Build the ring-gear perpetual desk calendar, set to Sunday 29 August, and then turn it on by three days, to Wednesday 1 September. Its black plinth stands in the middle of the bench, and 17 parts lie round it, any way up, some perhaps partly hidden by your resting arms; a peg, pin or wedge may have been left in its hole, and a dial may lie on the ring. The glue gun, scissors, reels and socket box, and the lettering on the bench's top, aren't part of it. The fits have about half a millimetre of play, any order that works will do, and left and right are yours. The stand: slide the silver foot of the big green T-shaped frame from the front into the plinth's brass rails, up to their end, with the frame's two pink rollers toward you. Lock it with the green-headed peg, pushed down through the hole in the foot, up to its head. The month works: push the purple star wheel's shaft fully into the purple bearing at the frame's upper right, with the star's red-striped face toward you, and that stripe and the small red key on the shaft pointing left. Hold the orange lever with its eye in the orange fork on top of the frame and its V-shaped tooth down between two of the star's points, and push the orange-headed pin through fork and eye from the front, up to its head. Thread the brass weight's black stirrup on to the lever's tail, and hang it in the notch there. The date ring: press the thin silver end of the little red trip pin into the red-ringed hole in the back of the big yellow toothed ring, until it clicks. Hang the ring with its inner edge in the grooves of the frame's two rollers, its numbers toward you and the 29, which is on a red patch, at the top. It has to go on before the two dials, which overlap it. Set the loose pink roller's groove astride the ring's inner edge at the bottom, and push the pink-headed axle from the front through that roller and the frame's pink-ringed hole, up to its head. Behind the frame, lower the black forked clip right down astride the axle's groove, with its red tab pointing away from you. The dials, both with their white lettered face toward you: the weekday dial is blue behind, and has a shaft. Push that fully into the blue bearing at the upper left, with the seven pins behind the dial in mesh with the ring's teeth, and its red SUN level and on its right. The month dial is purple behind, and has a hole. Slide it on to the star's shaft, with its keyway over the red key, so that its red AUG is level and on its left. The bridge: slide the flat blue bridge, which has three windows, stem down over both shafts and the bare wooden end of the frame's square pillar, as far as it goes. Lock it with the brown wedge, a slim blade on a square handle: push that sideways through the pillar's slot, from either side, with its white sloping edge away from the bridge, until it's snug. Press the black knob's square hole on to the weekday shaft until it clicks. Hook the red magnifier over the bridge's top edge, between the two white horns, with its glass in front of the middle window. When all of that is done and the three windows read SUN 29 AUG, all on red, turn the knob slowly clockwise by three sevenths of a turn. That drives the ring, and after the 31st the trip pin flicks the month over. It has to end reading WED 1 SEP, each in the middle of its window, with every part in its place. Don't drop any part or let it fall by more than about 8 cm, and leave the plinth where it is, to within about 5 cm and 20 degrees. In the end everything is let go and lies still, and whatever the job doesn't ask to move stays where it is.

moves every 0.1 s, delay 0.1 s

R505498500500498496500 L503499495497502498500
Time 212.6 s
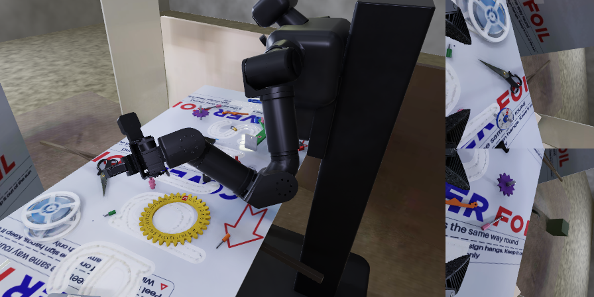C534 R520652644420559505508503600095e600640569 L421650447446557561575501566095e534635413

R510496500501496493500 L507497490494504496500
R512494502503494491500 L508496487492505496500
R511496501502494491500e532480526 L508496488492504496500
R512496501502495491500e534477527 L508496488492504496500
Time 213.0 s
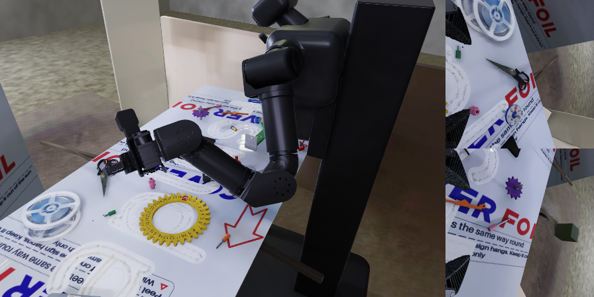C534 R523650644425566501503501600095e604637575 L424649444452565560579502561095e532631407

R515497501502494490500 L508495488492505496500
R513496500502494491500 L508496487492505495500
R512496501501495491500 L508497487492504496500
R512497501501495491500e522474523 L507497487492504496500
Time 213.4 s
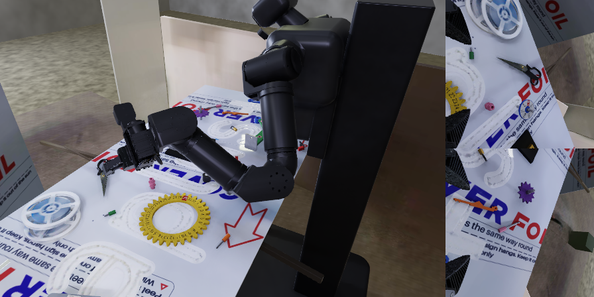C534 R528648644433574497495499600095e614629584 L427647440461574555583503556095e528624399

R512496501502495491500e524470524 L508497488492504495500
R515496502502495490500 L508496487492504495500
R513496501502494491500 L508497487492504496500
R508498501501497494500 L504499491495502498500
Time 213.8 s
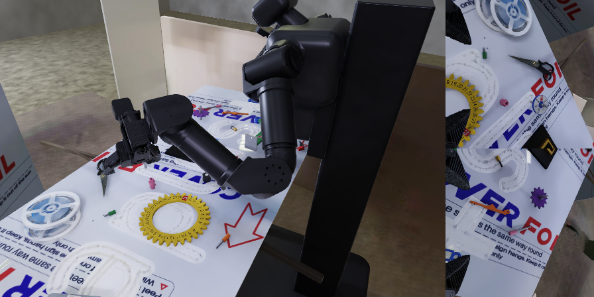C534 R533646644443582494487499599095e621620592 L431645435469582549587503550095e525617392

R507498502501498495500e512480512 L504499493496502497500
R508497501501497494500e513476513 L506498492495503496500
R511496502502496493500 L505497490494503497500
R509497500501496494500 L505498491495503497500e498480488
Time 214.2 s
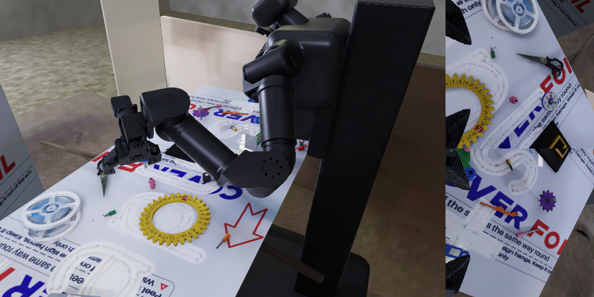C534 R536645644450586493483499599095e624612597 L433644432475586544589502546095e524611389

R507497500501497495500 L505498492496502497500e499480488
R506497501501497495500e508480509 L504499490495502498500
R505498501501498496500e508480508 L503500493496502499500
R507499503501498496500 L503499495497501498500
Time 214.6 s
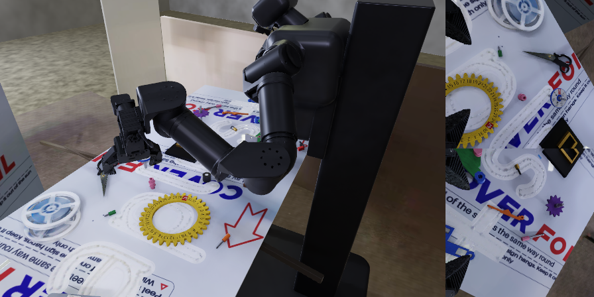C534 R538644644456589491478499598095e626607601 L435644429479589540590502543095e523605385

R506499501501498497500 L503498495497501498500
R503499501e501496502 L501499496e499490495
R503499500501499498500 L501500496499501499500e500489495
R502499500e499498502 L501500496e500493497
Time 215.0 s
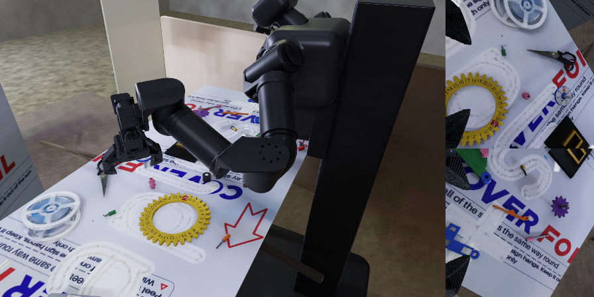C534 R540644644459591491477499597095e627603602 L435643428481591538591501542095e522602384

R502498501500498498500 L501499496498501499500
Re498501502 L501499498e499496498
R502498501501499498500 L501499497498501499500
Re499499501 L501500497e500495498
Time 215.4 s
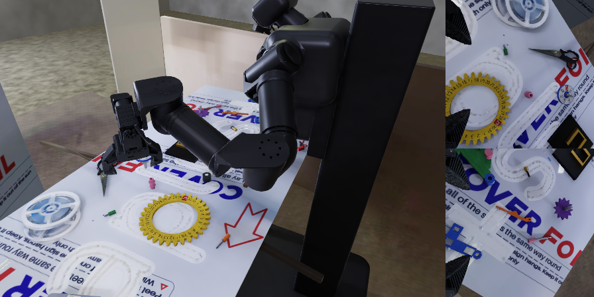C534 R541643644462592491475499597095e627603603 L436643427483592536592501540095e522600383

R502499500500499498500 L501499496498501499500
Re498501501 L501499497e500495498
R503499501501499498500 L502499497
R502499500501498498500 L502499496498501499500
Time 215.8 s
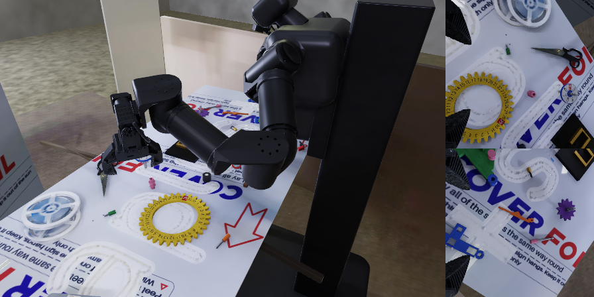C534 R542643644464593491474500597095e627602604 L437643426485592535592501539095e521598382

Re499500501 L502500497e499493497
R502498501500499498500 L501499497498501499500
R503498500500499498500 L502499496497501499500
R502499501e499500501 L502499497e499493498
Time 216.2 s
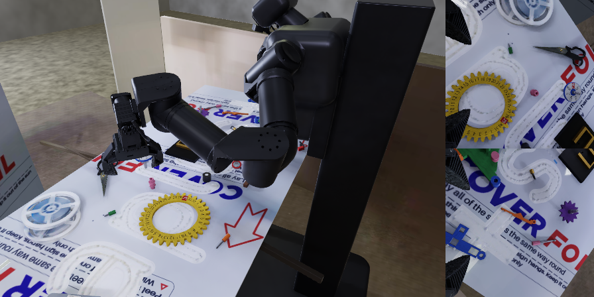C534 R543643644466594490472500596095e626602604 L437642425486594533593500538095e521595381

R503499501501499498500 L502499497498501499500
R502499500 L502499497
hold
hold
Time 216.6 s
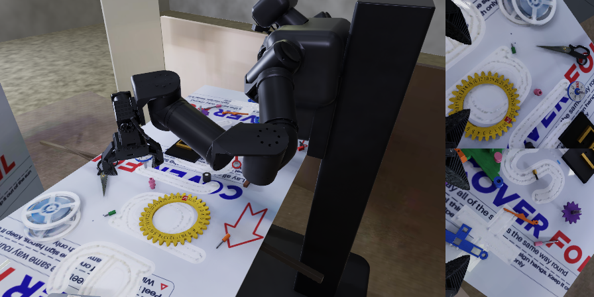C534 R543642644468594490471500596095e626601605 L438642424487594531593500537095e521593381

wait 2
R505500498500497500500 L505501497500503499500
R511501495500495500500 L510501495500505499500
R514503493499496500500 L512502492500504500500
R514503493499496500500 L513503492501504500500
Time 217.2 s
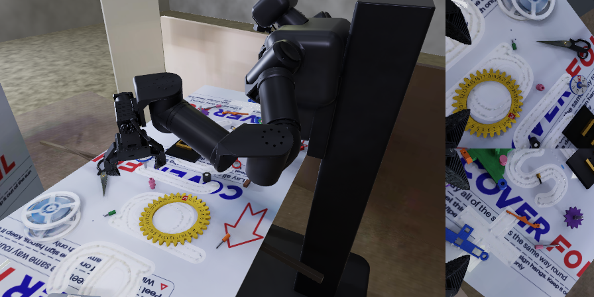C534 R546642643469594489466500594095e628602602 L441642423490594531595500532095e524593380

R514503493499496500500 L514503493501504500500e518494496
R514503493499496500500 L513502493500504500500e517491496
R509502495 L509501494
R509502495500497501500 L509502495500503500500
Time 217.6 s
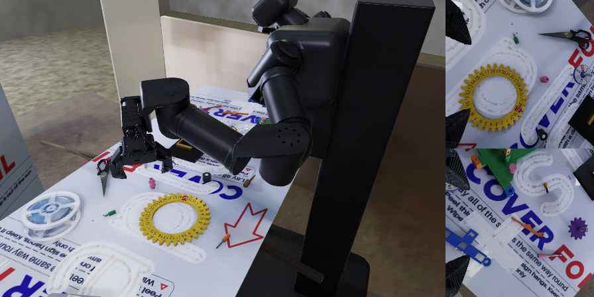C534 R551643641470594487460500592095e631604598 L446643420491594532596500527095e531593379

R511502494500495501500 L511502494501505500500
R514503493499496501500 L513502492500504499500e516492498
R514503493499496500500e514491489 L513502492500504500500e515489497
R515504493499496500500e516486490 L513503491500504500500
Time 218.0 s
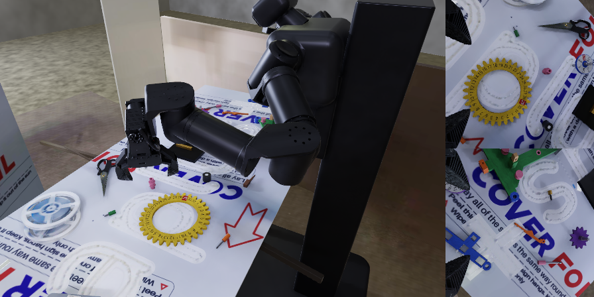C534 R555644638469594485454499589095e634605593 L451643419494594534598500520095e536592379

R516504494500496499500 L513503492500504500500
R511503496 L508502495
R510502495499498500500e511487494 L508502494500502500500
R511502494499496501500e514482492 L511502494501504499500e512488498
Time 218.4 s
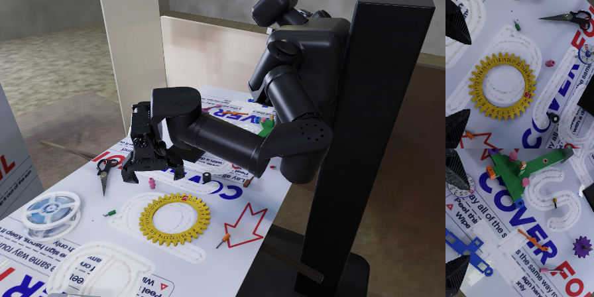C534 R560644636470594483450500586095e639601590 L455644416495594534599500514095e541590379

R516503494500495499500 L513502492501504499500e513486498
R516504494499496499500 L513503489499504500500
R514503494499497500500 L512503492500504500500
R512502495499497501500e512481492 L510502493500503500500
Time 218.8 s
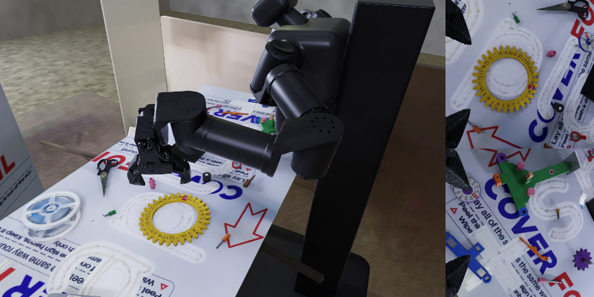C534 R565645634472594481443500582095e643596587 L460645414498594535600500507095e546587379

R510502495499497501500e513475495 L509502494500502500500e508489499
R514503497 L508502494500502499500e507486499
R511503496500498499500 L508502493500502499500
R508502497500498500500e507484496 L507501495500502500500
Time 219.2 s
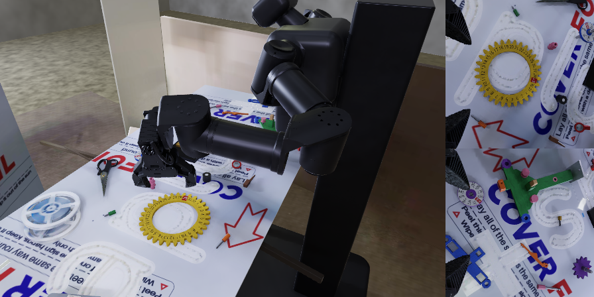C534 R569646632472594479440500580095e647591584 L464646412500594535600499503095e549584379

R508501497499498500500e507480498 L507501496500502500500
R510502497 L505501496e504490499
R507502498500499499500 L505501496500501500500e503488499
R505501498500499500500 L505502495500502499500
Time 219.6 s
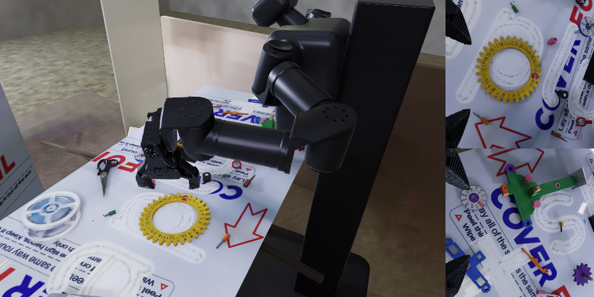C534 R571646631473594478437500578095e649586583 L466646412500593536600500500095e552583380

R505501498500498500500e504486498 L504501496
R505501498e504483499 L504501496500501500500
R507502498 L504501497
R506501498500499500500 L504501497500501500500e503490499
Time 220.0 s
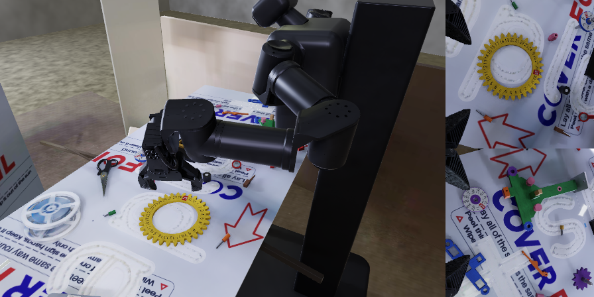C534 R573646630473594477435500576095e650582582 L468646410501594535600500497095e553581380

R505501499500498501500 L505501497e502489499
R505501499e502489499 L505502495500501499500
R505501498499499500500e503487499 L504501496
R507501498 L504501497500501500500
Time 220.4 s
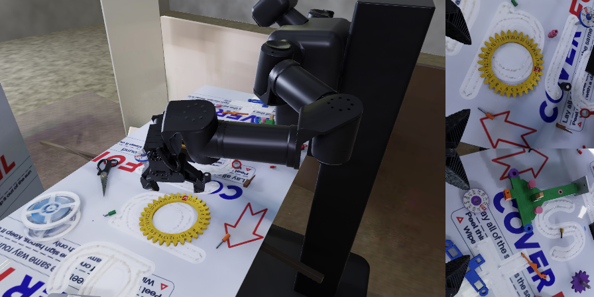C534 R575647629473593477433499575095e651580581 L470646409502593535600500495095e554578380

R505501499 L504501498500502500500
R503500499 L503501498
R502500499 L501501498e500494499
Le500494499
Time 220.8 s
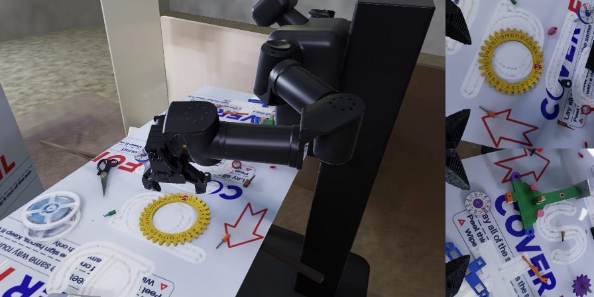C534 R576647629474593476433500574095e651579580 L471646409503593535600500493095e555578380

hold
hold
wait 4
R496501496500499501500 L501501506501500500500
R492501492499498501500 L502501512
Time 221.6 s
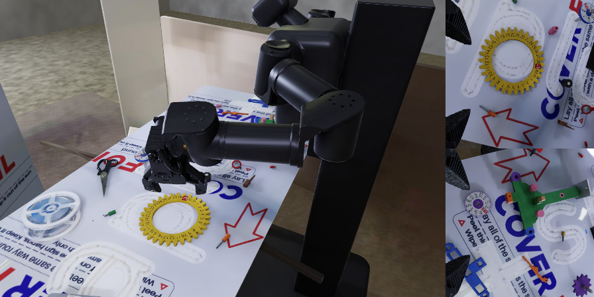C534 R576647628473593476433500574095e651579580 L471647409503593536600499493095e555577380

R489501490 L503501516502501500500
R488501490499499501500 L504502517502502499500
R488501489499498502500 L503502516502502499500
R489502490e499496503 L503501517
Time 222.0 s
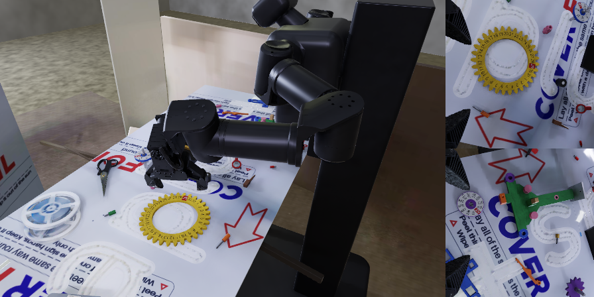C534 R573647624473593474431500573095e651579580 L472647414504593537600499492095e555577380

R488502490499499501500e499496504 L503501516502501500500
R494502493 L502501511
R493501493499499501500 L502501511501501500500
R491501491 L503501515502502500500
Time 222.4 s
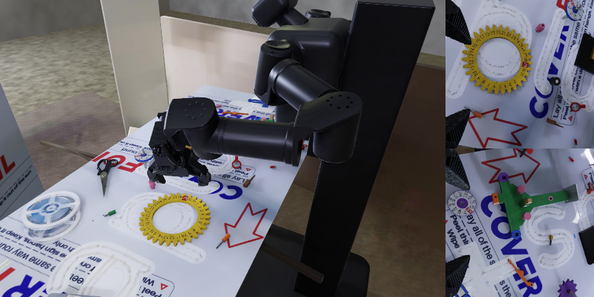C534 R569647621472592473430500571095e651578581 L472647419504592539600499491095e554577380

R489502489499499501500 L503501517502502499500
R488502489498498501500 L503502516502501499500
R488501490 L503501517
R488501490499499501500 L503501517502502500500
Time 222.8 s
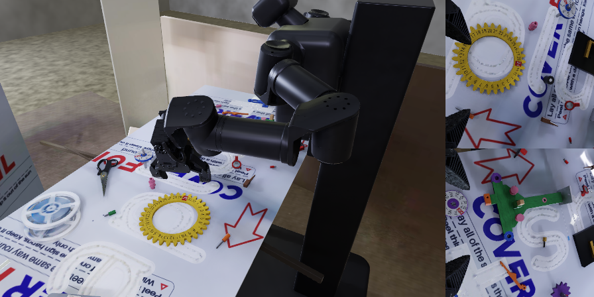C534 R566648617472591470429501571095e651578582 L473648424505591541599499490095e553577379

R488501490499499502500 L503501517502503500500
R492501494 L502501511
R492501494499499501500 L502501512
R490501491 L502501515502501500500
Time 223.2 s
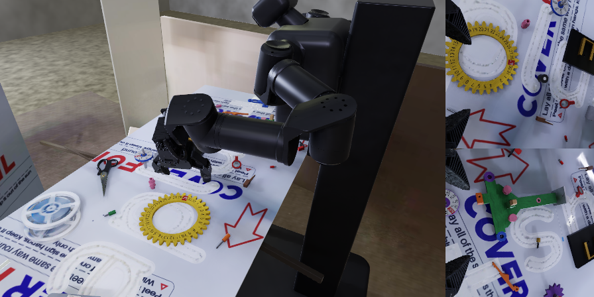C534 R562648613470590469428501570095e650578583 L474648429506590542599499488095e552578379

R488501489499498501500 L504501517503502500500
R488501489 L503501516
R488501490499499502500 L503501517502502499500
R488501490 L503500517
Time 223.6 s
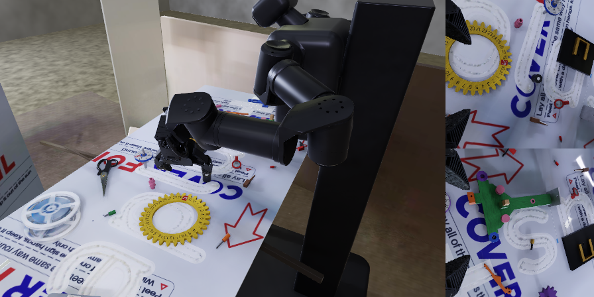C534 R558649609470590467427501568095e649579584 L474648435507589544599499486095e551578379

R490501491499499501500 L503501514
R492500493 L503501511501501500500
R492501495499499501500 L503501511
R492501494 L502500511502501500500
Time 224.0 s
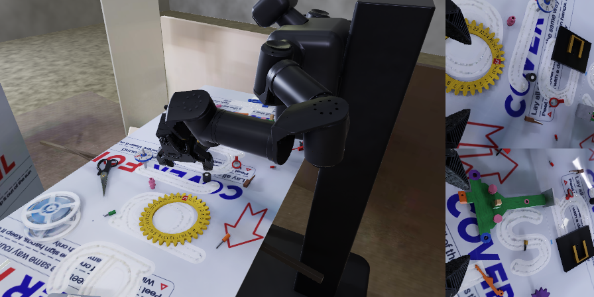C534 R555649606469589466426501567095e649579585 L475649439508589545599499485095e549579378

R492501494 L502500512
R493500494500499501500e498507502 L502501510
R493500494e498507501 L503500510501502500500
R494501496 L502500509
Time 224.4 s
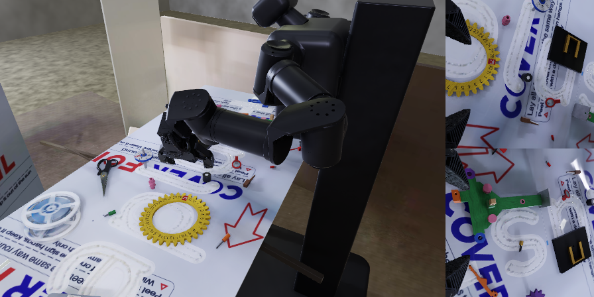C534 R552649603469588464425501566095e648580587 L475649443508588547599500484095e548579378

R495501497499499501500 L502500508
R495501497 L502500507501501499500
R495500497 L502500507
R495500497 L501501506
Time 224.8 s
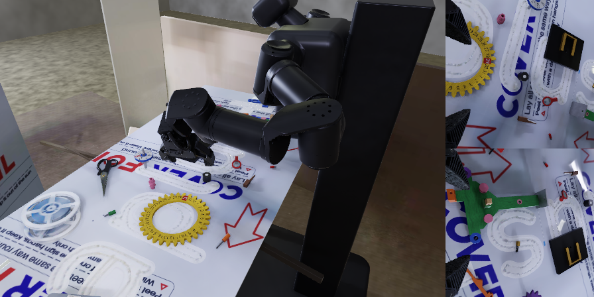C534 R550649601469588463425501566095e647581587 L476649446509588547598499483095e546579378

R495500497 L501501506
R495501497 L502500507501501500500
R495501496500499501500 L502500507
R495500496 L502500507
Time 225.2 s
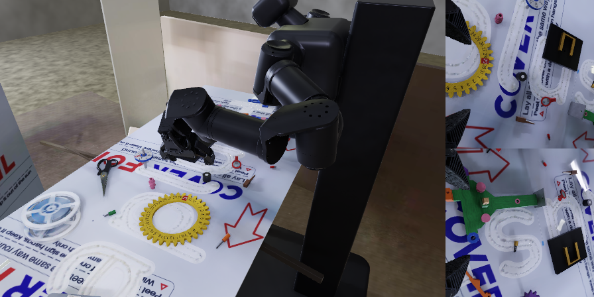C534 R549649600469587463425501566095e647581588 L476649448509587548598499482095e545580378

R495500497 L502500507501501500500
R495500497 L502500507
R496501496499500501500 L502500507
R496501497 L502500505
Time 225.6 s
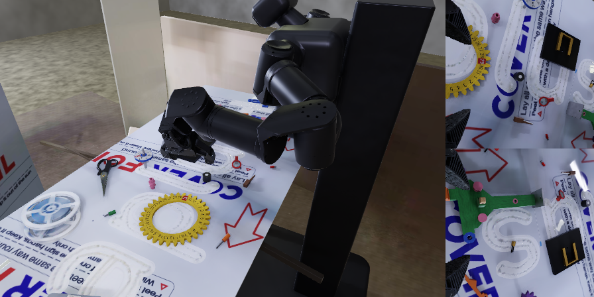C534 R548649598468587463424500565095e647582589 L476649450509587548598500482095e544580378

R498500500 L502500503
L501500502
L501500502
hold
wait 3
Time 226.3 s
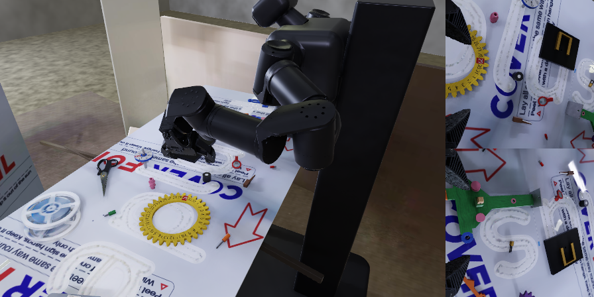C534 R547649598468587462424500565095e646582589 L476649450509587548598500482095e544580378

hold
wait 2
R502502497500503501460 L495500503503498500500
R505505495500506501460 L490500507505496500500
R509506493499508501460 L487501507505495500500
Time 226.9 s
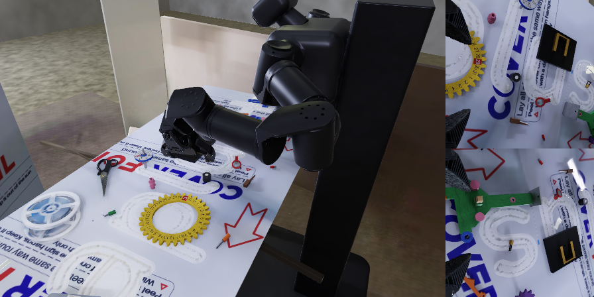C534 R547649598466586463425499566091e647582588 L476649452509586550598500482095e544580378

R509506493499509501463 L487500507505495500500
R509506494500508501480 L487500506504495500500
R509506494500508501490 L487500506504495500500
R509506493500508501500 L487500507505495500500
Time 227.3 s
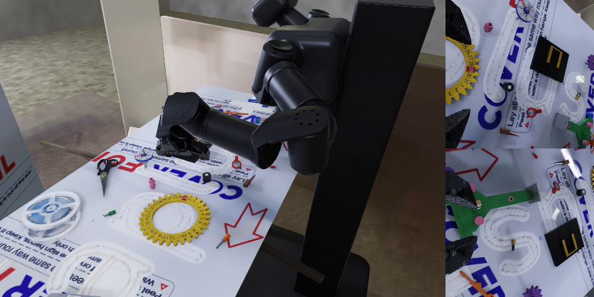C534 R550652595460585467434498575043e651582578 L470649455505582557599501490095e542583378

R509506493500509501500 L487501506505495500500
R509506493499509501500 L487501506505495500500
R509506494499508501500 L487500506504495500500
R509506494500508501500 L487500506504495500500
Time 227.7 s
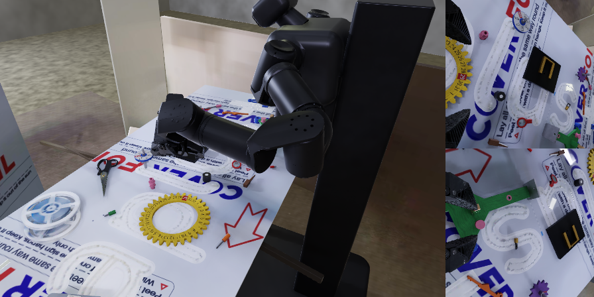C534 R553654593454584472443497582041e654582567 L465649459500577563600502497095e540586378

R508506493500508501500 L487500507505495500500
R509506492499508501500 L487501507505495500500
R509506493499508501500 L487500507505495500500
R508505494500508501500 L488500506505495500500
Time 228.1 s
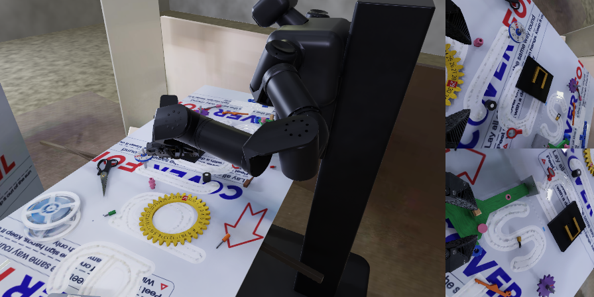C534 R556656591450583477453496588041e656580557 L460649462496573569600502504095e538588378

R508505494500508501500 L487500506504495500500
R508505493500508502500e501480481 L487500507504495500500
R508506493500509502500e501476484 L487500507505495500500e497512503
R511507492498508500500 L487501506505495500500e498513504
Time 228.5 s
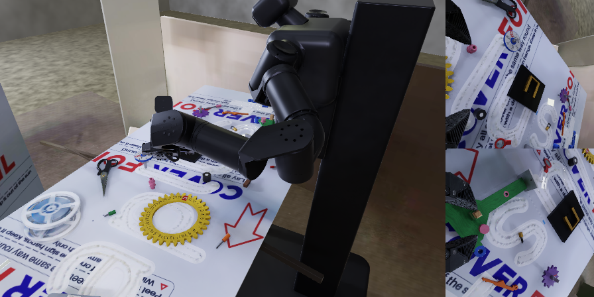C534 R557657590445582483462494592041e656577549 L456649465491569572599502511095e537590379

R509506492498508500500 L487500506505495500500
R506505494500508501500e499479491 L487500506505495500500
R505505495500508501500e500475496 L487501507505495500500
R507507492498507500500 L487500507505495500500
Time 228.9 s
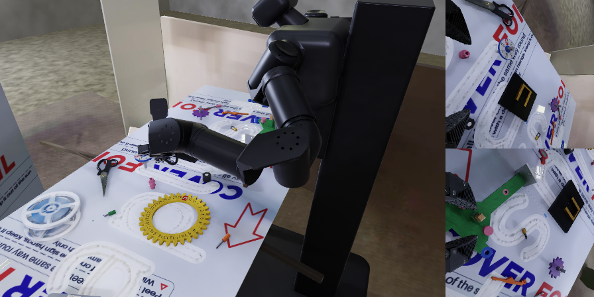C534 R560660588441580490475494597041e656569542 L450649468485563577598501519095e535595380

R506506493499508501500 L487500507505495500500
R505505495500508501500e498480498 L487500506504495500500
R505508494499512502500e498477498 L493501503502497500500
R507512490498514502500 L498500500
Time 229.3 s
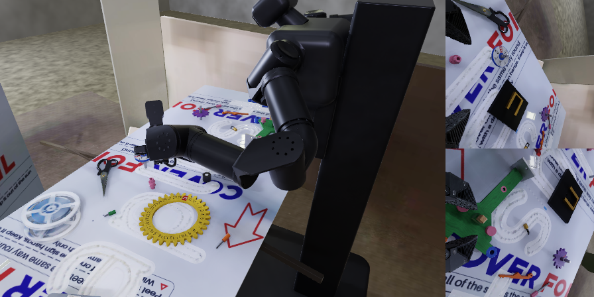C534 R561662586438579497487494599041e655563539 L445649471480558579597500525095e534597381

R506510492498512501500
R503508494499512502500e498489498
R501508496500513502500e499488503
R503510492498511501500
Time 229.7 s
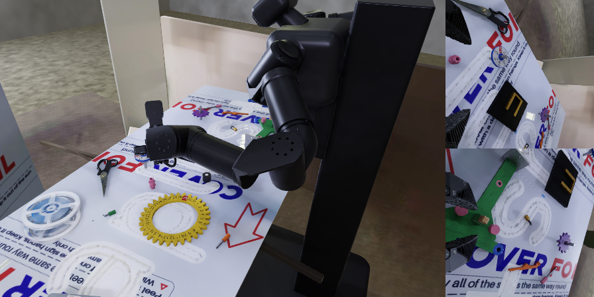C534 R562665585436576509506494600041e654559536 L445649471480557579597499525095e534598381

R500508494498511502500
R500508497499512502500e501497504
R499507498500511502500e502496511
R500507493499507501500
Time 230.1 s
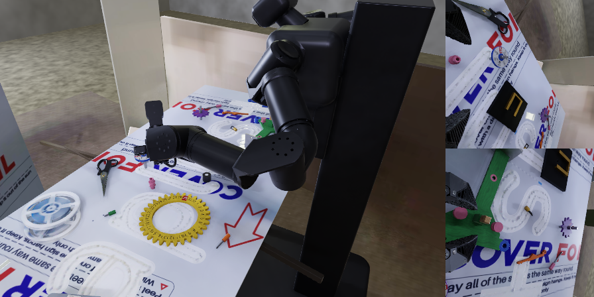C534 R562668584436575519523495597041e654558536 L445649471479557579597500525095e534598381

R499506495499507501500
R498505498500507501500e503500511
R499505499500507501500e504499518
R499505494499505502500
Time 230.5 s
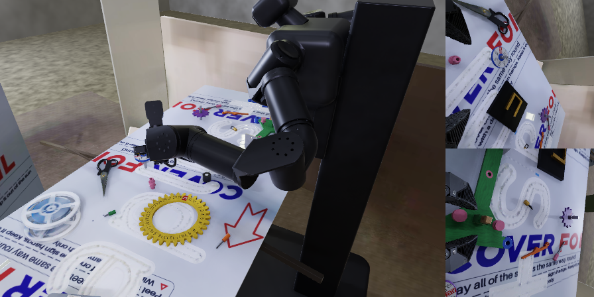C534 R562671583437574526534496594041e655559538 L445649471479557579597500525095e534598381

R500505496499506501500
R499504499499506501500e503502515
R498503499500506501500e504502521
R499505495499505501500
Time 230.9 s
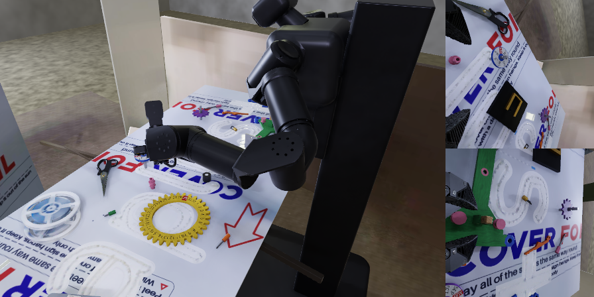C534 R562672582438573531542497591041e655560542 L445649471479557579597500525095e534598381

R499505496499506502500
R498504499500507502500e502508508
R498504499500507501500e502508513
R497505496499505501500
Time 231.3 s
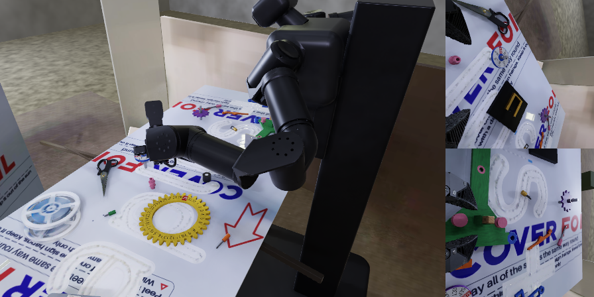C534 R562674582440572536551499586041e656562544 L445649471479557579597500525095e534598381

R498502498500503501500
Re500501503
Re500500504
hold
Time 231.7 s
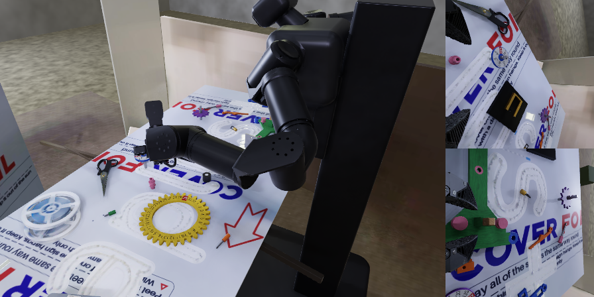C534 R561675581441571538554499584041e656564546 L445649471479557579597500525095e534598381

hold
hold
R498504501
R495506503
R494507504
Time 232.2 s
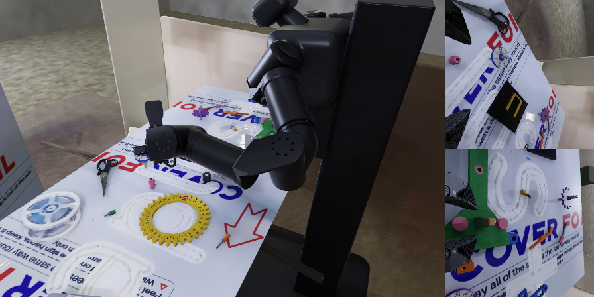C534 R561676581441571538554499584041e656565547 L445649471479557579597500525095e534598381

R494506504e501512513
R495506504e501511514
R493505502
R495505503
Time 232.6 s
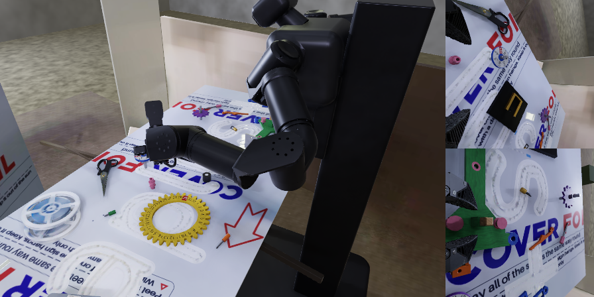C534 R559678583441571538554499584041e657570550 L445649471479557579597500525095e534598381

R496504503
R496504502
R496503502
R497503502
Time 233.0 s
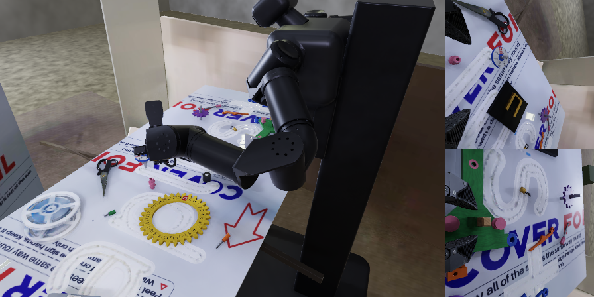C534 R557680583441571538554499584041e657573551 L445649471479557579597500525095e534598381

R497504502
R497504502
R497503502
R498503502
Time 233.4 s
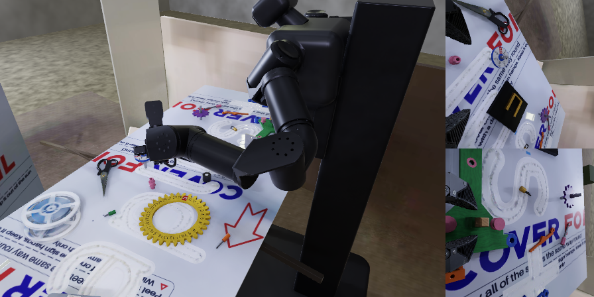C534 R556681584441571538554499584041e656575551 L445649471479557579597500525095e534598381

R498504502
R497504502
R496503502
R497503502
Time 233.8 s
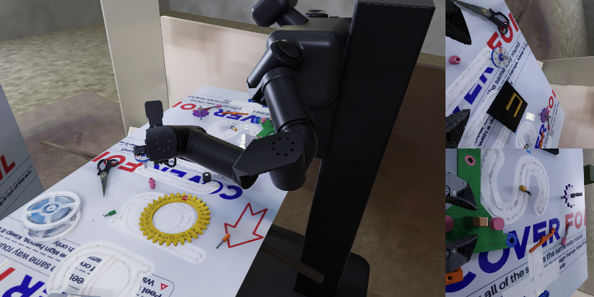C534 R555683585441571538554499584041e656577552 L445649471479557579597500525095e534598381

R499502501500500500460
R500501500500500500460
R500500500500500500467
R500500500500500500483
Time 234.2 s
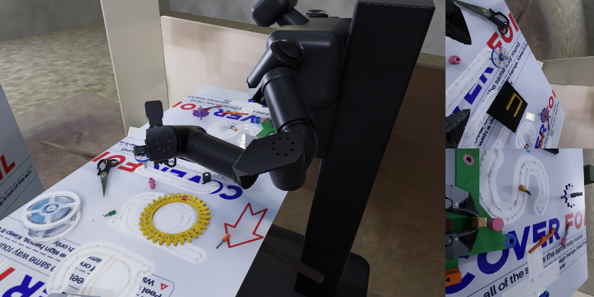C534 R554683585441571538554499584018e656578552 L445649471479557579597500525095e534598381

R500500500500500500482
R500500500500500500482
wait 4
R500492500
R500483500
R498472507502497502490
R498466513504494503490
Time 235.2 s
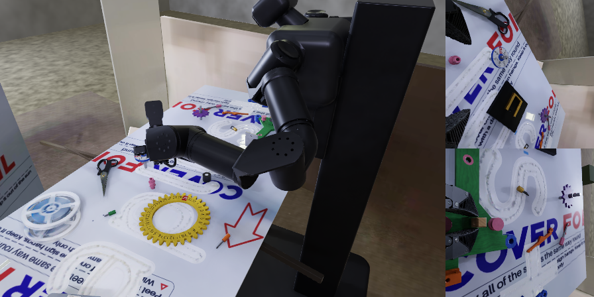C534 R554679585440571538553500585018e656574552 L445649471479557579597500525095e534598381

R498468522508489505490
R498473527510486507490
R499478527511486507490
R498479525511486506490
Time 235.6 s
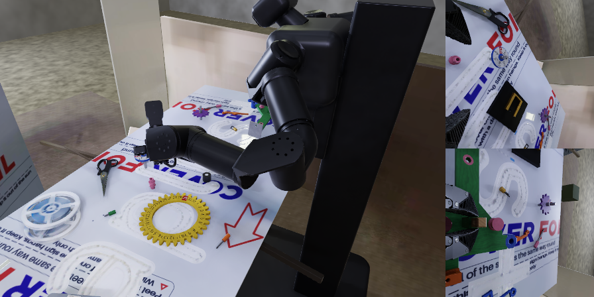C534 R553667594428561534539494592018e657565556 L445649471479557579597500525095e534598381

R493479518511485506490
R490480513512485507490e500506503
R486482506513486507490e501512500
R484482504513488507490
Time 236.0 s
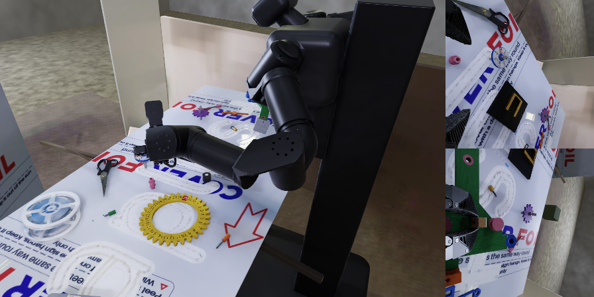C534 R550659600417549526520482596018e656565559 L445649471479557579597500525095e534598381

R480481498513487508490
R479482495513486508490
R481486495510489506490
R484489496509492505490
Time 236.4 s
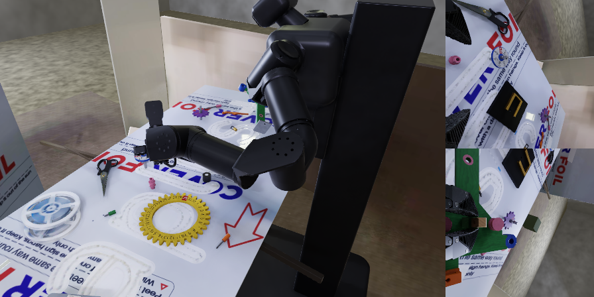C534 R543653598409536517505467594018e656571561 L445649471479557579597500525095e534598381

R486489495508493505490
R488490496506495504490
R488490495506495504490
R487490493507494504490
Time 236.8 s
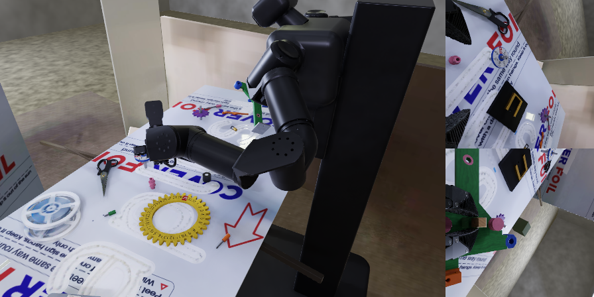C534 R538650596406530512498457590018e656575563 L445649471479557579597500525095e534598381

R486490493508494504490e499514499
R486490493508494505490e498514499
R487490493507494505490
R487490493507495504490
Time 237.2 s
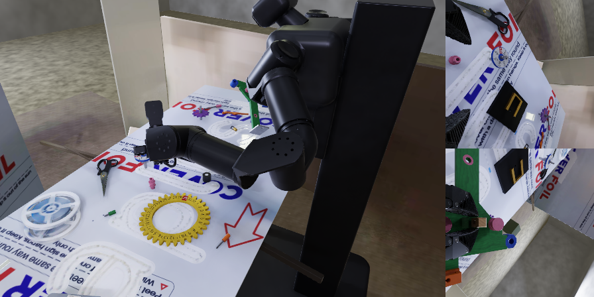C534 R534648593403525507492447585018e655579563 L445649471479557579597500525095e534598381

R487490492507495504490
R486490492507494505490
R490492495505496504490
R490492495504497503490
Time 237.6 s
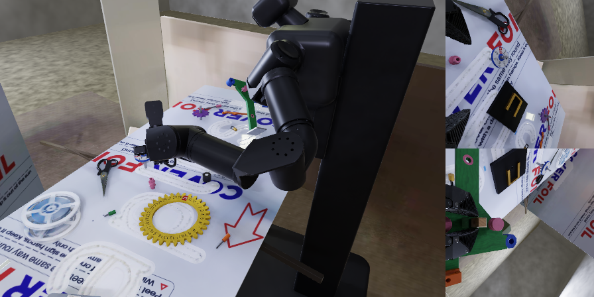C534 R529645590402520501489439579018e655583564 L445649471479557579597500525095e534598381

R489492492506496503490
R487491490507495504490
R487491491507495504490
R488490492505496504490e497512498
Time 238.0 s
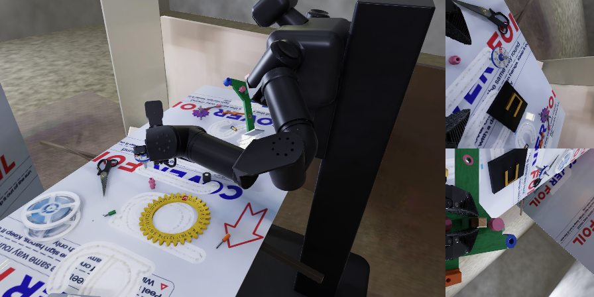C534 R526644587402518497486432572018e654586565 L445649471479557579597500525095e534598381

R488490492505496504490e497512497
R488491491506497504490
R487491489506496504490
R487491490506496504490
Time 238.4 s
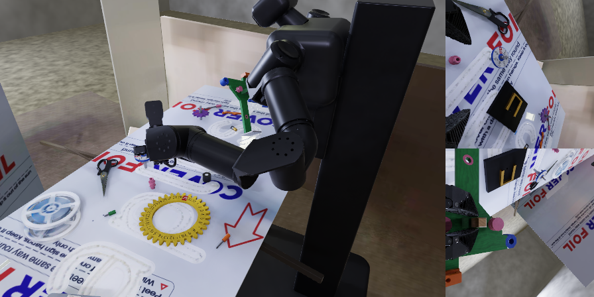C534 R522642584401515493485427566018e653590565 L445649471479557579597500525095e534598381

R487491491507496504490
R487491490506497504490
R488491490506497504490
R488491490506496504490
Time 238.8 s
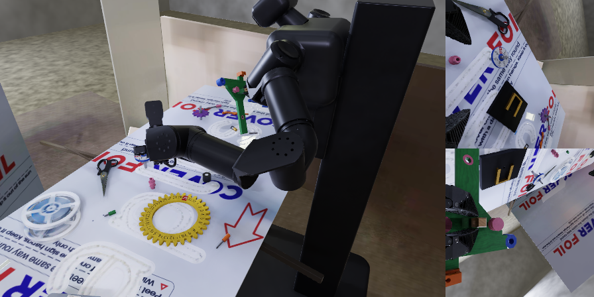C534 R517641579401512489484420558018e651594565 L445649471479557579597500525095e534598381

R488491491506497504490
R487491490506497504490
R490492492504497503490
R491493492504498503490
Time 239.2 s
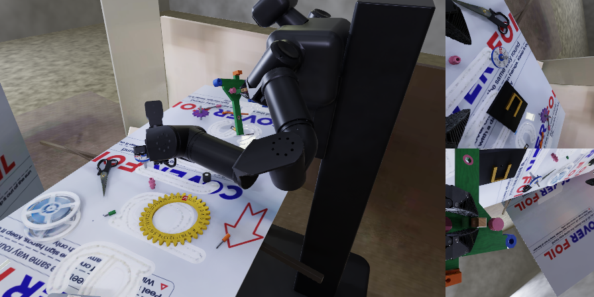C534 R514639576402510485484415551018e650597566 L445649471479557579597500525095e534598381

R490494490505498503490
R489492489504497504490
R488492489504497504490
R488493488505497503490
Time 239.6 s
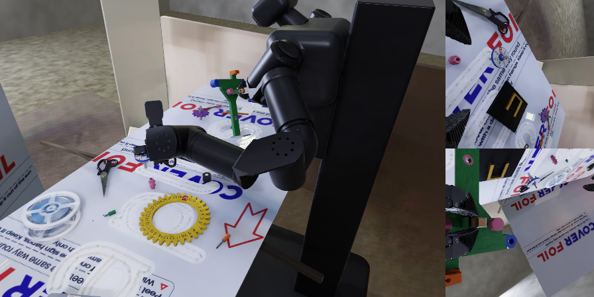C534 R510638571402508482485411544018e649600567 L445649471479557579597500525095e534598381

R488492488505497503490
R491493491504498503490
R491494491504499503490e496510495
R490495489504499503490
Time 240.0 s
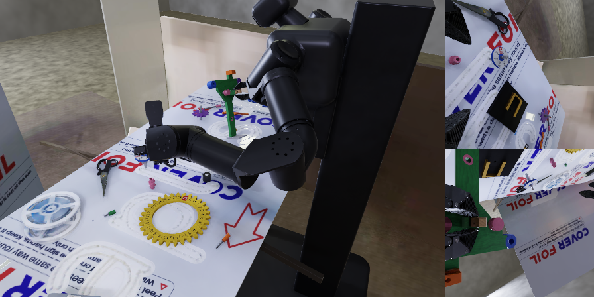C534 R506637567402507479486408537018e647604567 L445649471479557579597500525095e534598381

R489494488503498503490
R490494488503498503490
R490494488504498503490
R489494488504499503490
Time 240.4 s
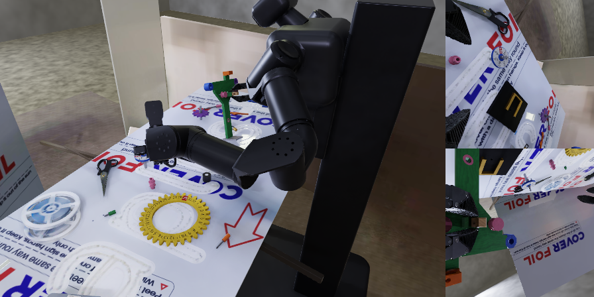C534 R503637562403505477487406532018e645607566 L445649471479557579597500525095e534598381

R489494488504499503490
R490493488503498503490
R490494489503498503490
R490494489503499503490
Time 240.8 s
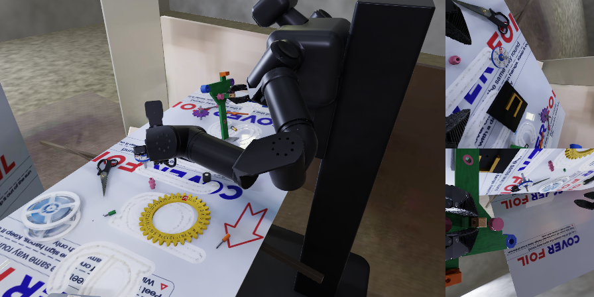C534 R499637558403504475489404526018e643611564 L445649471479557579597500525095e534598381

R490494488503499503490
R490494488503499503490
R490494488504499502490
R489494488504498502490
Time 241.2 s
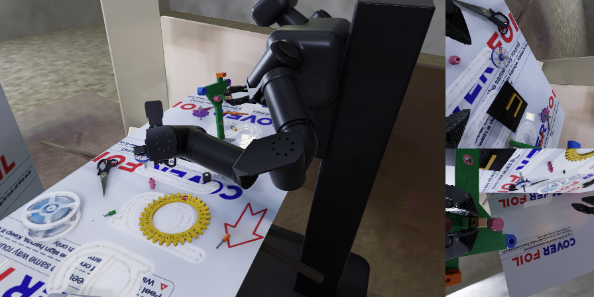C534 R496637553404504473490403521018e641614563 L445649471479557579597500525095e534598381

R489493488503498503490
R490494489503499503490
R491495489503499503490
R490494489503499503490
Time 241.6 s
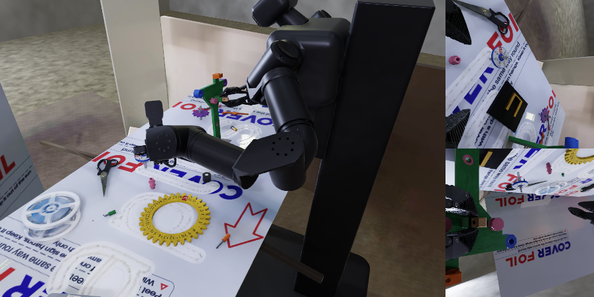C534 R493636548404503471492402516018e638618562 L445649471479557579597500525095e534598381

R489494489503499503490
R490495489503499503490
R490495489504499503490
R490495489504498502490
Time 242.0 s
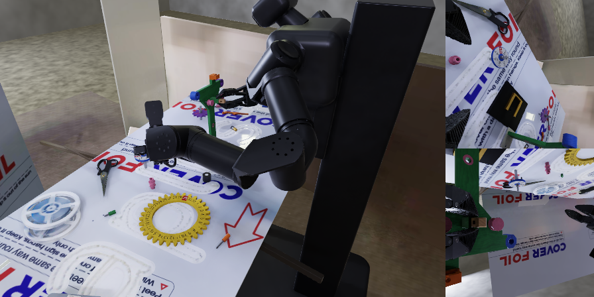C534 R489636543405502469494401510018e635621561 L445649471479557579597500525095e534598381

R490494489503498502490
R490494489503499503490
R494495493
R494498496501500502490
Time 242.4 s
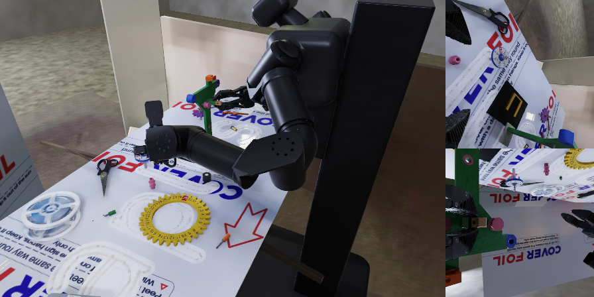C534 R486635539405502467496400505018e632624560 L445649471479557579597500525095e534598381

R493500496502500502490
R492499495502499502490e493506506
R492498495e493505508
R494499495501499502490
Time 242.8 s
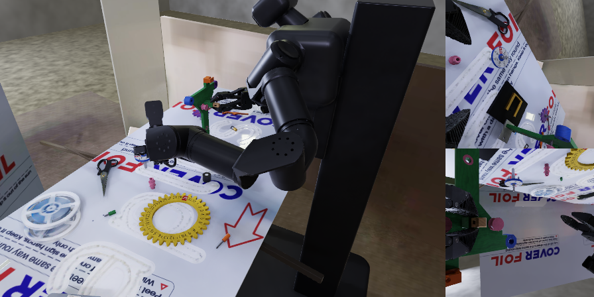C534 R484637537406502467497400503018e630626560 L445649471479557579597500525095e534598381

R495499495501499502490
R495499497
R495498497501500502490
R495497497
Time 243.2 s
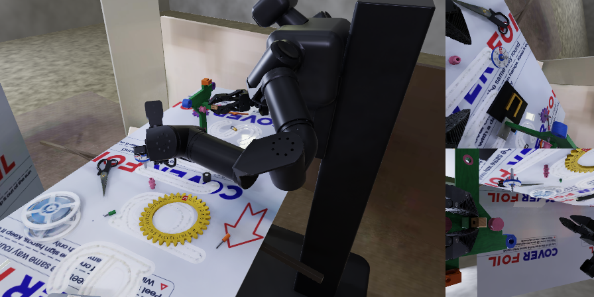C534 R482638535406502466498400501018e628628561 L445649471479557579597500525095e534598381

R496496498501500501490
R497498500e497501507
R497499501e497501508
R498500500
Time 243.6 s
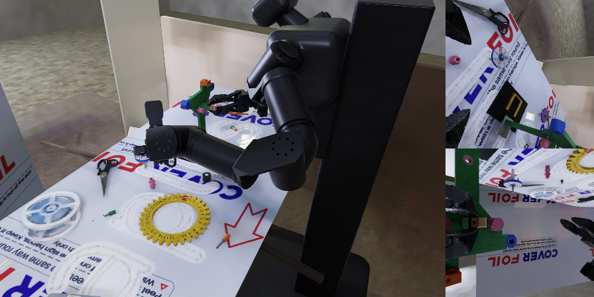C534 R481639534406502466498400500018e627628561 L445649471479557579597500525095e534598381

R498500501
R497500501
R497500501
R497500501
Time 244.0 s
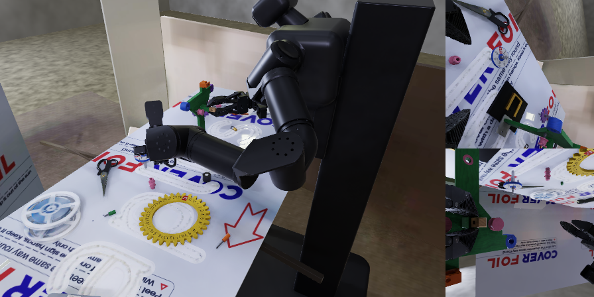C534 R480641535406503466497400499018e626629563 L445649471479557579597500525095e534598381

R497500501
R498501500
hold
hold
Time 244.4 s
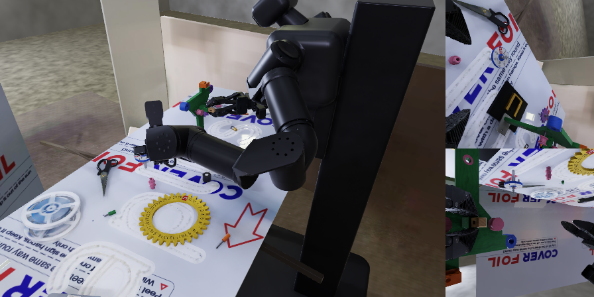C534 R479641535406501466499400500018e625629563 L445649471479557579597500525095e534598381

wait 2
R499500501
R498500501
R498501502499500501490
R498501502
R498502502
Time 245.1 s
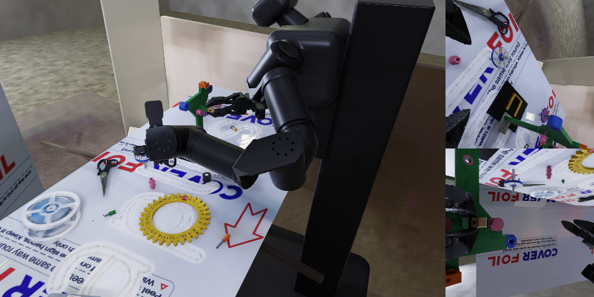C534 R479641535406500466499400500018e624630563 L445649471479557579597500525095e534598381

R497502502
R498502502
R500500500
R500500500
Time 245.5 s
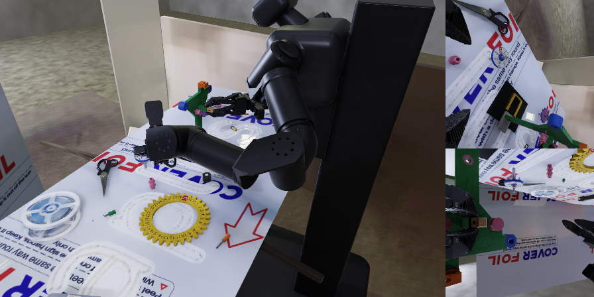C534 R478641536406500466500400501018e624630563 L445649471479557579597500525095e534598381

hold
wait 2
R500500500500500500517
R500500500500500500517
R500500500500500500515
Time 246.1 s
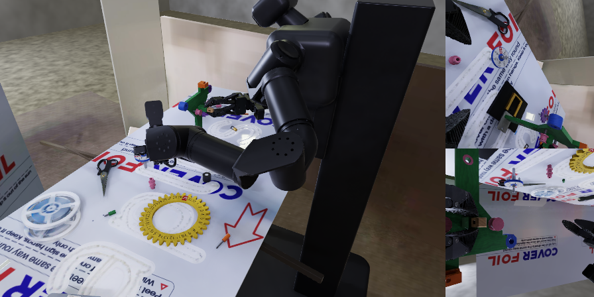C534 R478641535406500466500400500023e623631563 L445649471479557579597500525095e534598381

R500500500500500500507
hold
hold
hold
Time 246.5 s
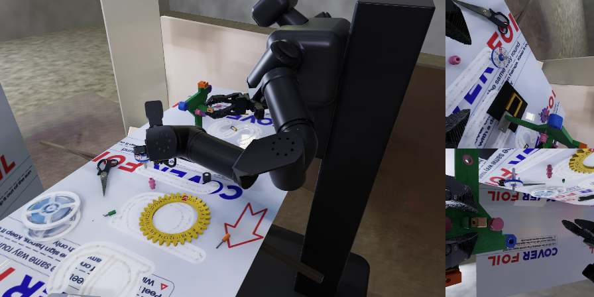C534 R478641535406500466500400501033e624630563 L445649471479557579597500525095e534598381

hold
R506500503
R511500505
R514501505
R514500506
R514500507499500499500
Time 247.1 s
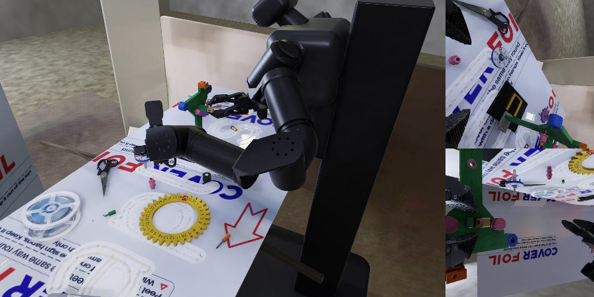C534 R482641537406500466500400501033e627628564 L445649471479557579597500525095e534598381

R514499508499499498500
R514499507
R514500508500500499500
R512500505499500499500
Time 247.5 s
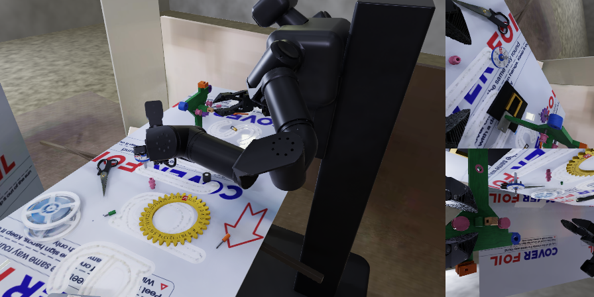C534 R487641541406501466498400502033e631624567 L445649471479557579597500525095e534598381

R508499508497499496500
R505497512496498495500
R505497514497498495500
R505497514497498494500
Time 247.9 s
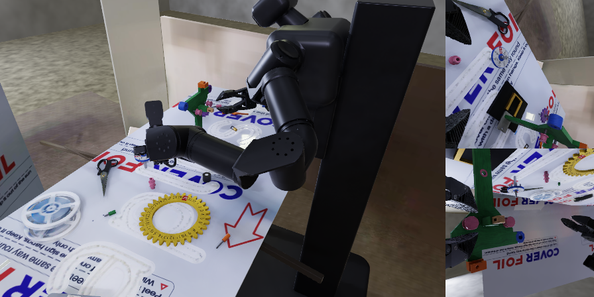C534 R489640544407504464493401507033e633620571 L445649471479557579597500525095e534598381

R505497513497498494500
R503497510498499496500
R502501509496498493500
R501504511493497489500
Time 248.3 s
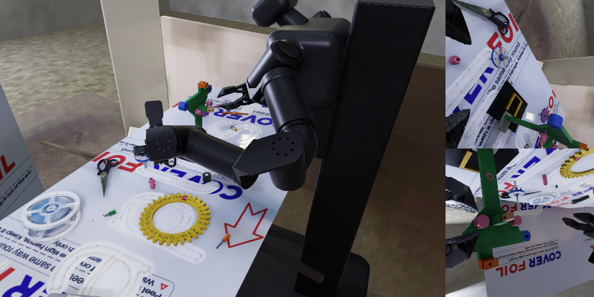C534 R491640549408511462483402512033e634618576 L445649471479557579597500525095e534598381

R500503511495498492500
R498507510494498491500
R497511509491497487500
R497507508495498492500
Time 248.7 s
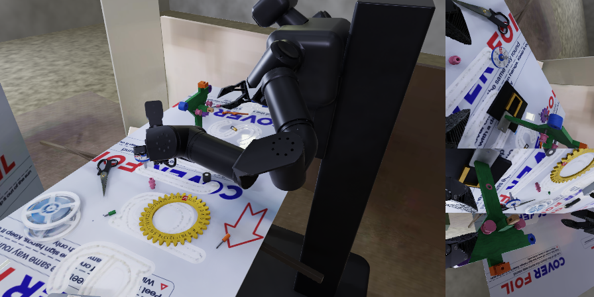C534 R491642552411519458470407521033e632616582 L445649471479557579597500525095e534598381

R496507506495498492500
R496511505492497488500
R495508505495498492500
R495508504495498492500
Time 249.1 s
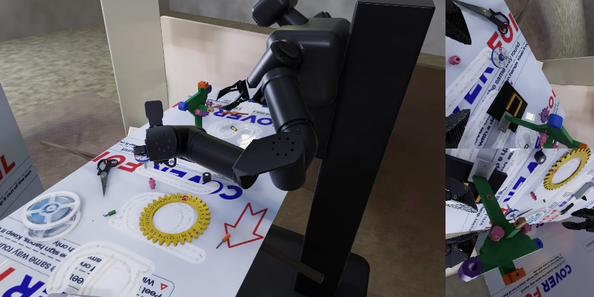C534 R490647555417529451454417530033e627617589 L445649471479557579597500525095e534598381

R496512502492497489500
R495509504494498491500
R494509504494498491500
R495511503492498489500
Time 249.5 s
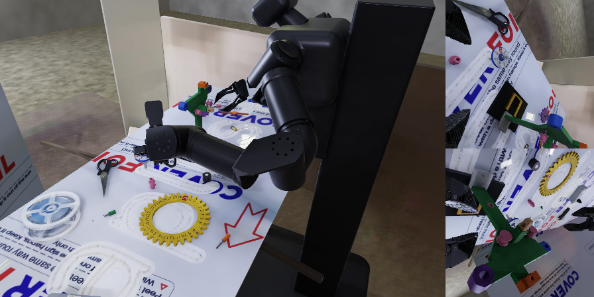C534 R488651556424535446441428536033e622618593 L445649471479557579597500525095e534598381

R494510504494498491500
R494509504494498492500
R494511504492498490500
R494509504494498491500
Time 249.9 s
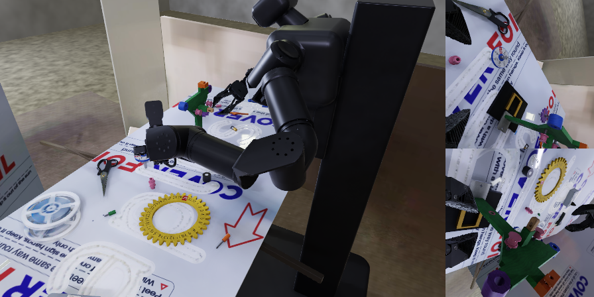C534 R487656556432540439430442541033e617620596 L445649471479557579597500525095e534598381

R494509503494498491500
R494510502493498490500
R493510503493498491500
R492509501494498492500
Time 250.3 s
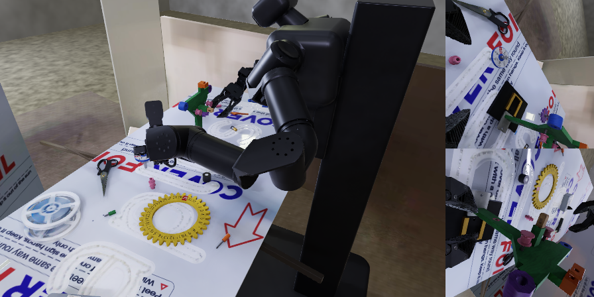C534 R486661557440543433420458543033e610622598 L445649471479557579597500525095e534598381

R491511500494498492500
R491511499493498492500
R493507500495499494500
R493506498497500495500
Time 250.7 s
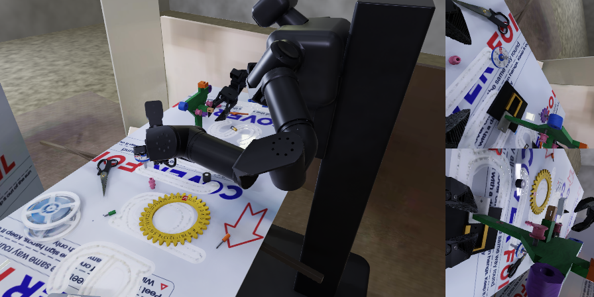C534 R484666557448544427415471544033e603625599 L445649471479557579597500525095e534598381

R493509495496499495500
R493511494495499495500
R492510495495499494500
R492509495496499494500
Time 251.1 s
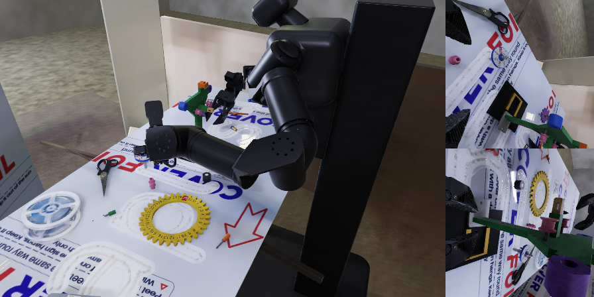C534 R482671555453544424412482544033e597628598 L445649471479557579597500525095e534598381

R493505497498499497500
R495504496498499498500
R495506495498500498500e492507493
R495507494498500498500e492507492
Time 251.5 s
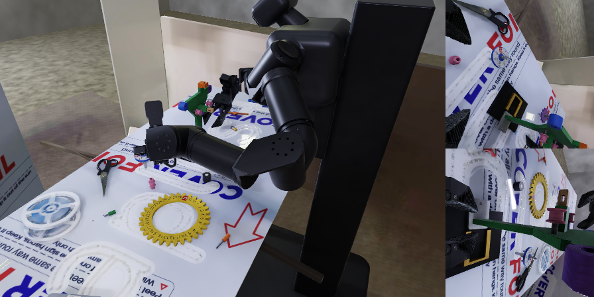C534 R480674553457544421411489543033e593629597 L445649471479557579597500525095e534598381

R495505495498500498500
R495505496498500498500
R496505496
R496505496499500499500
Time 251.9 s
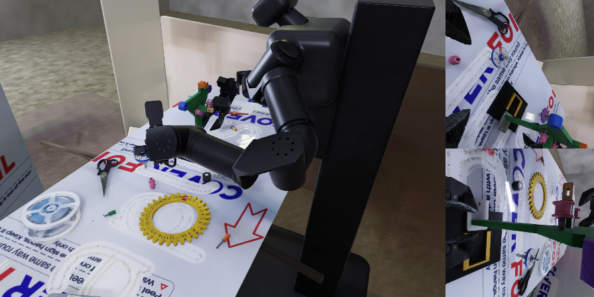C534 R478676551458543420410493543033e590631594 L445649471479557579597500525095e534598381

R497504497499499499500
R497503497499499499500
R496502498499500499500
R497502497
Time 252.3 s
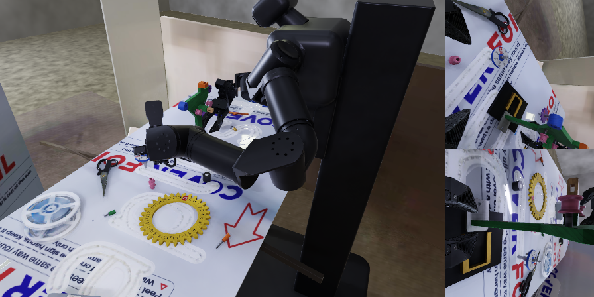C534 R477678550459543419410495543033e588632594 L445649471479557579597500525095e534598381

R497503497499500499500
R497504497499500498500
R497503498
R497503498499499499500
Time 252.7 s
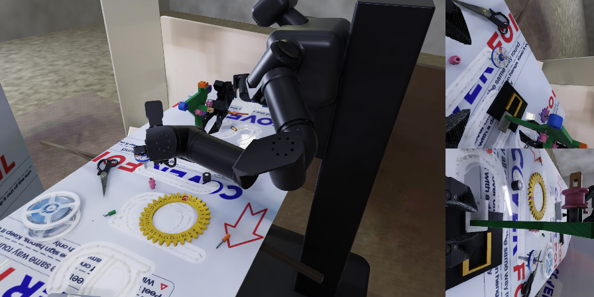C534 R477679549460543419410497543033e587633593 L445649471479557579597500525095e534598381

R498504497
R497503497499500499500
R497502497
R497502499
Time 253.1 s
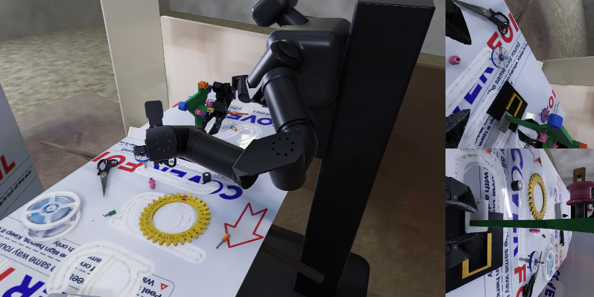C534 R476681547462542418409499542033e585633592 L445649471479557579597500525095e534598381

R498501500
hold
hold
hold
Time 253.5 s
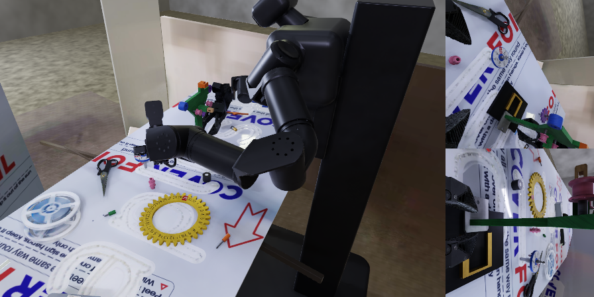C534 R475681547462542418409500542033e584634592 L445649471479557579597500525095e534598381

R498501496
R497503492
R496504491
R496504493
R496503494
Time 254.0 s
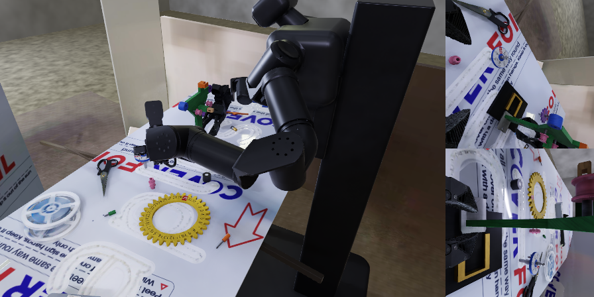C534 R475682545462542418409500542033e583634591 L445649471479557579597500525095e534598381

R496503494
R497502495
R497502496
R497502496
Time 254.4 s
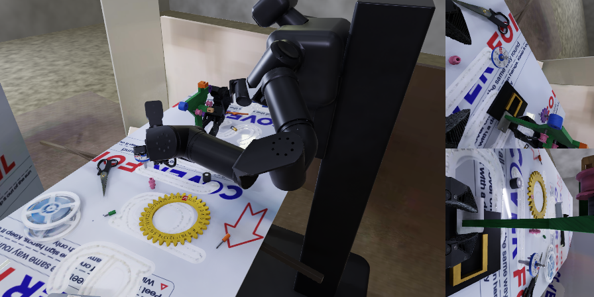C534 R473684542462542418409500542033e582635589 L445649471479557579597500525095e534598381

R498502496
R498502496
R497503497
R497503496
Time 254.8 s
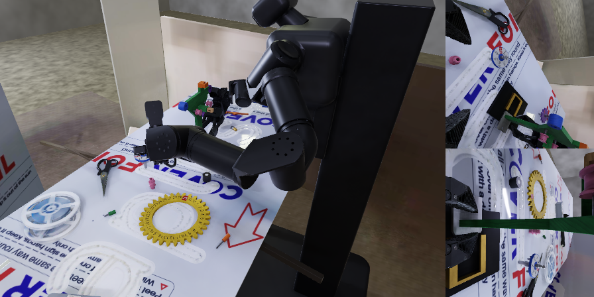C534 R473684540462542418409500542033e581636589 L445649471479557579597500525095e534598381

R498502497
R498502497
R498502497
R497502496
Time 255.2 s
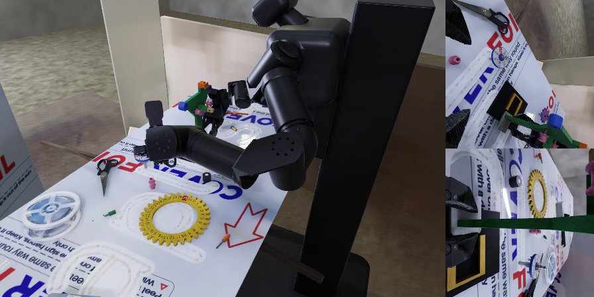C534 R472685539462542418409500542033e581636588 L445649471479557579597500525095e534598381

R497502496
R498501497
R499500499499500500466
R499500500499500500466
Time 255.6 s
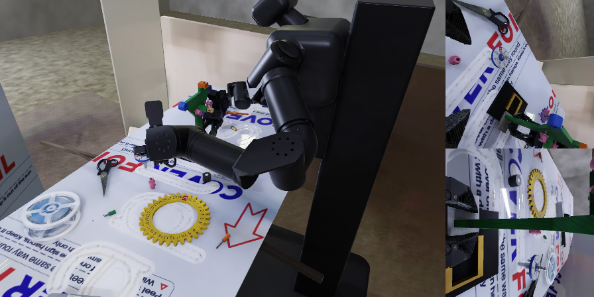C534 R471686538462542418409500542029e580636587 L445649471479557579597500526095e534598381

R499500500500500500475
R499499500500500500488
R499499500500500500488
R499500500500500500488
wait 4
R499499501
R499499502
R497499503
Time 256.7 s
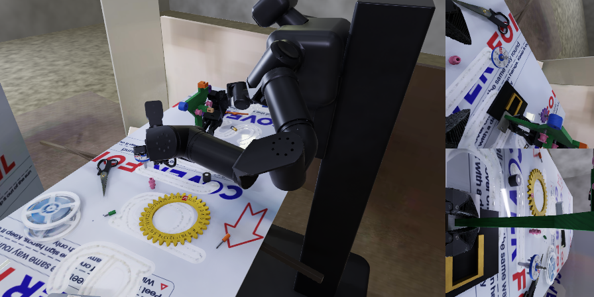C534 R471686538462542418409500542012e579636587 L445649471479557579597500525095e534598381

R496499503
R494500504
R494499504
R495499503
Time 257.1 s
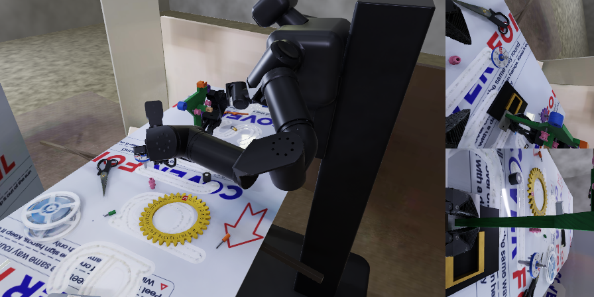C534 R470686539462542417409500542012e577636587 L445649471479557579597500525095e534598381

R495499502
R494499503
R494499503
R495499502
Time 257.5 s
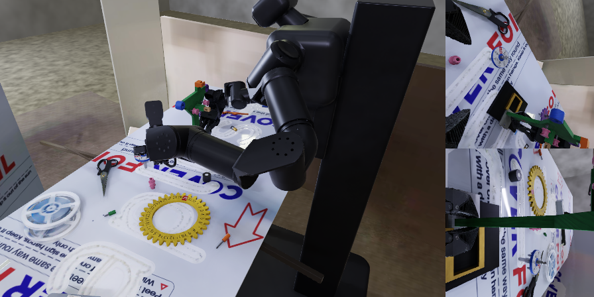C534 R468686540462542417409500542012e576636587 L445649471479557579597500525095e534598381

R496499502
R496499502
R495499502
R495499503
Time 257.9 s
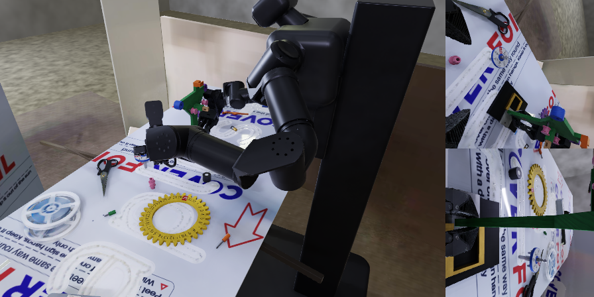C534 R466686540462542418409500542012e574636587 L445649471479557579597500525095e534598381

R495499503
R495499503
R495499503
R495499503
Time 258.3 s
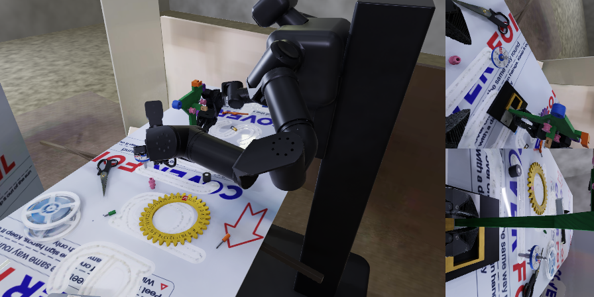C534 R464686541462542417409500542012e572636587 L445649471479557579597500525095e534598381

R496499502
R498499501
hold
hold
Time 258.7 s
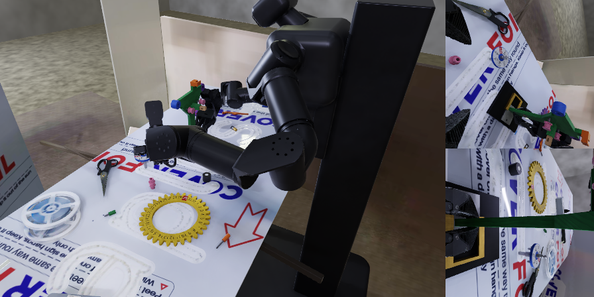C534 R463686542462542417409500542012e571636587 L445649471479557579597500525095e534598381

R496500502
R493500504
R491499505
R491499505
R494499503
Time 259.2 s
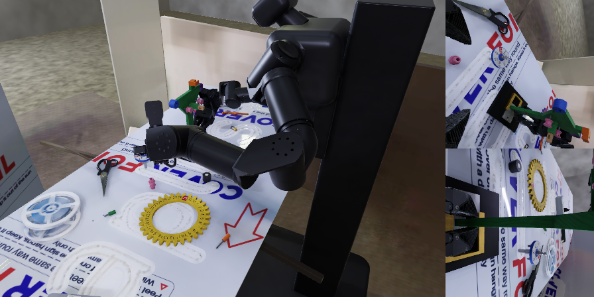C534 R461686543462542417409500542012e568635587 L445649471479557579597500525095e534598381

R494499503
R494499503
R493499504
R492499504
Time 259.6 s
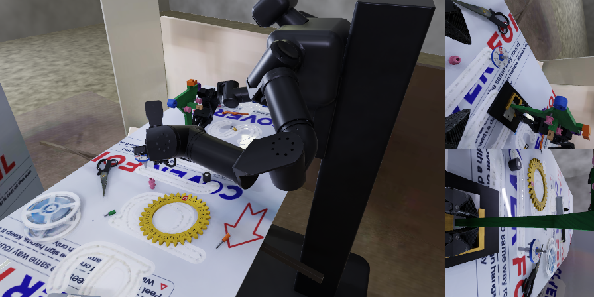C534 R460686543463542417409501541012e566635587 L445649471479557579597500525095e534598381

R492500505
R493499504500502500490
R495499503
R495500503
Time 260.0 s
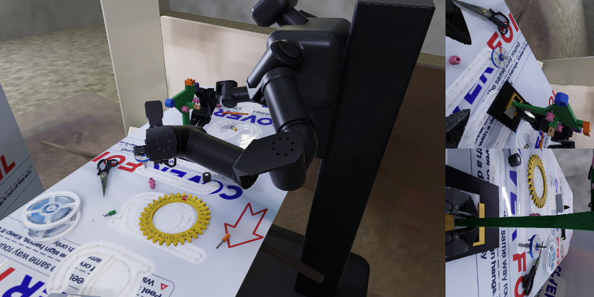C534 R457686545462542418409500542012e564634587 L445649471479557579597500525095e534598381

R494499503
R494499504
R495500503e494495505
R495500503e494495506
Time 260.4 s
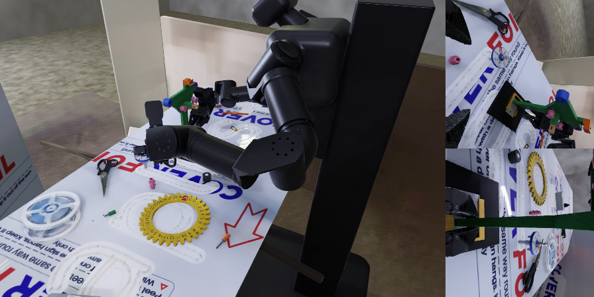C534 R455686545462542418410501543012e562634587 L445649471479557579597500525095e534598381

R495500503
R497499502
R497499502
R496500503
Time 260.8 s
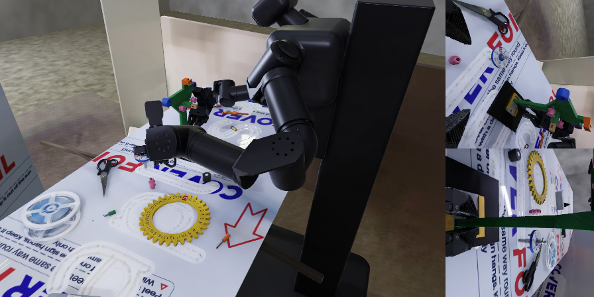C534 R454686546462542418409500542012e560633588 L445649471479557579597500525095e534598381

R497500502
hold
hold
hold
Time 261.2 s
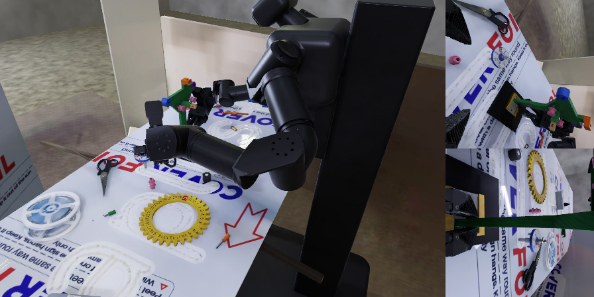C534 R453686546462542418409500542012e560632588 L445649471479557579597500526095e534598381

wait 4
R499499501500500500514
R499499501500500500514
R499500501500500500512
R501501499500500500506
R502500499
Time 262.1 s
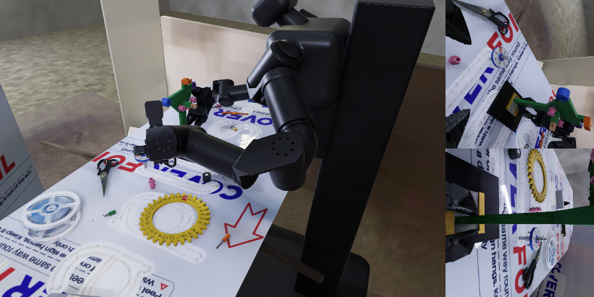C534 R453686547461542418410500543023e559632588 L445649471479557579597500526095e534598381

R502500498
R503501499
R503502499
R505499504
R508497509
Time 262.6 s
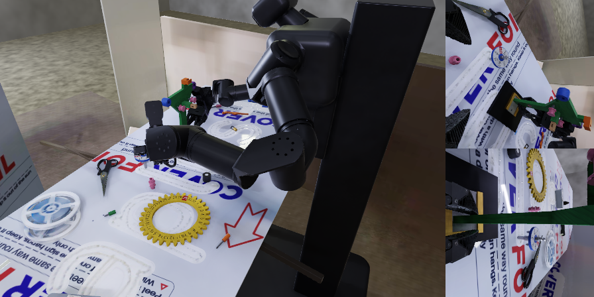C534 R452685547461542418410500543025e560632588 L445649471479557579597500526095e534598381

R509496512
R515489519500501499500
R520481526500502499500
R527468523502508498500
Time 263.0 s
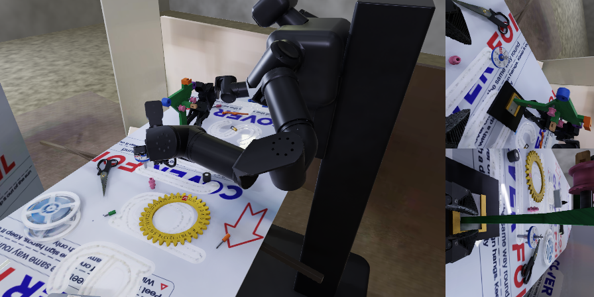C534 R455682551460542418410500544025e563632591 L445649471479557579597500526095e534598381

R532459514503514496500
R537453506503514497500
R538455506503514497500
R540462514503514496500e554491500
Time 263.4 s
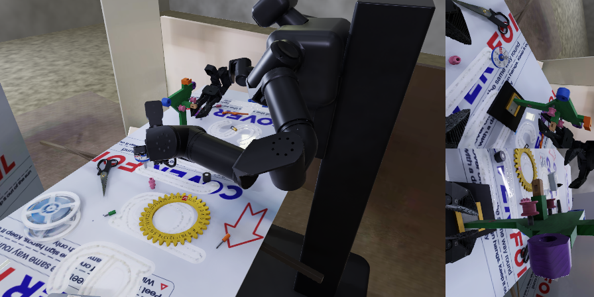C534 R465663560445546430422502562025e586629599 L445649471479557579597500526095e534598381

R543468522503514496500e551491495
R531484518502509498500
R520497511501504499500
R515502509500503498500
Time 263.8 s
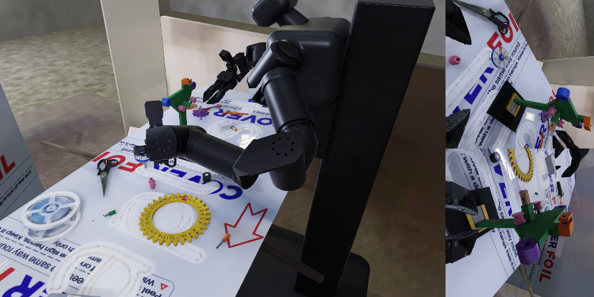C534 R477652568436550442433501574025e602625599 L445649471479557579597500526095e534598381

R513501509
R513501509500502499500
R513500509500502499500
R513500508500502499500
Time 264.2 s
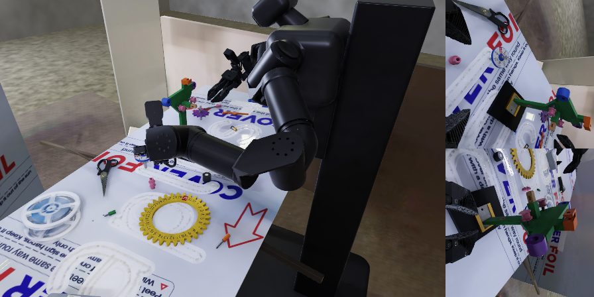C534 R481652573434551445436501577025e607624598 L445649471479557579597500526095e534598381

R512500508500502499500
R512501508500502498500
R512501508500502498500
R512500508
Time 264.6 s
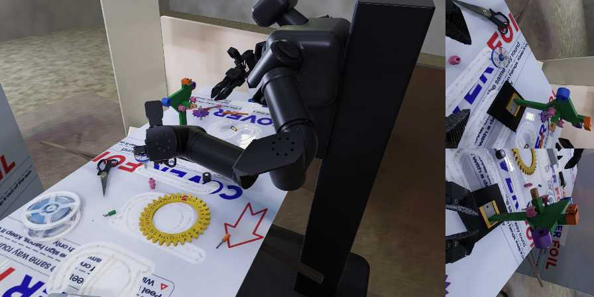C534 R485651577432552448440501580025e611622597 L445649471479557579597500526095e534598381

R513501508500502499500
R512501509e511499492
R512501509500502499500
R512500509500503499500
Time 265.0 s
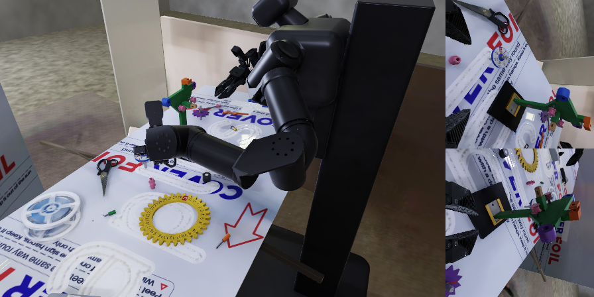C534 R489651583431553451443501582025e616621595 L445649471479557579597500526095e534598381

R512500508
R512501508500502499500
R512501509
R512501508500502499500
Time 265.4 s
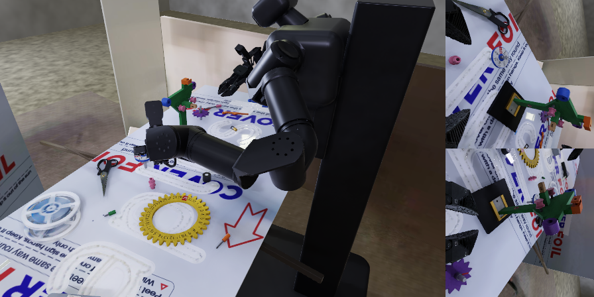C534 R492651587429554454446501584025e619621593 L445649471479557579597500526095e534598381

R512501509500503498500
R512500509
R512500508500502499500
R511500509
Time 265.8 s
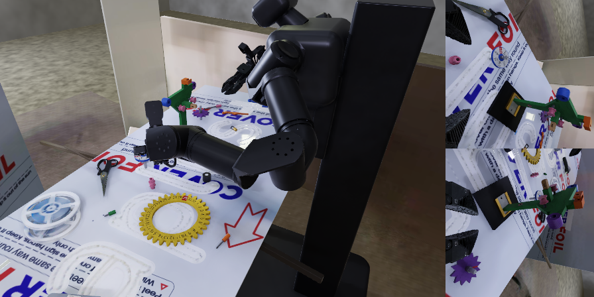C534 R497650592428555457449501586025e622619591 L445649471479557579597500526095e534598381

R511501508500502499500
R507501504
R507501503
R508500505500501499500
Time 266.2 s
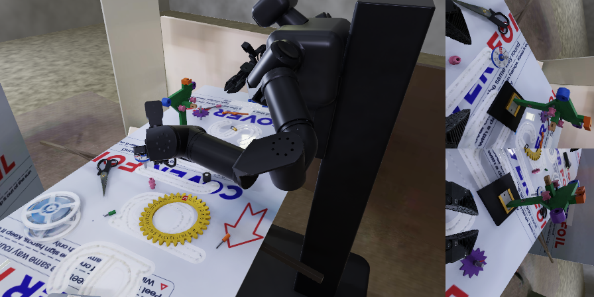C534 R499650595427555460452500588025e625619590 L445649471479557579597500526095e534598381

R509501506
R508501504499501499500
R507501504500501499500e503502493
R507501503
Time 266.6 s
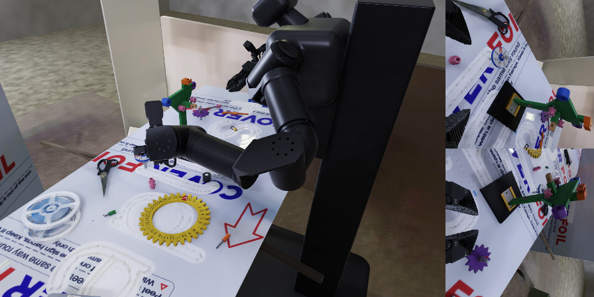C534 R502650599427556462454500589025e626618589 L445649471479557579597500526095e534598381

R506500502499501500500
R506500502
R506501502500501499500
R505501502
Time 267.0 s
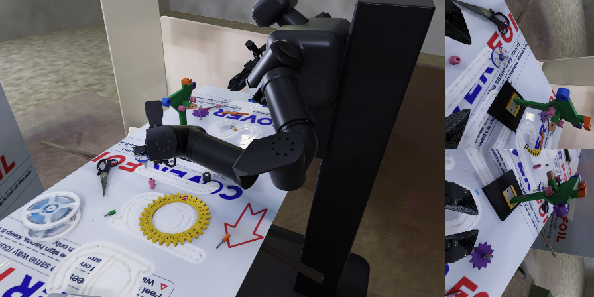C534 R503649600426556463455500589025e627619587 L445649471479557579597500526095e534598381

R505501501
R505501502
R505501502500500499500
R505501502
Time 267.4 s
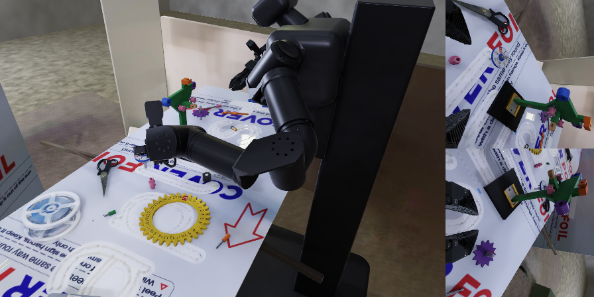C534 R505649602426557464456500590025e627618587 L445649471479557579597500526095e534598381

R505501501499501499500
R505501501
R505501501
R505501501500500500500
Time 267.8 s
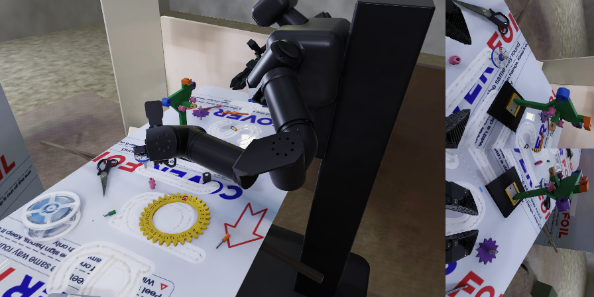C534 R506649604426557465458500591025e628618586 L445649471479557579597500526095e534598381

R505501500
R504501499
R502501498
R501501497
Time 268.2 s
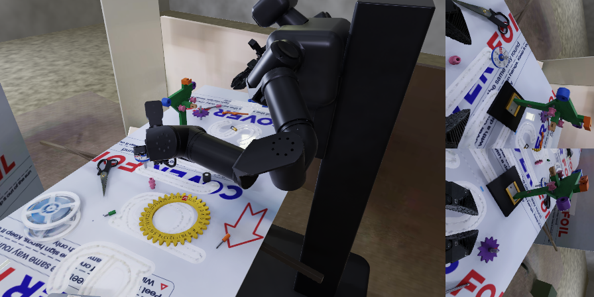C534 R507649605425557466459500591025e629618585 L445649471479557579597500526095e534598381

R501501497
R502501498
R502501498
R501501497
R501501497
R501501498
R502501498
R502501497
R501501497
R501501497
R501501498
R502501498
R502501497
R501501497
R501501497
R501501498
R502501498
R501501497
R501501497
R501501497
R502501498
R502501498
R501501498 L495506496494504502460
R501501498 L489512492487509505460
R501500498 L487514491485510505460
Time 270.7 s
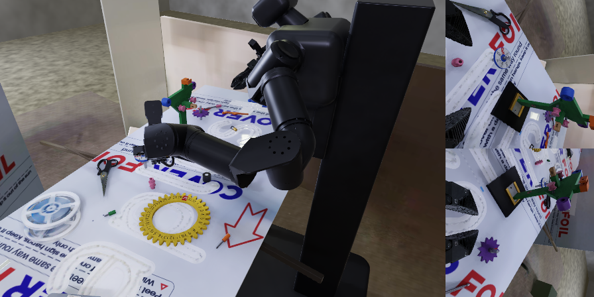C534 R507649605425557466458500591025e629618585 L444650470481562576598503522085e531596381

R501500498 L488514491485510505460
R501501498 L488514490485510505473
R501501498 L488514491485510505483
R501501498 L488514491484510505492
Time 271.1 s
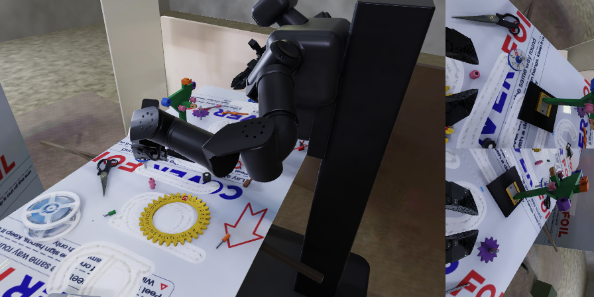C534 R507649605425557466458500591025e629618585 L438656466486576563599514505039e519589380

R501501498 L489514490484510505500
R501501498 L489515490485510505500
L489515490485509505500
L489515491484510504500
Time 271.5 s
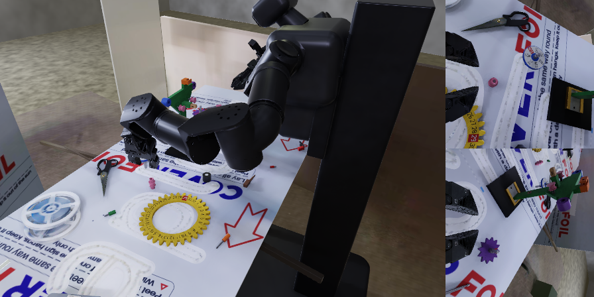C534 R507649604425557466458500591025e629618585 L433660462487586549597521489034e509584381

L490515491484510504500
L489515490485510505500
L490516490485510504500
L490516490484509504500
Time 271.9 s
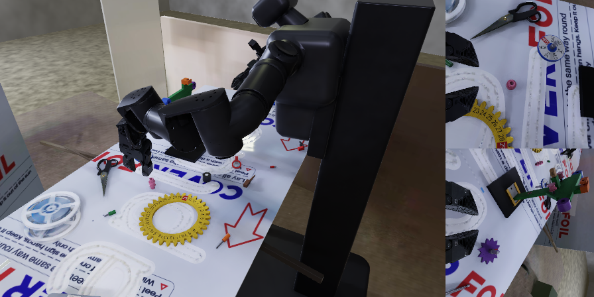C534 R507649604425557465458500591025e629618585 L428666458485594530593524471034e498578385

L489516490484510505500
L490516490484510505500
L490516488484509504500
L491515489484510504500
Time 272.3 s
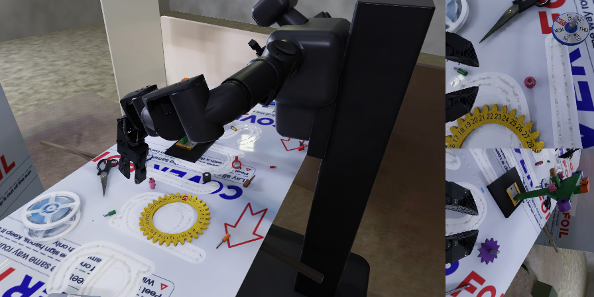C534 R507649604426557465458500591025e629618585 L422672453480598508584521451034e487573391

L490515489484510504500
L490516490485510504500
L489516489485509505500
L495511492490505502500
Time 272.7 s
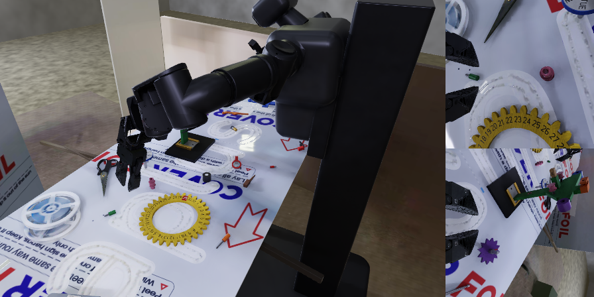C534 R507649604426557465458500591025e629618585 L417676450473596492576516437034e479571398

L497510494491505501500
L493509493490506503500
L495510493490506503500
L498507494494503501500
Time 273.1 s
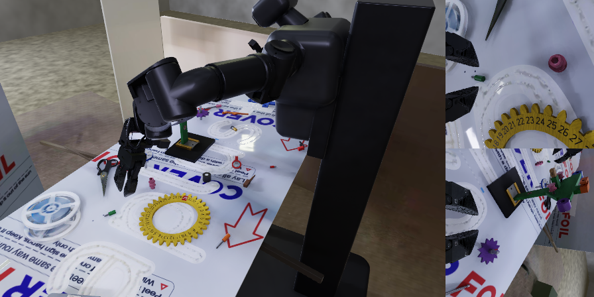C534 R507649604426557465458500591025e629618585 L413680447467592479569508428034e473570405

L498506495495503501500
L496505495495503502500
L498505496495503501500
L498505496495502501500
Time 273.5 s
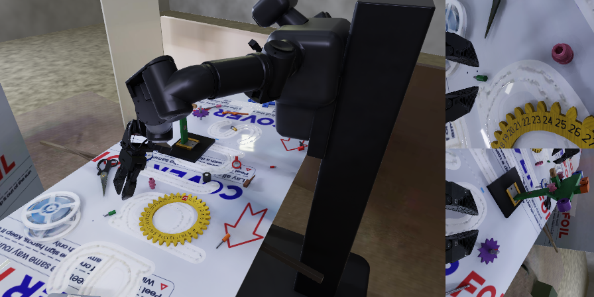C534 R507649604426557465458500591025e629618585 L412682446464590474565505424034e470570408

L497505496495502501500
L497505496496503501500
L497504496496503501500
L499503497497501500500e496498507
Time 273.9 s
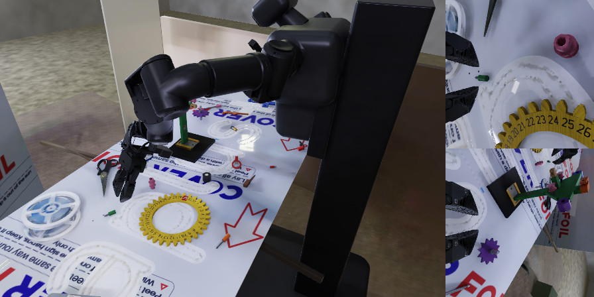C534 R507649604426557465458500591025e629618585 L411684445461587470562501422034e469571411

L500501498
hold
hold
hold
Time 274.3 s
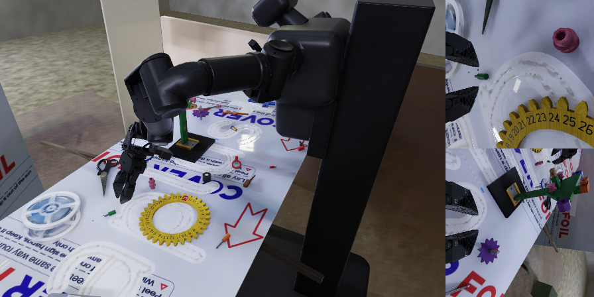C534 R507649604426557465458500591025e629618585 L411685444461587469562499422034e468571413

hold
L495507497
L492514494500501501500
L494515493
L498510496
L497508498
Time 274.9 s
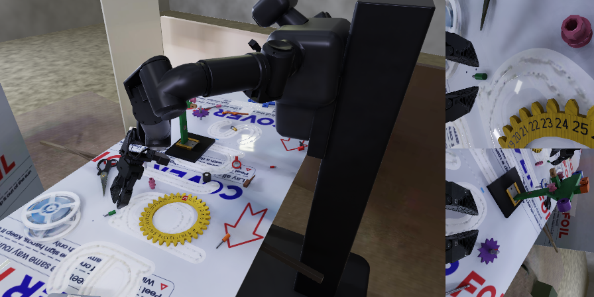C534 R507649604426557465458500591025e629618585 L408688442460586469561500421034e467572413

L497508498
L497508498
L498507499
L499504500
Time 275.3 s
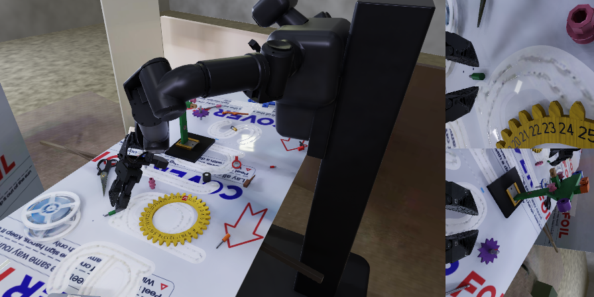C534 R507649604426557465458500591025e629618585 L407691440460586469561500421034e466573415

L500503500
L499504500
L498505500
L498506499
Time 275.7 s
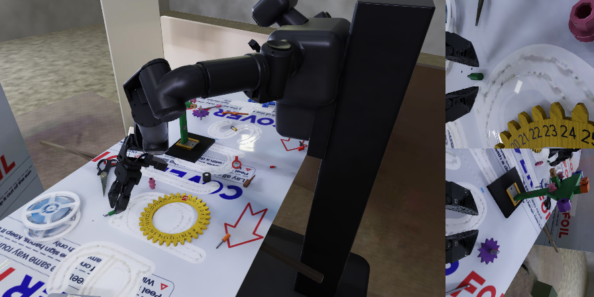C534 R507649604426557465458500591025e629618585 L406693440460586469561500421034e466574415

L499504500
L501502500501500499467
L501501502501500499467
L500500500500500500476
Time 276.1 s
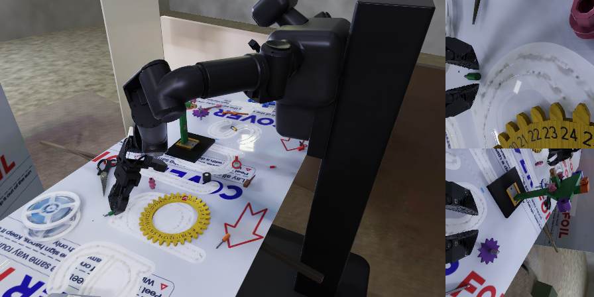C534 R507649604426557465458500591025e629618585 L406694440461587469561500421019e466575416

L501500500500500500489
L501500500500500500489
L501501500500500500489
hold
L502501501
L502501501
L502501501
L502501501
L502501501
L502501500
hold
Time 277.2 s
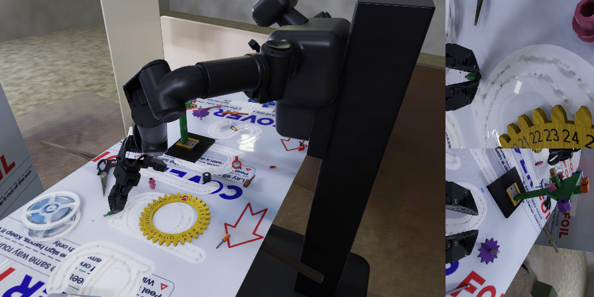C534 R507649604426557465458500591025e629618585 L405694440460586469561501421012e466575415

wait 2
L501492500
L501483500
L506473506503499499490
L512469512506497497490
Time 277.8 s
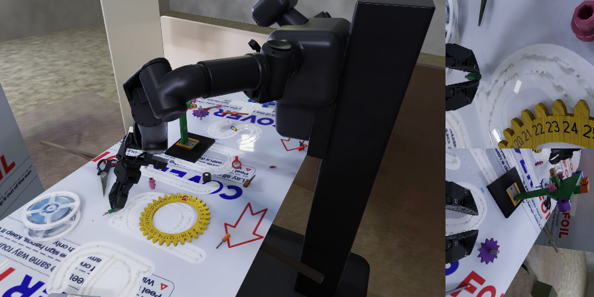C534 R507649604426557465458500591025e629618585 L406691440461587469561500421012e467573414

L519474518509496496490
L522479522510495496490
L525482523511495495490
L514487516507497498490
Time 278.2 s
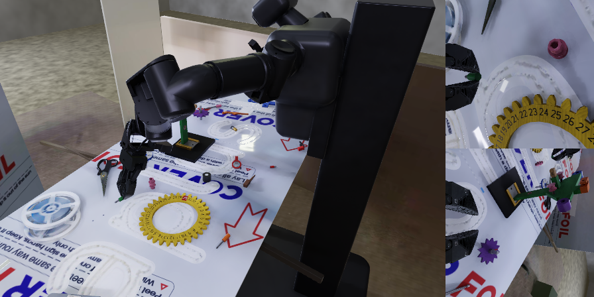C534 R507649604426557465458500591025e629618585 L415682445468592476566504425012e472569406

L514487515507497498490
L522485519509496496490
L524483522511495495490
L514488515507497497490
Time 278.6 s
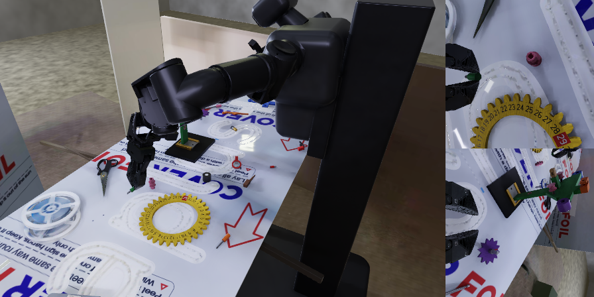C534 R507649604426557465458500591025e629618585 L423677452474596486570509429012e477569400

L514487514507497498490
L522485518509496496490
L525483522510496495490
L514487515507497498490
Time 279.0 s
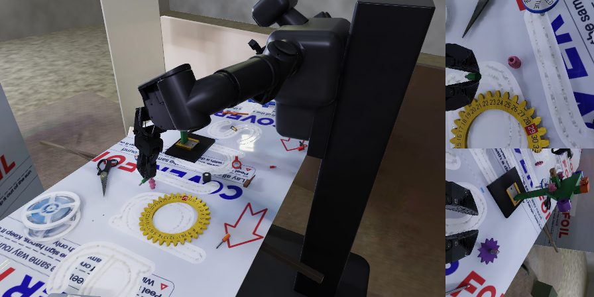C534 R507649604426557465458500591025e629618585 L434672460482598498575512435012e482571395

L515487515507497498490
L522485518509495496490
L524482522511495495490
L514487515507497497490
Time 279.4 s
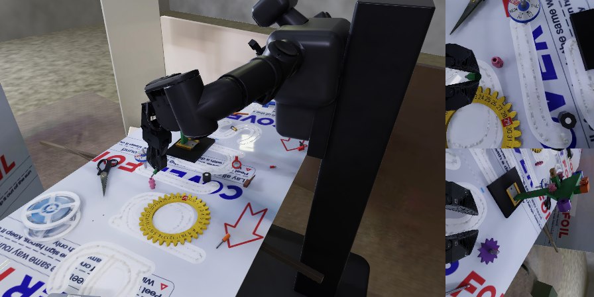C534 R507649604426557465458500591025e629618585 L443667467488599508580515442012e486572392

L513488515507497498490
L520486519509496497490
L524483521510496496490
L514487514507497498490
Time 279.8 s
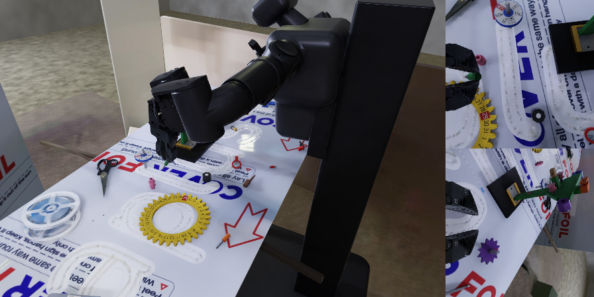C534 R507649604426557465458500591025e629618585 L450663472492598517583516447012e489573390

L511491519508497497490
L516493527511495495490
L514493525510496496490
L509500527509496496490
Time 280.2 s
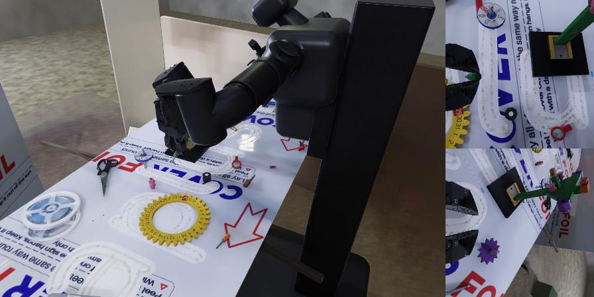C534 R507649604426557465458500591025e629618585 L458660482497595532588517455012e490573389

L506505533510495495490
L503508529509495495490
L503511527509495495490
L503512530510495494490
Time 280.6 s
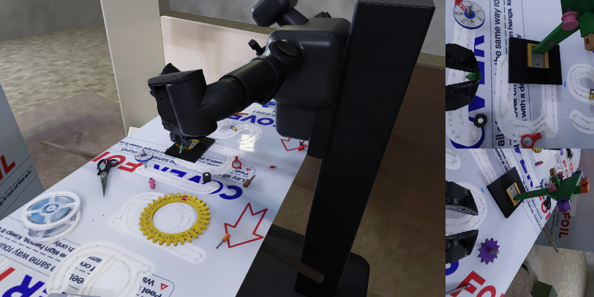C534 R507649604426557465458500591025e629618585 L461661496501589546592518464012e485571393

L504513529509495494490
L503514528509495494490
L504514530510495494490
L503514529509495495490
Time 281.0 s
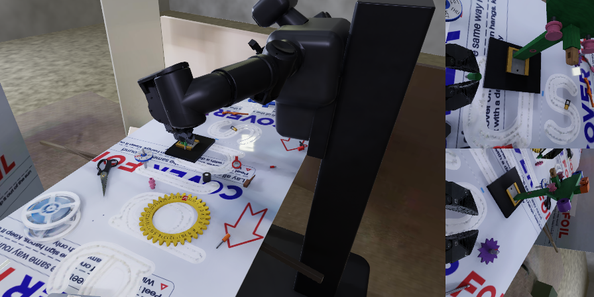C534 R507649604426557465458500591025e629618585 L463665507504582558595515472012e479570398

L504514530509495494490
L504513532510495494490
L504514529509495494490
L505514529509495494490
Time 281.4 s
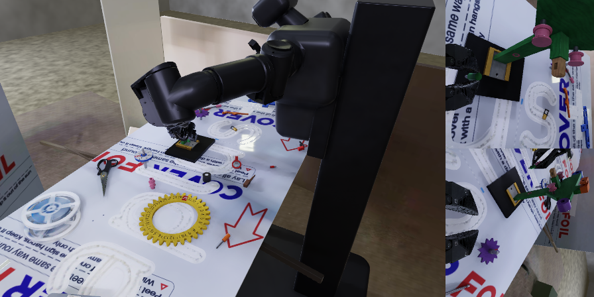C534 R507649604426557465458500591025e629618585 L464669523505570571598511483012e472574407

L504514531510495494490
L505514530509495494490
L502511516504497497490
L501509513504498498490
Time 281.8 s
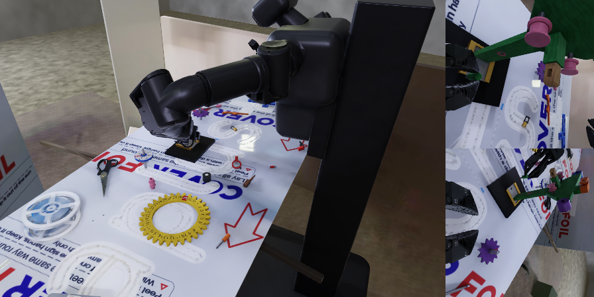C534 R507649604426557465458500591025e629618585 L466674534505559580599505490012e467581415

L498507517505497497490
L501510515504498497490
L500508512504498498490
L499506509503498499490
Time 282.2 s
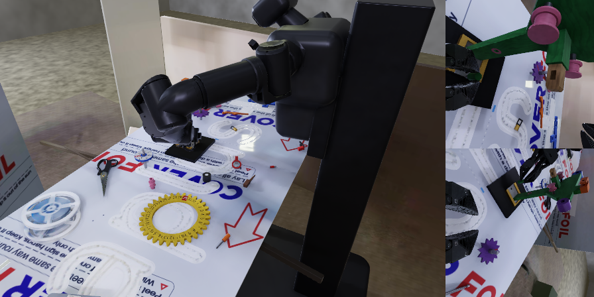C534 R507649604426557465458500591025e629618585 L466677540505554584600502493012e465586420

L497506506
L496506504
L495506502
L496505502
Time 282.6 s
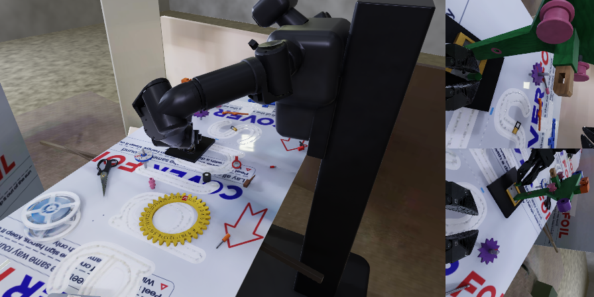C534 R507649604426557465458500591025e629618585 L466679542504552585600501495012e465588422

L496504502
L496504503
L496504502
L498502502
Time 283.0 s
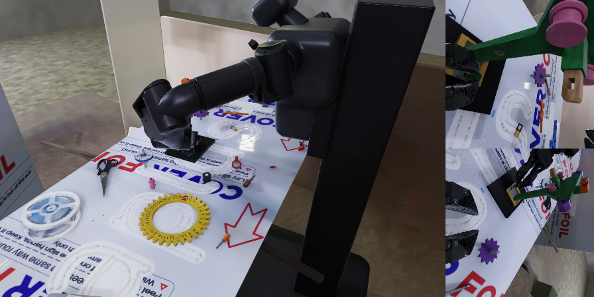C534 R507649604426557465458500591025e629618585 L465681543504552585600501495012e465589423

hold
hold
L498500501
L498500501
hold
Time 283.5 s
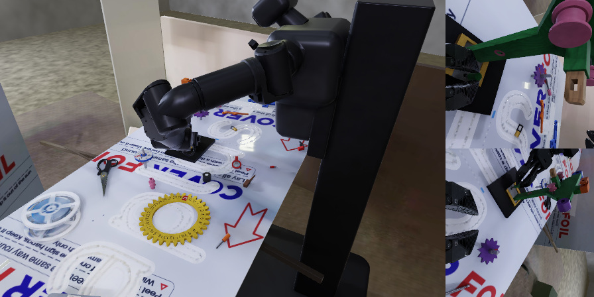C534 R507649604426557465458500591025e629618585 L465682543504552585600501495012e465590424

hold
L498499501501499500490
L498498501
L498500500
L498500500
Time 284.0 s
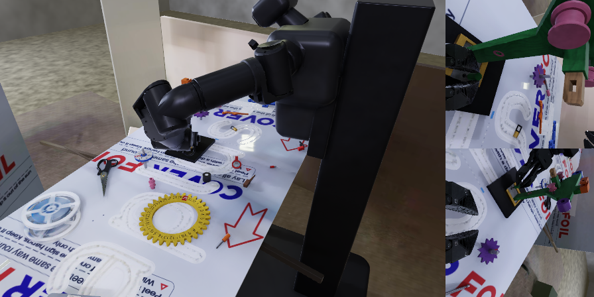C534 R507649604426557465458500591025e629618585 L464681543503552586600501495012e465590424

L498502500
L499503500
L500504500
L500504500
L499505500
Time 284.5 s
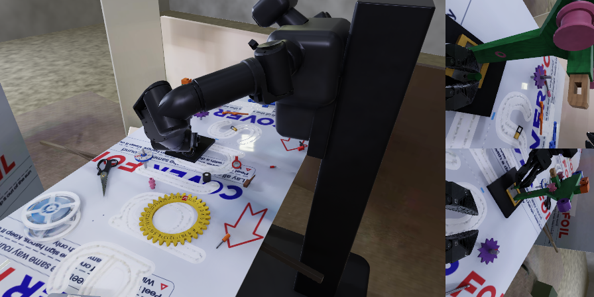C534 R507649604426557465458500591025e629618585 L464683543503552586600501496012e465591424

L499505500
L500505500
L500505500
L500505500
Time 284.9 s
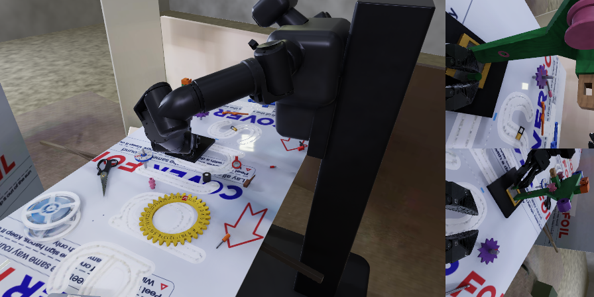C534 R507649604426557465458500591025e629618585 L464684544503551586600501496012e465592425

L500506500
L499504500
L499504500
L500504500
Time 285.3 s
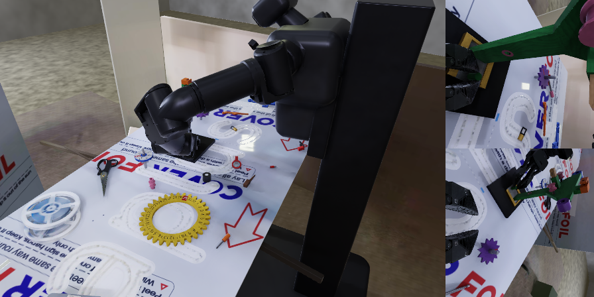C534 R507649604426557465458500591025e629618585 L464686544503552586600501496012e465593426

L500503500
hold
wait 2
L499500500500499500516
L499500500500499500516
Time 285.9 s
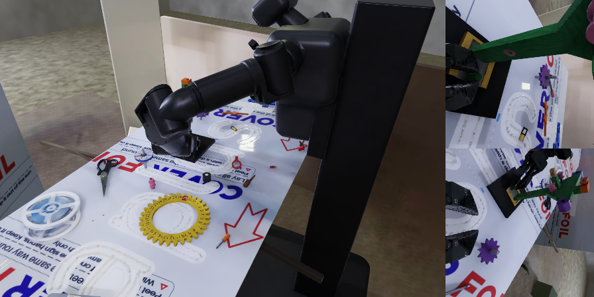C534 R507649604426557465458500591025e629618585 L464687544503551586600501496013e465594426

L500500500500500500513
L501500500500500500506
hold
hold
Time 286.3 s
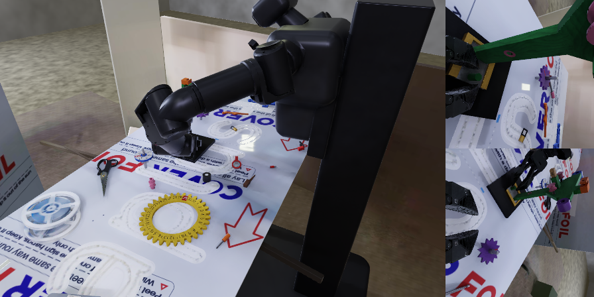C534 R507649604426557465458500591025e629618585 L464687544502551586600501496026e465594426

hold
hold
R496503502500500500511 L501499498
R491507503500500500511 L500497496
R488509505500500501508 L499497494
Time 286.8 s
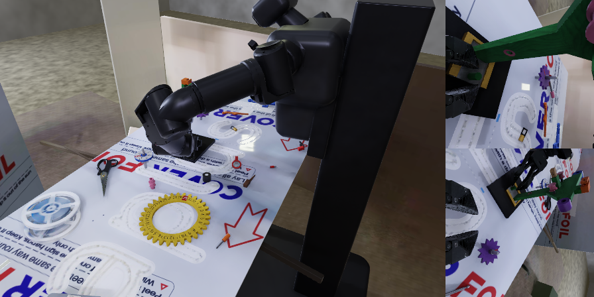C534 R507651604426557465458501591030e628618586 L464687543502551586600501496027e465594426

R488509505 L499497494
R489509505 L500497494
R488508504 L500497494
R488508504500500501500 L500497494
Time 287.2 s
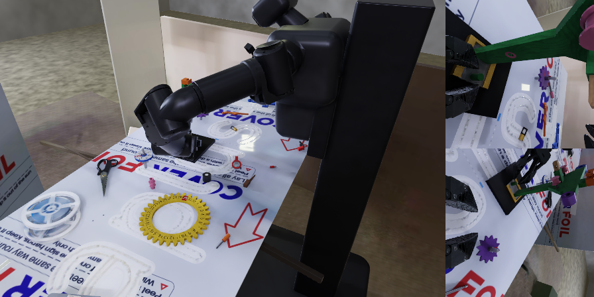C534 R502655606425556465458501591035e625620588 L464686541502551586600501497027e466593424

R490506504 L500498495
R491507504 L500496493
R489507505500501501500 L500495491
R488508505 L499495489
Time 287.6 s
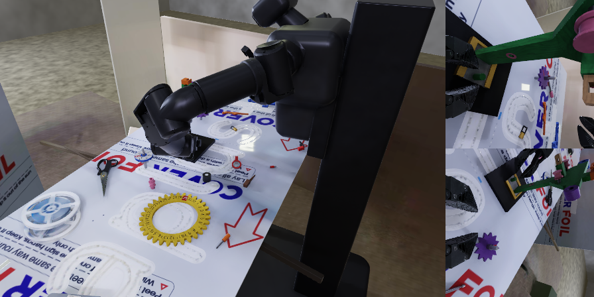C534 R498658607425556465458501591035e622621589 L464684539502551586600502497027e466591421

R488508505500500501500 L499494489
R488509504 L499494489
R488509505500500501500 L499494489
R488508505 L499494489
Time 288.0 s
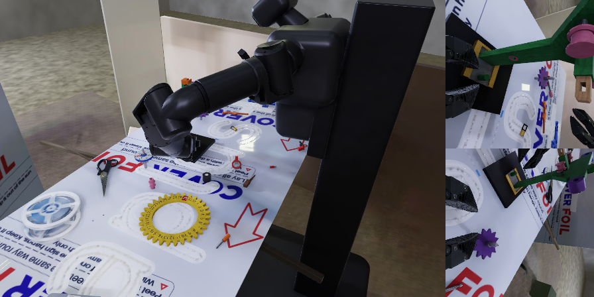C534 R494662608424555465458501591035e618623591 L463682535502551586600502497027e468589417

R490506505 L499496492
R490506504500500501500 L498495491500499500500
R490507504e490507499 L497494488500498499500
R489508505499501501500 L496494486
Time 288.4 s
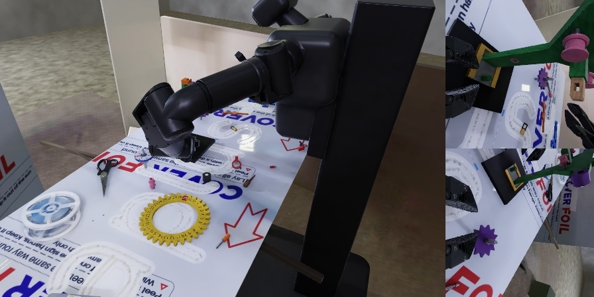C534 R490665609424554464458501591035e615624592 L463680531501551586600501498027e469587413

R488507503 L496494487499498500500
R488508504 L496493487
R488507504500500501500 L497492487500498500500
R488507504 L496493487
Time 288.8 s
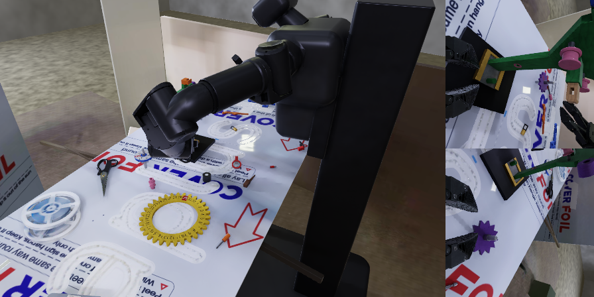C534 R486668611423553464458501591035e611627592 L461677526499552586600501500027e472585408

R489508504 L497494487499499500500
R488508504500500502500 L496493488499498500500
R488507504 L496493488
R489508504 L496493487500498499500
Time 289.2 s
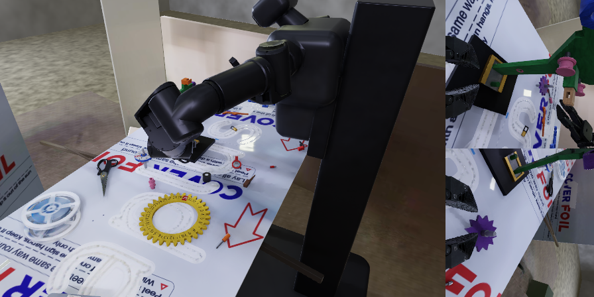C534 R482672612423552464458501591035e606628593 L460675521497552585600501503027e476583403

R488507505 L496493486
R488508505499501501500 L497493487500498500500
R488508504 L496493487
R488508504 L497493487499499500500
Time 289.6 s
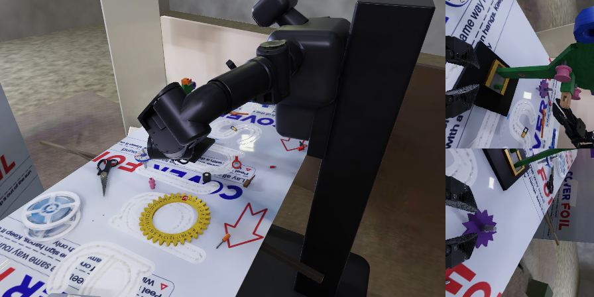C534 R478676613422551464458501591035e602629593 L458672515495553585600501505027e480581398

R488507504 L496494488499498500500
R492503503 L496493489
R496500501 L497493488500498499500
R498499501 L496493487
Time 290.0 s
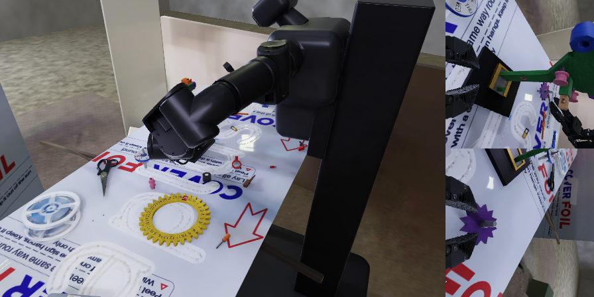C534 R475678614422551464459501591035e599630593 L457670511494553584600501507027e484580394

L496492488500498500500
L495492488
L496492488500499500500
L495492488500498500500
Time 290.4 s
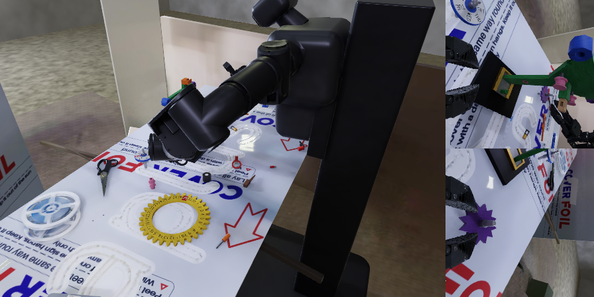C534 R475678614422551464459501591035e598630593 L456667505492554584600500510027e490578389

L495491489
L495491489500498500500
L494492488
L496491488500498500500
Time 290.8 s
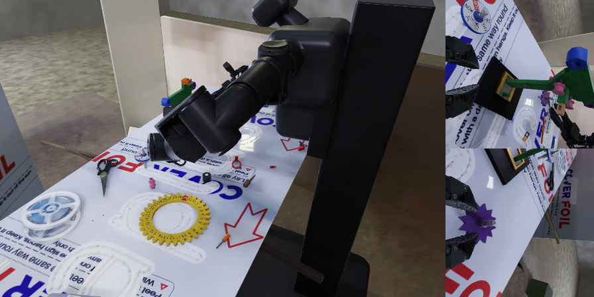C534 R475678614422551464459501591035e598630593 L454665500490555583599500512027e496578386

L495491488
L495491489500498500500
L494492488
L496491489500498501500
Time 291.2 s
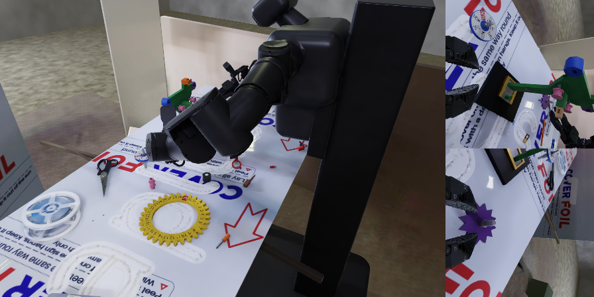C534 R475678614422551464459501591035e598630593 L453662495488555583599499515027e502577383

L495492489
L496492489500499500500
L495492488500498500500
L495491488
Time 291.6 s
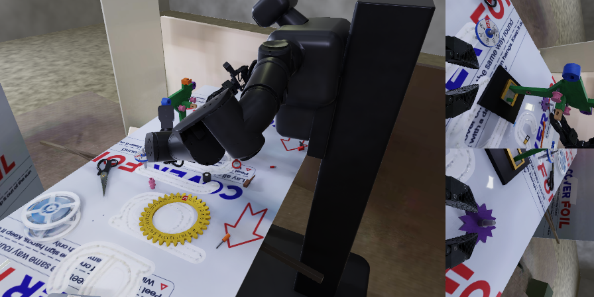C534 R475678614422551464459501591035e598630593 L451660490486556582599500517027e507577381

L495491488500498500500
L494492488
L495491489500498500500
L495492488
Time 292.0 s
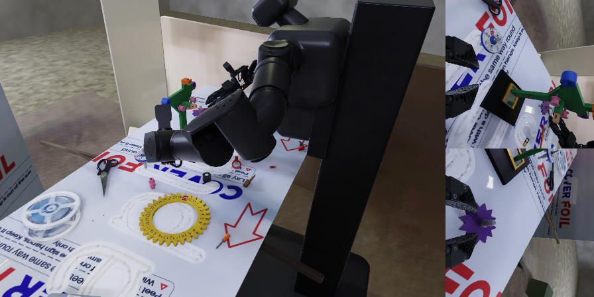C534 R475678614422551464459501591035e598630593 L449657484484556581598500520027e513576379

L496492489500498500500
L497495493
L498495495
L498494493
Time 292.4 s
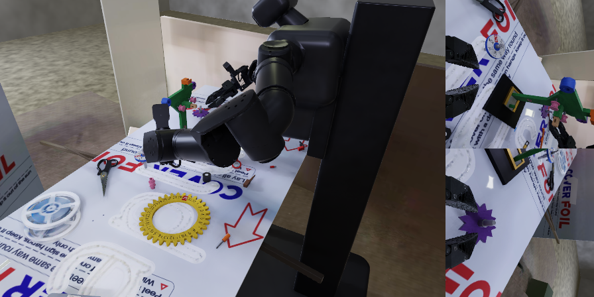C534 R475678614422551464459501591035e598630593 L448655480482556581598499522027e517576378

L496494491500499500500
L495495491
L496495492500498500500
L496496493
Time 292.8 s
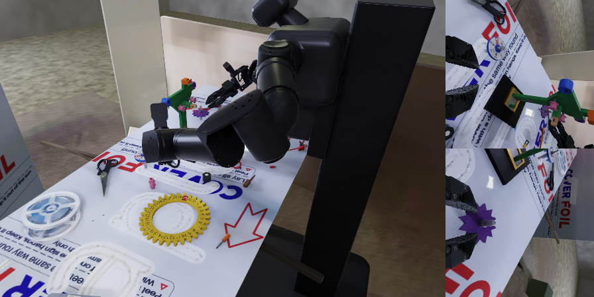C534 R475678614422551464459501591035e598630593 L448653478482557581597499522027e519576377

L497496495
L498496495
L497496494
L497497495500498500500
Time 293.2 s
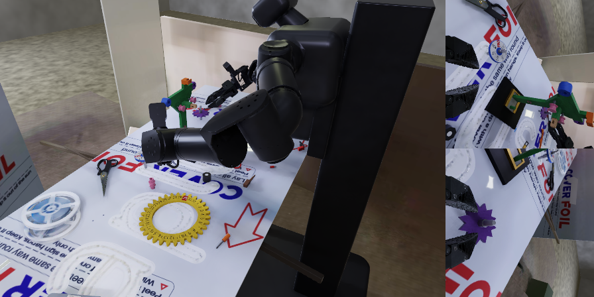C534 R475678614422551464459501591035e598630593 L447652476481557580597499524027e521575377

L497497495
L498496496
L498496496
L498497496
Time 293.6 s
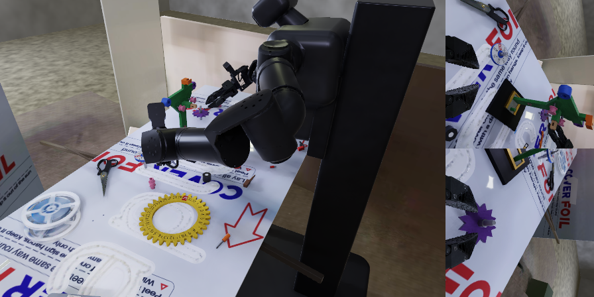C534 R475678614422551464459501591035e598630593 L446651473480557580597499525027e523575377

L497497495499499500500
L497497495
L498496497
L499497497
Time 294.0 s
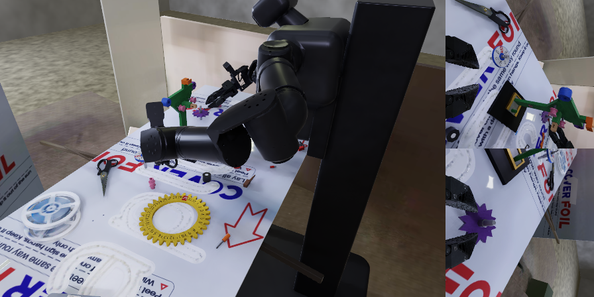C534 R475678614422551464459501591035e598630593 L445650472479558579597499526027e524575377

L499497497
L499498497
L499499498
hold
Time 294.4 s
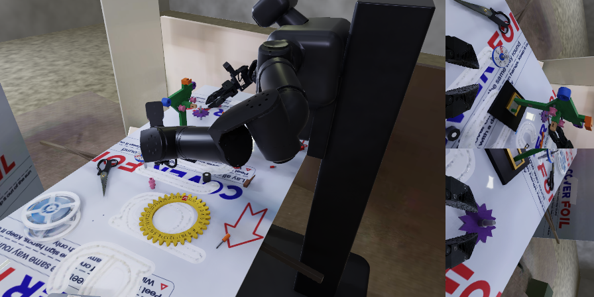C534 R475678614422551464459501591035e598630593 L446649471479558579597499526027e525575377

hold
R497502498500500501500
R494504497
R493506496
R492504497
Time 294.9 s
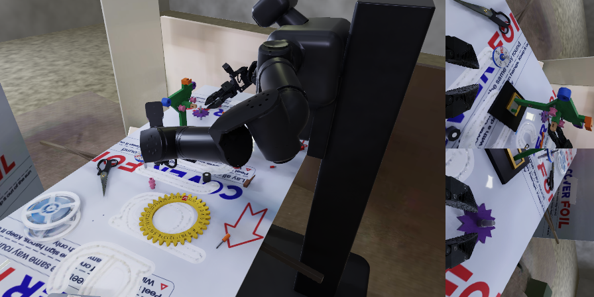C534 R474679614421550464459501591035e597631593 L445649471479558579597499526027e525575377

R493503497
R494502497
R495503498
R495503498
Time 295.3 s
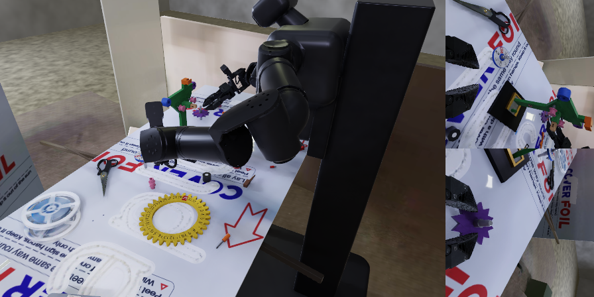C534 R471680613421550464459501591035e595632593 L445649471479558579597499526027e525575377

R495502498
R496502498
R496502498
R496502498
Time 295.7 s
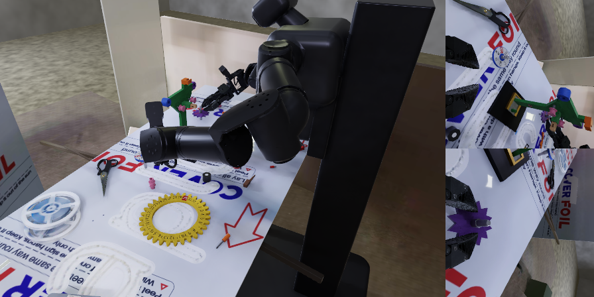C534 R469681612421550464459501591035e593632592 L445649471479558579597499526027e525575377

R496502498
R497502499
R497502499
R496502499
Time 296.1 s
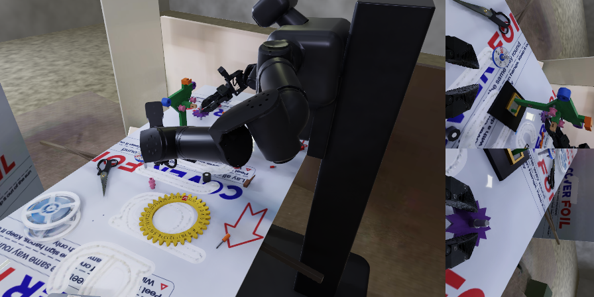C534 R468682611421550464459501591035e592633592 L445649471479558579597499526027e525575377

R496502498
R496502498
R497502498
R498501499500500500465
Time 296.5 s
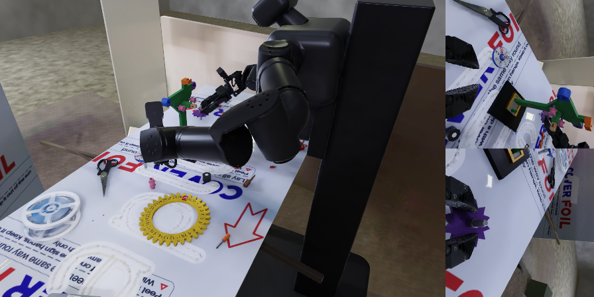C534 R466683611421550464459501591035e591633592 L445649471479558579597499526027e525575377

R499500500500500500465
R500500500500500500473
R500500500500500500484
R500500500500500500484
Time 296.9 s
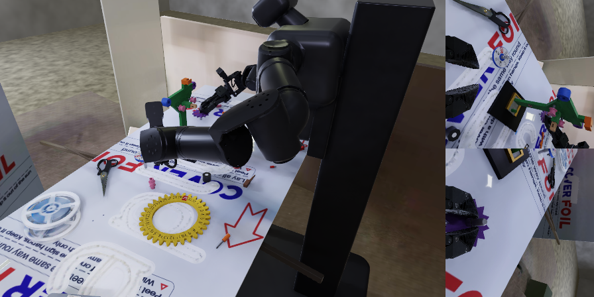C534 R466683610421550464459501591016e591633592 L445649471479558579597499526027e525575377

R500500500500500500484
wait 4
R500492500
R500484500
R503474496502498503490
R507470492505497505490
R513475484509496508490
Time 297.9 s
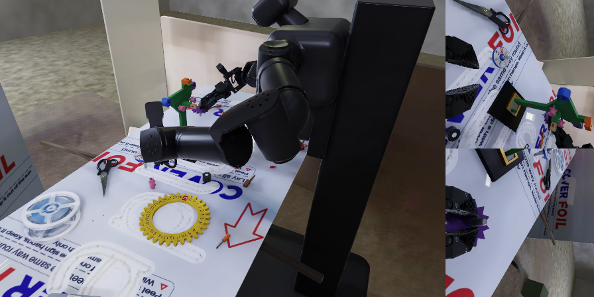C534 R466676609421549464457498590016e593632592 L445649471479558579597499526027e525575377

R516481478511494511490
R520488474511493511490
R520488476512494511490
R519487475512495511490
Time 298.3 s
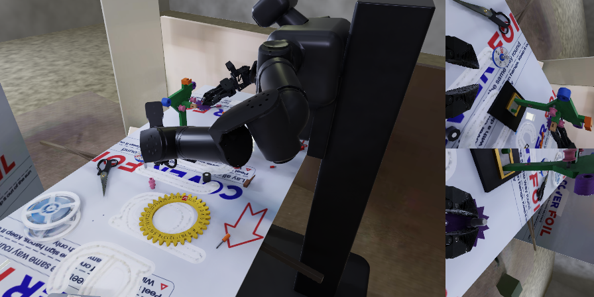C534 R471667601416541464452475584016e604632588 L445649471479558579597499526027e525575377

R519486475512494511490
R519486475511494511490
R519486476512494511490e520497483
R517486476512494511490e517498483
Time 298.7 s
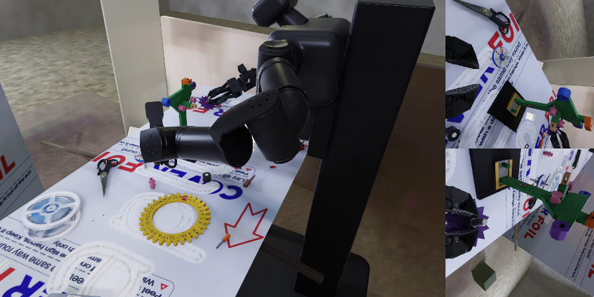C534 R478660591413532463452452573016e614630583 L445649471479558579597499526027e525575377

R515485477511495511490
R512485479511495511490
R510485479512494511490
R506484481512494512490
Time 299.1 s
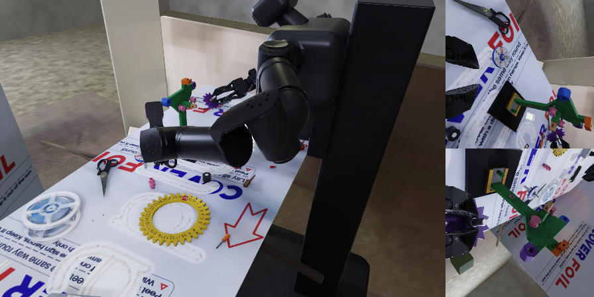C534 R483653581411523461456432559016e619629579 L445649471479558579597499526027e525575377

R504483483512494512490
R501484485512494511490
R499483485512494512490
R498482486512495513490
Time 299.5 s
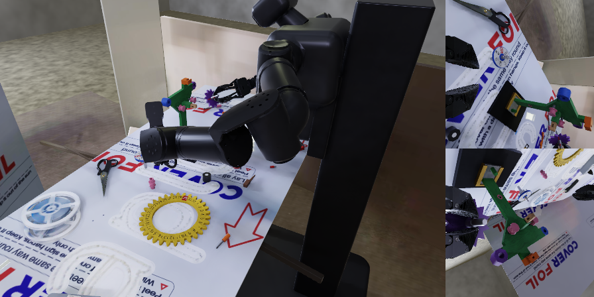C534 R485646573412515455465416541016e619629578 L445649471479558579597499526027e525575377

R497482487512495512490
R497481487512494512490
R496480486512494513490
R496480486512494513490
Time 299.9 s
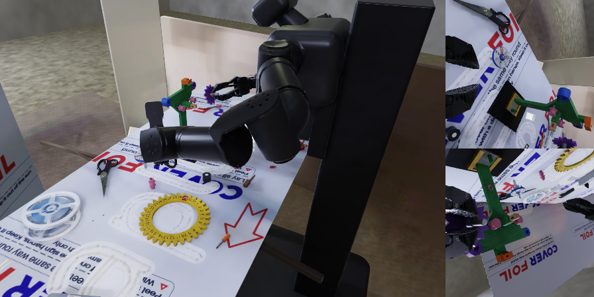C534 R484639566414507450479405523016e616631579 L445649471479558579597499526027e525575377

R496480486512494512490
R492480490511495512490
R488481493510495512490
R489488499506498507490
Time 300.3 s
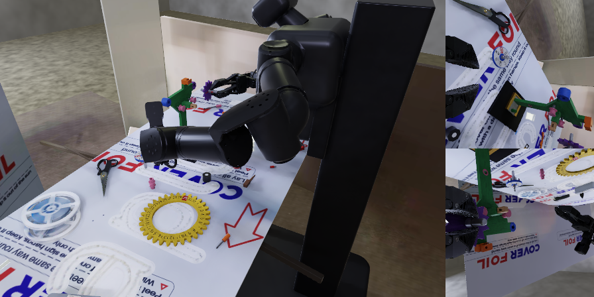C534 R482633561418502443494400505016e611633580 L445649471479558579597499526027e525575377

R492494502
R495498502
R495499503
R494500503
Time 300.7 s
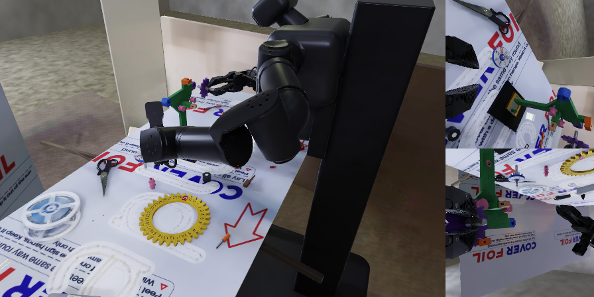C534 R479631561418500442499400502016e607634581 L445649471479558579597499526027e525575377

R495500503
R495500503
R495500503
R497499502
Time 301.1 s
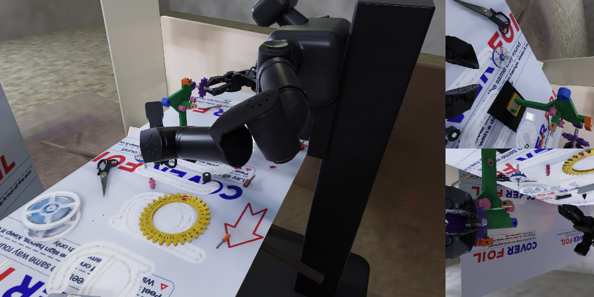C534 R477631561418500442499400502016e605635582 L445649471479558579597499526027e525575377

R499499502
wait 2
R498500502
R497500502500500499490
R496499502
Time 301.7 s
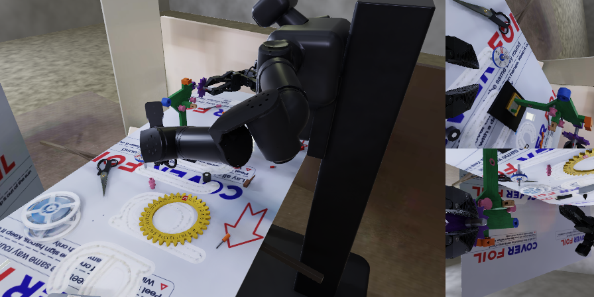C534 R477631562418500442499400502016e605635582 L445649471479558579597499526027e525575377

R496499502
R495500503
R495500503
R496499502
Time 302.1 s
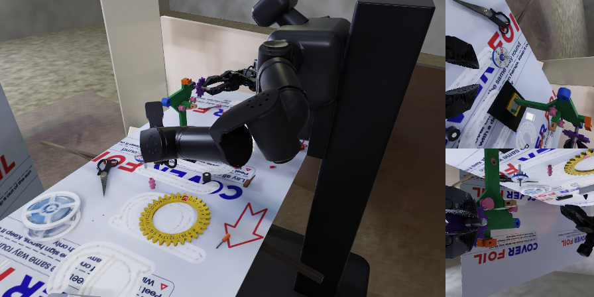C534 R475631563418501442498400502016e603635583 L445649471479558579597499526027e525575377

R496499502
R496500503
R496500503
R496500502
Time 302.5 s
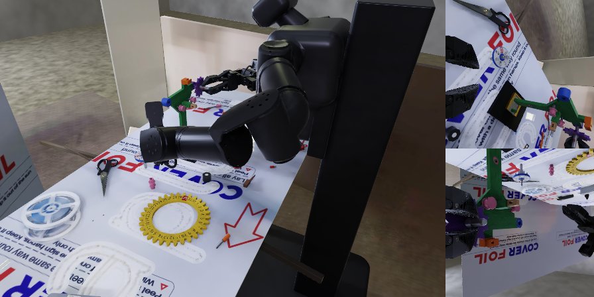C534 R473631564418501442498400502016e601635584 L445649471479558579597499526027e525575377

R496500502
R495500502
R495500503
R496500503
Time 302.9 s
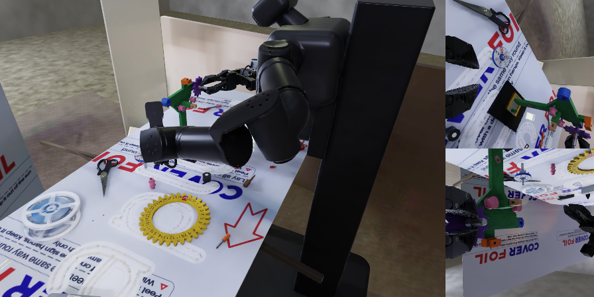C534 R472631564418501442498400502016e600635585 L445649471479558579597499526027e525575377

R496500502
R495500502
R495500503
R497500502
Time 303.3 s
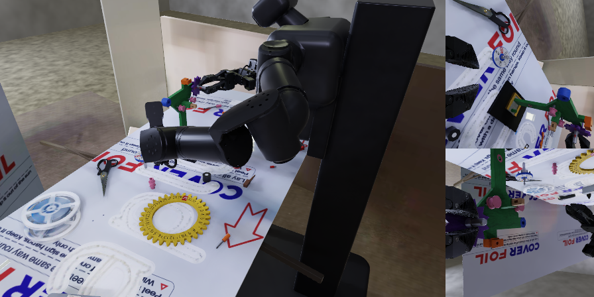C534 R470631565418501442498400502016e598635586 L445649471479558579597499526027e525575377

R497500502
R496500502
R497500502
R500500500
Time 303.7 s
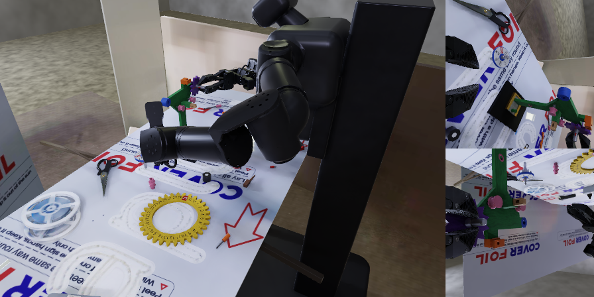C534 R469630566419501442498400502016e597635586 L445649471479558579597499526027e525575377

R500500500
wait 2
R500500501500500500514
R500500501500500500514
R500500500500500500512
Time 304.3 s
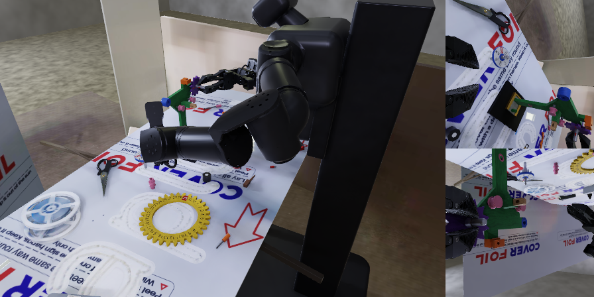C534 R469630566419501442498400502020e597635587 L445649471479558579597499526027e525575377

R500500500500500500506
hold
hold
hold
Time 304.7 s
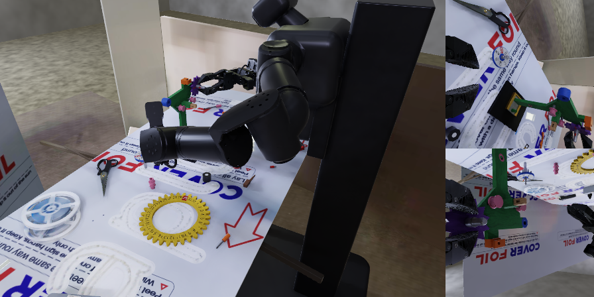C534 R469631566419501442498400502028e597635587 L445649471479558579597499526027e525575377

hold
R505500503
R510500507
R512500508
R512501508499501499500
R513500508498501498500
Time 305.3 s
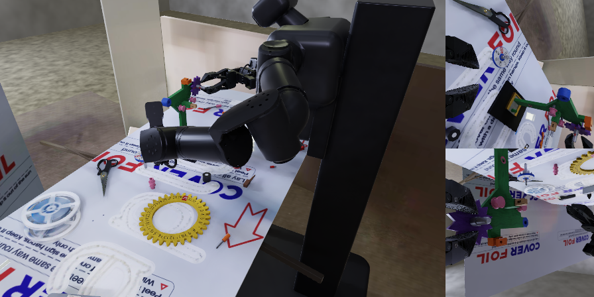C534 R472630568418501442498400502028e599633588 L445649471479558579597499526027e525575377

R514501508498501497500
R514502508499501497500
R509502505
R507501502495503494500
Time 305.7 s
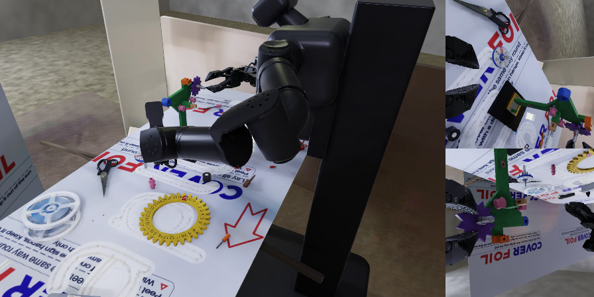C534 R476630571418501443495400505028e604632588 L445649471479558579597499526027e525575377

R508499501490506489500
R510500498488506487500
R509500497488506487500
R508500497489506487500
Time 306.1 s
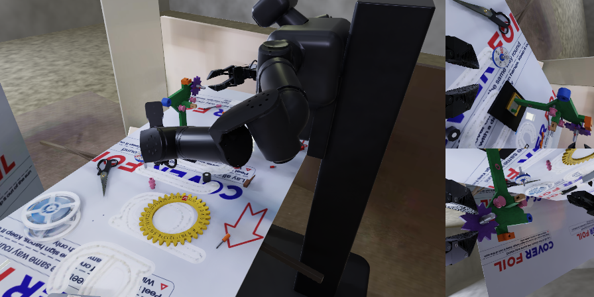C534 R479629572414507450481404520028e612630585 L445649471479558579597499526027e525575377

R508499496489506487500
R508499496488507487500
R508498497488507488500
R508499499489506488500
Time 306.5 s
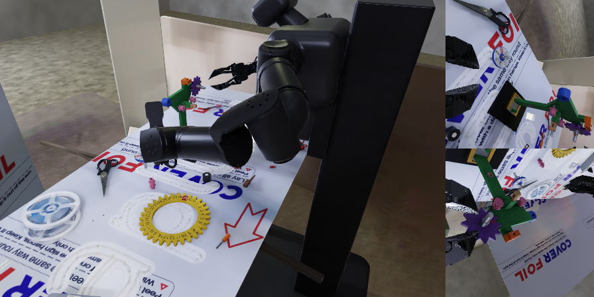C534 R481629572411516457466414538028e619628580 L445649471479558579597499526027e525575377

R508500501489506488500
R509501503488507488500
R511502505488507488500
R511503507490505490500
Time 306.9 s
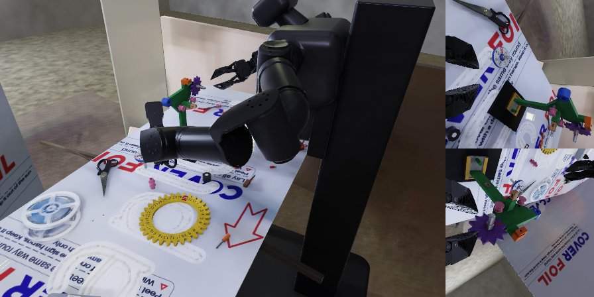C534 R484629573411526462456429555028e624627576 L445649471479558579597499526027e525575377

R510505509492504491500
R509506511493505491500
R506503506496503495500e501502493
R506503506497502497500e500502493
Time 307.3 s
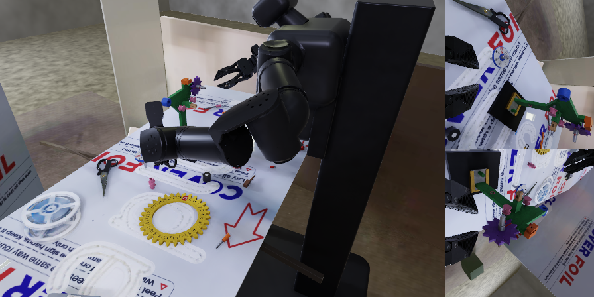C534 R487631577413533464451442565028e625626574 L445649471479558579597499526027e525575377

R507505510496503496500
R508506511495503495500
R508507510495503495500
R508507511496503495500
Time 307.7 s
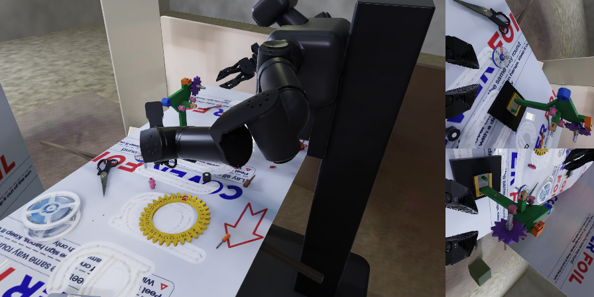C534 R490634580414536465450450571028e626627572 L445649471479558579597499526027e525575377

R508506511496503495500
R508506511495503495500
R508506510495502495500
R508507511495503495500
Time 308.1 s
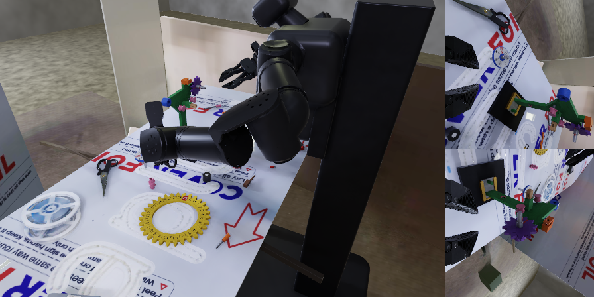C534 R493636585415540466450458576028e626626572 L445649471479558579597499526027e525575377

R508507512496503495500
R508507512496503495500
R508507512495503495500
R508506511495503495500
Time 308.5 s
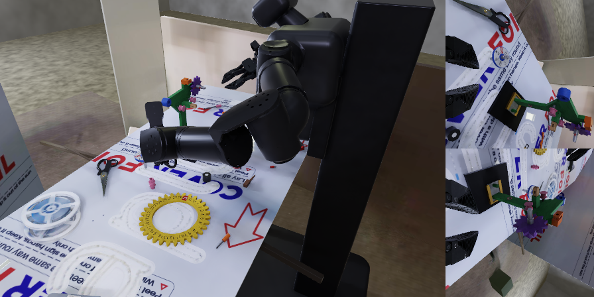C534 R496639588417544466450466580028e627626573 L445649471479558579597499526027e525575377

R507506512496503495500
R507506512496502495500
R507506512496502495500
R507505512496503495500
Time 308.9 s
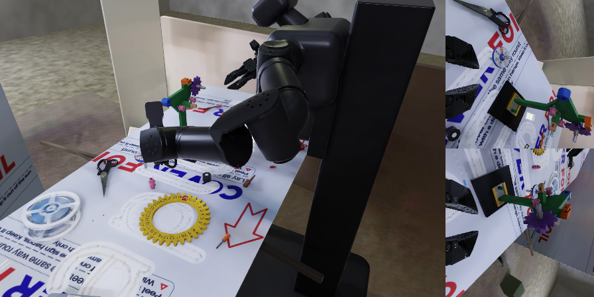C534 R499642593419548466451477584028e626626575 L445649471479557579597499526027e525575377

R507505510496503495500
R506504509497502496500
R505504508497502497500
R505504508497502497500
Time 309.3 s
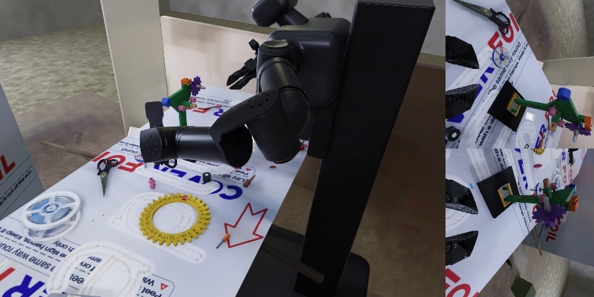C534 R502645597421552466453485587028e626625577 L445649471479557579597499526027e525575377

R504503506498501497500
R503502506498501498500
R503502506498501498500
R504502506498501498500
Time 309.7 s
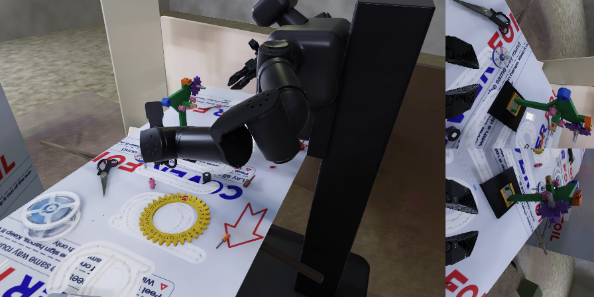C534 R503646599423554466454490588028e625625578 L445649471479557579597499526027e525575377

R503501505498501498500
R503502505
R503501504499501498500
R503502504
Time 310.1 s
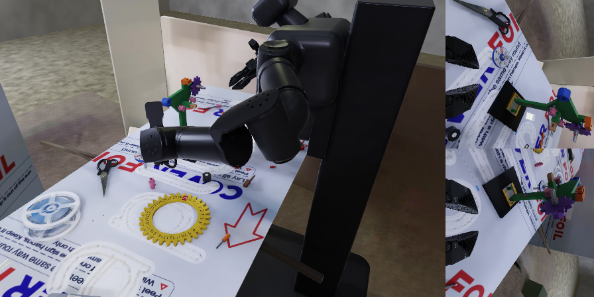C534 R505647601424555466455493589028e625625579 L445649471479557579597499526027e525575377

R502501503499500499500e497502500
R502501504498501498500
R502501505498502498500
R503501504
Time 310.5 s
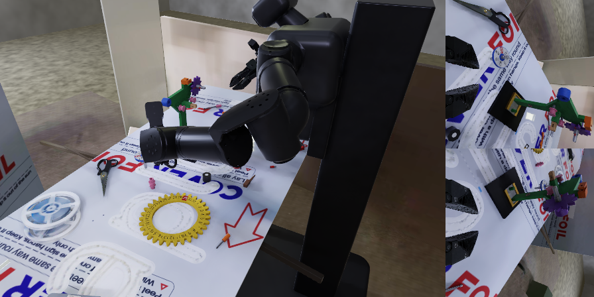C534 R506648602425556466456497590028e624625580 L445649471479557579597499526027e525575377

R503502504498501499500
R503502504498501498500
R503502504
R501500503
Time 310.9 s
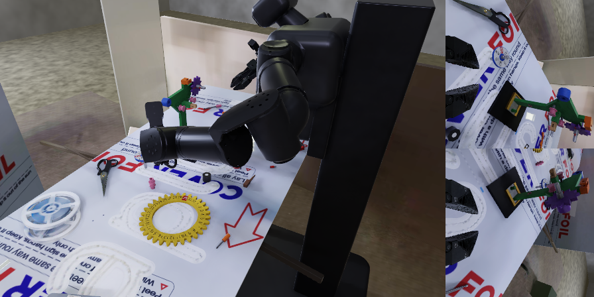C534 R507649604426557466458500591028e624625580 L445649471479557579597499526027e525575377

hold
hold
hold
L498499485498500501506
L497498470496501502506
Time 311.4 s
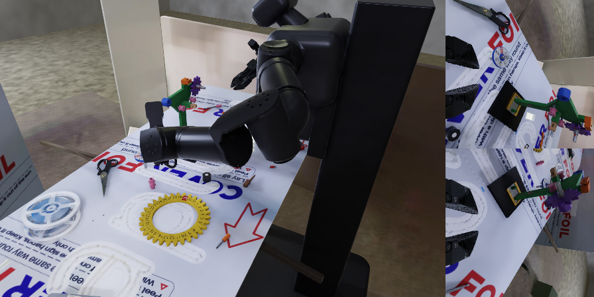C534 R507649604426557466458500591028e624625581 L446649470480558579597500525027e525575377

L494498462495501502500
L496499476496500501500
L496498476496500501500
L498498470495502501500
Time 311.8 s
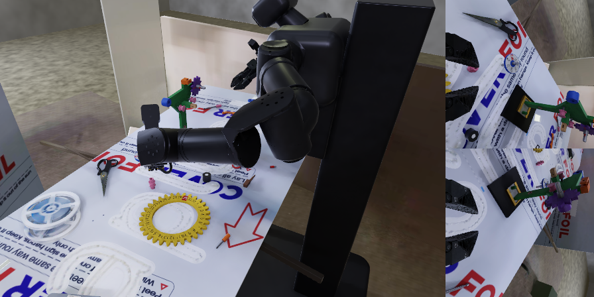C534 R507649604426557465458500591028e624625581 L444648458480562576597503524032e530574376

L494498462494502501500
L496499476496501501500
L496499476497500501500
L498498469496502501500
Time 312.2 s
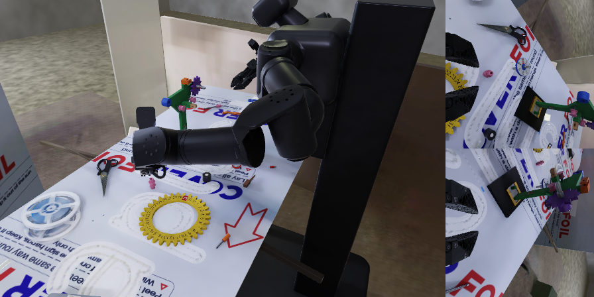C534 R507649604426557465458500591028e624625581 L443647448481566573598505521032e533573376

L494498461494501501500
L496499476496500501500
L498499477495501502500
L501500469493503502500
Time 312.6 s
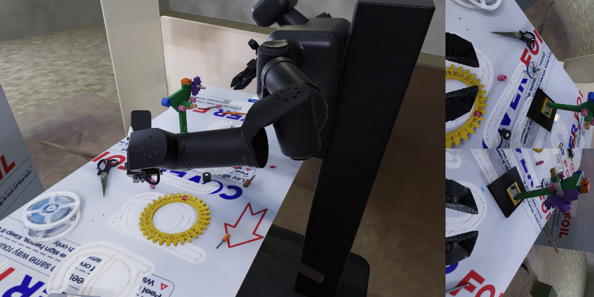C534 R507649604426557465458500591028e624625581 L443647435482571568598508518032e535572376

L500500462492503502500
L509504465488504502500
L518508469484505503500e520496501
L525510479483507504500e525494502
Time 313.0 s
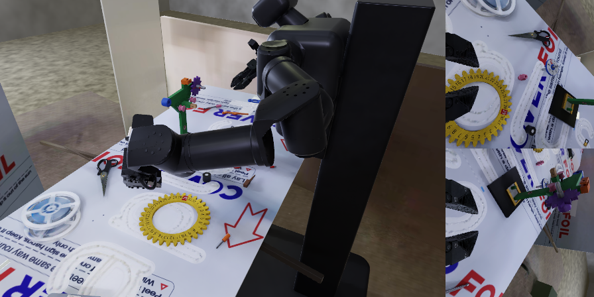C534 R507649604426557465458500591028e624625581 L445648421483580557599513511032e539570376

L526510487484507504500
L528511489484507504500
L530512489483507504500
L530512489483507503500
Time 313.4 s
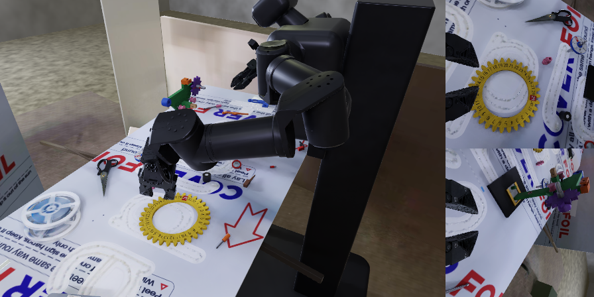C534 R507649604426557465458500591028e624625581 L454652414482590540598520498032e547567378

L530511490483507503500
L530512489483507503500
L531512490484508503500
L532513490484507503500e521486510
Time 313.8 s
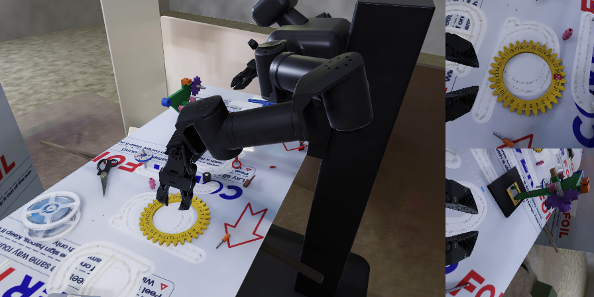C534 R507649604426557465458500591028e624625581 L465657408480596517596523483032e556560381

L533514490484506502500e520486511
L533514492485507502500
L533514491484507502500
L534514491484506502500
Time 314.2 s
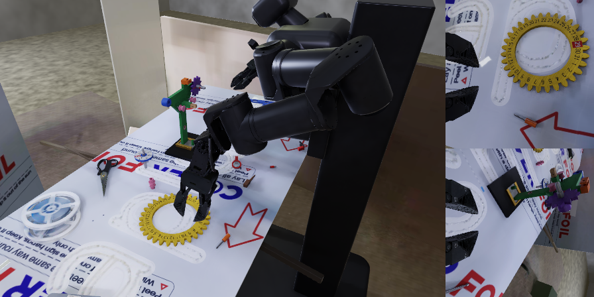C534 R507649604426557465458500591028e624625581 L478662402474596492591522465032e564553385

L535514493485507502500
L536517497485506502500e499501499
L537520501485506501500e497519493
L536524516488505500500
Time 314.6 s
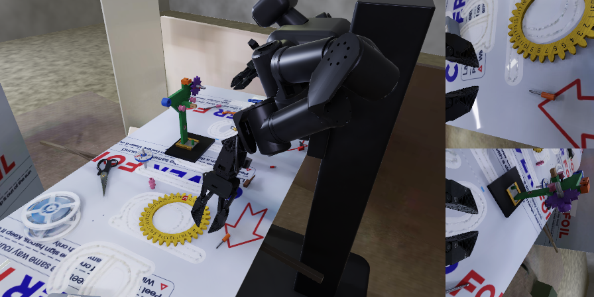C534 R507649604426557465458500591028e624625581 L488666397465589469585516450032e564551386

L532526524489504500500
L525523523493503500500
L520523526495502500500
L516520527493503502500
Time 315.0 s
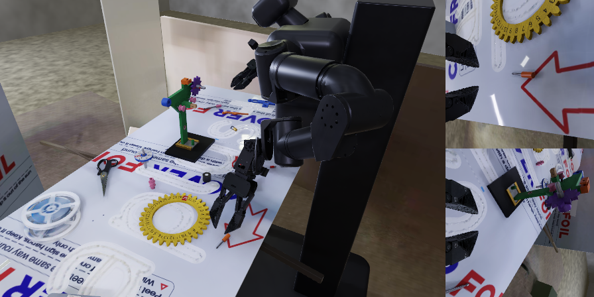C534 R507649604426557465458500591028e624625581 L498673403462583459582509443032e565567384

L515521530493503502500
L511516521496501501500
L508513518498501501500
L508511515496502501500
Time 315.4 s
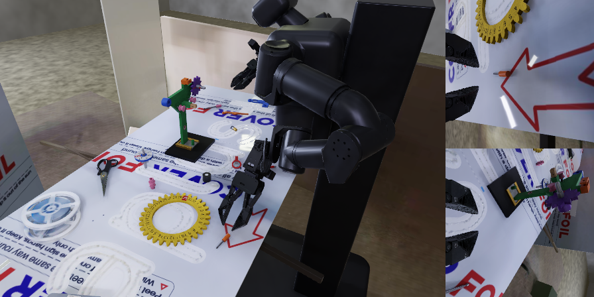C534 R507649604426557465458500591028e624625581 L503680413458577451579505439032e575586391

L509511514496501500500
L507509512497501500500
L505507510
L505506508498501500500
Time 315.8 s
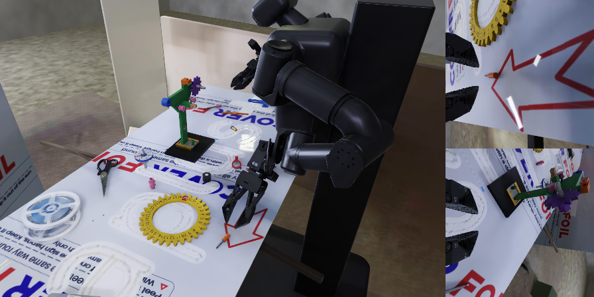C534 R507649604426557465458500591028e624625581 L506683417456573448578502437032e580593397

L503504506
L504505505
L503503505499500500500
L503503505498501500500
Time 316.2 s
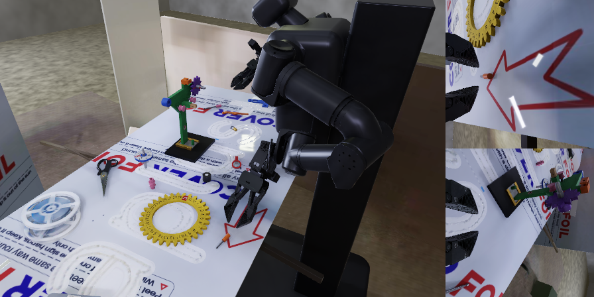C534 R507649604426557465458500591028e624625581 L507685419456572447577501437032e581595399

L503504505
L503503503e496506499
L501501502e495504498
hold
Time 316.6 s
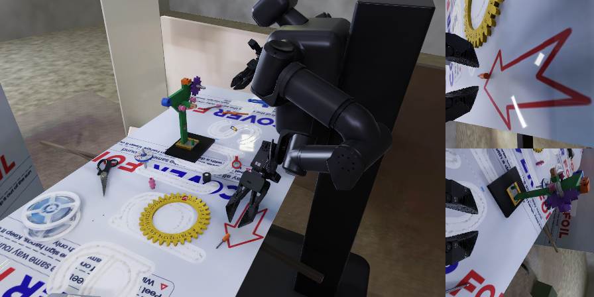C534 R507649604426557465458500591028e624625581 L508686421455571446577500436032e581597401

hold
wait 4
L496507495
L493512491
L491511489499499501500
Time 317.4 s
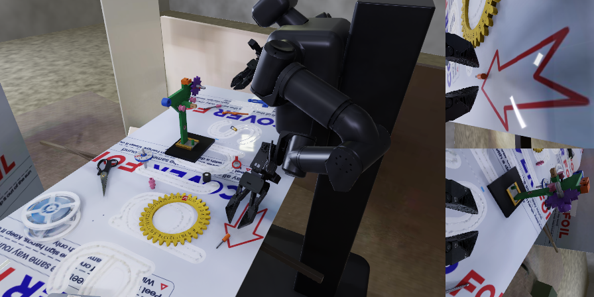C534 R507649604426557465458500591028e624625581 L508687421456572447577500436032e580598400

L493506493
L494505495
L494506495
L494505494
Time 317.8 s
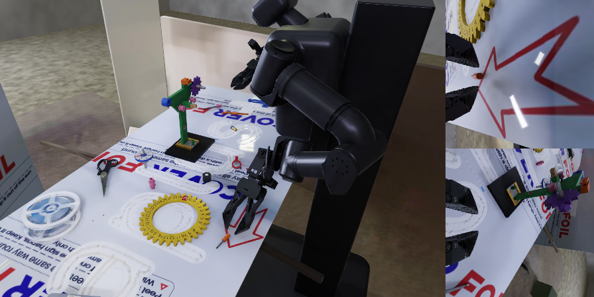C534 R507649604426557465458500591028e624625581 L506691418456572446577500437032e579600400

L495504495
L497502497
L497502497
L496503497
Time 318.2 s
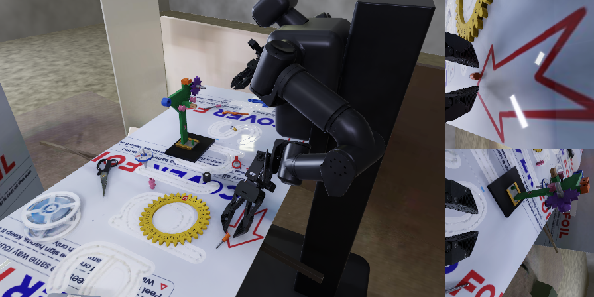C534 R507649604426557465458500591028e624625581 L505692417456571446577500437032e578601400

L496503496
L496503496
L497502497500500500468
L498500498500500500468
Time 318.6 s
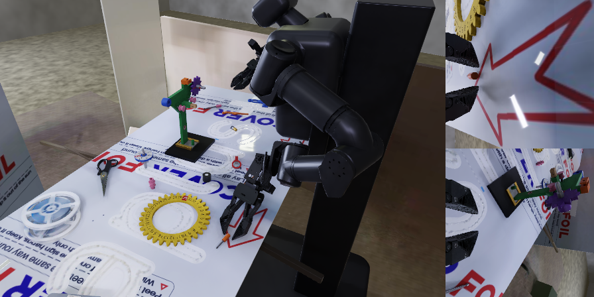C534 R507649604426557465458500591028e624625581 L504694415456571446577500437028e577601399

L499500499500500500477
L501501499500500500490
L501501499500500500490
L500501499500500500490
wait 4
L501492499
L501483499
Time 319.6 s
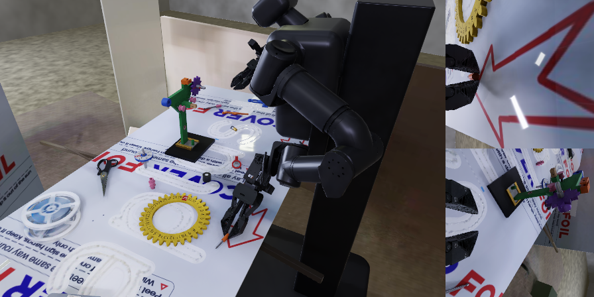C534 R507649604426557465458500591028e624625581 L503693415455571446577500436011e577600398

L491474501503502500490
L481471502506504500490
L471474502509506502490
L467481503512508502490
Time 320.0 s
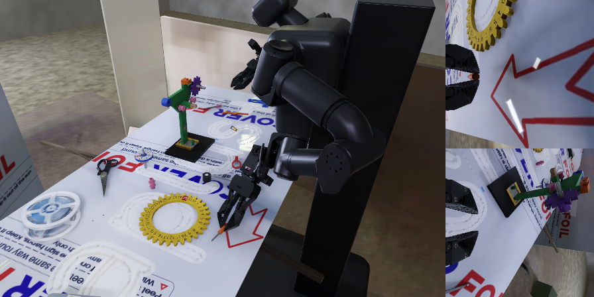C534 R507649604426557465458500591028e624625581 L498685416454575452575504434011e572593392

L470485502510507502490
L470485504510507502490
L468485507512508501490
L472485506509507502490
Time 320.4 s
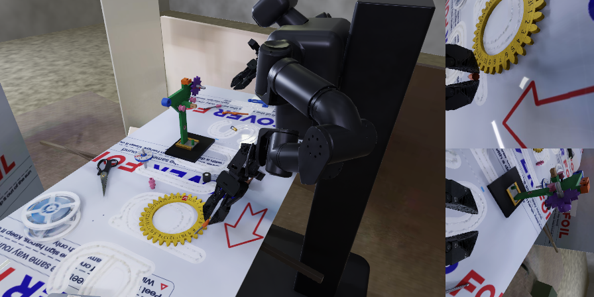C534 R507649604426557465458500591028e624625581 L488681418449580468569516429011e561583383

L477486513509507502490
L479488522512507502490
L481489520510506502490
L486491522509505502490
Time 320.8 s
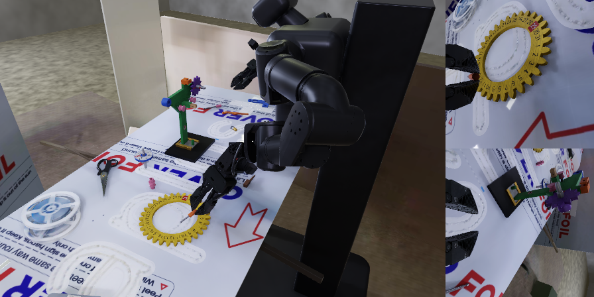C534 R507649604426557465458500591028e624625581 L476675424444583489560531427011e551571378

L486491529511506503490
L487491530511506502490
L487490529511506502490
L486489533512506503490
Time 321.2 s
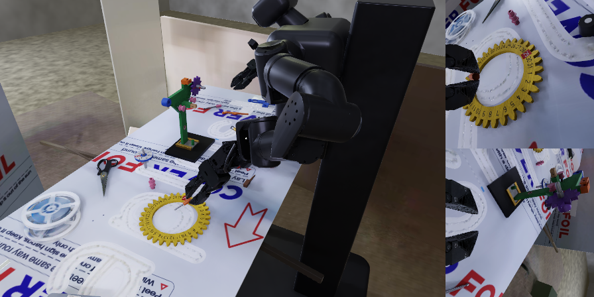C534 R507649604426557465458500591028e624625581 L471673435442581507554544428011e548568378

L488490530511506503490
L489488532511505503490
L490485533511505503490
L491484535512505503490
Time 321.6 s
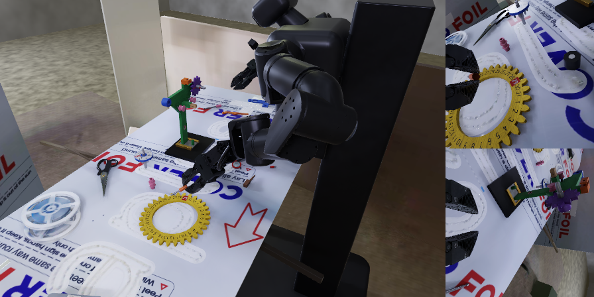C534 R507649604426557465458500591028e624625581 L467670446441578522548556432011e546568377

L492484533512505503490
L494483534512505503490e502510500
L494482535512505504490e501512500
L495488521507502503490
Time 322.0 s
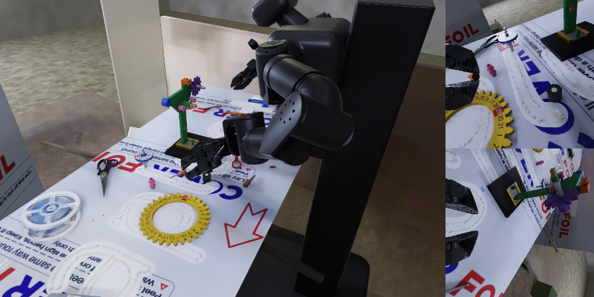C534 R507649604426557465458500591028e624625581 L464663462440569541540570441011e545571377

L497489521507502501490
L497485529511504502490
L496481536512505503490
L498490520506503502490
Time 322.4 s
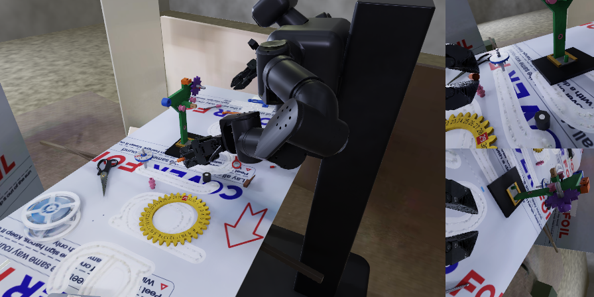C534 R507649604426557465458500591028e624625581 L463658472441561553535578449011e544575377

L499484527510503502490e499513501
L501475540516505503490e496519502
L501468546519505504490
L503469546519505504490
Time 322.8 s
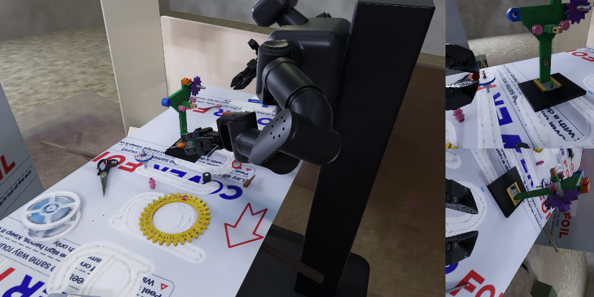C534 R507649604426557465458500591028e624625581 L463650486442548566529588462011e541581377

L504468547519506504490
L505468546518506503490
L506473540515504503490e483529508
L507479535513503502490e490531510
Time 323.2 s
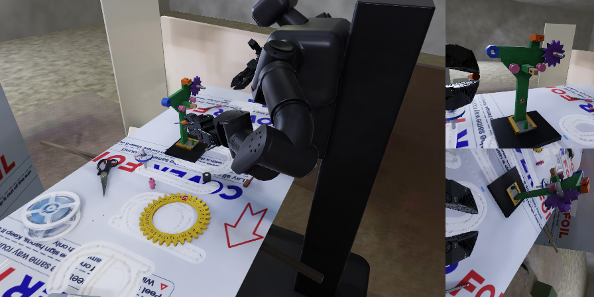C534 R507649604426557465458500591028e624625581 L465638504446526580522596484011e532590379

L507481533513503502490
L503488520508502502490
L506491520508502501490
L510489528511502501490
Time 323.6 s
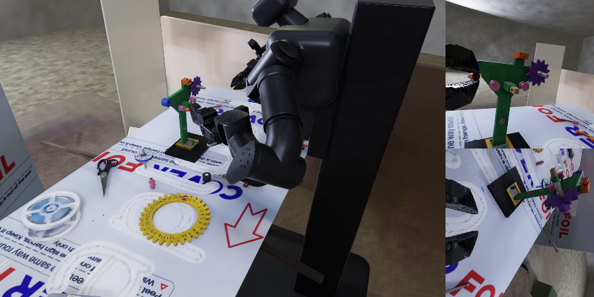C534 R507649604426557465458500591028e624625581 L467632515448512585519598497011e529601383

L513487533512502501490
L508490522508501501490
L508490522509501501490
L510488528511502502490
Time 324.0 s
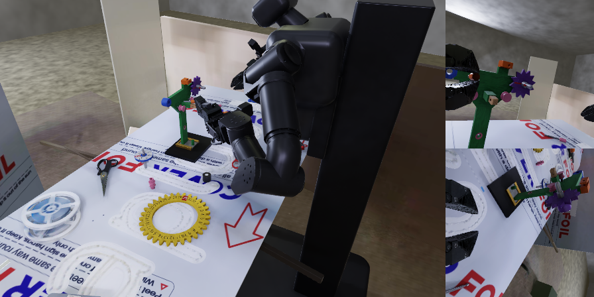C534 R507649604426557465458500591028e624625581 L471628526450500587518598510011e532613390

L512488532511502501490
L508491522508501501490e510524521
L507492518507501500490
L506493517507501500490
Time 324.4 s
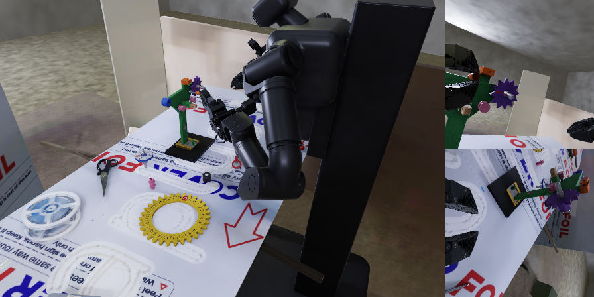C534 R507649604426557465458500591028e624625581 L475624536452488587517596522011e535624399

L506493516506501501490
L505495513505501501490
L504495510504501500490
L503496508503501500490
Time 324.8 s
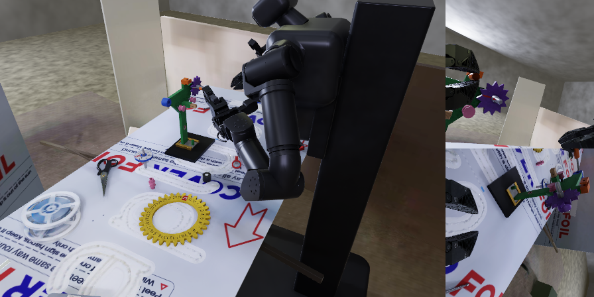C534 R507649604426557465458500591028e624625581 L477622542454481587516594529011e537629404

L502496507
L502497506502500501490
L502498505503500501490
L502498505
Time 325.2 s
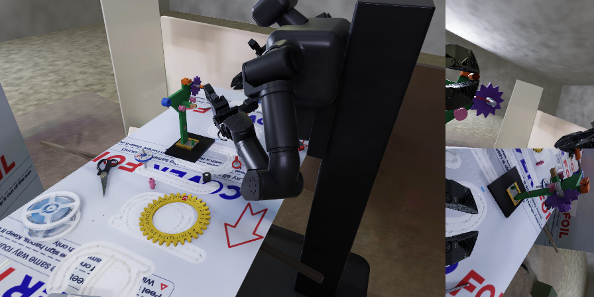C534 R507649604426557465458500591028e624625581 L478621545455478586516593532011e537631407

L502498505502500500490
L502497505
L501499503
hold
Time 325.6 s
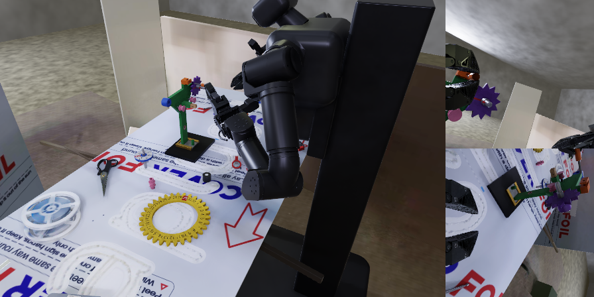C534 R507649604426557465458500591028e624625580 L479621546455476586516593534011e537632409

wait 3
R503505503499502499500
R505509506499504498500
R507513508500506498500
R507514507500506498500
R507513506500506498500
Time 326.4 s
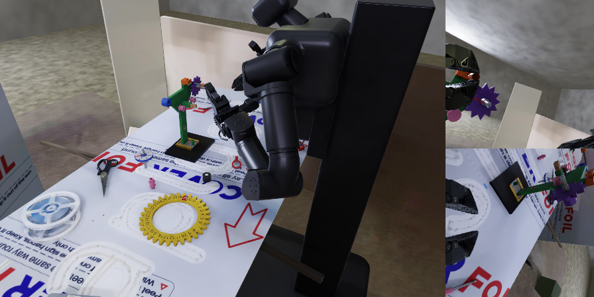C534 R508652607425559469462500593028e625625579 L479621546455476586516593535012e537633409

R507513507500506498500
R505509504499504499500
R505509504499504499500
R506512507500505498500
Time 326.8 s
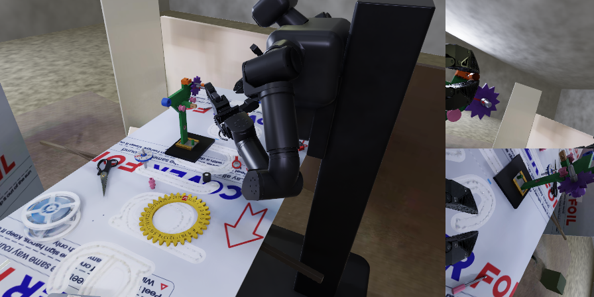C534 R510656609424560474469501595028e626625575 L479621546455476586516593535012e537633409

R508514508500505498500
R508514507500505498500
R507514507500506498500
R507513506500506498500
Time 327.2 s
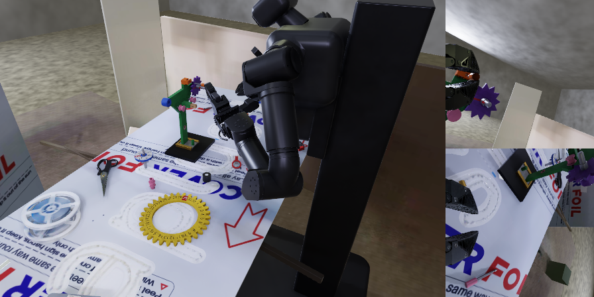C534 R513661613424562480475501597028e627626573 L479621546455476586516593535012e537633409

R506510503499504498500
R506510503499503498500
R506512506500504498500
R507514507500506498500
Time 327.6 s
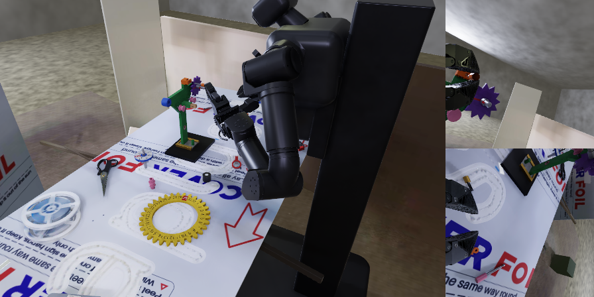C534 R515664615424563484481501598028e627626570 L479621546455476586516593535012e537633409

R507514506499506498500
R507514505499505498500
R507514506500505498500
R505510503500504499500
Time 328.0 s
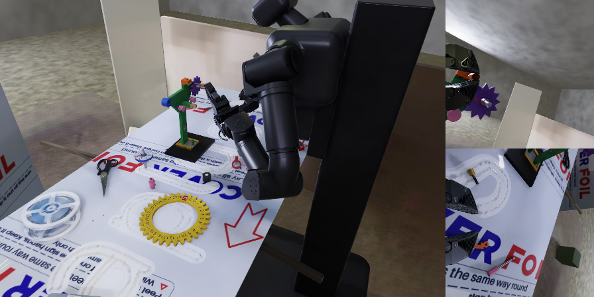C534 R517669618425565490489502599028e628627568 L479621546455476586516593535012e537633409

R505510503499504499500
R507512505499505498500e503498498
R508514506500505498500e504497498
R508514505500504498500
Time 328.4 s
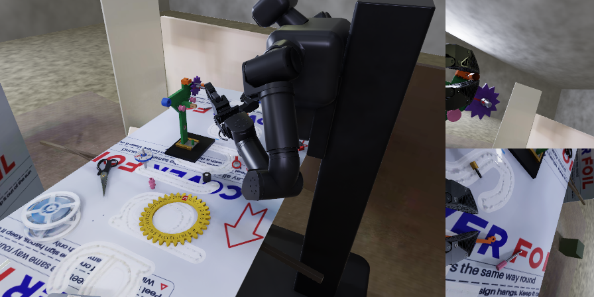C534 R519673621425566495495502600028e628627566 L479621546455476586516593535012e537633409

R507513505499505498500
R506511505500505498500
R505510504500504498500
R504509503499503499500
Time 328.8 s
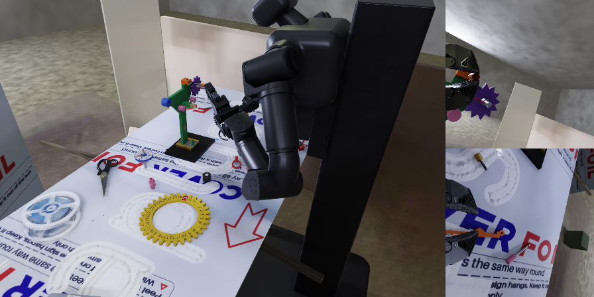C534 R521677623427568500501501600028e628627565 L479621546455476586516593535012e537633409

R504509503499503499500e504497502
R504507504500503499500e505496503
R505507502500502498500
R504507502500502499500
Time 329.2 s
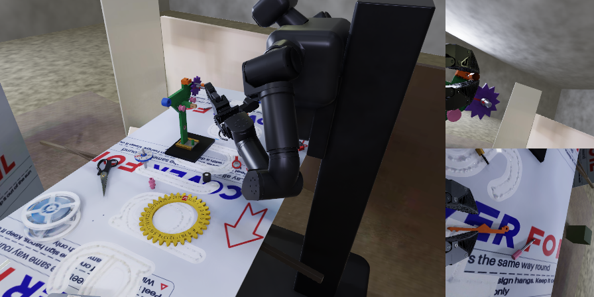C534 R522680625427569503505502600028e629626565 L479621546455476586516593535012e537633409

R503507502500502499500
R503506501500502499500
R503506501500502499500
R503506502500502499500e504496503
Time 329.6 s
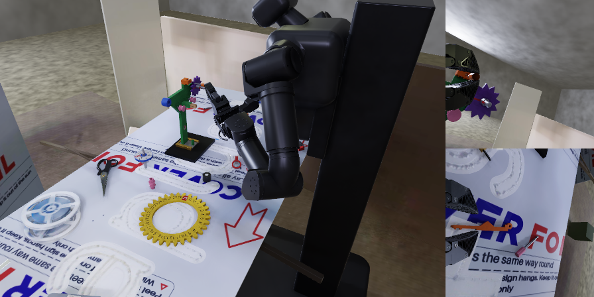C534 R523682626428570505508501600028e629626564 L479621546455476586516593535012e537633409

R503506502499503499500e505495504
R504506501
R504506501500501499500
R503505501500502499500
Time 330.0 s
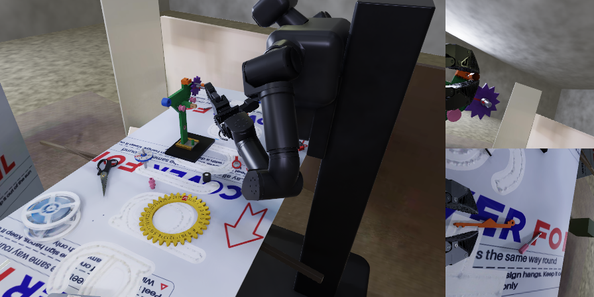C534 R524684627429570507511502599028e630625565 L479621546455476586516593535012e537633409

R503505501
R503506501500502499500
R503506502
R502504500e503497503
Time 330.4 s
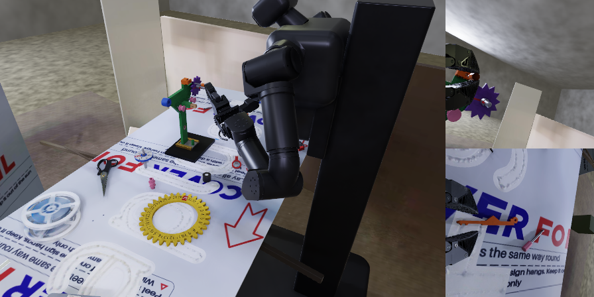C534 R525685628430571508513501599028e630625565 L479621546455476586516593535012e537633409

Re503496504
hold
hold
hold
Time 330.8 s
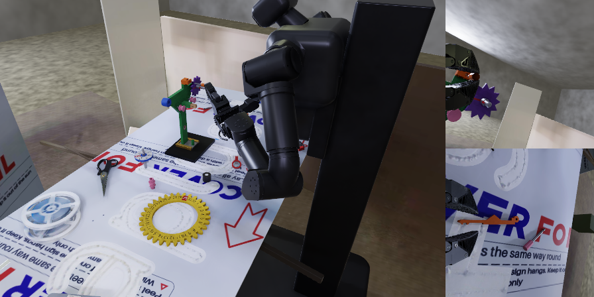C534 R525686628430571509514501599028e630625566 L479621546455476586516593535012e537633409

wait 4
R497503501
R494506501
R492506501
R492505502500501500500
R493504502
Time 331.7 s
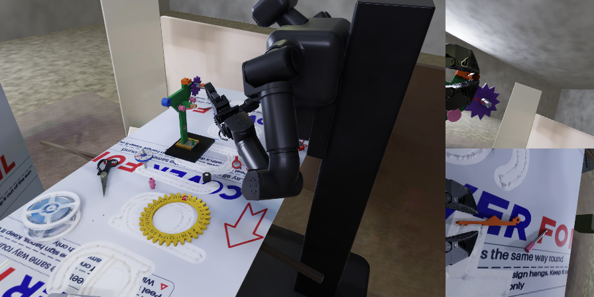C534 R524688628430571509514502599028e629625566 L479621546455476586516593535012e537633409

R494504501
R495504501
R495504502e498500507
R495503502e499499508
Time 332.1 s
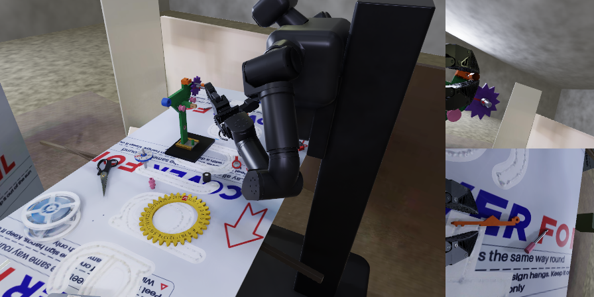C534 R522690628430571509515502599028e628627567 L479621546455476586516593535012e537633409

R496503501
R496502501
R495502501
R495502502
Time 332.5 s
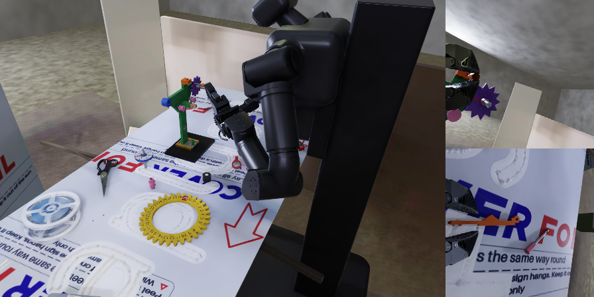C534 R520692628431571509515502599028e627627569 L479621546455476586516593535012e537633409

R496502501
R496502502
R496502502
R495502502
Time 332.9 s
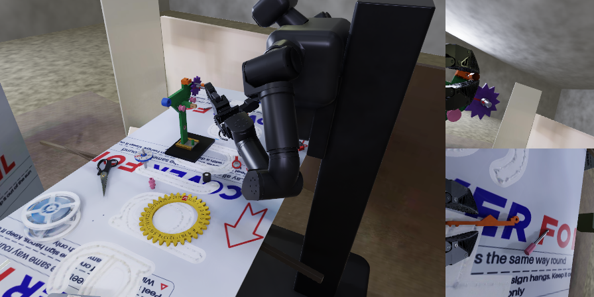C534 R519693628430571509515502599028e626627569 L479621546455476586516593535012e537633409

R495502502
R496502501
R498500501500500500471
R499499501500500500471
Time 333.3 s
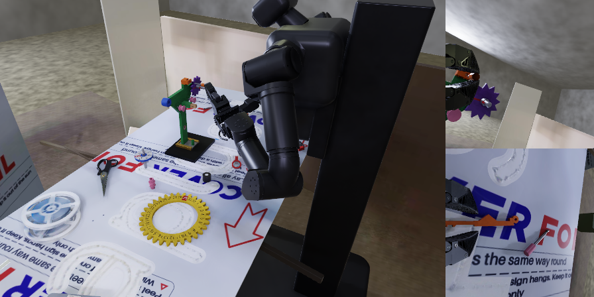C534 R518694628430571509515502599028e625628570 L479621546455476586516593535012e537633409

R499499502500500500479
R499499501500500500492
R499499501500500500492
R500499500500500500492
R500500500
R499500500
R499499500
hold
R500491501
R500483501
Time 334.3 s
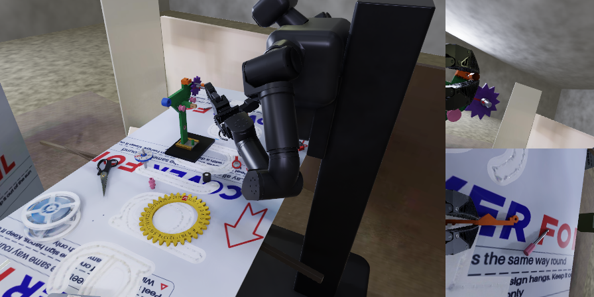C534 R518694628431572509515502599009e625628570 L479621546455476586516593535012e537633409

R497476500504497502492
R496475499508494504492
R495482496512492505492
R495490495514491506492
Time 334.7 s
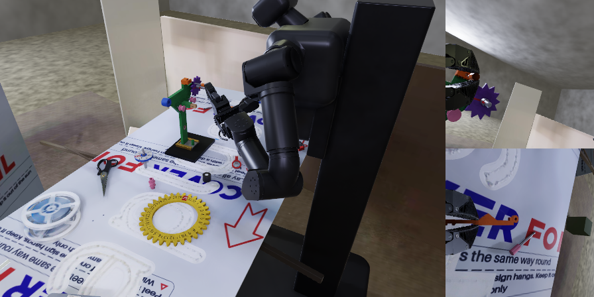C534 R516685628427567510509494599009e628626570 L479621546455476586516593535012e537633409

R494489488513490506492
R495485486513491506492
R492475483513491506492
R490470481513490506492
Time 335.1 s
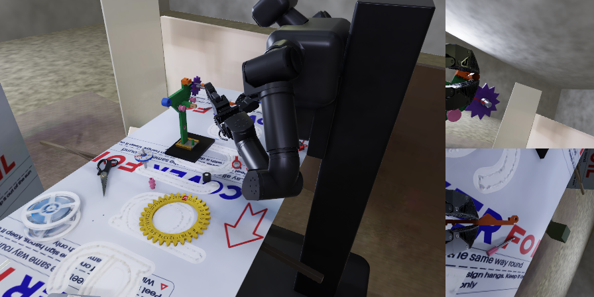C534 R512677624419557513497474597009e633622567 L479621546455476586516593535012e537633409

R488466480514490507492
R489467480514490507492
R489467480514490507492
R489467481514490506492
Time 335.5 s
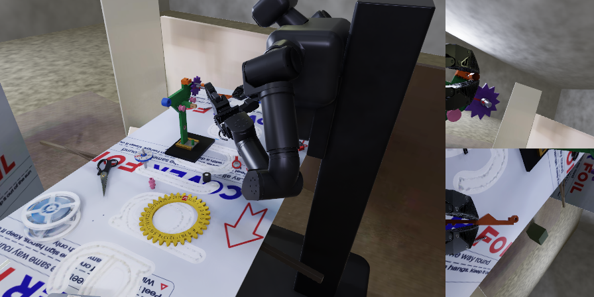C534 R507665617412546511488457589009e637618565 L479621546455476586516593535012e537633409

R488466481514490506492
R488464482515490507492e503497499
R488465482515490507492e501499500
R488465483514491507492
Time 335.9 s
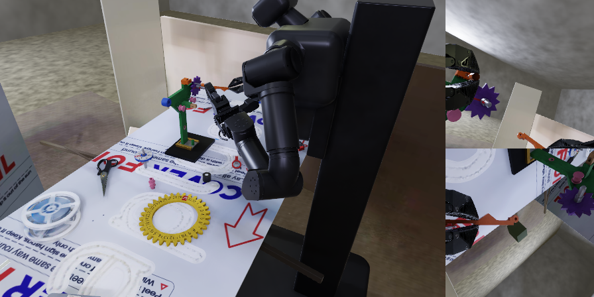C534 R502649608406534505481435574009e639616566 L479621546455476586516593535012e537633409

R488464483514490508492
R488464482515490508492
R487465483515490507492
R486462482515490507492
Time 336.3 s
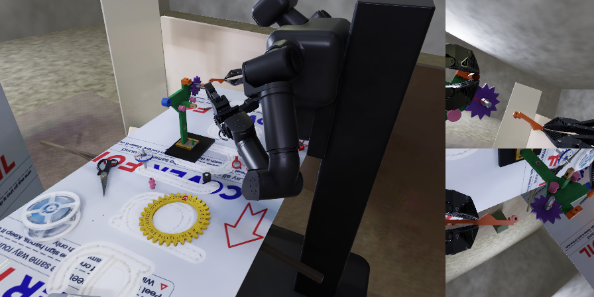C534 R497635600403523497479420556009e639615568 L479621546455476586516593535012e537633409

R486462483516490508492
R486461482515490508492
R486463482515490507492
R485462481516490508492
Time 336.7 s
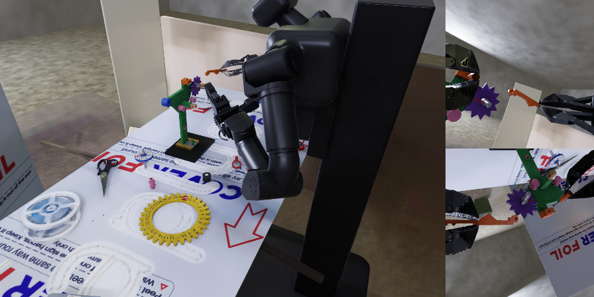C534 R492620592402514487482408535009e636615575 L479621546455476586516593535012e537633409

R480467480516490508492e481509523
R476470479515490508492e475510527
R479480484510493506492
R485489490507496504492
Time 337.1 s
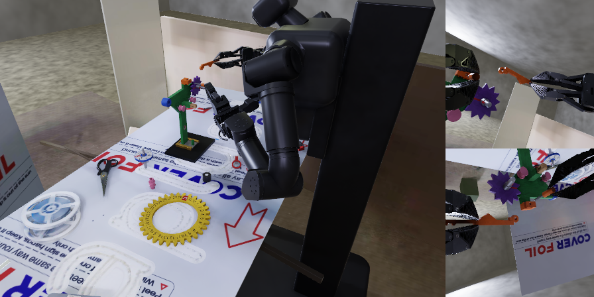C534 R485609585403509476487402516009e630617584 L479621546455476586516593535012e537633409

R487495492505497503492
R487495493505497503492
R487495493505497503492
R488495493504497502492
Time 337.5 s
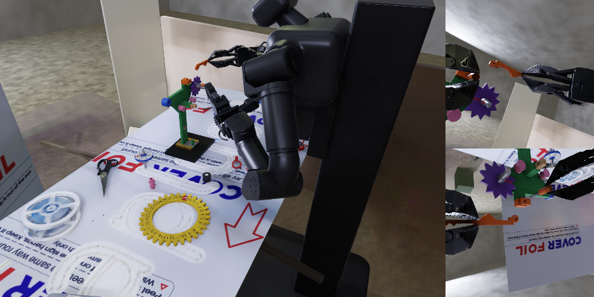C534 R479607580404506471492401506009e624619590 L479621546455476586516593535012e537633409

R489495494504497502492
R492496497503499502492
R493499497502499502492
R492501496502499501492
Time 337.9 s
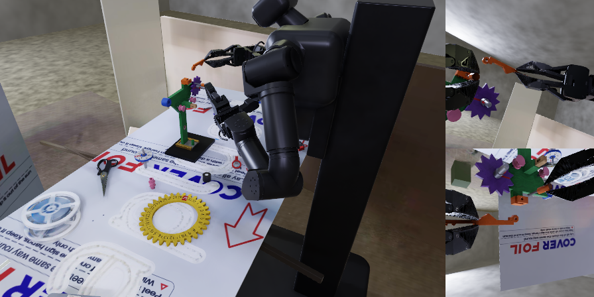C534 R476606578405505468494400502009e621619593 L479621546455476586516593535012e537633409

R492501496503499501492
R493501496503499501492
R494501497502499501492
R494500497502499501491
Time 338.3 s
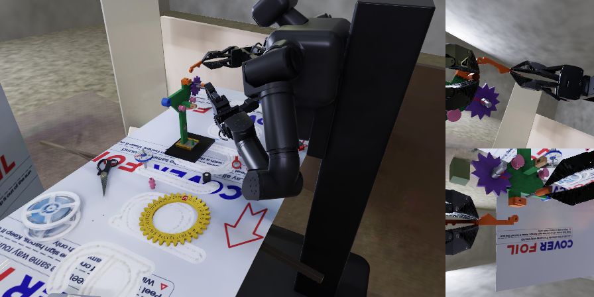C534 R473607576406505467495400499009e618620595 L479621546455476586516593535012e537633409

R494500497502499502491
R495500498
R496501498501499501491
R497499499
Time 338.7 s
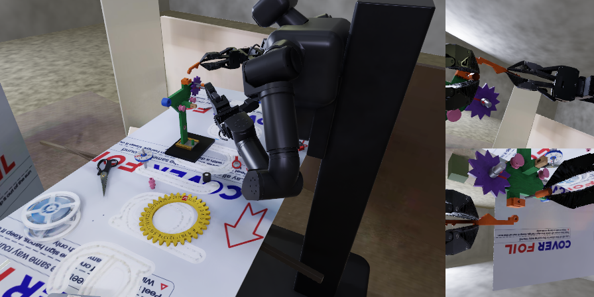C534 R471607574406504465497400497009e616621596 L479621546455476586516593535012e537633409

R498501500
R499503500
R499504499
R499504499
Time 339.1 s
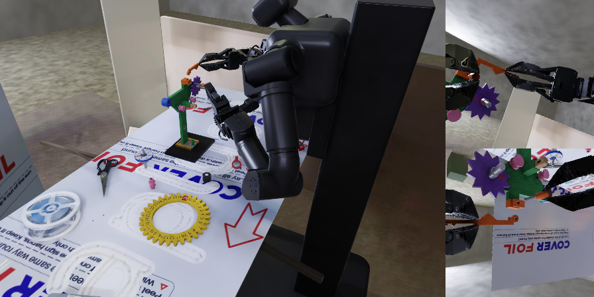C534 R471608574406504465497400496009e615621596 L479621546455476586516593535012e537633409

R499504500
R499504500
R499504500
R500504499
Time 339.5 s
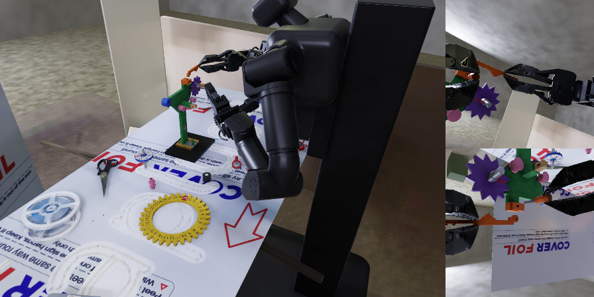C534 R470610574406504465497400496009e615621596 L479621546455476586516593535012e537633409

R500503500
hold
hold
hold
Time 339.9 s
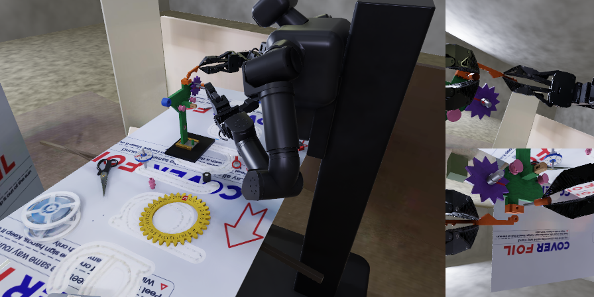C534 R470611573406504465497400496009e615622595 L479621546455476586516593535012e537633409

hold
R499501500
R498503501500499500491
R499504501
R499503501
R500503500
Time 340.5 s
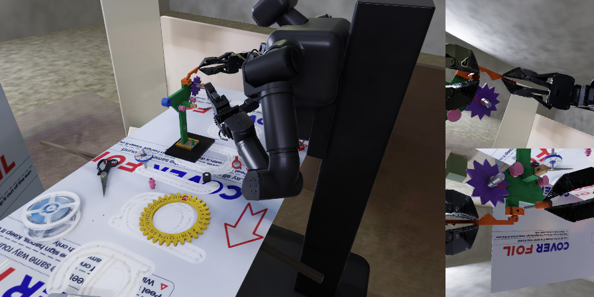C534 R470613574407504464497400497009e615622595 L479621546455476586516593535012e537633409

R500504500
R500504500
R500505500
R500505500
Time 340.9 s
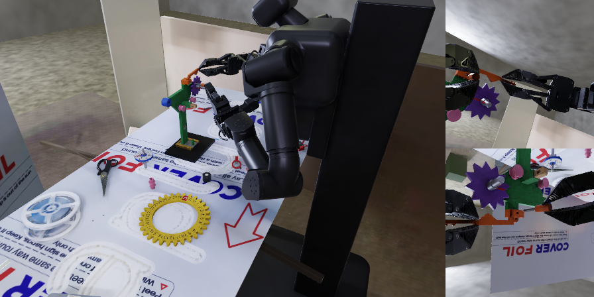C534 R470614574407504464498400496009e615622595 L479621546455476586516593535012e537633409

R500505500
R500504500
R500504500
R500504500
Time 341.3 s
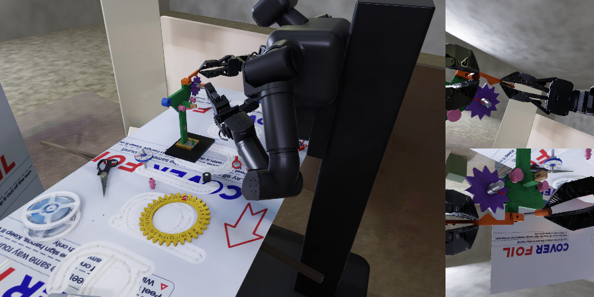C534 R470616574407504464498400496009e615622595 L479621546455476586516593535012e537633409

R500503500
hold
hold
hold
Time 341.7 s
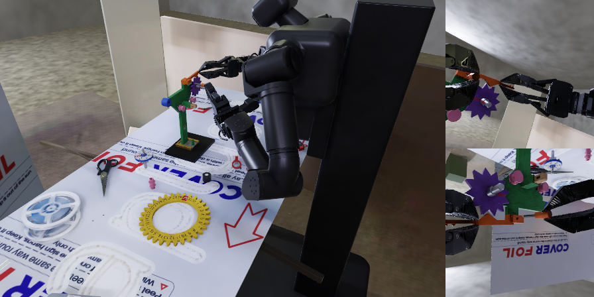C534 R470617574407504464498400496009e615622595 L479621546455476586516593535012e537633409

L498499501
L496499502
L497499502
L496500501
L495500502
L496501502
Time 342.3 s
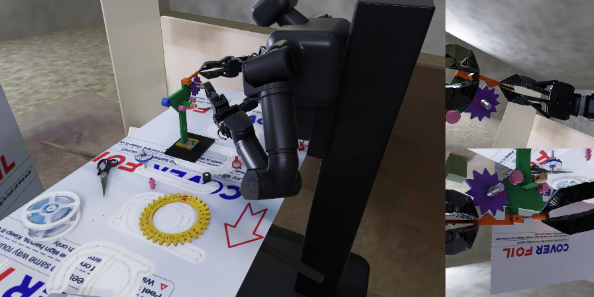C534 R470617574407504464498400496009e615622595 L478620547455475586516592535012e537633410

L496500502
L495500502500499500490
L496500501
L498501500
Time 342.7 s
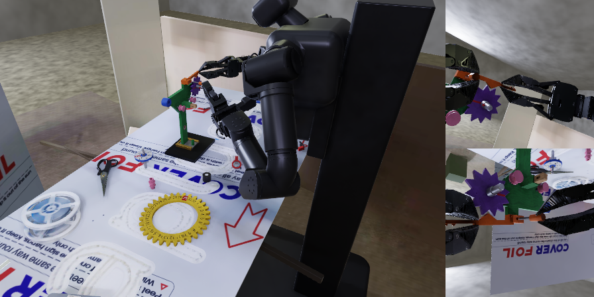C534 R470617574407504464498400496009e615622595 L476620548454475585516592535012e536634411

hold
L497501501
L496501502
L495500502
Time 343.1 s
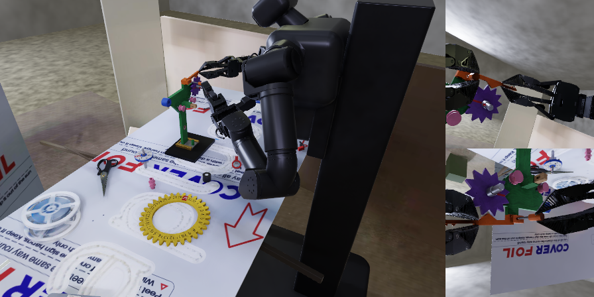C534 R470617574407504464498400496009e615622595 L476620548454475585515592535012e536634412

L495500502
L495500502
L495500502
L495500502
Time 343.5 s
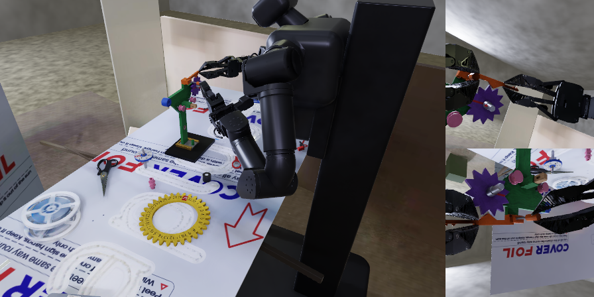C534 R470617574407504464498400496009e615622595 L474620549454475585515592535012e535635413

L495500502
L496500502
L496500502
L495500502
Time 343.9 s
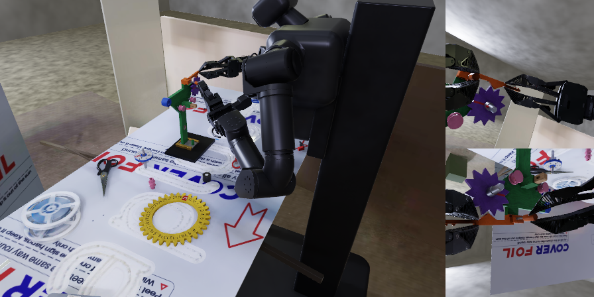C534 R470617574407504464498400496009e615622595 L472620550454475585515592535012e534636414

L494500503
L495500502
L496500502
L495500502
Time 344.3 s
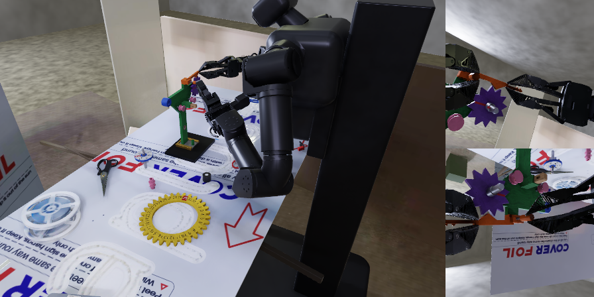C534 R470617574407504464498400496009e615622595 L470620551454475585515592535012e532636415

L495500503
L496500502
L496500502
L495500502
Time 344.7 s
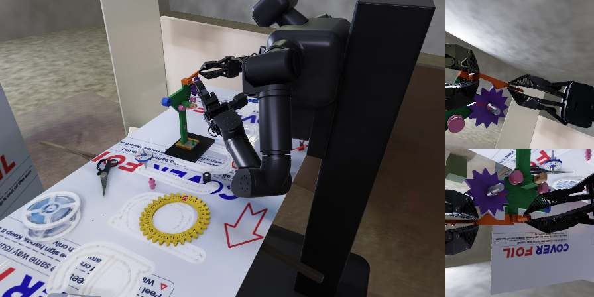C534 R470617574407504464497400496009e615622595 L469620551454475585515592535012e531637416

L494500502
L496500502
L497500502
L496500502
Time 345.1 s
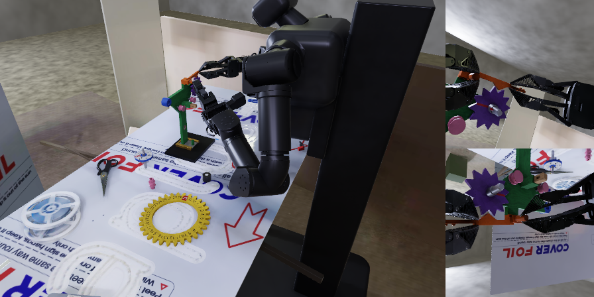C534 R470617574407504464498400496009e615622595 L467620552454475585515592535012e530637417

L497500501
L500500500
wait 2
L501500498
L501500498
L501500498
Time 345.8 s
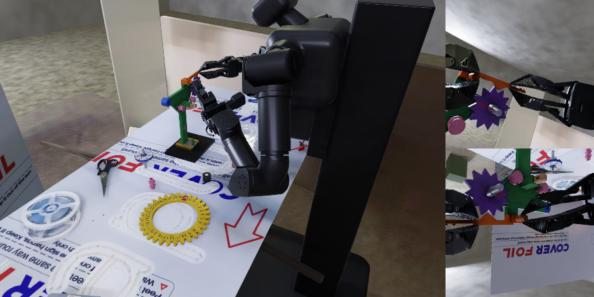C534 R470617574407504464498400496009e615622595 L467620552454475585515592535012e530637417

hold
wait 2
R500500500500500500514
R500500500500500500514
R500500501500500500512
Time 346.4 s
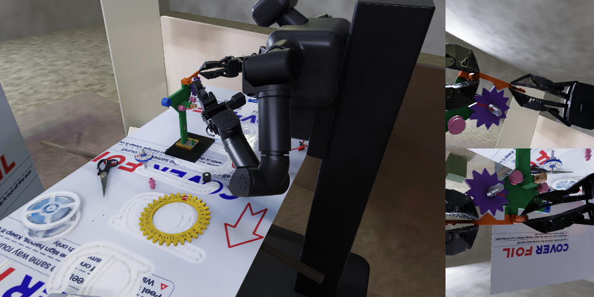C534 R470617574407504464498400496010e615622595 L467620552454475585515592535012e530637417

R500500501500500500506
hold
hold
hold
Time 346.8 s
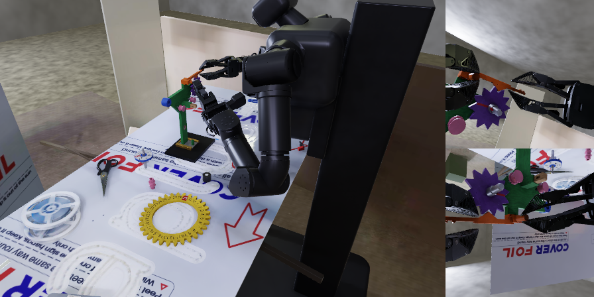C534 R470617574407503464498400496021e615622595 L467620552454475585515592535012e530637417

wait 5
L499500501500500500507
L498500501
L497500502
L496500502
L497500501
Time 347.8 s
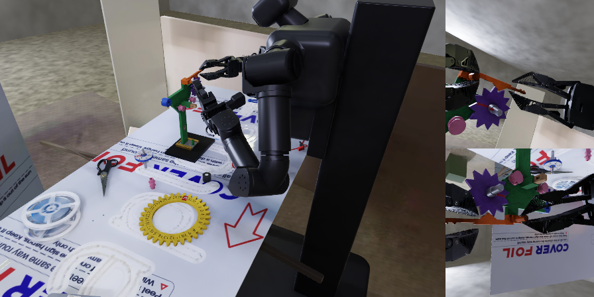C534 R470617574407504464498400496021e615622595 L467620552454475585515592535012e530637417

hold
hold
hold
L499500501500500500515
L499500501500500500515
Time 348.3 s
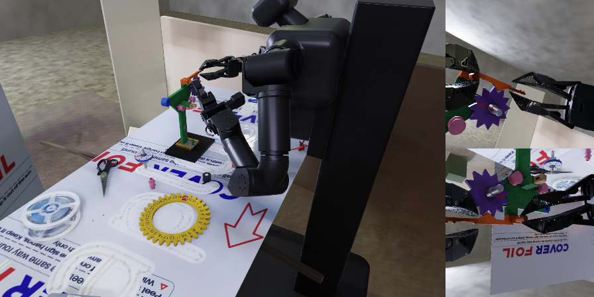C534 R470617574407504464498400496022e615622595 L466620552454475585515592535012e530637417

L500501501500500500512
L500501500500500500505
hold
hold
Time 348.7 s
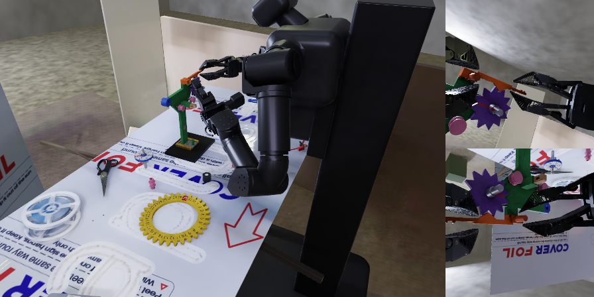C534 R470617574407504464498400496022e615622595 L466620552454475585515592535026e530637417

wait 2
R505500502 L503501495
R510499504 L506503490
R513500504 L508504488
R513501503501500499500 L507504488500501499500
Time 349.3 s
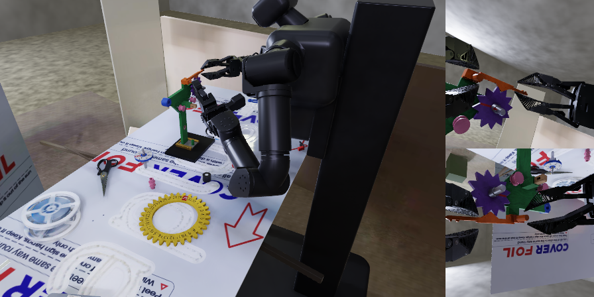C534 R473616575407503464498400496022e617621594 L467621550454475585515592535026e530636415

R512502503 L505504487500501498500
R512502502501500498500 L505504486499500498500
R512502502 L506504486499500498500
R513502502501499498500 L505504486500500498500
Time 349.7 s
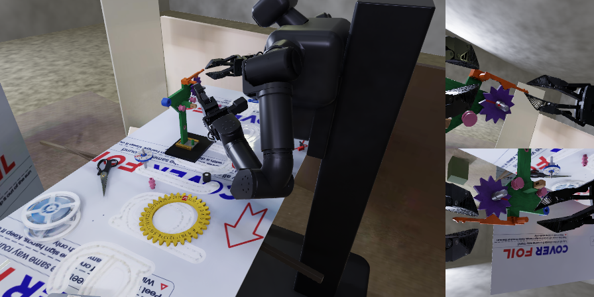C534 R477617576407505464496400495022e621618594 L469622545454477586517592534026e532633409

R511502503 L504503488500500498500
R507504500502500496512 L501504489499500495500
R504506496503499494512 L497504488499500493500
R503506494503499494509 L496504487499499493500
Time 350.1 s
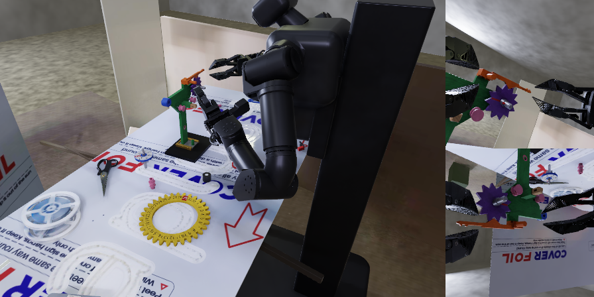C534 R481618577407509464493400493024e624616593 L470624540453479586521592534026e533630405

R503507495503499494500 L496504487498499493500
R503506495503499494500 L497504487498500493500
R502504497503499496500 L498502491499500495500
R502504496503499496500 L498503491499500495500
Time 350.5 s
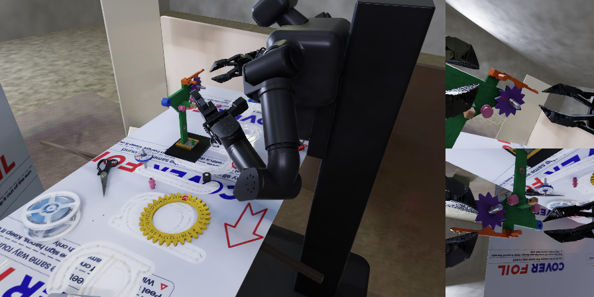C534 R482621574409520463483402488033e625614596 L468626534450486586531589533026e534625400

R502506496503499494500 L497504488499500493500
R502505495503499494500 L495505487499500493500
R502506495504499494500 L496505487499500493500
R502505494504499494500 L496504487498500493500
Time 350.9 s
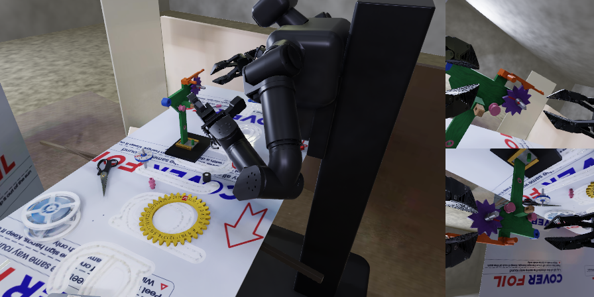C534 R483623573412528463476404484033e624612598 L466627530449490585538587532026e534622396

R501503495502499496500 L498502491498500495500
R501503495502499497500 L498502491499500496500
R501505496503499495500 L497504489499500494500
R502505494503499494500 L496505487499500493500
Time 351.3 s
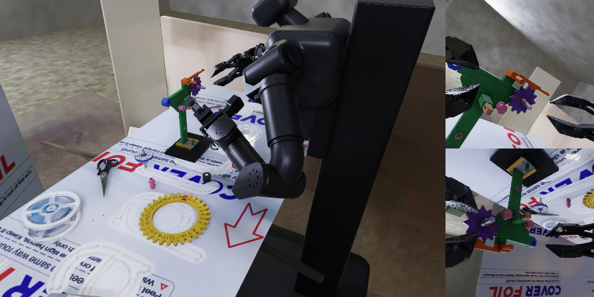C534 R484626571415537463469407479033e623610600 L464629525448497585546583531026e534617392

R502505494503499494500 L497504487499500492500
R502506493504498494500 L497505488498500493500
R501503496503498496500 L498502492498500496500
R501503496502499497500 L498503491499500495500
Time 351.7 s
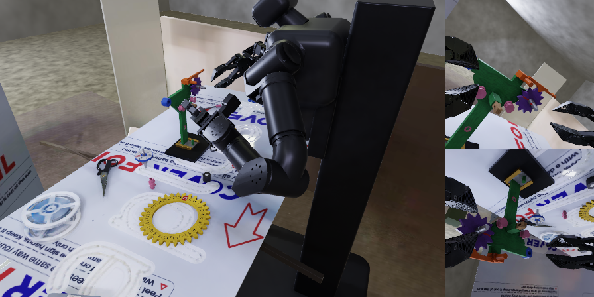C534 R485629569419546464461411474033e621608604 L462631520448504585554578530026e535612389

R501505496503499495500 L497504489499500493500e508492495
R502506494504499494500 L496505487498500493500e509492495
R502505495504499494500 L496503487499500493500
R502506494503498494500 L496503487499500493500
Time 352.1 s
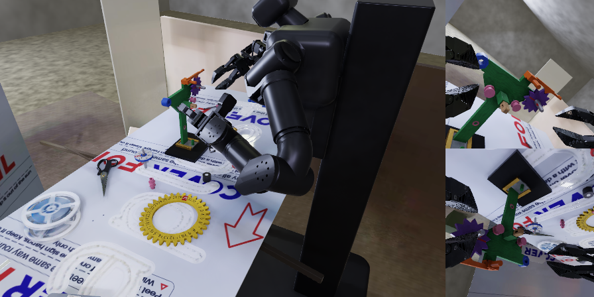C534 R485631568423554465455416470033e619606607 L461633516448510585562573529026e537609387

R501503496502499497500 L498503491499500495500
R501503497503499497500 L498503491499500495500
R503507497503499494500 L497503489499500494500
R503507497503499494500 L496503487499499493500
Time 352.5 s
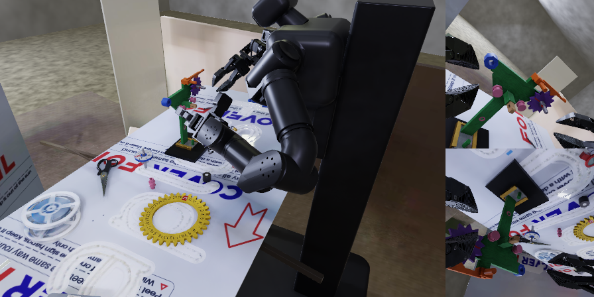C534 R486634566428560466449421467033e616605610 L459634511449516585568568528026e538606385

R502506497504498495500 L496504487499499493500
R502507497504498494500 L496504487498500493500
R501504498502499496500e492502504 L497503491499500495500
R502504499502499497500e494503502 L497502491499500496500
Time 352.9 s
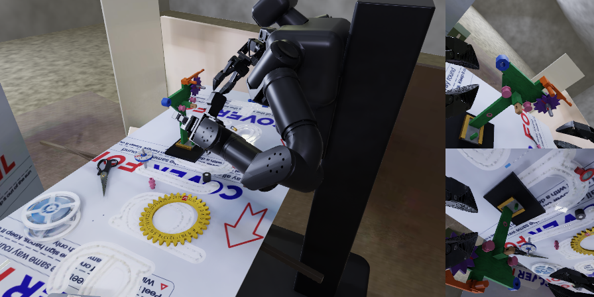C534 R488637565434568468443427462033e612603613 L457636506451522584574561528026e541603384

R504507499503499495500 L497504489499500493500
R504509500504499494500 L495505486498499493500
R503508501503499494500 L495506486498499493500
R503509501503499494500 L495505487499500493500
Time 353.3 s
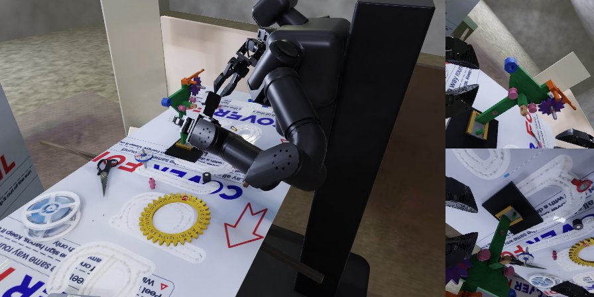C534 R490641565440574470438433458033e609603615 L456637502453527584580554527026e542602384

R501506501503499497500 L496503491499500495500
R502506503502499497500 L496504490499499496500
R505510506503499495500 L497504490499500495500
R506512506503499495500 L496505488498500494500
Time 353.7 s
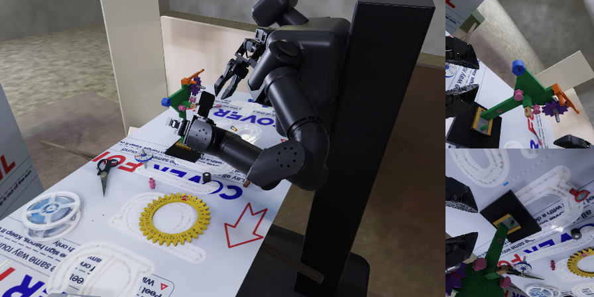C534 R491644566445579472435439455033e606603616 L454639498455532583584548527026e543601383

R506512505503499495500 L495505487498499494500
R506512506503499495500 L496505488499499493500
R505511506503499495500 L496505488499500493500
R503507504502500497500 L497503492499500497500
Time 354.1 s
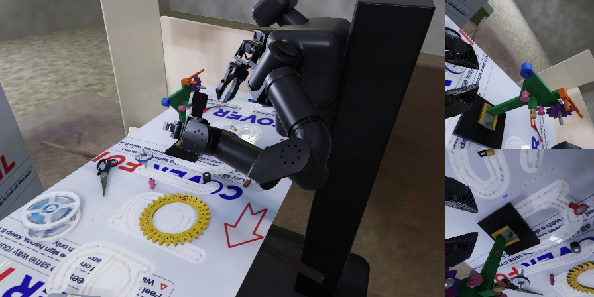C534 R494649568452584475431446451033e605602617 L453640494458537583588540527026e544600383

R503507504502500497500 L497503492499499497500
R505510505503499496500 L497505490499500494500
R505512506503499495500 L496505488498500494500
R505512506503499495500 L495505488498499494500e500502501
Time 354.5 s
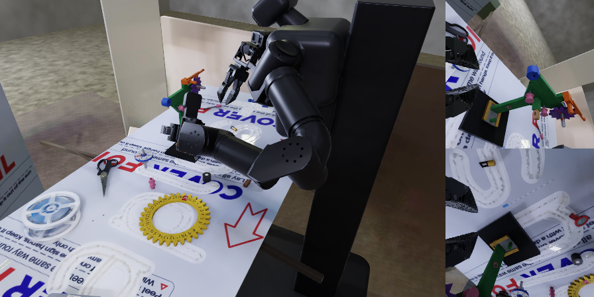C534 R496653570457588478428452449033e603603617 L452642490461541582590534526026e544599383

R505511506503499496500 L496504489499500494500e500503501
R505511506503499496500 L494503489499500495500
R504509504502500496500 L495502491499499496500
R504509504502500496500 L496502492499499496500
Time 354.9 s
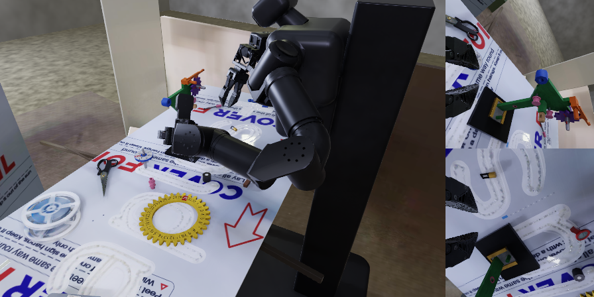C534 R498658572463591481426459446033e602603617 L450643486464545582593527526026e543599383

R505510505502499496500 L496503491499500495500
R505511506502499496500 L495503489499500494500
R505512506503499495500 L495503489499500494500
R505512505503499495500 L495503489499500495500
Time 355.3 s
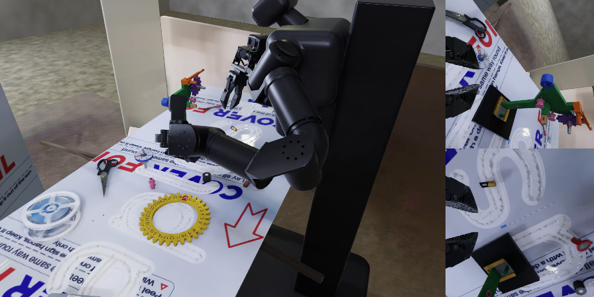C534 R501662574470594484424466444033e600604617 L449645482468549581595519526026e541599382

R505511505502499496500 L495503489499500495500
R504509504502499497500 L496503491499500496500
R504509505503500496500e495508497 L496503492499500496500
R505510505503499495500 L497503491499500494500
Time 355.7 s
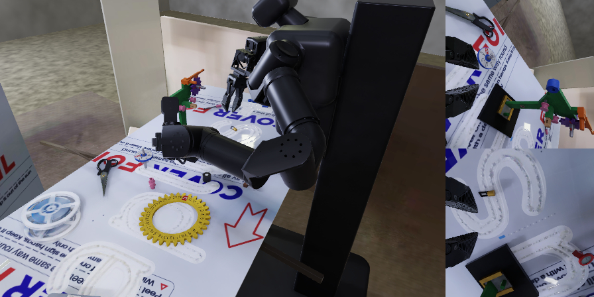C534 R504667577476596487423473442033e599606617 L448646478471552580596513526026e539598382

R504512504502499495500 L495503489499499494500
R504512505502499496500 L495503489499499495500
R505511505502499496500 L496503490499500495500
R505510505503499496500 L496503490499500495500
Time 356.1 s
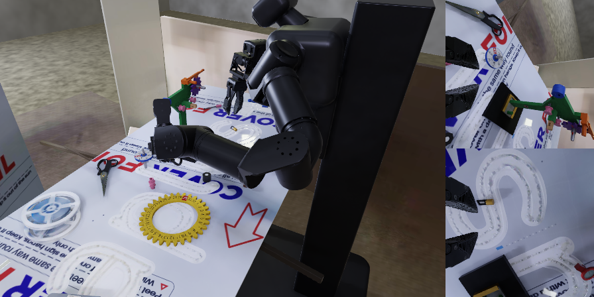C534 R506671578482598490422480441033e597608616 L446647474474555580596506527026e537597381

R504509504502499496500 L496503491499500495500
R502505501 L497501495499500497500
R501504502501500498500 L498500499
R502506502502500498500e495496503
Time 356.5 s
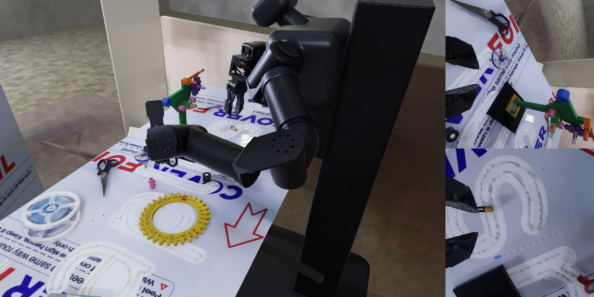C534 R508675580488599493422486439033e595609616 L445648471478558579596500527026e534596381

R502507503502500498500e495495504
R503506505502499497500
R502505504
R501504502501500498500
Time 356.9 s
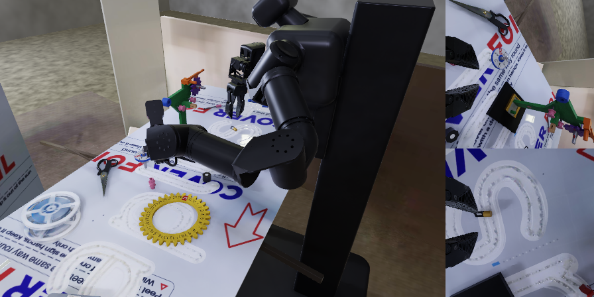C534 R509677582491599495422490439033e594608616 L445648471478558579596500527026e534596381

R502504502
R501504501501499499500
R502505502501499498500
R502505502e495495504
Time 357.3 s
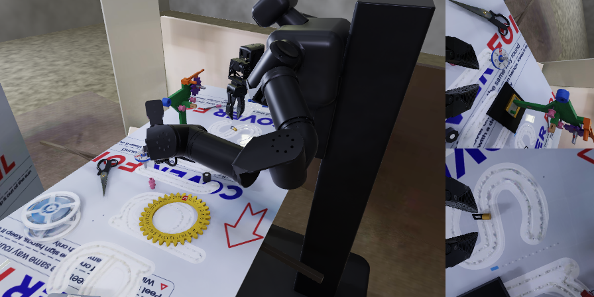C534 R510679582494600496422493438033e593609616 L445648471478558579596500527026e534596381

R501504502501500498500e495494505
R501503504
R501503502501500499500
R502504502501500498500
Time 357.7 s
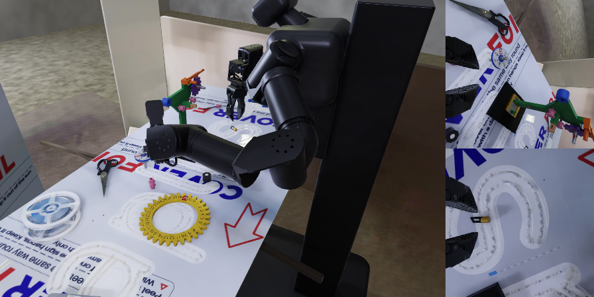C534 R511681583496600497422496438033e592608617 L445648471478558579596500527026e534596381

R502504502
R500504502501499499500
R500503501e495495503
Re496495504
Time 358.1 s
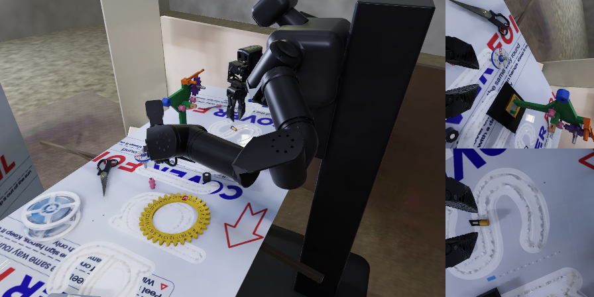C534 R512683584499600499422498437033e591608617 L445648471478558579596500527026e534596381

hold
hold
hold
hold
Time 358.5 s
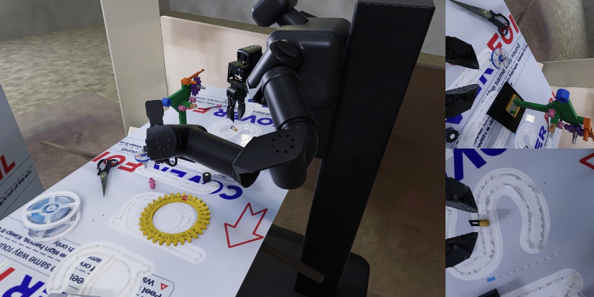C534 R512683584499600499422498437033e590607618 L445648471478558579596500527026e534596381

R500504500
R500508500
R501511500
R501511499
R501509499
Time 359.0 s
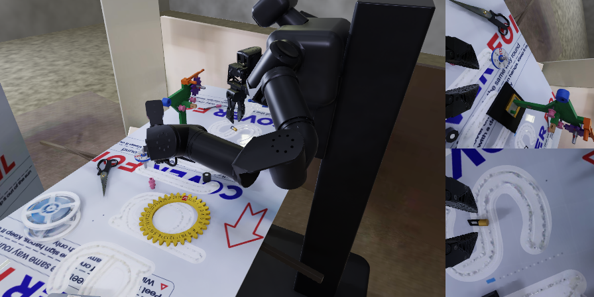C534 R511685584498600499422498437033e590607618 L445648471478558579596500527026e534596381

R501508499
R501508499
R501507499
R500506499
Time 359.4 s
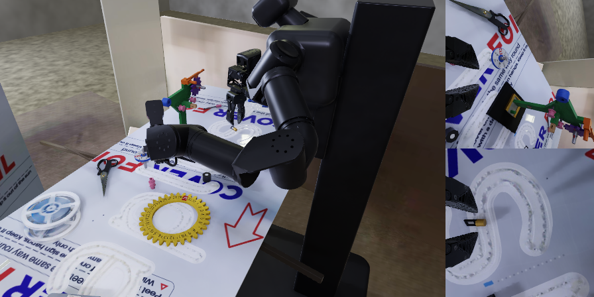C534 R511688584498600499422498437033e590608617 L445648471478558579596500527026e534596381

R500506499e497499501
R501507499e497498502
R500505502
R500505502
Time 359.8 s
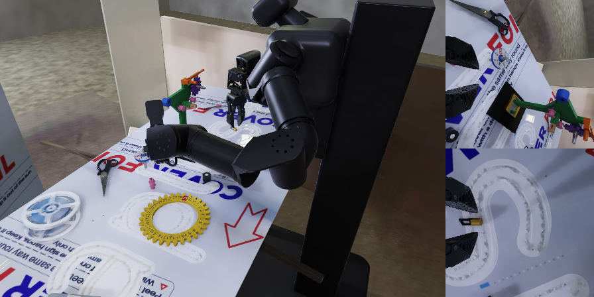C534 R512690583499600498422498437033e589608617 L445648471478558579596500527026e534596381

R500504501
R500505500
R500506500
R500506499
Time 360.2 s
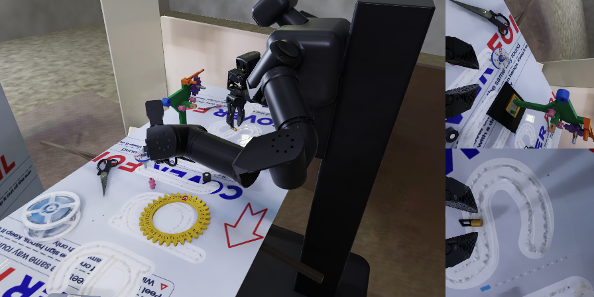C534 R511692584498600499422498437033e589609617 L445648471478558579596500527026e534596381

R501506499
R501505499
R501503499500500499466
R501502499500500499466
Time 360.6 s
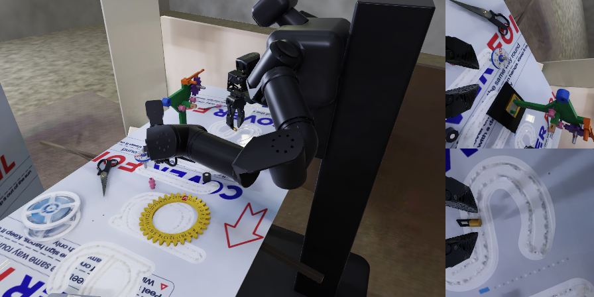C534 R511693584499600499422498437029e589609617 L445648471478558579596500527026e534596381

R501501499500500500475
R500501500500500500487
R500501500500500500487
R500501500500500500487
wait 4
R500492500
R501483500
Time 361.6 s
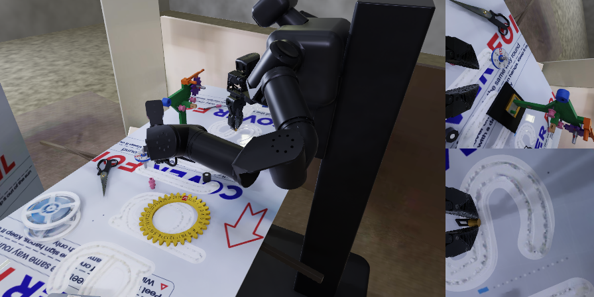C534 R511694584499600499422498437013e589609617 L445648471478558579596500527026e534596381

R498474498499496503490
R495469496499493506490
R493473492498489509490
R493479489497485511490
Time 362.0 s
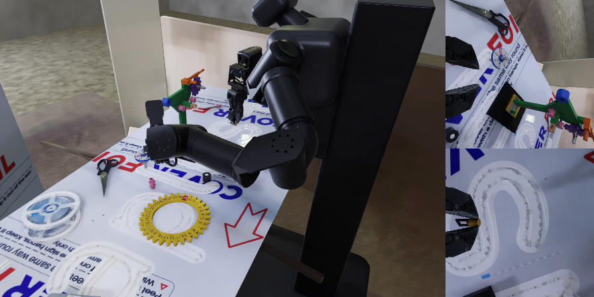C534 R510684581494600496427493432013e591605619 L445648471478558579596500527026e534596381

R494482490498485511490
R494482490498485511490
R495483488497485511490
R495483490498485511490
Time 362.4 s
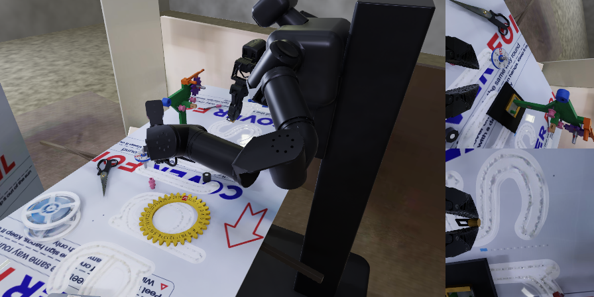C534 R507676575479597487447477418014e594598622 L445648471478558579596500527026e534596381

R495483490498485511490
R495483489497485511490
R495483489498486511490
R495483489498486511490
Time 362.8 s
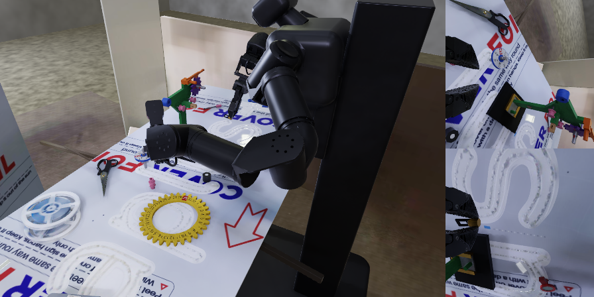C534 R505670570468592477468467411014e596593623 L445648471478558579596500527026e534596381

R495483487497485511490
R495483489498485511490
R495483488498485511490
R495483488497485511490
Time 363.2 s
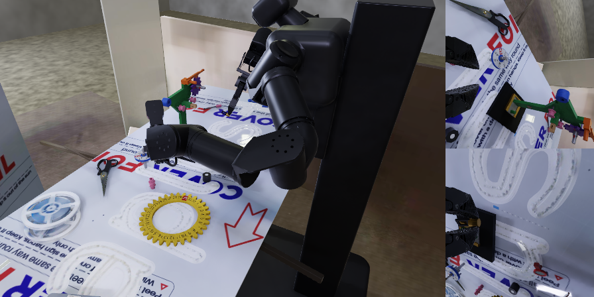C534 R502662564459583463497459409014e598588624 L445648471478558579596500527026e534596381

R494484488497485511490
R495484488498485511490
R495483487497485511490
R495483487497485511490
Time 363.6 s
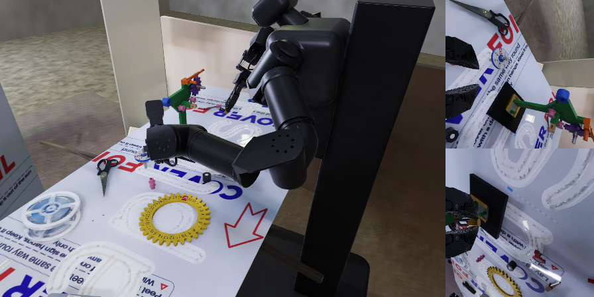C534 R500656559456575451521456413014e599586625 L445648471478558579596500527026e534596381

R495484487497486511490
R494483486497486512490
R494483486497485512490e499510498
R494483485497485511490e497513497
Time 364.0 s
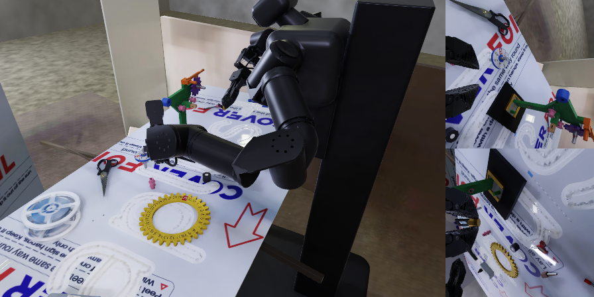C534 R498649552457564436550458424014e599586625 L445648471478558579596500527026e534596381

R494483485496486511490
R493482486496486512490
R493483486496485512490
R493483485496485511490
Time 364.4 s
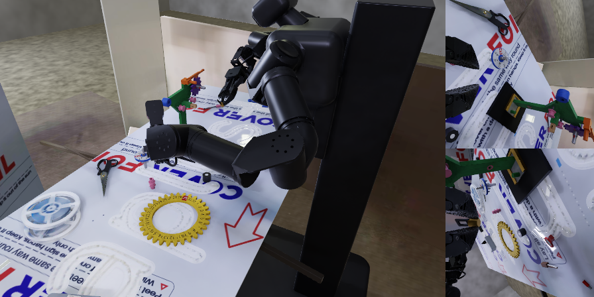C534 R496642546463553424572465440014e597591624 L445648471478558579596500527026e534596381

R492482485497486511490
R492481485497485512490
R492481485496485512490
R491482485496486512490
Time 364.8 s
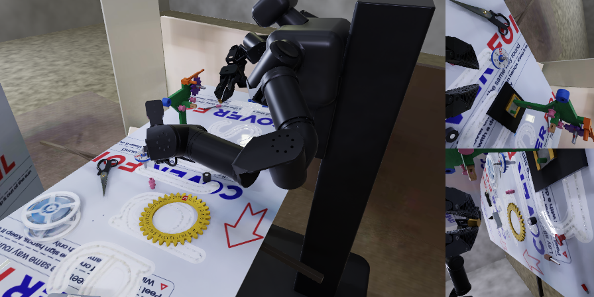C534 R494635541474544414588475460014e591598622 L445648471478558579596500527026e534596381

R492482485496485512490
R493482485496485512490
R491481485496486512490
R492481485496485512490
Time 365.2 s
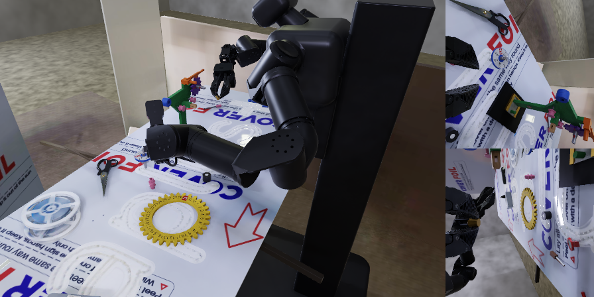C534 R492629535487535407598489482014e583605620 L445648471478558579596500527026e534596381

R494488491497491508490
R496495496499498503490
hold
hold
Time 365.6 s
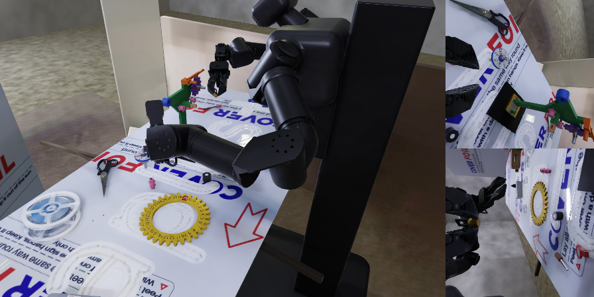C534 R491625532494531405600497492014e577608618 L445648471478558579596500527026e533596381

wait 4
L509488511503507501508
L518477523505514502508
L520472528506517502506
L520470529507517502500
L519472529506517503500
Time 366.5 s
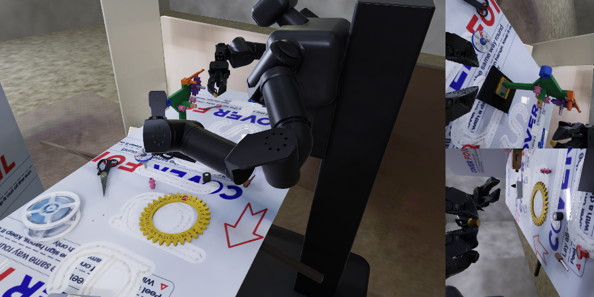C534 R491625532494532405600497492014e577608618 L452639480493551586600500508033e529595380

L519473528506517502500
L520473528506517502500
L519475527506517502500e473498505
L520479527506517502500e470496506
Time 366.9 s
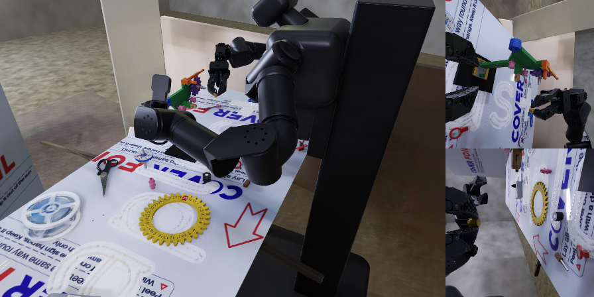C534 R491625532494532405600497492014e577608618 L459629490511544589599503486033e520593381

L519482527507516503500
L512491517504510501500
L512495517503510501500
L517493523505514502500
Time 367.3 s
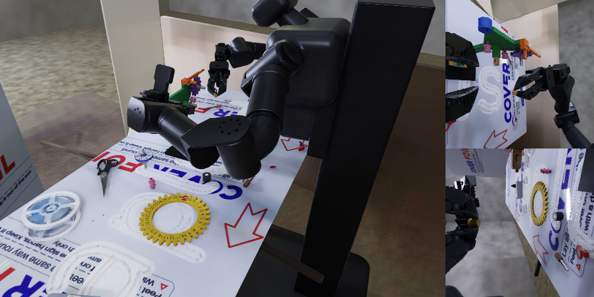C534 R491625532494532405600497492014e577608618 L467622501531537588593508464033e506588384

L521494527506517502500
L521497526505517501500
L519502522503516501500
L517507517501514501500
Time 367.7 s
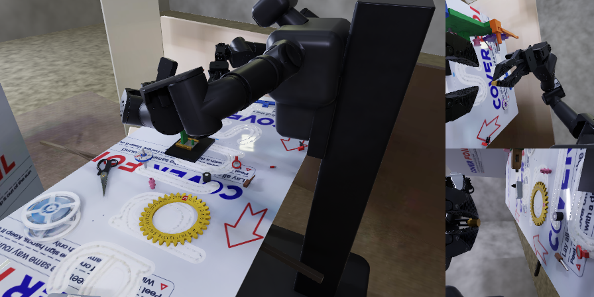C534 R491625532494532405600497492014e577608618 L474617512547529583584516448033e488570391

L515506515501511500500
L508502509501506500500
L506500508502504500500
L507499509502505500500
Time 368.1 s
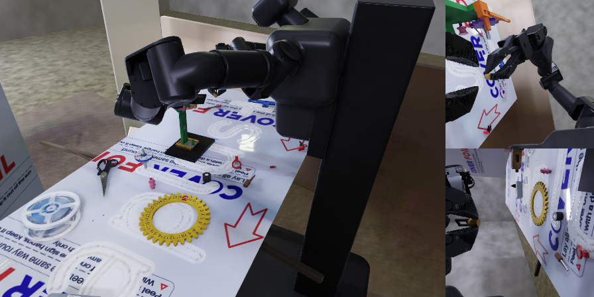C534 R491625532494532405600497492014e577608618 L479618518559528575574518435033e474560405

L507499509502505500500
L506499507502504500500
L505500505501503500500
L504499505501503500500
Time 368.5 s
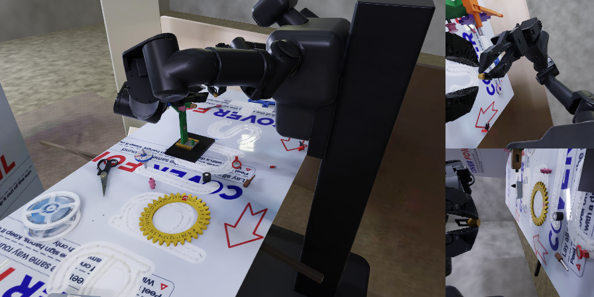C534 R491625532494532405600497492014e577608618 L482617521564526572570520431033e470559410

L503499505501503500500
L503499505501503501500
L504499504501503501500
L503499503
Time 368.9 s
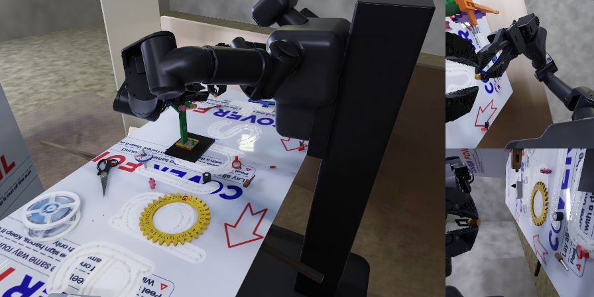C534 R491625532494532405600497492014e577608618 L483617523567526570567522429033e468559413

L502500501
hold
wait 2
L507502506
L511503511500500499500
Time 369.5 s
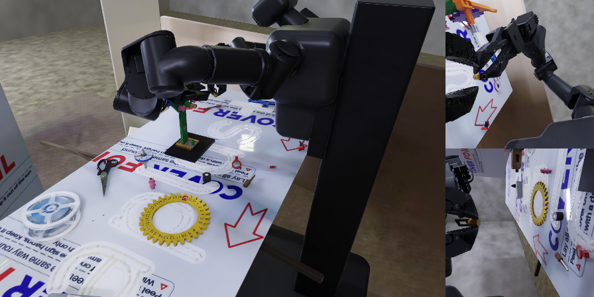C534 R491625532494532405600497492014e577608618 L484617524567526570566522428033e467559415

L514503511
L509502507
L508502506
L507502506
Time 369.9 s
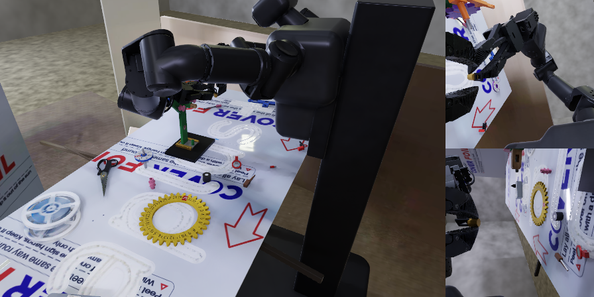C534 R491625532494532405600497492014e577608618 L487618527567526569566522428033e466559417

L508501505
L506501505
L505501504
L505501504
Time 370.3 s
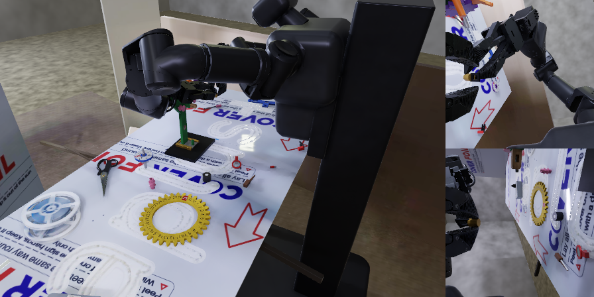C534 R491625532494532405600497492014e577608618 L489619530567526569566522428033e465559418

L506501504
L506501504
L504501502499501499467
L502500501499501499467
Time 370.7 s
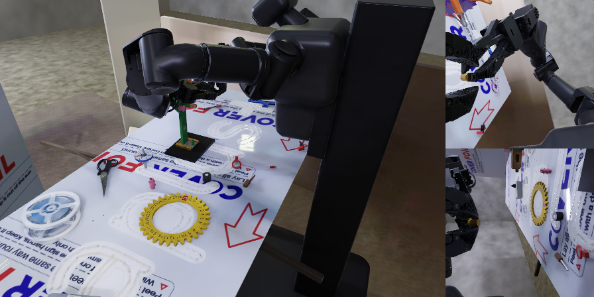C534 R491625532494532405600497492014e577608618 L491619531567526569566521428029e465559420

L501500500500500500476
L500500500500500500486
L500500500500500500486
L500500500500500500485
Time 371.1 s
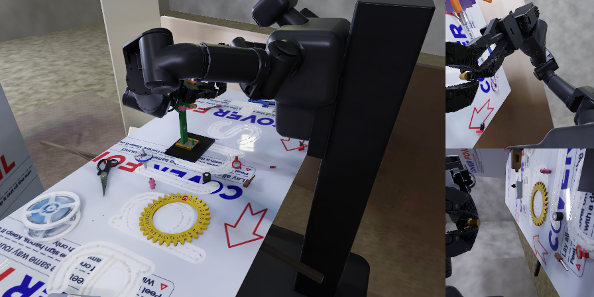C534 R491625532494532405600497492014e577608618 L491619531568526569566521427016e465559420

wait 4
R500500500500500500515
R500500500500500500515
R500500500500500500512
R500500500500500500506
hold
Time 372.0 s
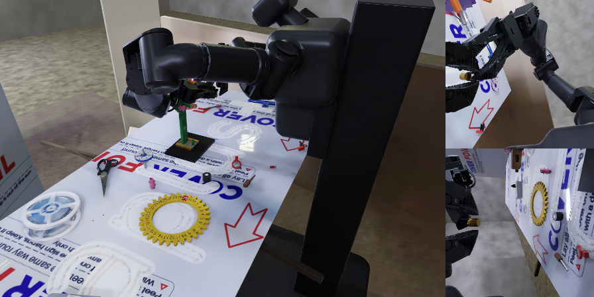C534 R491625532494532405600497492026e577608618 L491619531568526569566521427016e465559420

hold
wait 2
R500498506
R501496511
R500497509
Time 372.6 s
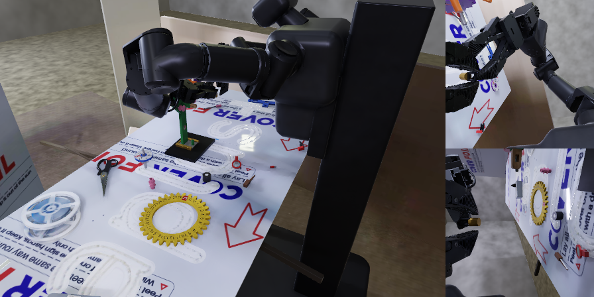C534 R491624533494532405600497493027e577608618 L491619531568526569566521427016e465559420

R500498509
R501497510
R500496511
R500496510
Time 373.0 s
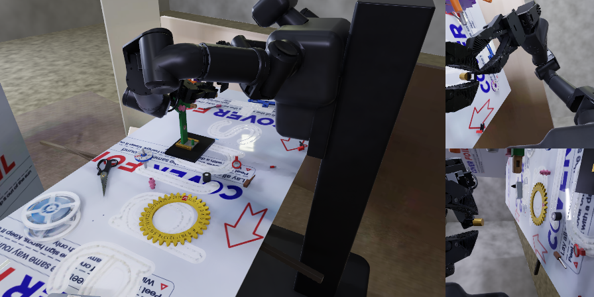C534 R491623536494532405600497493027e578606619 L491619531568526569566521427016e465559420

R500497508
R500498507
R500498507
R500497508
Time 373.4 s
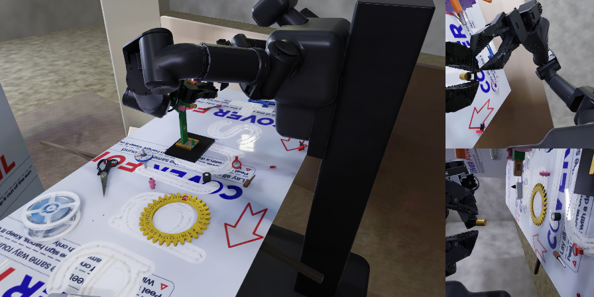C534 R491622539494532405600497493027e579605619 L491619531568526569566521427016e465559420

R500497507
R500498506
R501498506e502491504
R501497506e502491505
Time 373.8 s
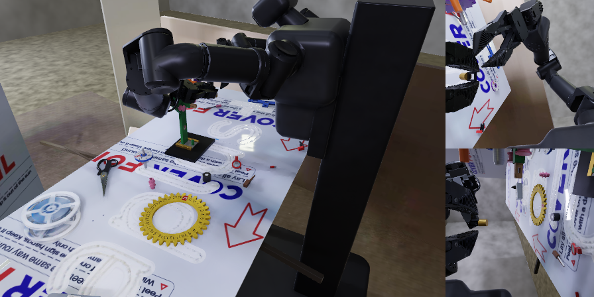C534 R491622541494532405600497493027e579605620 L491619531568526569566521427016e465559420

R500499507
R500499505
R500499505
R500498506
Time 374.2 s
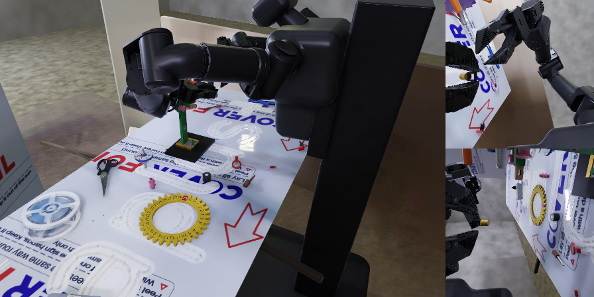C534 R492621543494532405600497492027e580602621 L491619531568526569566521427016e465559420

R500497506
R500497506
R501498506
R500499504e501492504
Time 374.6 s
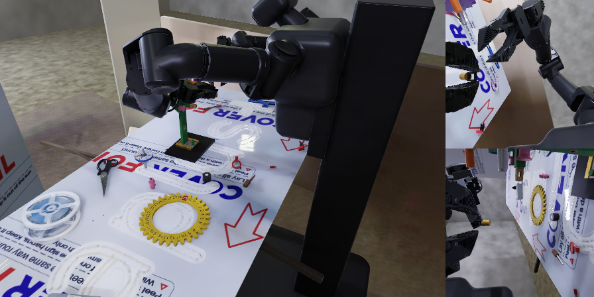C534 R492620545494532405600497493027e580601622 L491619531568526569566521427016e465559420

R500499502e500493503
hold
hold
hold
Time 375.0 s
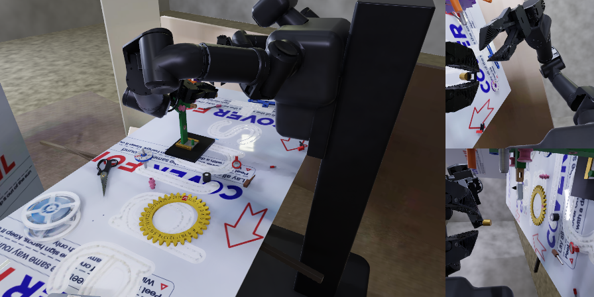C534 R492620546494532405600498493027e581600622 L491619531568526569566521427016e465559420

R499483499493505501500
R499466497486509503500
R501462497485510503500
R501463496485510502500
R501463496484510503500
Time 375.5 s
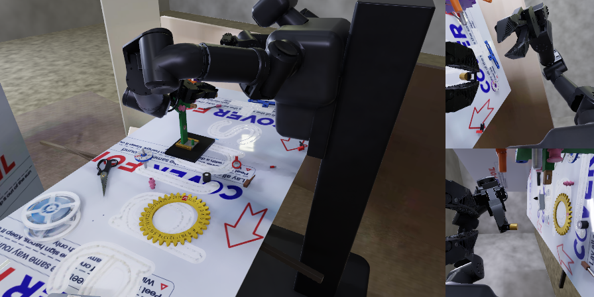C534 R490605544481513403598499480027e588597623 L491619531568526569566521427016e465559420

R502464496484510503500
R502465496484510502500
R502464496485510503500
R502465497485510502500
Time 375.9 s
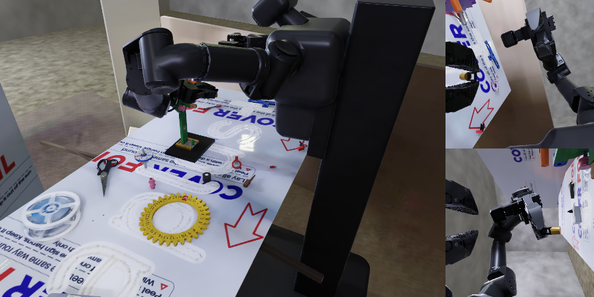C534 R490588543466488407594498466027e596594623 L491619531568526569566521427016e465559420

R501465498484509502500
R500470505484509501500e513498497
R499472512483510500500
R498479522483510498500
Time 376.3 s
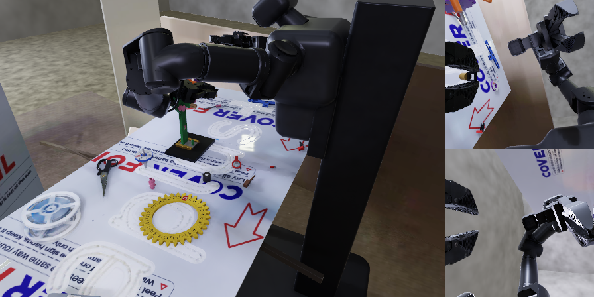C534 R489574544455468417589492455027e601592623 L491619531568526569566521427016e465559420

R497484528483509496500
R497492523489507496500
R499496514493504497500
R498497512494503498500
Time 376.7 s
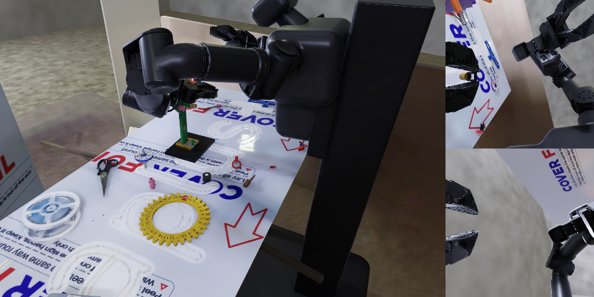C534 R488566555443453433581477446027e605588622 L491619531568526569566521427016e465559420

R498496513494503498500
R498495513494504498500
R499497509496503499500
R499497509495502499500
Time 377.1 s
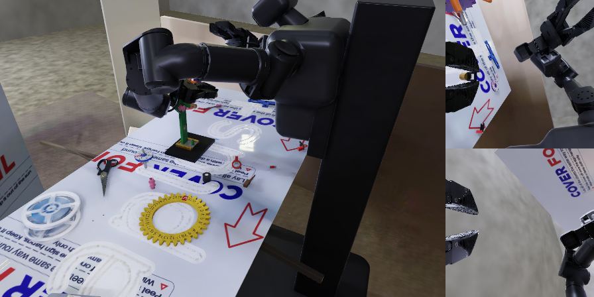C534 R487564560438449440578471445027e606585623 L491619531568526569566521427016e465559420

R499495512494503499500
R499495513494504498500
R498496513494504498500
R498496512494503498500
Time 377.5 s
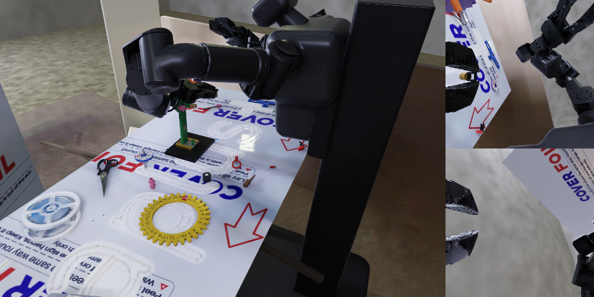C534 R486561565435445448575465443027e607583623 L491619531568526569566521427016e465559420

R499496509495502499500
R499496509496502499500
R498495512495503498500
R499495512494504498500
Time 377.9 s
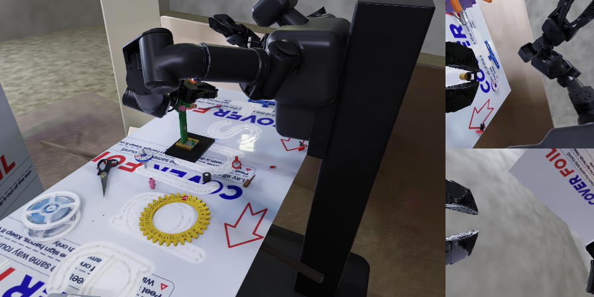C534 R485560569432443454572460444027e607581623 L491619531568526569566521427016e465559420

R499495512494504498500e501495500
R498496512494503498500
R499499510495502499500
R499499510495503499500
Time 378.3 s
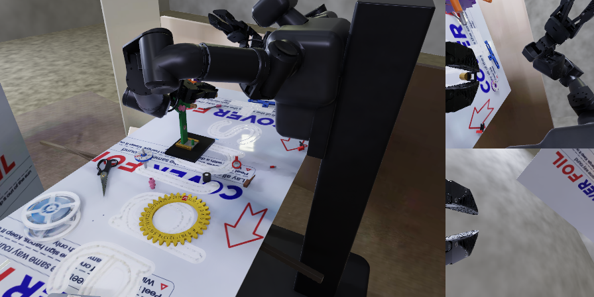C534 R484557575428441463568453444027e607577624 L491619531568526569566521427016e465559420

R499496513494504498500e496487503
R499496513493503498500e495483504
R499495510495502499500
R499494513494503499500
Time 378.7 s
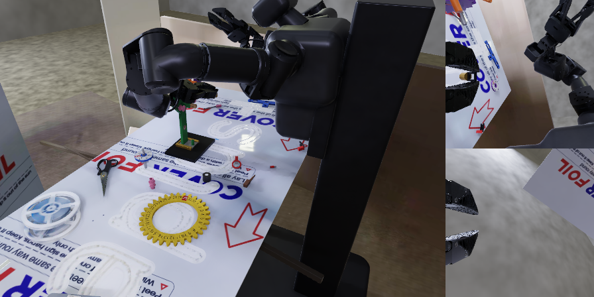C534 R483556581425440473563446445027e606574625 L491619531568526569566521427016e465559420

R500497508496502499500
R500500506496502499500
R500502512494503498500
R500503515493503497500e495482502
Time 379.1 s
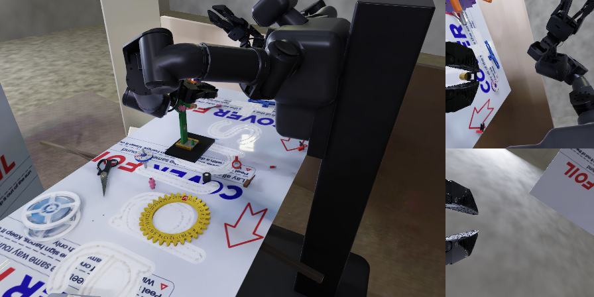C534 R483555586423440480560441446027e605571625 L491619531568526569566521427016e465559420

R500503512494502497500e494480502
R500503511494502497500
R501505511494502497500
R501506510495502497500
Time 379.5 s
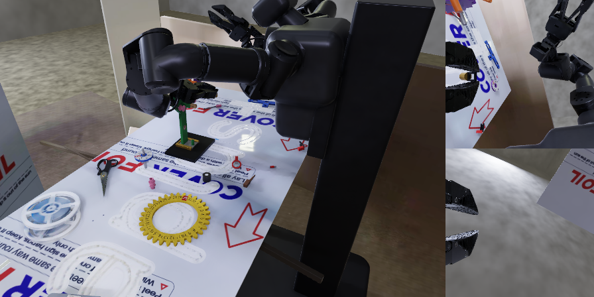C534 R483557592419442490555433451027e604565625 L491619531568526569566521427016e465559420

R501506510495502498500
R501505511494501498500
R502506512494502498500
R502503508496501498500
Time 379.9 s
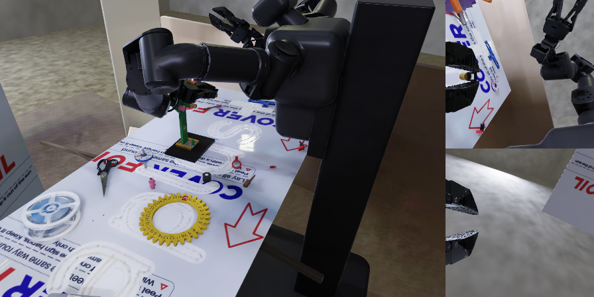C534 R483560597417445497551426455027e604562625 L491619531568526569566521427016e465559420

R501506509495501498500
R501505509495501498500e503496498
R501507511494502497500
R502505511495502498500
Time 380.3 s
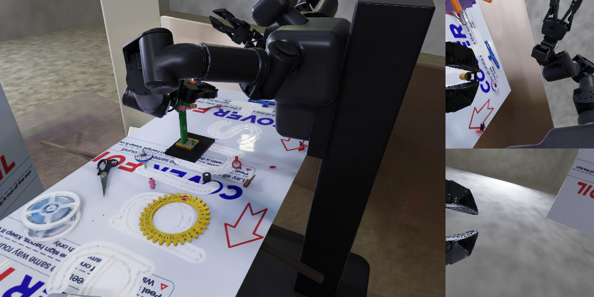C534 R483563601415448502547422459027e605560625 L491619531568526569566521427016e465559420

R502505510495501498500
R501506510495501498500
R501504509495501498500
R501506511495502498500
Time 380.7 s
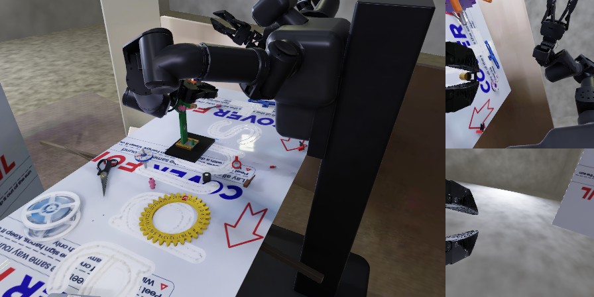C534 R483566607413452510542416466027e606557624 L491619531568526569566521427016e465559420

R501505511495502498500
R501507511494501497500
R502506511495501498500
R502504511496502498500
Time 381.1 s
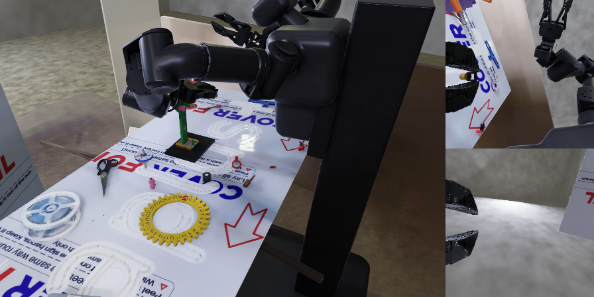C534 R484570611411457516538412472027e607554623 L491619531568526569566521427016e465559420

R501506511495502498500
R501506511495501498500
R501507512494502498500
R501506513495502498500
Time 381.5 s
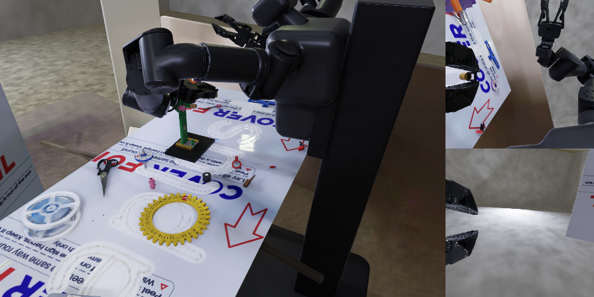C534 R484573616410462521534408479027e608552622 L491619531568526569566521427016e465559420

R501506511495502498500
R502506512495502497500
R501506510495501497500
R502507512495502497500
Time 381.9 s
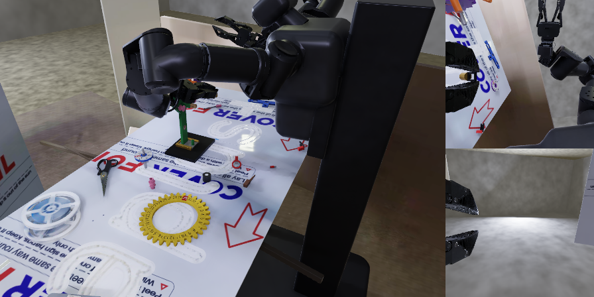C534 R484576621409468526529405486027e610550621 L491619531568526569566521427016e465559420

R502509512494502497500
R502509512494502498500
R502508512494502497500
R501507509496501498500
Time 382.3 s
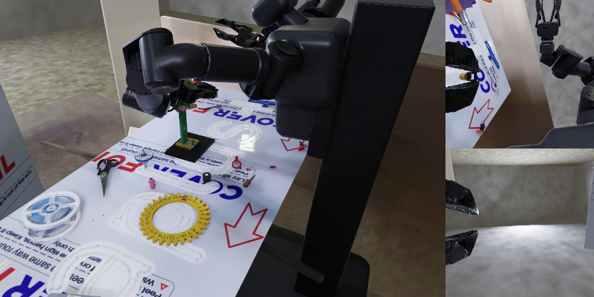C534 R485579625409473531526404492027e611548620 L491619531568526569566521427016e465559420

R502507508496501498500
R503512508494501497500
R503512507493501496500
R503512508493501496500
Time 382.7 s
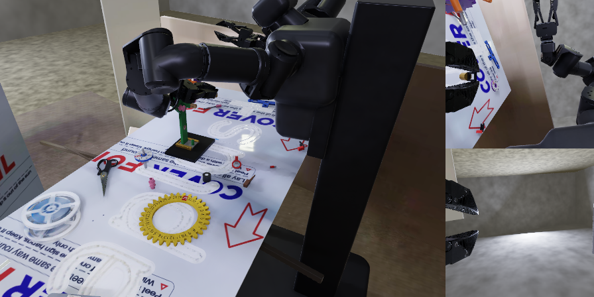C534 R486584629408481534521402501027e612546619 L491619531568526569566521427016e465559420

R503511507494501497500
R502507505497501498500
R502508503496500498500
R503512502494500497500
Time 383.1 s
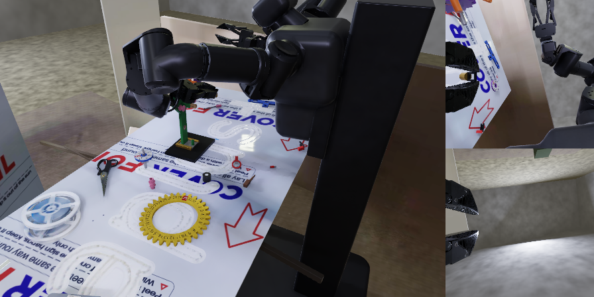C534 R487588631408488536517402509027e613544617 L491619531568526569566521427016e465559420

R505515503494500497500
R505514502494500497500
R505515504493500496500
R503510502495500498500
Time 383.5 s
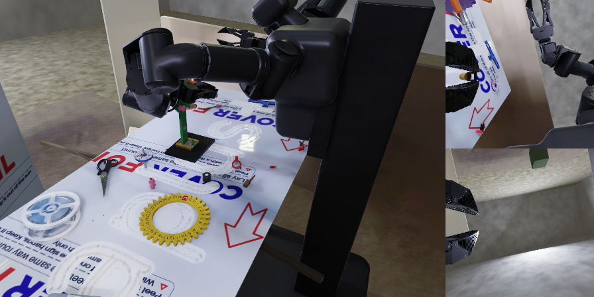C534 R488594631407495537512402518027e613542616 L491619531568526569566521427016e465559420

R503510503496501498500
R504513501494500497500
R504515501494500497500
R505514503494500496500
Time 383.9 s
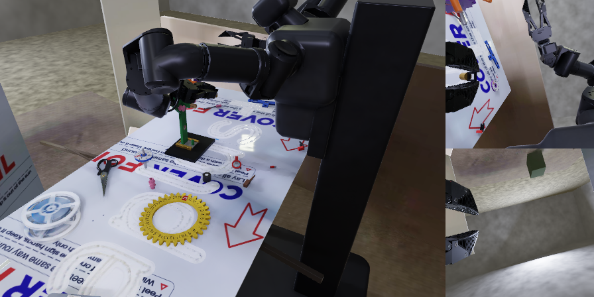C534 R489599632407502537508404526027e614541616 L491619531568526569566521427016e465559420

R504515501493500496500
R504511503496500498500
R503511501495500498500
R504515502494500497500
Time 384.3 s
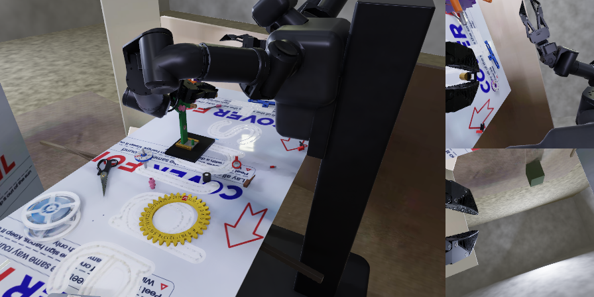C534 R491603632407508536505406533027e614540615 L491619531568526569566521427016e465559420

R505515501494500496500
R506516502494500496500
R505515502494500497500
R504513502495500497500
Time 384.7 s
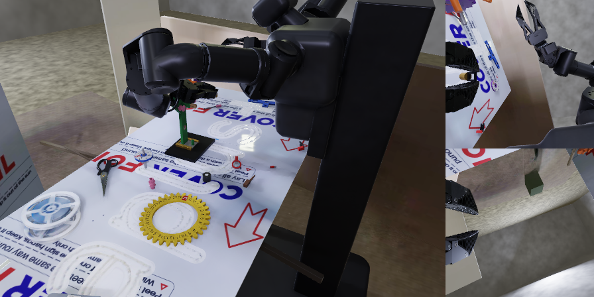C534 R492609632407516534500409542027e615539614 L491619531568526569566521427016e465559420

R504512501495500497500
R504514501494500497500
R505516502493500496500
R505516502493500496500
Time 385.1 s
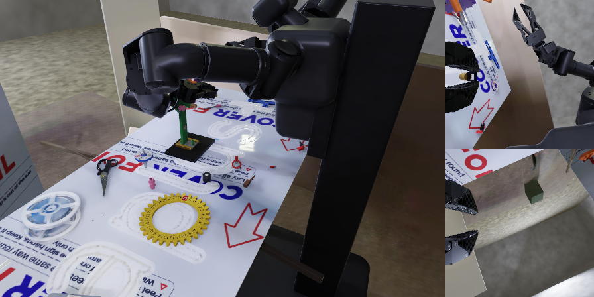C534 R493615632408523532496413549027e615539614 L491619531568526569566521427016e465559420

R505515502494500497500
R504513502495500498500
R504514500494500497500
R505515498493500496500
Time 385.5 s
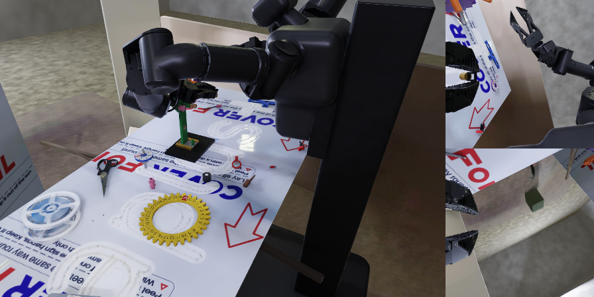C534 R495620633409529530492418557027e615539614 L491619531568526569566521427016e465559420

R505515498493500496500
R505515499493499497500
R505514500493499497500
R505515498492499496500
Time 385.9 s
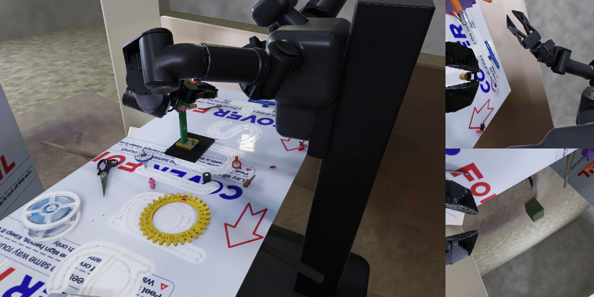C534 R497625632411537525487425565027e615539614 L491619531568526569566521427016e465559420

R504514494491499496500
R505514494491499497500
R505514493491498497500
R505514492491498496500
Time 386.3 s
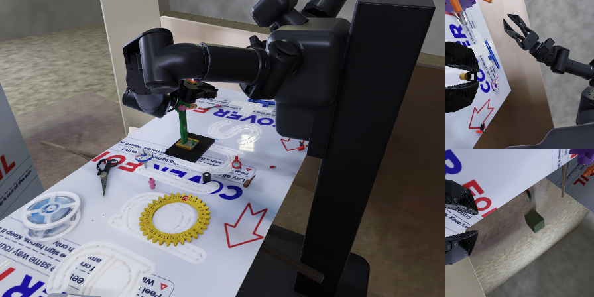C534 R498631630412544518482434573027e615539614 L491619531568526569566521427016e465559420

R504511491491498496500
R504510489491498497500
R504510491492498497500
R504510490491497497500
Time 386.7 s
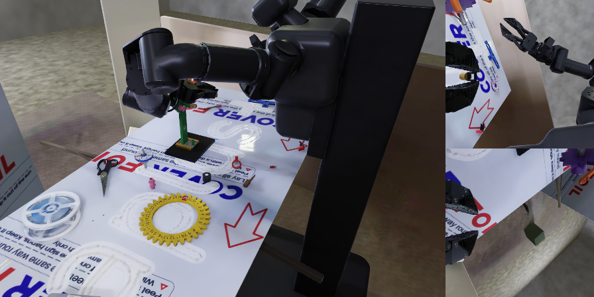C534 R500635626414550509477445580027e615540615 L491619531568526569566521427016e465559420

R503509489491497497500
R504510489491498497500
R503509488491498498500
R504510488491498497500
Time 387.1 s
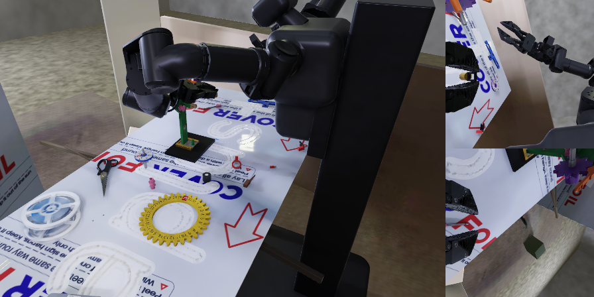C534 R501638622416554500472456585027e614540615 L491619531568526569566521427016e465559420

R504510488490497497500
R503509488491497497500
R503509490492498497500
R502505493495499498500
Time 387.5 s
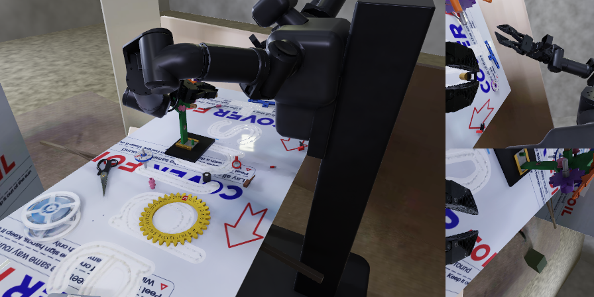C534 R503642616419557488466470589027e614542616 L491619531568526569566521427016e465559420

R501504494495499499500
R501506491494498499500
R502507492494498498500
R503506492494498498500
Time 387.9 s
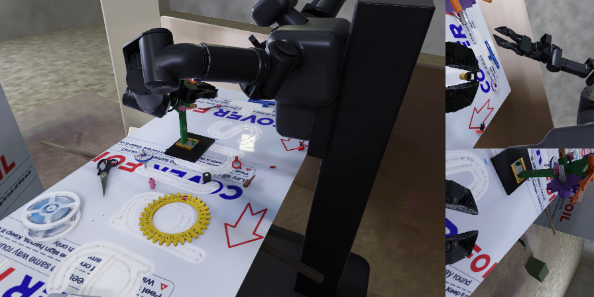C534 R503644613421558482463478590027e613544617 L491619531568526569566521427016e465559420

R502505493494498498500
R501505493495499499500
R500504496497499499500
R501504495496499499500
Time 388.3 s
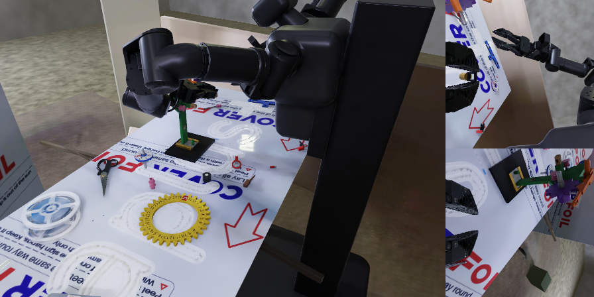C534 R504645611422558477461485591027e613545618 L491619531568526569566521427016e465559420

R501504496496499499500
R501504495497499499500
R501504495497499499500
R501504495497499499500
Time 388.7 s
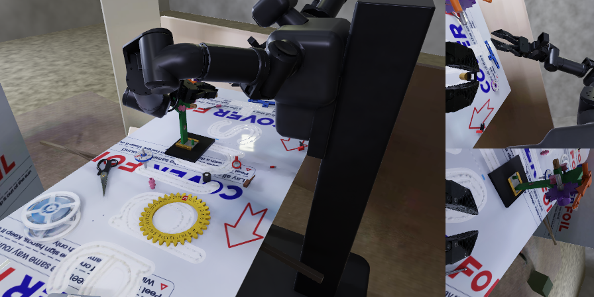C534 R505647609424558472459490591027e613547618 L491619531568526569566521427016e465559420

R501504496497499499500
R501503496496499499500
R501503496496499499500
R501504496497499499500
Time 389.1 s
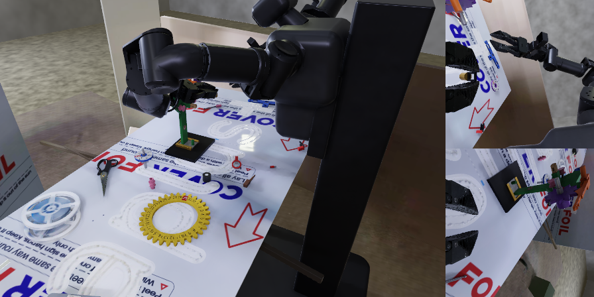C534 R505647607425558469458495591027e612548619 L491619531568526569566521427016e465559420

R501504495497499499500
R501504495497499499500
R501503497498500499500
R501502498
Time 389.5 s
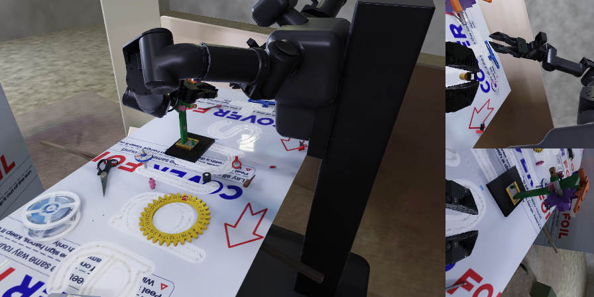C534 R505649605426557465457499590027e612549620 L491619531568526569566521427016e465559420

hold
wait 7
L501498508499499500490
L501496516499498500490
L503491526498497500490
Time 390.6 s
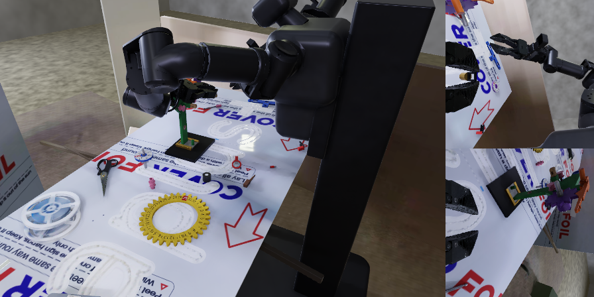C534 R506649605426558465457500590027e612549620 L491620532567526569567520428016e464559420

L503489532497496500490
L504491520
L504491521499499501490
L502491530497497500490
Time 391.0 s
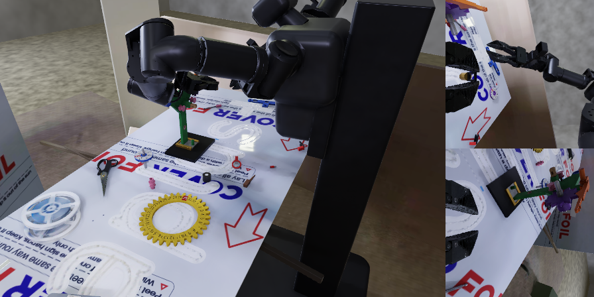C534 R506649605426558465457500590027e612549620 L491617543564528572570517431016e463555427

L505488534497497501490
L504489533497497501490
L505488534498497500490
L504488534498497501490
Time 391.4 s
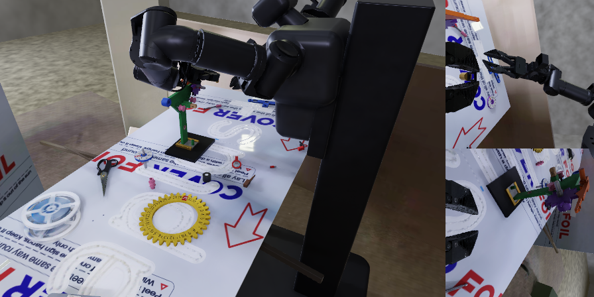C534 R506649605426558465457500590027e612549620 L492613557560532574574513434016e461550436

L502489534497497501490
L502488535497496501490
L502489534497496501490
L498494534496495501490
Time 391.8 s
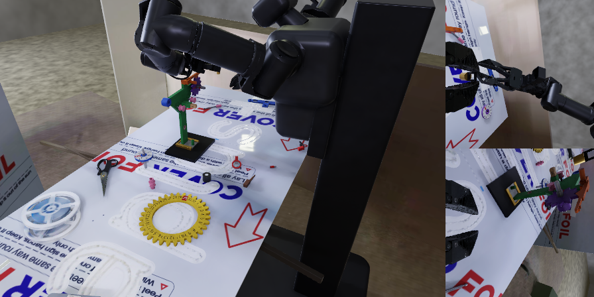C534 R506649605426558465457500590027e612549620 L493609570555535576578510438016e461545447

L491498536495493501490
L491500529496494501490
L486506523495493501490
L480513521493491500490
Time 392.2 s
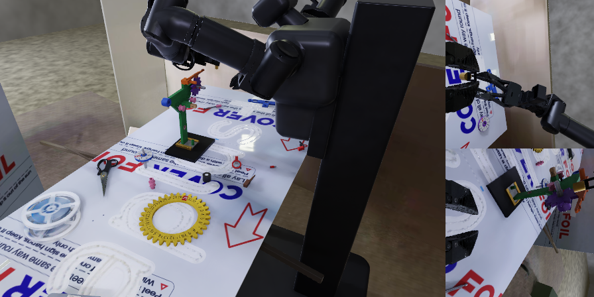C534 R506649605426558465457500590027e612549620 L489609583548541578584506445016e462542456

L481514519494492500490e500504515
L488509512497495500490e499506509
L489507508497496500490
L488508506497496500490
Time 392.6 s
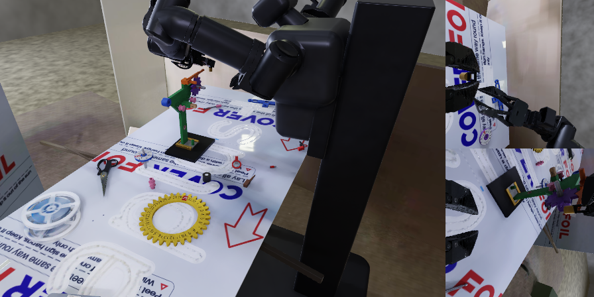C534 R506649605426558465457500590027e612549620 L482614589540547579589501454016e462543461

L488507506497496500490
L490507505497496500490
L494504504
L496502499
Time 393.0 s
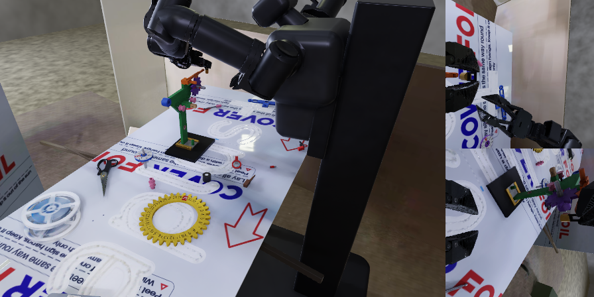C534 R506649605426558465457500590027e612549620 L478616590537550579591500458016e463543464

L496501496
L496501494
L498501494e497504492
L498500494e497504492
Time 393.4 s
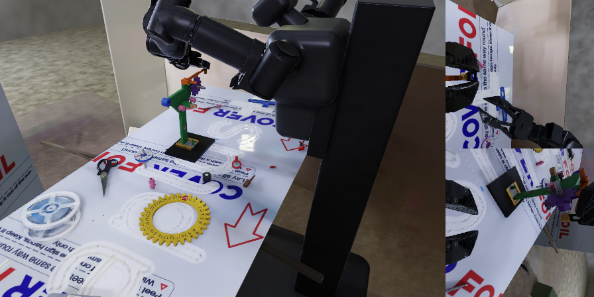C534 R506649605426558465457500590027e612549620 L477617589536550579591500459016e462543463

L499499496
L501500497
L501500498
hold
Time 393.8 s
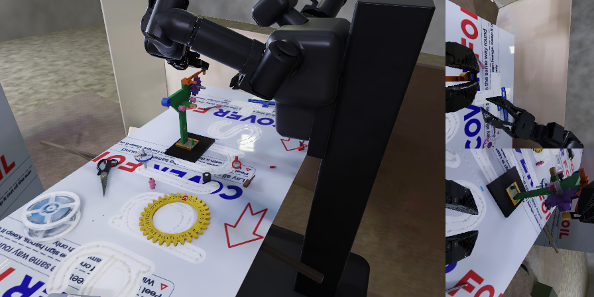C534 R506649605426558465457500590027e612549620 L476617588536550579591500459016e462544460

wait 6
L502501501
L503501501
L503501501
hold
L500500499
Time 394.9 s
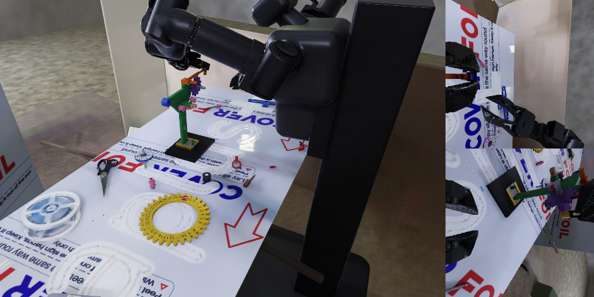C534 R506649605426558465457500590027e612549620 L477617587536550579591500459016e462544460

L499500498
L497500497
L497500497
L497500496
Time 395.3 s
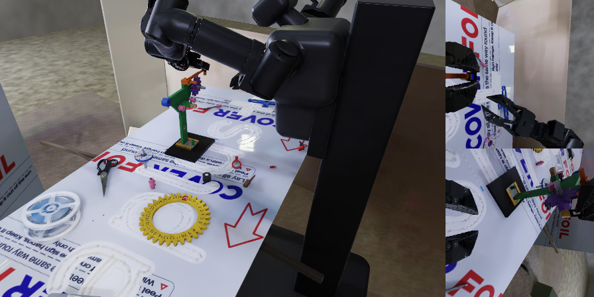C534 R506649605426558465457500590027e612549620 L476617587536550579591500459016e462544460

L498500496
L497500495
L498500495
L497500495
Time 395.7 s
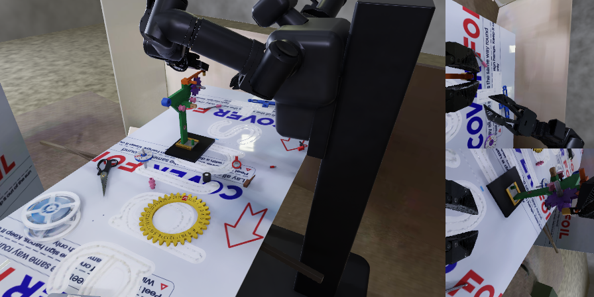C534 R506649605426558465457500590027e612549620 L476617585536550579591499459016e462544458

L497501495
L497501497
L499502499
L500504500
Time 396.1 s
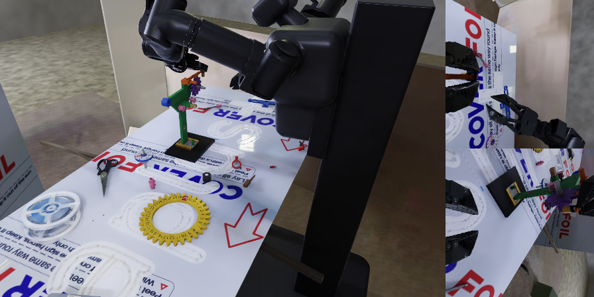C534 R506649605426558465457500590027e612549620 L475618583536550579591500459016e461544457

L500503500
L499503500
hold
hold
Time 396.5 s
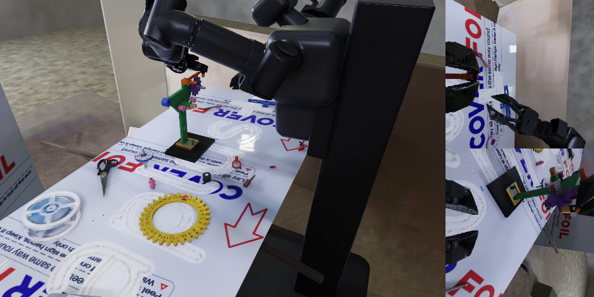C534 R506649605426558465457500590027e612549620 L475618583536550579591500458016e461545457

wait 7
L500500500499500500514
L500500500499500500513
L500499500500500501511
L500498500500500501505
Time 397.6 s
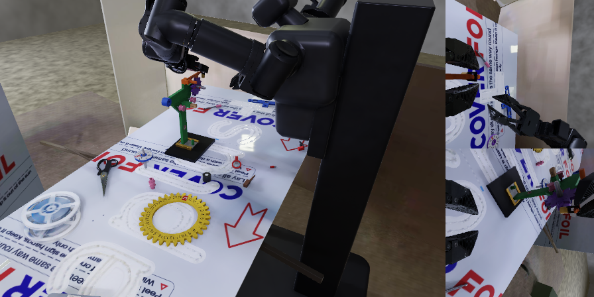C534 R506649605426558465457500590027e612549620 L475619583536550579591499459025e461545457

hold
hold
L502500499
L502500499
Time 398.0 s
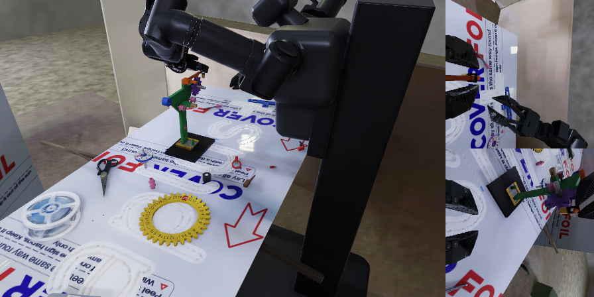C534 R506649605426558465457500590027e612549620 L474619583535551579591500459028e461544457

L498495493
L494491486
L489486477500500501535
L488484471500500502535
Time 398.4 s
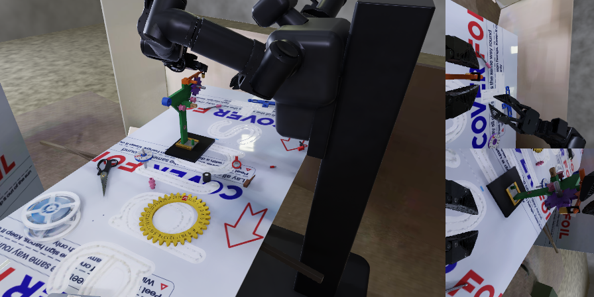C534 R506649605426558465457500590027e612549620 L473617580535551579591500459031e462543453

L490487478501499502527
L492492477500497507511
L492495469500495511500
L493492469500496511500
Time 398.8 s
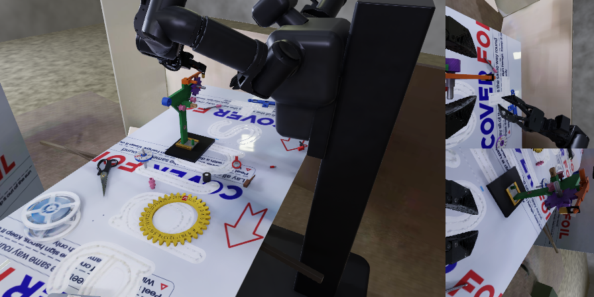C534 R506649605426558465457500590027e612549620 L469613571531553579592505461062e464540444

L493494469500496511500
L492494467500495512500e513497461
L493496467499495511500
L493499468499496510500
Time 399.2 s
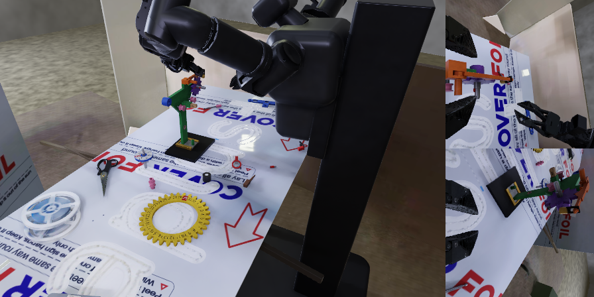C534 R506649605426558465457500590027e612549620 L465612557515557580592521468062e469536428

L493503467498496509500
L492506465498496508500
L496502478499498505500
L495505479499498503500
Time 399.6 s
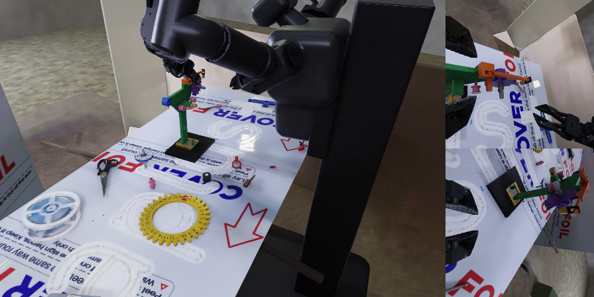C534 R506649605426558465457500590027e612549620 L462613544502561579590533472062e475538415

L493510473498497505500
L492514467497496505500
L497507479498498503500
L497507480498499502500e509521479
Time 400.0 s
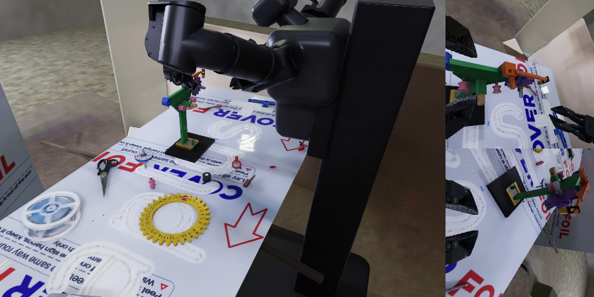C534 R506649605426558465457500590027e612549620 L459618532494564577589538475062e480544404

L494512473497499503500e512530474
L493514470497498501500
L497508482
L496508482499500500500
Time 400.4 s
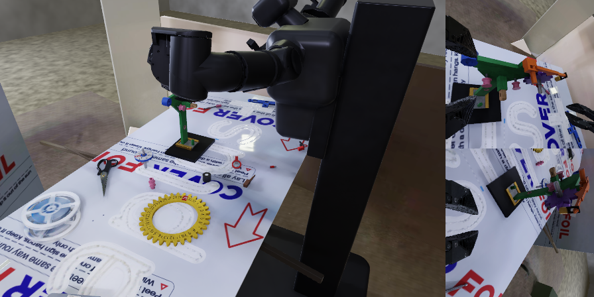C534 R506649605426558465457500590027e612549620 L456623522491567574588540475062e485555395

L495514474497501500500
L493516472497499499500
L497507485
L499506487501500498500
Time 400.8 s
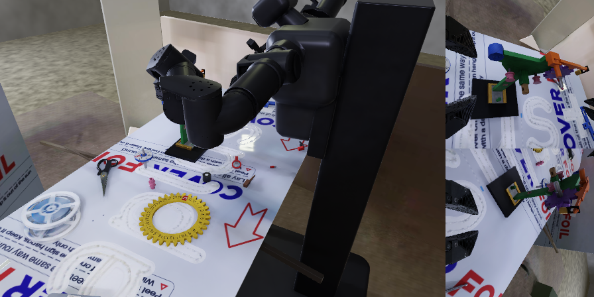C534 R506649605426558465457500590027e612549620 L453629511491571570588539472062e492577388

L495514476498502498500
L493520471497501497500
L494514480498500498500
L495514480497502497500
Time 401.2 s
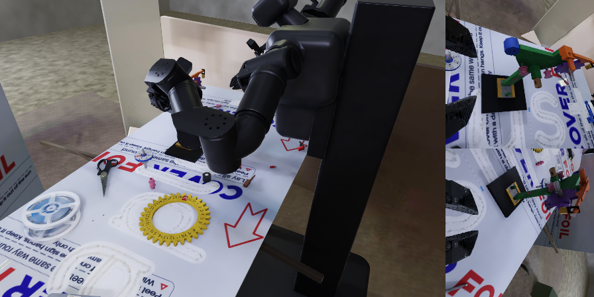C534 R506649605426558465457500590027e612549620 L452634502494573568588536469062e500591386

L494519474496504497500
L490523470496504496500
L494515481498502497500
L493515480497502497500
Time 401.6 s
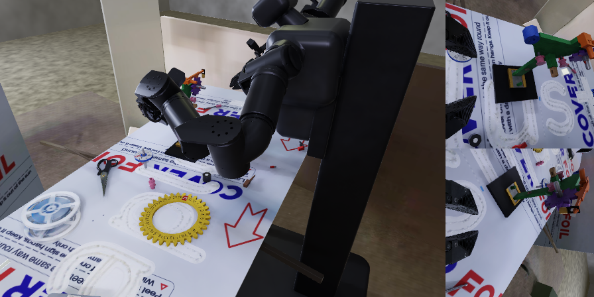C534 R506649605426558465457500590027e612549620 L450640494501576565587531462062e504593385

L495519475496505496500
L490523470495505496500
L494516480497503497500
L495518481496504497500
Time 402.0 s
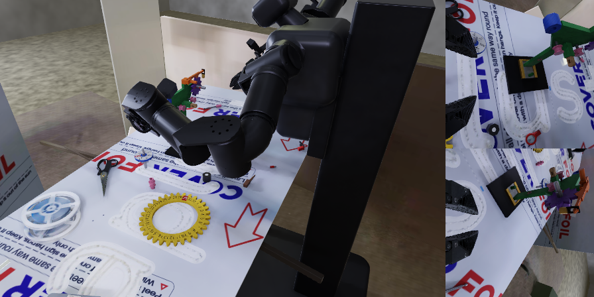C534 R506649605426558465457500590027e612549620 L447648484508579561586525455062e504591385

L496523477495507497500
L493527473495507496500e488492504
L494518482497504497500e492496503
L494518483496504498500
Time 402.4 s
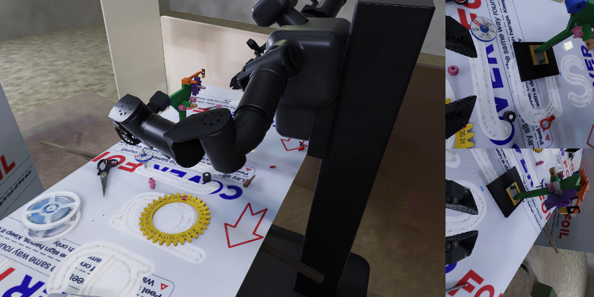C534 R506649605426558465457500590027e612549620 L446656475517581555582519446062e500588386

L494523481496508498500
L493529476495508497500
L493520480495505499500
L491516488497505499500
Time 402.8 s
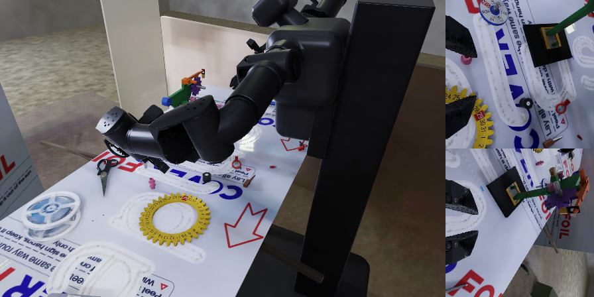C534 R506649605426558465457500590027e612549620 L445666467526584548577512437062e494585389

L492521484496508498500
L492525485497507498500
L493515491499505499500
L494513491499504499500
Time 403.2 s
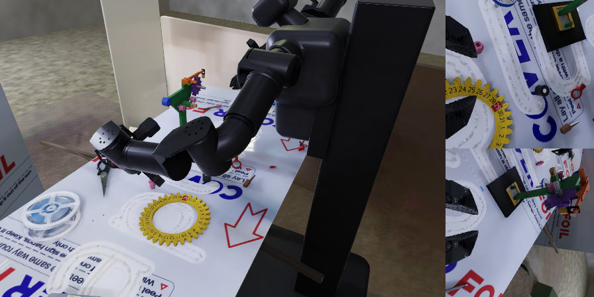C534 R506649605426558465457500590027e612549620 L443675460533586540570506429062e492598394

L495514490498504499500
L496513492498504498500
L496510493498503499500
L496508495499502500500e493501507
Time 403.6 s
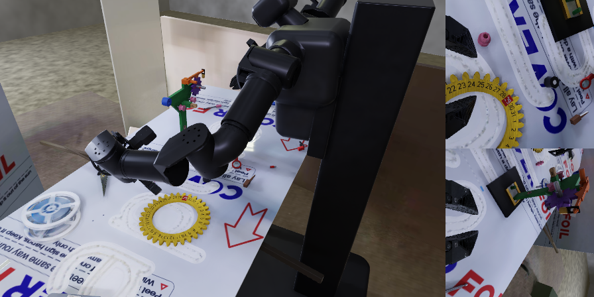C534 R506649605426558465457500590027e612549620 L442680456537586535566503425062e491604398

L498506495499502499500e493498505
L498505496
L498504497499502500500
L499504497
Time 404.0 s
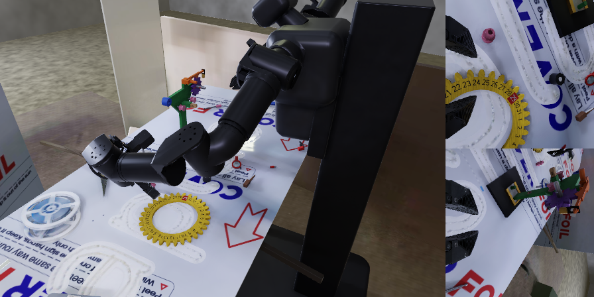C534 R506649605426558465457500590027e612549620 L441683454538586533564502423062e488604400

L498504497500501499500
L499504497499501499500
L499503499e494495502
Le495494500
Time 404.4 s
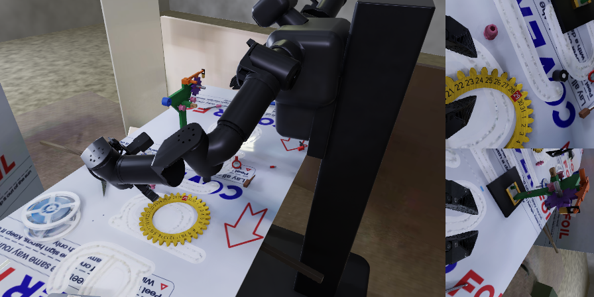C534 R506649605426558465457500590027e612549620 L441685453539586532562500422062e487606402

L499500497
hold
hold
L503508503
L506514505
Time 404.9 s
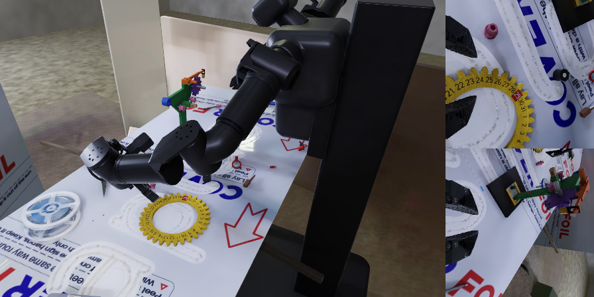C534 R506649605426558465457500590027e612549620 L441685453539587531562500421062e487604402

L508515505500501500500
L506510503
L505508503
L505508503
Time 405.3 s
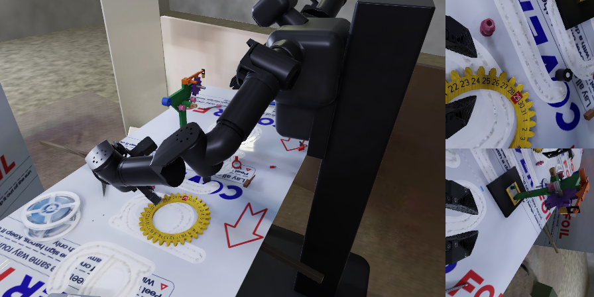C534 R506649605426558465457500590027e612549620 L442690455539587531561501421062e487606403

L505508503
L504506502
L504506502
L504506502
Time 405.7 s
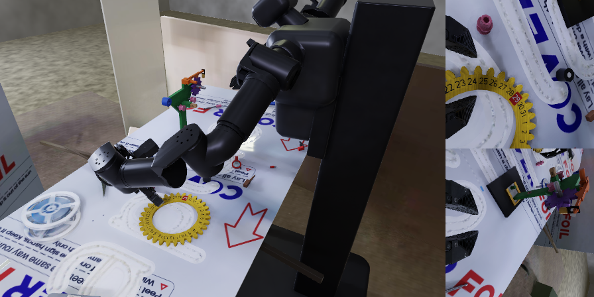C534 R506649605426558465457500590027e612549620 L444692455539587531561501421062e487607403

L504506502e498498501
L503506502e497498501
L501503500499500500460
L500500500500500500460
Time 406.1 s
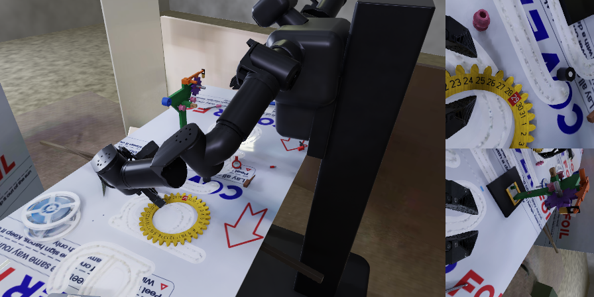C534 R506649605426558465457500590027e612549620 L445695456539587531561500421059e487607403

L500499500500501500460
L500500501500500500460
L499500501500500500460
L500500501500500500460
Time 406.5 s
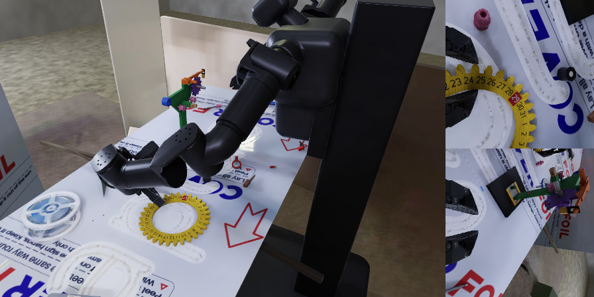C534 R506649605426558465457500590027e612549620 L445695456539587531561500421043e487606403

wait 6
L500491500
L500483500
L501472499500498501490
L503465499500496501490
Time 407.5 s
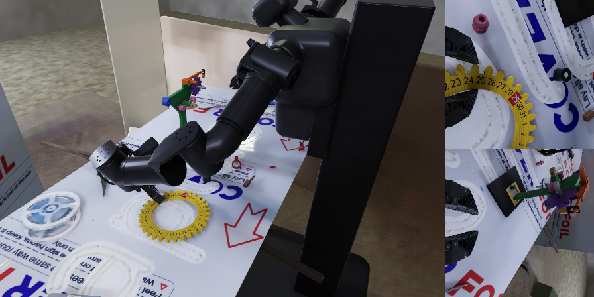C534 R506649605426558465457500590027e612549620 L445690456539587531562500422043e488602400

L507457498500490503490
L511453497499485505490
L516452493497485505490
L519454493497485504490
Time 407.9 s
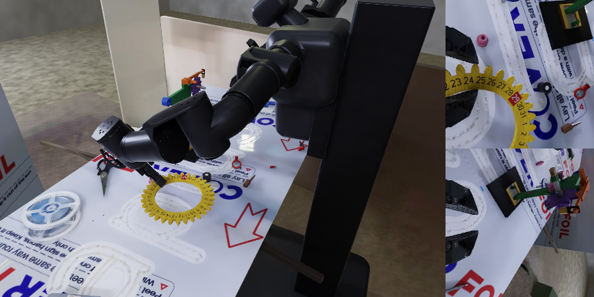C534 R506649605426558465457500590027e612549620 L446671457527588539576506435043e492577390

L519456491497485503490
L518455490497484504490
L514452494498483505490e536426516
L513452497499483505490e543438516
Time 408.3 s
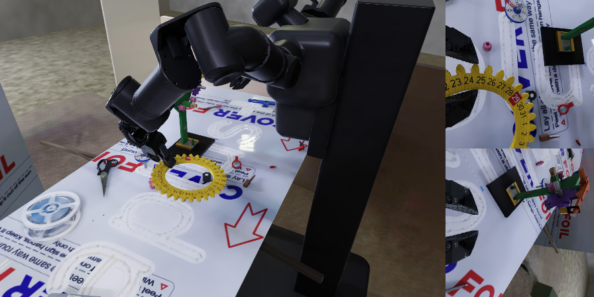C534 R506649605426558465457500590027e612549620 L452652456512590542589509455043e499539392

L512465506499483505490
L510476516499483506490
L510493527500487505490
L507505534500489504490
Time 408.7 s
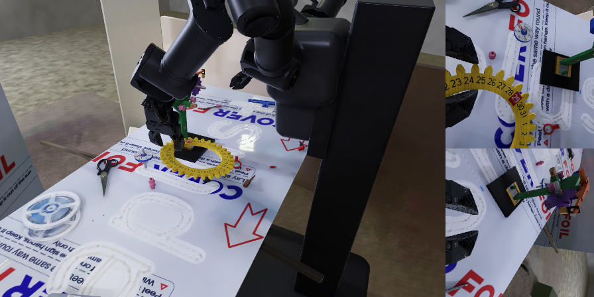C534 R506649605426558465457500590027e612549620 L456640459494591541597516480043e511522398

L508511534500491502490
L509512534500492502490
L507514535500491503490
L508515536500492503490
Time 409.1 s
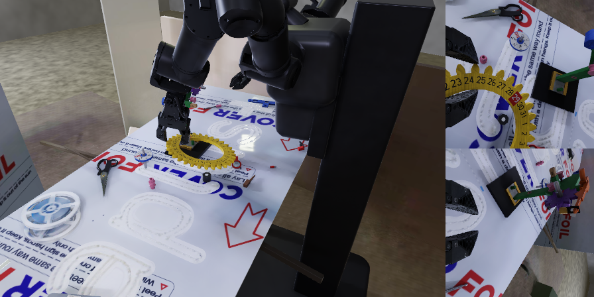C534 R506649605426558465457500590027e612549620 L457644472481590539598521497043e505523400

L508509523500497501490
L507509523500496500490e473518505
L503512529500491502490e461523514
L507514538501492503490
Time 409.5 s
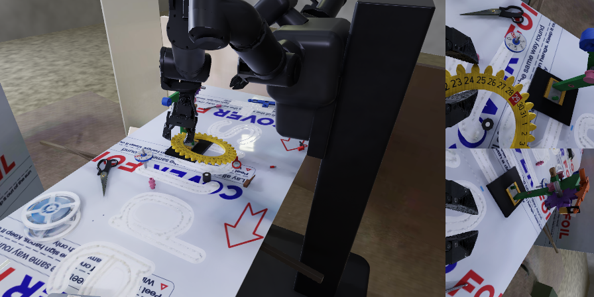C534 R506649605426558465457500590027e612549620 L459648482474590535597525508044e492529403

L505510523501496501490
L507512521500496500490
L502513528500491502490
L505515533500492502490
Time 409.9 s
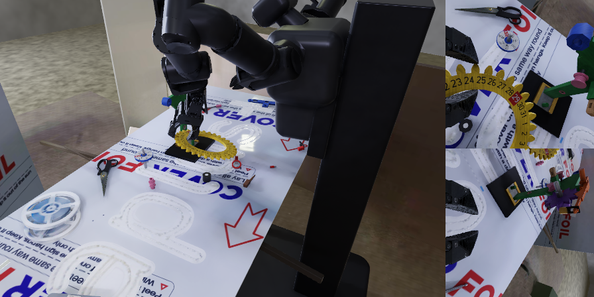C534 R506649605426558465457500590027e612549620 L460652493467589533594528519044e479533413

L506512521500495501490
L505510517500496501490
L502508517500495501490
L502507517500496501490
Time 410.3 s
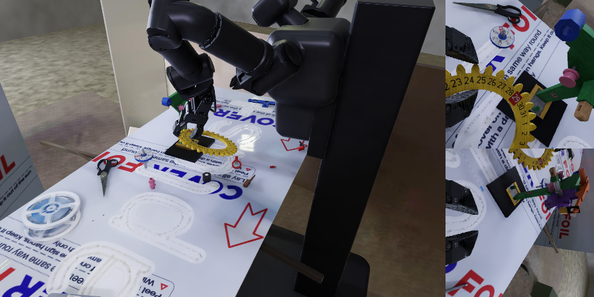C534 R506649605426558465457500590027e612549620 L461656500463588530592530526044e470535427

L501506514500496501490
L501505512500497501490
L500503510501498501490
L500502508501498500490e495507506
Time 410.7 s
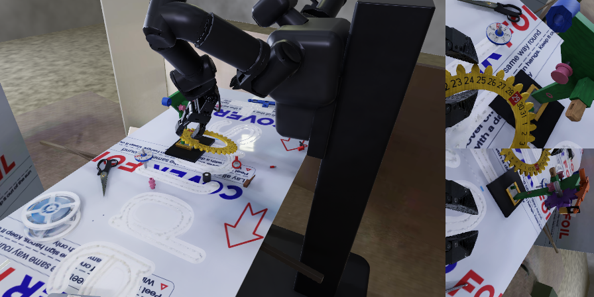C534 R506649605426558465457500590027e612549620 L462659506460587527589532531044e466538437

L499502507
L499502508500498501490
L499502507
L500502507501498501490
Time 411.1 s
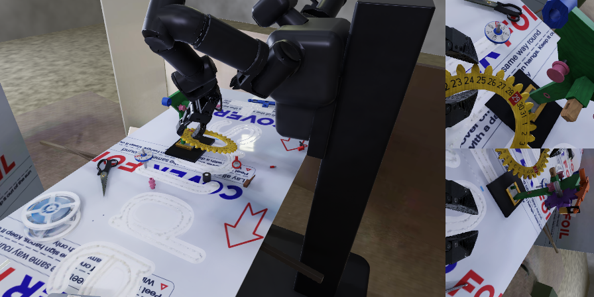C534 R506649605426558465457500590027e612549620 L462660508459587526589532533044e464540440

L498501505
L499500503
L498499502
L498499502
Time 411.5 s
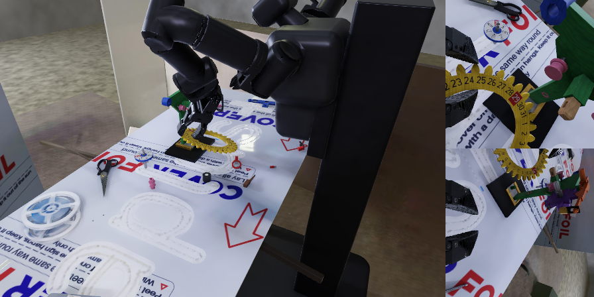C534 R506649605426558465457500590027e612549620 L462661509458587526588533535044e463541442

L498499502
L498499502
L499499502
hold
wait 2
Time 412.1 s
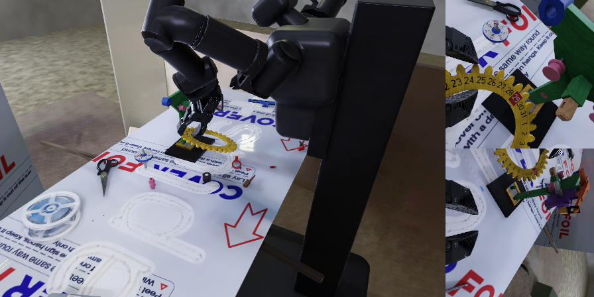C534 R506649605426558465457500590027e612549620 L462660510457587526588533535044e463541442

hold
R498502495499501498535
R497503489498503497535
R496502485498503497527
R497503484498503497511
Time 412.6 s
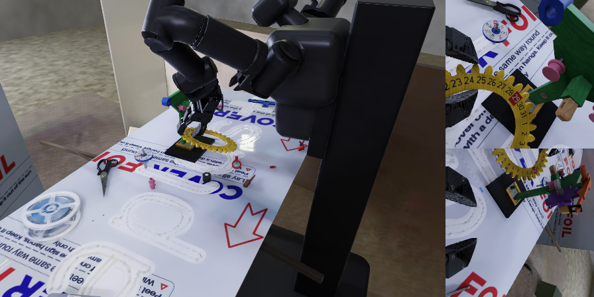C534 R505650602427559466460503591055e612549620 L462660510457587526588533535044e463541442

R496503485499503497500
R496503485498503497500
R496502484498503498500
R497502488499502498500
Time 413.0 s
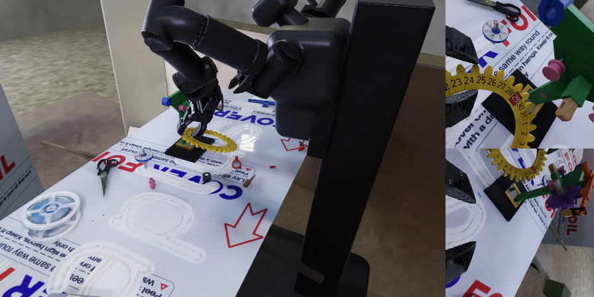C534 R504652597428562469465506593061e611550620 L462660510457587526588533535044e463541442

R497502487498502498500
R496503487498504497500
R497503484498503497500
R496502484498503497500
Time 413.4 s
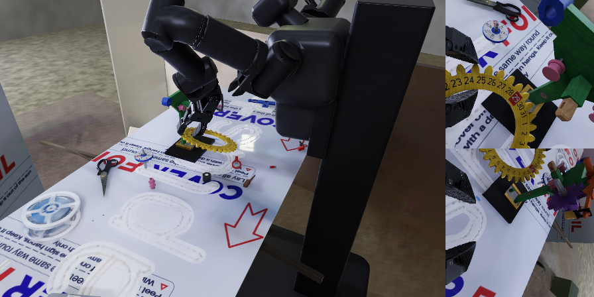C534 R503653592429565471469509595061e611551621 L462660510457587526588533535044e463541442

R496503485498503497500
R495502484498503498500
R496503484498503497500
R497502487499502498500
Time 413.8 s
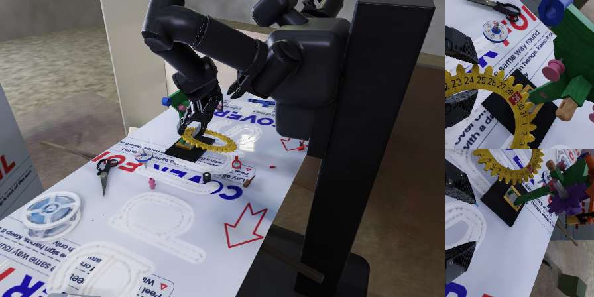C534 R502655587431567473475513596061e610554622 L462660510457587526588533535044e463541442

R496501488499502498500
R497503486498503497500
R495502484498503498500
R495502484498503498500
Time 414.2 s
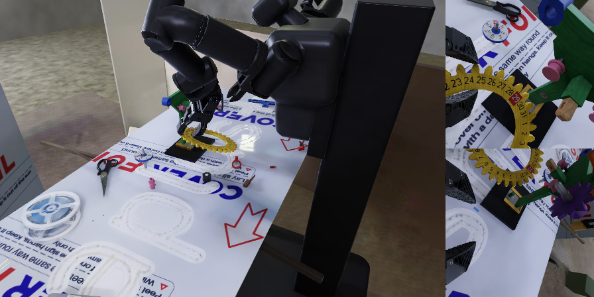C534 R501656582433570475480515597061e609559623 L462660510457587526588533535044e463541442

R495502484498503497500
R495502484498503497500
R494501484498503498500
R495500487498502499500
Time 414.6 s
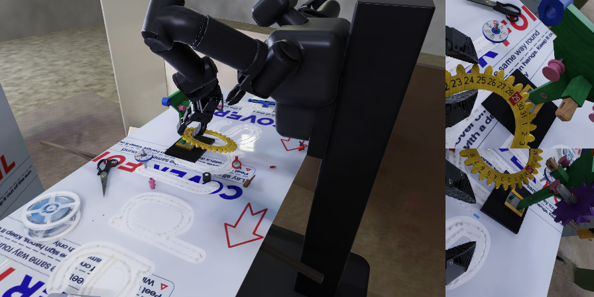C534 R500658576435573477486518597061e608566624 L462660510457587526588533535044e463541442

R495500487498502499500
R495502487499503498500
R495501484498503497500
R494500483498503498500
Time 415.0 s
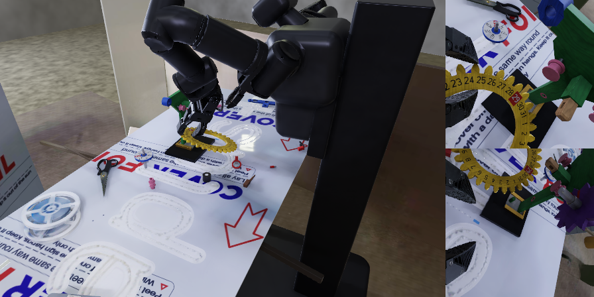C534 R499660572438575479491520598061e606573625 L462660510457587526588533535044e463541442

R493500484498503498500
R495502483498503497500
R494501485498504498500
R495500488498503499500
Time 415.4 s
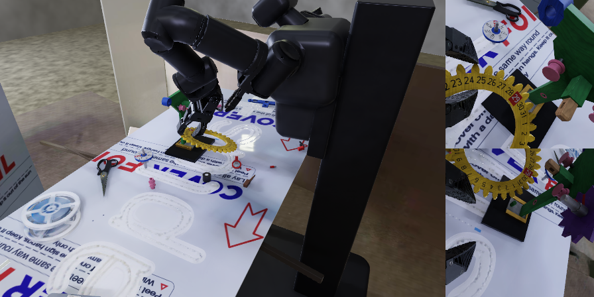C534 R499661566440578480496522598061e603581625 L462660510457587526588533535044e463541442

R496501488498502498500
R496503487498503497500
R494503485498503498500
R495503484498503498500
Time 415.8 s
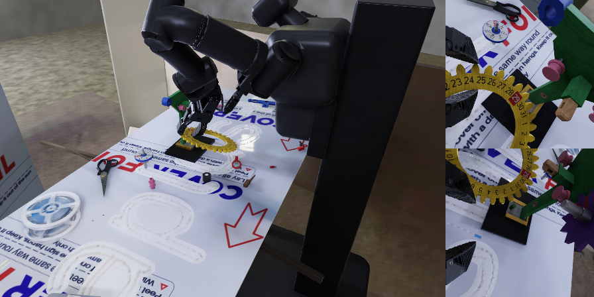C534 R497662561442579482503524597061e599590624 L462660510457587526588533535044e463541442

R496503484498503497500
R496503484498503497500
R495502485498503498500
R496502487498502498500
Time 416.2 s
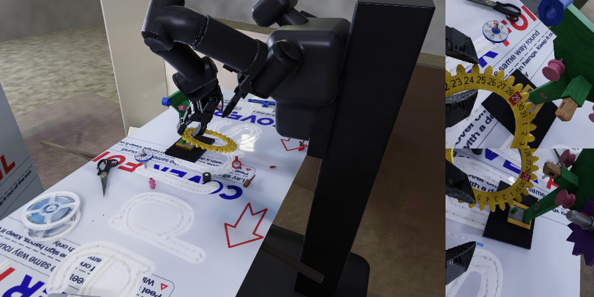C534 R496664556445582483508526596061e594599621 L462660510457587526588533535044e463541442

R496501489498502498500
R496501490499503498500
R497502490499503498500e492517492
R497502489
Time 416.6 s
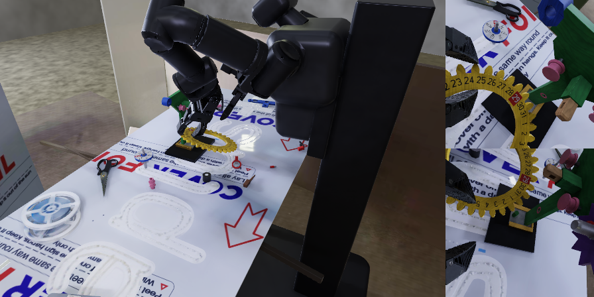C534 R495665552447583484513526596061e591605619 L462660510457587526588533535044e463541442

R498502491498501498500
R498502493499502498500
R498501494
R498501493499501499500
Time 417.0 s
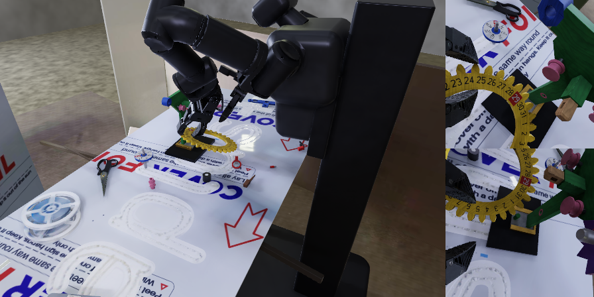C534 R494665549448584484516527595061e588610617 L462660510457587526588533535044e463541442

R498501495
R497501495499502499500
R498501495
R498500494499501499500
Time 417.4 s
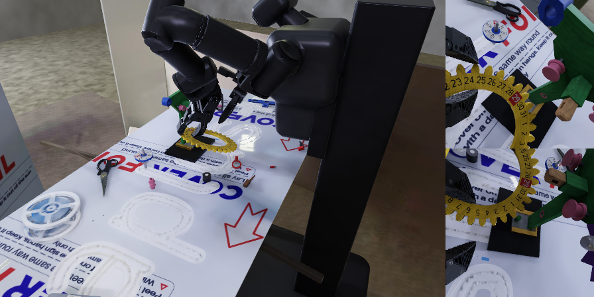C534 R494666547449585485518528594061e587612615 L462660510457587526588533535044e463541442

R498501495
R498501495499501499500
R498501495499502499500
R498501495
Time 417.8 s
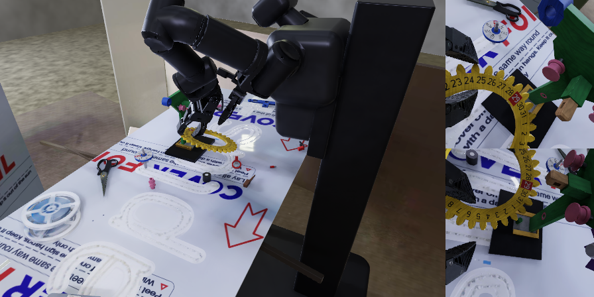C534 R494666545450585485520528594061e585614614 L462660510457587526588533535044e463541442

R498501494499501499500
R499501496
R499500497
hold
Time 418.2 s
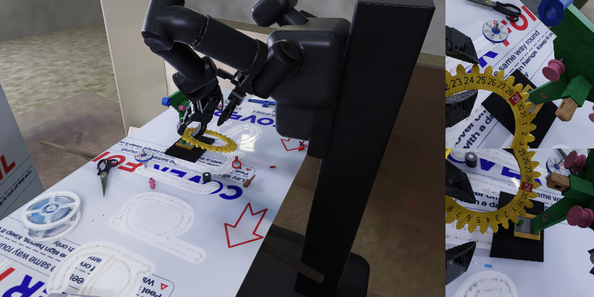C534 R493667543451586484521529593061e584616612 L462660510457587526588533535044e463541442

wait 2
R497504500
R495508500
R495508498
R496507498
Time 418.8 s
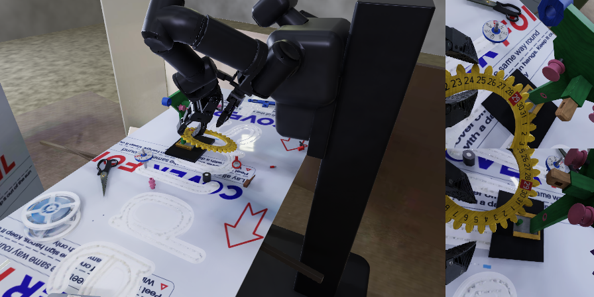C534 R492669543451586485522529593061e583617612 L462660510457587526588533535044e463541442

R497507498501500500500
R497507499
R497505498
R497505499
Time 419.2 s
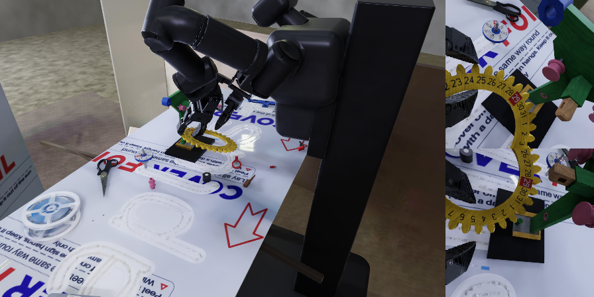C534 R491671542451586486522528593061e582618610 L462660510457587526588533535044e463541442

R497504498
R498504498
R498504498
R498504499
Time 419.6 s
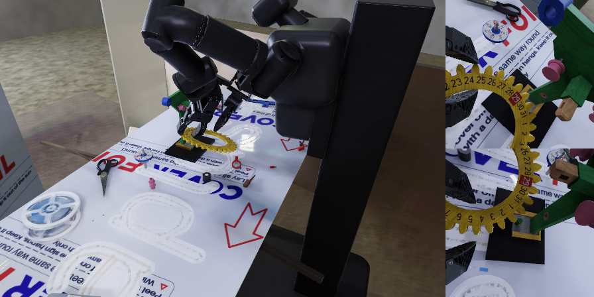C534 R490673542451586486522528593061e582619610 L462660510457587526588533535044e463541442

R498504499
R498503499
R498504499
R498504498
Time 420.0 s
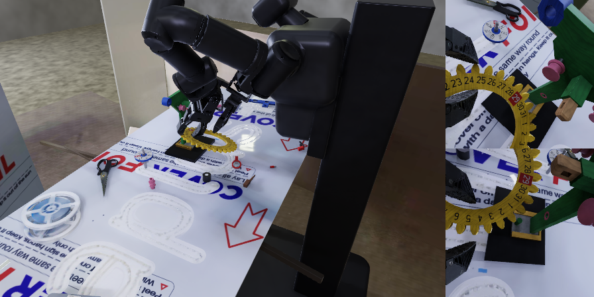C534 R489675542451586486522528593061e581620609 L462660510457587526588533535044e463541442

R498504498
R498504498
R498504499
R499502499500500501460
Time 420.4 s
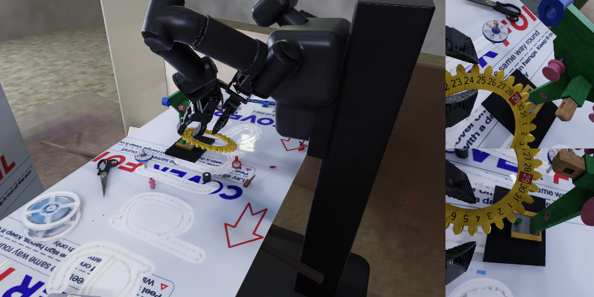C534 R488676542451586486522528593061e581621608 L462660510457587526588533535044e463541442

R500500499500500501460
R501500499499500500460
R501501499500499500460
R501501499500499500460
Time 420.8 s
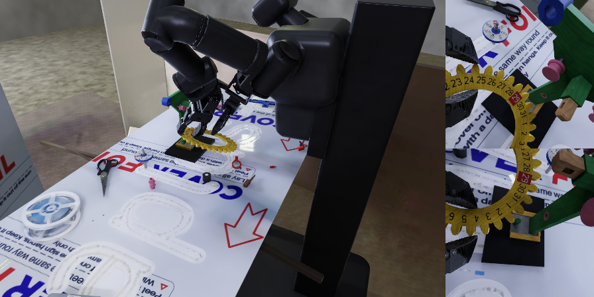C534 R487676541450586486522528593043e581621608 L462660510457587526588533535044e463541442

R501500499500500500460
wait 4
L500500499500500500514
L500500499500500500514
L500500500500500500512
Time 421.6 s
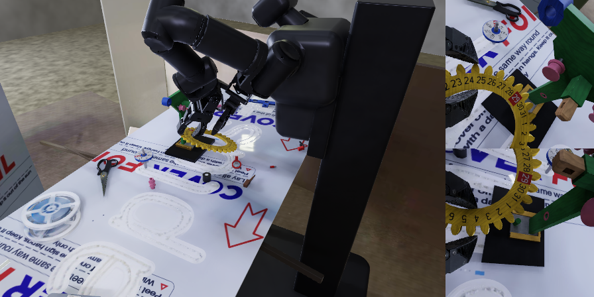C534 R488677541450586486522528593043e581621608 L462660510457587526588533535047e463541442

L500500500500500500506
hold
hold
hold
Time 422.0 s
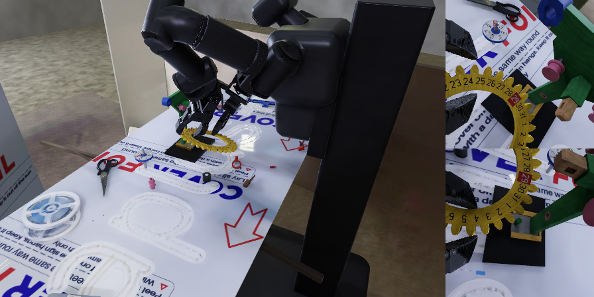C534 R488677541450586486522528593043e581621608 L462660510457587526588533535056e463541442

hold
L503495498
L505490496
L508484495
L509481495
L512474494
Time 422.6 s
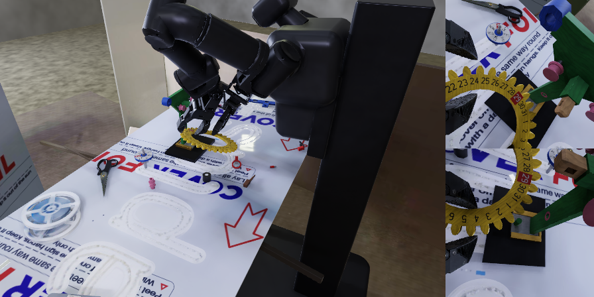C534 R488677541450586486522528593043e581621608 L464657508457587525588532536056e465538440

L514468492
L508478497
L501491501
hold
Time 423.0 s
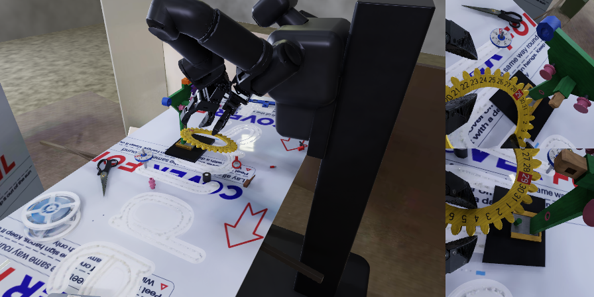C534 R488677541450586486522528593043e581621608 L468648506457587526588533535056e470532433

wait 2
L490493492502501499500
L479486485504502499500
L471482481506500499500
L480488489504499500500
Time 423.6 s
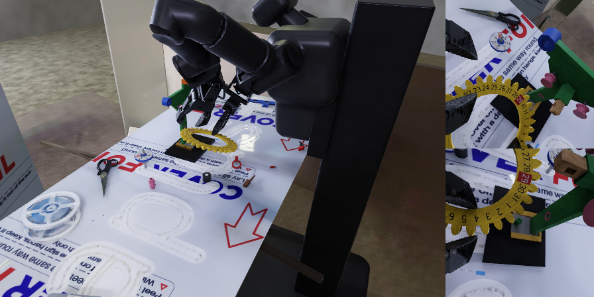C534 R488677541450586486522528593043e581621608 L464644502460586530589530534056e474533422

L480488489505499500500
L477485485505502499500e523526450
L470481482507500499500
L480486491505499500500
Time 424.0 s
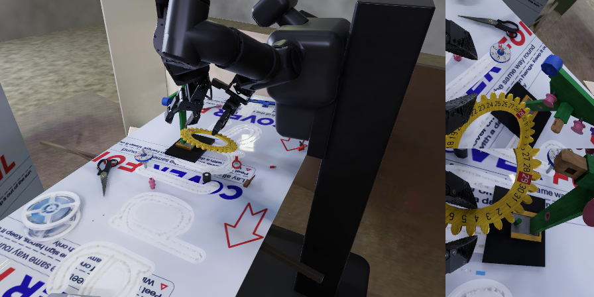C534 R488677541450586486522528593043e581621608 L456639496462585536590527533056e482541404

L481487491505499499500
L477485485505502498500
L470481483507500499500
L481485493506499500500
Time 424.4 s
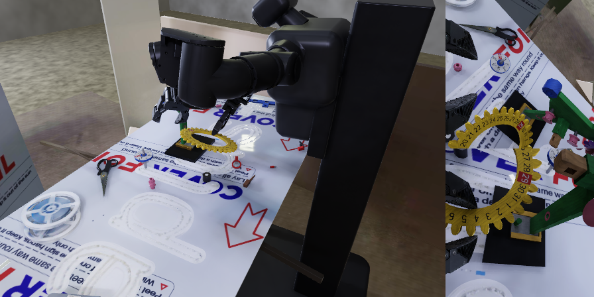C534 R488677541450586486522528593043e581621608 L449635490464584541591523533056e489554391

L482482499508501500500e502576505
L476481488507502500500
L472480484509500498500
L485489491506500498500e513506493
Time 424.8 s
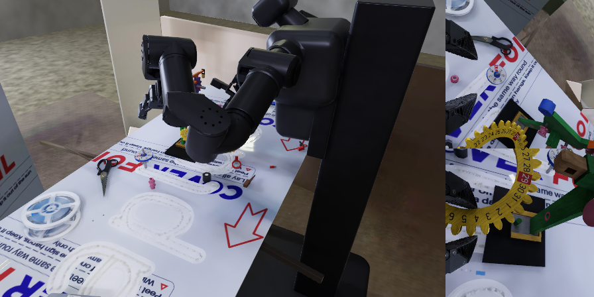C534 R488677541450586486522528593043e581621608 L438628484465580549592520534056e493588390

L495505485508502498500e537516484
L495517473513504496500
L510530473514504494500e570538486
L520540477510503494500e566528491
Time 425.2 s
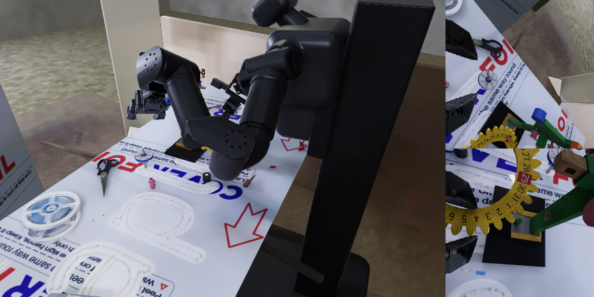C534 R488677541450586486522528593043e581621608 L433626481468572561594515532056e504596387

L522538485508502495500
L514524491506501496500
L511519492505501497500
L509517493505501498500
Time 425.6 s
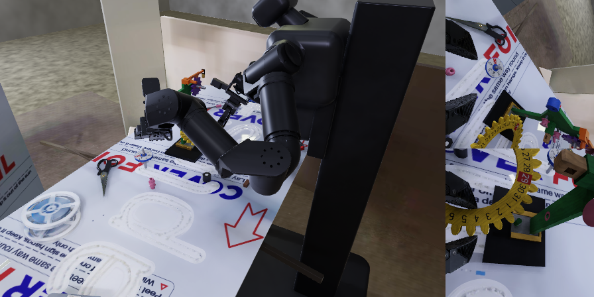C534 R488677541450586486522528593043e581621608 L440638474474565571595506530056e525605385

L511519494504501497500
L509516495503501497500
L507513496503501498500
L506510497
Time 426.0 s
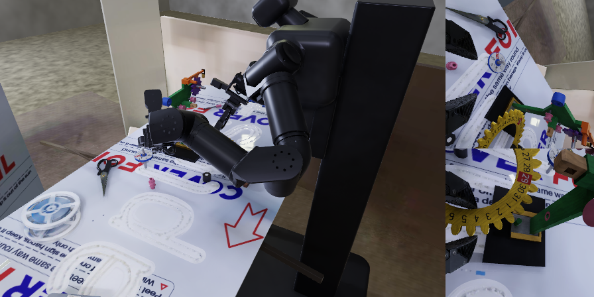C534 R488677541450586486522528593043e581621608 L443644472476561576596503528056e533607386

L506509497502500498500
L505507498
L503508497501500499500
L504507498502501499500
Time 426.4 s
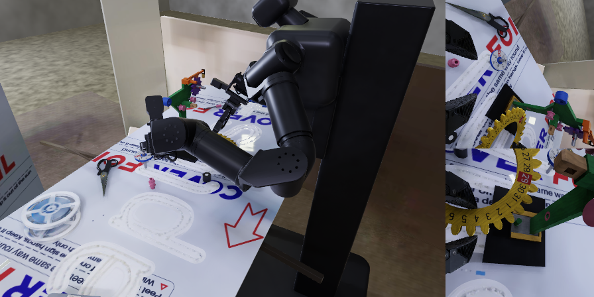C534 R488677541450586486522528593043e581621608 L444646472477559577596502528056e536608386

L505507498
L503506498
L502504499
L502503499
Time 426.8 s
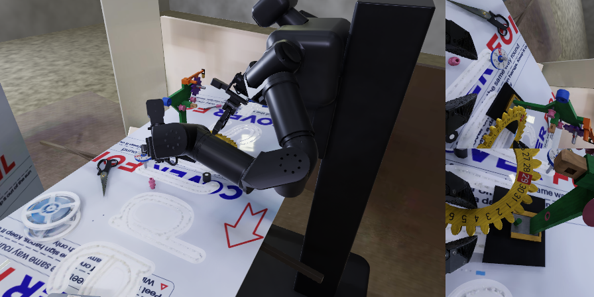C534 R488677541450586486522528593043e581621608 L445648471477558579596501527056e537608387

L502502500
L502502500
L502502500
L501502500
L501502500
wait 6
R505495496496498502490
R509490492492496505490
R515488493490495507490
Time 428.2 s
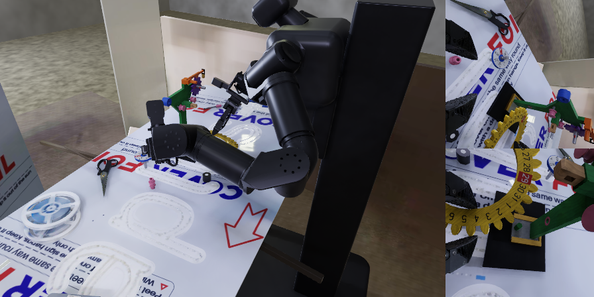C534 R488675539448583480519533592043e583619609 L445648471478558579596500527056e538608387

R519487492489494508490
R521487492489494508490
R521487491488494508490
R521488491488493507490
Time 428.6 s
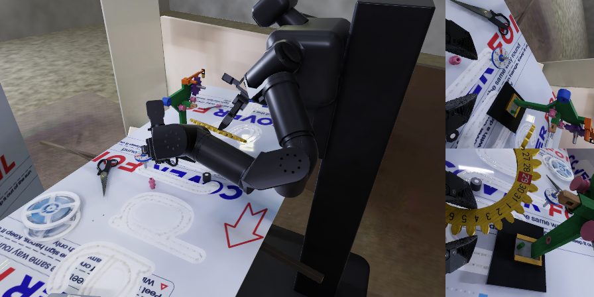C534 R494667534441570461504551586043e595610615 L445648471478558579596500527056e538608387

R520489491489493507490
R510487495489494508490
R503487498488494507490
R494488503488494508490
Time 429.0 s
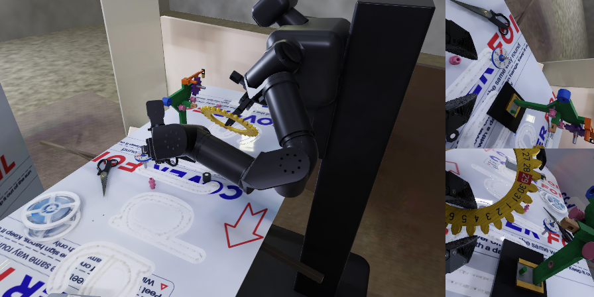C534 R499660529438553442488566574043e603601618 L445649471478558579596500527056e538608387

R490487505489494509490
R488487505489495508490
R487485505488495508490
R485484504487494509490
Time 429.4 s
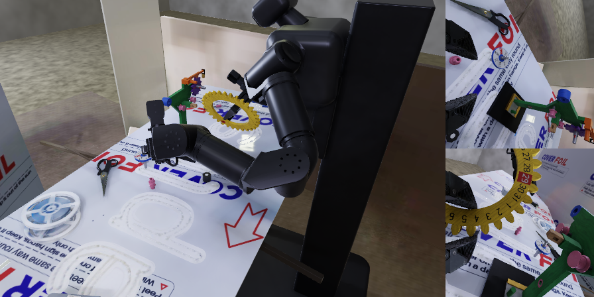C534 R496653529440534428473576558043e603600619 L445649471478558579596500527056e538608387

R486484503488494510490e494520492
R490492503494497506490e497514493
R495499502
hold
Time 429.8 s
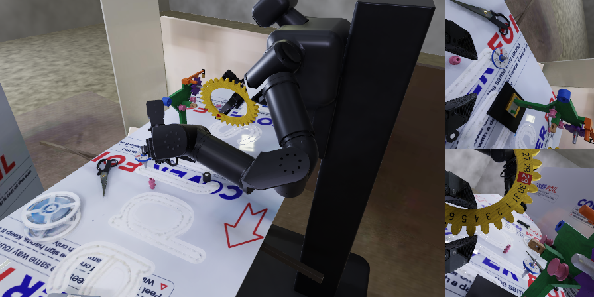C534 R492648530442518420461580546043e601605617 L445649471478558579596500527056e538608387

hold
hold
L514505505501507499474
L527511510501514499474
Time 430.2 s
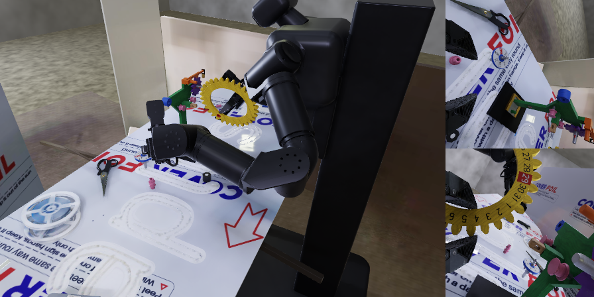C534 R492648530442518420461580546043e601605617 L446649472480558579597500525053e537608386

L523512508500511499480
L524512508500511499492
L529512511501515499500
L524511509501511499500
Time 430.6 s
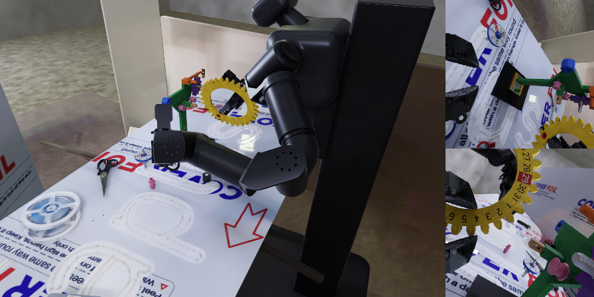C534 R492648530442518420461580546043e601605617 L457653476495557582600499506031e537607386

L524511509501511499500
L530513511501515499500
L523511508500512499500
L522510509500511499500
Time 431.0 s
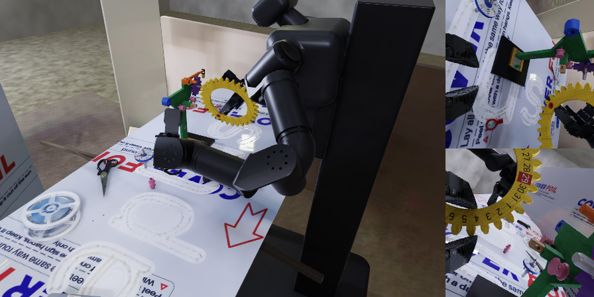C534 R492648530442518420461580546043e601605617 L468658480512556582599498487031e534606385

L527511512501514500500
L523510510501512500500e492505503
L523510509501512499500e491505503
L527510512501514499500
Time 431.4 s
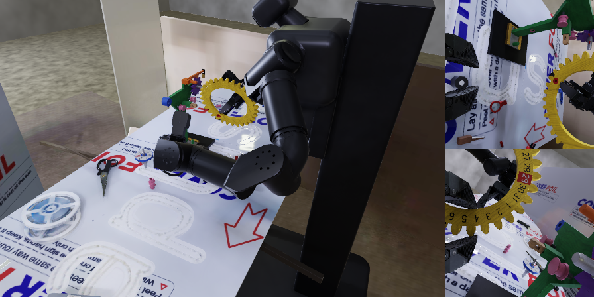C534 R492648530442518420461580546043e601605617 L478662483527555579595498469031e530606385

L522509510501511500500
L523509510501512500500
L528512511501514499500
L522509510501511500500
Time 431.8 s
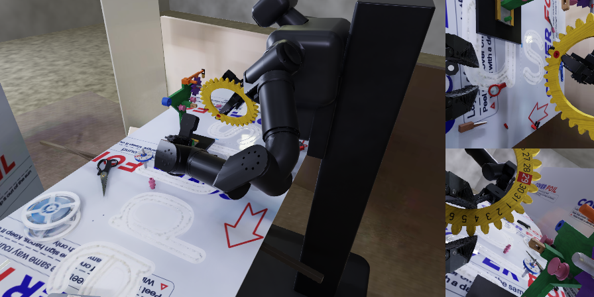C534 R492648530442518420461580546043e601605617 L489667488541554573588497452031e525607386

L522509510501512500500
L527510512501515500500
L521508511501512500500
L522508511501512499500
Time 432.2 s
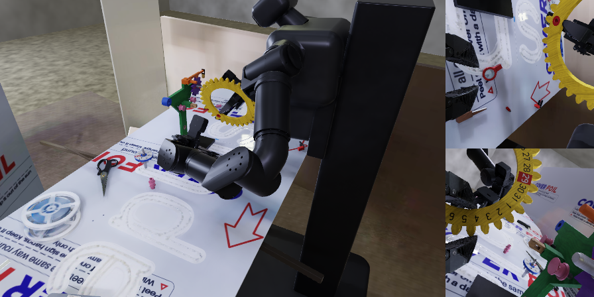C534 R492648530442518420461580546043e601605617 L499671492555553564577497437031e519610389

L526511512501514499500
L522508512502511500500
L521507513502512500500
L526510513501515500500
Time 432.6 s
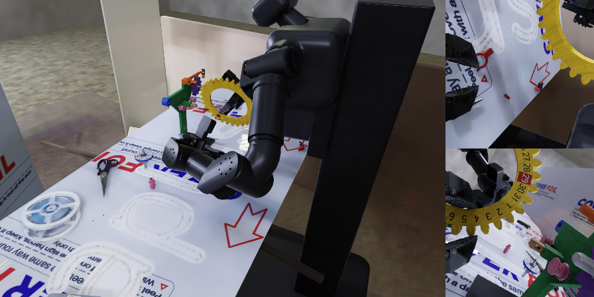C534 R492648530442518420461580546043e601605617 L509676495566552554565497424031e515616394

L521507513502511500500
L522507512502511500500
L527511512501514500500
L523508513502512499500
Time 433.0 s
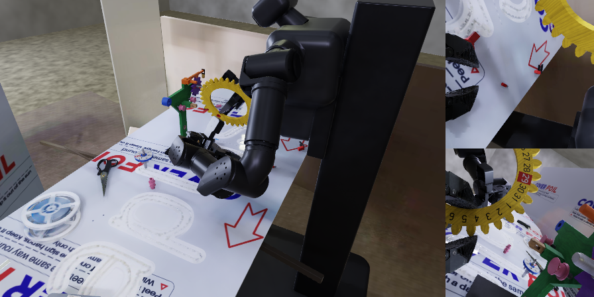C534 R492648530442518420461580546043e601605617 L520680499575552541549498413031e513623401

L520507512502511499500
L521509511501512500500e489511521
L522508512501511499500e487509520
L511504508501507500500
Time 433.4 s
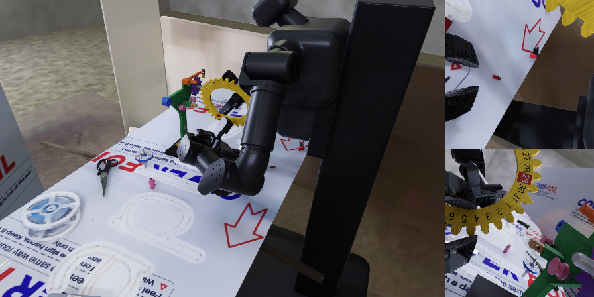C534 R492648530442518420461580546043e601605617 L530684503582550528533498406031e511630410

L509503506501505500500
L510504506501506500500
L511504506501506500500e488502510
L508503506501504500500e485498508
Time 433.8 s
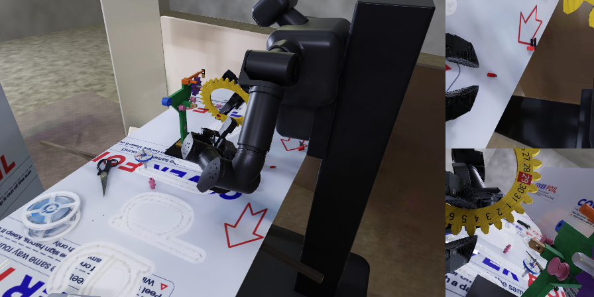C534 R492648530442518420461580546043e601605617 L535686505584550521524499403031e509632415

L504503503500504501500
L504502504500503500500
L504501504501503500500
L504501503e490498505
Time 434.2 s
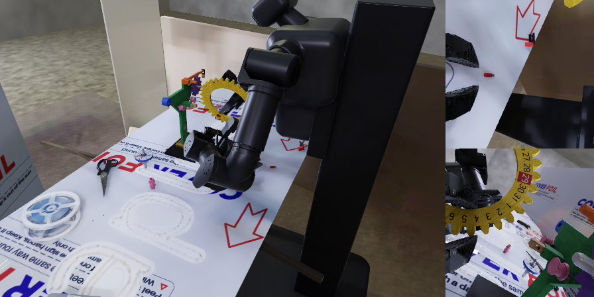C534 R492648530442518420461580546043e601605617 L537687506585550516519499402031e506632417

L504501504500502500500e488497504
L502502502500503501500
L501501503
L500500502
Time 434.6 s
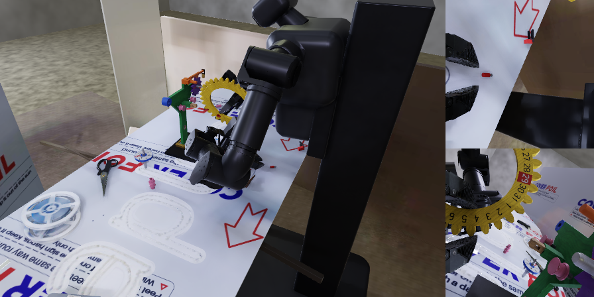C534 R492648530442518420461580546043e601605617 L539688507586550514516500401031e503632419

hold
L499499502
L499499502
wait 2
L507504502
L513508503
L516508503500501499500
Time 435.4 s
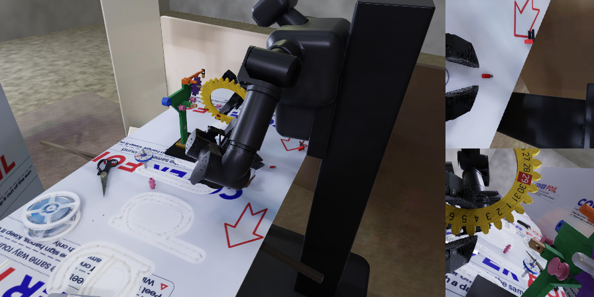C534 R492648530442518420461580546043e601605617 L540689508585551514516500401031e504632419

L511505501
L508504501e497499502
L508504501e496499501
L506504500
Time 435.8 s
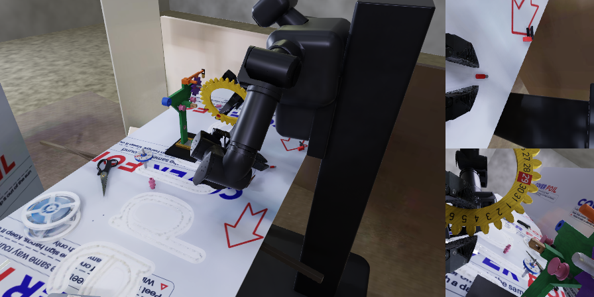C534 R492648530442518420461580546043e601605617 L544691509586550513515500401031e505633420

L505504501
L505503502
L505502502
L506503501
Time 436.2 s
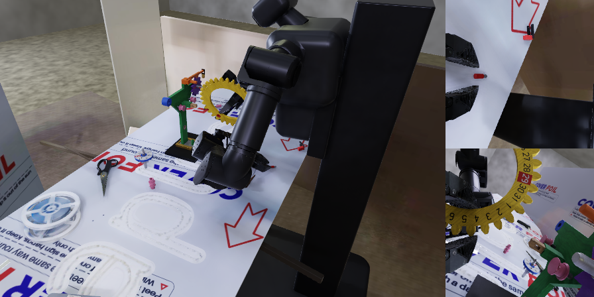C534 R492648530442518420461580546043e601605617 L546693509586550513514500401031e504633421

L506503501
L504502500500500500470
L502501500500500500470
L501500500500500500479
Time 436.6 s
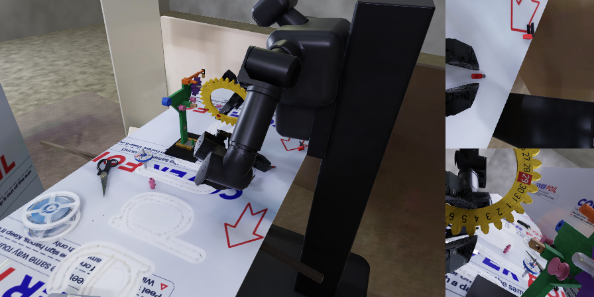C534 R492648530442518420461580546043e601605617 L548693509585550512514500401015e505634421

L501500500500499499493
L501500500500499499493
L501500500500500500493
hold
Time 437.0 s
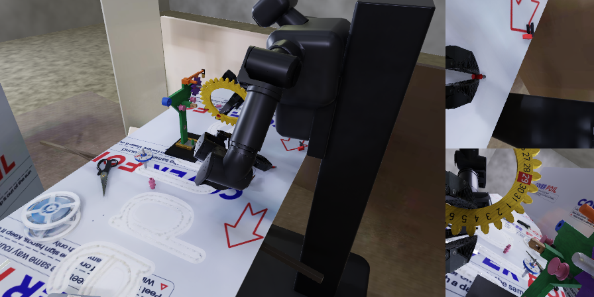C534 R492648530442518420461580546043e601605617 L548693509586550513515500401009e505634421

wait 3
L500492500
L500484501
L494475502500497499493
L488470502501494498493
L478474503502490497493
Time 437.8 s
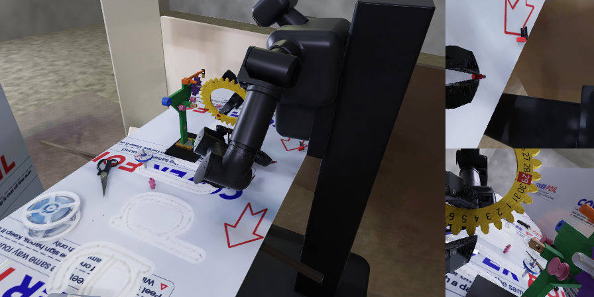C534 R492648530442518420461580546043e601605617 L547686509586549515517499401009e504632418

L471480506502486496493
L476489504501489498493
L476488503502490498493
L472483505502487496493
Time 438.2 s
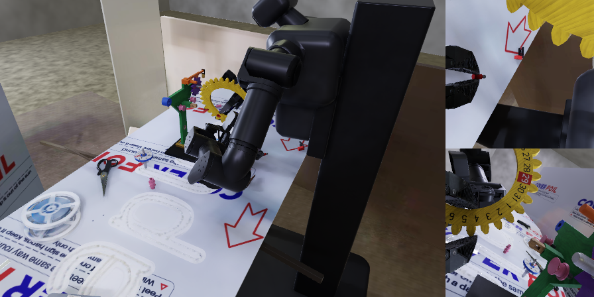C534 R492648530442518420461580546043e601605617 L538678511585544529532501405009e503627412

L475489503501489497493
L476488503502489497493
L472484505502486496493
L476489502501489497493
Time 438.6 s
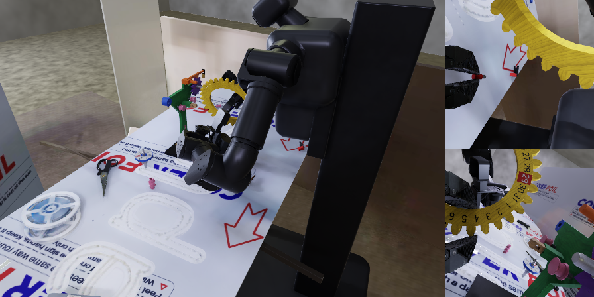C534 R492648530442518420461580546043e601605617 L528672513581538545548501412009e503623407

L477488503501490497493
L471484505502487496493
L475488503501489498493
L477488502501489497493
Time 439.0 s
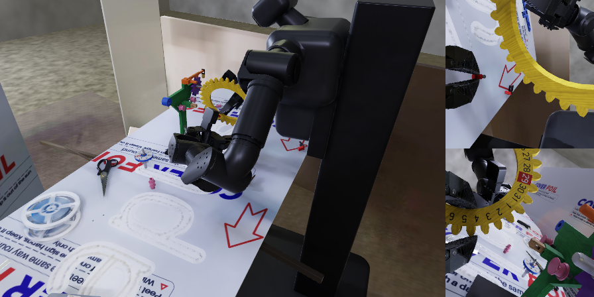C534 R492648530442518420461580546043e601605617 L517667514574534558562500422009e503619402

L472483505502486495493e507494490
L476488503502490497493e507496493
L477488503502489497493
L471485505502486496493
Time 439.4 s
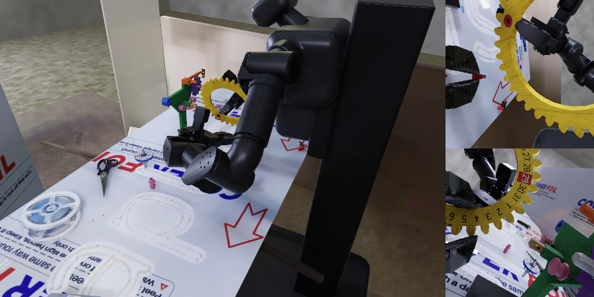C534 R492648530442518420461580546043e601605617 L508661516565528571574498433009e505616399

L477488502501490498493
L478487502501490498493
L475485504502488496493
L477488502501490497493
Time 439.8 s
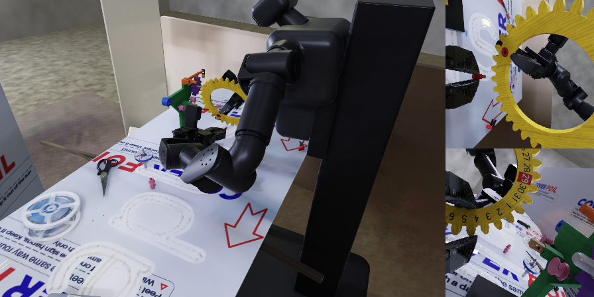C534 R492648530442518420461580546043e601605617 L497655518553523581584496446009e505613396

L482487508501491497493
L483484514502490497493e505502499
L492488512501494499493
L500493507
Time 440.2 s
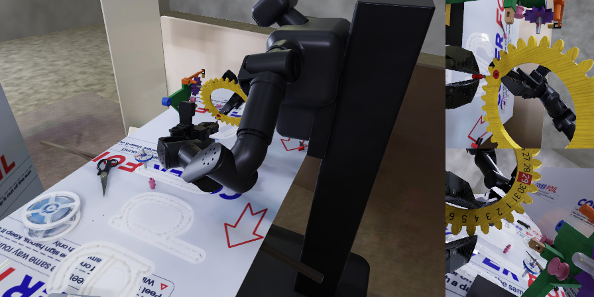C534 R492648530442518420461580546043e601605617 L490651521543520588590493458009e506612394

L502496505
L501497505
L501496506
L502496506
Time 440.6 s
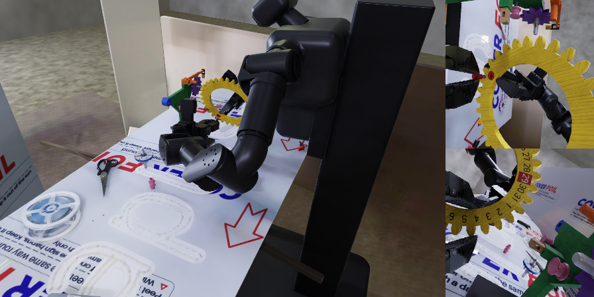C534 R492648530442518420461580546043e601605617 L491649523542520588591493458009e506613395

L501497504
L500498502
hold
hold
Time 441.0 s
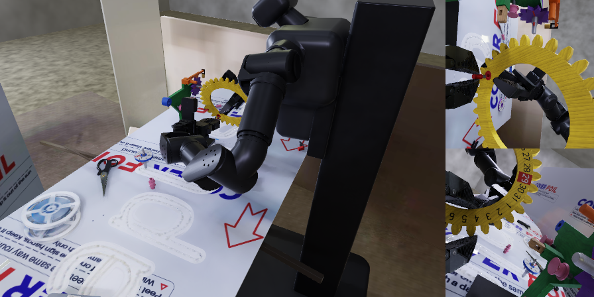C534 R492648530442518420461580546043e601605617 L491649524542520588591493458009e506613395

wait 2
L500499502
L500499502
L501498503
L501499503
L502498504
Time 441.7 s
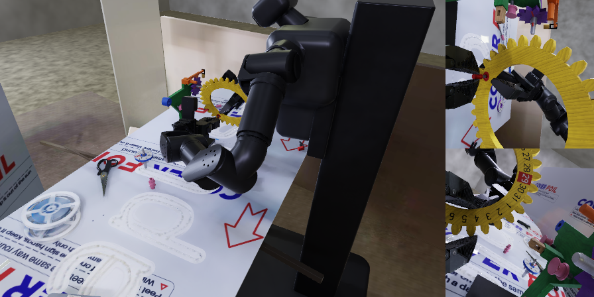C534 R492648530442518420461580546043e601605617 L491648525542520589591493459009e506613395

L502499504
L502498504
L502498504
L502498503
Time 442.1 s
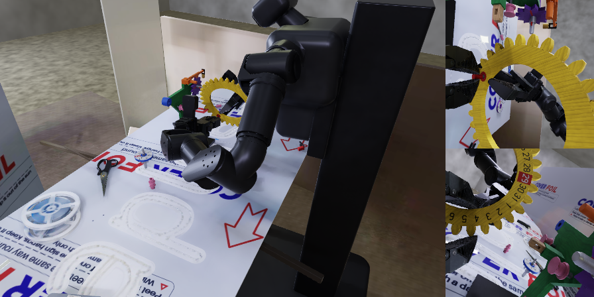C534 R492649530442518421461580546043e601605617 L492648527542520589591493459009e506614396

L502498503
L502498503
L502498503
L502498502
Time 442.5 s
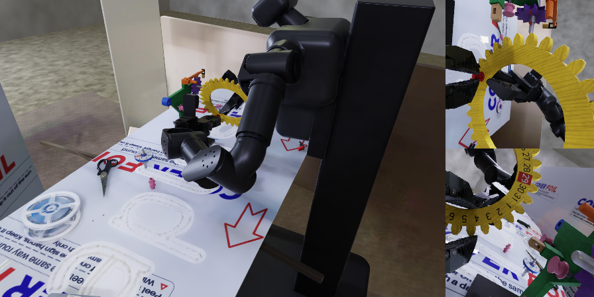C534 R492649531442518421461580546043e601605617 L492648528542521588591493459009e506615397

L500500500
R501499498
R501499498
R501499498
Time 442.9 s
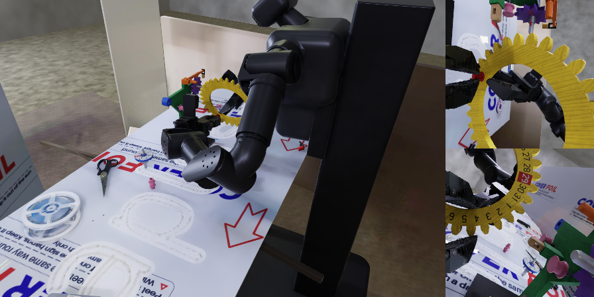C534 R492649531442518421461580546043e601605617 L492648528542520589591493459009e505615397

R501499498
R501499498 L500500500499500500516
L500500500499500500516
L500499500500500500513
L500500500500500500506
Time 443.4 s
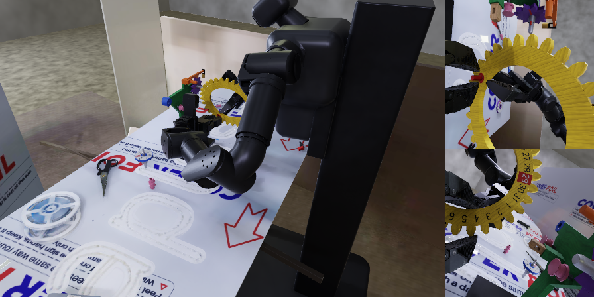C534 R492648530442517420461580546043e601605617 L492648528542521588591493459018e505615397

hold
hold
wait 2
L496499493
L493497486
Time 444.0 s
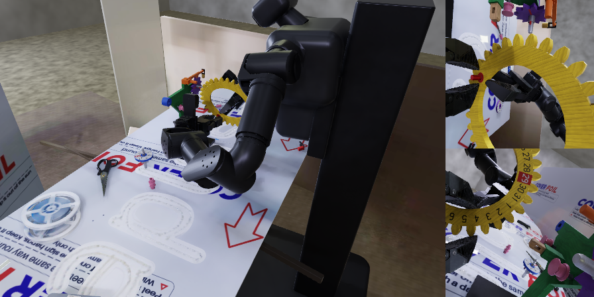C534 R492648530442518420461580546043e601605617 L492647528542520588591493458023e505614396

L487497476
L483497469499498500500
L478501468496494501500
L476504470493491502500
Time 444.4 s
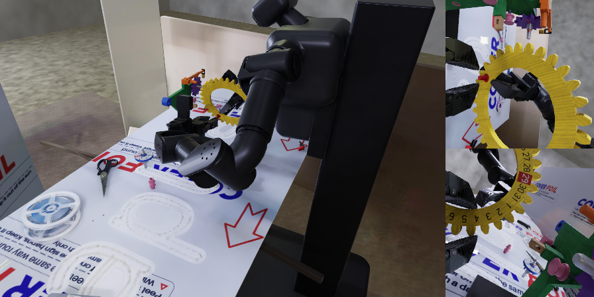C534 R492648530442518420461580546043e601605617 L487645519540520589592493460023e505606391

L479504473493491502500
L481504473493491501500e504464485
L480505471492490501500e517478486
L481504474493490501500
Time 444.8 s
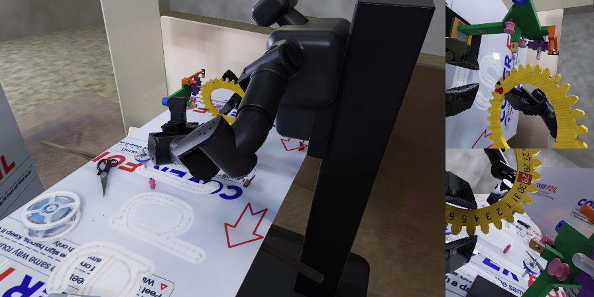C534 R492648530442518420461580546043e601605617 L477645508527530592596493474023e506592384

L480504474494490501500
L478503473493489501500
L478501475494490502500
L479499475494490502500
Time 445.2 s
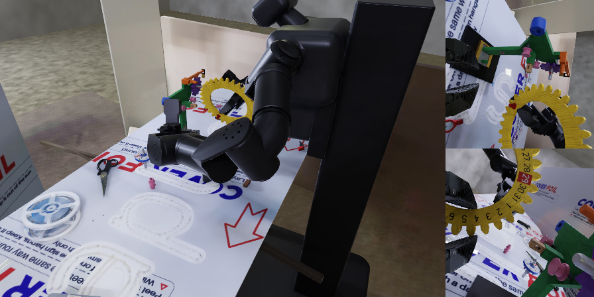C534 R492648530442518420461580546043e601605617 L468647497512539591599492490023e517591381

L477501473494489502500
L478500475494490502500
L478501475494490502500
L477500475494490502500
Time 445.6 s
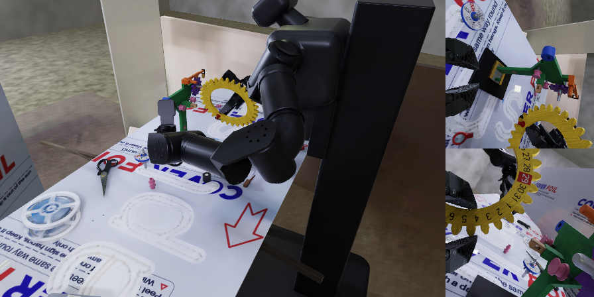C534 R492648530442518420461580546043e601605617 L460648488500546589600494504023e525591379

L479501476494491502500
L487499486497495502500e509504501
L490500489497496501500e508505501
L489499489497495501500
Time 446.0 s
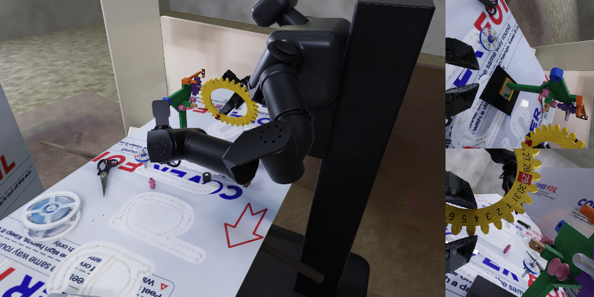C534 R492648530442518420461580546043e601605617 L452648478488553584599497516023e530591379

L489498489497495502500
L491499491498496501500
L493500492498497500500
L494500493
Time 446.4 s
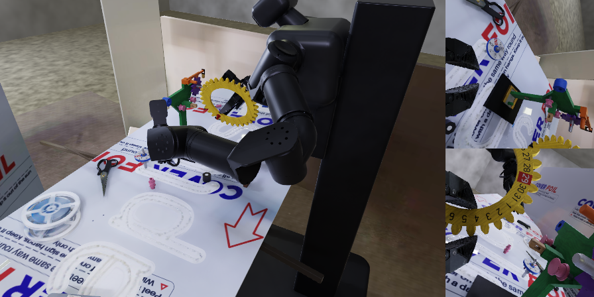C534 R492648530442518420461580546043e601605617 L449648474482556581597498522023e532592379

L495500494499498501500
L495500494499498501500
L495500494499498500500
L495500495498498500500
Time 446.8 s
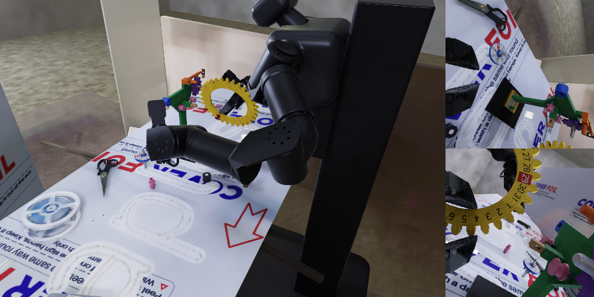C534 R492648530442518420461580546043e601605617 L447648472480557580597499525023e533592379

L495501495
L498500497
hold
hold
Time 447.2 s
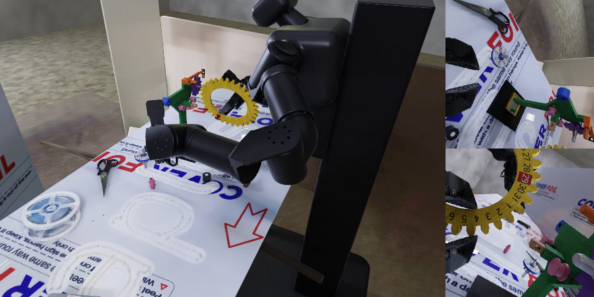C534 R492648530442518420461580546043e602604617 L446648471479558579597499526023e533591379

hold
R499500505505505503490
R497500509510510506490
R501500509511511506490
R501500509511511506490
R501501509511511507490
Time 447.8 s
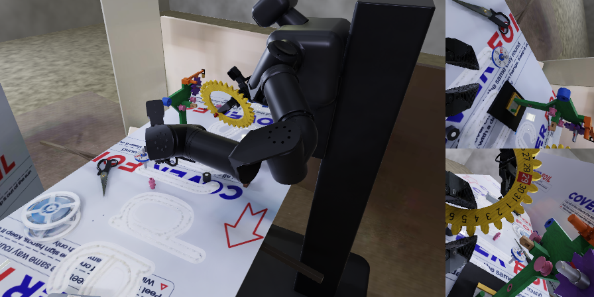C534 R490648534430522432462569562043e606602617 L446648471479558579597500526023e533591379

R501501508511512507490
R502502507510512506490
R501500507510511506490
R500500508510511506490
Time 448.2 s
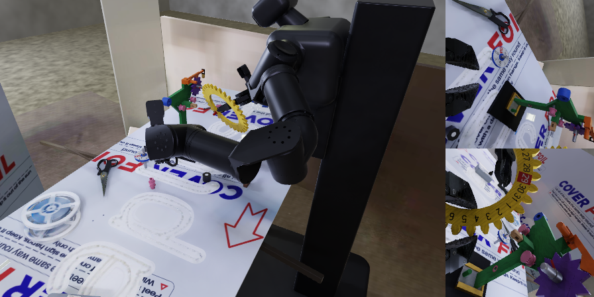C534 R489648539418523448466554577043e610601616 L446648471479558579597500526023e533591379

R499499507510511507490
R499500508510512507490
R499499508510512507490
R499500509510512506490
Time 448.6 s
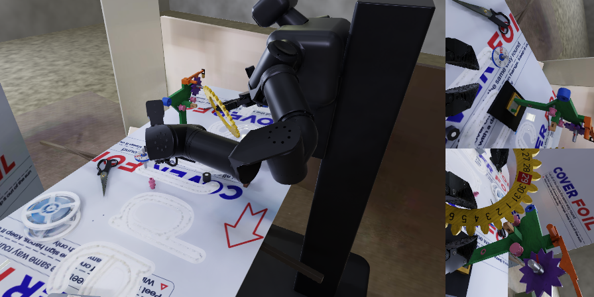C534 R488647543407520469477534591043e614605611 L446648471479558579597500526023e533591379

R498500509510512506490e510519479
R498500509510512507490e510521476
R498501511510513507490
R498500511511513507490
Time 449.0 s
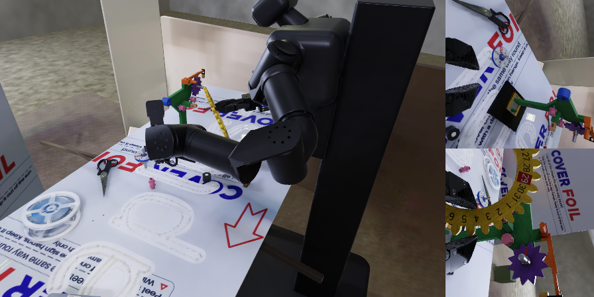C534 R487647548401513488491516598043e617613603 L446648471479558579597500526023e533591379

R498499509511512507490
R498500509510512507490
R497501510510512507490
R497500511511512507490
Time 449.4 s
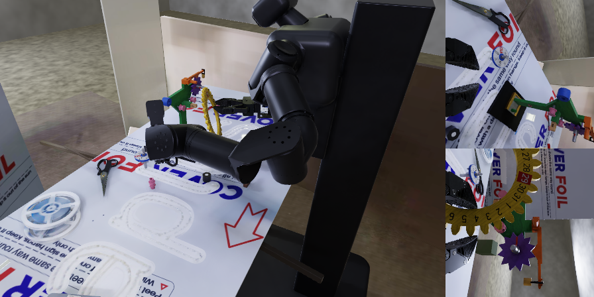C534 R486646552400501507507499600043e618620594 L446648471479558579597500526023e533591379

R497499511511512507490
R497499511511513507490e496518473
R496499511511513508490e494518473
R495500512510512507490
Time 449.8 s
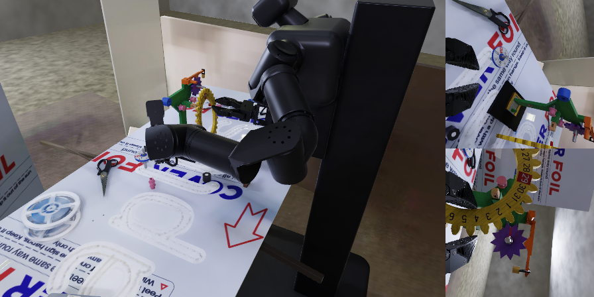C534 R485646556404488523525485596043e616627585 L446648471479558579597500526023e533591379

R493499513509511507490
R493497510507508505490
R492498507503504503490
R491498507
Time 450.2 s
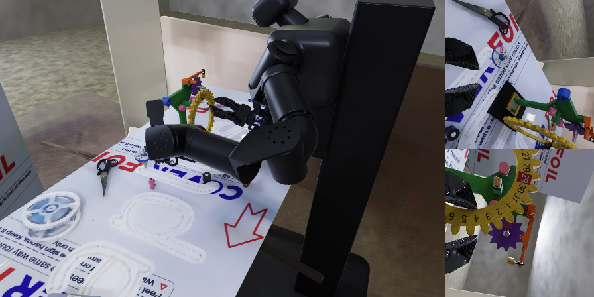C534 R483646560408478533538477590043e613633579 L446648471479558579597500526023e533591379

R491497508
R491497507501501501490
R492498506
R493498505
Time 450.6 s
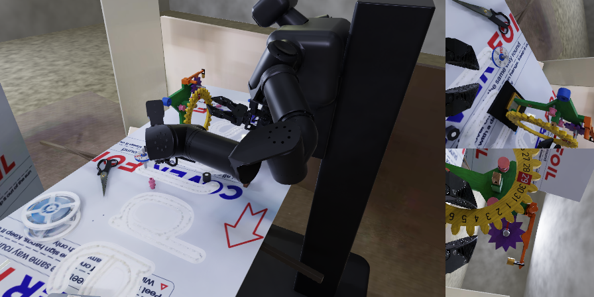C534 R480646562409476534539477589043e610634578 L446648471479558579597500526023e533591379

R494498505
R494498505
R495499505501501500490
R496499504
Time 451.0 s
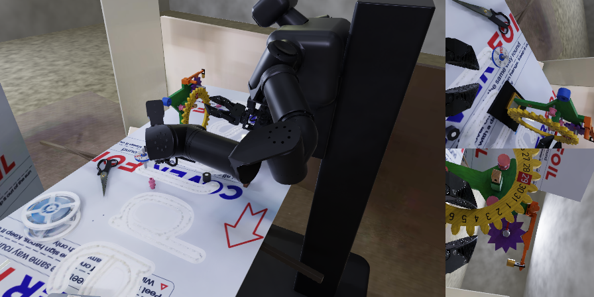C534 R478645563409476534539476589043e609634578 L446648471479558579597500526023e533591379

R495498504e498502495
R495498504
R496499505
R496500504
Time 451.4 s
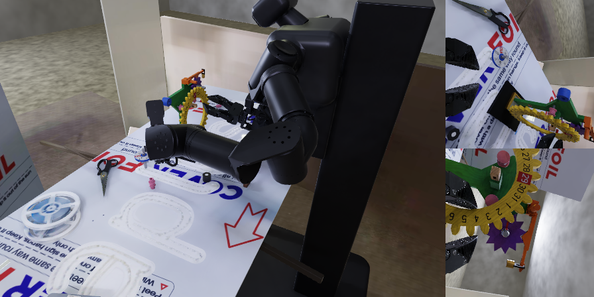C534 R476645564409476534539476589043e608635577 L446648471479558579597500526023e533591379

R495499504
R495498504
R495498504
R495498505
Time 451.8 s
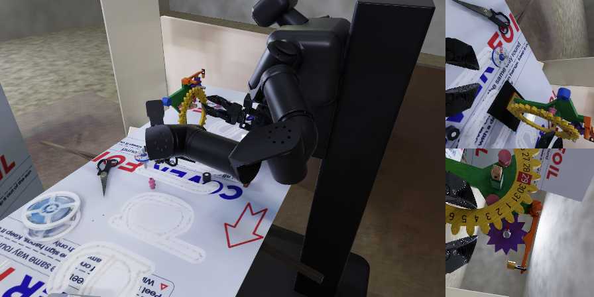C534 R474646564409476534539476589043e607636577 L446648471479558579597500526023e533591379

R496498504
R498498503
R499499502
R499499502
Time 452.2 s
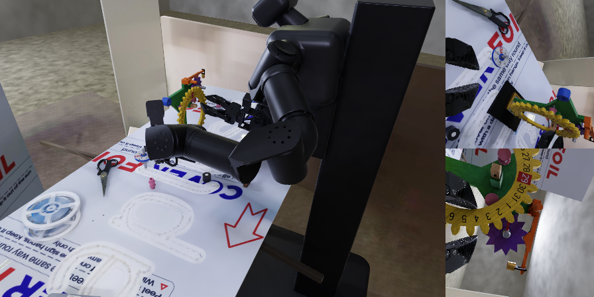C534 R473645565409476534540476589043e606636577 L446648471479558579597500526023e533591379

R499499502
R499499502
R500499502
R500499502
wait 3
R499499503500501501490
R497499504
R497499503499501502490
R496498502
R495499502
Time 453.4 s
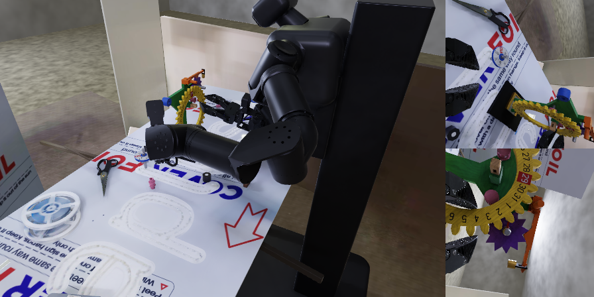C534 R472645566410475536541477588043e605636577 L446648471479558579597500526023e533591379

R495499502
R496500502
R496500502
R495500502
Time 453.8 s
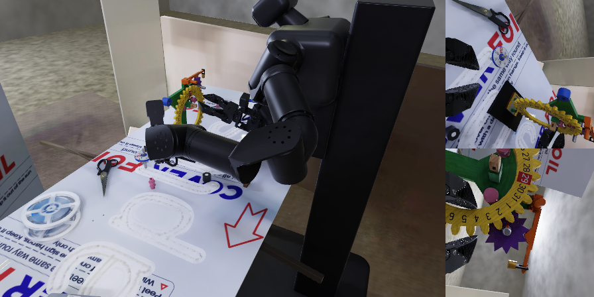C534 R471645567410475536542477588043e604637577 L446648471479558579597500526023e533591379

R495499501
R495499501
R497500501
hold
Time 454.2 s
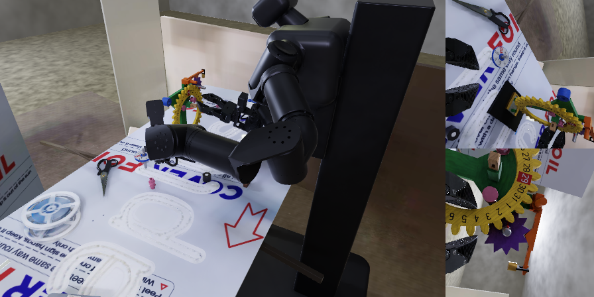C534 R469645568410475536542477588043e603637577 L446648471479558579597500526023e533591379

hold
hold
R499501499
R500502499
R500503499
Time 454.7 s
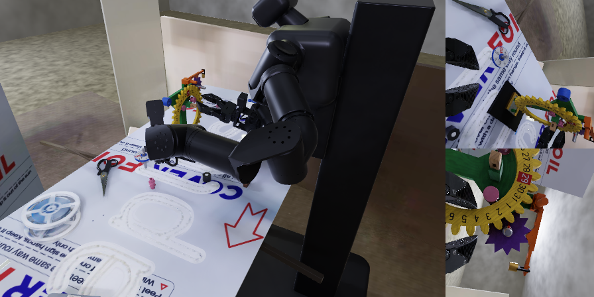C534 R469645568410475536542477588043e602637577 L446648471479558579597500526023e533591379

R500504499
R500504499
R500504500
R500504500
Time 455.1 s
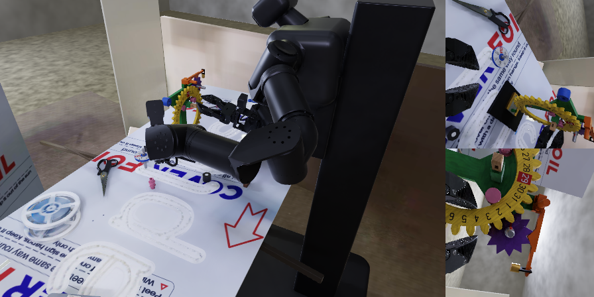C534 R468646568410474535541478588043e602638576 L446648471479558579597500526023e533591379

R500504500
R501503501
R501503501
R501503501
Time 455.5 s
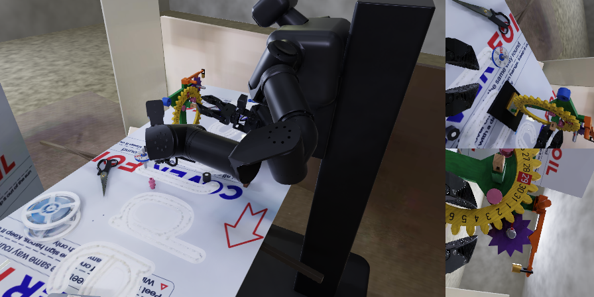C534 R468647568410474535541478588043e602638576 L446648471479558579597500526023e532592379

R501502501
R501502501
R501502501
R501503501
R501503501
R501502501
R501502501
R501502501
R501502501
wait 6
L493509511501492501540
L486517521501485501540
L496513519502491500540
L495512520502492501540
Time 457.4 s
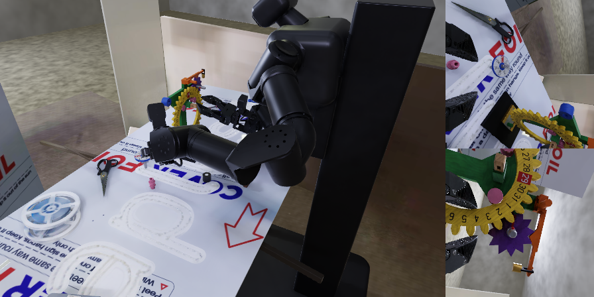C534 R469647568410474536541478588043e602638576 L442652474468557576592501538050e532593380

L487517523502486501533
L495512521502491500522
L494512521502491500510
L487517524502486501500
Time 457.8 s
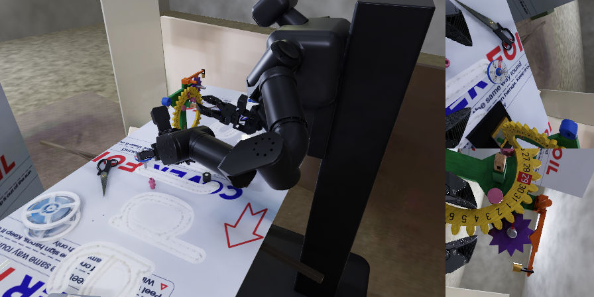C534 R469647568410474536541478588043e602638576 L438658481457555571586501551092e529598381

L494513520501492500500
L493513520502492500500e493525514
L485517522502486502500e494537522
L493513520502490500500
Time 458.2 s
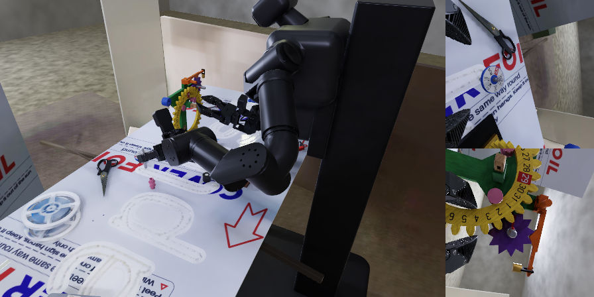C534 R469647568410474536541478588043e602638576 L432665488442553562574502568095e524607386

L493509521502492500500
L488511518502489502500
L492513520502490501500
L495507514502495500500
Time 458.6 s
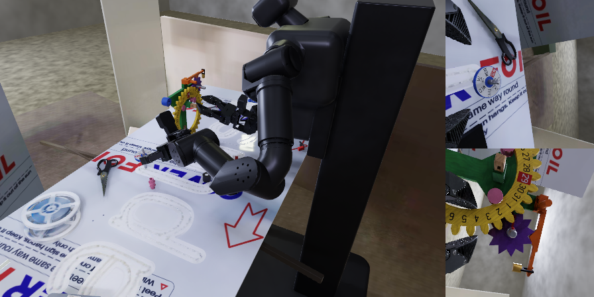C534 R469647568410474536541478588043e602638576 L429670494434552554564501577095e523618393

L495504512501496500500
L494506509501494500500
L496507511501495500500
L496506508501496501500
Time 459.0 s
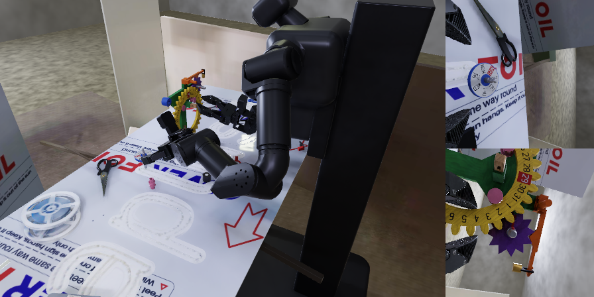C534 R469647568410474536541478588043e602638576 L426673499429551548556500583095e523625401

L497504507501497500500
L498504506500497500500
L497502505500497500500
L498503506
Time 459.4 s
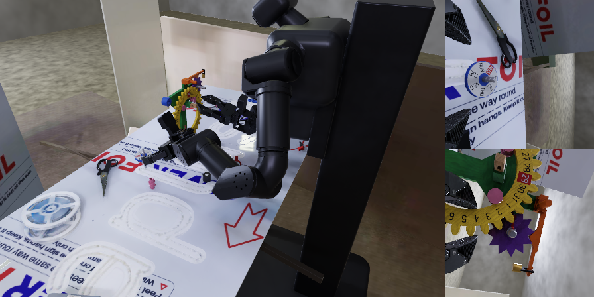C534 R469647568410474536541478588043e602638576 L425675501426550545552500586095e524629405

L497502505501498500500
L498502504
L499502503
Le503503504
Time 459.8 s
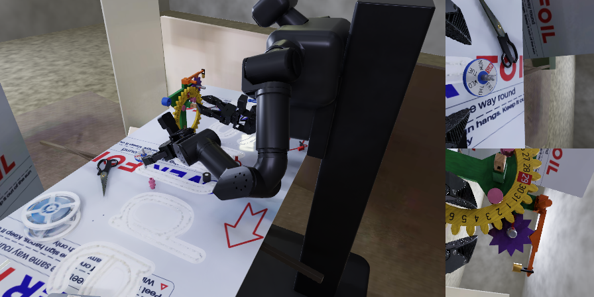C534 R469647568410474536541478588043e602638576 L424676502425550544550499587095e524631407

Le503503504
hold
hold
hold
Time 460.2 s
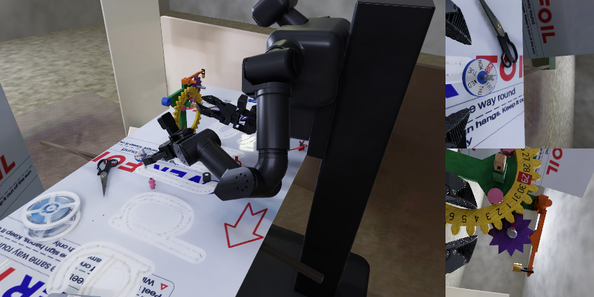C534 R469647568410474536541478588043e602638576 L424677502425550544550499587095e524632409

hold
L493504504500493500500
L488507508500489500500
L491507512501491500500
L490506508501494500500
L492506507500497500500
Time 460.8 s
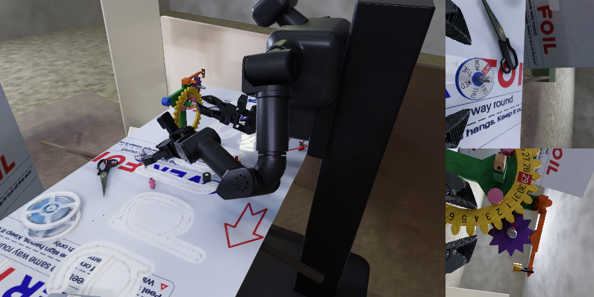C534 R469647568410474536541478588043e602638576 L420679504420550534539500592095e525636416

L492504505500498501500
L494503504500498500500
L496503502
L496501503
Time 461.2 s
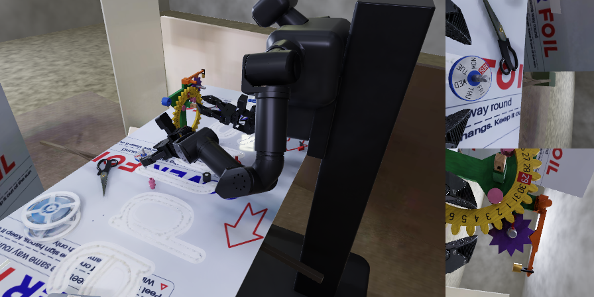C534 R469647568410474536541478588043e602638576 L417681506419550531536500593095e524639421

L496503503
L496503503
L496503503
L497502503
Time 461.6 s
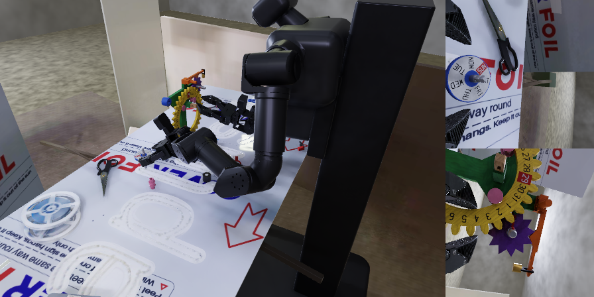C534 R469647568410474536541478588043e602638576 L416682506419550531535500594095e523639422

L499501502500500500460
L500500502501500500460
L500500502501500500460
L500501501500500500460
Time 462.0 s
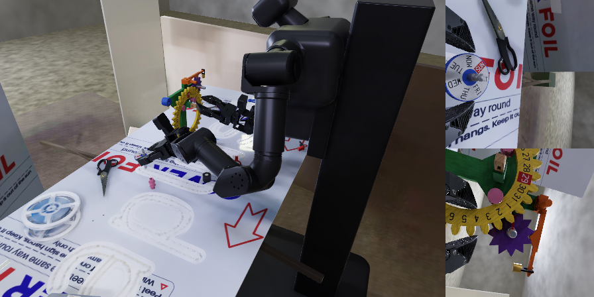C534 R469647568410474536541478588043e602638576 L415682507419549531535499594075e522639422

L500501500500500500460
L500501500500500500460
L501501501500500500460
hold
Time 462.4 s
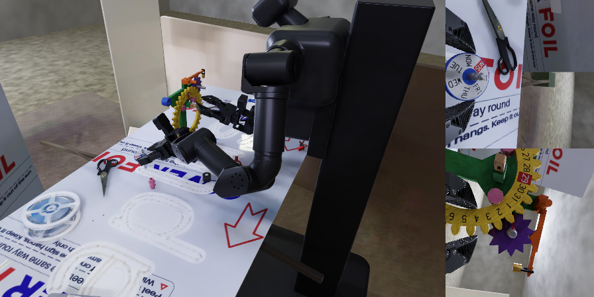C534 R469647568410474536541478588043e602638576 L415682507419549531535499594074e522639422

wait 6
L500492500
L500483500
L500471498497504503490
L500463497495507507490
L503467495493510510490
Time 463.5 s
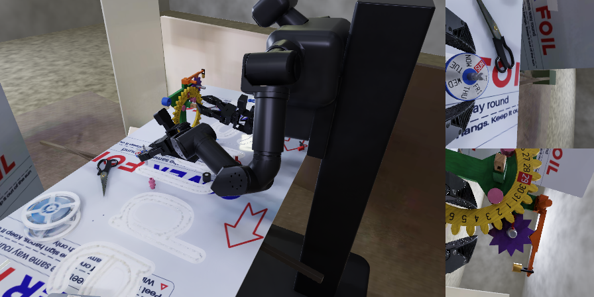C534 R469647568410474536541478588043e602638576 L416676507419549533539502592074e521637419

L508476495491513511490
L511481495490514510490
L512481496491514510490e495478471
L511480496491514511490e495477473
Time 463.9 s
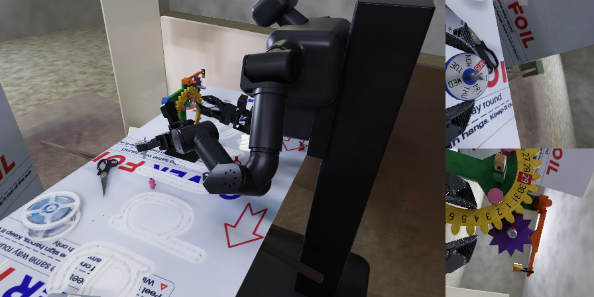C534 R469647568410474536541478588043e602638576 L419666505419542541553521582074e517630408

L511481495490513511490
L510480495490513511490
L510480496491514510490
L510481495490514510490
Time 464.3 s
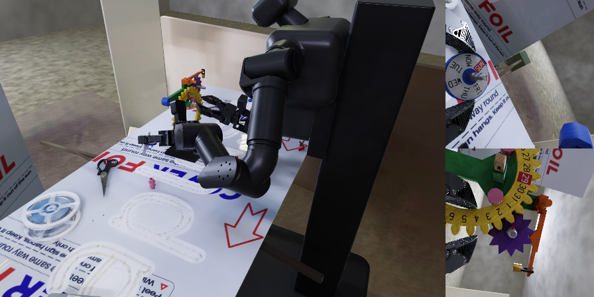C534 R469647568410474536541478588043e602638576 L423660503422537549562538569074e515621398

L510481494490514511490
L511480495490514511490
L511482495490514510490
L512482497490514510490
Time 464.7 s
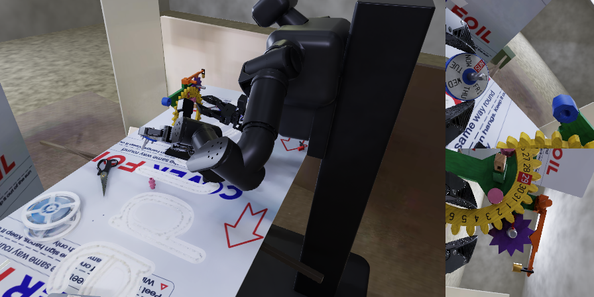C534 R469647568410474536541478588043e602638576 L427652501427534559566557549074e509605388

L512483496490514511490
L514485499490514510490e503474490
L515489499489514509490e516489491
L514487500491513510490
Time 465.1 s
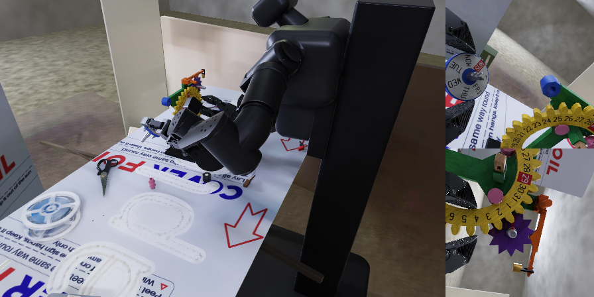C534 R469647568410474536541478588043e602638576 L431645500435533569564572526074e506589383

L514487501491513510490
L516490504490513510490
L515489506491513510490
L517491508491513510490
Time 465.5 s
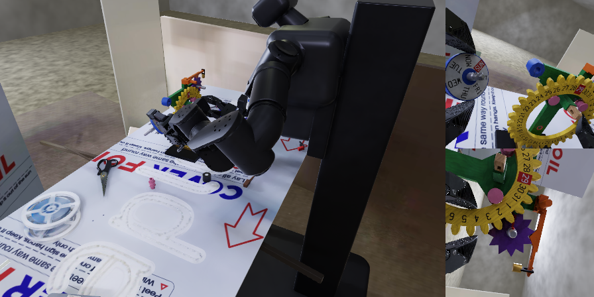C534 R469647568410474536541478588043e602638576 L438641500446535576554584499074e512587381

L517492509491513511490
L519493512491514510490
L518494512491514510490
L518493513491514510490
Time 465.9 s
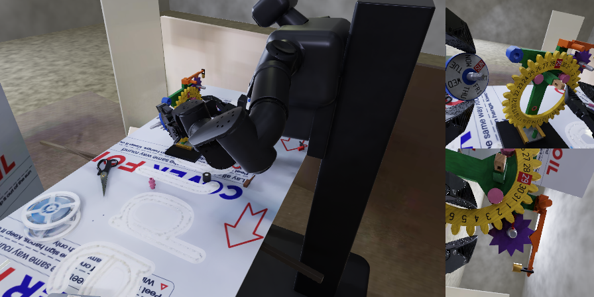C534 R469647568410474536541478588043e602638576 L445639504455539580539590478074e513584380

L518494513491513510490
L519493514491514511490
L520493513491514511490
L518492513491514511490
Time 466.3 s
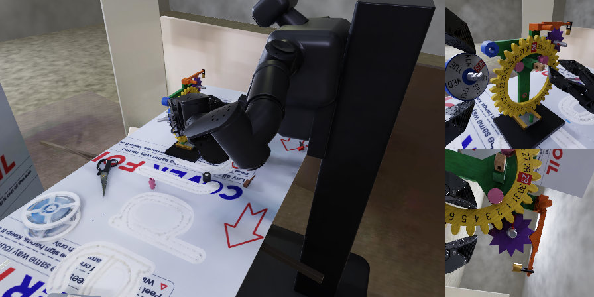C534 R469647568410474536541478588043e602638576 L452637509465545582519589459074e510582381

L519493513491514510490
L518492513491514511490
L518492514491514511490
L518491514491514511490
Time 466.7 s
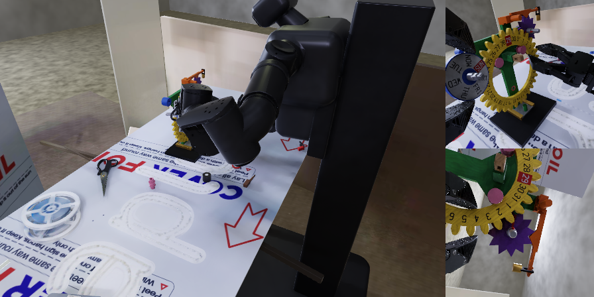C534 R469647568410474536541478588043e602638576 L458636513473552581500584446074e506581382

L518491513491514511490
L511493509495509507490
L504493511496507506490
L500495513495508507490
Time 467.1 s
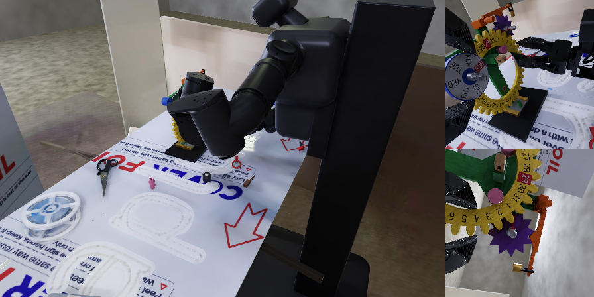C534 R469647568410474536541478588043e602638576 L465635517481560578479575437074e498578385

L499494512496508507490
L495496507498504504490
L493497505
L493497504
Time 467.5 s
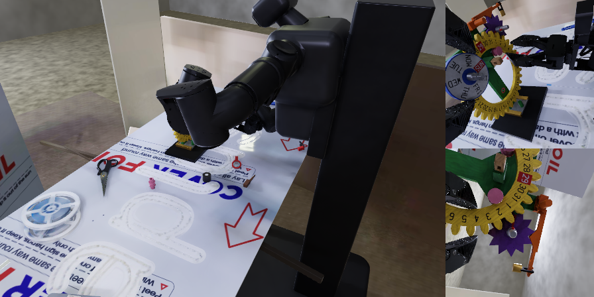C534 R469647568410474536541478588043e602638576 L464634521483562576469570436074e491574388

L494496504
L494496504
L493497504
L494497503
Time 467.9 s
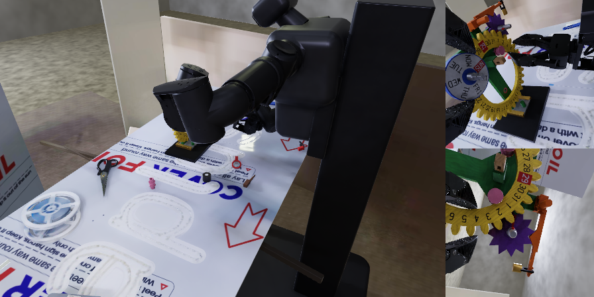C534 R469647568410474536541478588043e602638576 L462634522483562576469570436074e489573390

L496497502
L498497502
L499497502
L499497502
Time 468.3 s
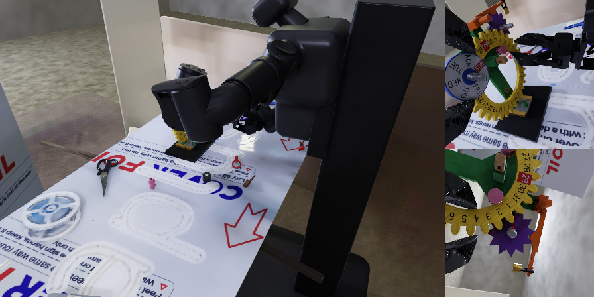C534 R469647568410474536541478588043e602638576 L461634522483562576469570436074e489573390

L499497502
L499497501
L499497501
L499497501
L499496502
L499496502
L500498501
hold
L500498501
L500498501
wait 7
L499500501
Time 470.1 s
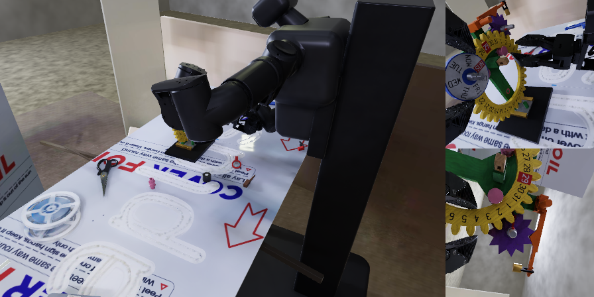C534 R469647568410474536541478588043e602638576 L461633522482562577469570436074e488573390

L497500502501500500490
L495500502
L493502501
L494502501
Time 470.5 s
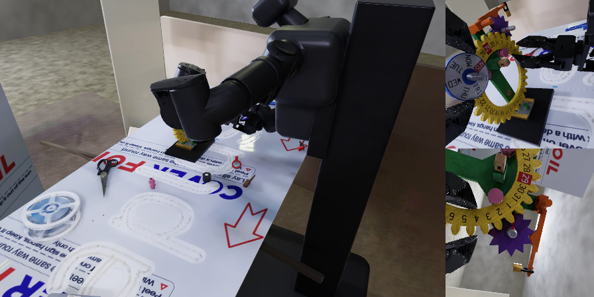C534 R469647568410474536541478588043e602638576 L460633523483561577469571437074e488573391

L494501501
L494501501
L494500502
L500500500
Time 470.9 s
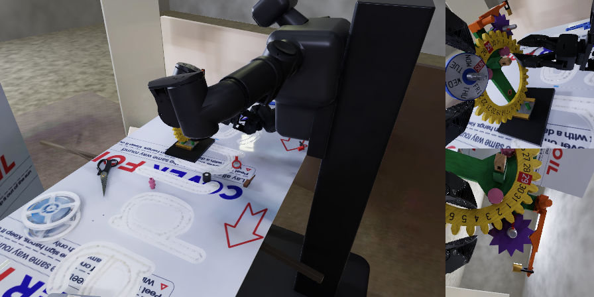C534 R469647568410474536541478588043e602638576 L459633524483562577469571437074e486572392

L500500500500500500490
hold
hold
hold
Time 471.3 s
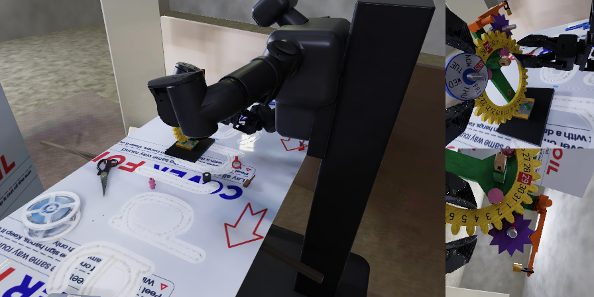C534 R469647568410474536541477588043e602638576 L459633524483562577469571437074e486572392

hold
L497500501
L495500502
L500500500
L500500500
hold
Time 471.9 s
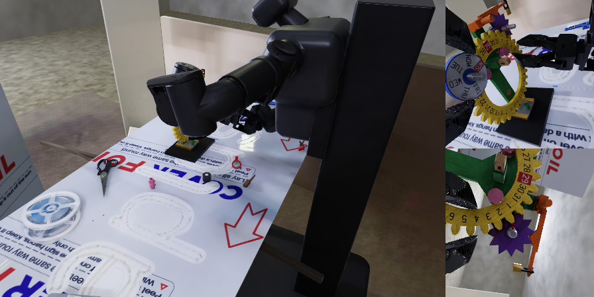C534 R469647568410474536541477588043e602638576 L459634524484562577469571437074e485571392

hold
hold
L502500499
L504500498
L506500498
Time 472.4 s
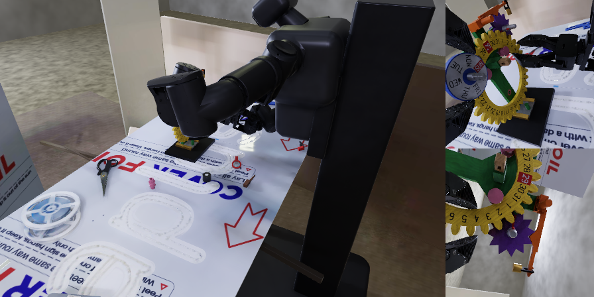C534 R469647568410474536541477588043e602638576 L459634524483561577469571437074e486572392

L507501497
L506502497
L505503498
L503503498
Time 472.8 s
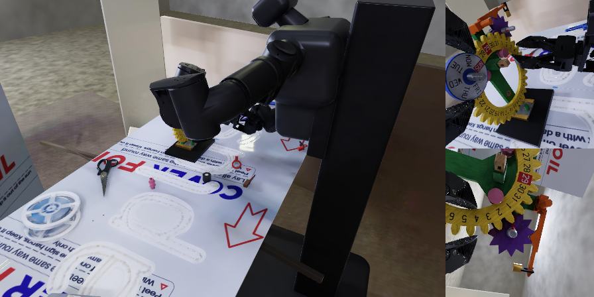C534 R469647568410474536541477588043e602638576 L460633524483561577468571437074e487572391

L502502498
L502502499
L502502499
L502502499
L502502499
L502502499
L502502499
L502502499
L502501499
L501501500
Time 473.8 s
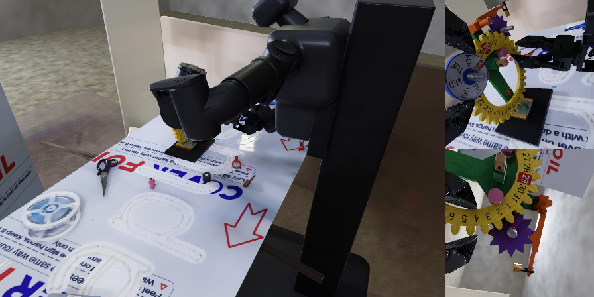C534 R469647568410474536541477588043e602638576 L461633523483561577469571437074e487572391

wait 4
L500500498499503497490
L500500496498506494490
L493496498500503498490
L492496500
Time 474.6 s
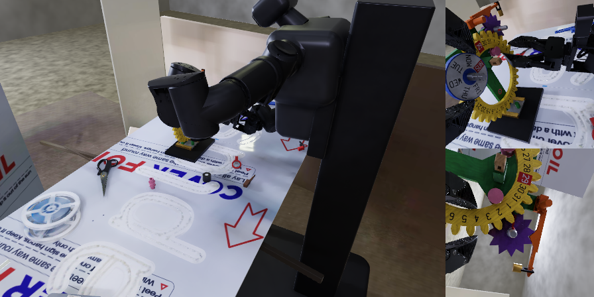C534 R469647568410474536541477588043e602638576 L462634522491564577470571437074e487572391

L496497501
L495498502
L494498503
L494498503
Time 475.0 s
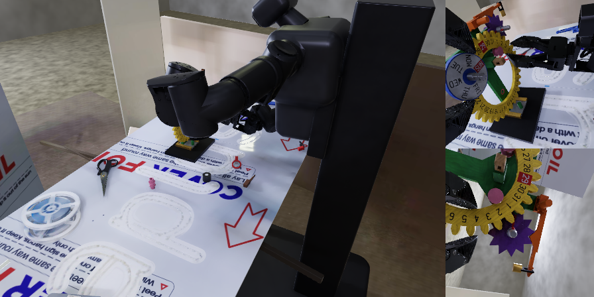C534 R469647568410474536541477588043e602638576 L461634522491563577469572437074e486571392

L493498502
L493497502
L493497503
L493497504
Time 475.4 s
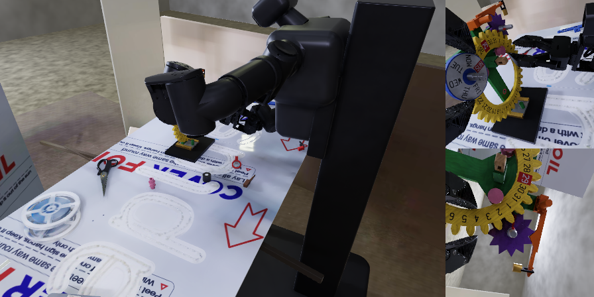C534 R469647568410474536541477588043e602638576 L459634523491563577470572437074e485571393

L494498502
L500500500500500500490
hold
hold
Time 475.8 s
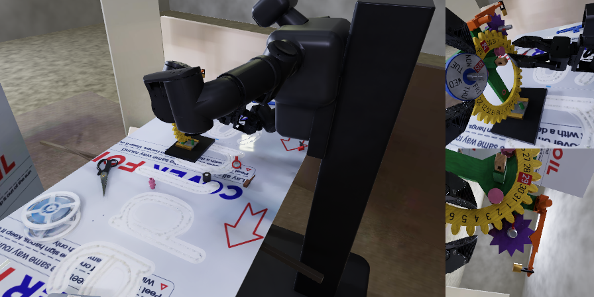C534 R469647568410474536541477588043e602638576 L459634524492563577469572437074e484570393

hold
L500499499
L502499498
L502498497501499501490
L501496497
L501498498
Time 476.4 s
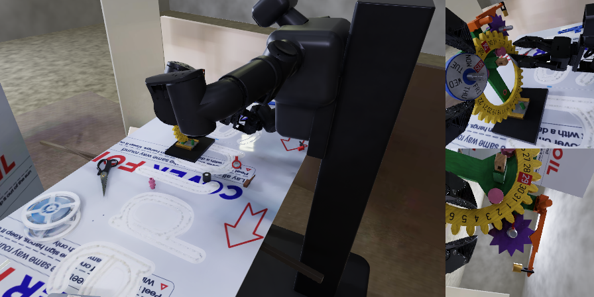C534 R469647568410474536541477588043e602638576 L460634523490563577469572438074e485571392

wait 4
L500499501
hold
hold
L499499501
L498499501
L497500501
L497500501
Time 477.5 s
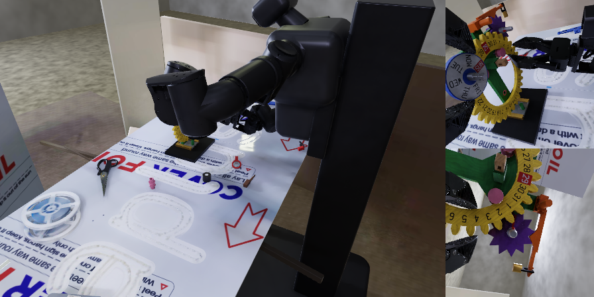C534 R469647568410474536541477588043e602638576 L460633523490563577469572438074e486571392

L497499501
L497499501
L496499501
L496499501
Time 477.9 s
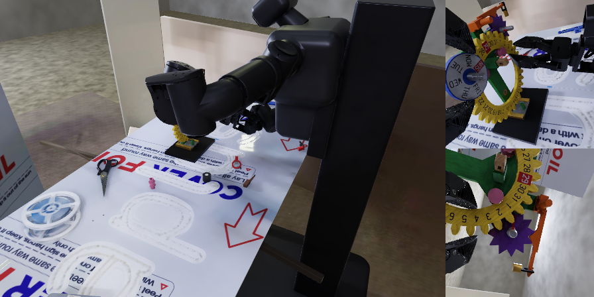C534 R469647568410474536541477588043e602638576 L459633523490563577470572437074e485571392

L496499501
L497499502
L496499502
L497499501
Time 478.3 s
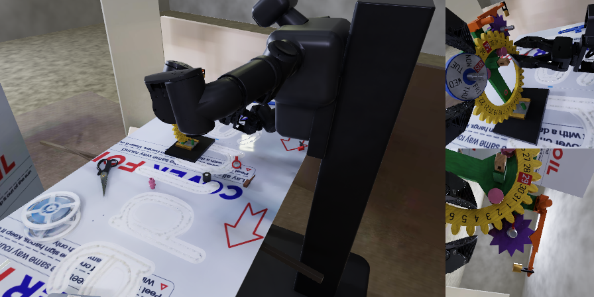C534 R469647568410474536541477588043e602638576 L459634524490563577469572437074e485570393

L497499500
L498499500
L498499501
L498499501
hold
L500500500
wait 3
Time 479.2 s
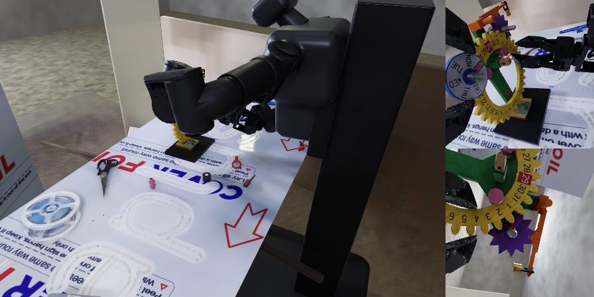C534 R469647568410474536541477588043e602638576 L458633524490563577469572438074e484570393

hold
L500500501
L498500501
L497500501
L497500502
L496500502
L496500502
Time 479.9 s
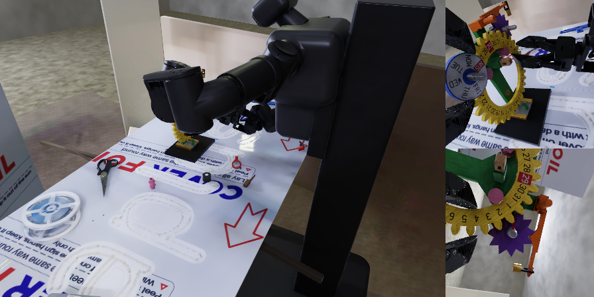C534 R469647568410474536541477588043e602638576 L457633524490563577469572438074e484570394

L497500501
L497500501
L496500502
L496500502
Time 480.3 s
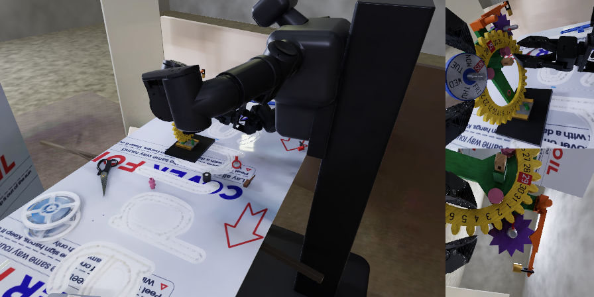C534 R469647568410474536541477588043e602638576 L456634525490563577469572438074e483569394

L496500502
L496499502
L496499502
L495500502
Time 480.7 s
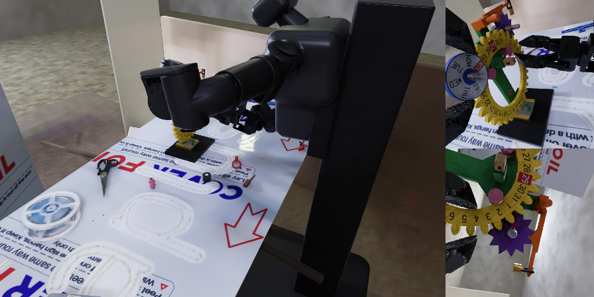C534 R469647568410474536541477588043e602638576 L455634525490563577470572438074e482569395

L495500502
L496499501
L497499501
L496500501
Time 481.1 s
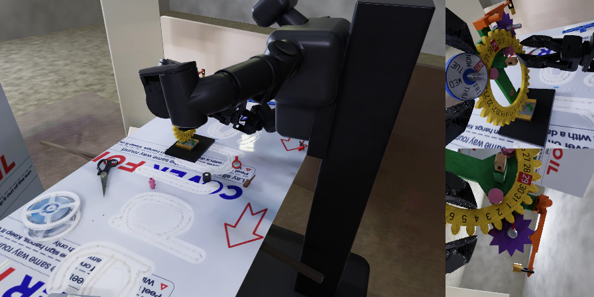C534 R469647568410474536541477588043e602638576 L454634526490563577469572438074e481568396

L497500501
hold
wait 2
L498500501
L498500501
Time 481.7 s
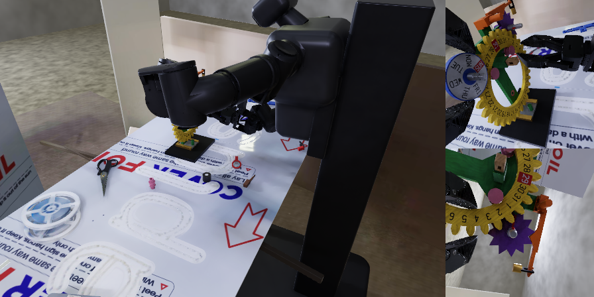C534 R469647568410474536541477588043e602638576 L453634526490563577469572438074e481568397

L498500501
L500500500
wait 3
R500500500500499499514
R500500500500499500514
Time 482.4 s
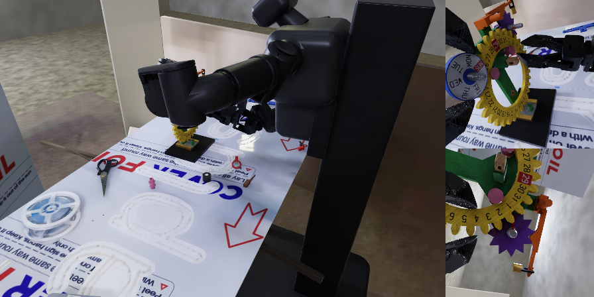C534 R469647568410475536541477588043e602638576 L453634526490563577469572438074e480568397

R500500500501500500512
R499498499500500501506
R499496499
R499496499
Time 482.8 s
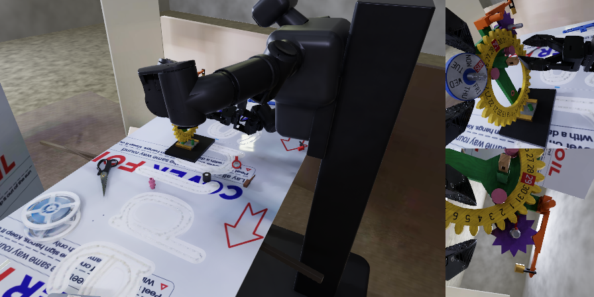C534 R469648568410475535541476588055e602638577 L453634526490563577469572438074e480568397

R499496499
R499496499
R505498496 L500500500500500500515
R510499494 L500500500500500500515
R512502493 L500500500500500500513
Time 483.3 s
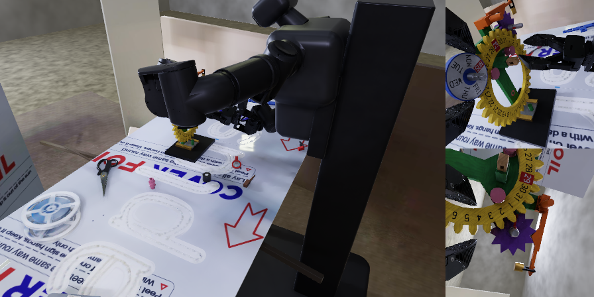C534 R470648568410475536541477588055e602637576 L453634526490563577469572438077e481568397

R512504494500499499500 L501498497500500500508
R512506494 L501496495
R512508494500499499500 L501495494
R512509493500498499500 L501495494
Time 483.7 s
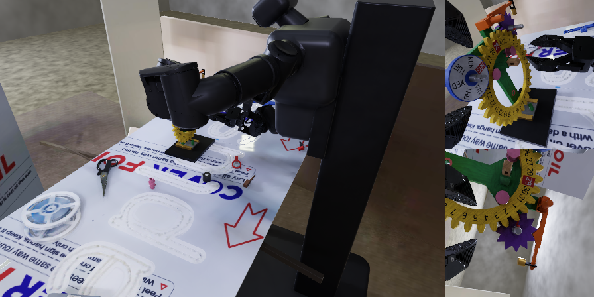C534 R474650566410476535541477588055e605636577 L453633525490563577470572438089e482569395

R512508494500498499500 L502495494
R506511497499498497500 L501494493499500499460
R500513500499497496500 L501493492499500499460
R498514501499496496500 L498493491500499499460
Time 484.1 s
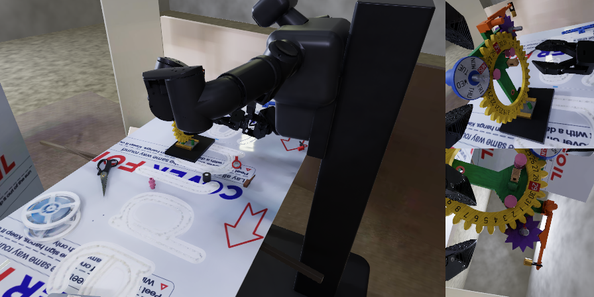C534 R478655565408479533538476590055e608635577 L454631522490563577470572437076e485570393

R497513502499496496500 L498494491500499499469
R496512502499497497500e501499501 L497496490499498499483
R496512503499497497500e501500500 L498494491499499499491
R497513504499497496500 L499493491
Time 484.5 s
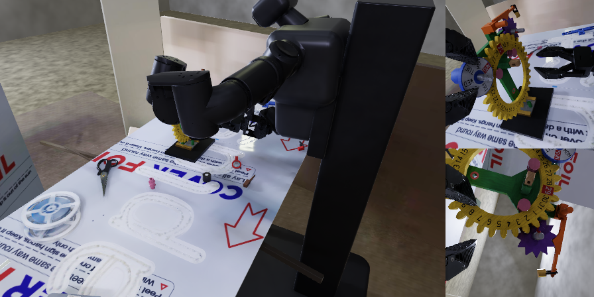C534 R477660565406484529532475591055e608635579 L454629519490563577472572437040e488571391

R499507502500498498500 L498495494500499500500
R501505505499496496500 L495498493499496496500
R501506508498494494500 L495500490497494493500
R503507512499494493500 L492499487497493493500
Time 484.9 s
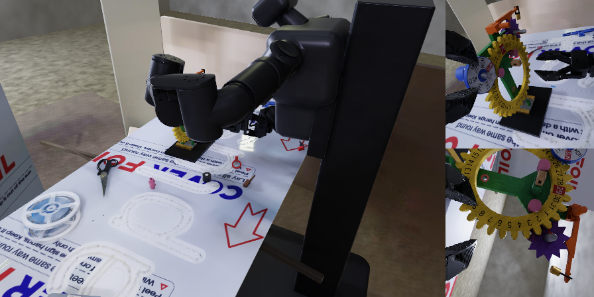C534 R476665567403492524525476594055e609633581 L453627515491565575478572435037e490572389

R502506509499494493500 L493499490498494495500
R504501510499494494500 L493502490498495495500
R506497511499494494500 L494505490497494493500
R507498513499494493500 L493506489497493493500
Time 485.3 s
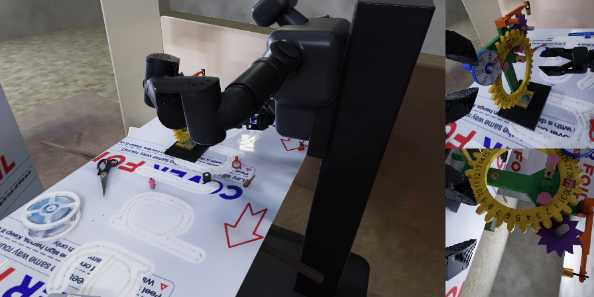C534 R477667572401502516515476596055e612627590 L451627511491569572490571431037e492573388

R506497511499494493500 L494506490497494494500
R507496511499494493500 L494508489497495493500
R507494511498494494500e509477519 L494510489497495493500
R507494512499494494500e508477518 L494512489497494493500
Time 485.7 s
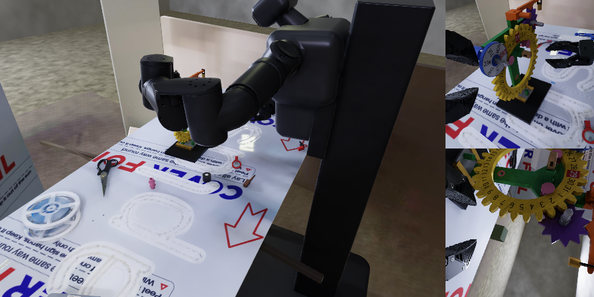C534 R479667576401513507504478597055e614619599 L449629507491572569502569428037e492573388

R508495512499494493500 L496512490497494493500
R506496508500496495500 L497509492498496495500
R505495507500496496500 L497509492498496495500
R507497508498495494500 L496512490497495494500
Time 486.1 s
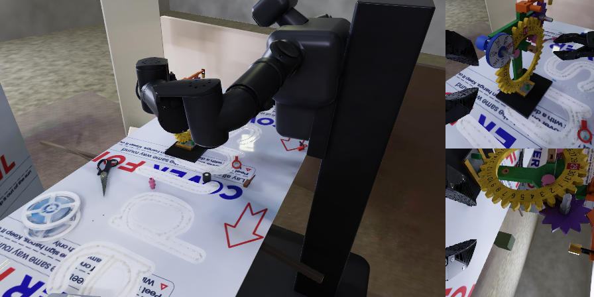C534 R482666581402521501496479598055e616610606 L447633504492574566513567427037e493574387

R507495512499494494500 L495513489497494493500
R507495511499493494500 L496513489497494493500
R505495507499495495500 L497510492498496495500
R505495508500496495500 L497510492498496494500
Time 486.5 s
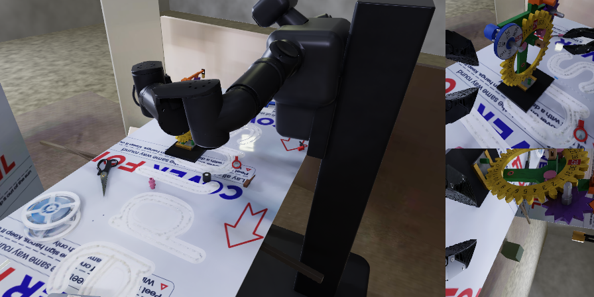C534 R484665585405529493488483598055e615600613 L445636501494577564523563426037e493574387

R506496508499495494500 L497512490497495493500
R507495511499494494500 L496513489496495493500
R507494511499493494500 L496513489497495493500
R505497508500495495500 L497510492498496495500
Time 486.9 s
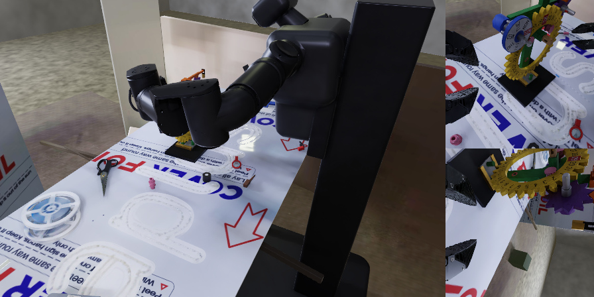C534 R487663589408538486480487597055e613588619 L443640497496579561534558426037e492574388

R505497508500496495500 L498510492498496495500
R507496508498495494500 L497511491497495494500
R507494511499494494500 L496513489497495493500
R508496512500494494500 L497512490497495493500
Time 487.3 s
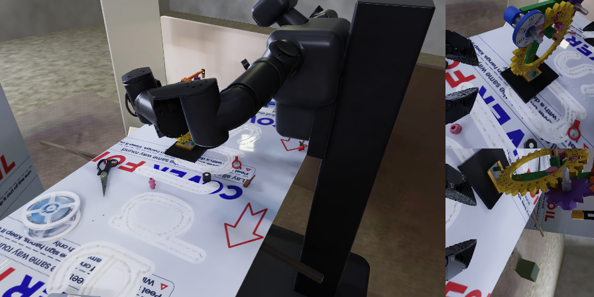C534 R489662593413545479472491596055e608577623 L441643494498581558544553427037e492574388

R507497509500495495500 L497511491497496495500
R508496508500496496500 L498509493498497496500
R509494507499496496500 L498509493498496495500
R510493508499496496500 L498509492497496495500
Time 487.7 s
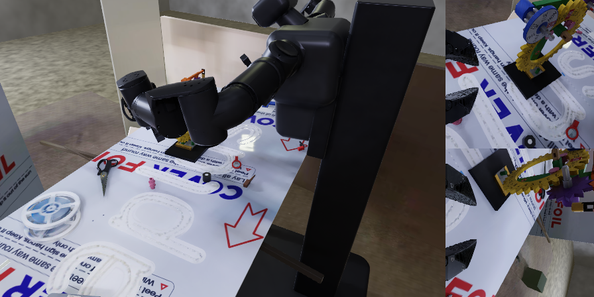C534 R492661597417550474467494594055e604567625 L440646491500582557550549429037e491574388

R510493509500496496500 L498509492497497495500
R511494509500496496500 L498509493498497495500
R510493509500496496500 L498510492498496495500
R508494507500497496500 L499509493498497496500
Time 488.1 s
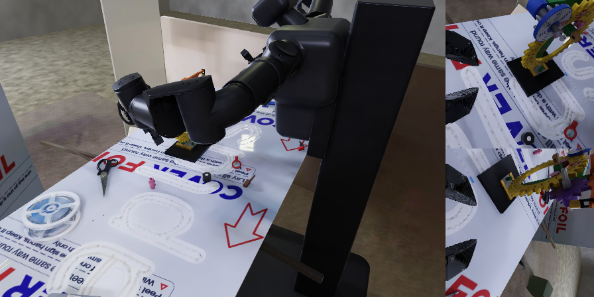C534 R496658601422554468461498592055e599556626 L439649488503584554558543431037e490573389

R508492505 L499508494498497496500
R510491503 L499508494498497496500
R512492503 L499508493498497496500
R512491503499499499500 L499508493498497495500
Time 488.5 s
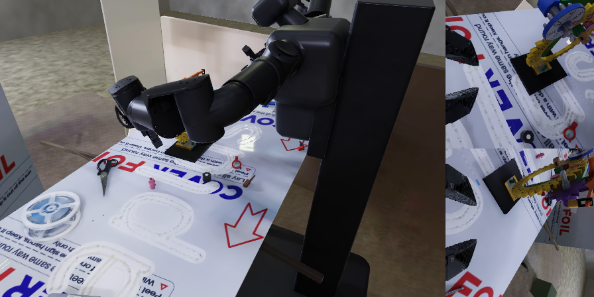C534 R500655603424556467459499591055e597549625 L438651486505585553563539433037e489573389

R512491503 L498508493498497495500
R511490503 L498509493498497496500
R511491502500499499500 L498509493498497496500
R510491502 L499508494498497496500
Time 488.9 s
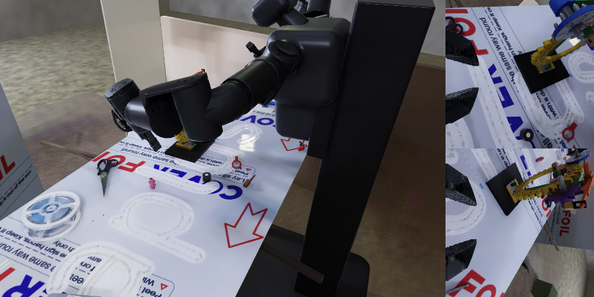C534 R505652605425557466459500591055e596543623 L437654484507585552568534435037e488573390

R505494501 L498509492498497495500
R502498499 L498512490497496494500
R500499497 L497514489497495494500
R500499498 L497514490497495493500
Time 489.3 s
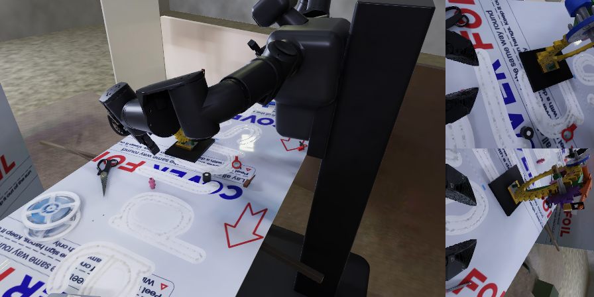C534 R507650606426558466458500591055e596540622 L435657481510586550574528438037e487572392

R500499498 L497512490497495494500
R500499498 L498512491497496495500
R500499498 L499514492498496494500
R500499498 L498515491497496494500
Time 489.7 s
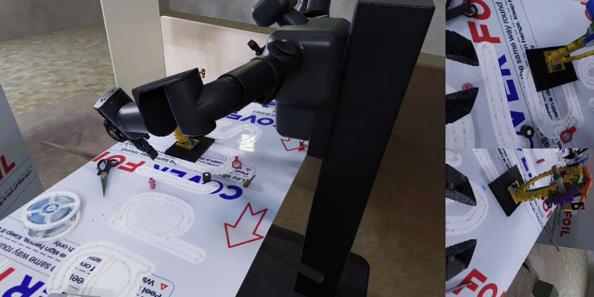C534 R507650606426558466458500591055e596540622 L434660478513586549579521442037e485571393

R500499498 L497515490497496495500
R500499498 L498514491498496495500
L499513492498497495500
L500508495498498497500
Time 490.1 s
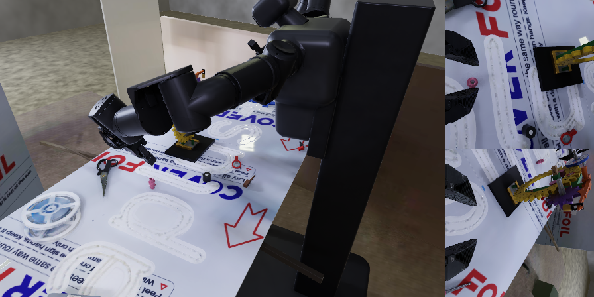C534 R507650605426558466458500591055e596540622 L432666475517587547584513447037e482571396

L500508496499499498500
L500509496499498497500
L499510494498498497500
L499509495498498497500
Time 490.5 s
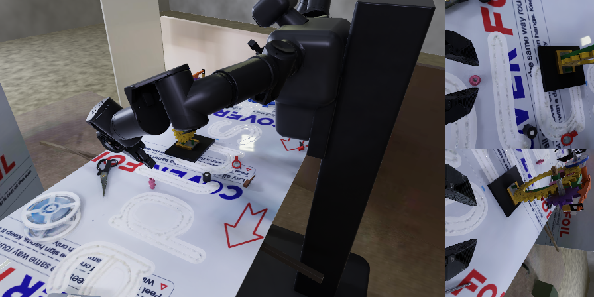C534 R507650605426557466458500591055e596540622 L432668474518587546586509449037e480571397

L500509496499498497500
L500508496
L500508496499499498500
L500507496
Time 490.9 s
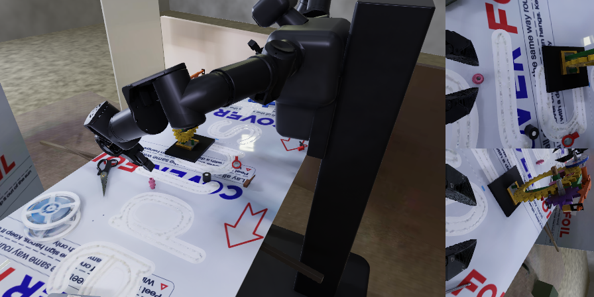C534 R507650605426557466458500591055e596540622 L431671472520587546587506451037e478571399

L500506496499499498500
L500506497
L501506497499499498500
L501507497499498498500
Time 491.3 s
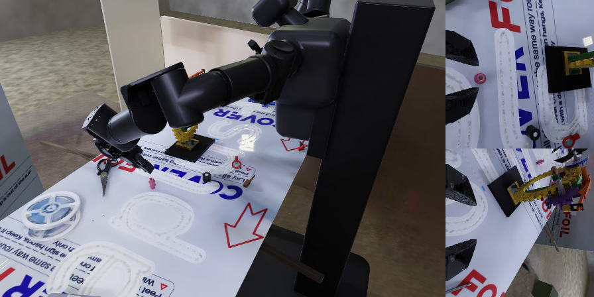C534 R507650605426557466458500591055e596540622 L431673471521586546588504452037e477571400

L500507496
L500506496499499498500
L500506497
L501506497499499498500
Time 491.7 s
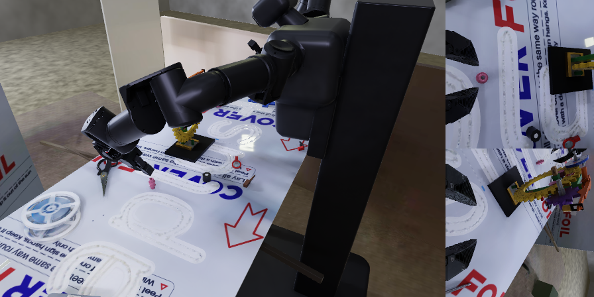C534 R507650605426557466458500591055e596540622 L430675471521586546589502454037e476572401

L501506496
L501504497
L501503498
L501502499
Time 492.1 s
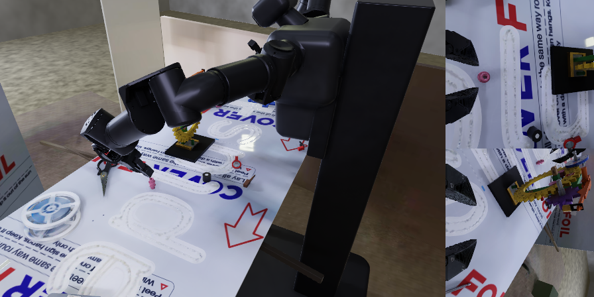C534 R507650605426557466458500591055e596540622 L430676470522586545589501455037e476572401

L501502499
hold
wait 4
L502508505
L503514508499500499500
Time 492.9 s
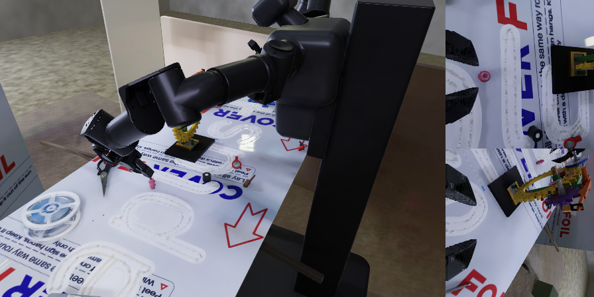C534 R507650605426557466458500591055e596540622 L430677470522586545589501455037e475572402

L506515507
L503509503
L503508502
L502508504
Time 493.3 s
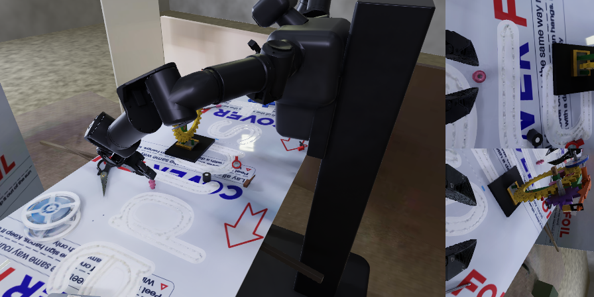C534 R507650605426557466458500591055e596540622 L432681473523587544589500455037e473573405

L503507504
L502506502
L501505502
L502505502
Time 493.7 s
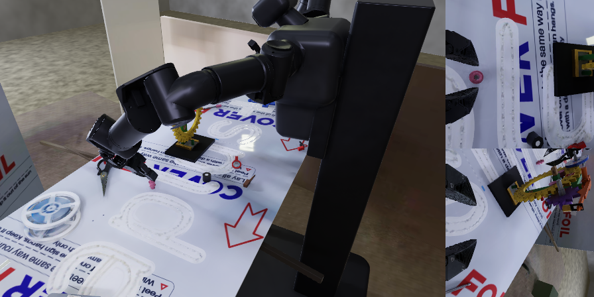C534 R507650605426557466458500591055e596540622 L432684474523587544589500455037e472574406

L502505502
L502505502
L501503501
L501501500500501500464
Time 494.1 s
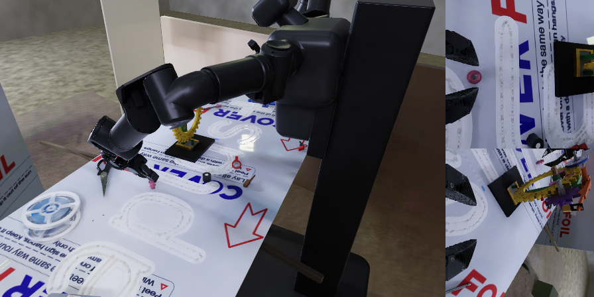C534 R507650605426557466458500591055e596540622 L433686475523587544589499455037e471574407

L500500500500500500464
L500501499500500500473
L500501499500500500486
L500501499499500500486
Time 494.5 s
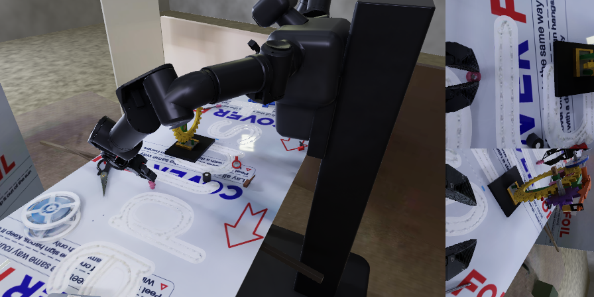C534 R507650605426557466458500591055e596540622 L433686475523586545589500454016e471574408

L500500500499500500486
hold
hold
hold
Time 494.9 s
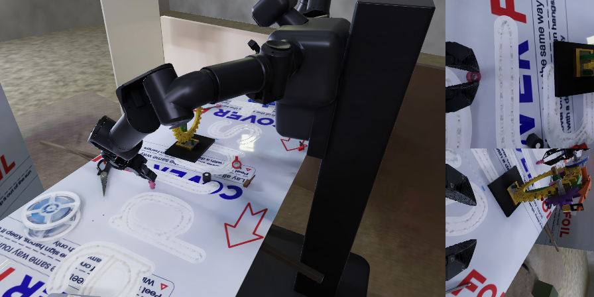C534 R507650605426557466458500591055e596540622 L433686475523587544589499454016e471574407

hold
L501492499
L500483499
L505474503503500504490
L509469505505500509490
L517473508508500513490
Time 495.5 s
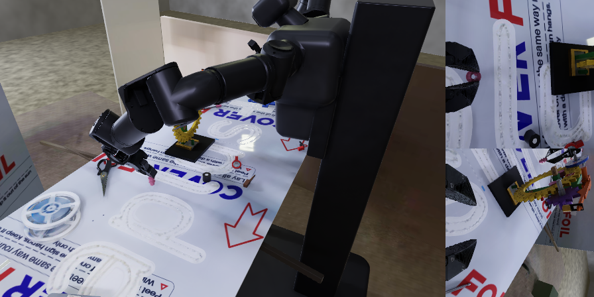C534 R507650605426557466458500591055e596540622 L433681475521587544589501455016e474572404

L521477511510500516490
L526481511510500516490
L525480512510500517490
L525481511510500517490
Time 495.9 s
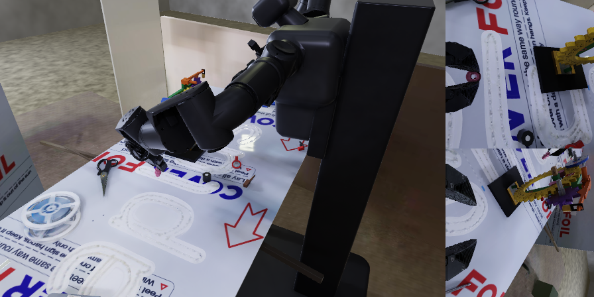C534 R507650605426557466458500591055e596540622 L442672477499584554585529456016e495577387

L524480510510500517490
L525482510510500516490
L525483511510500516490
L525487514509500516490
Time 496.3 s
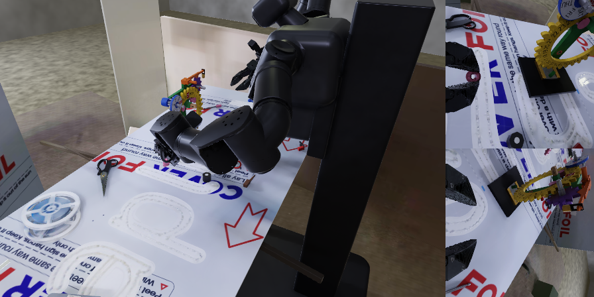C534 R507650605426557466458500591055e596540622 L450665481478573565574556462016e517584379

L525491517509500516490
L524496525508500514490
L522500531508500513490
L517500526506501509490
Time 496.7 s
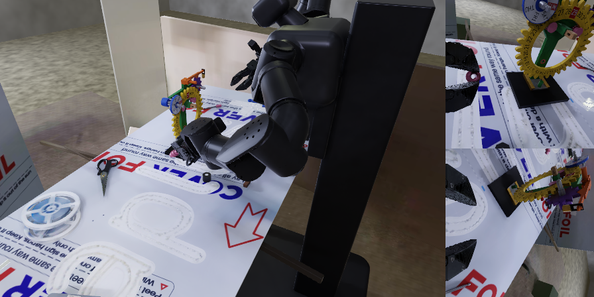C534 R507650605426557466458500591055e596540622 L458661489461557572557577470016e527586378

L514503526505501507490
L510503532506500510490
L514504536506501510490e474525512
L514503537506502511490e498541515
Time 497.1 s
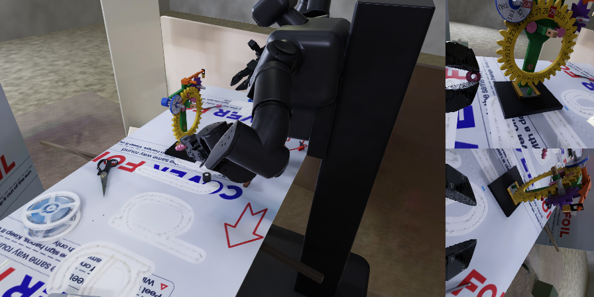C534 R507650605426557466458500591055e596540622 L462663500454545576545586477016e519591380

L510502538507500512490
L508502536507499510490
L509503536507500510490
L509503536506500511490
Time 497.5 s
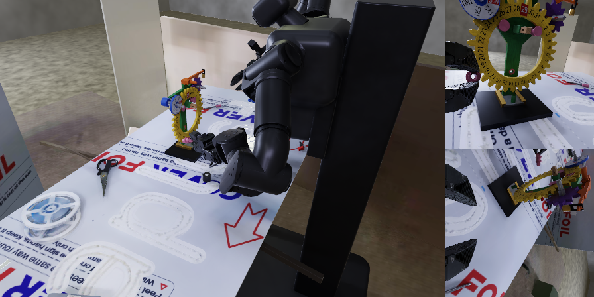C534 R507650605426557466458500591055e596540622 L467664514448530580529594484016e524609388

L509504534506499511490
L508504534507499511490
L509505534506500511490
L508504532506500510490
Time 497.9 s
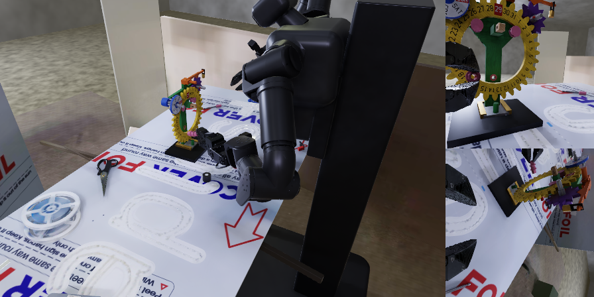C534 R507650605426557466458500591055e596540622 L471666528444514581513599492016e532624399

L504502520504500506490
L497503516502500504490
L493502517502500504490
L493501517502500504490
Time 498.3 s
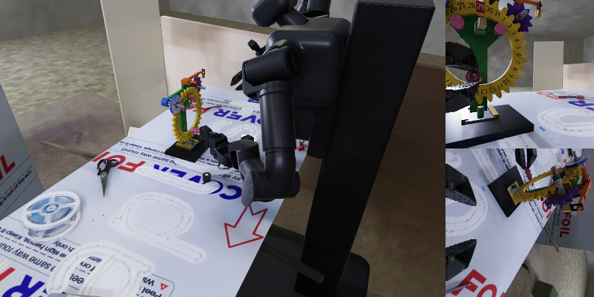C534 R507650605426557466458500591055e596540622 L472668536443505582504600497016e535632408

L494500514502500504490
L495500509
L494500506
L493499504
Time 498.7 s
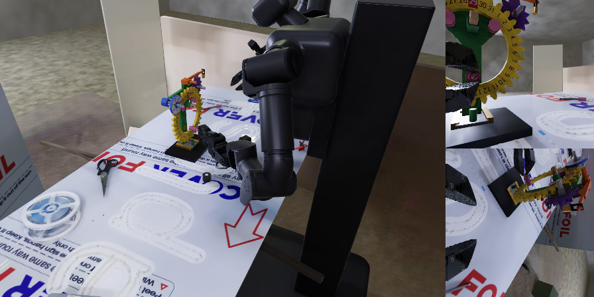C534 R507650605426557466458500591055e596540622 L470668541443501582500600498016e534635413

L493499504
L493499503
L493499503
L492499503
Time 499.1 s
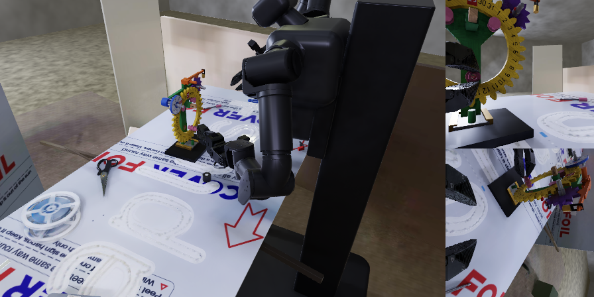C534 R507650605426557466458500591055e596540622 L469669542443501582500600499016e533636414

L492499503
L494499501
L496499500
L497498500
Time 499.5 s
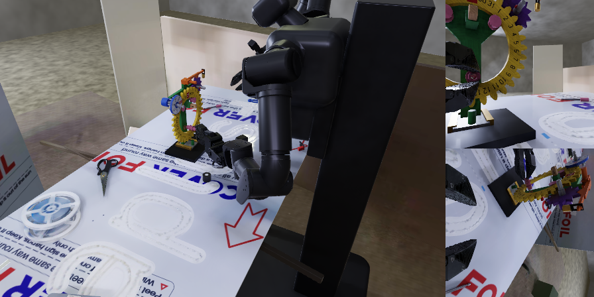C534 R507650605426557466458500591055e596540622 L467669543443501582500600499016e532636415

L497498500
L497498500
L497498500
L497498500
L498498501
L498499501
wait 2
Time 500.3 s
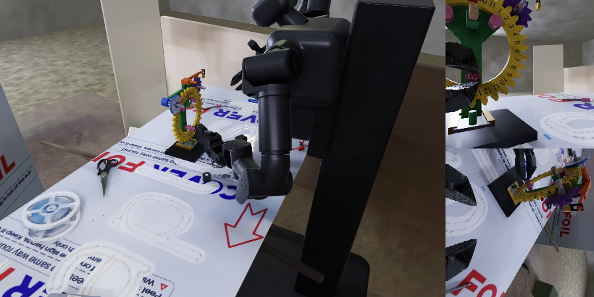C534 R507650605426557466458500591055e596540622 L466669543443501582500600499016e532636415

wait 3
L499500501501501500490
L497500501
L495500501
L496500501
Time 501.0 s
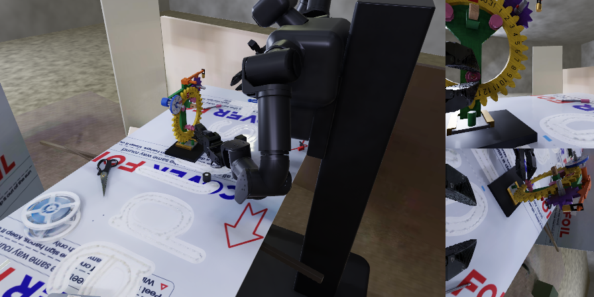C534 R507650605426557466458500591055e596540622 L466669543444500583500600500016e531637416

L496501501
L496502502
L497503501
L499504501
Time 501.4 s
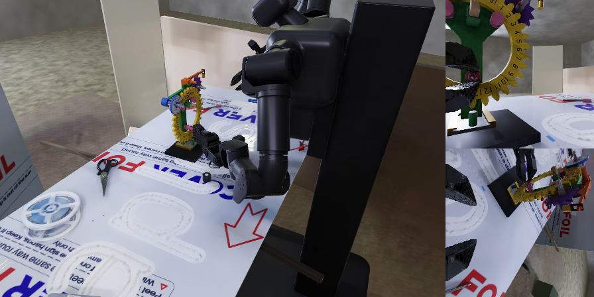C534 R507650605426557466458500591055e596540622 L464669544444500583500600499016e530637416

L499505500
L500500500
L500500500
L501500499
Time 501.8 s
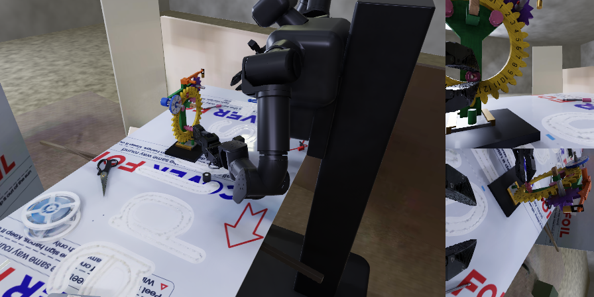C534 R507650605426557466458500591055e596540622 L464670544444500583500600500016e530637417

L501500499
hold
hold
hold
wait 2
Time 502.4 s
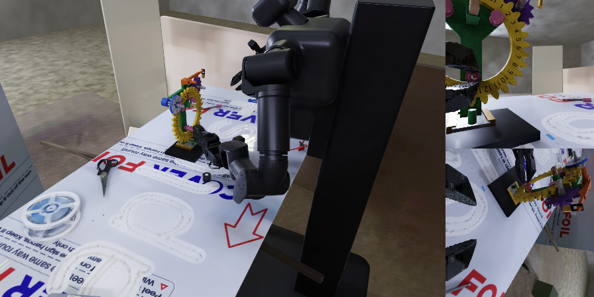C534 R507650605426557466458500591055e596540622 L464670544444500583500600500016e530637417

L501500499500500500516
L501500500500500500516
L501500500500501500513
L501500500500501500506
hold
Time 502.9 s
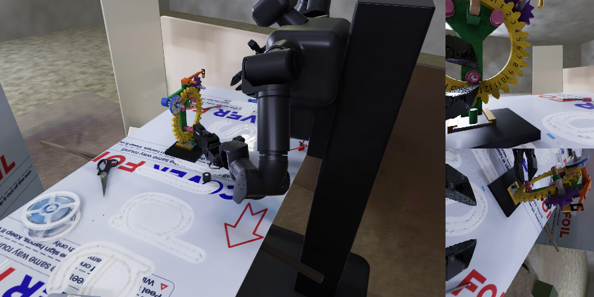C534 R507650605426557466458500591055e596540622 L464670544444500583500600499029e530637416

hold
hold
hold
R499504505501499501479 L501499498
R498507509502498502479 L502499496
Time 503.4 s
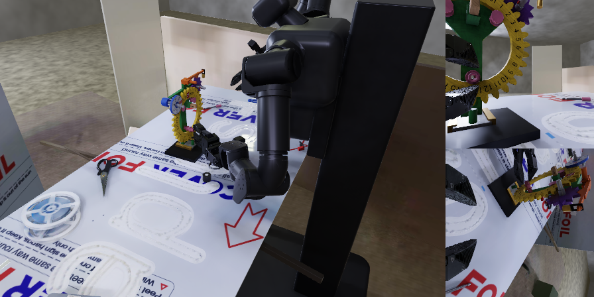C534 R507650606426557466458500591053e596541622 L465670544444500583500600499030e530637416

R498509512502498503484 L503500495
R498510511501498503493 L504501494
R498511511501498502500 L504501494
R497510511502498503500 L504501494
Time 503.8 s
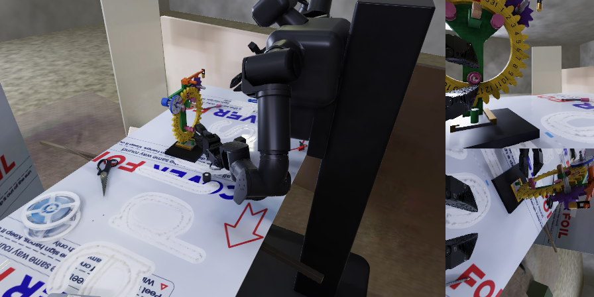C534 R506653610425556464455496589035e598547624 L466670542445500583500600500030e531636414

R498509511502498503500 L503501494
R499509510501499502500 L503501492
R498510511502500502500 L504500490500499499500
R498510511 L504500489500499498500
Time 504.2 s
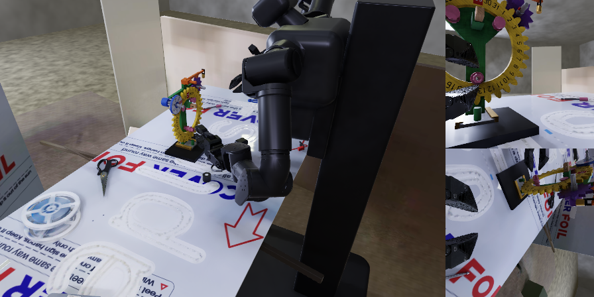C534 R505657614424554464453491588035e601554625 L467670539444500583500600500030e532635412

R498511512501499501500 L505500489
R498510512502499502500 L504500488500500498500
R498510512502500502500 L504501488
R499510510501500502500 L504500490500500498500
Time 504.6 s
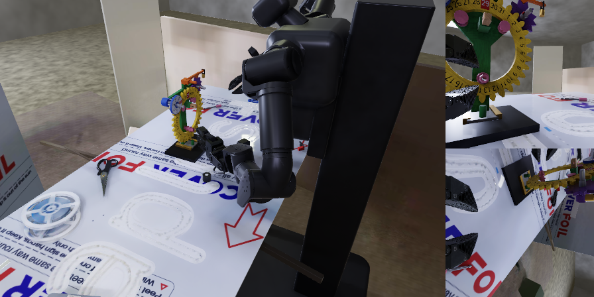C534 R504660619423553464451488587035e603561625 L469669535444501583502600500030e533632409

R498510511 L502500491500499496500
R498511512501501501500 L499498491501499495500
R497510512 L497498491501499495500
R498509512501501501500 L497498491500499495500
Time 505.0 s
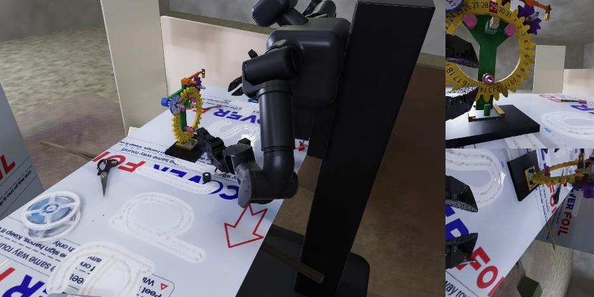C534 R504664623422552465452486586035e606568625 L469669531443503582508600502030e533630405

R497508512 L497498491500499494500
R497509512501501501500 L497498491500499494500
R496508512 L498498492500500495500
R497508512 L498498492500500495500
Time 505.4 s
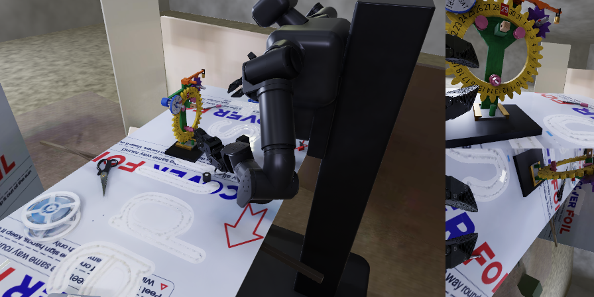C534 R503668627422552466452484586035e608575624 L468668528442507582515599502030e533627402

R496508513501502500500 L497499492500499495500
R496508513 L497498492500499495500
R496507512500502500500 L497498491500499494500
R496508513 L497498491501499494500
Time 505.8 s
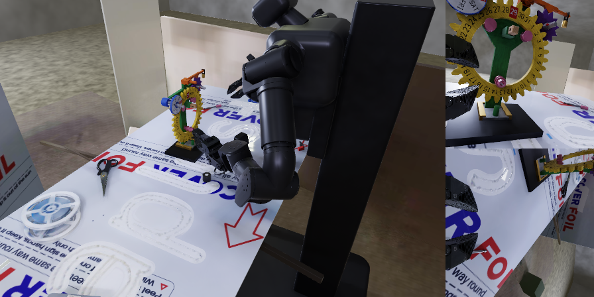C534 R502672632422553468453484587035e609582622 L467667525442511581524597503030e532624399

R497508512499502501500 L498498492501499495500
R496507512 L498498492500500495500
R497508511499503500500 L497498492500500495500
R496508512498503499500 L496498491500499495500
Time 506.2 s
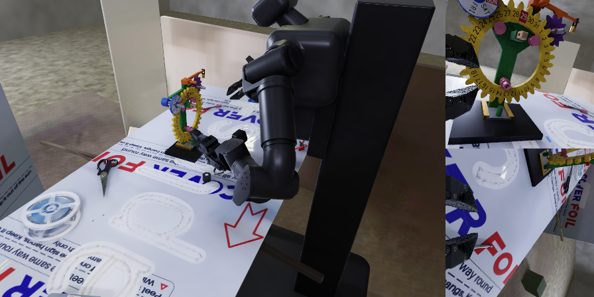C534 R501675636421553469455485588035e609589621 L465665522443514581531595505030e531621396

R497509512498503499500 L497498492500499494500
R495508513498503500500 L497498492500499495500
R496508512498502499500 L497498491500499495500
R496508513498503499500 L498499491500499494500
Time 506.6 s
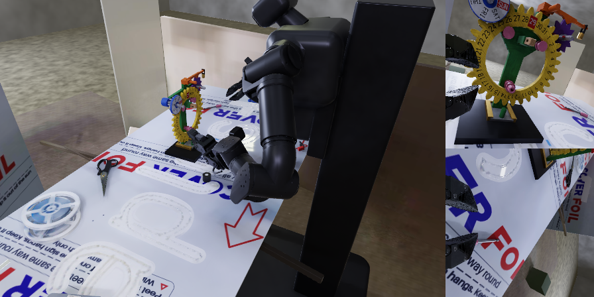C534 R501679641421553470458488590035e607595619 L464664518443518580538592507030e530618393

R497508511498503500500 L497498492500500495500
R498509510497502499500 L497498492500500495500
R497510511496502498500 L497498491500499495500
R495509513496503499500 L498498492501499495500
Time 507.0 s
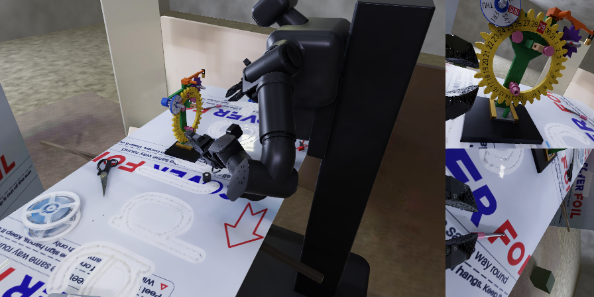C534 R500682645421554470460491591035e605600618 L463664515444522580545589507030e528614390

R495509512496503499500 L498498492500500494500
R497509511496503499500 L497498491500500494500
R496508511497503499500 L497497491500499495500
R497509510497502499500 L497499492500499496500e502492495
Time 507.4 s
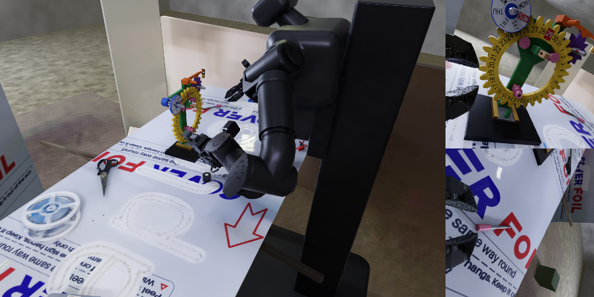C534 R499686650421554470463498593035e599606617 L462662512445526579553584509030e527609387

R497505505 L497498490500499494500
R497501502 L495497487501499492500
L495495487501499492500
L495497486500499492500
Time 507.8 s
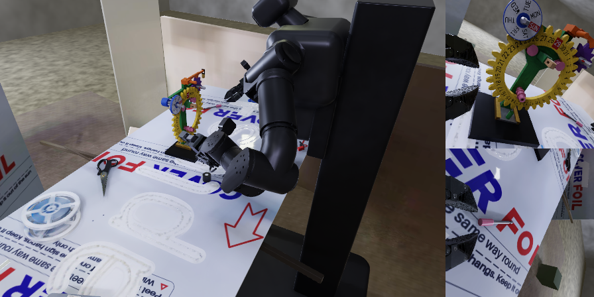C534 R498688652421554470464500593035e596608616 L460661508446530579561578512030e526605385

L497498490500500494500
L496498490500499494500
L496497488500499492500
L496496487500499492500
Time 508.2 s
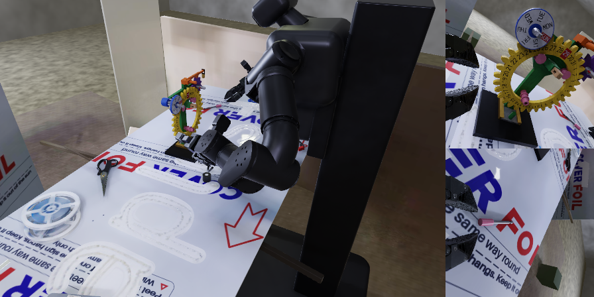C534 R498688652421554470464500593035e596608616 L458660503449535578569571514030e526600382

L495496486500499492500
L496497489501499494500
L495497489501499494500
L495499487500498492500
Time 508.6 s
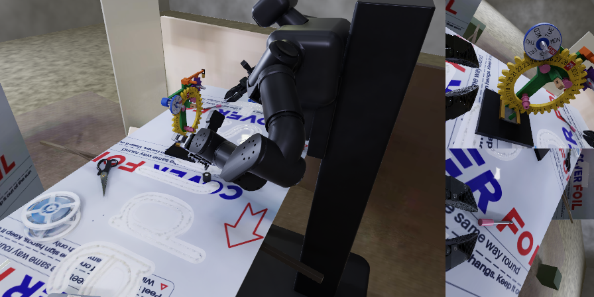C534 R498688652421554470464500593035e596608616 L457657499452539579576563515030e529596381

L492498484500498492500
L494496485500498492500
L494498488500498495500
L496497490500499494500
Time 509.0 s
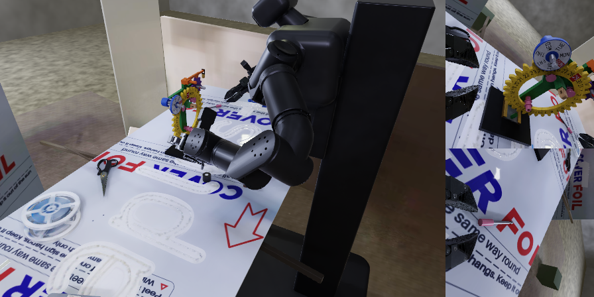C534 R498688652421554470464500593035e596608616 L455656494455543578582554518030e533594380

L496497488501499492500
L492496485501498492500e511501500
L493497484500498491500
L493498488500498494500
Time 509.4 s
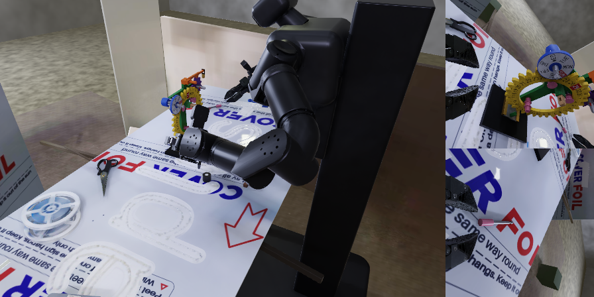C534 R498688652421554470464500593035e596608616 L454655490460547578588543519030e536594380

L493497489500499495500
L494498486500499492500
L492497484500498492500
L492497484500498492500
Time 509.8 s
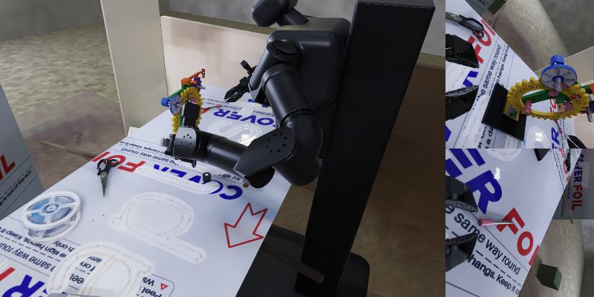C534 R498688652421554470464500593035e596608616 L452653486463550579592535521030e537593380

L494498488500498494500
L494498488500498495500
L496498488501499494500
L494498487500498494500
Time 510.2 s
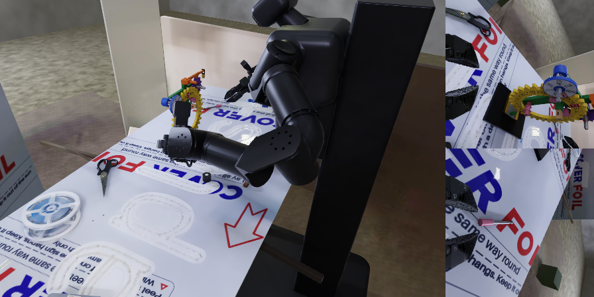C534 R498688652421554470464500593035e596608616 L451652482467552579594525523030e537593380

L494499488500498494500
L495498490500499495500
L494499491500499496500
L495498493500499497500
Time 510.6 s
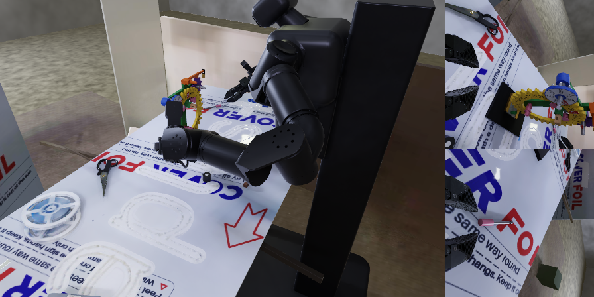C534 R498688652421554470464500593035e596608616 L449651478471555579596516525030e537592379

L496499493500499497500
L497498494500499496500
L496499494500499496500
L496498494
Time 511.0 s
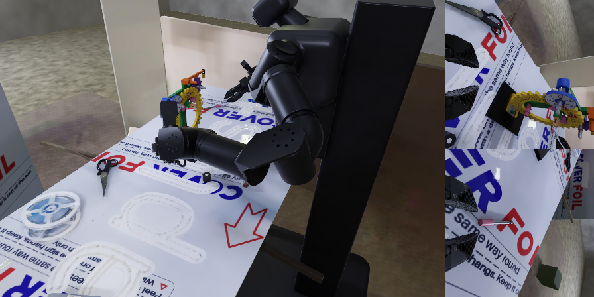C534 R498688652421554470464500593035e596608616 L448650476473556579596510526030e536592379

L496499493500500498500
L497499494500499497500
L496499494500499497500
L497499495500500497500
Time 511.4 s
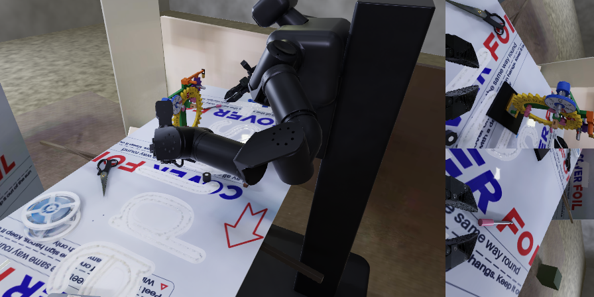C534 R498688652421554470464500593035e596608616 L448649474475556579596506526030e535592379

L496499494500499497500
L497499494500499497500e500503501
L497499494500499497500
L496498494501499497500
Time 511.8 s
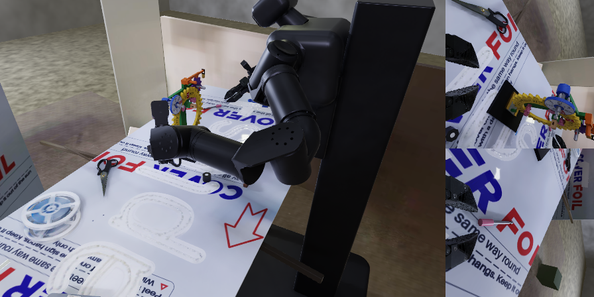C534 R498688652421554470464500593035e596608616 L447649472477557579596502526030e534592379

L497498495
L497500496
L498500498
hold
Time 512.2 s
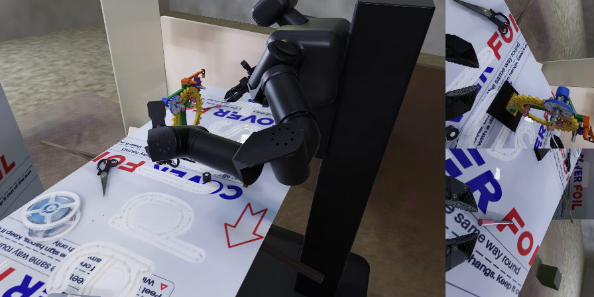C534 R498688652421554470464500593035e596608616 L446648471478557579596500527030e534592379

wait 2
R496503499
R493505498
R492505497
R493504498
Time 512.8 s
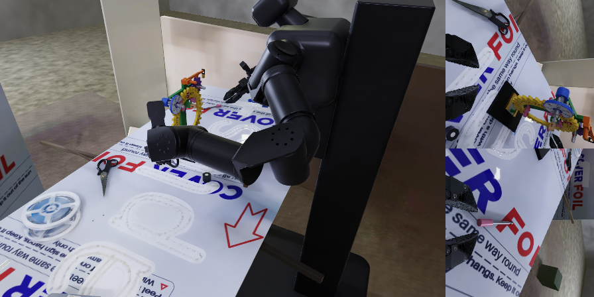C534 R497689652421554470464500593035e595610616 L446648471478557579596500527030e534592379

R493504498
R494504498
R494503499
R495503500
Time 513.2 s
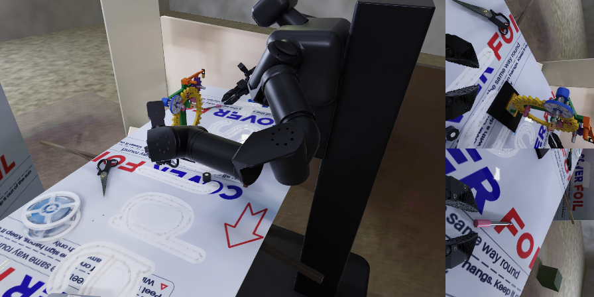C534 R494691650421554470464500593035e593611615 L446648471478557579596500527030e534592379

R495502500
R496502500
R496503500
R496503500
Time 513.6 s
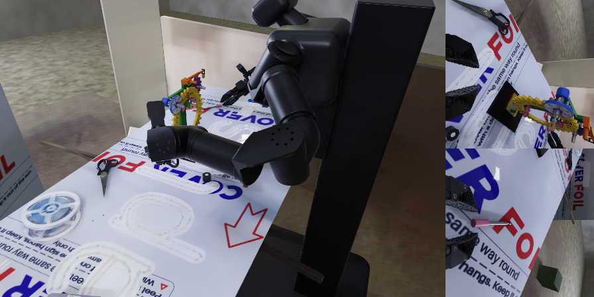C534 R492692650421554470464500593035e591612614 L446648471478557579596500527030e534592379

R495502499
R496501500
R497502500
R497503500
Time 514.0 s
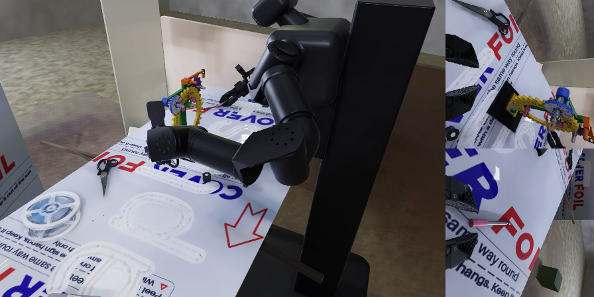C534 R491693649421554470464500593035e590613614 L446648470478557579596500527030e534592379

R496503499
R495502499
R496501500
R498500501500500500465
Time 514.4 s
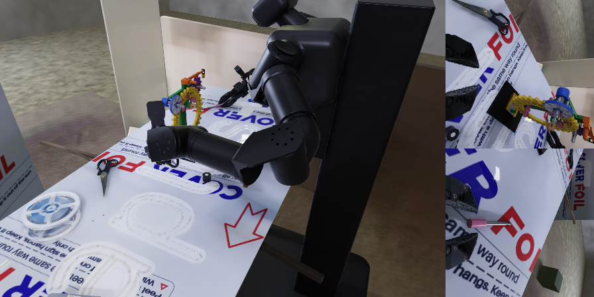C534 R490694649421554470464500593035e588614614 L446648470478557579596500527030e534592379

R499500501500500500465
R500500501500500500474
R500500501500500500486
R500500501500500500486
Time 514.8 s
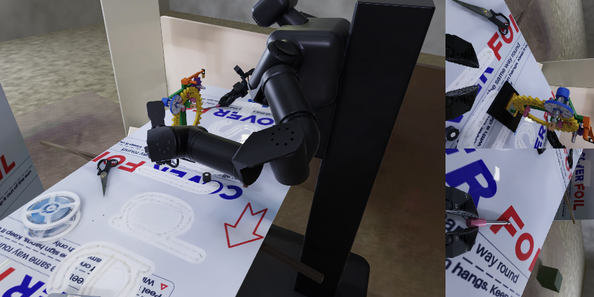C534 R489694649421554469464500593015e588614613 L446648470478557579596500527030e534592379

R500500500500501500486
hold
hold
R502501502
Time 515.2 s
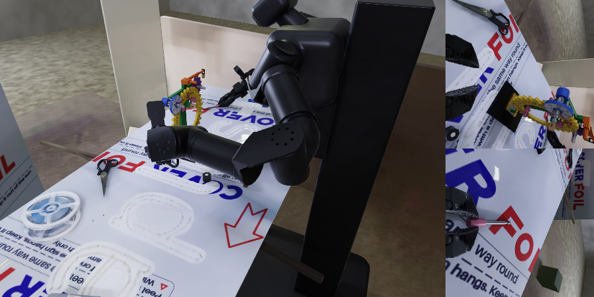C534 R489694648421554470464501593015e588614613 L446648470478557579596500527030e534592379

R501501502
R501500502
hold
hold
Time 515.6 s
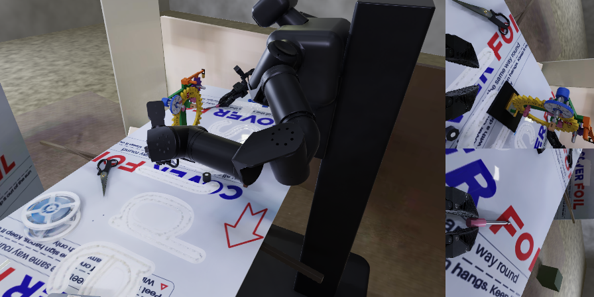C534 R489694649421554470465501594015e589613614 L446648470478557579596500527030e534592379

R501492501
R501483501
R505470505
R510463508499500501490
R520458517498501500490
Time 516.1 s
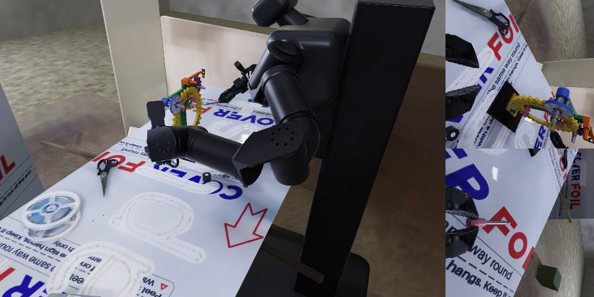C534 R489688649421553470465501594015e593610616 L446648470478557579596500527030e534592379

R527457521497502500490
R530456525498502500490
R531457524498502499490
R530456523497502499490
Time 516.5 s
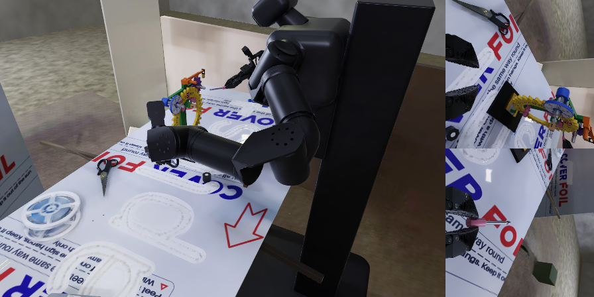C534 R499668658419550470468506595015e603595621 L446648470478557579596500527030e534592379

R530457523497501499490e513464505
R530458516496503499490e507447508
R526463507494504500490
R524485502497501495490
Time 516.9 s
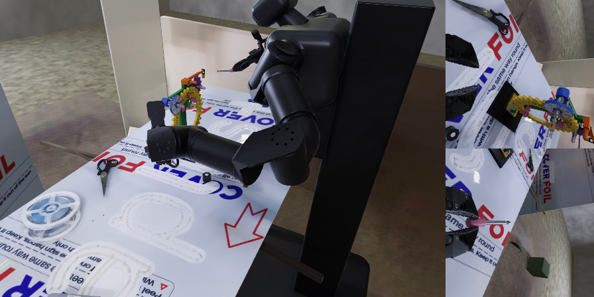C534 R509647666416545470473512595015e606577624 L446648470478557579596500527030e534592379

R515500494497501495490e486466504
R505500487496501498490e490475502
R504503483496501498490
R503500485496502499490
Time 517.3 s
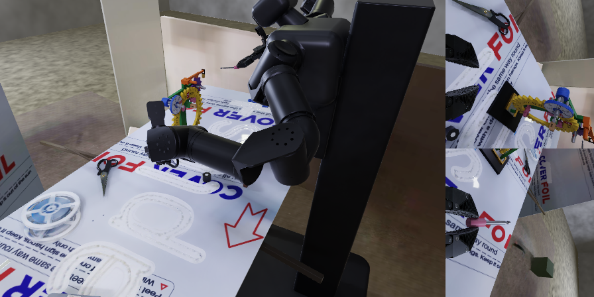C534 R513644663417546470476518595015e602562626 L446648470478557579596500527030e534592379

R501497485496502500490
R499495486497502501490
R500496485496502501490
R500496489497502500490
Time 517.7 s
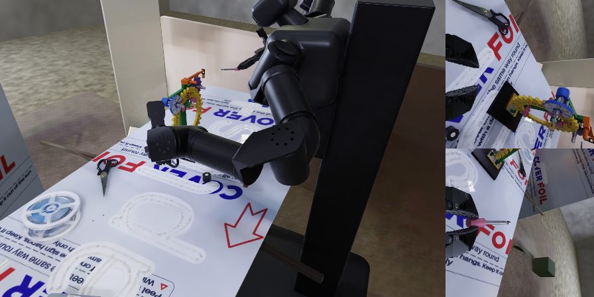C534 R514644657416544470479524595015e601556625 L446648470478557579596500527030e534592379

R499497489498502500490
R498497488497502501490
R499498486496502501490
R499498486496503501490
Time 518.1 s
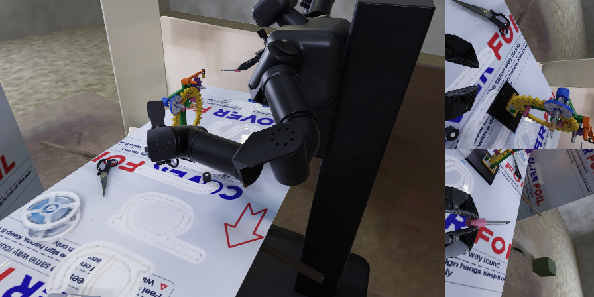C534 R514643652415543470482529594015e601552625 L446648470478557579596500527030e534592379

R498497486497503500490
R499497485497502500490
R498497486496502501490
R499498487496502501490
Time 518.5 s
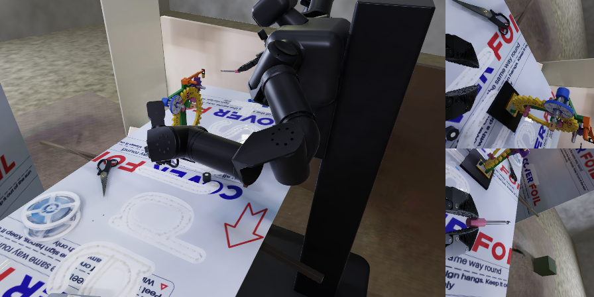C534 R514643646414541471485534593015e601549624 L446648470478557579596500527030e534592379

R499498487497502501490
R498497487497502501490
R498498486496502501490
R499497486496503500490
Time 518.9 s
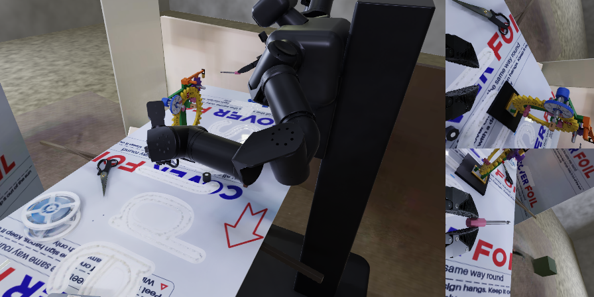C534 R514643640412539471487539591015e601548623 L446648470478557579596500527030e534592379

R499498486497503500490
R498497486497502501490
R499498486496502501490
R499498487497503501490
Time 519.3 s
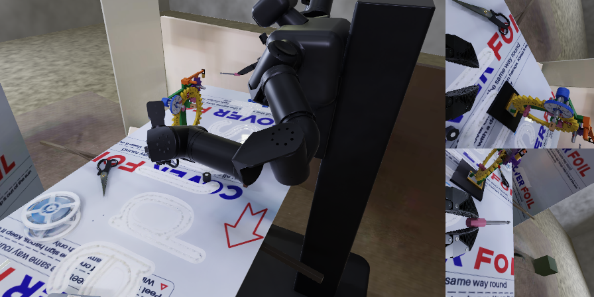C534 R514643634411537472491544589015e601546623 L446648470478557579596500527030e534592379

R499498487497503501490
R499498486496502501490
R498498487496502500490
R498497487496503500490
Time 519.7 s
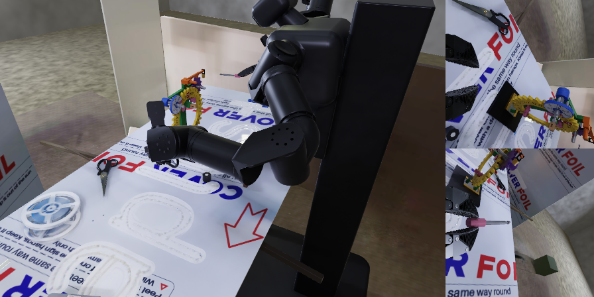C534 R514642629410535473493548587015e601545622 L446648470478557579596500527030e534592379

R499497486497503501490
R499498486497502501490
R499498485496502501490
R499498487496502501490
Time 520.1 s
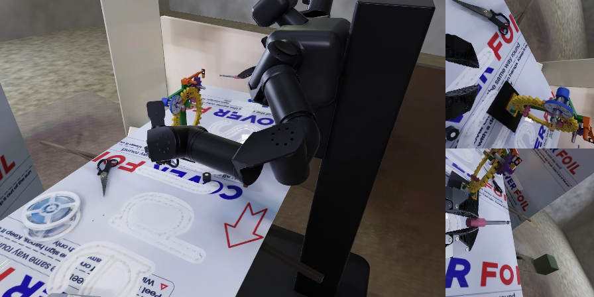C534 R513642623409533475496553584015e601544622 L446648470478557579596500527030e534592379

R499499487496503500490
R498498487497503500490
R499497486496502501490e506501499
R499498486496502501490e506502499
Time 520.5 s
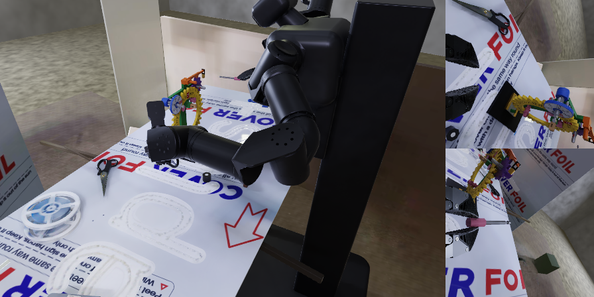C534 R513642618408532476499558582015e601544622 L446648470478557579596500527030e534592379

R498498486496503501490
R498498485496503501490
R499498485496502501490
R499498486497502501490
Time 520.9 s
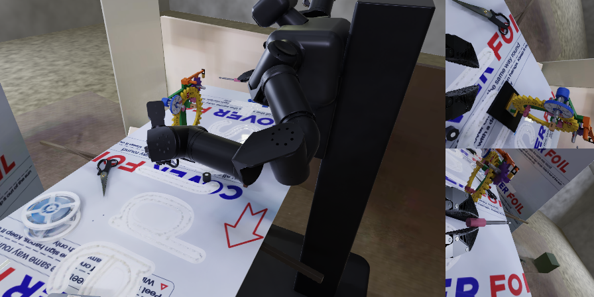C534 R513641612407531478502562578015e603545622 L446648470478557579596500527030e534592379

R499499486497502500490
R499500485496502500490
R499499485496503501490
R500499484495503501490
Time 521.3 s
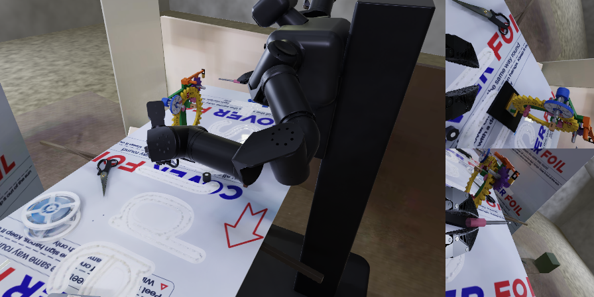C534 R513641606407529479503566575015e603546622 L446648470478557579596500527030e534592379

R500500484495502500490
R499499485496502500490
R499499485496503501490
R500499486496503501490
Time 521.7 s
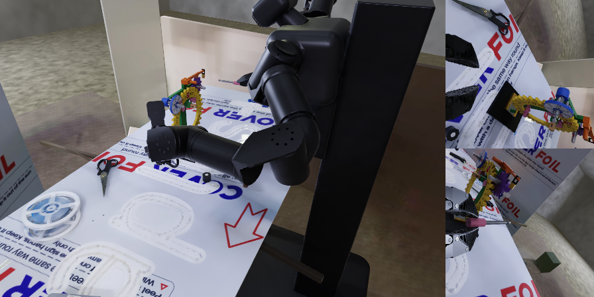C534 R512641600406527481506570571015e604548622 L446648470478557579596500527030e534592379

R500500486496502500490
R500500485496502500490
R499499485496503501490
R499500485496503501490
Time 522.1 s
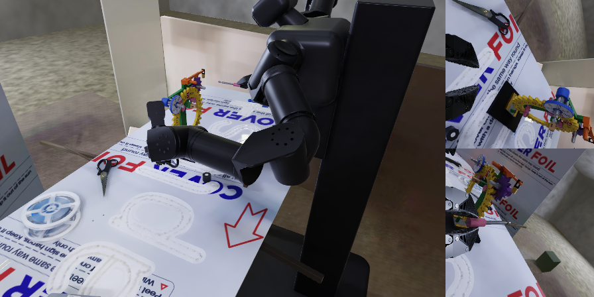C534 R512640594405526483508574567015e605551623 L446648470478557579596500527030e534592379

R500500484495502500490
R500499485495502500490
R499499485496503501490
R499500486496503501490
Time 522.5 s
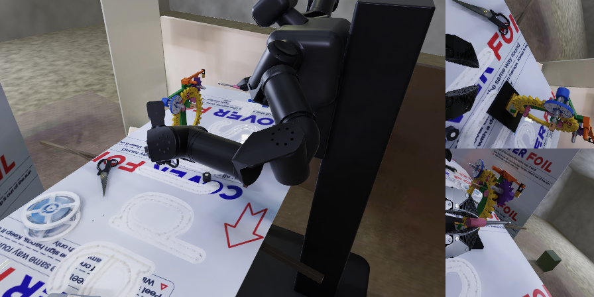C534 R512640589405525484510578562015e606555623 L446648470478557579596500527030e534592379

R499502486496502500490
R498502487497502500490
R497502486497502501490
R497503486496502501490
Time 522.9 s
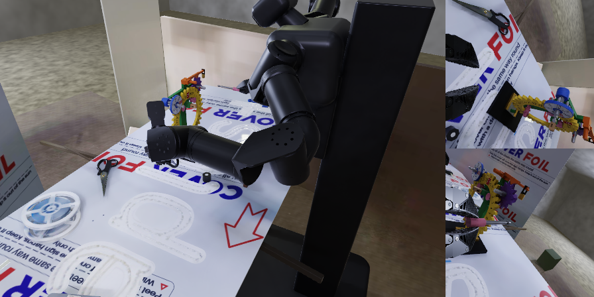C534 R512641582404524486511580558015e608561624 L446648470478557579596500527030e534592379

R497504487496502500490
R497504486497502500490
R497503485497502501490
R497503487497502501490
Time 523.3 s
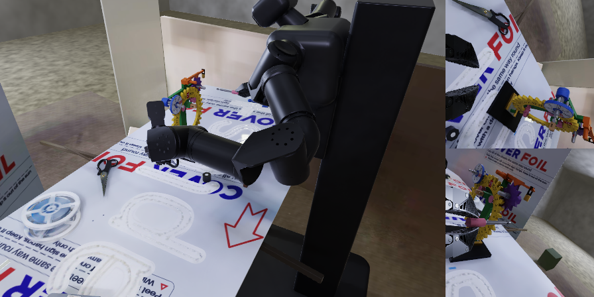C534 R511642577404523487512582555015e611568623 L446648470478557579596500527030e534592379

R497505489498502500490
R496506489498502500490
R495507488
R495507488498501501490
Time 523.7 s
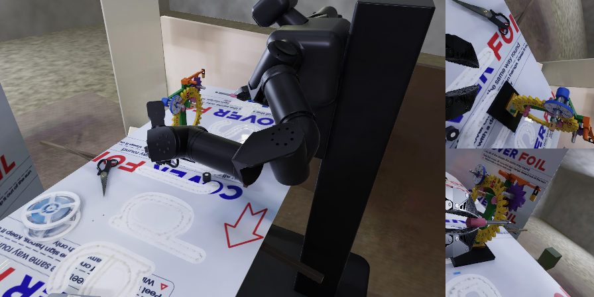C534 R509644572403522489513584552015e613576621 L446648470478557579596500527030e534592379

R494507489
R494507489498501500490
R493505489498501501490
R493504489498501501490
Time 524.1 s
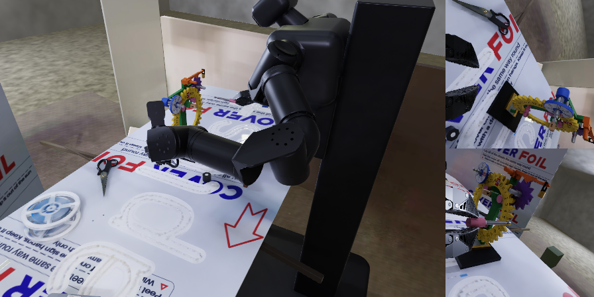C534 R507648567403523489514586550015e615586619 L446648470478557579596500527030e534592379

R494505490
R494505490499501501490
R493506489498502501490
R493506488
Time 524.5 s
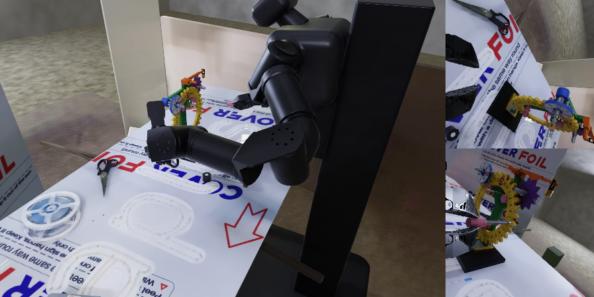C534 R505651562403522490515587548015e617593616 L446648470478557579596500527030e534592379

R494506488
R494506489498501501490
R494506489
R494506489498501500490
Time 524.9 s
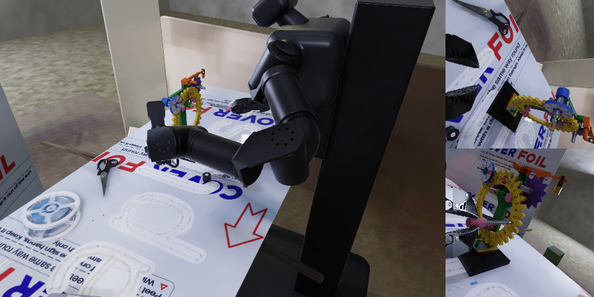C534 R503653558403521491515587546015e617600612 L446648470478557579596500527030e534592379

R494506489
R494506489499501501490
R494506489498501501490
R494507488
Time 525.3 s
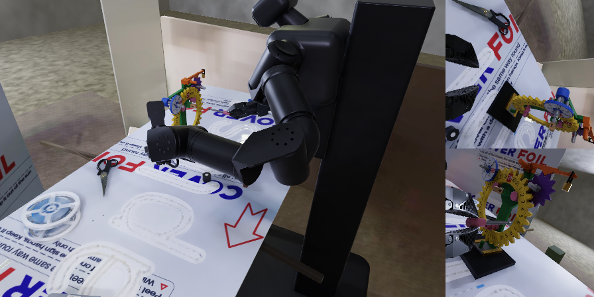C534 R501656553403521491515589544015e617607607 L446648470478557579596500527030e534592379

R494506488498501500490
R494506488e503516484
R494506488499502501490e503516483
R495507491
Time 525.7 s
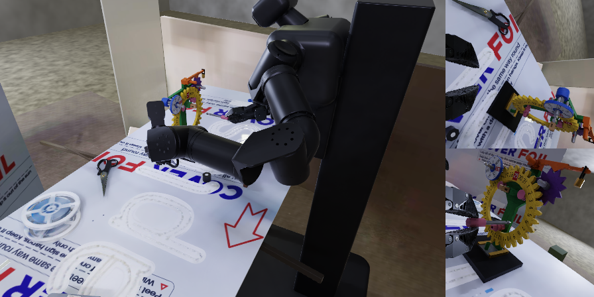C534 R499659548402521492515589542015e618613603 L446648470478557579596500527030e534592379

R495507489498501500490
R494506489498501500490
R494506489
R494506488498501501490
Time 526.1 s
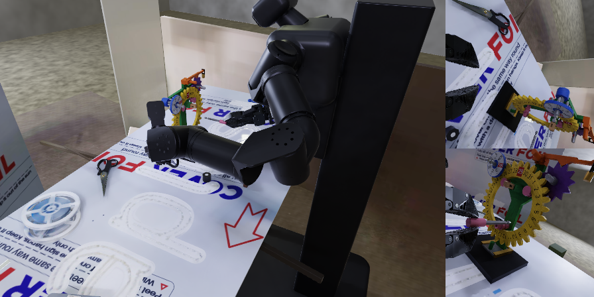C534 R497662544402521493516590540015e617619597 L446648470478557579596500527030e534592379

R494506488
R494506488498501501490
R494506488
R494506489498501500490
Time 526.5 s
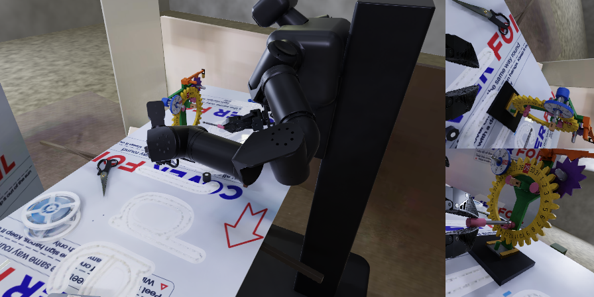C534 R495665539402520494516591538015e616623592 L446648470478557579596500527030e534592379

R494505490
R494505491
R495504492499501501490e500508486
R495503493e501507487
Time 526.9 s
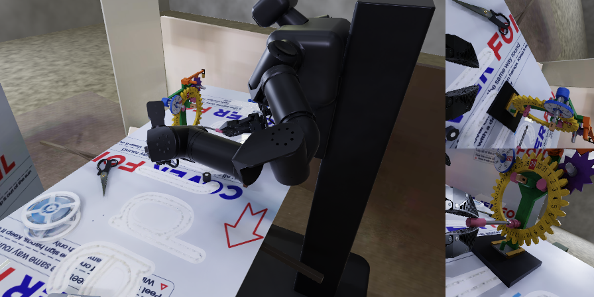C534 R493668535402520494517592536015e615627588 L446648470478557579596500527030e534592379

R496503495
R496503495499501500490
R496503496
R497502496
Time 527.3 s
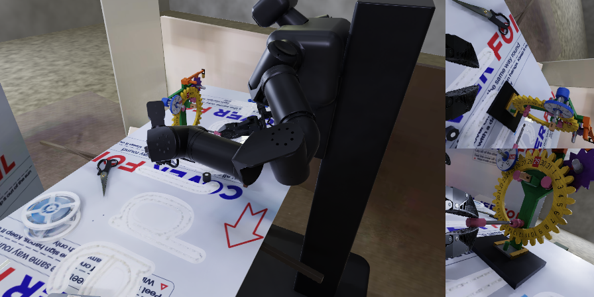C534 R492669533402520495517592535015e615629584 L446648470478557579596500527030e534592379

R497502496
R497501496
R497501498
R497500500
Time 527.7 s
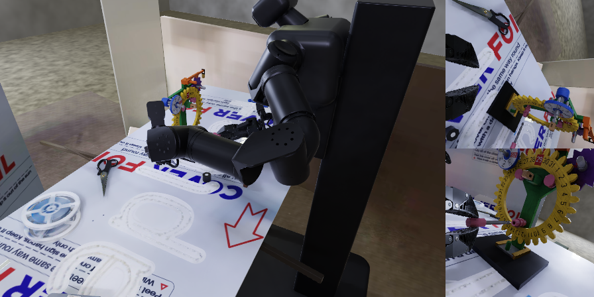C534 R491670531402520495517592535015e614630582 L446648470478557579596500527030e534592379

R495500501
R494500502499501500490
R494500502
R494499503
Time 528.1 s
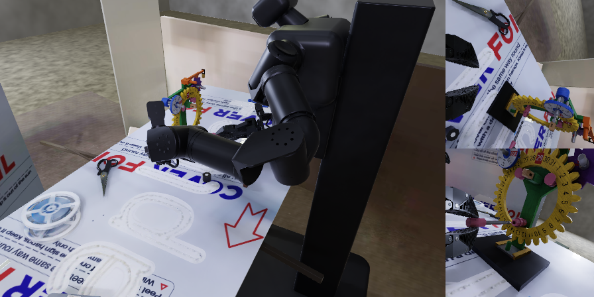C534 R490671531402520495517593534015e614631582 L446648470478557579596500527030e534592379

R494500503
R494499503
R494500503
R495500502
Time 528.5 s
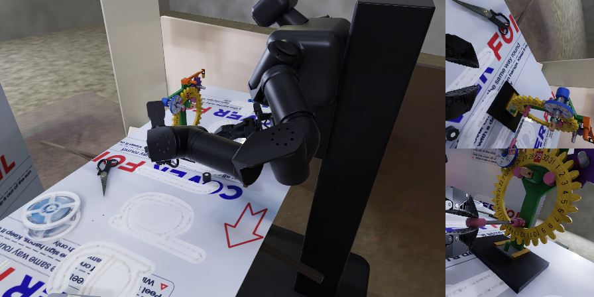C534 R488671531402520495517593534015e613631581 L446648470478557579596500527030e534592379

R497499502
R498499501
hold
hold
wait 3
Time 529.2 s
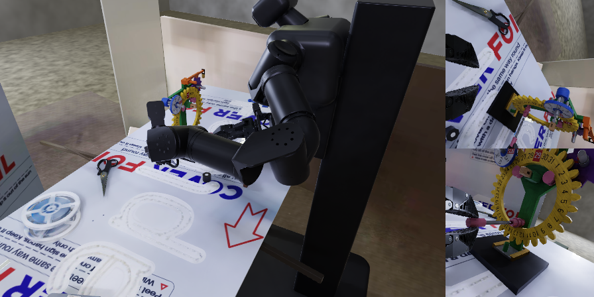C534 R487671532402520496517593534015e612632581 L446648470478557579596500527030e534592379

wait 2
R501500500
R501501500500499501490
hold
R500501501
R498500501
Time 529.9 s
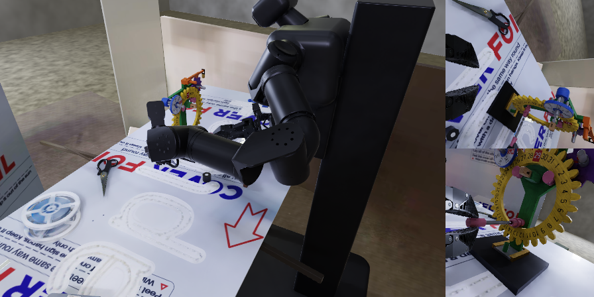C534 R487671532402519495516593534015e612632582 L446648470478557579596500527030e534592379

R497500502
R497500502
R498500502
R498500502
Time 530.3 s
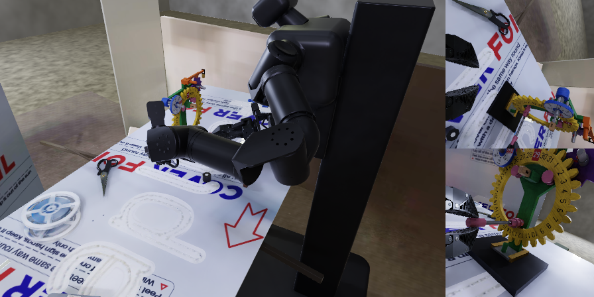C534 R486671532402519495516593534015e611632582 L446648470478557579596500527030e534592379

R497500502
R497500502
R497500501
R497500501
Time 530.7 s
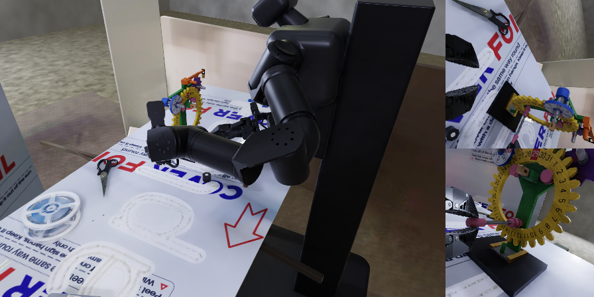C534 R485671533402519495516593534015e611632582 L446648470478557579596500527030e534592379

R497500502
R497500502
R497500502
R497500502
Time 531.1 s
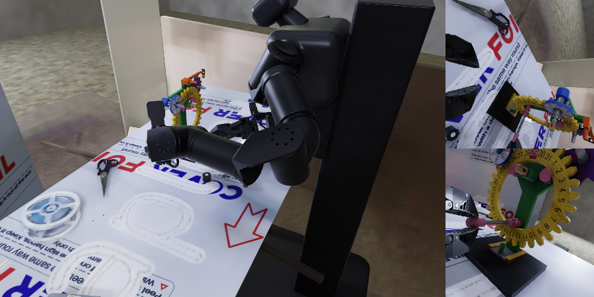C534 R484671533402519495516593534015e610632583 L446648470478557579596500527030e534592379

R497500502
R497500501
R496500501
R496500502
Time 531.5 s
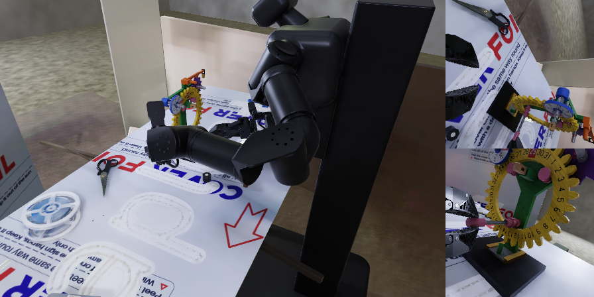C534 R482671534402519495516593534015e609632583 L446648470478557579596500527030e534592379

R496500502
R497500502
R497500502
R496500502
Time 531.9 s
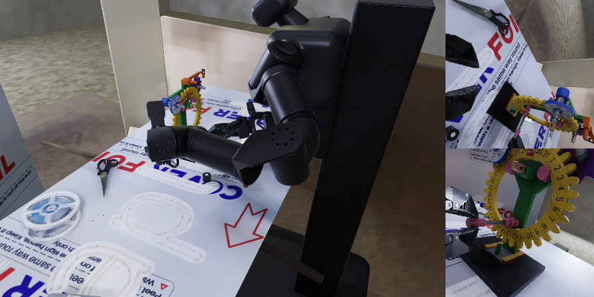C534 R481671535402519495516593534015e609633583 L446648470478557579596500527030e534592379

R496500502
R496499502
R496500502
R496500502
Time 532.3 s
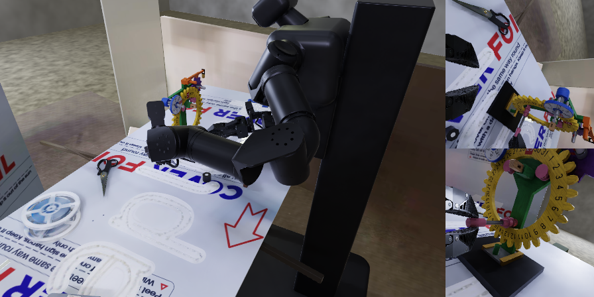C534 R480671535402519495516593534015e608633583 L446648470478557579596500527030e534592379

R496499502
R496499502
R496500502
R495500502
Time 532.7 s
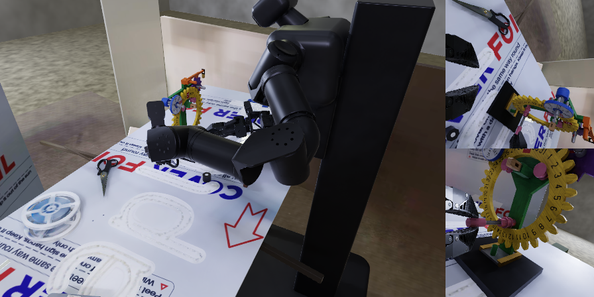C534 R478671536402519495516593534015e607633584 L446648470478557579596500527030e534592379

R495500502
R497499502
R498500501
R498500501
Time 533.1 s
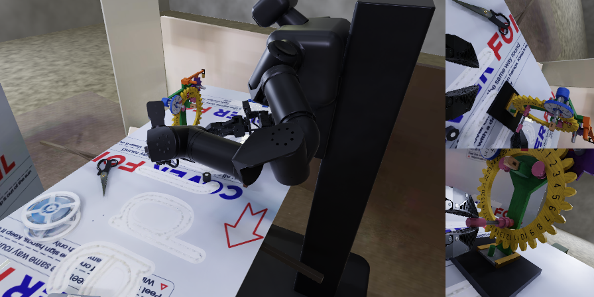C534 R477671537402519495516593534015e606633584 L446648470478557579596500527030e534592379

R497500502
R497500502
R497500502
R497499501
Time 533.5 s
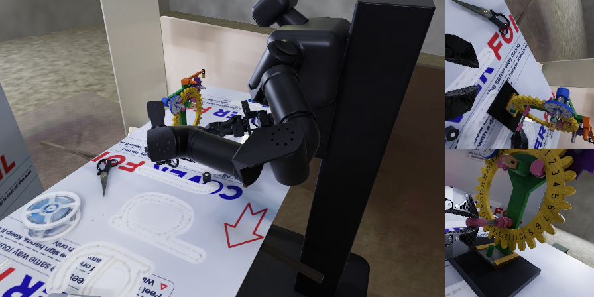C534 R475671537402519495516593534015e605634584 L446648470478557579596500527030e534592379

R497499501
R497500501
R496500502
R496500502
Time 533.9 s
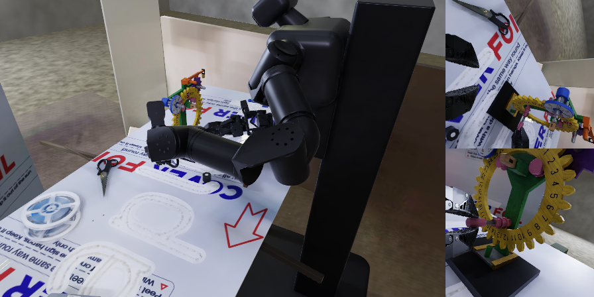C534 R474671538402519495516593534015e604634584 L446648470478557579596500527030e534592379

R496500502
R495500502
R497500501
R497500501e502501497
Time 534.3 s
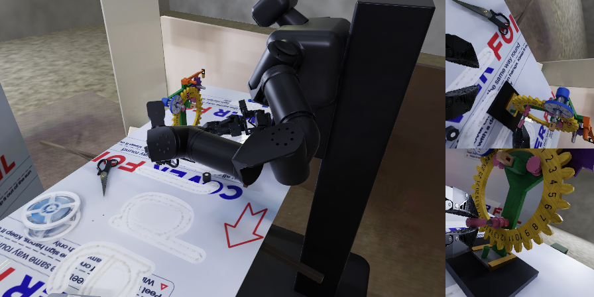C534 R473671539402519495516593534015e603634584 L446648470478557579596500527030e534592379

R497500501e502501497
R497500501
R497500501
R497500502
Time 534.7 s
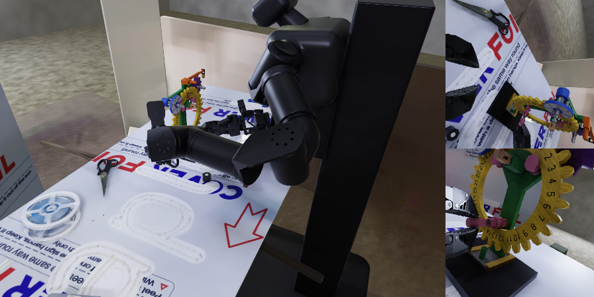C534 R471671539402519495516593534015e603634584 L446648470478557579596500527030e534592379

R496500502
R497500501
R497500501
R497500501
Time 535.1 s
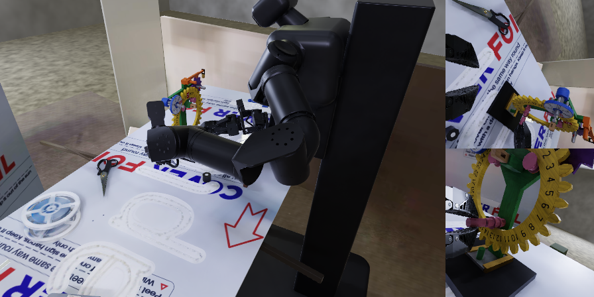C534 R470671540402519495516593534015e602635584 L446648470478557579596500527030e534592379

R497500502
R497499501
R497499501
R500500500
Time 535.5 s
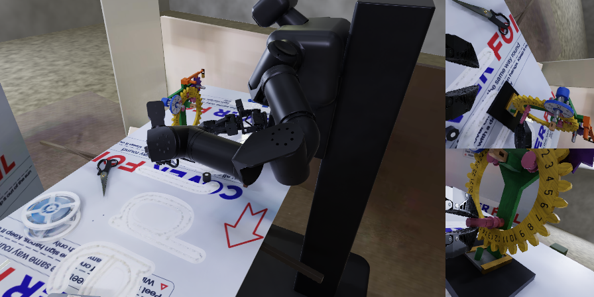C534 R469671540402519495516593534015e602635584 L446648470478557579596500527030e534592379

hold
hold
R502500500
R503499500
R502499500
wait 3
R501500500500500500514
R501500500500500500514
R501500500500500500512
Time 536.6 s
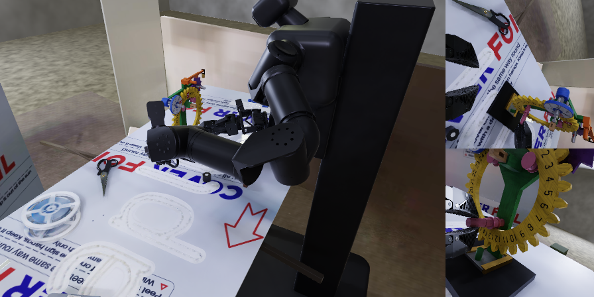C534 R469671540402519495516593534015e602635584 L446648470478557579596500527030e534592379

R501500500500500500506
hold
hold
hold
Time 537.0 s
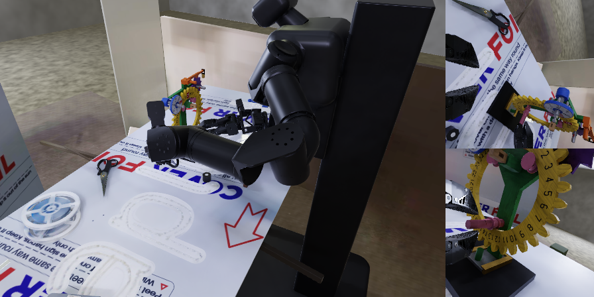C534 R469671540402519495516593534027e602634584 L446648470478557579596500527030e534592379

hold
R506499501
R512498501
R514499500
R514500499
R515499499501499500500
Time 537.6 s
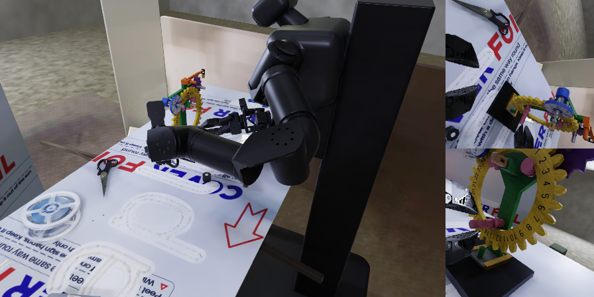C534 R473670541402519495516593534027e605633585 L446648470478557579596500527030e534592379

R516499499501498500500
R516500500
R515500501501498500500
R511500499
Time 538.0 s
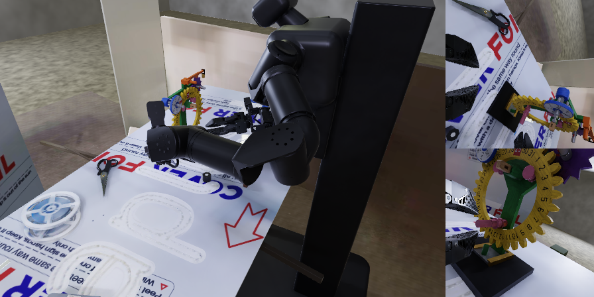C534 R479669541402518493515592535027e609630588 L446648470478557579596500527030e534592379

R512501500502495500496
R514501500504492501500
R515504503505491501500
R513504502504492501500
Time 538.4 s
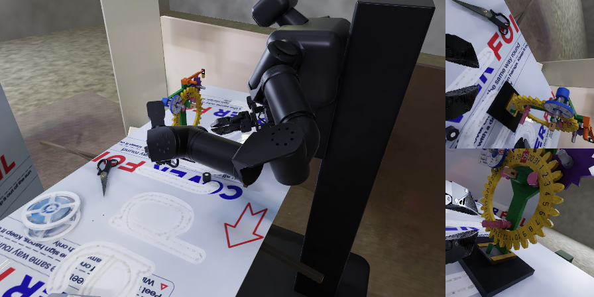C534 R484669541402517486510591540025e611625593 L446648470478557579596500527030e534592379

R513503502505492501500e506486513
R514503501505491502500e506485513
R515503504505491502500
R512505503505493501500
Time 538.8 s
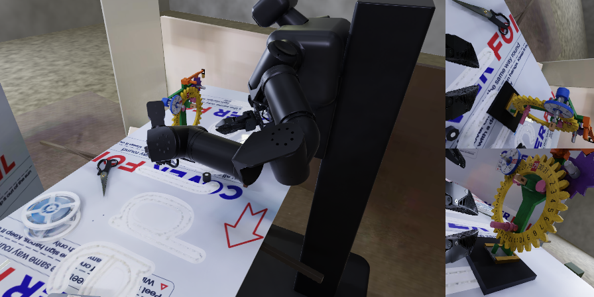C534 R490669541404515475501589546024e613620599 L446648470478557579596500527030e534592379

R511504504505493501500
R513503502505491501500
R514504504506491501500
R511503504505493501500
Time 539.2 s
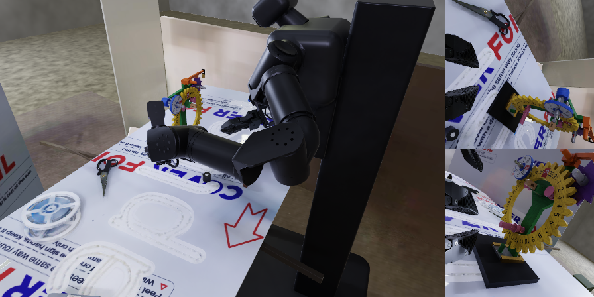C534 R495670542407515466495586551024e614615604 L446648470478557579596500527030e534592379

R511503503505492502500
R512503502505491502500
R513504504506491501500
R511503503504493501500
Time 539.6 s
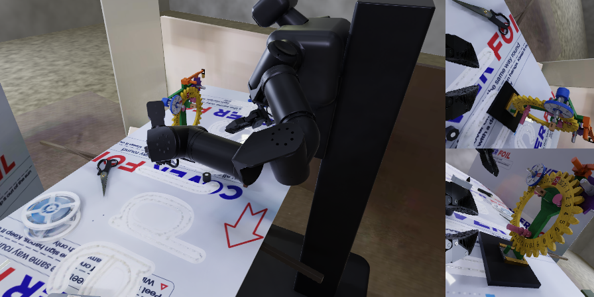C534 R500671543411515456486582555024e613609608 L446648470478557579596500527030e534592379

R511503504504493502500
R513503503505491502500
R514504504506490501500
R510503504505493501500
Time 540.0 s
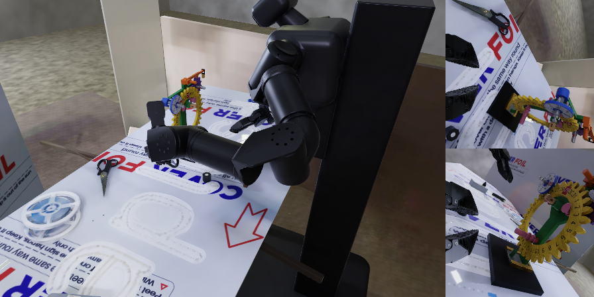C534 R506671543418515446476578558024e613604612 L446648470478557579596500527030e534592379

R510503504505493502500
R513503503505491502500
R514504505506491502500
R510502504505493502500
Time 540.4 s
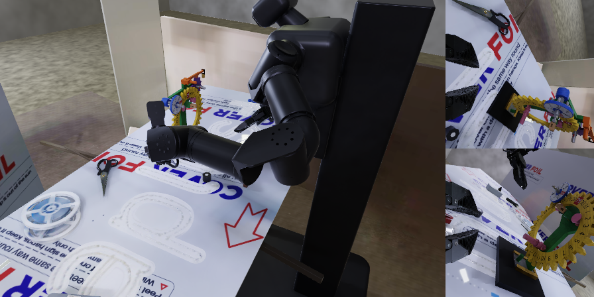C534 R511672544424517437467573560024e612600615 L446648470478557579596500527030e534592379

R510503504504493501500
R512503503505491501500
R513503505506491502500
R509502505505493502500
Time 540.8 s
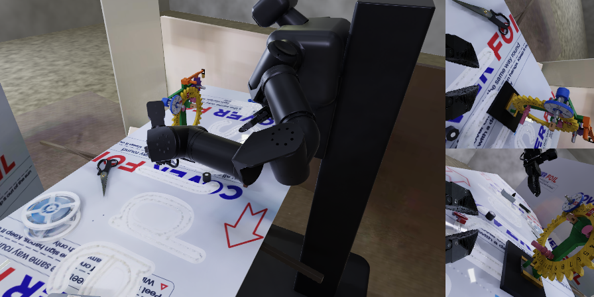C534 R516673544431519430459569560024e612597616 L446648470478557579596500527030e534592379

R510503504505493502500
R512502504505492502500
R513503505505491502500
R509503504505493501500
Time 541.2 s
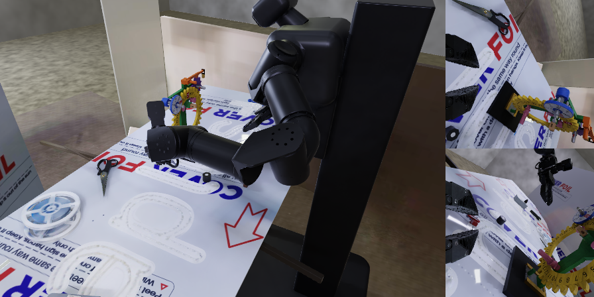C534 R522674545440522423448563558024e611594618 L446648470478557579596500527030e534592379

R509503504505493501500
R512502504505491502500
R513502505505491502500
R509502505505494502500
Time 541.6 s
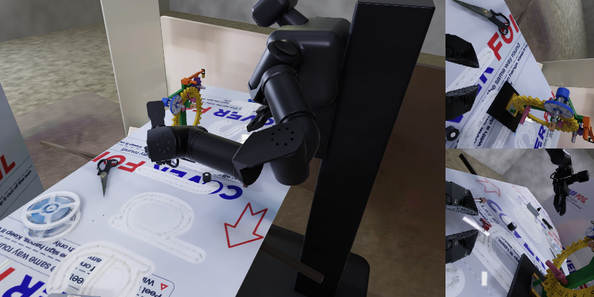C534 R527674546449525418440558555024e610591619 L446648470478557579596500527030e534592379

R509502504505493502500
R512502503505491502500
R512503505505491502500
R509503505504493502500
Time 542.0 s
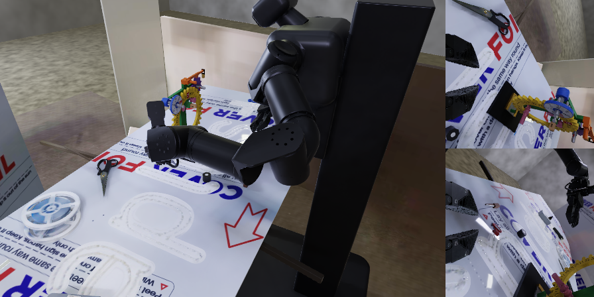C534 R533675547458529414432552551024e610589620 L446648470478557579596500527030e534592379

R509502505505493502500
R512502504505492502500
R513502504505491502500
R509502503505493501500
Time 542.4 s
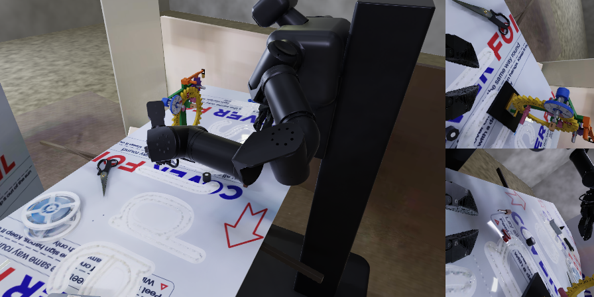C534 R538676548468534412425547546024e610587621 L446648470478557579596500527030e534592379

R508502504505493502500
R511501503505492502500
R512501504505492502500
R510501504504493502500
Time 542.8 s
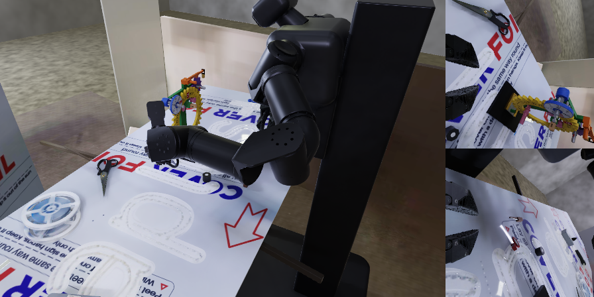C534 R543677549477539411419542540024e609585622 L446648470478557579596500527030e534592379

R510501503504493502500
R511501503505491502500
R512501504505491502500
R508501504504493502500
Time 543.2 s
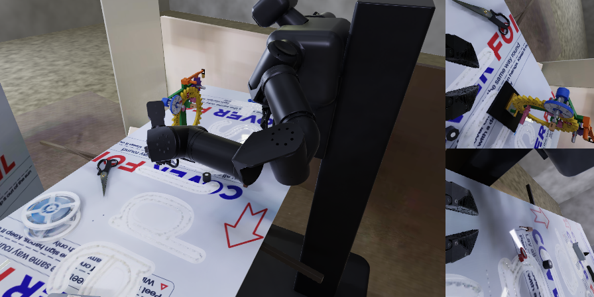C534 R548678549486544411414538533024e609583622 L446648470478557579596500527030e534592379

R509501503504493502500
R511502503505492503500
R513502504505491502500
R510501503504493502500
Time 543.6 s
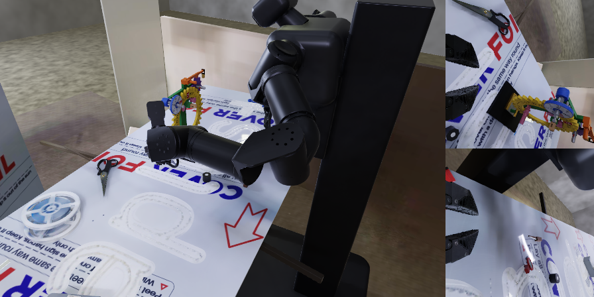C534 R554679551496550413409533524024e609580623 L446648470478557579596500527030e534592379

R508501503504493502500
R511501503505492502500
R512501503506491502500
R509501503504493502500
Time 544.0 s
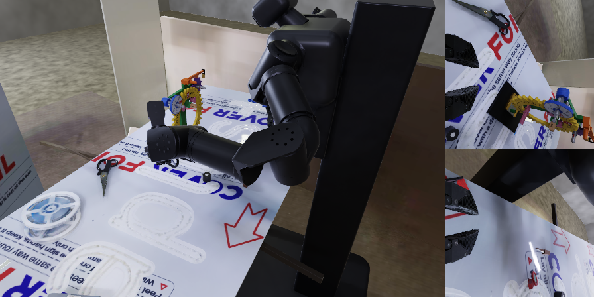C534 R559679551505555417406530514024e609578623 L446648470478557579596500527030e534592379

R509501503504493502500
R512502504505491502500
R512501504505491502500
R509501503504493502500
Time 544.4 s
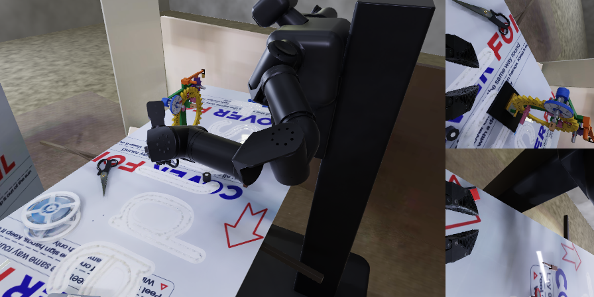C534 R565680552513561421404526504024e609576623 L446648470478557579596500527030e534592379

R510502503504493502500
R511502503505492502500
R512501503505492502500
R510501503504493502500
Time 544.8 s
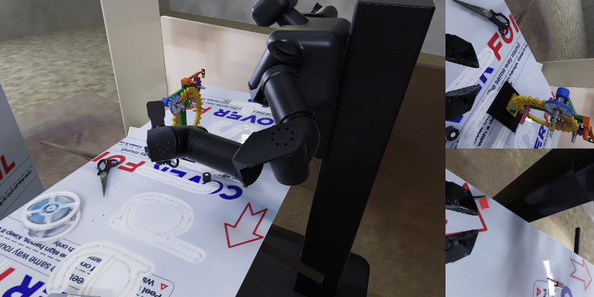C534 R570681553520566427403523495024e609574624 L446648470478557579596500527030e534592379

R509502503504494501500
R509501502504494501500
R508501501503494501500
R508501502503495501500
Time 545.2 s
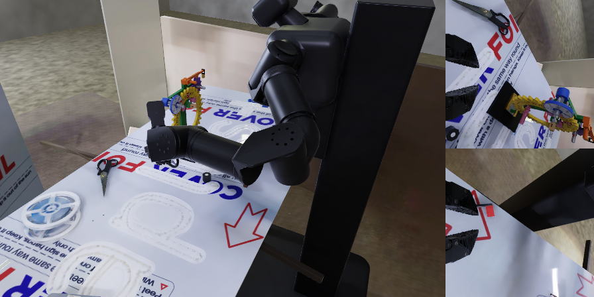C534 R574681554525570433403521486024e609572624 L446648470478557579596500527030e534592379

R507501502502496501500
R506501501502496501500
R505501501502497500500
R505500500502498500500
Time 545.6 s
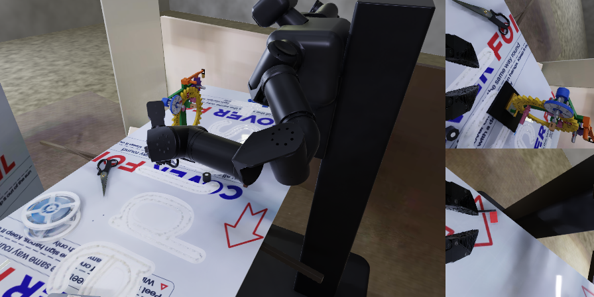C534 R576682555527573437404520481024e609571624 L446648470478557579596500527030e534592379

R505501501502497500500
R505501501501497501500
R504501501501497501500
R505501500502497500500
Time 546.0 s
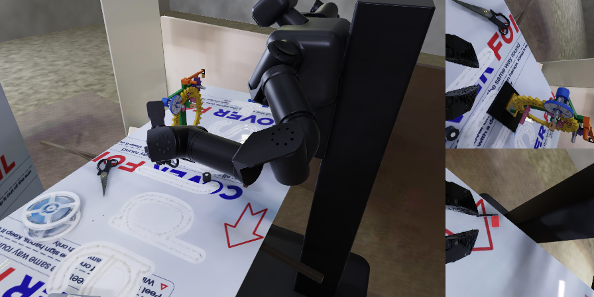C534 R578682556530574440405520477024e609570624 L446648470478557579596500527030e534592379

R505501500502498500500
R505500500502498501500
R505501502502497501500
R505501501501497500500
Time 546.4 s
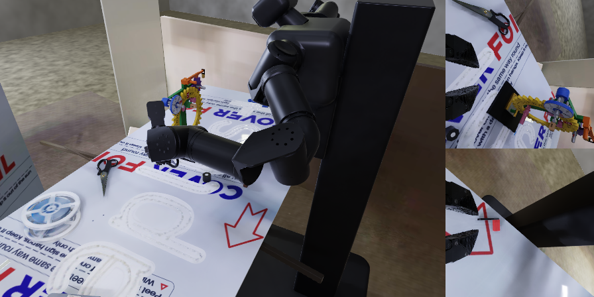C534 R580682556531577444405519474024e609569624 L446648470478557579596500527030e534592379

R505501501501497500500
R504500500
R503500499
hold
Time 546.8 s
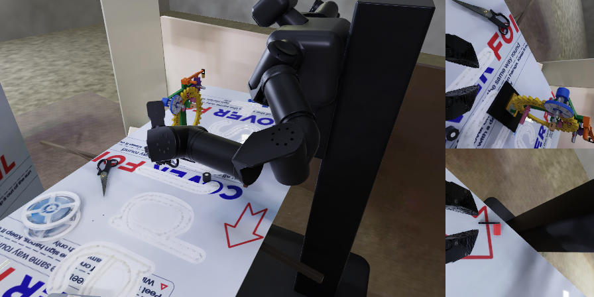C534 R582683556533577446406519471024e609569624 L446648470478557579596500527030e534592379

hold
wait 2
R501504497
R502507495
R502507493
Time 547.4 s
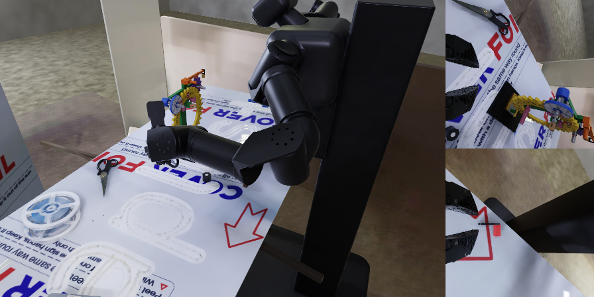C534 R582683556533577446406519470024e609570624 L446648470478557579596500527030e534592379

R502507495
R502507495
R502507496
R501506496
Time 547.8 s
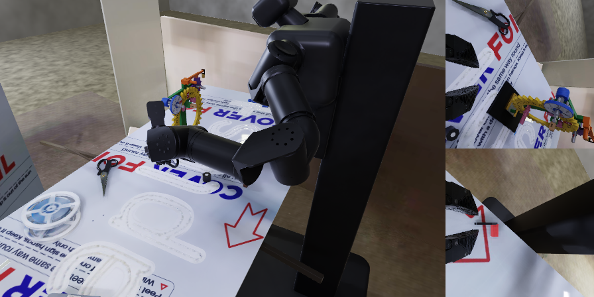C534 R583686554533577446406519470024e609572623 L446648470478557579596500527030e534592379

R501505497
R501504497
R501505497
R501505497
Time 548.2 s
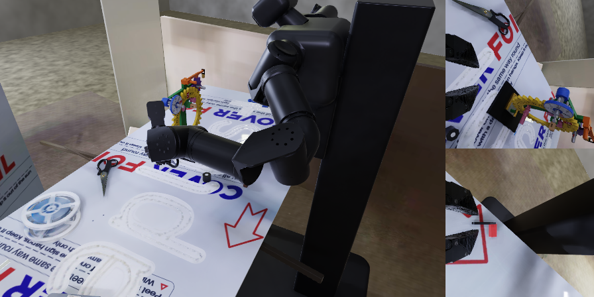C534 R584688552533577446406519470024e610574623 L446648470478557579596500527030e534592379

R501505497
R501504498
R501503498
R501504498
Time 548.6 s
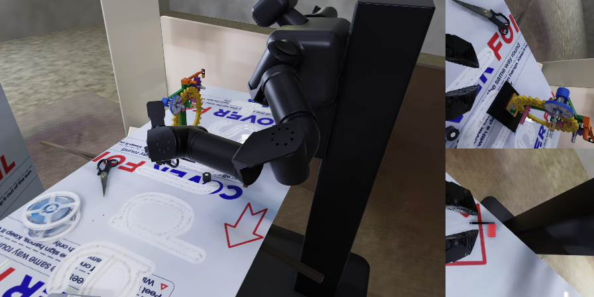C534 R584689551533577446406519470024e610576623 L446648470478557579596500527030e534592379

R501505498
R501505497
R501504497
R501504497
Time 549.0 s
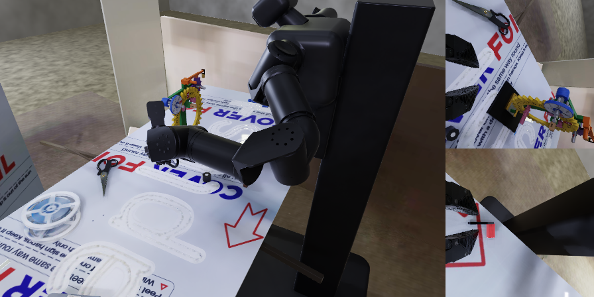C534 R585690550533577446406519470024e610577623 L446648470478557579596500527030e534592379

R500503499500500500475
R500501500500500500475
R500501501501500500483
R500500500
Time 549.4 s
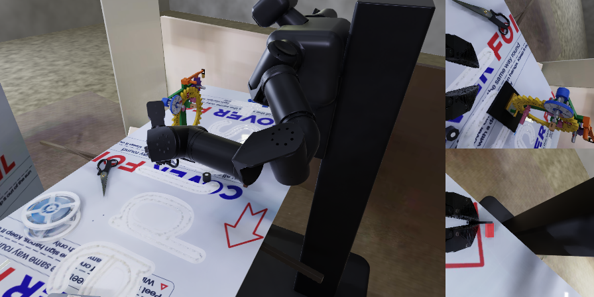C534 R585691550533577446406519470004e610578623 L446648470478557579596500527030e534592379

hold
hold
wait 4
R500495501 L503501503499498506500
R500489501 L506501507499496511500
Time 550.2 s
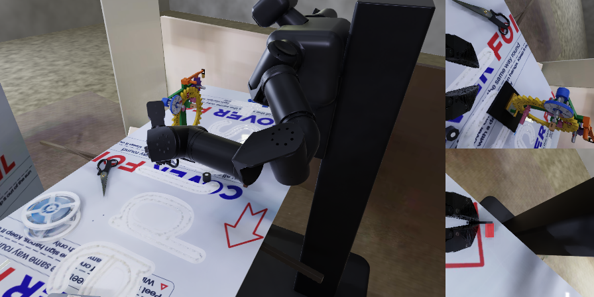C534 R585691550533578446406519470004e610578623 L445648470476557579596502528030e535592379

R499487500 L512502510500497510500
R495487500499501500496 L511502508500498508500
R491487500497502500496 L509502506500498507500
R490487500497502501496 L508501506500498507500
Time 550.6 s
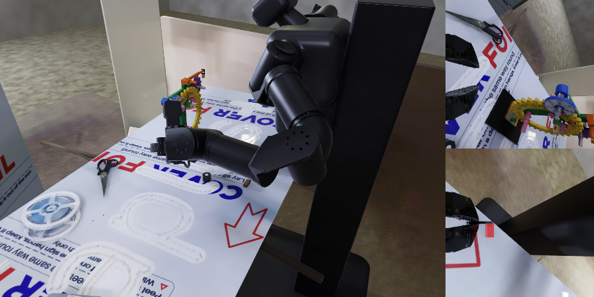C534 R585686549533576445406520471004e610574623 L448648473464553576593517532030e543594381

R490488501498502500496 L508502506500498507500
R492490500 L507502505501498506500
R489493499497502501496 L507502505501498505500
R486494498495504500496 L506502505500499505500
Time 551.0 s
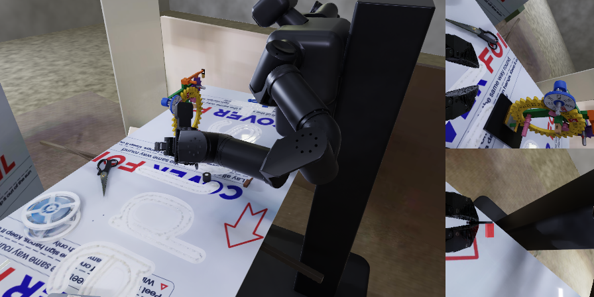C534 R582681549532574441406519473004e609571624 L449649475456549575590527535030e549594382

R484496499495505500496 L507501506500499506500
R483496498495504501496 L506501505500498506500
R483495498495504500496 L507502505501499505500
R486496498496503500496 L506501505501499505500
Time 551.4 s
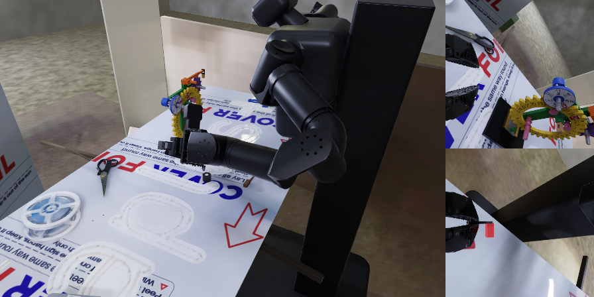C534 R578679548529570435404518477004e609573624 L451649476450546574586535537030e552594383

R486496498496503501496 L505502503500499505500
R485495497495504500496 L506502504500499505500
R483495498495504500496 L507502505501499506500
R483495497495504500496 L507502506501499506500
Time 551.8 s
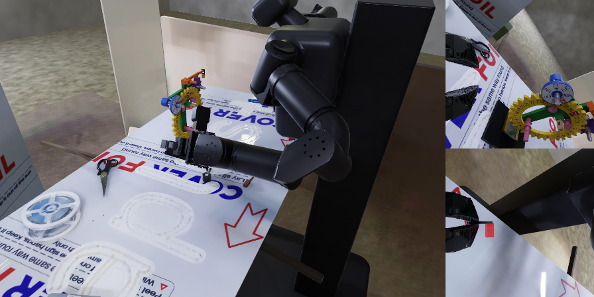C534 R572677546526564428403518482004e609576623 L452649479445540573582544538030e555595384

R483495497495504500496 L506503504500499505500
R486496498496504501496 L505502503500499504500
R486496498496504501496 L505503503501500505500e508505505
R485495498495504500496 L505503504501500506500e508506505
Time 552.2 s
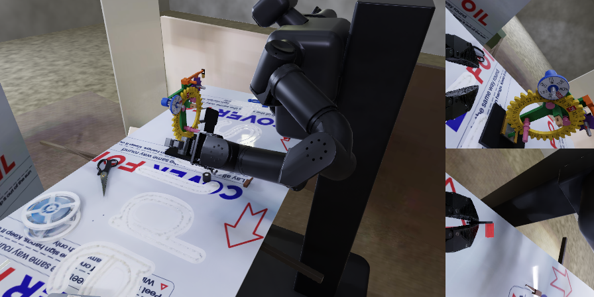C534 R567676545522559423403518486004e608579623 L454649481441535573577550538030e558596385

R483494497495504500496 L504503503501499506500
R483495497495504500496 L505501505501500506500
R483494497495504501496 L505502504501500506500
R486495498496503501496 L504501503501500505500
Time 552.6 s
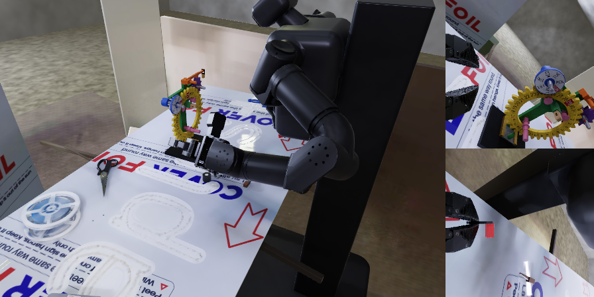C534 R562673544518554417402518491004e608582623 L456649482438528573572558538030e560598387

R486495498495503500496 L504502503501500505500
R484495497495504500496 L504502504501500506500
R483495497495505501496 L505503505501501506500
R483494497494505501496 L505502505501501506500
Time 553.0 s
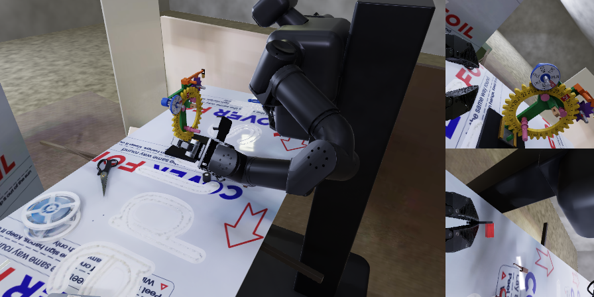C534 R557672542514548413402518494004e608585622 L458649484437522574567564538030e560599388

R483494498495504500496 L504501504501501506500
R487495498496503500496 L503501503501501505500
R486495498496504501496 L503502504501501505500
R485495497495504500496 L504502505502501505500
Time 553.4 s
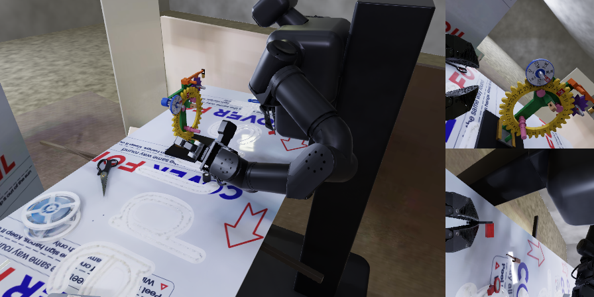C534 R552670541510543410402519498004e607588622 L459649486436516575562568538030e560601389

R483494497494504500496 L505501505502502506500
R483494497494504500496 L505501504501502506500
R483494498495504501496 L504502504501502506500
R486495498496504501496 L503502504502502505500
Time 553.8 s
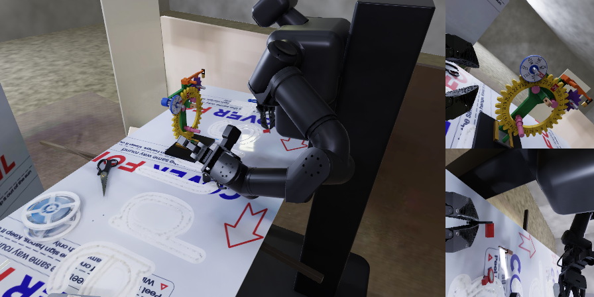C534 R546668540504535406402520503004e606592621 L461649488437508578556574537030e559604390

R486494498496504500496 L503502504502502504500
R485494497495504500496 L504501505501503505500
R484494497495504500496 L505501505501503506500
R483494497495504500496 L505501505502503506500
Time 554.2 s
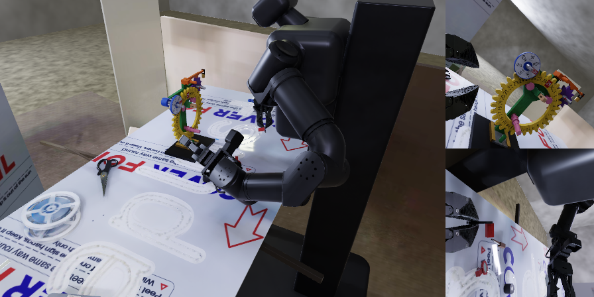C534 R541666539499529404403521507004e606595620 L463649490440502580552577537030e557607390

R483494498495504501496 L505502505502503505500
R486495498495504501496e501511494 L503502504502503504500
R487494498495504500496e501511494 L503501504502503504500
R486494497495504499496 L504501505502504505500
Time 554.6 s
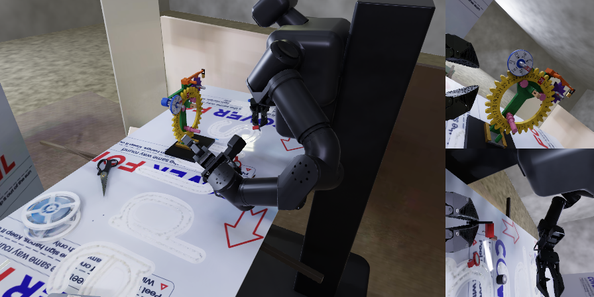C534 R536664538494523403403521511004e605598619 L465650491443496582548580537030e555609391

R485494497495504500496 L505501505502504505500
R484494497494504500496 L504501505502504505500
R484494497494504500496 L504501506502504505500
R487495498496504501496 L503501504501503504500
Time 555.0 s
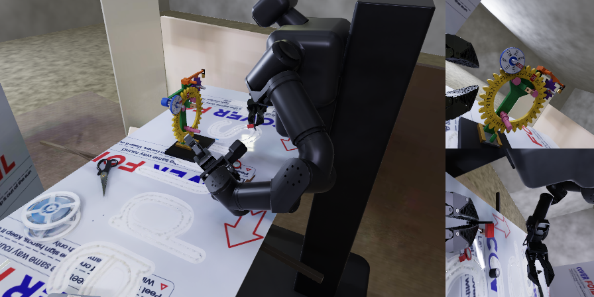C534 R530662536488515402404524515004e605603617 L467650494449489586544582536030e551613392

R487494498496504501496 L503501504501504503500
R485494498495504500496 L505501505502505504500
R484494497494505500496 L504501505502505504500
R484494498494505500496 L504501505502505504500
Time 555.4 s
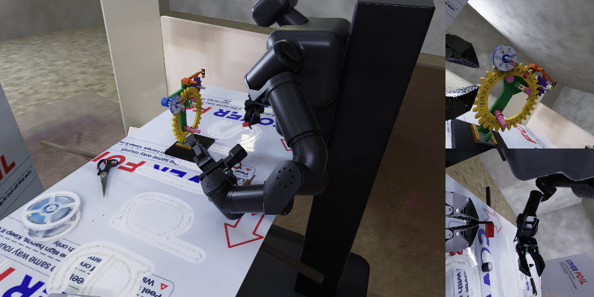C534 R525660535483509402405526519004e604606615 L469650496456485588541584535030e547615393

R484493498495505500496 L504501505502505504500
R486494498496504500496 L503501505502504503500
R487495498496503500496 L504501505502505503500
R485495498495504500496 L505501505502506503500
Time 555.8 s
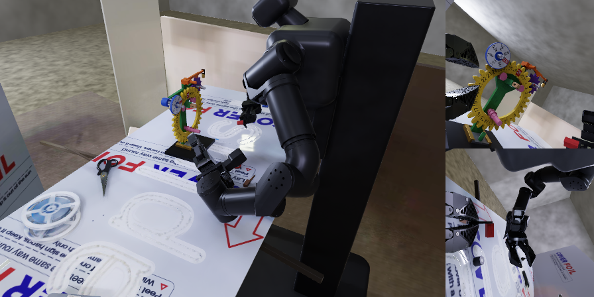C534 R520658534478502403407528522004e604609613 L471650498463480591539585535030e542618394

R483493498494505500496 L504501505502506503500
R483493498494505500496 L504501505502506503500
R484494497495504500496 L504501505502506503500
R487495498496504500496 L503501504501505502500
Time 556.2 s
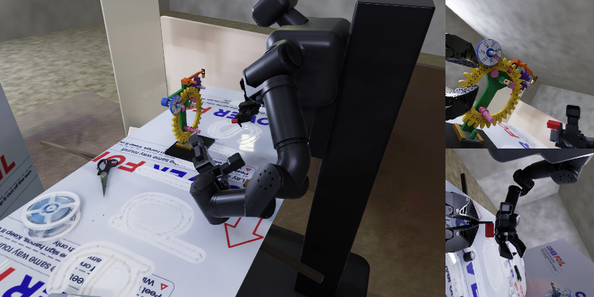C534 R515656533472495404408531525004e603612611 L473650500472476593538586534030e537620395

R486494499496504500496 L503500505501505502500
R485494499495504500496 L504500505502506502500
R484493498494505500496e499513489 L504501506502506502500
R483493498494505500496e499513489 L504501506501506502500
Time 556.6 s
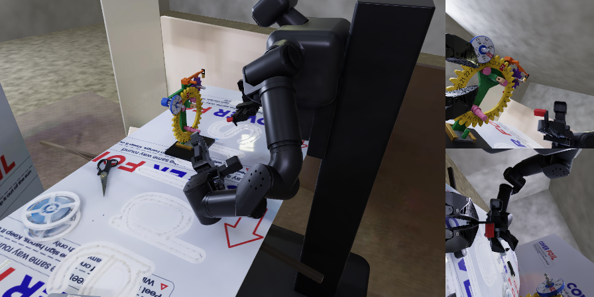C534 R510654532467490406410533528004e602616609 L475651501480473594538586533030e532622396

R484494497494505500496 L505500505502507502500
R487495498496504500496 L503500504502505501500
R487495498496504500496 L502501505501505501500
R485494499495504500496 L505501505501507501500
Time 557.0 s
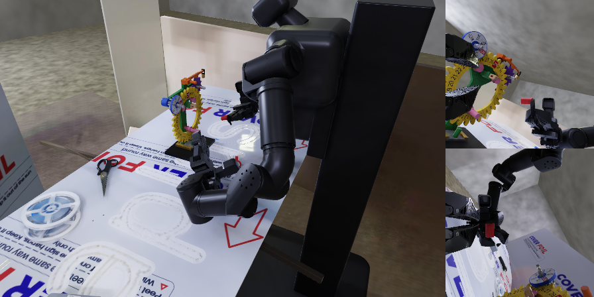C534 R505652531462484409412535531004e601619606 L476651503488471595539587531030e527624398

R484494498494505500496 L504501505501507500500
R484494498494505500496 L504501506501507500500
R485493498494505500496 L505501506501507501500
R487494499496504500496 L503500504501505501500
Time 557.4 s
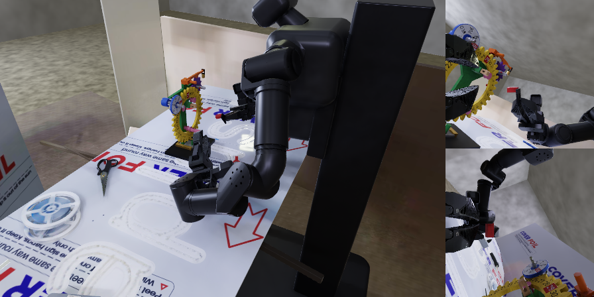C534 R499650529456477413414539533004e600623603 L479651506499470595542587528030e521625401

R493496500 L504500507501507500500
R496498501 L508500510500511499500
R497499501 L507499511501511500500
R498499501 L504500508501508500500
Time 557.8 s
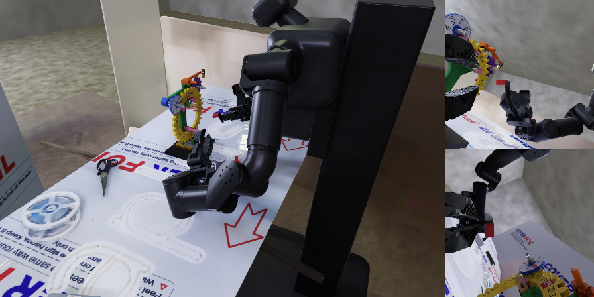C534 R497649529454475415415540534004e600624601 L482651508509469595545586524030e515627405

R498499502 L502498509501504500500e485497504
R498499502 L502497509e488495499
R498499502 L505497509500503500500
R498498502 L505498508
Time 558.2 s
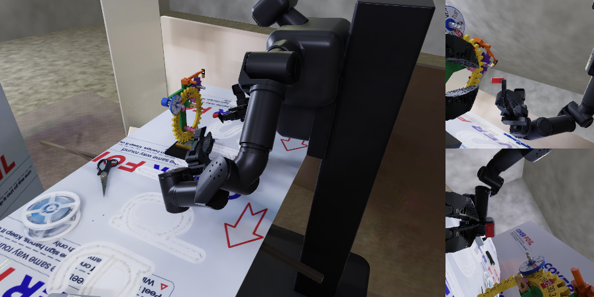C534 R497649529454475415415540534004e600624601 L483651512516468593546586521030e509627407

R498498502 L503498507
R498499501 L503499507
L504498506500502500500e493497500
L504498506e491496500
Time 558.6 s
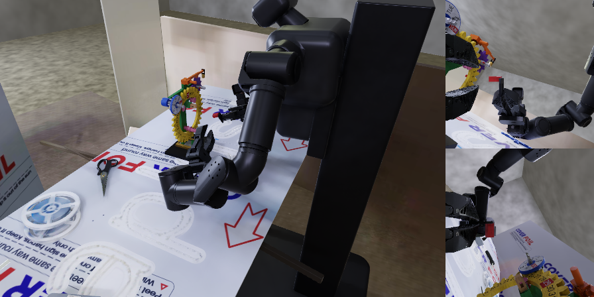C534 R497649529454475415415540534004e600624601 L484650514518468593547586520030e508627408

L502498505
L503498505
L503498505500501500500
L503498505
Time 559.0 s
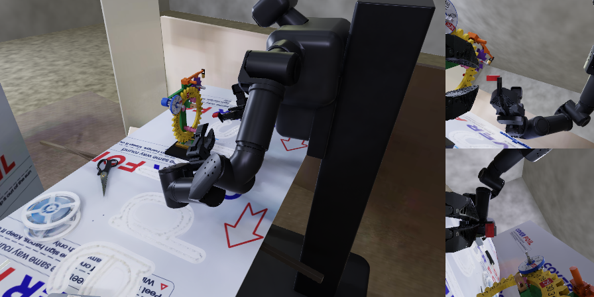C534 R497649529454475415415540534004e600624601 L485650516519469593547586520030e506626408

L503498505501502500500
L503498505
L501498506e494497501
L502499505e494497500
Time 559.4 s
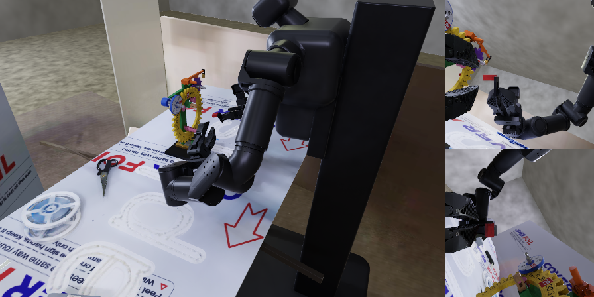C534 R496649529454475415415540534004e599624601 L485649518520468592547586520030e505627409

L504498504500502500500
L502498503
L500499502
hold
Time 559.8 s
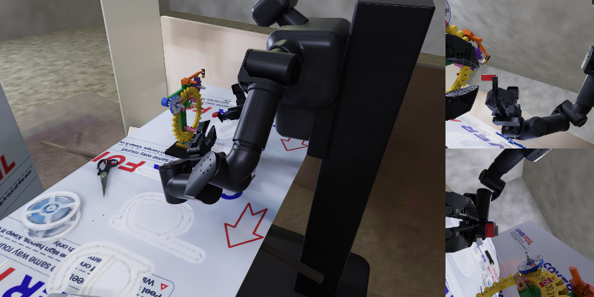C534 R496649529454475415415540535004e599624601 L486648520522468592547586519030e504626410

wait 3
L503498509
L505496515501500500500
L506494516
L503496510502500500500
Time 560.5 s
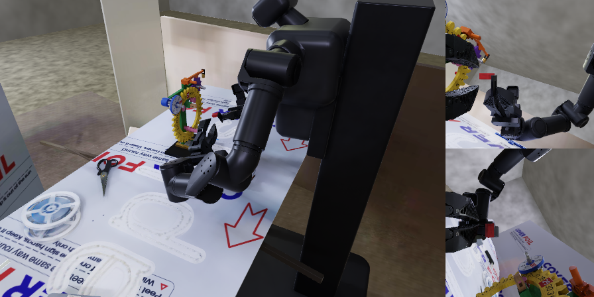C534 R496649529454475415415540535004e599624601 L487648523521468592547586519030e504627411

L502496508
L502496508
L502496507
L502496506
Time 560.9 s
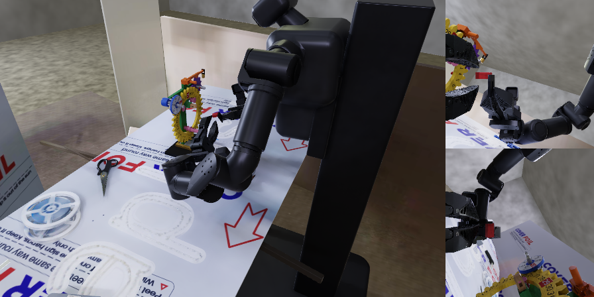C534 R496649529454475415415540535004e599624601 L488647527521466592547586520030e504629413

L502497506
L502497506
L502497505
L502496505
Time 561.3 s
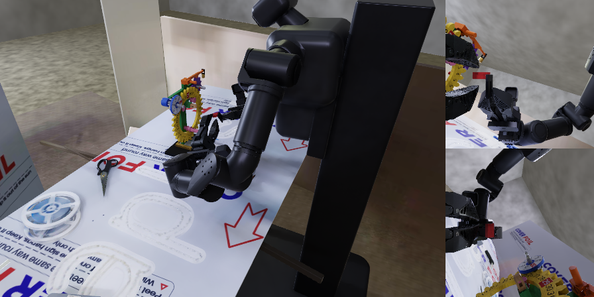C534 R496649529454475415415540535004e599624601 L488646529521466592547586520030e505629413

L501497504501500500470
L501498502501500500470
L500499500500500500479
L500500500500500500490
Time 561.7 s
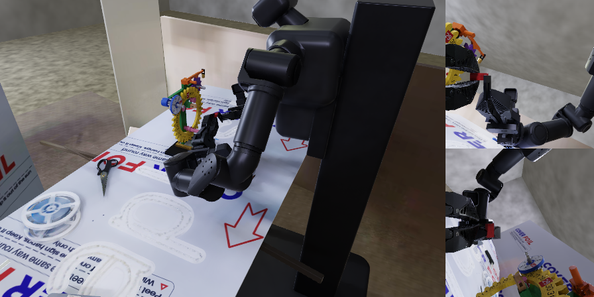C534 R496649529454475415415540535004e599624601 L488645530521466591547585521012e505630414

L500500500500500500489
L500500500500500500489
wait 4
R501500500500500500514
R501500500500500500514
R500500500500500500512
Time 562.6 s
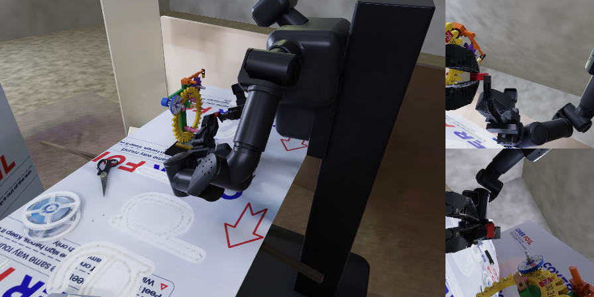C534 R496649529454475415415540535008e599624601 L488645530521466592548585521012e505630414

R500500500500500500505
hold
hold
hold
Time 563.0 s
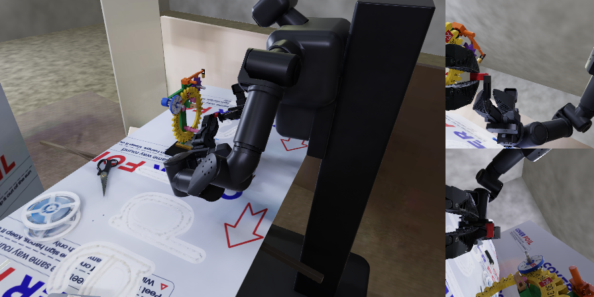C534 R496649529454475415415540535016e600624601 L488645530521466591548585521012e505630414

hold
R503502505
R506503509
R505503508
R505504507
R505503508
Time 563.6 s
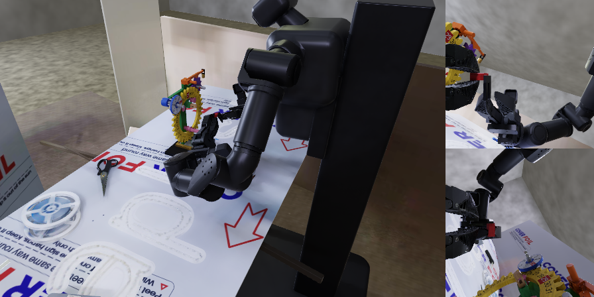C534 R498649532454475415415540535016e600623602 L488645530521466591548585521012e505630414

R506504509
R506504508
R504503506
R504503506
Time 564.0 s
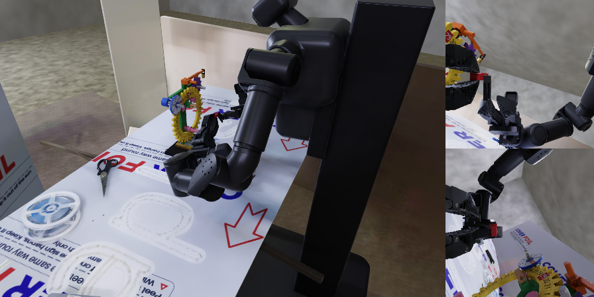C534 R499650535454475415415540535016e601623602 L488645530521466591548585521012e505630414

R504502506
R504503506
R504502505
R504503505
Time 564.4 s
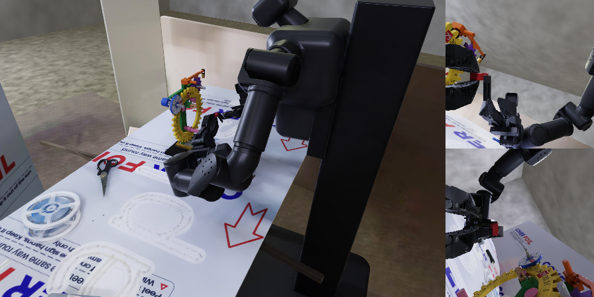C534 R500651537454475415415540535016e602622603 L488645530521466591548585521012e505630414

R504503505
R503502505
R503502505
R503502504
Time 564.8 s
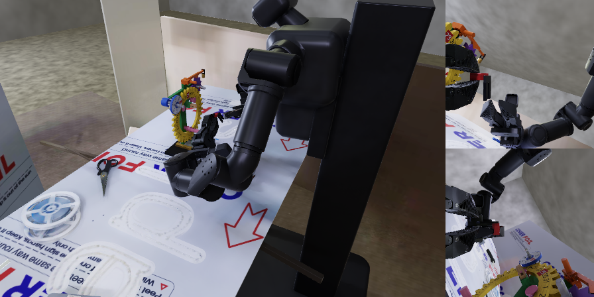C534 R501651539454475415415540535016e602622603 L488645530521466591548585521012e505630414

R504502504
R504502505
R503503505
R503502504
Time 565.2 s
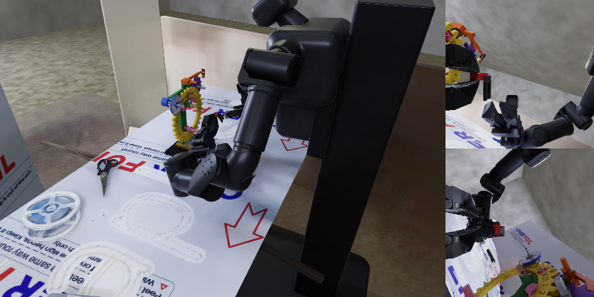C534 R502652540454475415415540535016e602621604 L488645530521466591548585521012e505630414

R503502504
R503502503
R502501502
hold
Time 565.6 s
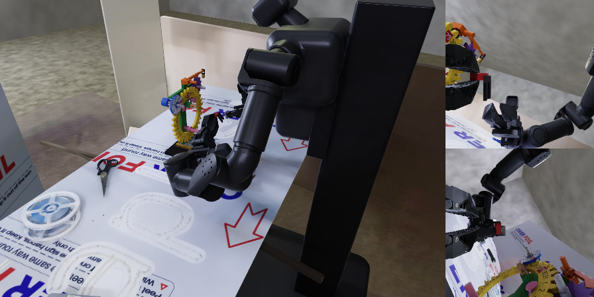C534 R503652542454475415415540535016e603621604 L488645530521466591548585521012e505630414

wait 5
R498502505502500500500
R495503510504500500500
R493504514506500500500
R493504514506500500500
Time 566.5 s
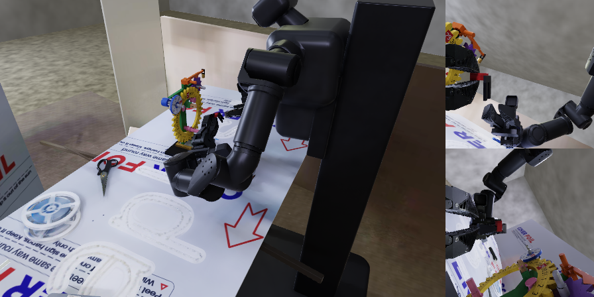C534 R502653544453477414415539536016e602620605 L488645530521466592548585521012e505630414

R492504514506500499500
R492504513506500499500
R494502511505501500500
R494503510505501500500
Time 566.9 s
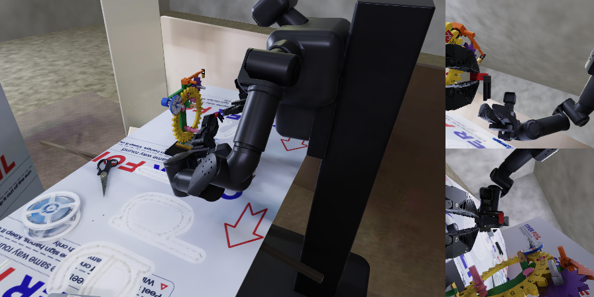C534 R500654549453484413415536539016e601618607 L488645530521466592548585521012e505630414

R494504511505500500500
R492504514506500500500
R493504514506500500500
R493503514506500500500
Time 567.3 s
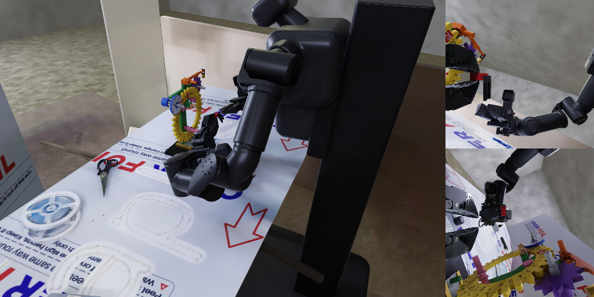C534 R498656553453489412416534541016e600616609 L488645530521466592548585521012e505630414

R493504514506500499500
R494503511505500499500
R493503511505501500500
R493504512506501500500e498500501
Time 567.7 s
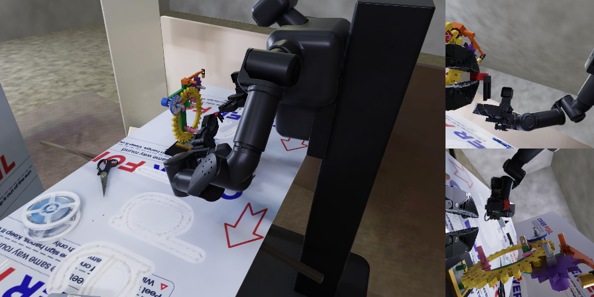C534 R495657559453497412416531544016e598614611 L488645530521466592548585521012e505630414

R492504514506500500500
R492503514505500500500
R493503513505501500500
R492502513506501500500
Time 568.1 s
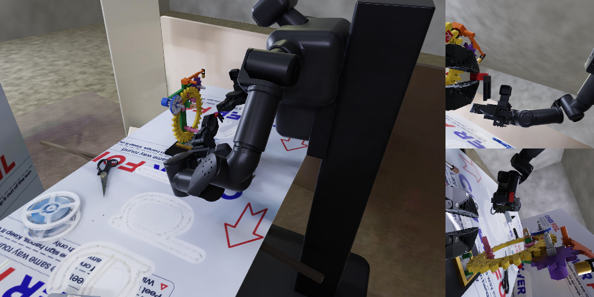C534 R493659563453503412416528546016e597614612 L488645530521466592548585521012e505630414

R494503511505500499500
R494503511505500500500
R493504512505500500500
R492503514505501500500
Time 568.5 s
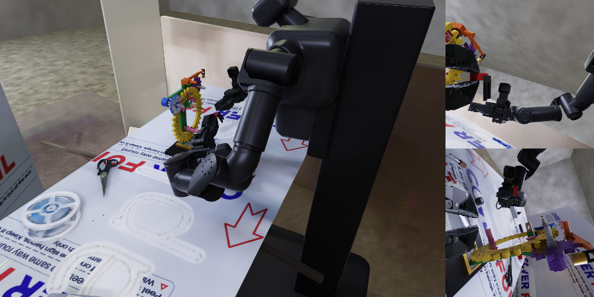C534 R490660568452510413416525549016e596613613 L488645530521466592548585521012e505630414

R492503514506501500500
R493504514506500499500
R492503515506500499500
R494502511505500500500
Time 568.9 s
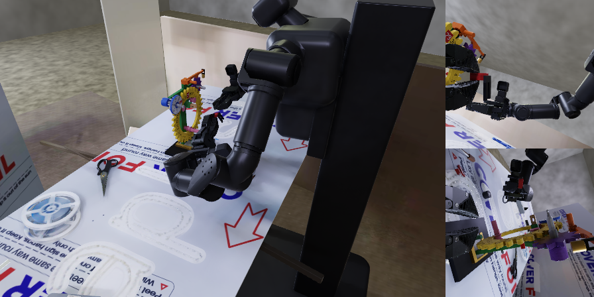C534 R488662573452517414417522551016e594612614 L488645530521466592548585521012e505630414

R494502511505500500500
R493503513505501500500
R493503514506501500500
R493504514506500500500
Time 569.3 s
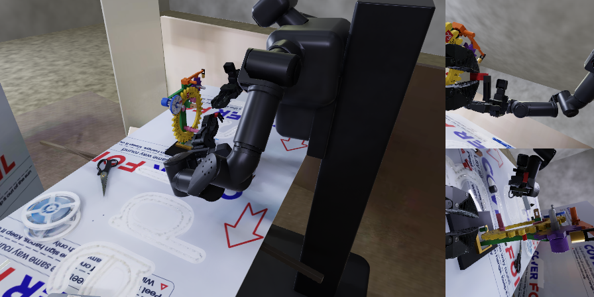C534 R486663578452522415417518552016e592611615 L488645530521466592548585521012e505630414

R492503515506500500500
R492503514505501500500
R494502509504500500500
R494503509504500499500
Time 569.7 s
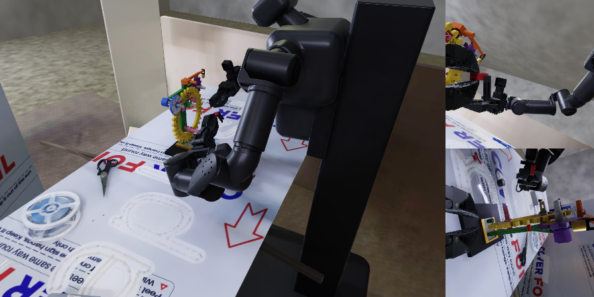C534 R483664583451529418417514554016e590610616 L488645530521466592548585521012e505630414

R493503511505500499500
R492503512506500500500e495503499
R492503512506500500500e495504498
R492502512504501500500
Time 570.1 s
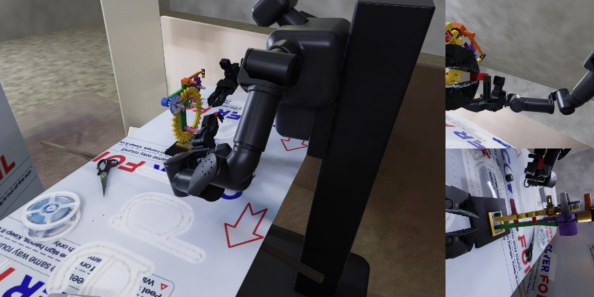C534 R481666588452536420417510555016e588610616 L488645530521466592548585521012e505630414

R494503511504501500500
R493502510504500500500
R495501506
R496501505502500500500
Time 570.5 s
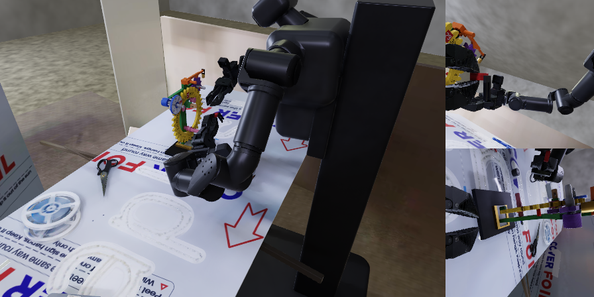C534 R479666592451540422417507556016e586610616 L488645530521466592548585521012e505630414

R496503506503500500500
R495502507503500500500
R496502506503500500500
R496502505503500500500
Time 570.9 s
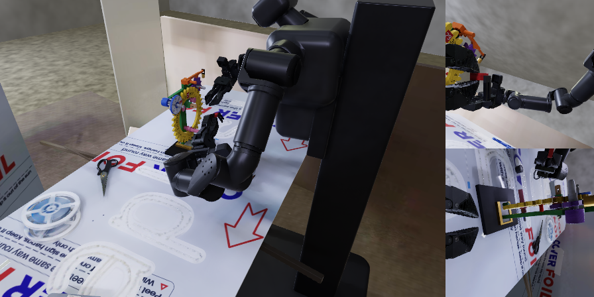C534 R477667595451543424417505556016e585610617 L488645530521466592548585521012e505630414

R496502504503500499500
R496501504
R497501504502501500500
R497502504
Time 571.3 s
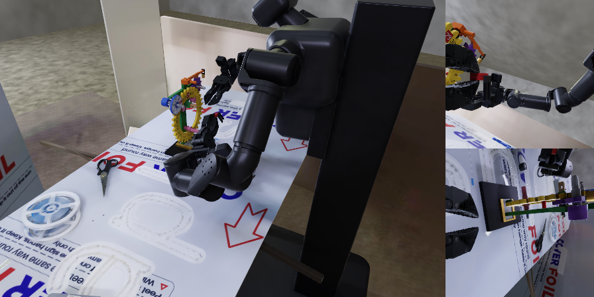C534 R476668597451545425417504556016e584610617 L488645530521466592548585521012e505630414

R498502504502500500500
R497502505
R497501504502500500500
R497502503
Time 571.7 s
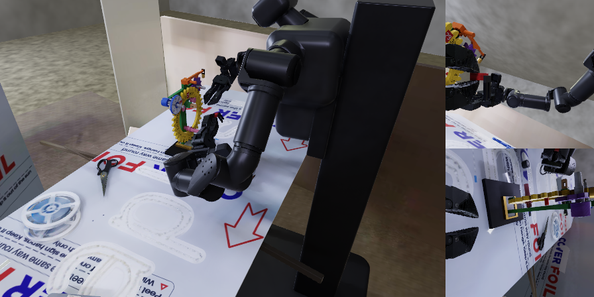C534 R475668599451547427418502557016e583609617 L488645530521466592548585521012e505630414

R497502503503500500500
R497502504
R497501504502500500500
R497501503
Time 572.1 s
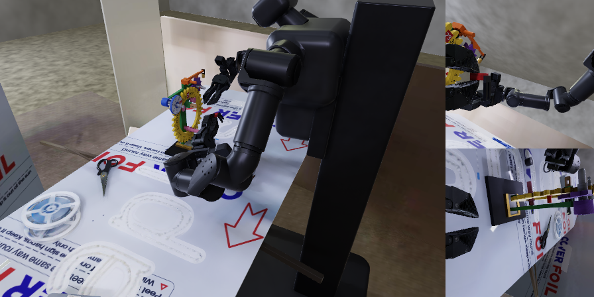C534 R475669600450549428418501557016e583609617 L488645530521466592548585521012e505630414

R498501501
hold
hold
hold
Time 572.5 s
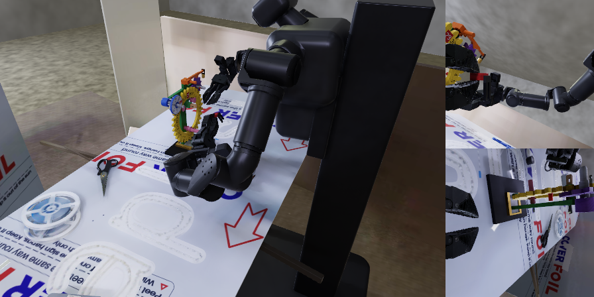C534 R474669601450550429418500557016e582609617 L488645530521466592548585521012e504629414

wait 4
L495497494
L489494489499500501490
L480490482499500502490
L476487478499501503490
L480490484
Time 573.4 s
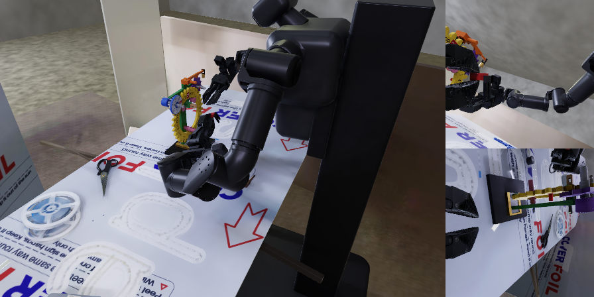C534 R474669601451550429418500557016e582609617 L484642525523467592547586519012e502626411

L480490484499500502490
L478488480499500502490
L473486477499500503490
L482491486
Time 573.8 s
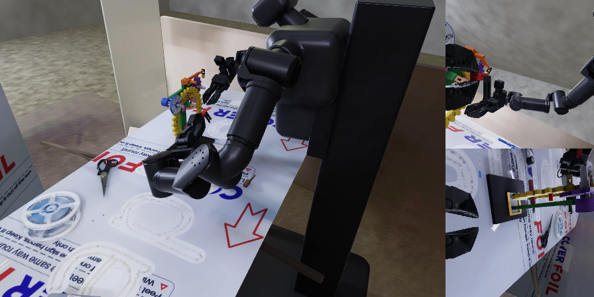C534 R474669601451550429418500557016e582609617 L477639518524469592545588518012e498622408

L482491486499500502490
L479488481499500502490e485481494
L472486477499500503490e482478494
L484493486498501502490
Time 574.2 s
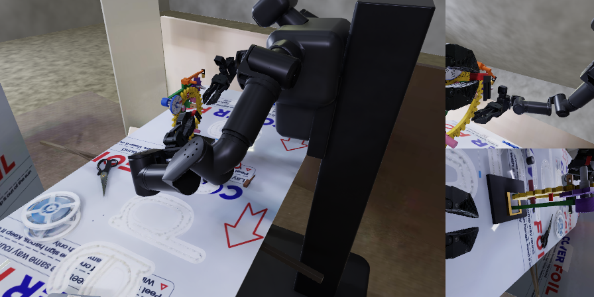C534 R474669601451550429418500557016e582609617 L467633509525470592542589517012e492615406

L482493488498500503490
L478492483498501504490
L469489480498500504490
L467497496497501508490e476488517
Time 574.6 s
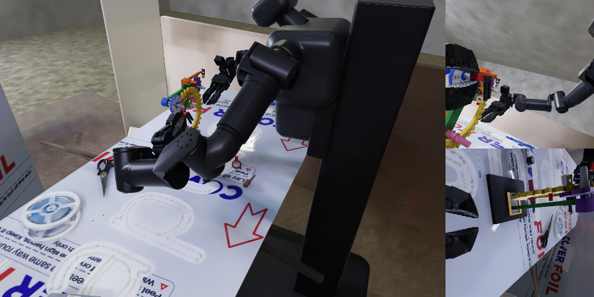C534 R474669601451550429418500557016e582609617 L461631503528474592539591514012e488611407

L467507511496502511490e471490527
L469509517495503511490
L469509517495502511490
L468508517496502512490
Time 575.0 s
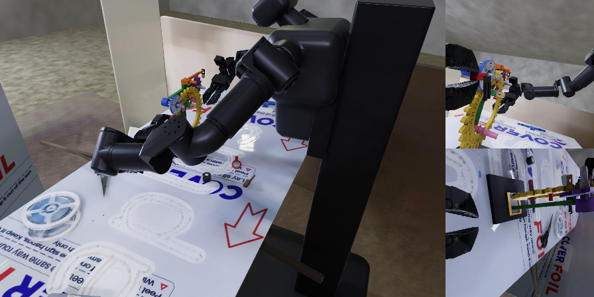C534 R474669601451550429418500557016e582609617 L447635504534486593526597505012e476607418

L470509517496503511490
L473510521495503511490
L474512524494503511490e478480540
L475512523495503510490e481480545
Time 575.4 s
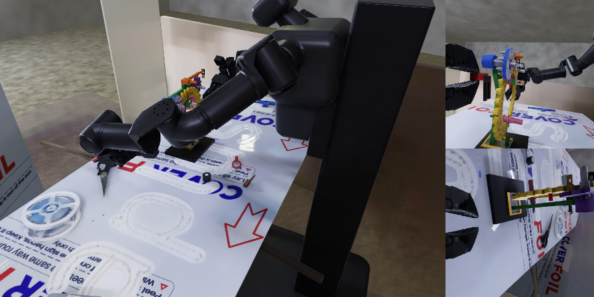C534 R474669601451550429418500557016e582609617 L437640510538498593512599498012e468603430

L489515526495502508490
L501513532497501505490
L505511533499501503490
L504507521
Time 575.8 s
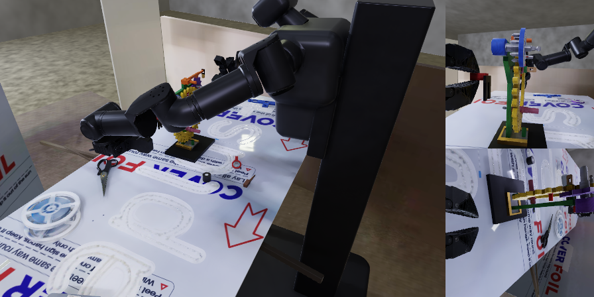C534 R474669601451550429418500557016e582609617 L431646522540508591499600491012e463599445

L507506521
L510510526
L515510533500500500490e503507508
L510507521e501503504
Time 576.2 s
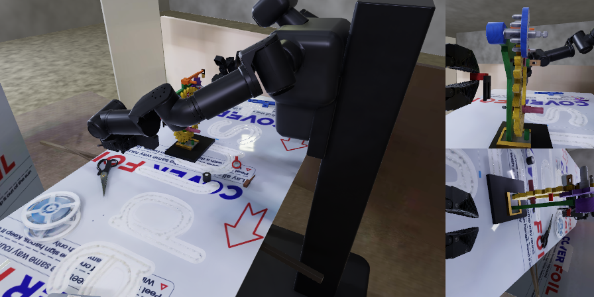C534 R474669601451550429418500557016e582609617 L434649533540508591499600491012e463601450

L511510519
L512511527499501501490
L515509531
L510507521
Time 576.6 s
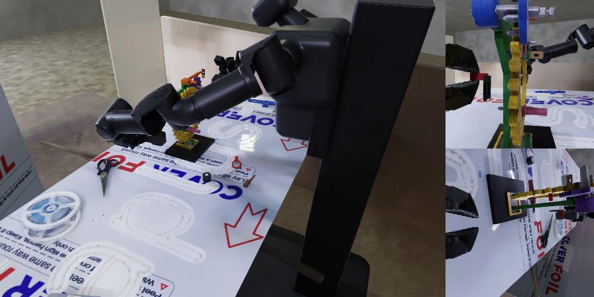C534 R474669601451550429418500557016e582609617 L439652543541510591497599490012e464603454

L507506516500500501490
L507507516
L508505515
L507504513
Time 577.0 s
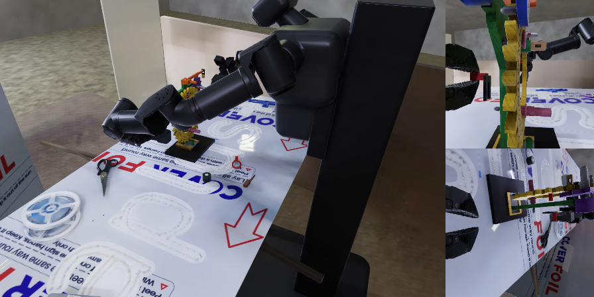C534 R474669601451550429418500557016e582609617 L441655549540511591496599490012e465605457

L505504510
L503503505
L503504502
L504505501
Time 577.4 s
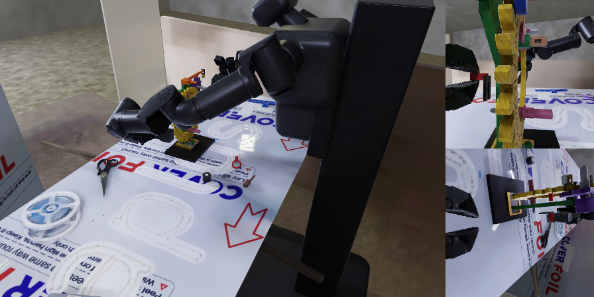C534 R474669601451550429418500557016e582609617 L443656553541510591496599490012e466606459

L505505501
L505504501
L504504500
L505505500
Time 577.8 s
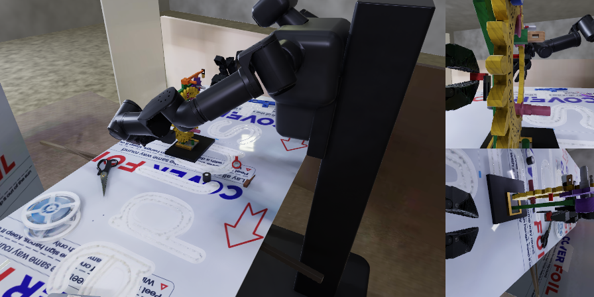C534 R474669601451550429418500557016e582609617 L444658554541511591496599490012e467607459

L503504500
L502502501
hold
hold
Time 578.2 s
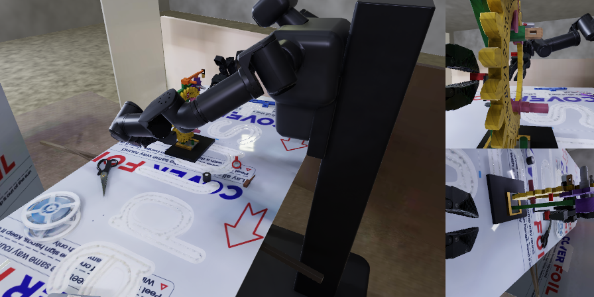C534 R474669601451550429418500557016e582609617 L445659554541510591496599490012e467608458

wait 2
L502501499
L504502498499499500490
L504501498
L504500497
L505501498501499500490
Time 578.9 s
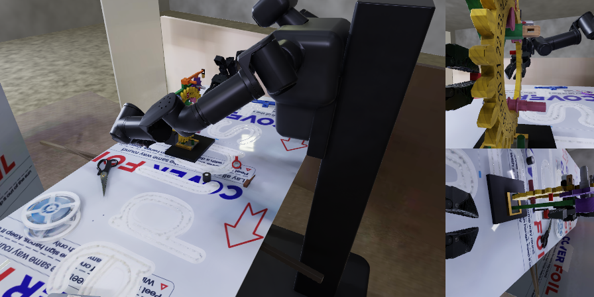C534 R474669601451550429418500557016e582609617 L446659553540511591496599489012e468610455

L504501498
L503501498
hold
hold
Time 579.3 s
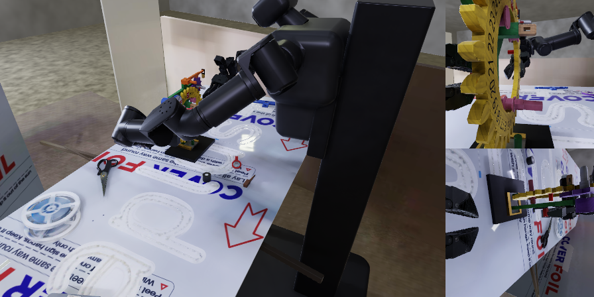C534 R474669601451550429418500557016e582609617 L447660553539511592496599490012e469612452

hold
L501501500
L501502500
L501503500
L501505499
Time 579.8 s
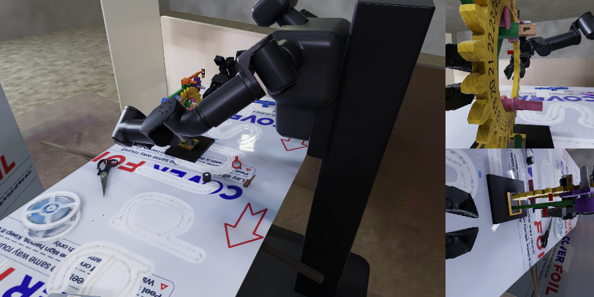C534 R474669601451550429418500557016e582609617 L447660553539510592496599490012e469612452

L501505499
L501506499
L501506499
L501506499
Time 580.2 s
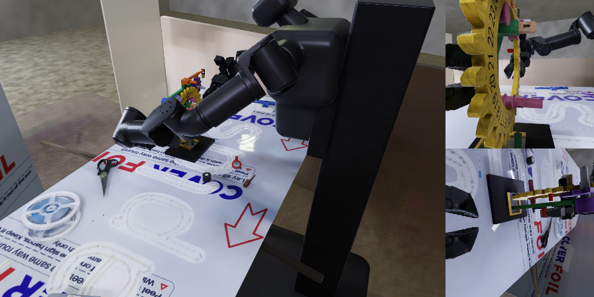C534 R474669601451550429418500557016e582609617 L447661553539510592496600491012e469612453

L500505499
L500506499
L501507499
L501507499
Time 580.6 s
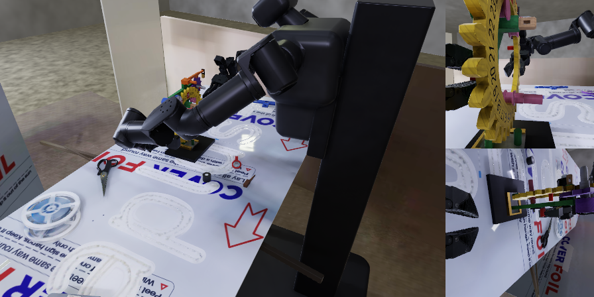C534 R474669601451550429418500557016e582609617 L447662553539510592496600491012e469612454

L500505500
L500506499
L500506499
L500507499
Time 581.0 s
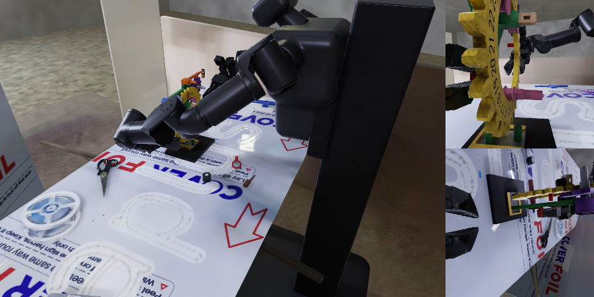C534 R474669601451550429418500557016e582609617 L447664552539510592496600491012e469612455

L501505500
L501505499
L500506499
L500507499e499497509
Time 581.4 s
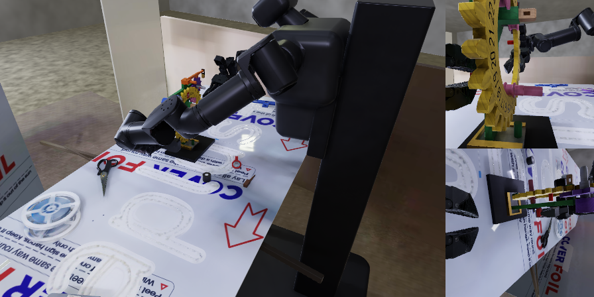C534 R474669601451550429418500557016e582609617 L447666552539510592496600491012e469612456

L500507499
L500506498
L501504499
L501503500
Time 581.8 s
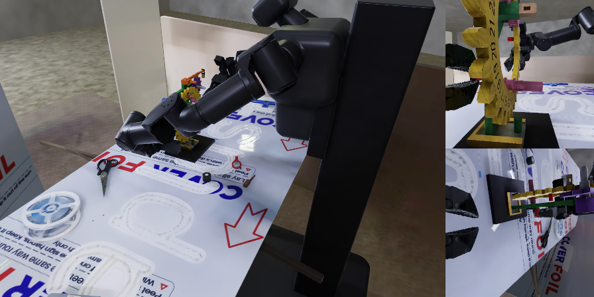C534 R474669601451550429418500557016e582609617 L447667552539510592496600491012e469612458

L500502500
L500502499
L500502499
L501502499
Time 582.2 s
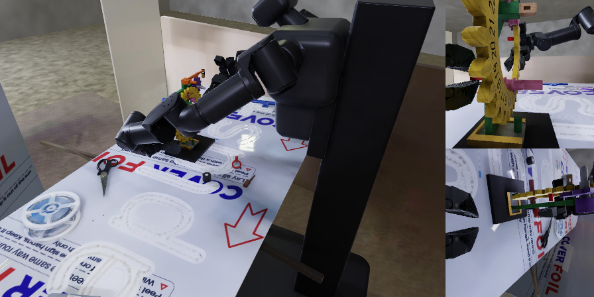C534 R474669601451550429418500557016e582609617 L447668552539510592496600491012e469612459

L500502499
L500502499
L500502499
L500502499
L500502499
L501502499
L501502499
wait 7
L500501500499501500515
L500501500499501500515
L500501500499500500513
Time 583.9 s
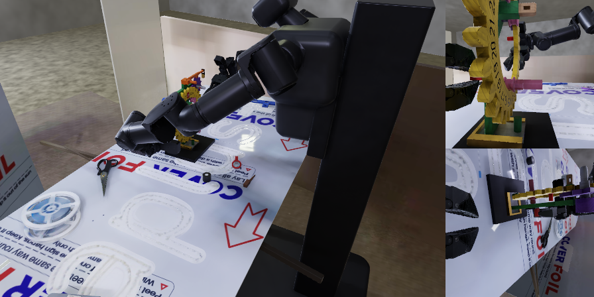C534 R474669601451550429418500557016e582609617 L448668552539511591496599490017e469611459

L498498501501499500506
L499496501
L499496502
L498496502
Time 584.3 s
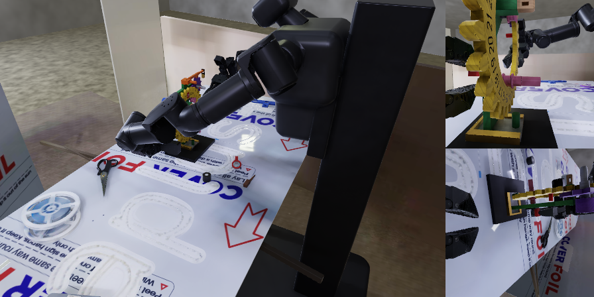C534 R474669601451550429418500557016e582609617 L448669552539512591496599489026e469612459

L498496502
L494495494
L491494487
L486493476500499499500
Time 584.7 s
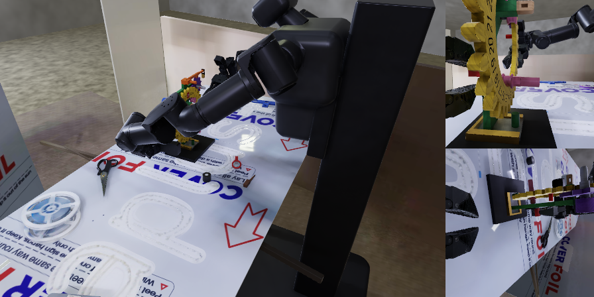C534 R474669601451550429418500557016e582609617 L447669550540511591496599489026e469611458

L485491470500498498500
L488493480
L492491480499495494500
L495489473497492488500
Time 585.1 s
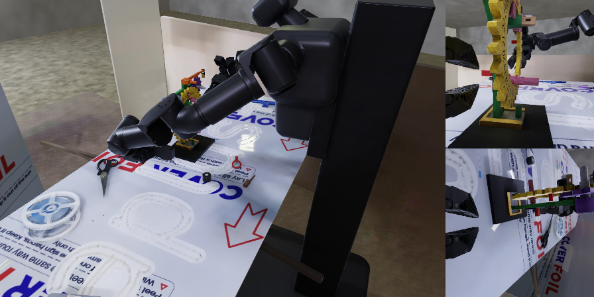C534 R474669601451550429418500557016e582609617 L443667540537512592500599488026e468610451

L493493477498494492500
L495493479498493491500
L496488475497491487500
L492491463496489486500
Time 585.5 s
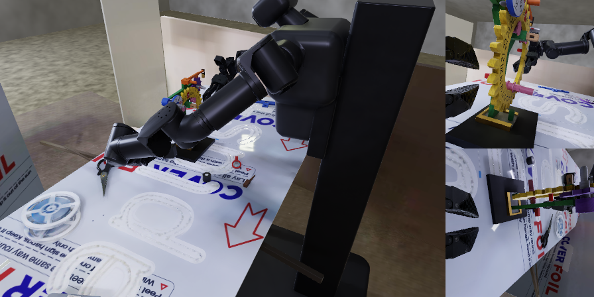C534 R474669601451550429418500557016e582609617 L442665530530512595517597483026e470612439

L492491465496489486500
L494492465496489486500
L495493464496489486500e517491453
L497495464495489486500e515484453
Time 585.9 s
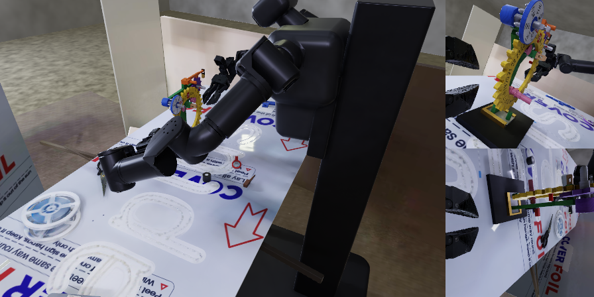C534 R474669601451550429418500557016e582609617 L439661515516512598540590482026e477612422

L500499463493490486500
L500497465494491485500
L500496466495491485500
L500495471495490486500
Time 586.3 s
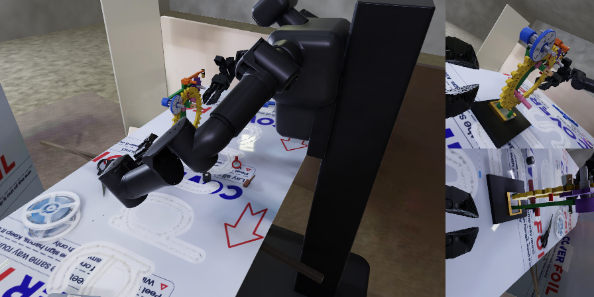C534 R474669601451550429418500557016e582609617 L437659502506517598558579483026e483605407

L502495474495490486500
L505493479495490485500
L505494480495490485500
L507493483495490486500
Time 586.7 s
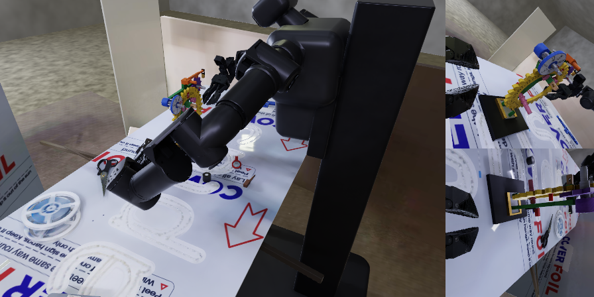C534 R474669601451550429418500557016e582609617 L437657490494525597578562489026e489591393

L506494484495490486500
L507492486495490485500
L506493487495490486500
L507492488495490486500
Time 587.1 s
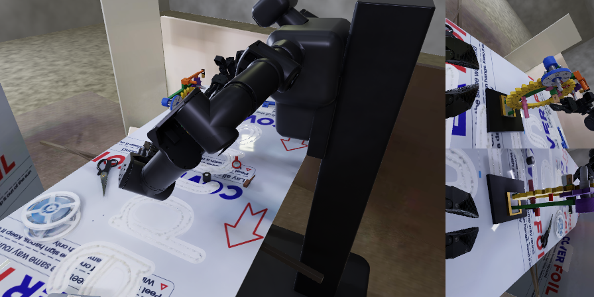C534 R474669601451550429418500557016e582609617 L439654483486535593590543498026e494577387

L507493488495490486500
L507492488495490486500
L507493488495489486500
L504495493497494492500
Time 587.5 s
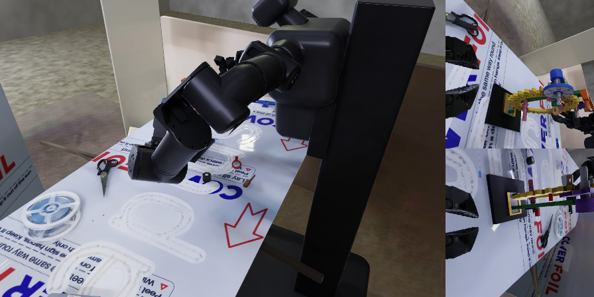C534 R474669601451550429418500557016e582609617 L442652477481545587597523510026e499564384

L504495495498495493500
L501495493497493491500
L502493493497494492500e503478504
L500495497499496497500e500486504
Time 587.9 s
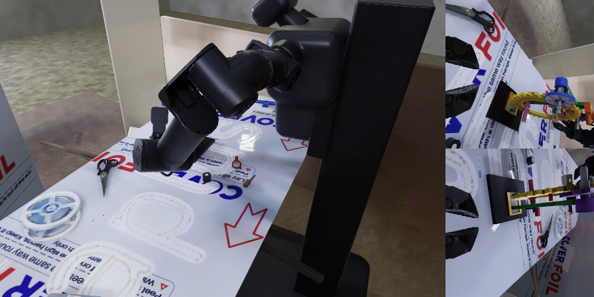C534 R474669601451550429418500557016e582609617 L444651474480551584598512517026e502556384

L500498498499497497500
L500497497498496495500
L499495496498496496500
L500495497499497496500
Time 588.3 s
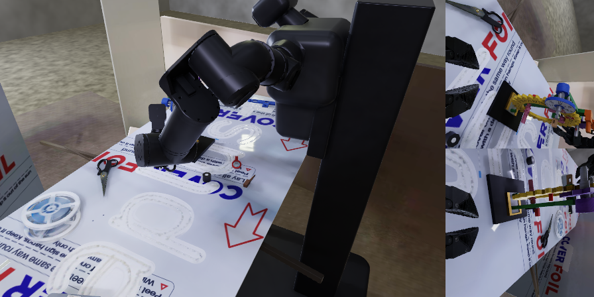C534 R474669601451550429418500557016e582609617 L445650472479555581597505522026e502551385

L501497497499497496500
L499497497498496497500
L499497499499498498500
L498497501
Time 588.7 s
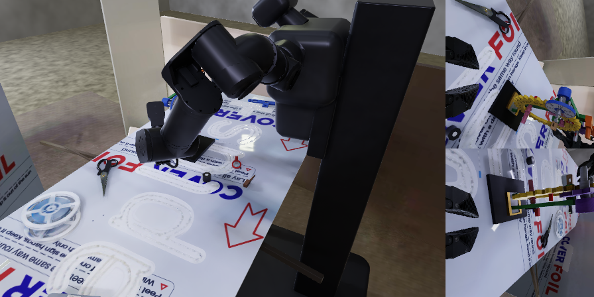C534 R474669601451550429418500557016e582609617 L446649471479558579597499526026e503547386

L497498501
L496499501
L497499501
L497499500
L497499500
L497499500
L496499500
L496499500
L497499500
L497499500
L497499500
L497498500
L497498500
L497499500
L497499501
L497499501
L497499501
L497499500
L497499500
L498499500
L498499500
L498499500
L498499500
R506498500500501499540 L498499500
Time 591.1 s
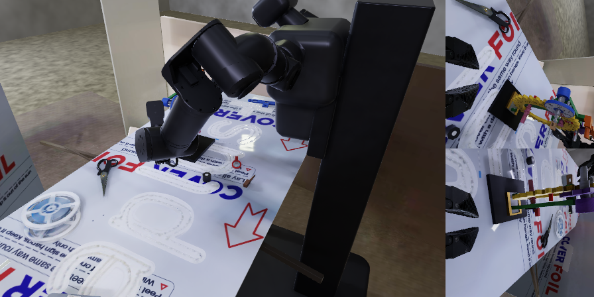C534 R474669601451550429418500557016e582609617 L446649471479558579597499526026e504546386

R511496501501501499540 L498499500
R516497503501501499540
R516498504501502499540
R516498504501502499539
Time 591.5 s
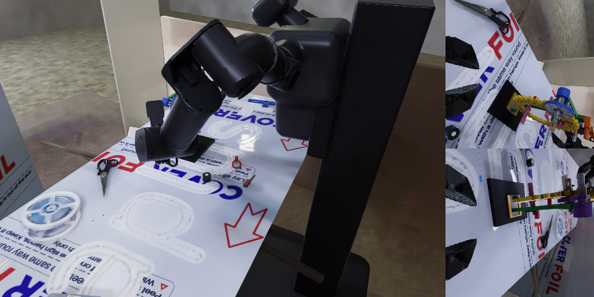C534 R477667601450550429418500558054e586607618 L446649471479558579596499526026e504546386

R517497503501502499528
R517498503501502498515
R514499502500501498506
R513499503500502499500
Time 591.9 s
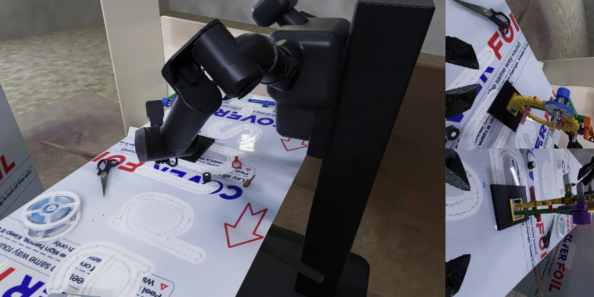C534 R483666602449552431420501560093e593602620 L446648471479558579596499526026e504546386

R515499503
R517500503501501499500
R517501503501502498500
R517500502
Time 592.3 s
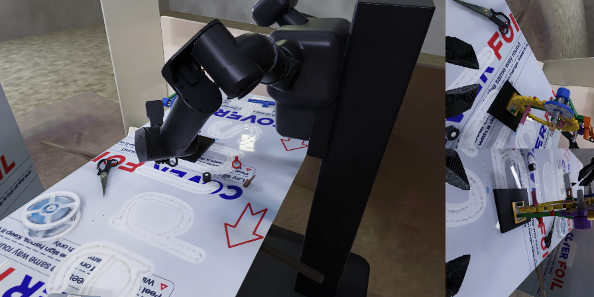C534 R489665603447552433422501562094e598597621 L446648471479558579596499526026e504546386

R517500503501502499500
R516500503
R515501502501501498500
R514502502
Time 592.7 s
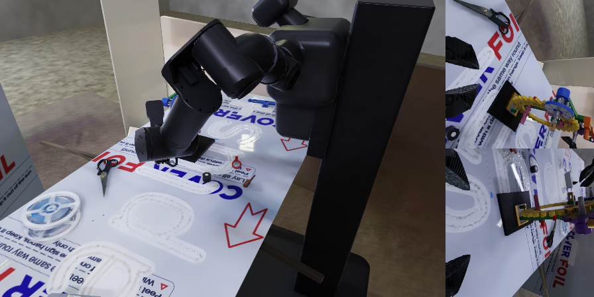C534 R494665604446553435423501564094e602591622 L446648471479558579596499526026e504546386

R515502502501502499500
R516503503
R518504502500501498500
R517505502500502498500
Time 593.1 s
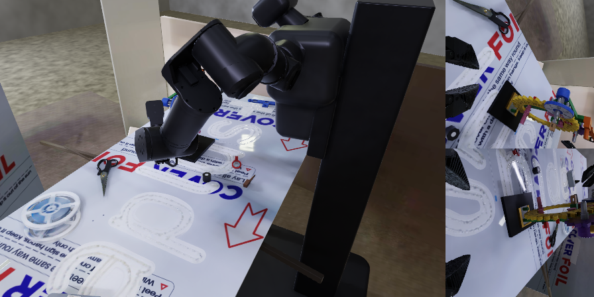C534 R499665605445554436425501566094e605586623 L446648471479558579596499526026e504546386

R517504501
R518504501501502498500
R515504502
R516505501
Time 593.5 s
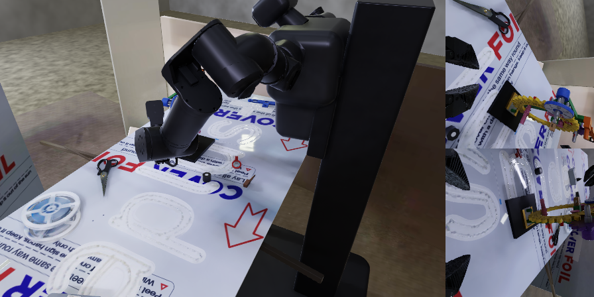C534 R505666606444555438426501568094e606580624 L446648471479558579596499526026e504546386

R515504501500501498500
R517505503501502498500
R517504502501502499500
R518505502500502498500
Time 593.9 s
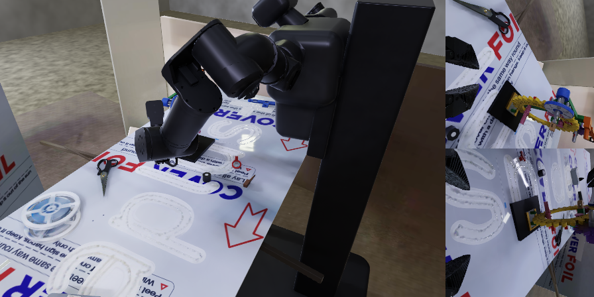C534 R510667607443556440428501569094e607575624 L446648471479558579596499526026e504546386

R518505502
R517504502501502498500
R514504502501502498500
R515503501
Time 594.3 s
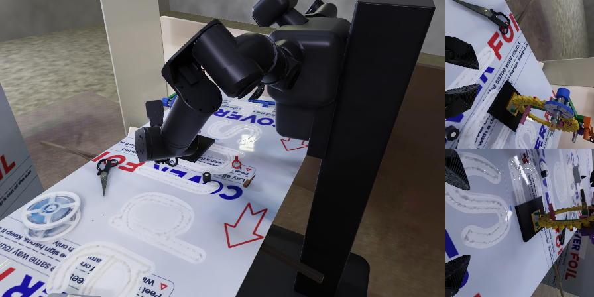C534 R516668608443558442430501571094e607570624 L446648471479558579596499526026e504546386

R515503502500502499500
R516504504501503498500
R517504502
R517504501501501499500
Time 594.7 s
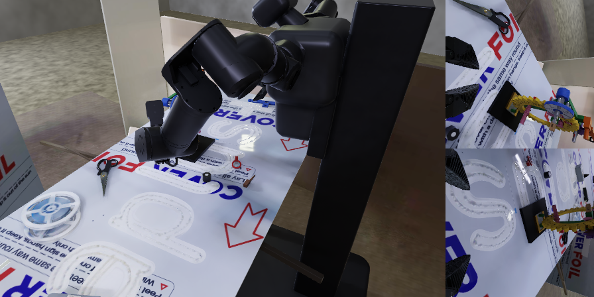C534 R522669609442559443431502572094e607566624 L446648471479558579596499526026e504546386

R517504502501502498500
R518505503500502498500
R513503502
R514504503501502498500e495493501
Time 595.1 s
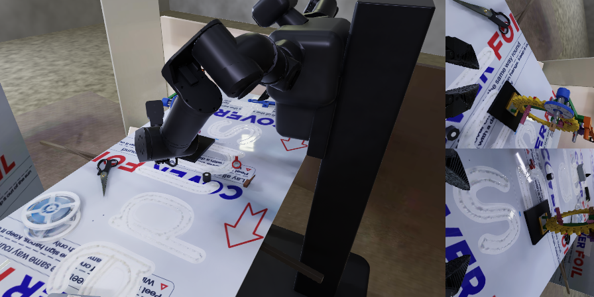C534 R527670610441559445432502574094e606563624 L446648471479558579596499526026e504546386

R514503503e495491501
R517504501500501498500
R517504502500502499500
R517504503501502498500
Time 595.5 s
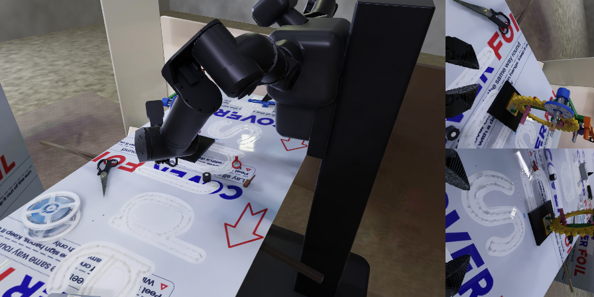C534 R532670610441560446434502575094e605561625 L446648471479558579596499526026e504546386

R517504503501502498500
R516503503
R515504502501502499500
R514504502
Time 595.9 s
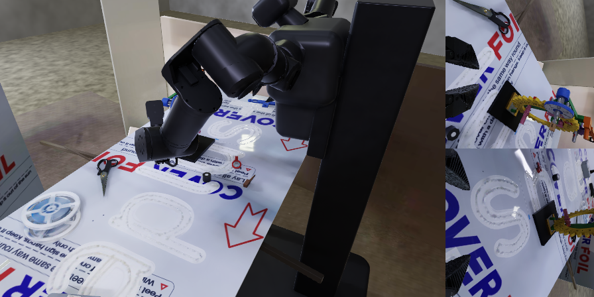C534 R538671611440561448436502577094e605560624 L446648471479558579596499526026e504546386

R516503501500501498500
R517503503500502498500
R516503503
R516504503501502498500
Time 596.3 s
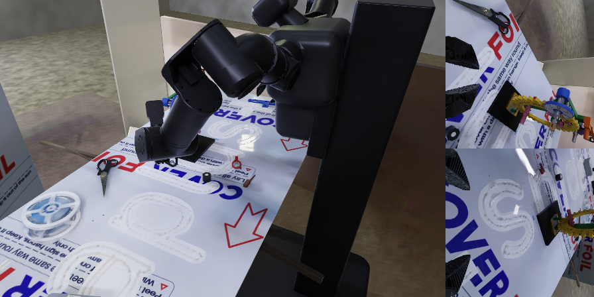C534 R544672612439562451438502578094e605559624 L446648471479558579596499526026e504546386

R516504503
R517503502501502499500
R514503502
R515503501
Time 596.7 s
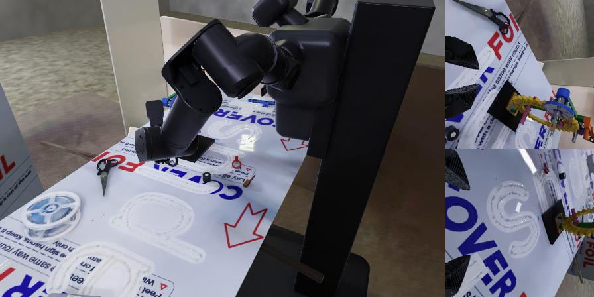C534 R549674614438563453440501580094e606559624 L446648471479558579596499526026e504546386

R515503503501501498500
R516504502501502498500
R516503501500502499500
R517503502500502499500
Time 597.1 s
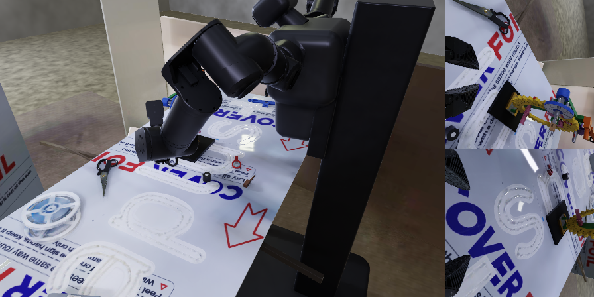C534 R554674614438564455442501581094e606559624 L446648471479558579596499526026e504546386

R517504502501502498500
R517504502
R514502502500501499500
R513503502500502499500
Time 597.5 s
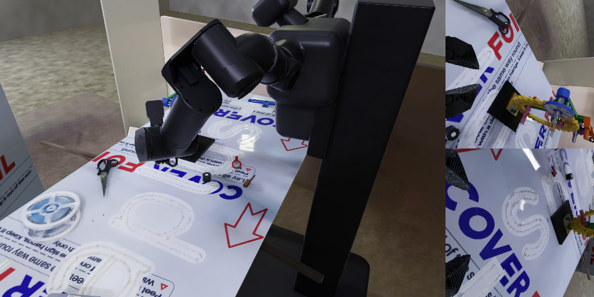C534 R560675615438566457443501582094e607559624 L446648471479558579596499526026e504546386

R514504501
R516504502501502499500
R517505502
R517504501500502498500
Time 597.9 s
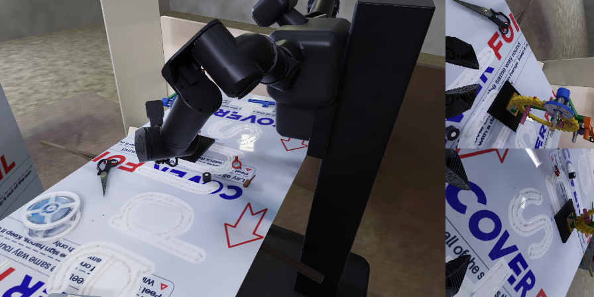C534 R565676616437566459446501584094e608561624 L446648471479558579596499526026e504546386

R516505501
R516504502501502499500
R513504502
R513505500500501499500
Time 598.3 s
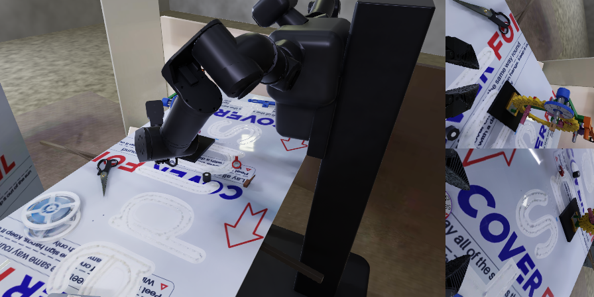C534 R571678618437567461448501585094e609563623 L446648471479558579596499526026e504546386

R513506501500502499500
R515507501
R515507501500502499500
R515507502
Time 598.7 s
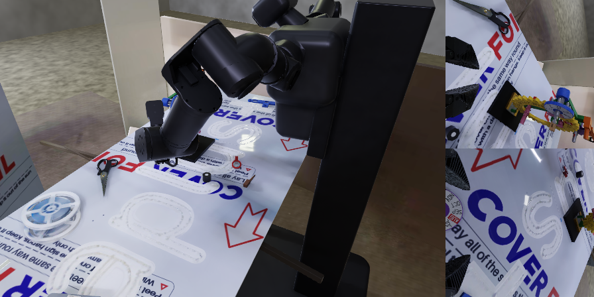C534 R576680618437568462449501586094e610565623 L446648471479558579596499526026e504546386

R515507502501502499500
R515507502
R513506500500501498500
R511506500
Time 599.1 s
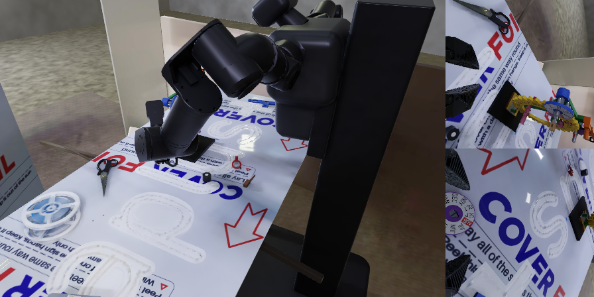C534 R581682619437569464451500587094e612569622 L446648471479558579596499526026e504546386

R511506501500502499500
R510506501
R509505500
R508504500
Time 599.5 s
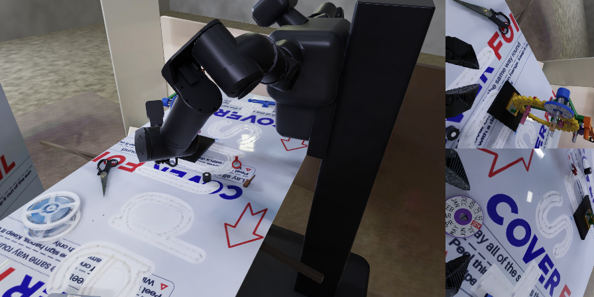C534 R585684620437569466453501588094e614572622 L446648471479558579596499526026e504546386

R508504500500501499500
R507504500
R506504501
R506503501
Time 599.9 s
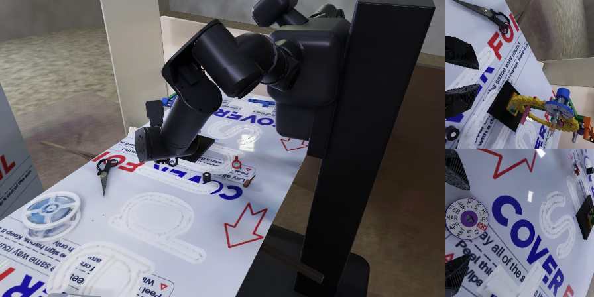C534 R587686620437570466454501589094e615573621 L446648471479558579596499526026e504546386

R506503500501501499500
R506503500
R506503499
R506503500
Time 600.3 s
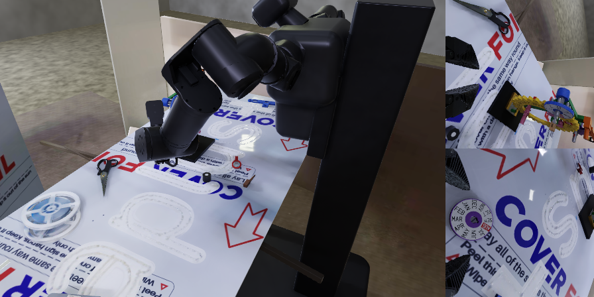C534 R589687620437571467454500589094e615575620 L446648471479558579596499526026e504546386

R506503500
R506503500
R506503500500501499500
R506503500
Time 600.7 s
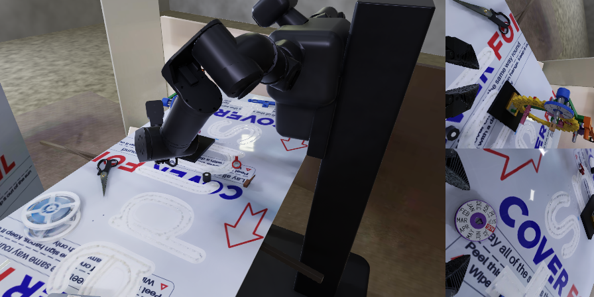C534 R591688620437571468454500589094e616576620 L446648471479558579596499526026e504546386

R505503501
R503502500
R502500499
hold
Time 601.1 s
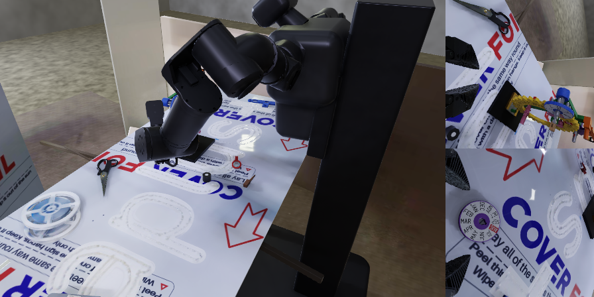C534 R592689621437571468455500589094e617577620 L446648471479558579596499526026e504546386

hold
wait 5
R497503499
R495506498500501501500
R492507498
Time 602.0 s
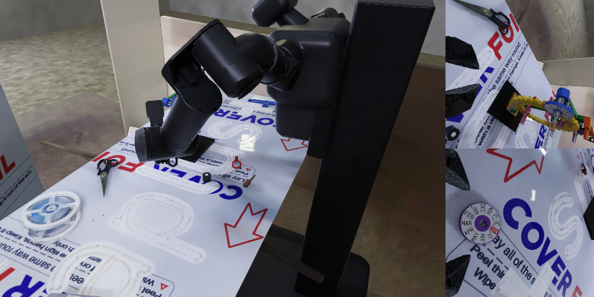C534 R592689620438571468455501589094e617577619 L446648471479558579596499526026e504546386

R492507497
R492506499
R493506499500499501500
R494505498
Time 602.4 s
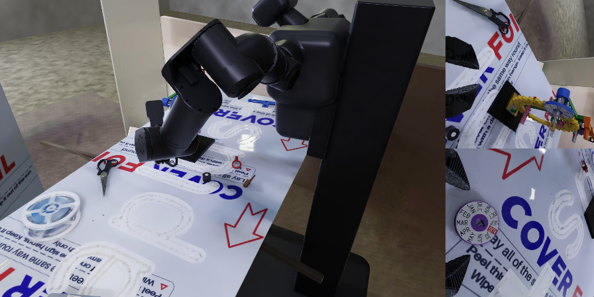C534 R590692619437571468455500590094e617579619 L446648471479558579596499526026e504546386

R495505499
R495504500
R494504499
R494504499
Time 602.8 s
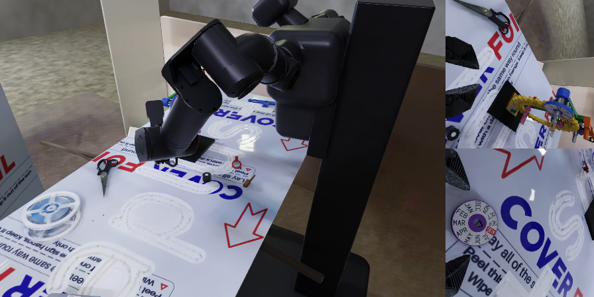C534 R589693618437571468455500589094e617580619 L446648471479558579596499526026e504546386

R494504499
R495504499
R495503499
R495503499
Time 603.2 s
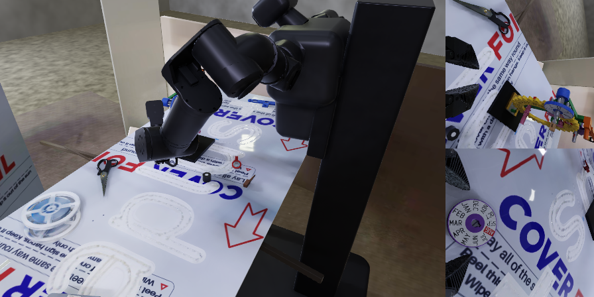C534 R588695618437571468455501589094e617580619 L446648471479558579596499526026e504546386

R495504500
R495504500
R495504499
R495503499
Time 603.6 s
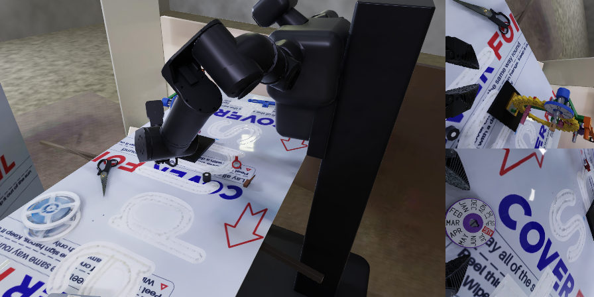C534 R587696617437571468455500589094e617581619 L446648471479558579596499526026e504546386

R496502500500500501460
R497501501500501501460
R498501501500501501460
R498501501500500500460
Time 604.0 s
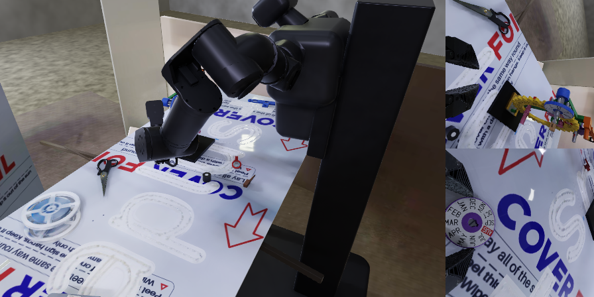C534 R586696617436570468455500589079e617581619 L446648471479558579596499526026e504546386

R499501500500500500460
R499501501500500500460
hold
hold
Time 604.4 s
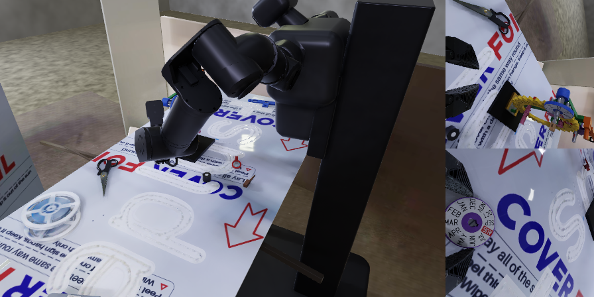C534 R586696617436570468455500589079e617581619 L446648471479558579596499526026e504546386

hold
hold
R499492501
R499483500
R493473496503498502490
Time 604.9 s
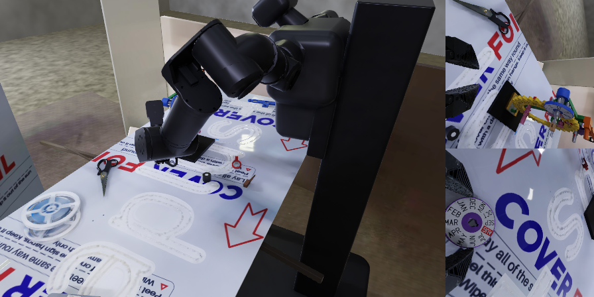C534 R585695617436570468455500590079e616579619 L446648471479558579596499526026e504546386

R487469492506496503490
R485478493506496503490
R485487496505496503490
R486492495504497503490
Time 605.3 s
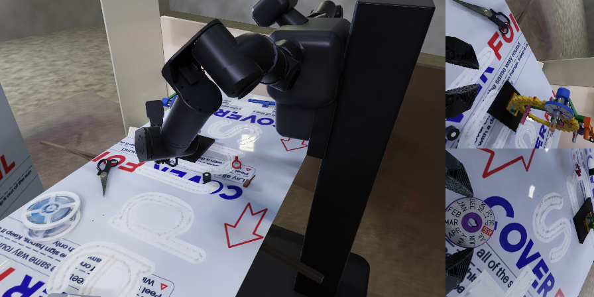C534 R581685614435569470451492587079e612569622 L446648471479558579596499526026e504546386

R486492496505497503490
R487492495505497503490
R486492495505497503490
R488494496504498502490
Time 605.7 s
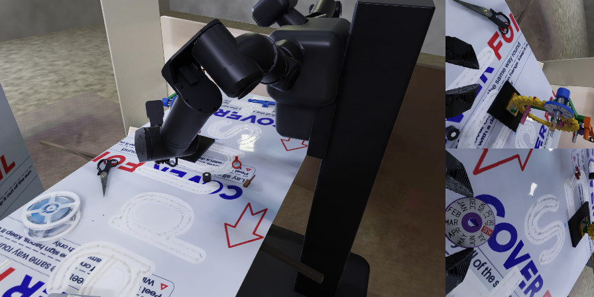C534 R576683611433569472448485584079e610564623 L446648471479558579596499526026e504546386

R488493496503498503490
R488492495504497503490
R486492495505497503490
R485492495505497503490
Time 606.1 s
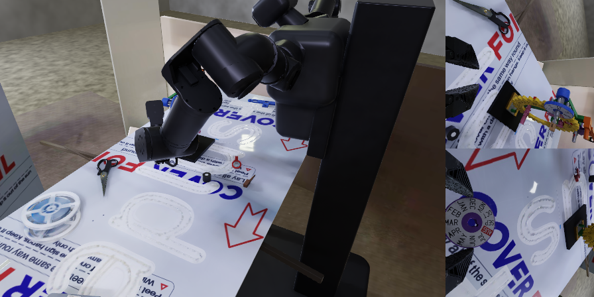C534 R572681609432568473446478581079e609560623 L446648471479558579596499526026e504546386

R486492494505497503490
R487492494504497503490
R489493496503497503490
R488493496504497503490
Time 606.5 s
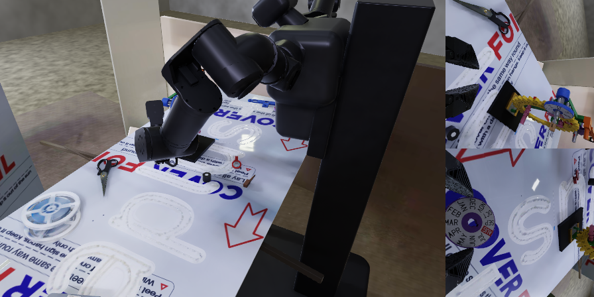C534 R567678606430567474444471577079e608556623 L446648471479558579596499526026e504546386

R487493495505497503490
R486492494505497503490
R487492495505497503490
R486491494504497503490
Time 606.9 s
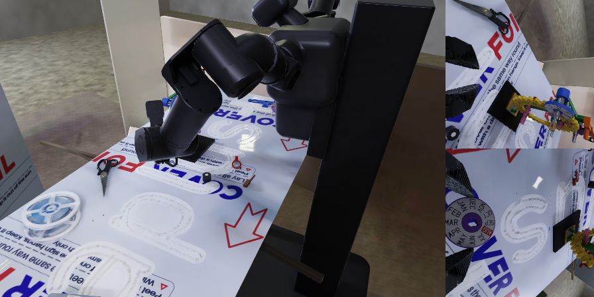C534 R563676604429566476442464573079e607553623 L446648471479558579596499526026e504546386

R486492494504497503490
R488493496504498503490
R489493495504498503490
R488493494505497503490
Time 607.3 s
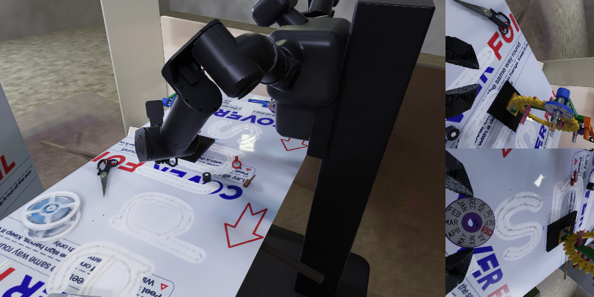C534 R558673602427565477441458569079e606550622 L446648471479558579596499526026e504546386

R487492494505497503490
R486491494504497503490
R487492494504497503490
R487492495505497503490
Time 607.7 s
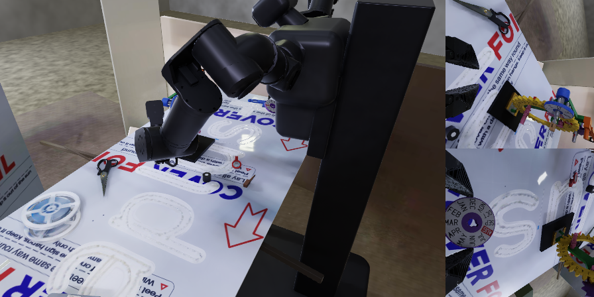C534 R554671599426564478439452563079e605547622 L446648471479558579596499526026e504546386

R489493495504497502490
R488492495504497503490
R488493495505497503490
R487492493504497503490
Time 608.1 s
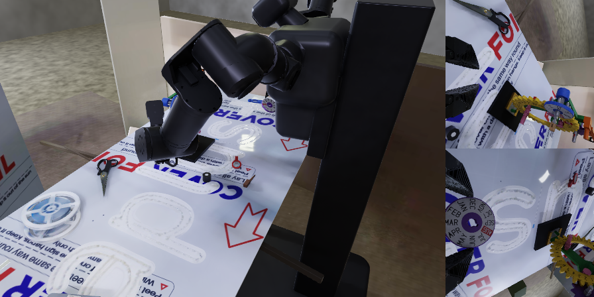C534 R550668597425563479439446557079e605545621 L446648471479558579596499526026e504546386

R486491493504497503490
R486492494505497503490
R486492494505497504490
R489493495504497503490
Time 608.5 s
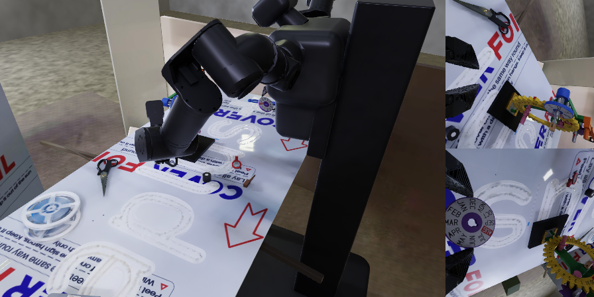C534 R545666594423561480439440551079e604543621 L446648471479558579596499526026e504546386

R489493495504497503490
R488492494504497503490
R487492493504497503490
R487492494505497503490
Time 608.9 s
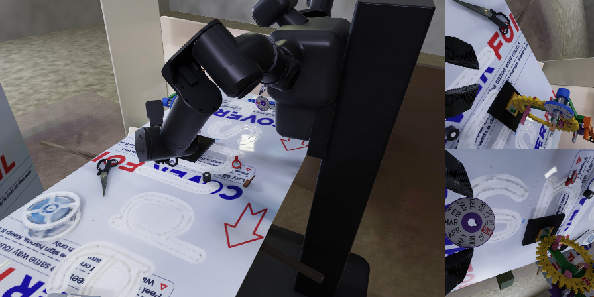C534 R540664592422559480439435545079e604542620 L446648471479558579596499526026e504546386

R487492493505497503490
R487491493504497503490
R489493494503497503490
R489494495504497503490
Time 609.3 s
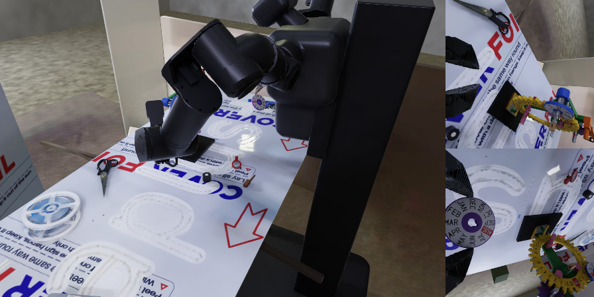C534 R536661589420557481440430539079e604541620 L446648471479558579596499526026e504546386

R488493494505497503490
R487492492504497503490
R487492492504497503490
R487492493505497503490
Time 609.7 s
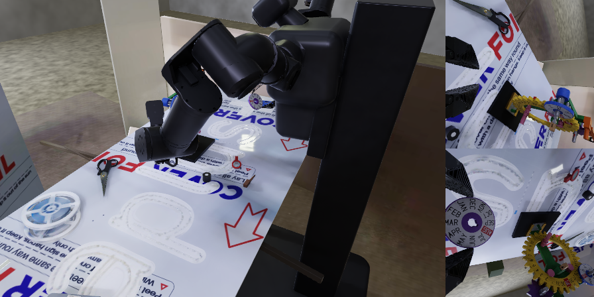C534 R531658587419555481441425532079e604541620 L446648471479558579596499526026e504546386

R487492492504497503490
R489493493503497502490
R489493494504497502490
R488493493505497503490
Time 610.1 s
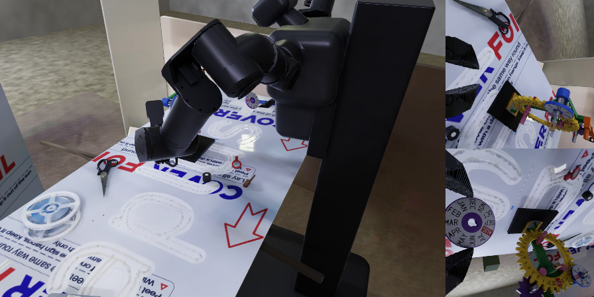C534 R527656585418554481443422525079e604541620 L446648471479558579596499526026e504546386

R487492492504497504490
R487492492504497503490
R487492493504497503490
R486491492504497503490
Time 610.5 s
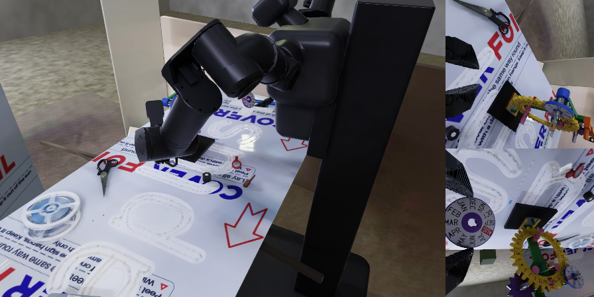C534 R522654582417552481445418517079e605542620 L446648471479558579596499526026e504546386

R489494493504497503490
R489493492503497503490
R489493493504497503490
R487492492504497503490
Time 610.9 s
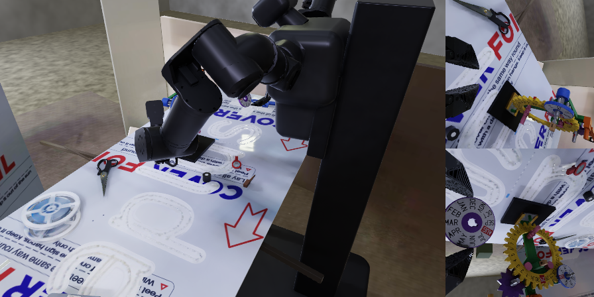C534 R518651580416550481448415510079e605544621 L446648471479558579596499526026e504546386

R487493492504497503490
R487492492504497503490
R488492492504497503490
R490493493503497503490
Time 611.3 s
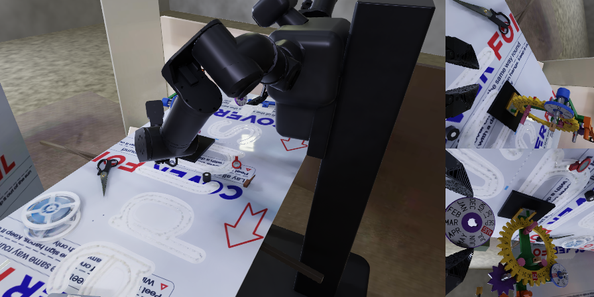C534 R513648577414548481451413502079e605546621 L446648471479558579596499526026e504546386

R490494493503497502490
R489494493504497502490
R488492492504497503490
R488493492504497503490
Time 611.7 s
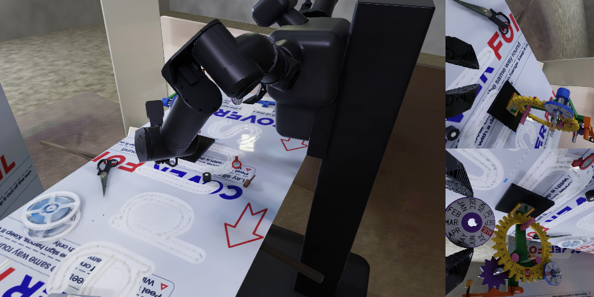C534 R509646575414546480454412495079e605548622 L446648471479558579596499526026e504546386

R488493492504497503490
R488493491504497503490
R490494493503498503490
R490493493503498503490
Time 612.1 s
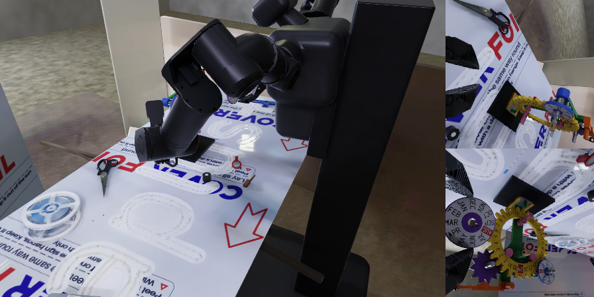C534 R504644572413544479457410488079e605553623 L446648471479558579596499526026e504546386

R489493493504497503490
R488493492504497503490
R488493493504497503490
R488493492504497503490
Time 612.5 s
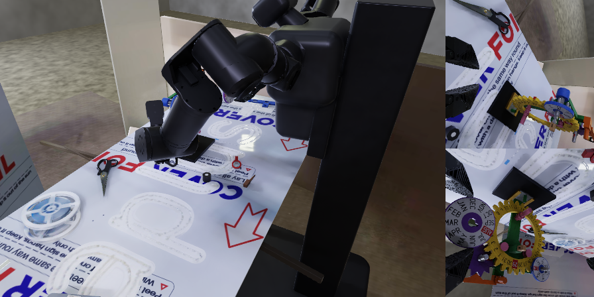C534 R500641569412542478462410480079e606557624 L446648471479558579596499526026e504546386

R488493493504497503490
R490494495503498502490
R490494495503498502490
R489493493504497503490
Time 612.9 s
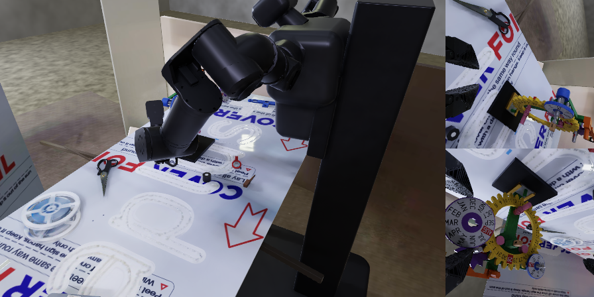C534 R496639567412541477465410475079e606562624 L446648471479558579596499526026e504546386

R488493493504497503490
R488494493504498503490
R488493493504497504490
R489493493503497503490
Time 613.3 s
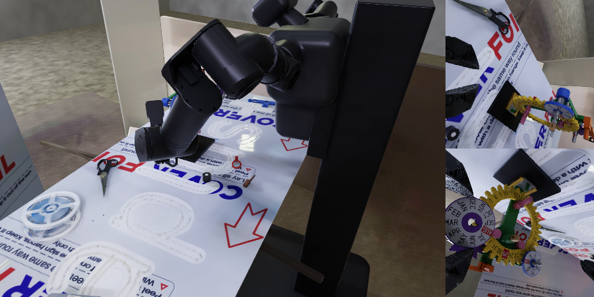C534 R491636564411539476470411467079e607569624 L446648471479558579596499526026e504546386

R490494495504498502490
R489493496503498503490
R489494497502498503490
R489494498503499502490
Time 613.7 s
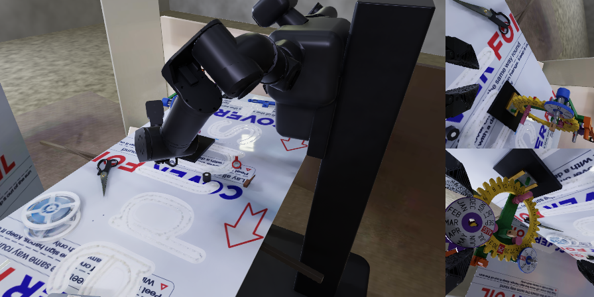C534 R487635561411537475474411462079e608575624 L446648471479558579596499526026e504546386

R490494498503499502490
R491494498502498502490
R492495499502499502490
R492495499502499502490
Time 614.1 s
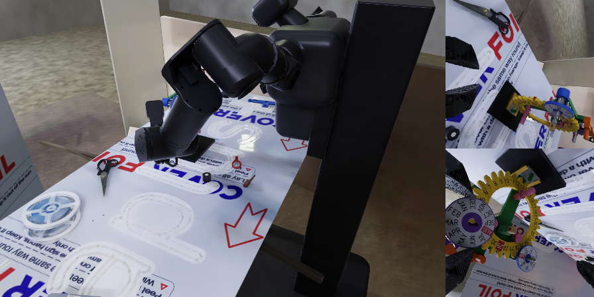C534 R484633561410536474477412458079e608580623 L446648471479558579596499526026e504546386

R493496498
R494496500501499502490
R495497499
R495498500
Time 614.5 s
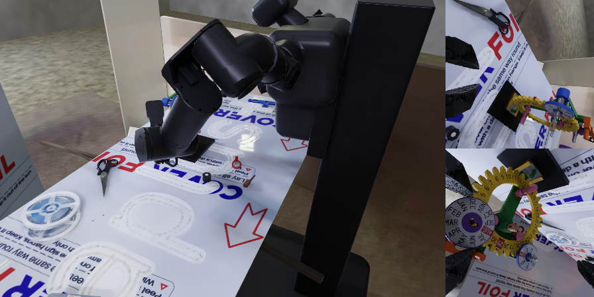C534 R482632560410535474478413456079e608583623 L446648471479558579596499526026e504546386

R495498501
R494498503
R494498503
R495498503
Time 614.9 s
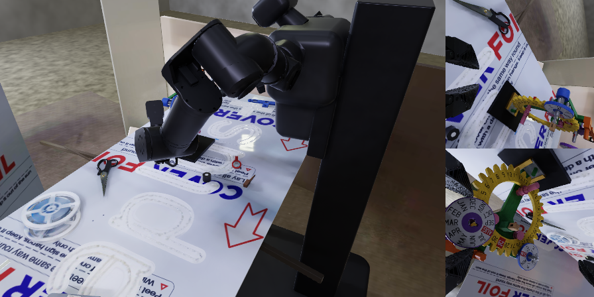C534 R480632560410535473479413456079e607584623 L446648471479558579596499526026e504546386

R495499502
R495499502
R495499502
R495499502
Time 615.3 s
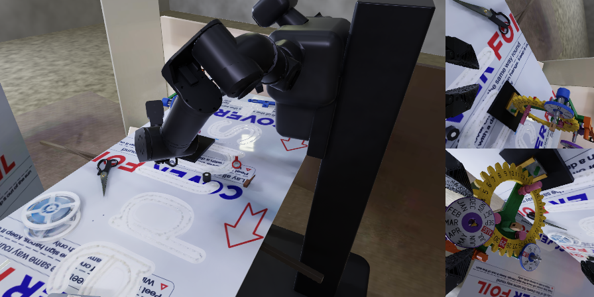C534 R478632561410535473479413456079e607586622 L446648471479558579596499526026e504546386

R497499501
R499498501
hold
hold
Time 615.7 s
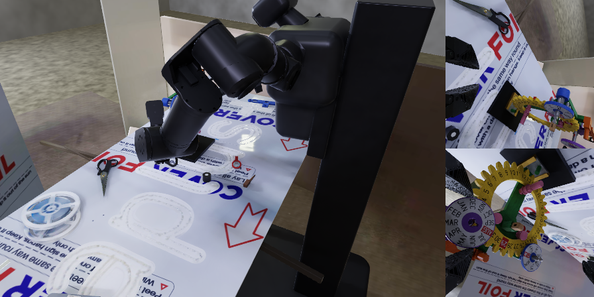C534 R477632562410535473479413456079e607587622 L446648471479558579596499526026e504546386

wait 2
R499499500501499500490
R498499501501498500490
R496500502
R495500504
R495500503
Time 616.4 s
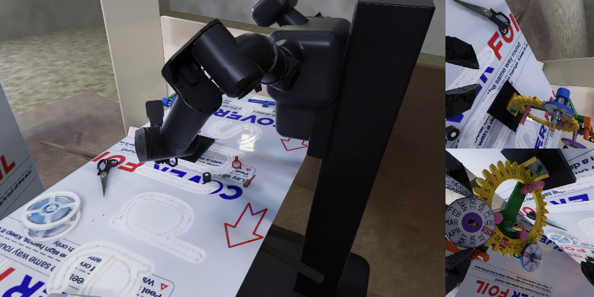C534 R476631562411535472480413455079e606586622 L446648471479558579596499526026e504546386

R495500502
R496500502
R495500502
R495500503
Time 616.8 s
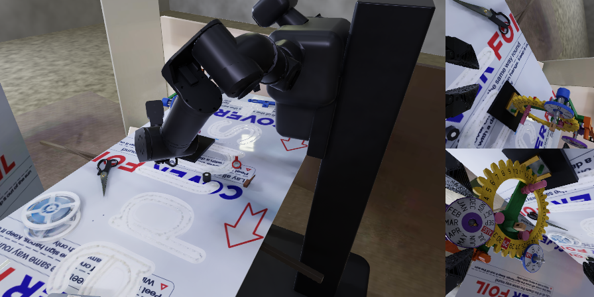C534 R475632563411535472480413455079e606588622 L446648471479558579596499526026e504546386

R495499503
R495499502
R495500502
R495500502
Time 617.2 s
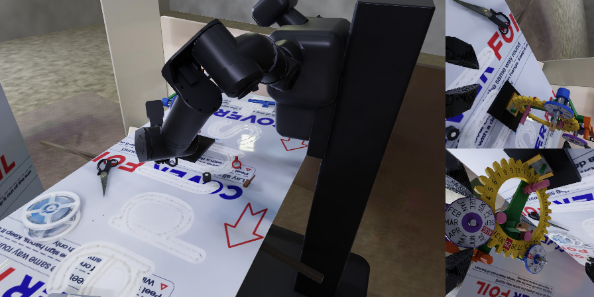C534 R473632563411535472480413455079e605589622 L446648471479558579596499526026e504546386

R495500503
R495499502
R495499502
R495499502
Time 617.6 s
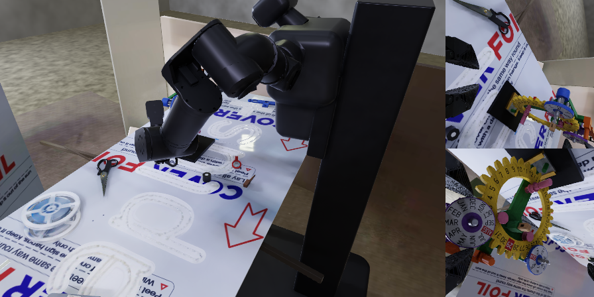C534 R471632564411535472480413455079e604591622 L446648471479558579596499526026e504546386

R495500503
R496500502
R496499502
R495499502
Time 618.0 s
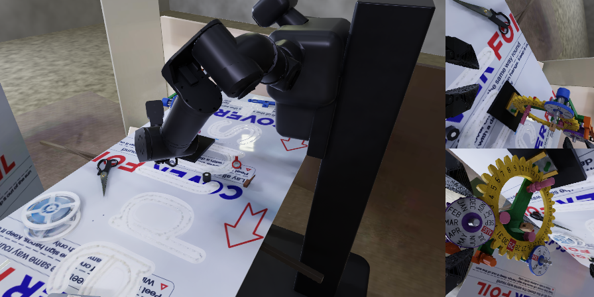C534 R470632565411535472480413455079e604592622 L446648471479558579596499526026e504546386

R496500502
R500500500
R500500500
hold
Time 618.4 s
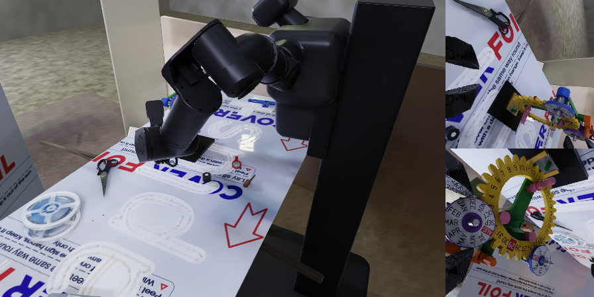C534 R469632565411535472480413455079e603593622 L446648471479558579596499526026e504546386

hold
hold
R500500500500500500515
R500500500500500500515
R500500500500500500513
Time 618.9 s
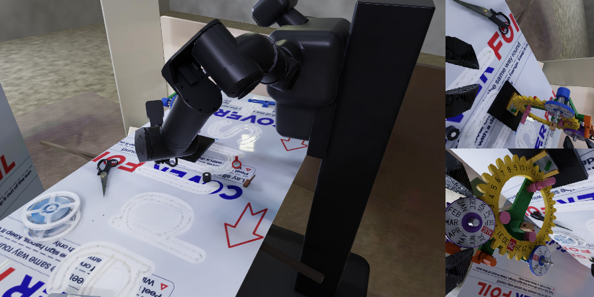C534 R469632565411535472480413455082e603593622 L446648471479558579596499526026e504546386

R500500500500500500508
hold
hold
hold
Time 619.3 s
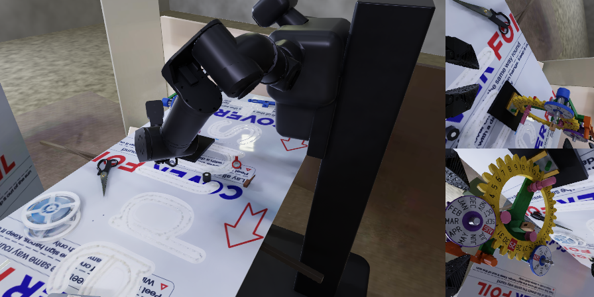C534 R469631565411535472480413455094e604592622 L446648471479558579596499526026e504546386

hold
R505498502
R511496503
R514497504
R514499504
R514500505500501499500
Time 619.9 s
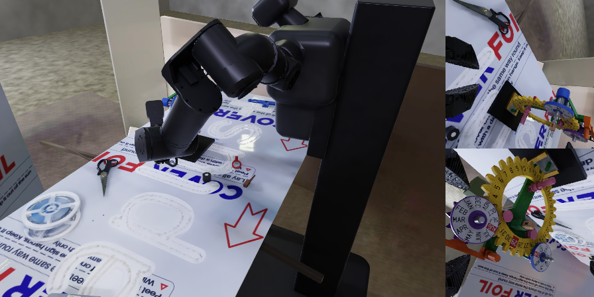C534 R473629566410534472481413455094e605585623 L446648471479558579596499526026e504546386

R515500506499501499500
R516501505
R516502506499501498500
R514502504
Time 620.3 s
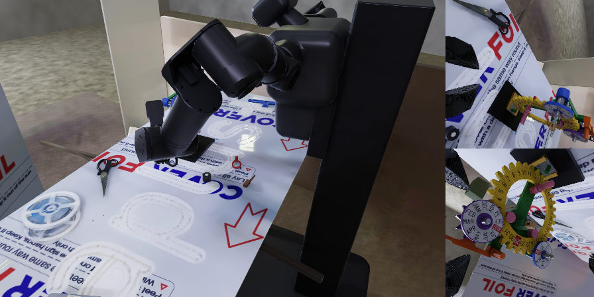C534 R478628569410533473480412457094e606573624 L446648471479558579596499526026e504546386

R512505506498502498460
R511507508496504498460
R512509509496504498462
R512509508495504498475
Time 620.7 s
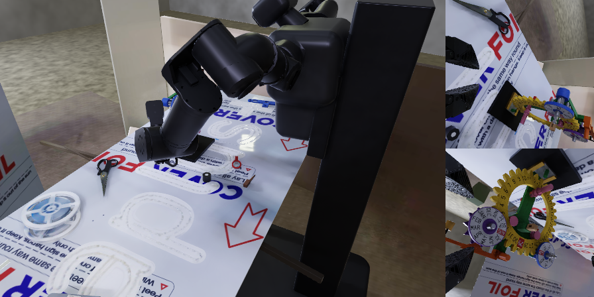C534 R482629572409533475478410462068e606565625 L446648471479558579596499526026e504546386

R512510510495504498491
R512509509496504498500
R511509509496504498500
R511508508495504498500
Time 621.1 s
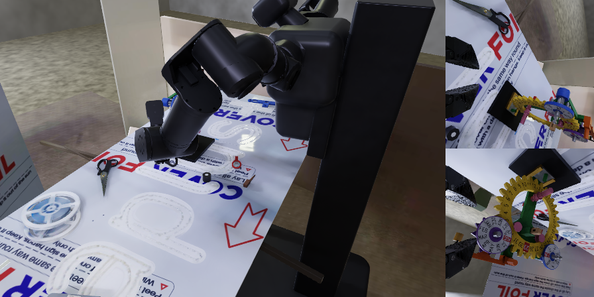C534 R486631576408533478474408470052e606560624 L446648471479558579596499526026e504546386

R512508510495505498500
R512507510495504498500
R511507509496504498500
R510507510496504499500
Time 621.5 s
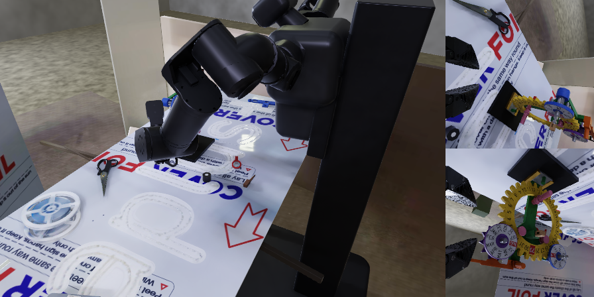C534 R490634579408533480471407478052e606556624 L446648471479558579596499526026e504546386

R510507510495504499500
R511508510496504498500
R511507510496504499500
R511507510495504499500
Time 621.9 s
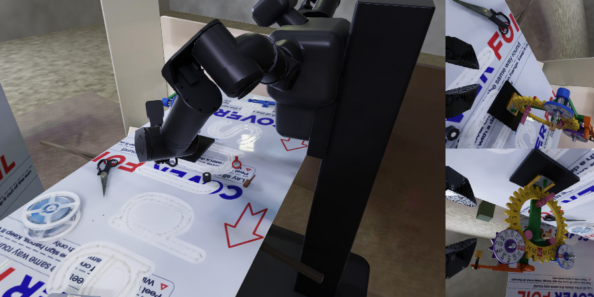C534 R493636582407533483469406486052e606554623 L446648471479558579596499526026e504546386

R511508511495505498500
R510507510496504498500
R510507509496504499500
R510507511496504499500
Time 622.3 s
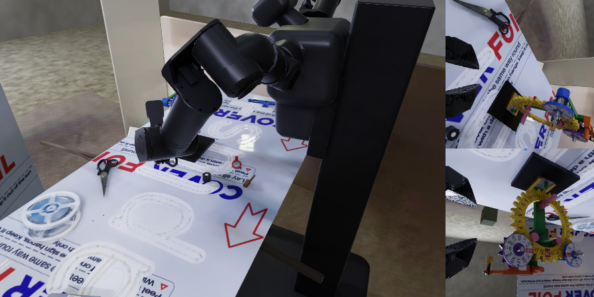C534 R498639587407533487467406496052e607551622 L446648471479558579596499526026e504546386

R511507510495504498500
R511507511496505498500
R511507510496505499500
R510507509495504499500
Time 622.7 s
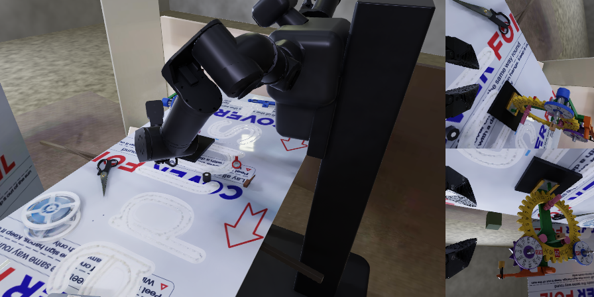C534 R502641590406534490465406505052e607550622 L446648471479558579596499526026e504546386

R510507510495504498500
R511506511496504499500
R511506511496504499500
R511508511495504498500
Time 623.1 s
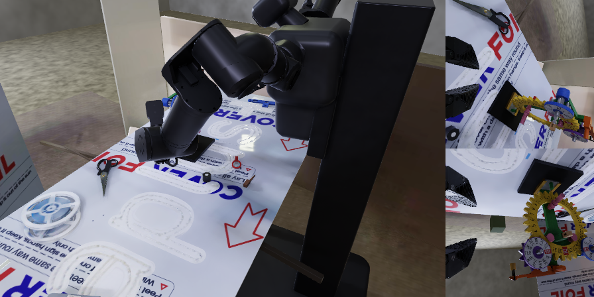C534 R506643594406534493465407513052e607549621 L446648471479558579596499526026e504546386

R511507511495504499500
R511507511496505499500
R511507510496505498500
R511507509495504498500
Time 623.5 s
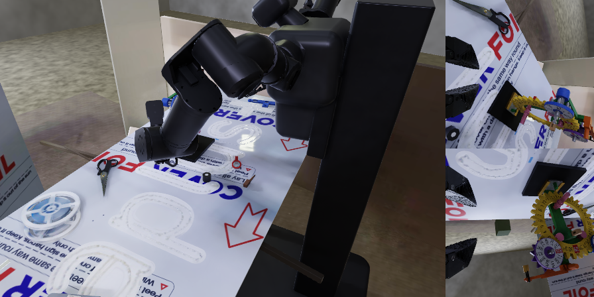C534 R510646598407536497465409522052e608548621 L446648471479558579596499526026e504546386

R511507511496504499500
R511507512496504499500
R511507510495504498500
R511507510496504498500
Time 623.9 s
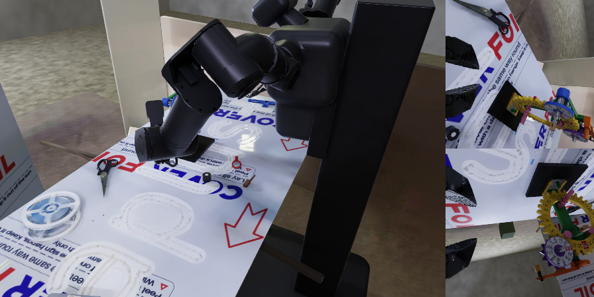C534 R513648602407537499465411531052e608547621 L446648471479558579596499526026e504546386

R512507510496505499500
R512508510495505499500
R512509510495504498500
R512508510495504498500
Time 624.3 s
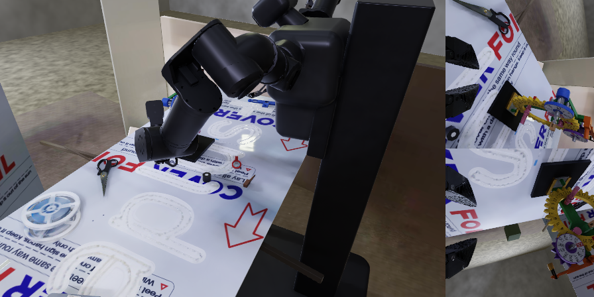C534 R517651606407538502466414539052e608547621 L446648471479558579596499526026e504546386

R512507510495505499500
R512507510495504499500
R511508509495504498500
R511508510496505498500
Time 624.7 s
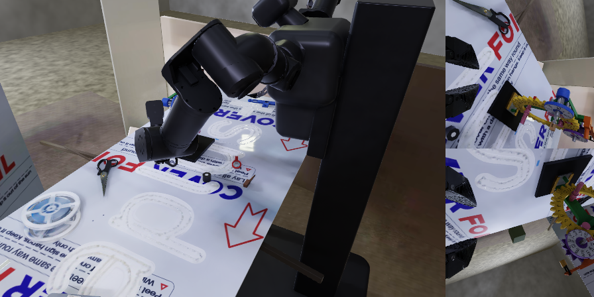C534 R521653610408539505467418547052e608547621 L446648471479558579596499526026e504546386

R512508509495504499500
R512508509495504499500
R512508510495505498500
R511507508495504498500
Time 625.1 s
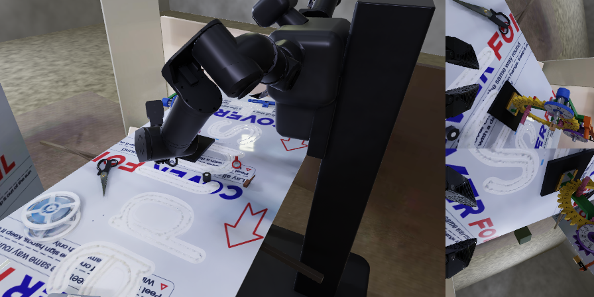C534 R525655613409541508469422554052e608548621 L446648471479558579596499526026e504546386

R512508509495504498500
R513508510495504498500
R513509509495504499500
R512509509495505499500
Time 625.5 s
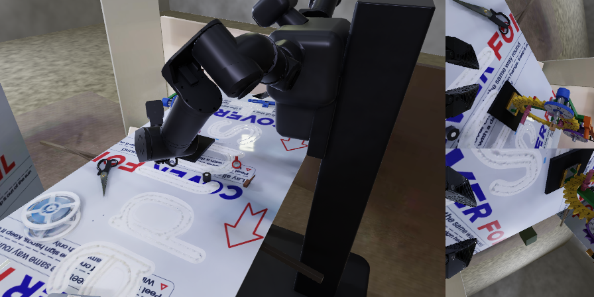C534 R529658617410543510472427562052e609548621 L446648471479558579596499526026e504546386

R512508509495505498500
R511507508495504498500
R512508509495504498500
R512508509495504499500
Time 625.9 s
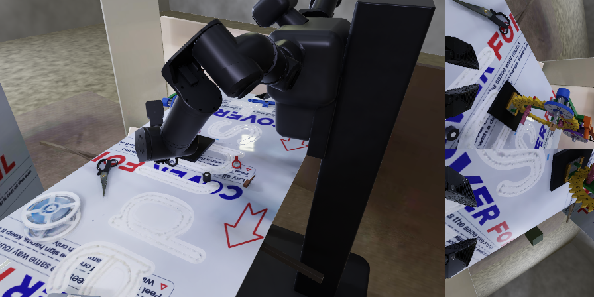C534 R533660621412545512475432568052e609549621 L446648471479558579596499526026e504546386

R512508509495504499500
R513509509495504498500
R513509508495504498500
R512508508495504498500
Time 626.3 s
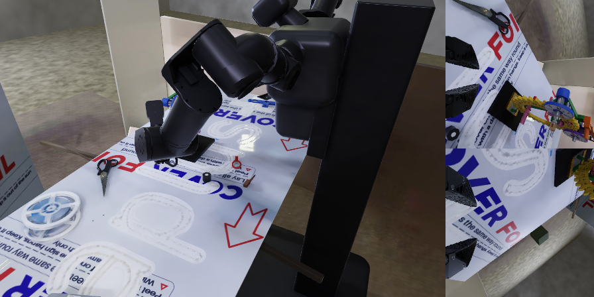C534 R537663625413547514478437575052e609551621 L446648471479558579596499526026e504546386

R512508508495504498500
R512508508495504498500
R512508508495504499500
R512508509495504499500
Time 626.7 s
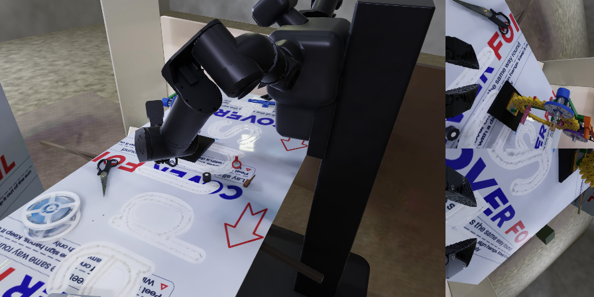C534 R541665629414549516482443580052e610552622 L446648471479558579596499526026e504546386

R513509509495505498500
R512508508495504498500
R512507507495504498500
R512507508495504499500
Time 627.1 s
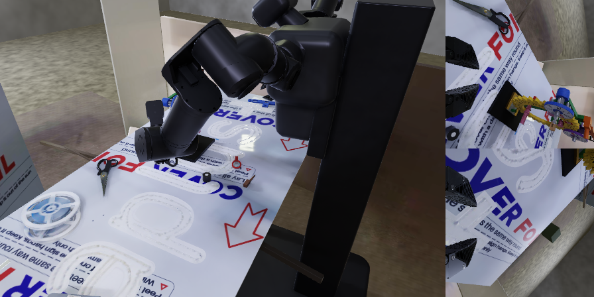C534 R545668632416552517486449585052e610554622 L446648471479558579596499526026e504546386

R512508507495504499500
R513509508495504498500
R513508508495504498500
R512508508495504498500
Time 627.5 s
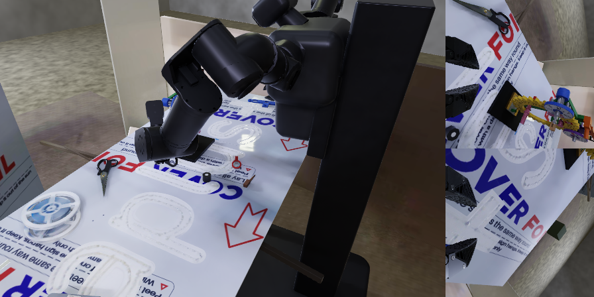C534 R549670636418554519491455589052e610556622 L446648471479558579596499526026e504546386

R512508507495504499500
R512507508495504499500
R513508508495504498500
R513508508495504498500
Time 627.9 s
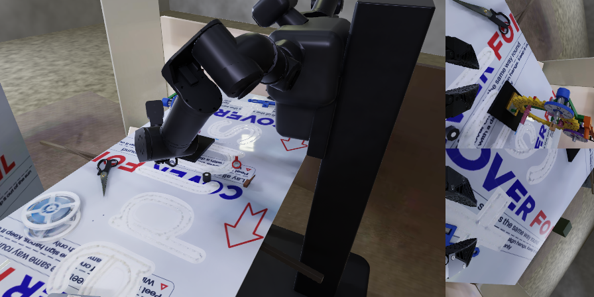C534 R552672639420556519495461592052e611558622 L446648471479558579596499526026e504546386

R513508507494504499500
R512508507495504499500
R512508507495504498500
R512507507495504498500
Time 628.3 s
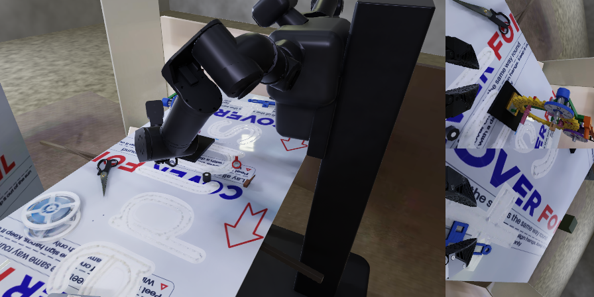C534 R557675644422559520501469595052e611560622 L446648471479558579596499526026e504546386

R513507508495504499500
R513508507495504499500
R513508507495504498500
R512507507495504498500
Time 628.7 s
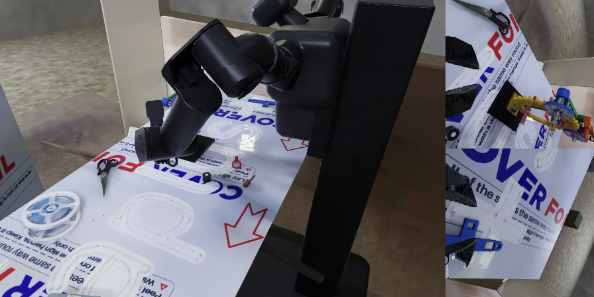C534 R561678647424562520506476597052e612562622 L446648471479558579596499526026e504546386

R512507507495504499500
R512507507495504499500
R512508507495504498500
R511507507495504499500
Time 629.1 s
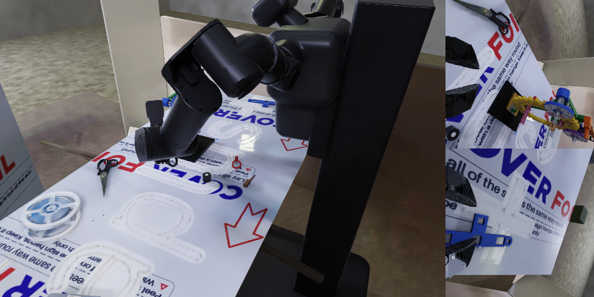C534 R565680651426564521512483598052e612563622 L446648471479558579596499526026e504546386

R511506506495503499500
R510506505496503499500
R508505505497503499500
R508505503497502499500
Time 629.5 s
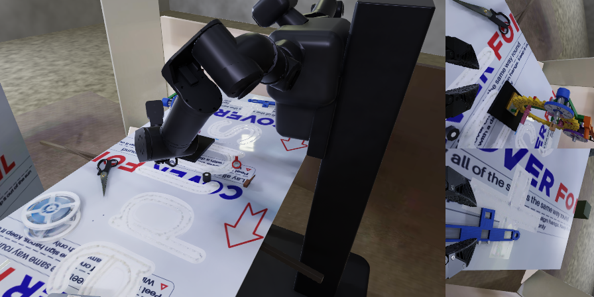C534 R568682654427566520516488598052e612564622 L446648471479558579596499526026e504546386

R508505503497502499500
R508505503497502499500
R507505503497502499500
R507504503498502498500
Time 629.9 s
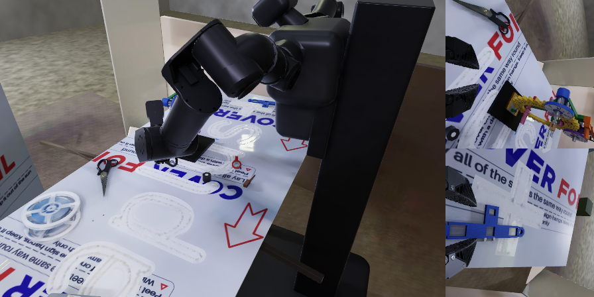C534 R570683656428567520519492598052e613565622 L446648471479558579596499526026e504546386

R506503502498501499500
R505502502498501499500
R505503503498502499500
R505503502
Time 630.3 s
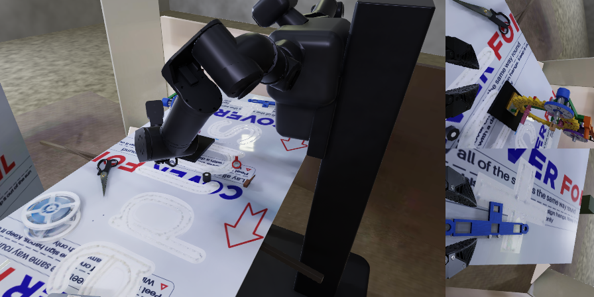C534 R572684657430568519521494598052e613565622 L446648471479558579596499526026e504546386

R504502502498501500500
R504503503
R504503503498501499500
R505503502498502499500
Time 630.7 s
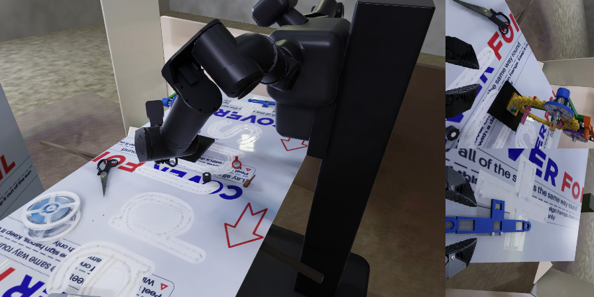C534 R573685658430569519523497597052e613566622 L446648471479558579596499526026e504546386

R504502503
R504502502498501500500
R503502502
R502501501
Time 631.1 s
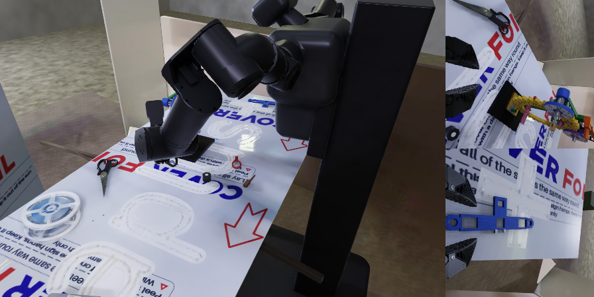C534 R575686660431570519525499597052e613566622 L446648471479558579596499526026e504546386

hold
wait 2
R498504501
R495507501500501499500
R492507501
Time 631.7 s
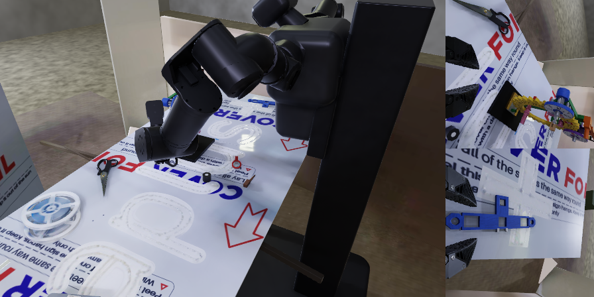C534 R575687660431570518525499597052e613567622 L446648471479558579596499526026e504546386

R492506501
R493506501
R494505502
R495504501
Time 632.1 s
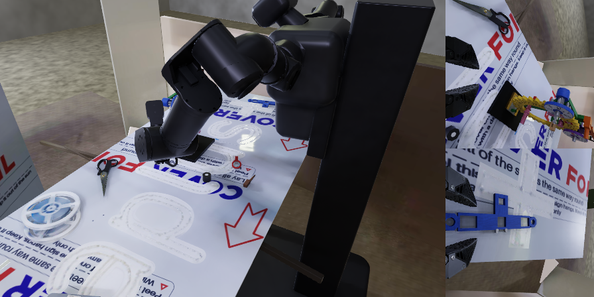C534 R573690660432571519526499596052e613569622 L446648471479558579596499526026e504546386

R495503501
R495503501
R495503502
R495503501
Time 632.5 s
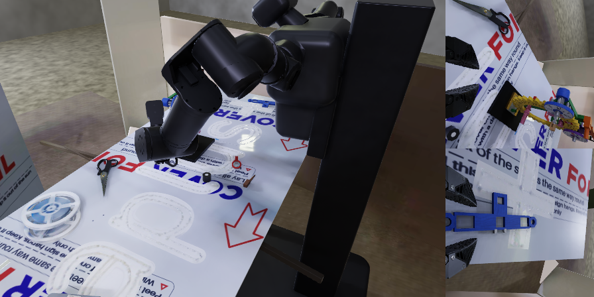C534 R571691661432571519526499596052e613570622 L446648471479558579596499526026e504546386

R495503501499500500500
R495503501
R496502502
R496502501
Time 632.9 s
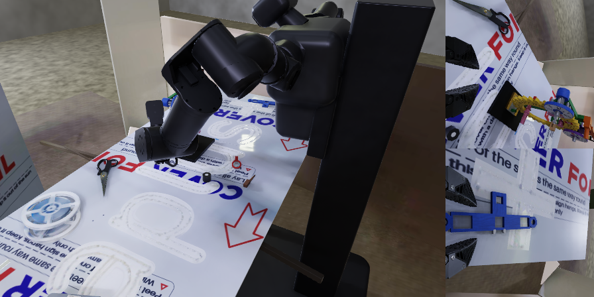C534 R570693661432571518526500596052e613571622 L446648471479558579596499526026e504546386

R496503501
R495503501
R495503501
R496502501
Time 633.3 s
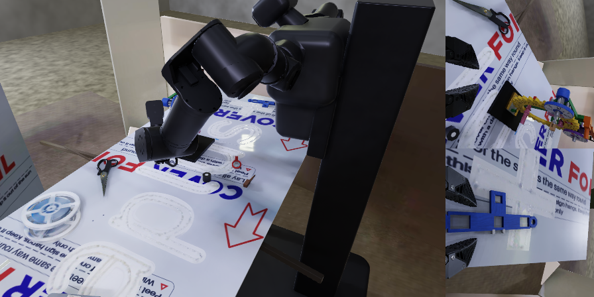C534 R569694661432571518526500596052e613572622 L446648471479558579596499526026e504546386

R498501501501500501460
R499501500501500500460
R499501499500500500460
R500500499499500500469
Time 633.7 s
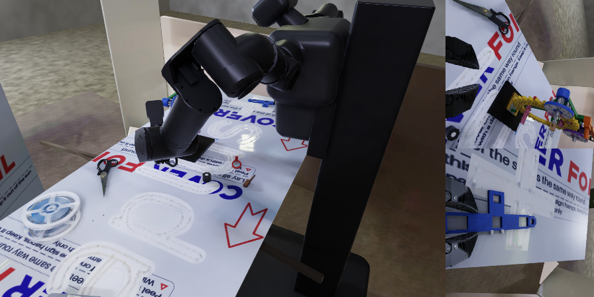C534 R568694662432570519526500596031e613573622 L446648471479558579596499526026e504546386

R500500499500500500469
R500501499500500500469
hold
hold
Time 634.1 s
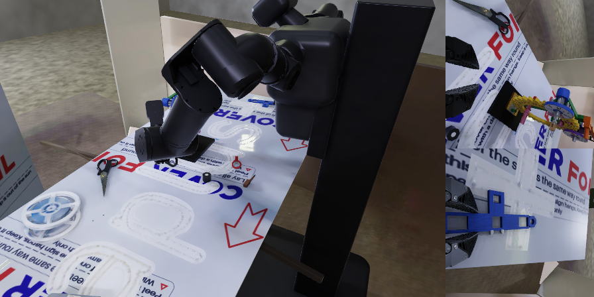C534 R568694662432570519527500596032e613572622 L446648471479558579596499526026e504546386

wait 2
R500492499
R500483499
R495473495503498501490
R490469489506496502490
R491479486506496502490
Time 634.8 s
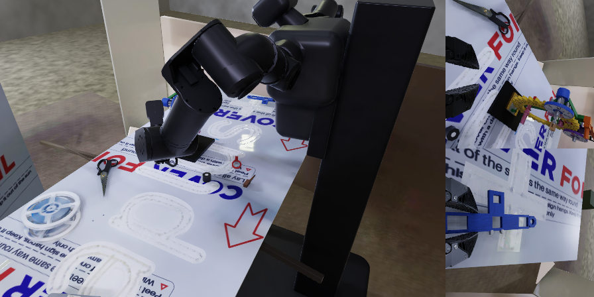C534 R565687660430569519525498597032e612567622 L446648471479558579596499526026e504546386

R494489489505497501490
R494494489504497501490
R492494490504497502490
R492494490504497502490
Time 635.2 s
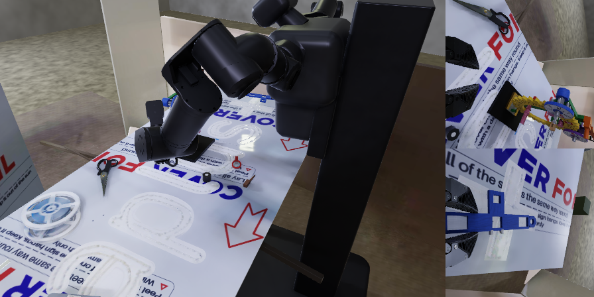C534 R562683655427566521520492598032e612564622 L446648471479558579596499526026e504546386

R492494489504497502490
R492494489504497502490
R495496493502498501490
R494495493502498502490
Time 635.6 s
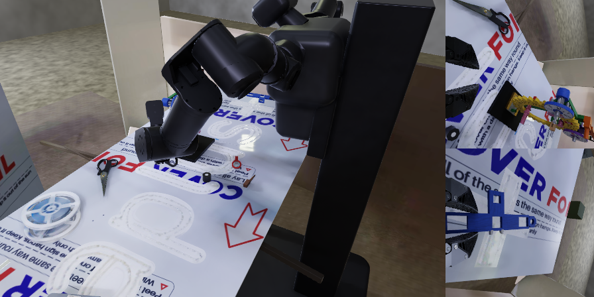C534 R559681650425563521516487598032e612564622 L446648471479558579596499526026e504546386

R492494492504498502490
R491494490504497502490
R491494489504497502490
R491493491505497502490
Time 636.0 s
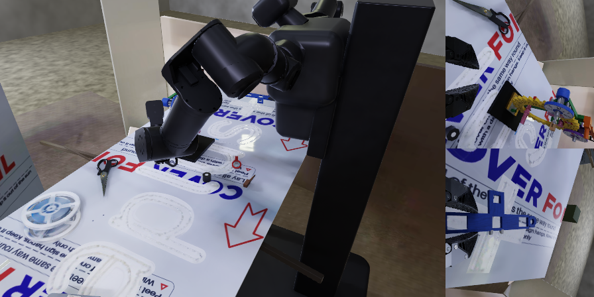C534 R557679646423560521513482598032e612564622 L446648471479558579596499526026e504546386

R490493490504497503490
R490493491504497503490
R492495494503498502490
R492495494503499502490
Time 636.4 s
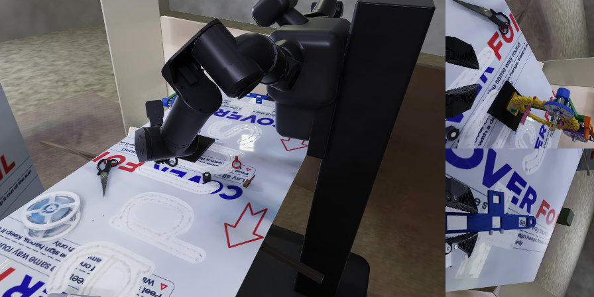C534 R554677642420556521509477597032e612564622 L446648471479558579596499526026e504546386

R491493492504498502490
R490493490504497502490
R490492491504497502490
R490492491504497502490
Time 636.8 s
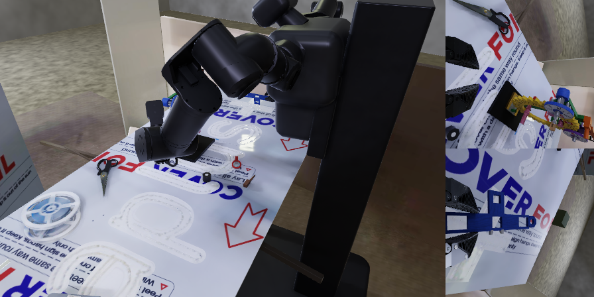C534 R551675638418553521507473596032e612564622 L446648471479558579596499526026e504546386

R490492491505497502490
R489493491505497503490
R492494495503498502490
R493495495502498502490
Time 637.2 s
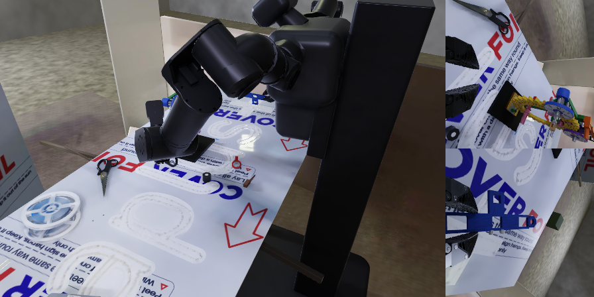C534 R547673634416550521504467594032e612563622 L446648471479558579596499526026e504546386

R492493492504498502490
R490493491505497502490
R489492489504497503490
R490492491504497503490
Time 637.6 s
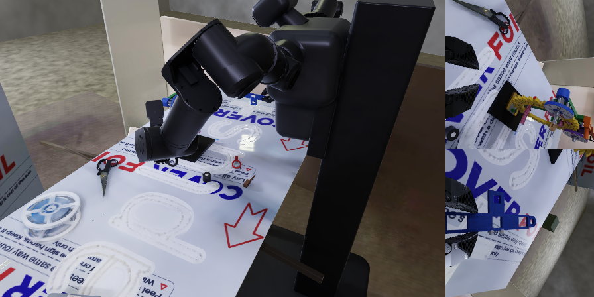C534 R544671630414547520501462593032e612563622 L446648471479558579596499526026e504546386

R490493490504497502490
R489492491504497502490
R492493494503498502490
R493494495503498502490
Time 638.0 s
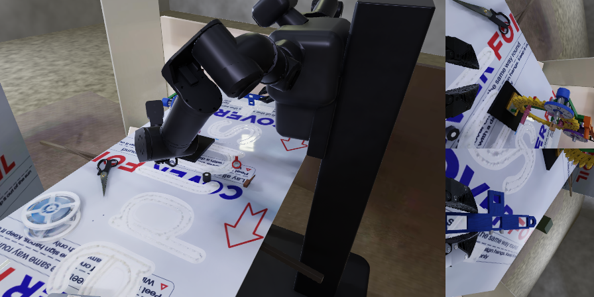C534 R541669626412544519498458591032e611563622 L446648471479558579596499526026e504546386

R492494492504498502490
R490492490505497503490
R490492489504497503490
R490493491504497502490
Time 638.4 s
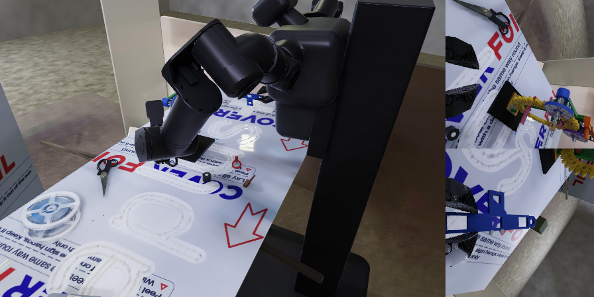C534 R538667622410540518496453588032e611563622 L446648471479558579596499526026e504546386

R489492490504497502490
R489491490504497503490
R493494494503498502490
R493495494503498502490
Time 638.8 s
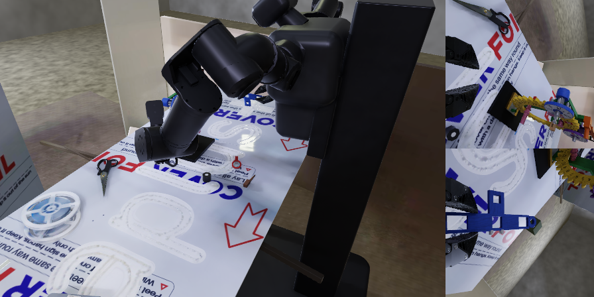C534 R535665618409537516494448585032e611563622 L446648471479558579596499526026e504546386

R491493491504498502490
R490492489504498503490
R490492489504497503490
R490493490504497502490
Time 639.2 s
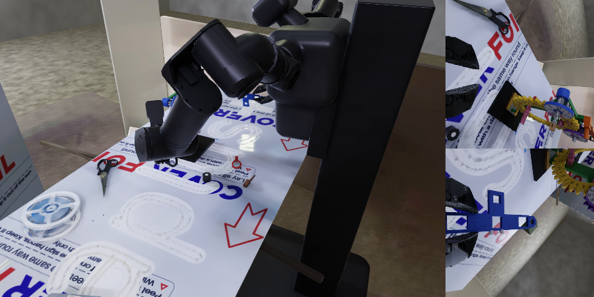C534 R532663614407534515493443582032e611563623 L446648471479558579596499526026e504546386

R489492490504497503490
R490491489504497503490
R493494493503498502490
R493494493503498502490
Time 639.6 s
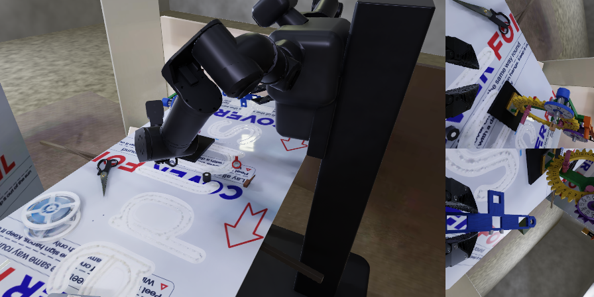C534 R529662610406531513491439579032e611563623 L446648471479558579596499526026e504546386

R492494492504497502490
R490492489504497503490
R490492490504497503490
R490492489504497503490
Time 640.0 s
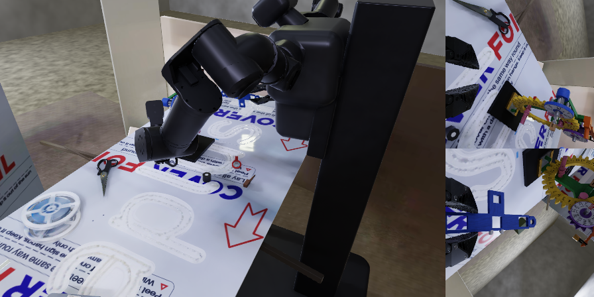C534 R527660607405528511489435575032e611564623 L446648471479558579596499526026e504546386

R490492489504497503490
R489492489504497503490
R492494493503499502490
R493493493503499502490
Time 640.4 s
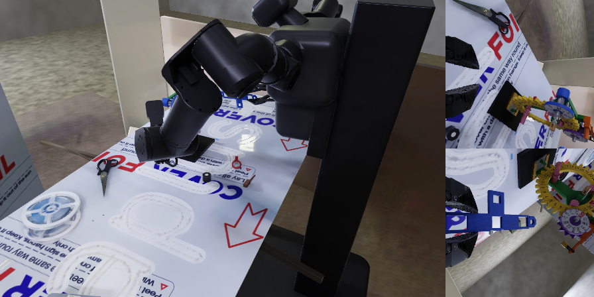C534 R523658602403525508488430571032e611565623 L446648471479558579596499526026e504546386

R492493490503497502490
R490492489504497503490
R490492489504497503490
R490492489504497503490
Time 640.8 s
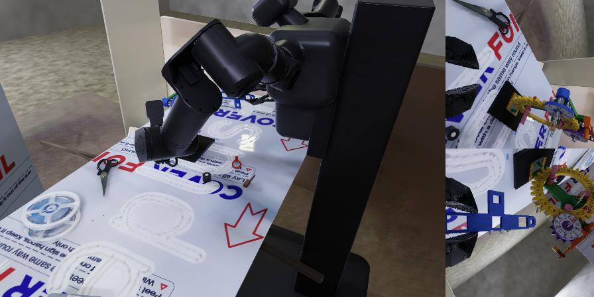C534 R520656598403522506488426566032e611566623 L446648471479558579596499526026e504546386

R490492489504497503490
R490492488504497502490
R493494492503498502490
R493494493502498502490
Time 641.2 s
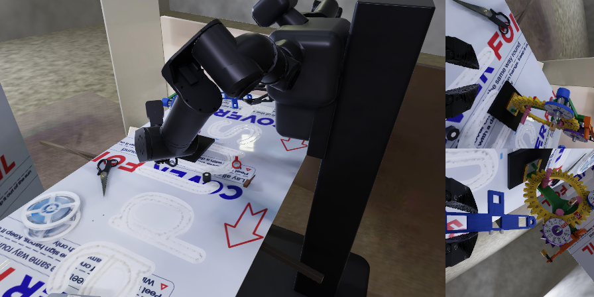C534 R517654594402519504487423562032e611567623 L446648471479558579596499526026e504546386

R492494491503497502490
R490492489504496503490
R490492489504497503490
R490492489504497503490
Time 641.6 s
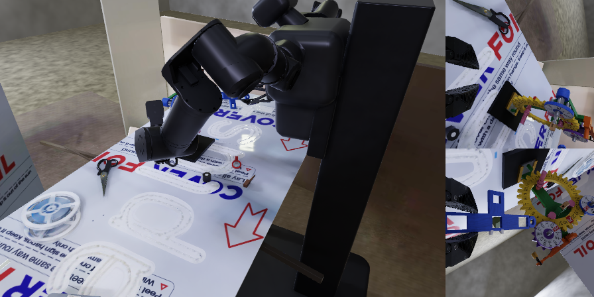C534 R514652590401516500487419557032e611569623 L446648471479558579596499526026e504546386

R490492488504497503490
R491493488504497502490
R494494492503498502490
R493493493503498502490
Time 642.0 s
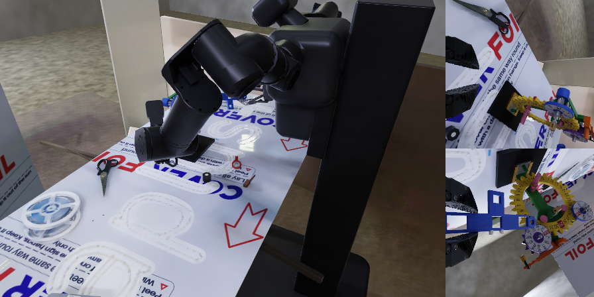C534 R511650586401514497487416552032e611571623 L446648471479558579596499526026e504546386

R492493491504497502490
R490492488504497503490
R490493489504497503490
R490492488503497503490
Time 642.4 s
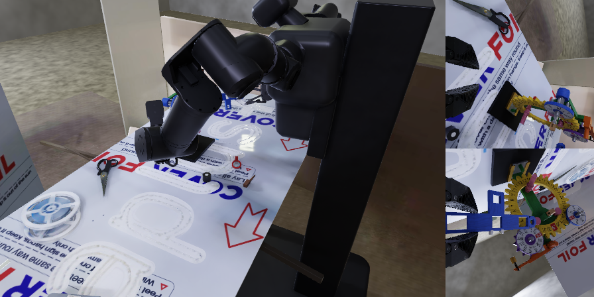C534 R508648582401512495487413547032e611572623 L446648471479558579596499526026e504546386

R491492489504497503490
R491492488504497503490
R494494493502498502490
R493494492502498502490
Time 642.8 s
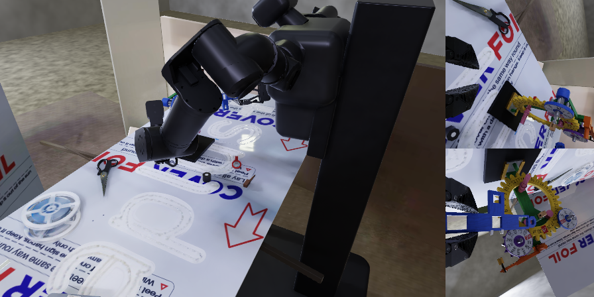C534 R505646577401509491488410542032e611575623 L446648471479558579596499526026e504546386

R492493490504497502490
R490491488504497502490
R490492489504497503490
R491491489504497503490
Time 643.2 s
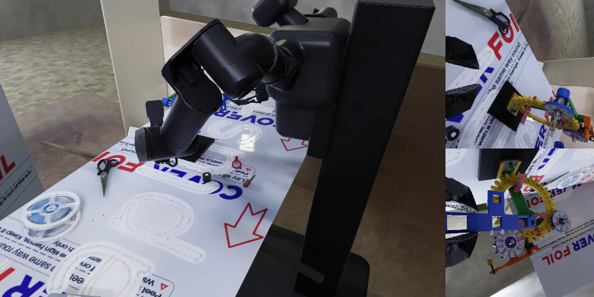C534 R502644573401508488488408537032e611578622 L446648471479558579596499526026e504546386

R491493489504497502490
R491492489504497503490
R494493493503498503490
R493494493503498502490
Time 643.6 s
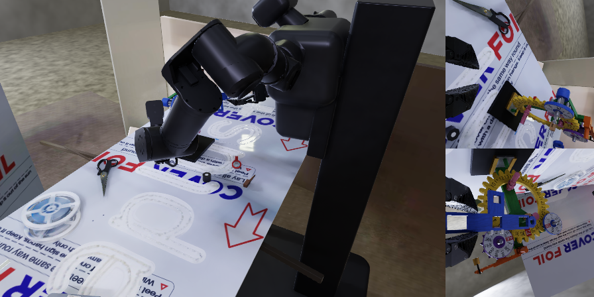C534 R499642569401506484490406531032e610581622 L446648471479558579596499526026e504546386

R492493490504497502490
R491491489504497503490
R491492489504497503490
R490492489504497503490
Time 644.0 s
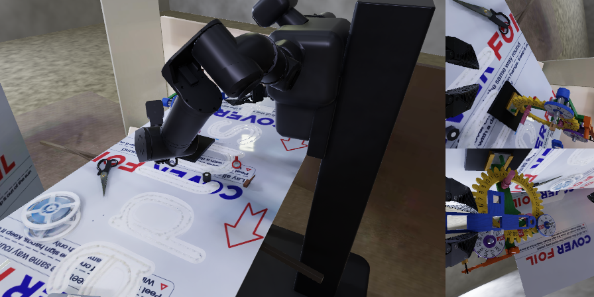C534 R496640565402504480491404525032e610583622 L446648471479558579596499526026e504546386

R490492489504497503490
R491492489504497503490
R494494493502498502490
R493493493502498502490
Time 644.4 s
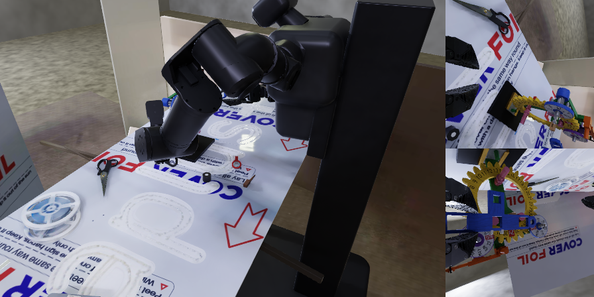C534 R493638561403503477493402520032e609587621 L446648471479558579596499526026e504546386

R492493491504498502490
R491491489504497503490
R491491488504497503490
R491492489504497503490e501511496
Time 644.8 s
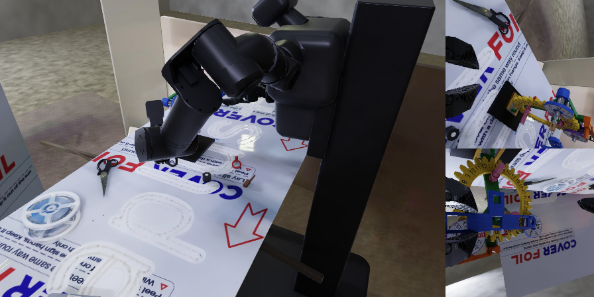C534 R490636557404502473494401515032e609590620 L446648471479558579596499526026e504546386

R491492490504497503490
R493495490503497502490
R495497493502498501490
R494495494502498502490
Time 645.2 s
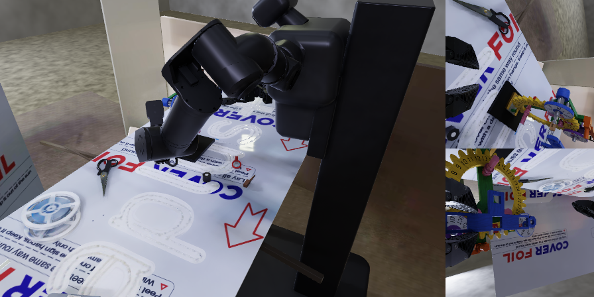C534 R487634553405500469496401509032e608594619 L446648471479558579596499526026e504546386

R492495494503498502490
R492495494503498502490
R492494495503498502490
R493495495502498502490
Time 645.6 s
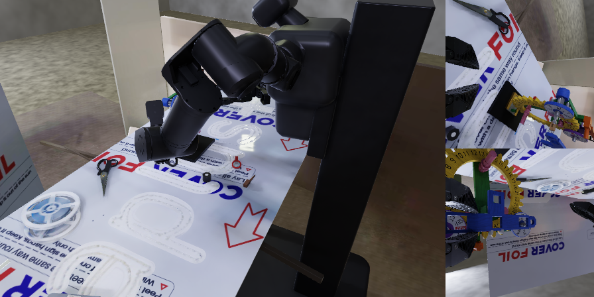C534 R484633550405500467498400506032e607596619 L446648471479558579596499526026e504546386

R494495496502499502490
R495496496
R495496497502499501490
R495496497
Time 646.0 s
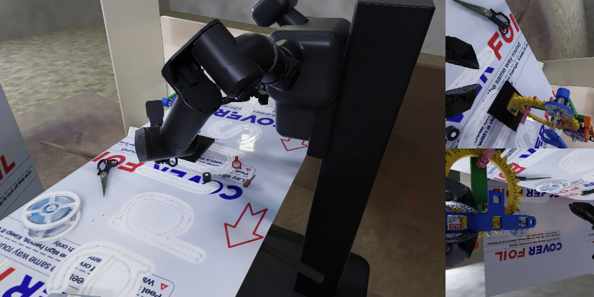C534 R482632548406500466499400503032e606599618 L446648471479558579596499526026e504546386

R496496497502498502490
R496497499
R495498502
R495498502
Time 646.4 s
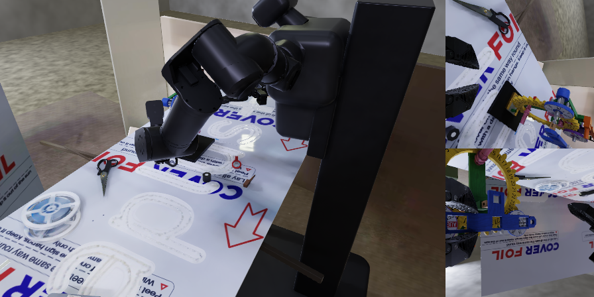C534 R480631548407499464500400501032e605600618 L446648471479558579596499526026e504546386

R495498502
R495499502
R495499502
R495499502
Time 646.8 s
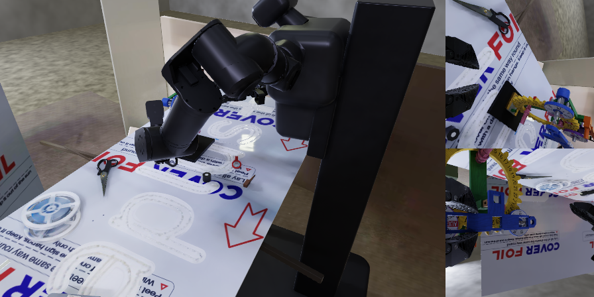C534 R478631548407499464501400501032e604600618 L446648471479558579596499526026e504546386

R495498502
R496498502
R498499501
hold
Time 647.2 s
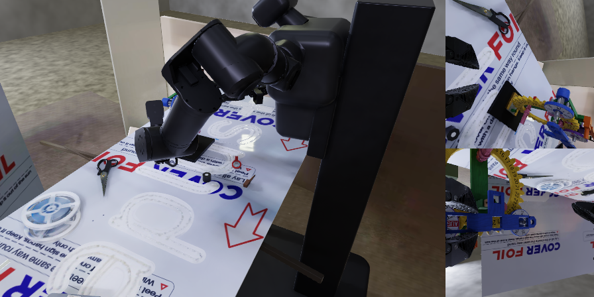C534 R477631549407499464501400501032e604601618 L446648471479558579596499526026e504546386

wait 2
R500498500
R500498501500498501490
R500499502
R499500504
R498499502
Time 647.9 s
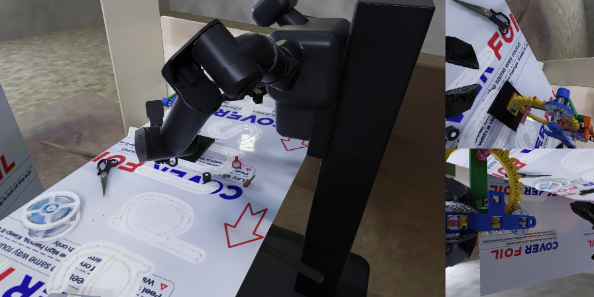C534 R477631549407498462501400502032e603600618 L446648471479558579596499526026e504546386

R497499502
R496499502
R495499502
R495499502
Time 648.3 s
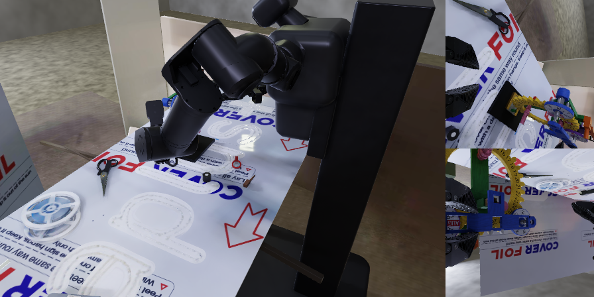C534 R476631550407498462501400501032e603600618 L446648471479558579596499526026e504546386

R496499502
R496500502
R495500503
R496500503
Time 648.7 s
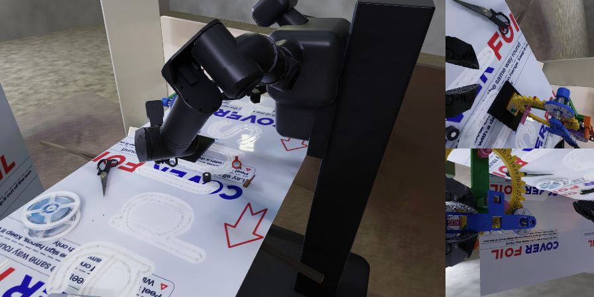C534 R474631550408498462502400502032e602601618 L446648471479558579596499526026e504546386

R500500500
hold
hold
hold
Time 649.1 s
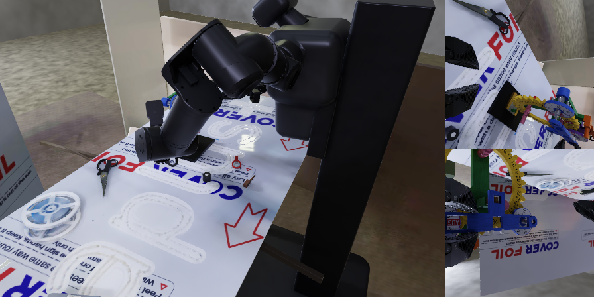C534 R474631550407498462502400501032e602601618 L446648471479558579596499526026e504546386

hold
R499500502
R497500502
R497500502
R496500503
R500500500
R500500500
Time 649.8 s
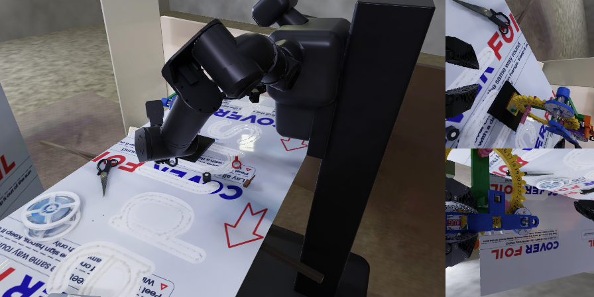C534 R473630550408498462502400502032e602601618 L446648471479558579596499526026e504546386

hold
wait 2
R502500499
R504500498
R505500498
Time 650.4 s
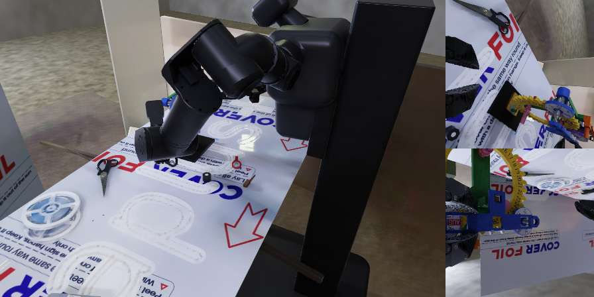C534 R473630550407498463502400501032e602601618 L446648471479558579596499526026e504546386

R505500498
R504500498
R505500498
R505500498
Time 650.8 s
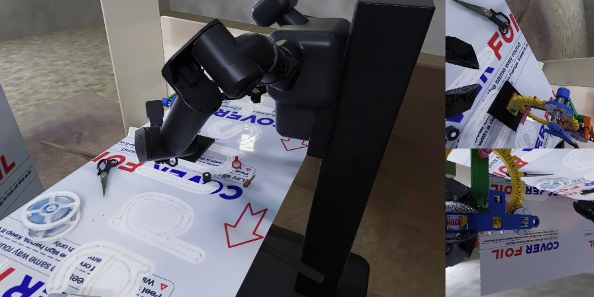C534 R475630550407498463501400501032e602601618 L446648471479558579596499526026e504546386

R506500498
R506500497
R505500498
R503500499
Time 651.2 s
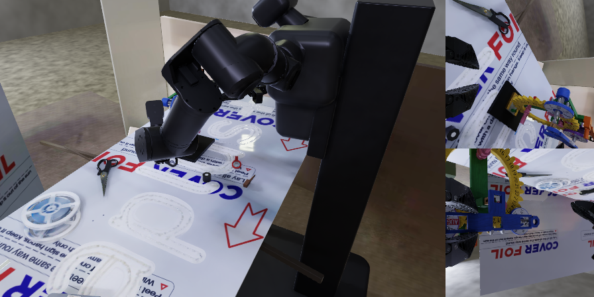C534 R476630549407498463501400501032e603600618 L446648471479558579596499526026e504546386

hold
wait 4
R500500500500504500490
R500501500500509500490
R501502496498505499490
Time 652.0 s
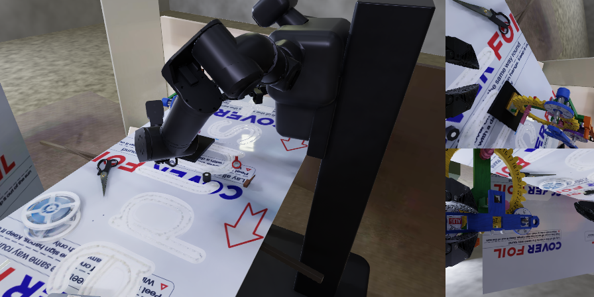C534 R477630550406498467502400500032e604601618 L446648471479558579596499526026e504546386

R501501495
R498500500
R496500501
R495500502
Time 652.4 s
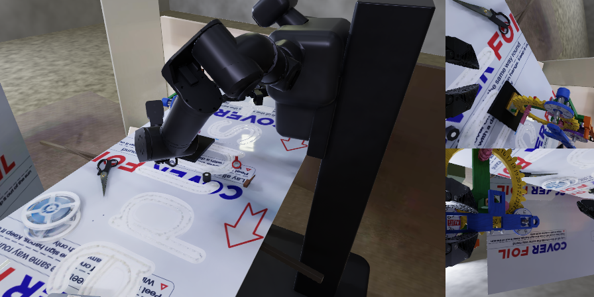C534 R477631549405498469501400502032e604604616 L446648471479558579596499526026e504546386

R495499503
R495499502
R494500502
R494500502
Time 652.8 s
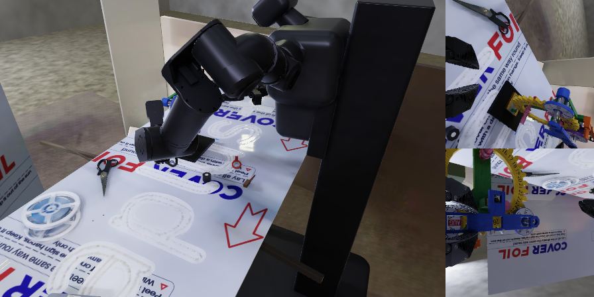C534 R476631550405498469501400502032e603604616 L446648471479558579596499526026e504546386

R494499503
R495499502
R495499502
R494500502
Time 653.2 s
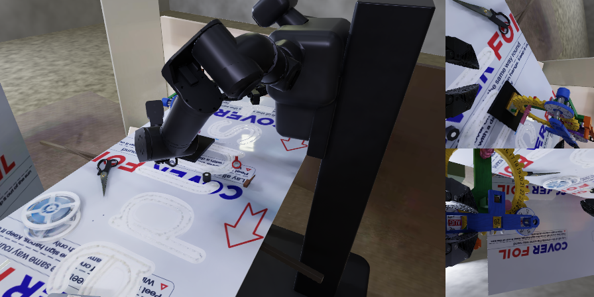C534 R474631550405498469501400502032e603604616 L446648471479558579596499526026e504546386

R493500503
R500500500
R500500500
hold
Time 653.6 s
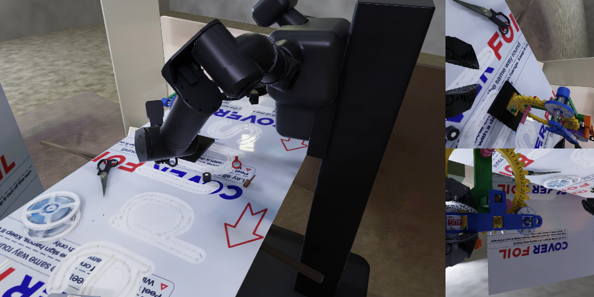C534 R473630550405498469501400502032e602605616 L446648471479558579596499526026e504546386

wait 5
R498500501
R496500502
R496500502
R500500500
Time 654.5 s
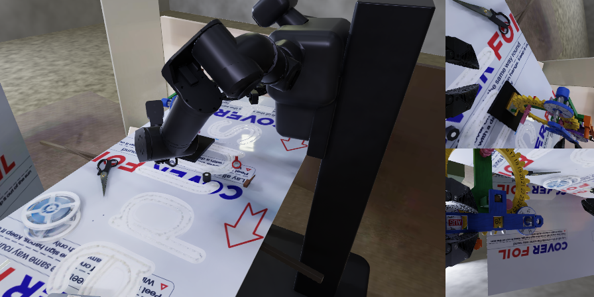C534 R473630550405498469501400502032e602605616 L446648471479558579596499526026e504546386

R500500500
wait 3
R502500499
R504500499
R505500498
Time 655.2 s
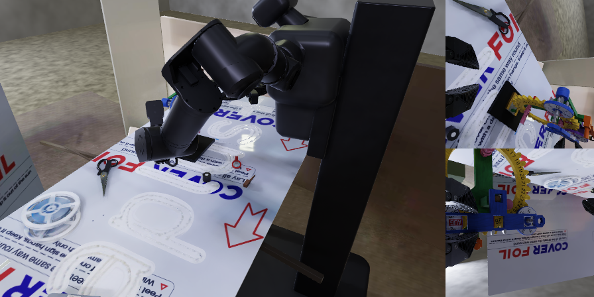C534 R473630550405498469501400502032e602605616 L446648471479558579596499526026e504546386

R505499498
R505499498500502501490
R505500499500505501490
R504501497499503500490
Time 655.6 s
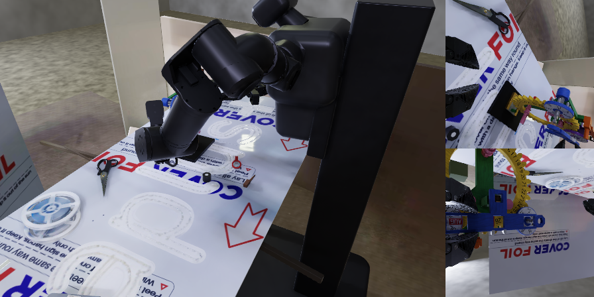C534 R474630551404498472502400501032e603606616 L446648471479558579596499526026e504546386

R504501496499503500490
R504500499499505500490
R505501497498505500490
R505501497499505501490
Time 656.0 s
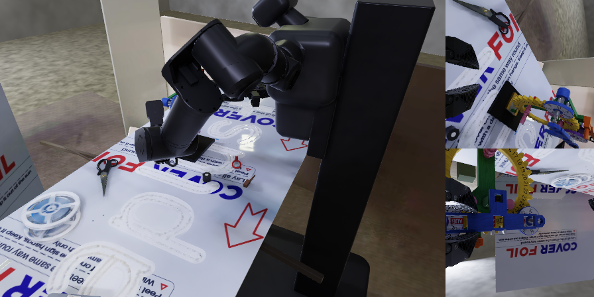C534 R475630550403498477502400501032e604609613 L446648471479558579596499526026e504546386

R503501498499503500490
R502502498
hold
hold
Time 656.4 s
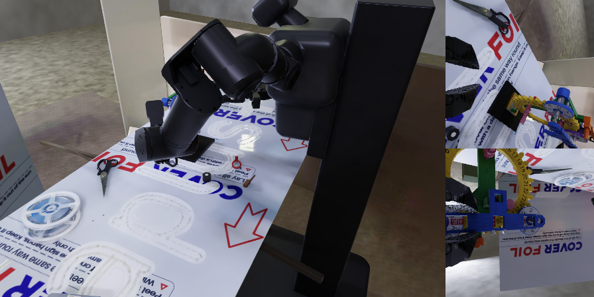C534 R476630550402497481503400501032e604612611 L446648471479558579596499526026e504546386

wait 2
R500499500500502501490
R499499500
R499501499
R498501501
R497501502
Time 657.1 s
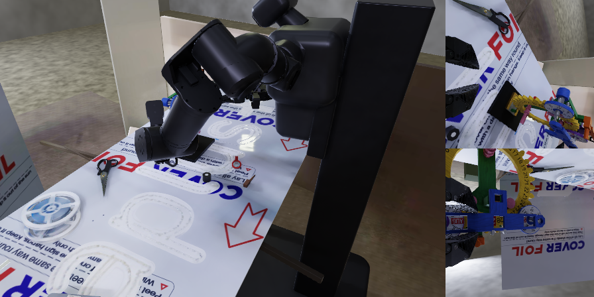C534 R476630550402496483504400502032e604613610 L446648471479558579596499526026e504546386

R497500502
R497499501
R497499501
R496499501
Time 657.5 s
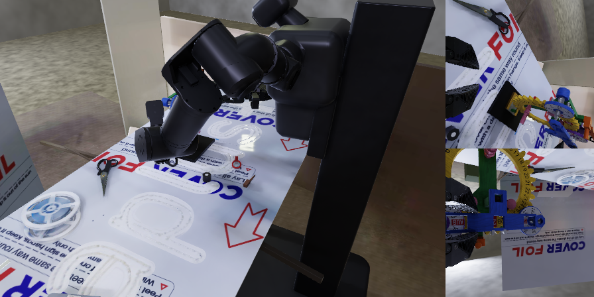C534 R475631550402497483503400502032e604613610 L446648471479558579596499526026e504546386

R496499501
R497499501
R497499502
R496499502
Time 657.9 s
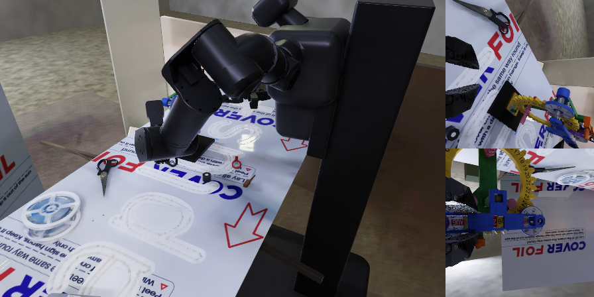C534 R474631550402497483503400502032e603613610 L446648471479558579596499526026e504546386

R496499502
R496499502
R496500502
R496500502
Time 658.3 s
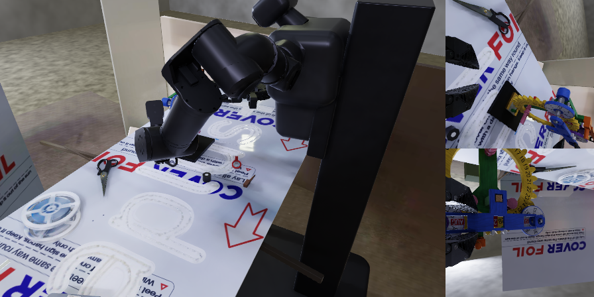C534 R473631551402496483503400502032e603613610 L446648471479558579596499526026e504546386

R496499502
R496499502
R496500502
R496500502
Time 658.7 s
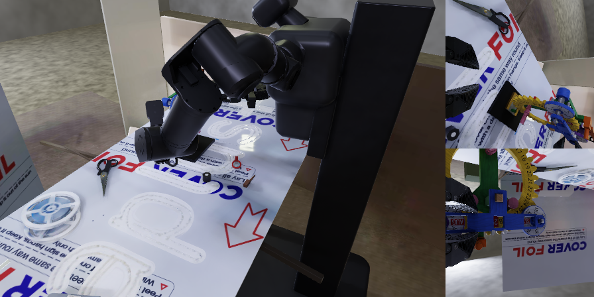C534 R472631551402496483503400502032e602614610 L446648471479558579596499526026e504546386

R495500502
R495499503
R495499503
R495500503
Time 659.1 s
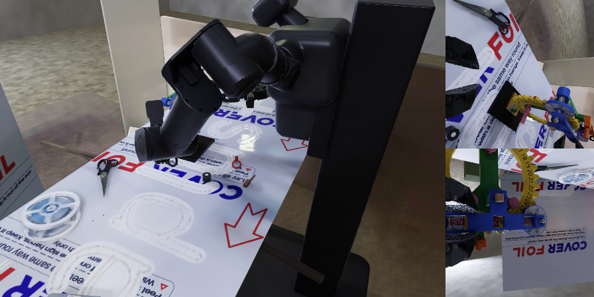C534 R471630552402496483503400502032e601614610 L446648471479558579596499526026e504546386

R500500500
R500500500
hold
hold
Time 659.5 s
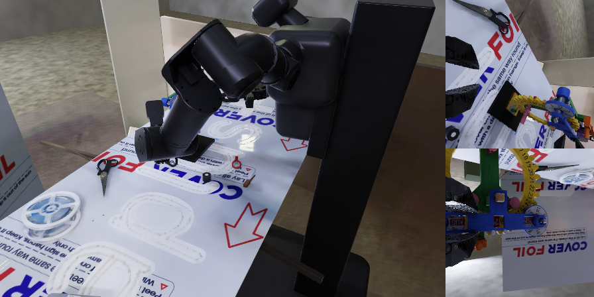C534 R470630552402496483503400502032e601614610 L446648471479558579596499526026e504546386

hold
R500500500500501499490
R500500500500503499490
R499500501
hold
R499500501500501500490
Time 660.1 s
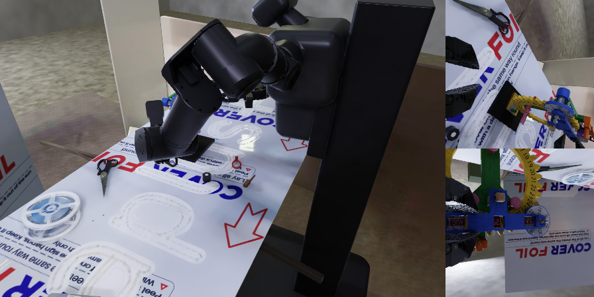C534 R470630552401497485503400502032e601616609 L446648471479558579596499526026e504546386

R498500501
R497499501
R497499501
R497500501
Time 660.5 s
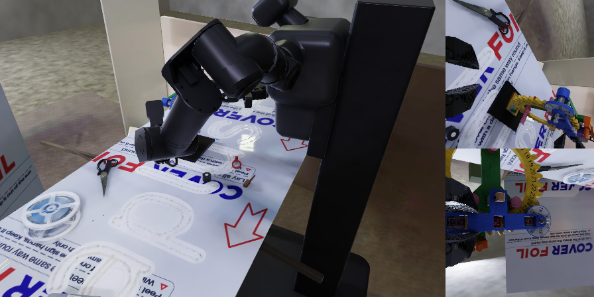C534 R469630552401497486502400502032e601616609 L446648471479558579596499526026e504546386

R498500501
R498500502
R498500502500499500490
R500500500
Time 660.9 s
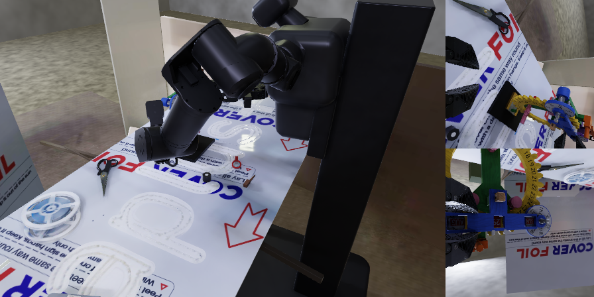C534 R469630553401497486502400502032e600616609 L446648471479558579596499526026e504546386

hold
hold
hold
R500500500500500500514
R500500500500500500514
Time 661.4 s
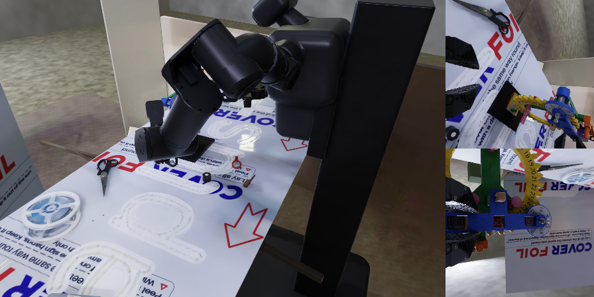C534 R469630553401497486502400502032e600616609 L446648471479558579596499526026e504546386

R500500500500500500512
R500500500500500500506
hold
hold
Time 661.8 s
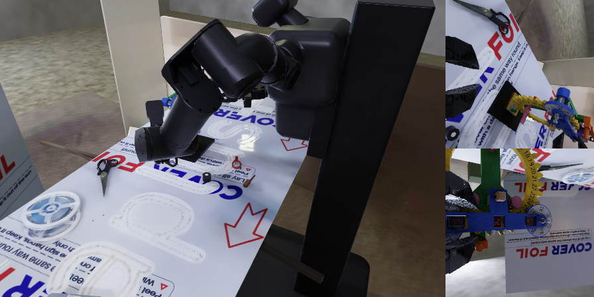C534 R469630553401497486502400502044e600616609 L446648471479558579596499526026e504546386

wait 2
R506500501
R512500502
R515502502
R515504500499500499500
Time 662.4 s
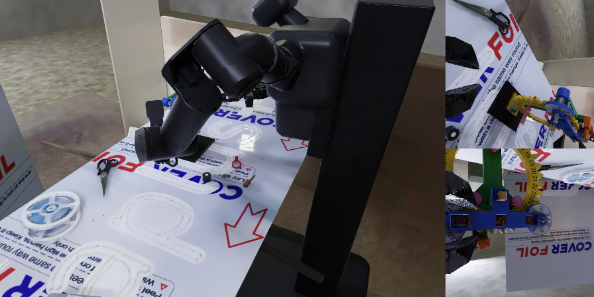C534 R471630553401497486503400502044e602614610 L446648471479558579596499526026e504546386

R515505499499500498500
R516505498498499498500
R516504498498499498500
R516506498499499497500
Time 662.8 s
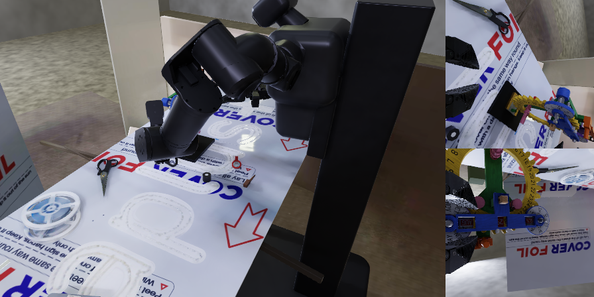C534 R476631553401497486502400504044e605611611 L446648471479558579596499526026e504546386

R512504498
R509507495498500497491
R508508491496499495491
R508510489495498494493
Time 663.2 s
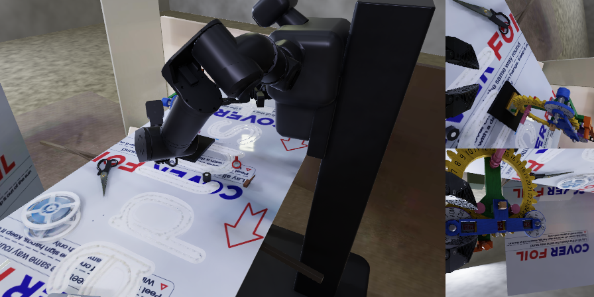C534 R481633552401501485498400506041e608608612 L446648471479558579596499526026e504546386

R508510489495498494500
R508511489495498494500
R507508490496498495500
R507508491496499495500
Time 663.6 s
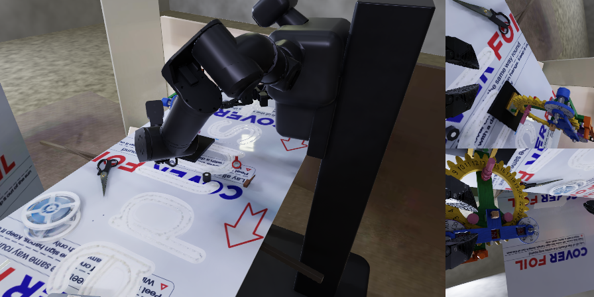C534 R484636548402508482490401512036e609608612 L446648471479558579596499526026e504546386

R508509490495499495500
R508511489495498494500
R508510488495498494500
R508509489495498495500e506501496
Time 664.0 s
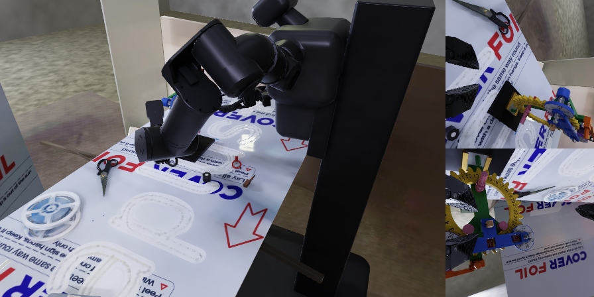C534 R486640545403513480483403517036e609608612 L446648471479558579596499526026e504546386

R507508490496498495500
R507509492496499495500
R507508490495499495500
R507509489495499495500
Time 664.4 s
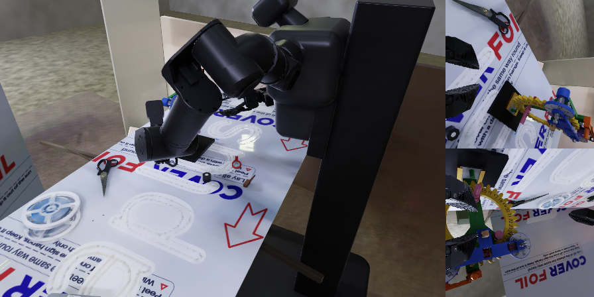C534 R490644541405520477475406522036e611608611 L446648471479558579596499526026e504546386

R508509488495498495500
R508509488495498494500
R507508490496498495500
R507508490496499495500
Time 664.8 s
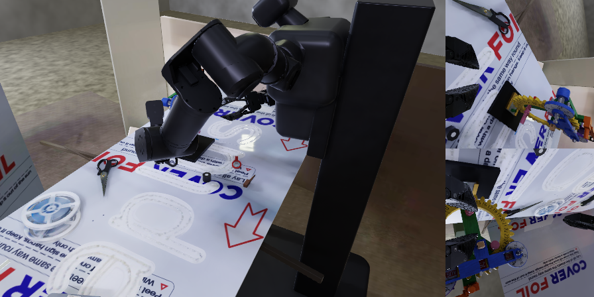C534 R492647537407525473468409528036e612608610 L446648471479558579596499526026e504546386

R508509490495499495500
R508509489494498495500
R507508489495498495500
R507508491496498495500
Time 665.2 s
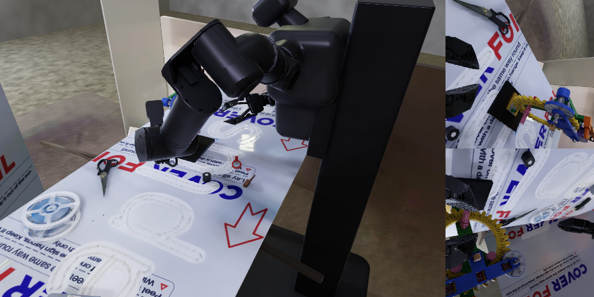C534 R495650533409529470462414532036e612608610 L446648471479558579596499526026e504546386

R506507491496499495500
R506507491496499495500e505503495
R507508490495499495500
R508509489495498495500
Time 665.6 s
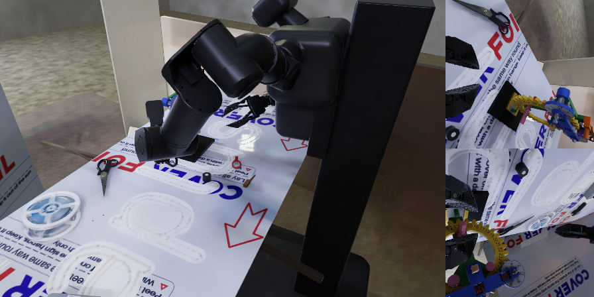C534 R498654530412534466454419536036e613609609 L446648471479558579596499526026e504546386

R508510489496498495500
R507509490496499495500
R507508491496499495500
R507508490496498495500
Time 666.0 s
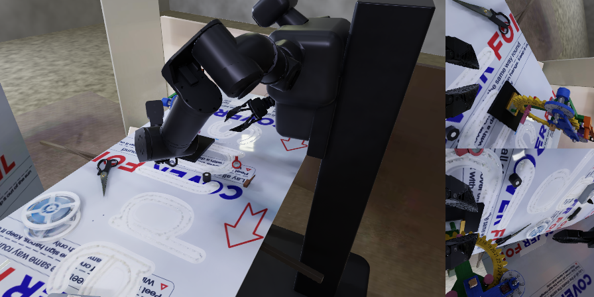C534 R500657526415538463449424540036e614609608 L446648471479558579596499526026e504546386

R507508489495498495500
R507509490495499495500
R507509490495499495500
R508509489495498494500
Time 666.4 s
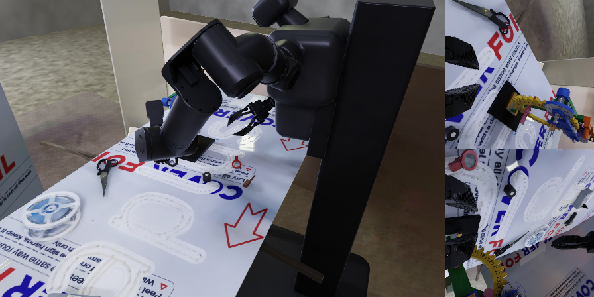C534 R503660523419541459443430543036e614610608 L446648471479558579596499526026e504546386

R506507491496498495500
R505507492496499496500
R506508491496499495500e504504494
R507509490496498495500e504504494
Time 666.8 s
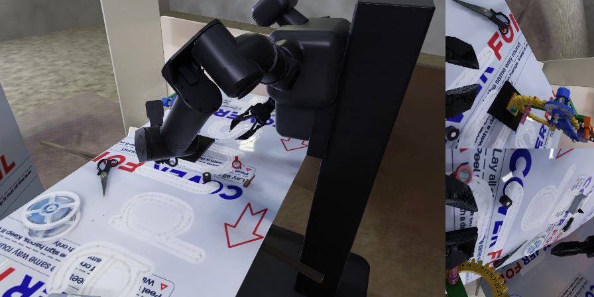C534 R506664518423545454436438546036e614611607 L446648471479558579596499526026e504546386

R507508489495499495500
R507509490495499494500
R506507491496499495500
R506507492496499496500
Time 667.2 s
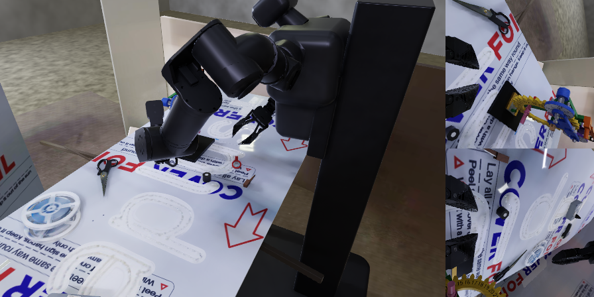C534 R509667515428548450431446548036e615612605 L446648471479558579596499526026e504546386

R507508490495498495500
R507509490496498495500
R506508490496499495500
R506508489495499495500
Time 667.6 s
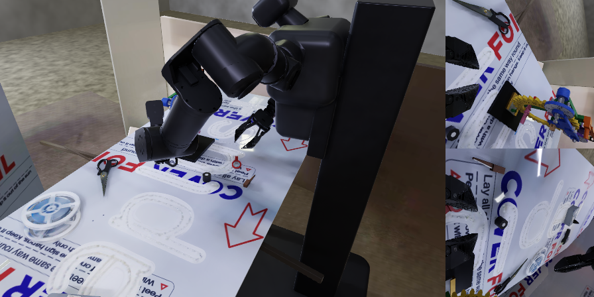C534 R512671511433550445426454549036e615613604 L446648471479558579596499526026e504546386

R505507491496498496500
R506507492496498496500
R506507491496499495500
R506508490496499495500
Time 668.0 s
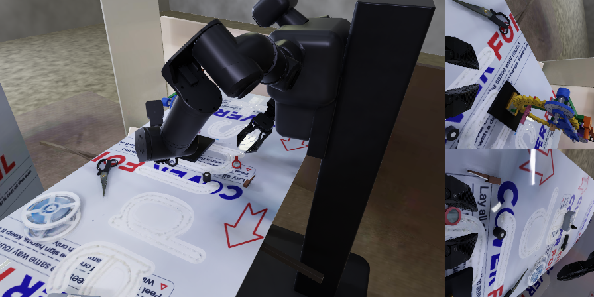C534 R515674507437551441422462550036e614615603 L446648471479558579596499526026e504546386

R506508490495499495500
R507509490495498495500
R505507492496499496500
R504506492496499496500
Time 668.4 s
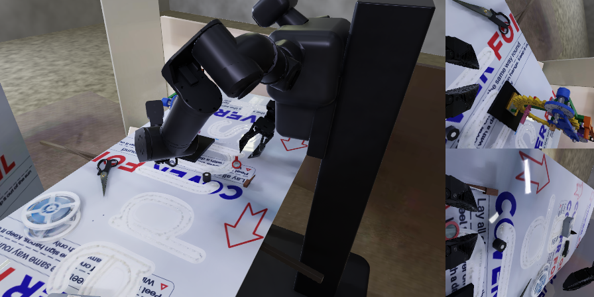C534 R518678503442552437419471551036e614617602 L446648471479558579596499526026e504546386

R506507490495498495500
R505508491496499495500e502506492
R504507492496499496500e503506492
R505506491496499496500
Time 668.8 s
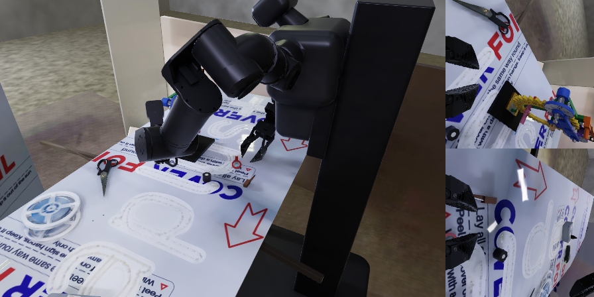C534 R520681500447552432416480550036e614618600 L446648471479558579596499526026e504546386

R505507493497499496500
R504505493497499497500
R504504494497499497500
R504504494497500497500
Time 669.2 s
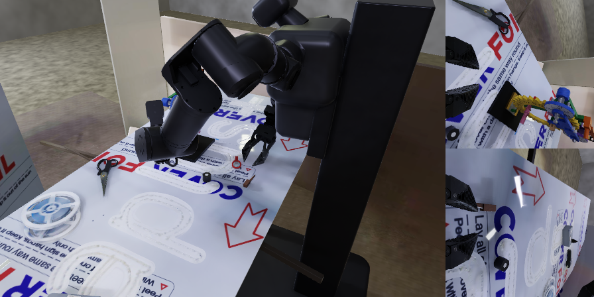C534 R522683497451551430414485550036e614620598 L446648471479558579596499526026e504546386

R503503495498500498500
R503503495498499498500
R504503494497499497500
R502503495498499498500
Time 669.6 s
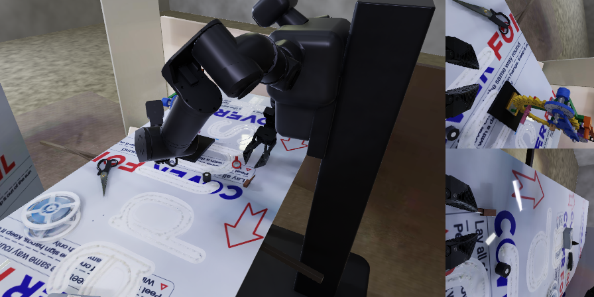C534 R524685495453551428414490549036e614621597 L446648471479558579596499526026e504546386

R501502496498500498500
R502501496
R503502496498499498500
R503502495498499498500
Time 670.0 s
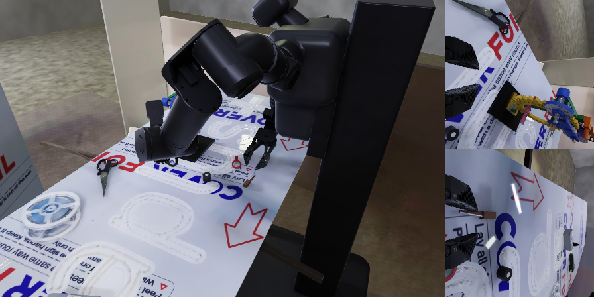C534 R525686494455551427413494549036e614622596 L446648471479558579596499526026e504546386

R502502496498500498500
R502502495
R502503495498499499500
R503502495498499498500
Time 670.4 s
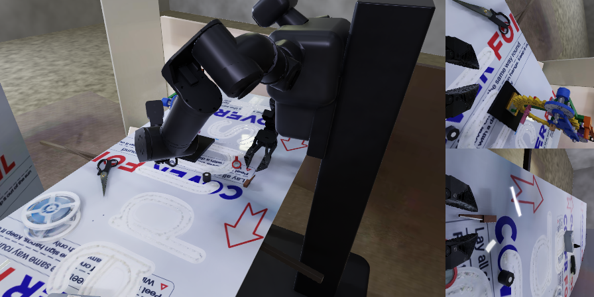C534 R526687493457550425413497549036e614622595 L446648471479558579596499526026e504546386

R502502496498499498500
R501501497
hold
hold
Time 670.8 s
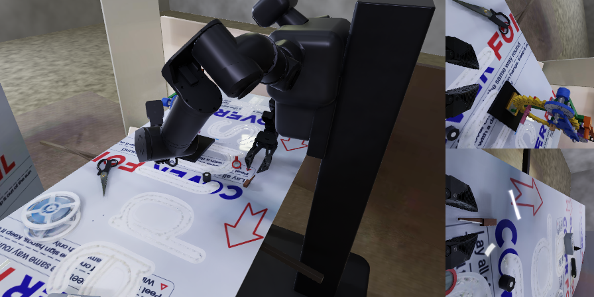C534 R527688492458550424412500548036e613623595 L446648471479558579596499526026e504546386

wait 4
R498502497
R496504494
R496504492
R496505493
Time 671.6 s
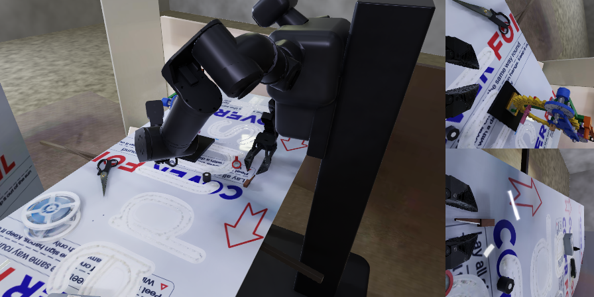C534 R526689490459549423412500548036e613624593 L446648471479558579596499526026e504546386

R496505494
R496504496
R497503496500499499500
R498504496
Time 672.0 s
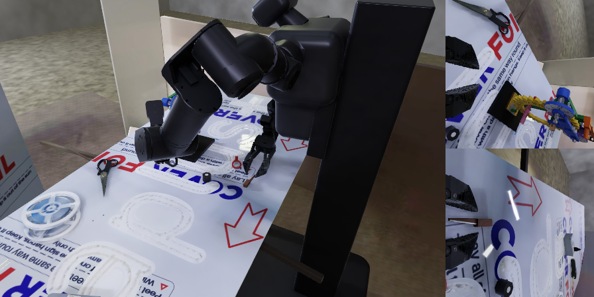C534 R525690487459549423412500548036e612627591 L446648471479558579596499526026e504546386

R497503497
R498503497
R498503497
R498504497
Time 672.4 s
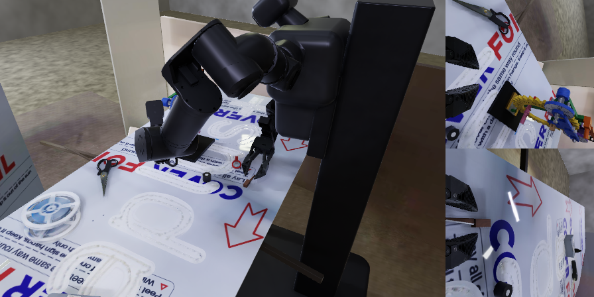C534 R524691485460549423412501547036e610628590 L446648471479558579596499526026e504546386

R498504497
R498503498
R498502498
R498503497
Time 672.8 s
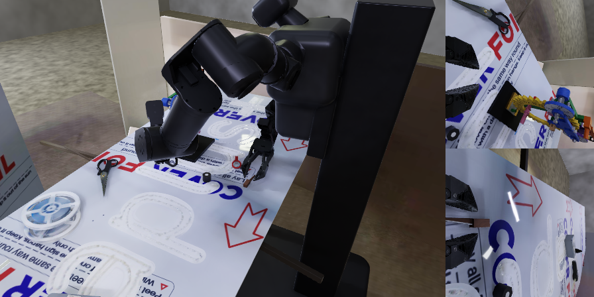C534 R523692484460549423412501547036e609629588 L446648471479558579596499526026e504546386

R498503497
R498503497
R498503498
R499502499500500500464
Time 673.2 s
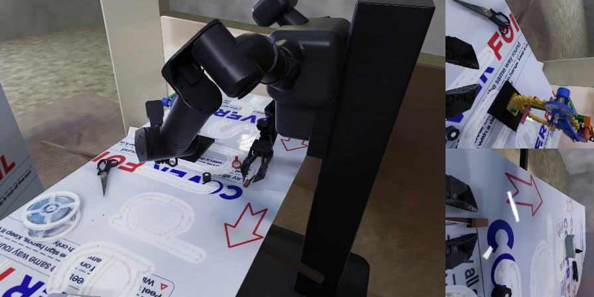C534 R522693483460549423412501547036e609630587 L446648471479558579596499526026e504546386

R499502500500500500464
R500501500500500500473
R500500500501500500485
R500500501501500500485
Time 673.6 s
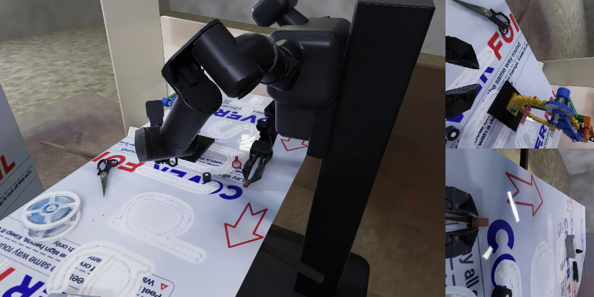C534 R522693482460549423412501547015e609631587 L446648471479558579596499526026e504546386

R500500501500500501485
hold
R500502502
hold
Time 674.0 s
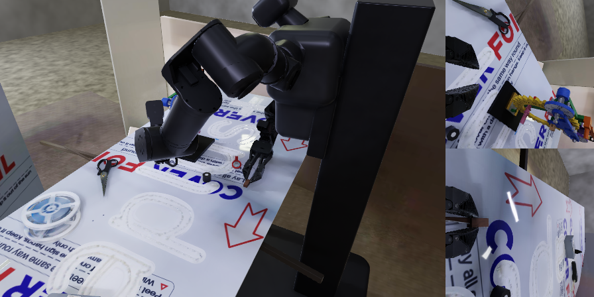C534 R522693482460549423412501547015e609631587 L446648471479558579596499526026e504546386

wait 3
R500495501
R500488500
R500485500
R498486502501500501490
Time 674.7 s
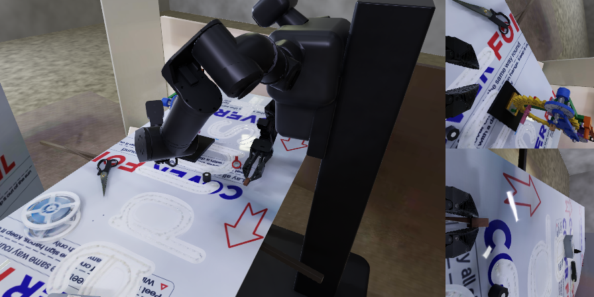C534 R522690482459549423412500547015e609630588 L446648471479558579596499526026e504546386

R497487504502499502490
R496486505502499503490
R495486506503499503490
R495487505503498503490
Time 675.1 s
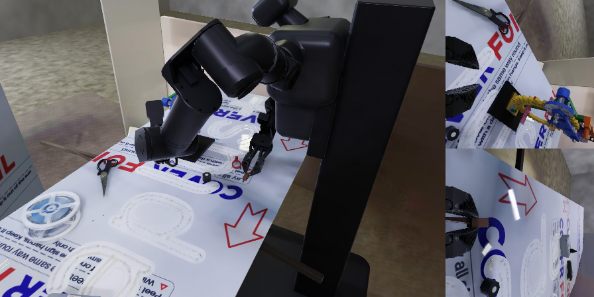C534 R521686483459549424411497546015e609629589 L446648471479558579596499526026e504546386

R493488506503498505490
R492491508504498506490
R493491509504497506490
R493491509504497506490
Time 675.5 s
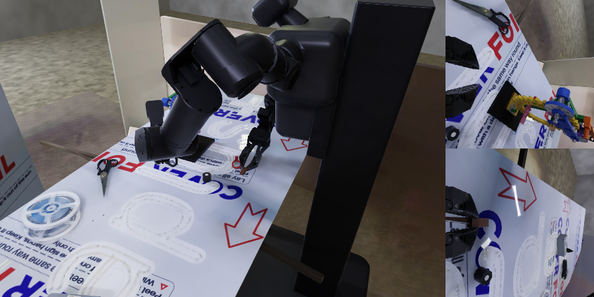C534 R518681486457550425411489544015e608628591 L446648471479558579596499526026e504546386

R492491509505497506490
R492491508504497506490
R492491508504497506490
R492491509505497506490e499498504
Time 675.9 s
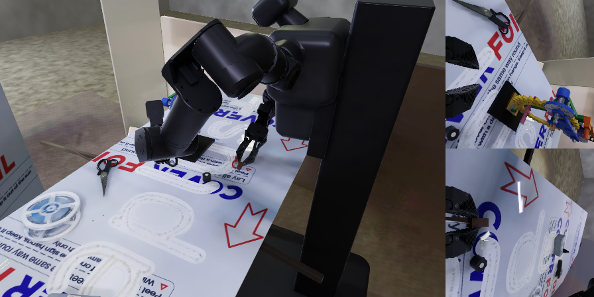C534 R515677490456551426410478539015e606627595 L446648471479558579596499526026e504546386

R492490509505497506490e499498503
R491491509504498505490
R492492509504498505490
R491491510505498506490
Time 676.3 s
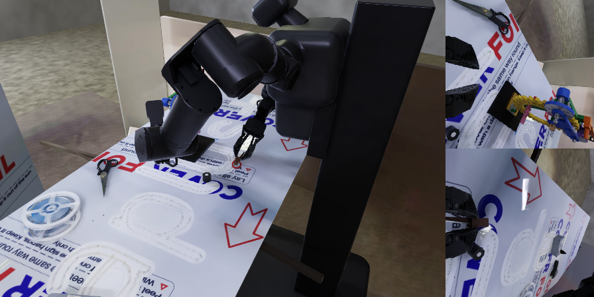C534 R512674493454552428411468533015e605626597 L446648471479558579596499526026e504546386

R491491510505497507490
R491490509504497506490
R492491509504497506490
R491490509504498506490
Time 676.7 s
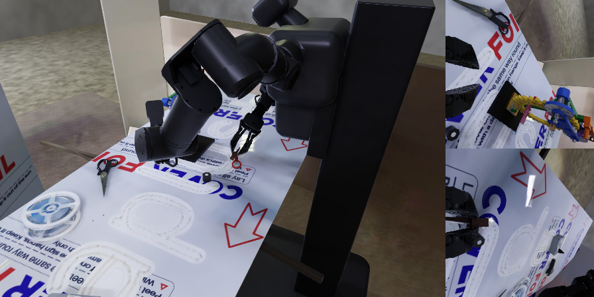C534 R508671497452552429413458528015e603624600 L446648471479558579596499526026e504546386

R492491510505498506490
R491491509505497507490
R491491509505497506490
R492491509505498506490
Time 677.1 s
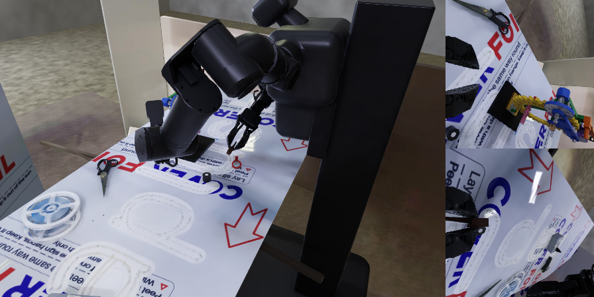C534 R505667500450552431417449522015e601623602 L446648471479558579596499526026e504546386

R491490509504498506490
R492491509504497506490
R490491510505497506490
R491491510505497506490
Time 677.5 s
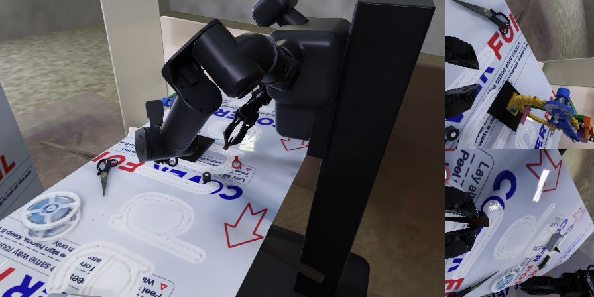C534 R502664503448552432420442516015e600621605 L446648471479558579596499526026e504546386

R491490510504498507490
R491491510505498507490
R491491510505497507490
R491490510505497507490
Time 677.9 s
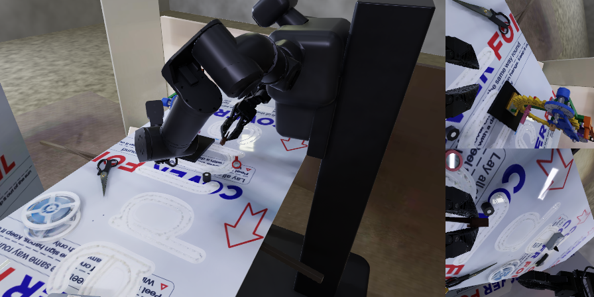C534 R498661507446552434426434509015e598619607 L446648471479558579596499526026e504546386

R491491512506498507490
R493493508504498505490
R494492508505497507490
R494492511507496509490
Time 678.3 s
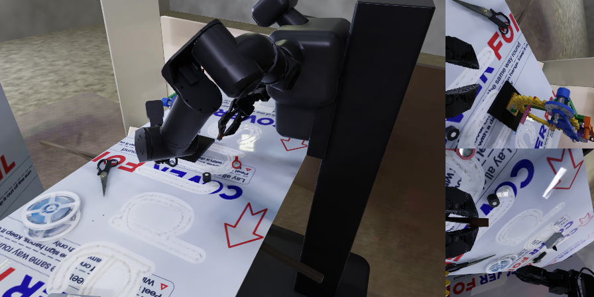C534 R495657510444551435432427502015e597617610 L446648471479558579596499526026e504546386

R494492512507496510490
R493492513508496511490e503491506
R495493515510495512490e504490506
R497496511507497509490
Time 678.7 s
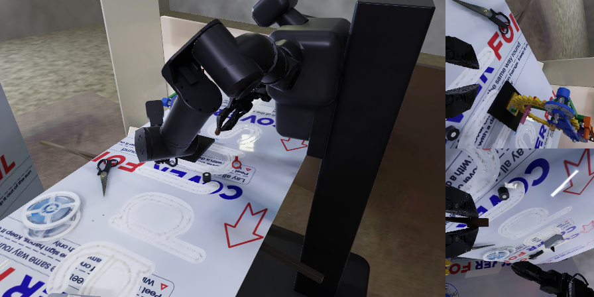C534 R493653515440548436446417488015e597612613 L446648471479558579596499526026e504546386

R498497511507497509490
R499495512510495512490
R499495514511494514490
R499495514511494515490
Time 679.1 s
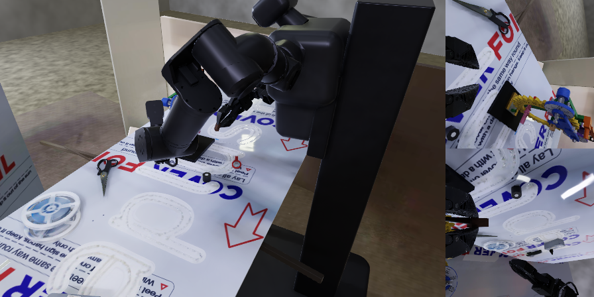C534 R492651519436545438462411475015e599608615 L446648471479558579596499526026e504546386

R499498511508496510490 L505499504501501501508
R500500507504498505490 L509499508501502502508
R500499504503499504490 L513499510501502502506
R500499504503499503490 L513498510501503502500
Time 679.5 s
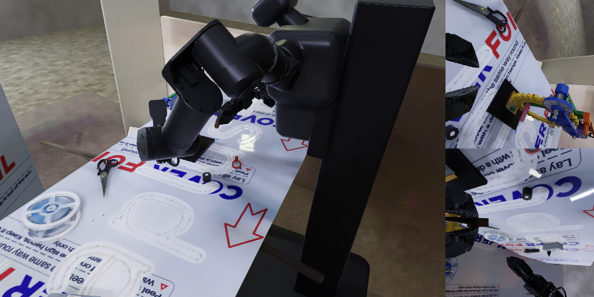C534 R492650522434542438476410464015e600604618 L447648473479557580597501525032e504547386

R500498503503498503490 L513498509501503502500
R500498503503498504490 L511499509502502502500
R499497504503499505490 L513499509502502502500
R500499504503499504490 L512499509501503501500
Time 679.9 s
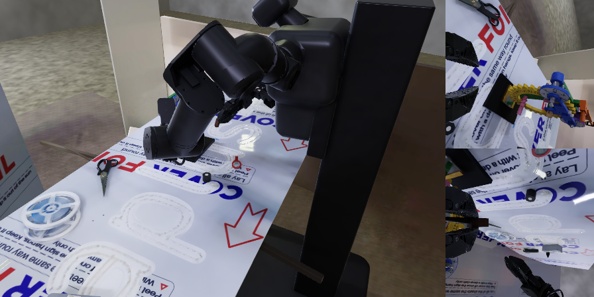C534 R492649524433541439482410460015e600603618 L452647477480554581598505521033e504547386

R501500503502498503490 L512498509501503501500
R501499503502498503490 L512498510501503502500
R500499504503499504490 L512498511502503502500
R499498504503499504490 L513499510502502502500
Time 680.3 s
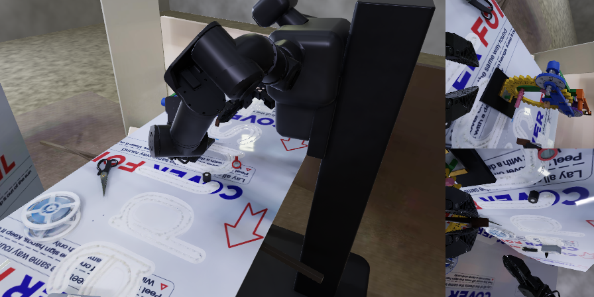C534 R492649525432540438487411457015e601601619 L456646480482553583598507517033e504547386

R500499503503499503490 L513499509502502502500
R500499503503498504490 L514499510501503501500
R501498503503498504490 L512499510501503501500
R500499504503499503490 L512499509501503502500
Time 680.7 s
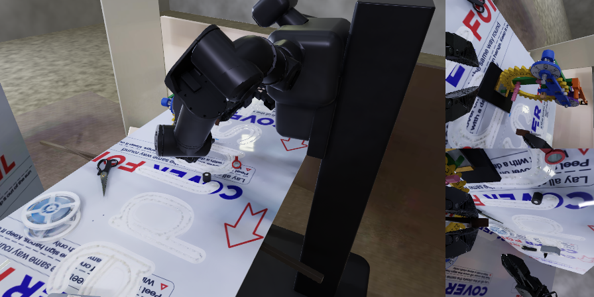C534 R492648526431539438493412453015e601600619 L461646484483551585599510513033e503548385

R500498503503499504490 L511498509502502502500
R500497503502499504490 L512498510502502502500
R500498503502499504490 L513499510501503502500
R500499504503498504490 L514499510501503501500
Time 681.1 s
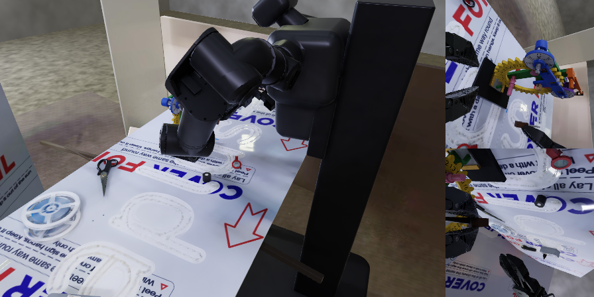C534 R492648527431537438499414449015e602598620 L465645488485548586599514510033e503550385

R500499504503499503490 L513499510502503502500
R500499504503499503490 L513499509502503502500
R499498503503499504490 L513499509501502501500
R499498503503499504490 L512498509501502501500
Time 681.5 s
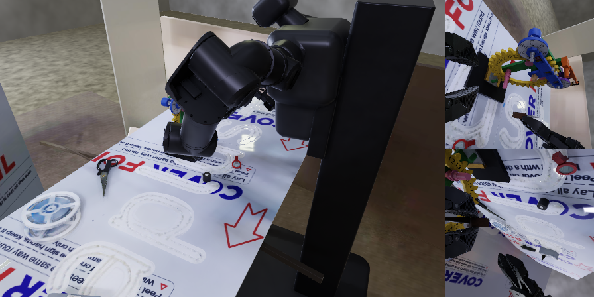C534 R493648528430536438505416445015e602597620 L470645492487546588598517506033e502551385

R500498504502499504490 L512498510501503502500
R500498504502498504490 L512499509501503502500
R500500504503499503490 L513498510502503502500
R500499504503499504490 L512498510502502502500
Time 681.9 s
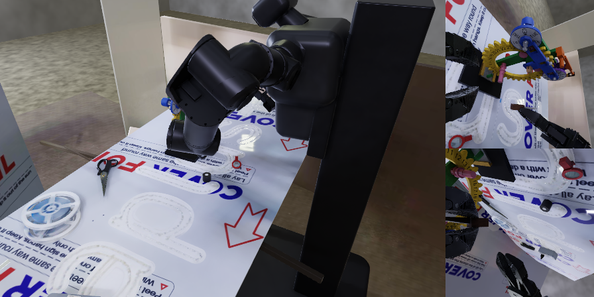C534 R493647529430534438511419443015e603596621 L474644496489545589598520502033e502552385

R500498504503499504490 L513499510501502501500
R500499504503498503490 L513499509501503501500
R500499503502498504490 L513498510502503502500
R499499504503499504490 L511498509501502502500
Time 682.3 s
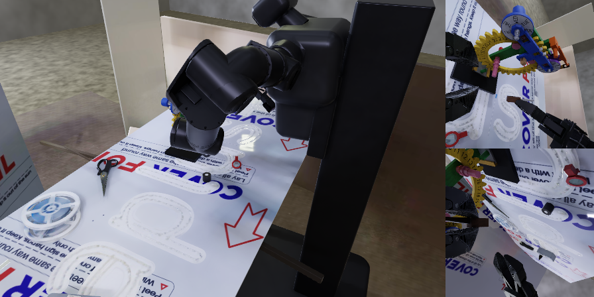C534 R493646530429533437517422440015e603594621 L479643499491543590597523499033e501554385

R499499503 L512498509501502502500
R500500501 L512498510502503502500
L512499511502503501500
L512499510501503502500
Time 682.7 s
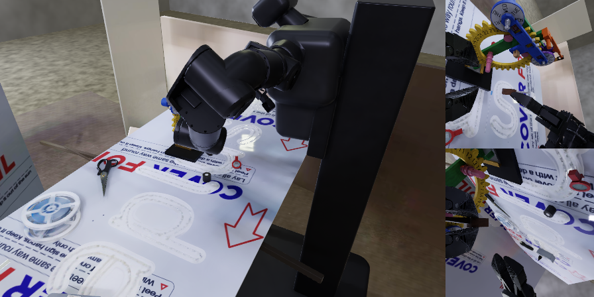C534 R493646531429533438519424438015e603594621 L483643503493541591596526496033e500557384

L512498511501503502500
L511497511502502502500
L511498511502502502500
L511499510501503501500
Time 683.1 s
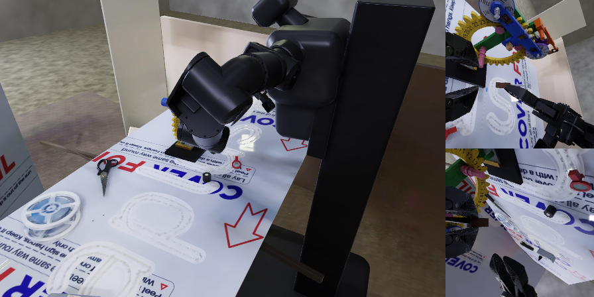C534 R493646531429532438519424438015e603594621 L487642507494539592595529493033e499560384

L507498506
L504499506
L503502508
L503501510501501501500
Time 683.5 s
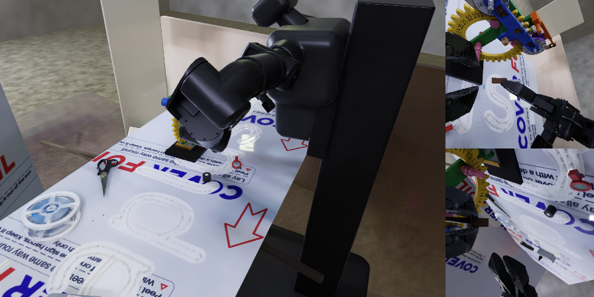C534 R493646531429532438519424438015e603594621 L490643510496539592595530491033e498563385

L503500510
L502501509
L502500508
L501500507
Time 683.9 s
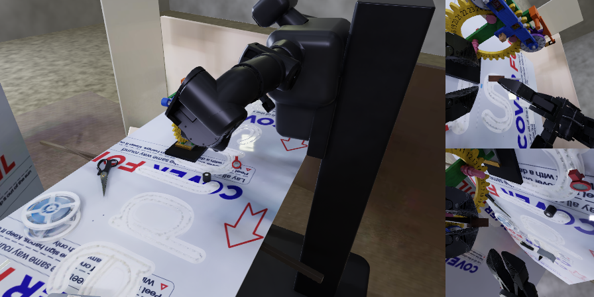C534 R493646531429532438519424438015e603594621 L491644513497539592595531491033e497567385

L501499507
L501499506
L501499506501501501500
L501500506
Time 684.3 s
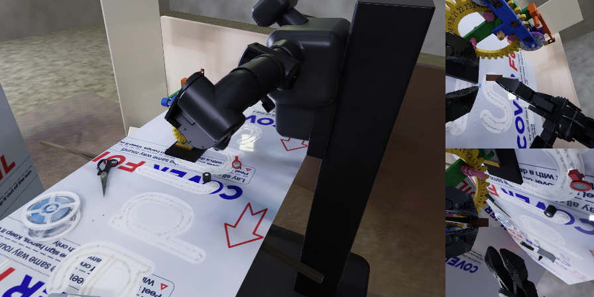C534 R493646531429532438519424438015e603594621 L491644515497539592595531491033e496569385

L500500505
L500501504
L500501505
L501500506
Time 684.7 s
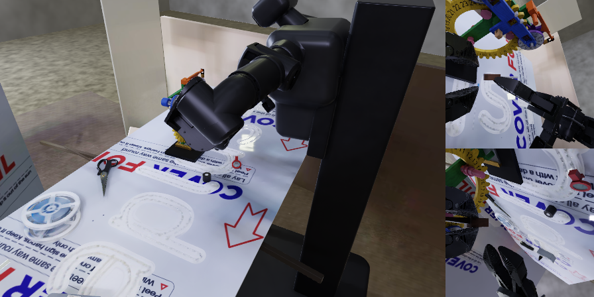C534 R493646531429532438519424438015e603594621 L492645517497538592594531490033e496572386

L501500506
L501499505
L501499505501501501500
L501499504
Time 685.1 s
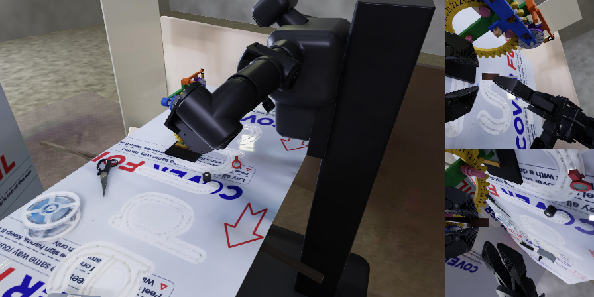C534 R493646531429532438519424438015e603594621 L492645519497538592594532490033e495575386

hold
hold
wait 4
L499503508
L499506515501500500500
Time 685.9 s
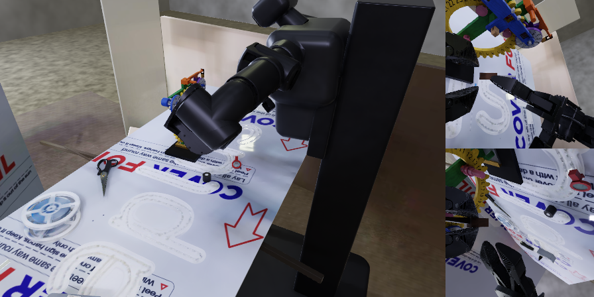C534 R493646531429532438519424438015e603594621 L492645520497537593594532490033e495575386

L500505517
L500504510
L500502508
L499503508
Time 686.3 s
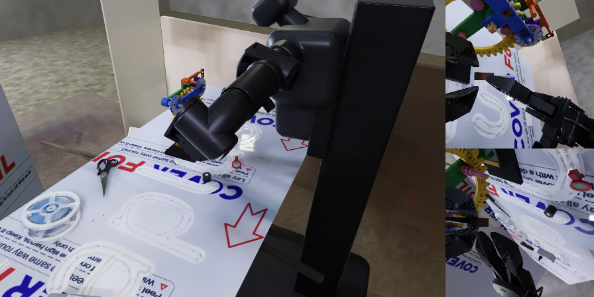C534 R493646531429532438519424438015e603594621 L492647525498537593594532490033e493583388

L500502508
L500502506501500500500
L500501504
L500502503
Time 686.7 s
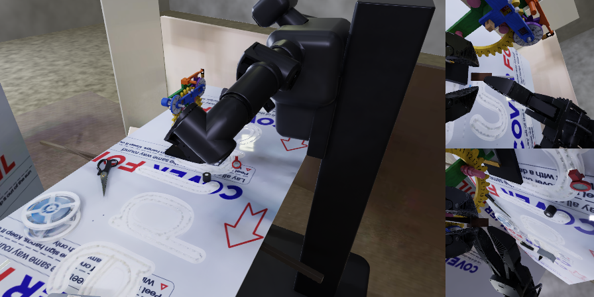C534 R493646531429532438519424438015e603594621 L492648528497536593594533490033e492587390

L500502504
L500502505
L500502505
L500501503
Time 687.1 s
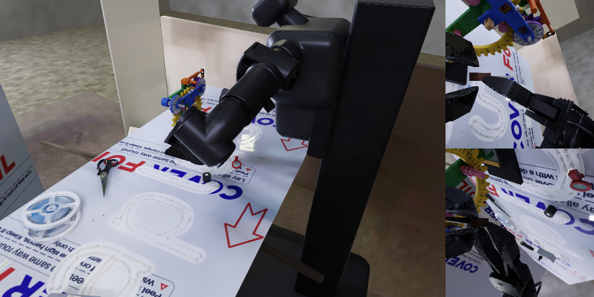C534 R493646531429532438519424438015e603594621 L492649530497536593594533490033e492589391

L500500501500500500467
L500500500500500500467
L500500500500500500476
L500499500500500500488
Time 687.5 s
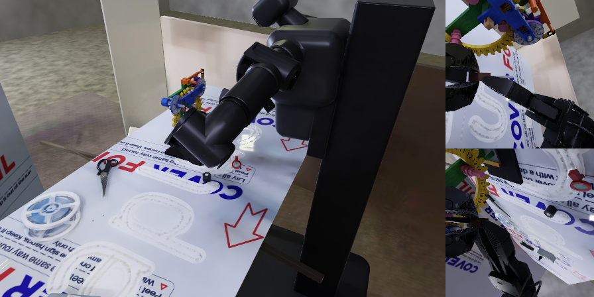C534 R493646531429532438519424438015e603594621 L492650531497536593594533490014e492590391

L500499500500500500488
L500500500500500500488
L500500500
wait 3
R500500500500500500515
R500500500499500500515
R500500500500500500513
R500500500500500500506
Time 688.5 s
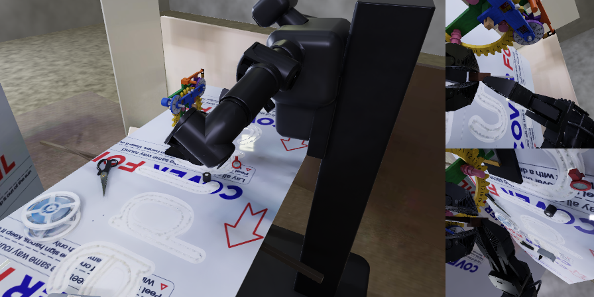C534 R493646531429532438519423439025e603594621 L492650531497536593594533490014e492590391

hold
hold
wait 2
R504498504
R508496507
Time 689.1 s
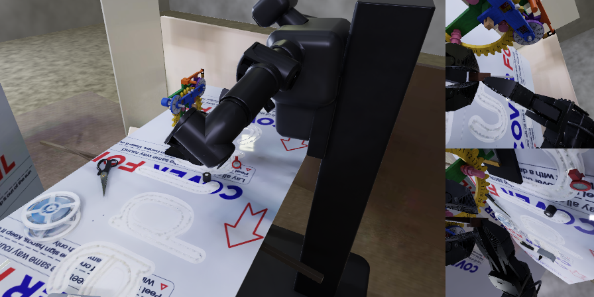C534 R493646532429532437519423439028e603593621 L492650531497536593594533490014e492590391

R506498506
R506498505
R507497506
R508497507
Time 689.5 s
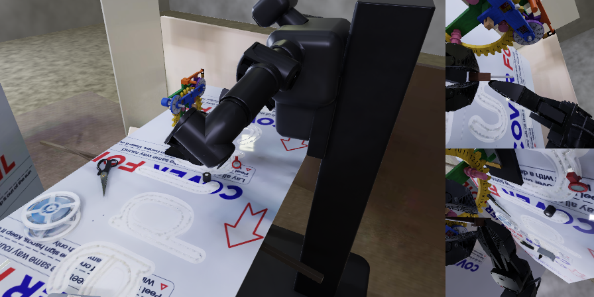C534 R496645534429532437520423439028e605589622 L492650531497536593594533490014e492590391

R507498506
R505498504
R505498504
R505498504
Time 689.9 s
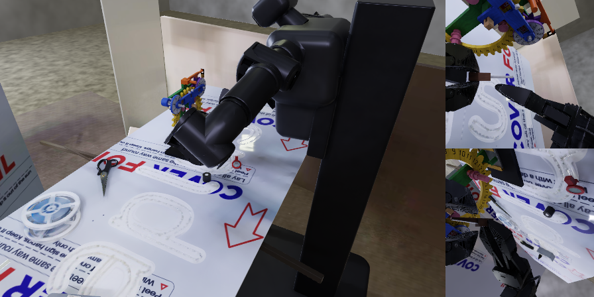C534 R498644536429532438520424439028e606584623 L492650531497536593594533490014e492590391

R505499504
R505499504
R505499504
R504499503
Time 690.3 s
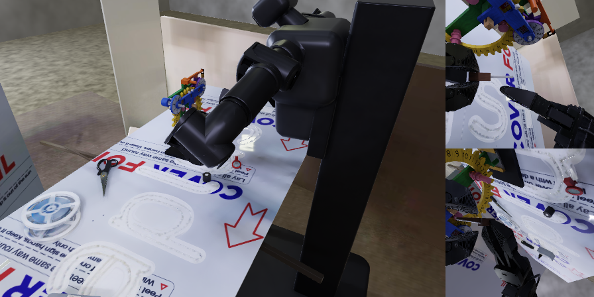C534 R500643538429532438520424439028e607580623 L492650531497536593594533490014e492590391

R504499503
R504499503
R504499503
R504499502
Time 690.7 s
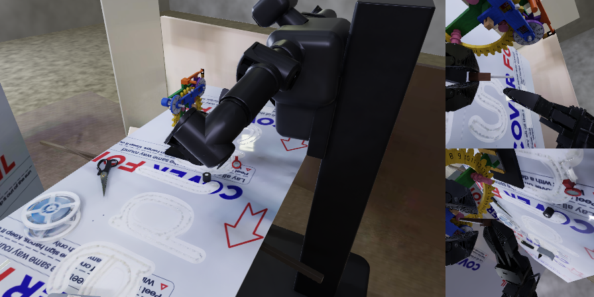C534 R501642539429532438520424438028e608577624 L492650531497536593594533490014e492590391

R504499503
R504499503
R504499503
R504499503
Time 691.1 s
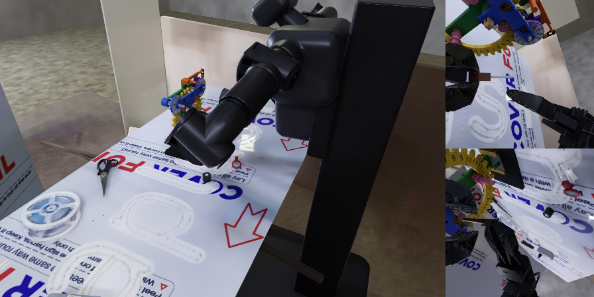C534 R502641540429532438520424438028e608575624 L492650531497536593594533490014e492590391

R503500502
hold
hold
hold
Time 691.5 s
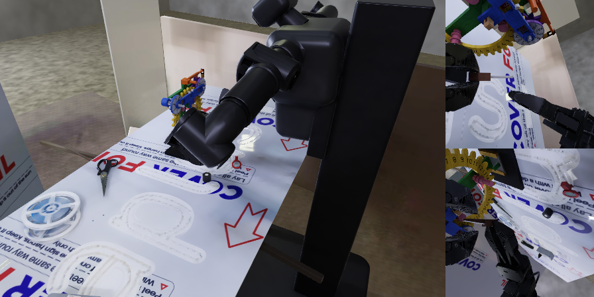C534 R503641541429532438519424438028e608573624 L492650531497536593594533490014e492590391

hold
R501500506495503497500
R501501512491506493500
R501504513493506493500
R501503513493506494500
R501503514491507493500
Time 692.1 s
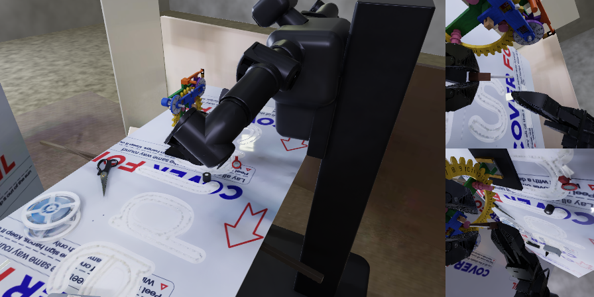C534 R503641545427531439509416447028e609570624 L492650531497536593594533490014e492590391

R501503513493506494500
R500503513493506493500
R500503514491507492500
R501502512493505494500
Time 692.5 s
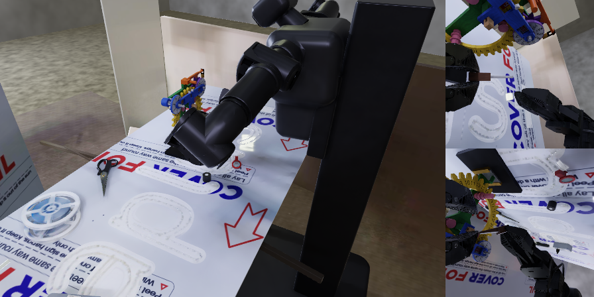C534 R503642550424531443494410458028e609567624 L492650531497536593594533490014e492590391

R501502513493505494500
R500502515491507493500
R500502513493506494500
R501502512493505494500 L495498498500499506490
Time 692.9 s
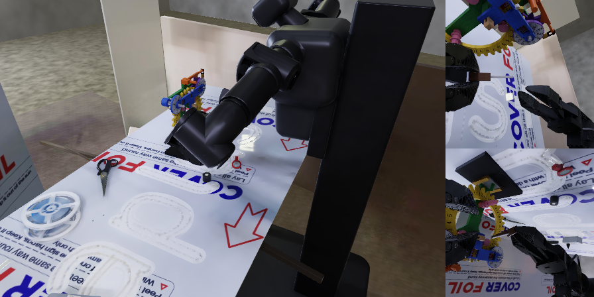C534 R504643554423532445483406469028e609564623 L492650531497536593594533490014e492590391

R500501514492506493500 L490497496500497513490
R499501514493506495500 L492498496499497511490
R499500513493506495500 L494499496499497510490
R501502514491506493500 L491498495499497513490
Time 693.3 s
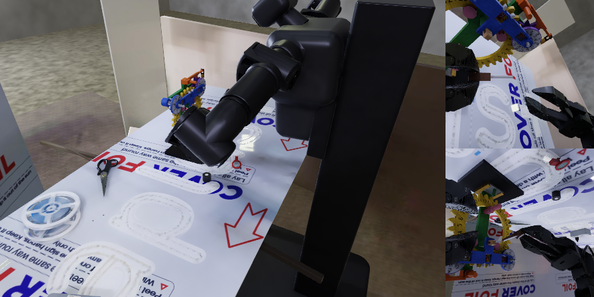C534 R504643560421533449471406484028e609561623 L487648529488535593588547494014e492589390

R501501513493505494500 L494500495499498511490
R499501514493506494500 L494500496499498511490
R499500514491507493500 L492499495498497512490
R499500513493505495500 L494499496499497510490
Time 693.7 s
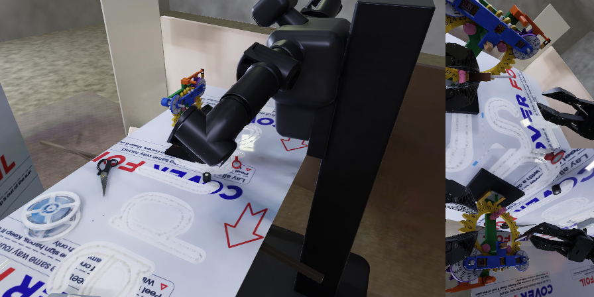C534 R504644565420535452460408499028e609559623 L483647528477533591577563496014e493589390

R499500513493505495500 L494499496499497511490
R499501515491507493500 L492500495499497513490
R499501513493505494500 L495499496500498510490
R500501513493505494500 L494500496499497510490
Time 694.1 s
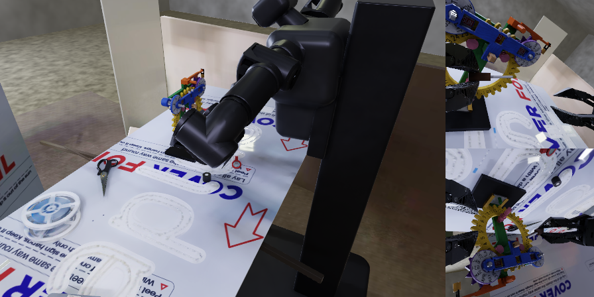C534 R504645570419537454453413513028e610557622 L479646526468530590566575498014e493590390

R500501515492507493500 L491499496499496513490
R500501513493506494500 L495499497499497510490
R500501513493505495500 L495501496499498509490
R500501514491506493500 L492499495499497512490
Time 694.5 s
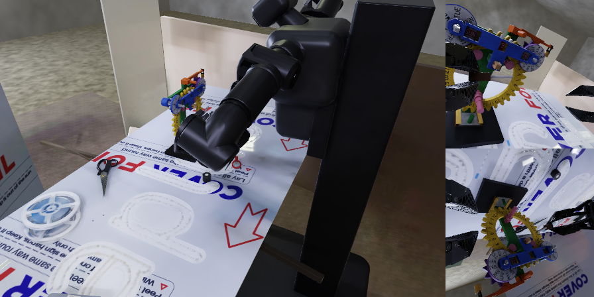C534 R504645575419540457446421529028e610555622 L474644524459524588550587500014e494593390

R500501513493506494500 L492502495498497511490
R500501513493506494500 L493502495499497510490
R501501514491506493500 L490501495499496512490
R500501513493505494500 L493503495498497510490
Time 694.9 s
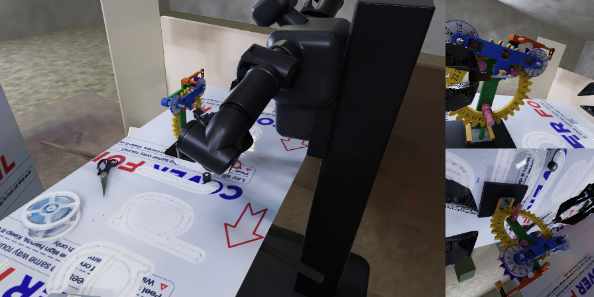C534 R504646580419542459442429541028e610554622 L471643523452517586536593501014e495596391

R500502513493505494500 L493503495498497511490
R500501513491506494500 L490502495498497513490
R500501513493506495500e495494501 L493504496499497510490
R501501512493505494500e495493500 L492503497499497509490e507512503
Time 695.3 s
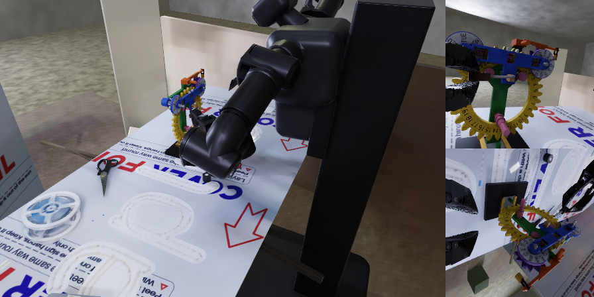C534 R504647586420545461441442556028e610553622 L466641521445508583515599501014e496601393

R502502512491506493500 L489502499499497511490
R501502512492506494500 L486502499498497511490
R501502512492505494500 L488503503499498506490
R501501512492506493500 L490503507
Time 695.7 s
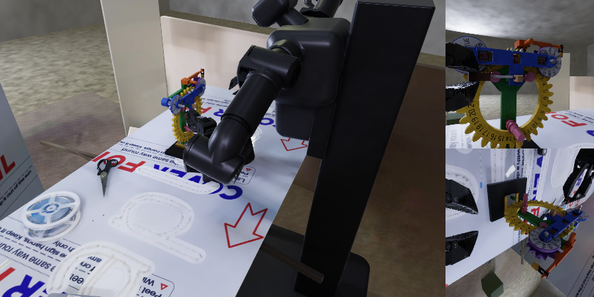C534 R505647590421548463441456568028e608551622 L461641521441501581501600500014e498606395

R500501513493506494500 L490501509
R500500506496503497500 L493500506
R500500507496503497500 L497500502
R500500508494504495500
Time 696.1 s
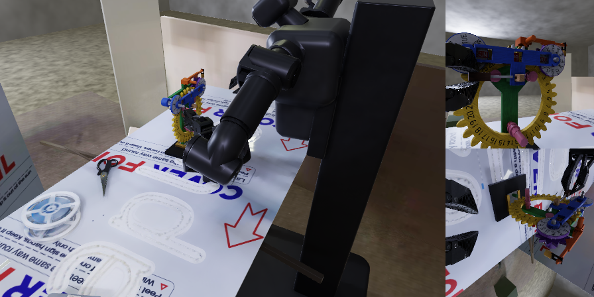C534 R505648595422551464444467576028e608549621 L459641523440500580500600500014e497608396

R500500510494504495500
R500501509495503496500
R500501508495503496500
R500500508495504496500
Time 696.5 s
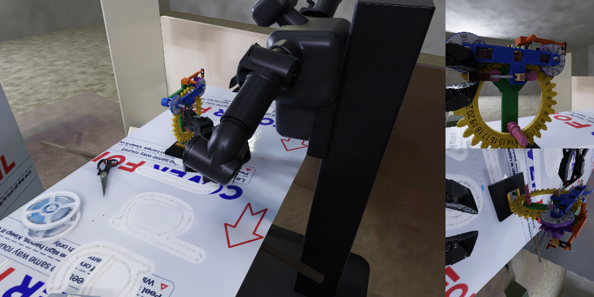C534 R505648598424553464446478581028e608548621 L458642523440500580500600500014e497608396

R500500507496503497500
R501501506497502497500
R500501506497502497500
R500500506497502498500
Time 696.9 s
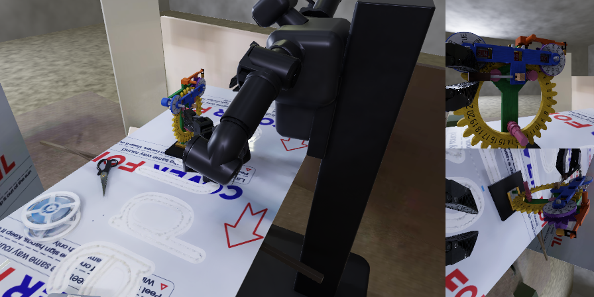C534 R505649600424555464449485584028e608548621 L458642523440500580500600500014e497608397

R500499504498502499500
R500500504498502498500
R500500504497502497500
R499500504496502498500
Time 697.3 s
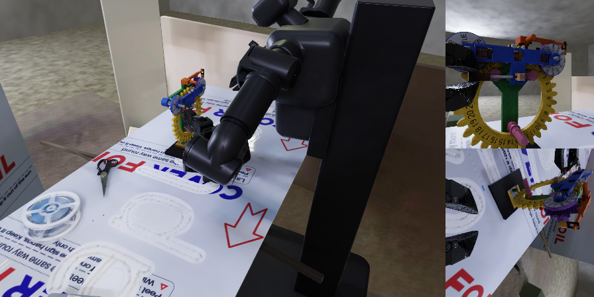C534 R505649602425556464451491587028e608547621 L458642523440500580500600500014e497608397

R499500505497502498500
R500500505497502498500
R500499505497502498500
R500500506497502497500
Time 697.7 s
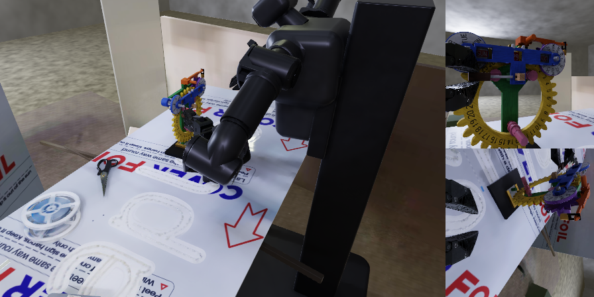C534 R506649604426557464454497589028e607547621 L458642523440500580500600500014e497608397

R499500505497502498500
R499499503
hold
hold
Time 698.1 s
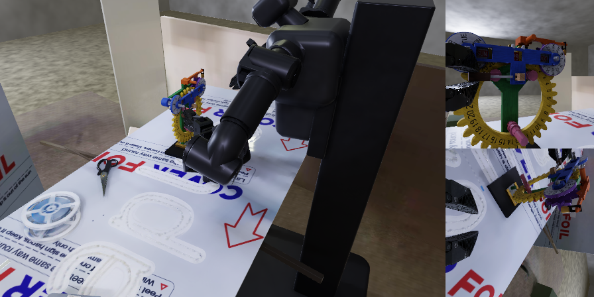C534 R505649606426557464456500590028e607547621 L458642523440500580500600500014e497608397

hold
L499500500500501500490
L499500501500502500490
L498499500
hold
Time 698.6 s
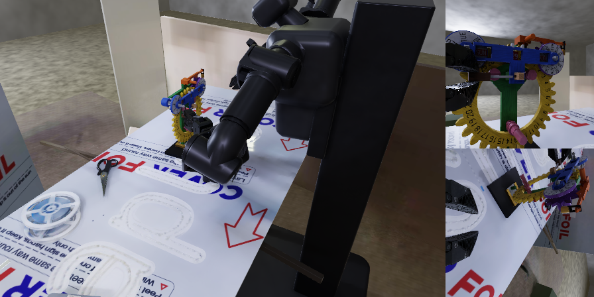C534 R506649606427557464456501590028e607547621 L458642523442501581500600500014e496607396

L500499500
L500499501
L501499502
L501500503
L501500503
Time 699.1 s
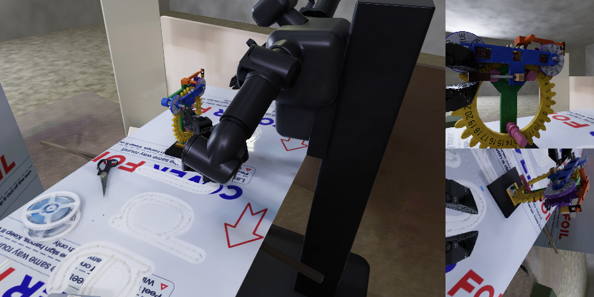C534 R505649606426557464456501590028e607547621 L458641524442500581500600500014e496607397

L502501502
L502501502
L502501502
L502501502
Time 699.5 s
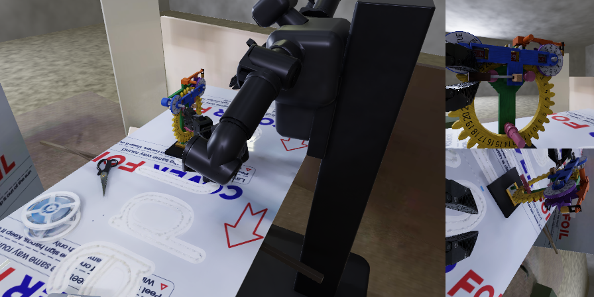C534 R505649606426557464456501590028e607547621 L458641525442500581500600500014e496608397

L502501503
L502501504
L500500500
L500500500
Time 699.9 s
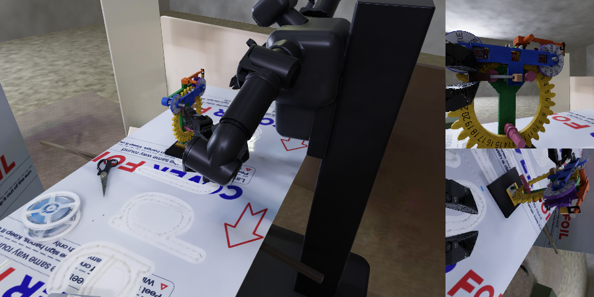C534 R505649606426557464456501590028e607547621 L458641526441500581499600500014e496609398

hold
hold
hold
hold
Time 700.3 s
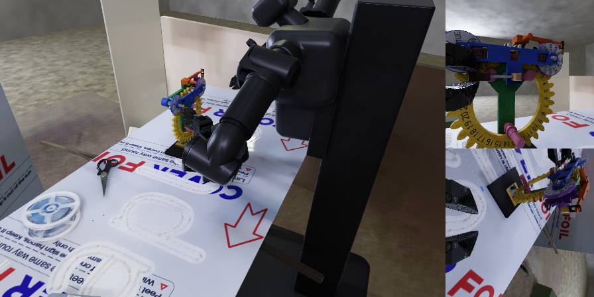C534 R505649606426557464456501590028e607547621 L458642526442500581500600499014e496609398

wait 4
L501499501
L502499502
L502499502
L502500502
L502500503
L503500504
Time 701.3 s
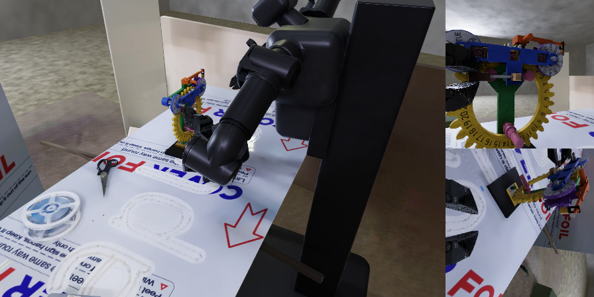C534 R505649606426557464456501590028e607547621 L459641526442501581500600499014e496610398

L503500505
L503500505
L502500505
L502500504
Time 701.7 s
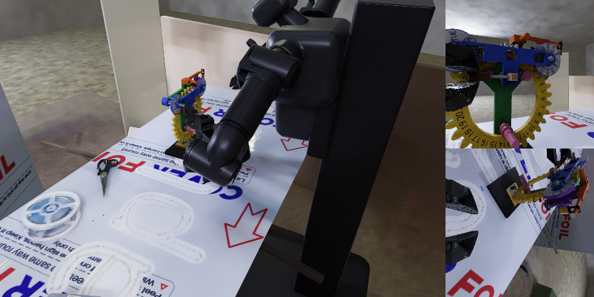C534 R505649606426557464456501590028e607547621 L460641528442501581500600499014e496611399

L502500504
L502500505
L502500504
L502499504
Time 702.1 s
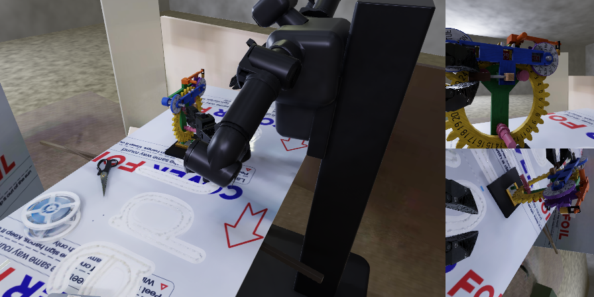C534 R505649606426557464456501590028e607547621 L460641529442501581500600499014e497613401

L503499505
L502500504
L502500504
L502499505
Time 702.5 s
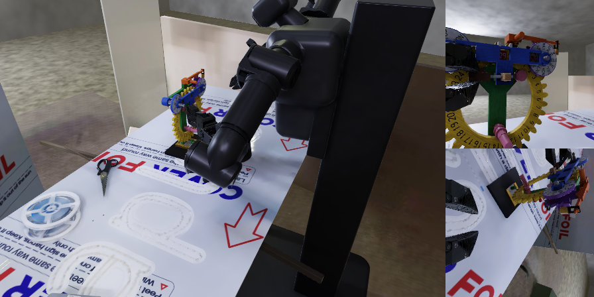C534 R505649606426557464456501590028e607547621 L461641531442501581500600499014e497614402

L503499505
L502500504
L502500504
L502499504
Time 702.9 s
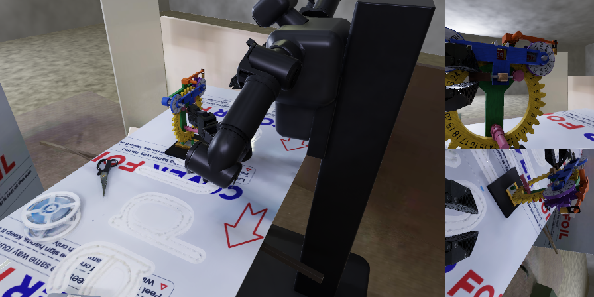C534 R505649606426557464456501590028e607547621 L461641532442501581500600499014e497616403

L502499503
L502500503
L502500503
L500500500
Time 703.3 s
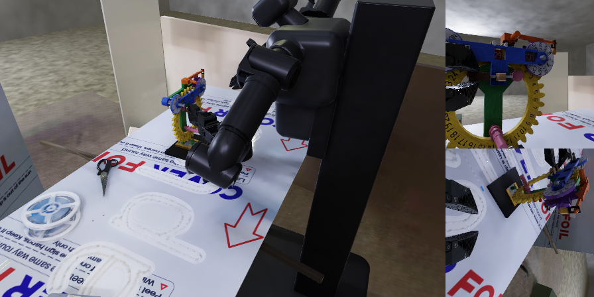C534 R505649606426557464456501590028e607547621 L462641533441501581500600499014e497617404

hold
hold
hold
hold
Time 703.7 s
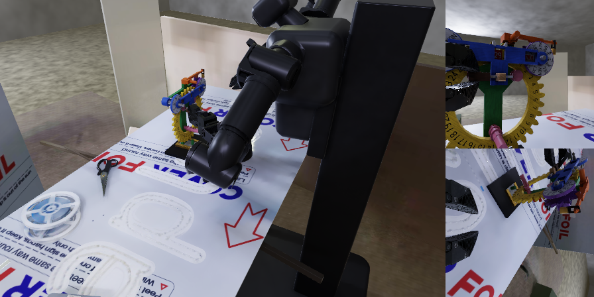C534 R505649606426557464456501590028e607547621 L462641533442500581500600500014e497616403

L500500500500500500515
L500500500500500500515
L500500500500500500513
L500500500500499500506
hold
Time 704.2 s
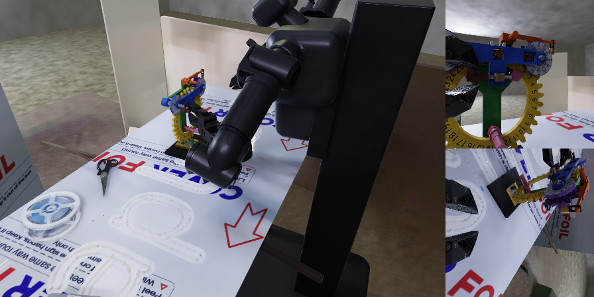C534 R505649606426557464456501590028e607547621 L462641533442500581500600500027e497616404

hold
hold
hold
L505502493
L510501486
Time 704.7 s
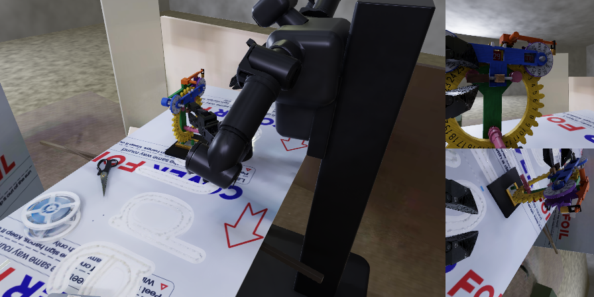C534 R505649606426557464456501590028e607547621 L462641533441500581500600500027e497617404

L515503475499500497500
L516504469500500495500
L510504479500500496500
L501505483500499490500
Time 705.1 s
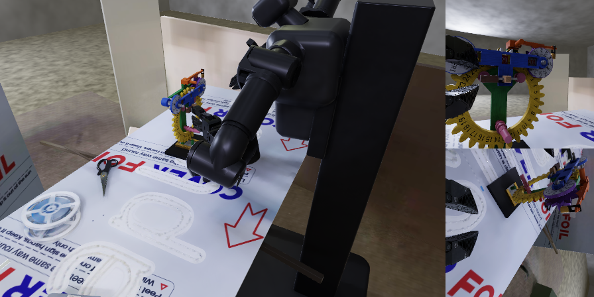C534 R505649606426557464456501590028e607547621 L467641524441501581503600501028e499610397

L494504480502498483500
L489499477503497483500
L488498477503498483500
L488499478502498483500
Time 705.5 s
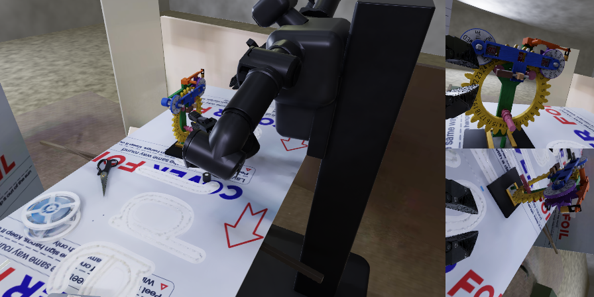C534 R505649606426557464456501590028e607547621 L465644515440513579527596504028e498598391

L487497478502497484500
L488497479503498484500
L486498478502498484500
L483500476502497484500
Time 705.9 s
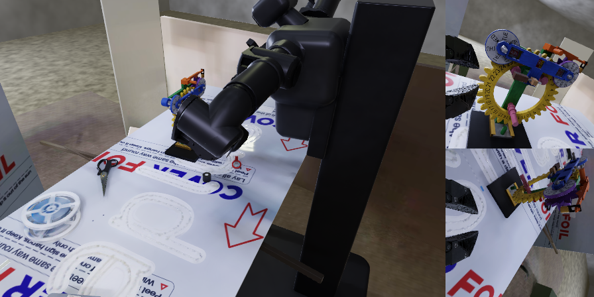C534 R505649606426557464456501590028e607547621 L462645506444527578553584509028e496578386

L484500476502497484500
L484501475501497484500
L484501475502497484500
L484501475502497483500e503466505
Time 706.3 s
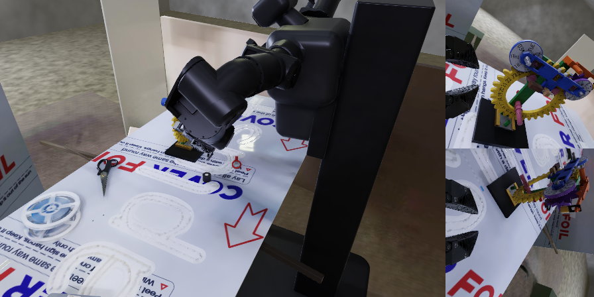C534 R505649606426557464456501590028e607547621 L458646497449538578573567515028e497561386

L485503474501497483500e503470506
L486504475501498483500
L486504475501497483500
L485503474501497483500
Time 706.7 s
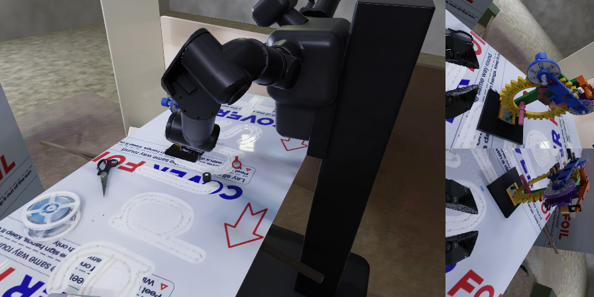C534 R505649606426557464456501590028e607547621 L454646489458546578586547519028e499550387

L486503474502497483500
L489502483501497491500
L491502485500498492500
L494502485501498488500
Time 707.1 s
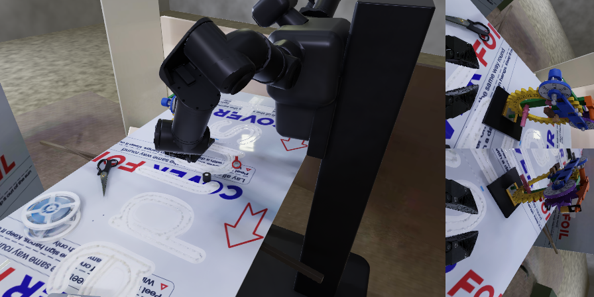C534 R505649606426557464456501590028e607547621 L450647480467553578594525524028e500545388

L490503482500498490500
L494501490500499495500
L494500492500499496500
L496500493501499494500
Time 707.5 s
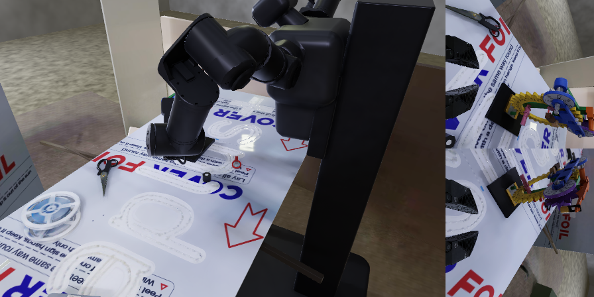C534 R505649606426557464456501590028e607547621 L448648476472556578596512526028e500544388

L494501491501499495500
L495501493500499496500
L495501494500499497500
L496500494500500497500
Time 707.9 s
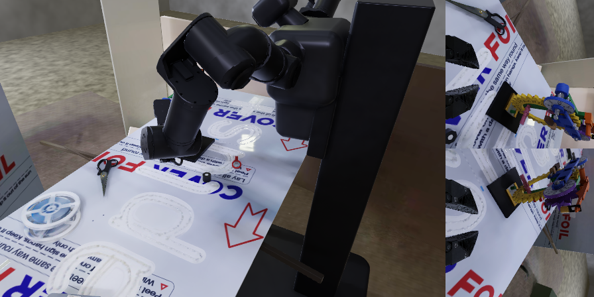C534 R505649606426557464456501590028e607547621 L447648473476557578596504527028e500544389

L496500493500499496500
L496500494500499497500
L497500496
L497500498
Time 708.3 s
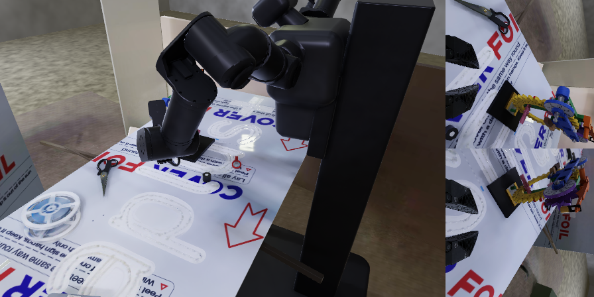C534 R505649606426557464456501590028e607547621 L446649471478558579596500527028e500543389

L498500499
L498500499
hold
hold
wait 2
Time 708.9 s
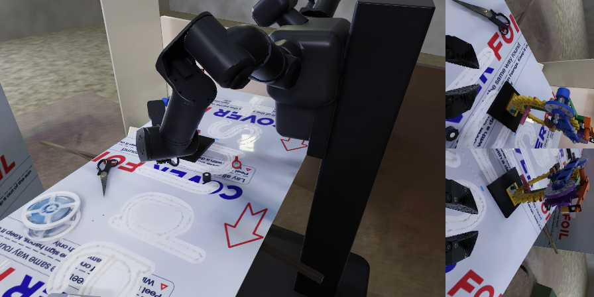C534 R505649606426557464456501590028e607547621 L446648471478558579596500527028e500543389

hold
R500502494501498499500
R501505488502496499500
R500505485503495499500
R501505485502495498500
R500504485502494498500
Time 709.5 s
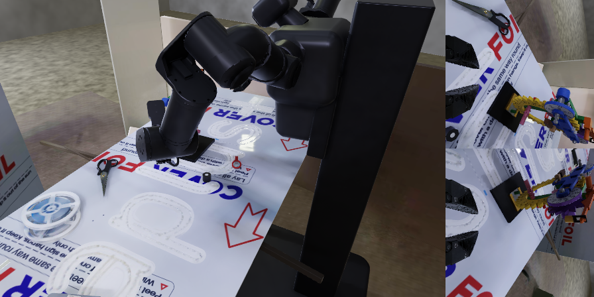C534 R506651601429560462452499587028e607547621 L446649471478558579596500528028e500543389

R500505485502494499500
R500504488502496499500
R501504488502496499500
R500504487502495499500
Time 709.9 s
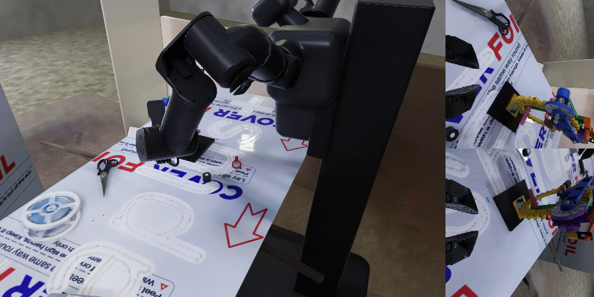C534 R506653596434562459445497584028e606548622 L446649471478558579596500528028e500543389

R500505485502495498500
R500505485502495498500
R500504484502495499500
R501505485502495499500
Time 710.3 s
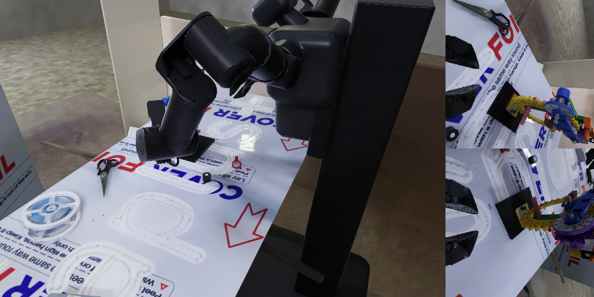C534 R507655592438565457440496580028e606550622 L446649471478558579596500528028e500543389

R500504487502495499500
R500503488502495499500
R500504486502495499500
R501505485502495499500
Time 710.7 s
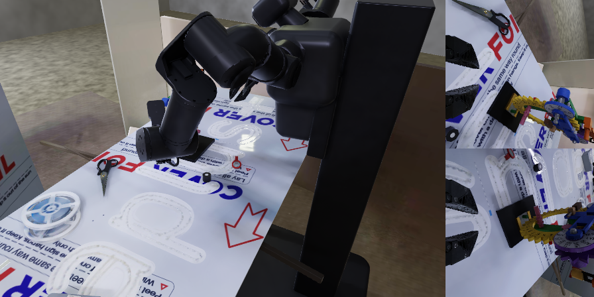C534 R507657586442567454435495576028e605552623 L446649471478558579596500528028e500543389

R501504484502495499500
R501504485502495498500
R500504484502494498500
R499503487502495499500
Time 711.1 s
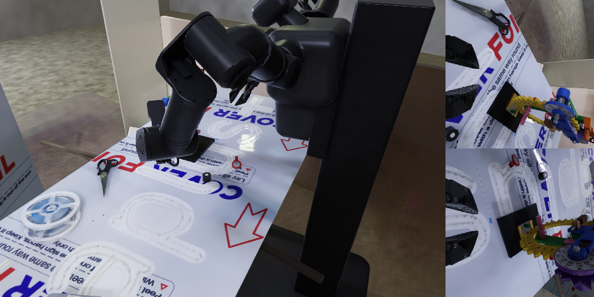C534 R508659581447570453430494571028e605555624 L446649471478558579596500528028e500543389

R499503487502496500500
R501504486502495499500
R501504484502495499500
R500504485502495499500
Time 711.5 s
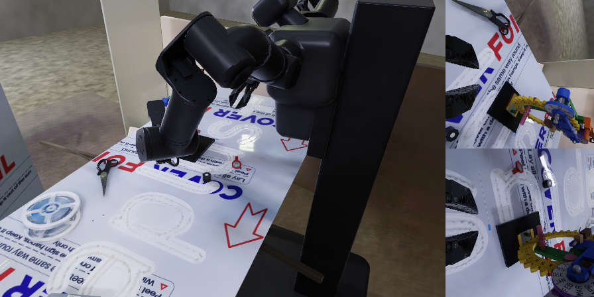C534 R508661576451573452425493566028e605559624 L446649471478558579596500528028e500543389

R500504484502494499500
R499504485502495499500
R499502487501496499500
R499502486501496500500
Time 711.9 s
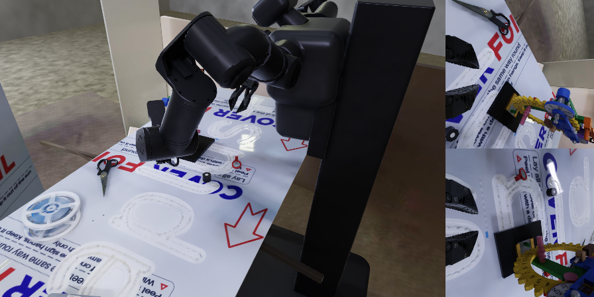C534 R509663570457576451420493559028e605567625 L446649471478558579596500528028e500543389

R499503486502495500500
R500503484502495499500
R498503484502495499500
R497502484502495500500
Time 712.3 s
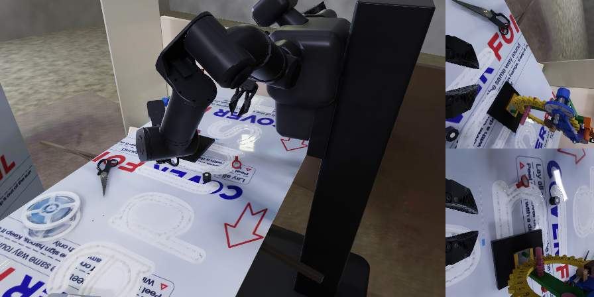C534 R510666565463579451416493553028e606577624 L446649471478558579596500528028e500543389

R496501484501495500500
R498501487501496500500
R498501487501496500500
R500503486502495499500
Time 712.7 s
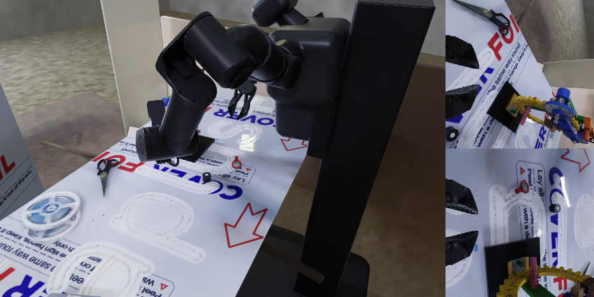C534 R510667559467580450412493547028e604587623 L446649471478558579596500528028e500543389

R498503484502495499500
R498503484502495499500
R498502484502495500500
R498502484502494500500
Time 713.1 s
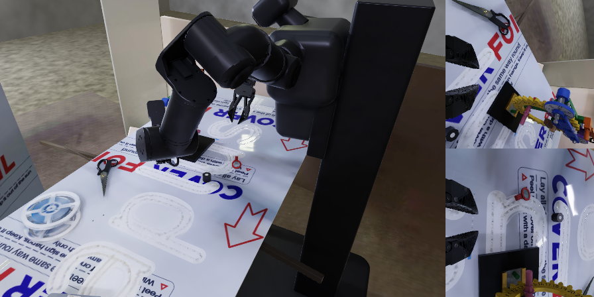C534 R510670554472583451409494541028e601596621 L446649471478558579596500528028e500543389

R499502487501495499500
R498502487501496499500
R499503488502496499500
R499503485502495500500
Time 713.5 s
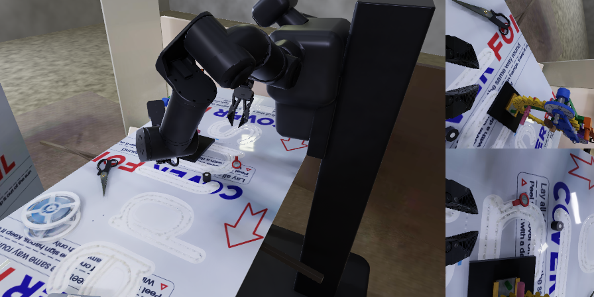C534 R510671550477584452407494535028e597602620 L446649471478558579596500528028e500543389

R499503485502494500500
R500503484502494499500
R499504485503495499500
R498502488502496499500
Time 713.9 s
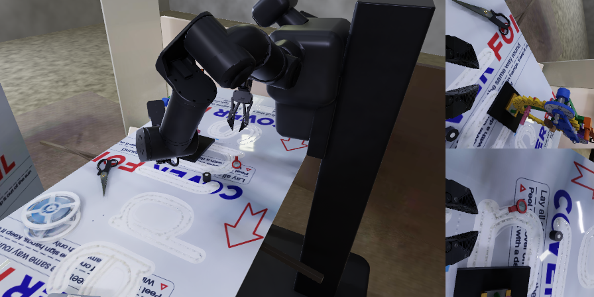C534 R511673544482586453404495528028e591607618 L446649471478558579596500528028e500543389

R499502487501495499500
R498504488502495500500
R499504487503495499500
R499504486503495499500
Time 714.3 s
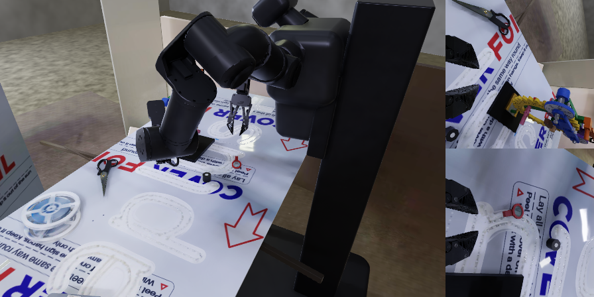C534 R511675538487588454402496521028e584611616 L446649471478558579596500528028e500543389

R498503486502495499500e482510493
R499504488502495499500
R499504489502496499500
R500502493
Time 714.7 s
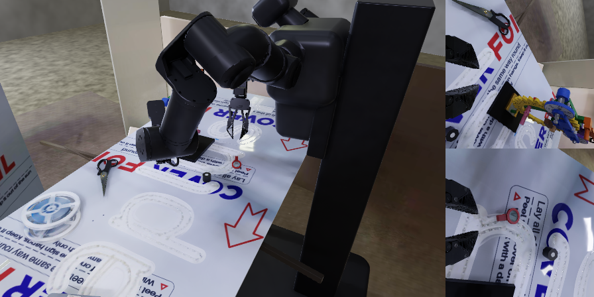C534 R512677533492590456401498514028e577614613 L446649471478558579596500528028e500543389

R498501494501498500500
R499502494501497500500
R499502493502497500500
R499502494502497500500
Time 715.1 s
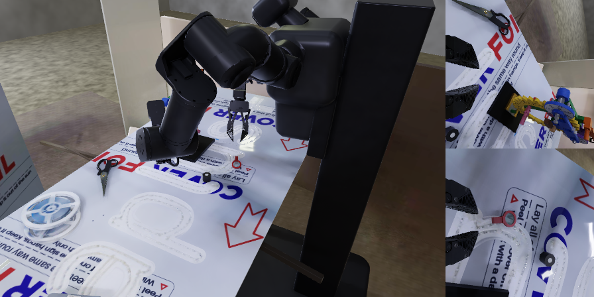C534 R512678530494590458401498510028e573616612 L446649471478558579596500528028e500543389

R499502494
R499502495501498499500
R499502495
R498501496501498500500
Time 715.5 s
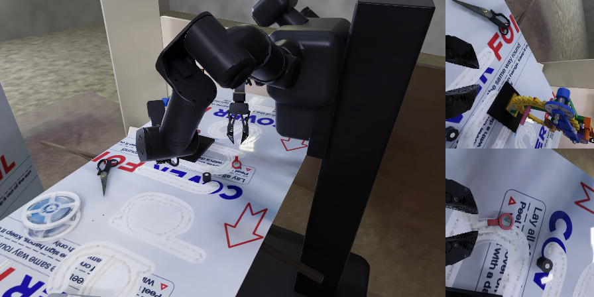C534 R512679527497591459400500507028e569616611 L446649471478558579596500528028e500543389

R499501497
R498501497502498500500
R499502497
R498501496501498500500
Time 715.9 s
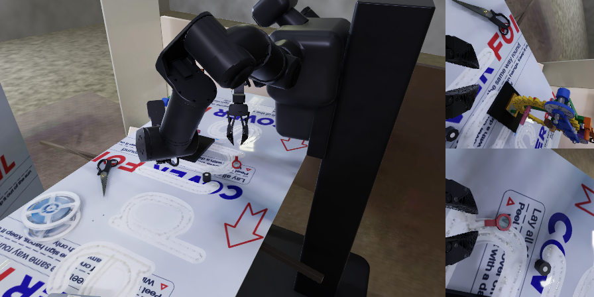C534 R512680525498592460400500504028e566617610 L446649471478558579596500528028e500543389

R499502497
R498501496501499500500
R499501496501498500500
R499501496
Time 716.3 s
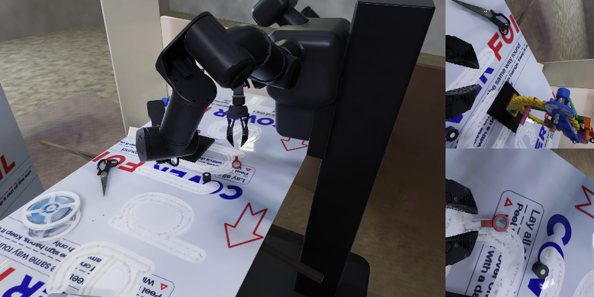C534 R512680523500592461400501502028e564617608 L446649471478558579596500528028e500543389

R499501498501499500500
hold
hold
hold
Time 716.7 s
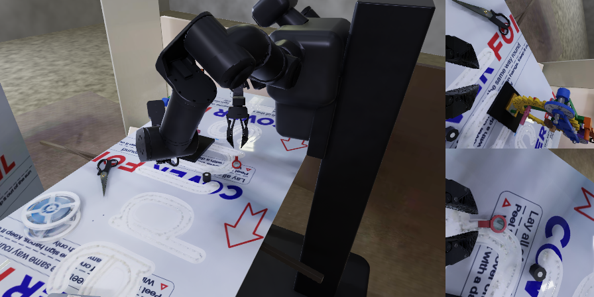C534 R513681522501592461400501500028e562618608 L446649471478558579596500528028e500543389

hold
hold
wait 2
R500505498
R500508497
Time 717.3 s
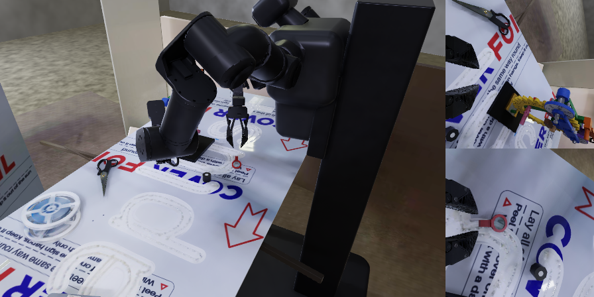C534 R512681523500592462400501501028e562618608 L446649471478558579596500528028e500543389

R500509495
R500509495
R501508495
R501507496
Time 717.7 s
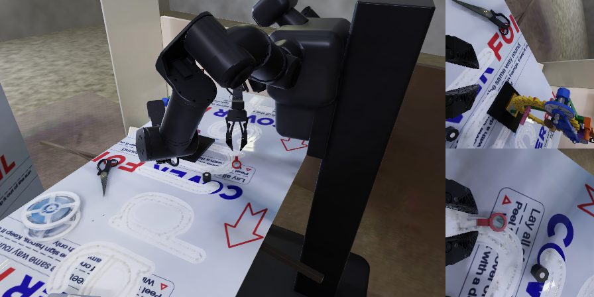C534 R512684521500592462400501501028e562619607 L446649471478558579596500528028e500543389

R501506496
R500506497
R501505497
R501505497
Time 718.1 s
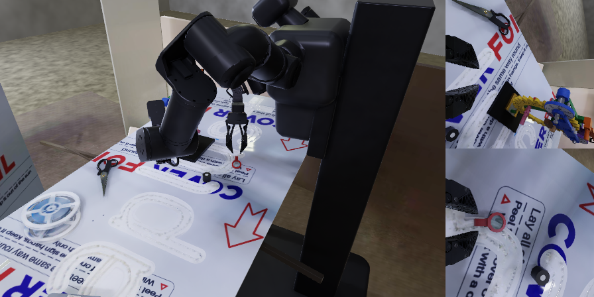C534 R512687520500592462400501501028e562620606 L446649471478558579596500528028e500543389

R501505497
R500505497
R500505497
R501504497
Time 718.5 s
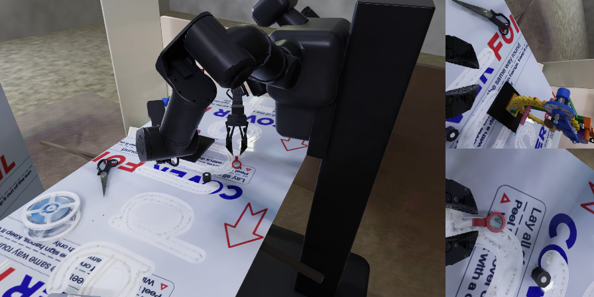C534 R512688520500592462400501501028e562621605 L446649471478558579596500528028e500543389

R501504497
R501504497
R501504497
R501505496
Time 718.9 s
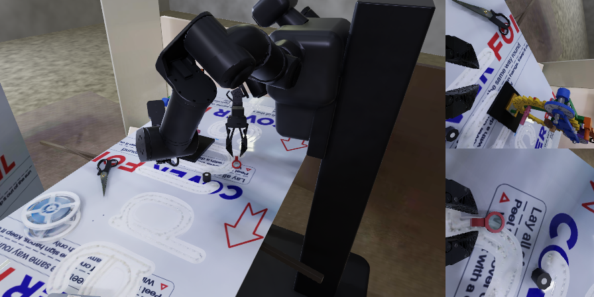C534 R512690519500592462400501501028e562621604 L446649471478558579596500528028e500543389

R500504497
R501502498500500500471
R500501498500500500471
R500500498500500500479
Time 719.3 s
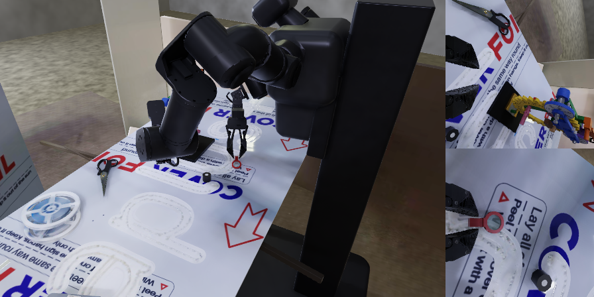C534 R512691519501592462400501501017e562622604 L446649471478558579596500528028e500543389

R500500499500500500487
R500500500499500501487
R500500500499500501487
hold
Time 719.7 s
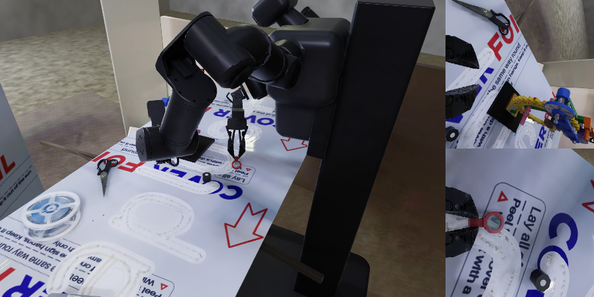C534 R512691518500592462400500500014e562622604 L446649471478558579596500527028e500543389

hold
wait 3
R501491500
R501483500
R495472502503497502490
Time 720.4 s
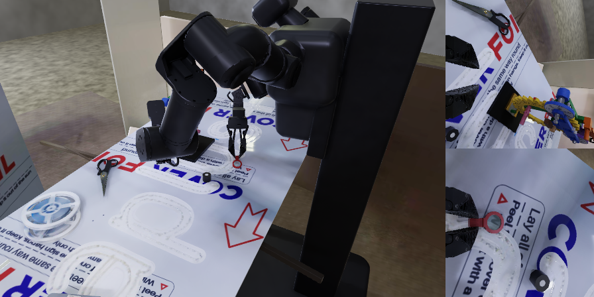C534 R513690518500592461400501501014e563622604 L446649471478558579596500527028e500543389

R490465505506495503490
R482464506509491507490
R477467508512488510490
R477468510513487510490
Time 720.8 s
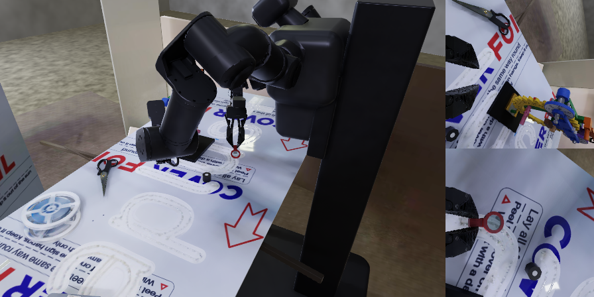C534 R509677521499595470400496492014e550614605 L446649471478558579596500527028e500543389

R477467510513486510490
R476467511514487510490
R476467511514487510490e466462493
R476467511513487510490e472461493
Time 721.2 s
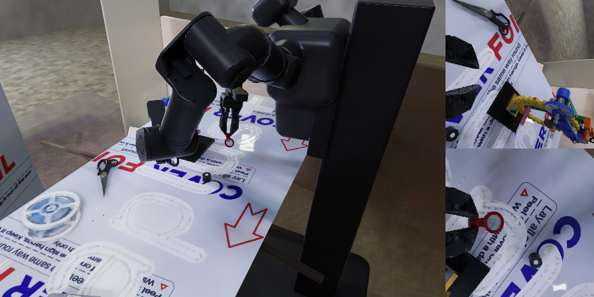C534 R501665525490599487405487472014e533598604 L446649471478558579596500527028e500543389

R479469511513488509490
R478468511514487509490
R477467510514487510490
R477467511513488510490
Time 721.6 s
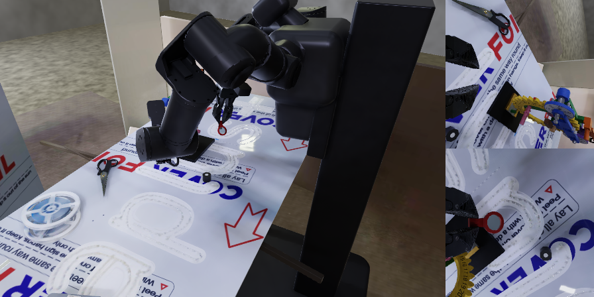C534 R494654528481598500412484455014e525584601 L446649471478558579596500527028e500543389

R478467511513487510490
R478467511514488510490
R478467511514488509490e496450492
R478467510514487509490e500450493
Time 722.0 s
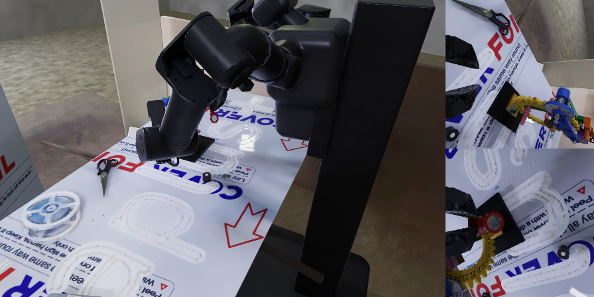C534 R485641533466593515425483436014e521566599 L446649471478558579596500527028e500543389

R477465512514488510490
R479466511513488510490
R479466511513488509490
R479466512513489509490
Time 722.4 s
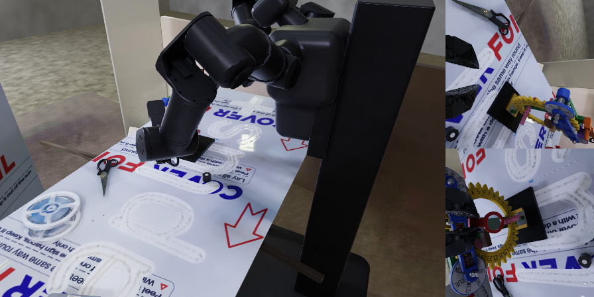C534 R477628536452584524441488420014e522550597 L446649471478558579596500527028e500543389

R477466512513489510490e515462497
R477472513513489509490e515465497
R477476514513490509490
R485487510507495506490
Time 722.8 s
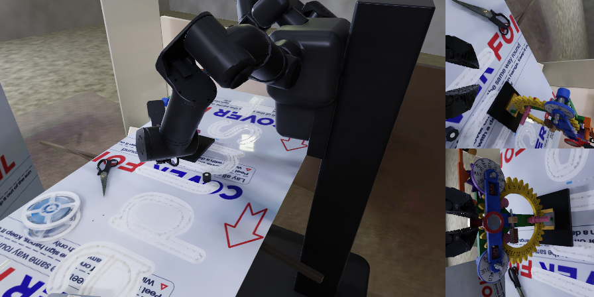C534 R469617540437573528457497410014e527538597 L446649471478558579596500527028e500543389

R493498506
R496502503
R497503502
R497504501
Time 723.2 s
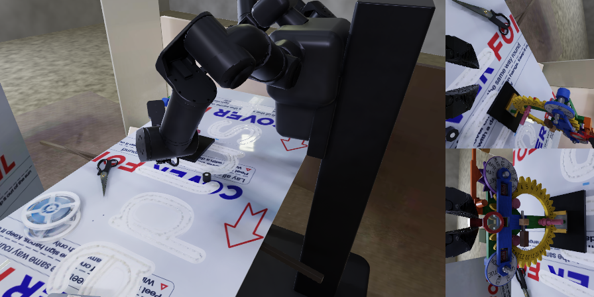C534 R466615542434569529459499409014e529536597 L446649471478558579596500527028e500543389

R497505501
R497504501
R497504501
R497503500
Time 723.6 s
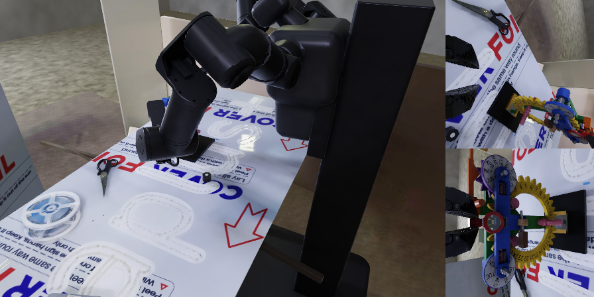C534 R465617543434569529459499409014e528536597 L446649471478558579596500527028e500543389

R499502500
hold
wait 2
R500501500
R500503500
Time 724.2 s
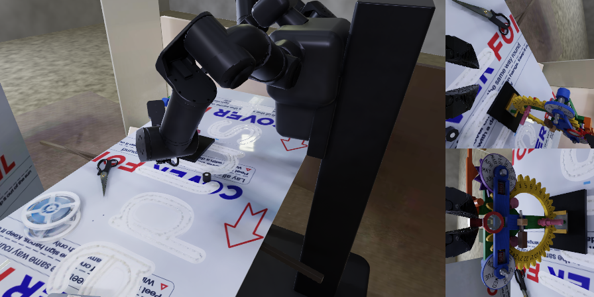C534 R465618543434569529459499409014e528537597 L446649471478558579596500527028e500543389

R500505500
R500505500
R500505500
R500505500
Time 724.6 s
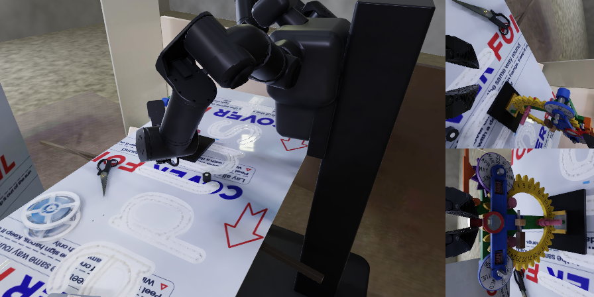C534 R465619543434569529459499409014e527537596 L446649471478558579596500527028e500543389

R500505500
R500505500
R500505500e498507503
R500505500e498508503
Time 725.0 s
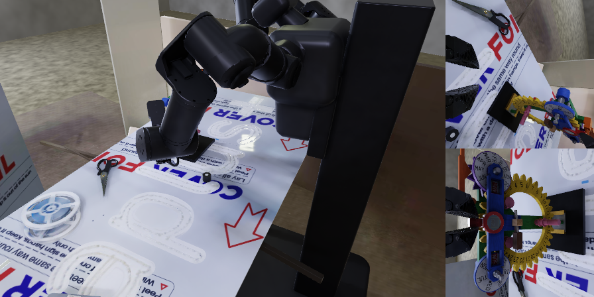C534 R465621543434569529459499409014e526538596 L446649471478558579596500527028e500543389

R500505500
R500500500
hold
hold
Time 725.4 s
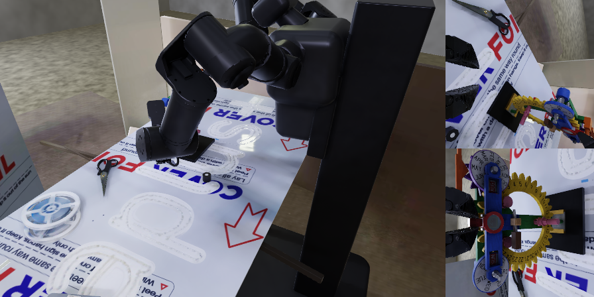C534 R465622543434569529459499409014e526540596 L446649471478558579596500527028e500543389

hold
R500501500
R500503500
R500504500
R500505500
R500503500
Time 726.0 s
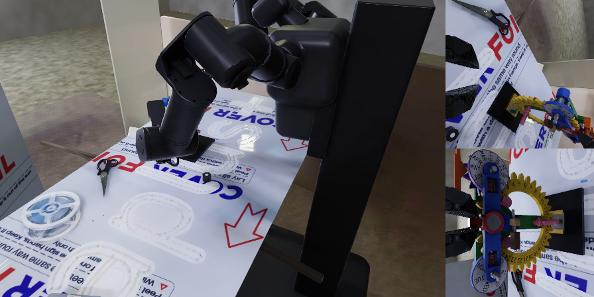C534 R465623543434569529459499409014e525541596 L446649471478558579596500527028e500543389

R500500500
hold
hold
hold
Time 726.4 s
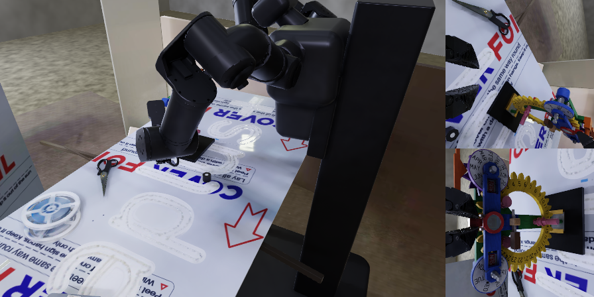C534 R465623542434569529459499409014e525541596 L446649471478558579596500527028e500543389

hold
R500500500500500500514
R500500500500500500509
R500500500500500501507
hold
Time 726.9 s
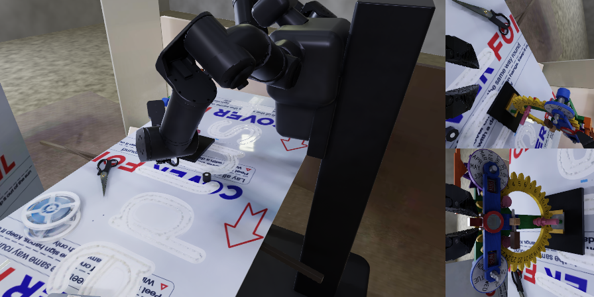C534 R465623543434569529459499409020e525541596 L446649471478558579596500527028e500543389

hold
hold
hold
R506494497
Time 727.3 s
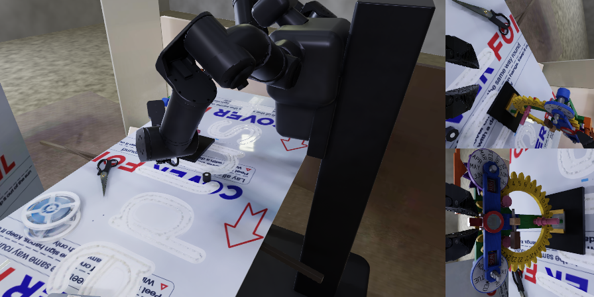C534 R465623543433569529459499409021e525540596 L446649471478558579596500527028e500543389

R511488495
R516482492497501500500
R519479493495503500500
R514486499490507501500
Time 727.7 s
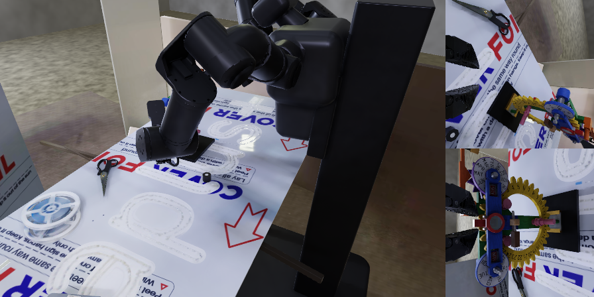C534 R470618541435570529457497410021e526539597 L446649471478558579596500527028e500543389

R509495504485510501500
R507502507484512499500
R506503507484512499500e509512516
R505503507484511500500e510512516
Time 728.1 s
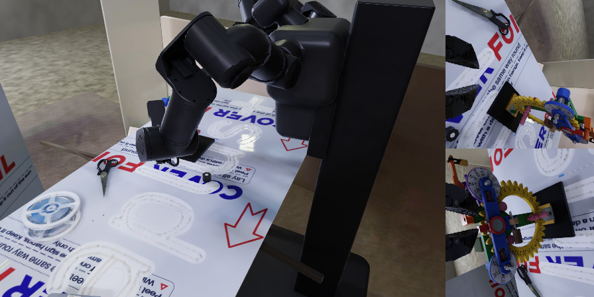C534 R474616542438574525447483417021e529542601 L446649471478558579596500527028e500543389

R505502508485511500500
R506504508484512500500
R506504507484511500500
R506504508484511499500
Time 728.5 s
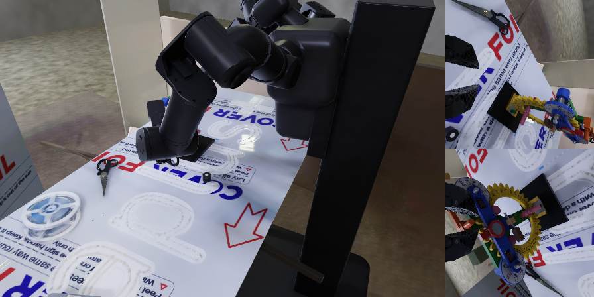C534 R476617545441579517433464435021e533549608 L446649471478558579596500527028e500543389

R505504509484512499500
R505504508484512500500
R506504508484512500500
R507505509484511499500e521536517
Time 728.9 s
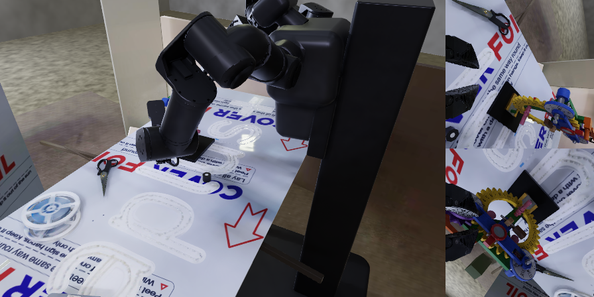C534 R478618549444582508424452457021e539559615 L446649471478558579596500527028e500543389

R507506510483511499500e524539516
R508508512483512499500
R508507512484513500500
R508507512485512500500
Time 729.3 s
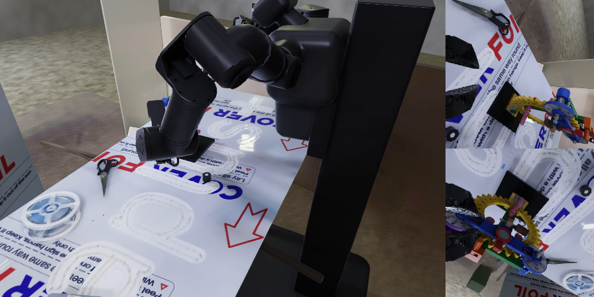C534 R480619552445583499419446478021e547571621 L446649471478558579596500527028e500543389

R508508511486510499500e531540506
R506507510490508499500e525534503
R507510509491507498500
R507509511490507499500
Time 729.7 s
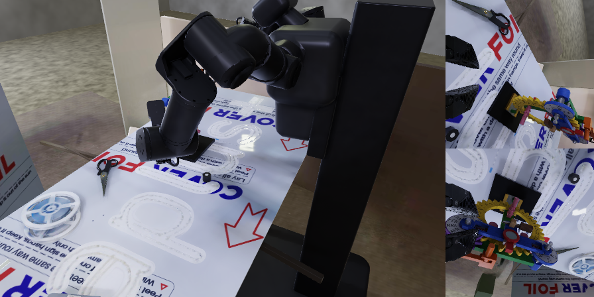C534 R482621557444582491417444502021e558585623 L446649471478558579596500527028e500543389

R507508513490507500500
R506507510493505499500
R506507509494505499500
R506507511494505500500
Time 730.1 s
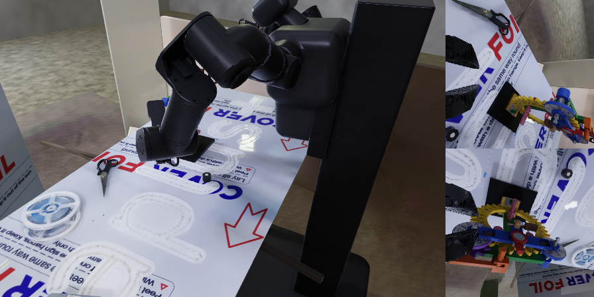C534 R484624561443581486418445515021e569593624 L446649471478558579596500527028e500543389

R508509512493505499500e532523494
R508510513493506499500e532524492
R507510511494505499500
R507510511494505499500
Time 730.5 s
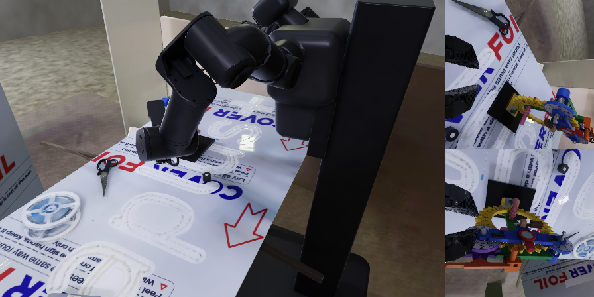C534 R486626565442579482419447525021e580600622 L446649471478558579596500527028e500543389

R507509512493505499500
R508510513493505499500
R507510514493506499500
R507510512494506499500
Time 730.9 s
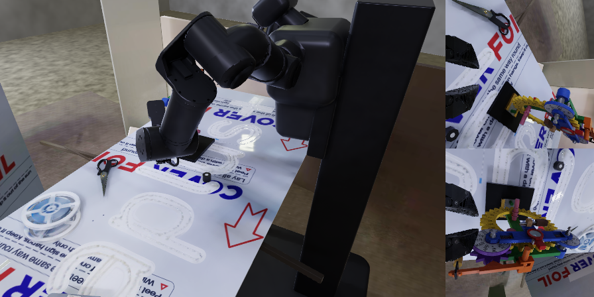C534 R488628569441578479421450535021e591605619 L446649471478558579596500527028e500543389

R506509511494505499500
R507509511493505499500e522518482
R507509513493506499500e522520479
R507510512492506499500
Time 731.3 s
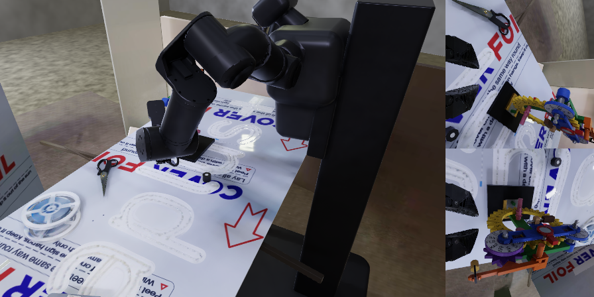C534 R491631574440576476424453545021e600610613 L446649471478558579596500527028e500543389

R506508511493505500500
R507509511494505499500
R507509512493505499500
R506508512493505500500
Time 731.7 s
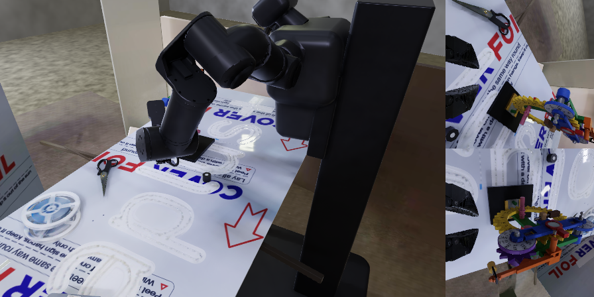C534 R493634578438574473427458554021e607616606 L446649471478558579596500527028e500543389

R507509513493506499500
R507508510493505499500
R506507511494505500500
R506507512493505500500
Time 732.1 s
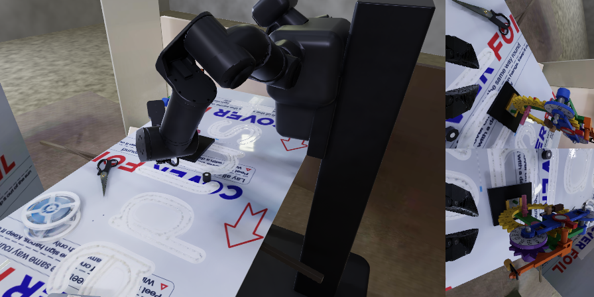C534 R495636583437572471431464562021e612620599 L446649471478558579596500527028e500543389

R507508512493505499500
R506508513493506500500
R505507511494505500500e505509483
R506507511494505500500
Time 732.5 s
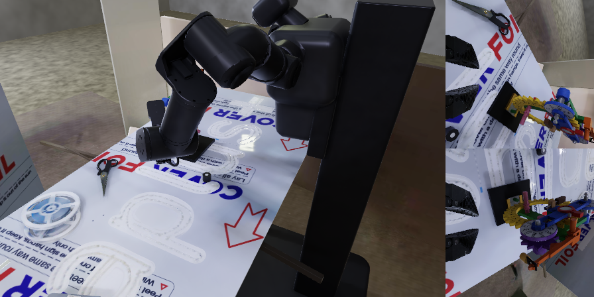C534 R497639587435569469435470570021e616623592 L446649471478558579596500527028e500543389

R506506512494505500500
R507507512493505500500
R506507513493505500500
R506507512493505500500
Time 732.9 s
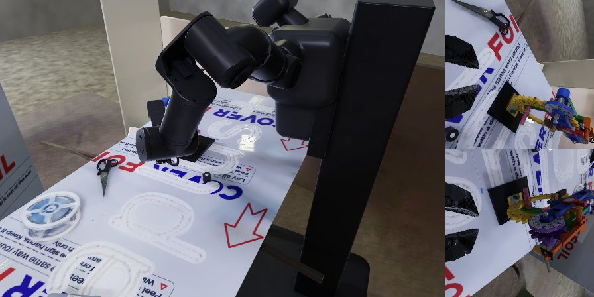C534 R499641592433566467440477576021e617626587 L446649471478558579596500527028e500543389

R505506511494505500500
R505506511494505500500
R505506510494504500500
R505506509495504500500
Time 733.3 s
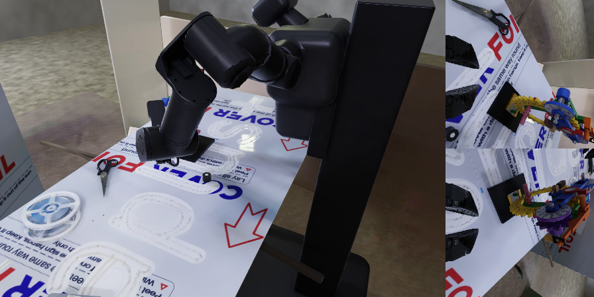C534 R501644596430563466445484582021e618628583 L446649471478558579596500527028e500543389

R505505509496503500500
R504504508496503500500
R503503507497503500500
R503503505497502500500
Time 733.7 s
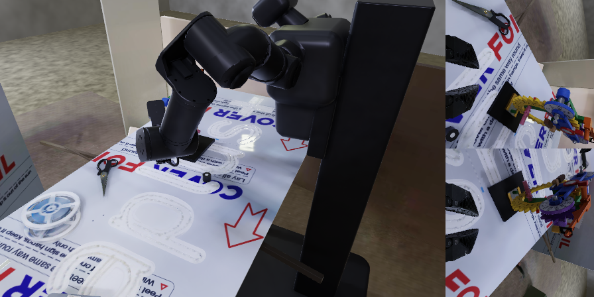C534 R503646599429561465449489585021e618629580 L446649471478558579596500527028e500543389

R503504505497502499500
R503503506497502499500
R503502505497502500500
R502502506497502501500
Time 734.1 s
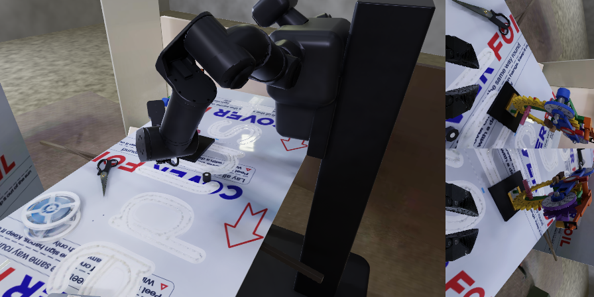C534 R504647601429561465451493587021e618629580 L446649471478558579596500527028e500543389

R502502505498502500500
R502502505498502500500
R502501504498502500500
R502502505497502500500
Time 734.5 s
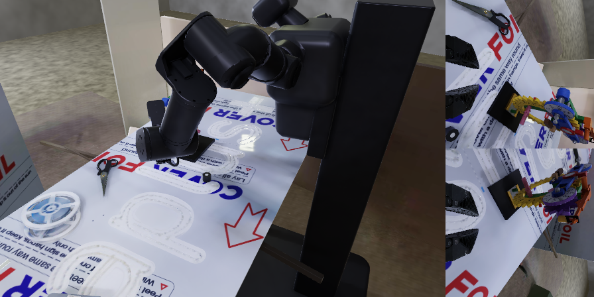C534 R504648602428559465453495588021e618630579 L446649471478558579596500527028e500543389

R502502505497502500500
R502502505498502500500
R502501504498502500500
R502502505498502500500
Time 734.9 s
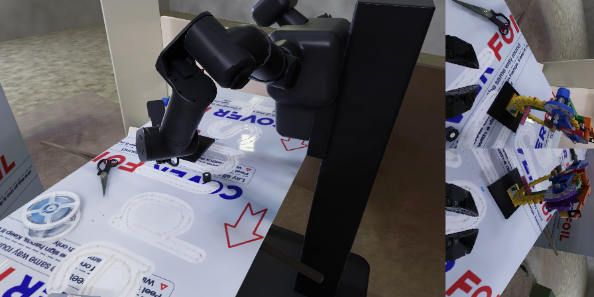C534 R505649604427558464455498589021e617630578 L446649471478558579596500527028e500543389

R502502504
R501500502
hold
hold
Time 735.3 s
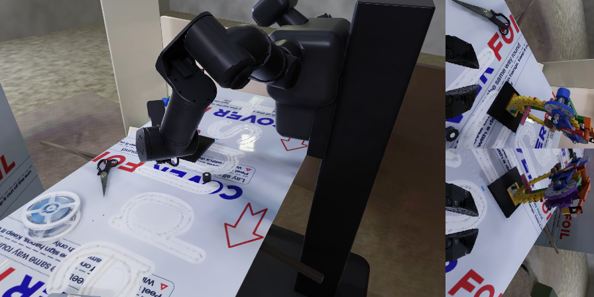C534 R506649605427558465456499590021e617630577 L446649471478558579596500527028e500544389

hold
L511511502501505500525
L521522505502509500525
L522526504502509499519
L522526504502509499507
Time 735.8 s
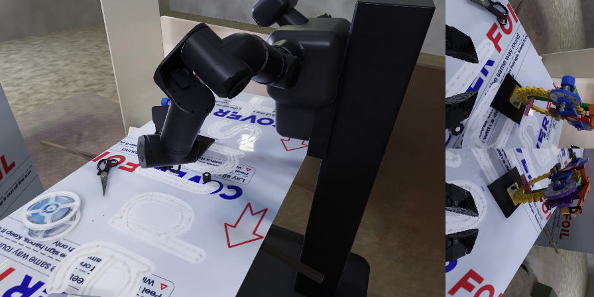C534 R506649605426558465456500590021e617630577 L451654473484556581598500519048e498549388

L523527505502510499500
L522526505502510499500
L521525504502509499500
L523526505502510499500
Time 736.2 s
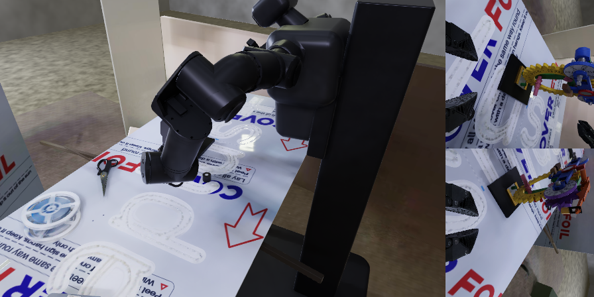C534 R506649605426558465456500590021e617630577 L460664475497554584600499504052e496561386

L522525505502509500500
L521525505502509500500
L522525504501510499500
L520523504501509499500
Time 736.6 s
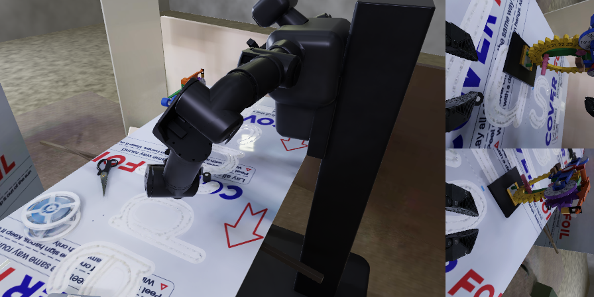C534 R506649605426558465456500590021e617630577 L470674477510552585599499489052e495573386

L511514503501505500500
L508511503501504500500
L509511503501505500500
L509511503502504500500
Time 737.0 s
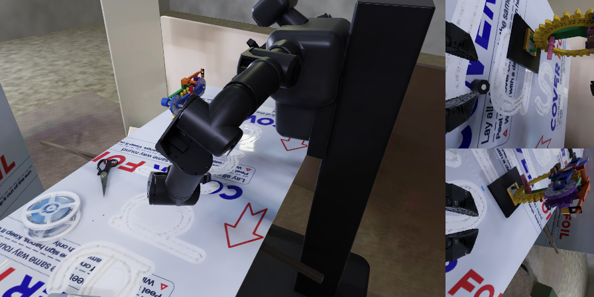C534 R506649605426558465456500590021e617630577 L476681479518551584598498480052e495581387

L507509502501503501500
L506508501500503500500
L505506501
L503505501501502500500
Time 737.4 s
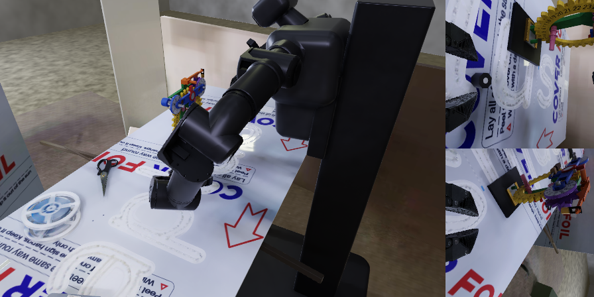C534 R506649605426558465456500590021e617630577 L479684479522550584597499476052e496585387

L503504501
L503504501500502500500
L503504501
L503504501500501501500
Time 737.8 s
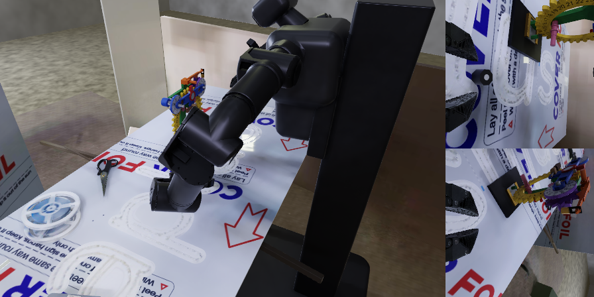C534 R506649605426558465456500590021e617630577 L481686480524549584596499473052e496588388

L501503501
hold
hold
hold
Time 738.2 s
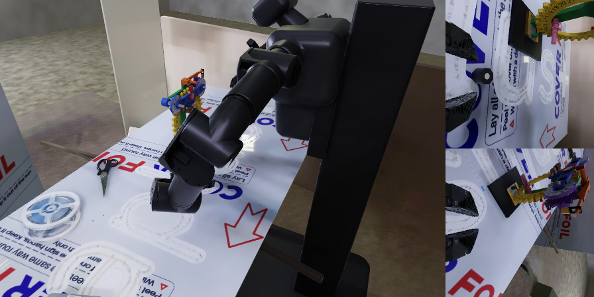C534 R506649605426558465456500590021e617630577 L481687480525549584596500472052e496589388

hold
L502504507
L504508513
L504507516
L502503511
L502501509
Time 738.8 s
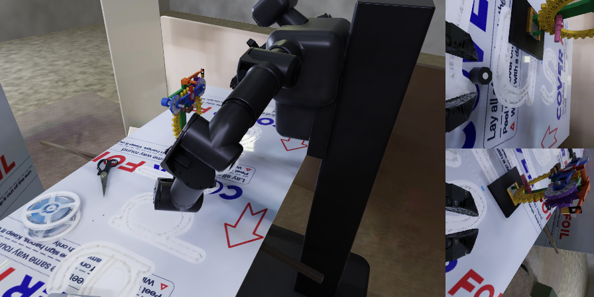C534 R506649605426558465456500590021e617630577 L482690484525550583596499472052e496592389

L502502508
L502502509
L501502507
L501501506
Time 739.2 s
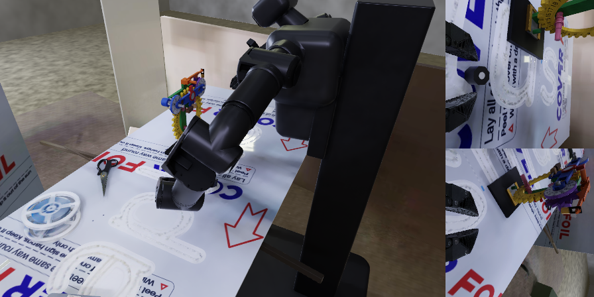C534 R506649605426558465456500590021e617630577 L483691486525550583596499472052e496594390

L500501506
L501501506
L501501507
L500500505501501500460
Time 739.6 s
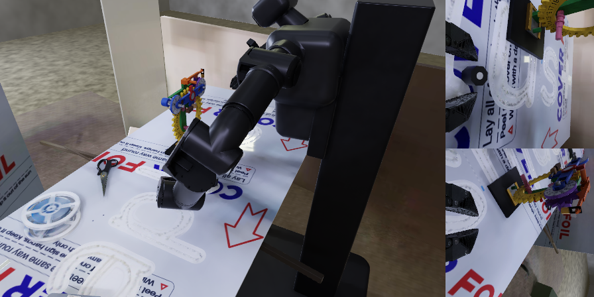C534 R506649605426558465456500590021e617630577 L484692488524550583596499472052e496595390

L500499503501501500460
L499500500500500500460
L499499500500500500470
L499499500500500500470
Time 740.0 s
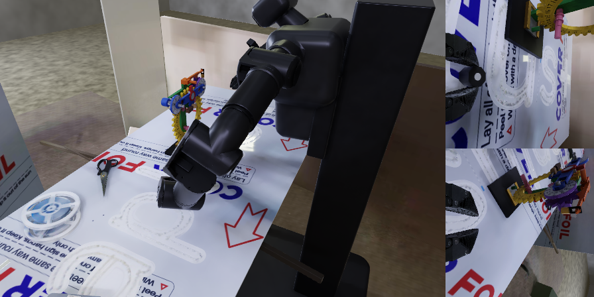C534 R506649605426558465456500590021e617630577 L484692489525549584596499471032e496596391

L499500500500500500470
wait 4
L499491500
L499483500
L498472504502501504490
L497466507503501508490
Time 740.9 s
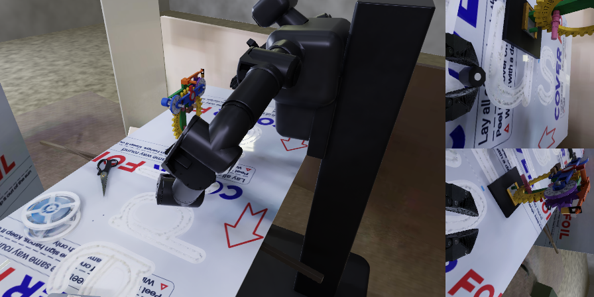C534 R506649605426558465456500590021e617630577 L484688489525549583596500471032e496592389

L496468510506501513490
L496473512507501516490
L497476512507501517490
L498475512508502517490
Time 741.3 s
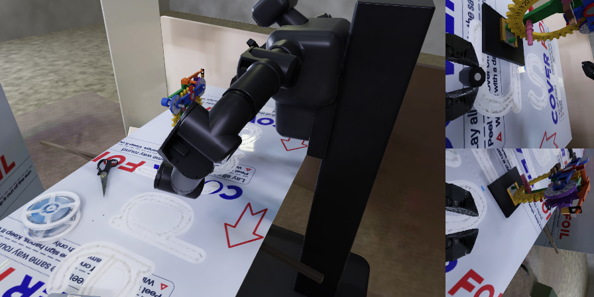C534 R506649605426558465456500590021e617630577 L481677493516547587593522471032e495584387

L498476512508502516490
L497476512507501516490
L496475513507501517490
L496475513507502517490
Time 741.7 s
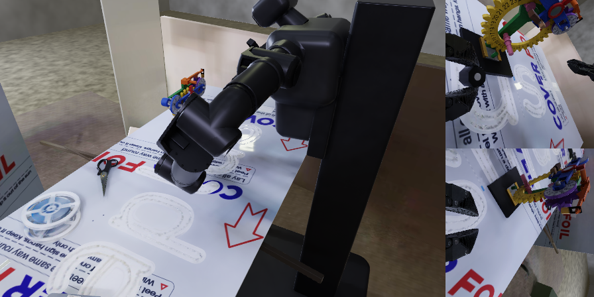C534 R506649605426558465456500590021e617630577 L479669497507542591586544473032e495580387

L496475513508502517490
L495475513508501517490
L496475513507501517490
L496474513507502517490
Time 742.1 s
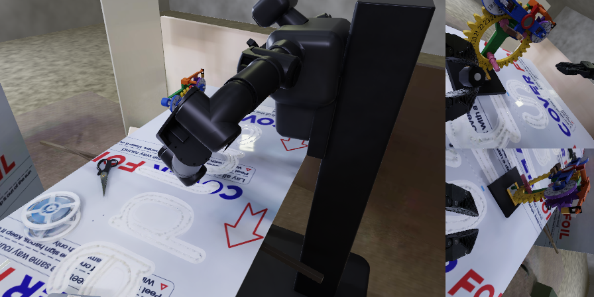C534 R506649605426558465456500590021e617630577 L477659502498532595568569478032e495577386

L496474513508502517490
L495475513508501517490
L496475513507501517490
L497474513507501517490
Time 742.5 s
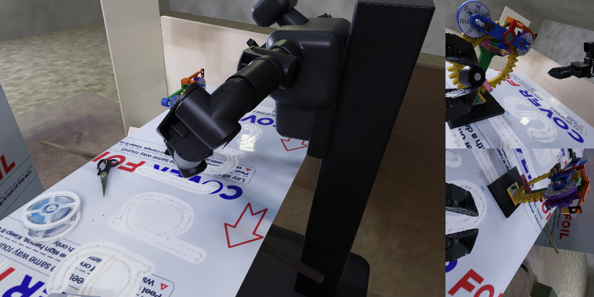C534 R506649605426558465456500590021e617630577 L475651506493523597550585483032e494575386

L497474513508502517490
L497474512508502517490
L496474513508501517490
L497474513508501516490
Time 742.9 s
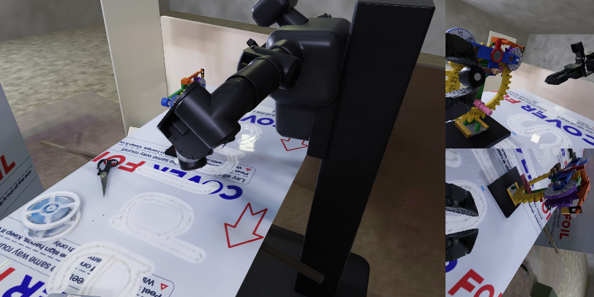C534 R506649605426558465456500590021e617630577 L472641511491512599526596491032e494575386

L494476514507502515490
L490477515507502515490
L489485511505500509490
L491494505
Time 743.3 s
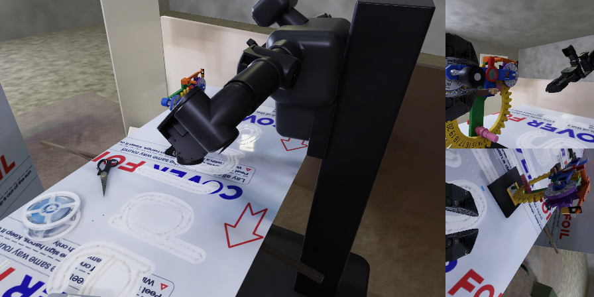C534 R506649605426558465456500590021e617630577 L469632517492499600503600501032e494578387

L494498503
L495499503
L495499503
L495498503
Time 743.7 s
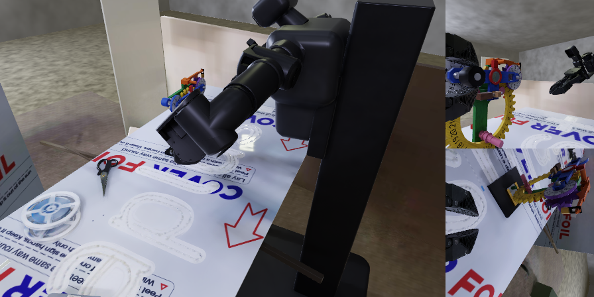C534 R506649605426558465456500590021e617630577 L467631518491499600501600502032e493580388

L496498502
L498498501
hold
hold
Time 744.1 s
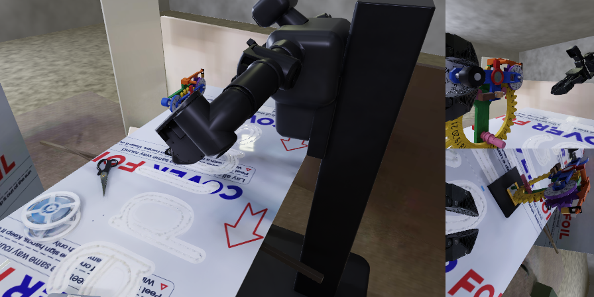C534 R506649605426558465456500590021e617630577 L465631518491498600501600502032e493581388

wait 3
L499500501500501500490
L498501501499502500490
L496501500
L496500501
L497500501
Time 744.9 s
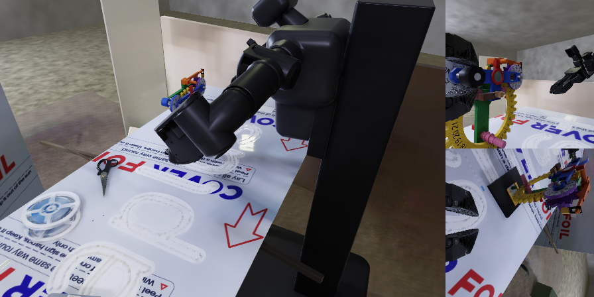C534 R506649605426558465456500590021e617630577 L465631519493499600501600501032e493581388

L497499501
L497500501
L498500501
L498500501
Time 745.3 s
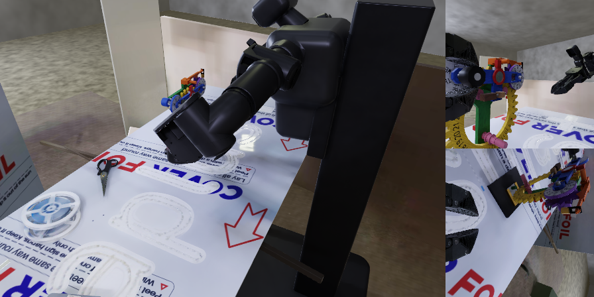C534 R506649605426558465456500590021e617630577 L464631519493499600501600501032e492582388

L497500501
L497500501
L497500501
L496500501
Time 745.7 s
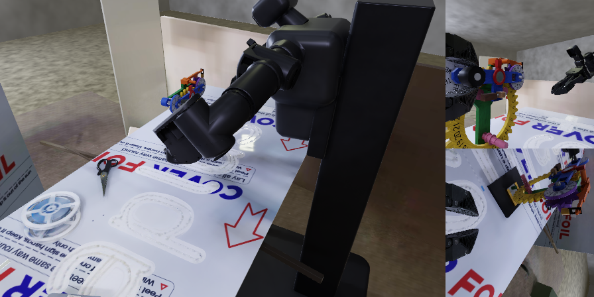C534 R506649605426558465456500590021e617630577 L463631519493499600501600501032e492583389

L496501501
L500500500
L500500500
L501500499
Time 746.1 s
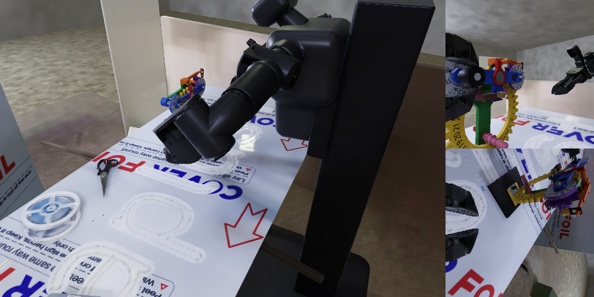C534 R506649605426558465456500590021e617630577 L463631520493499600501600501032e492583389

L502501499
hold
hold
hold
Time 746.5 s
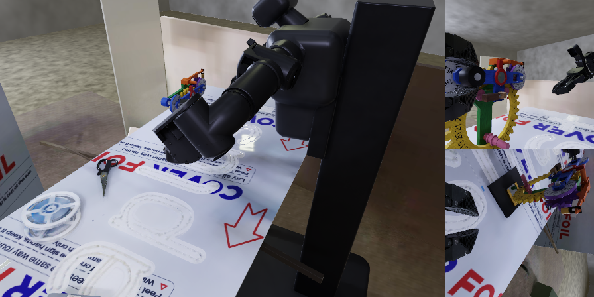C534 R506649605426558465456500590021e617630577 L463631520493499600501600501032e492583389

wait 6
L499500500
L499500501
L498500501
L497500501
L496501501
L495500502
L495500502
L495500502
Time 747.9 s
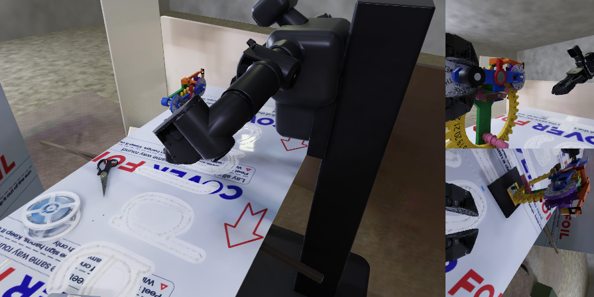C534 R506649605426558465456500590021e617630577 L462631520493499600502600501032e492583389

L494500502
L494500501
L494501501
L494501502
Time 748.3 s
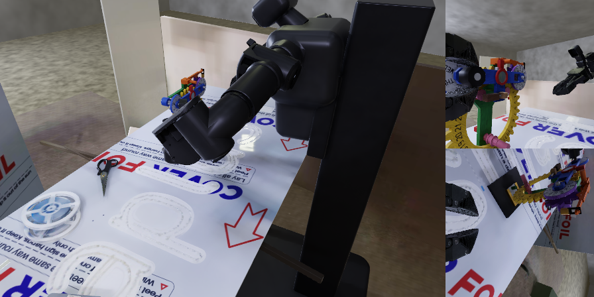C534 R506649605426558465456500590021e617630577 L462631521493499600502600501032e492584389

L495500502
L494500501
L500500500500500500490
hold
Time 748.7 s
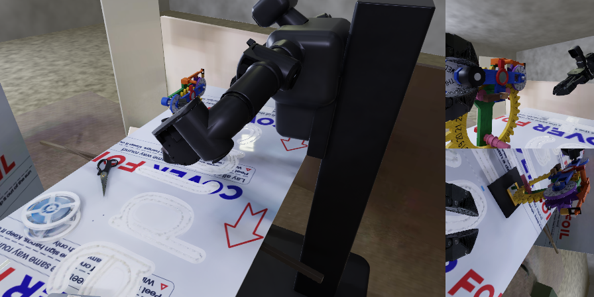C534 R506649605426558465456500590021e617630577 L461631521494499600502600502032e492585390

hold
hold
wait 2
L499500500500500500507
L498500500
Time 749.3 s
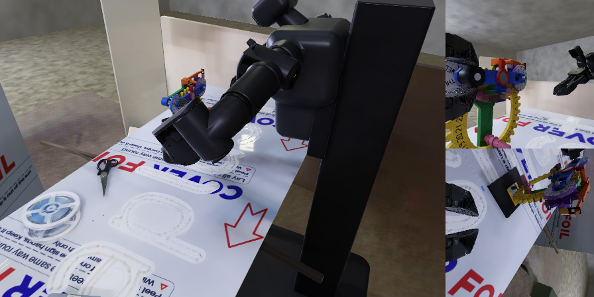C534 R506649605426558465456500590021e617630577 L461631521493498600502600502032e492585390

L497500500
L496500501
L495500501
L495500501
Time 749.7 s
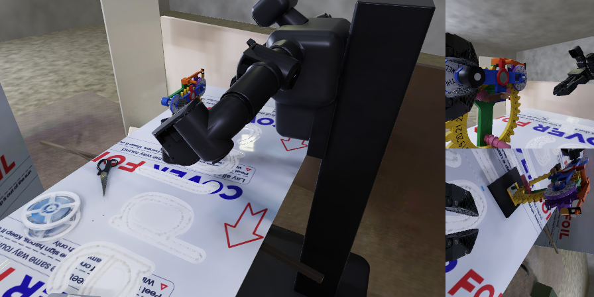C534 R506649605426558465456500590021e617630577 L460631521494498600502600502032e492585390

L495500501
L495500502
L495500502
L494500501
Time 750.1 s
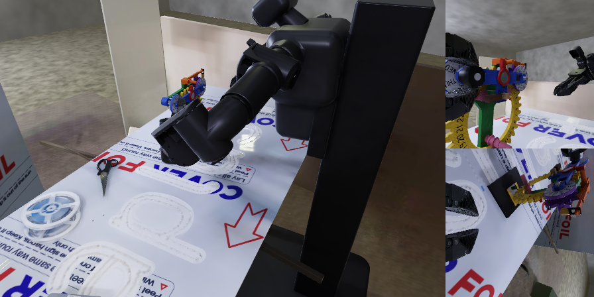C534 R506649605426558465456500590021e617630577 L460631521494498600502600502032e491586390

L500500500500500500500
hold
hold
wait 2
L499500500500500500515
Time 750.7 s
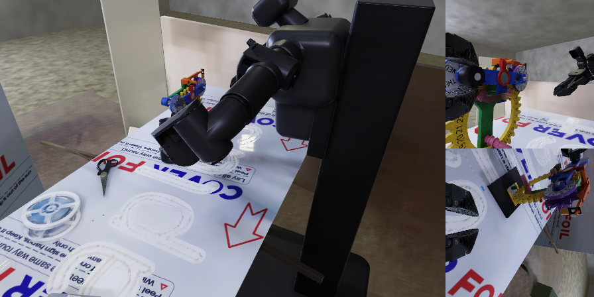C534 R506649605426558465456500590021e617630577 L460631522494498600502600502032e491586390

L499500500500500500515
L499500500500500500512
L499500500500500500505
hold
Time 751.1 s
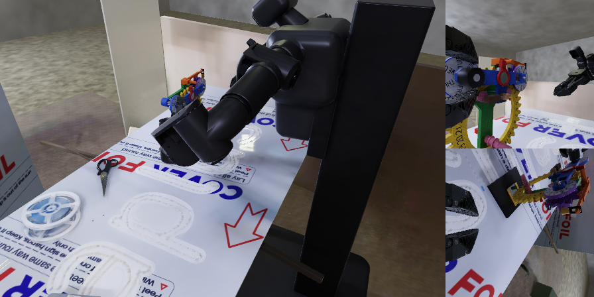C534 R506649605426558465456500590021e617630577 L460631522494498600502600502045e492587390

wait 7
Le506509498
Le516521496
L500502498e522528495
L500504497
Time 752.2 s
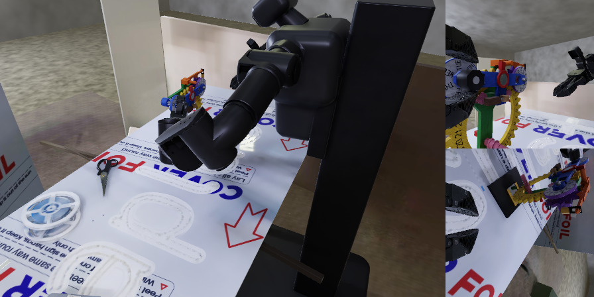C534 R506649605426558465456500590021e617630577 L460630522495498600501600502046e494591390

L499502498
hold
hold
hold
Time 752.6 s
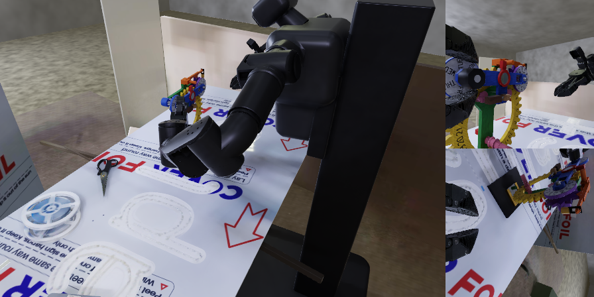C534 R506649605426558465456500590021e617630577 L459630522494498600502600502046e497594389

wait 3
L501501491
L502501483
L503502477501499498500
L505503474503498495500
L505505484501499497500
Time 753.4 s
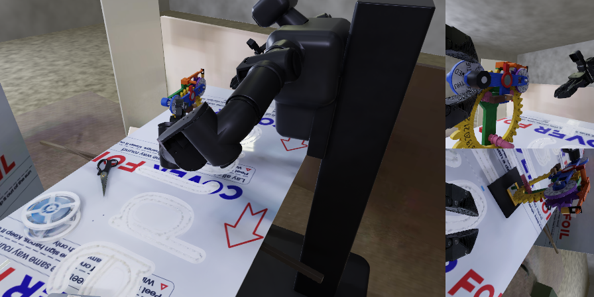C534 R506649605426558465456500590021e617630577 L459630514492495600504600505046e496586387

L506505494504498493507
L505501498510495488507
L504503499511493486505
L504503500511492486500
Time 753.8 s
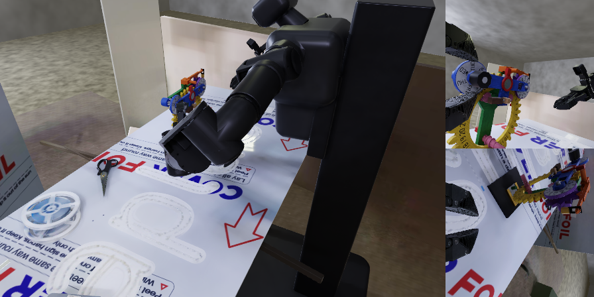C534 R506649605426558465456500590021e617630577 L461630512487487598515598515051e497587387

L504502500511493486500
L505503501511493486500
L504502502512493486500
L504503502512493486500
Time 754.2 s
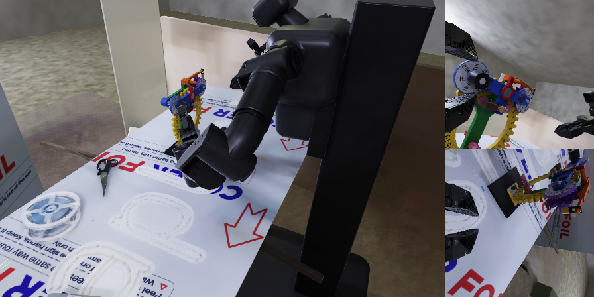C534 R506649605426558465456500590021e617630577 L462631512475477594529591530052e503596387

L503502502511493486500
L503502502511493486500
L505502502512493486500
L505501502512493486500
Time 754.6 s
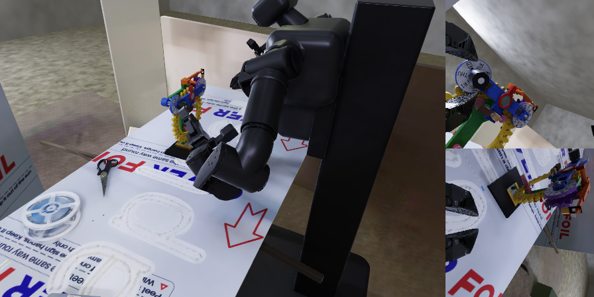C534 R506649605426558465456500590021e617630577 L463631513460468586541577548052e511607389

L505502502511493486500
L505501502512493486500
L505501503512493486500
L505502503512493487500
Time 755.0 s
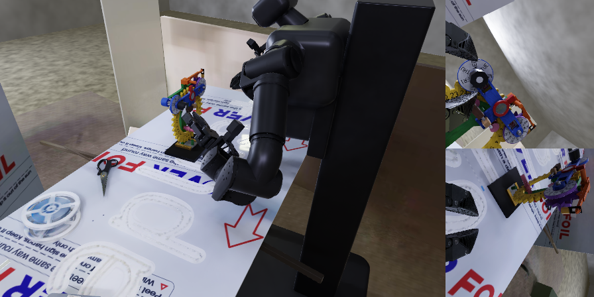C534 R506649605426558465456500590021e617630577 L464632513443463573549556567052e521617393

L505501502512493487500
L505502502511493486500
L505502503511493486500
L505501503512493486500
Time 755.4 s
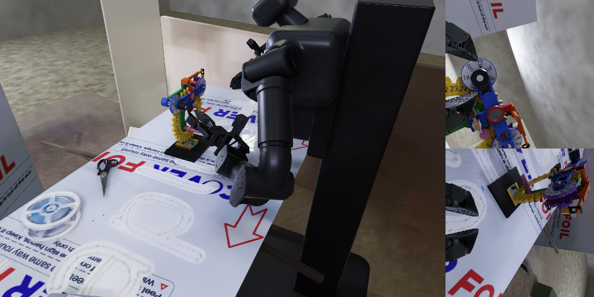C534 R506649605426558465456500590021e617630577 L466633514429464560550534580052e530624399

L505501502512493486500
L505501502512493486500
L505501503512493486500
L505501503512493486500
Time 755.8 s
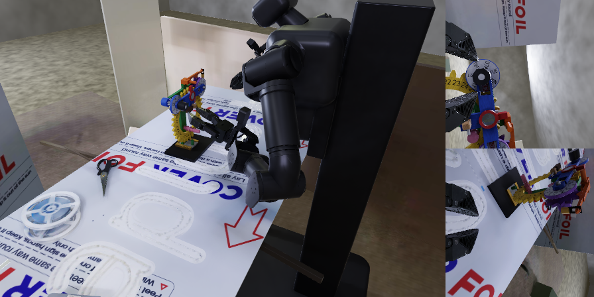C534 R506649605426558465456500590021e617630577 L467633515417470546546510588052e538630405

L504500502507496492500
L503500501502499498500
hold
hold
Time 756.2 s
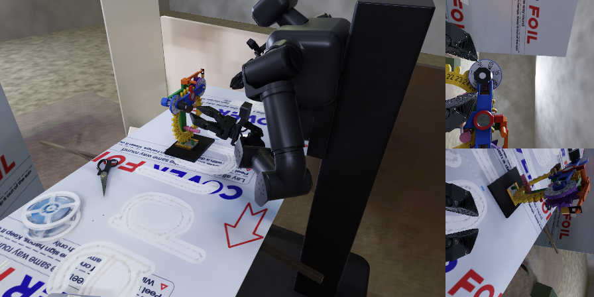C534 R506649605426558465456500590021e617630577 L468633516412474540542498591052e543632409

L492498503
L486496506499501501500
L484493506498501502500
L489494503
L491494503
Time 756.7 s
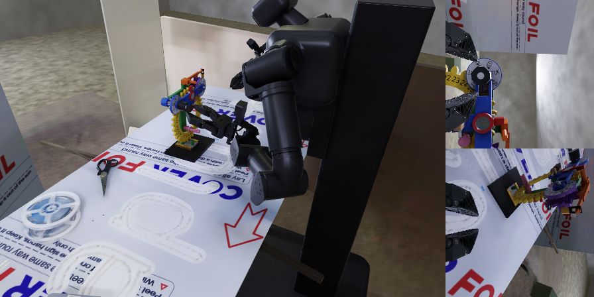C534 R506649605426558465456500590021e617630577 L464633517412475541543500590052e541633410

L491496504
L492495503
L493496503
L496497502
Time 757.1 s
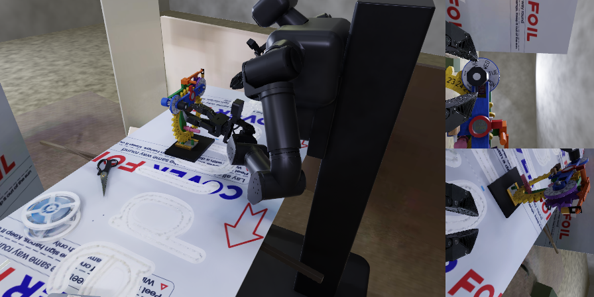C534 R506649605426558465456500590021e617630577 L461632518413475541543501590052e540633411

L496496502
L495497502
L494496502
L494496503
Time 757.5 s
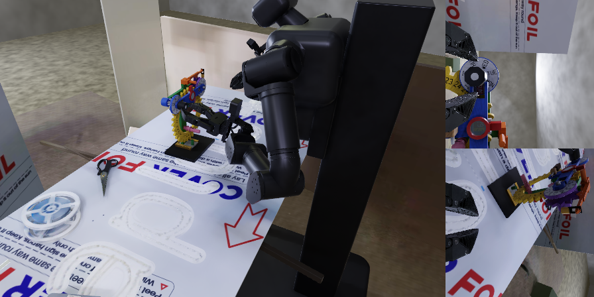C534 R506649605426558465456500590021e617630577 L459631519413475541543501590052e539634411

L496497502500500500460
L498497501500500500460
L499497500500500501460
L499498500501500501469
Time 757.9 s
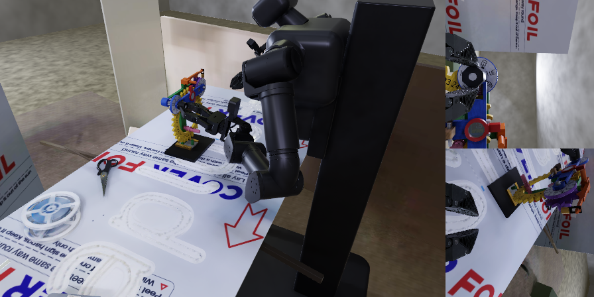C534 R506649605426558465456500590021e617630577 L458631520413475541543501590032e538634412

L499498500501500500469
L499499501500500500469
hold
hold
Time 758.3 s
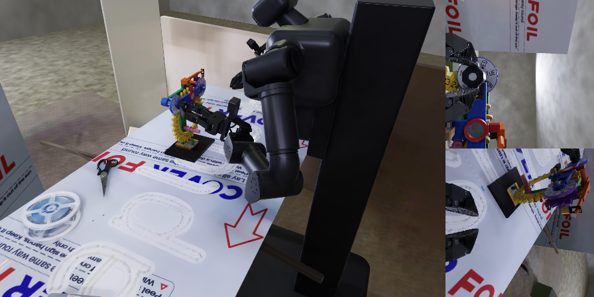C534 R506649605426558465456500590021e617630577 L458631520413475541543500590032e538634412

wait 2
L500499500496500502490
L500499500492500504490
L500499499491500505490
L500499499491500505490
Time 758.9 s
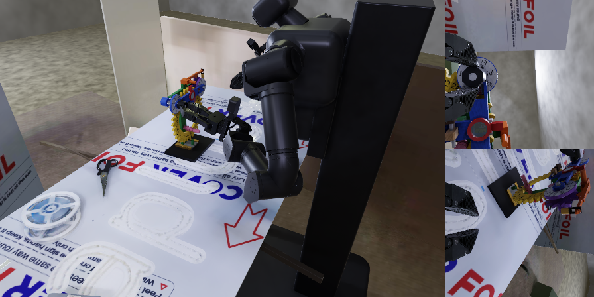C534 R506649605426558465456500590021e617630577 L458631520413474543542509590032e538634411

L500500500491500504490
L500500499491500504490
L501500499490500505490
L501500499490500505490
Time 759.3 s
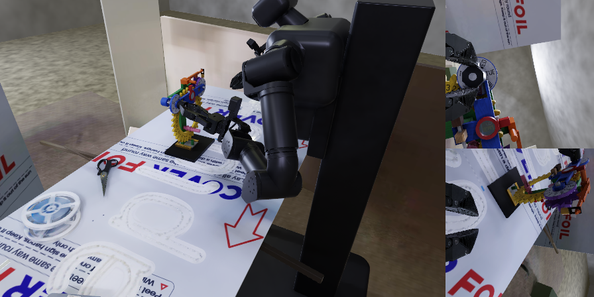C534 R506649605426558465456500590021e617630577 L458631520415475546541522588032e536632408

L500500500491500504490
L500500500491500504490
L500500499491500505490
L501500499491500505490
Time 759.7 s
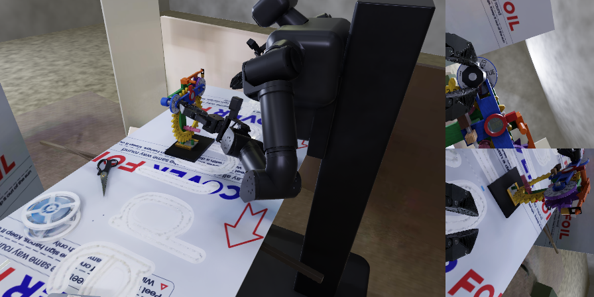C534 R506649605426558465456500590021e617630577 L458631520417476550539539584032e535630406

L500500499490500504490
L501500500490501504490
L501499500491501504490
L500500499491500504490
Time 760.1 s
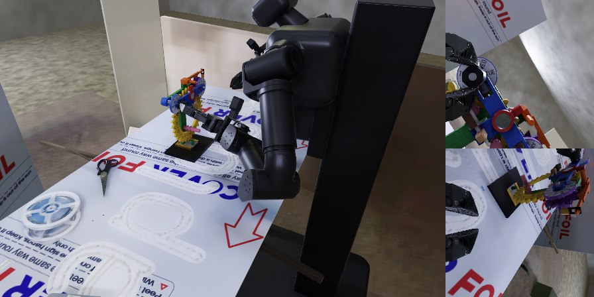C534 R506649605426558465456500590021e617630577 L458631520418478554536553577032e534628403

L501500500491500505490
L501500500491500505490
L501500500491500504490
L501500500491500504490
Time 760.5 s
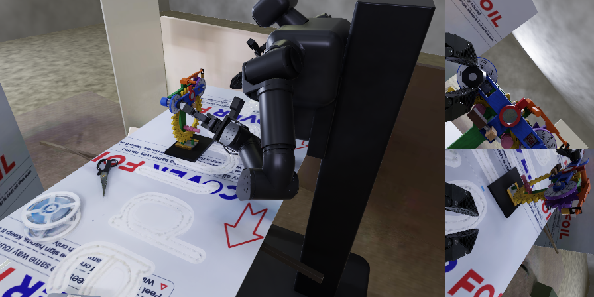C534 R506649605426558465456500590021e617630577 L458631520419480556532564570032e533627402

L502500501491500504490
L501499501491501504490
L501499501491501504490
L501500500491500505490
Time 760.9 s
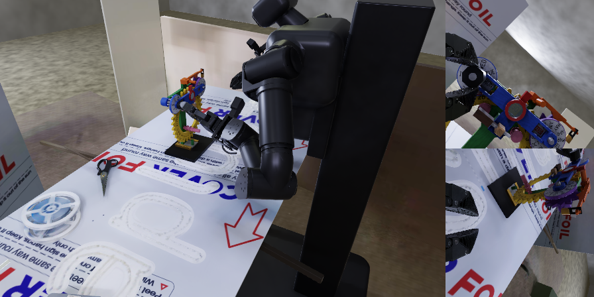C534 R506649605426558465456500590021e617630577 L458631520421484559528576559032e531626401

L502500501491500505490
L502500501491501504490
L501500501491501504490
L501500501491500505490
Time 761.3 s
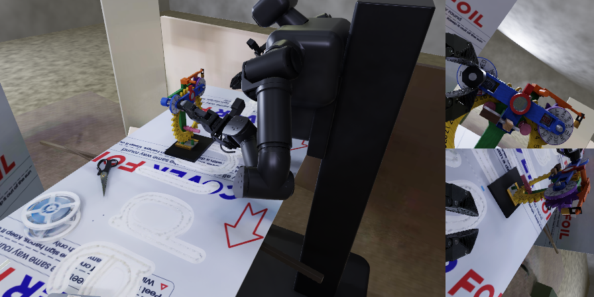C534 R506649605426558465456500590021e617630577 L458631520422487561522585547032e529625400

L501500501491500505490
L502500501491500504490
L502500501491501504490
L501500501491501504490
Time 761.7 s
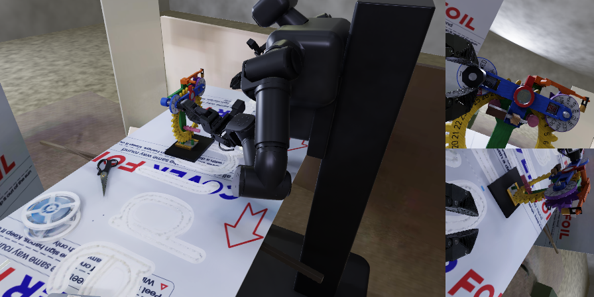C534 R506649605426558465456500590021e617630577 L458631520422490562516592535032e527625400

L501500501491500504490
L502500501491500504490
L502500501491501504490
L501500501491501504490
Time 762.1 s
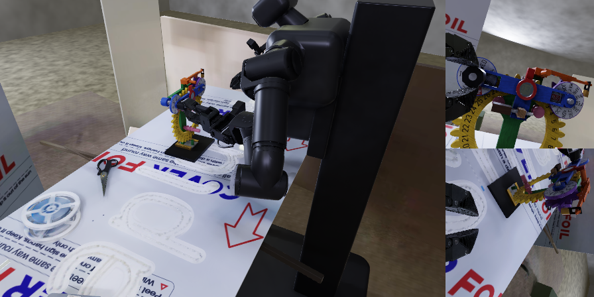C534 R506649605426558465456500590021e617630577 L458631520423494563511597523032e525625400

L501500501491500505490
L501501501491500505490
L501502501490500504490
L501502500490501504490
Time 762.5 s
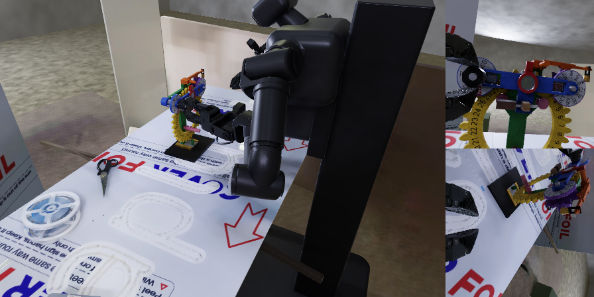C534 R506649605426558465456500590021e617630577 L458630520423498564504600508032e523625400

L501502500491501505490
L500502500491500505490
L500502501491500504490
L500502501490500504490
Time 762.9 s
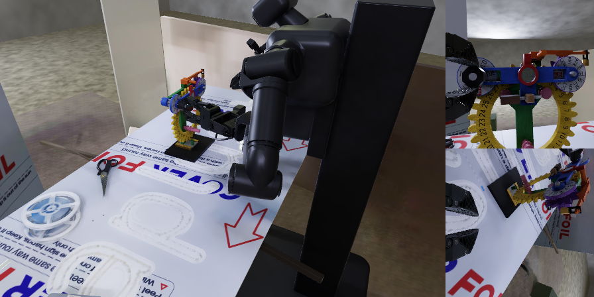C534 R506649605426558465456500590021e617630577 L458630520423502564497600494032e522625400

L501501501490501505490
L501501501491501505490
L501502500491500505490
L500502500490500505490
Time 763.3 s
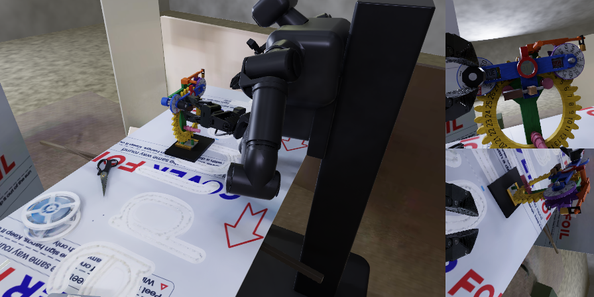C534 R506649605426558465456500590021e617630577 L458630520423506564491598480032e521624400

L499502500490500504490
L499501500490500504490
L500501501491500505490
L500501501491501505490
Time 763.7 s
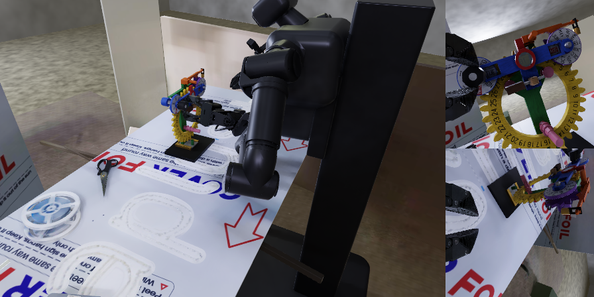C534 R506649605426558465456500590021e617630577 L458631520422510562485593467032e520624400

L500502500490501505490
L500502500490500504490
L500502500490500504490
L500501501490500505490
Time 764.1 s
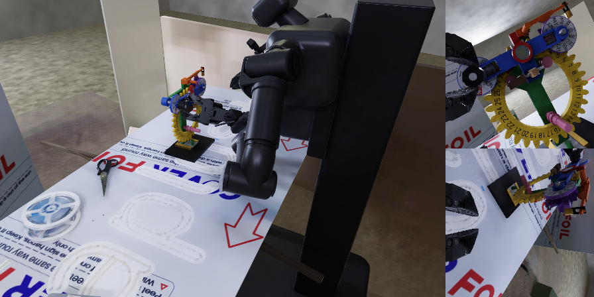C534 R506649605426558465456500590021e617630577 L458631520422513561479586454032e518623400

L500501501490501505490
L500501501491501504490
L500501500490500504490
L500502500490500505490
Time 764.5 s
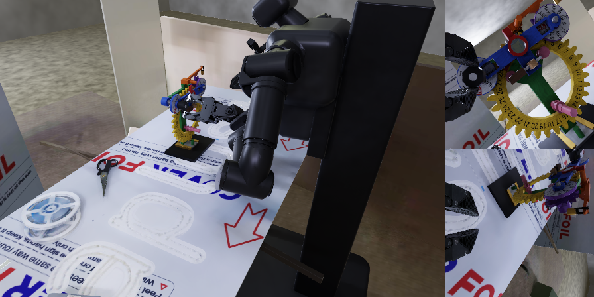C534 R506649605426558465456500590021e617630577 L458631520421516559474578443032e516623400

L500501500491501505490
L500501500490501504490
L500501500490500504490
L500501501490500505490
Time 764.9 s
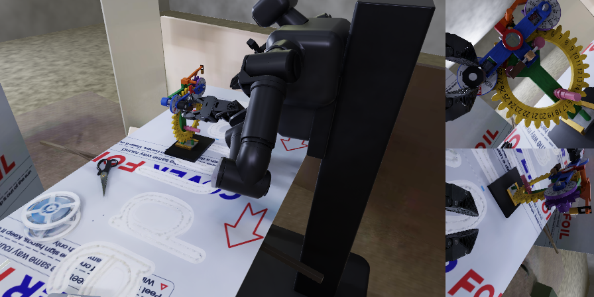C534 R506649605426558465456500590021e617630577 L458631520420519556469567433032e514622400

L500501501490500505490
L500501501491501504490
L501501501491501504490
L501501500490500505490
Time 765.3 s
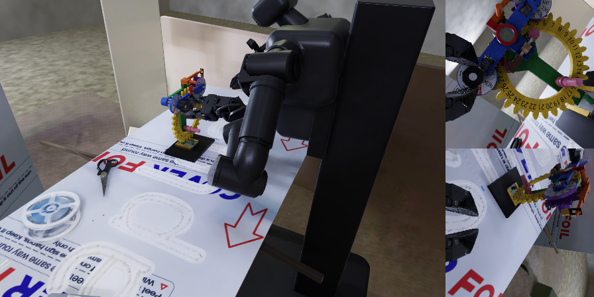C534 R506649605426558465456500590021e617630577 L458631520418522554465555424032e512622400

L500501500490500505490
L501501501491501504490
L501501501495501502490
hold
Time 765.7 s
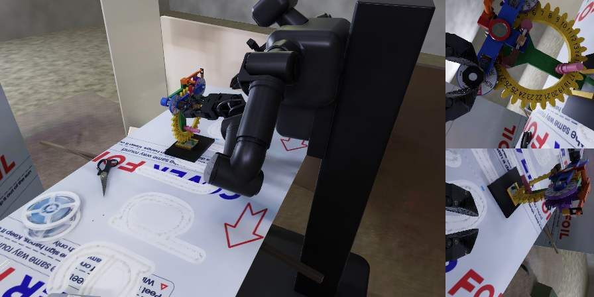C534 R506649605426558465456500590021e617630577 L458631520417523551462542418032e510622401

hold
L501502500
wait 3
L501501501499500500520
L501501501499500500520
L500500500500500500517
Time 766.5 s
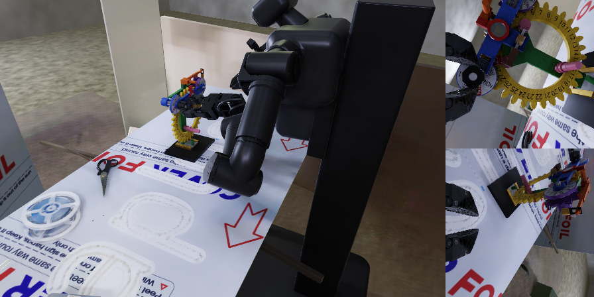C534 R506649605426558465456500590021e617630577 L458631520417524551461541417038e510622401

L499499500501500500508
hold
hold
hold
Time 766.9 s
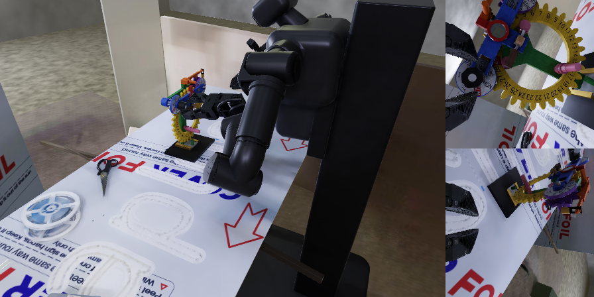C534 R506649605426558465456500590021e617630577 L458631520417524551461542418050e510622401

hold
L505498496
L510497493
L518496489
L521496488
L515498492
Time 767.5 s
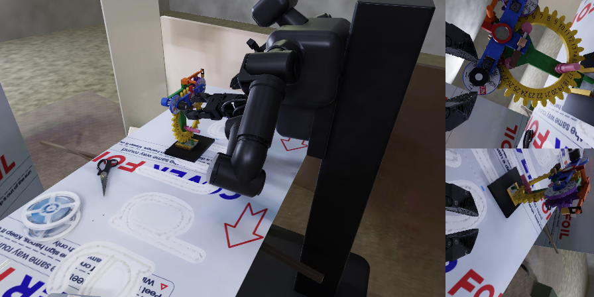C534 R506649605426558465456500590021e617630577 L463629517417523551461541418050e511620399

L512499494
L513498493
L514500494
L511501495
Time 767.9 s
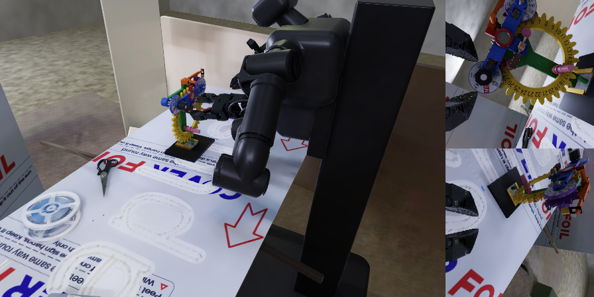C534 R506649605426558465456500590021e617630577 L468628514417523551461541418050e514618396

L508500495
L507500496
L506500497
L506500497
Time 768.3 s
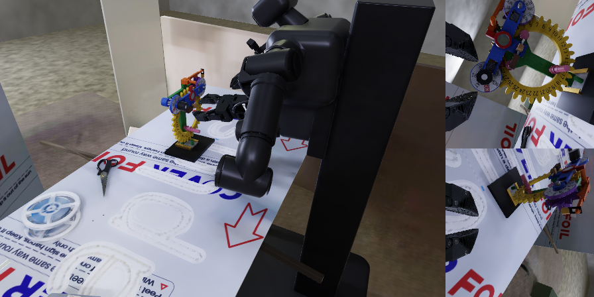C534 R506649605426558465456500590021e617630577 L471629513417523551461541418050e515617395

L506499497e497498500
L506499497e496498500
L504498499
L501498500
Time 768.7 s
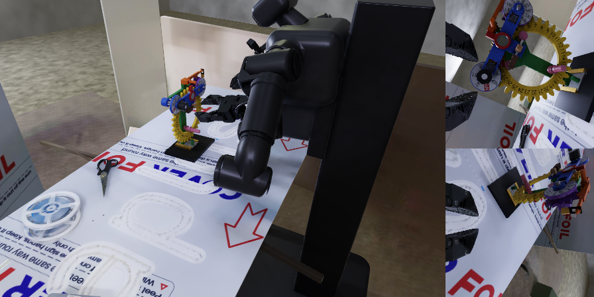C534 R506649605426558465456500590021e617630577 L473629512417524551461541418050e515616394

hold
hold
hold
hold
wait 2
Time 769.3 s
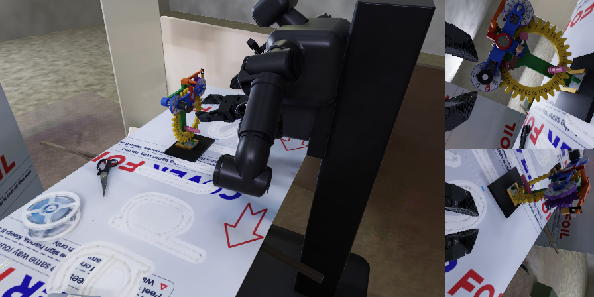C534 R506649605426558465456500590021e617630577 L473628512417524551461541418050e514616394

hold
hold
hold
hold
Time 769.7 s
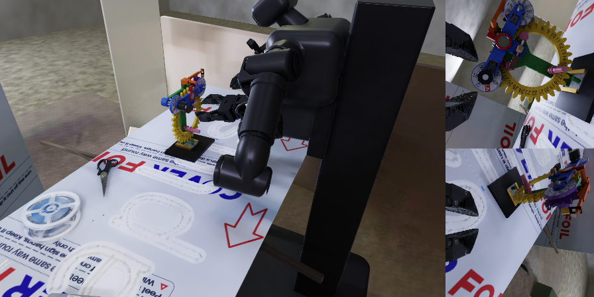C534 R506649605426558465456500590021e617630577 L473628512417524551461542418050e514616394

hold
hold
hold
hold
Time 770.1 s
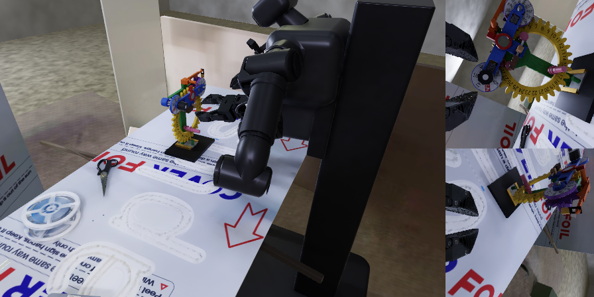C534 R506649605426558465456500590021e617630577 L473628512417524551461542418050e514616394

done
